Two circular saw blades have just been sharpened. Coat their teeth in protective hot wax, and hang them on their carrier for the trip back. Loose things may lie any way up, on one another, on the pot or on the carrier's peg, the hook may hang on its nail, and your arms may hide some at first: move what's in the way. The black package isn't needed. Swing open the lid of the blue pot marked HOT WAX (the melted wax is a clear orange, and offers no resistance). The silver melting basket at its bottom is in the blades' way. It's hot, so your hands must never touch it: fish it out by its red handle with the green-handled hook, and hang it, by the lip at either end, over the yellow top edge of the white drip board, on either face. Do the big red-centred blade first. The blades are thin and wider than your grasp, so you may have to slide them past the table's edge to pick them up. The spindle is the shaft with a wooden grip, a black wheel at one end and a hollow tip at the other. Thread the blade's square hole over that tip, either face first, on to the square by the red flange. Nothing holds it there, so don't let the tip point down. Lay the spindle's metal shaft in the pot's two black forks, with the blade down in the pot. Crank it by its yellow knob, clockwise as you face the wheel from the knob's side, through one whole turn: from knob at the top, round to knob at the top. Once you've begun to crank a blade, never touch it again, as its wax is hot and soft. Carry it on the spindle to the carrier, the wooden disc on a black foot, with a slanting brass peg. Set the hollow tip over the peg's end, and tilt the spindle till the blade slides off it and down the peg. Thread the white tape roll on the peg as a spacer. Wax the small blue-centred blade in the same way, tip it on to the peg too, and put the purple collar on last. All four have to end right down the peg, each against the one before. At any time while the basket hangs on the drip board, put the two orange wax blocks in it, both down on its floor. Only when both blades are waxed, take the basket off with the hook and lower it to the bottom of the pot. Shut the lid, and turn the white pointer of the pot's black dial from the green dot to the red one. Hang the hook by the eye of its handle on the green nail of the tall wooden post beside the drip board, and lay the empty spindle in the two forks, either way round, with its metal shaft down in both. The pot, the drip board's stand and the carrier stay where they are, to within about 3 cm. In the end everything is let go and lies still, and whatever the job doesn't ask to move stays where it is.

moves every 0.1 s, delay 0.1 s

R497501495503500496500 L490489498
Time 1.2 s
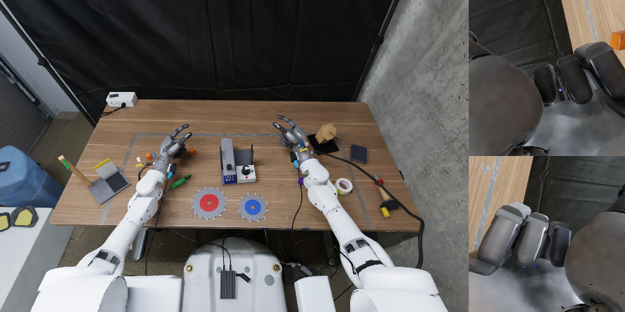C554 R541677419409487540471452417096e581656279 L452681409591482536476550583096e413657271

R495501490506500491500 L481478495500498500500
R494504486507500490500 L474472494500497501500
R494505485507501490495 L476473492500497501500
R493505485507501490495 L475472492
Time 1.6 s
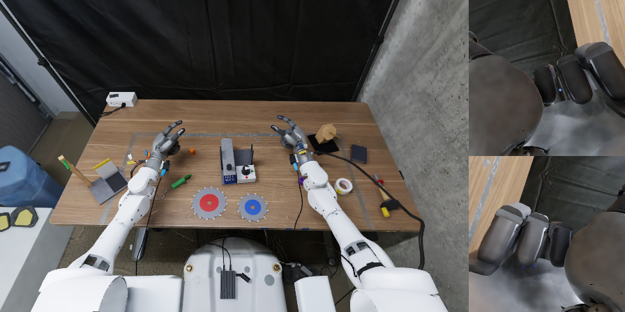C554 R539677416408494539466463414095e582656277 L445672408590482539474550583096e407656267

R493505485507500490500 L476473492500498500500
R492504486508500490500 L475473493500497500500
R494505486508500489500 L476473492
R494506486507500490500 L476473492500498501500
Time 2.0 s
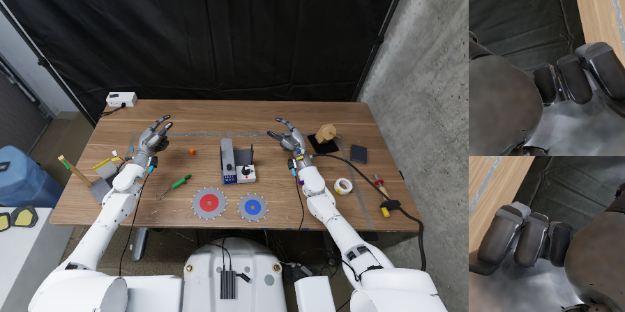C554 R537677410408502540461479410091e582657275 L436661405589482542472551582096e400652261

R494505486506501490500 L475473493500497501500
R493505486507501489500 L476473493
R493504486507500490500 L476473493500498501500
R493504486507500490493 L475473493500497501500
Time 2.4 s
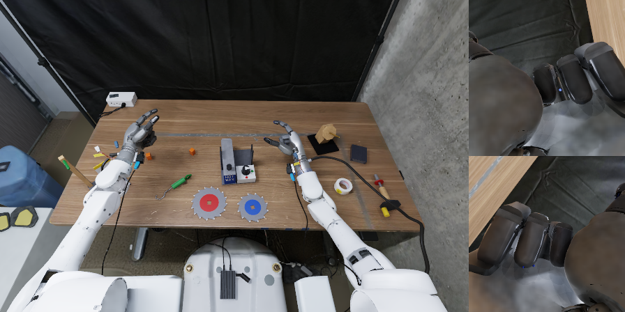C554 R534678405410512541458495410091e583657273 L427650403588482544470551581096e394648256

R494505486507500489493 L476472492
R493504486507500490500 L477473492500498501500
R493503487507500490500 L476473493501497501500
R492503486508500490500 L476473493500497501500
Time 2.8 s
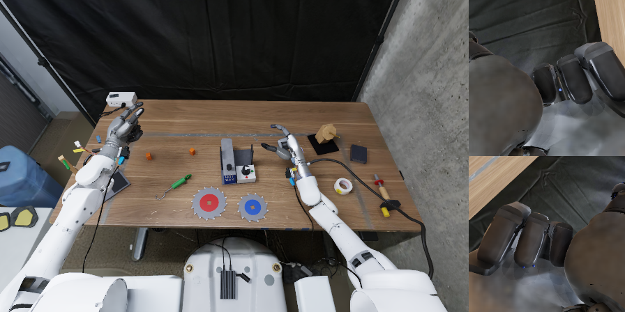C554 R531680400412521544458511410084e585657271 L418639400586482547467550580096e388642252

R493502486508500490500 L476474493
R493503487507500491496 L476472493500498501500
R493503487507501490500 L476472493500497501500
R492503487507501490500 L477472493500497501500
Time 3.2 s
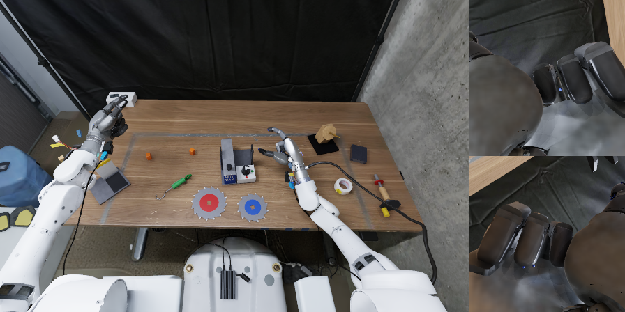C554 R529680396416528547460527412081e586657270 L408629397585482550464551579096e384637248

R490503484509500488500 L486484496
R489504481510500486500 L495495499
R488504481510500485495 L500501500
R488504481511501485495
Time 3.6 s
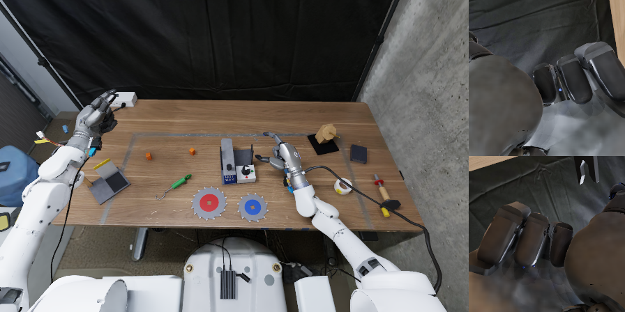C554 R525681390422536552466545418079e588656267 L403623396584482552462550578096e382635247

R487504481511501485495
R487505480511500486500
R486504480511500485500
R486504482511501485500
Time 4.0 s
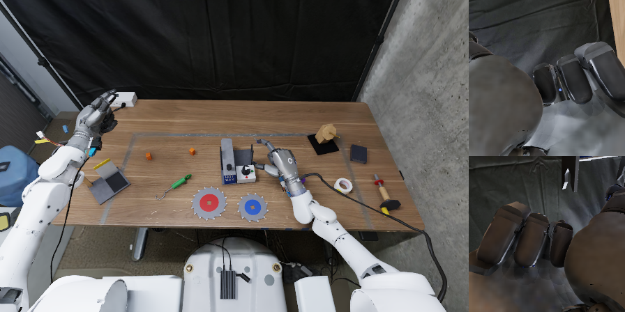C554 R520683383432542559477565427072e590656263 L404623396584482552462550578096e382635247

R485503482511500485496
R485504481511500485500
R485504482511500486500e496504484
R484504482511501486500e494505484
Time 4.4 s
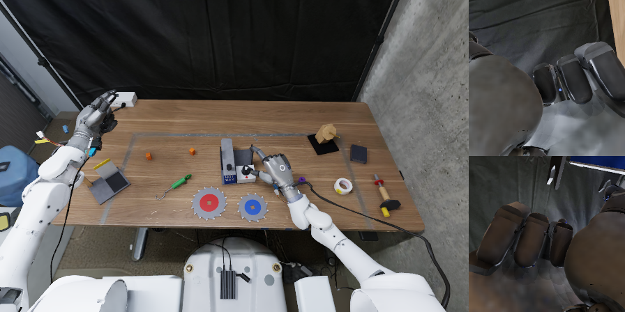C554 R513684375443546568496581441067e591656258 L404623396584483552462550578096e382635247

R486504485510502486495
R485503485511501486495
R483504484511500485500
R482504484511500485500
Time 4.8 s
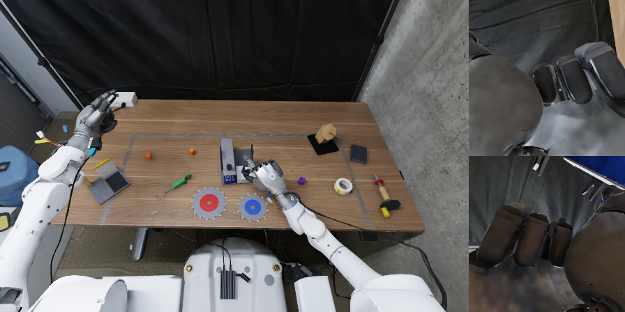C554 R508686370454545577513589455062e590657254 L403623396584483552462550578096e382635247

R482504485511500486500
R481505486511500486500
R481505487510501485500
R479504488510501486500
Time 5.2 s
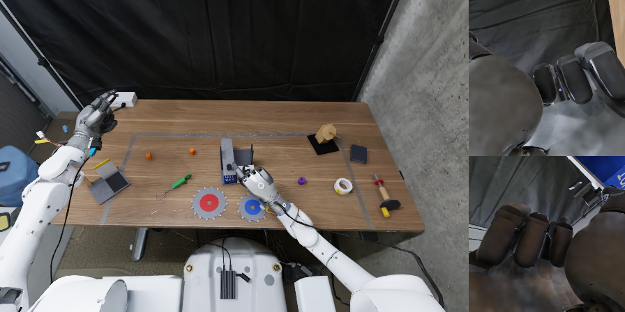C554 R502687366463542583530590468062e590658252 L403623396584483552462550578096e382635247

R480503489510500487500
R483503492508500489500
R486501495507500492500
R491499498504500496500
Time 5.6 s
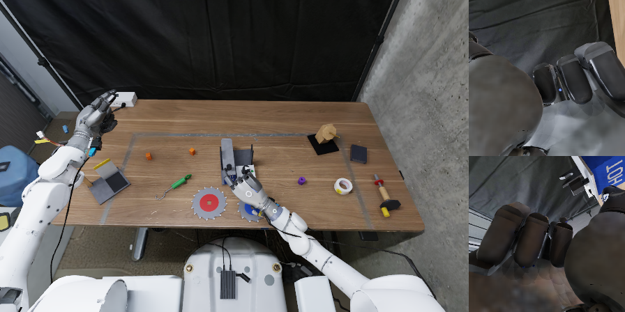C554 R495689362471536589546587480062e589658251 L404623396584483552462550578096e382635247

R493501498503500496500
R493502499504500495500
R492501498504500495500
R492502498504501495500
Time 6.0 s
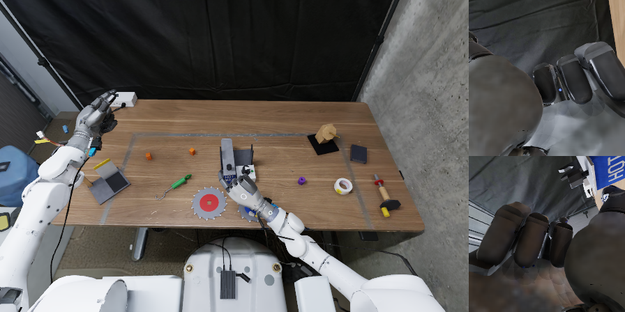C554 R493689361473533591552584485062e588659252 L404623396584483552462550578096e382635247

R492501498504500495500
R492501498503500496500
R496501500
hold
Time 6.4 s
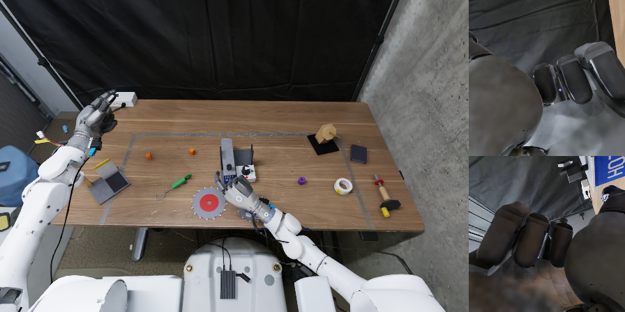C554 R490690361476530592557582488062e587659252 L404623396584483552462550578096e382635247

hold
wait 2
R499503508
R499506516
R499504520
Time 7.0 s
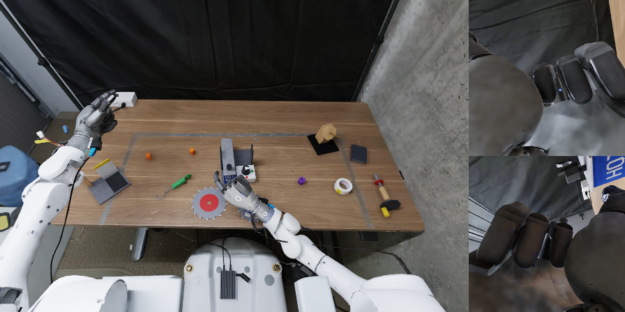C554 R490691363476530592557581488062e585660254 L404623396584483552462550578096e382635247

R498501520
R498495513
R499491507
R500485503
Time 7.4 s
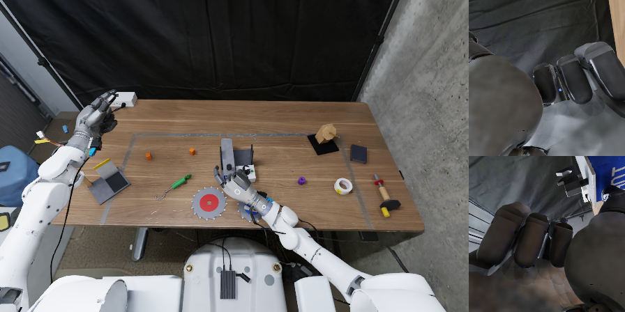C554 R489691368476530592557581488062e583660258 L404623396584483552462550578096e382635247

R501481503
R501476504
R502473505
R501470507
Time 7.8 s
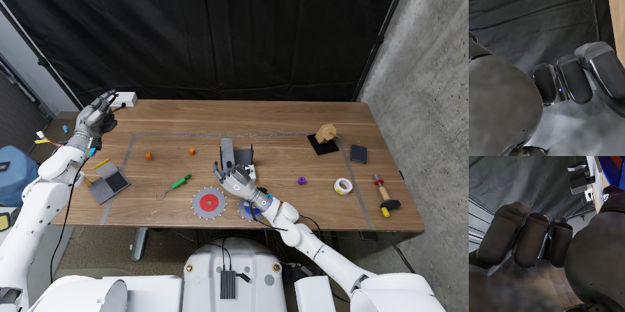C554 R489684369476530592557581488062e586659258 L404623396584483552462550578096e382635247

R501468510
R500464515498502500500
R500462520495504500500
R499463522492507501500
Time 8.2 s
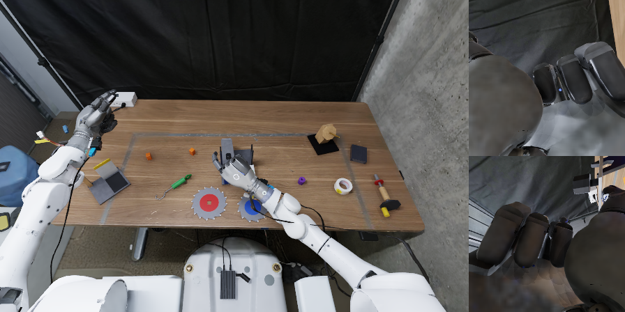C554 R489672374479535591557580482062e589657261 L404623396584483552462550578096e382635247

R500466523490509501500
R499470523488510502500
R498470524487510503500
R498472525486510503500e487500524
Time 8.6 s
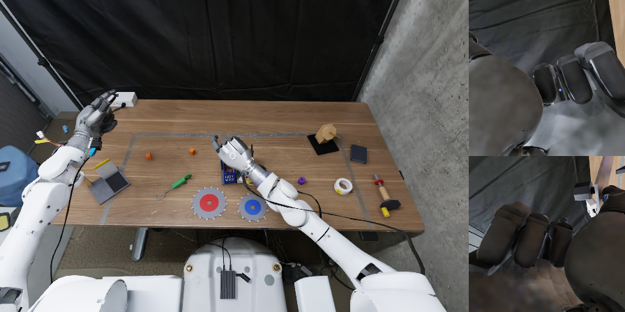C554 R489665383490550586553576462062e588657265 L404623396584483552462550578096e382635247

R498472525486510502500e484499529
R498473527486509502500
R496473528486509503500
R498474531487509503500
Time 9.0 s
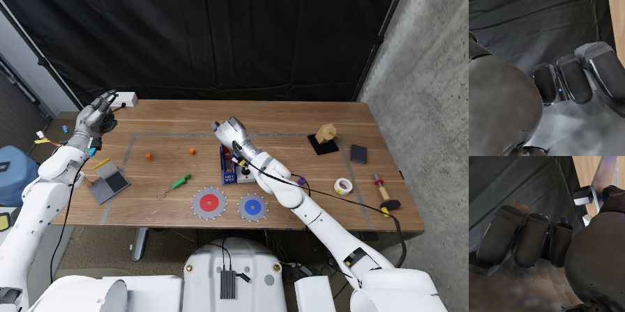C554 R489659392501569573544565438062e581657275 L404623396584483552462550578096e382635247

R499477531486509504500
R500480532485509504500
R500481533485509504500
R499483534485508504500
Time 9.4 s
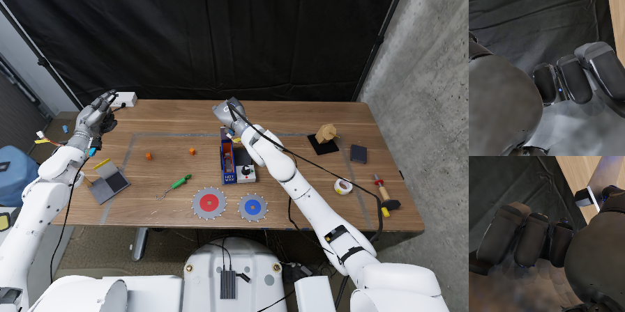C554 R489654404507585552531547418062e569653291 L404623396584483552462550578096e382635247

R500485535485508504500
R500488535484508504500
R500490535484508505500
R500492534485507505500
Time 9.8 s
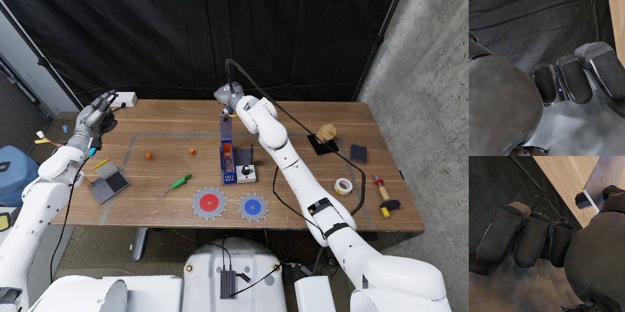C554 R489652416507595529520527406062e558643305 L404623396584483552462550578096e382635247

R501494533485507505500
R501496530485506505500
R501497528486505505500
R501490525490504504500
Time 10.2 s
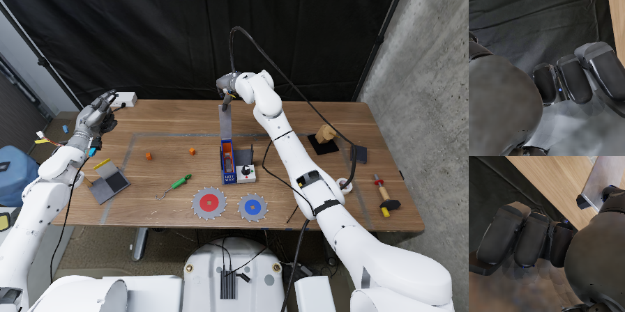C554 R489653425503599510512509401062e551631315 L404623396584483552462550578096e382635247

R500482521493503502500
R498468516497501502500
R498460513
R499471508
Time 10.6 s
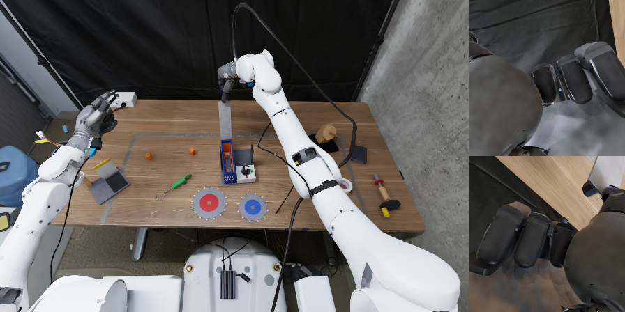C554 R489645433500600501509501400062e546618322 L404623396584483552462550578096e382635247

R500487504
hold
hold
hold
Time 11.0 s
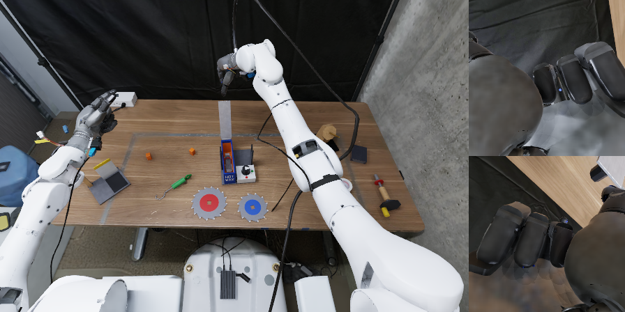C554 R489642434500600501509501400062e545615323 L404623396584483552462550578096e382635247

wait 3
R491504489501498498495
R481509478501496497495
R474514471502494496500
R483512480501496497500
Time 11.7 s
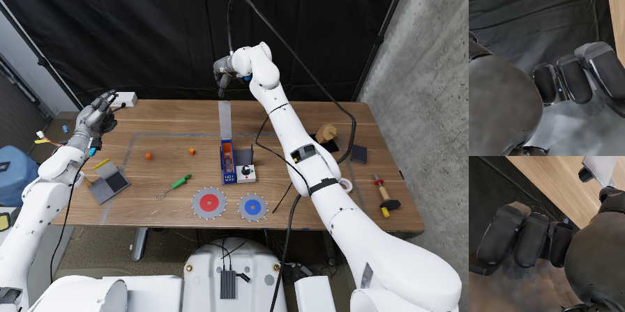C554 R485643429502600503512502401057e545618322 L404623396584483552462550578096e382635247

R483513481501496497500
R481514478501496497500
R475518471502494496500
R483514480501496498500
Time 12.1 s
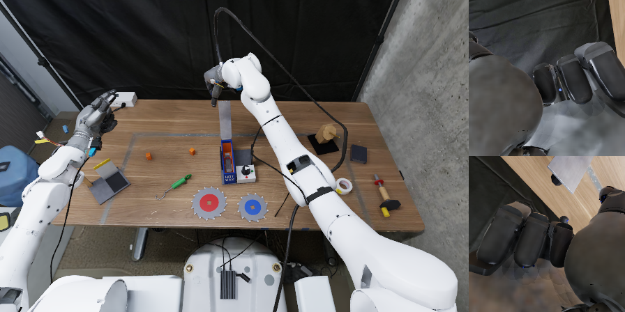C554 R478647421506600505518504402057e544624318 L404623396584483552462550578096e382635247

R484515481501496498500
R482517478501496497500e503512493
R476521472502494496500e502514491
R486515482501496496500
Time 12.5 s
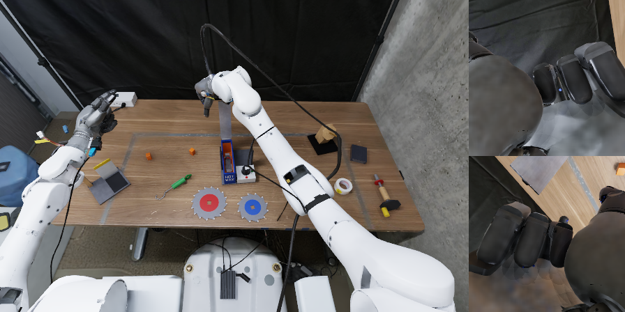C554 R471652413509599507524505403057e544629315 L404623396584483552462550578096e382635247

R486516483501496497496
R484518480502496497500
R477524473502494496500
R484517481501496497500
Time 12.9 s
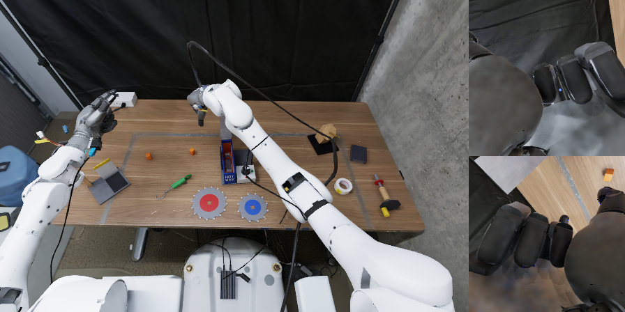C554 R465658406513599510529506405053e543633312 L404623396584483552462550578096e382635247

R484517482501496498500
R483519480502496497500
R478525473501494496500
R484517481501496498500e501506495
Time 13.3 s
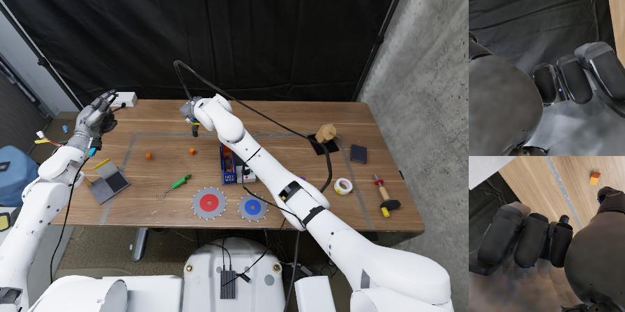C554 R459665399517598513535507406053e542637309 L403623396584483552462550578096e382635247

R486517483501496498500e501505496
R486521482502495496500
R481526476502494496500
R486518482501496497500
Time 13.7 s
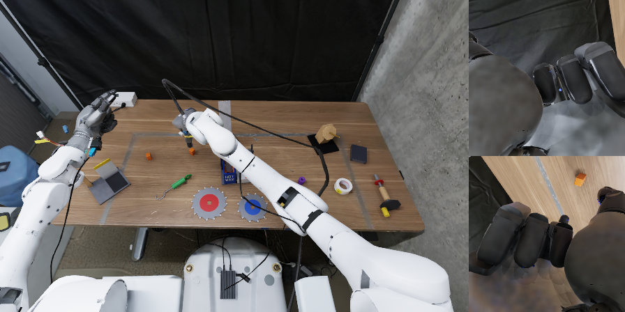C554 R453672392519597516540507409053e542639307 L403623396584483552462550578096e382635247

R486519482501496497495
R484522482502495497495
R480530476501494496500
R487521483500496497500
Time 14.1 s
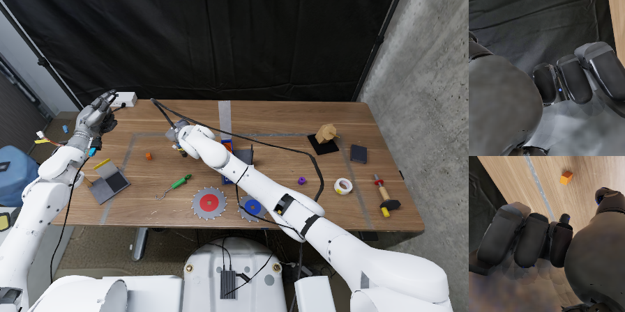C554 R448680386522596520546508412047e540642304 L403623396584483552462550578096e382635247

R487520483501496498500
R485523482502496497500
R482531476501495496500
R488521483501496497500
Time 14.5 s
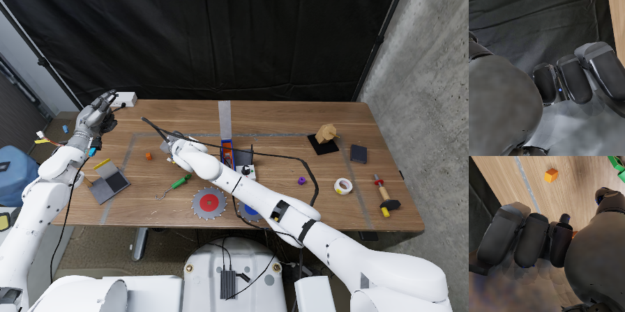C554 R442688380524594523551508414047e538644301 L403623396584483552462550578096e382635247

R489520484501496497500
R486524483502495497500
R483529478501495497500
R489522484500496497500
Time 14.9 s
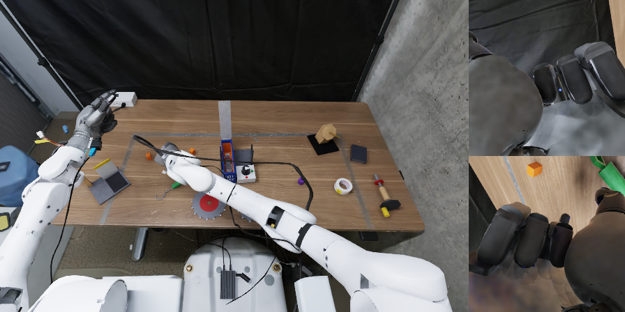C554 R437698373527592527557508418047e535645298 L403623396584483552462550578096e382635247

R491517487501497498500e495499499
R491515489501497498500
R492515490501497497500
R494512492501498498500
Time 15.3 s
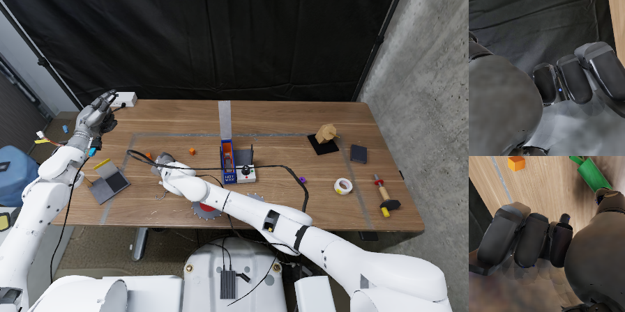C554 R434703369528592528560506420047e533645297 L403623396584483552462550578096e382635247

R494508493
R495508494501498499500
R495508494
R496507494
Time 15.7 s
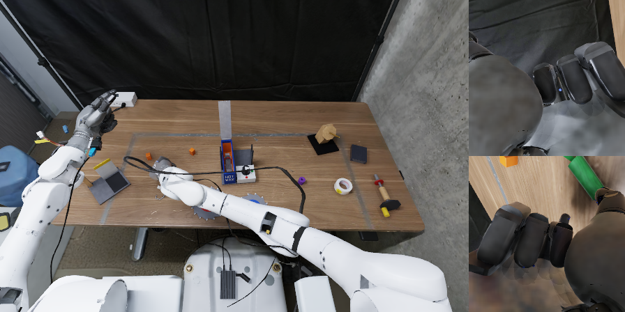C554 R432706367529591530562506421047e532645296 L403623396584483552462550578096e382635247

R496507494500498499500
R496507494
R497505496
R498502497
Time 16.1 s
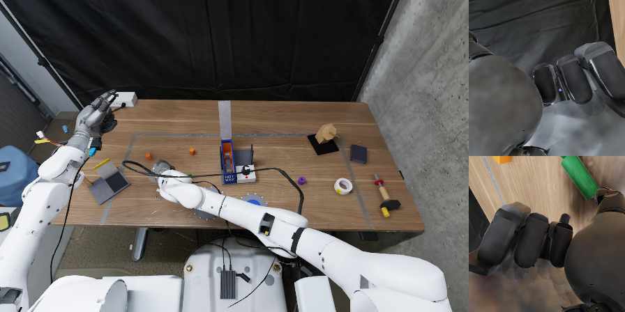C554 R431709366529591531563506423047e531645296 L403623396584483552462550578096e382635247

R499501498
R499501498
R499501498
hold
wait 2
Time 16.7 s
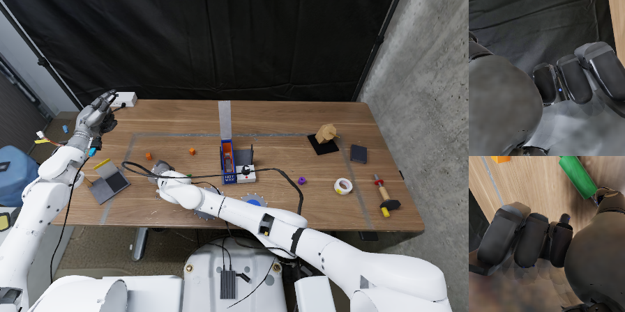C554 R431709365529591531563506423047e530646295 L403623396584483552462550578096e382635247

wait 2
R504508499503503498500
R508517497505506497500
R509525496502504498500
R508525500
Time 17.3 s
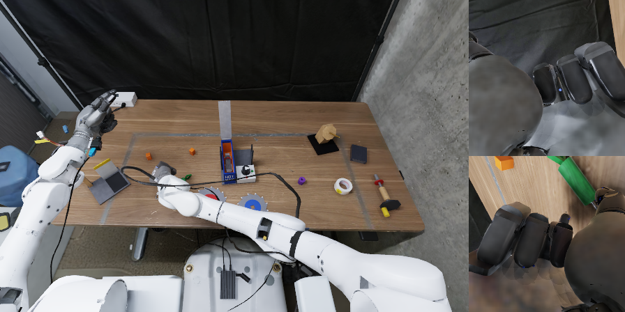C554 R432712365532588534560508420047e529646293 L403623396584483552462550578096e382635247

R507514504500500499460
R504506502500501499460
R503503501500500499482
R502503500500500499485
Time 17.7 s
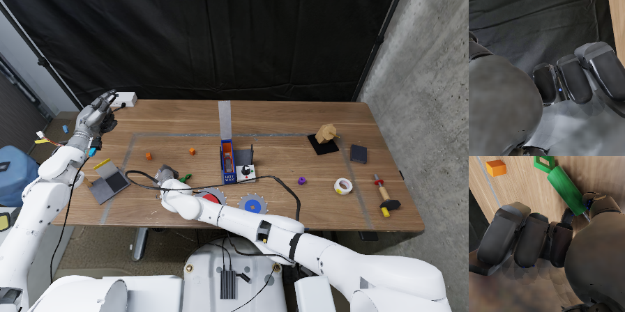C554 R434716366533588534559509420018e529647292 L403623396584483552462550578096e382635247

R502503500499500499485
R503503500499500499485
R503491500
R503480499
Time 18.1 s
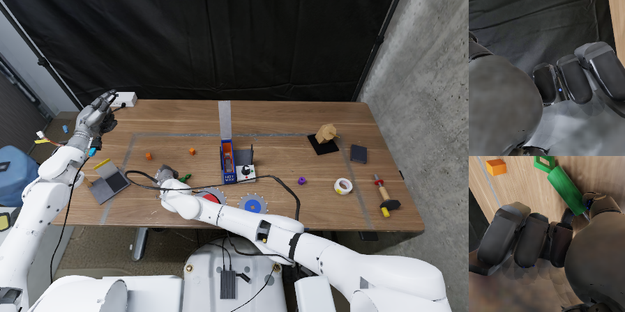C554 R434716366534588534560508420018e529647292 L403623396584483552462550578096e382635247

R499470502
R496465504
R497476504
R498488503
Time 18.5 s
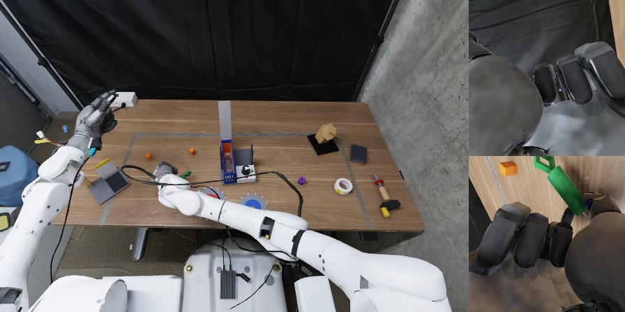C554 R435707365534588533560507420018e531647294 L403623396584483552462550578096e382635247

R499496502
R499497501e502497505
R498496501
R499495503
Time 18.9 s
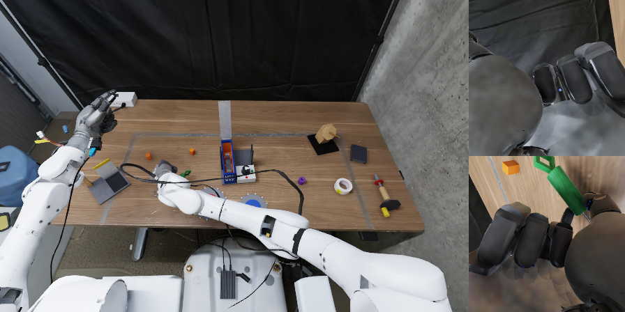C554 R435707365534588533560507420018e532646295 L403623396584483552462550578096e382635247

R498497501
R499498501
hold
hold
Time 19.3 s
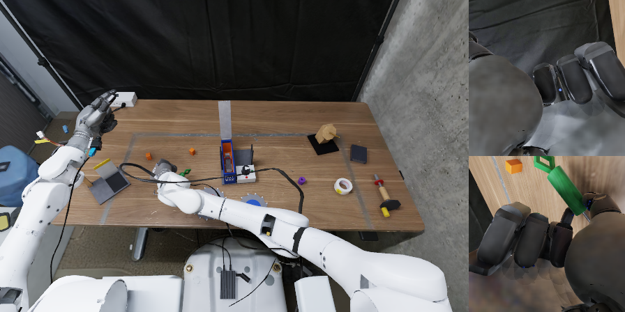C554 R435706366534588533560507420018e532646296 L403623396584483552462550578096e382635247

hold
hold
hold
R506495502505495502490 L508505496500507503494
R513490506510489503490 L517509492500514507494
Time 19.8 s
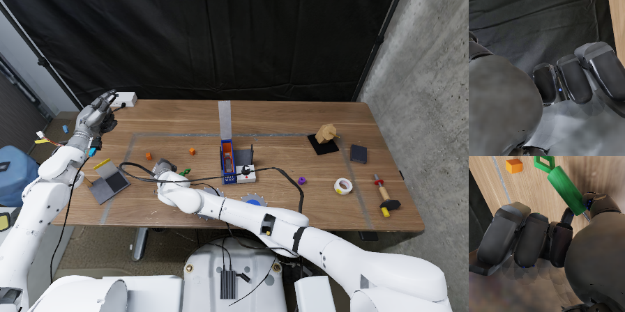C554 R434705366533588535561509421018e534646296 L404623396585483550464550579095e382634247

R520490507512487503490 L519513492500516509492
R522490507512487503490 L520513493500515509495
R520488505513487503490 L521511494500515509493
R520488505513487502490 L521509495500516509495
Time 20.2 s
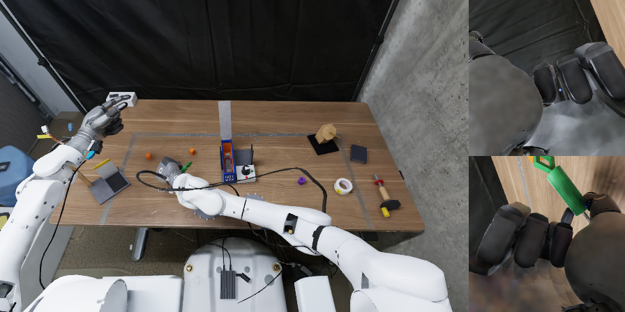C554 R439700369520582553572525435018e550649298 L413628392595493530476546585084e380630250

R520488504512487502490 L521509495500516509493
R521486504512487503490 L521509496500516509495
R520485503513488503490 L521509495500516509492
R520486501513488502490 L521508495500516509495
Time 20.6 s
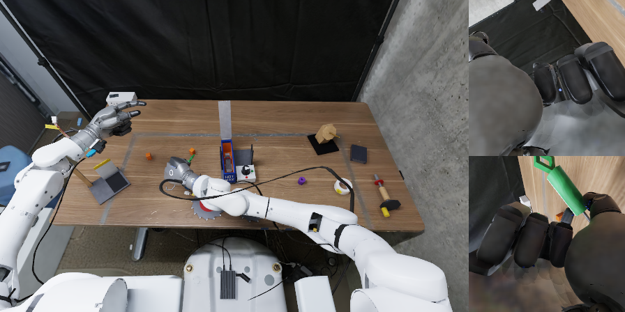C554 R446693370502570571582540458018e567647299 L423633389600507504493545589071e378626258

R518486499512487502490 L521507494501516509493
R518485499512487502490 L520507494501516509495
R518484497513488502490 L519507493501516509492
R517485495513488503490 L519506492500516509495
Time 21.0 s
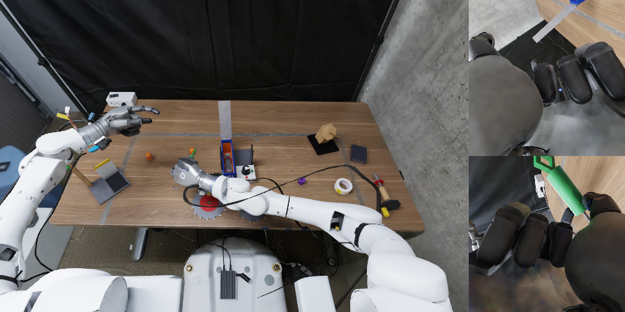C554 R451687369487558580585548479018e579644298 L431637385597519484506545589062e378624266

R515486493512487503490 L520506491500516508493
R514486493512487502490 L520507490501517508495
R513485491512488502490 L519507490501517508492
R512484490512488503490 L519506490501516508495
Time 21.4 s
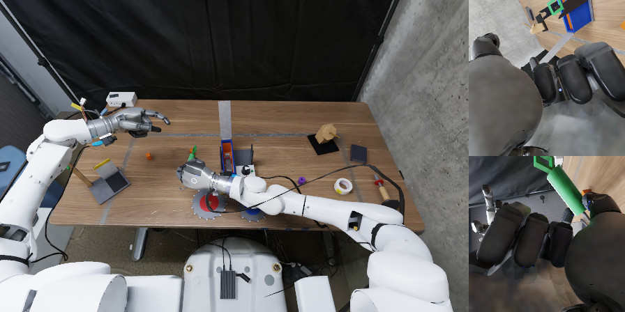C554 R456680366469543585584554504018e588641297 L438642380587531462521547586051e380623276

R510486488512488503490 L519506488501516508500
R509487489512488503490 L518508487501516508500
R508489488512488503490 L518508486500517508500
R508489488512488502490 L518508486500517508500
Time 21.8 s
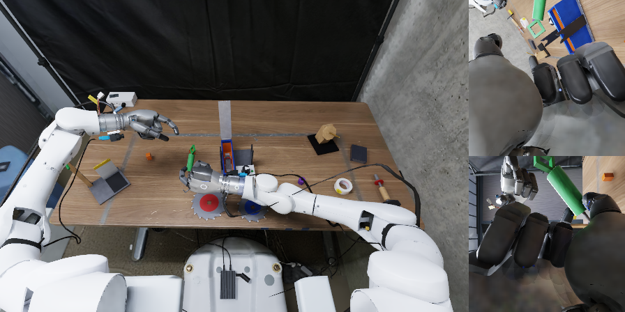C554 R458673360451526583578556528018e593638296 L445646374572540444534551579047e384623284

R507490488512488502490 L517507486501514506500
R505491490510490502490 L515507488501510504500
R504494493508493502490 L512507489500507503500e498491505
R503496495506495501490 L511506490500504502500e494490500
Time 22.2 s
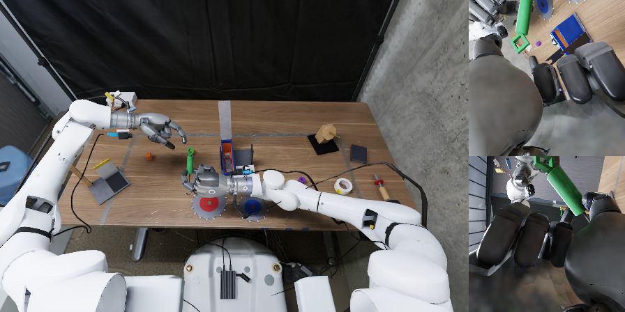C554 R460668354436510577569553550018e594637296 L452650368557545432543554572047e386622290

R502498496505496500490 L506506491
R501498496504496500490 L505505492
R501498497503497501490 L504505493
R501498497503497501490 L504505493
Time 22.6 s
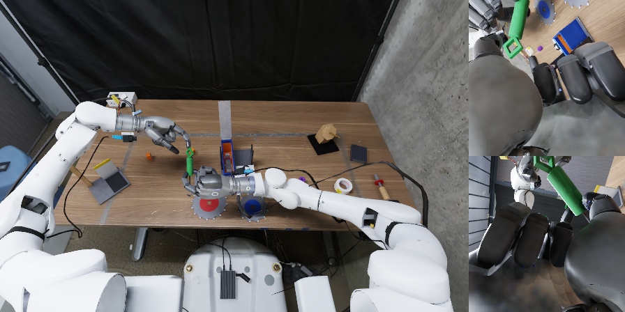C554 R460666352433506574565551556018e594636297 L454652366556547431543554572047e385620289

R501498496503497501490 L504504494
R501498497503497500490 L505504494e495493497
R500499498502498500490 L504503496e495492498
L501503497
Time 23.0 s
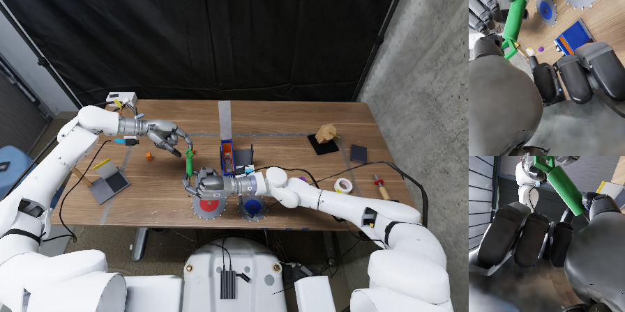C554 R461665350430502571562549560018e594636297 L455653364556546431543554572047e383620287

hold
hold
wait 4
L504502494
L507504488500500502500
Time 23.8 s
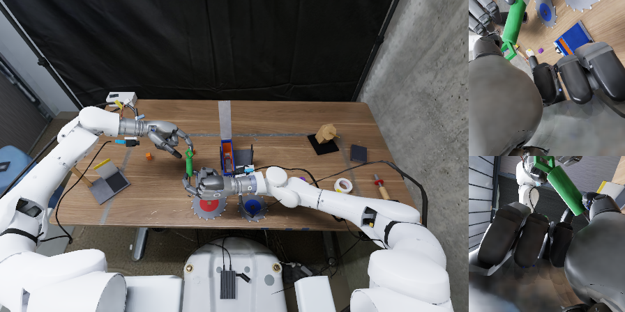C554 R461665350429502571562549561018e594636297 L456654363556547431543554572047e383618287

L505505489
L504505492
L504505493
L504506493
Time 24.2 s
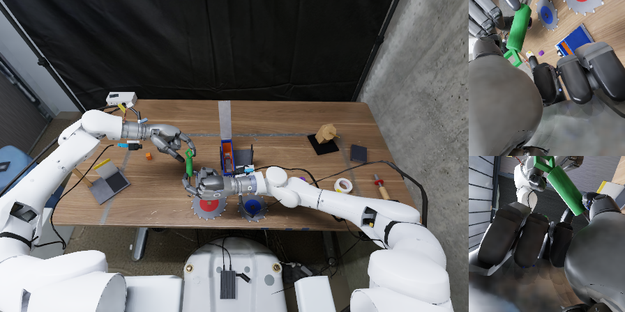C554 R461665350429502571562549561018e594636297 L459655359555548431542555572047e381618284

L502504495
L502503496
L503504496
L504504495
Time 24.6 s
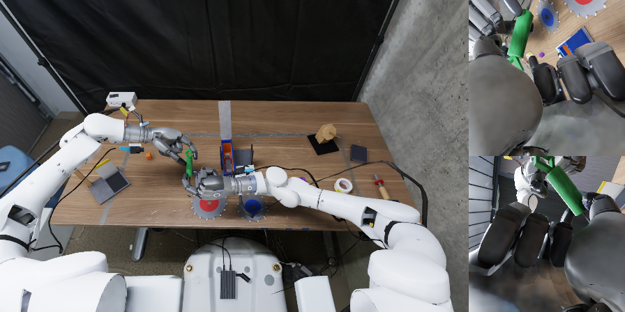C554 R461665350429502571562549561018e594636297 L460656358555548431542555572047e380618282

L503505494
L502503496
L500502498500499500460
L500500500500499500460
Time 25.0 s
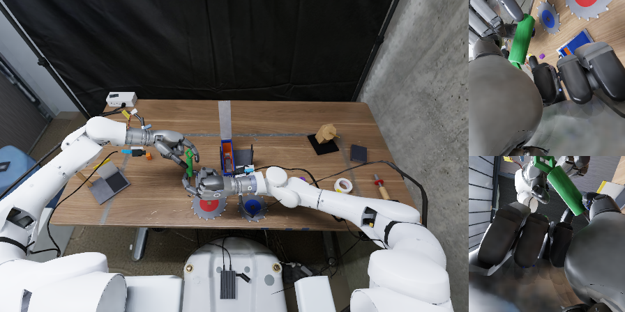C554 R461665350429502571562549561018e594636297 L461657356555548431542555572033e380618281

L499501500500500500482
L499500500500500500485
L499500500500500500485
L499500500500500500485
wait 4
R500500500500500500523
R500500500500500500523
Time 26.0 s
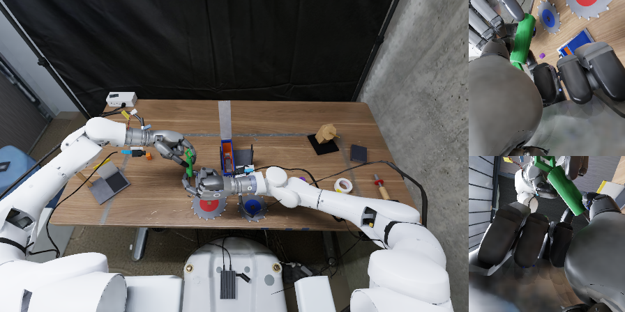C554 R460665350429502571562549561018e594636297 L461657356555548432542555572018e380618281

R501500500500500500518
hold
hold
hold
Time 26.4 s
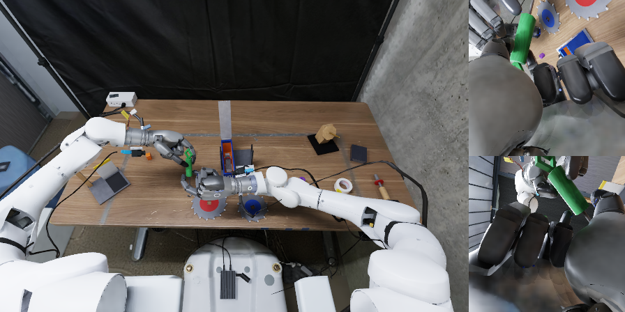C554 R461665350429502571562549561036e594636297 L461657356555548432542555572018e380618281

hold
R506500494
R512499488
R517501483
R517502482
R514502486
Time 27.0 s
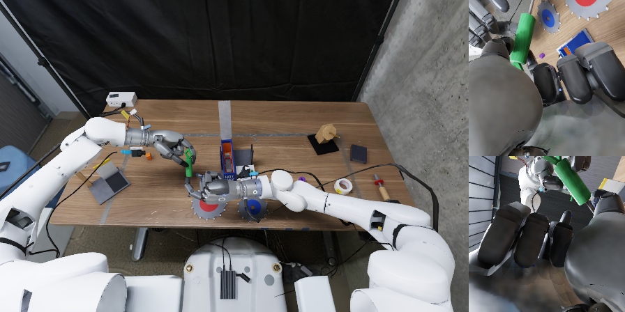C554 R466665345429501571562549561036e599635294 L461657356555548432542555572018e380618281

R511502489
R510501490
R508501491
R507501493
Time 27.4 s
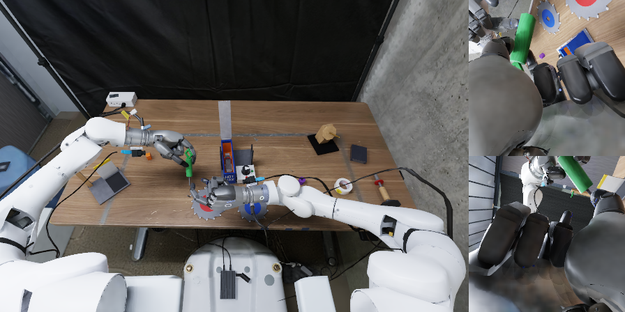C554 R470665341429501571562549561036e603633291 L461657356555548432542555572018e380618281

R506501494
R506501494
R506501494
R505501494
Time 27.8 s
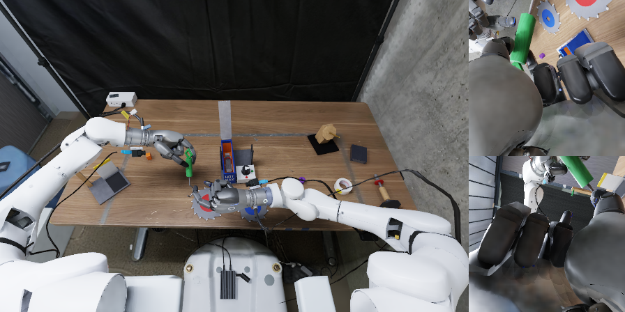C554 R472665339429501571562549561036e605632289 L461657356555548432542555572018e380618281

R503502496
R501501498
hold
hold
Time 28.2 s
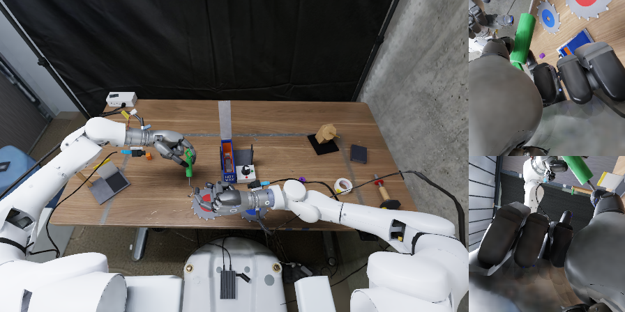C554 R473665338429502571562549561036e606632288 L461657356555548432542555572018e380617281

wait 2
R506504507498504500500 L502489510500496502490
R512508514495507500500 L504477519501492503490
R516510517494509500500 L504467524503490503490
R511507512496506500500 L502477516502494502490
R511506512496506500500 L505481517503494503490
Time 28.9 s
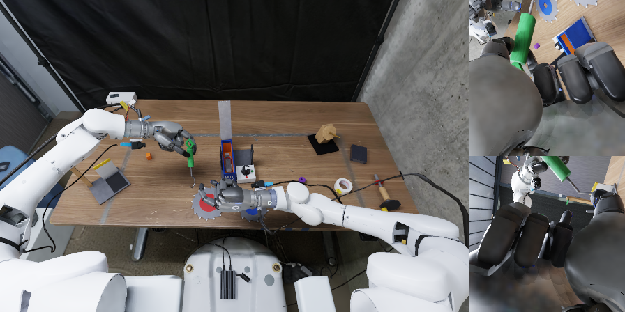C554 R477667342435506576567552553036e607632286 L462650362560550438533556576018e379614281

R514506516495508501500 L510480524503491504490
R517508519494509501500 L513474529505490505490e504499511
R511506512496506500500 L509481519504494503490e505503509
R511507513496507500500 L513483519505495502490
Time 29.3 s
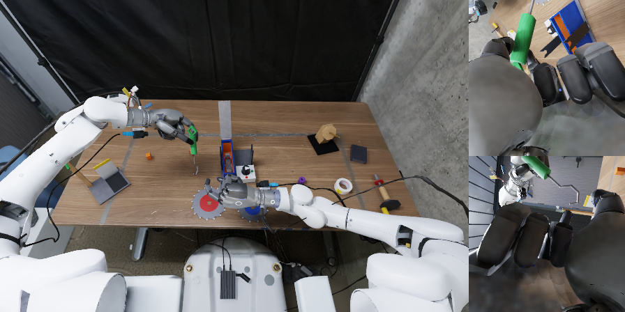C554 R482670348443511581571556542036e609631284 L465644371564556447521554581018e379612284

R514507516495508500500 L516487526506492504490
R516508518494509501500 L520484530507491504490
R517509519494510501500 L523488529508491504490
R518510520493511500500 L524492530509490505490
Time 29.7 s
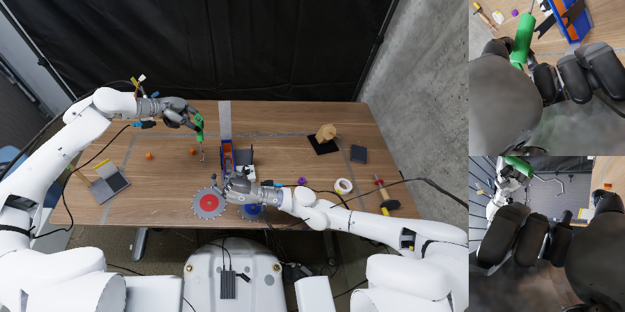C554 R487673355454517587575560528036e610631283 L471639383566564461505547588018e382614289

R517510518494509500500 L523494525508492504490
R517508518494509501500 L525499523508492503490
R519510521493511501500 L526505525510491504490
R517509519494509500500 L524506518508493503490
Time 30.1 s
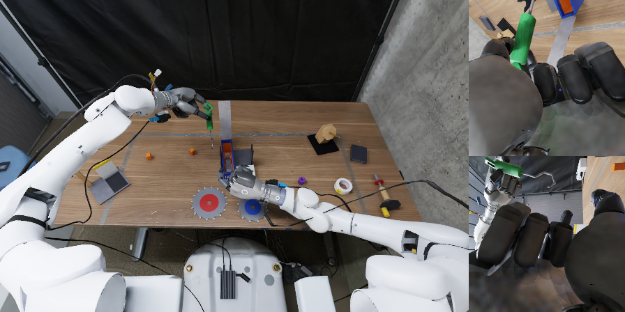C554 R493677361464525590577562514036e610631281 L478639393566572477492537592018e387616295

R517508519494509500500 L524513513509493503490
R520510523493511500500 L523520514511491503490
R515507518495509500500 L521521506507494502490
R506503508498504500500 L518525499506495502490
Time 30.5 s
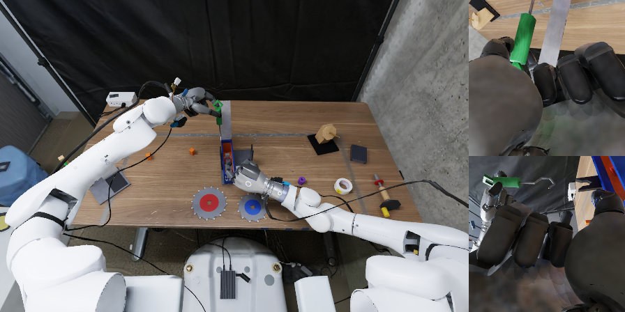C554 R501681370478533592578562496036e611631281 L487645400564577496478522595018e393624298

R502501502 L512525499509493502490
L513528494507494501490
L509521494503497501490
R501499502 L505516494503497501490
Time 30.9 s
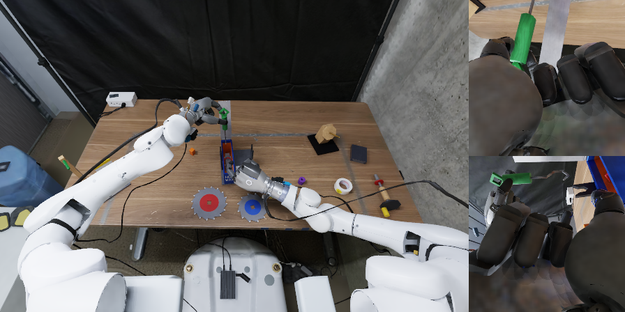C554 R501681370479534592578562495036e611631281 L490654400562578510470512595018e397631296

R500499502 L502512496505496501490
L504515493503497500490
L504513494502497500490
L502510496503497501490
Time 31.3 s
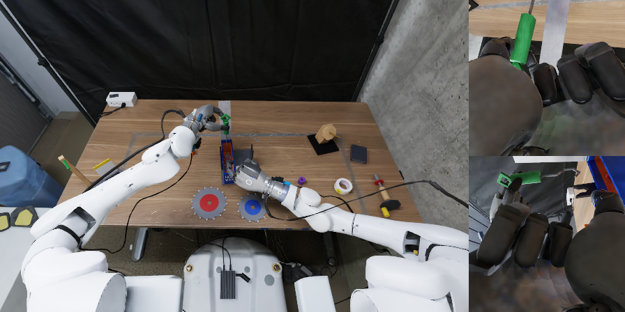C554 R501681370479534592578562495036e611631281 L491657399560578517465506594018e398635293

L503509496503498501490
L502509496502498500490
L502509496502498500490
L502507497
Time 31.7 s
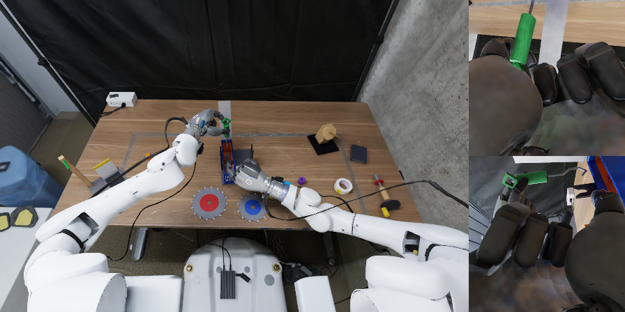C554 R501681370479534592578562495036e611631281 L491660398559578523462502593018e399638291

L502505498
hold
hold
hold
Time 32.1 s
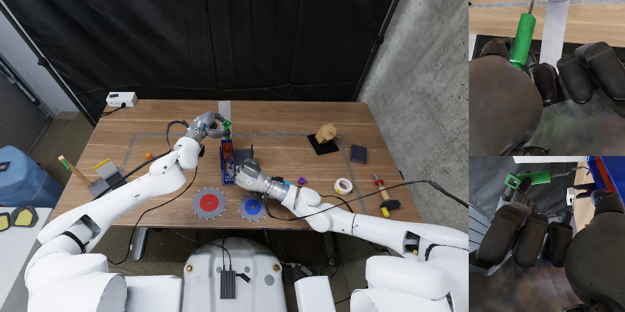C554 R501681370479534592578562495036e611631281 L492661398559578523462501592018e400640290

L499508500
L498516500501500499490
L498525499
L498528499
L498527498
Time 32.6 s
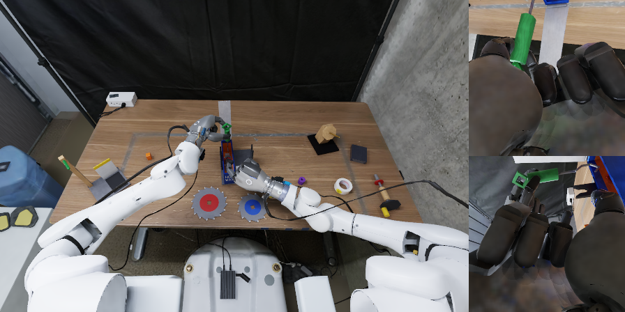C554 R501681370479534592578562495036e611631281 L491667398560577524462500592018e400641288

L500524497
L500516493
L501508488
L501500486
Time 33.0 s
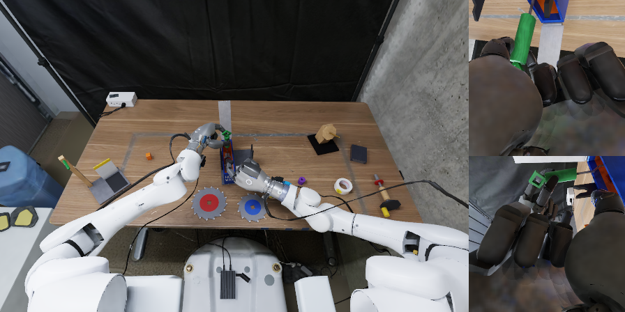C554 R501681370479534592578562495036e611631281 L492674395559577524462501592018e400643285

L501499487
L500493493
L499488498
L498484501
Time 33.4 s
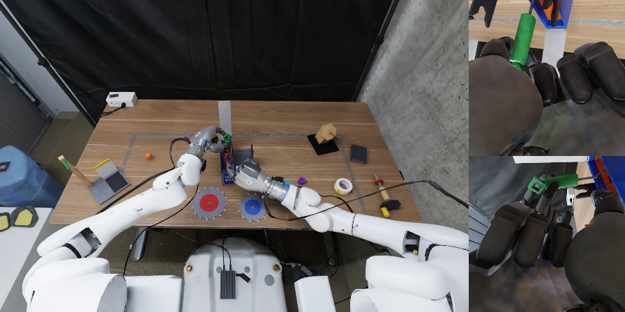C554 R501681370479534592578562495036e611631281 L492673392559577523462501592018e399643284

L498483502
L499478502
L499473501
L500468502
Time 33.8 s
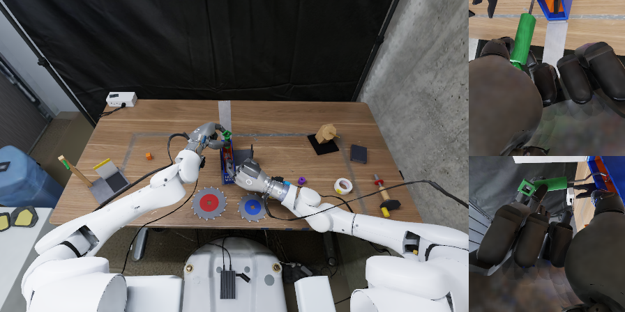C554 R501681370479534592578562495036e611631281 L492668391559577523462502592018e399642285

L499466503
L499466502
L499465502
L500464502
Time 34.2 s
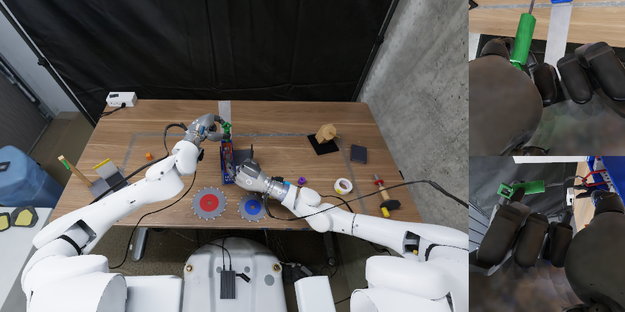C554 R501681370479534592578562495036e611631281 L492657391559577523462502592018e398639289

L500463502
L500461502
L501459502
L501457502
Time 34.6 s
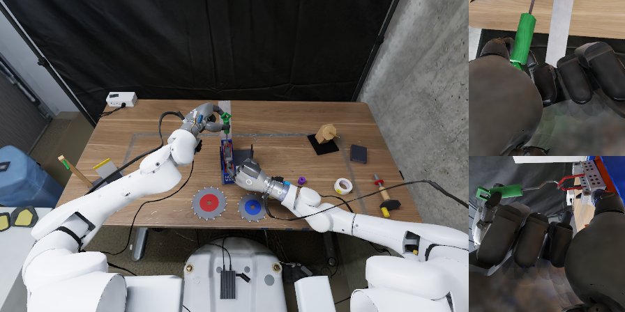C554 R501681370479534592578562495036e611631281 L491645391559578523462502592018e398635294

L501455502
L501469502
L501483502
L500495500
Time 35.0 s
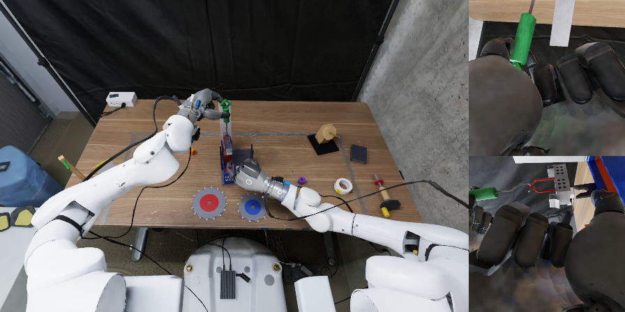C554 R501681370479534592578562495036e611631281 L492633392559577524462501592018e399630299

L500497500
L500497500
L500498500
hold
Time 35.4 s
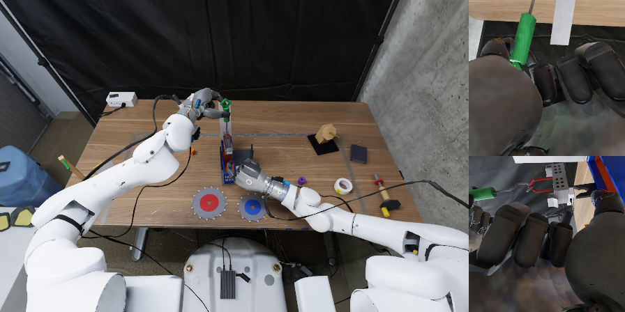C554 R501681370479534592578562495036e610631281 L492632392559577524462501592018e399630299

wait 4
R486498496499499500500 L495500502500499500490
R472497491498497499500 L491500503
R461494487497495499500 L488501504500498501490
R474495491498497500500 L491502502
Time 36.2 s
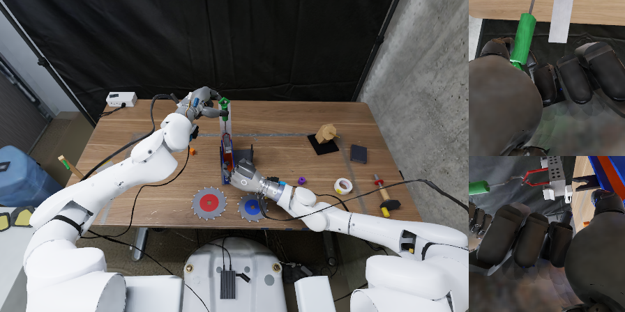C554 R495681369478536591579561495036e609632282 L490631393559577525461501592018e398630299

R474494492499497500500 L491502502
R469496489498497499500 L489501503500498500490
R460494486498496499500 L487502504
R474495490499497500500 L491502503
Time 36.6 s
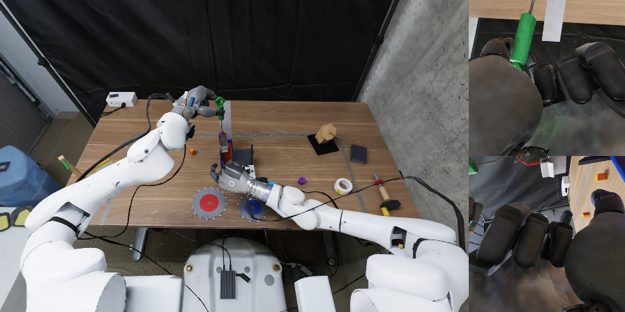C554 R484680366476539589580560495036e606634285 L487631393558577526459500591018e397629297

R474495491499497500500 L489502503500498500490
R470497490498497499500 L486503503
R461494487498495499500 L484502504499497500490
R460493486498495499500 L481502505499497500490
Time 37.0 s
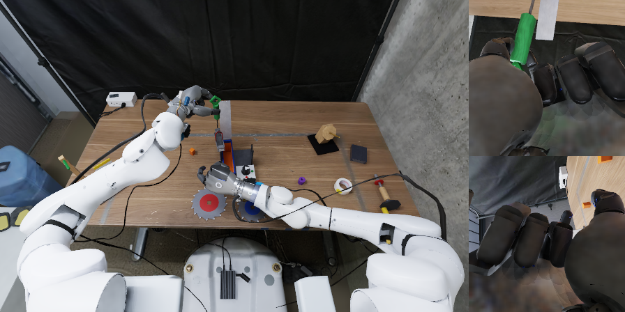C554 R472679362473543586581559497036e600637289 L482631395558577527457501590018e395629295

R460493487498496499500 L479502505500497500490
R460493486497496499500 L477503506500497501490
R474495491498497500500 L485504503e492494495
R475495492499497500500 L483503503499497500490
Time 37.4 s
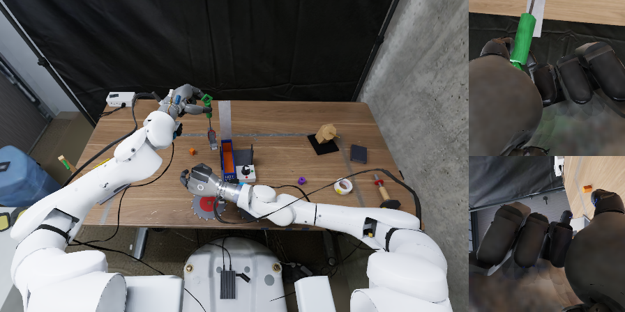C554 R460677358470546584582557498036e594639294 L476631396557577528455501589018e392629292

R470498491498497499500 L478501505500496500490
R462496487497496499500 L473501506501496500490
R475496491499497499500 L482503503
R476496492499497499500 L480504503500497501490
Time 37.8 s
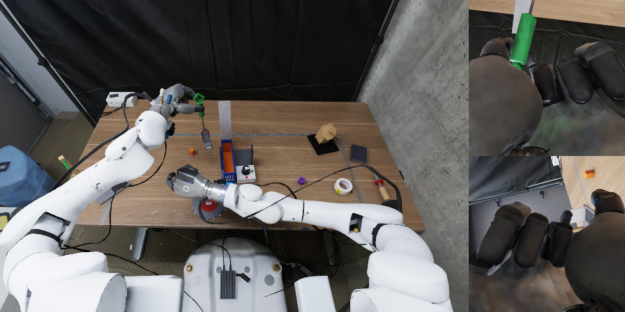C554 R448676354467548581583556500036e586641298 L468631397556577531451501587018e389627289

R471498491498497499500e478507506 L477504503499496501490
R462495488497496499500e472508508 L471503504499495501490
R476496492 L481503503
R476496493499498500500 L481504502500498500490
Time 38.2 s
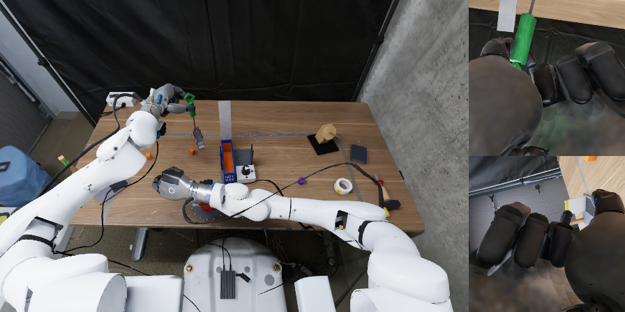C554 R438675351465551579584555501036e579643300 L461631398555577533448501585018e386626286

R471497493498498499500 L477505501500497500490e489493485
R462495488497496499500 L469506501500495500490e488492484
R461495487498496499500 L469504501500495501490
R462496488498496499500 L470504501500496501490
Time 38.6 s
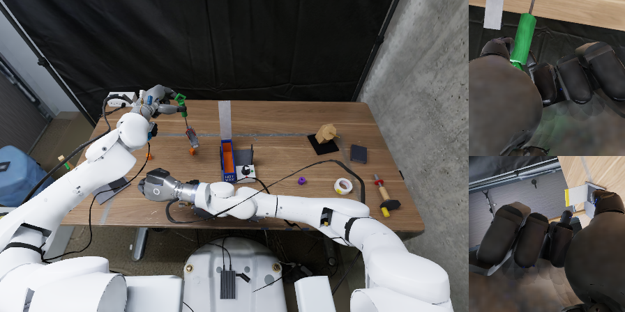C554 R425674348463554575584554502036e568644303 L452632398554577535444501583018e383624280

R462496487497496498500 L470505501500496501490
R462495488498496498500 L470506499499495500490
R462494488498496499500 L470507498499495500490
R462496488498496499500 L470506498500496500490
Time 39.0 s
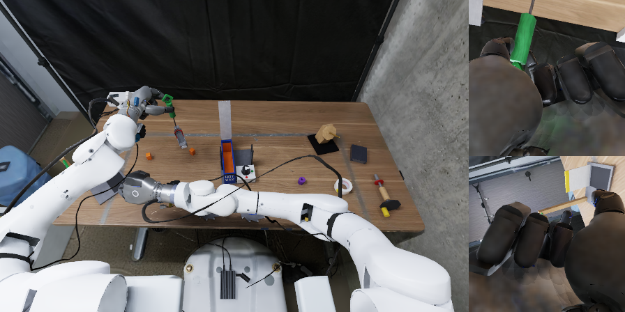C554 R410672343461558571585552504036e556643305 L441633398552577538440501580018e380623274

R476498492 L480505499
R490499496 L476507497499496501490
L468507496499495501490
L473506497500496501490
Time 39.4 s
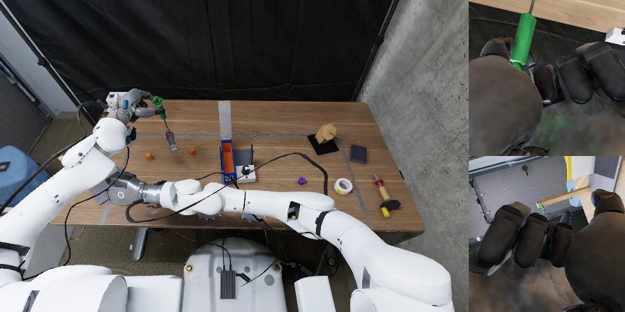C554 R405672341460559570585552505036e549642306 L434634397550577540437501578018e378623269

L472508495500496500490
L467508493499495500490
L472507495499496501490
L474508493499496501490
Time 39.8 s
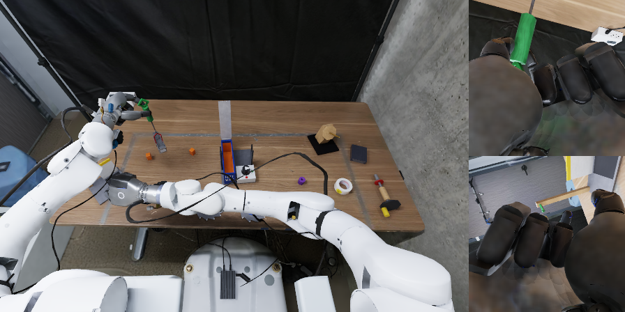C554 R405672341460559570586552505036e549642306 L423635395548577543433501574018e377622262

L469509491500495500490
L474508493499496500490
L475511492499496500490
L470509490499496500490
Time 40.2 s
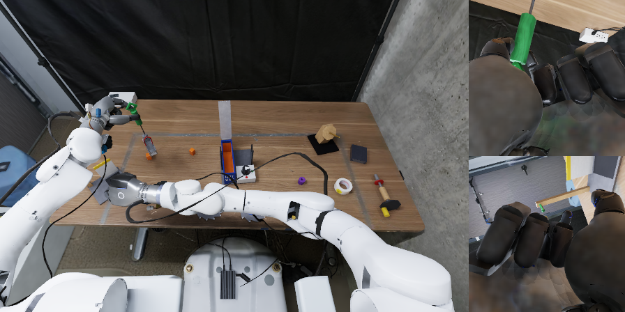C554 R405672341460559570586552506036e549642306 L414637392546577545429501571018e376623255

L475509492499496500490
L474510490499496500490
L470509488500495500490
L475508490499496500490
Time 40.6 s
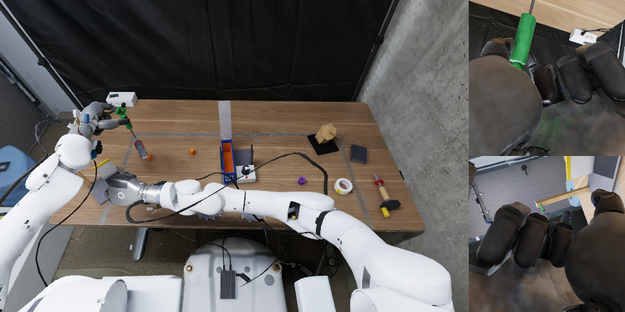C554 R405672341460559570586552506036e549642306 L404639389543577547426500567018e376624249

L476510489499496500490
L471509487500496500490
L476509489499496500490
L476511488499496500490
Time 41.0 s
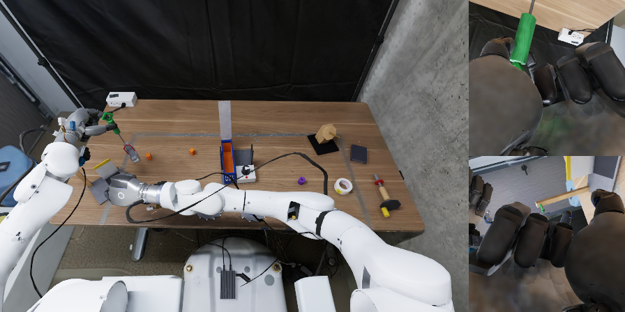C554 R405672341460559570586552506036e549642306 L394641385541577549423501563018e378625242

L473509486500496500490
L470511484499495500490
L472511485499495500490
L477509487499496500490
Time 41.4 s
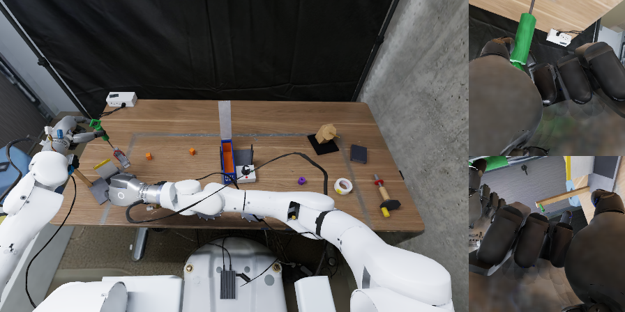C554 R405672341460559570586552506036e549642306 L385643380538577551419501559018e379627236

L479509488499497500490
L483507490500497500490
L484506491
L490505494
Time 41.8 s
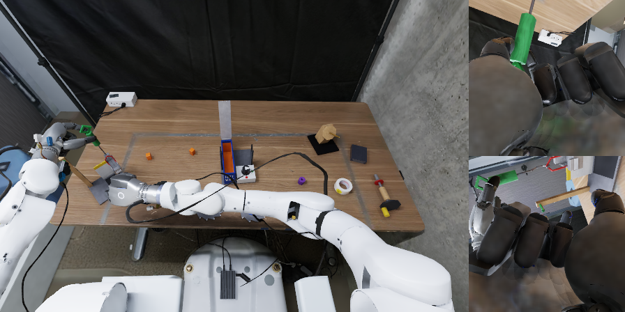C554 R405672341460559570586552506036e549642306 L377646375536577553417501556018e380628231

L491504495499498500490
L492504495
L492503495
L495503496
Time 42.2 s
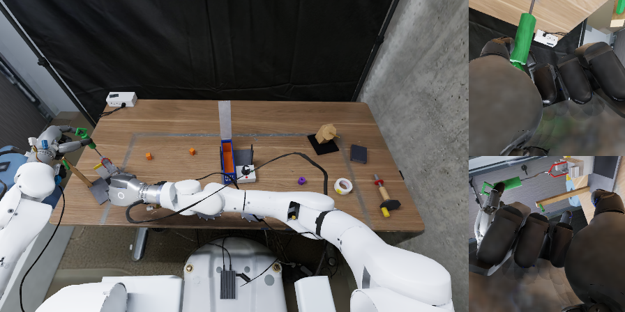C554 R405672341460559570586552506036e549642306 L375647374536577553416501554018e381628229

L494504496500498500490
L493504496
L493503496
L493503496
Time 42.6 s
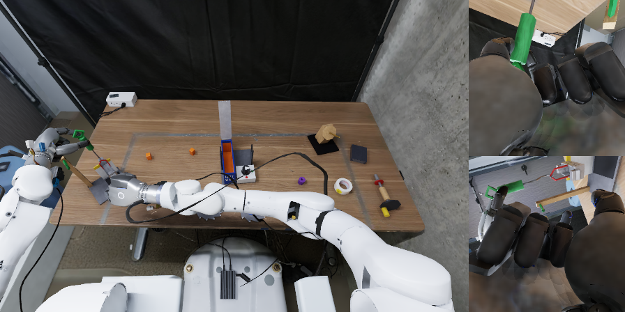C554 R405672341460559570586552506036e549642306 L373647373535577554415501553018e382628228

L495503497
L497502498
L499501499
L499502500
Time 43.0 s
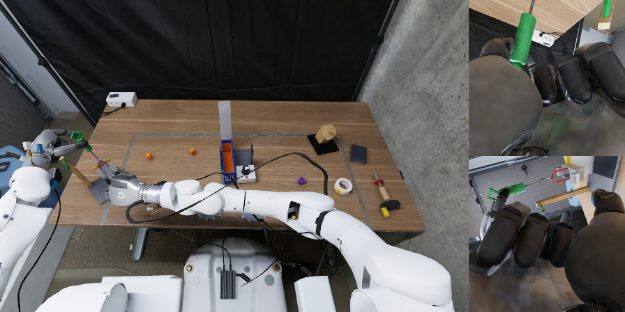C554 R405672341460559570586552506036e549642306 L372648372535577554415501553018e382628227

L499502500
L499502500
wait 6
L498502501
L496505502
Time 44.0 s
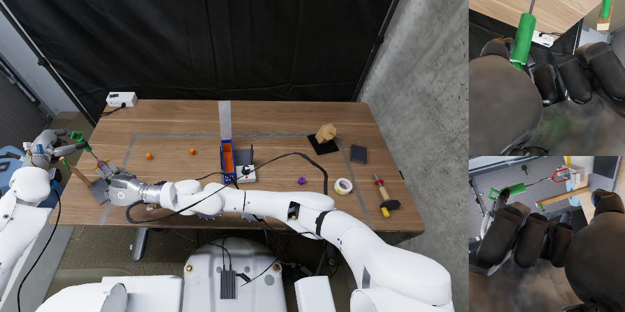C554 R405672341460559570586552506036e549642306 L371648372535577554415501553018e382628227

L494505505
L493503507
L495503506
L497505504
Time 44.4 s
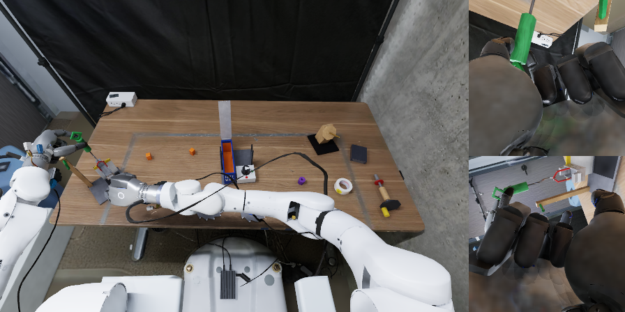C554 R405672341460559570586552506036e549642306 L369650373535577554415501553018e382628228

L499508502
L500509501
L501510500
L501511499
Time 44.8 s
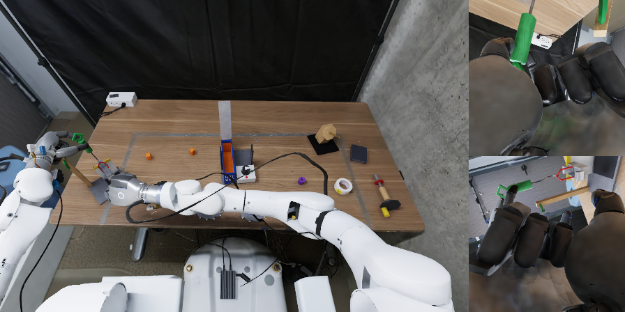C554 R405672341460559570586552506036e549642306 L369653374534577554415501553018e382629228

L502511498
L502512497
L503512496
L503513495
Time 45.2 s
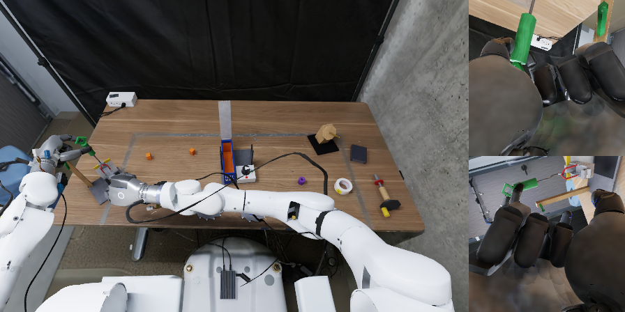C554 R405672341460559570586552506036e549642306 L370658373534577554415501553018e383630228

L500510500
L496508504
L492501509
L490495512
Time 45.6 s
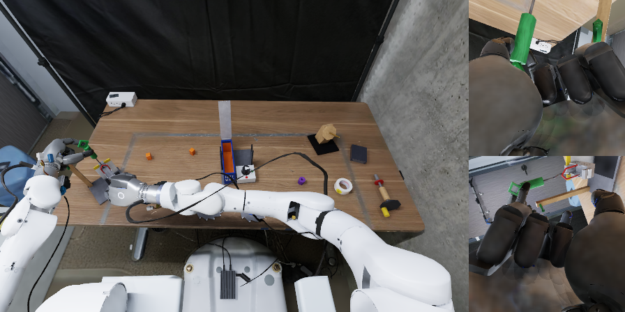C554 R405672341460559570586552506036e549642306 L369661374534577554415501553018e383631228

L494482508
L498471503
L500462502
L501462501
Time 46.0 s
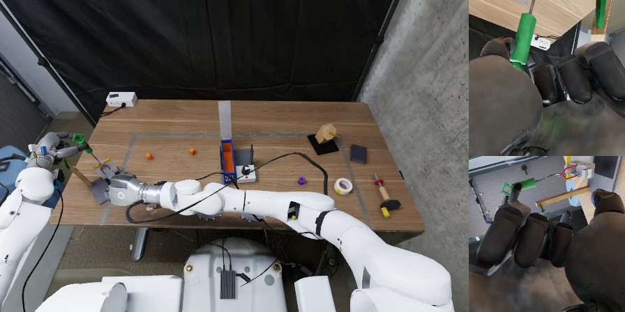C554 R405672341460559570586552506036e549642306 L367654376535577553415502553018e381629230

L501476501
L501489501
L501498500
hold
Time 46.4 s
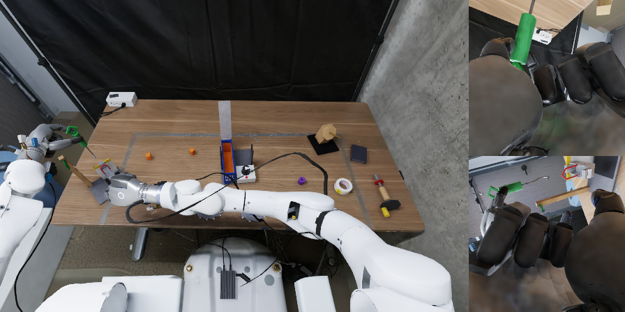C554 R405672341460559570586552506036e549642306 L367647376534577554415501553018e380628231

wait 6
L503499485500497500490
L506498471500494500490
L507500462500492500490
L500505462500492500490
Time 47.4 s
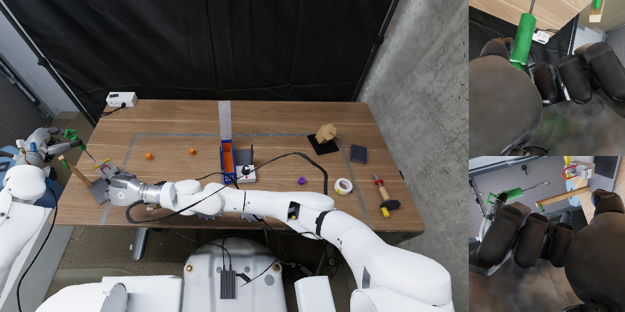C554 R405672341460559570586552506036e549642306 L369645368531577556412501547018e383629224

L494508462500492500490
L489510462499492500490
L492508475499495500490
L489513479500495500490
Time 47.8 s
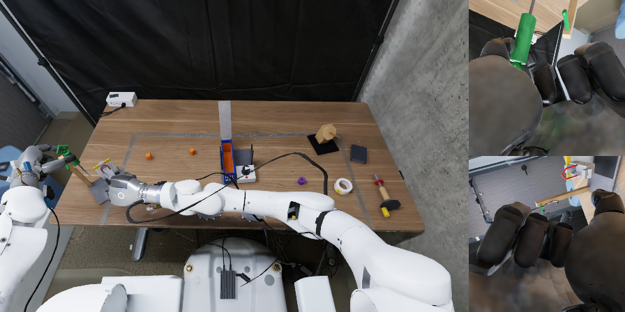C554 R405672341460559570586552506036e549642306 L366648355526577558408501539018e390631213

L486519477500493500490
L484527472499492500490
L492519482499495500490
L494524492499495499490
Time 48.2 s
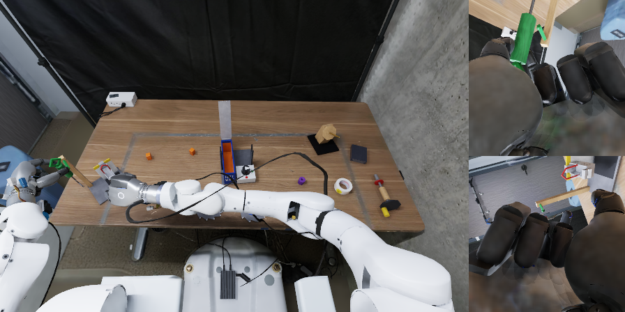C554 R405672341460559570586552506036e549642306 L362653348521577561405501531018e394633208

L493531499500493500490
L492538500499493499490
L497527501499496499490
L499520505500496500490
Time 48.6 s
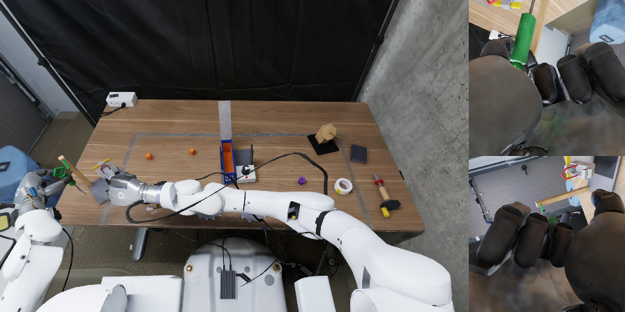C554 R405672341460559570586552506036e549642306 L359665347516577562403501523018e397637209

L500517508500496500490
L502518509500496499490
L500514508500497500490
L501512507
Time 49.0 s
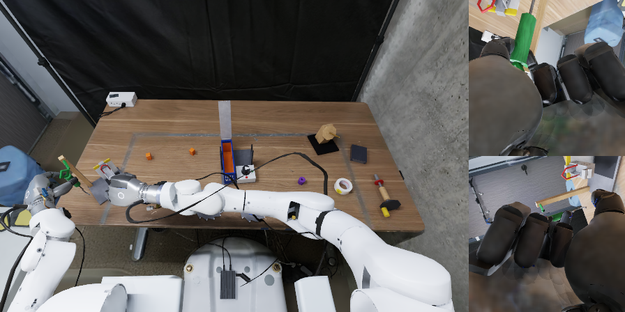C554 R405672341460559570586552506036e549642306 L359670349513577563402501519018e398640212

L500510505500498500490
L500508504
L500508504500498500490
L500508504
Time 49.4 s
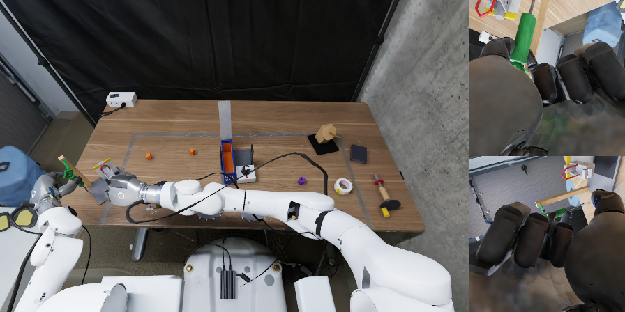C554 R405672341460559570586552506036e549642306 L359673351511577563401501517018e399643215

L500508504500498500490
L500506502
L500504501
hold
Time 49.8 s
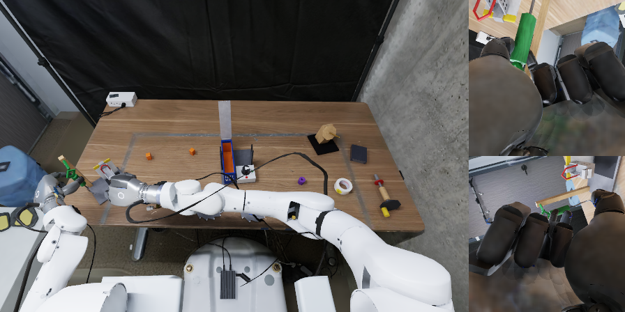C554 R405672341460559570586552506036e549642306 L359675353511577563401501515018e399644217

hold
hold
L499502499
hold
hold
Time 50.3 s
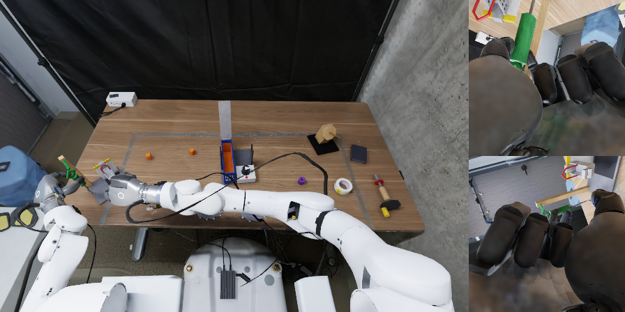C554 R405672341460559570586552506036e549642306 L359676353510577563401501514018e399644218

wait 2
L497500504
L493500509499500500490
L490499513
L490498514
L489498514
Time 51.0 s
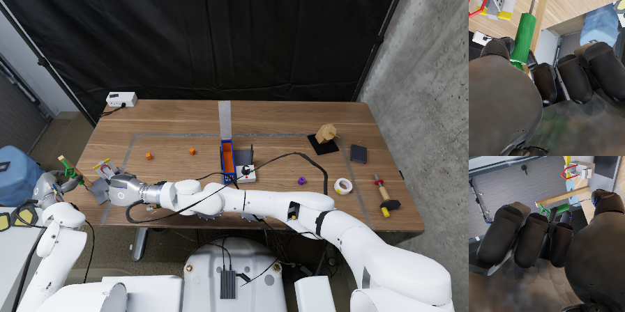C554 R405672341460559570586552506036e549642306 L355676356510577562401501514018e397645221

L489498514
L492501511
L495502508
L500505503
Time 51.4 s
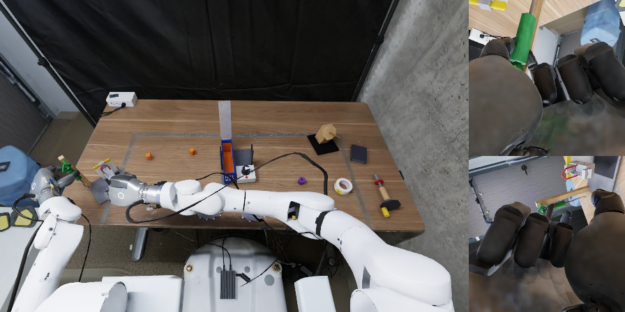C554 R405672341460559570586552506036e549642306 L352676360510577563401501514018e396645225

L503506500
L503504499500500500517
L501502499500500500517
L500501499500500500513
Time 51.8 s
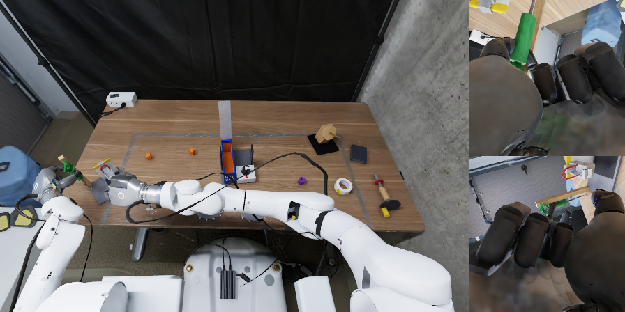C554 R405672341460559570586552506036e549642306 L352678360510577563401501514028e396645225

hold
hold
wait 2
L499493493
L498485487
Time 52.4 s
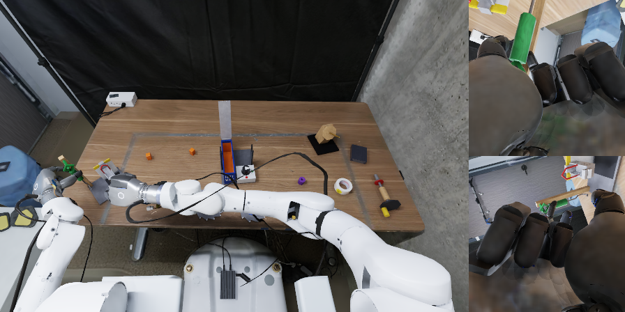C554 R404672341460559570586552506036e549642306 L352677359510577563401501514029e396645224

L497479484
L497479484
L498487490
L500495496
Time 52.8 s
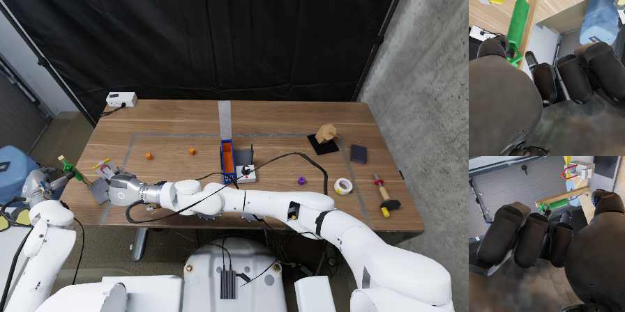C554 R404672341460559570586552506036e550642306 L351671354510577563401501514029e396642220

hold
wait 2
R514494503 L505499492497503502500
R528489506 L508498484494504506500
R537486512 L509498480492505508500
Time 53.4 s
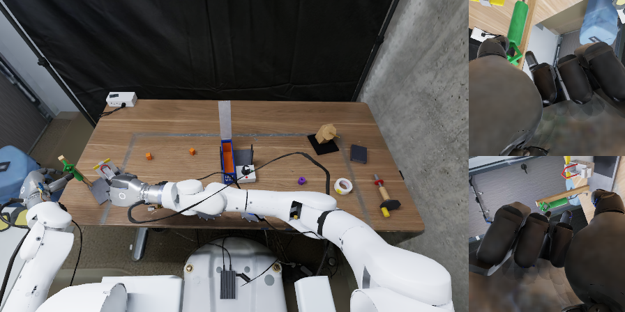C554 R407671341459559569585552506036e552642306 L352670352509579561401499516029e395640217

R526491510 L508500487494504505500
R525490509 L512499493494504506500
R530488507 L517498497493504508500
R537485511 L524498499493506508500
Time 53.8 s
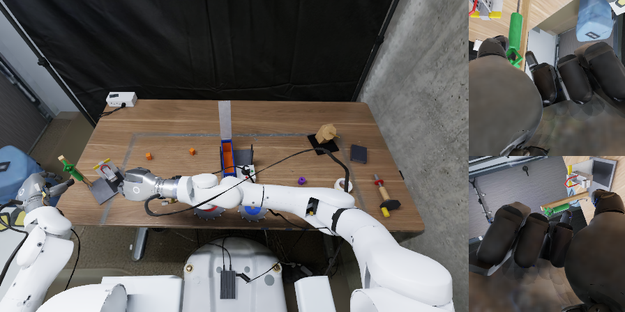C554 R418666343459559569585552506036e563640308 L355669347504585553403492521029e392634213

R526490509 L518499499495505505500
R525490509 L518500503495504505505
R530488508 L520500507493505507505
R537485511 L526498512493506508500
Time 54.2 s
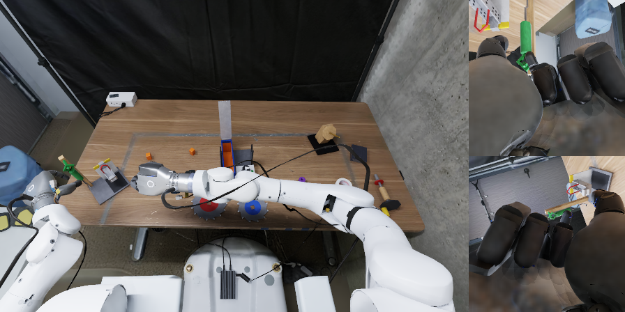C554 R429662346459559569585552506036e573637308 L362669347500589545405486527032e388630216

R526490509 L518497510496505505500
R525490508 L518499511495505505500
R530488507 L518500513494505507500
R536485511 L523499517493506509500
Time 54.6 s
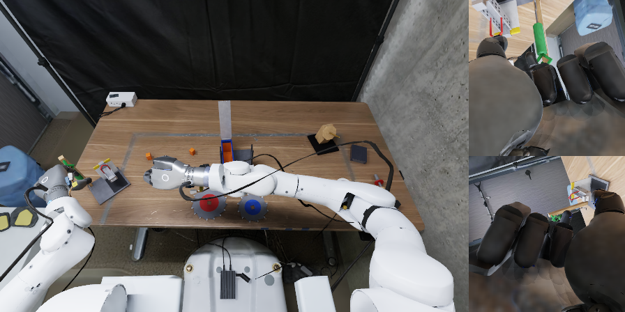C554 R441657348459559569585552506036e584633307 L370670350494593537408480535033e381626225

R526490510 L517498513496504506500
R526490509 L517499514496505505500
R530488507 L518501515494505507500
R536485511 L520501518492506508500
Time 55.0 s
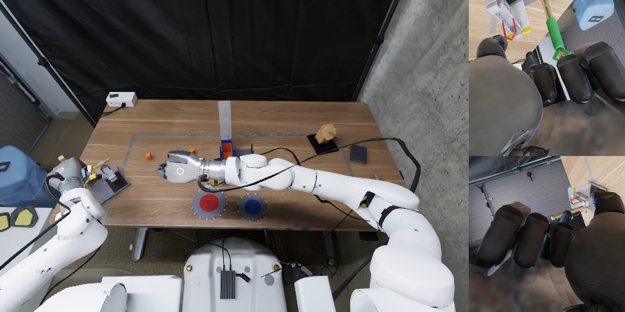C554 R450654350459559569585552506036e592629305 L375670355489594531412476541033e378624235

R526490509 L514503512494502505500e515535516
R526490509 L517508512493502505500e514532522
R530488507 L522510516492504506500e509522531
R537485511 L524510520491505507500e504509538
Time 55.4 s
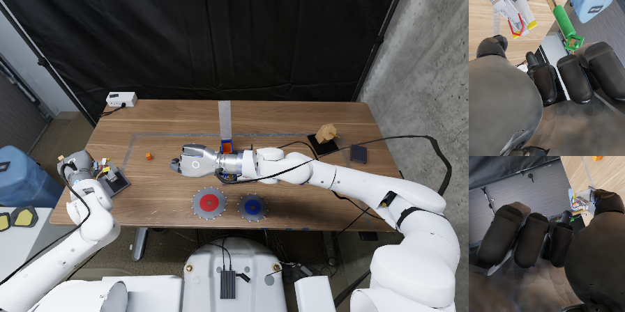C554 R460649353459559569585552506036e601623302 L380670359482595524417472548033e380630242

R526490509 L514505515495504505500
R526491509 L511502516496504506505
R530488507 L513504517494504507505
R537485511 L515505520493505508500e510513524
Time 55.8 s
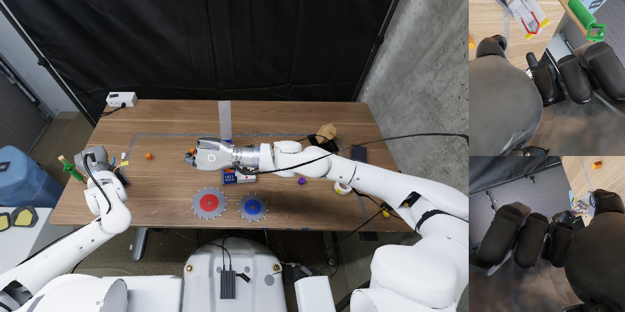C554 R471645355459559569585552506036e608617298 L386673365475595517422470555035e381633252

R526490509 L510501516496504506500e513519508
R513496505 L512508517494504506500
R503499501 L517511523491506510500
L513507519493504507500e514515518
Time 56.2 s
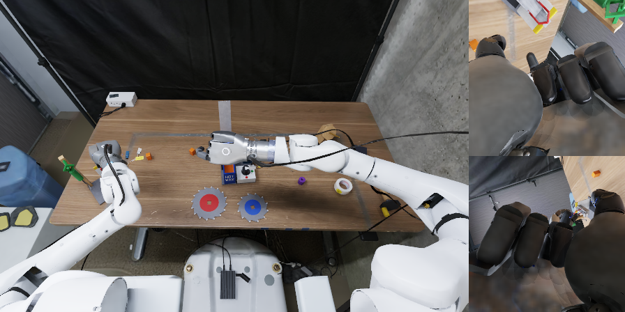C554 R479642358460559570586552506036e613612294 L392677372464593508431467565036e386638260

L513508521493504507500e516515518
L515513524491506509500
L513510518494505506500
L511509519494505507505
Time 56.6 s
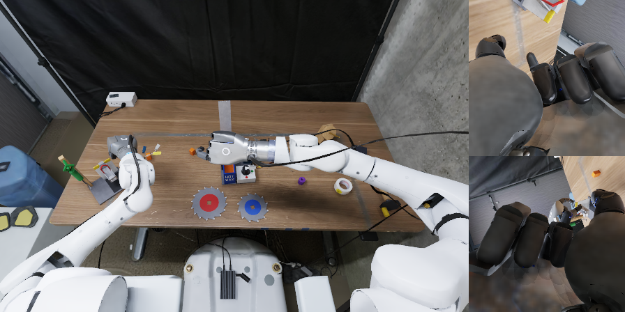C554 R479642358460559570586552506036e613612294 L397681379456590502438468572036e391642268

L512515524491506511505
Re499505498 L510512518493504508500
Re499505498 L510512519494505507500
L510517523491506510500
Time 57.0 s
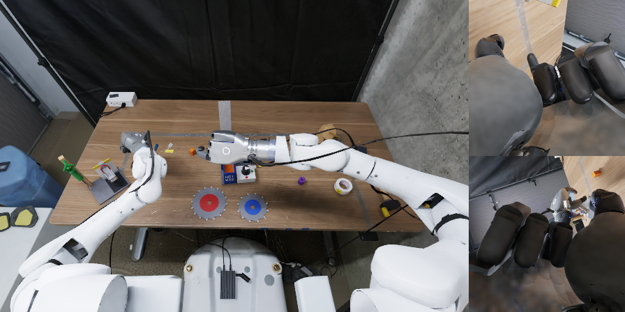C554 R479641358460559570585552506036e613612294 L401686386446584496447469579040e395644275

R500502500 L509514517493505507500
L508513518494505508500
L506520522491506511500e520504520
L506516516493505507500
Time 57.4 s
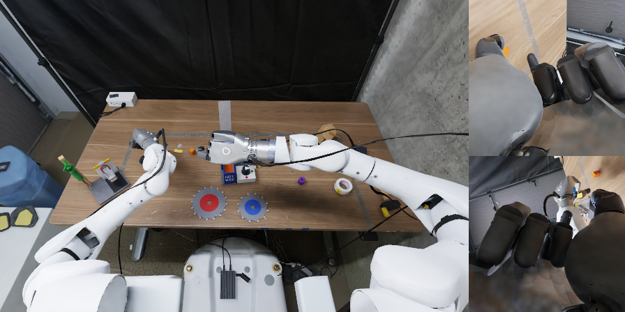C554 R479642358460559570585552506036e613613294 L404694394434574491458474587040e401645283

L505514515494504506500
L502515515494504508500
L504517515493505508500
L503509510496503504500
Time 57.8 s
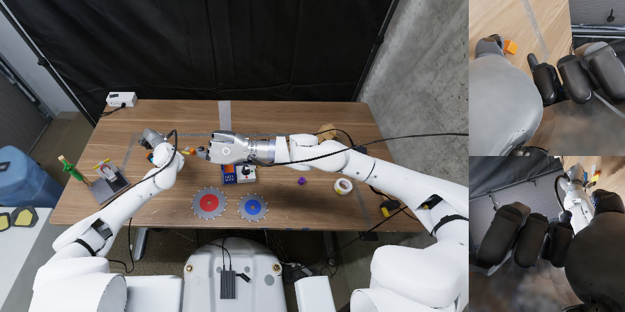C554 R479642358460559570585552506036e613613294 L405700398428568489465478591040e406646288

L502507508497502503500
L501508508497503504500
L501509508497503504500
L500507507497502504500
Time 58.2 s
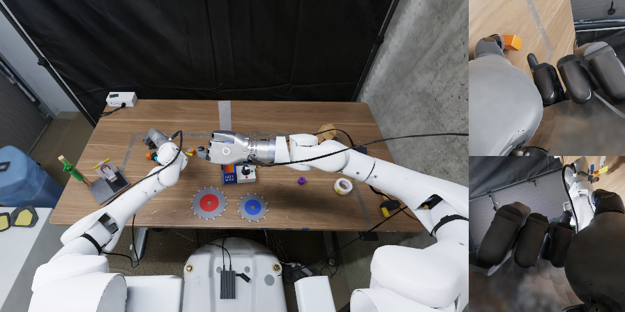C554 R479642358460559570585552506036e613613294 L406704401424564488469481593040e409646291

L500505506497502503500
L501505506498502503500
L501505505498502503500
L501506505498502503500
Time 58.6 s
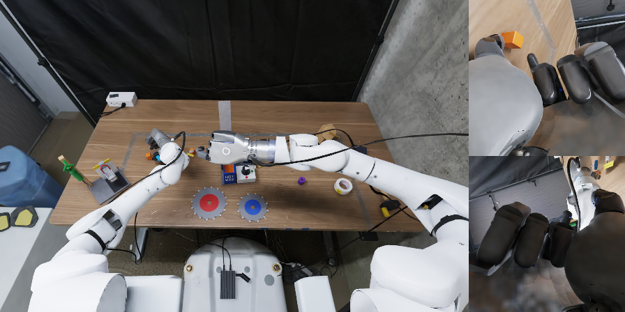C554 R479642358460559570585552506036e613613294 L406707403421560487472483594040e411645293

L500503504
L500500503
L500499502
hold
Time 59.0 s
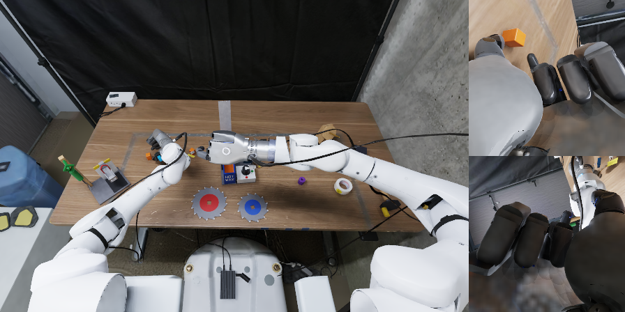C554 R479642358460559570585552506036e613613294 L406708404420559487473484595040e412645294

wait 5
L492504501
L484508502500501500500
L478511500
L477513497
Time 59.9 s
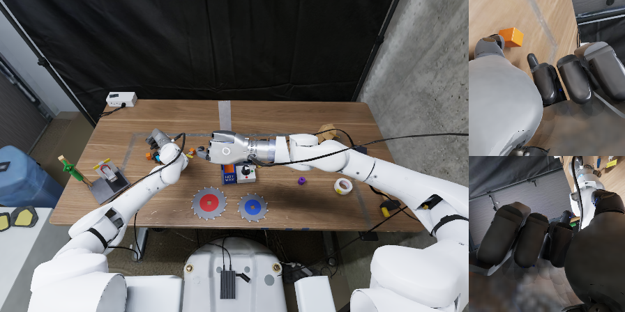C554 R479642358460559570585552506036e613613294 L402710405420559489475483595040e412645294

L486509496499499500460
L493504496499499500460
L498500499500499500485
L498500499500499500485
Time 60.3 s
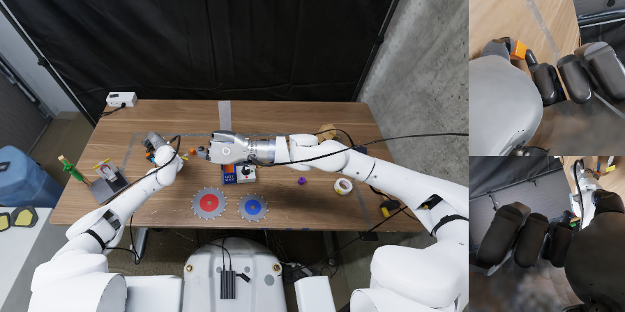C554 R479642358460559570586552506036e613613294 L399712404420558489475484595017e411645293

L499501499500499500485
L499489499
L499478499
L499469501
L499468502
L499480502
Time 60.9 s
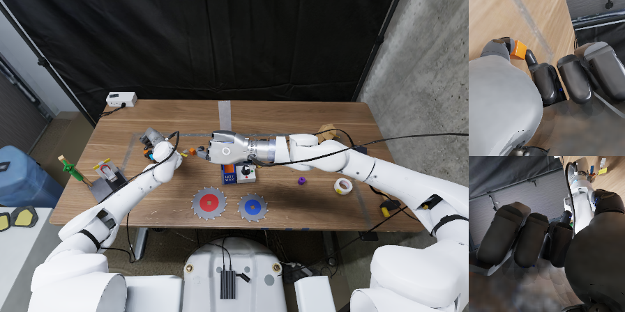C554 R479642358460559570586552506036e613613294 L399705403420558487474485595017e408643293

L499491502
hold
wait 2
R490508492503499499500 L499487500500505500490
R480516484507498499500 L499476499499510501490
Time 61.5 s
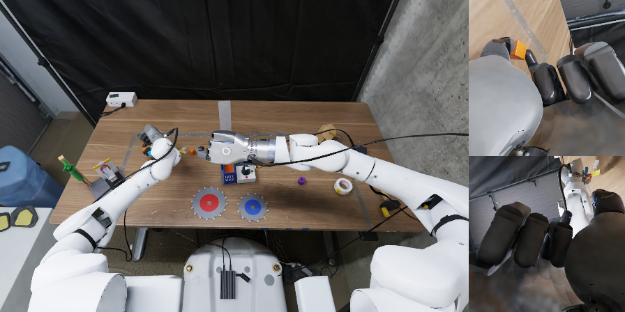C554 R479642358460558571586551506036e612614294 L399700404420559489475484596017e405642292

R472521473507496499500 L497468499500513502490
R480516478503497500500 L497478499500509501490
R480515480503497500500 L496478496500508501490
R477517483507498499500 L497475494500510501490
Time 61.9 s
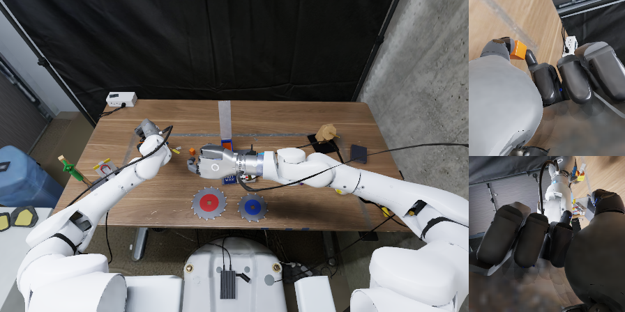C554 R471648352459552575586548513036e609620295 L399691403418558499489485598017e395636288

R471522476507496499500 L495469494500512502490
R478515480503497500500 L495479496500508502490
R479516484503498499500 L494480494500509502490
R476519487507498499500 L495478490500511501490
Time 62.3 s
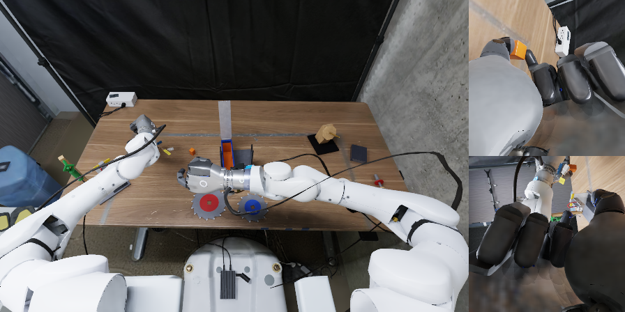C554 R463654347458545579587545520036e604627295 L398682401418557510503486599017e386629283

R470524482507496499500 L491471488500512502490
R479518485503497499500 L492480491500508502490
R479517488503498499500 L491483488500508502490
R475519491507498499500 L492483483499511502490
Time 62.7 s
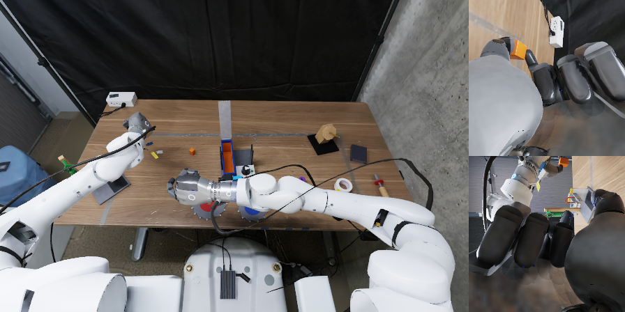C554 R454661342456538581587541527036e597634296 L396673398420556521516486598017e378618275

R469525487507497499500 L487478480499512503490
R478518489503497499500 L489485486500508503490e489472479
R478518491504497499500 L488489484500508503490e493477475
R474520495507497499500 L490493477499511501490
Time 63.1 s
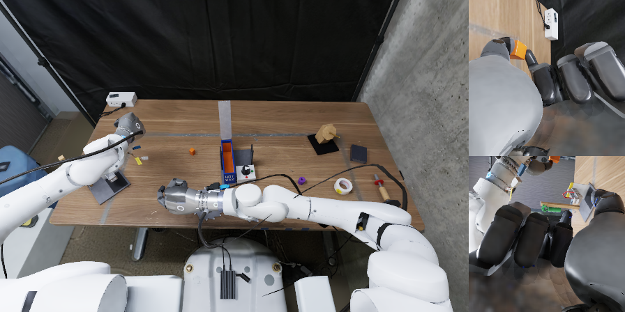C554 R445668340454531583587537534036e589640297 L393666392423554533530486594017e373606267

R469526492507497498500 L486493471498512502490
R479518493504498499500 L489499475497509501490e499513460
R478517495504498499500 L484500469497511501490e501530451
R474520499507497499500 L478502464498512501490e503534446
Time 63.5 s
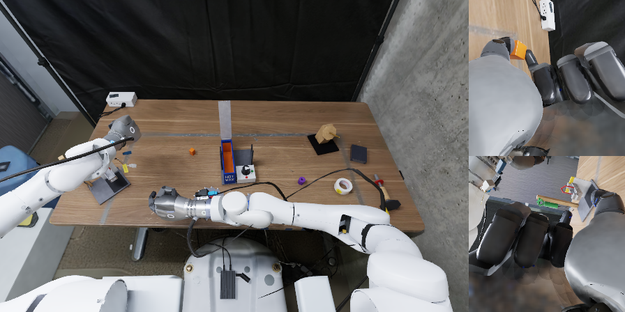C554 R435676339453523585586531540036e579645298 L392662385428553545546488588017e372606254

R469526498507496498500 L474505462498510500490
R479519497504498499500 L482505474498505500490
R478517500505498499500 L488507479499506500490
R474520504507497499500 L490510478500511501490
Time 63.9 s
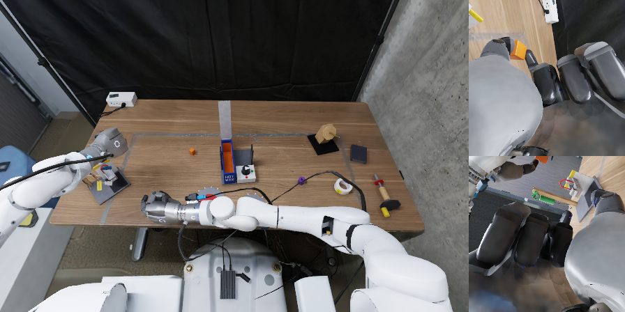C554 R426683340450516585585526545036e569648298 L386663375433552553557490582017e374613239

R471524504507497498500 L486514474499511500490
R479517503505498498500 L487512480498506500490
R483513502504498499500 L490512486498504500490
R484512504504498499500 L494513491499506501490
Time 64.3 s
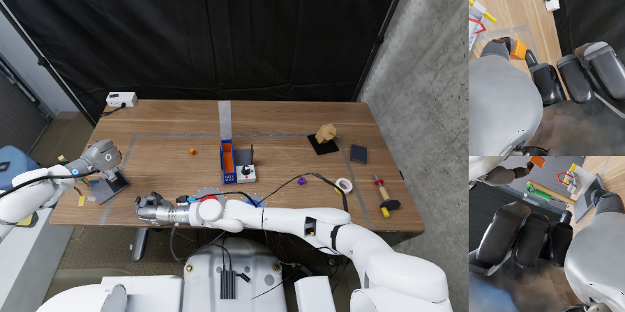C554 R418689341448510585584521549036e560649298 L383667368439552560566491575017e375614232

R485512504504499499500 L494514491499505501490
R488509503503499499500 L495512493500504500490
R490508502502498500500 L496510494500503500490
R492507501502498500500 L496509495499502500490
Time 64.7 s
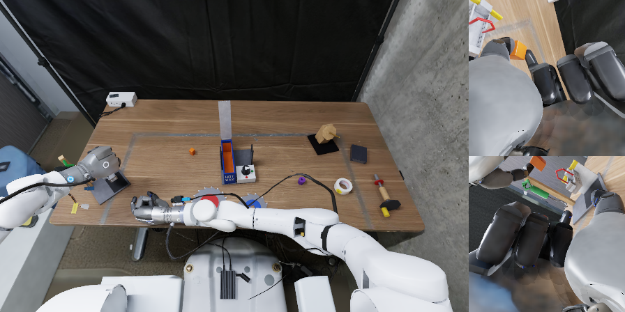C554 R413693343447506584584518551036e554649298 L382671366443552564572492569017e375614231

R493506501502499499500 L497508495499502500490
R494505500 L497507496499503500490
R493505500502499500500 L498507496
R494505501 L498507497500502500490
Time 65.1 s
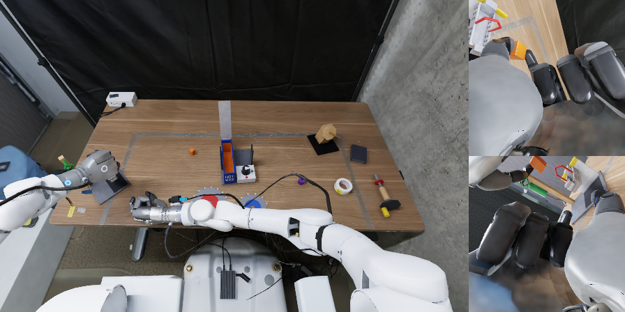C554 R410695345446504584583516553036e550649298 L381673364446552566574493567017e375613230

R496504499 L499505498
R498502498 L498504498
R499501498 L499502498
R499501498 L499502499
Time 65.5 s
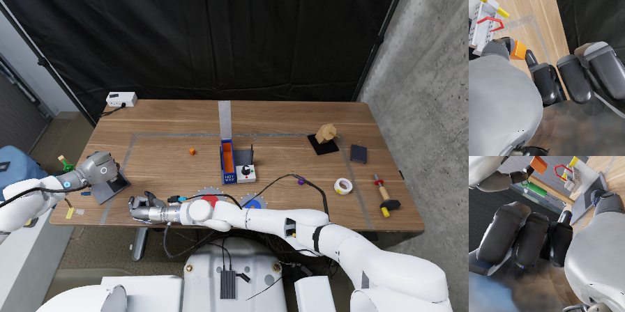C554 R409696345446504584583515553036e548649297 L380674364447552567575493566017e375613230

R499501498
R499501498
hold
hold
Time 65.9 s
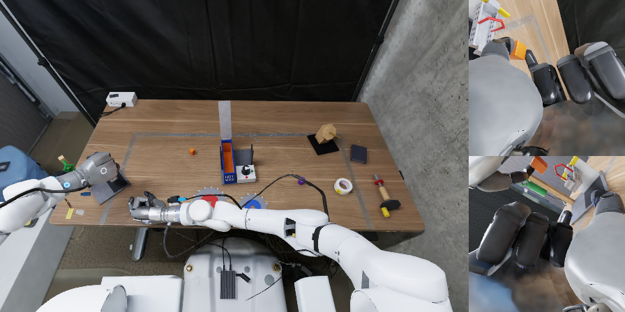C554 R409696345446504584583515553036e547649297 L380674364447552566575493566017e375613231

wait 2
L492500508
L483499517
L479497523501501499490
L479496524
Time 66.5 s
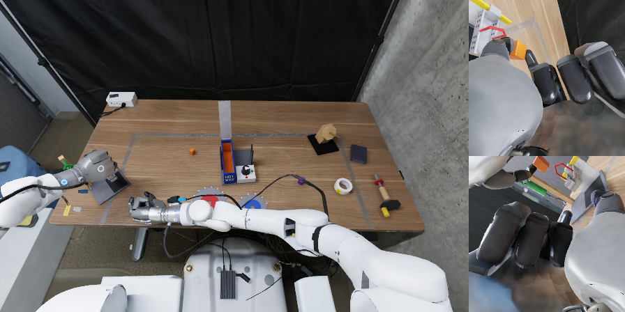C554 R409696344446504584583515553036e547649297 L376675367447553567575492566017e374612234

L478497524
L478496524
L485507517501500500490e501507519
L492517510e503516511
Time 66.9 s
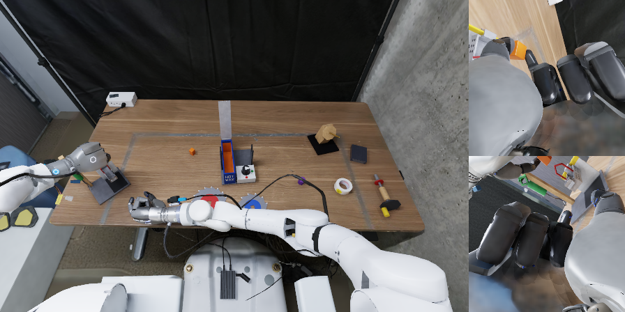C554 R409696344446504584583515553036e547649297 L368675375448553567576492565017e373610243

L499515505
L500511505
L500512503
L499515501
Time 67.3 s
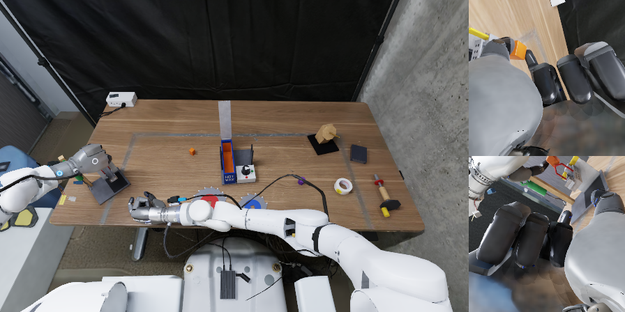C554 R409696344446504584583515553036e547649297 L367682377448552568576491565017e374615246

L499511501e504515501
L500507502e504515500
L501504503
L500504503
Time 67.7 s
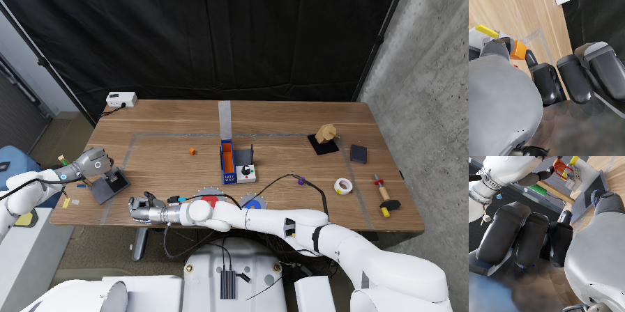C554 R409696344446504584583515553036e547649297 L366686377448553567576491565017e375619246

L499506501
L500507501
L500506501
L500503501
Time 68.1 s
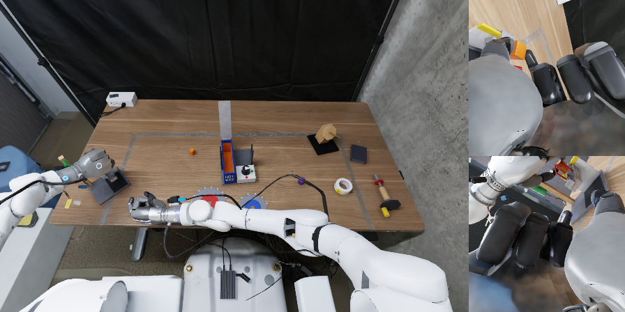C554 R409696344446504584583515553037e547649297 L366688377448552567576491565017e375620247

hold
hold
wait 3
L500501501
L500503501501500499490
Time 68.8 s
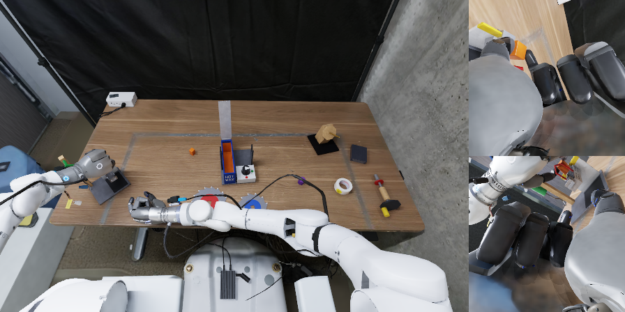C554 R409696344446504584583515553037e547649297 L366689378448552568575491565017e375621247

L500505501
L500507500
L500504500
hold
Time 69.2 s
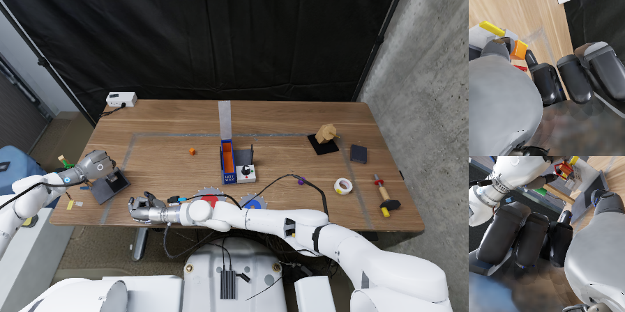C554 R409696344446504584583515553037e547649297 L366691378449552568575490565017e376622248

L500500501500500500515
L500500500500500500515
L500500500500500500513
hold
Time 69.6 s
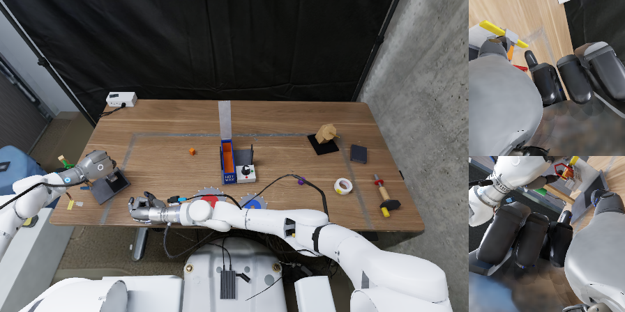C554 R409696344446504584583515553037e547649297 L366691378449552568575490565027e376622248

hold
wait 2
L501488499
L502476498
L502467498
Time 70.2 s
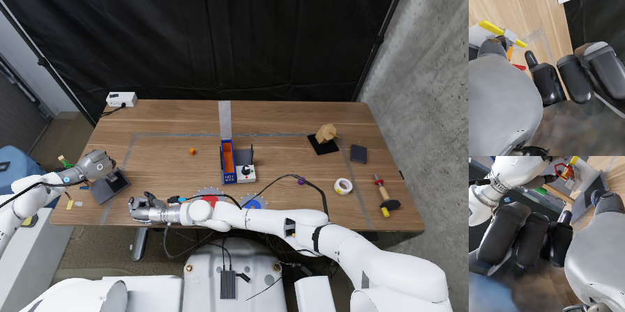C554 R409696344446504584583515553037e547649297 L367688377449553568575489565027e375621247

L502468497
L502481498e499497494
L501493499e501502497
hold
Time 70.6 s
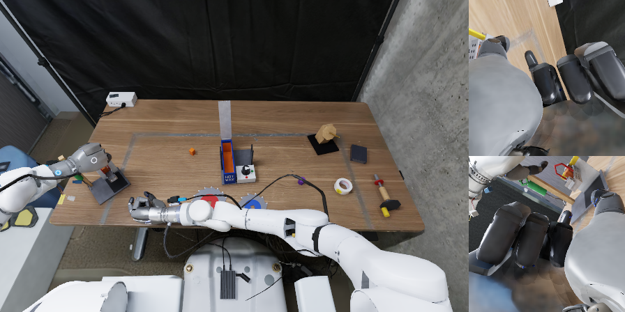C554 R409696344446504584583515553037e547649297 L367679376449553568575490565027e374617245

L501498501
hold
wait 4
R513500494 L513495504500499500500
R526500489 L527491508499497499500
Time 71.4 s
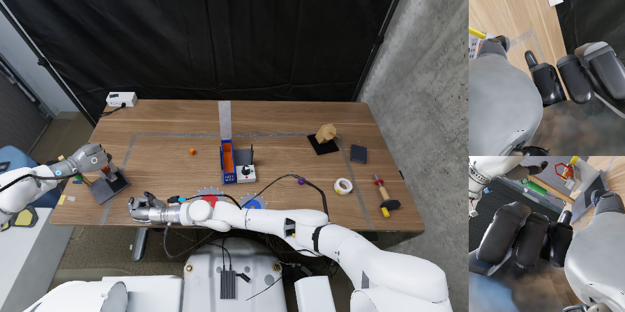C554 R409696344446503584583516553037e549649297 L368678377448552568575490565027e375618244

R535502487 L537487510500498498500
R524502492 L525490507
R524501491 L526496506500499499505
R528499489 L531500507499497499505
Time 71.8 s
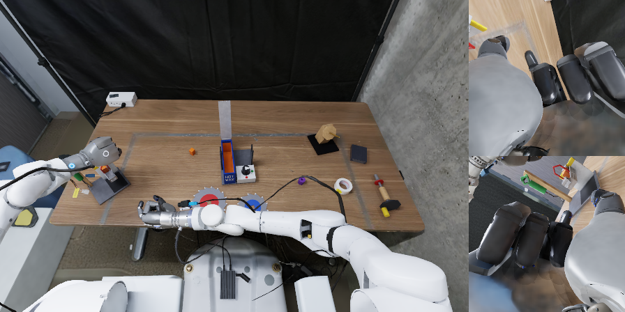C554 R419696340445503584583516553037e560650297 L378674380447553566573489568028e375619245

R534502487 L541499508499498498500
R524502491 L528499506
R524501491 L527501506500499498500
R528499489 L531504507500497498500
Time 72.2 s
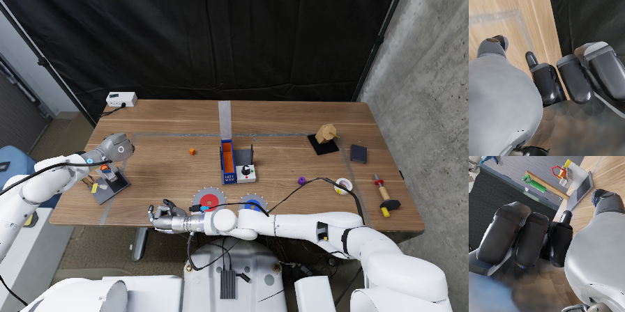C554 R429696336445503584583515554037e570649296 L389674383445555563570488570031e376621248

R534501487 L540504509500498498500
R524502491 L529502507
R511501496 L528502507500499499506
R502499500 L532505508499497498506
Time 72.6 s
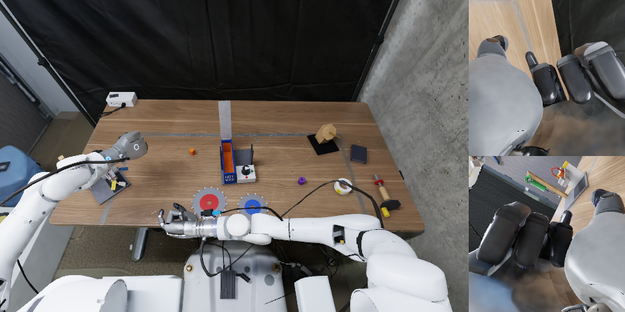C554 R439697333445504584583515553037e579648294 L401675386443556561567488573033e378626252

L541507509499498497500
L528504507
L528505507501499498500
L531508508500497499500
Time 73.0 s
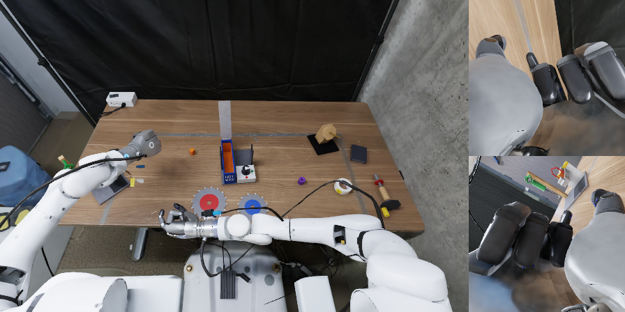C554 R439697333445504584583515554037e579648294 L412678389443557559565487575036e380631257

L541511508499498498500
L529506507
L527507507500499498505
L529511508500497498505
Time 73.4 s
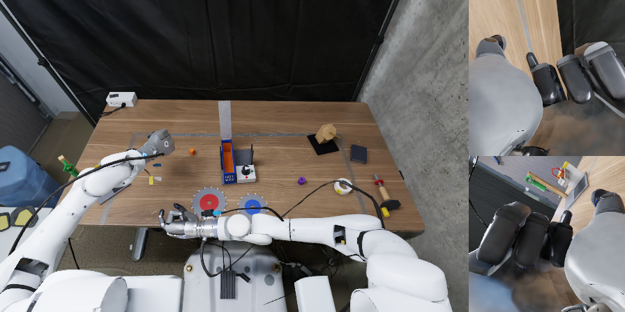C554 R439696333445504584583515553037e579648294 L423681392442558557562486577037e386638263

L538515509499497497500
L527510506
L526510507500499498500
L527514509500497499500
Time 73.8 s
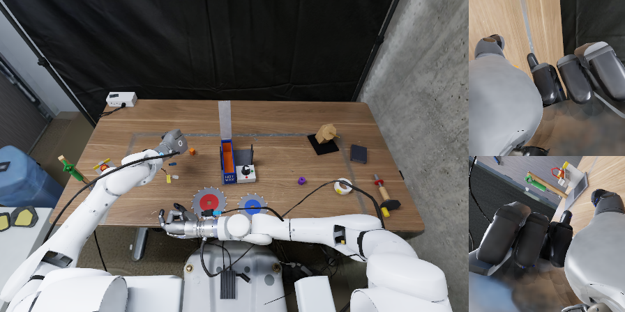C554 R439696333445504584583515553037e579648294 L434685395441559555559485580039e393645268

L536520509499497498500
L527513506e515508512
L523515508499499498500e514507512
L522520511499498498500
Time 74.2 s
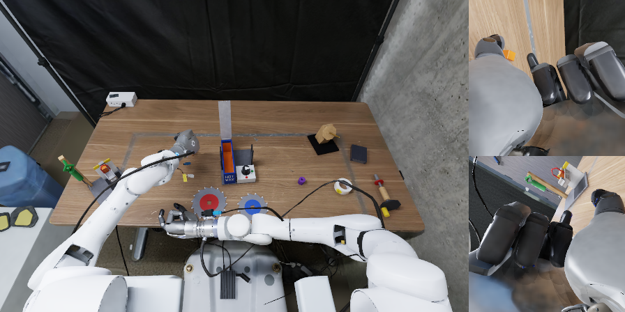C554 R439696333445504584583515553037e579648294 L444690398441561553556484581039e399649272

L527524510499497498500
L522518507
L514517507499499498500
L506517508499498499500
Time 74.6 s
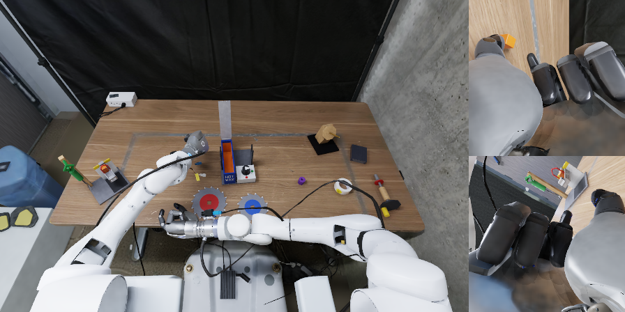C554 R439696333445504584583515553037e579648294 L452697402440562551553484583039e407652276

L504517507
L505515505499499499500
L504512504
L503510504
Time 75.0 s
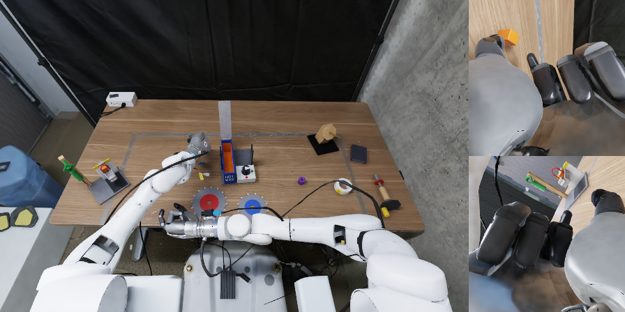C554 R439696333445504584583515553037e579648294 L453702404440563549552484584039e410654278

L503509503
L502508503500499499500
L502509503
L503509502
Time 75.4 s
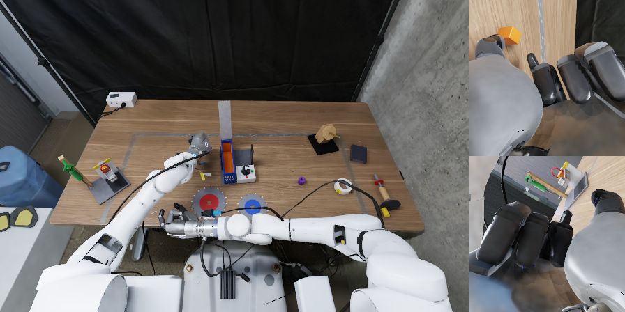C554 R439696333445504584583515553037e579648294 L453705406440564548551483585039e412654279

L502506501
L501503500
hold
L501502499
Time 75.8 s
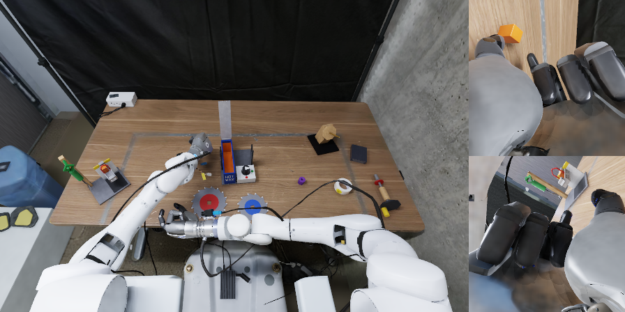C554 R439696333445504584583515553037e579648294 L454707407440564548550483585039e413654280

L501502499
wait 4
L495506505
L490511510
L485514512499501501500
L486513513
L490507508500501500460
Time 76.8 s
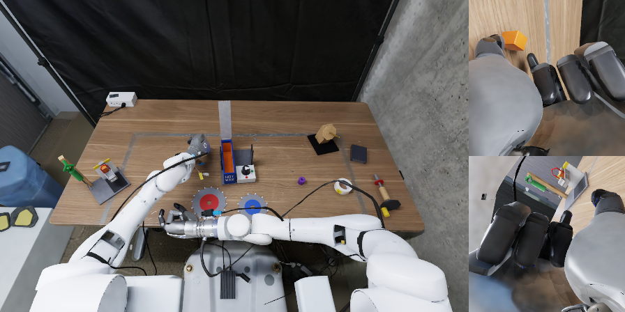C554 R439696333445504584583515553037e579648294 L451711410441564549552484584039e413654281

L495502503500500500460
L498499501500500500485
L498500501500500500485
L498500501500500500485
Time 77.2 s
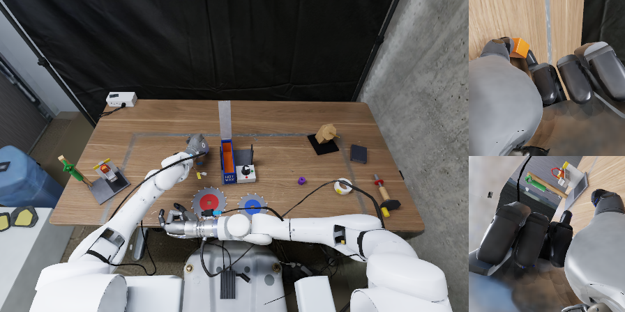C554 R439696333445504584583515553037e579648294 L450713411441564549552484584017e413653283

L498488500
L499476500
L499468502
L499468502
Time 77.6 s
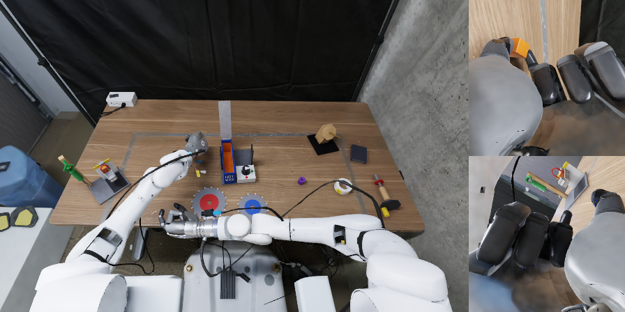C554 R439696333445504584583515553037e579648294 L449706411441565549552484584017e411652283

L499479502
L499491502
hold
hold
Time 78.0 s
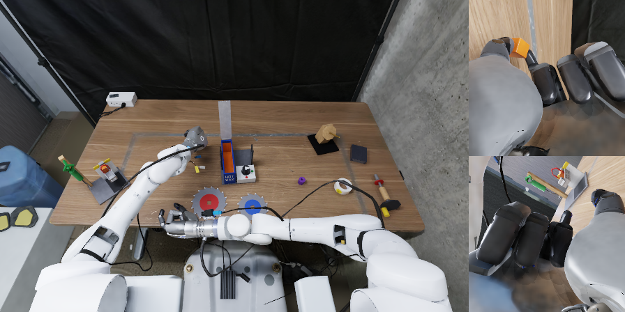C554 R439696333445504584583515553037e579648294 L449701411441564549552484584017e409651282

hold
R488501505 L488494492499498499490
R475501510501500499500 L477488484498496497490
R467500512 L470485481498495497490
R466499513 L469487479499496498490
R466500513 L470488478499496499490
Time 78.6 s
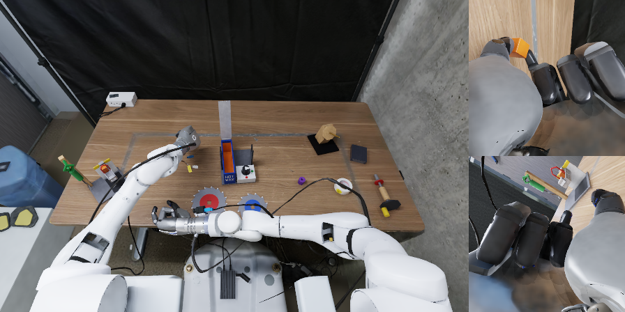C554 R430697336446503584583514553037e571649296 L442697406442568545548484586017e404650278

R467500513 L470490478499496500490
R467500513 L471490478
R466500514 L470491477
R467499513 L469491477500499501490
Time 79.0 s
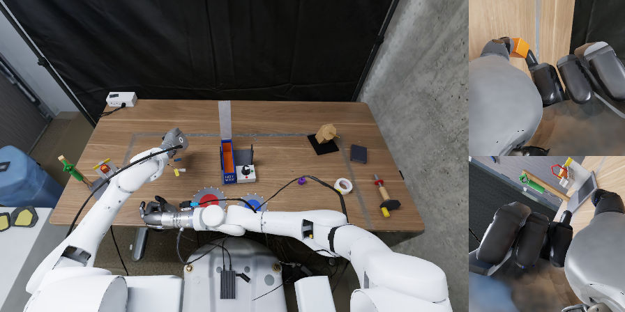C554 R416698342446504584583514553037e556650297 L429692396441569542544484588018e396647268

R467499513 L469492477500499502490
R466500513 L470492477500500503490
R467500513 L471493477500501503490e477479475
R479499507 L470494477501502503490e477476473
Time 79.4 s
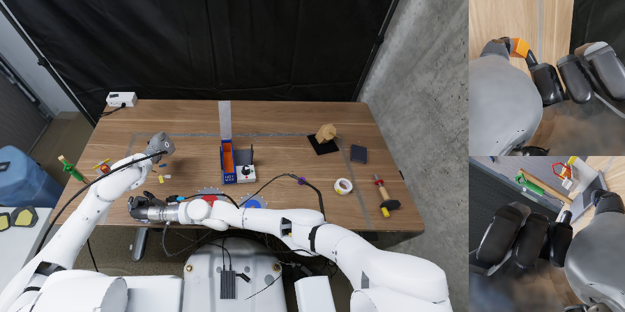C554 R406698346446503584583514554037e544649297 L419688389439567542544485588017e389643259

R492499503 L468495476501503504490
L469496475500504504490
L469497475500505504490
L469498475500506504490
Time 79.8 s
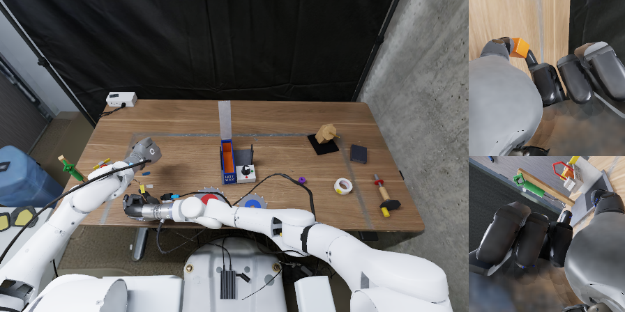C554 R402698348446503584583514553037e538647297 L407685380439563547550485585017e381632248

L469500475500506504490
L468501474500507504490
L467502474500508504490
L468503475499507503490
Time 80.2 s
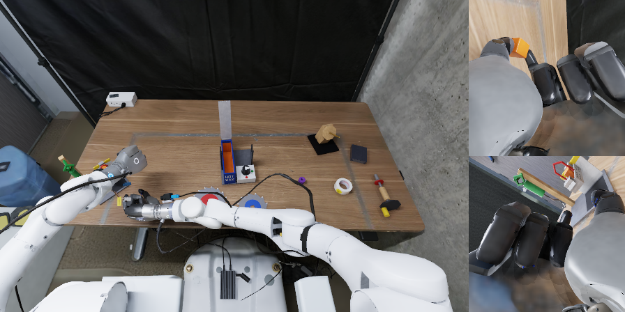C554 R402698348446503584583514554037e538647297 L396683371441559555560486579017e378625238

L478503483499504502490
L481503486499504501490
L484502487500505501490
L482502488500504501490
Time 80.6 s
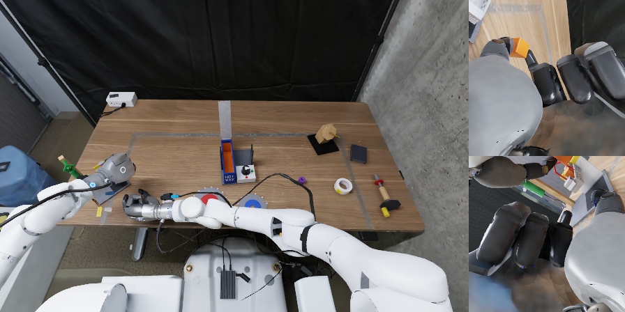C554 R402698348446503584583514554037e538647297 L390683366444558559566487574017e377621232

L486502490499503500490
L488502492499503500490
L490501493
L492501494500502501490
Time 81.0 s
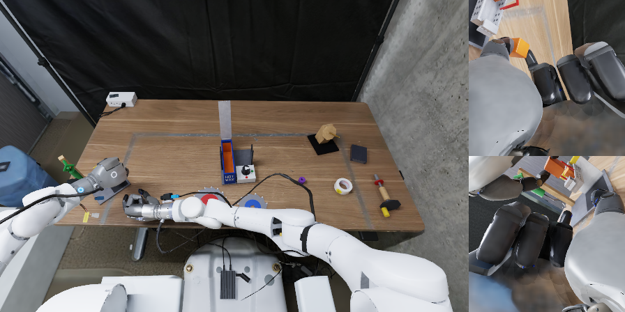C554 R402698348446503584583514554037e538647297 L385684362447558562570488571017e377619230

L493501494500502501490
L492501494500502500490
L492501495500502500490
L494501497
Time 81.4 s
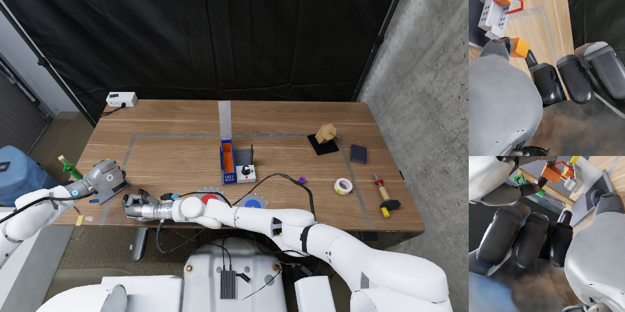C554 R402698348446503584583514554037e538647297 L383684361449558564572488568017e377618229

L497501499
hold
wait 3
L493501506
L487501513501499499490
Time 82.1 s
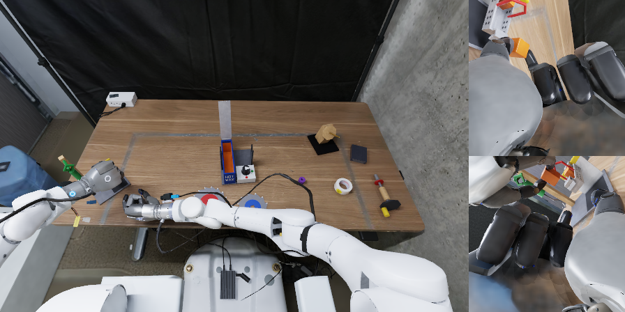C554 R402698348446503584583514554037e538647297 L382684360449558564572489568017e377618229

L483501518
L485500517502499499490
L489500513
L494504508
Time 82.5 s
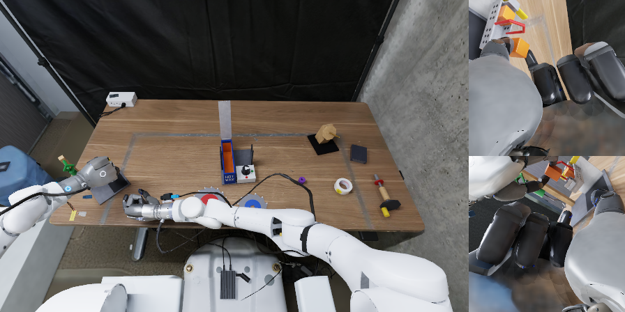C554 R402698348446503584583514554037e538647297 L376685366449557564571487569017e376618234

L496507506
L497508505501500499490
L497506505
L498507503
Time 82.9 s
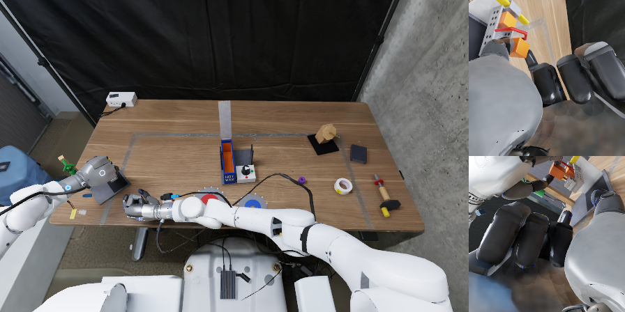C554 R402698348446503584583514554037e538647297 L374687368449557565571485569017e376619236

L499507502
L500507501
L500506501
L500503500
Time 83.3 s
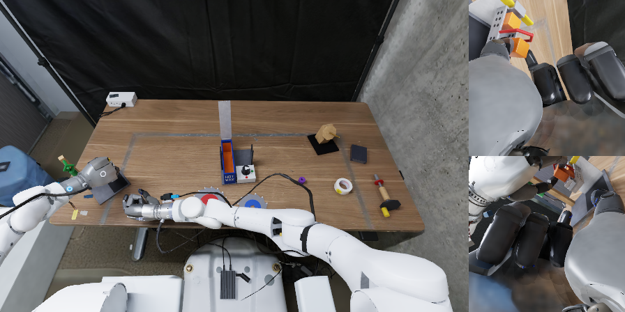C554 R402698348446503584583514554037e538647297 L373690369449557565571485569017e376620237

hold
hold
hold
L501500501499499500490
L501500502
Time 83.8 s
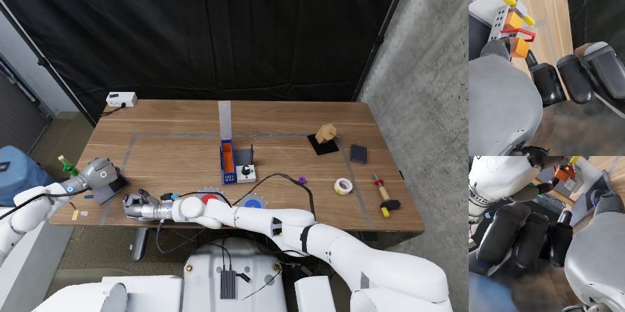C554 R402698348446503584583514554037e538647297 L373691368449557564571485569017e376620238

L502499502
hold
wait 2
L501503500498500500490
L501505501
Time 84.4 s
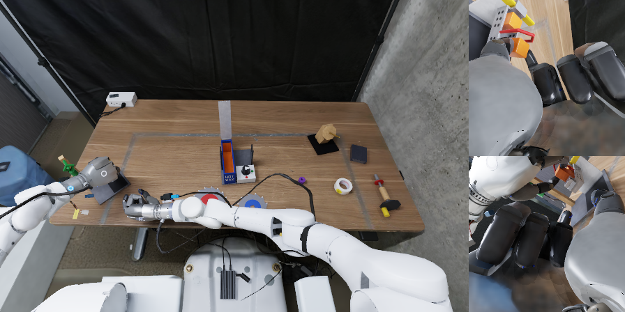C554 R402698348446503584583514554037e538647297 L373691369449558564571486569017e376620238

L499507501
L498509500
L498506500
L499503500
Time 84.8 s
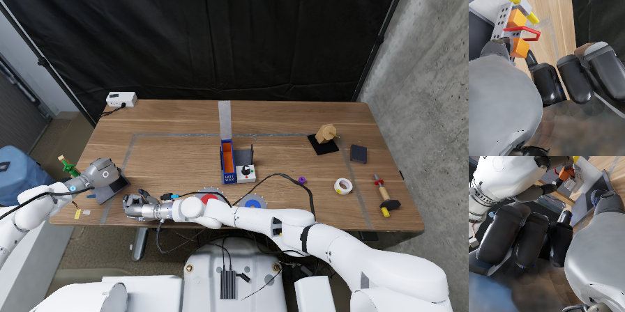C554 R402698348446503584583514554037e538647297 L374693369449559563571487570017e376620239

L499501500500500500515
L499501500500500500515
L499501500500500500513
hold
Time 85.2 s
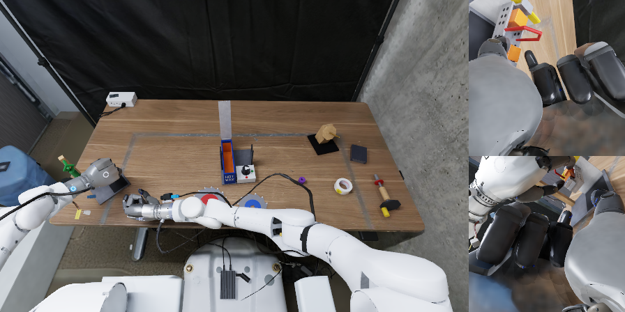C554 R402698348446503584583514554037e538647297 L374693369449559563571487569026e376621240

hold
hold
hold
L505492495
L510484490
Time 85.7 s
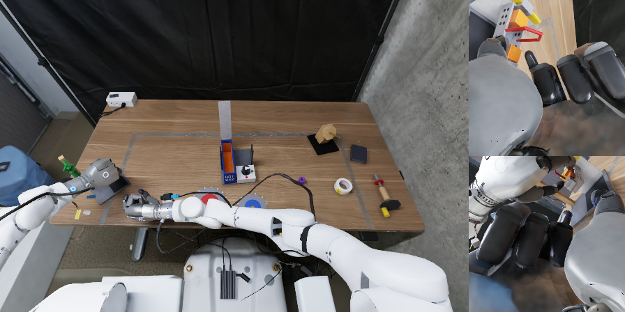C554 R402698348446503584583514554037e538647297 L374693369449558563571487570028e376620239

L513479487
L513480485
L508488490
L503496495
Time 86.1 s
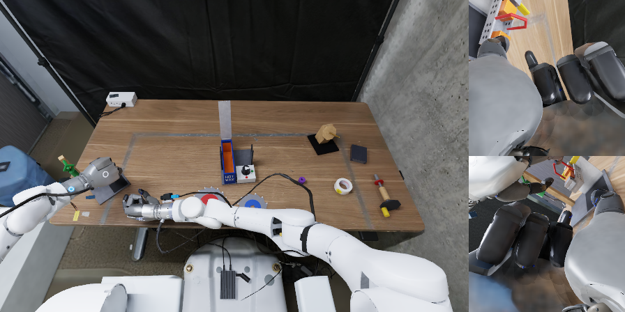C554 R402698348446503584583514554037e538647297 L378685365449558563571487569028e376618233

L499501498
hold
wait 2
R513494505500504504500
R525489511500509507500
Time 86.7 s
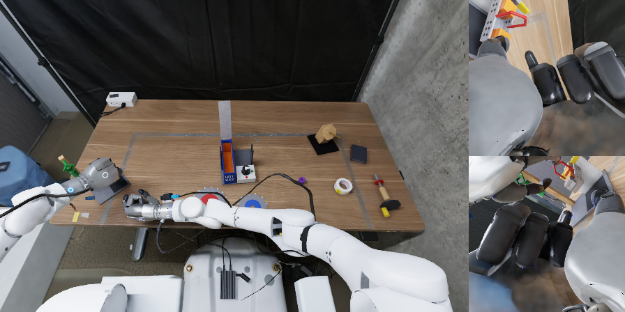C554 R403697348446503584584515553037e539648297 L378685364449558563571487569028e376618232

R531491512499510507500
R531492510499510507500
R533489511499511508500
R531490510499510507500
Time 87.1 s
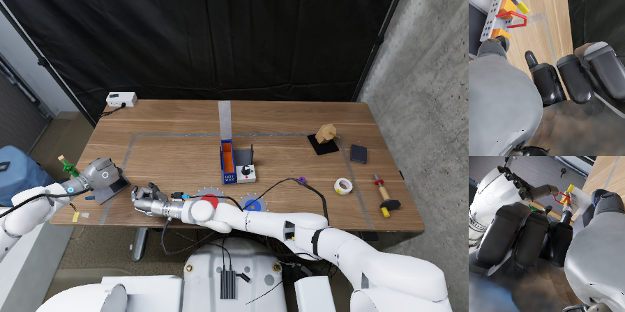C554 R415691355461497592589525539037e549651295 L378685364449558563571487569028e376618232

R531491509499510507500 L514503496496497497505
R533490510499510507500 L528507493492494494505
R533492509498510507500 L537506493491495494500
R533492509499511507500 L537507493491495494506
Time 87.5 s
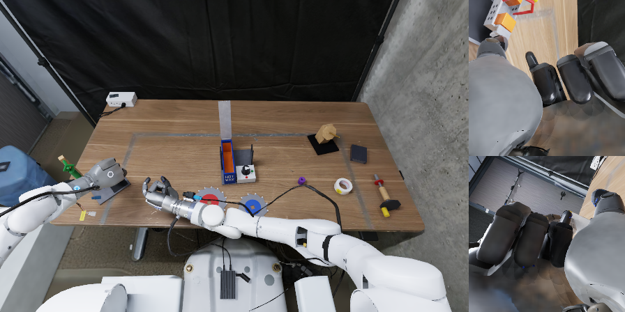C554 R427687359474496596590535526037e557654291 L386688362449567553564489576031e376619233

R533491509499511507500 L538507493491495494506
R532492508499510507500 L537507493492495494500
R533492509499510507500 L537506493492495494506
R534493509498511507500 L537507493491495494505
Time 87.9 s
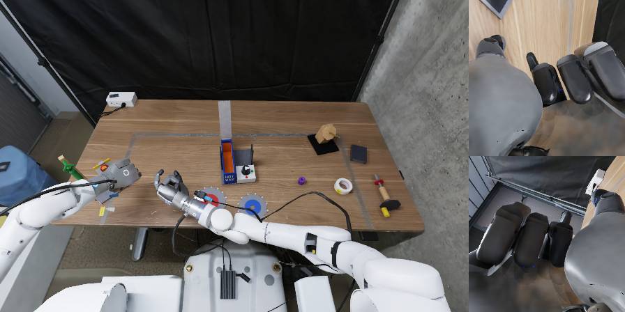C554 R440682364489495599589544512037e563656287 L399692358451578539556494583038e377621236

R533493508498511506500 L536507494492495495500
R533493507499511507500 L536506495492495495506
R534493507499511507500 L538506494491495494506
R534495507499510506500 L536506495492495494500
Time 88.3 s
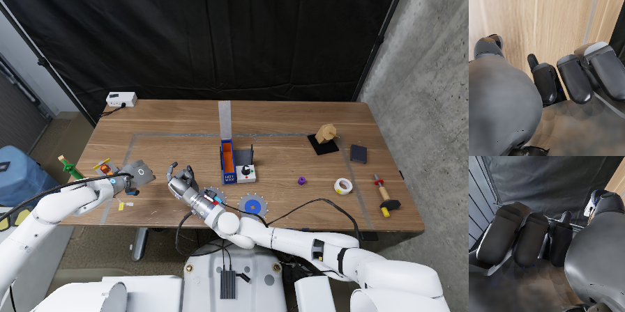C554 R453679368505496600585552498037e567658283 L413695354455586523548502587044e378625240

R534495506499510506500 L536506495492495494505
R535494507499511507500 L538507494492494494505
R533495506498511507500 L537506495492494494500
R534495506498511507500 L538506494492494493506e506512516
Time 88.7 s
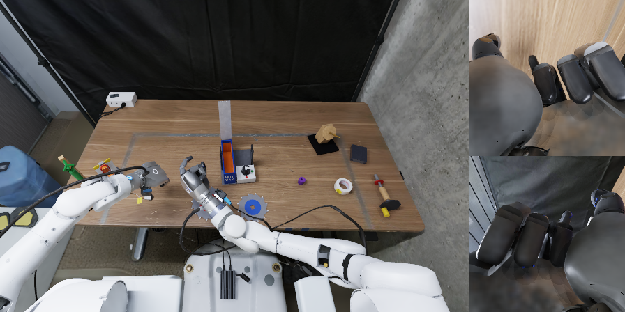C554 R466676372520499598579560485037e570659280 L426699351461592508541509591048e379629246

R535495505499511507500 L538506495492494493506e508514517
R534496505499511506500 L536506494492495494500
R534497504499511506500 L537506494492495493506
R536497504499511507500 L538506494491494493505
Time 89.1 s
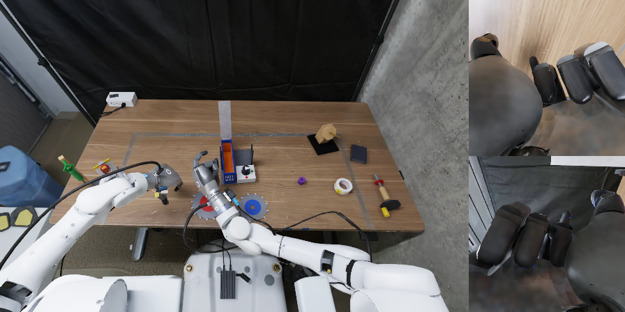C554 R478674374533502594571566474037e571660277 L437702348468595495534517592054e382635250

R535498504498511506500e506500496 L537506494491494493500
R535498504498511506505e506500497 L538505495492494493500
R534496504499511506505 L538507494492494493500
R534496503499510506500 L538507493491494493500
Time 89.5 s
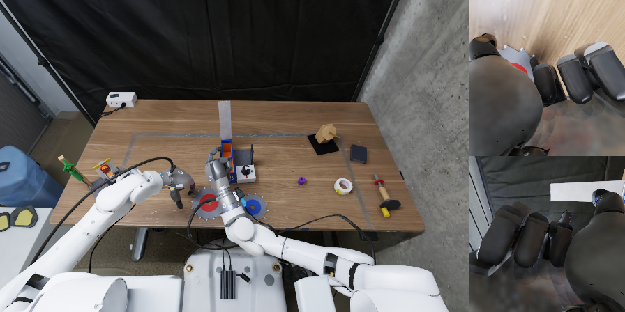C554 R492672377547507588560571462039e573660275 L451705345477595480528526593057e389643255

R535498502499511507500 L537507493491494493500
R536499502499511507500 L538507494491494493500
R534500502499511506500 L537508493491494493500
R535500502499511506500 L523504497495496496500
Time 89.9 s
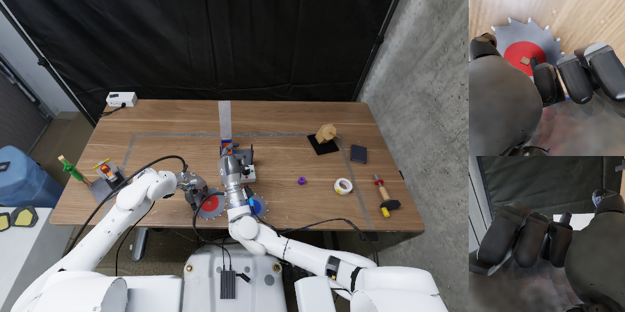C554 R506671378559513580546575453040e573661272 L464708342488593466522536591057e396650258

R537500501498512507500 L509501500
R534500501499511507500 Le495495504
R534500500499511506500 Le493494504
R536502500499511506500
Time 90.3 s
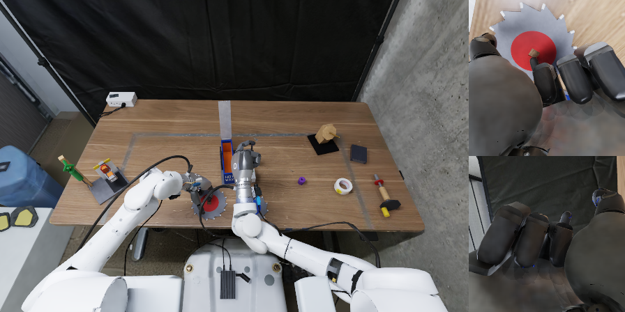C554 R521671380570521568530578445040e574661270 L468709342492593463521538590057e399651260

R535502499499511506500
R535502499499511506500
R536503498498511507500
R534502498499511507500e493505485
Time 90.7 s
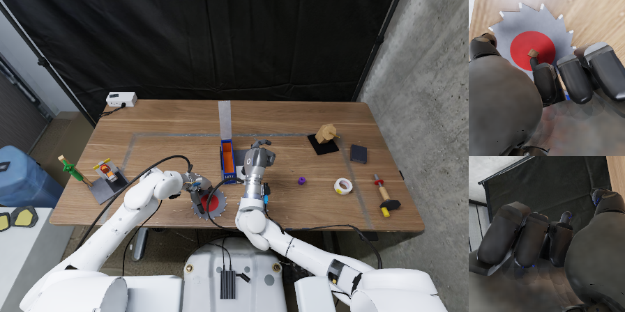C554 R534672380577528558516579441040e574662269 L468709342491593463521538590057e398651260

R535503498499511507500e490507482
R537507496498512507500
R536508496498512506500 Le495495503
R535506496499512506500 Le495495503
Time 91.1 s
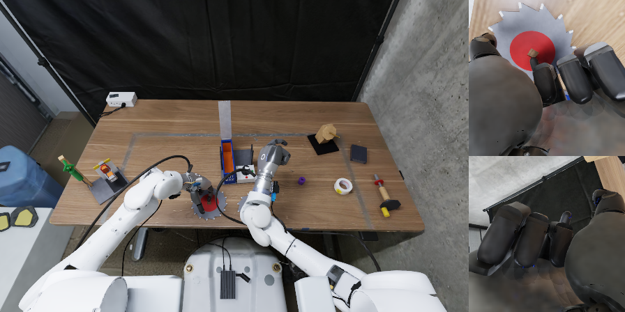C554 R549673379582537543498579438040e571663264 L469709342492593463521538590057e398650261

R536506496499512507500e487505487
R535506496499511506500e485505484
R537510493498512507500
R538511492498512507500
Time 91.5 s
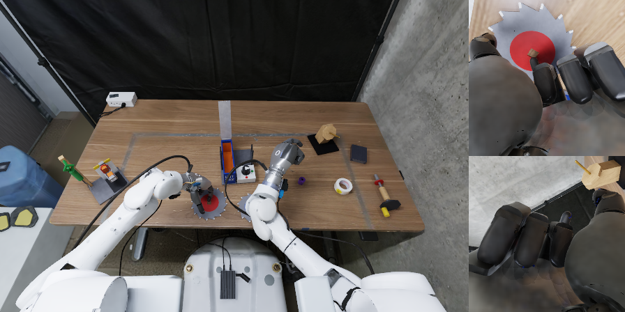C554 R561674379584543532484578439040e568664261 L468709342491593463521538590057e397650261

R536509494498511506500
R535509494499511506500e485503493
R536509494499512507500e480503493
R535512491498513507500
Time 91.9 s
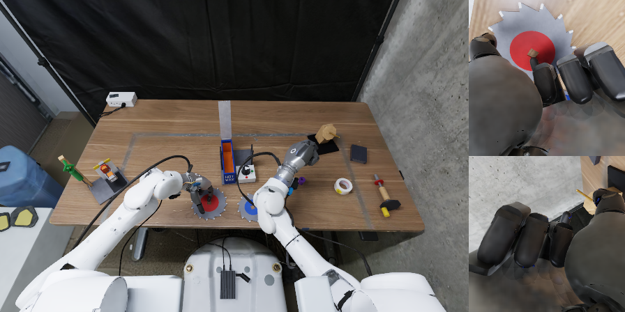C554 R574677377584551519468575442040e565665261 L468709342491593463521538590057e397649261

R535512491498512506500
R536510492499512506500 Le496496502
R535509494500511506500e486500502 Le496496502
R534508494500512506505e483500503
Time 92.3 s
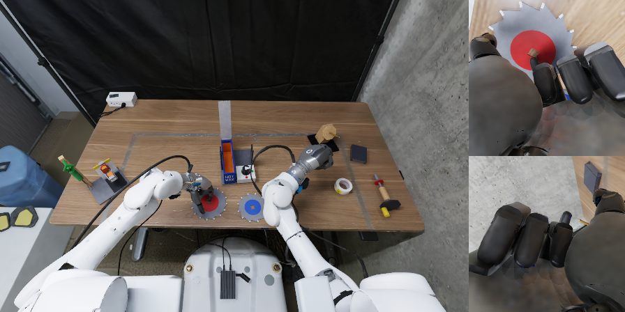C554 R590681374581559503451570448040e561665261 L468709342492593463521538590057e396649262

R535513490499513508505
R534513490499512507500
R534509492500511506500
R535511492500512506500e489498510
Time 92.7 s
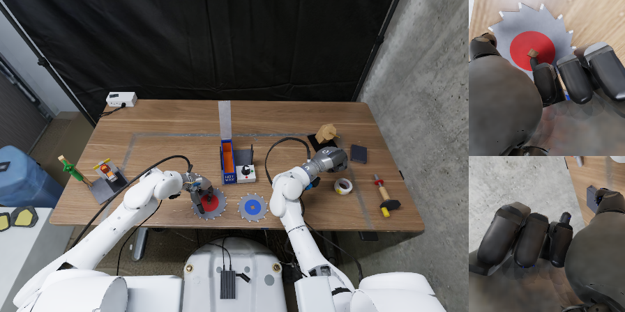C554 R601685371575565491439565455044e558665264 L468709342491593463521538590057e396649262

R534510492500512506500e486498511
R532513490499512507500
R534512490500512507500
R533511491500512506500
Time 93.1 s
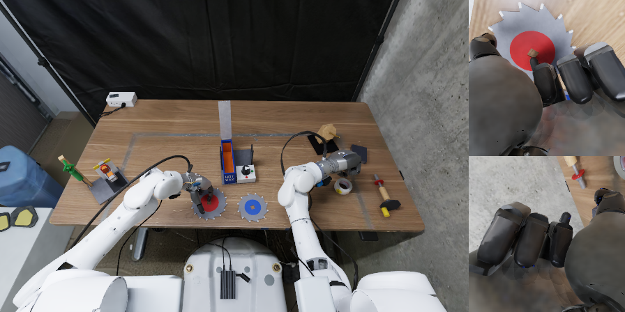C554 R614690368567572480427559465044e555664268 L468709342491593463521538590057e396649262

R533510490500512506500e496495517
R534511490500512506500e496494518
R532513489501512507500
R532514489501512506500
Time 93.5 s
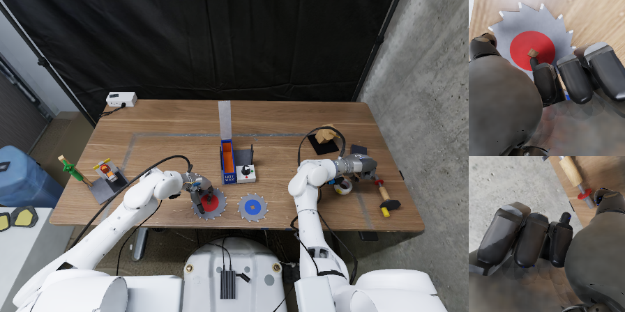C554 R627695364557577470418552478044e555662275 L468709342492593463521538590057e396649262

R533512490501512505500
R531510491500511505500
R521504495500507503500
R517503496501505503500e500494512 Le496496502
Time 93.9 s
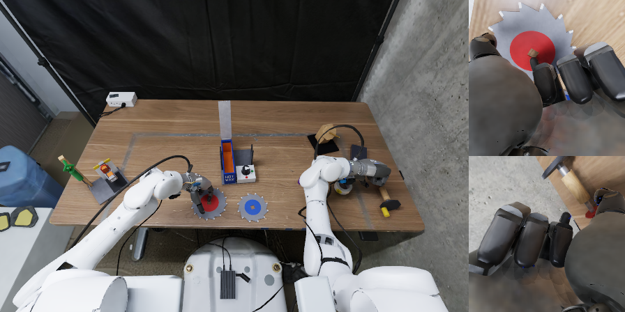C554 R638700360546581463412546490044e558659282 L468709342492593463521538590057e395648262

R515506495501505503500e499494512 Le496496502
R514508493500506503500
R511506495500505503500
R511503497500504502500
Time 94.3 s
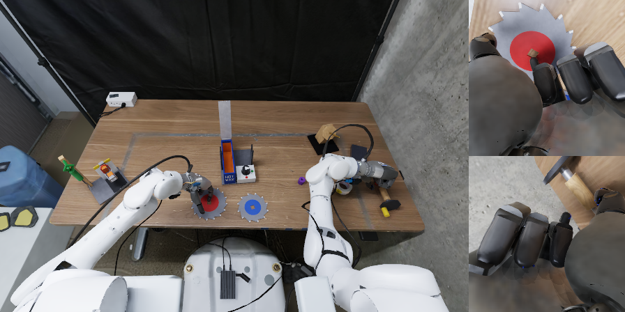C554 R643703358540582460409542497044e558657286 L468709342491593463521538590057e395648262

R510501498501503501500
R508502498501503501500
R508502497
R508502497500502501500
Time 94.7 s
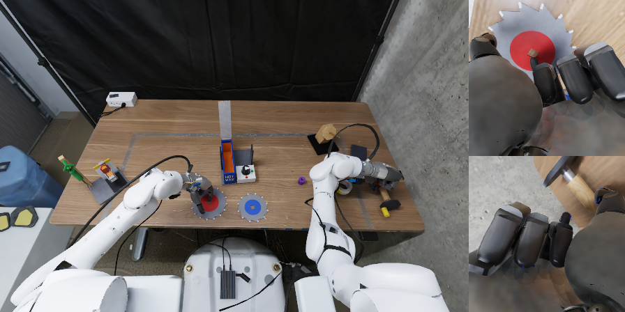C554 R646704357537584459409540501044e560655289 L468709342491593463521538590057e395648263

R508502497500503501500
R505500499
R502499500
hold
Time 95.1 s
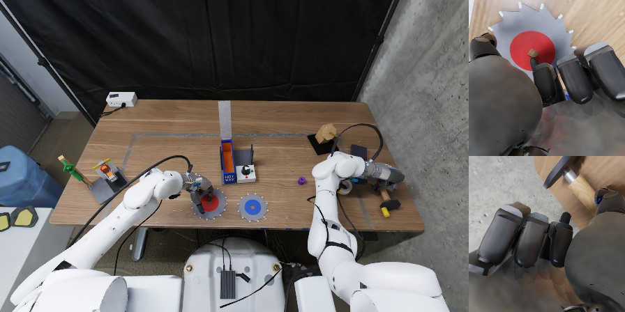C554 R648705356535584458408539503044e561654291 L468709342491593463521538590057e395648263

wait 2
L501504500
L502507499
L501509499
L501506499
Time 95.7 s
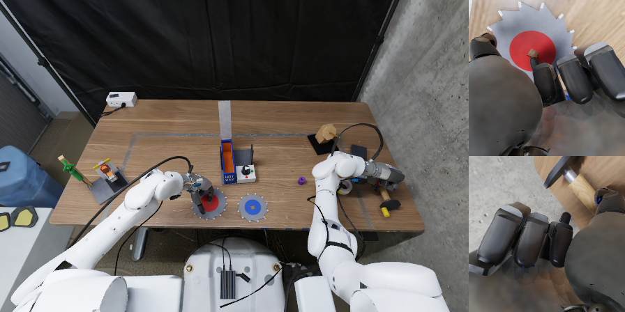C554 R648705356534584458408539503044e561654291 L469710342492593464521537590057e395648263

L500506499
L500507499
L500508499
L500508498
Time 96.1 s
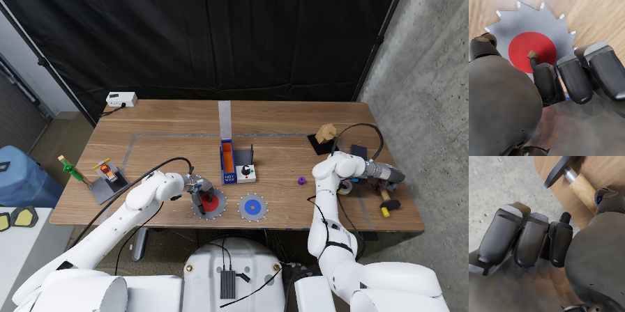C554 R648705356535584458408539503044e561654291 L469712342492593464521537590057e395648262

L500505498
L500503499
L500503498
L500503498
L500503498
L500503498
L499503498
L499503498
L499503498
L499503498
L499503498
L499503498
L499503498
L495502496
L490501494
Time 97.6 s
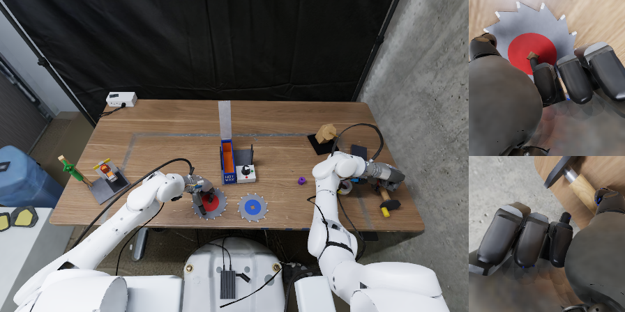C554 R648705356535584458408539503044e561654291 L469713342492593464521537591057e395648262

L480501489
L473500488
L467501486
L464501485
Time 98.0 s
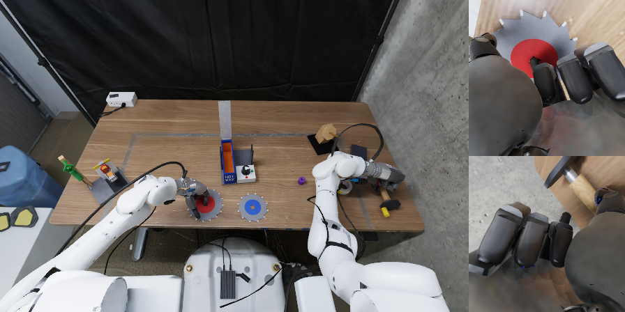C554 R648705356535584458408539503044e561654291 L463713338492593463521537590057e391644257

L463501484
L463501483
L464500483
L464501483
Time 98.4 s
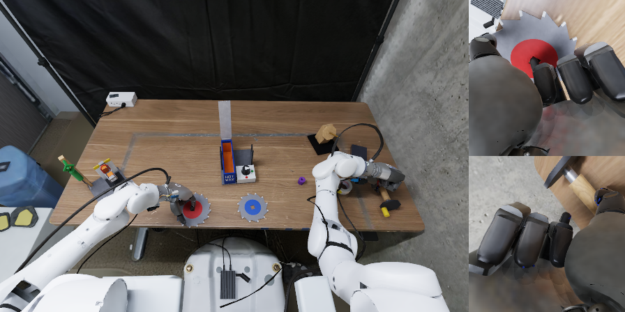C554 R648705356535584458408539503044e561654291 L450713332492593464521537590057e383636250

L464501483
L463501483
L464501483
L468502485
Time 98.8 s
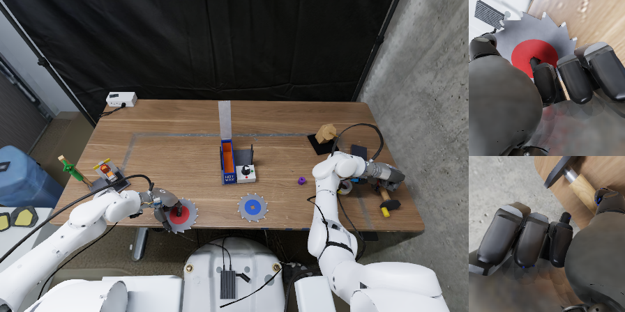C554 R648705356535584458408539503044e561654291 L437713326492593464522537590057e378627242

L478502489
L483502491
L484502492
L489496495
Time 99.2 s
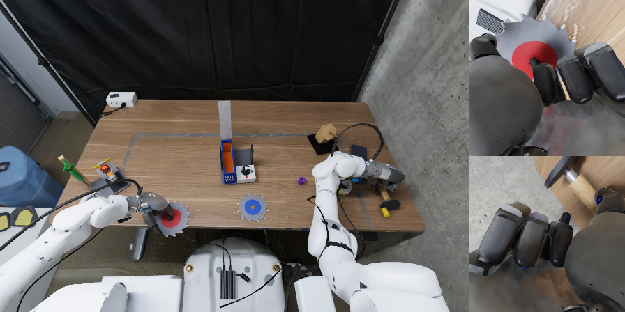C554 R648705356535584458408539503044e561654291 L430713323492593464522537590057e377623238

L495490497
L500484500
L501482502
L500489502
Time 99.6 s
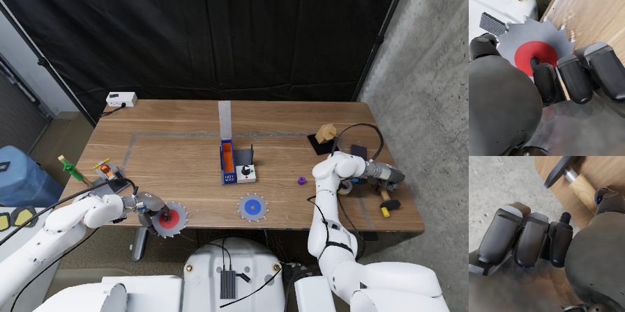C554 R648705356535584458408539503044e561654291 L428709322492592463521538590057e377621236

L500495501
hold
L500498501
L500498501
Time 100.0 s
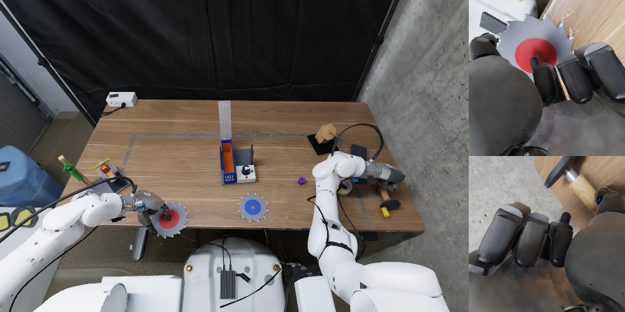C554 R648705356535584458408539503044e561654291 L428707322491593463521538590057e376621236

L500498501
hold
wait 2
R503505497
R505511495
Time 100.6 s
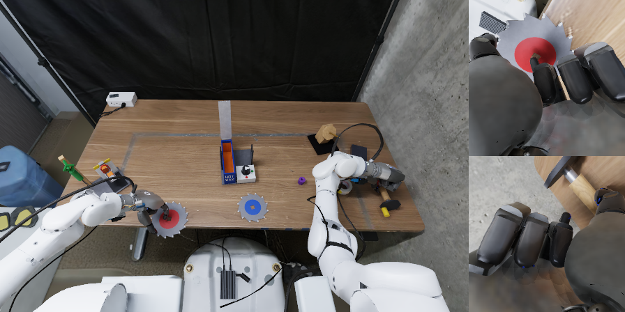C554 R649705356535584458408539503044e561654291 L428707322491593463521538590057e376621236

R506515492
R505516491
R506515491
R506515491500499500500
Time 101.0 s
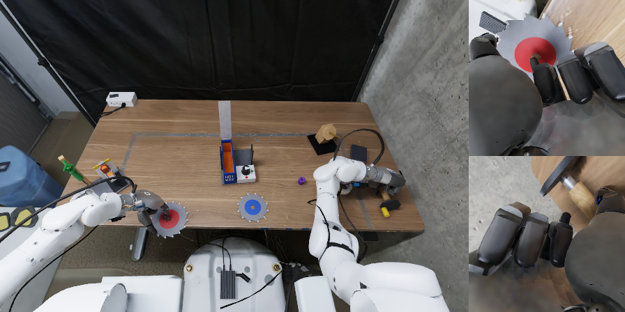C554 R651710353535584459408540503044e562655290 L428707322491593463521538590057e376621236

R504510494500499500460
R501505496499500500460
R500501500500500500482
R499500501500500500483
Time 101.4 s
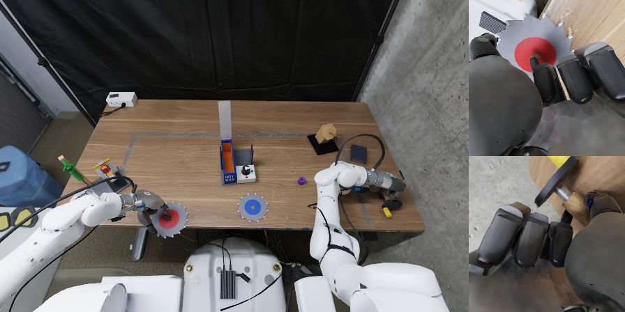C554 R652713352535584459408540503020e562655289 L428707322491593463521538590057e376621236

R499500501500500500483
R499488500
R499475501
R501467502
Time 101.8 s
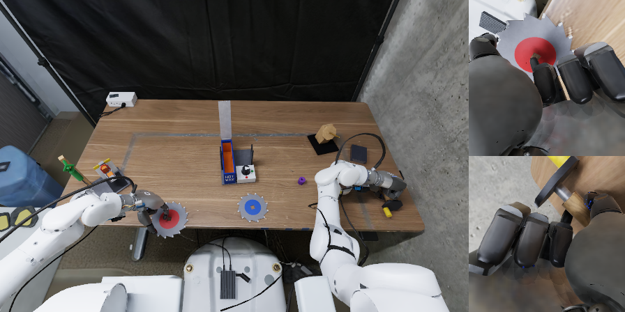C554 R652710351534584458408539503020e562656288 L428707322491593463521538590057e376621236

R501467501
R501480500
R501492501
hold
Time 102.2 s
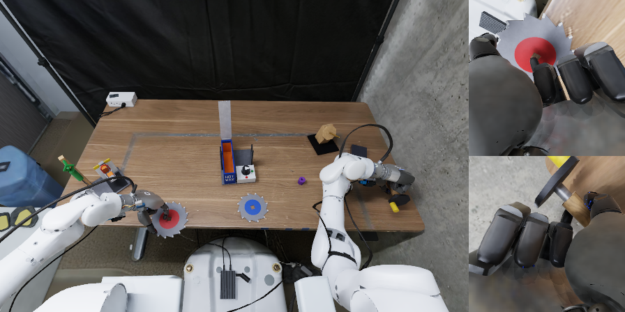C554 R652700352535584459408540503020e563657285 L428707322491593463521538590057e377621235

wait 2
L500496499499497493500
L499493498498492487500
L495493498498489485500
L494493496498489485500
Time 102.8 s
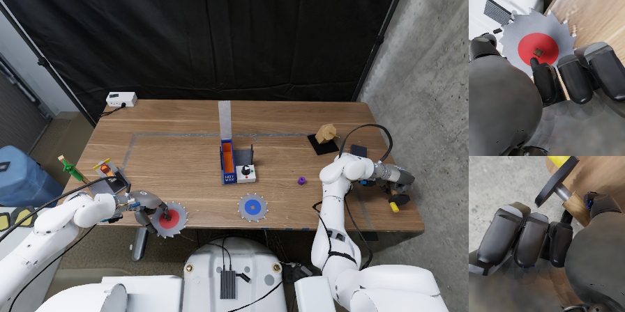C554 R652700352535584459408540503020e563657285 L429704321508592461519537591057e378622231

L494493494498489484500
L494494494498488485500
L493496493497488485500
L494497492497488485500
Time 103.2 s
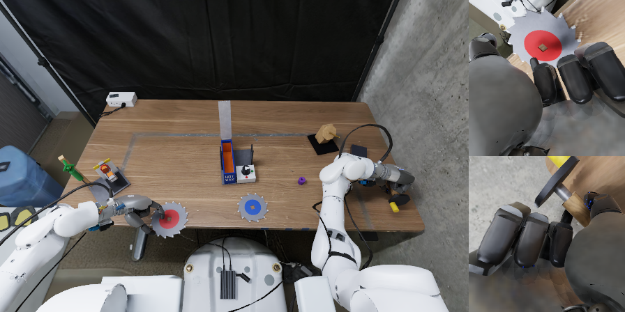C554 R652700352535584459408540503020e563657285 L428701319531587462514536592057e381625225

L493499491497488486495
L494500490497487486495
L493501489497487486500
L494502489496487486500
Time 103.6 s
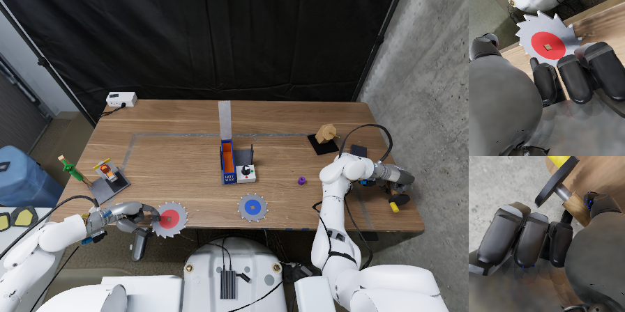C554 R652700352535584459408540503020e563657285 L426700315557575467505537593054e385628218

L494503489496486487500
L495503488496486487500
L495504487495486487500
L495505488495486488500
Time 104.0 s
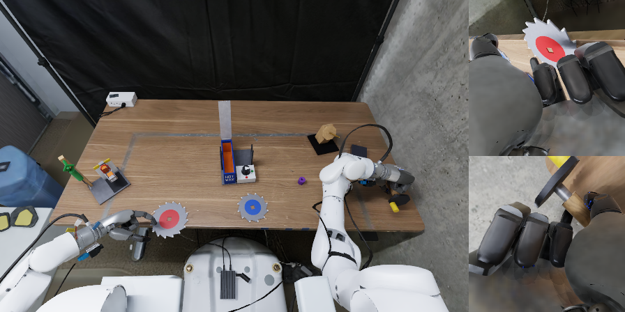C554 R652700352535584459408540503020e563657285 L424699312573563474497541591054e389630212

L495507488494486488495
L496507488494486488495
L496508488493486488500
L497508488493486488500
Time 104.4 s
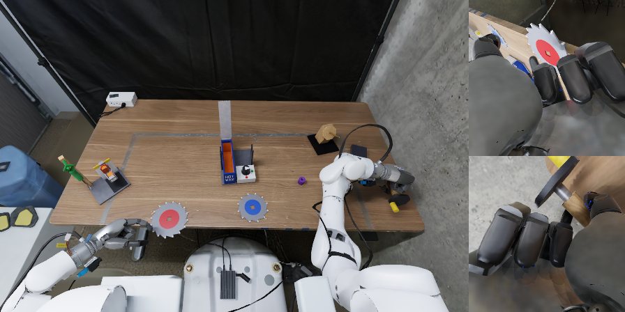C554 R652700352535584459408540503020e563657285 L423701308587548486487549586049e395631205

L497508487493485489500
L497508488493485489500
L498508488492486489500e510494485
L498509489492486489500e509494486
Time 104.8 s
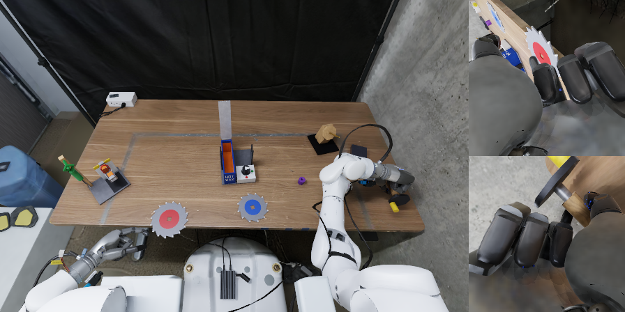C554 R652700352535584459408540503020e563657285 L420703304595530503478561577049e401630198

L499510488491486490495
L500510489491486490495
L500509490491487490500
L500510490491487490500
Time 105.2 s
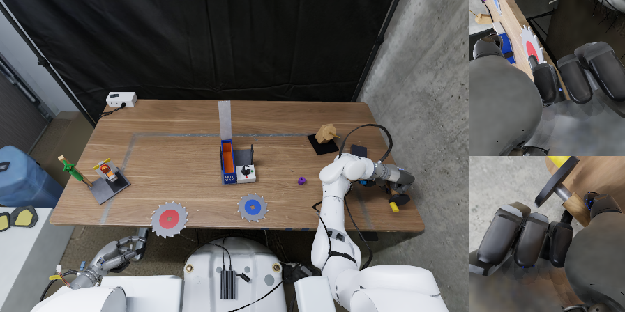C554 R652700352535584459408540503020e563657285 L420706301597519517474571566044e404628194

L500510492491486490500
L501511493490486490500
L502511494490487491500
L502511496490487491500
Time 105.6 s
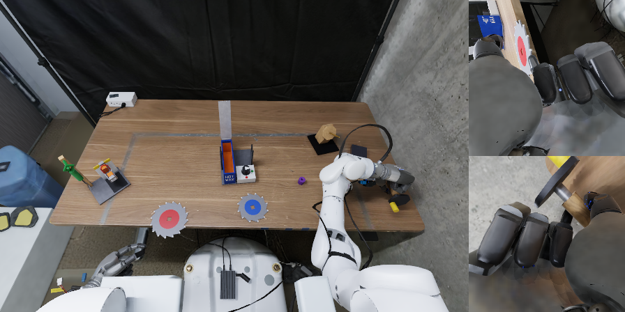C554 R652700352535584459408540503020e563657285 L419710298594509534474582551044e409626189

L503511499489487491495
L504511500489488491495
L505510503489489491500
L505509505489488490500
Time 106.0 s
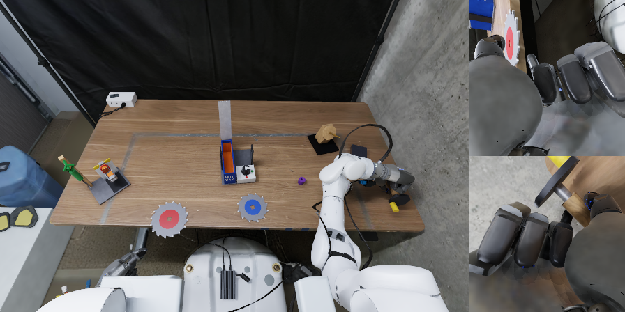C554 R652700352535584459408540503020e563657285 L419715298586503551478593530039e412625187

L506507507489488490500
L506507508488489491500
L506505510488490491500
L505503512489490491500
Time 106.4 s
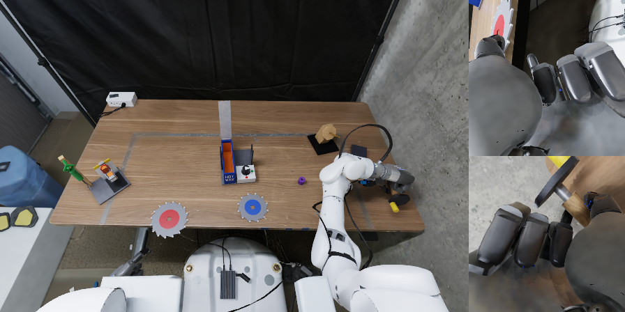C554 R652700352535584459408540503020e563657285 L421718300577502563487598513039e414626186

L504502513489490491500
L504502513488490491500
L503501513489491492500
L502500513491493494500
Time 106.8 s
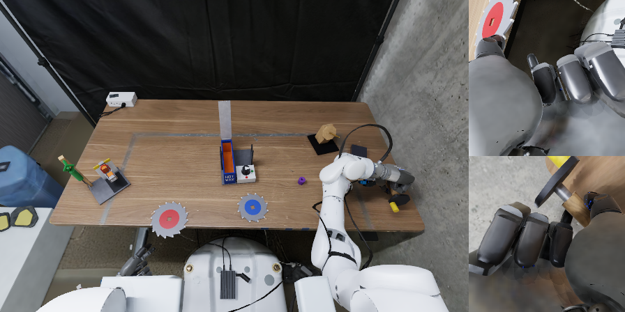C554 R652700352535584459408540503020e563657285 L423720304568503574501600495039e415629188

L501500511493495495500
L501499511494495495500
L501500510493494494500
L502500510493494494500
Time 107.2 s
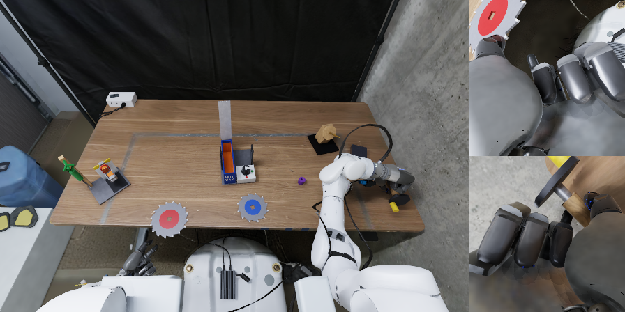C554 R652700352535584459408540503020e563657285 L424720307561507579513598482039e417634191

L500501508495497497500
L499501505
L498501502
hold
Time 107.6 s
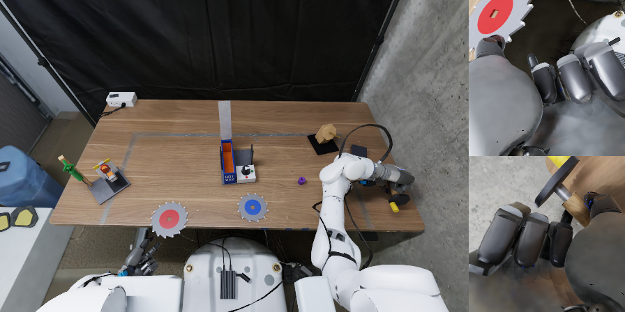C554 R652700352535584459408540503020e563657285 L425720309559508581516596479039e417637193

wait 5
L503500508
L507500516
L511499521
L511499522
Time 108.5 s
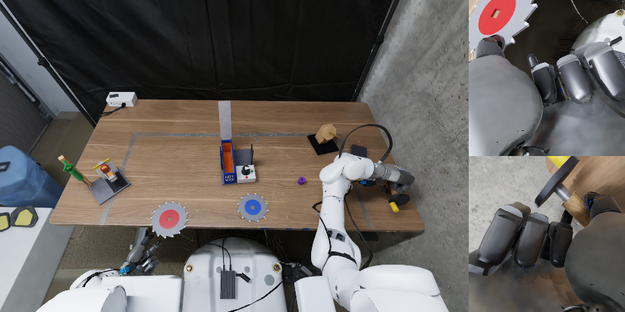C554 R652700352535584459408540503020e563657285 L425720313559509581515596478039e417639195

L510499522
L510498522
L507498514501500499462
L504499507501500499462
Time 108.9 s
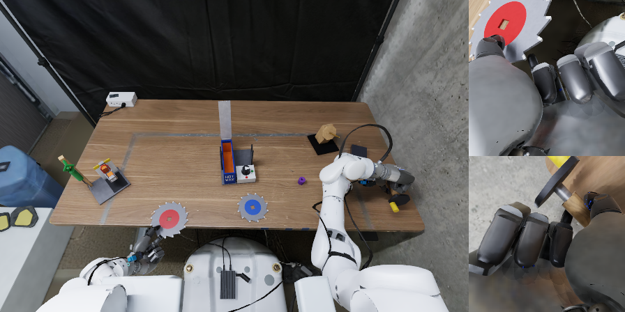C554 R652700352535584459408540503020e563657285 L428720320559509581515596478024e417644200

L502500501501499500492
hold
L502501499
L502501499
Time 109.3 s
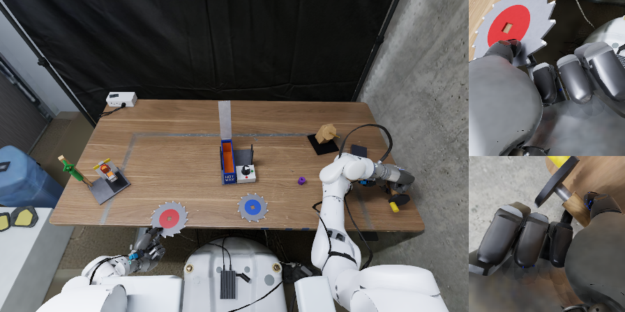C554 R652700352535584459408540503020e563657285 L429720322558508581516597479001e417644200

L502488499
L501476499
L499468500
L498467501
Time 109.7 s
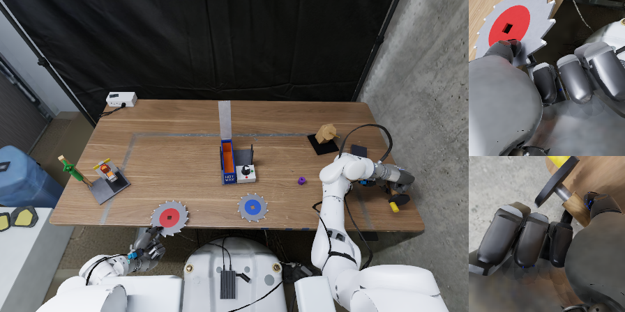C554 R652700352535584459408540503020e563657285 L430714321558508581517596479001e417643199

L498479501
L498491501
L498498500
L499498501
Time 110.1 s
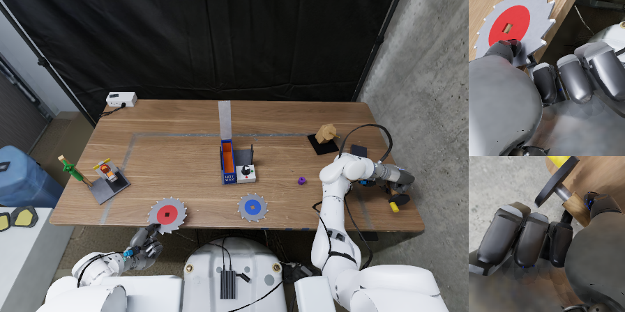C554 R652700352535584459408540503020e563657285 L429708321558508581516596479001e416641198

L499498501
L499498501
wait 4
R490492509504494503490 L509492507502508502500
R481483518508487506490 L519484515505515504500
R476477520511484506490 L524478521507518505500
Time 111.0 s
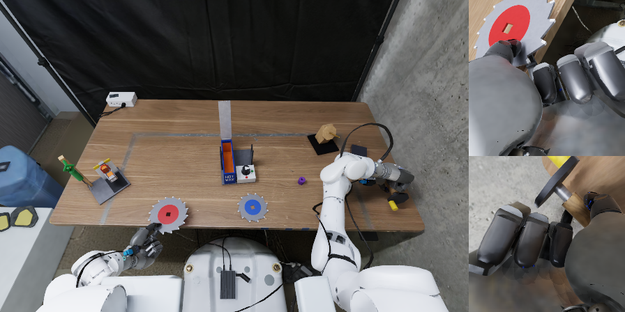C554 R649697356534588466406535497020e562659280 L432705323565508575511597480001e412641201

R475478518511485505490 L526478520507518506500
R475480517510485505490e492509473 L527478519507519506500
R474480518510484506490e493508475 L528477518508519505500e470498529
R474480516511485506490 L527477518508519505500e471497531
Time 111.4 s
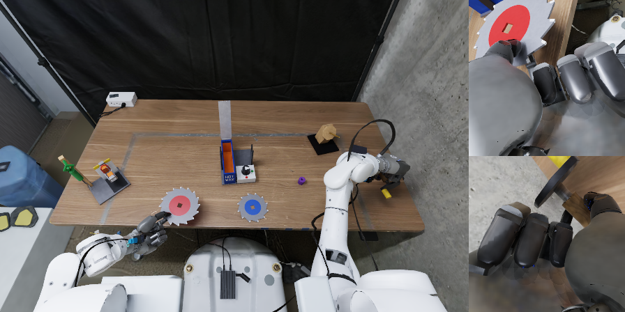C554 R640690364532593485406529483020e561663271 L441698329580507560501599487001e404642209

R476479514511486506490 L528478516507519506500
R474481514510486506490 L528477515507519506500
R475480513510486505490 L528476515507518506500
R487487506506491502490 L518485510505511504500
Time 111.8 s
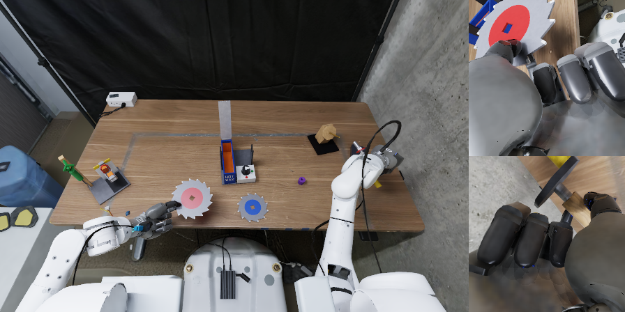C554 R628683371523597505409524467020e561665262 L451689335592509539491600497001e394641221

R486488505506491502490 L518485509505512504500
R478486510508488505490 L523482509505515504500e480489534
R485489506506492503490 L517485509505511503500e482488527
R487489505506492503490 L516486508505511504500
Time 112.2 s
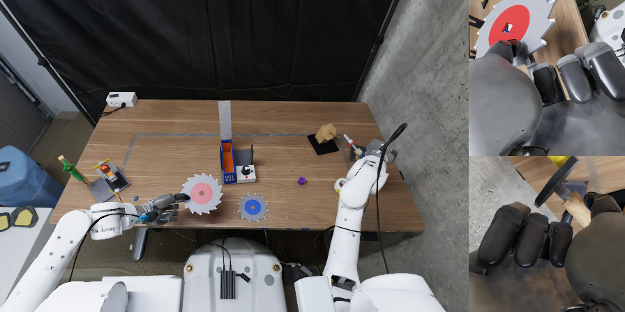C554 R620678375516597518413523456020e562665257 L459683338596512524487599505001e388639232

R477488509508488505490 L523484506505515505500
R485489505506492503490 L518485506504512503500
R485490503506492503490 L518484507505512503500
R476489506508488505490 L523482507506515505500e487480539
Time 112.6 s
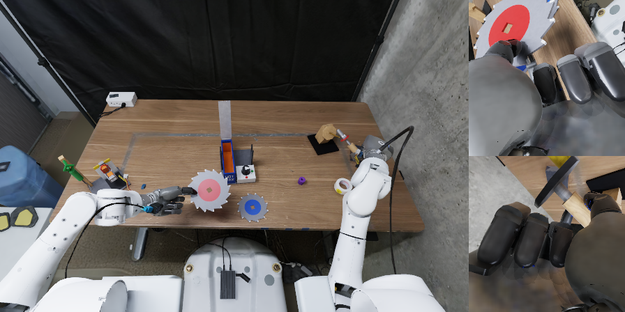C554 R611673379506595530419522446020e563666252 L467677340598516506483598514001e383635245

R484492503506492503490 L517485507505511504500e487479531
R484493501505492503490 L517485506505511504500
R474491504508488505490 L524483504505515505500
R482493502506492503490 L518485505505511503500
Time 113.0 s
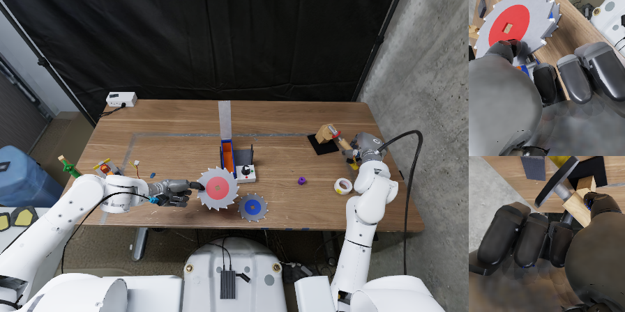C554 R602669381496592538426523437020e564666248 L474672342597521492481596522001e380630256

R484496499505492503490 L518482507506511503500e496482532
R473493501508488505490e507498484 L523481504506515505500e498480541
R482495499506492503490e507498487 L517484504505511504500
R483499497505492503490 L518482505505511504500
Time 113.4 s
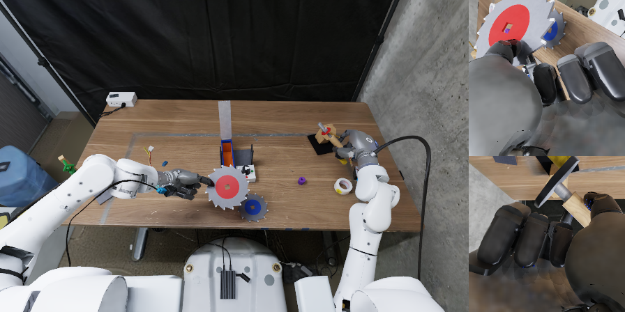C554 R592666382484587546434526429020e565665244 L482666343594527477481593531001e380625269

R472496498508488505490 L523481502506515505500
R482500497505492503490 L519483504505511502500e504485531
R483503495505492503490 L521481505505511502500e504480532
R473500495508488505490 L522482502506514506500
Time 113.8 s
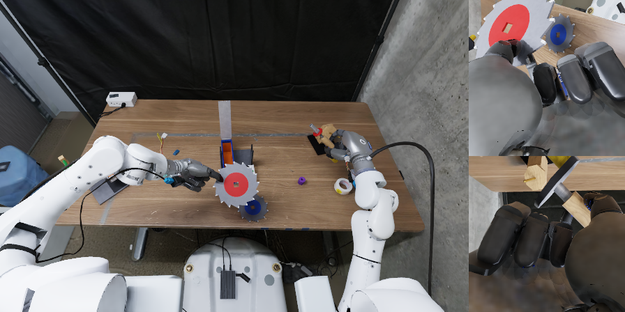C554 R582664382472581552443530423020e567665239 L490661343587534463482590540001e383622283

R481502495505491504490 L519483502505511503500
R483506493504492504490 L521481502506511502500
R474502492508488505490 L524482499506515505500e516480537
R481504493505491503490 L521483499504511503500e509476529
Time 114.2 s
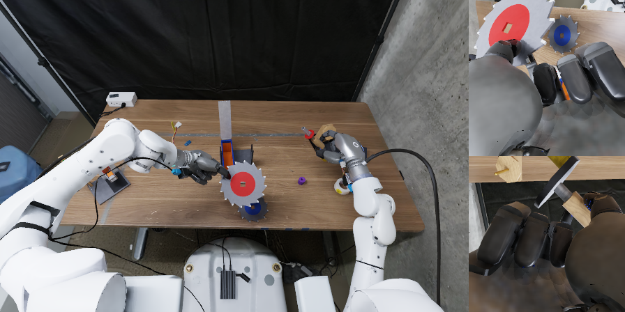C554 R573663380460574554452534419020e568664236 L497655342578541453484586548001e387619293

R482508492504492503490 L519482501505511503500
R473504490508488505490 L522482499506514505500
R480506492505491504490 L520484498505511503500e514478525
R481509491505491504490 L522483497505512503500e514471524
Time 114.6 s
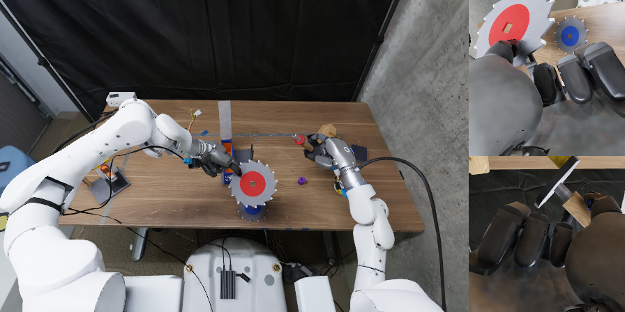C554 R563664376448566554463540416020e571663234 L506648341566548442490582556001e394611307

R473505487508488506490 L522483496506515505500
R480507491505491504490 L519485497505511503500
R481508491505491504490e512498504 L520485495504511503500
R474505487508488506490e514498510 L523484494505515505500e522458523
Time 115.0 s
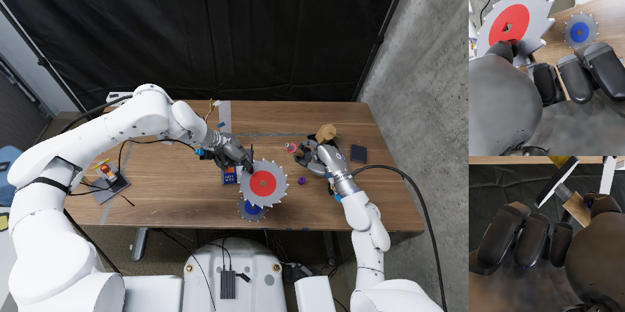C554 R555665372438558552471545416020e573663235 L512643340555554436495578562001e399603314

R480508489505490504490 L520485495504511504500e515458517
R481509490505490504490 L506493501503504503500
R476505486509488505490 L499499504
R482506490506491504490
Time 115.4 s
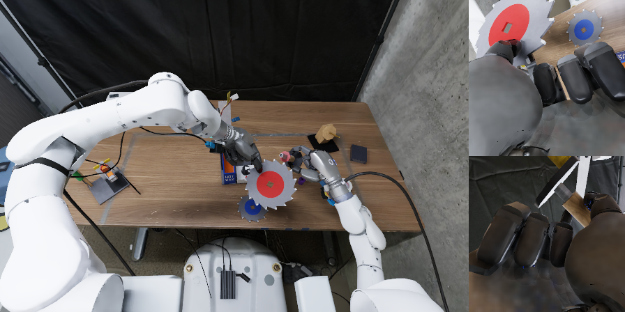C554 R546667366427549547481552417020e577662239 L518640338545558433499576565001e404592319

R483507490505491504490 Le495482498
R479506487508489505490 Le494478497
R482507490506491504490e515496520 L497500505
R487503493505493504490e517494516 L499500502
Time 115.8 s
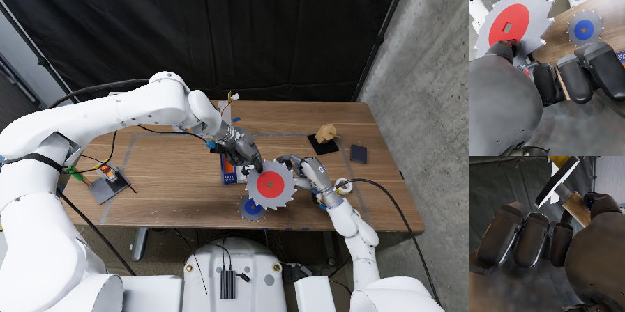C554 R538670360418540541489559420020e579662246 L518640338545559433499576565001e403588319

R486504489504492502490
R484505488503492502490 Le495481497
R491500494503496502490 Le495478496
R495496496502498502490e514494501 L498500504
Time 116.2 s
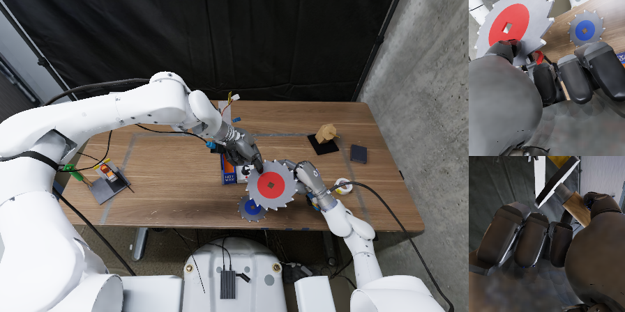C554 R533672356413535535494563422020e583661251 L518640338545558432500576565001e403586318

R497493496e519492494
R496497492
R495498491 Le497487497
R497496493 Le497485497
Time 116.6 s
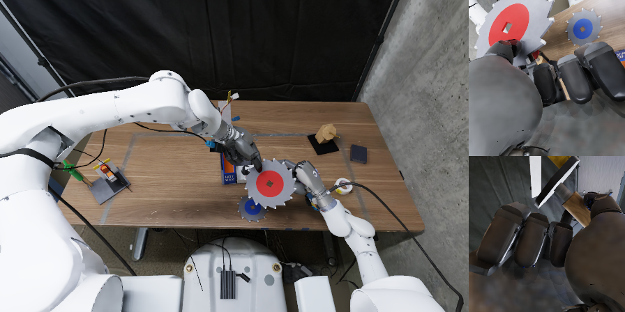C554 R531669354412533534494564423020e588659250 L518640338545558432500576565001e402582318

R497495494e516492493 L499499502
R498495494e520490494
R497500493
R497502495
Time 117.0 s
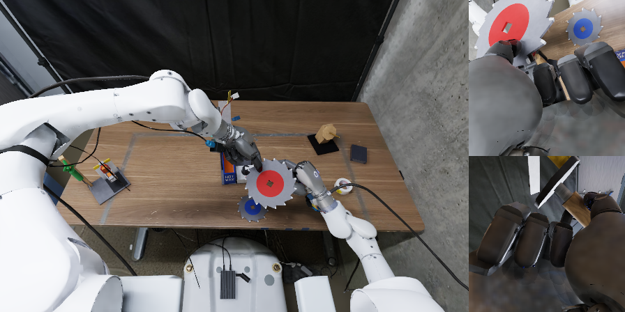C554 R531667353412533534494564423020e591657247 L518640339545559433499576565001e402580318

hold
hold
hold
hold
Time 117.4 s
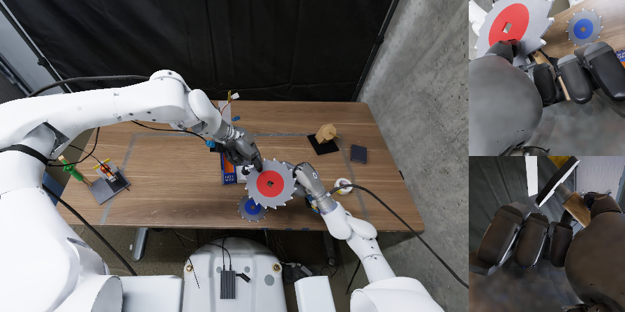C554 R531668352412533534495564423020e592657246 L518640339545559433499576565001e402579318

hold
R498499498
R497498496499500501490
R497498495
R496499494498501500490e509494490
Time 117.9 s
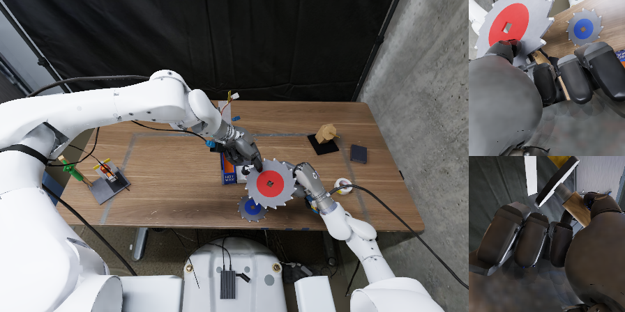C554 R530667351412533534494563423020e593656245 L518639339545559433499576565001e402579318

R496498494497501500490e511492489
R495499492
R496502494
R499501498
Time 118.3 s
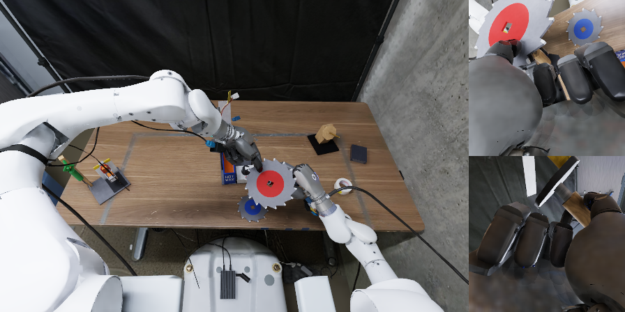C554 R529666349412534534493561421020e595655242 L518639339545559433499576565001e402579318

hold
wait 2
R500501499499499502490
R500502499499498503490
hold
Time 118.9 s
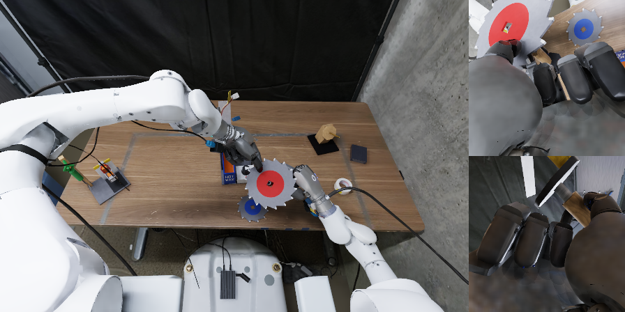C554 R529666349411533533493560421020e595655242 L518639339545559433499576565001e402579318

hold
hold
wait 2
R501500500499500501490
R501501499
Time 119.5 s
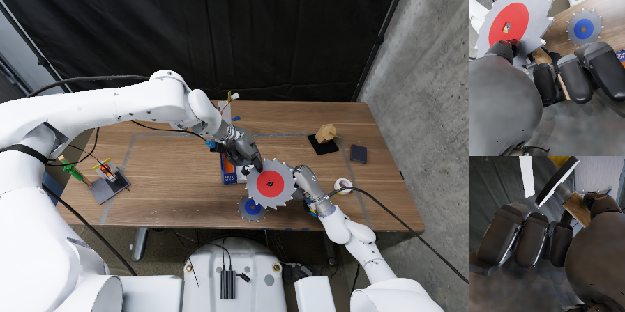C554 R529667349411531532493560420020e595655243 L518639339545559433499576565001e402579318

R500503499
R500502499
hold
hold
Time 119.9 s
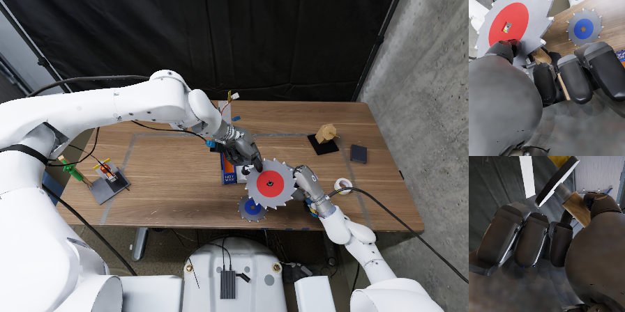C554 R529667349410531532493560420020e595655243 L518639339545559433499576565001e402579318

hold
R500499498
R499498497500500501490
R499497497
R500496497
R500496497e508494497
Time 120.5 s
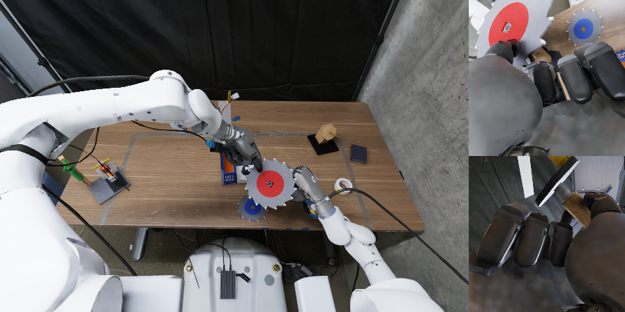C554 R528666348410531531493559420020e595654242 L518639339545559433499576565001e402579318

R500497497e509493497
R499499497
R499500498
hold
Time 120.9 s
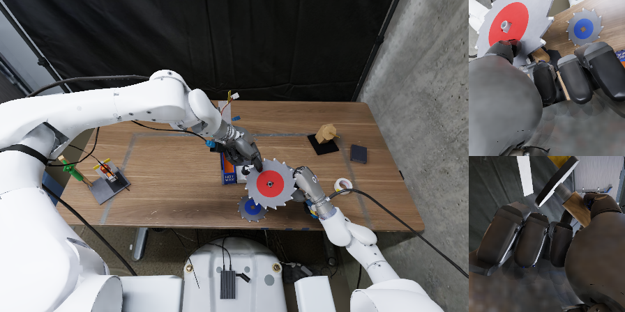C554 R528665347410531531492560420020e597653241 L518639339545559433499576565001e402579318

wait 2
R499496497499501501490
R498492494
R497492491
R498492491
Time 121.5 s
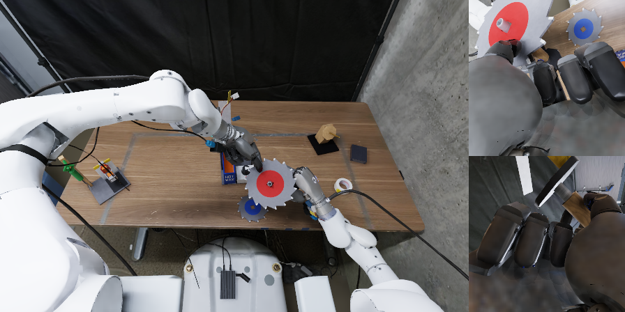C554 R528663345410530532491559420020e597652239 L518639339545559433499576565001e402579318

R499493493
R499494494
R499494495
R498493494
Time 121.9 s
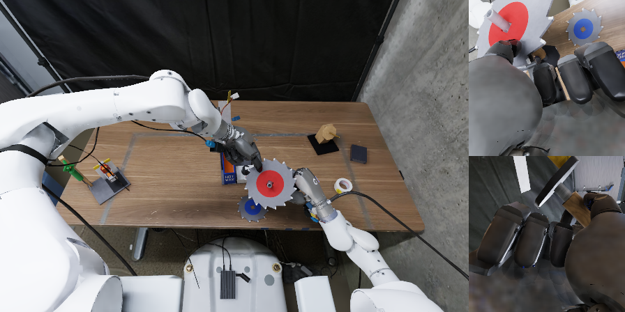C554 R527661343410530532491558419020e598651236 L518639339545559433499576565001e402579318

R498493495
R498494496e505496499
R498494498e504497501
R498495498
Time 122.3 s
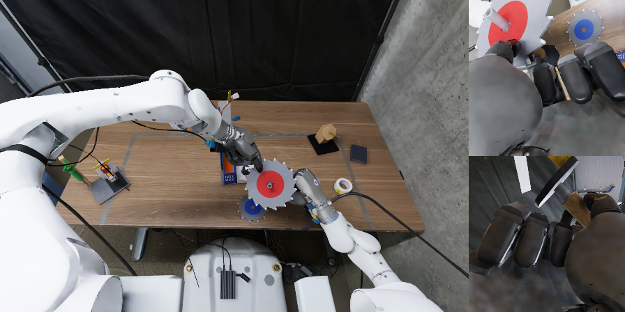C554 R527661342411531533491558419020e599650234 L518639338545558432499576565001e402579318

R498495498
R498495498
R498495498
R498495499
R498496499
R498496499
R499497499 L499502501
R499497499 L499502501
R499497499 L499502501
R499497499 L499502501
R499498499 L499502501
R499498499 L499502501
R499498499 L499502501
R499498499 L499502501
R499498499 L499502501
R499498499 L499502501
L499502502
L499502502501499500535
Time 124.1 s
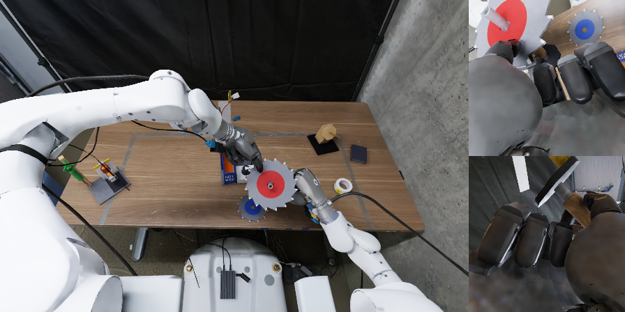C554 R527660342410531532491558419020e600650234 L518639338545558432500576565001e402579318

L498502502501499500535
R501503501 L499502499500500500522
R503507504 L501501496
R503507503 L501500496
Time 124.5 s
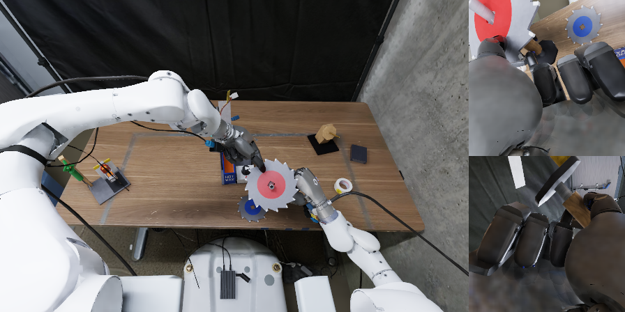C554 R526658341410529531491559420020e600650235 L517640339545560434499575566032e402579317

R502506502 L501500497
R502505501
R501503501 L494495508
L490491514
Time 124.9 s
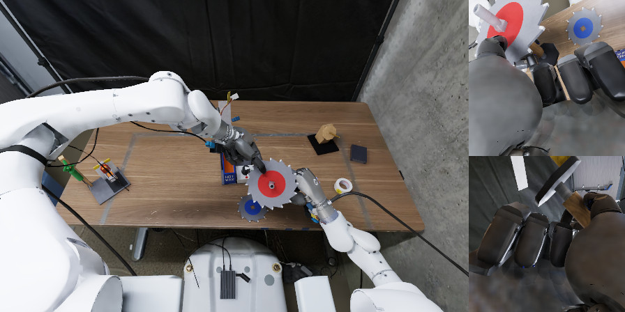C554 R527659342410530532491559420020e599650235 L517639339545559432500576565032e401579317

L488489519
L493492512
L494494511
L494494510
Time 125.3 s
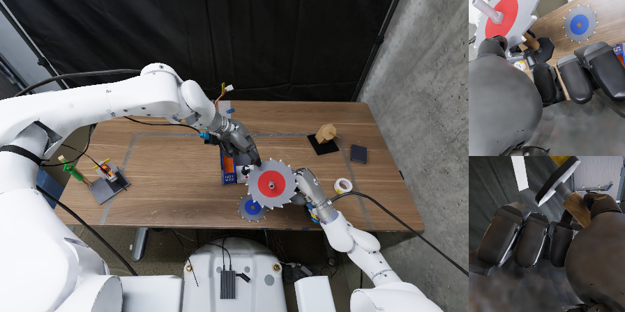C554 R527659342410530532491559420020e599650235 L514636343545559433500575566032e400577316

L493494511e497490496
L494495509e497490496
L494495509
L495495509
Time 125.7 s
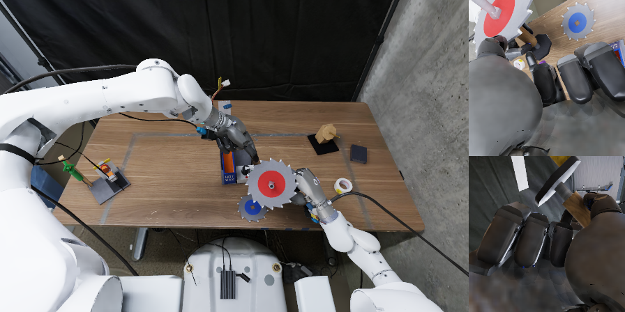C554 R527659342410530532491559420020e599650235 L512635346545559433499575566032e399575315

L495495509
L495496508
L497497505
L499498503
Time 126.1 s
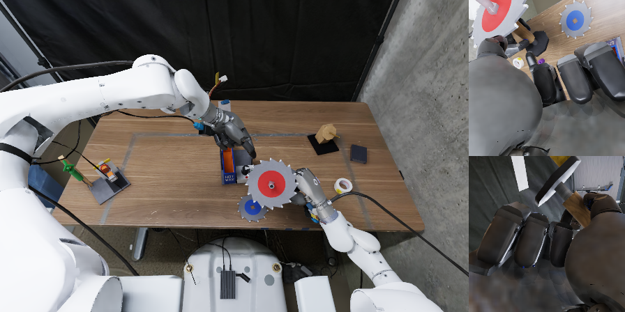C554 R527659342410530532491559420020e599650235 L511634348545559433499575566032e399574314

L499499502
L499499502
L499499502
L499499502
L499499502
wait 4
R498501507501502497490 L492499513501497497500
R495502514503504493490 L484498525502493495500
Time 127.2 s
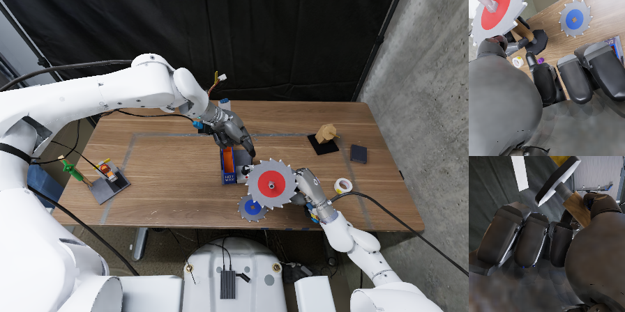C554 R526660342411531532491559420020e599650235 L510633349546559434500575566032e398574314

R495499518506505492490 L478499532503490494500
R498495514505504495490 L486500521502493496500
R498495515504504495490 L485500520502494496500
R496498516504505492490 L482498524503493495500
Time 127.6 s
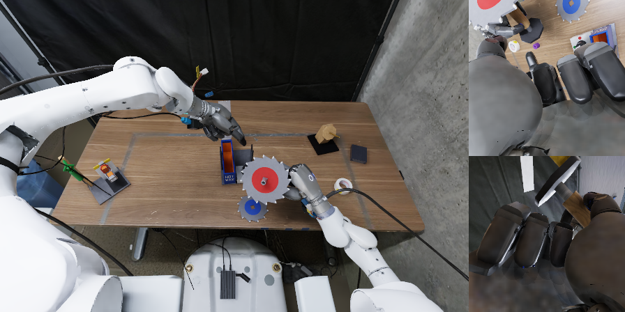C554 R524661347416538539493563423020e598651235 L504632359556558441498573569032e392577309

R495498519504505491490 L476499531503491494500
R497495513503503495490 L484500520502494496500
R498496513503504495490 L483500519502493496500
R497498515503505492490 L479499522503492495500
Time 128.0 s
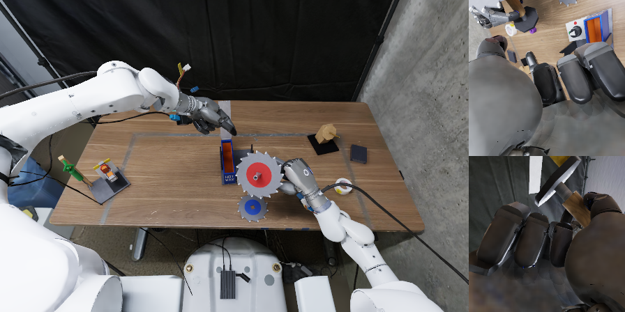C554 R523662353422545545495567426020e597652235 L497632368565556449496570571032e387580304

R495497517503506491490 L473500527503491494500
R497495512503504495490 L481501518502494496500
R497496512502504495490 L480501517502493496500
R496499515501505492490 L476500519503492495500
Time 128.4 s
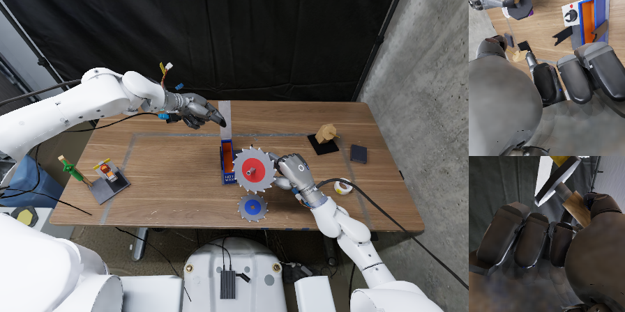C554 R521662358431551551498569428020e595653235 L488631376573553457493568573032e383583299

R494497516502506491490 L469501523503491494500
R496495510502503495490 L478502515502494496500
R495496510501503495490 L477503513502493497500
R495499514500505493490 L473502514502492495500
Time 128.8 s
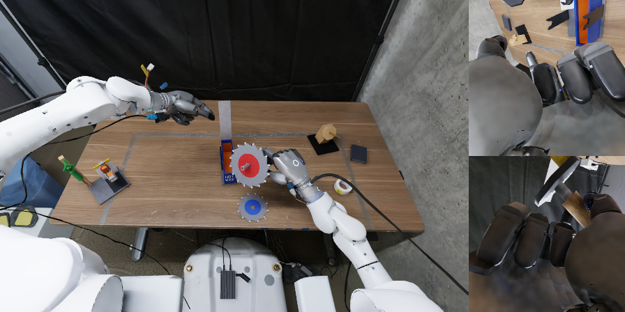C554 R520663363440557556501570429020e593655235 L479631383580550467490565575032e379585293

R494497516500506492490 L466503516503491494500
R495495510501504495490 L476504511502494496500
R495495510500504495490 L474506508501494497500
R495498513499505493490 L470505508502492495500
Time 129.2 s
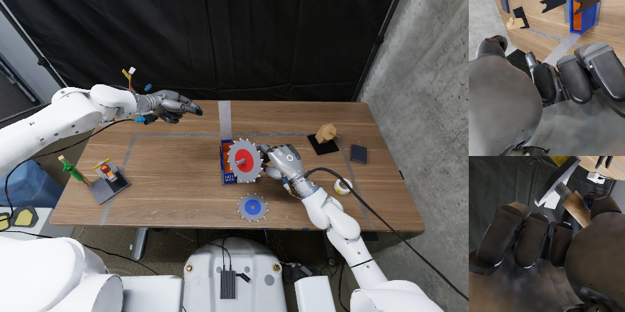C554 R518664368450563559503569428020e591656236 L469631388586546476488563577032e376587286

R494496515499506492490 L461506511503490494500e491510476
R495494510500504495490 L474506506501494496500
R494494510500504495490 L474507503501494497500
R495498513499505493490 L470505502502493495500
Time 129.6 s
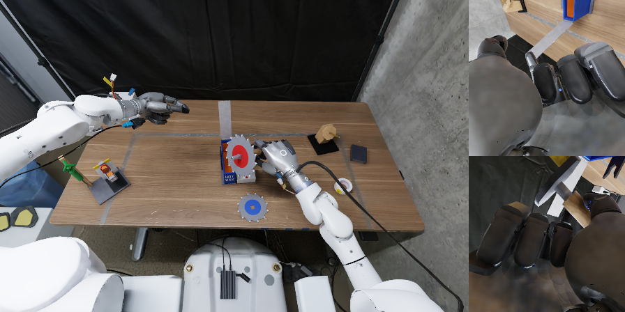C554 R517665373463570561505567426020e588658238 L457632391591540487484561578032e374590279

R493496514498506493490 L461507502503490494500
R494494510499504496490 L473507501502493496500
R493494510499504496490 L470509496502492495500e498529472
R495497513498506493490 L459514492502490494500e498530463
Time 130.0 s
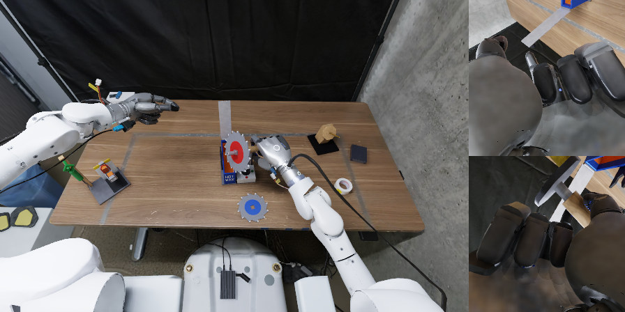C554 R515665377474575561506564423020e584660241 L448632393593536495481559579032e373594273

R493495514498506493490 L449514491503488492500e498528457
R493493510500503496490 L454513490502489493500e498527460
R493494510499504496490 L447514487503487492500e498524454
R495497513497506494490 L440514484504486491500e499533448
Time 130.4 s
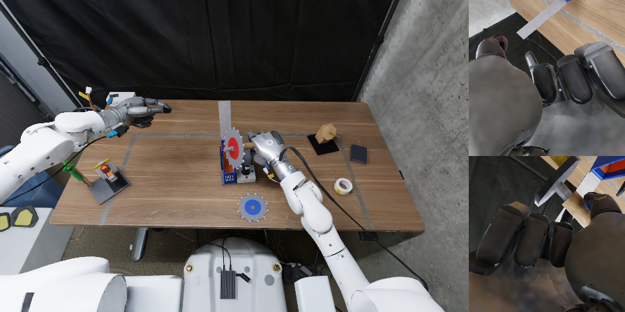C554 R514666381486579560506561421020e580662246 L441633392595531502479557579032e372601266

R492495514497507494490 L433515482504484490500e501544443
R493493511499504496490 L440514483503486492500e502542450
R493494510498504497490 L437515481502485492500e505543448
R496498513496506494490 L441516481502485492500
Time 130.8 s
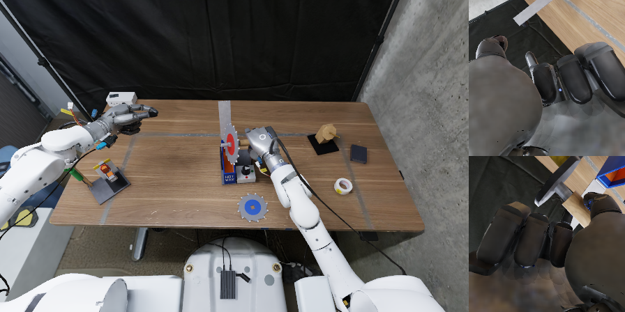C554 R512665384495582557504557418020e575664251 L428635389596524514475555580032e373610256

R493497515496507494490 L454515482502488492500
R493495511498504497490 L476508488501494495500
R493496510498504497490 L477506488501494495500
R496499512496506495490 L471505486503492495500
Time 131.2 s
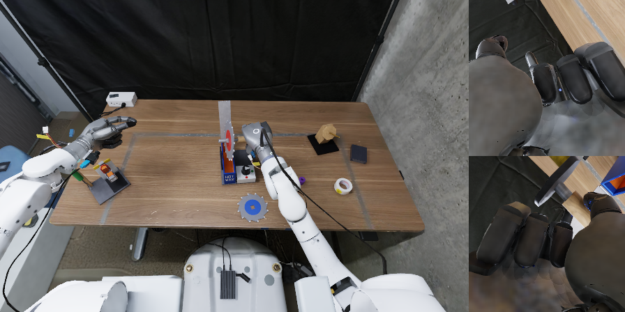C554 R511666388506585552502552415020e569664258 L413639383595516527469555577032e376620243

R492498514495507495490e482498528 L465509482503491494500
R493495511498504497490 L477507487502494495500
R494503509499502497490 L489504494500497498500
R498516508498503495490 L497501499
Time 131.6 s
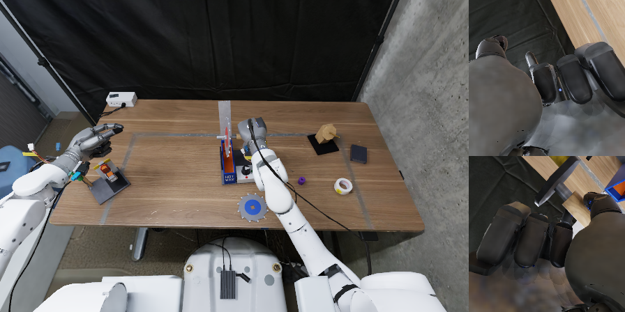C554 R510667392516587547498548412020e564664265 L403641378593509536465555576032e378625235

R498525505498502495490
R497524502500501497490
R499521501500500498490
R499515499
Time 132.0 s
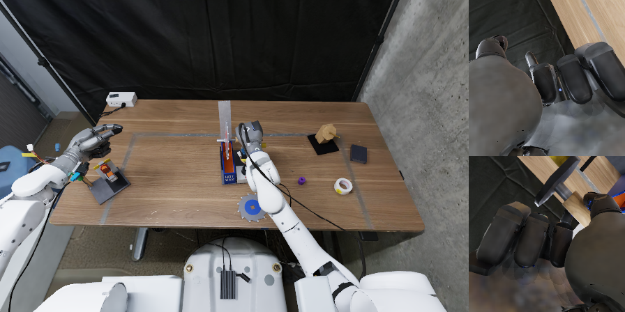C554 R509674394521586546499547412020e562664265 L403641378593509536465555576032e378625235

R500511500500500499490
R500511501
R501513500500500498490
R501510500
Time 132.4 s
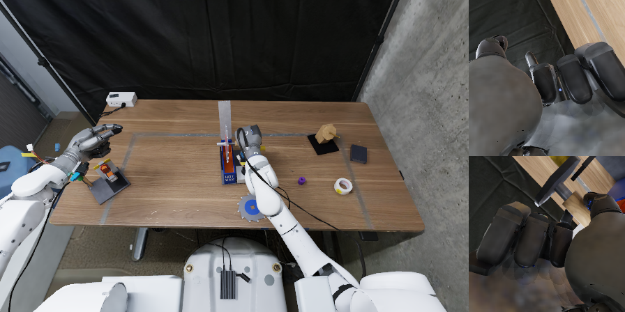C554 R509680394522586545499547412020e562664264 L403641378593509536465555576032e378625235

R500508500
R501508500
R501509500500500498490
R501508500
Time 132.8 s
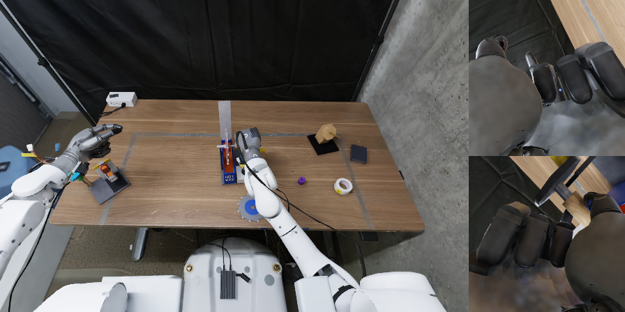C554 R509682394523586546500547412020e562665263 L403641378593509536465555576032e378625235

R500504500
hold
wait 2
R501505500
R501510499
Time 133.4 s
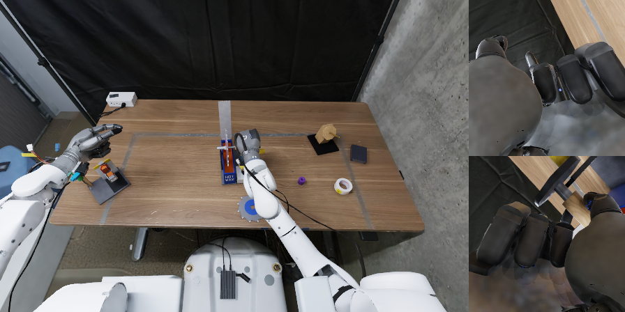C554 R509683393524586546501547412020e562665263 L403641378593509536465555576032e378625235

R501513498
R500513498
R500513499
R500513500
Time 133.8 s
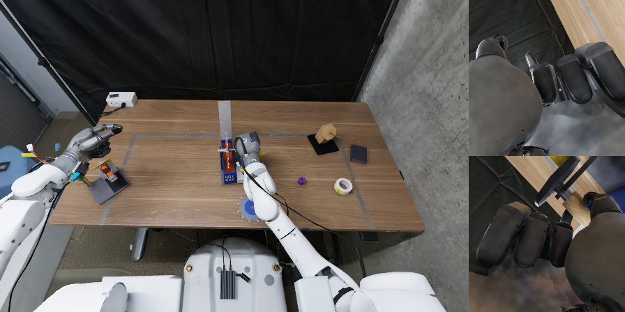C554 R509688393524586546501547412020e562665262 L403641378593509536465555576032e378625235

R500508500500499500529
R500503500500499500529
R500501500500500500523
R501501500500500500505
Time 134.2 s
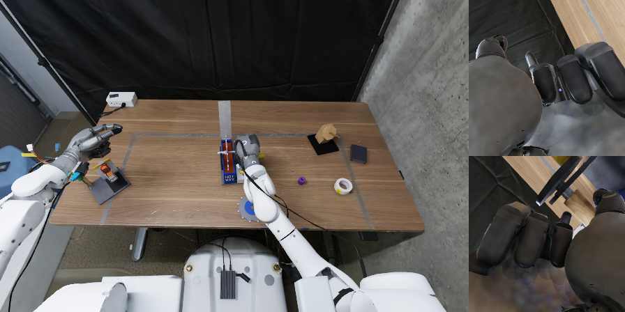C554 R509690393524585546501547412042e562665262 L403641378593509536465555576032e378625235

hold
hold
hold
R498492495
R496484490
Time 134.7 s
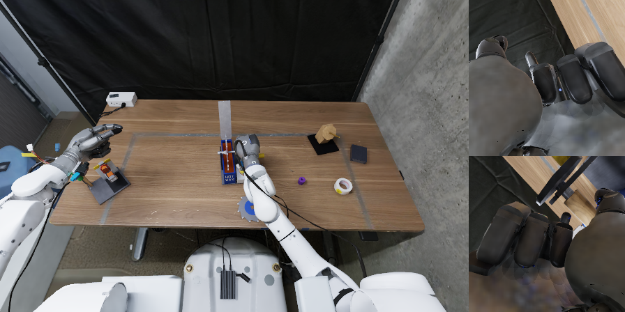C554 R509690393524586546501547412044e562665261 L403641378593509536465555576032e378625235

R493476488
R491477488
R494485492
R496494497
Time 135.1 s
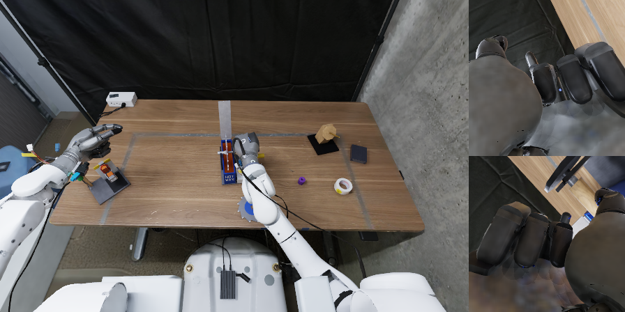C554 R507683389524586546501547412044e562665260 L403641378593509536465555576032e378625235

hold
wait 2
R508492500496499506500
R516484501491497511500
R529476505491498513500
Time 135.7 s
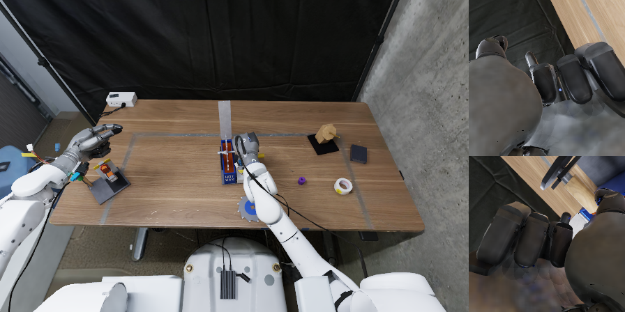C554 R508681387515591539500540408044e565665261 L403641378593509536465555576032e378625235

R533476508492498513500
R536482508492498512500
R538487508491498512500
R537495508491498512500
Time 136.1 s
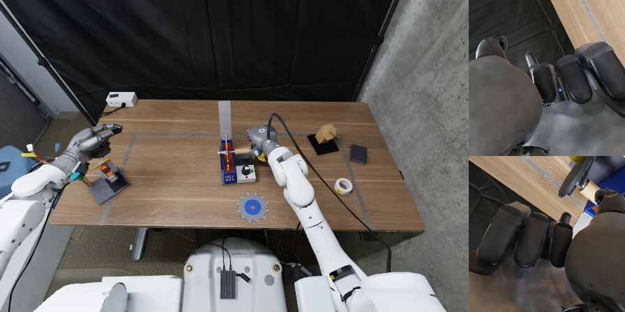C554 R518676388495597525499525403044e572663264 L403641378593509536465555576032e378625235

R537502509491498512500
R529513507491498511500
R522516507492499509500
R513516505494499508500
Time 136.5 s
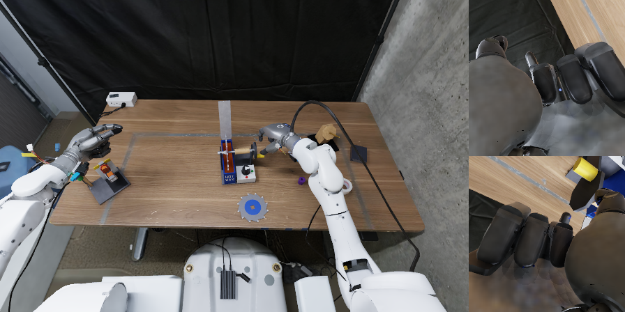C554 R526679389480597514500514401044e577661267 L403641378593509536465555576032e378625235

R508508504497500504500
R505507503497500503500
R500506502497499504500
R501508502497499504500
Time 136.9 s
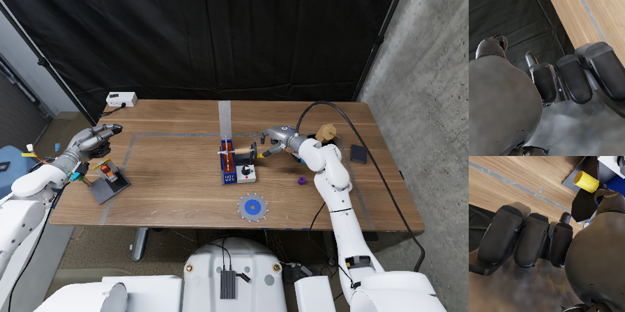C554 R528683390473596508501508400044e578660268 L403641378593509536465555576032e378625235

R501506503498500504500
R501506503498500504500
R500506502497499504500
R500506502497499504500
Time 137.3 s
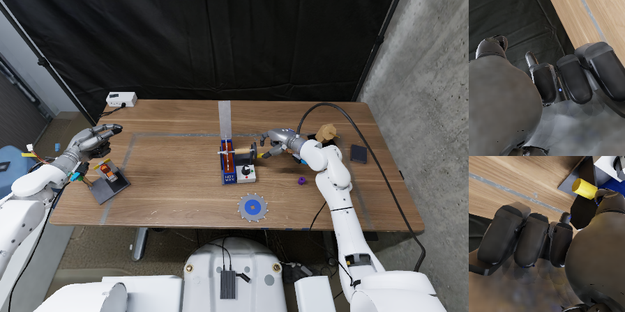C554 R528687390467594503502504400044e578660269 L403641378593509536465555576032e378625235

R501502503
R501499503
R500497502
R500498501
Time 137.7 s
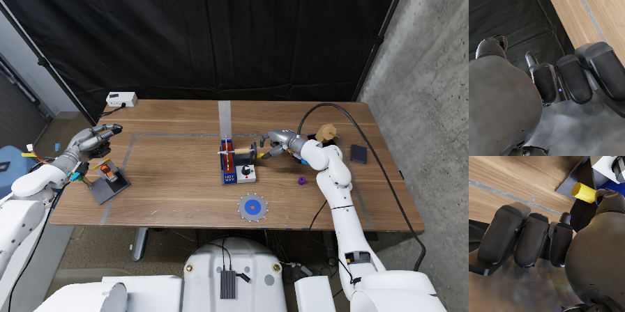C554 R528688391465594501502502400044e578660270 L403641378593509536465555576032e378625235

R500498501
R500498501
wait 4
R498505501
R496511501
R496511499
R495511498
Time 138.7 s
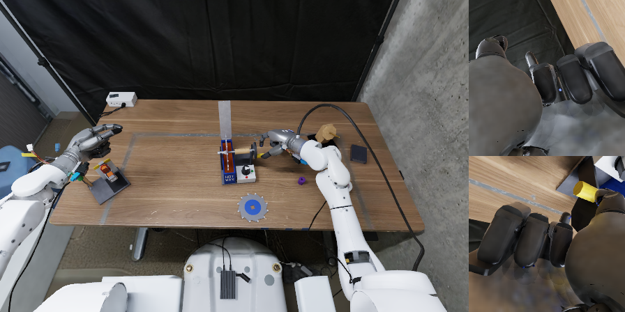C554 R527689391465594502502503400044e578660271 L403641378593509536465555576032e378625235

R496512499
R496513498
R497509498
R497508498
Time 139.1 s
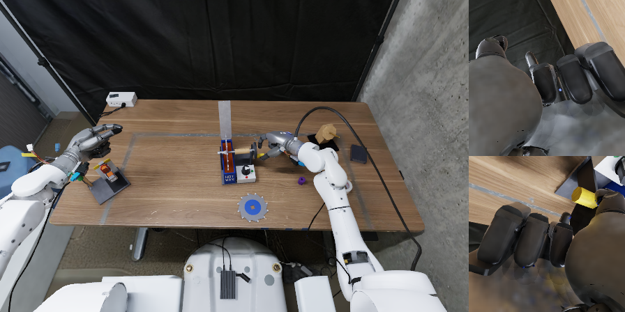C554 R526692392465594502502503400044e577660270 L403641378593509536465555576032e378625235

R496509499
R496511498
R496511498
R497508498
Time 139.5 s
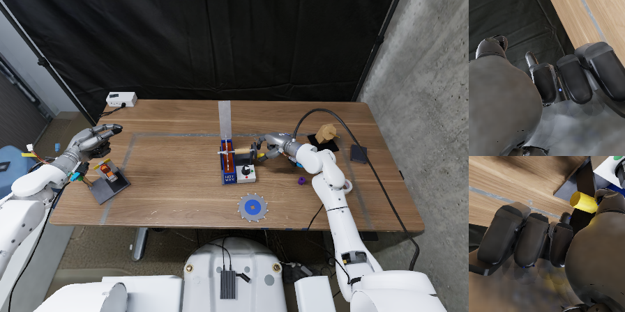C554 R525694392465594502502503400044e577660270 L403641378593509536465555576032e378625235

R498505498499500499495
R499503498500500499495
R499503498500500500492
R499503498500500500492
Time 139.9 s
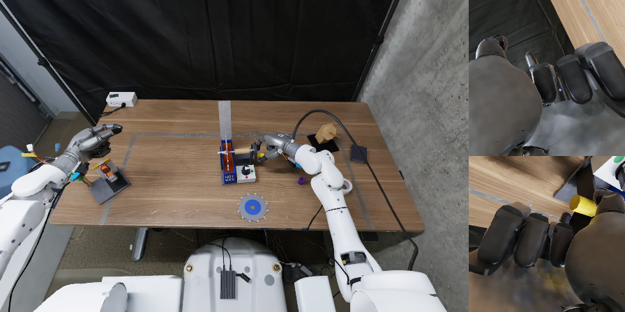C554 R525695392465594502502503400040e576660270 L403641378593509536465555576032e378625235

R499503498499500500492
R500502499500500500492
R500501500500500500492
R500501500500500500492
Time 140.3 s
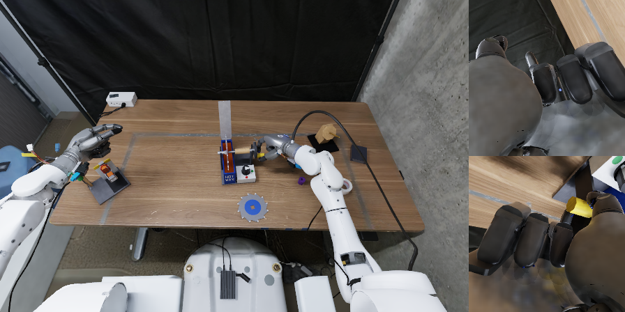C554 R525696391465594502502503400023e576660270 L403641378593509536465555576032e378625235

R500501500500500500492
R500500500500500500492
R500500500500500500494
R500500500500500500495
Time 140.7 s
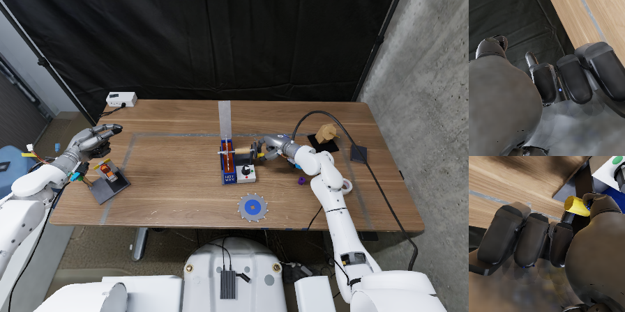C554 R525696391465594502502503400018e576660270 L403641378593509536465555576032e378625235

R500500500500500500495
R500500500500500500506
hold
hold
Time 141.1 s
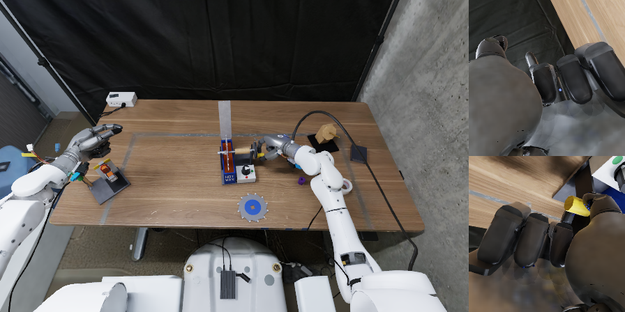C554 R525696391465594502502503400018e576660270 L403641378593509536465555576032e378625235

hold
R501498497
R501496494
R501494493
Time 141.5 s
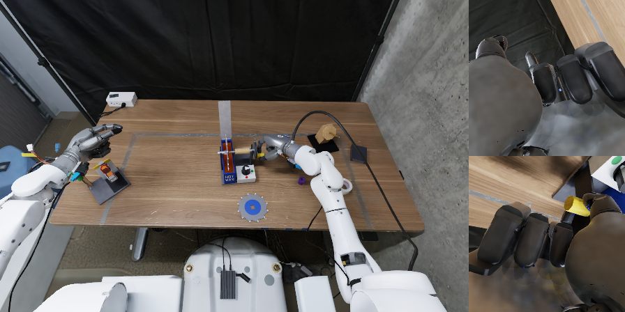C554 R525695391465594502502503400017e576660269 L403641378593509536465555576032e378625235

R501493494
R501492495
R501491496
R501491498
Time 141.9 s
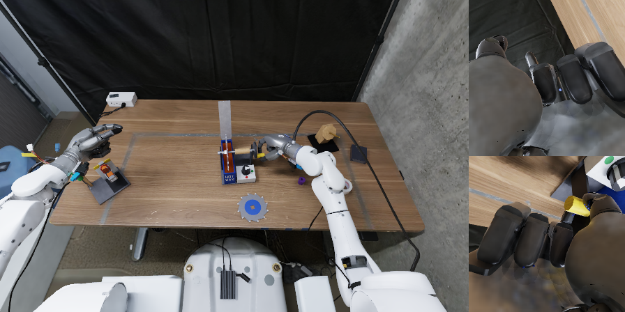C554 R525693389465594502502503400017e577661268 L403641378593509536465555576033e378625235

R501491499
R500490500
R500489502
R500489504
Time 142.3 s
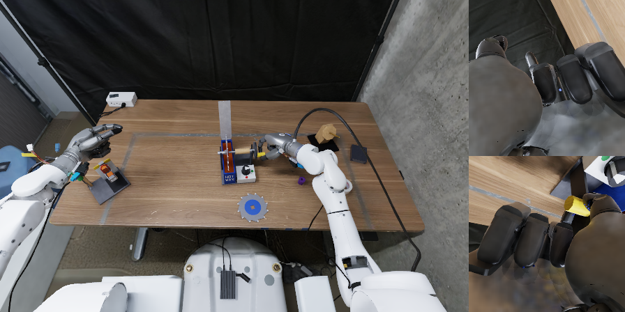C554 R525690388465594501502502400017e577661268 L403641378593509536465555576033e378625235

R500489505
R500489507
R500488508
R500489510
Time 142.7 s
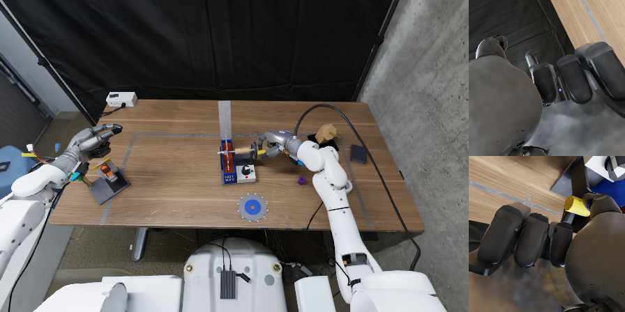C554 R525687390465594501502502400017e577660270 L403641378593509536465555576033e378625235

R500492510
R499495510
R499497509
R499499509
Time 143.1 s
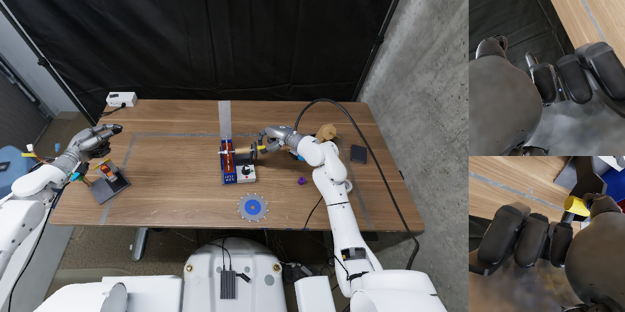C554 R525684393465594502502503400017e576659273 L403641378593509536465555576033e378625235

R499500509
R499502509
R499503509
R499504508
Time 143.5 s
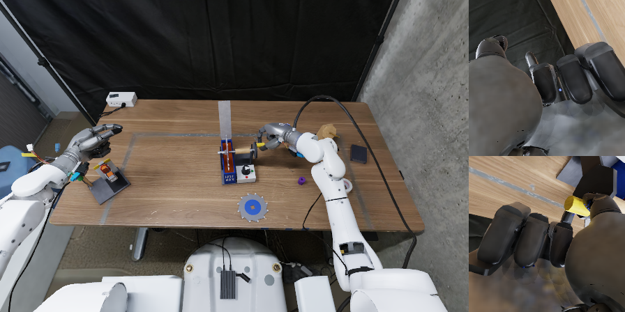C554 R524685397465594502502503400017e576658276 L403641378593509536465555576033e378625235

R499505507
R499506507
R499507506
R500508505
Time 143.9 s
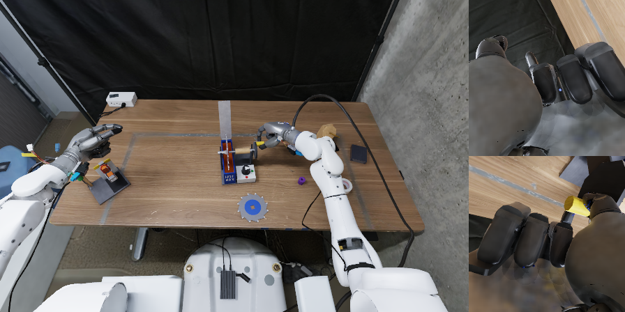C554 R524686399465594502502503400017e575658278 L403641378593509536465555576033e378625235

R500509504
R499509502
R499509501
R499509500
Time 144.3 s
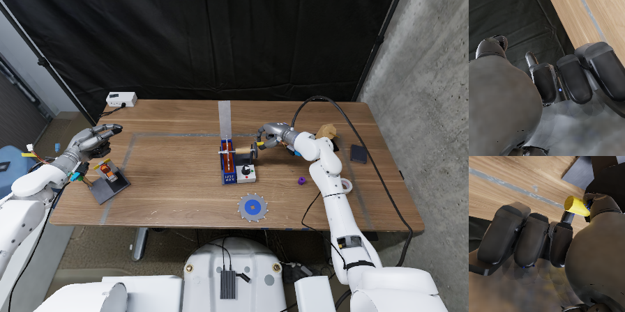C554 R524689401465594502501503400017e575657279 L403641378593509536465555576033e378625235

R499510499
R499509498
R500509496
R500509495
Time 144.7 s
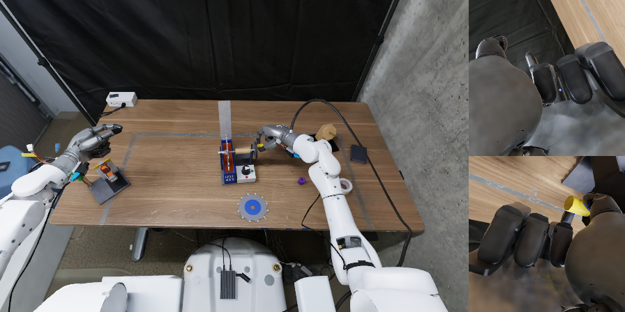C554 R524693401465594502502503400017e575658279 L403641378593509536465555576033e378625235

R500509494
R500507493
R501506492
R501505492
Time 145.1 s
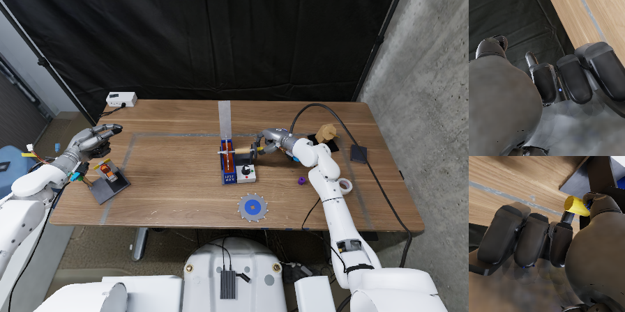C554 R524696399465594502502502400017e575658277 L403641378593509536465555576033e378625235

R502504492
R502502491e507501492
R503502491e507501491
R502500490
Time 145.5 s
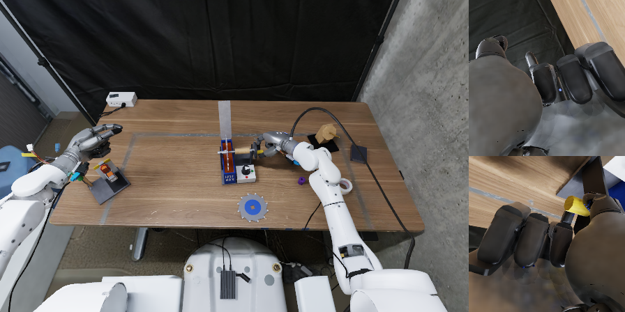C554 R524697396465594502502503400017e576659274 L403641378593509536465555576033e378625235

R501499490
R501498491
R502497491
R502496492
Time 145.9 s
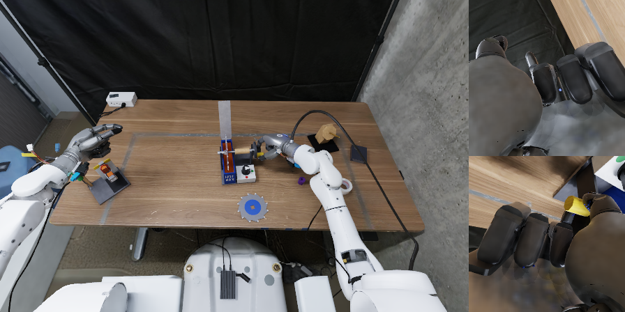C554 R524696392465594502502503400017e577660271 L403641378593509536465555576033e378625235

R502495492
R502494493
R502493494
R501492495
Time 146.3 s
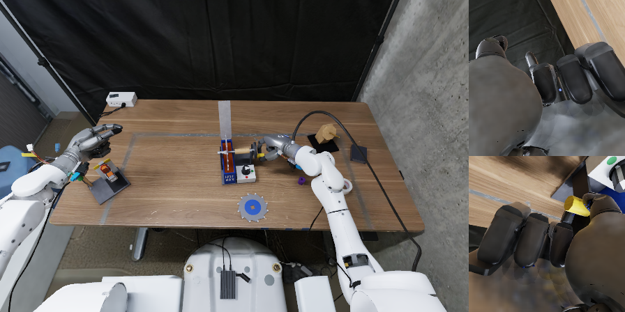C554 R525694390465594502502503400017e578660268 L403641378593509536465555576033e378625235

R501492496
R501491498
R501491499
R501490500
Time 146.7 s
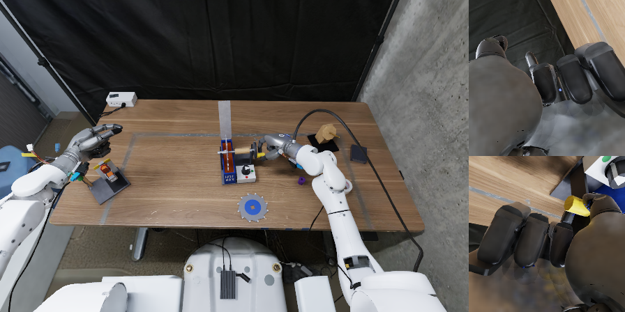C554 R525691389465594502502503400017e578660268 L403641378593509536465555576033e378625235

R501489501
R500489503
R500489505
R500489507
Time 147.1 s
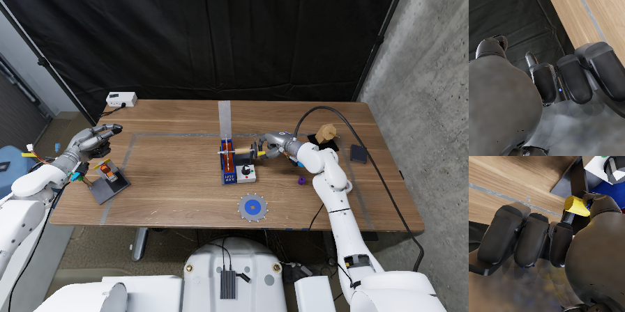C554 R525688389465594501502502400017e578660269 L403641378593509536465555576033e378625235

R500489508
R500491509
R500493509
R499495510
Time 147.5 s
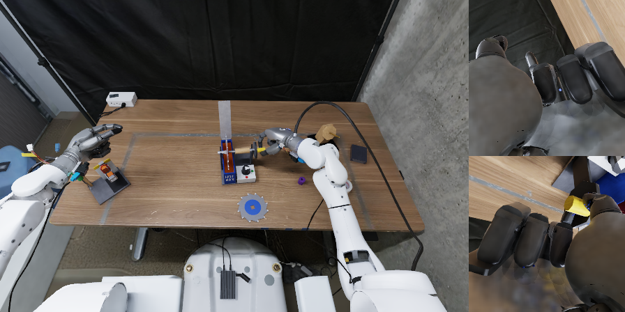C554 R525685391465594502502503400017e578659271 L403641378593509536465555576033e378625235

R499497509
R499499509
R499500509
R500500506500500499528
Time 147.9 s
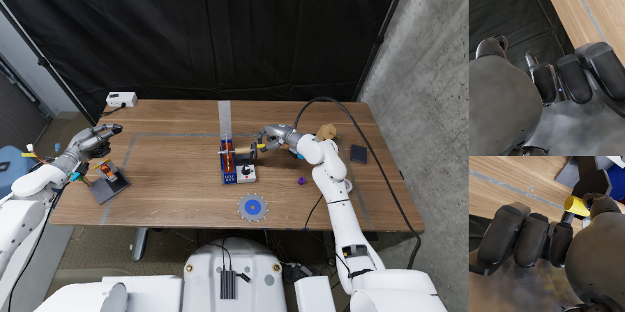C554 R524684395465594502502503400017e577659274 L403641378593509536465555576033e378625235

R500500502500500499528
R499500501500500500516
hold
hold
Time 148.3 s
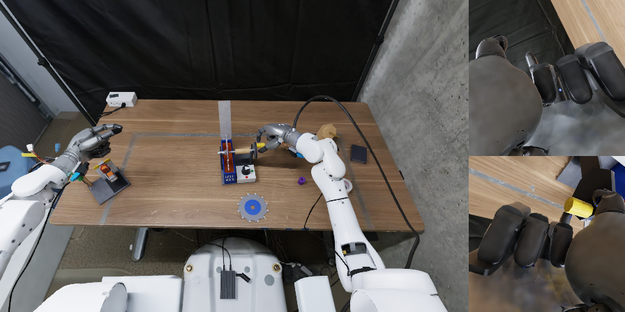C554 R524685396466594502502502400040e577658276 L403641378593509536465555576033e378625235

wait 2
R503490500
R507481499
R510473501
R512472502
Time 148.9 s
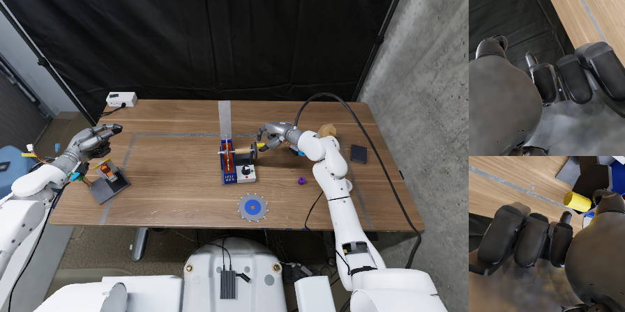C554 R525681395465594501502502400040e578658276 L403641378593509536465555576033e378625235

R508482502e509495504
R505492501e507497502
R502499500
hold
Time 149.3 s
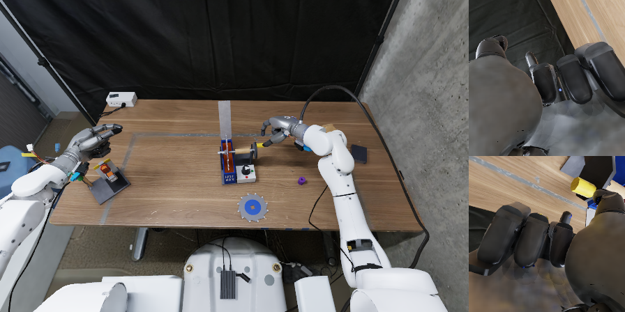C554 R528675396465594502502503400040e580657277 L403641378593509536465555576033e378625235

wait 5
R485497497502500495500
R471494495504500490500
R464492493504499491500
R463499493504499490500
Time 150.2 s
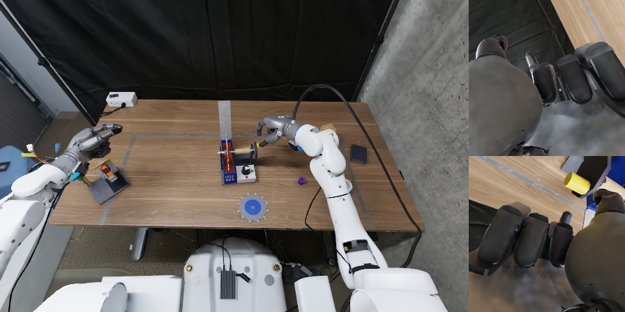C554 R521674394475597506501506400040e577658277 L403641378593509536465555576033e378625235

R465505495505500490500
R464506493504499491500
R477504495502499495500
R483505496502499496505
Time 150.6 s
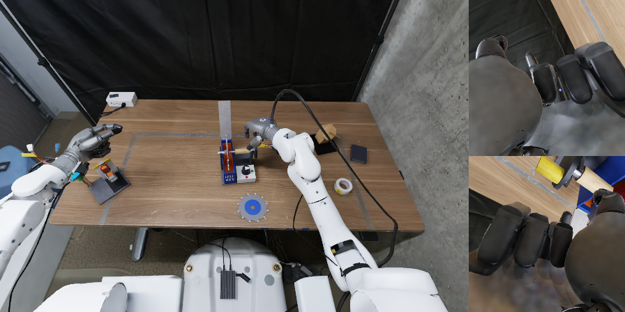C554 R511676393487599511502511401040e572659278 L403641378593509536465555576033e378625235

R488507499503500495505
R485509497502500496500
R487509497501500497500
R490508498501500497500
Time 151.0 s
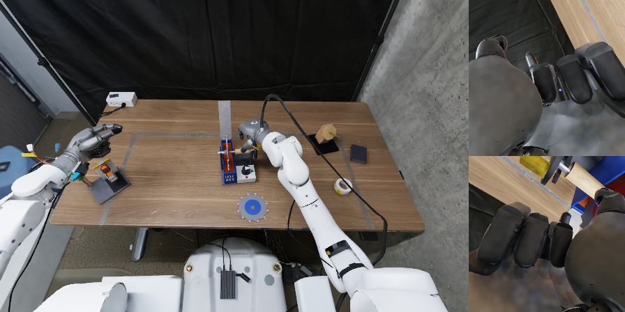C554 R506678392493599514502514401044e570659277 L403641378593509536465555576033e378625235

R492507499
R493506499501500498500
R494506499501500497500
R493506498501500497500
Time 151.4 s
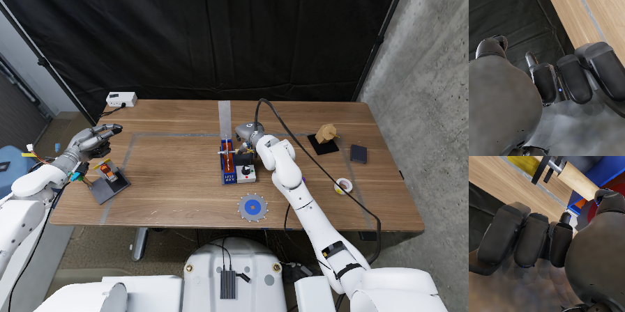C554 R503681392497599516503516401044e568660277 L403641378593509536465555576033e378625235

R494505499
R497502500
hold
hold
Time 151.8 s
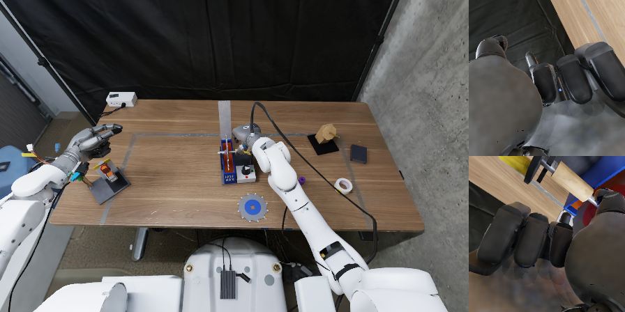C554 R502682391498599516503516401044e567660277 L403641378593509536465555576033e378625235

hold
R500509503
R500518504
R500525503
R499526502
R499517500499500500460
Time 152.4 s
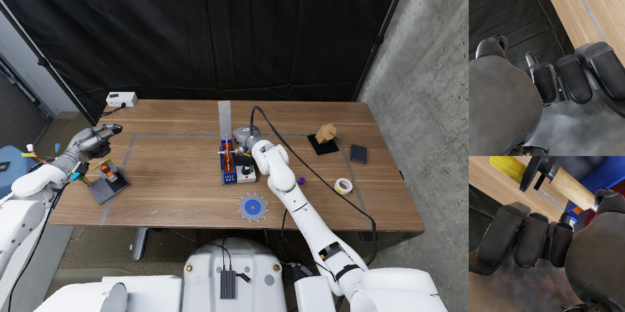C554 R502689393498599517503517401044e567660276 L403641378593509536465555576033e378625235

R499508498499500500460
R500501499500500500481
R500501500500500500481
R500501500500500500481
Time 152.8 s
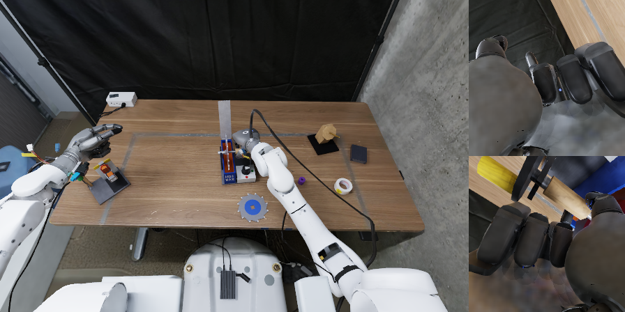C554 R502691393498599516503516401022e567661276 L403641378593509536465555576033e378625235

R500492500
R500484500
R500475500
R499471502
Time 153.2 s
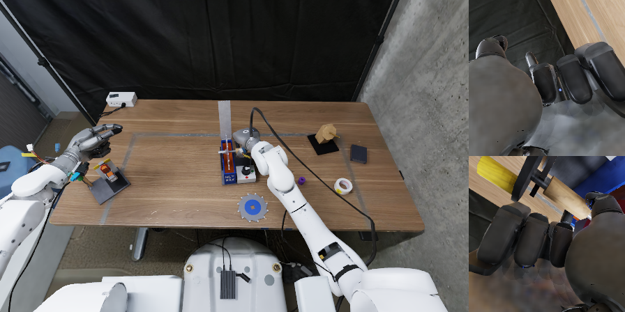C554 R502688392499599515503515401022e567660277 L403641378593509536465555576033e378625235

R499463503501500503490
R499455503501500505490
R500450504502500505490
R500450504501500505490
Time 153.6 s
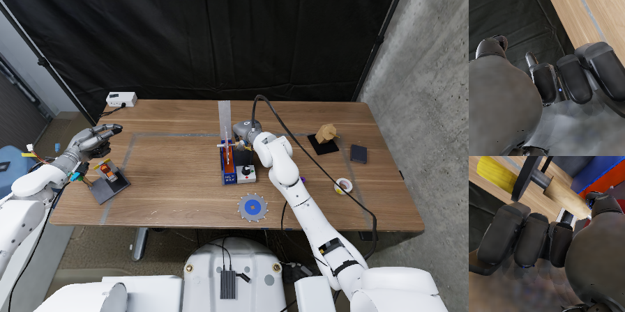C554 R502674392495599514503515401022e566659280 L403641378593509536465555576033e378625235

R500467504501500503490
R501482505
R501495502
R501497501
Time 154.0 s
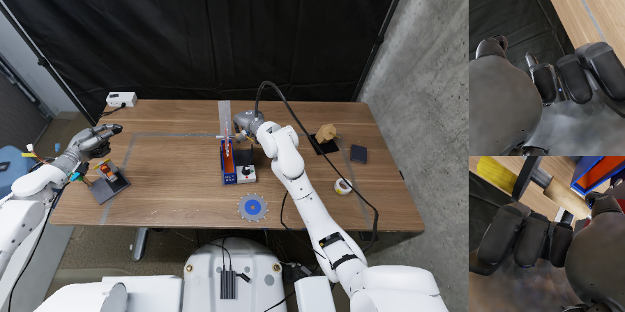C554 R502666393492599515502515401022e566658283 L403641378593509536465555576033e378625235

R500497501
R500497501
R500497501
R500498501
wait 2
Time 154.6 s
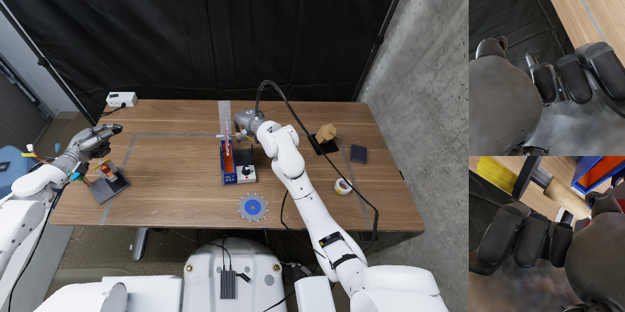C554 R502665393492599515502515401022e566658282 L403641378593509536465555576033e378625235

hold
R513498494502505500490 L515498504500500498500
R527496489504509500490 L529497508499501496500
R534499485505511499490 L539497509498502496500
R535502485504511499490 L539496510498502496500
R534502485504511500490 L540495510498502496500
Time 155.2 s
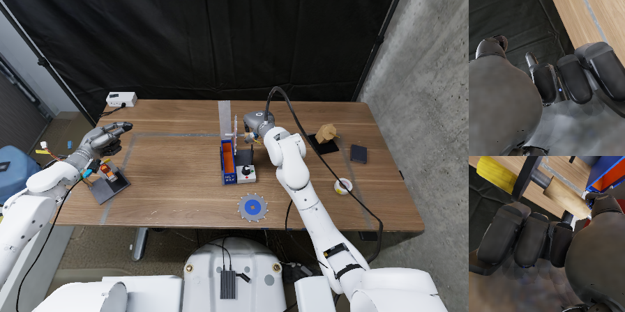C554 R512663390495597522491522403022e569660276 L412641381593505536468558575033e378626238

R535501486504511500490 L539495510498502496500
R536502487504511499490 L539494510498502496500
R537502489504511499490 L539494511498502496500
R536502490504511499490 L539494511498502496500
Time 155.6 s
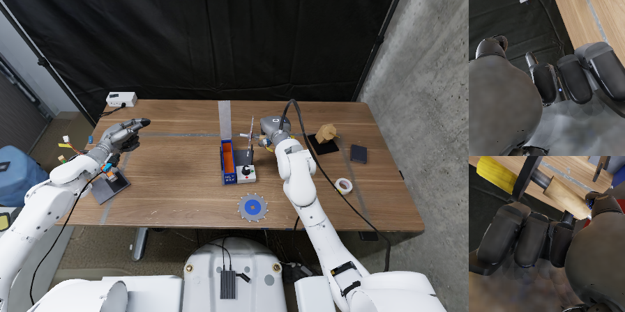C554 R526661386499596529476528407022e571663266 L427640386594501534473562573033e378627244

R536503491504511498490 L539494511498502496500
R536504491504511498490e509501478 L539494511498502496500
R537504491504511499490e509500479 L539493511498502496500
R537504493504511498490 L539492511498502495500
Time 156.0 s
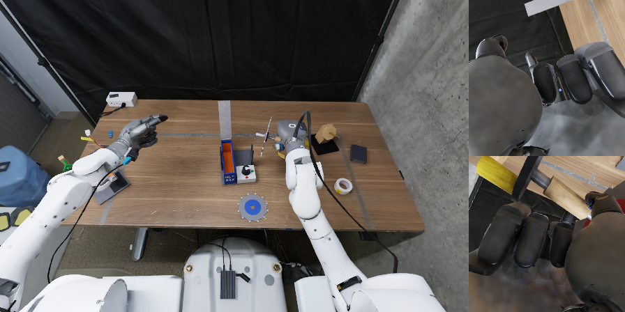C554 R540661384506593535463535414022e573664257 L441639390594497533477567571033e379630252

R538505494504511497490 L539492511498502495500
R537505494504511498490 L539492511498501495500
R537507494504511498490 L539492511498501495500
R537508495503511497490 L540491510498502495500
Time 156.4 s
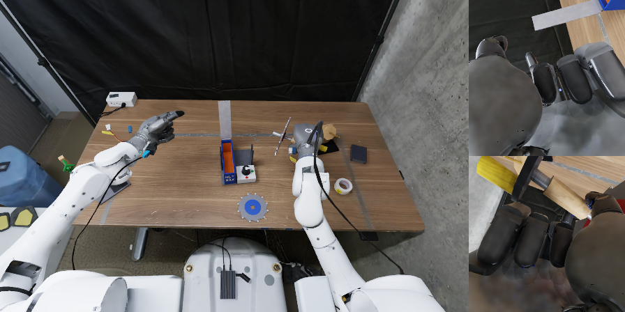C554 R554661382514590541451542423022e575664251 L455638394594493532482571568033e383634261

R537509495503511497490 L539491511498502495500
R537508496503511497490 L539491511498502495500
R538509497503511497490 L539493511498502495500
R537510498503511497490 L539493511498502495500
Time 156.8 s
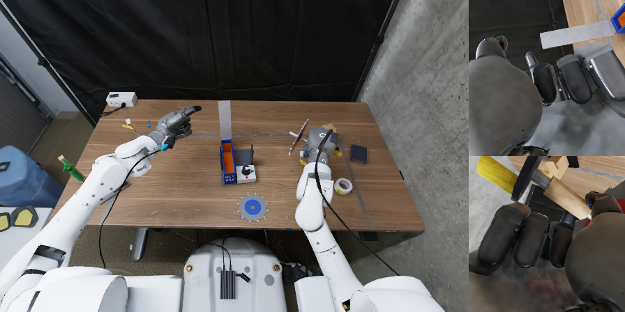C554 R570663381524587543441548435022e574664247 L471636399594488531488575566033e391641272

R537511498503512496490 L539494511498502495500
R537512498503512496490 L539493511497501495500
R536512499503511497490 L538494511497501495500
R536512500503511496490 L539493511498502495500
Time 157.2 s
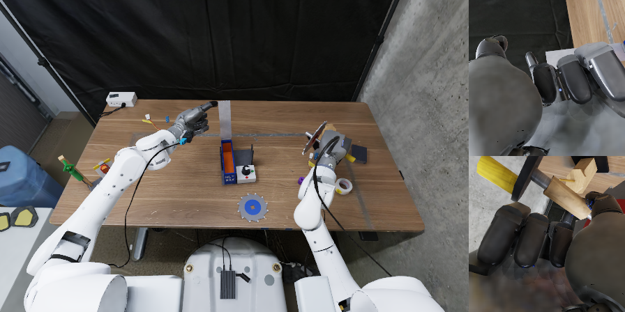C554 R583666381534584543435554446022e572664247 L483635403594484530493577563033e398644280

R537512501503512496490 L539494511498502495500
R535513501503511496490 L539494511497502495500
R535514502502511495490 L539494511497501495500
R534516503502511495490 L539494511498501495500
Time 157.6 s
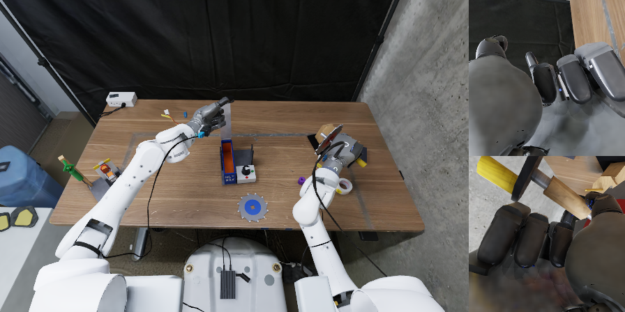C554 R597670381544580541431560459022e569665249 L497633407593479529499580560033e408647288

R533516504502512495490 L539494510498502496500
R530517504500511495490 L539495510497502496500
R527518505498510494490 L539494511497501495500
R526517505498509494490 L539494511497501495500
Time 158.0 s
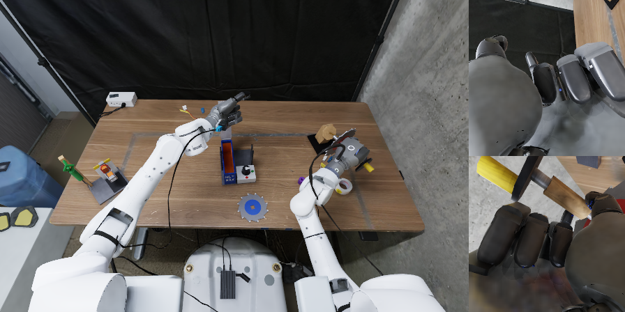C554 R609677382555576534430565471022e565665256 L512632411592474529505582557033e419648296

R523516505496508493490 L539494510498501495500
R520515505493508493490 L538494511498501496500
R517514506493507493490 L539495510497502496500
R510508505496504496490 L539494510497502495500
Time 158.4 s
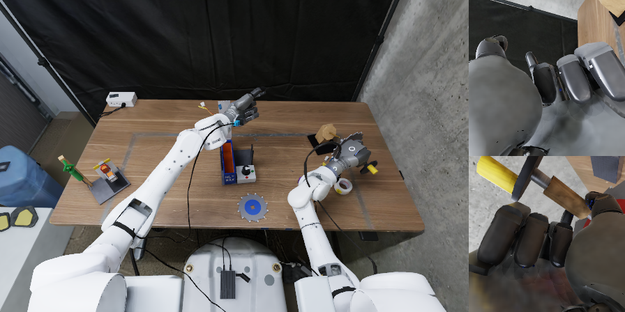C554 R618683384566572523433569474022e563664264 L526631416591470529511584554033e431646301

R504502503 L539493510498502495500
L539494509498502495500
L539494510497501496500
L539494510497501496500
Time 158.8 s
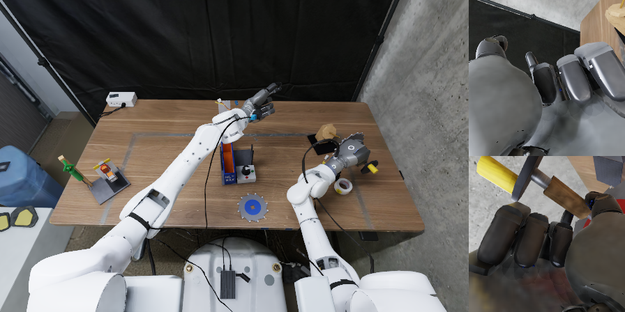C554 R620685385567571519434570474022e562663268 L540630420589465529517585550033e442643306

L537493508498502496500
L525495505499501497500
L520496505499501498500
Re494501499 L519497505499501498500
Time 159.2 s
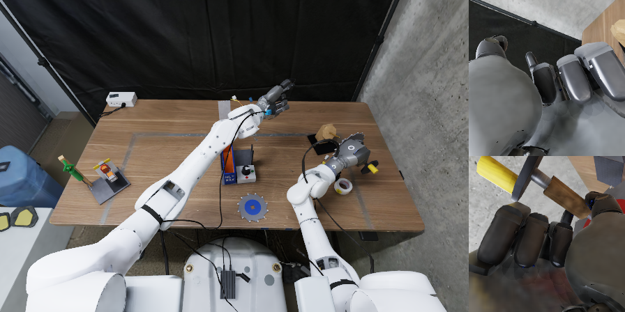C554 R620685385568571519434570474022e562664268 L551629423588462529522585547033e451638310

Re494501498 L519496504499501498500
R500502499 L516496503
L513496503499500499500
L511497502
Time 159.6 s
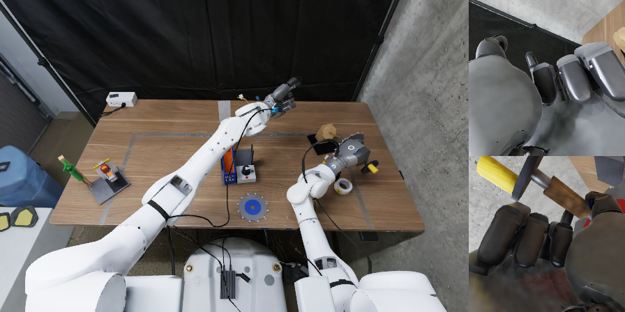C554 R620685385568571519434570474022e561664268 L557628425587460529524586546033e456634312

L510497501500501498500
L509498502
L509498502
L509497501499500499500
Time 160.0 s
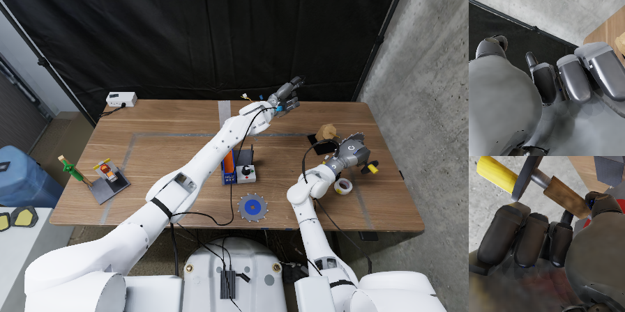C554 R620685385568571519434570474022e561664268 L560628426587459528525585545033e459632312

L507497500e500493505
L503498500e497495504
hold
hold
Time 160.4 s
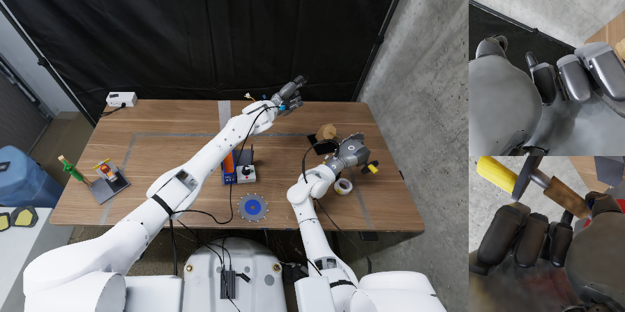C554 R620685385568571519434570474022e560664268 L562627426586458529527585544033e459630314

hold
hold
R499499503499500500490
R498499506498500499490
R497499507498500499490
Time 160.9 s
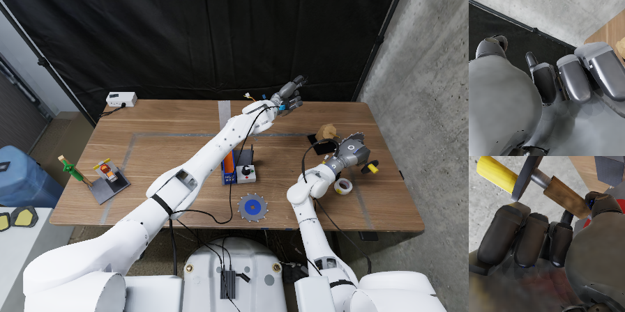C554 R620684385568571519434571473022e560664268 L562627426586458529526586545033e459630314

R497500508497499499490
R496499509497499499490
R497499508
R498499506
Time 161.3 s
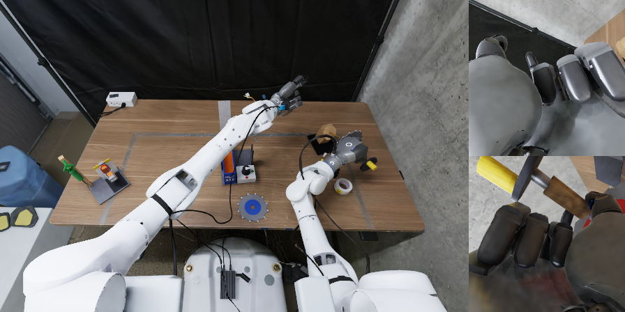C554 R619684388569570517436571470022e560663271 L562627426586458529526586545033e459630314

R498500503
R498500502
R498500501
hold
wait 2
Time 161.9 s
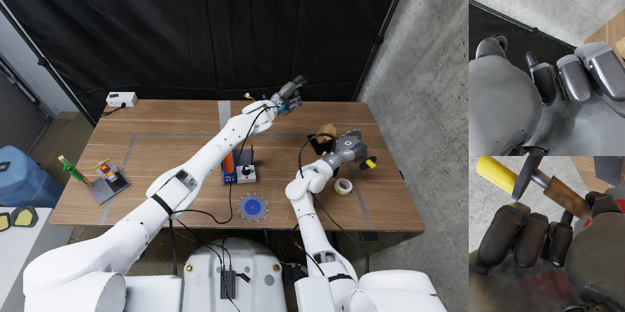C554 R618684389569570517436571470022e560663272 L562627426586458529526586545033e459630314

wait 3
R500500502
R499501503
R498501505
R498501505499499500490
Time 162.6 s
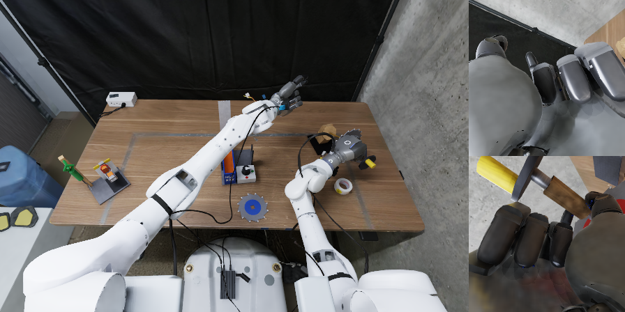C554 R618684389570570516436571470022e560662272 L562627426586458529526586545033e459630314

R498501505
R499500504
R499499503
hold
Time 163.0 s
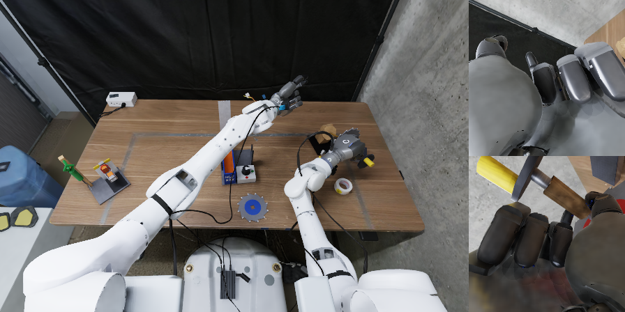C554 R617685391569570516436570469022e560662274 L562627426586458529526586545033e459630314

hold
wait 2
R500498501498500499490
R500497502495500498490
R500496503493500498490
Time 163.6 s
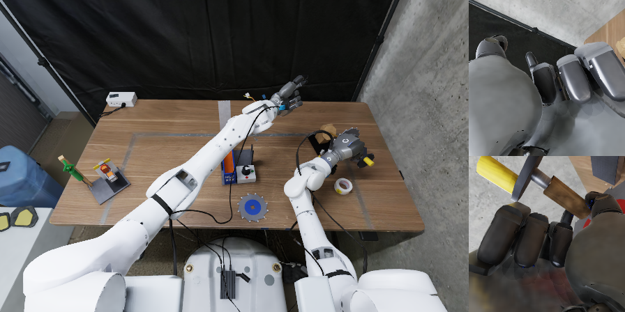C554 R617684391570570515437570467022e560662274 L562627426586458529526586545033e459630314

R500495503493500498490
R500495503494500498490
R499495503494500497490
R499494503493500497490
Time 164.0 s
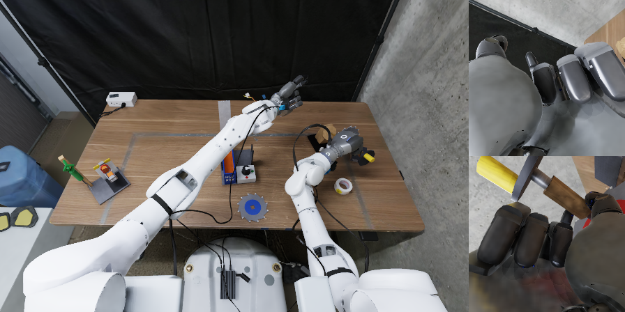C554 R617682392573568507439569460022e561661276 L562627426586458529526586545033e459630314

R500494504492500497490
R500494504492500497490
R500494504493500497490
R499494504493500497490
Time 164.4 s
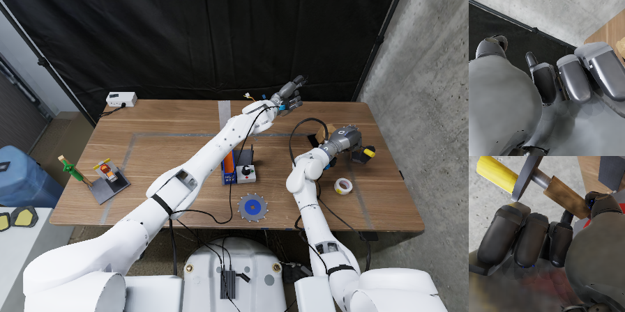C554 R616681393576565501442567454022e562661277 L562627426586458529526586545033e459630314

R499494504492500497490
R499494504492500498490
R499494504493499498490
R499494504493499497490
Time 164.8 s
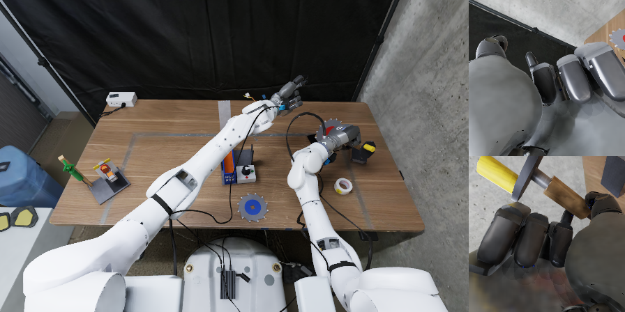C554 R616679394578562493445564447022e564660280 L562627426586458529526586545033e459630314

R498494504492500496490
R499496503495500498490
R500499502
hold
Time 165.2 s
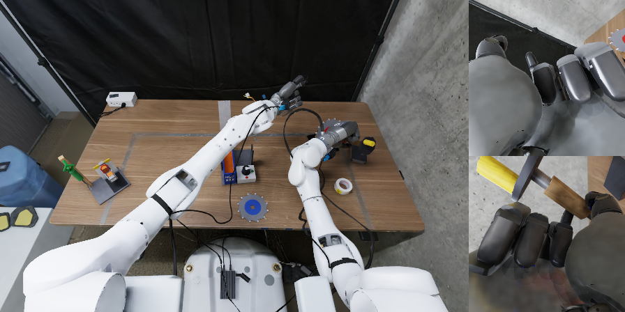C554 R616677395580558489447562441022e565659281 L562627426586458529526586545033e459630314

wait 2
R502496493
R503491486
R505489480
R507489479
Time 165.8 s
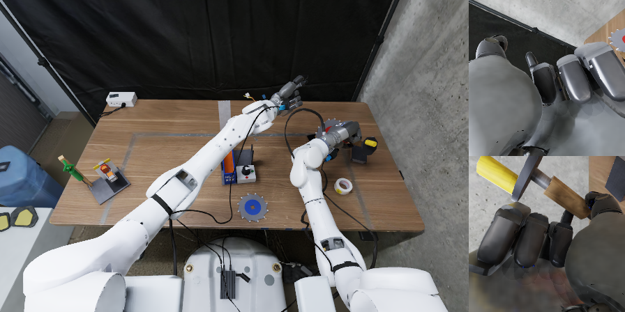C554 R616675393580559489447561441022e566660278 L562627426586458529526586545033e459630314

R506494486
R504499493
R502502497
R502501498
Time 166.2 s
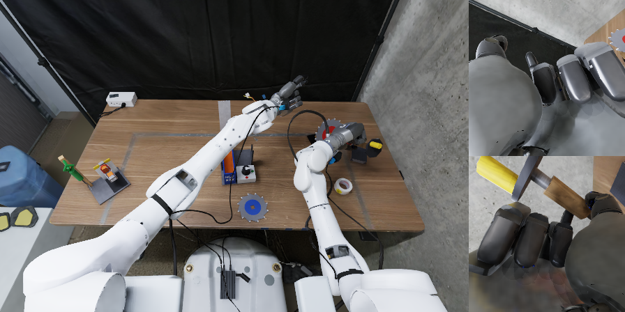C554 R617672389580558489448561441022e568661274 L562627426586458529526586545033e459630314

R502501498
R502501498
R501501499
hold
hold
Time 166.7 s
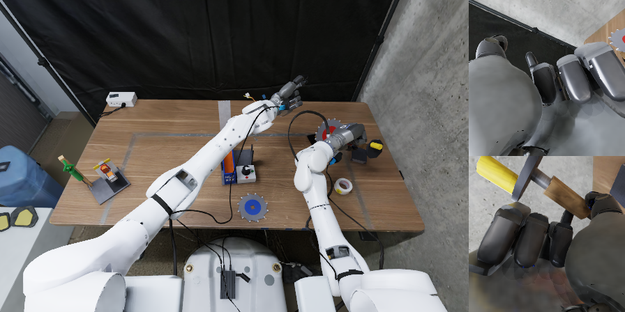C554 R617673388580559489447561441022e569661274 L562627426586458529526586545033e458631314

hold
L494505491506505503500
L488509482511510506500
L483516478512512508500
L483517477512512508500
L484517476513512508505
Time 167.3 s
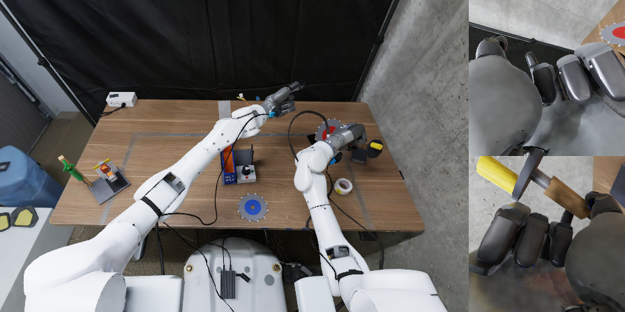C554 R617673388580559489447561441022e569661274 L558630420592462511526580553033e449634313

L484518476513513508505
L484518477513513508505
L484518478513512508500
L485516479513512507500
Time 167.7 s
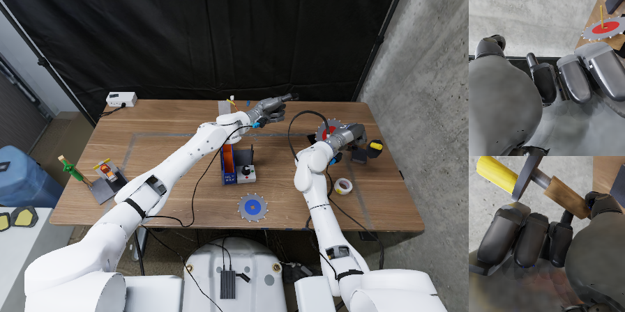C554 R617673388580559489447561441022e569661274 L551637409596474486528571564038e436635313

L485516478512512507500
L485516479512512507500
L485516479513512508500
L486517480513512508506
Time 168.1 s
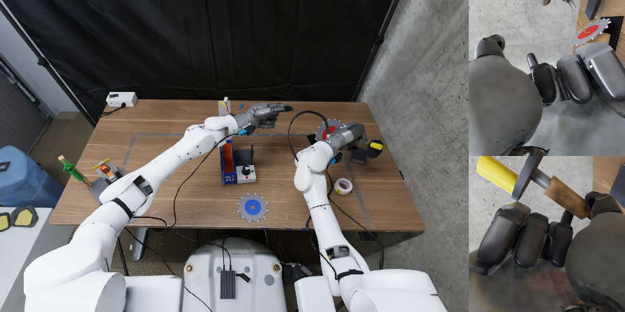C554 R617673388580559489447561441022e569661274 L546642402594486468533563570038e429634312

L485518481513512507506
L485519481512512507505
L485520481512512508500
L486519481513512508500
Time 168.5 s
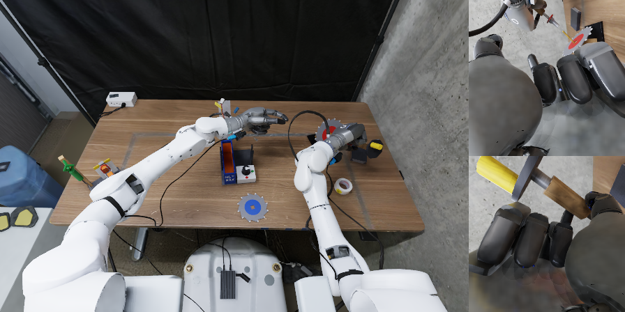C554 R617673388580559489447561441022e569661274 L541649393587503451539554575044e424632313

L486518482513512507500
L486519482512512507500
L486520482512512507500
L487520482513513507505
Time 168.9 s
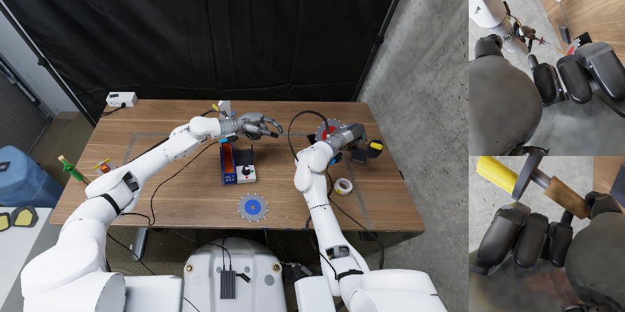C554 R617673388580559489447561441022e569661274 L536656385577522440547544576044e422630314

L487520482513512508505
L488519483512512508505
L488519482512513507500
L488520483513512507500
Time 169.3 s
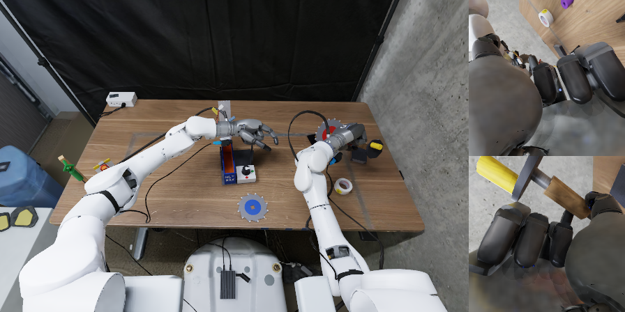C554 R617673388580559489447561441022e569661274 L531664378562542433556536574049e422628315

L489520482513512507500
L488520482512512507500
L488520483512512507500
L489520483513513507505
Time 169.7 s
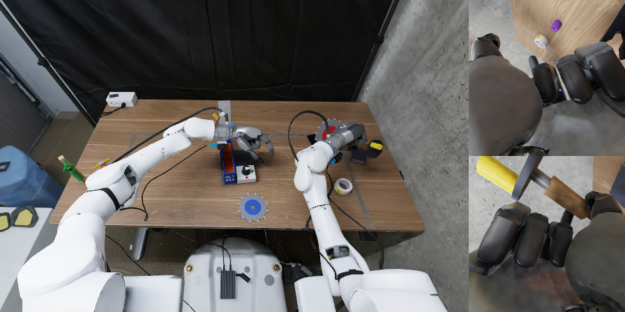C554 R617673388580559489447561441022e569661274 L525674370543561434566528569050e423626316

L489520483513513507505
L490520483512512507505
L490520483512512507500
L490520483513513507500
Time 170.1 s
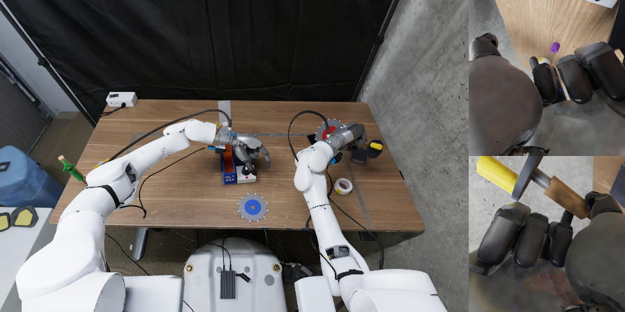C554 R617673388580559489447561441022e569661274 L521682364527575439574524563055e423625317

L490519483513513507500
L490519483513512507500
L490520483513512506500
L490520482512513506500e495502497
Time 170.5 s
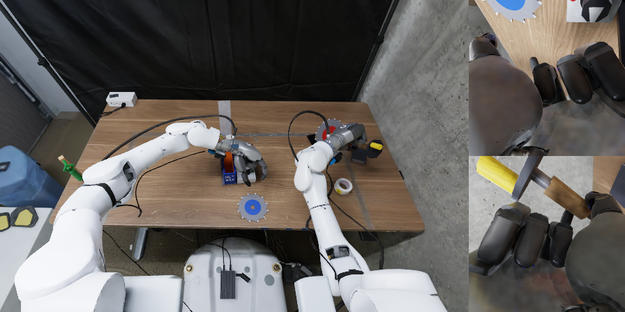C554 R617673388580559489447561441022e569661274 L517690358508587452582522553055e422623318

L491520482512513507500
L492520482512512506500
L492520482512512506500
L495513487507508504500
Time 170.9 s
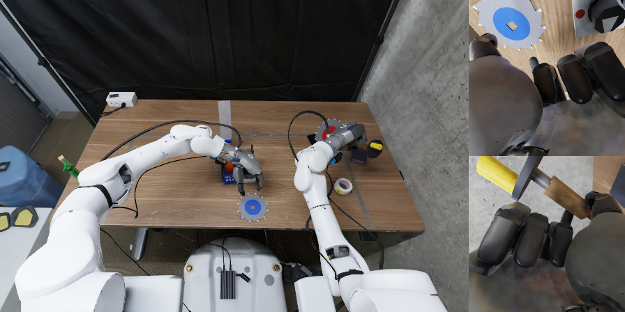C554 R617673388580559489447561441022e569661274 L512699352492595469588522542055e419624317

L497510488506507503500
L495513490507507504500
L495514488507508504500
L498508491504505502500
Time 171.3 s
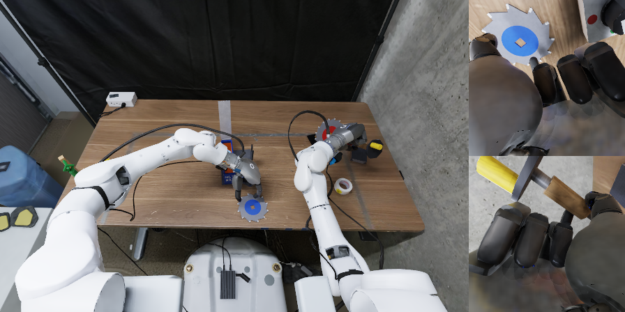C554 R617673388580559489447561441022e569661274 L510704348483596480591523535055e417624316

L499506492503504501500
L498507494504504502500
L498508493503503502500
L499506493503503502500
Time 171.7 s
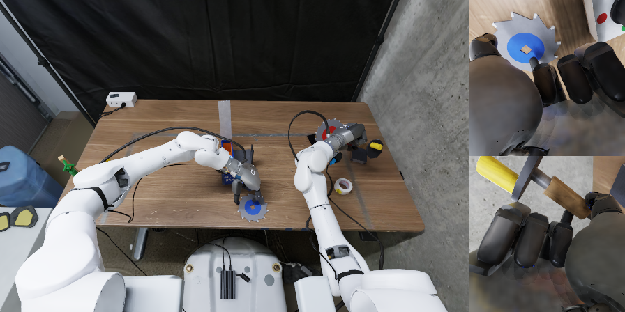C554 R617673388580559489447561441022e569661274 L509707346479597487592524531055e417624315

L498507493503503502500
L498506493503504502500
L497507494503503502500
L499504495
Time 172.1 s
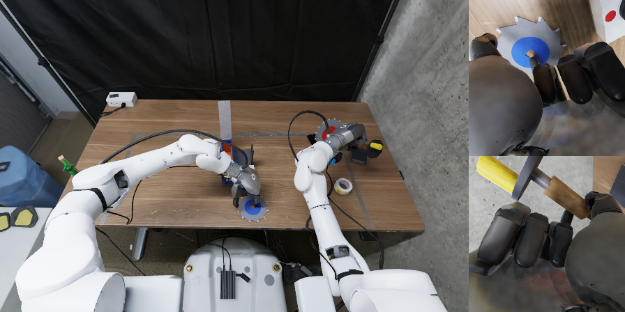C554 R617673388580559489447561441022e569661274 L508710344476597492592525529055e416625314

L500502496
L501501498
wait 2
L502504498
L504507498500501499500
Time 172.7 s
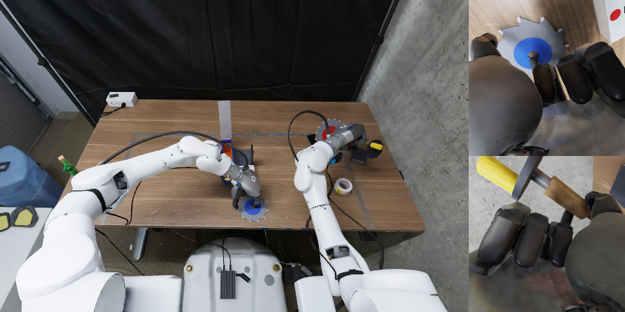C554 R617673388580559489447561441022e569661274 L507711344475597494592526528055e416625314

L505508498
L503505498
L502504499
L502505500
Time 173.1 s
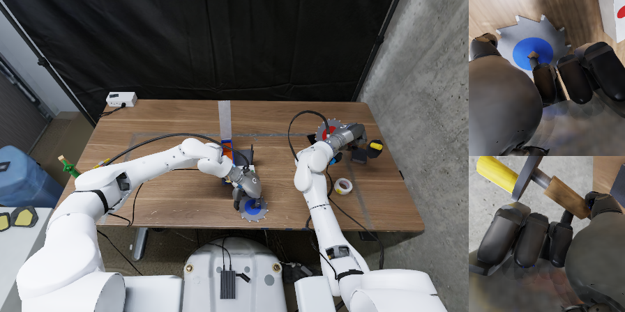C554 R617673388580559489447561441022e569661274 L508713343476597494593525527055e417626314

L502506499
L501506498
L501504499
L501503499
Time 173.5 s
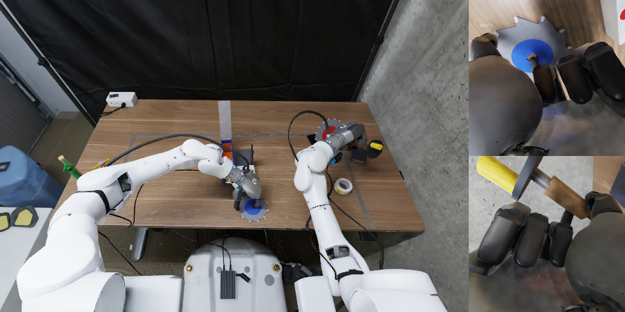C554 R617673388580559489447561441022e569661274 L509714343476597494593525527055e417627314

L501503499
L501503499
L501503499
L501503499
L501503499
L501503499
L501503499
L501503499
L501503499
L501503499
L501503499
L496502497
L491501496
L479501492
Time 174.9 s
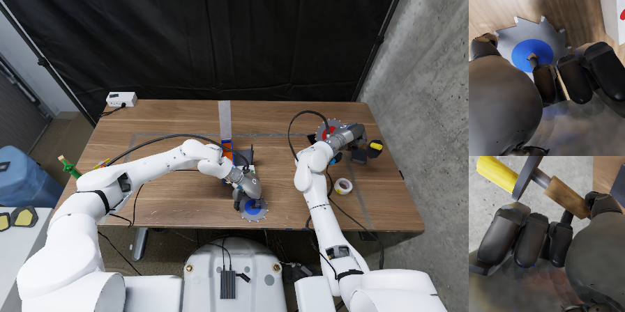C554 R617673388580559489447561441022e569661274 L508714343476597494593524527055e416627313

L470501490
L464502489
L462502489
L460502488
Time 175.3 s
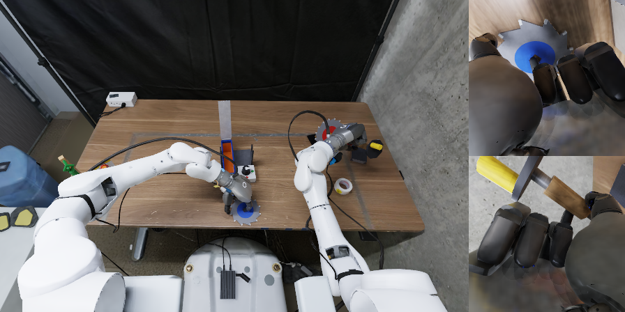C554 R617673388580559489447561441022e569661274 L498714339477597494593524527055e408626309

L460502488
L460502488
L460502488
L460502488
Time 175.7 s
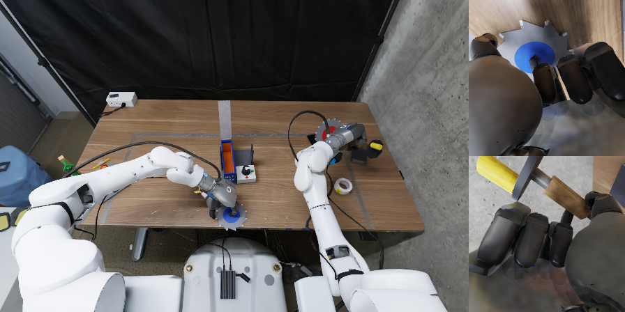C554 R617673388580559489447561441022e569661274 L484714334477597494593524527055e397623303

L460502488
L462502489
L466502490
L476501493
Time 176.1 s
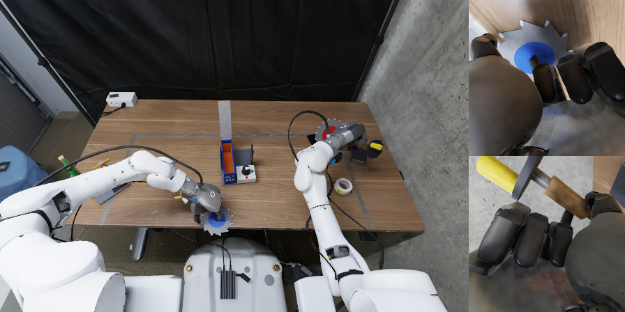C554 R617673388580559489447561441022e569661274 L470714330477597494593524527055e389619296

L481501495
L483501495
L489495497
L495488499
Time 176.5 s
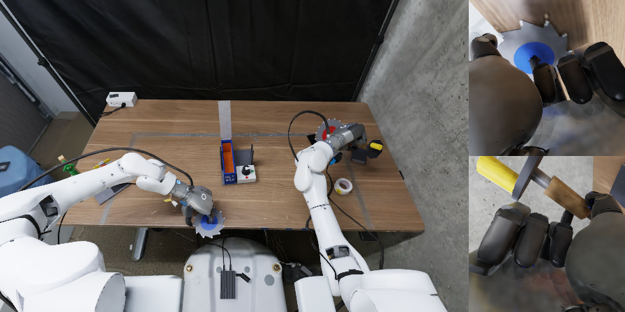C554 R617673388580559489447561441022e569661274 L464714328476597494593525527055e385617292

L501483501
L501482503
L501488503
L500495503
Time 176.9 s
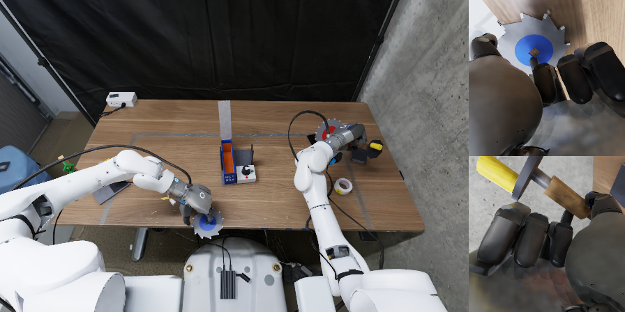C554 R617673388580559489447561441022e569661274 L463709327476597493593525527055e384615291

L500498502
L500498502
L500498502
L500498502
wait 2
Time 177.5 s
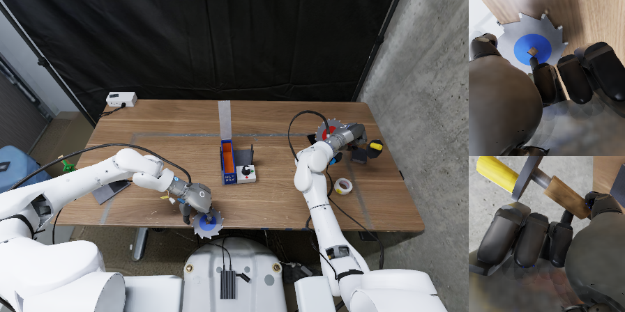C554 R617673388580559489447561441022e569661274 L463709328476597494593525527055e384614291

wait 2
L500497497496496493500
L500494494494492487500
L496496493492489486500
L495498491492489487500
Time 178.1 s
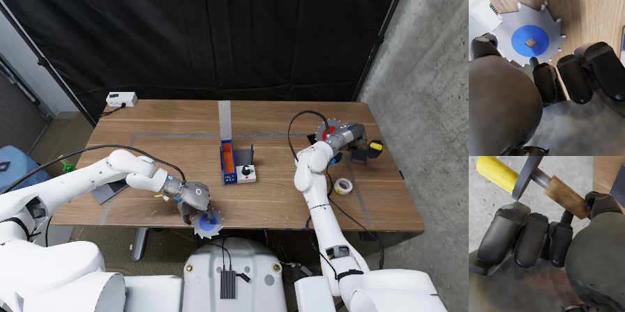C554 R617673388580559489447561441022e569661274 L464706327489599487593515532055e382614289

L496498491492489487500
L496498490491489487500
L496498490491489487500
L496499490491488487500
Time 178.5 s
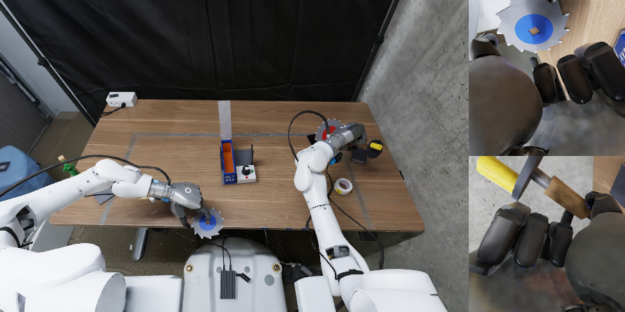C554 R617673388580559489447561441022e569661274 L464703324511597477589500545055e380615283

L496500489491488487500
L496501488490488488500
L496502486489488488500
L496502486490488488500
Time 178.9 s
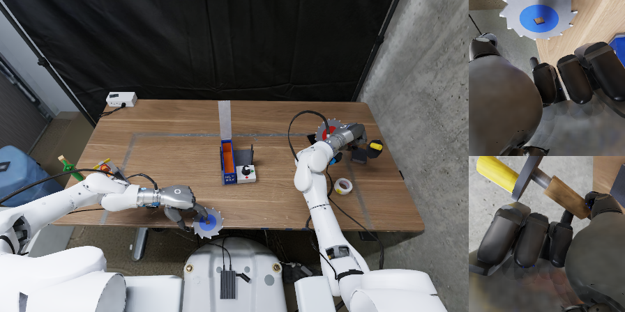C554 R617673388580559489447561441022e569661274 L464701321534589470579490560055e379616279

L496503486489488489496
L496503485489488489500
L497503485489488489500
L497504484488488490500
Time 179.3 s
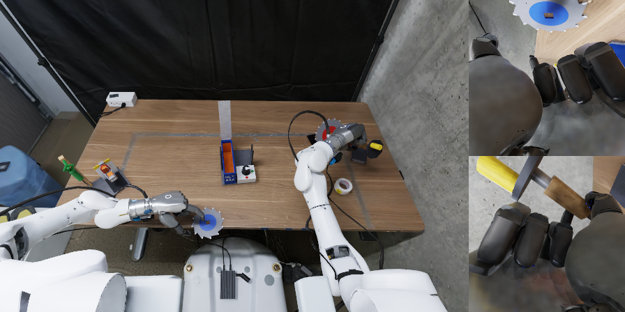C554 R617673388580559489447561441022e569661274 L463700318556576467564486576054e378620274

L497505484488488490500
L498505484488488490500
L499505484487488490500
L499505484487489491500
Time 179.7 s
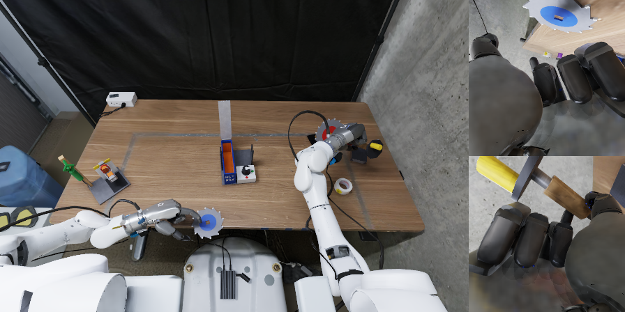C554 R617673388580559489447561441022e569661274 L462700314573561468547490588054e379624270

L498506483487489491500e502514480
L498505484487488491500e502513478
L499506483486487492495
L499506483486488492495
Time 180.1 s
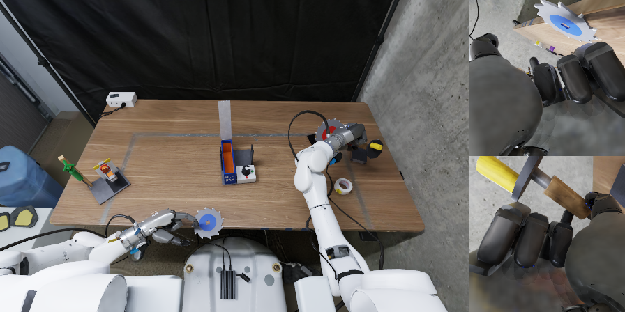C554 R617673388580559489447561441022e569661274 L461700310585546473531500595051e380628264

L499506482486489492500
L499507483486489492500
L500507483485488493500
L501507483485488493500e500505477
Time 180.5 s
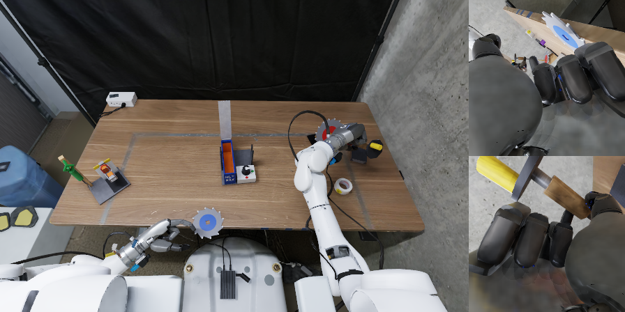C554 R617673388580559489447561441022e569661274 L460702307592533480517513598049e380629259

L500507482485489493500e500504476
L500507482485489493500
L501507483484490493495
L502508483484490494495
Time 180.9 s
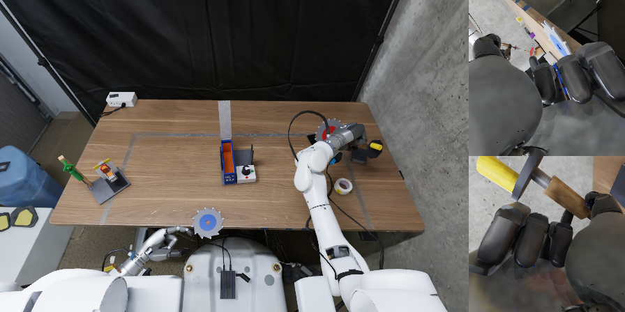C554 R617673388580559489447561441022e569661274 L459703304597521491502531595047e380630252

L501509484484490494500
L501508485483490494500
L502509485483491494500e498496484
L502509486483491495500e498495485
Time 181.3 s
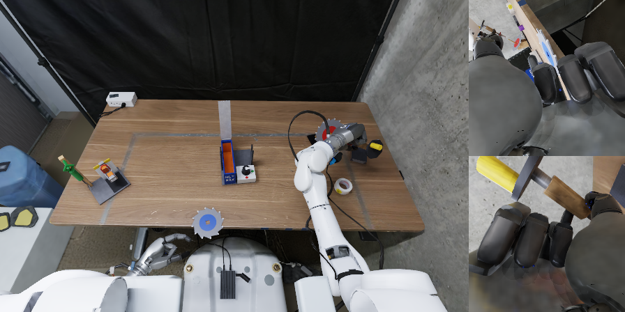C554 R617673388580559489447561441022e569661274 L458707300599511503492551585044e379629248

L502509488483491495500
L503509489483492495500
L504510491483492495500
L505510494483492495500
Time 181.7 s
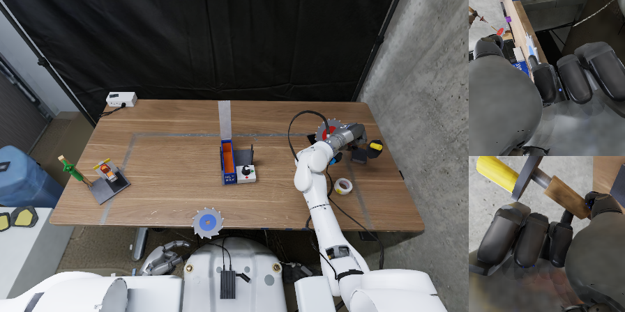C554 R617673388580559489447561441022e569661274 L458711298598506516484572567044e378627245

L506509496483493494494
L506507499483493494494
L506506502483493495500
L507505504483494495500
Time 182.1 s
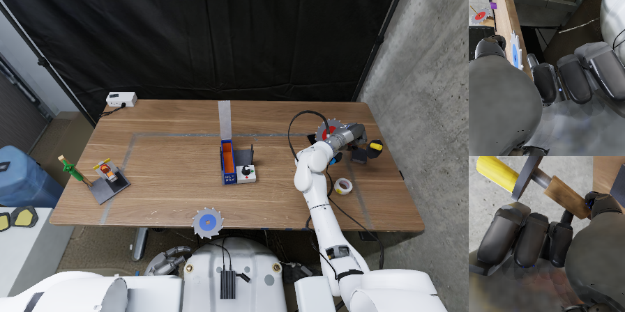C554 R617673388580559489447561441022e569661274 L459715298596504527484587546037e377623245

L507504506483494495500
L507503507483495495500
L508502508483495494500
L508501510483495494500
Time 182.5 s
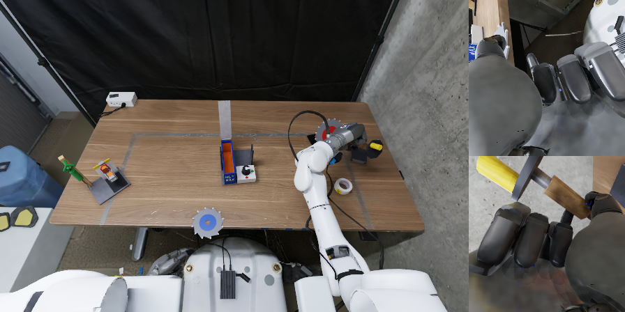C554 R617673388580559489447561441022e569661274 L460718300594505534486596524037e375619248

L508500511483496494500
L508498513484497494500
L507497514485497495500
L506497513488498495500
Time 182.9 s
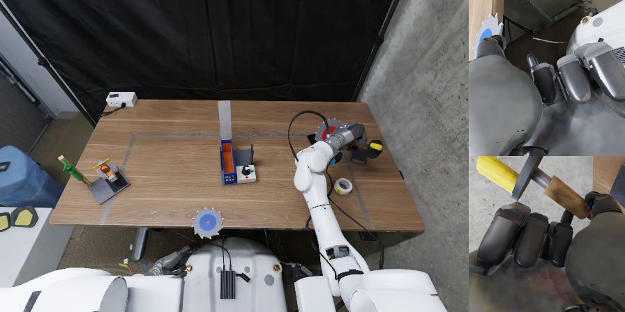C554 R617673388580559489447561441022e569661274 L462720303592507539494600497037e373614251

L506497512491499496500
L504498510491499497500
L504498509490499496500
L503499507490499496500e500498495
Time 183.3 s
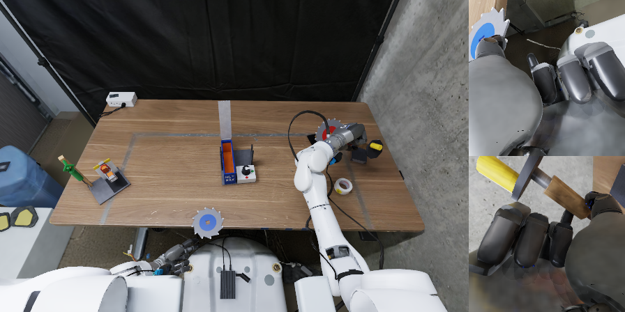C554 R617673388580559489447561441022e569661274 L464720308591508541500599483037e373612254

L502500502491499497500
L501501499496500499500
hold
L500501498
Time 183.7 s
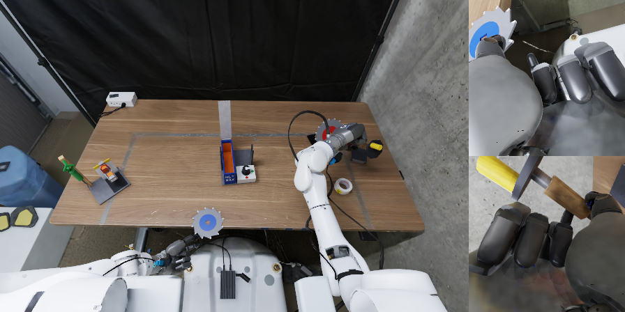C554 R617673388580559489447561441022e569661274 L464720310591508541503597474037e373612253

L500501498
L500501498
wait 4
L505501511
L510501522
L513498532
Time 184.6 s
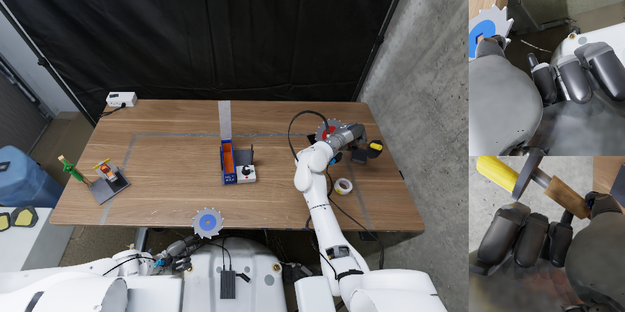C554 R617673388580559489447561441022e569661274 L465721311591509541502596473037e373613253

L514497534
L509497522501500499464
L504497511501500499464
L501499503500500499492
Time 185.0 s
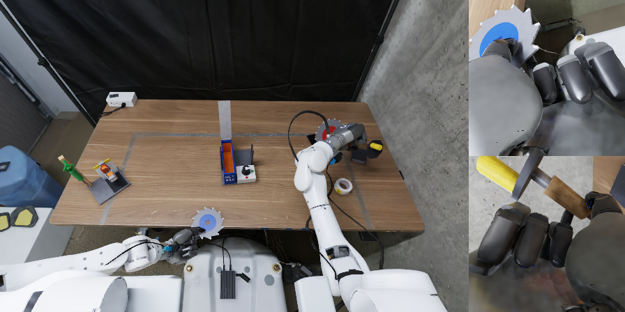C554 R617673388580559489447561441022e569661274 L469720320591508540503597474005e375618256

L499502500
L499502500
L499502500
L499489500
L498476500
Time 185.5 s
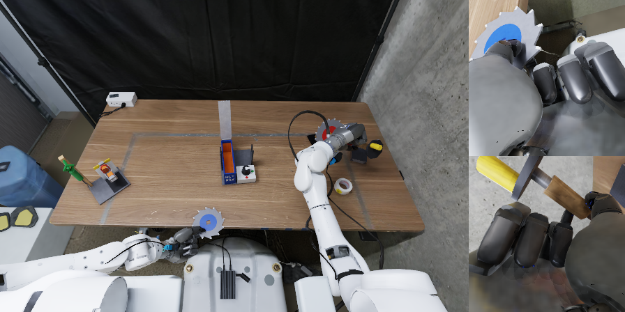C554 R617673388580559489447561441022e569661274 L469719320591508541504596474001e374617256

L500467501
L501465502
L501477502
L502489498
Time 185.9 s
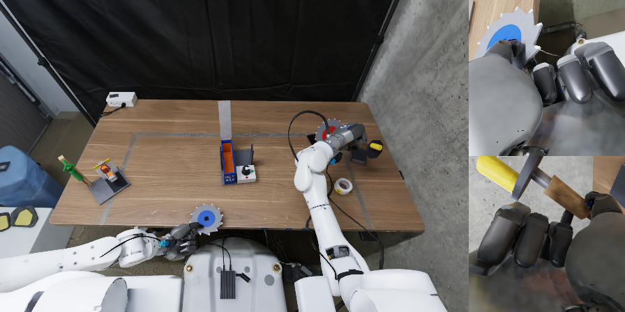C554 R617673388580559489447561441022e569661274 L469709321591508541503597474001e373611256

L502498494
L502499497
L502498499
L502497500
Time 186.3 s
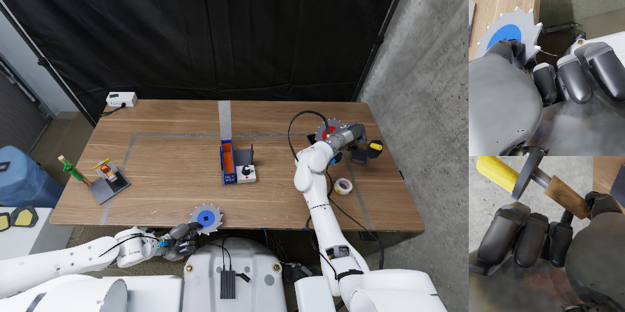C554 R617673388580559489447561441022e569661274 L469708320591508541503596473001e373610254

L503497500
L502498500
hold
hold
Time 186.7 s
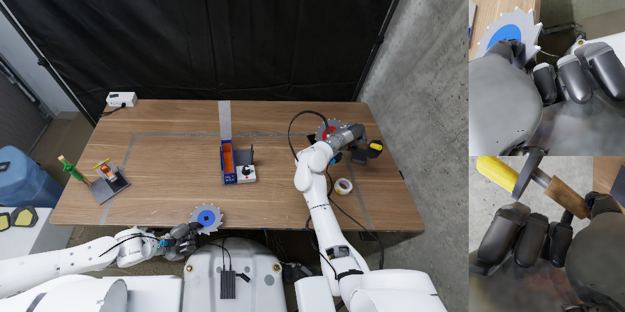C554 R617673388580559489447561441022e569661274 L469708320591508541503596474001e372609254

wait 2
R490496502502494505490 L506486498504506502500
R480492505504488509490 L511472495508512504500
R487490502504491505490 L508479495506509503500
R488491500503491505490 L508480493505509503500
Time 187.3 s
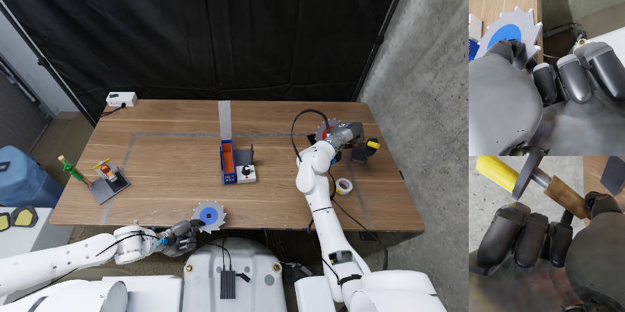C554 R613671390576565498448559438022e570662270 L472701320594508532498598480001e372608252

R481493501504488509490 L510473495507512504500e499494491
R487491500504492506490 L508478498505509503500e500502488
R488492499503492506490 L507479499505508503500
R481493501503488509490 L510472501508511504500
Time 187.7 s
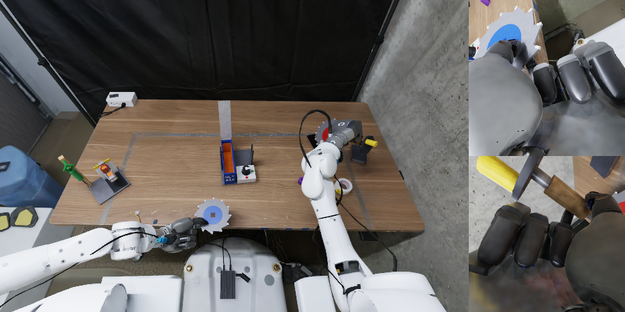C554 R605669391567573512451556433022e573663264 L475692318598511519491599489001e372606248

R487491499503491505490 L508477502507509503500e500506494
R488491497504491505490 L508478502507510503500e501510495
R481492499504488508490 L511470506509512503500
R488492497503492505490 L508475509507508503500
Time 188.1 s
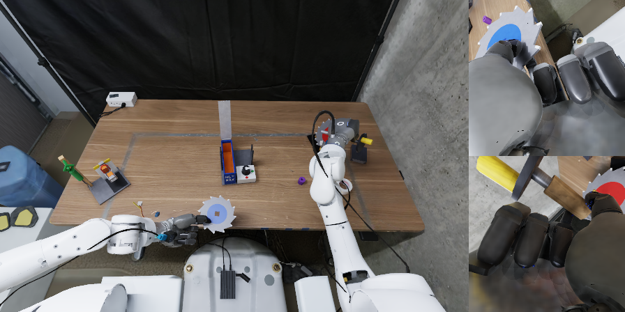C554 R599666392557578524455555430022e576663259 L479684318599514506486599499001e372607248

R489491496503492505490 L509475508507509503500e500503509
R481492497504488509490 L511471506509513504500e500501514
R488492497503491506490 L509474509508509502500
R490492495503492505490 L509474510508509503500
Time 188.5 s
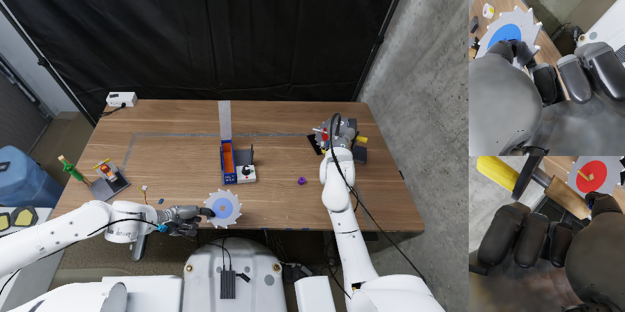C554 R592663391544582535459554426022e580662254 L483674320598518493483598510001e372606252

R482491496504488508490 L512470507509512504500e500487525
R488493496503492505490 L508477507508509504500e501501516
R490493494503492505490 L508475511508509503500
R482492494504488509490 L512469511509513503500
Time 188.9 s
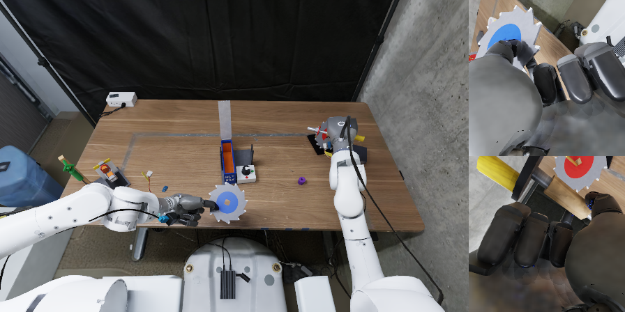C554 R584660390529585545464553423022e583661248 L487664321595523481481596522001e372604261

R490493494503492506490 L508475511508510503500e504519521
R491494493503492505490 L512470513510510503500e509532527
R481492493504488508490 L515464513510512503500
R489493494503492505490 L512471512508509501500
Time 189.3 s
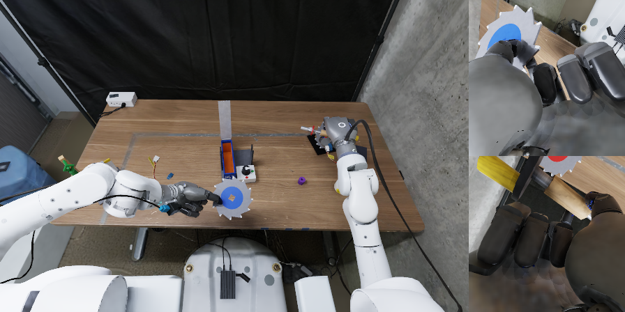C554 R578657389514585551469553421022e585660244 L490656323590531470479592532001e374609269

R491494493503492506490 L512471514509509502500
R482492491504488509490 L513470511509512504500
R491496493503492505490 L512474511508510502500
R492498492503492505490 L512473513509510502500e509482531
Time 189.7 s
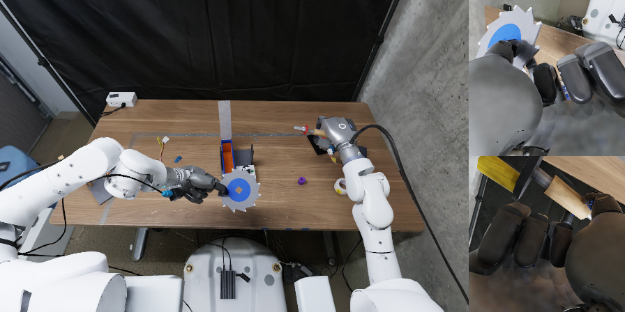C554 R572653386498582557475554420022e587659240 L494646326584537461482588544001e378612282

R484495491504488509490 L514471511509512503500e512475537
R490497493502492506490 L510476510507509503500
R492498492502492505490 L512474511508509503500
R483494489504488509490 L515471510509512504500
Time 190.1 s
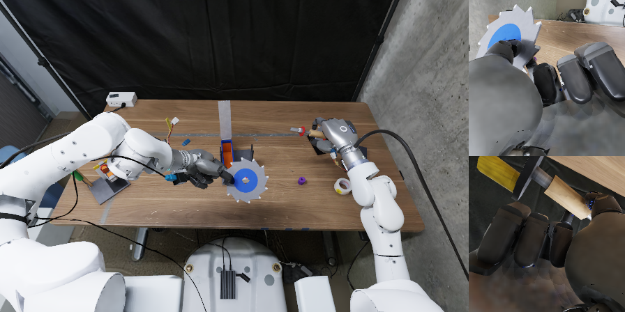C554 R566651383482579559480556419022e589657238 L498637329576545453485582555001e382605294

R490497492503492506490 L513476509507509502500e511476524
R492499492502492505490 L515475509507510502500e512471523
R484494489503488508490 L515472510509512504500
R490496492502491506490 L513476508507509503500
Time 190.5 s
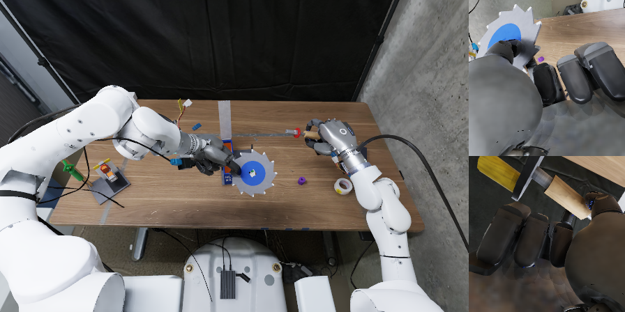C554 R559649379465573559486558420022e591656237 L503629332567553447491576564001e388598304

R491497492503491506490 L517478505507510502500
R485492489505488509490 L521477506508513504500e517462518
R481492486505486511490 L527480501510515505500e523462521
R481494486504486511490 L529488496511515505500
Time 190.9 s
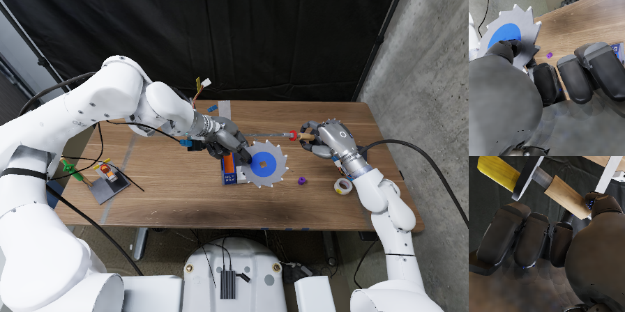C554 R553645374445563555492561421022e594655240 L512619335553563443499567574000e396589314

R480494485504485511490 L519496493506510503500
R481493485505485511490 L508499495502504501500e502483501
R481493485505485511490 Le493481494
R481493485505485511490 L498500502
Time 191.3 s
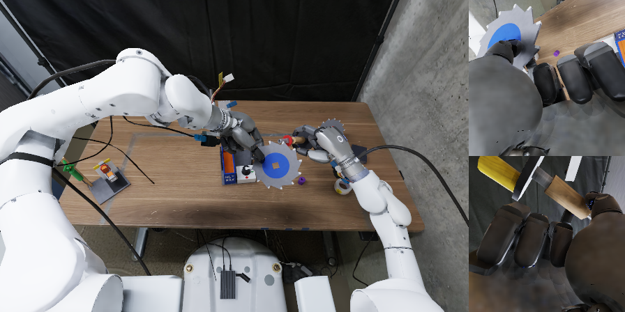C554 R545642367426549545498566425022e595654246 L517618333547567442505563577000e401582317

R480493485505485511490
R481492485505485511490 Le495485495
R481492484505485511490e504495529 Le494481493
R482492484505485511490e503495530 L498500502
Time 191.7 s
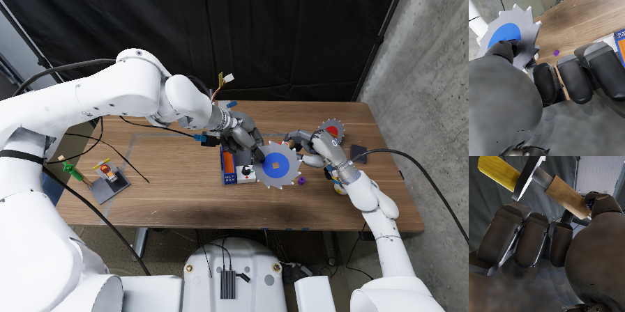C554 R537639360411534531503571430022e595654255 L517619333546567443504563578000e399578315

R483493484504487509490
R486493487503490507490 Le495483493
R490492489502492506490 Le495479492
R493492491501496504490e512491504
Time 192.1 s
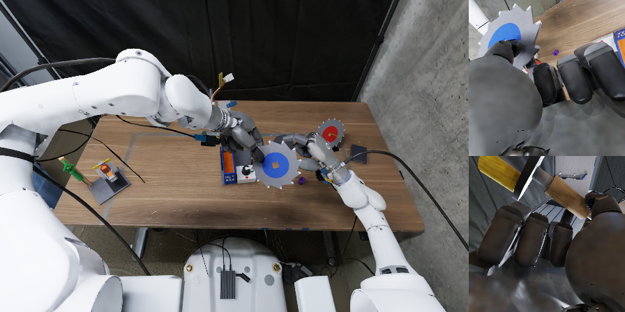C554 R532637354405523519505574433022e596653261 L517619333546567443504563578000e398575314

R495495492
R496496491
R497497491 Le497484494
R498497492500499500490e511492496 Le497483493
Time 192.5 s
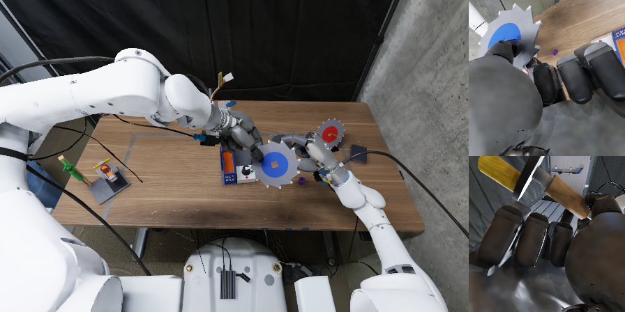C554 R530634351404522517505575434022e599650261 L517619333547567442505563577000e397571313

R498496493e513490497
R497497492
R497500494
R499500497
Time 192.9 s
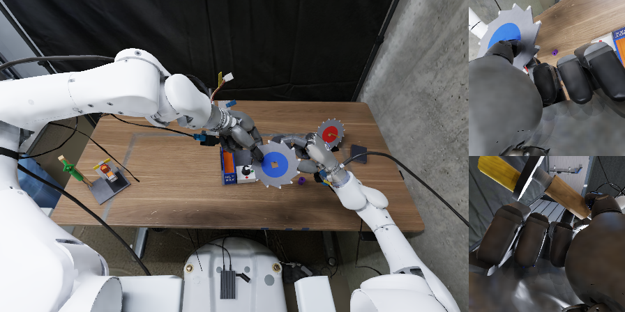C554 R529633349404522517505575434022e602649259 L516618333546568443504563578000e397569312

hold
hold
hold
hold
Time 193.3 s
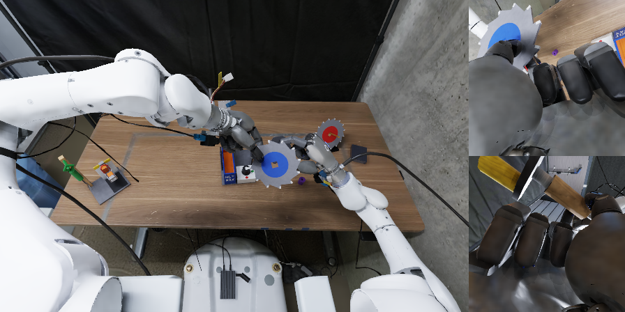C554 R529633349404522517506575434022e602649259 L516618333546568443504563578000e397568311

hold
R499500497499499501490
R498501494498499502490
R498502494
R498503494497499501490e509492497
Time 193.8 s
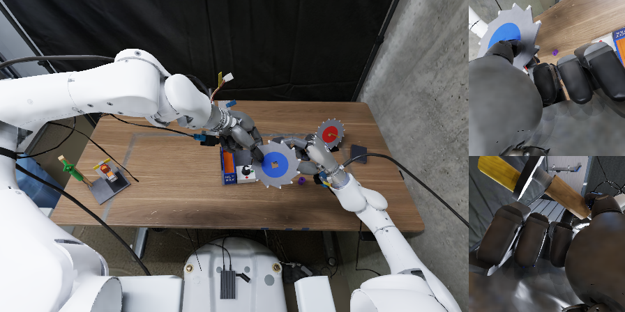C554 R529633348403520516505574433022e603648258 L516618333546568443504563578000e396568311

R498502494497499501490e512490497
R497504494
R498503496
hold
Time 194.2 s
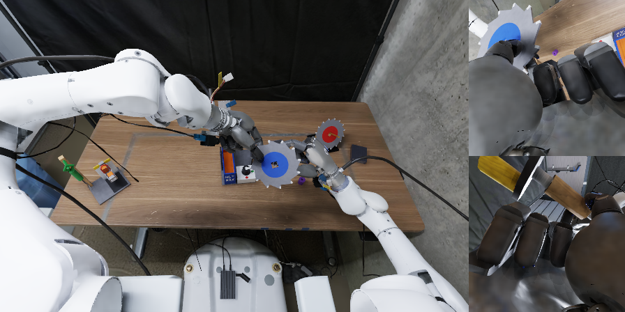C554 R529633346403520514505572431022e605646257 L516618333546568443504563578000e396568311

hold
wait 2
R499499499
R499499498499500500490
R499498497
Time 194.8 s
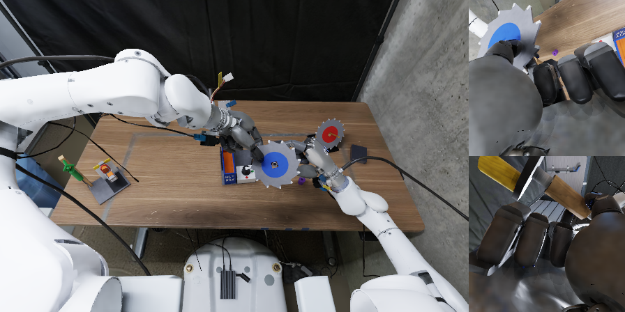C554 R528633346403520514505572431022e606646256 L516618333546568443504563578000e396568311

R499499496
R499498496e509491500
R499497497e510489500
R498500497
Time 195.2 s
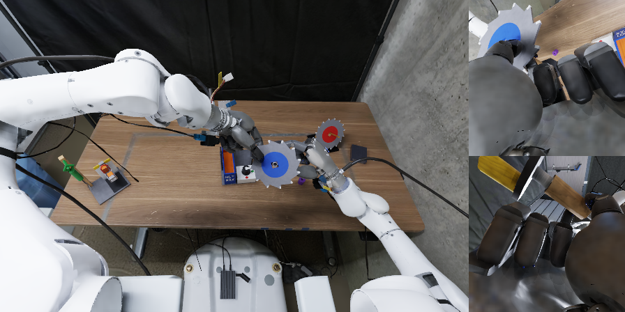C554 R528632345403519514504572431022e607644255 L516618333547568443504563578000e396568311

R499501498
hold
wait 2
R498497496499499500490
R497494493
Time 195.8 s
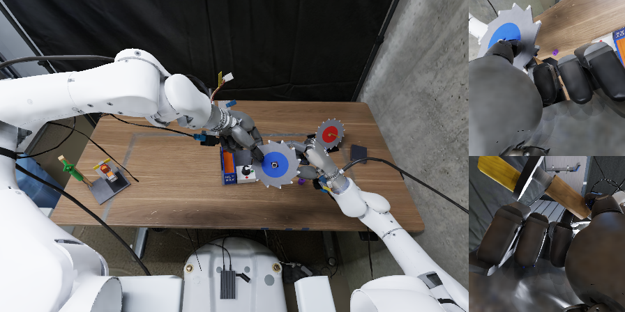C554 R528632344403520514505572430022e609642255 L516618333547568443504563578000e396568311

R496493491500498499490
R498493491e510488497
R499493493e510488497
R497496492
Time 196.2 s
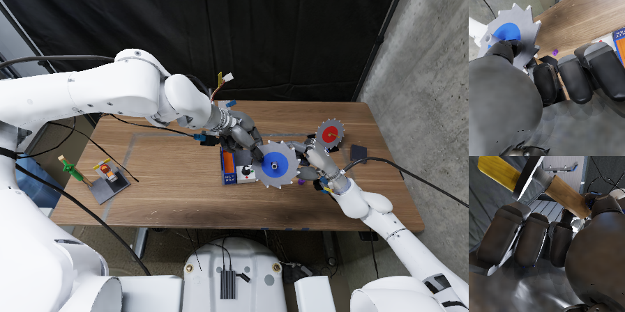C554 R527629341403520512506572431022e612639253 L516618333547568443504563578000e396568311

R497496493
R498494494
R499495495
R499495496e504495499
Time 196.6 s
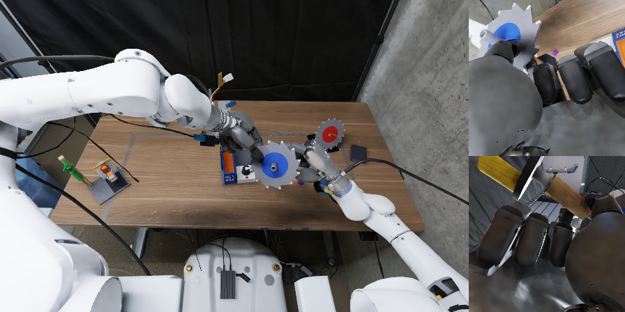C554 R526628339403521513506571430022e613637252 L516619333546568443504563577000e396568311

R499496498
R499498498
R499498499
R499498499
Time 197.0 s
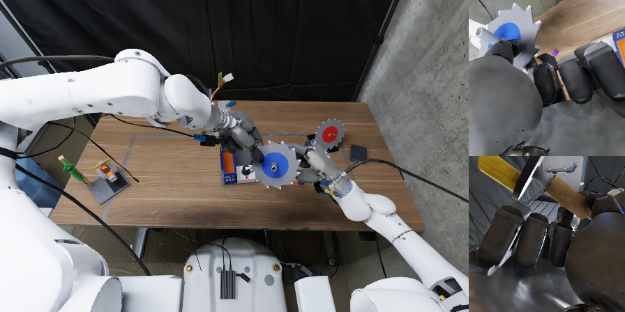C554 R526627338403521512507571430022e614636252 L516618333546568443504563578000e396568311

R499498499
hold
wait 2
L501499500500500500535
L501499500500500500535
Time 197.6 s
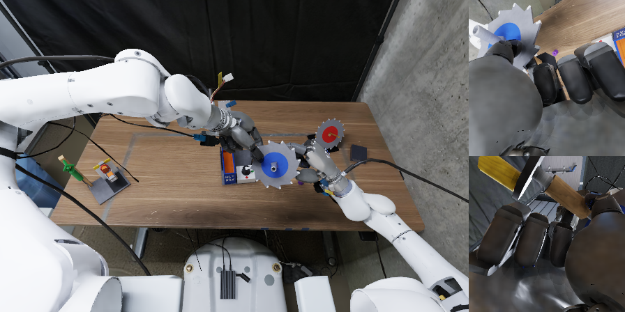C554 R526627338403521512507571430022e614636252 L516618333546568443504563578006e396568311

L500500499499500500523
hold
hold
hold
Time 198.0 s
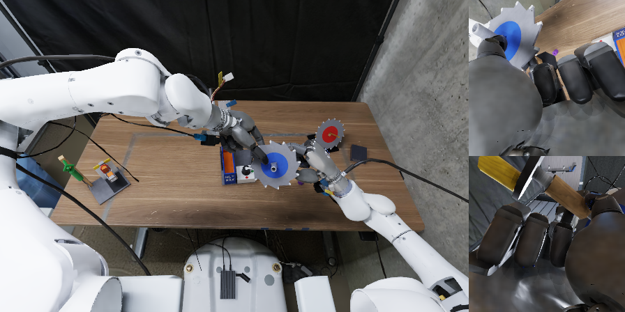C554 R526627338403521512507571430022e614636252 L517618333546567443504563577033e396568311

hold
L490498504
L482496508
L481496511
L489498505
L491498504e492495491
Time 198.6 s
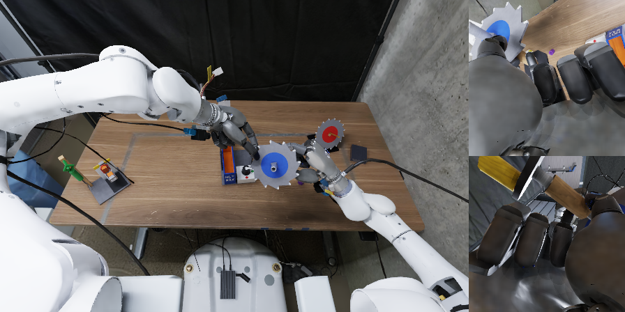C554 R526627338403521512507571430022e614636252 L511617336546567442504563577033e393568308

L491498503e492494490
L490498505
L492499504
L493499503
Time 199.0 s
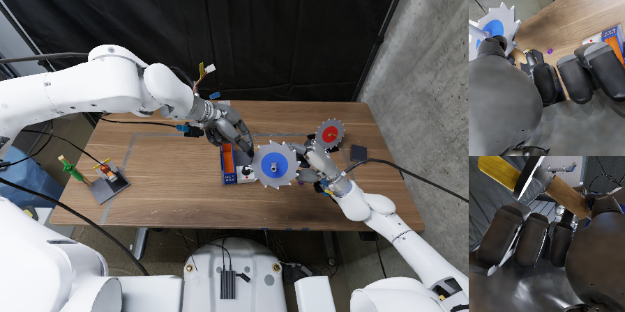C554 R526627338403521512507571430022e614636252 L507617338547567442504564577033e390567305

L493499503
L494499502
L495499502
L497500501
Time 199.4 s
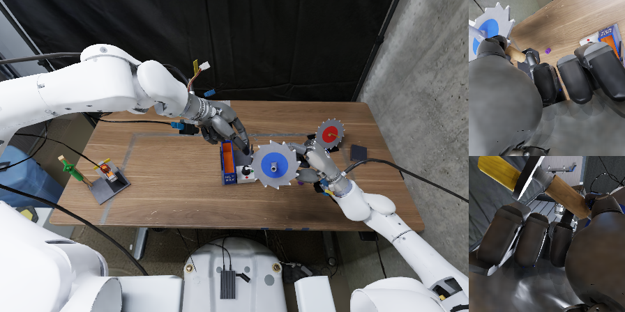C554 R526627338403521512507571430022e614636252 L505616339547567442504564577033e389568303

hold
hold
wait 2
R496507510501503495490 L491491508
R491514520503506490490 L482482517
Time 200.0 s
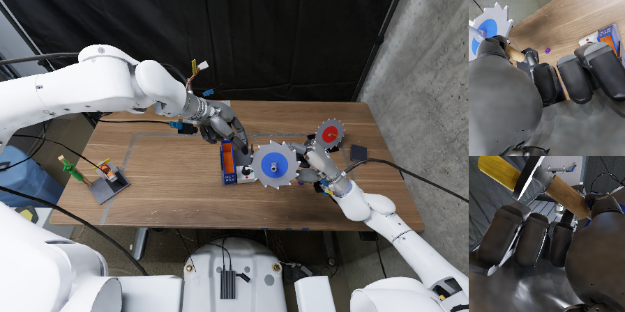C554 R526628339403522513507571430022e614636252 L504616339546567442504564577033e388568302

R491511517503505491490 L484482519
R491508517503506492490 L484483518
R490512520503507490490 L481481519
R491509515502505492490 L484483518
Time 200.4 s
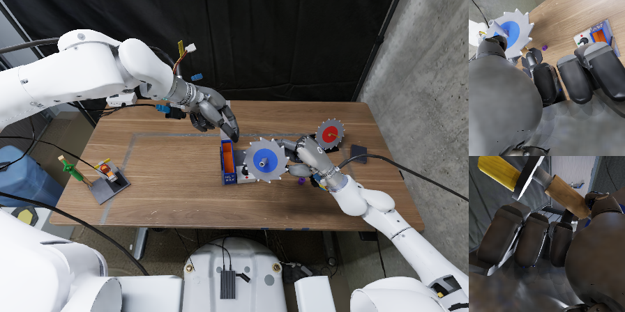C554 R523634347409534522510572432021e614637253 L497609345546567442504564577033e386567300

R491508515502505492490 L484482518
R489511519501507489490 L481480520
R491508515501506492490 L484482518
R490508515501506491490 L493491509
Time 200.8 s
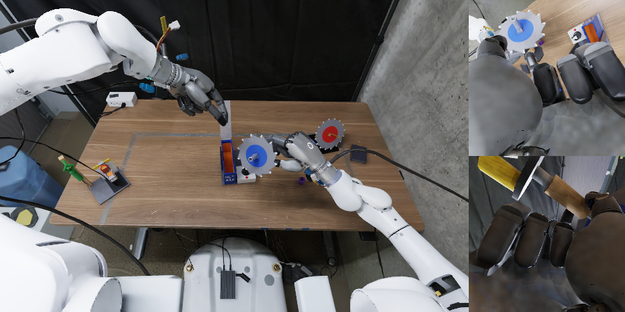C554 R519638354416545531514572432021e613637253 L490602352546567442504563577033e385565298

R488514520499508488490 L498497502
R487514523499509487490
R486512522499509488490
R485513521497509488490
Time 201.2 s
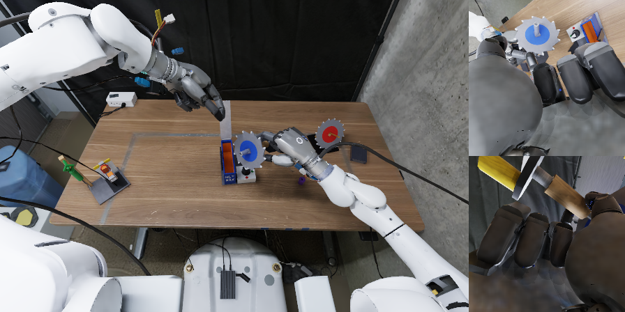C554 R516645364430559540517568429021e613638254 L489601353546567442504563577033e385565297

R485512520496509488490
R485511520496509488490
R484510521496510489490
R483509521496510490490
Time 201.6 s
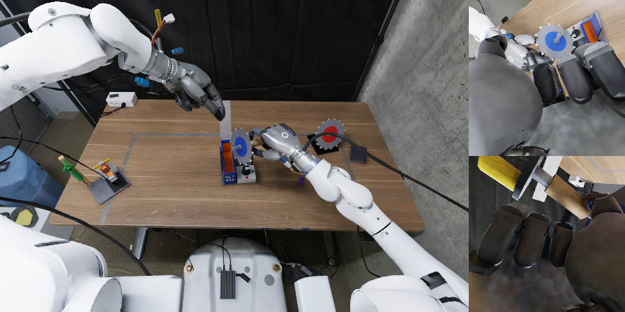C554 R512653374451575545518559421021e609642258 L489601353546567442504563577033e385565297

R483507520495510490490
R483507520494510491490
R482505521494510492490
R482506521494509492490
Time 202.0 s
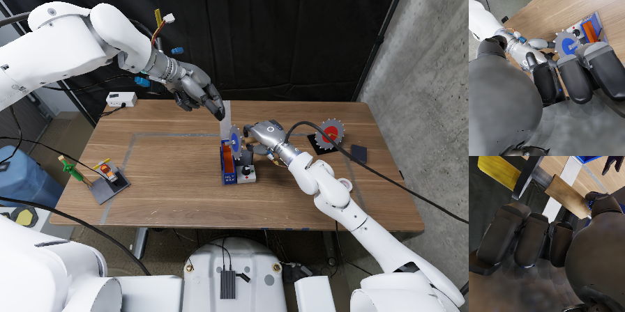C554 R509659381469584544514549414021e602647265 L489601353546567442504563577033e385565297

R481505521493509492490
R483507521493510493490
R483507521493510493490
R486515514495506494490
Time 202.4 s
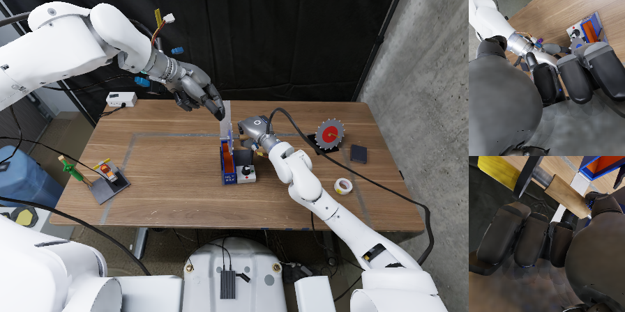C554 R505664389486592537506538408021e592651276 L489601353547567442504563577033e385565297

R488520508498503496490
R494526503500501497490
R496526500500500497490
R498523498
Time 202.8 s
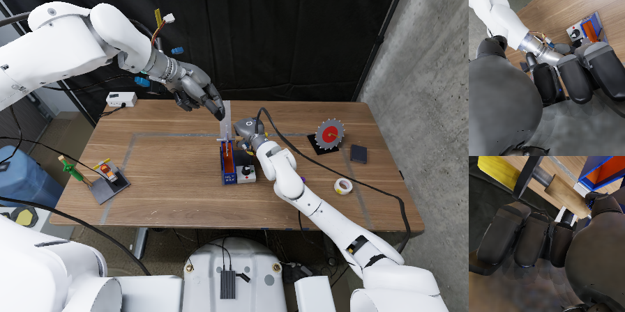C554 R502673393493593536503536407021e585653280 L489601353547567442504563577033e385565297

R498514498
R498511498
R498510499500500498490
R498512498
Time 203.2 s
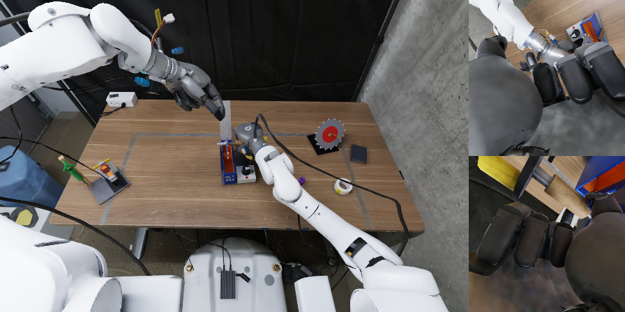C554 R502677393494593535504536407021e584654279 L489601353547567442504563577033e385565297

R497510499
R498508500
R498509499
R498509498500499498490
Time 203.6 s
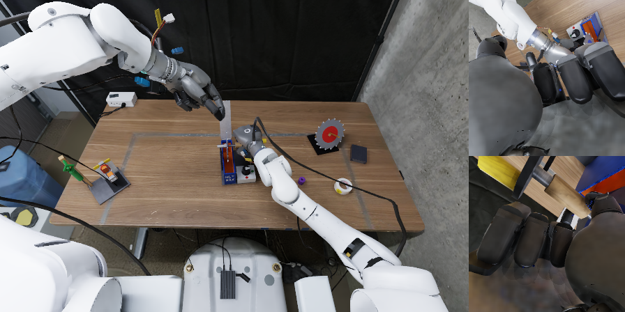C554 R502681393496594535504535407021e584654279 L489601353547567442504563577033e385565297

R498507498
R498504499
hold
R498499500
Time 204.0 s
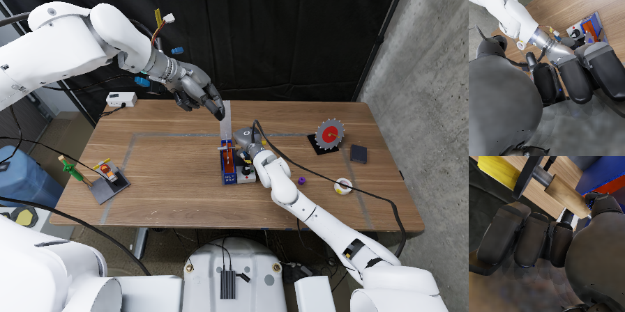C554 R502683392497594535505535406021e583655279 L489601353547567442504563577033e385565297

R498499500
R498499500
R498499500
hold
hold
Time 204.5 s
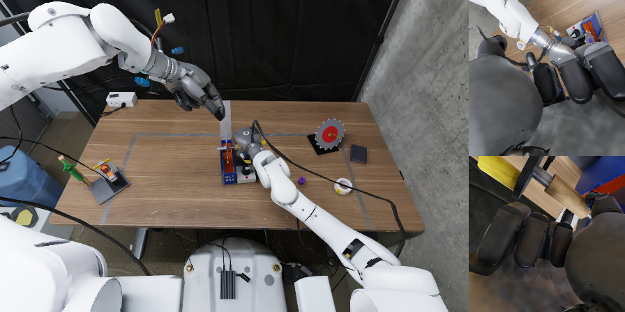C554 R501683392497594535505535406021e583655279 L489601353547567442504563577033e385565297

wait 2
R500505498
R500509496501500501490
R501514495
R501516496
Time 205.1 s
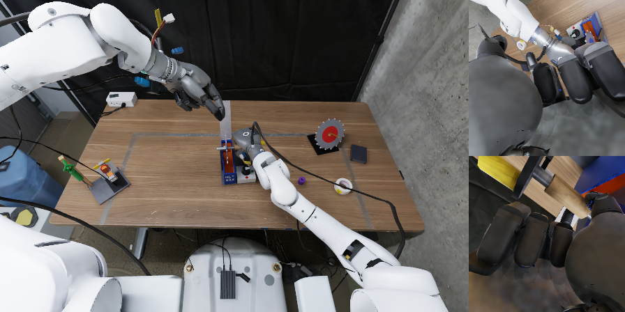C554 R501684392496593537505537407021e583655278 L489601353547567442504563577033e385565297

R501516498
R500514498
R500510498499500500528
R500507497498500500528
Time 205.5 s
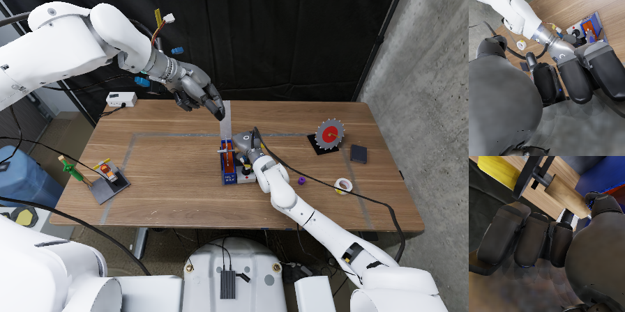C554 R502688392496593537505537407022e583656276 L489601353547567442504563577033e385565297

R499505497499500500521
R500504498
R500503498
R501503498
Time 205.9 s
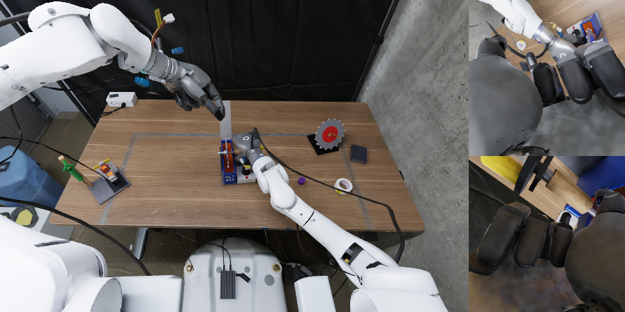C554 R501689392496593536505537407043e583656276 L489601353547567442504563577033e385565297

R501502498
R501492495
R501482492
R501474492
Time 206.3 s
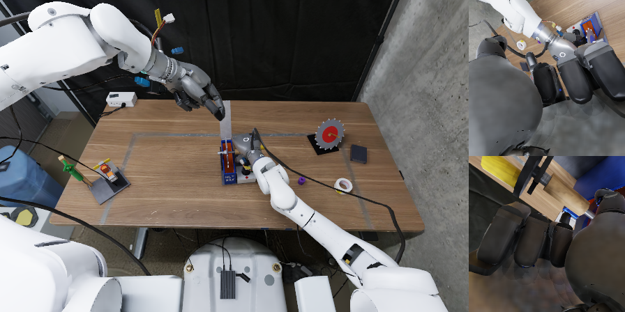C554 R501688390496594535505535407043e583656276 L489601353547567442504563577033e385565297

R502473493
R501483496
R501492499
R501498500
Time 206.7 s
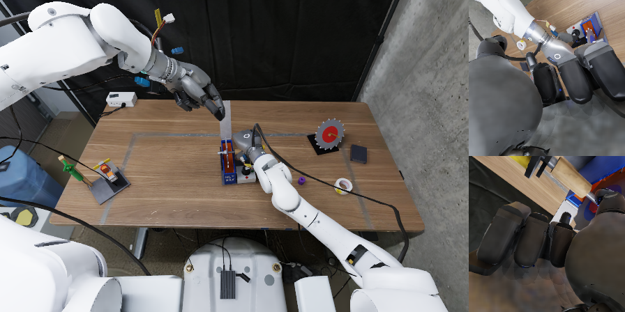C554 R501681388496593536505536407043e585655276 L489601353547567442504563577033e385565297

R502498501
R502498501
R501498501
hold
hold
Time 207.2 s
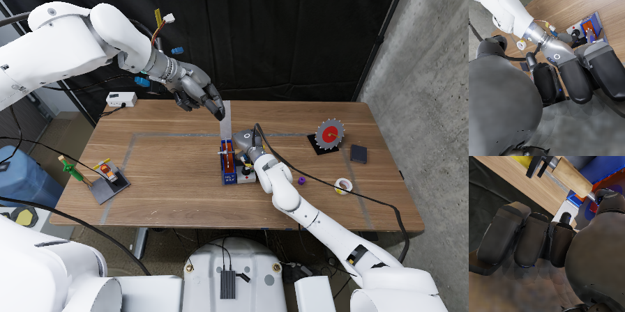C554 R502680388496593536505536407043e586655276 L489601353547567442504563577033e385565297

hold
R514495501498503499506
R529490503496505499506
R537485505497507499500
R538488503497507498507
R537492500496507498507
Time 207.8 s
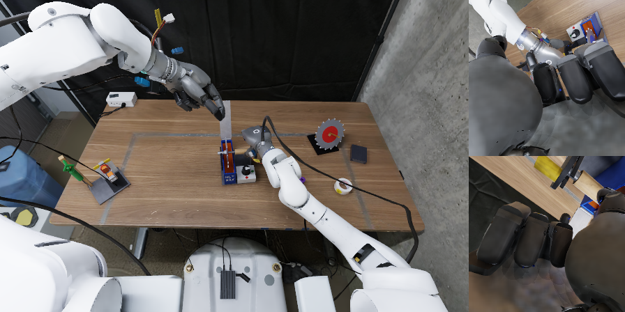C554 R512677389500595532499532405050e589653276 L489601353547567442504563577033e385565297

R538494499496507498500
R538495498496507498507
R538498496496507498506
R538499495496508498500
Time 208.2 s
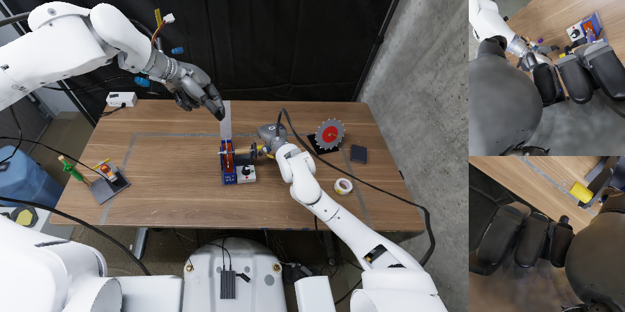C554 R529674388506597525490526404059e594650274 L489601353547567442504563577033e385565297

R538501494496508498507
R537502494496507498507
R538503493496507498500
R538504492496507498507
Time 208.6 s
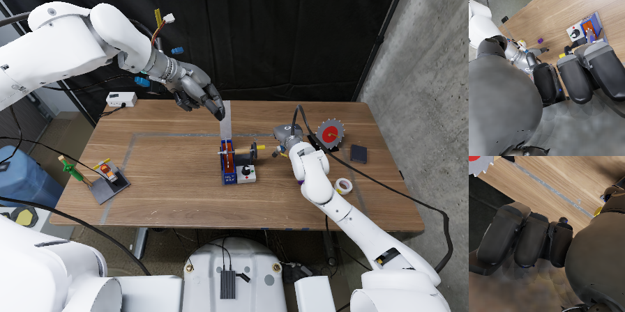C554 R541675386511597520481521404064e599648272 L489601353547567442504563577033e385565297

R538505492496507498506e516488493
R537507491495507498500e516488493
R538507491495507497507
R537508491496507498507
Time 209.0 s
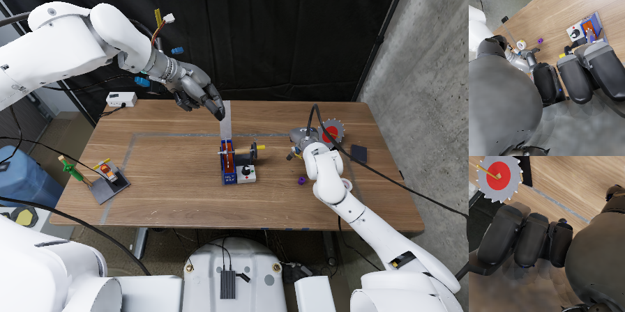C554 R558677383516598511472516405072e605644268 L489601353547567442504563577033e385565297

R537509491496507498500
R537511490495507498507
R538512489495508498506
R538512489496508498500
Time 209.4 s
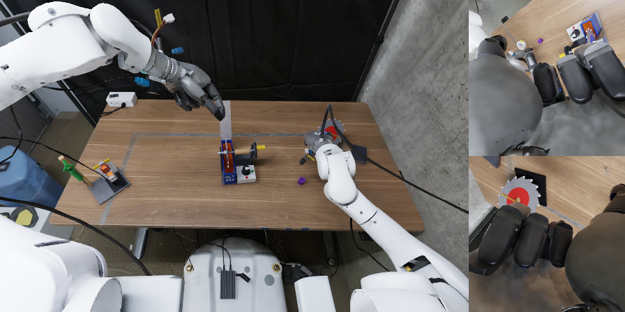C554 R570679380518598506464512407079e608641265 L489601353547567442504563577033e385565297

R537514489495507498507
R536516488495507498507
R537515488495508497500
R535517488495508498505
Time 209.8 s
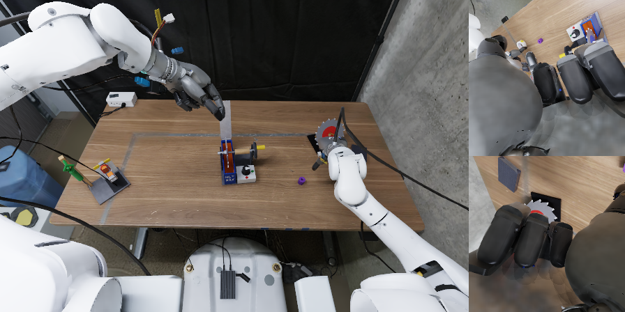C554 R585685376521598497454507411086e612638262 L489601353547567442504563577033e385565297

R535518488495508498500
R535519488495507498500e507491495
R533521488495507498500e507492496
R533521488496508497500
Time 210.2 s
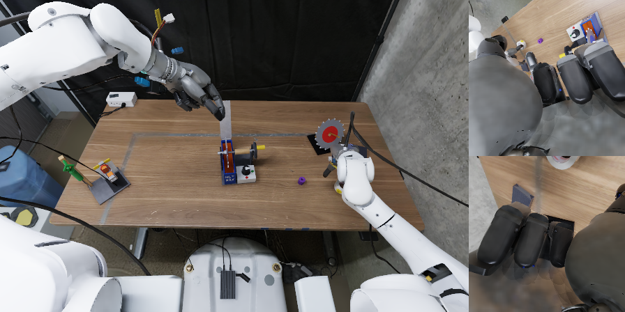C554 R598691372523597489446504416090e613636259 L489601353547567442504563577033e385565297

R528522488496507498500
R518517491497504498500
R513516493497504499500
R511516495497504499500
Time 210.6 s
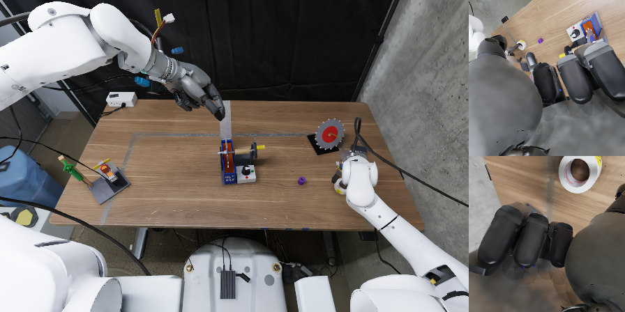C554 R606697368525595484440502420090e614636259 L489601353547567442504563577033e385565297

R509516495497503499500
R507513497498502499500
R506511497499502500500
R505509498499502500500
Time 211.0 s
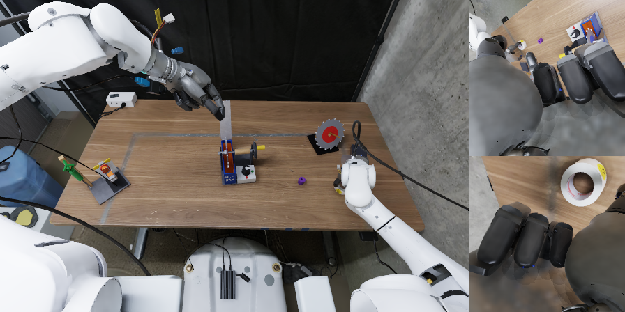C554 R609702367525595480438500422090e613637259 L489601353547567442504563577033e385565297

R504508497
R504508498499502500500
R504508498
R504508498499502499500
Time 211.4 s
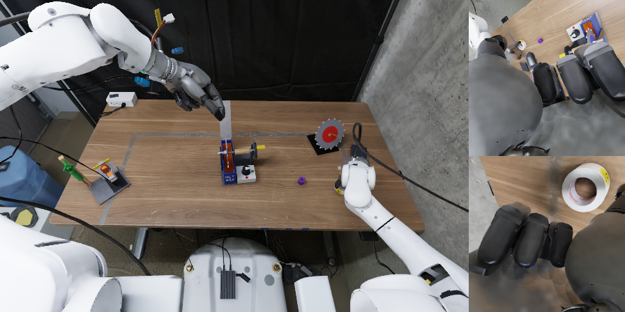C554 R611704366525595479436500423090e612638259 L489601353547567442504563577033e385565297

R502505498
R500504499
hold
hold
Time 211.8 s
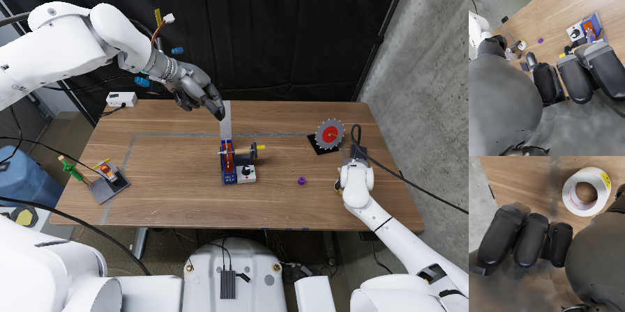C554 R612706366525594478435500424090e612639259 L489601353547567442504563577033e385565297

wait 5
R502508498
R504517496
R505524492
R505526490
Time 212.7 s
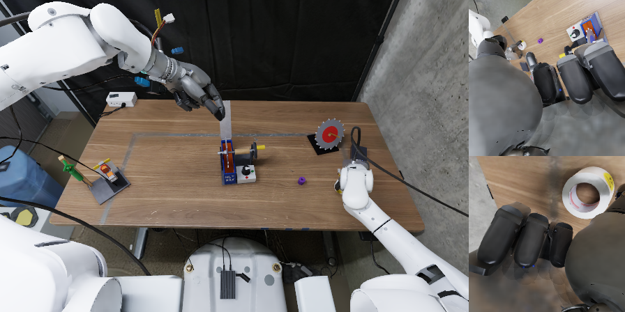C554 R613709366526594479435501424090e611639259 L489601353547567442504563577033e385565297

R503517492498500501460
R500509494498500501460
R500502498500500500460
R500501499500500500460
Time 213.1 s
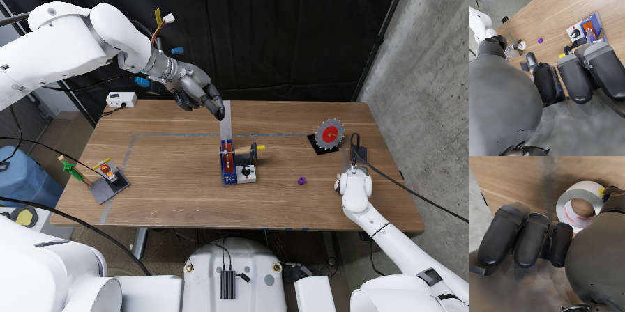C554 R614714364525594478435500424062e610641257 L489601353547567442504563577033e385565297

R500501498500500500460
R500501498499500500460
R500490498
R500479499
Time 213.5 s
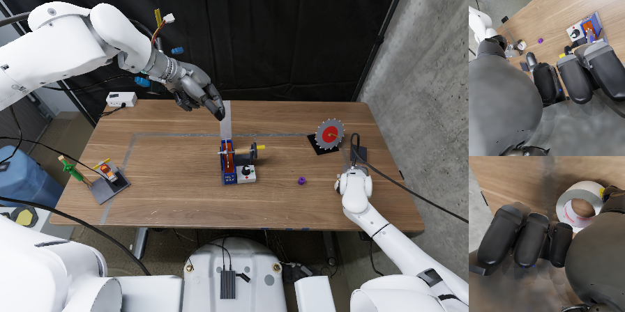C554 R614714364525594477435499424062e611640257 L489601353547567442504563577033e385565297

R501469502
R501467503
R501479503
R501491503
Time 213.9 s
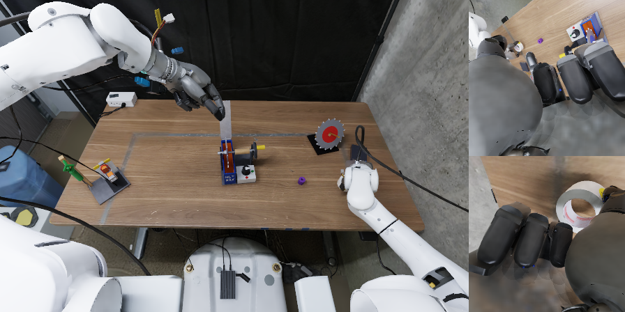C554 R614705363525594477435499424062e613637257 L489601353547567442504563577033e385565297

R500498501
R500498501
R500498501
R500498501
R500498501
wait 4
R500496507505506504490
R499492515510511509490
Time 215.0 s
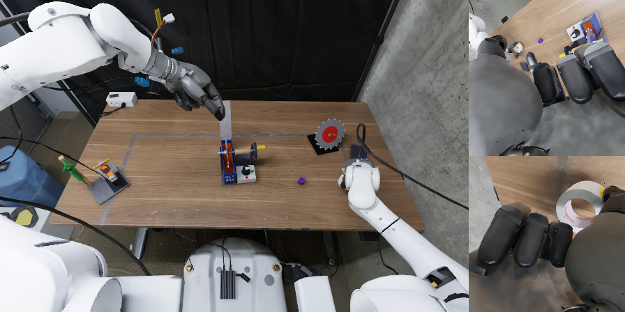C554 R614703364525594478434500425062e613637258 L489601353547567442504563577033e385565297

R498490520512513511490
R499490520511513510490
R498491520511513510490
R497491520512513511490
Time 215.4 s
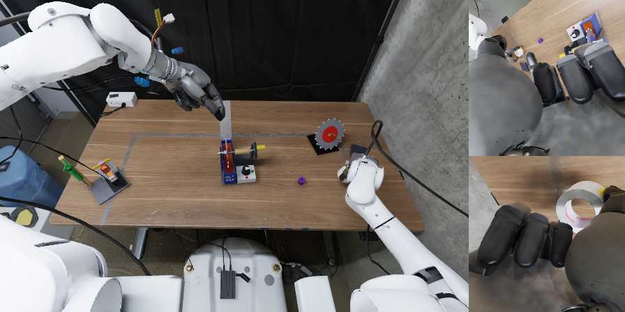C554 R613700371509599489422500437062e609642258 L489601353547567442504563577033e385565297

R497491520512513511490
R498491519512513511490
R498490520512513511490
R498490520511513510490
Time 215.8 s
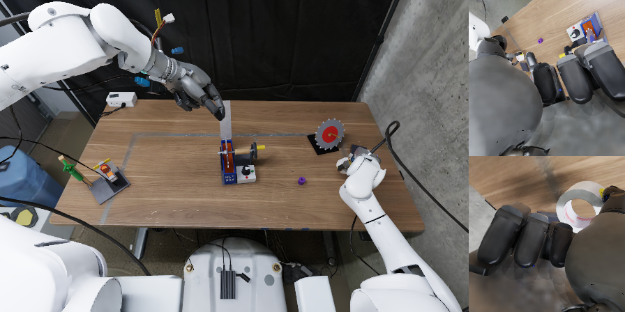C554 R613696378494600505413497452062e601649261 L489601353547567442504563577033e385565297

R497490520511513510490
R497490520512513511490
R497491520512513511490
R497491519512514511490
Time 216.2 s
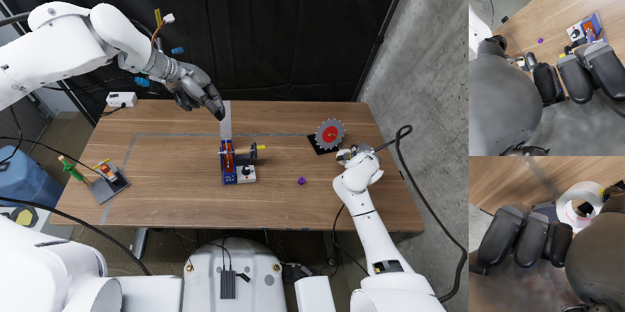C554 R612692385483596523406491467062e592655265 L489601353547567442504563577033e385565297

R496491520511513511490
R496491520511513512490
R497494513507508507490e468509512
R497495511507507506490e468507511
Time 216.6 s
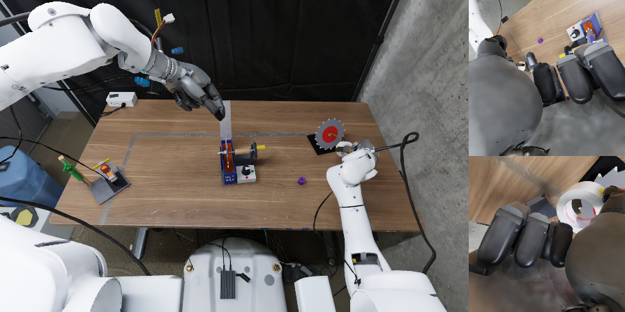C554 R612688393476588541403482482062e578659271 L489601353547567442504563577033e385565297

R496496512507508508490
R497496512507508508490
R498496509504504504490
R498498507503503503490
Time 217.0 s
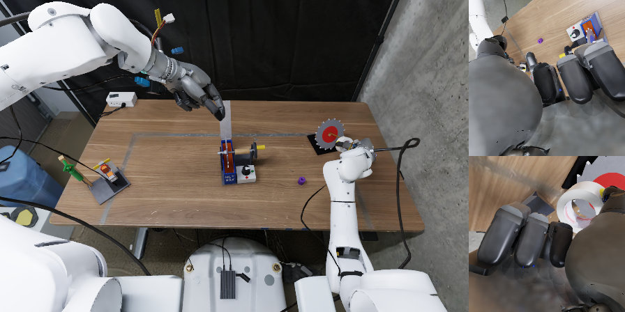C554 R611686396473582550404475489062e569661274 L489601353547567442504563577033e385565297

R498497507504504504490e479501508
R498497508505505504490e475500510
R497498508504505505490
R497498508504505505490
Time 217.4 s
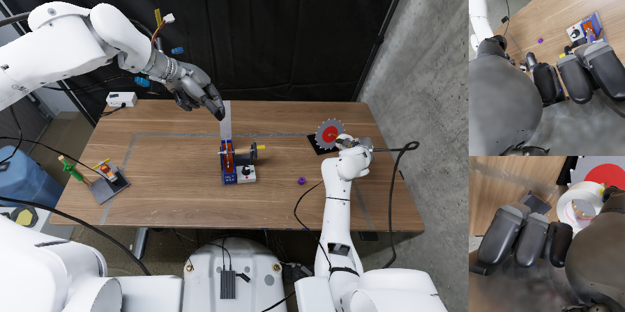C554 R611685398473579555404472493062e563661276 L489601353547567442504563577033e385565297

R498497507503504503490
R498499504
R498500502
hold
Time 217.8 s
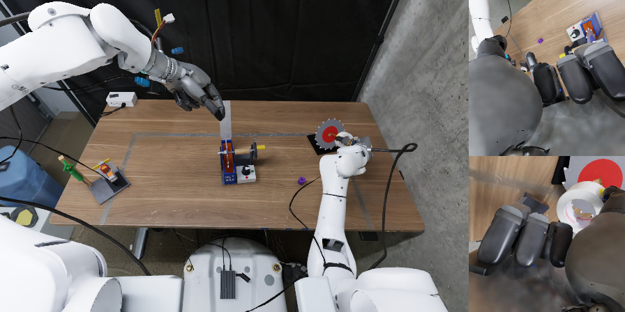C554 R611684400473576559405469496062e559660279 L489601353547567442504563577033e385565297

hold
R497506508
R496512515
R493516519
R494516519500499501490
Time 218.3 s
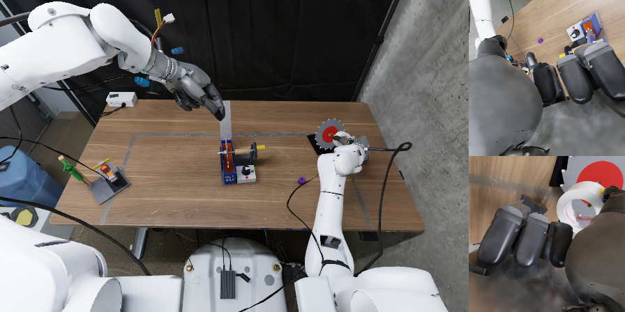C554 R610688405473576559405469497062e558659281 L489601353547567442504563577033e385565297

R494515518
R496514516
R496513513
R497512510
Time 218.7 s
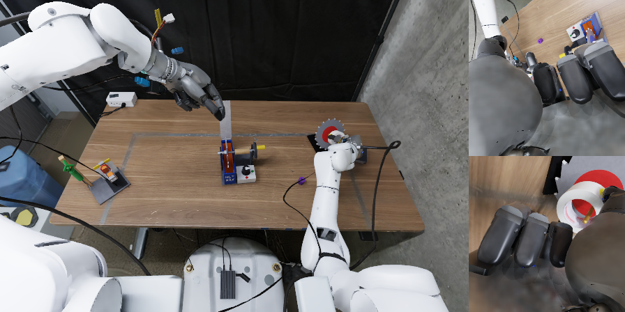C554 R608694411472576559405469496062e556657285 L489601353547567442504563577033e385565297

R498507506500500500525
R499502503500500500525
R499501500500500501520
hold
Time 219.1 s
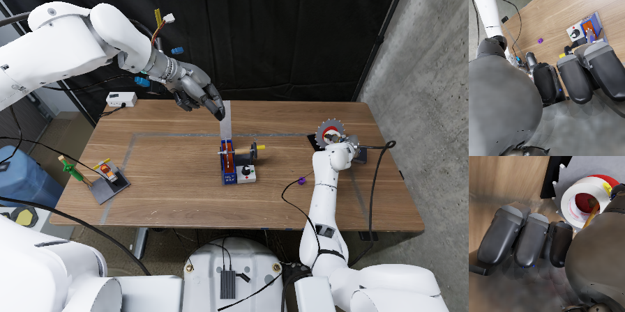C554 R608696412472576559405469496080e555657286 L489601353547567442504563577033e385565297

hold
hold
hold
R503491491
R506482482
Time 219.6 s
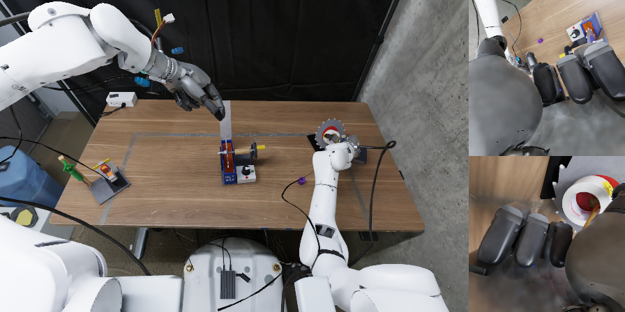C554 R607695411471576559405468496082e556657286 L489601353547567442504563577033e385565297

R509471481
R507465485
R504476493
R502489499
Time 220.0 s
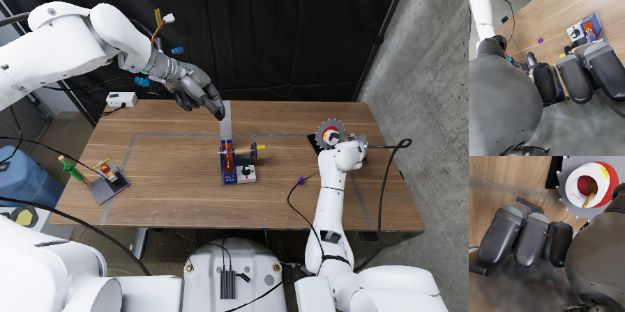C554 R610684405472575559405468496082e559658283 L489601353547567442504563577033e385565297

hold
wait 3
R489496491500496505496
R477491483500492511500
R484491485501494508500
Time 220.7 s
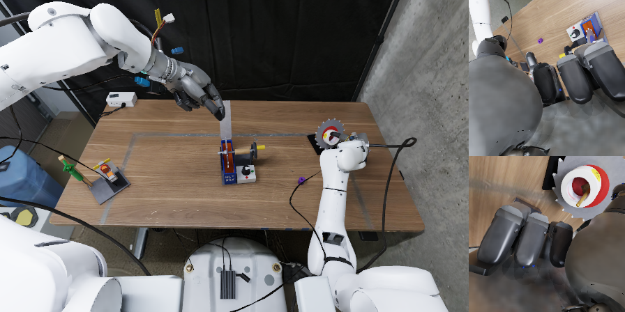C554 R606683403465574557408462492081e561659281 L489601353547567442504563577033e385565297

R483493487501494508495
R473495485500493512495
R482495488500495508500e497503492
R481496490501495508495e493503493
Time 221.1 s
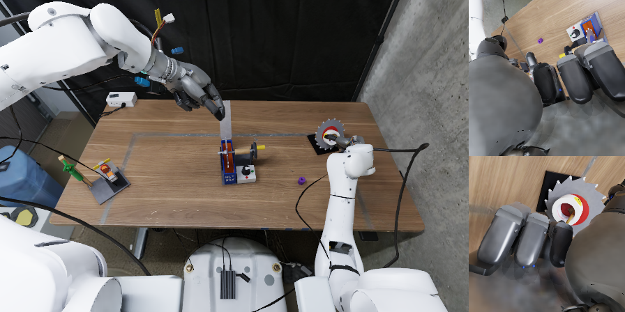C554 R597680398450568554415450484075e564661277 L489601353547567442504563577033e385565297

R471499490501492513495
R478500492501494510500
R481501492500495508496
R472501493501493512495
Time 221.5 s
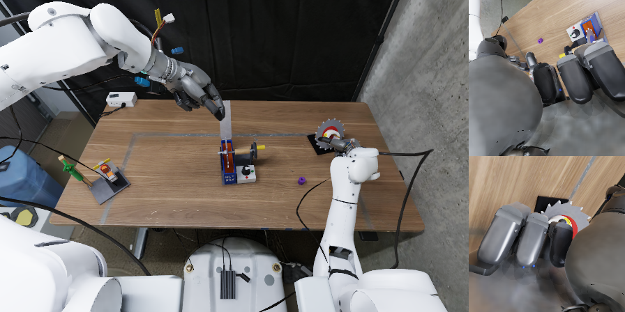C554 R588680395437560549424440476068e563662274 L489601353547567442504563577033e385565297

R477502495501494509500e489502498
R480503496500495509496e487501500
R470504497500493513495
R476502499500495510500
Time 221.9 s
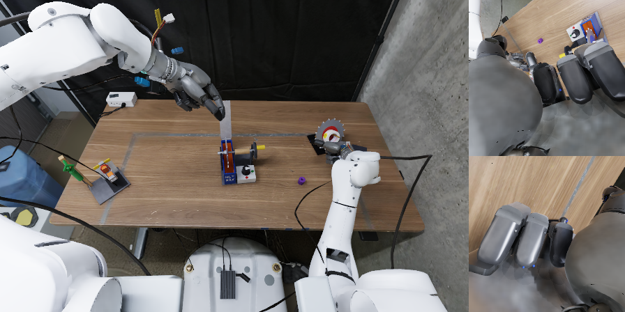C554 R577681392424550542436430469060e560662273 L489601353547567442504563577033e385565297

R478503499500495509496
R470504499501493512500
R476504500501494510500
R477505500500494510495
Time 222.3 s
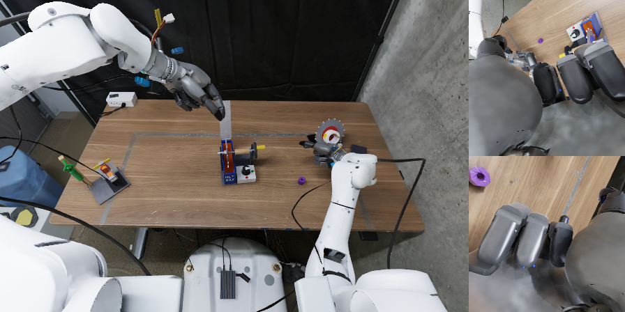C554 R566682392414538535450421463054e558662273 L489601353547567442504563577033e385565297

R471505501500493512495
R477503501500495509500
R477503502500494510496e502500501
R470503503501492512500e504499503
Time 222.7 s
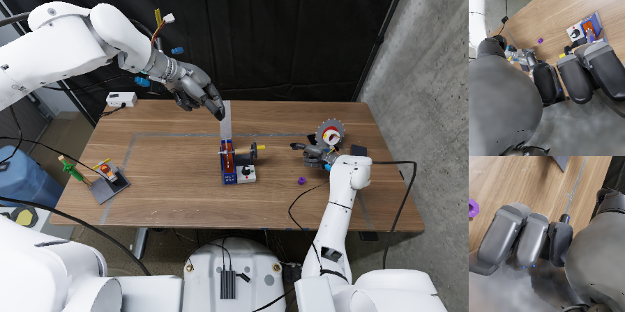C554 R556683392407525527465415460047e556662274 L489601353547567442504563577033e385565297

R479505502500495508500
R480504502500495508500
R476501503501494510500
R476501503500494510500
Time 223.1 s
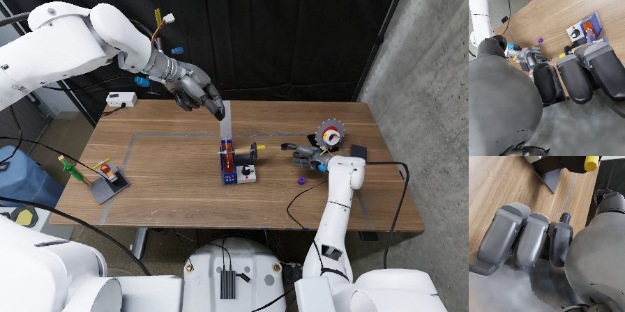C554 R546684392403512519480412457044e557662275 L489601353547567442504563577033e385565297

R487501503500497506500e507499502
R489500503500498504500e509500501
R490503501500497503500
R488503500500497504500
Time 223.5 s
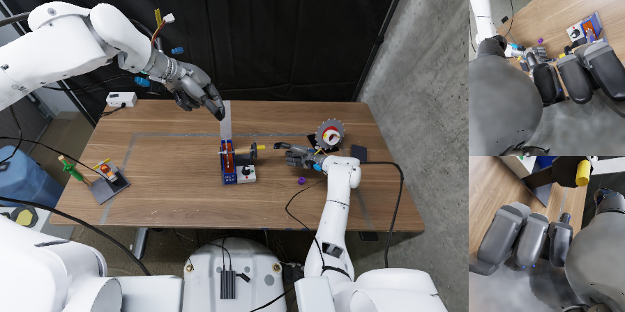C554 R540684393401503514491411456044e558661276 L489601353547567442504563577033e385565297

R490501501500497504500
R491499502500498504500
R492499503500498503500
R492499502501498503500e506499501
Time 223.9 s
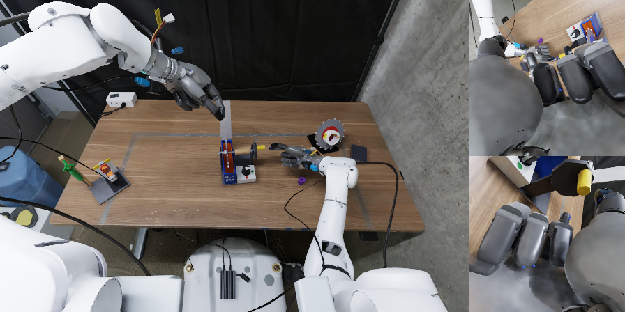C554 R536685393401499510496410456044e558661277 L489601353547567442504563577033e385565297

R492499502501498504500e507500501
R495503500
R498503500
hold
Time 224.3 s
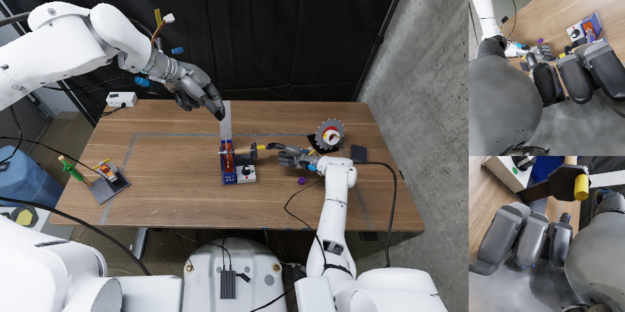C554 R534685393400495508501411455044e559661277 L489601353547567442504563577033e385565297

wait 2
R493500501
R488499502
R490499501
R491499501
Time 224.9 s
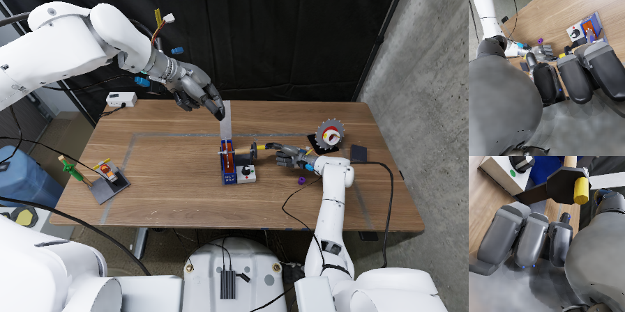C554 R530685393400495508501411455044e558661277 L489601353547567442504563577033e385565297

R491499501
R490499500
R494500500
R495500500
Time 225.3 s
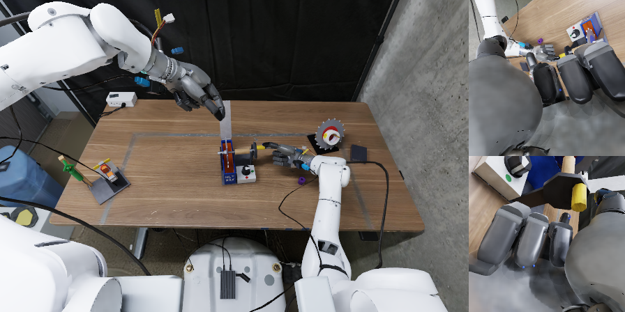C554 R528685394400495508501411455044e556661277 L489601353547567442504563577033e385565297

R494500501
R492499501
R492499501
R495499500500500500495
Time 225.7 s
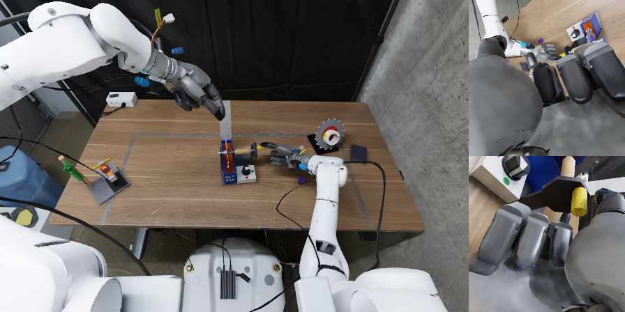C554 R525685394400495508501411455044e555661277 L489601353547567442504563577033e385565297

R498500500500500500495
R501500500500500500492
R501500500500500500492
R500500500500500500492
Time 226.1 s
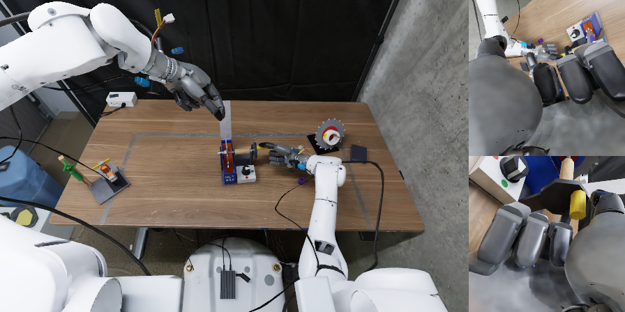C554 R524685394400495508501411455033e554661277 L489601353547567442504563577033e385565297

R501500500500500500492
R501500500500500500492
R500500500500500500492
R501501500500500500492
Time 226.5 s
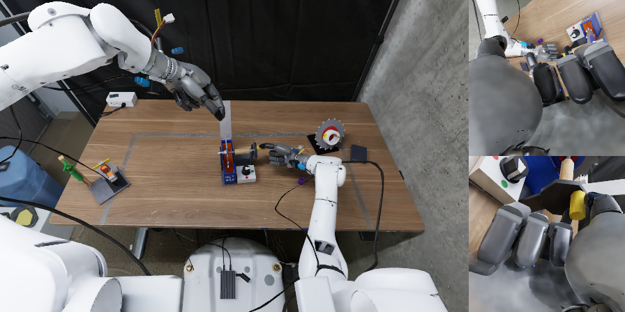C554 R524684394400494508501411455018e554661277 L489601353547567442504563577033e385565297

R501501500500500500494
R501501500499500500494
R501501500499500500495
R501501500500500499495
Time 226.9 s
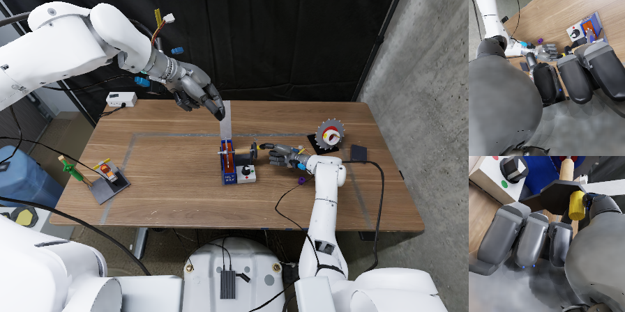C554 R524684394400494508502410455016e554661277 L489601353547567442504563577033e385565297

R500501500500500499506
hold
hold
hold
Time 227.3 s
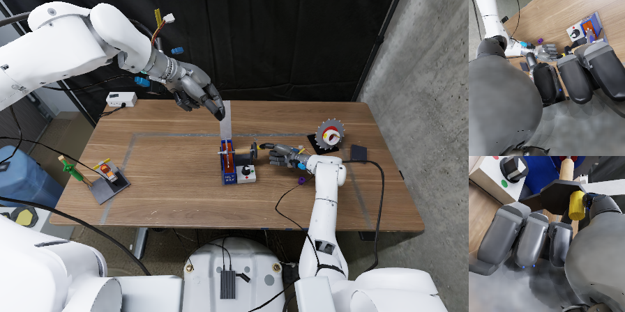C554 R524684394400495508501411455016e554661277 L489601353547567442504563577033e385565297

R500501503
R500501507
R500501509
R500503509
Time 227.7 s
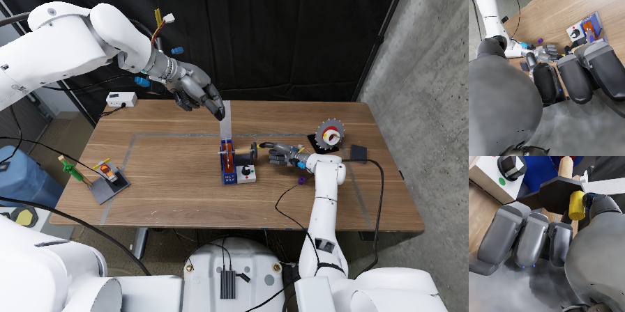C554 R524684396400495508501411455016e554660279 L489601353547567442504563577033e385565297

R500504509
R499506508
R499507507
R500508506
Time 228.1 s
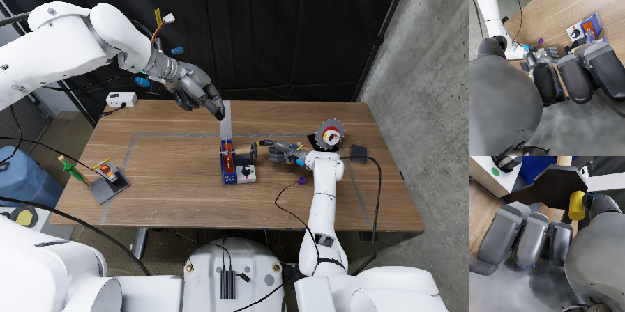C554 R524685399400496508501411455016e555659281 L489601353547567442504563577033e385565297

R500509505
R500509504
R500509503
R500509502
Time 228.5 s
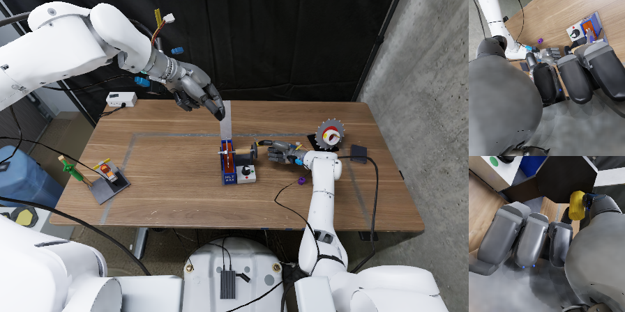C554 R524689401400496508500411455016e555658283 L489601353547567442504563577033e385565297

R499508500
R499506500
R499505499
R499506498
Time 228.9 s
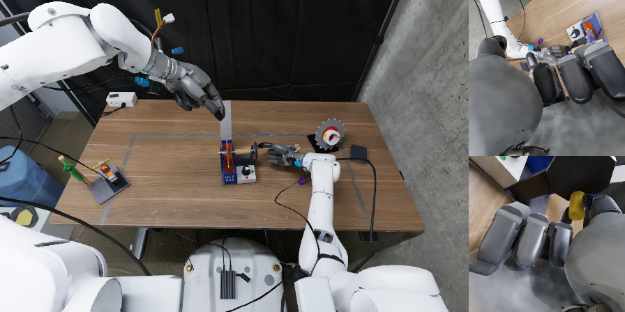C554 R524692401400496508500410456016e555658283 L489601353547567442504563577033e385565297

R500506497
R500507496
R500507495
R501507493
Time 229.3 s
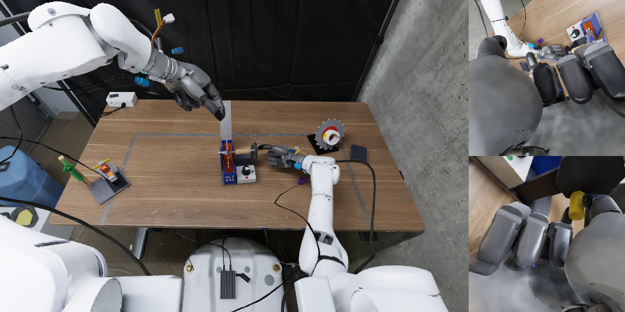C554 R524694400400495507501411455016e555659282 L489601353547567442504563577033e385565297

R501507492
R501506491
R501505491
R501504490
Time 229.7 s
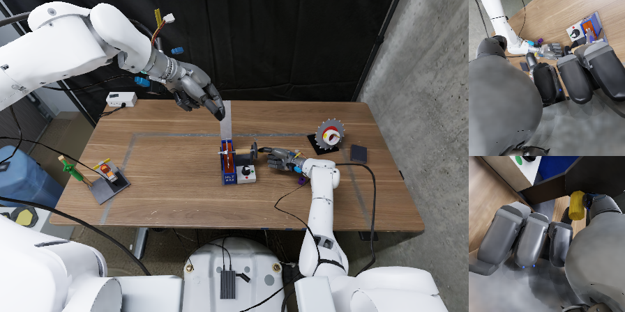C554 R524696397400496507501411455016e555660279 L489601353547567442504563577033e385565297

R501502489
R501501489
R500499489
R500498490e504504488
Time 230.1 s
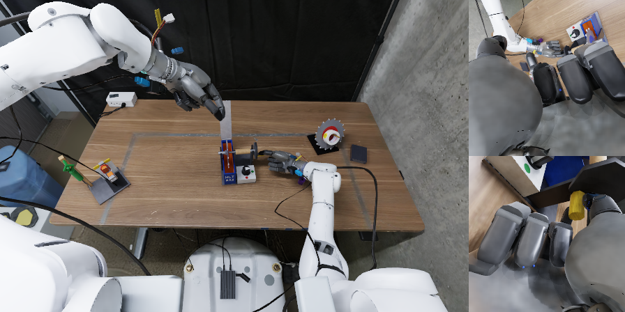C554 R525696394400496508500411455016e555661277 L489601353547567442504563577033e385565297

R500497491e504504489
R500496491
R499494492
R499493492
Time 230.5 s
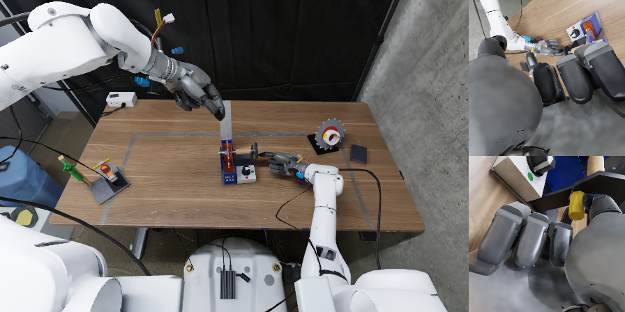C554 R525695391400496508500410455016e556662273 L489601353547567442504563577033e385565297

R499492494
R498491495
R498490497
R498489498
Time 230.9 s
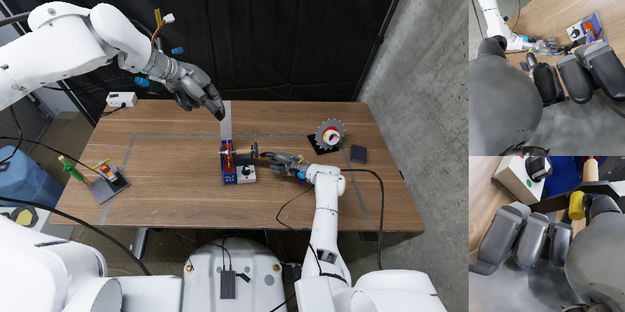C554 R526693389400496508500410456016e555663272 L489601353547567442504563577033e385565297

R498488500
R498488501
R498487503
R498486505
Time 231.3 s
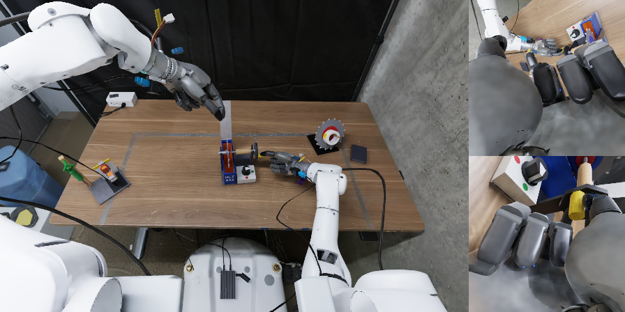C554 R526690389400496508500410457016e556663272 L489601353547567442504563577034e385565297

R497486507
R497487508
R497488509
R498490510
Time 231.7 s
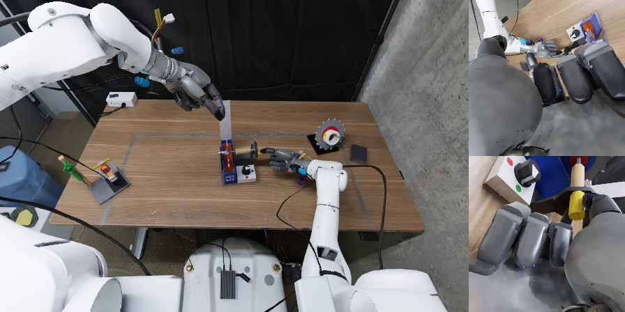C554 R525687391400495508501410456016e556662274 L489601353547567442504563577034e385565297

R498492510
R498494510
R499497510
R499499510
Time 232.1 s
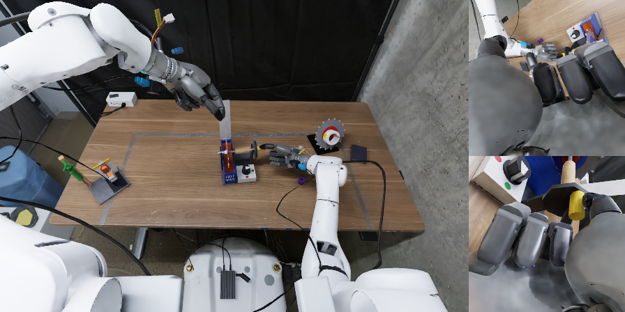C554 R525685394400495508501411455016e556661277 L489601353547567442504563577034e385565297

R499501507500501500529
R500501503500501500529
R498499500500500501517
R498497500
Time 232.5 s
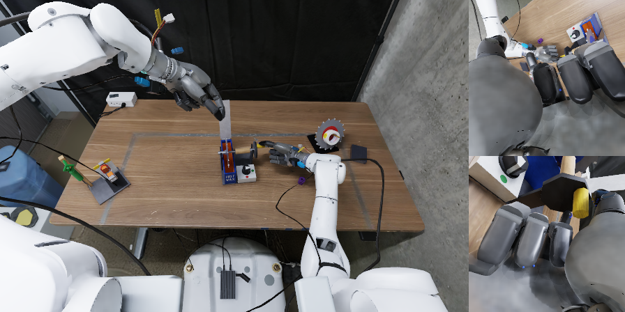C554 R525685396400496509500410456040e556660279 L489601353547567442504563577034e385565297

R498497500
R498497500
R499497500
R507498500
R514499499
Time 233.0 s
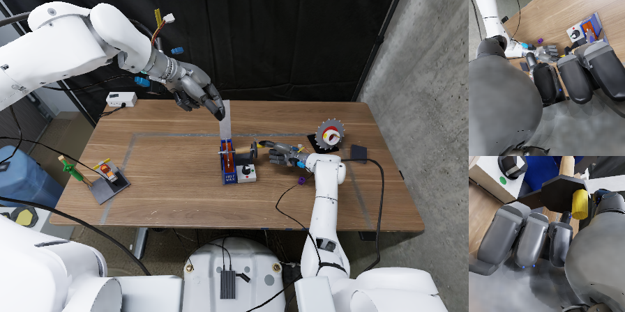C554 R525685396400495508501410456040e556660279 L489601353547567442504563577034e385565297

R518501499
R511500500
R509500500
R508500500
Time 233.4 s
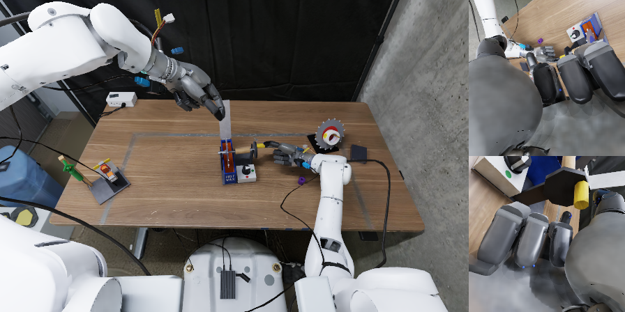C554 R529685395400495508501410456040e558660279 L489601353547567442504563577034e385565297

R510500500
R509500500
R509499500
R509499500
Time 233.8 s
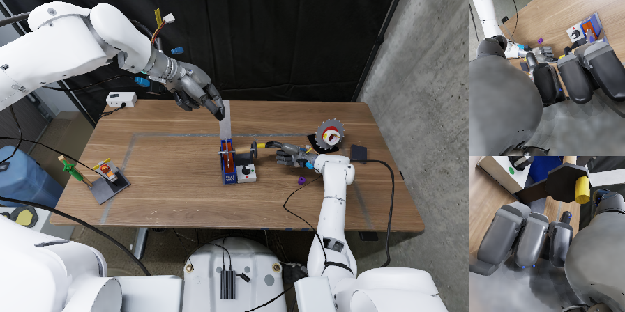C554 R533685395400495508501410456040e560660279 L489601353547567442504563577034e385565297

R507499500
R504499500e507500499
hold
R501502500
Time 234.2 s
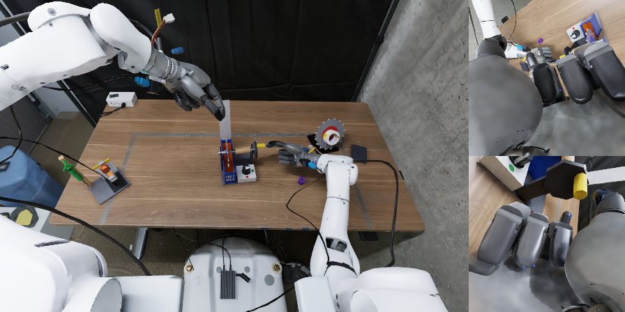C554 R534685395401494509501411455040e562660279 L489601353547567442504563577034e385565297

hold
hold
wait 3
R499495503503497493500
R498490507507494487500
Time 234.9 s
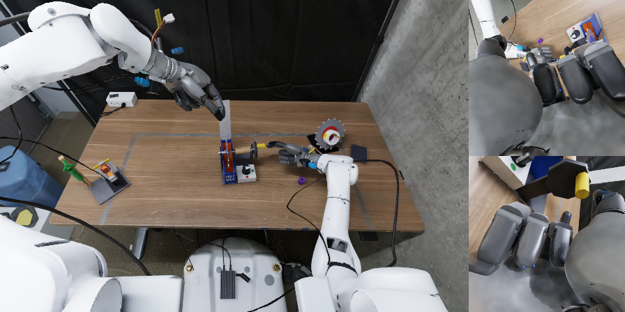C554 R534685395400496508500411455040e563660279 L489601353547567442504563577034e385565297

R496484510510492484500
R495484510509491483500
R493485508509491483500
R492484508509492483500
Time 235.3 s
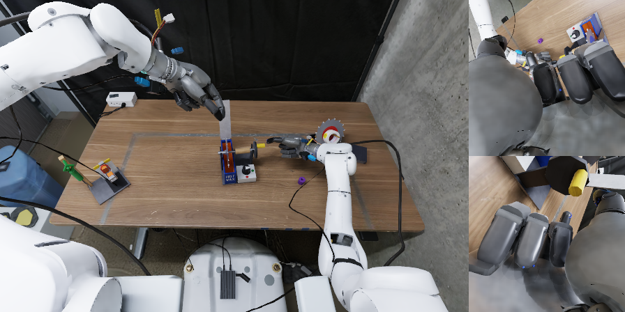C554 R533681398402517498486418445040e567658282 L489601353547567442504563577034e385565297

R490485507509492484500
R489485507509492484500
R488487507510491483500
R487487506510491483500
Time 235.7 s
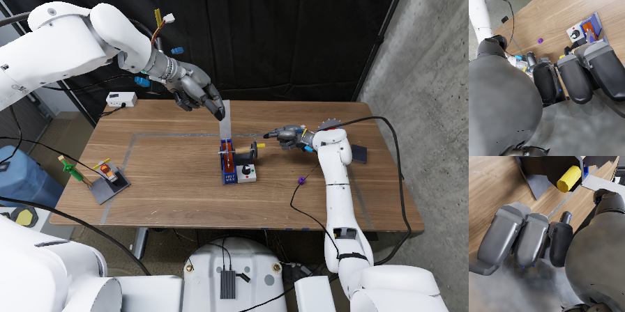C554 R529677401410542491474431432040e571656285 L489601353547567442504563577034e385565297

R486489505509492483500
R485489504509492484500
R483491502509491484500
R483492501509491484500
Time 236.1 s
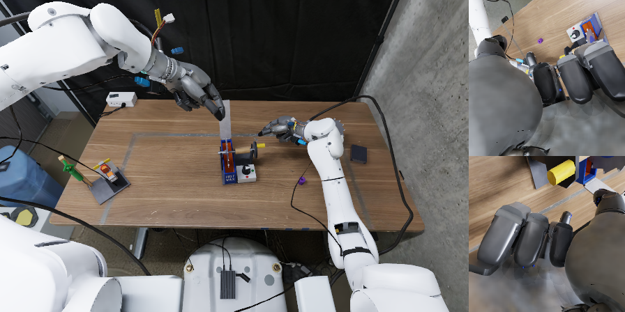C554 R524674403423563488468446422040e574653288 L489601353547567442504563577034e385565297

R483493500509492483500
R483494500509492483500
R482496499509491484500e510492508
R482497498509491484500e510491508
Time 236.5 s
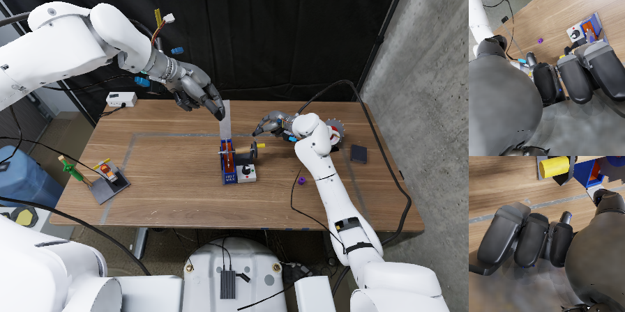C554 R519673403438578489467462414040e576651290 L489601353547567442504563577034e385565297

R484498497509492483500
R482499496509492483500
R482501494509491484500
R483502493508491484500
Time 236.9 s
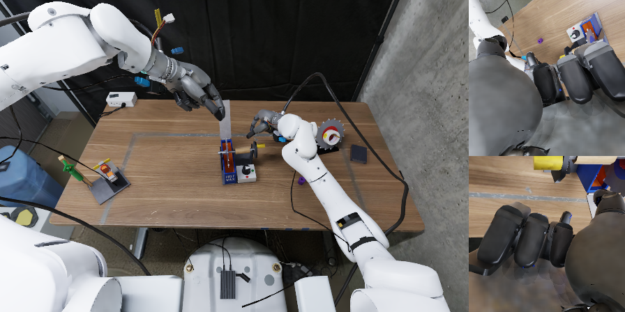C554 R514673401459591494470480407040e578649293 L489601353547567442504563577034e385565297

R485503493508491484500
R484504492508491484500
R486506491509491484505
R486507490508491484505
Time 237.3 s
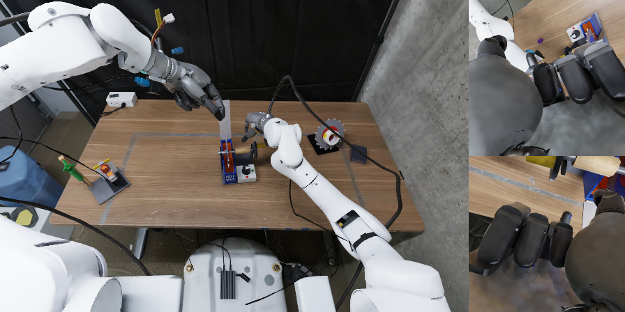C554 R509675399481598502478498403041e579647295 L489601353547567442504563577034e385565297

R488509489508492484500
R489509489508492484500
R492510488507492485500
R494509490506493487500
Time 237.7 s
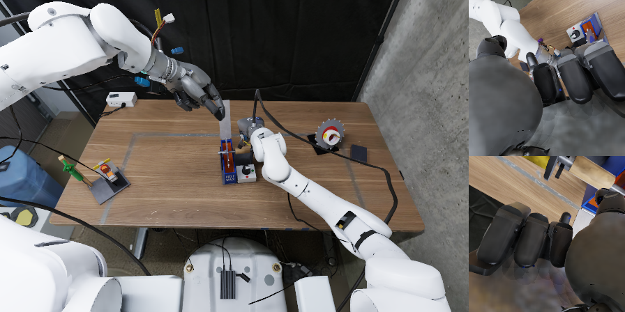C554 R505679395505599515491515402044e580646295 L489601353547567442504563577034e385565297

R496507492505494490500
R497504495502497494500
R498503496502497495500
R498502497504497493500
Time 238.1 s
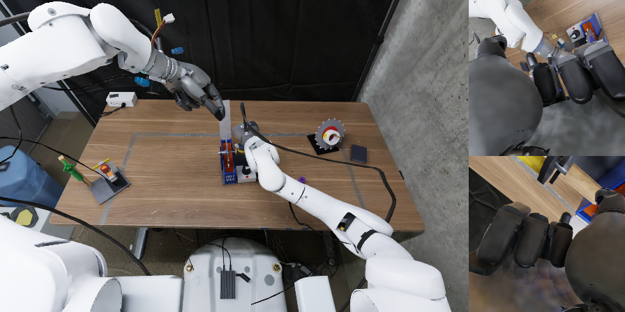C554 R504681393514597519498520402044e581646295 L489601353547567442504563577034e385565297

R499505495504496492500
R498506493504495492500
R499504496502497495500
R498501498
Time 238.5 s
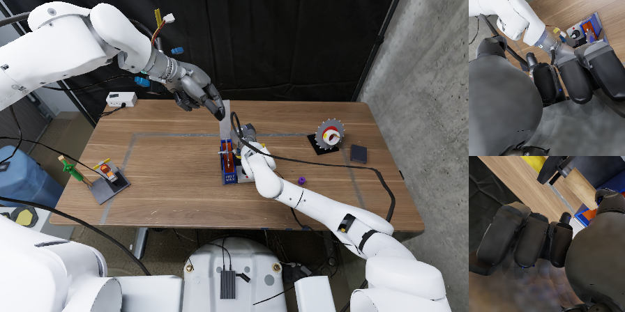C554 R504683391522594525505525403044e582646295 L489601353547567442504563577034e385565297

hold
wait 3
R501507502
R503515504
R505522504
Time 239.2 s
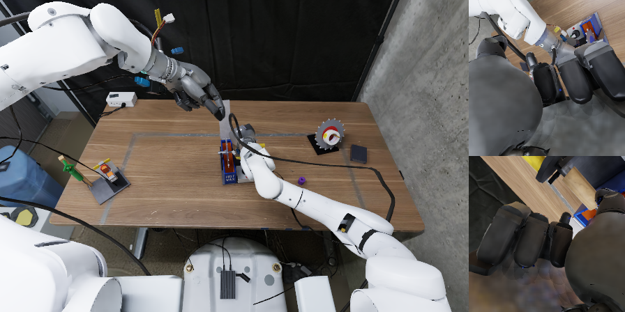C554 R504684392523594526506526404044e582646295 L489601353547567442504563577034e385565297

R505524504
R503516502500500500460
R501508499500500500460
R500502499500500500482
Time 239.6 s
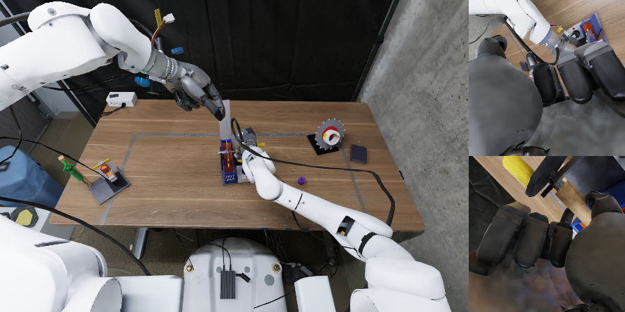C554 R505690394523594527506526404021e581647293 L489601353547567442504563577034e385565297

R500502499500500500482
R500502499500500500482
R500493499
R500485499
R500477500
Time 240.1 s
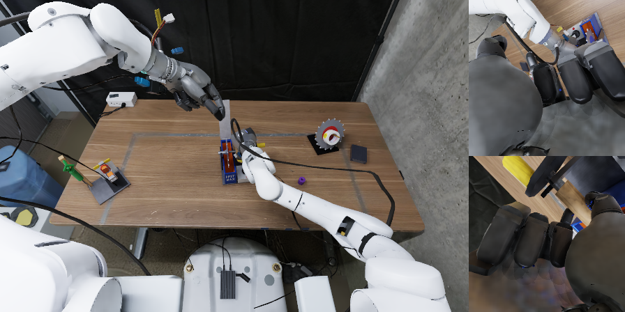C554 R506689393523594526506525403021e582647293 L489601353547567442504563577034e385565297

R499471502
R499463503501500503490
R500455504501500505490
R501450505501500505490
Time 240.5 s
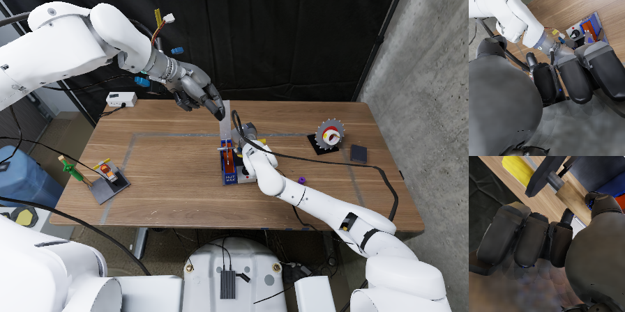C554 R505680392521595524505524403021e583645296 L489601353547567442504563577034e385565297

R501450505502500505490
R501466504502500503490
R501483503
R500496501
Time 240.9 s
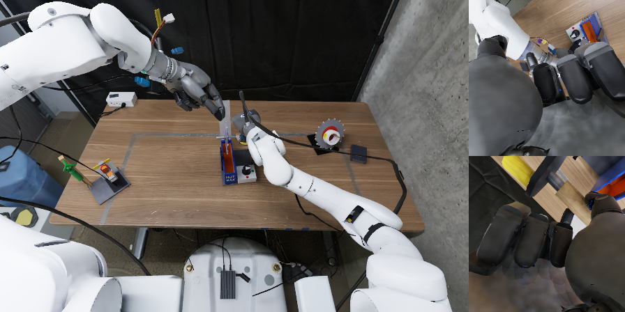C554 R505666393517595525504525403021e585641299 L489601353547567442504563577034e385565297

R500497502
R500497502
R500497501
R500498501
hold
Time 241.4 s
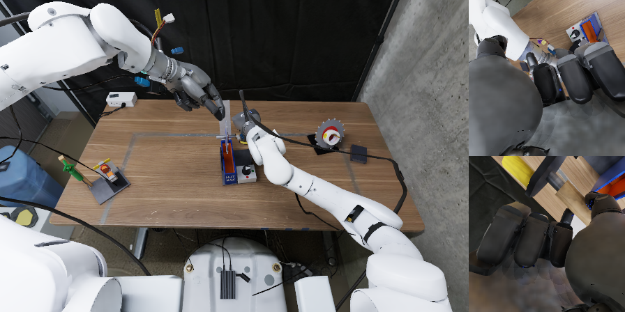C554 R505666393517595525504525403021e585641298 L489601353547567442504563577034e385565298

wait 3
R514497499502505501490 L509510508501499500500
R528494497503509501490 L518519516501497499500
R535496494503510501490 L522525517500497499500
R535499493503510501490 L522527517499496500500
R535500493503511502490 L522527518499496500500
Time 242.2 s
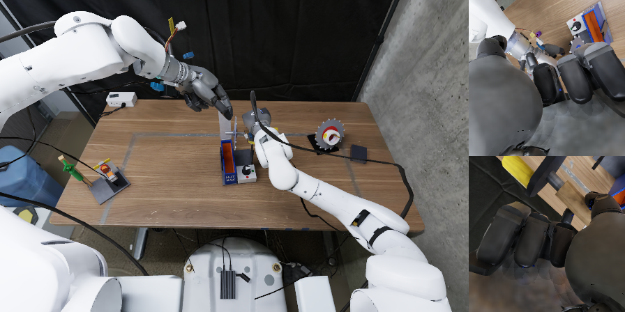C554 R516662393518594528493530405021e588642295 L495607360550568446501561579034e388567302

R534501493503510502490 L522527517499497499500
R535502493503510501490 L522527517499497499500
R536503494503511499490 L523527517499497499500
R535503493502511499490 L523526517499497499500
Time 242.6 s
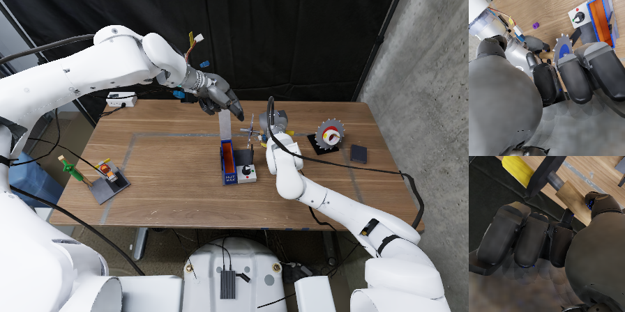C554 R530661392521593531478536409021e593643290 L503616368553568449498561579034e394571310

R534504493502510499490 L523527517499496499500
R536504494503510499490 L523527517500496500500
R536506494503511499490 L522527516500497500500
R535507494502511499490 L523527516499497499500e521520516
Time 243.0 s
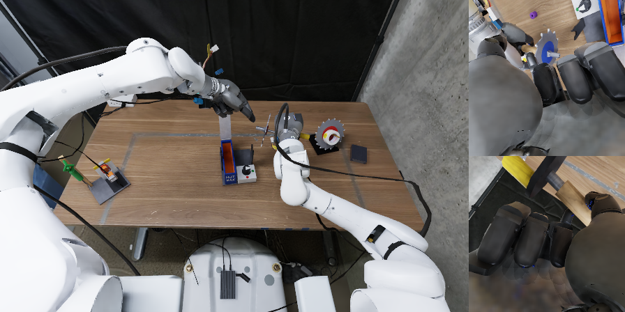C554 R543660390527591533466541415021e596643286 L512625376557567453494561579034e401576316

R536509494502511498490 L523527518499496499500e522522515
R536509494502511498490e499511482 L523526517499496499500
R536511494502511498490e496514480 L523525517500497499500
R536513493502511499490 L524526517500497499500
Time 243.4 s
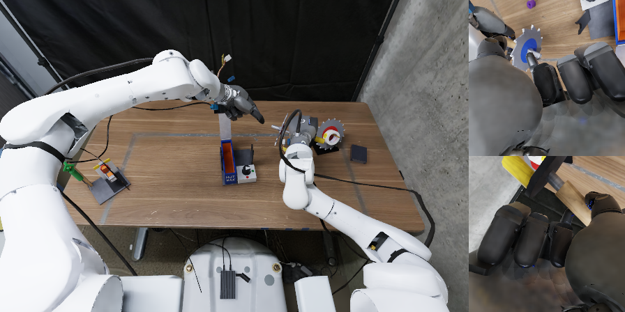C554 R557661389534588533455546424021e596646282 L520635383560567456490561579034e409582322

R535514493501511499490 L523527517500497499500
R535513494502511498490 L523527517500496499500
R536513494502511498490e487517480 L523527518500496499500
R535514494502511498490e482521477 L523527516500497500500
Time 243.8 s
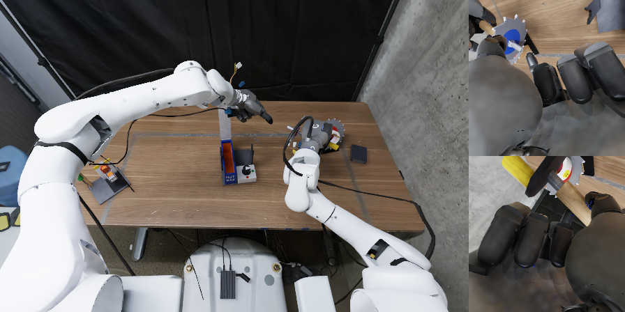C554 R571663388541586532446551433021e595649277 L528643391563566460487560579034e418588326

R536517492501512498490 L523527516499497500500
R535519492501512498490 L524527517500496499500
R534516494501511498490e483513487 L523527518500496499500
R534516495501511498490e479515486 L523527516500496499500
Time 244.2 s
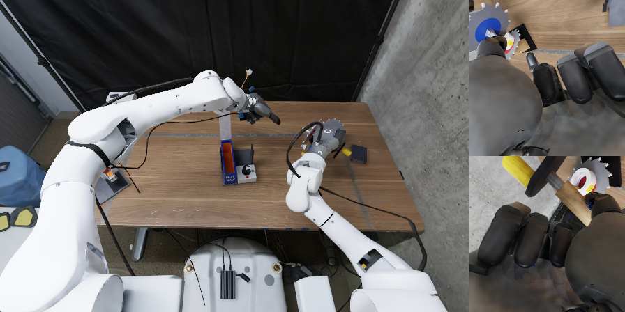C554 R585667386548583528438555444021e590654271 L537653399566566464484559579034e429594328

R535519493501512498490 L523527517500496499500
R534520492501511498490 L523527516500497499500
R533518494501511497490 L523527516499497500500
R533517495501511496490e478509498 L524527516499496500500
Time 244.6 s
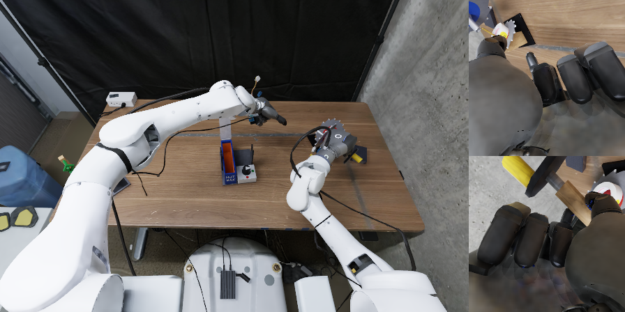C554 R598672385555580523432559456021e583658268 L545662407569565468480559578034e441599329

R532517496501511497490e475509500 L524526516500496499500
R530520494499511497490 L515517508
R526519494497509496490 L506509500
R521512498497507496490 L501502499
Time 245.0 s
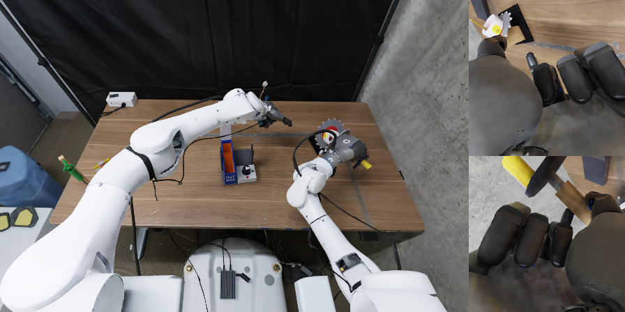C554 R610678383562577515430563466021e577660269 L552669412571564471478559577034e454602327

R517508499498506497490e486502506
R513506499497505497490e485503505
R510508498496504497490
R509508498496503498490
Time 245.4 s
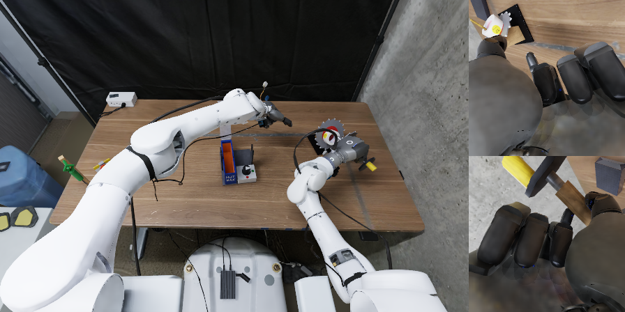C554 R616681383567574508431565469021e573661272 L552669412571564471478559577034e454602327

R508506499497503498490
R507504499497503498490
R506504499497502498490
R506504500497502498490e491501503
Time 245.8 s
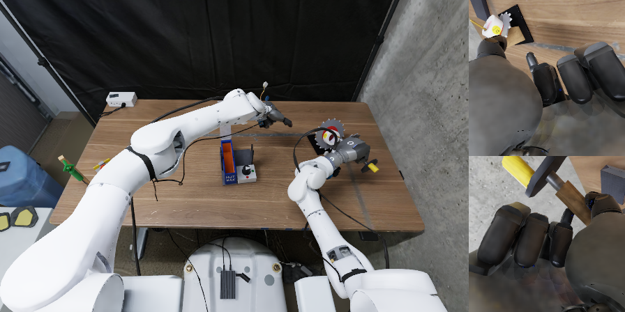C554 R620683382569572502432566469021e571660274 L552670412571564471478560577034e455602327

R505504499498502498490e490501502
R502504499
R501503499
hold
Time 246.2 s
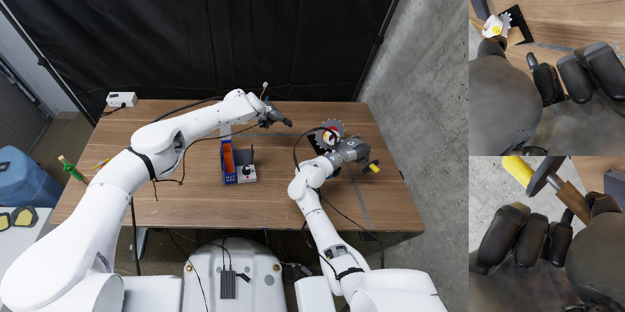C554 R621684382570571499433567468021e569661275 L552670412571564471478560577034e455602327

hold
hold
R498500503498500500490
R496499506497501500490
R496498507
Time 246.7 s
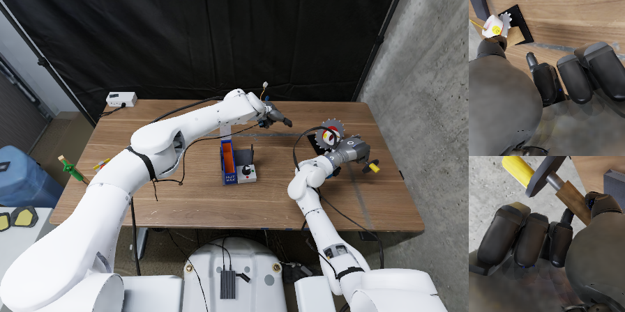C554 R621684383571571498433566468021e568660276 L552670412571564471478559577034e455602327

R497499507498501499490
R497499506497501499490
R496499507497500500490
R497499505
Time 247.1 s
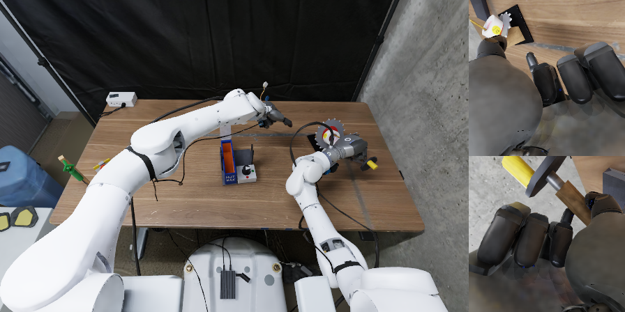C554 R620683385571570495433566466021e567659279 L552670412571564471478559577034e455602327

R498499502
hold
hold
R499501502
R498501503499501500490
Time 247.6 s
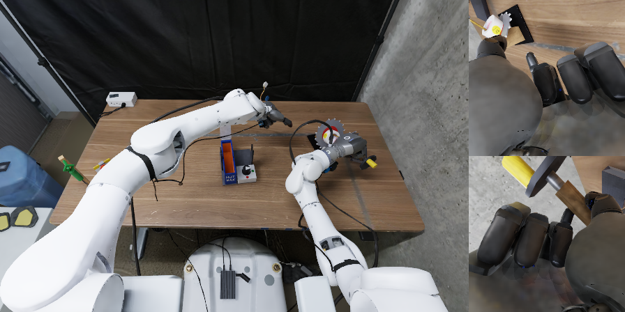C554 R619683386571570494433566466021e566659281 L552670412571564471478559577034e455602327

R497501504
R497501505
R498501505
R498501505
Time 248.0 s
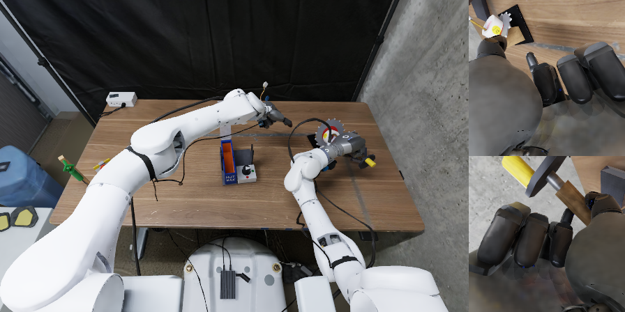C554 R619684387571570493432565466021e565658282 L552670412571564471478559577034e455602327

R498500503
R498500502
hold
hold
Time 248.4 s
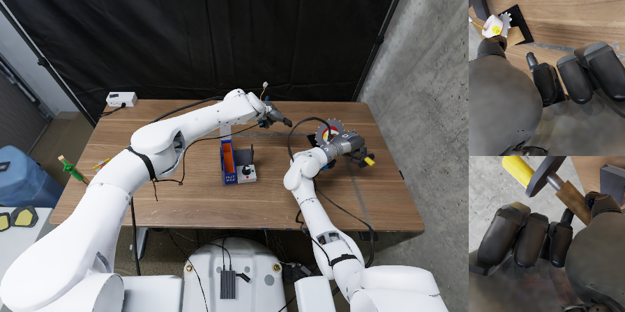C554 R619684388571570493432565466021e565658284 L552670412571564471478559577034e455602327

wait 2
R498498501497500499490
R498496502495501497490
R499494503494501497490
R499495503493500498490
R499494503493500498490
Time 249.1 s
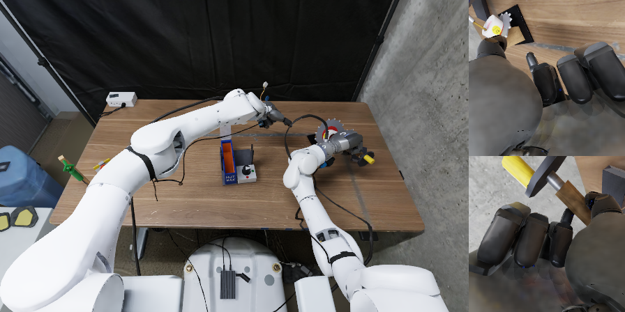C554 R618682389573567487434565461021e564657285 L552670412571564471478559577034e455602327

R500494502493501497490
R499494503493501497490e492499504
R499494504492500497490e490500503
R500496503492500498490
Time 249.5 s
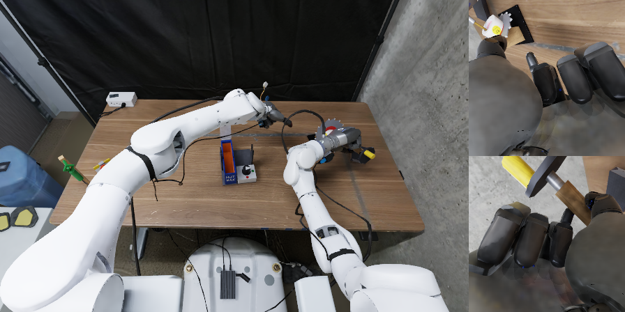C554 R617680390576562481437564455021e564656287 L552670412571564471478559577034e455602327

R500494503492501498490
R499494503492500497490
R499494504492500497490e491498504
R499494504492500497490e489498505
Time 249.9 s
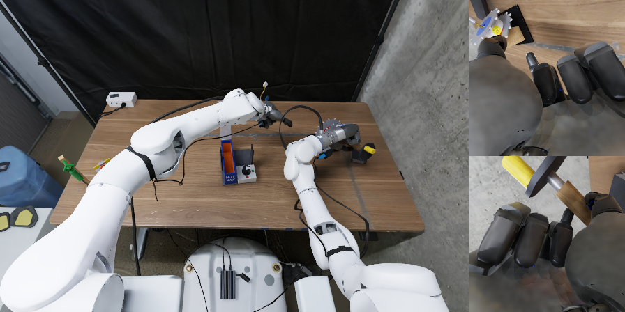C554 R617677391579556474440561448021e562655289 L552670412571564471478559577034e455602327

R499496503493501498490
R499497503492501498490
R499496504492500497490
R499497503495500498490
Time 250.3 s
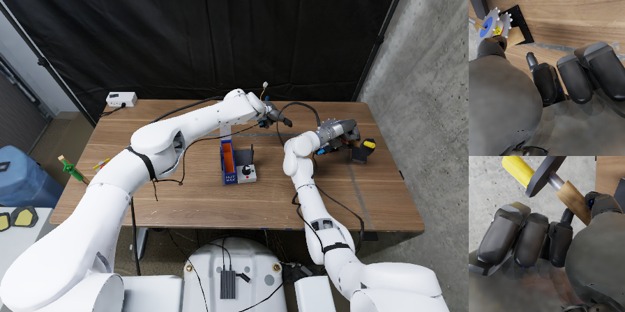C554 R616675393581550468442558443021e560654291 L552670412571564471478559577034e455602327

hold
hold
hold
hold
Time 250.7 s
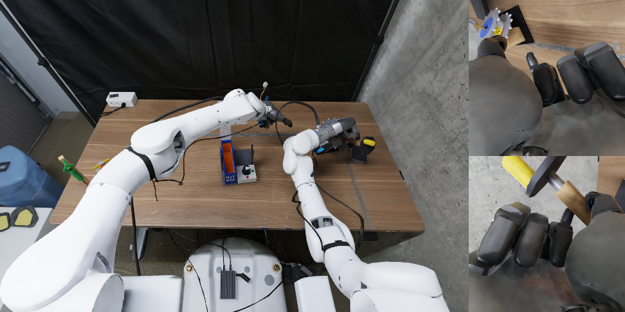C554 R616675393581548467443557441021e560654291 L552670412571564471478559577034e455602327

R502496493
R503491486
R505489480
R506490478
R506495485e498508484
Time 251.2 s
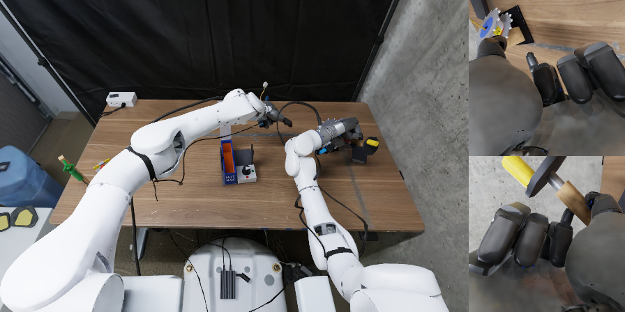C554 R617671389582547467443557440021e562656287 L552670412571564471478559577034e455602327

R504500492e494505492
R501503496
R501502497
R502500498
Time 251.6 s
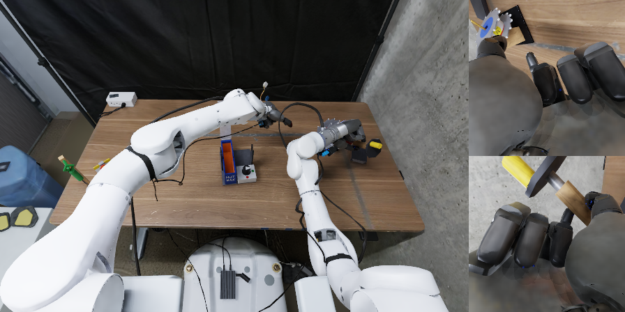C554 R617670386582547467443557440021e561658284 L552670412571564471478559577034e455602327

R502500498
hold
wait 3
R493513500498495505490
R486527500496491509490
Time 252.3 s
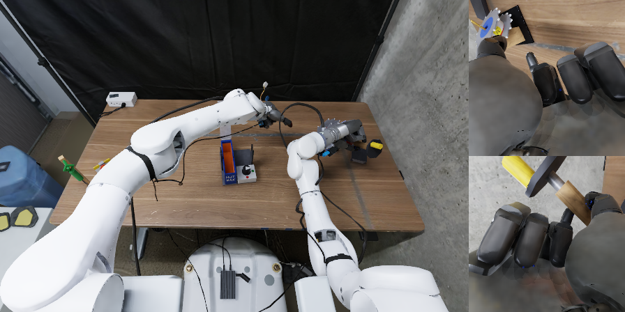C554 R617671386581548468443556440021e561658283 L552670412571564471478559577034e455602327

R487527497496491508490
R484526496496491507490
R480527496496489508490e491509475
R483523496497490507490e490508478
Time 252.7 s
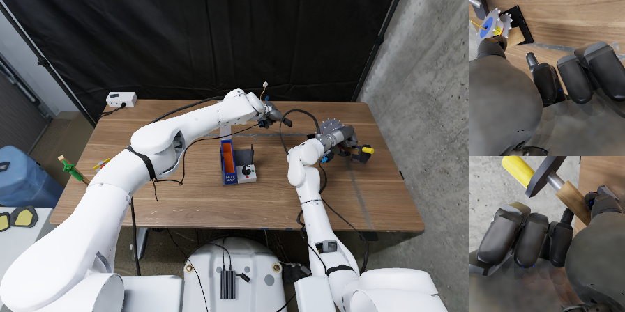C554 R610681387579557477447545428021e561661275 L552670412571564471478559577034e455602327

R480524494497491508490
R476524494497489509490
R477520495497490507490
R477518494497491507490
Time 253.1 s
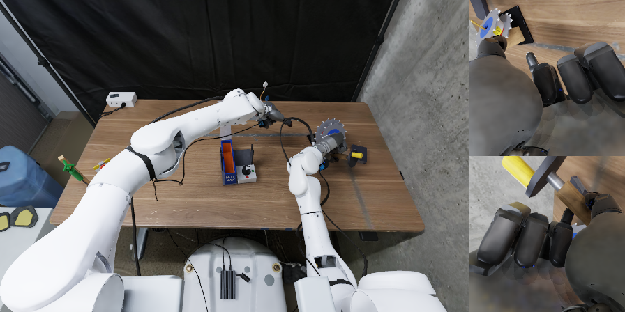C554 R601690385575565486453537420021e559664267 L552670412571564471478559577034e455602327

R472518495497489508490
R473515495498490507490
R473513492498490506490
R468513492498488507490
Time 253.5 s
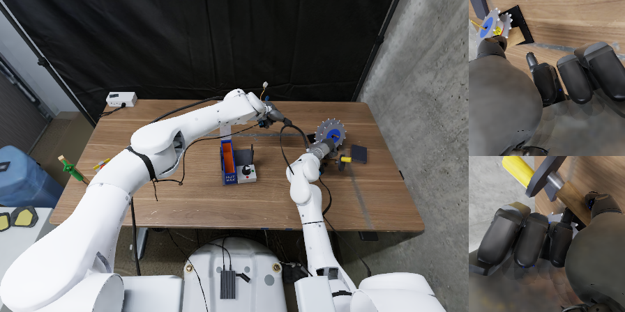C554 R591696383569572494461530413021e559665260 L552670412571564471478559577034e455602327

R468512492499489507490
R468511490499490507490
R465510490498489507490
R465509490498489507490e509500483
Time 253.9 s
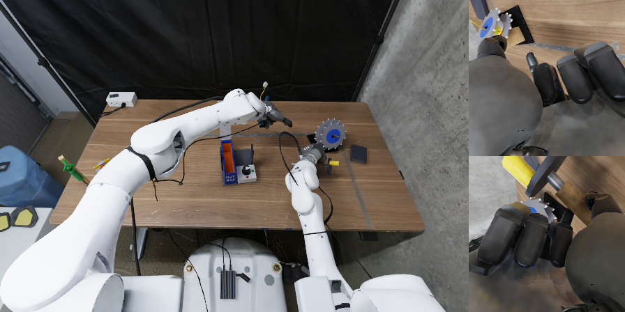C554 R580700381563578502471526408021e560666254 L552670412571564471478559577034e455602327

R466506489499489507490e510500483
R466504487499489507490
R464504486499489507490
R477504491500493504490
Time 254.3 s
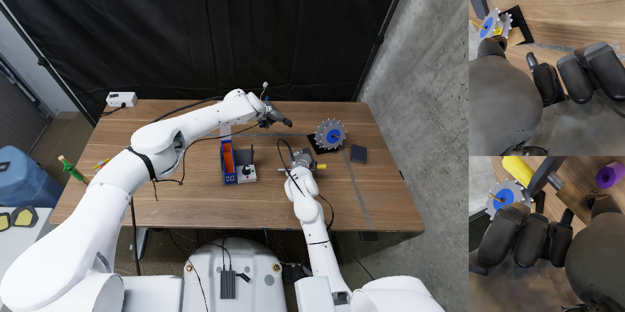C554 R566701377553584509482522404021e563666248 L552670412571564471478559577034e455602327

R476502490500493505490
R470501487499491507490
R465500485499490507490
R478501489499494504490
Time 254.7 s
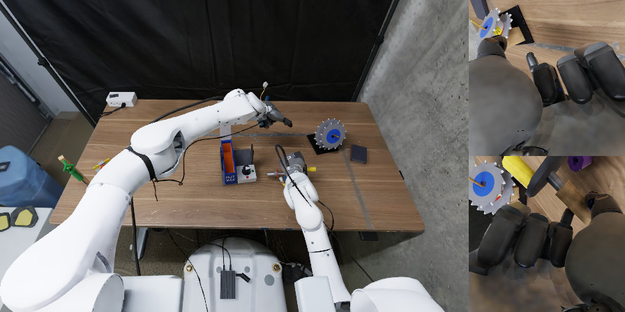C554 R555702373545588514491520402021e563666243 L552670412571564471478559577034e455602327

R476505488500493504490
R470507486500491506490e508498487
R477508488499494505490e507498491
R491518494
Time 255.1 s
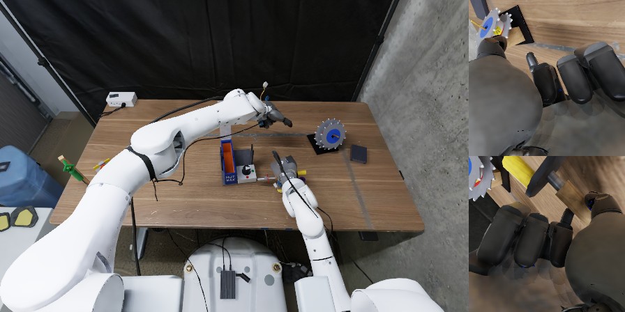C554 R546703368537591518499520402021e564665238 L552670412571564471478559577034e455602327

R497527498
R498528496
R498521496
R498510499499499500528
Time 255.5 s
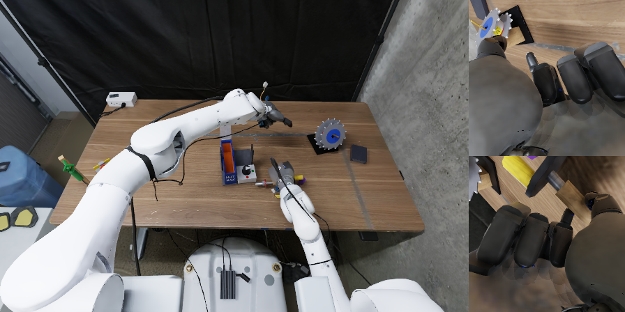C554 R545711368536591519500520402021e565665237 L552670412571564471478559577034e455602327

R498505499499499500528
R498502500500499500522
R498501500
R498502499
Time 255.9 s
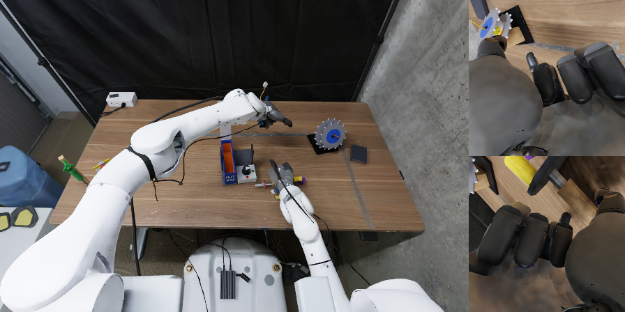C554 R544712368536591519500520402044e565665237 L552670412571564471478559577034e455602327

R499501499
hold
R495489497
R490477495
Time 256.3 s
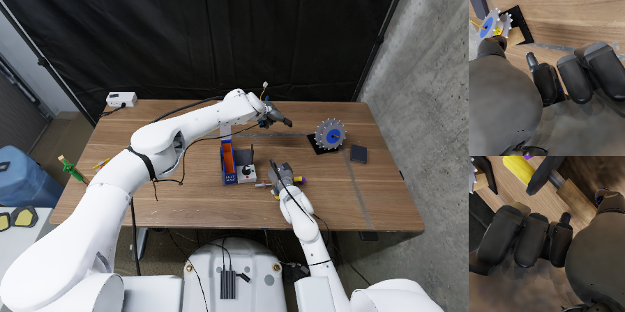C554 R544712367537591518500519402044e565665237 L552670412571564471478559577034e455602327

R488463496
R490458497
R494471500
R496486503
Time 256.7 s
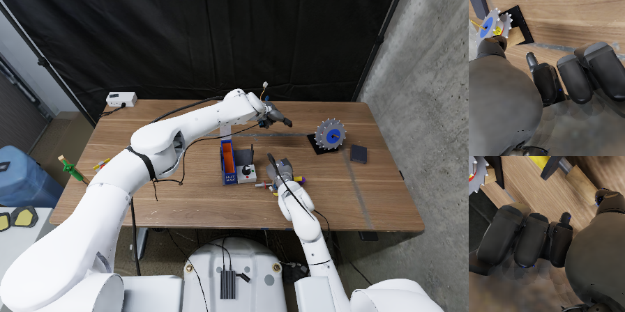C554 R541701365537591518500519402044e564665237 L552670412571564471478559577034e455602327

R498497501
R498498500
R499498500
hold
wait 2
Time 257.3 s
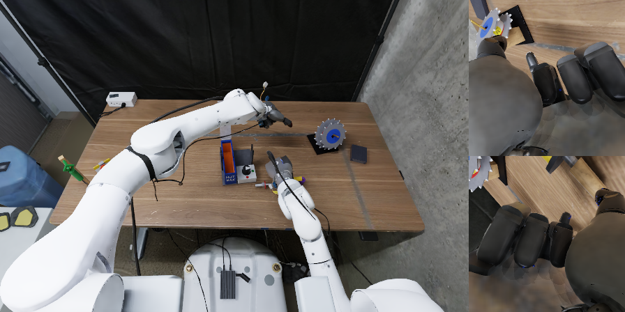C554 R540698366536591519501520402044e565665238 L552670412571564471478559577034e455602327

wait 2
R515497501497500505500
R529494503493500510500
R541490507495502508500
R543486509497503509500
R541488505496503511500
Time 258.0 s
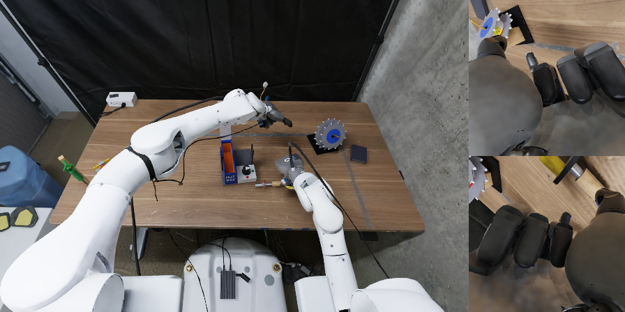C554 R547696366523597511500512401044e569665241 L552670412571564471478559577034e455602327

R540489506496504508500
R540490506497504509500
R540490506498505513500
R539493505498505509500
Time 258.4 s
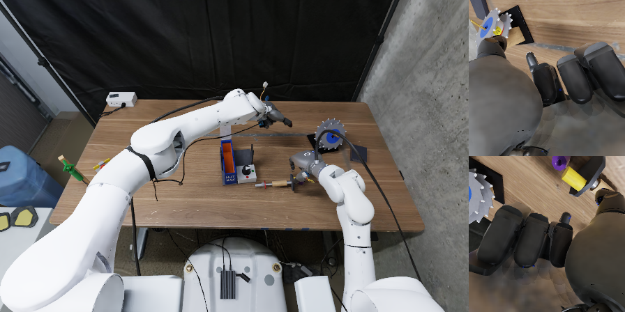C554 R559692367506600505496506400044e574664245 L552670412571564471478559577034e455602327

R538502506499506510500e517495504
R536508507500507514500e516495502
R530510504499506509500
R517517503500506508505
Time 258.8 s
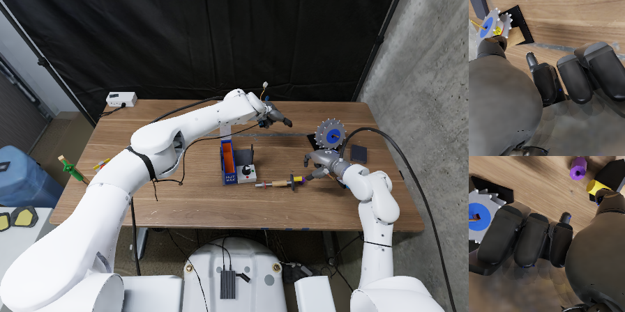C554 R572693369490599504488503401044e579662247 L552670412571564471478559577034e455602327

R505520505502505510505
R505526503500506510500
R504518500499504506500
R501513500500503505500
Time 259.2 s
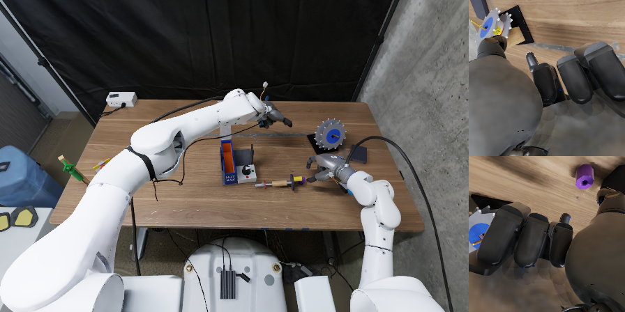C554 R574699371479597506481502402048e578663246 L552670412571564471478559577034e455602327

R499511501502503505500
R499514500501504505500
R499512499500503505500
R500511500500503504500
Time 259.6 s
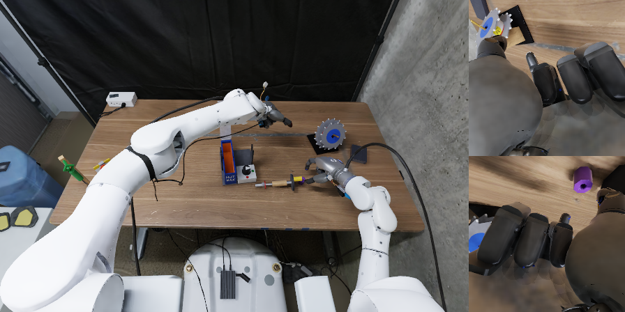C554 R573704371472595509477503403048e576663245 L552670412571564471478559577034e455602327

R501510500500503503500
R500510500500502503500
R500510500500502503500
R501506500
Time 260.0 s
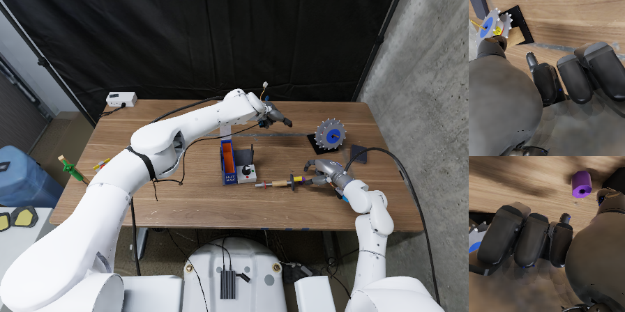C554 R573707372468594511474502403048e574664245 L552670412571564471478559577034e455602327

R501503500
R502501500
hold
hold
R502501500
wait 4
R498509501501501500500
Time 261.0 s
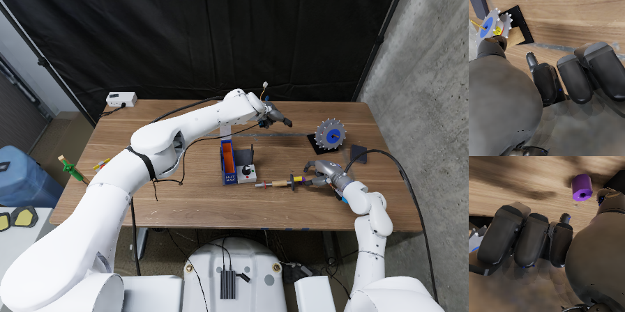C554 R573708371467594511473502404048e574664245 L552670412571564471478559577034e455602327

R495517501
R492524499499501501500
R491525500
R493516500499501500460
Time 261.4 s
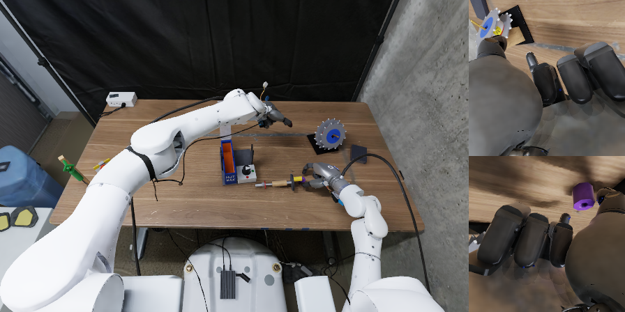C554 R572713372467594513471503404048e573664245 L552670412571564471478559577034e455602327

R495506500500500500460
R497500500500500500476
R498500499500500500480
R499501499500500500480
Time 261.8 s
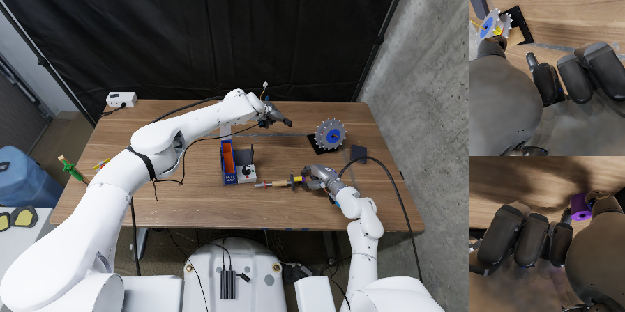C554 R571716372467594513471502404024e572664245 L552670412571564471478559577034e455602327

R498500500500499500480
R499489500
R500478500
R501469502
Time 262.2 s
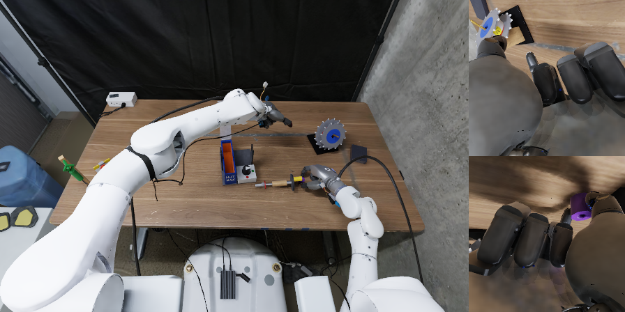C554 R570714372467594511472501404024e572664245 L552670412571564471478559577034e455602327

R502469501
R501481500
R501492501
hold
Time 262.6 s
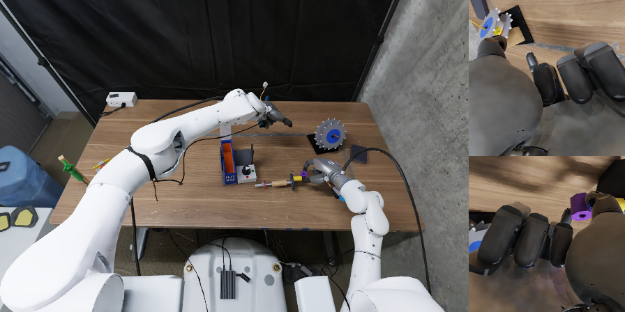C554 R570705372467594512472503404024e572664244 L552670412571564471478559577034e455602327

hold
hold
hold
hold
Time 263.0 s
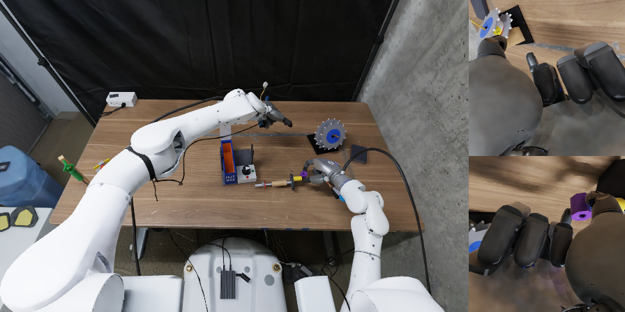C554 R570705372467594512472502404024e572664244 L552670412571564471478559577034e455602327

R508496505505504505490
R515493511509507510490
R520494512511509512490
R520495513511509512490
R519493514511510512490
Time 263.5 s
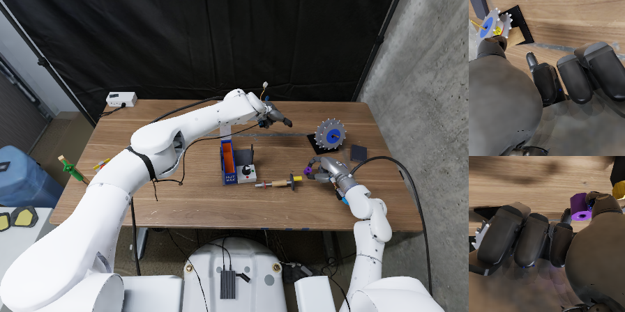C554 R576702376457586527462510408024e570665244 L552670412571564471478559577034e455602327

R519493514511510512490
R518492514511511511490
R519493514511511511490
R518492515511511512490
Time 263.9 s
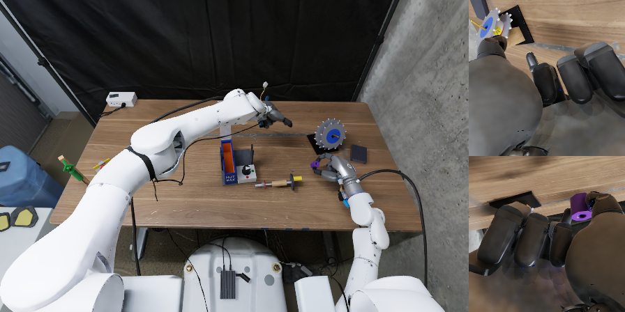C554 R583699382450573547447517417024e568665246 L552670412571564471478559577034e455602327

R518492516510511512490
R518491516510512511490
R517490516510513511490
R517490516509513511490
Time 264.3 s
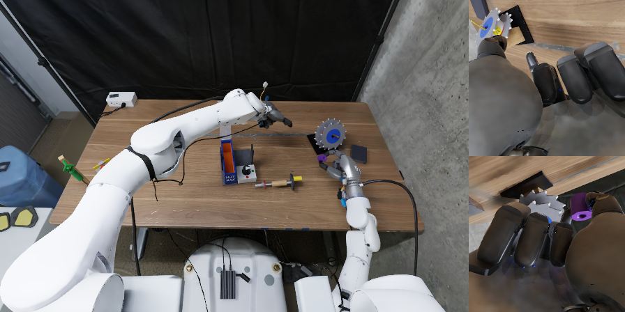C554 R591695387449557564432518429024e564666251 L552670412571564471478559577034e455602327

R517490516509513511490
R518490517509514511490
R517490517508514511490
R517489517508514511490e490498516
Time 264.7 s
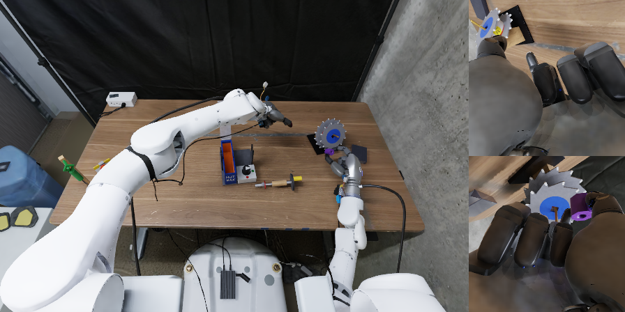C554 R599692394457540581416514448024e558666257 L552670412571564471478559577034e455602327

R517488517508514511490e491498517
R513491517506513509490
R509491516505511508490
R508491513504509507490
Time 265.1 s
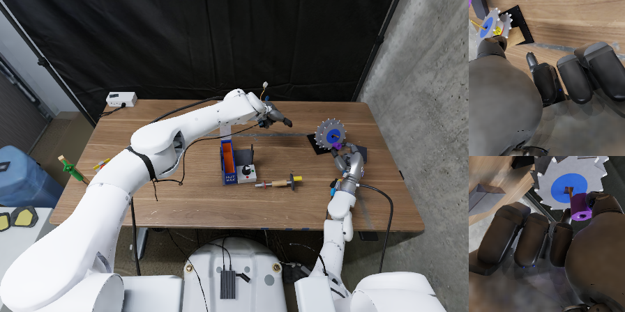C554 R605689398467528590407507464024e555665262 L552670412571564471478559577034e455602327

R506494508502505504490
R505495506502504503490e503500503
R506496506502505503490e504500502
R503497507501504502490
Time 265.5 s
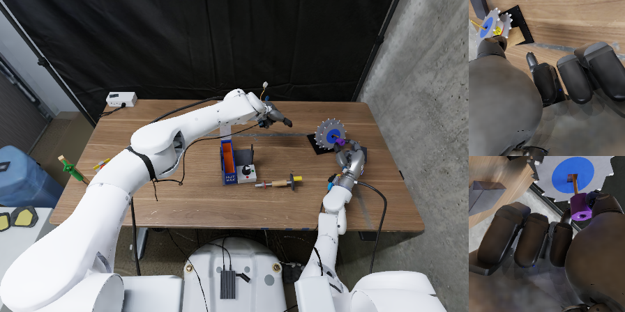C554 R609686401474523594404502473024e553664266 L552670412571564471478559577034e455602327

R502497507501504503490
R504495507502505503490
R504495506502505503490
R503496505501503503490e504500502
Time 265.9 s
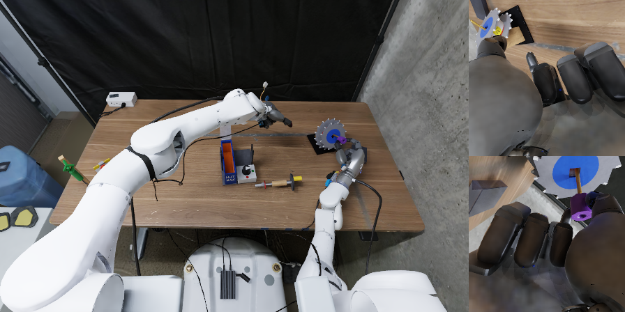C554 R610686403479521595402498479024e552664268 L552670412571564471478559577034e455602327

R502497503e506500499
R498497502
hold
hold
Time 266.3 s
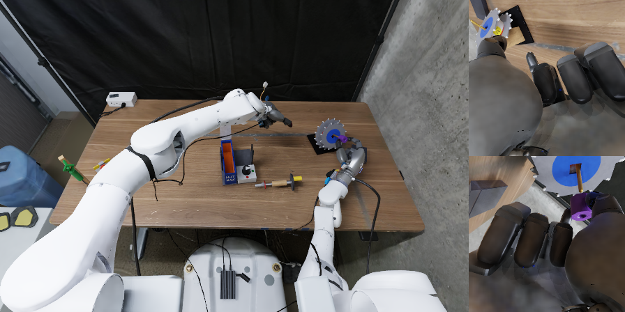C554 R611685404480520596402496481024e553664268 L552670412571564471478559577034e455602327

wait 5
R499501503
R498503506501501500490
R498503507
R497502507
R498501507
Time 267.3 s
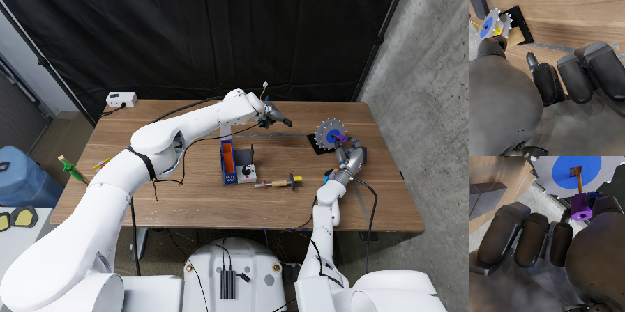C554 R611686405482519596402496482024e554663270 L552670412571564471478559577034e455602327

R497502507e508499505
R497503507e509499505
R497503505
R498502503
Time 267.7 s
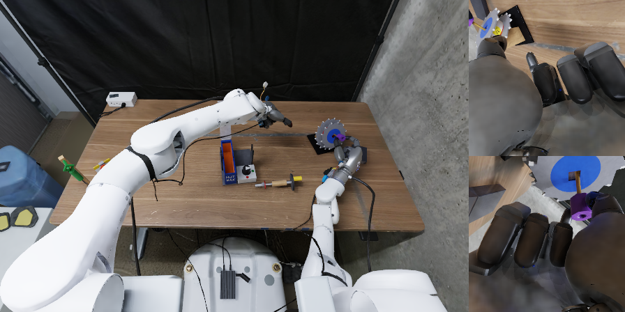C554 R610687407481520596402497482024e556663271 L552670412571564471478559577034e455602327

R499499502
hold
hold
R499502504
R498504508
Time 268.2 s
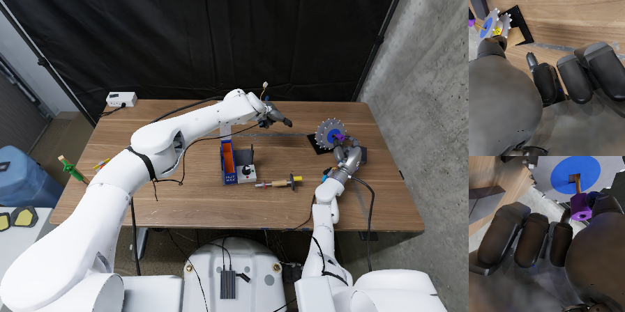C554 R610687408481520596402497482024e556663272 L552670412571564471478559577034e455602327

R498505510500499501490
R498504510
R500502506500499500523
R500501503500500500523
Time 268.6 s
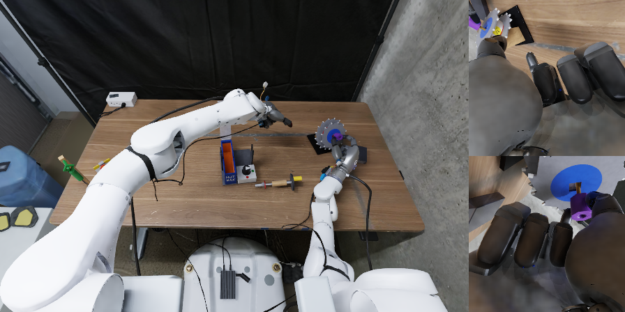C554 R609689411480519596402496481024e558662275 L552670412571564471478559577034e455602327

R500500501500500500518
hold
hold
hold
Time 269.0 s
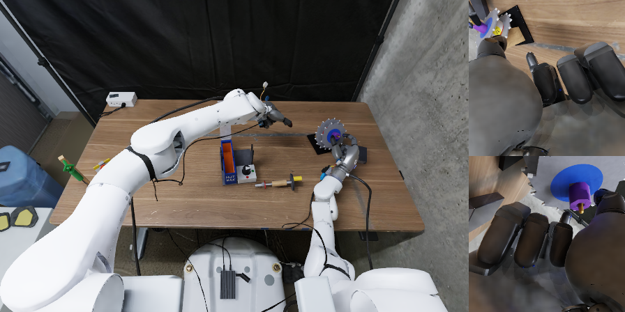C554 R610689411481519596402496481041e558662276 L552670412571564471478559577034e455602327

hold
R502497490
R503494482
R506495478
R506488478
R506477479
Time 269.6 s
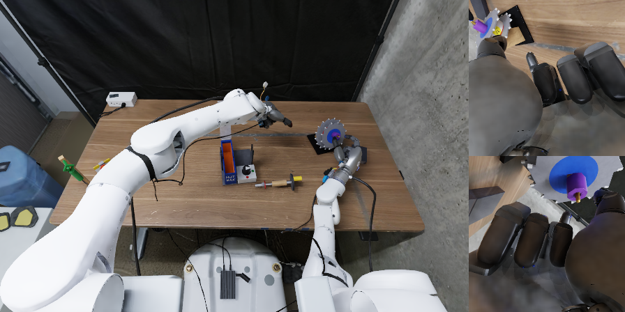C554 R610686406480519596402496480041e556663270 L552670412571564471478559577034e455602327

R504481486e498504479
R503494492e503502489
R499502497
R501501499
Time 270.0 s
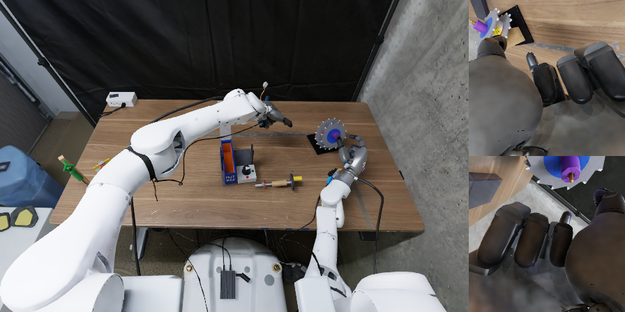C554 R611681402480519596402496481041e554665263 L552670412571564471478559577034e454603327

R501500499
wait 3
R488499504500495498500 L486498495502497501500
R475498508499490497500 L472496491503495501500
R468498510498487496500 L462496488503494501500
R480499506499492497500 L475498493502496501500
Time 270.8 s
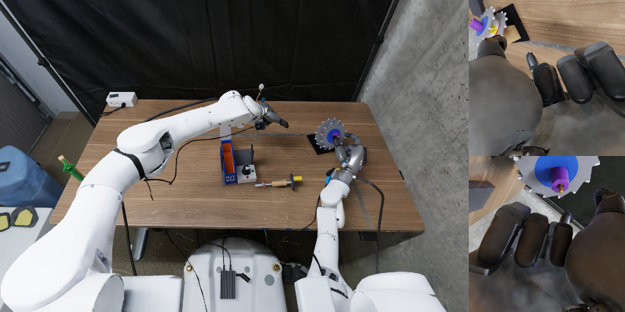C554 R605681404472521594404498472041e556665263 L545669409571566476473557578034e445604328

R481498505499493497500 L477498491502496501500
R474499507498490496500 L472495489503494501500
R467497508498488495500 L463496488503493501500
R480497505499492497500 L476498492502496500500
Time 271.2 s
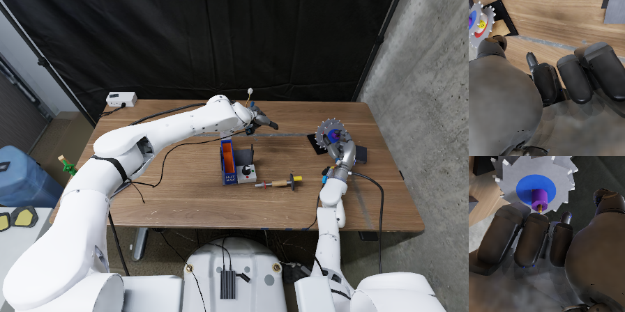C554 R594680407460525588409502458041e558665262 L533667405571569486465552578034e431607326

R479498504498492497500e509500496 L476499491502496500500
R473498505498490496500 L471497488503494501500
R465497506498488494500 L463498486504493501500
R478498504499493496500 L477499491502496500500
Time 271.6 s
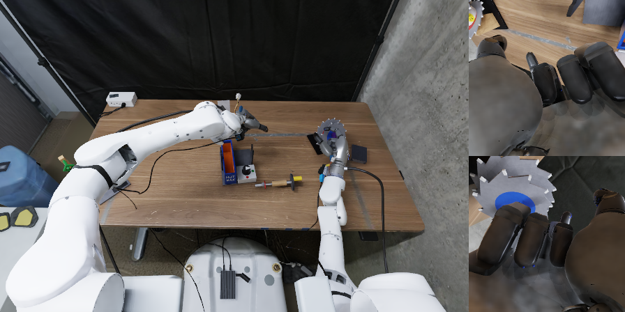C554 R585679409452528583414505449041e560665261 L524666402571570493460549577034e422610323

R478497503498493496500 L476500490502496501500
R472497503497490495500 L471497488503494501500
R465495504498488494500 L464498486503493501500e474518481
R479497503499493496500 L477500491502496501500e484516486
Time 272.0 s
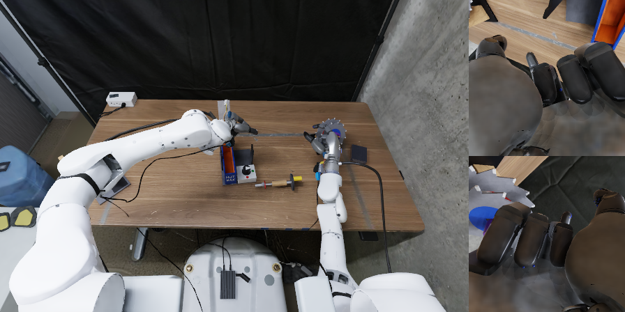C554 R575678410444534575422508438041e562665261 L513665397571571501454545576034e413614319

R477497502498493496500 L477501490502496501500
R471496502497490495500 L471499487503495501500
R464495502498488494500 L463499486503493501500
R478497501499493496500 L476500491502495501500
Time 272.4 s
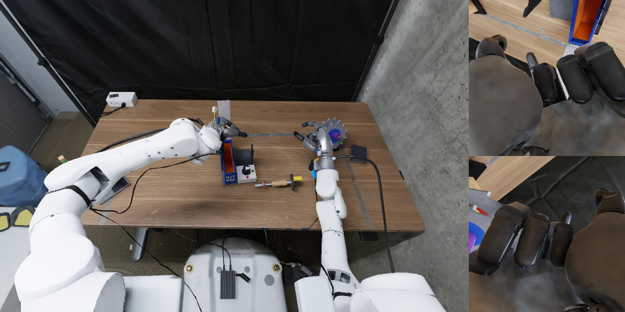C554 R562678410436541565432511427041e564665261 L501664392569572510447541574034e406620312

R477495501499493496500 L477500490502496501500
R470495500497491494500 L471498487503495501500e497547466
R463494500497489493500 L463500485504493501500e503561456
R477494500499493496500e508499502 L480505485500495498500
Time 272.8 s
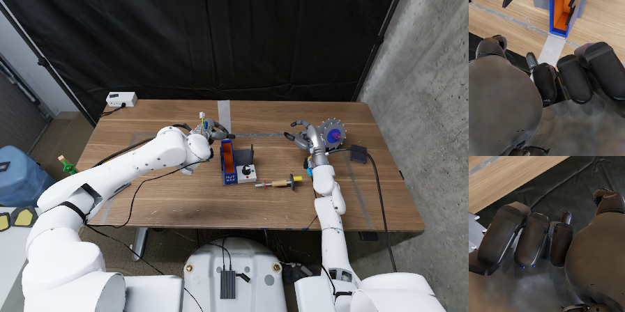C554 R553677410433547558440512421041e565665261 L491662390566573518441535573034e402627304

R477495499498494496500e508499501 L482507483499495498500
R470497497497492494500 L473501486502494500500
R460495495497489493500 L466500484503493501500
R476496498498493495500 L478502488502496501500
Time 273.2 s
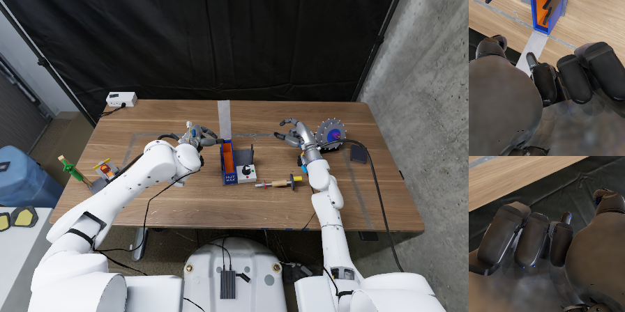C554 R542676409430553548450512414041e567664262 L482662385565572524436534569034e403641292

R477494498498493495500 L477502489502495501500
R471495495497492494500 L471500488503494501500
R462493494497490493500 L464501485503493501500
R475494496499493495500 L476502488501495501500
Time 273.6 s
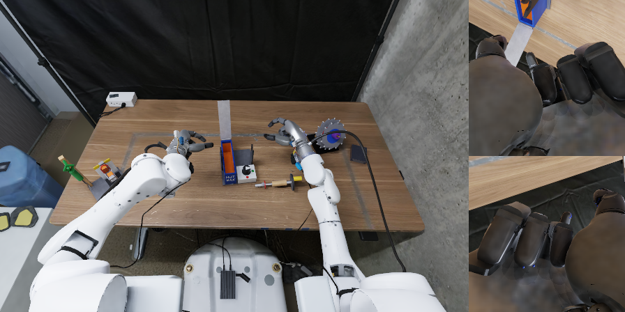C554 R531675407430561538461512409041e568664263 L472662381562571532431530566034e400645282

R476494496499494495500 L476503488501495501500
R471496493497493494500 L470500487503494502500
R462493490496490493500 L465501485503493502500
R475493494498493495500 L477502489502495501500
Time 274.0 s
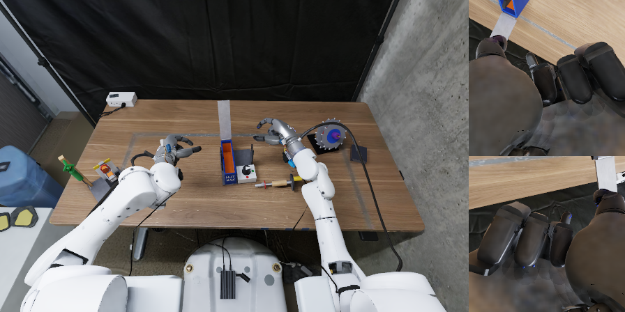C554 R520675404432567528471510405041e568663265 L461662376558571539426527562034e397647272

R476492494499494495500 L476502489502495501500e496504473
R471495491497493493500 L471501487503494501500
R463493488497491493500 L467502483503494501500
R475492493499494496500e503497509 L477503488501496501500
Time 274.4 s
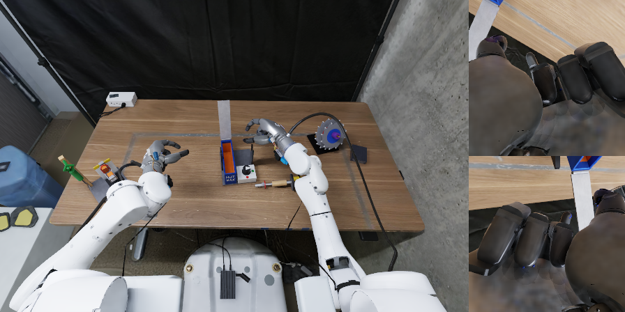C554 R509674400435574518482508402041e567663268 L450661372554570547421523557034e394648261

R476494492498495495500e503497510 L476503489501495502500e499502472
R472496489497494493500 L471501488503494501500e500502465
R464492486497491493500 L468503483503494500500
R476493492498494495500 L478505486501496500500
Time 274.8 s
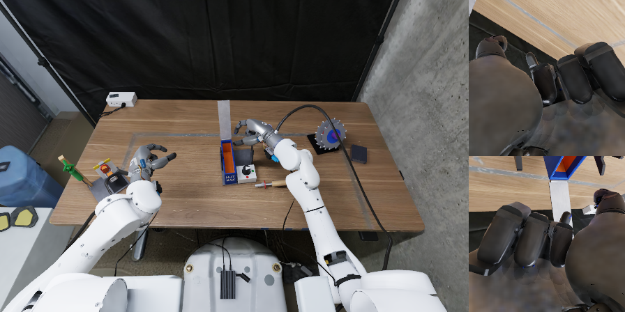C554 R496673394441580508492504400041e567662272 L438661367549568555416520551034e392646248

R477493492498495495500 L476505488501496502500e500498472
R472494487497494494500 L471501488503494502500e502498467
R463492483497492493500 L467504484503493500500
R474492490498494495500 L478505488501496500500
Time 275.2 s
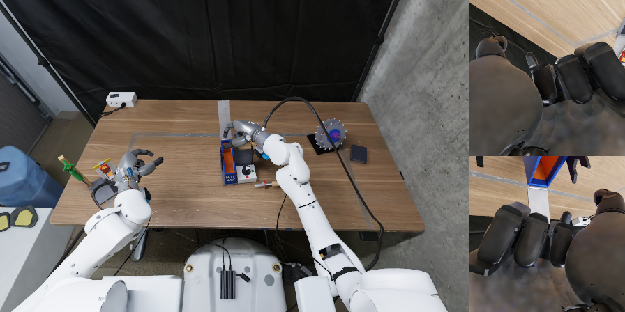C554 R487672389448585499500499400041e565661276 L428661363544566561412516545034e392644236

R488493497 L475505488501495501500
R499496502 L470503488502494502500e508497469
R500499502 L463504486503493502500e511497463
L478506488501495499500
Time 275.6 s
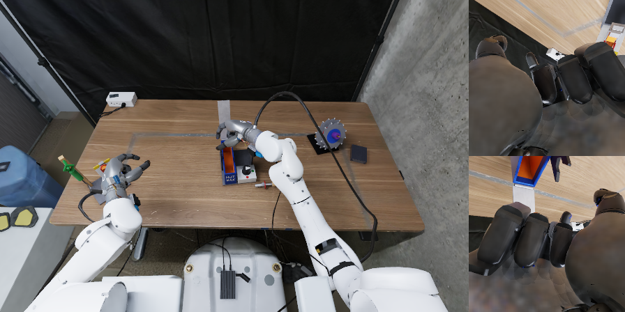C554 R483671388449586497503499400041e564660279 L418661360538565566409512540034e392642227

L476507488501495500500
L470503489502494501500
L462504487503493502500e512495472
L475504491502495501500e513501480
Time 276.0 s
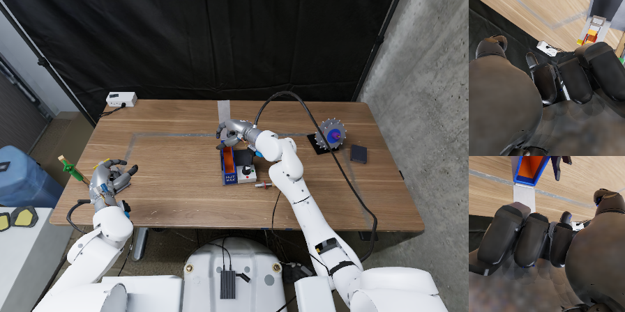C554 R483670388449586498503499400041e564660279 L408661356533562571407510534034e395640217

L476507489501495500500
L470504490502494501500
L462505488503492501500
L475504491502495501500e512501486
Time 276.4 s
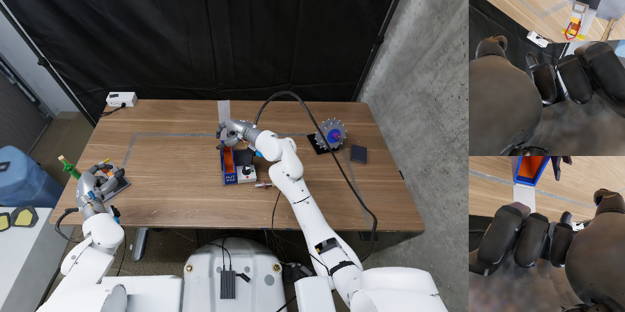C554 R483670388449586498503499400041e563660279 L397662352527560575404508528034e399639210

L474504492502495501500e514502487
L469505491503494500500
L461506489503492501500
L475504492501495501500
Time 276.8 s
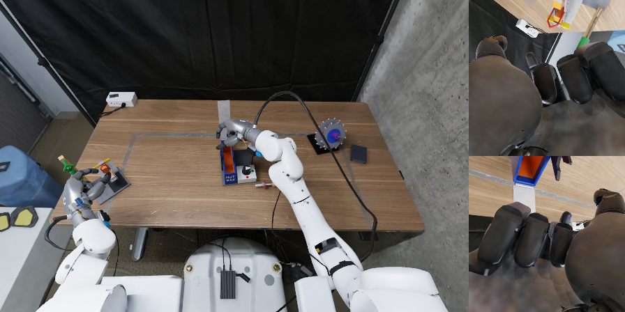C554 R483670388449586498503499400041e563660279 L386664349521557580402506521034e403640206

L475504495502495502500
L469504495504494502500e512507497
L460507493504493501500e514509498
L475505496502495500500
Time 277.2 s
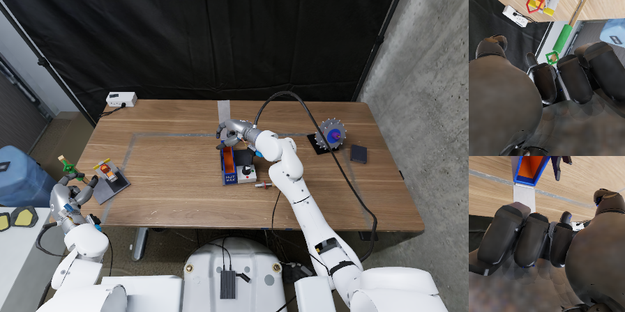C554 R483670388449586498503499400041e563660279 L373666346513554583401504513034e406641204

L475506500502495501500
L470508504504494501500
L466510504504492501500
L478505503503495501500e510513510
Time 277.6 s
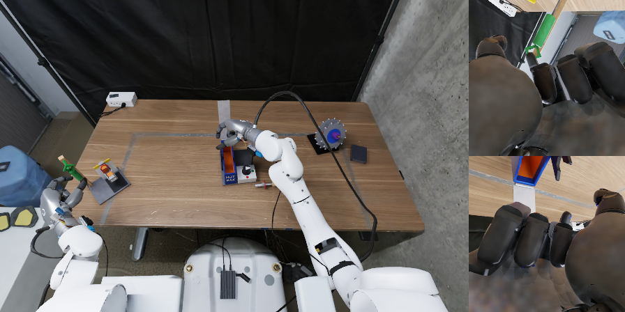C554 R483670388449586498503499400041e563660279 L364669346506551586400502506034e409644206

L485505507502496501500e510514512
L486508508502496500500
L487508510502496500500
L490506509502497501500
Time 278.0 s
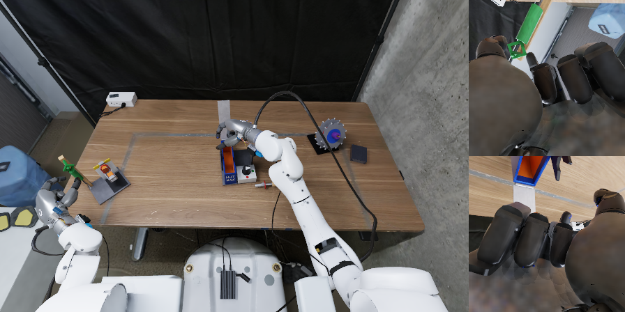C554 R483670388449586498503499400041e563660279 L357671348501549587400501500034e411649210

L492505507502498501500
L494504506e509510509
L494504505501498500500e511510509
L494503504502498499500
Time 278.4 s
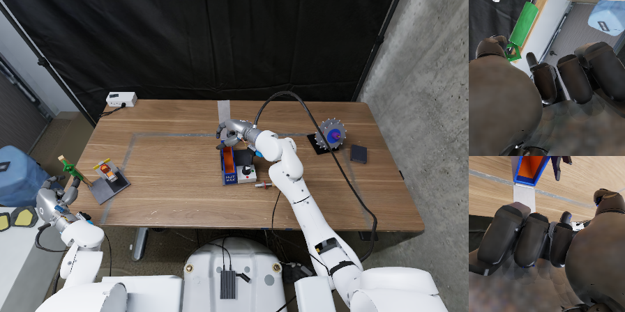C554 R483670388449586498503499400041e563660279 L355673350498548588400500498034e413652214

L494502504502498500500
L494503504
L497502504
L499501502e505504504
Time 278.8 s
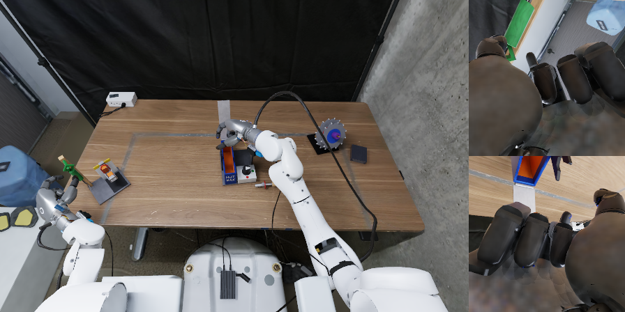C554 R483670388449586498503499400041e563660279 L352675351496546589400500495034e414654217

Le505503502
hold
hold
hold
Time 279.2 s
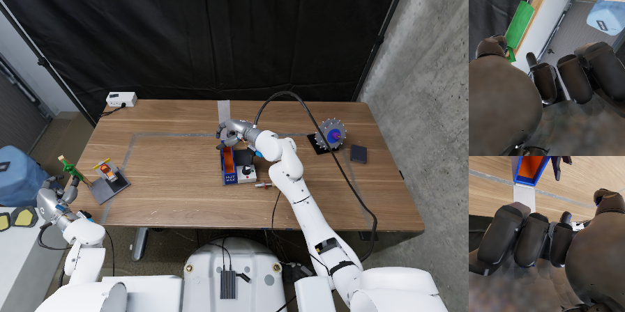C554 R483670388449586498503499400041e563660279 L352675352496546589400500496034e415655218

L499503508
L499507515
L501509520
L501508521499501500500
L501504513499501500465
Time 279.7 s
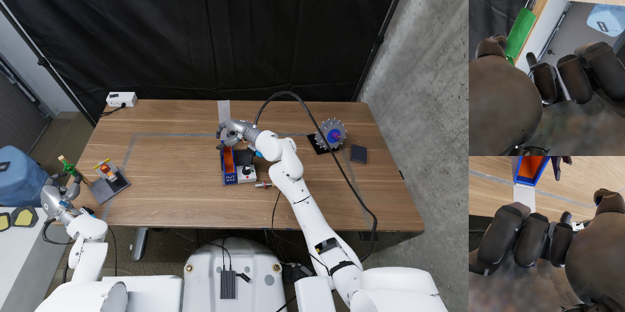C554 R483670388449586498503499400041e563660279 L352678357496546589400500495034e415656222

L501501506500501500465
L501501501500500500485
L501501501500500500485
L502501501500500500485
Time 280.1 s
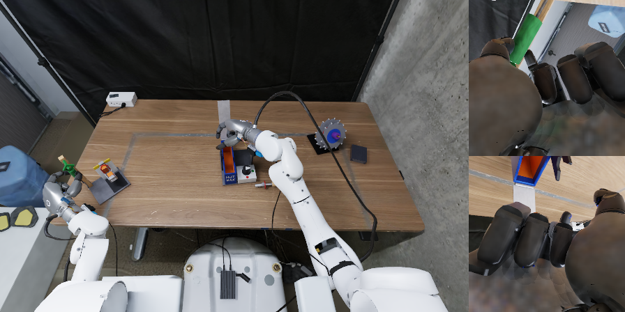C554 R483670388449586498503499400041e563660279 L351678359496546589400500496017e414657224

L503497500
L503493499
L508494493
L511497487
L511500486
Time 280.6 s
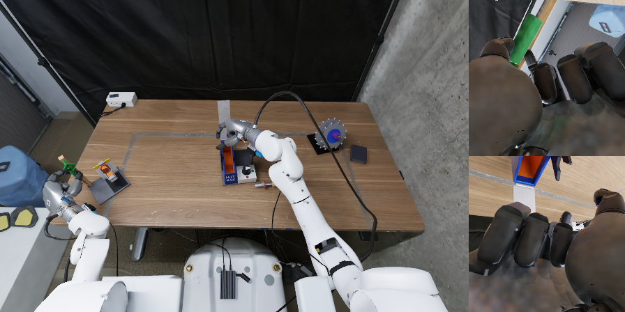C554 R483670388449586498503499400041e563660279 L354676358497546589400500496017e415657223

L510500488e512500489
L508500490e512501491
L506501492
L504500493
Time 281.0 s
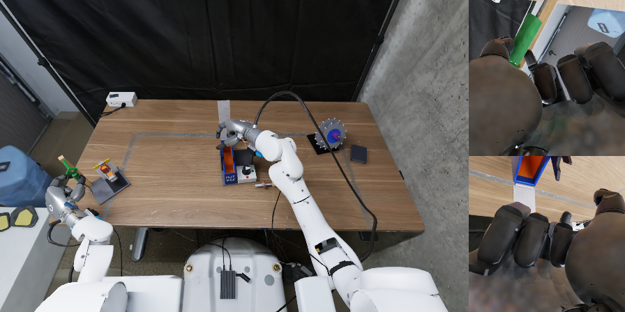C554 R483670388449586498503499400041e563660279 L357677354497546588400500496017e418656219

L505498494
L506499493
L505499494
L503500496
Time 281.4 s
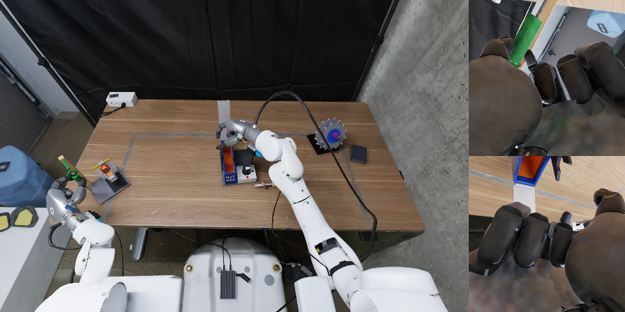C554 R483670388449586498503499400041e563660279 L359676352497546589400500496017e419656217

L501499498
hold
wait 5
L513482505500502500490
L527465510501504500490
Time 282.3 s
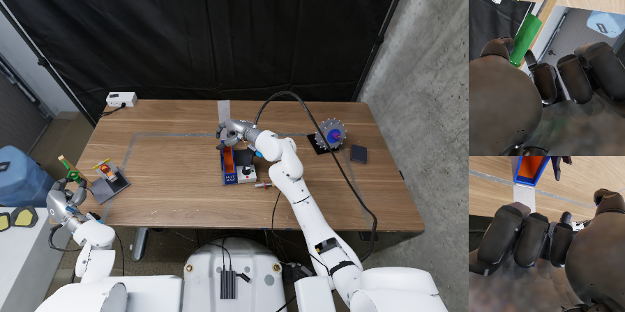C554 R483670388449586498503499400041e563660279 L360676351497547588400500496017e420656216

L525451518502505500490
L515448520502505499490
L503445528503505500490
L497446533504504501490
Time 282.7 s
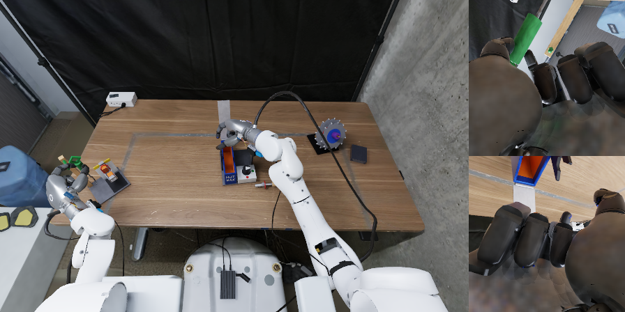C554 R483670388449586498503499400041e563660279 L368657359503545589400502503017e416656220

L496465531503503501490
L498482525502502500490
L498496519
L499498516500501500490
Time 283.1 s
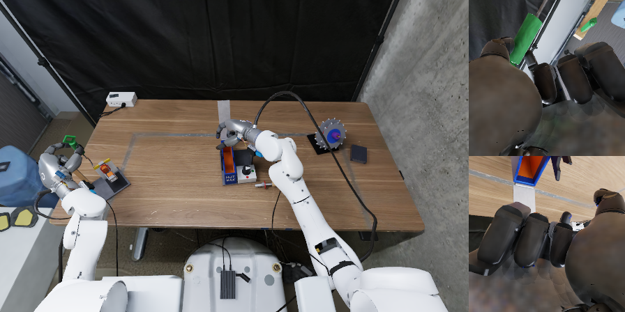C554 R483670388449586498503499400041e563660279 L366648367505543590400501505017e412657228

L500498513
L500499511501501500490
L500500510
L500500509
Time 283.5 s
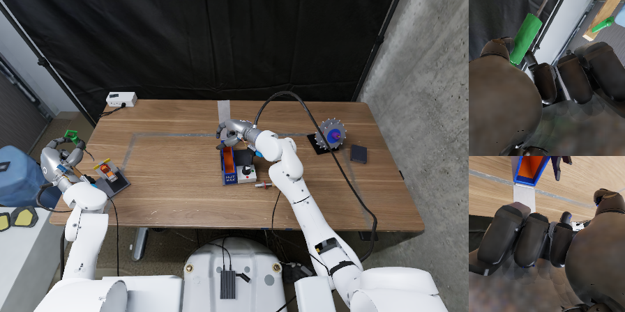C554 R483670388449586498503499400041e563660279 L366647372506542590400501506017e411658232

L500499509500501500490
L500500508
L500500505
L500500503
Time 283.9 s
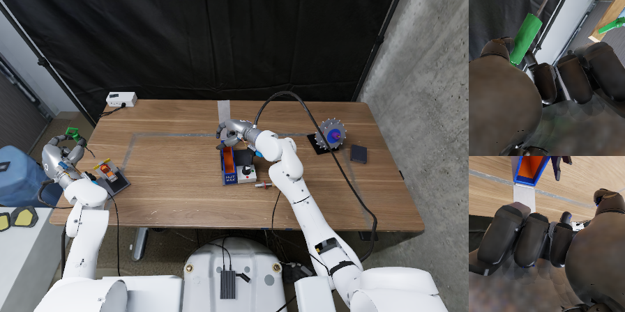C554 R483670388449586498503499400041e563660279 L366647375507542591400500507017e410658235

hold
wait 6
L500509500499500499490
L500517501498499498490
L501524500
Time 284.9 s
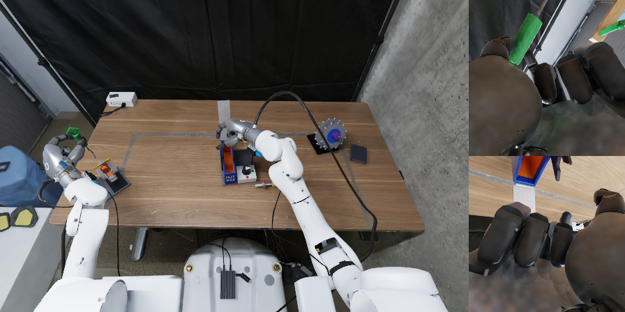C554 R483670388449586498503499400041e563660279 L366649375507543590400501507017e410658235

L502525500
L501527498
L501528498
L504519494
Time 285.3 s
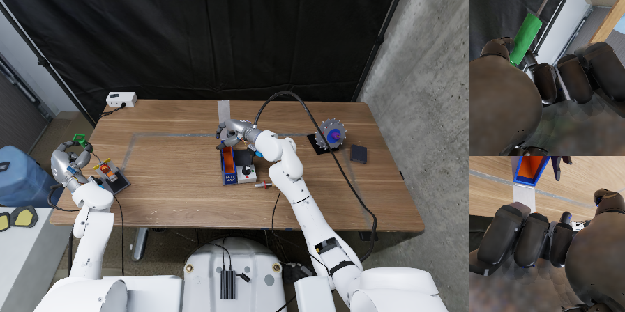C554 R483670388449586498503499400041e563660279 L366658375507543590400502507017e412659234

L508509490
L510501489
L511499489
L507494493
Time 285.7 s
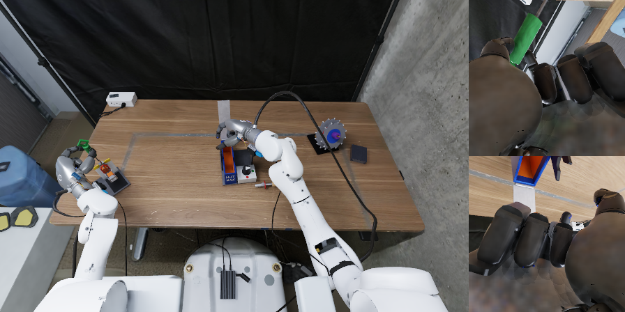C554 R483670388449586498503499400041e563660279 L369661373507543590400503507017e414659232

L503489497
L501485499
L499483500
L499482501
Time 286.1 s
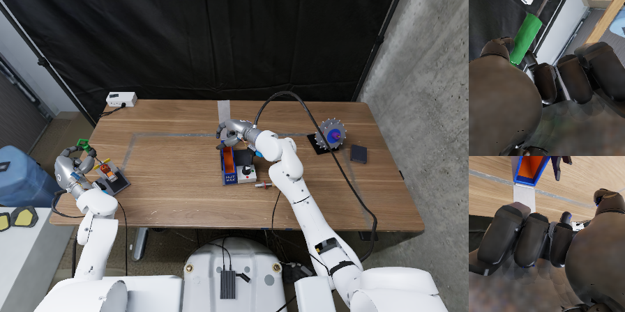C554 R483670388449586498503499400041e563660279 L370657371507544590400503507017e414659231

L498481502
L498480502
L498480502
L502482498
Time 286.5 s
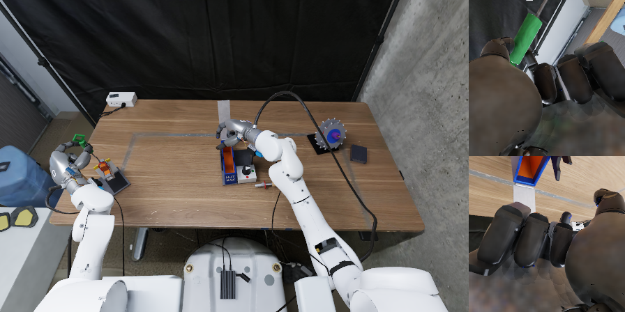C554 R483670388449586498503499400041e563660279 L370652372507544589400503507017e412658232

L506484494
L507489493
L505494493
L504496493
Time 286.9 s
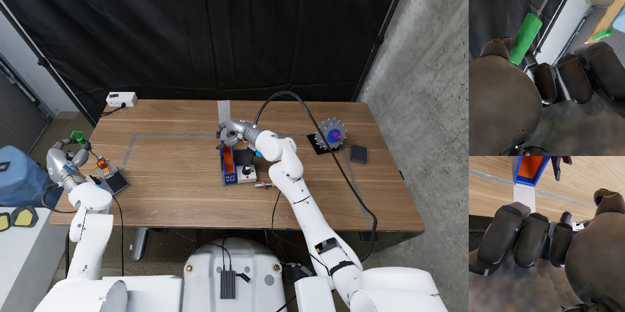C554 R483670388449586498503499400041e563660279 L372647370507544590400503507017e412658232

L504495493
L505495493
L504496495
L502498497
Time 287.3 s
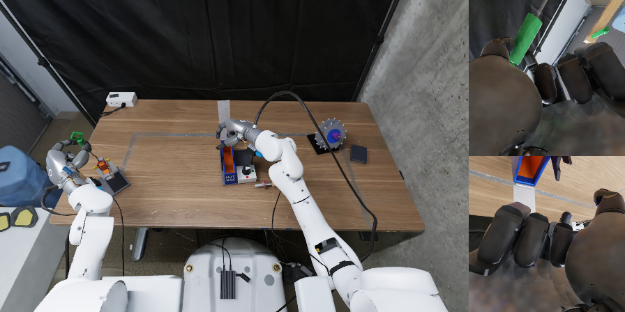C554 R483670388449586498503499400041e563660279 L373646368507544590400503507017e413658230

hold
hold
hold
hold
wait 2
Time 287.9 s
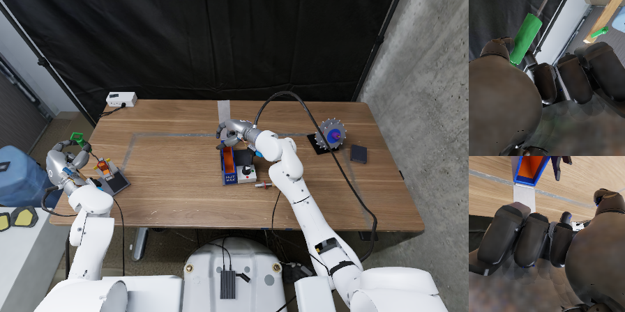C554 R483670388449586498503499400041e564660279 L373646368507544590400503507017e413658230

hold
R513492496501499499500 L504500503
R526485493501498498500 L507500506500502500490
R535480494502498497500 L509500509
R525487497501499497500 L506500507
R525487496501498497500 L506500507500502500490
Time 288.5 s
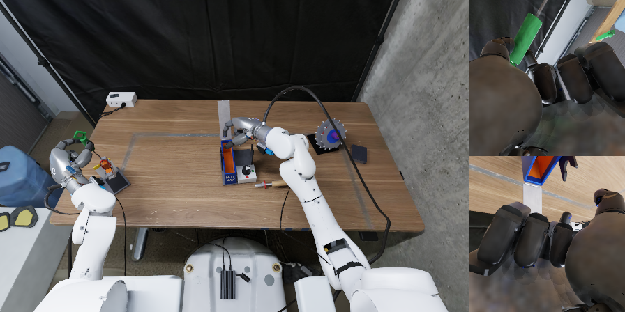C554 R493665386452588497506500400041e570659279 L376646370509543590400503508017e413658231

R528483493501497497500 L506499508
R536478495503498497500 L508500509500502499490
R525485498502499498500 L506500507
R525487497501499497500 L506500507499502500490
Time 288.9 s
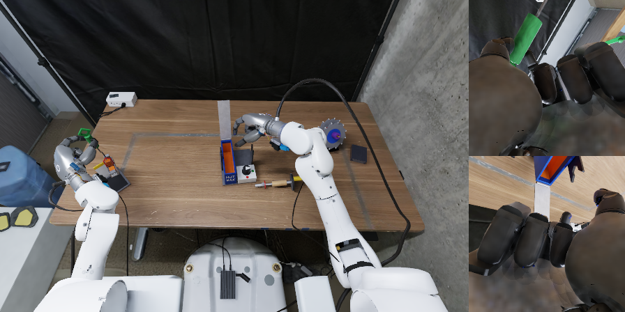C554 R503659384455589497509501400041e577657279 L378645372511543590401503510017e412659233

R528485493501497497500 L509501509499502500490
R535478494503497496500e530487501 L510500510500503500490
R526485497502499497500e526488501 L507500507
R513493500 L511500510500503499490
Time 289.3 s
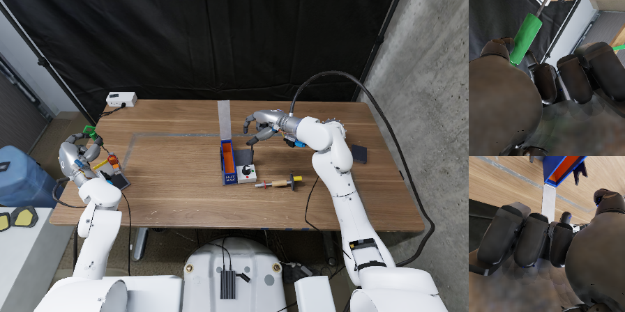C554 R511654381458591496513501401041e582655279 L381645375513543589401503513017e412659235

R503498500 L517500515499504499490
L523500520499505499490
L526499522500506499490
Re508495501 L529499523500507499490
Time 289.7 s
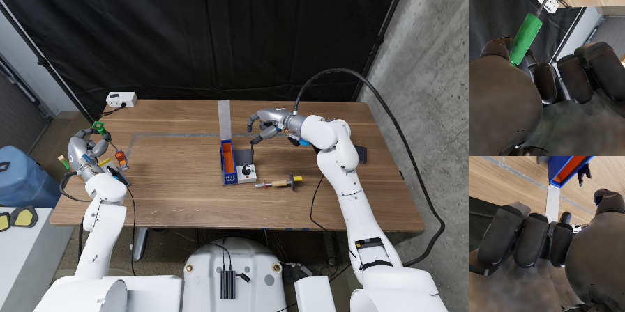C554 R513653381459591496513502401041e586653279 L389645381519544588402505519017e411659240

Re509495501 L531498523500507499490
L521499516500505499490
L522499515500505499490
L526499518499506499490
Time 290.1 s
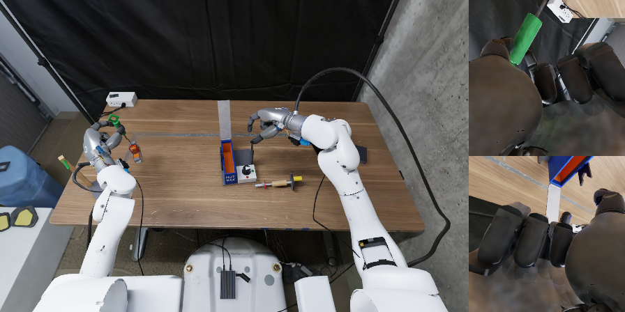C554 R514652381459591497513502401041e587652279 L398645387525543587403506525017e411660245

L522499514499505499490
L522498514500505499490
L528500516500507499490
Re507496501 L523500513500506499490
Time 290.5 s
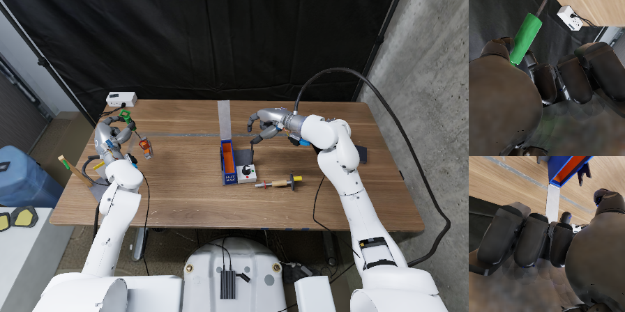C554 R513653381459591496513502401041e588652279 L407645393532543584406507532017e411660250

Re507495501 L523499511500505499490
L529499513499506499490
L524499511499505499490
L524497510500506499490
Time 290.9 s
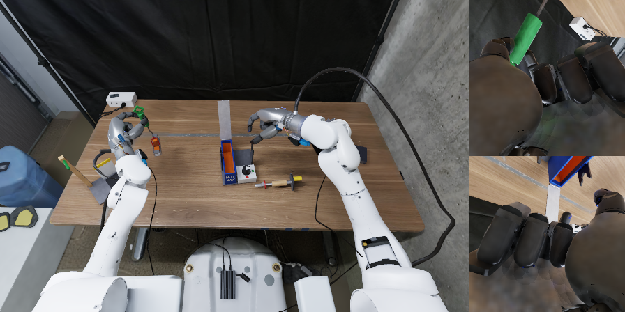C554 R514653381459591496513502401041e589651279 L418644398540543581409509540017e412660255

L530497510500507499490
L524498508500506499490
L525496507499506499490
L530495508499506499490
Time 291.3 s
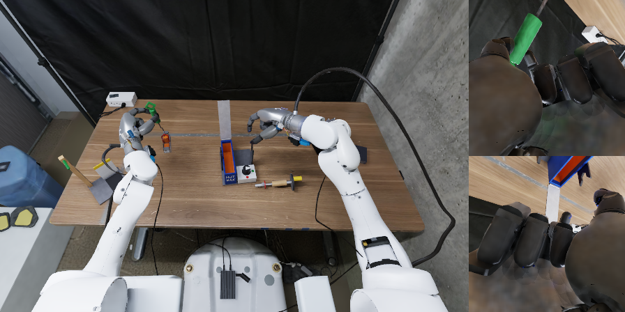C554 R513653381459591496513502401041e589651279 L426643400546542578412510546017e412660258

L525495506500505499490
L526493505500505499490
L531493504500506499490
Re505497501 L526493503500505499490
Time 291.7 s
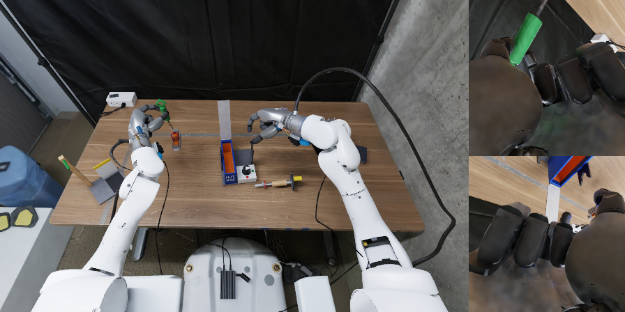C554 R514652381459591496513502401041e590651279 L438642403552542574416511553017e414660263

Re505497501 L527493502500504499490
L532493501499504499490
L526493501500503499490
L526491500500504499490
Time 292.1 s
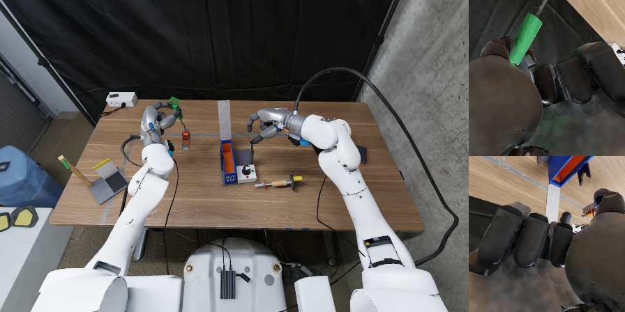C554 R514652381459591496513502401041e591651279 L449640403556542571419513557017e416660267

L531492499500504498490
L526493499500504498490
L527493498
L531493497500502499490
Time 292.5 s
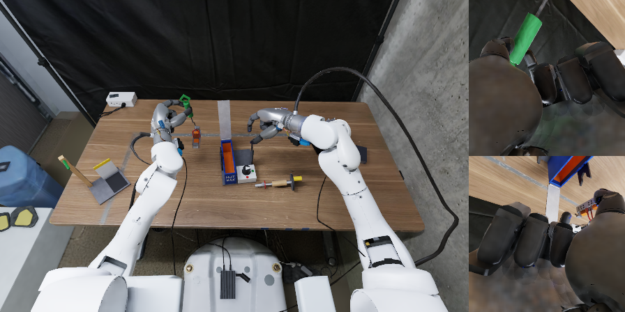C554 R514653381459591496513502401041e591651279 L457638403559542569421514560017e419660270

L528493498500503499490
L526493497500500499490
L530493496
L538495494500499498490
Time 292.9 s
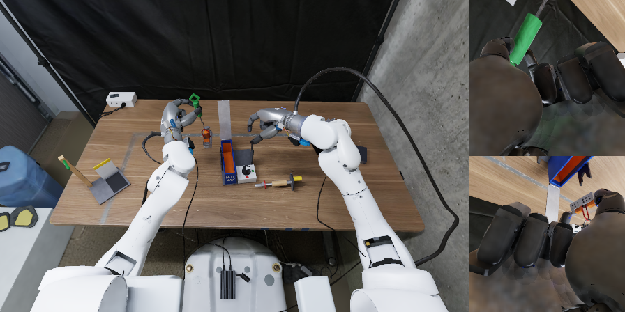C554 R514652381459591496513502401041e591650279 L469635401560541569421515560017e426661274

L534498495500498498490
L531501495499498498490
L529501496499498498490
L525501496
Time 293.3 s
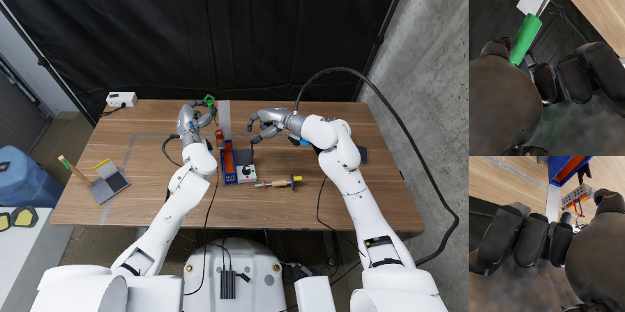C554 R514652381459591496513502401041e591650279 L479635399558540571419516557017e436662276

L522503496500499499490
L514508498
L509512499
L503515500
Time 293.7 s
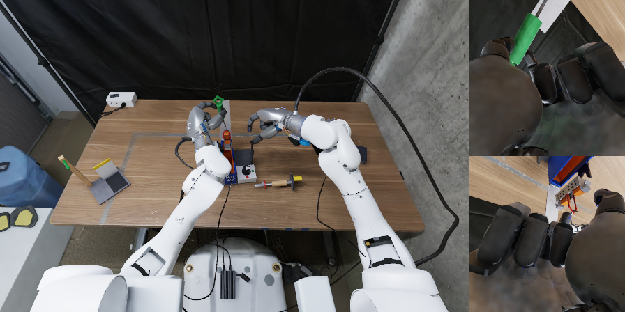C554 R513652381459591496513502401041e591650279 L486636398558539572419517556017e442662275

L501514500e506503490
L500513500e507503490
L502511499
L500509500
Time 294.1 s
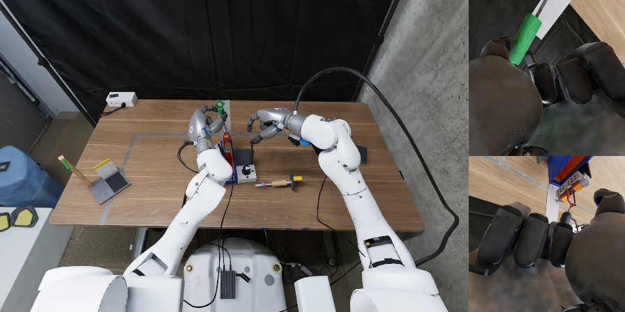C554 R513652381459591496513502401041e591650279 L486640398558539572419517556017e443663272

L500508501
L499510501
L499511501
L498507501
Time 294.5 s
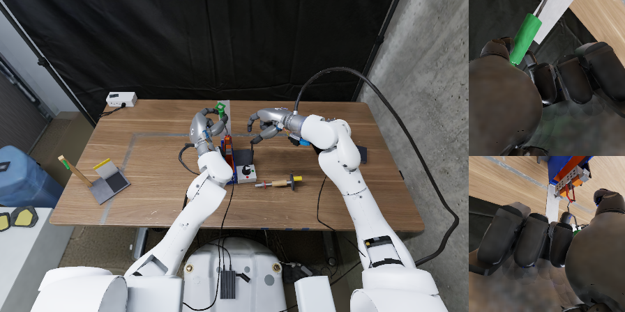C554 R513652381459591496513502401041e591650279 L487642398558539572419517556017e444664270

L498505500
L498502500
L499502501
hold
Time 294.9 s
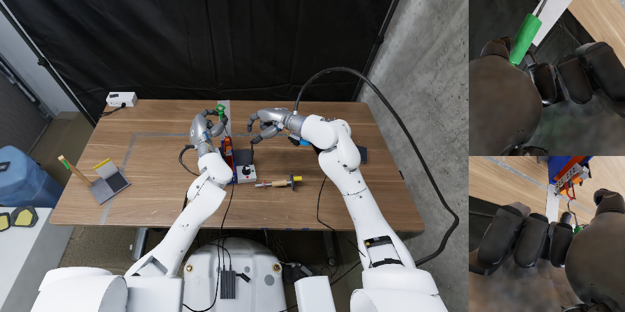C554 R513652381459591496513502401041e591650279 L487644398558539572419517556017e444664269

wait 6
L499503499500498500490
L498506499500496500490
L499509498499497500490
L502510498499498500490
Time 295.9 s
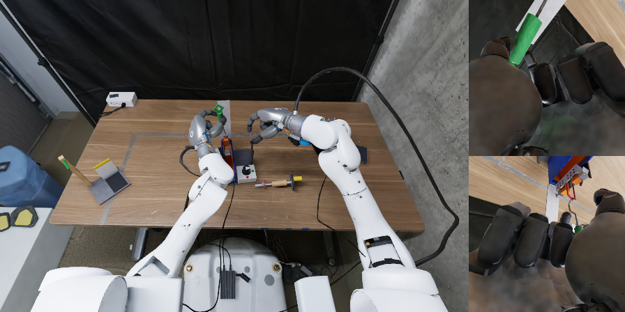C554 R513652381459591496513502401041e591650279 L485645398555539574417517553017e445664269

L501510498e508502490
L503510498e507502489
L502513498
L501512499
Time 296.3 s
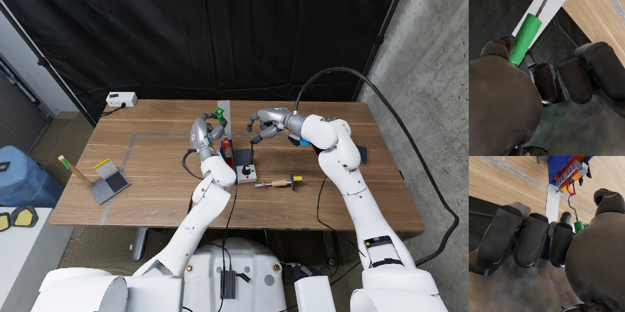C554 R513652381459591496513502401041e591650279 L485649398554539574416517552017e447664266

L500507499
L500507499
L500507499
L500508499
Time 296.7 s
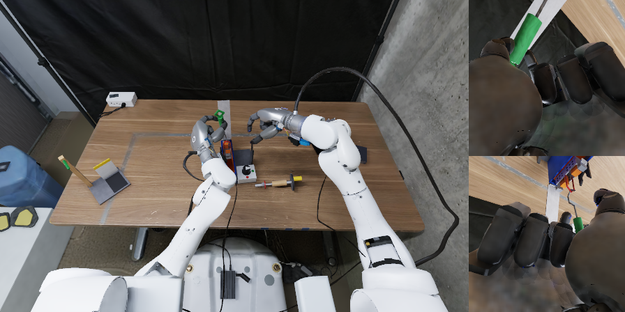C554 R513652381459591496513502401041e591650279 L486651398554539574416517552017e447665265

L500508499e504501492
L500508499e505501492
L501508499
L500505499
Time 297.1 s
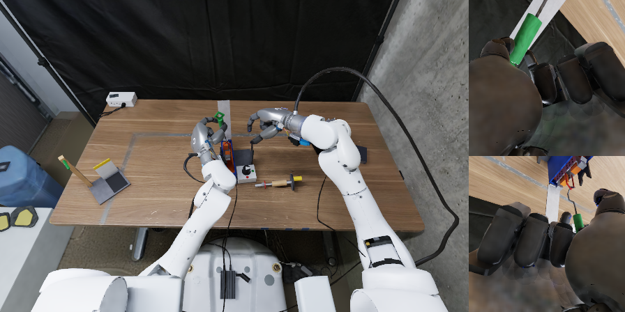C554 R513652381459591496513502401041e591650279 L485653398554540574416517552017e448665263

L500502499
hold
hold
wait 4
L501505501500505500490
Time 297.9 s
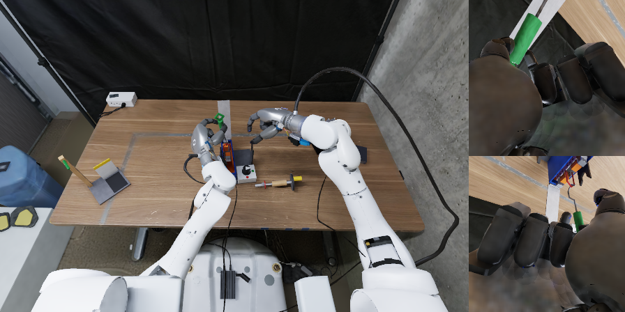C554 R513652381459591496513502401041e591650279 L485654398554540574416517552017e447665263

L501511502500510500490
L497517502500510501490
L496517501500509501490
L498519499500508501490
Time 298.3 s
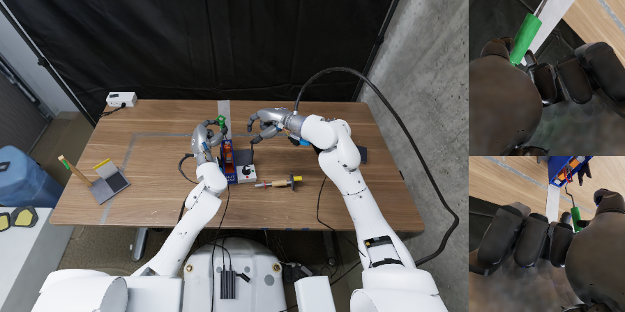C554 R513652381459591496513502401041e591650279 L487658398564539566425518563017e440666261

L497521498499506501490
L497523496499505501490
L498523496499504501490
L498524496499504501490
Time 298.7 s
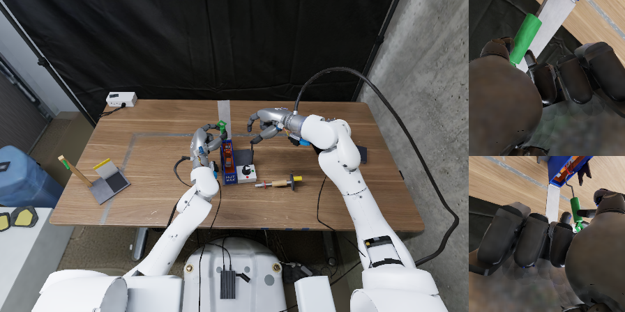C554 R513652381459591496513502401041e591650279 L487664397569539561429517568017e434666259

L499523496499503500490
L497520498
L498518499
L497514503
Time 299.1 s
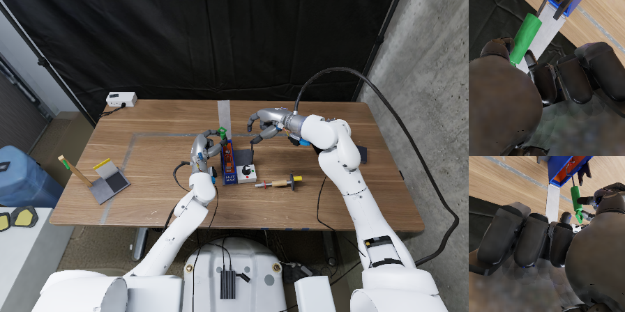C554 R513652381459591496513502401041e591650279 L487671396571539559432518571017e432665257

L497512507
L497505513
L497499518
L498484513
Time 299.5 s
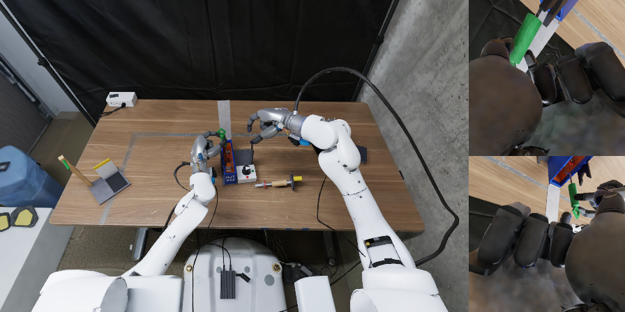C554 R513652381459591496513502401041e591650279 L486675399571540558431518571017e432665259

L498471506
L500462502
L500462501
L500476501
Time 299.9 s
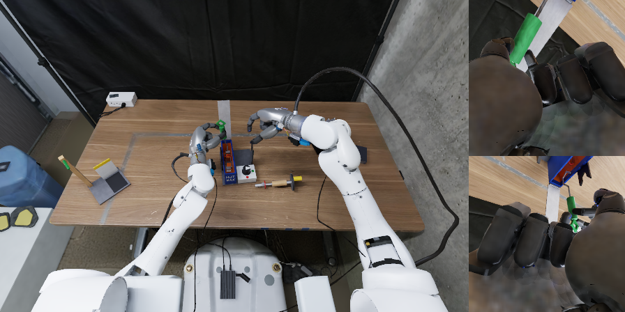C554 R513652381459591496513502401041e591650279 L486665401571540558431518570017e432665263

L500489501
hold
hold
hold
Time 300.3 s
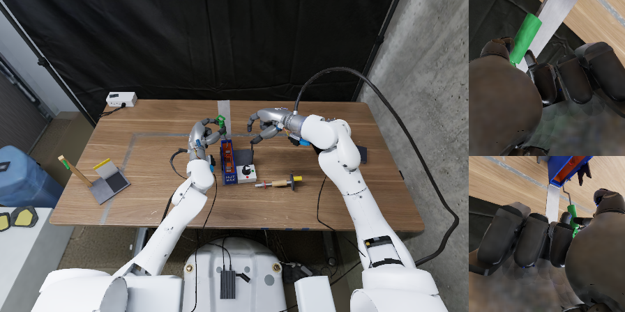C554 R513652381459591496513502401041e590650280 L486660402571540559431518571017e432665264

R496490509500500497500 L485502504500498501490
R491480519500500493500 L470503507500495501490
R487471525501500492500 L461505508500493502490
R490476518501499495500 L474505505500496501490
R488484521501499495500e499477531 L474505504500496501490
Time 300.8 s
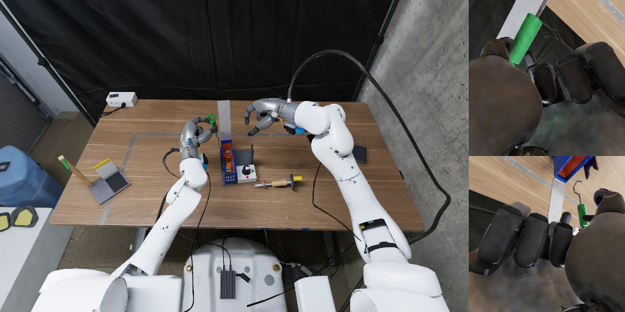C554 R511647387467594496513500401041e588645291 L476660404567540563427517567017e430664263

R486490529500500493500e496473536 L468506504499494501490
R483489534501500491500 L461507505499493502490
R489489524501500494500 L473505503500496501490
R486492523501500495500 L473505502500496501490
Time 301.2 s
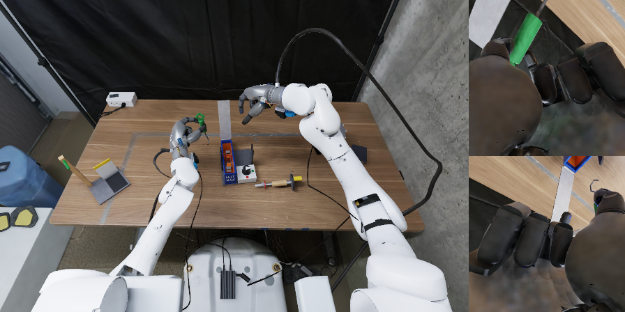C554 R506643397475597496513499401042e585636303 L465661406562541567423516562017e428664262

R485496530500500493500e487473529 L468507501499494501490
R480496534500499492500e482467533 L460508501499493502490
R488493525501500495500 L473506500500495501490
R488495525501500495506 L472506499500495501490
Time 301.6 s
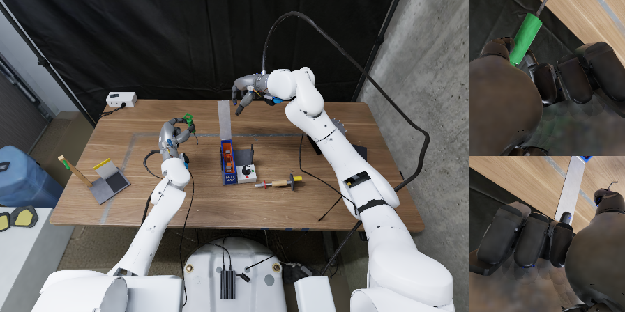C554 R500642407483599496513498401042e579628313 L453663406557542571419515556017e426664260

R486500529500500493506 L468507498499495501490
R481501534500500491500 L460507497499493502490
R486497523500500494500 L473505498500495501490
R486502522500499495500e480475515 L474505496500496501490
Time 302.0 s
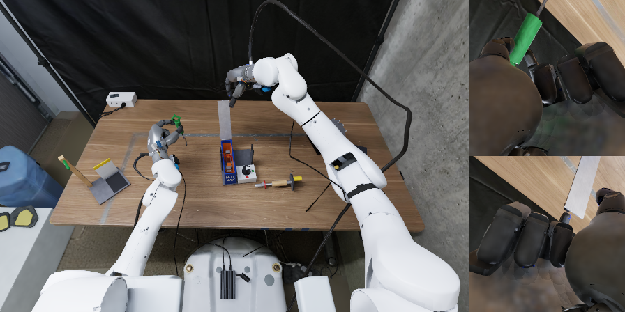C554 R495643418492600496512497401046e571619320 L442664406551543575415514550017e424664258

R486509527500500493500e474472515 L468506494499495501490
R485513531500500491500 L460507492499493501490
R488505521500500494500 L474504494500495501490
R495500508 L475505492500495501490
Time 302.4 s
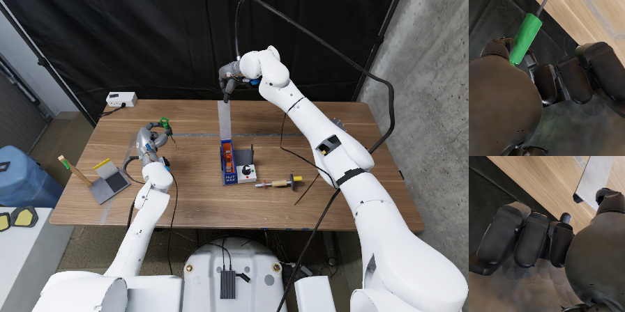C554 R490647427501600496513496401046e561610325 L430665404545543578411513545017e422664255

R499498502 L470505490500495501490
L462506488500494501490
L474505491500496501490
L475505489499495501490
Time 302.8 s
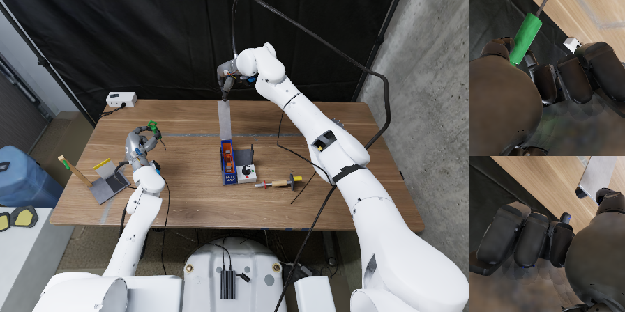C554 R489646429502600496512496401046e558608326 L418667400539544581408512538017e421663251

L471505486499494501490
L464505482500493502490
L477505487500496501490
L478505486500496501490
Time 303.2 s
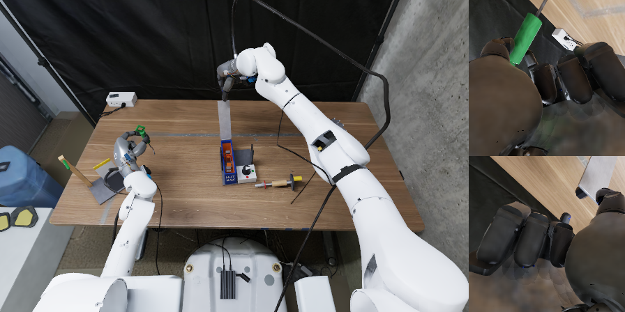C554 R489646429502600496512496401046e558608326 L408668395533544583406510531017e420663246

L474505482500495501490
L467506477499493501490
L478506484499495501490
L479505483500495501490
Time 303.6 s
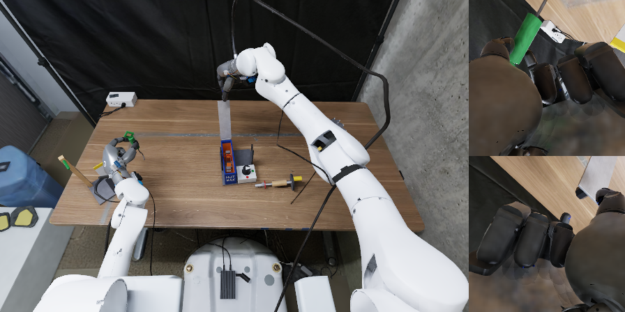C554 R489646429502600496512496401046e558608326 L399669389527545585404509526017e419662241

L476505479500495501490
L470506473499493501490e496495479
L480505482499495501490
L482505481499496501490
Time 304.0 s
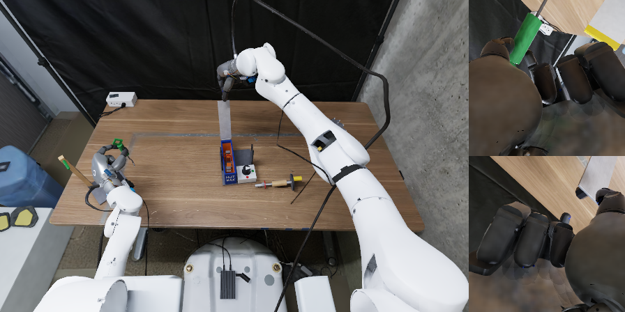C554 R489646429502600496512496401046e558608326 L390671380520545587402508518017e419661234

L479505476500495501490
L473506470500493501490
L483506479499495501490
L484505478499496501490
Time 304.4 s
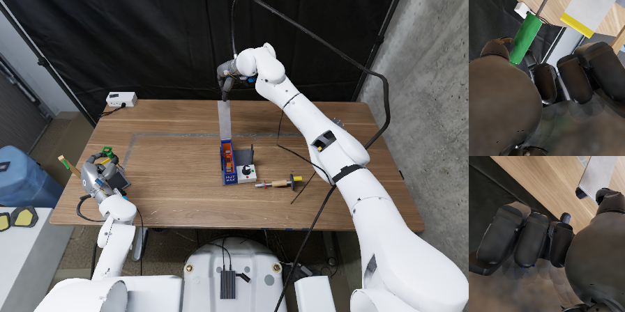C554 R489646429502600496512496401046e558608326 L383672373514545588401507512017e419660229

L481504473500495501490
L476505467500493501490
L485505478499495500490
L486505477499496500490
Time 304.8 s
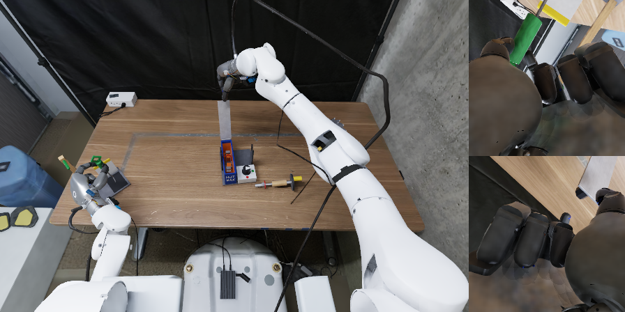C554 R489646429502600496512496401046e558608326 L376673363507545589400506506017e420658222

L483504472500495501490
L479506465500493502490
L487506476499495501490e513497486
L486505481499496500490e512499490
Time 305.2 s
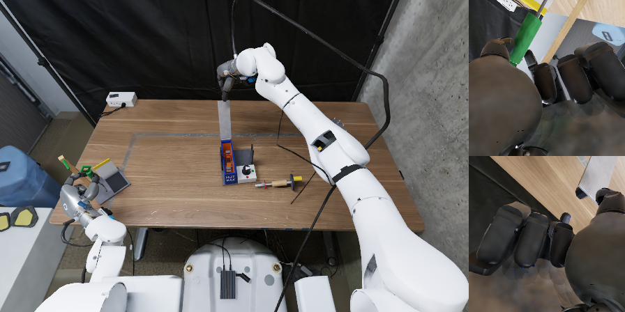C554 R489646429502600496512496401046e558608326 L370674354501545589400504499017e423656216

L483503482500496500490
L482503481500495501490
L489504488500497500490
L491504499
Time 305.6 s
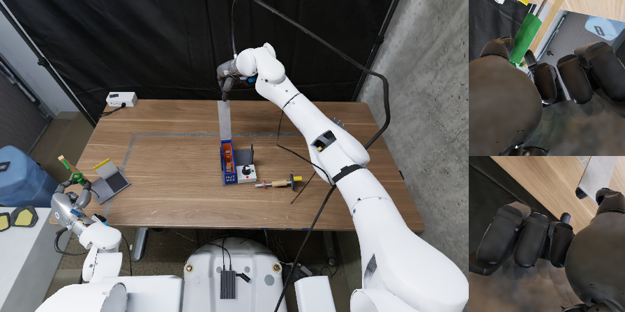C554 R489646429502600496512496401046e558608326 L365675348496545589400503494017e426656213

L490502505
L490501508e501505510
L492500507e502505509
L493501505
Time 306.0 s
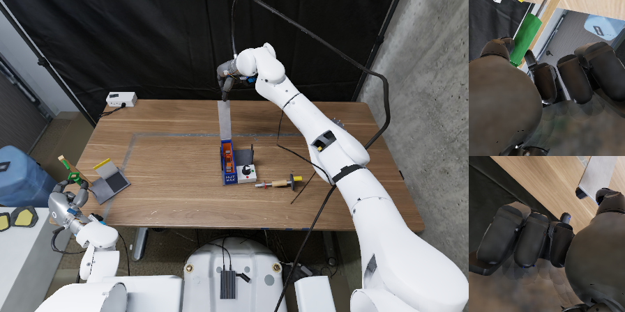C554 R489646429502600496512496401046e558608326 L362675349496545589400504494017e425657215

L493501505
L493501505
L493500506
L496500504
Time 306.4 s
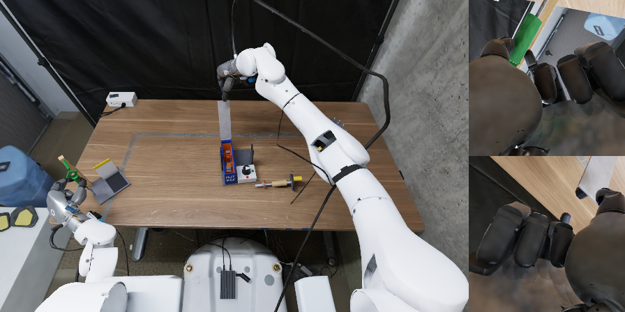C554 R489646429502600496512496401046e558608326 L360675351496545589400504493017e425658217

L498501502
hold
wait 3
L495501504
L491502508
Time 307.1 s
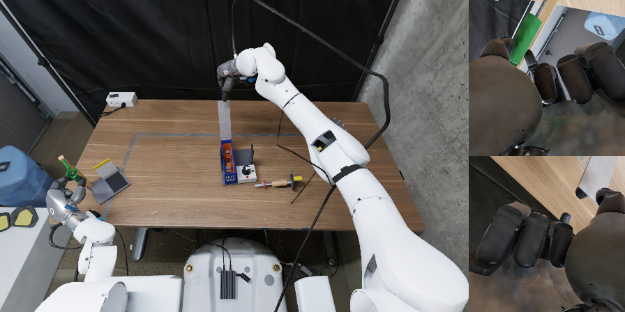C554 R489646429502600496512496401046e558608326 L359676352496545589400504493017e424658219

L488500511
L487499513
L487498513
L487499513
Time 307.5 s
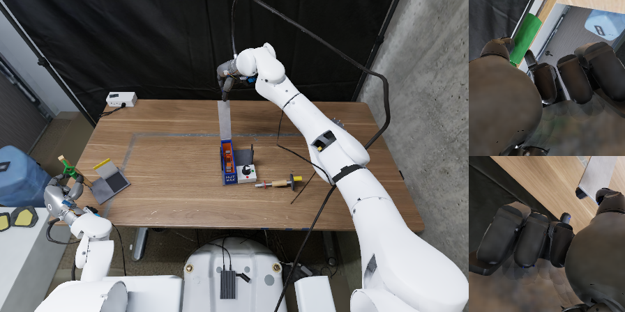C554 R489646429502600496512496401046e558608326 L354676356496546589400504493017e422659223

L490501511
L493502508
L498504503
L501506499
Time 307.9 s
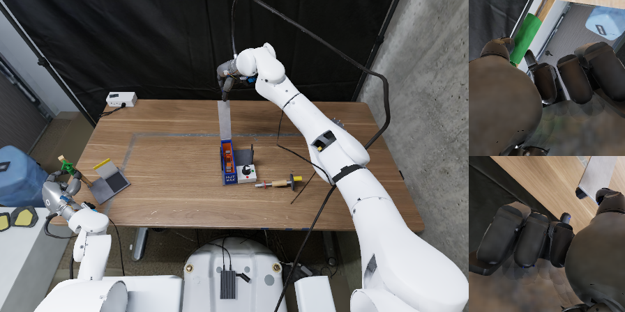C554 R489646429502600496512496401046e558608326 L351677359496545589400504493017e420660227

L501504498500499501518
L501503498499499500518
L501502499500500500513
hold
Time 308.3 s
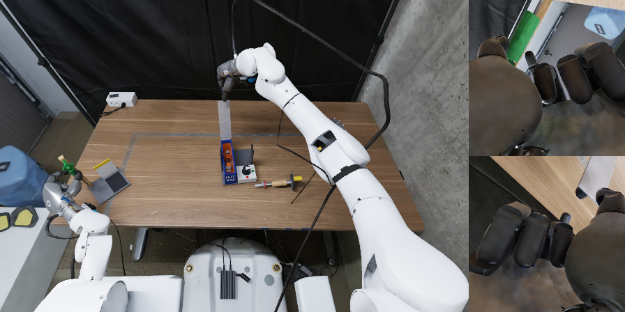C554 R489646429502600496512496401046e558608326 L351678359495546589400503493029e420660227

hold
L501502499
hold
L501497493
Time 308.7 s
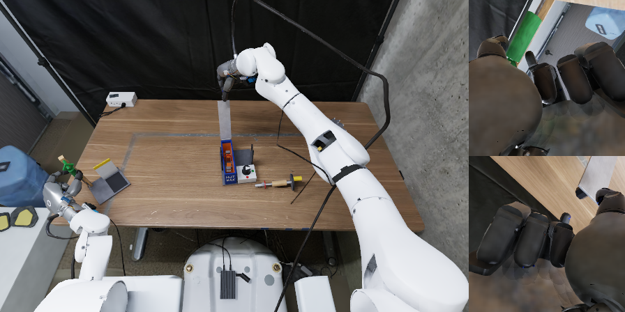C554 R489646429502600496512496401046e558608326 L351678359495545589400503493029e421660226

L501494487
L500493485
L500496491
L500496493
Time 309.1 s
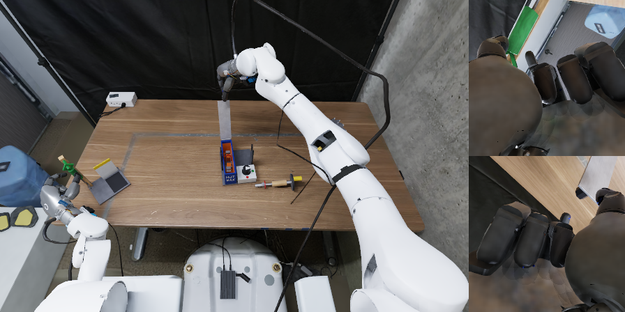C554 R489646429502600496512496401046e558608326 L352676355495545589400503493029e421659223

L500496493
L499496492
L500496492
L500495493
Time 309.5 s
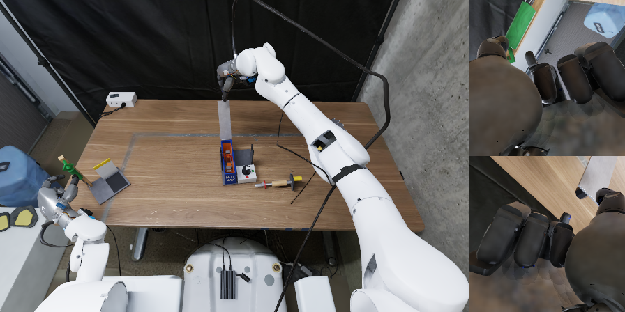C554 R489646429502600496512496401046e558608326 L352675352495545589400503493029e422658220

L500496493
L500497495
L500498497
hold
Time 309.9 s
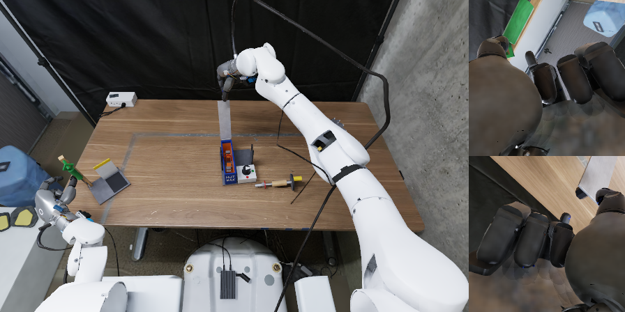C554 R489646429502600496512496401046e558608326 L352674350495545589400503493029e422657218

hold
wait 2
R501512499 L499493491
R501523497 L499487483500501500500
R502531494501499499500 L495477481499504500500
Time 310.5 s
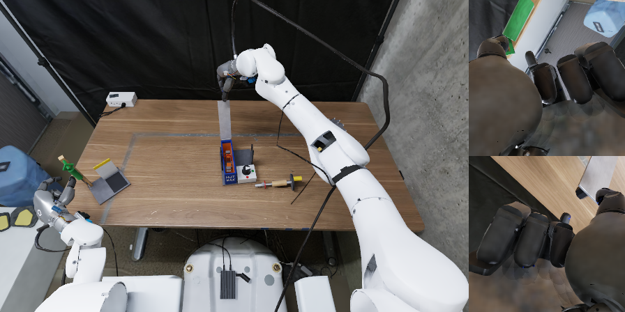C554 R489648429502600496512496401046e559609326 L352672348496545589400504493029e422656216

R502531493 L492471484499507500500
R502517488507497498500 L489464487500508502500
R504505483514495496500 L489463488500509502500
R503500476516493496500 L489463488500509501500
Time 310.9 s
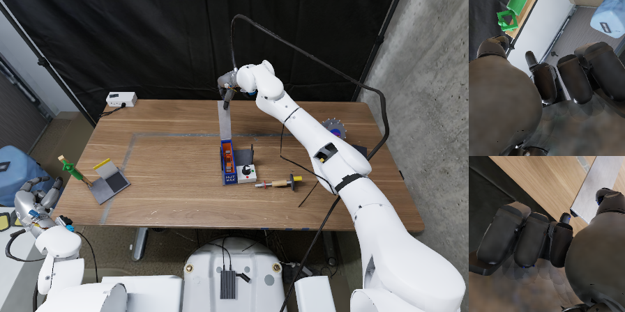C554 R490654426505600508516507402046e565618322 L349660343507545589400505505029e418649207

R503503472515493496500 L488463488500509502500
R504504471515493496500 L488463488500508502500
R503505470515493496500 L488463488500508502500
R502507469515492496500 L492475493500505502500
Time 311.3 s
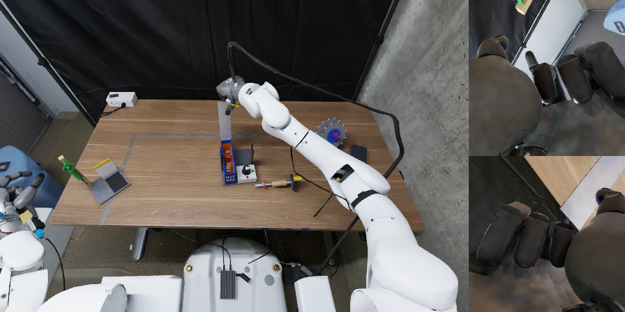C554 R491653416509595531526528408046e578627314 L346646338518545587402505517029e413643202

R501509469515491497500 L495489497
R501512469515491497500
R502514468515491497500
R501516468515491497500
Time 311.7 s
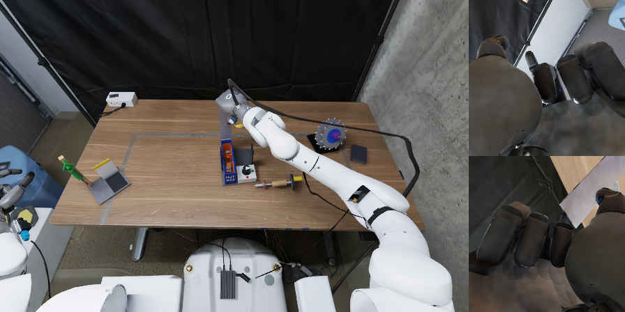C554 R491653406507584554538548421046e589633304 L345644337518546587402503518029e412641200

R501517469514491497500
R501520470513490498500
R501521471514490498500
R502523472514490498500
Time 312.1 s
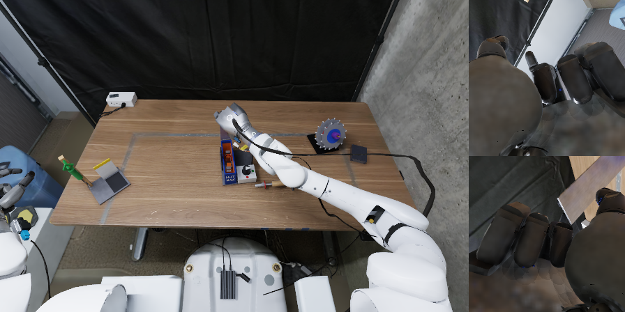C554 R491656397502571571548562437046e596636295 L345643338518546587402503519029e411641200

R500525472513490498500
R501526475513490498500
R501527478512489498500
R502529478510491498500
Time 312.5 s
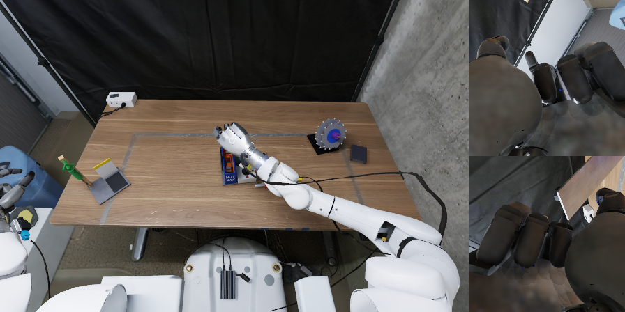C554 R490662388491553584557572460046e601638287 L345643338518546587402503519029e411641200

R502527478510492499500
R501528474505495499500
R502529472
R500530475
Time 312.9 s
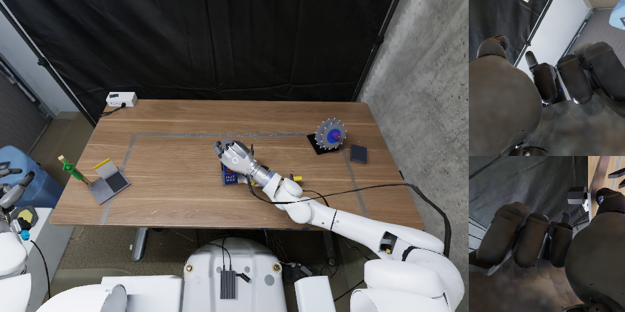C554 R490670379483543589561575475046e602641281 L345643338518546587402503519029e411641200

R498532479
R499532485
R500529487
R501526490
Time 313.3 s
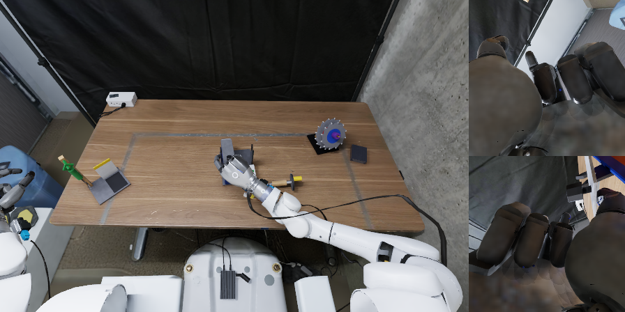C554 R490681373483544588561575474046e601644277 L345643338518546587402503519029e411641200

R501525491
R501522493
R500519495
R500515493
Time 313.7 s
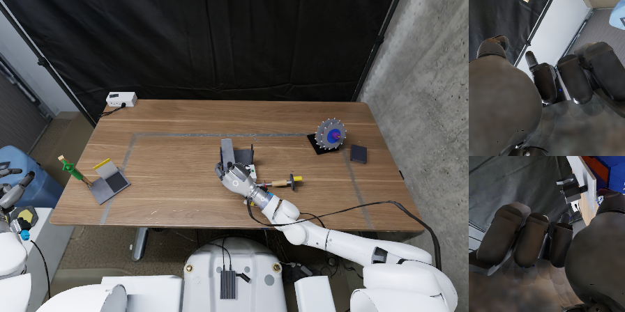C554 R490689370483544588561575475046e598647275 L345643338518546587402503519029e411641200

R501517490
R502517486
R502516483
R502514483
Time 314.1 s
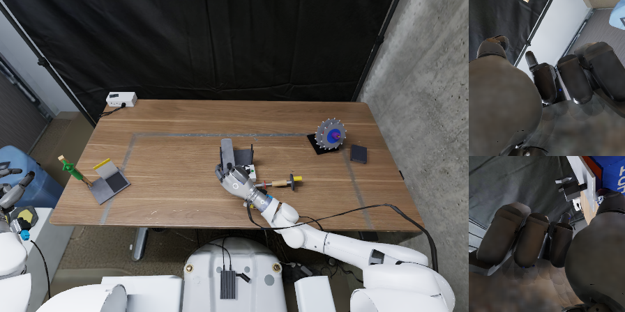C554 R490693367483544588561575474046e597649274 L345643338518546587402503519029e411641200

R501503489
R502500491
R502501490
R501501490
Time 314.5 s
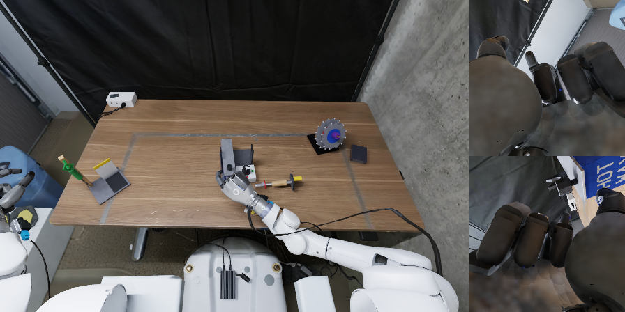C554 R491693364483544588561575474046e598648272 L345643338518546587402503519029e411641200

R500501494
R500501497
hold
hold
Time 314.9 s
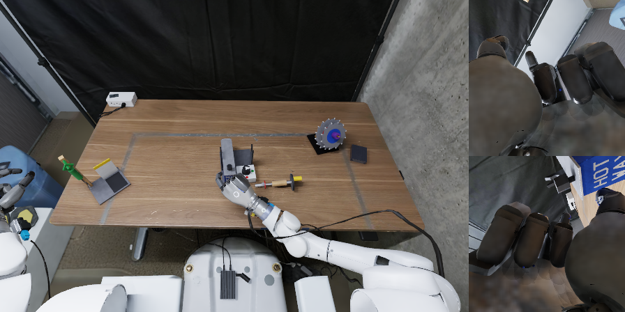C554 R491694362483544588561575474046e601647271 L345643338518546587402503519029e411641200

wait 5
R503487502494502498500
R506475504486505495500
R513465512484505495500
R518463519485503495500
R525475525486502494500
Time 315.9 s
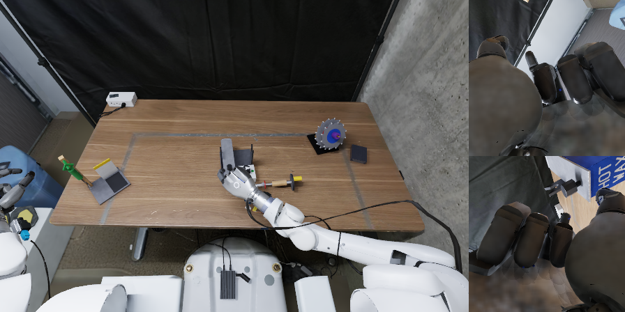C554 R495688363492563577563563455046e606640274 L345643337518546587402503519029e411641200

R528483529487501493500
R521489522492501495500
R518497522493500496500
R516510517490499496500
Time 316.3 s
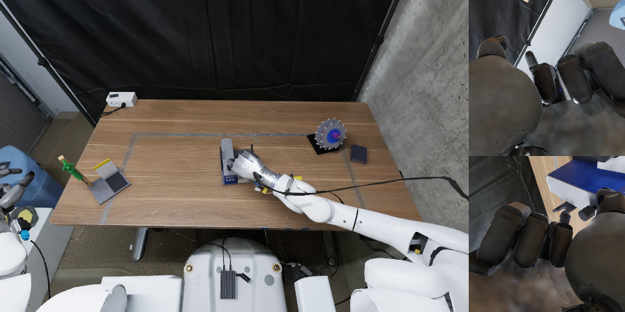C554 R503685371498577564567549444046e612629280 L345643337518546587402503519029e411641200

R520512520491500495500
R514510516493500496500
R508511511495499497500
R503510508496498498500
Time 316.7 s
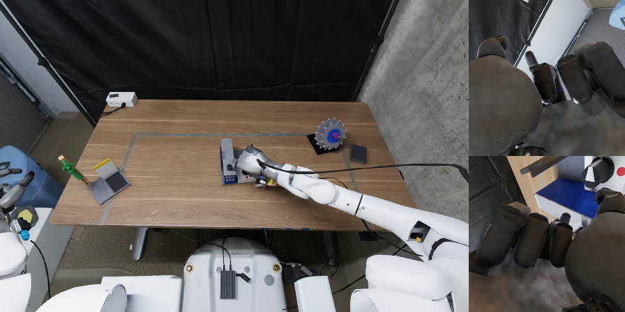C554 R509691375502584554570537439046e612626283 L345643337518546587402503519029e411641200

R502509506496499499500
R501507505497499499500
R501506504497499499500
R501506503497499499500
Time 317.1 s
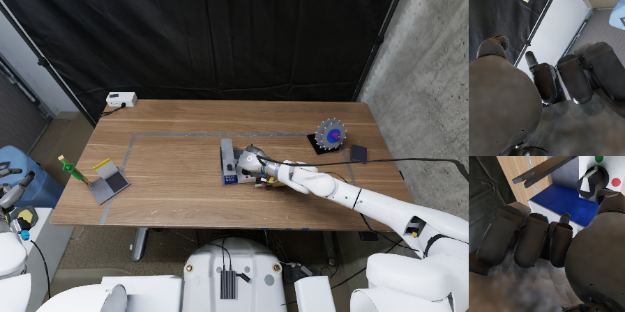C554 R509695376503587549572532439046e611626286 L345643337518546587402503519029e411641200

R502506504497500499500
R502506503497500499500
R501504503
R500501502
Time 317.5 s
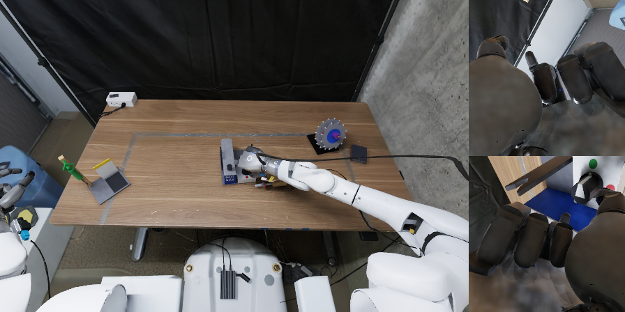C554 R510698377504589546573529438046e610627287 L345643337518546587402503519029e411641200

hold
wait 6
R501505503
R502509505
R502510506
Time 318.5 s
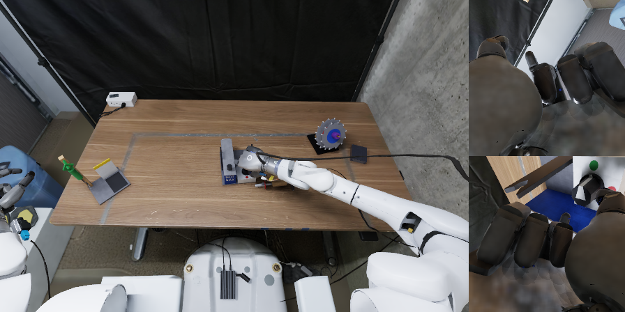C554 R510699378504589545573529438046e609627288 L345643337518546587402503519029e411641200

R501507504
R500506503
R500506503
R500507504
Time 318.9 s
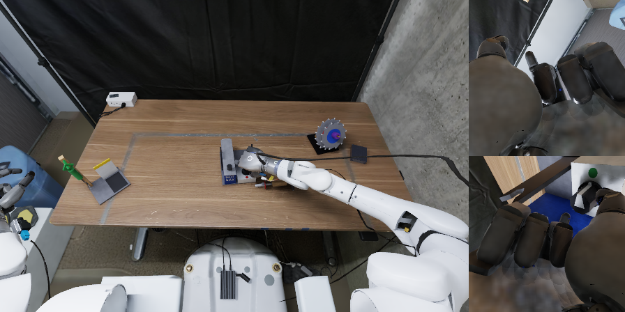C554 R511702379504589545573529438046e608628289 L345643337518546587402503519029e411641200

R501507504
R500505503
R500503502501499500495
R500501501501499500495
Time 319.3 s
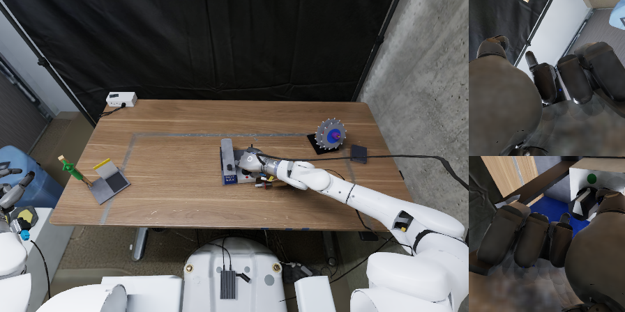C554 R511704380504589545573529438046e607629289 L345643337518546587402503519029e411641200

R500500500500500500492
R500500500500500500492
R499499501500500500492
R499497502501500500492
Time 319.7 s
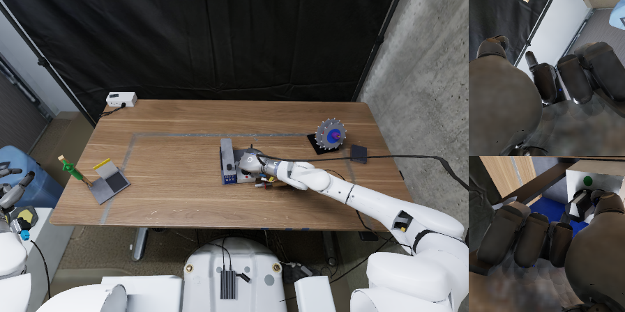C554 R511705380504589545573528438035e607629289 L345643337518546587402503519029e411641200

R499497502501500500492
R499497502501500500495
R499497502501500501495
R499498502501500501506
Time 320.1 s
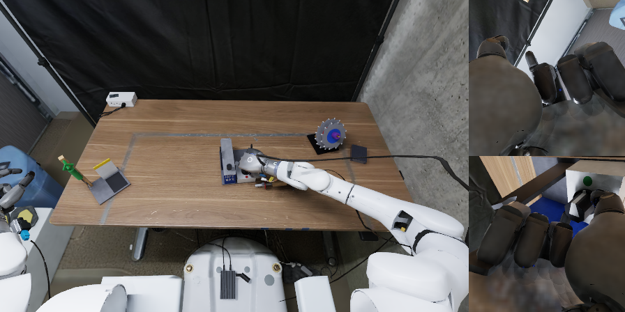C554 R511705380504589545573528438035e607629289 L345643337518546587402503519030e411641200

R499498501
R499498501
R499498501
R500498501
R500498501
R500498501
R500498501
R500498501
R500498501
R500498501
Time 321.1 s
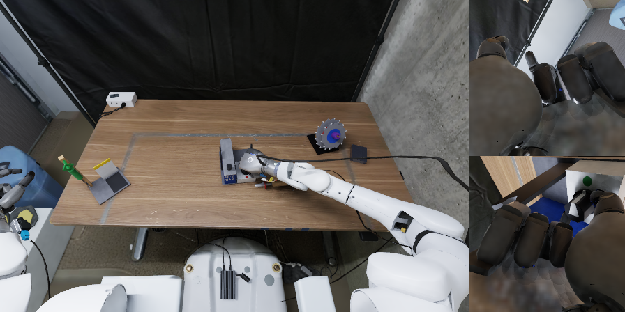C554 R511705380503589546573529438035e607630289 L345643337518546587402503519030e411641200

hold
R499498501
hold
R499498501500505500500
R499498501500509500500
R497499499500511500500
R496499498500511501500
R495499498500511501500
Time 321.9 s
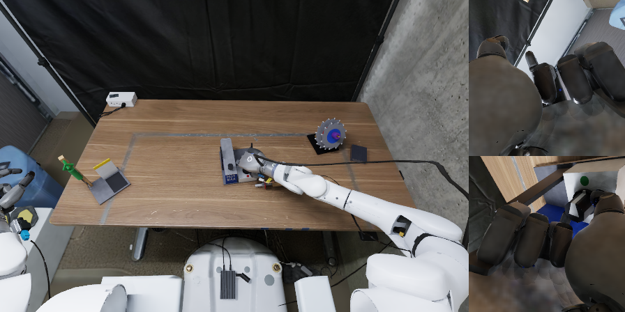C554 R512705381511589544564528428035e606632287 L345643337518546587402503519030e411641200

R495499498500511500500
R495499498500511500500
R495499497500511501500
R495499497500510501500
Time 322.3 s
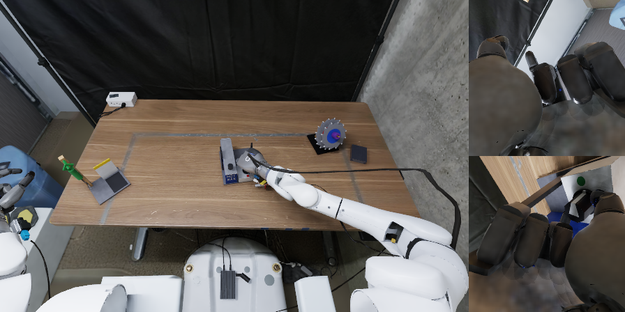C554 R512705381518589542551528418035e603637286 L345643337518546587402503519030e411641200

R495499497500510500500
R495499498501511500500
R495499498501511500500
R494499497501510500500
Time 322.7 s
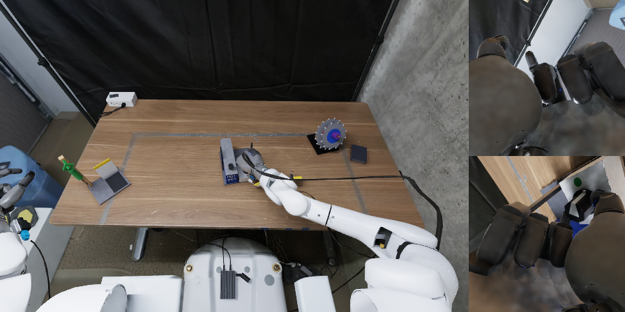C554 R512705381524589539538528412035e599641285 L345643337518546587402503519030e411641200

R494499497500510500500
R494499498500510500500
R494500499501510500500
R495500498501510500500
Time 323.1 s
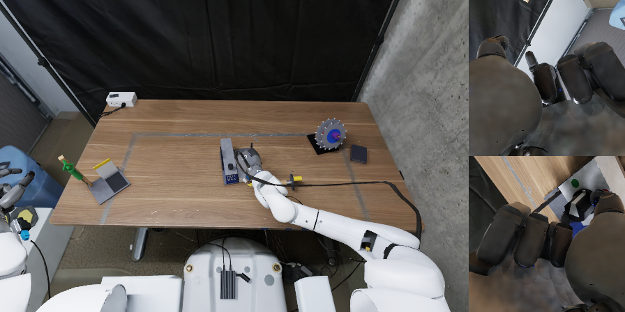C554 R512705381530589534522528406035e592647285 L345643337518546587402503519030e411641200

R495500498501510500500
R495500498501511500500
R495500499501511500500
R495500499501506499517
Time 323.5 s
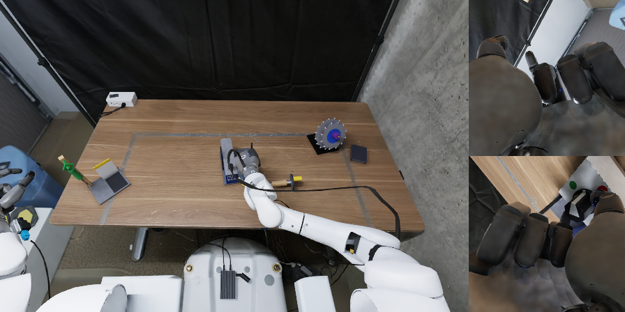C554 R512705381535589528506528404035e585651285 L345643337518546587402503519030e411641200

R495500499501501499517
R496502497500499499509
R500511491497499498500
R500512491496499498500
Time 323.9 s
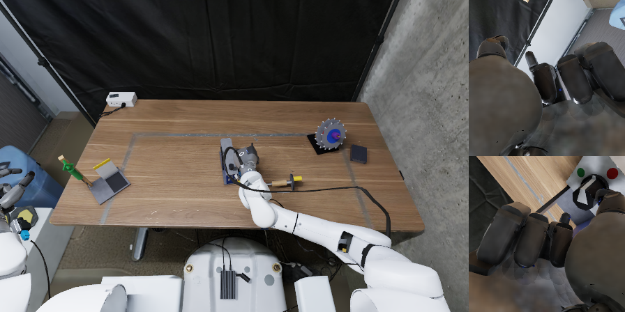C554 R510701383534589531505532405046e582652286 L345643337518546587402503519030e411641200

R501512491496499498500
R499505492
R497498492
R492487492
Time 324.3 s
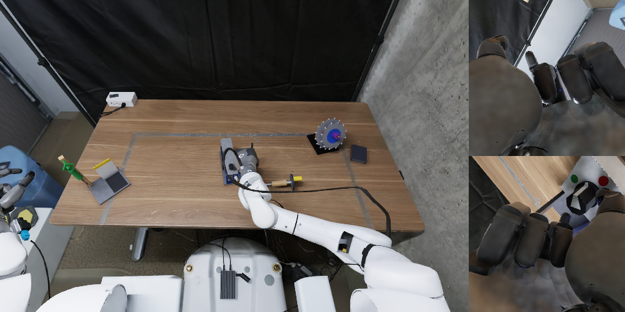C554 R511703381535589529505529404046e582652286 L345643337518546587402503519030e411641200

R490481492
R492486495
R495495498
R499501498
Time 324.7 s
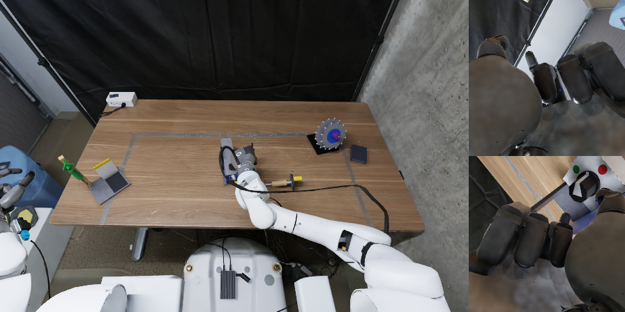C554 R508697379535589529506529404046e582651287 L345643337518546587402503519030e411641200

R499502498
R499502498
R499502498
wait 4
R507499499500493500500
R514498499500485500500
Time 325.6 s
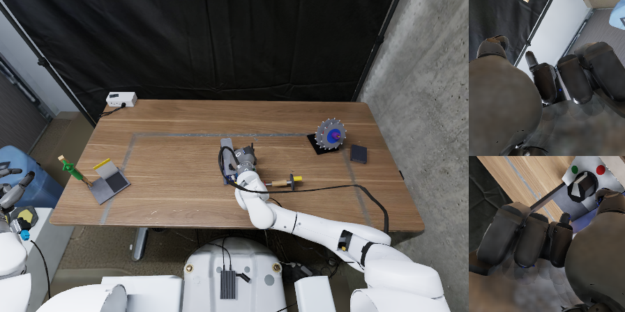C554 R508698378535589529508528404046e584650287 L345643337518546587402503519030e411641200

R522493500501483499500
R524488499502483499500
R517484498502483499500
R513482497502483499500
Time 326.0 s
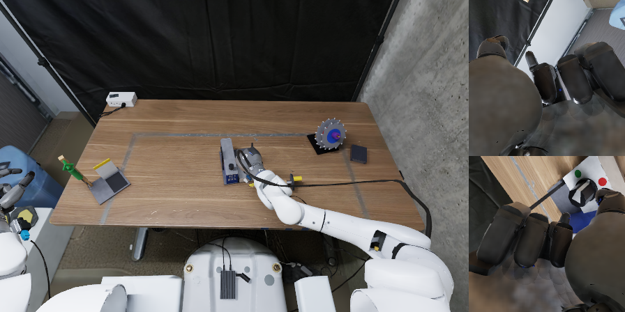C554 R513696376525589537534528410046e601640284 L345643337518546587402503519030e411641200

R504485498502482499500
R499489501502482499500
R499498506501484499500
R503504510501487499500
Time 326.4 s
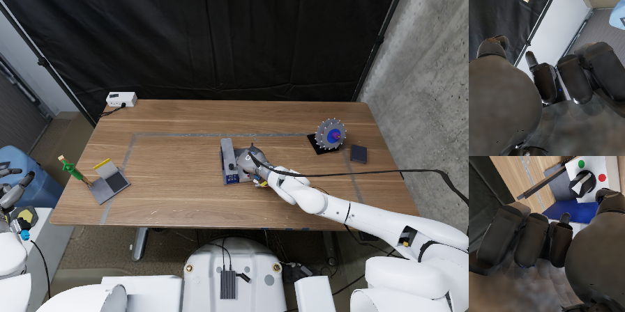C554 R511693374515589542553529420046e609631283 L345643337518546587402503519030e411641200

R505507511501490499500
R505504508501495499500
R504505506500496500500
R502506505500494500500
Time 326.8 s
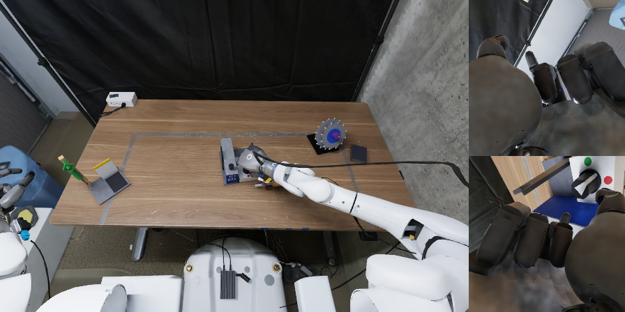C554 R511694376510589545563529428046e610628285 L345643337518546587402503519030e411641200

R504507506500493499500
R504507507500493499500
R504506506500494500500
R503503505500497500500
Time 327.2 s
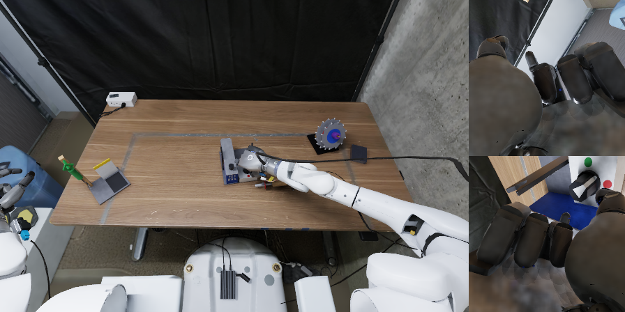C554 R511697377505589546571529436046e610626287 L345643337518546587402503519030e411641200

R502500503
hold
hold
hold
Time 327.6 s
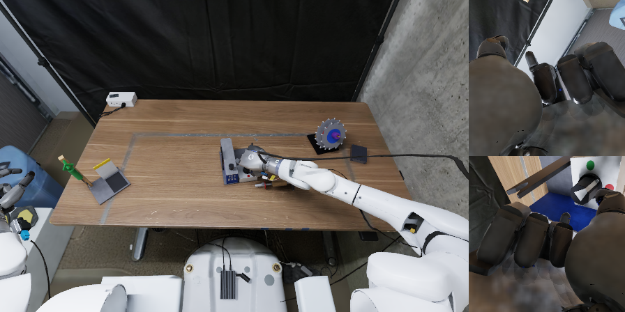C554 R512698378505589546572529436046e610626288 L345643337518546587402503519030e411641200

R501505503
R502509506
R502511506500499500500
R501508505
R501507504
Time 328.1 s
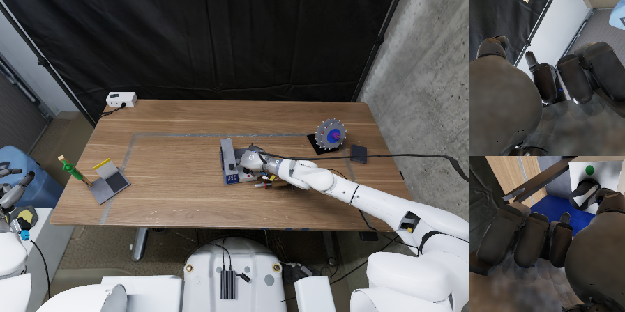C554 R512701380504589545572529437046e609627288 L345643337518546587402503519030e411641200

R500506504
R500507504
R501507504
R501506503
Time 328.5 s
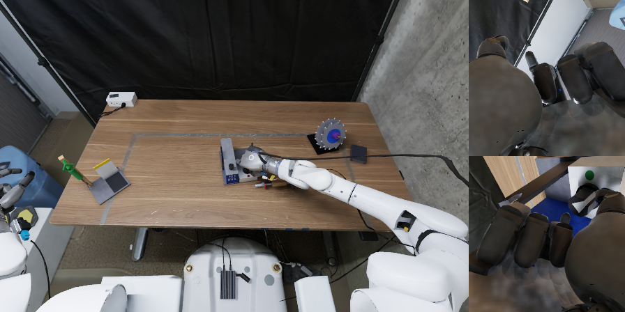C554 R512703381504589545572529437046e608628289 L345643337518546587402503519030e411641200

R500503502500500500495
R500501501500500500495
R500500500501500500492
R500500500501500500492
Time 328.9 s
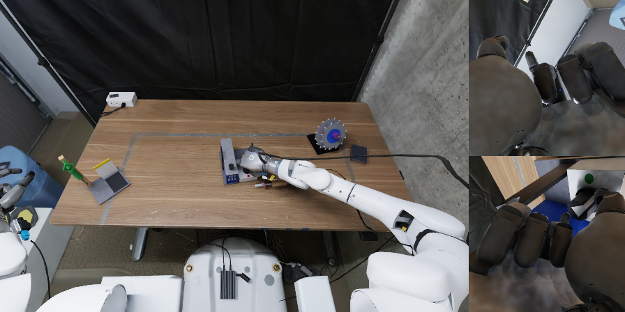C554 R512704382504589546572529437042e607629289 L345643337518546587402503519030e411641200

R500501499500499500492
R500501499500499500492
R501500501500500499492
R501500501500501499492
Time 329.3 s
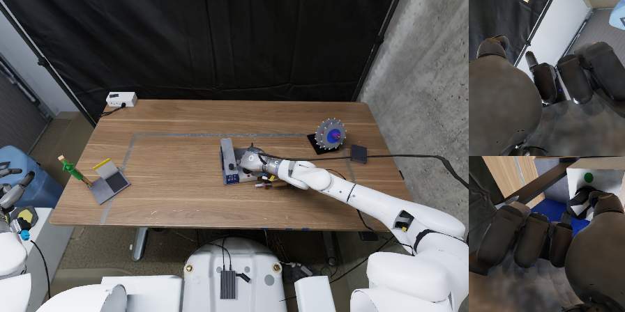C554 R512704381504589546572529437031e607629289 L345643337518546587402503519030e411641200

R501500501500500500495
R501500501500500500495
R501500501500500500506
hold
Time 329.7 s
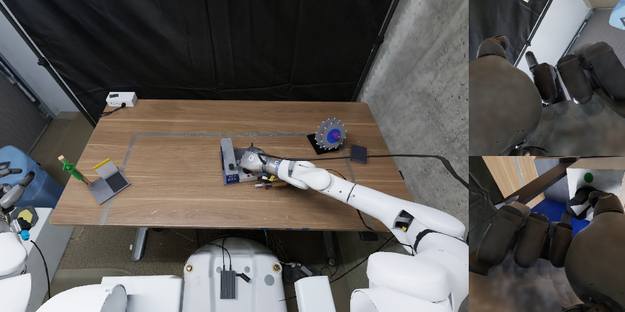C554 R512704381504589546572529437031e607629289 L345643337518546587402503519030e411641200

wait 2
R501500501500505500500
R501500501500510500500
R500500499500512500500
R498500497500511500500
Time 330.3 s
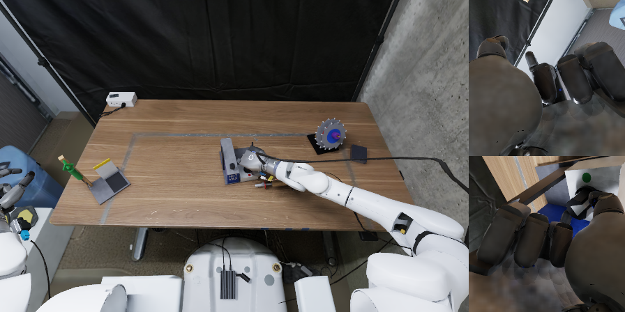C554 R513704382509589545567529431031e607630288 L345643337518546587402503519030e411641200

R497500497500511501500
R497500497500511501500
R497500497500511501500
R496500497500511501500
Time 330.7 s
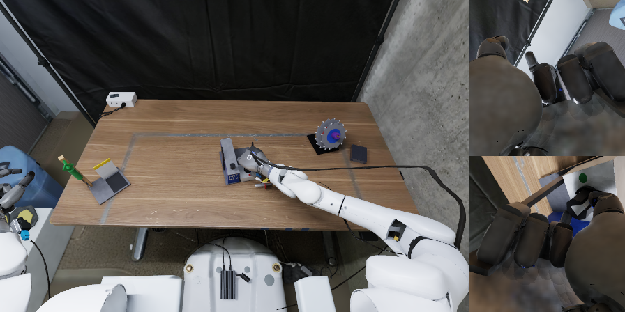C554 R513704382516589543554529421031e605635286 L345643337518546587402503519030e411641200

R496500497500512501500
R496500497500512501500
R496500497500511501500
R496500497500511501500
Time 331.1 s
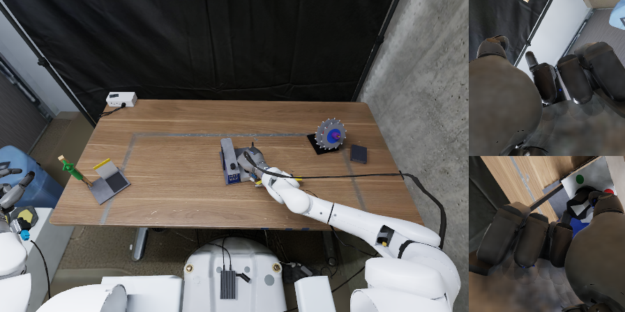C554 R513704382523589540540529413031e600640285 L345643337518546587402503519030e411641200

R496500497500511501500
R495500497500511501500
R495500497500511501500
R495500498500511501500
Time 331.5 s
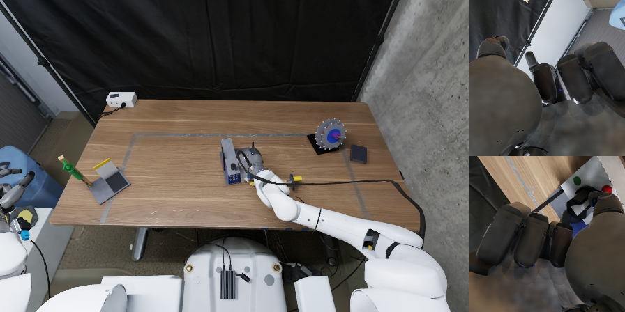C554 R514704382530589535523529407031e593646285 L345643337518546587402503519030e411641200

R495500498500511501500
R495500498500511501500
R495500498500506501521
R494500498500501501521
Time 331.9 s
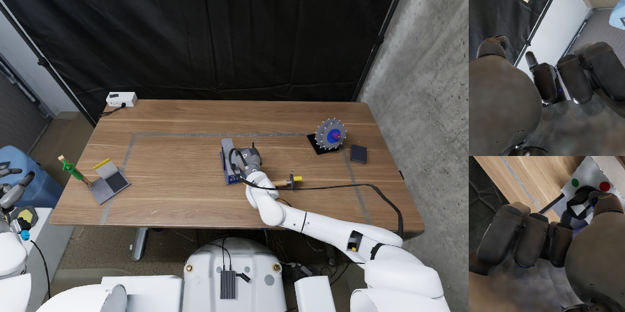C554 R514704382535589530510529405033e587649286 L345643337518546587402503519030e411641200

R495500499500499500511
R497500499
R497500499
R498499499
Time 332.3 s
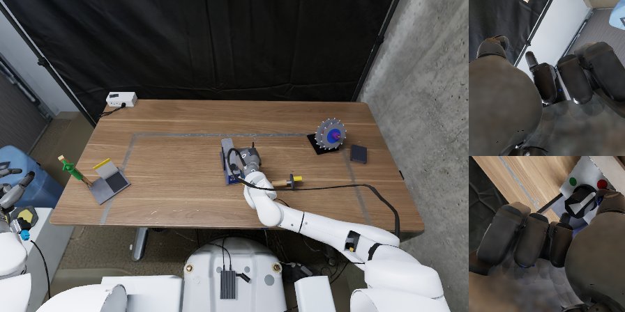C554 R513704382535589530510528405046e586650286 L345643337518546587402503519030e411641200

R496494498
R494490496
R492483495
R491479494
R493485496
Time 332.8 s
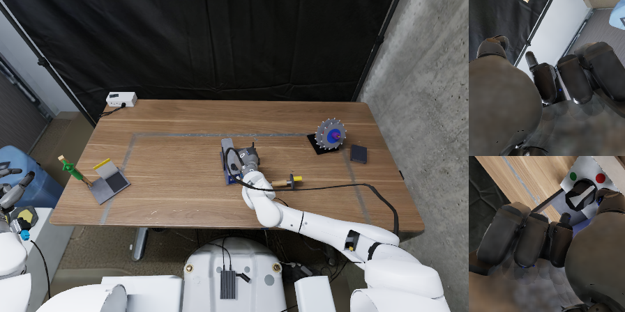C554 R511700380535589530510528405046e585650287 L345643337518546587402503519030e411641200

R496493499
hold
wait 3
R513497494498502500500
R527494488495504499500
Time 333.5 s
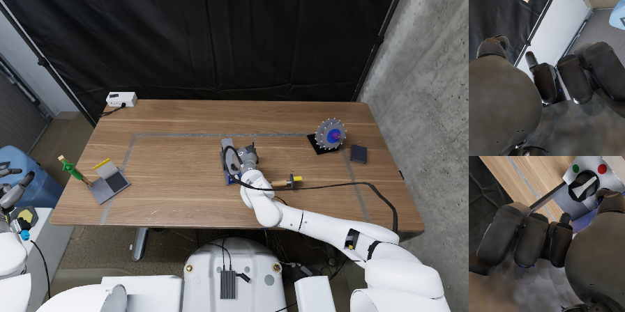C554 R510697379535589530510528405046e586649287 L345643337518546587402503519030e411641200

R528494490496504499500
R529497490496503499500
R532502487494504499500
R530503489495504499500
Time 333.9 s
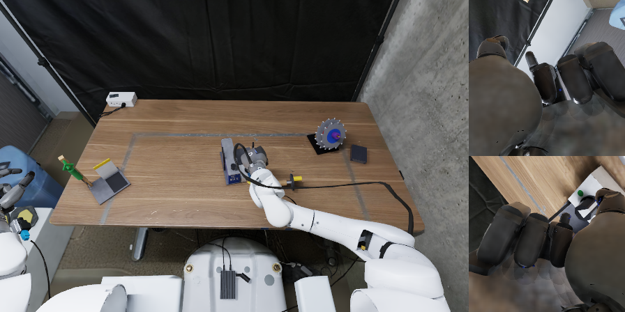C554 R522696373537590521505520402046e593645285 L345643337518546587402503519030e411641200

R527507490496503499500
R527511489495503499500
R527511490495504499500
R517506495498502499500
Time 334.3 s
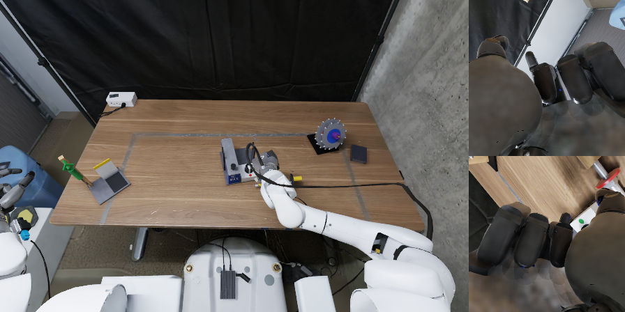C554 R530699370539591514502515401046e599643283 L345643337518546587402503519030e411641200

R513506496498502499500
R512508495497502499500
R513509495497502500500
R512508496
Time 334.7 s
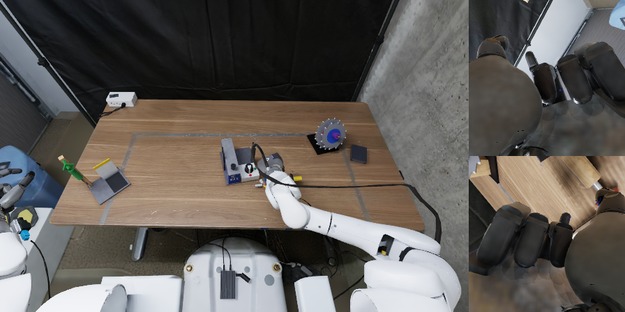C554 R536702368540591510500511401046e601641281 L345643337518546587402503519030e411641200

R510506497499501499500
R508505497
R508505497499502500500
R508506497498502500500
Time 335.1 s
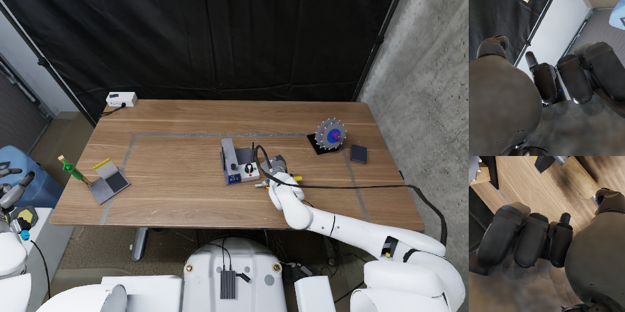C554 R538703367541591509499510401046e603641280 L345643337518546587402503519030e411641200

R508505497
R506503499
R504502500
R502501500
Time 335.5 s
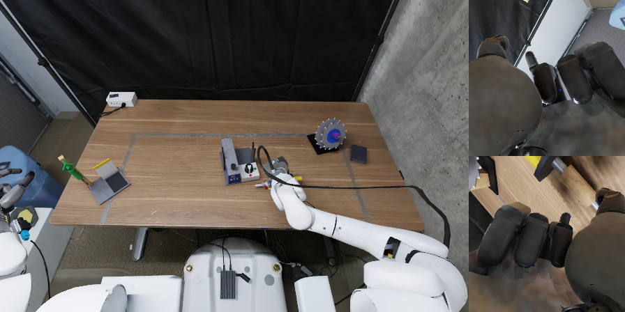C554 R540705366541591507498509400046e603641280 L345643337518546587402503519030e411641200

R502501500
R502501500
R502501500
R502501500
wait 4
R504508501
R508515501
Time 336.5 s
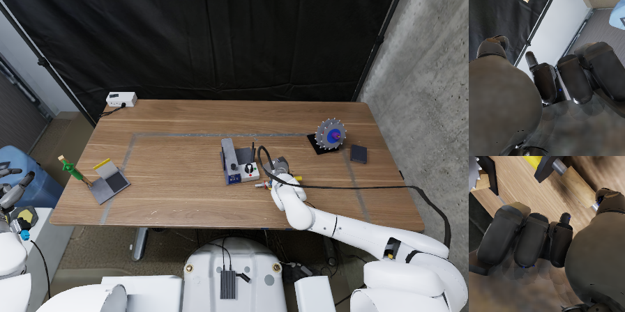C554 R540705367540591507498509400046e604641279 L345643337518546587402503519030e411641200

R512520500
R512521500499499499500
R507513500499499499460
R503505500500500500460
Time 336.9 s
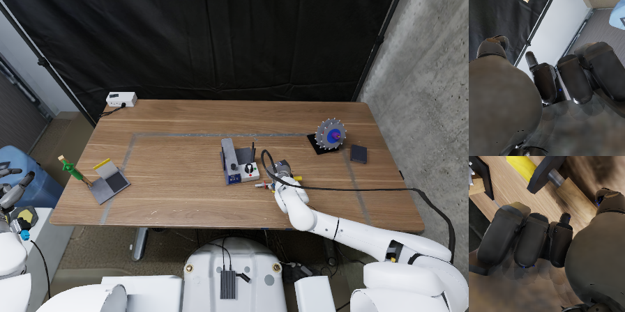C554 R544712367541591507498508400034e604641277 L345643337518546587402503519030e411641200

R500500500500500500480
R500500500500500500483
R500500500500500500483
R500500500500500500483
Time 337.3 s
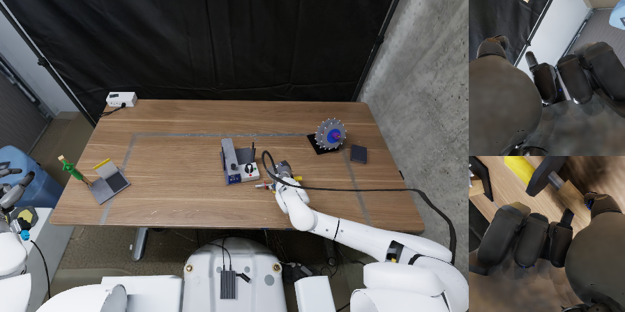C554 R544713367541591507498508400020e605640277 L345643337518546587402503519030e411641200

R500488500
R500475500
R498464503
R498462505
R498475504
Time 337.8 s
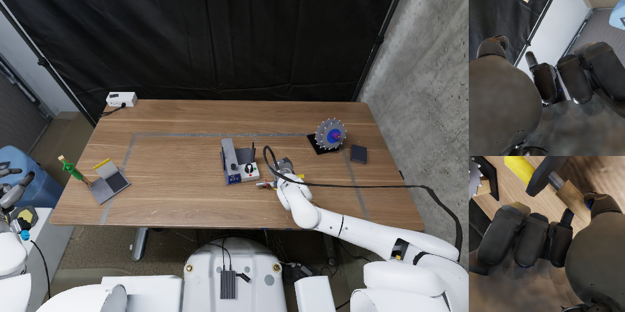C554 R545705366541591505498507400020e606638278 L345643337518546587402503519030e411641200

R499488504
R499496502
R499497501
R499497501
R499498501
R499498501
R499498501
hold
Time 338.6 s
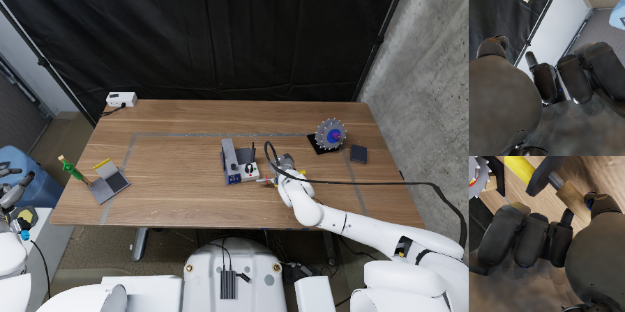C554 R544700367541591507498508400020e607636279 L345643337518546587402503519030e411641200

hold
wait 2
R489486510502499502490
R478471520504498503490
R470461528506497504490
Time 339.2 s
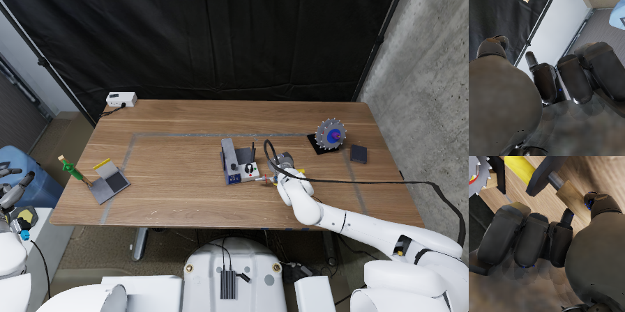C554 R542698369540591508499509400020e606636281 L345643337518546587402503519030e411641200

R468460529507496505490
R467464530507496505490
R466468530507496505490
R467477527506496504490
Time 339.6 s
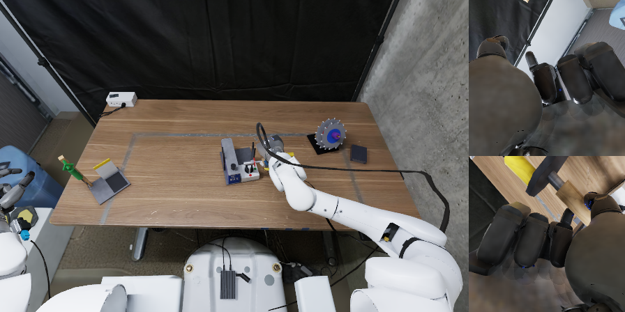C554 R528682381533593519504519402020e600637288 L345643337518546587402503519030e411641200

R468484524506497504490
R472490520505497504490
R473496517504497503490
R476501515503497503490
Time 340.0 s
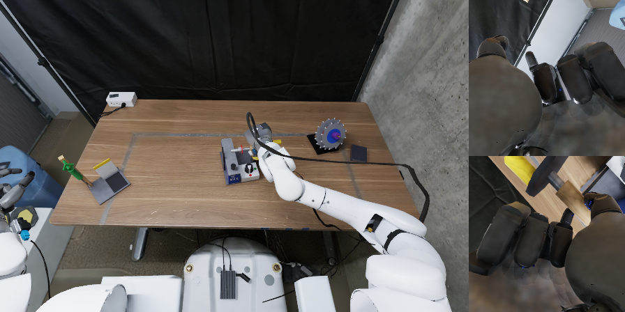C554 R518677388527592527506526404020e595639293 L345643337518546587402503519030e411641200

R478502513503497503490
R482503510502498502490
R486503507501498501490
R491507504
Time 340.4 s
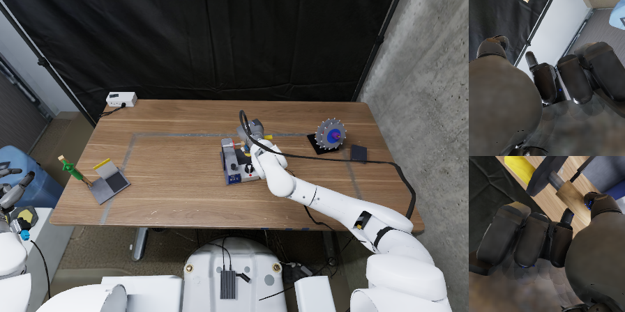C554 R510677393523592532509530405020e589641295 L345643337518546587402503519030e411641200

R495509503
R497512501500500500490
R497512500
R497512499
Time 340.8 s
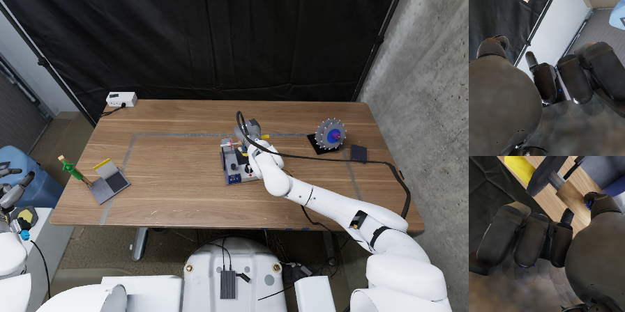C554 R508679395522592533509532406020e588642296 L345643337518546587402503519030e411641200

R497511499
R497510500500499501490
R499508499
R501506498
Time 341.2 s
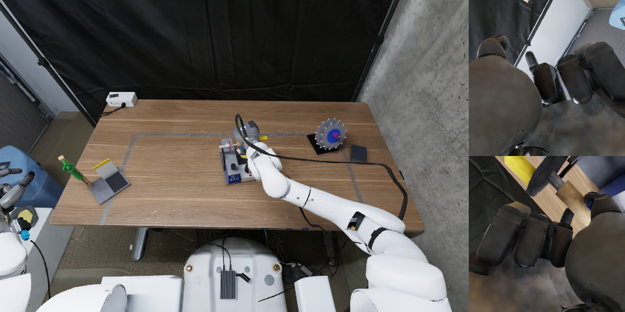C554 R507681395521592533510532406020e587643295 L345643337518546587402503519030e411641200

R502504499
R501503499
R501503499
R501503499
R501502500
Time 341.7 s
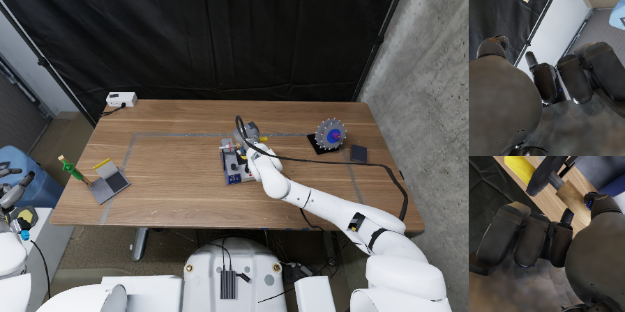C554 R507682395521592533510532406020e587643295 L345643337518546587402503519030e411641200

hold
hold
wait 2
R500506499
R500511499501499500490
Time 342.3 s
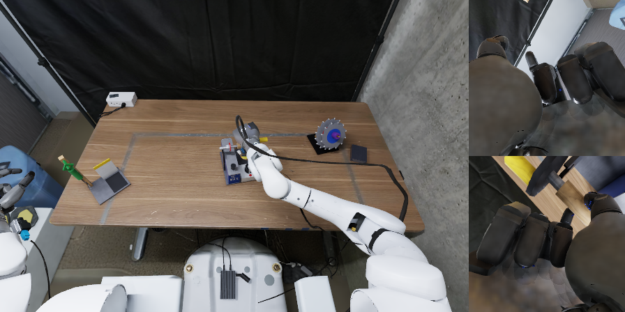C554 R507682395521592533510532406020e587643295 L345643337518546587402503519030e411641200

R500515498
R500516497
R500516497
R498514498
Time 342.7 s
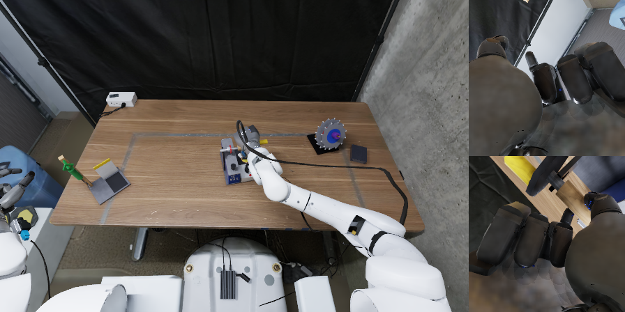C554 R508687395521591535510533406020e587645293 L345643337518546587402503519030e411641200

R499511498499500499529
R500508498499500499529
R498502499500500500523
R498501499500499500505
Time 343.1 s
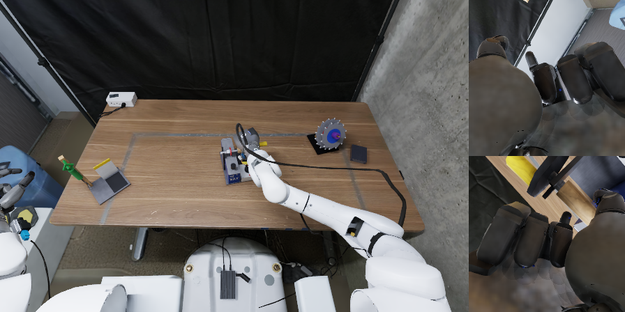C554 R508690395521592534510533406042e587645292 L345643337518546587402503519030e411641200

R498501498
R499502498
R499501498
R497491495
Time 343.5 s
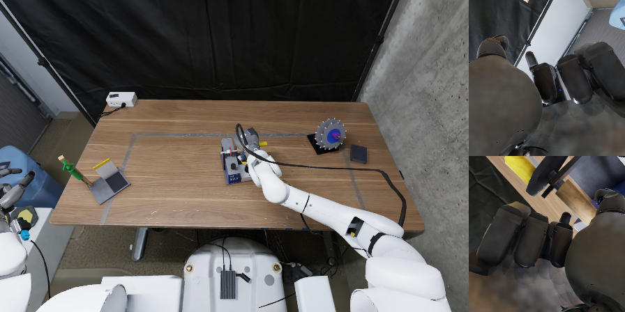C554 R507690395521592534511533406044e587645293 L345643337518546587402503519030e411641200

R495482492
R493474493
R493473494
R496482497
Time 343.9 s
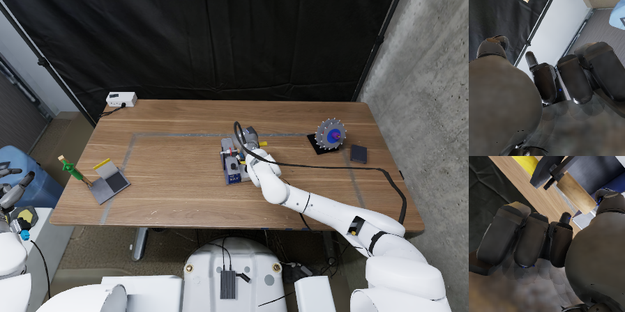C554 R506684391521592533511532406044e587644293 L345643337518546587402503519030e411641200

R498492500
R501498501
R501498501
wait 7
R502484496
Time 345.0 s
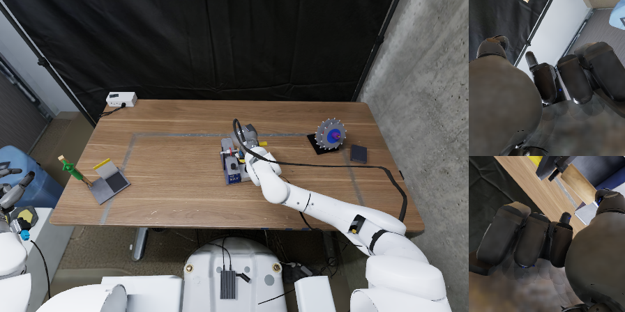C554 R505681391521592534511532406044e588643294 L345643337518546587402503519030e411641200

R504467492
R516460494501503501500
R529463496502505501500
R536473497501506500500
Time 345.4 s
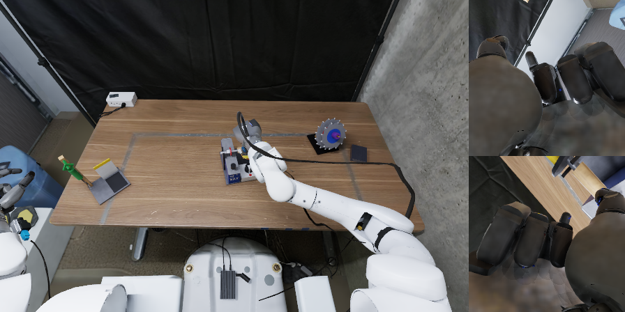C554 R509670388522592533509532406044e591640295 L345643337518546587402503519030e411641200

R535479497501505500500
R534484497500505500500
R535486497499505500500
R535485497500506500500
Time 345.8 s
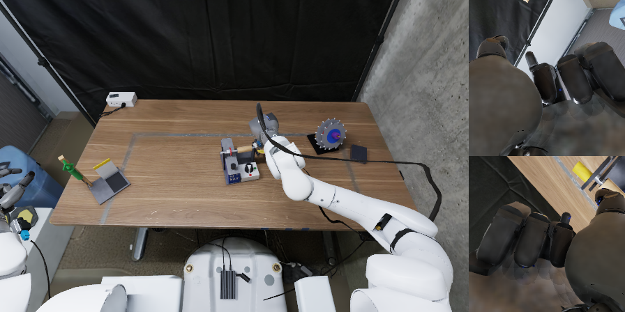C554 R523662387524592532502532405044e600635292 L345643337518546587402503519030e411641200

R535484497500506500500
R534485496500505500500
R534485497500505500500
R532486497500505500500
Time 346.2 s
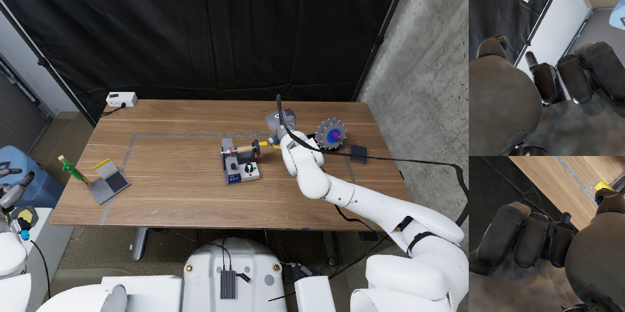C554 R536656386526592530495532405044e607630289 L345643337518546587402503519030e411641200

R521491498500504499500
R518493498500503499500
R516493498500502500500
R517492499500503500500
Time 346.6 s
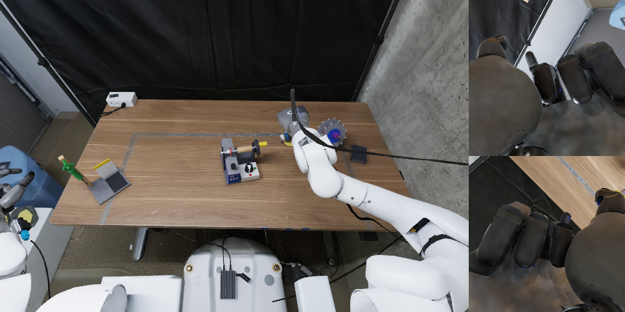C554 R544652385528592529490532406044e611625286 L345643337518546587402503519030e411641200

R513494499
R510497498
R509497499500501500500
R508497499
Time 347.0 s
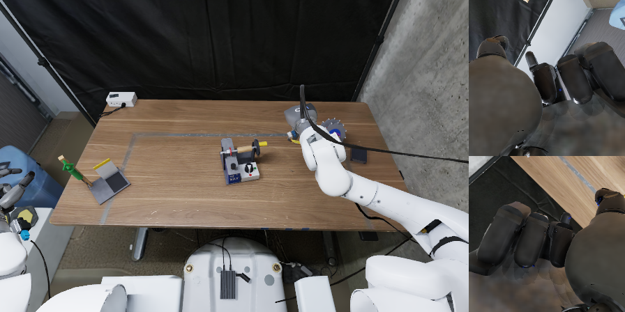C554 R549649385529592528488532406044e614622284 L345643337518546587402503519030e411641200

R507498499500502500500
R507497499
R506498499e505492498
R504500499e504493499
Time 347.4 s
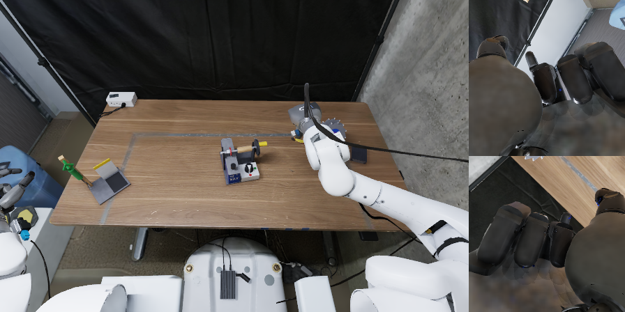C554 R552648385529592527486532406044e615620283 L345643337518546587402503519030e411641200

hold
hold
hold
hold
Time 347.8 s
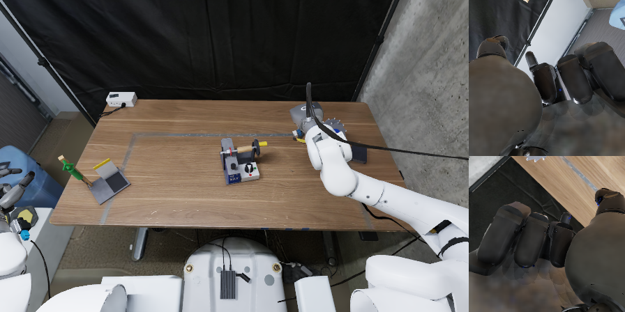C554 R553648385530591528486533407044e616619283 L345643337518546587402503519030e411641200

hold
hold
hold
hold
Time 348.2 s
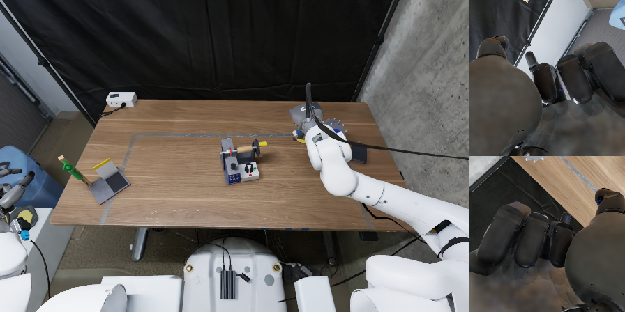C554 R553648385530591528486533406044e616619283 L345643337518546587402503519030e411641200

hold
hold
hold
hold
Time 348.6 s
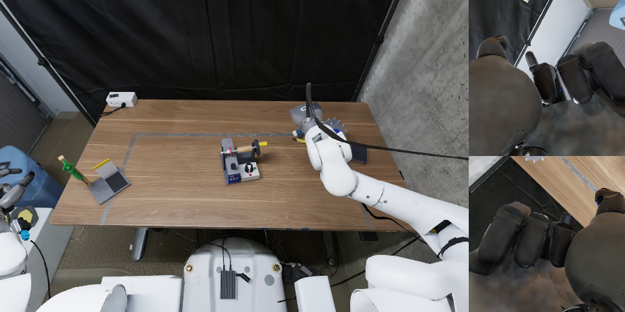C554 R553648385529592528486533406044e616619283 L345643337518546587402503519030e411641200

hold
hold
hold
hold
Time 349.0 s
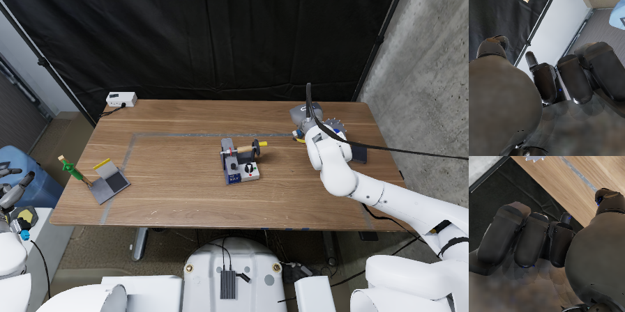C554 R553648385529592528486533406044e616619283 L345643337518546587402503519030e411641200

done
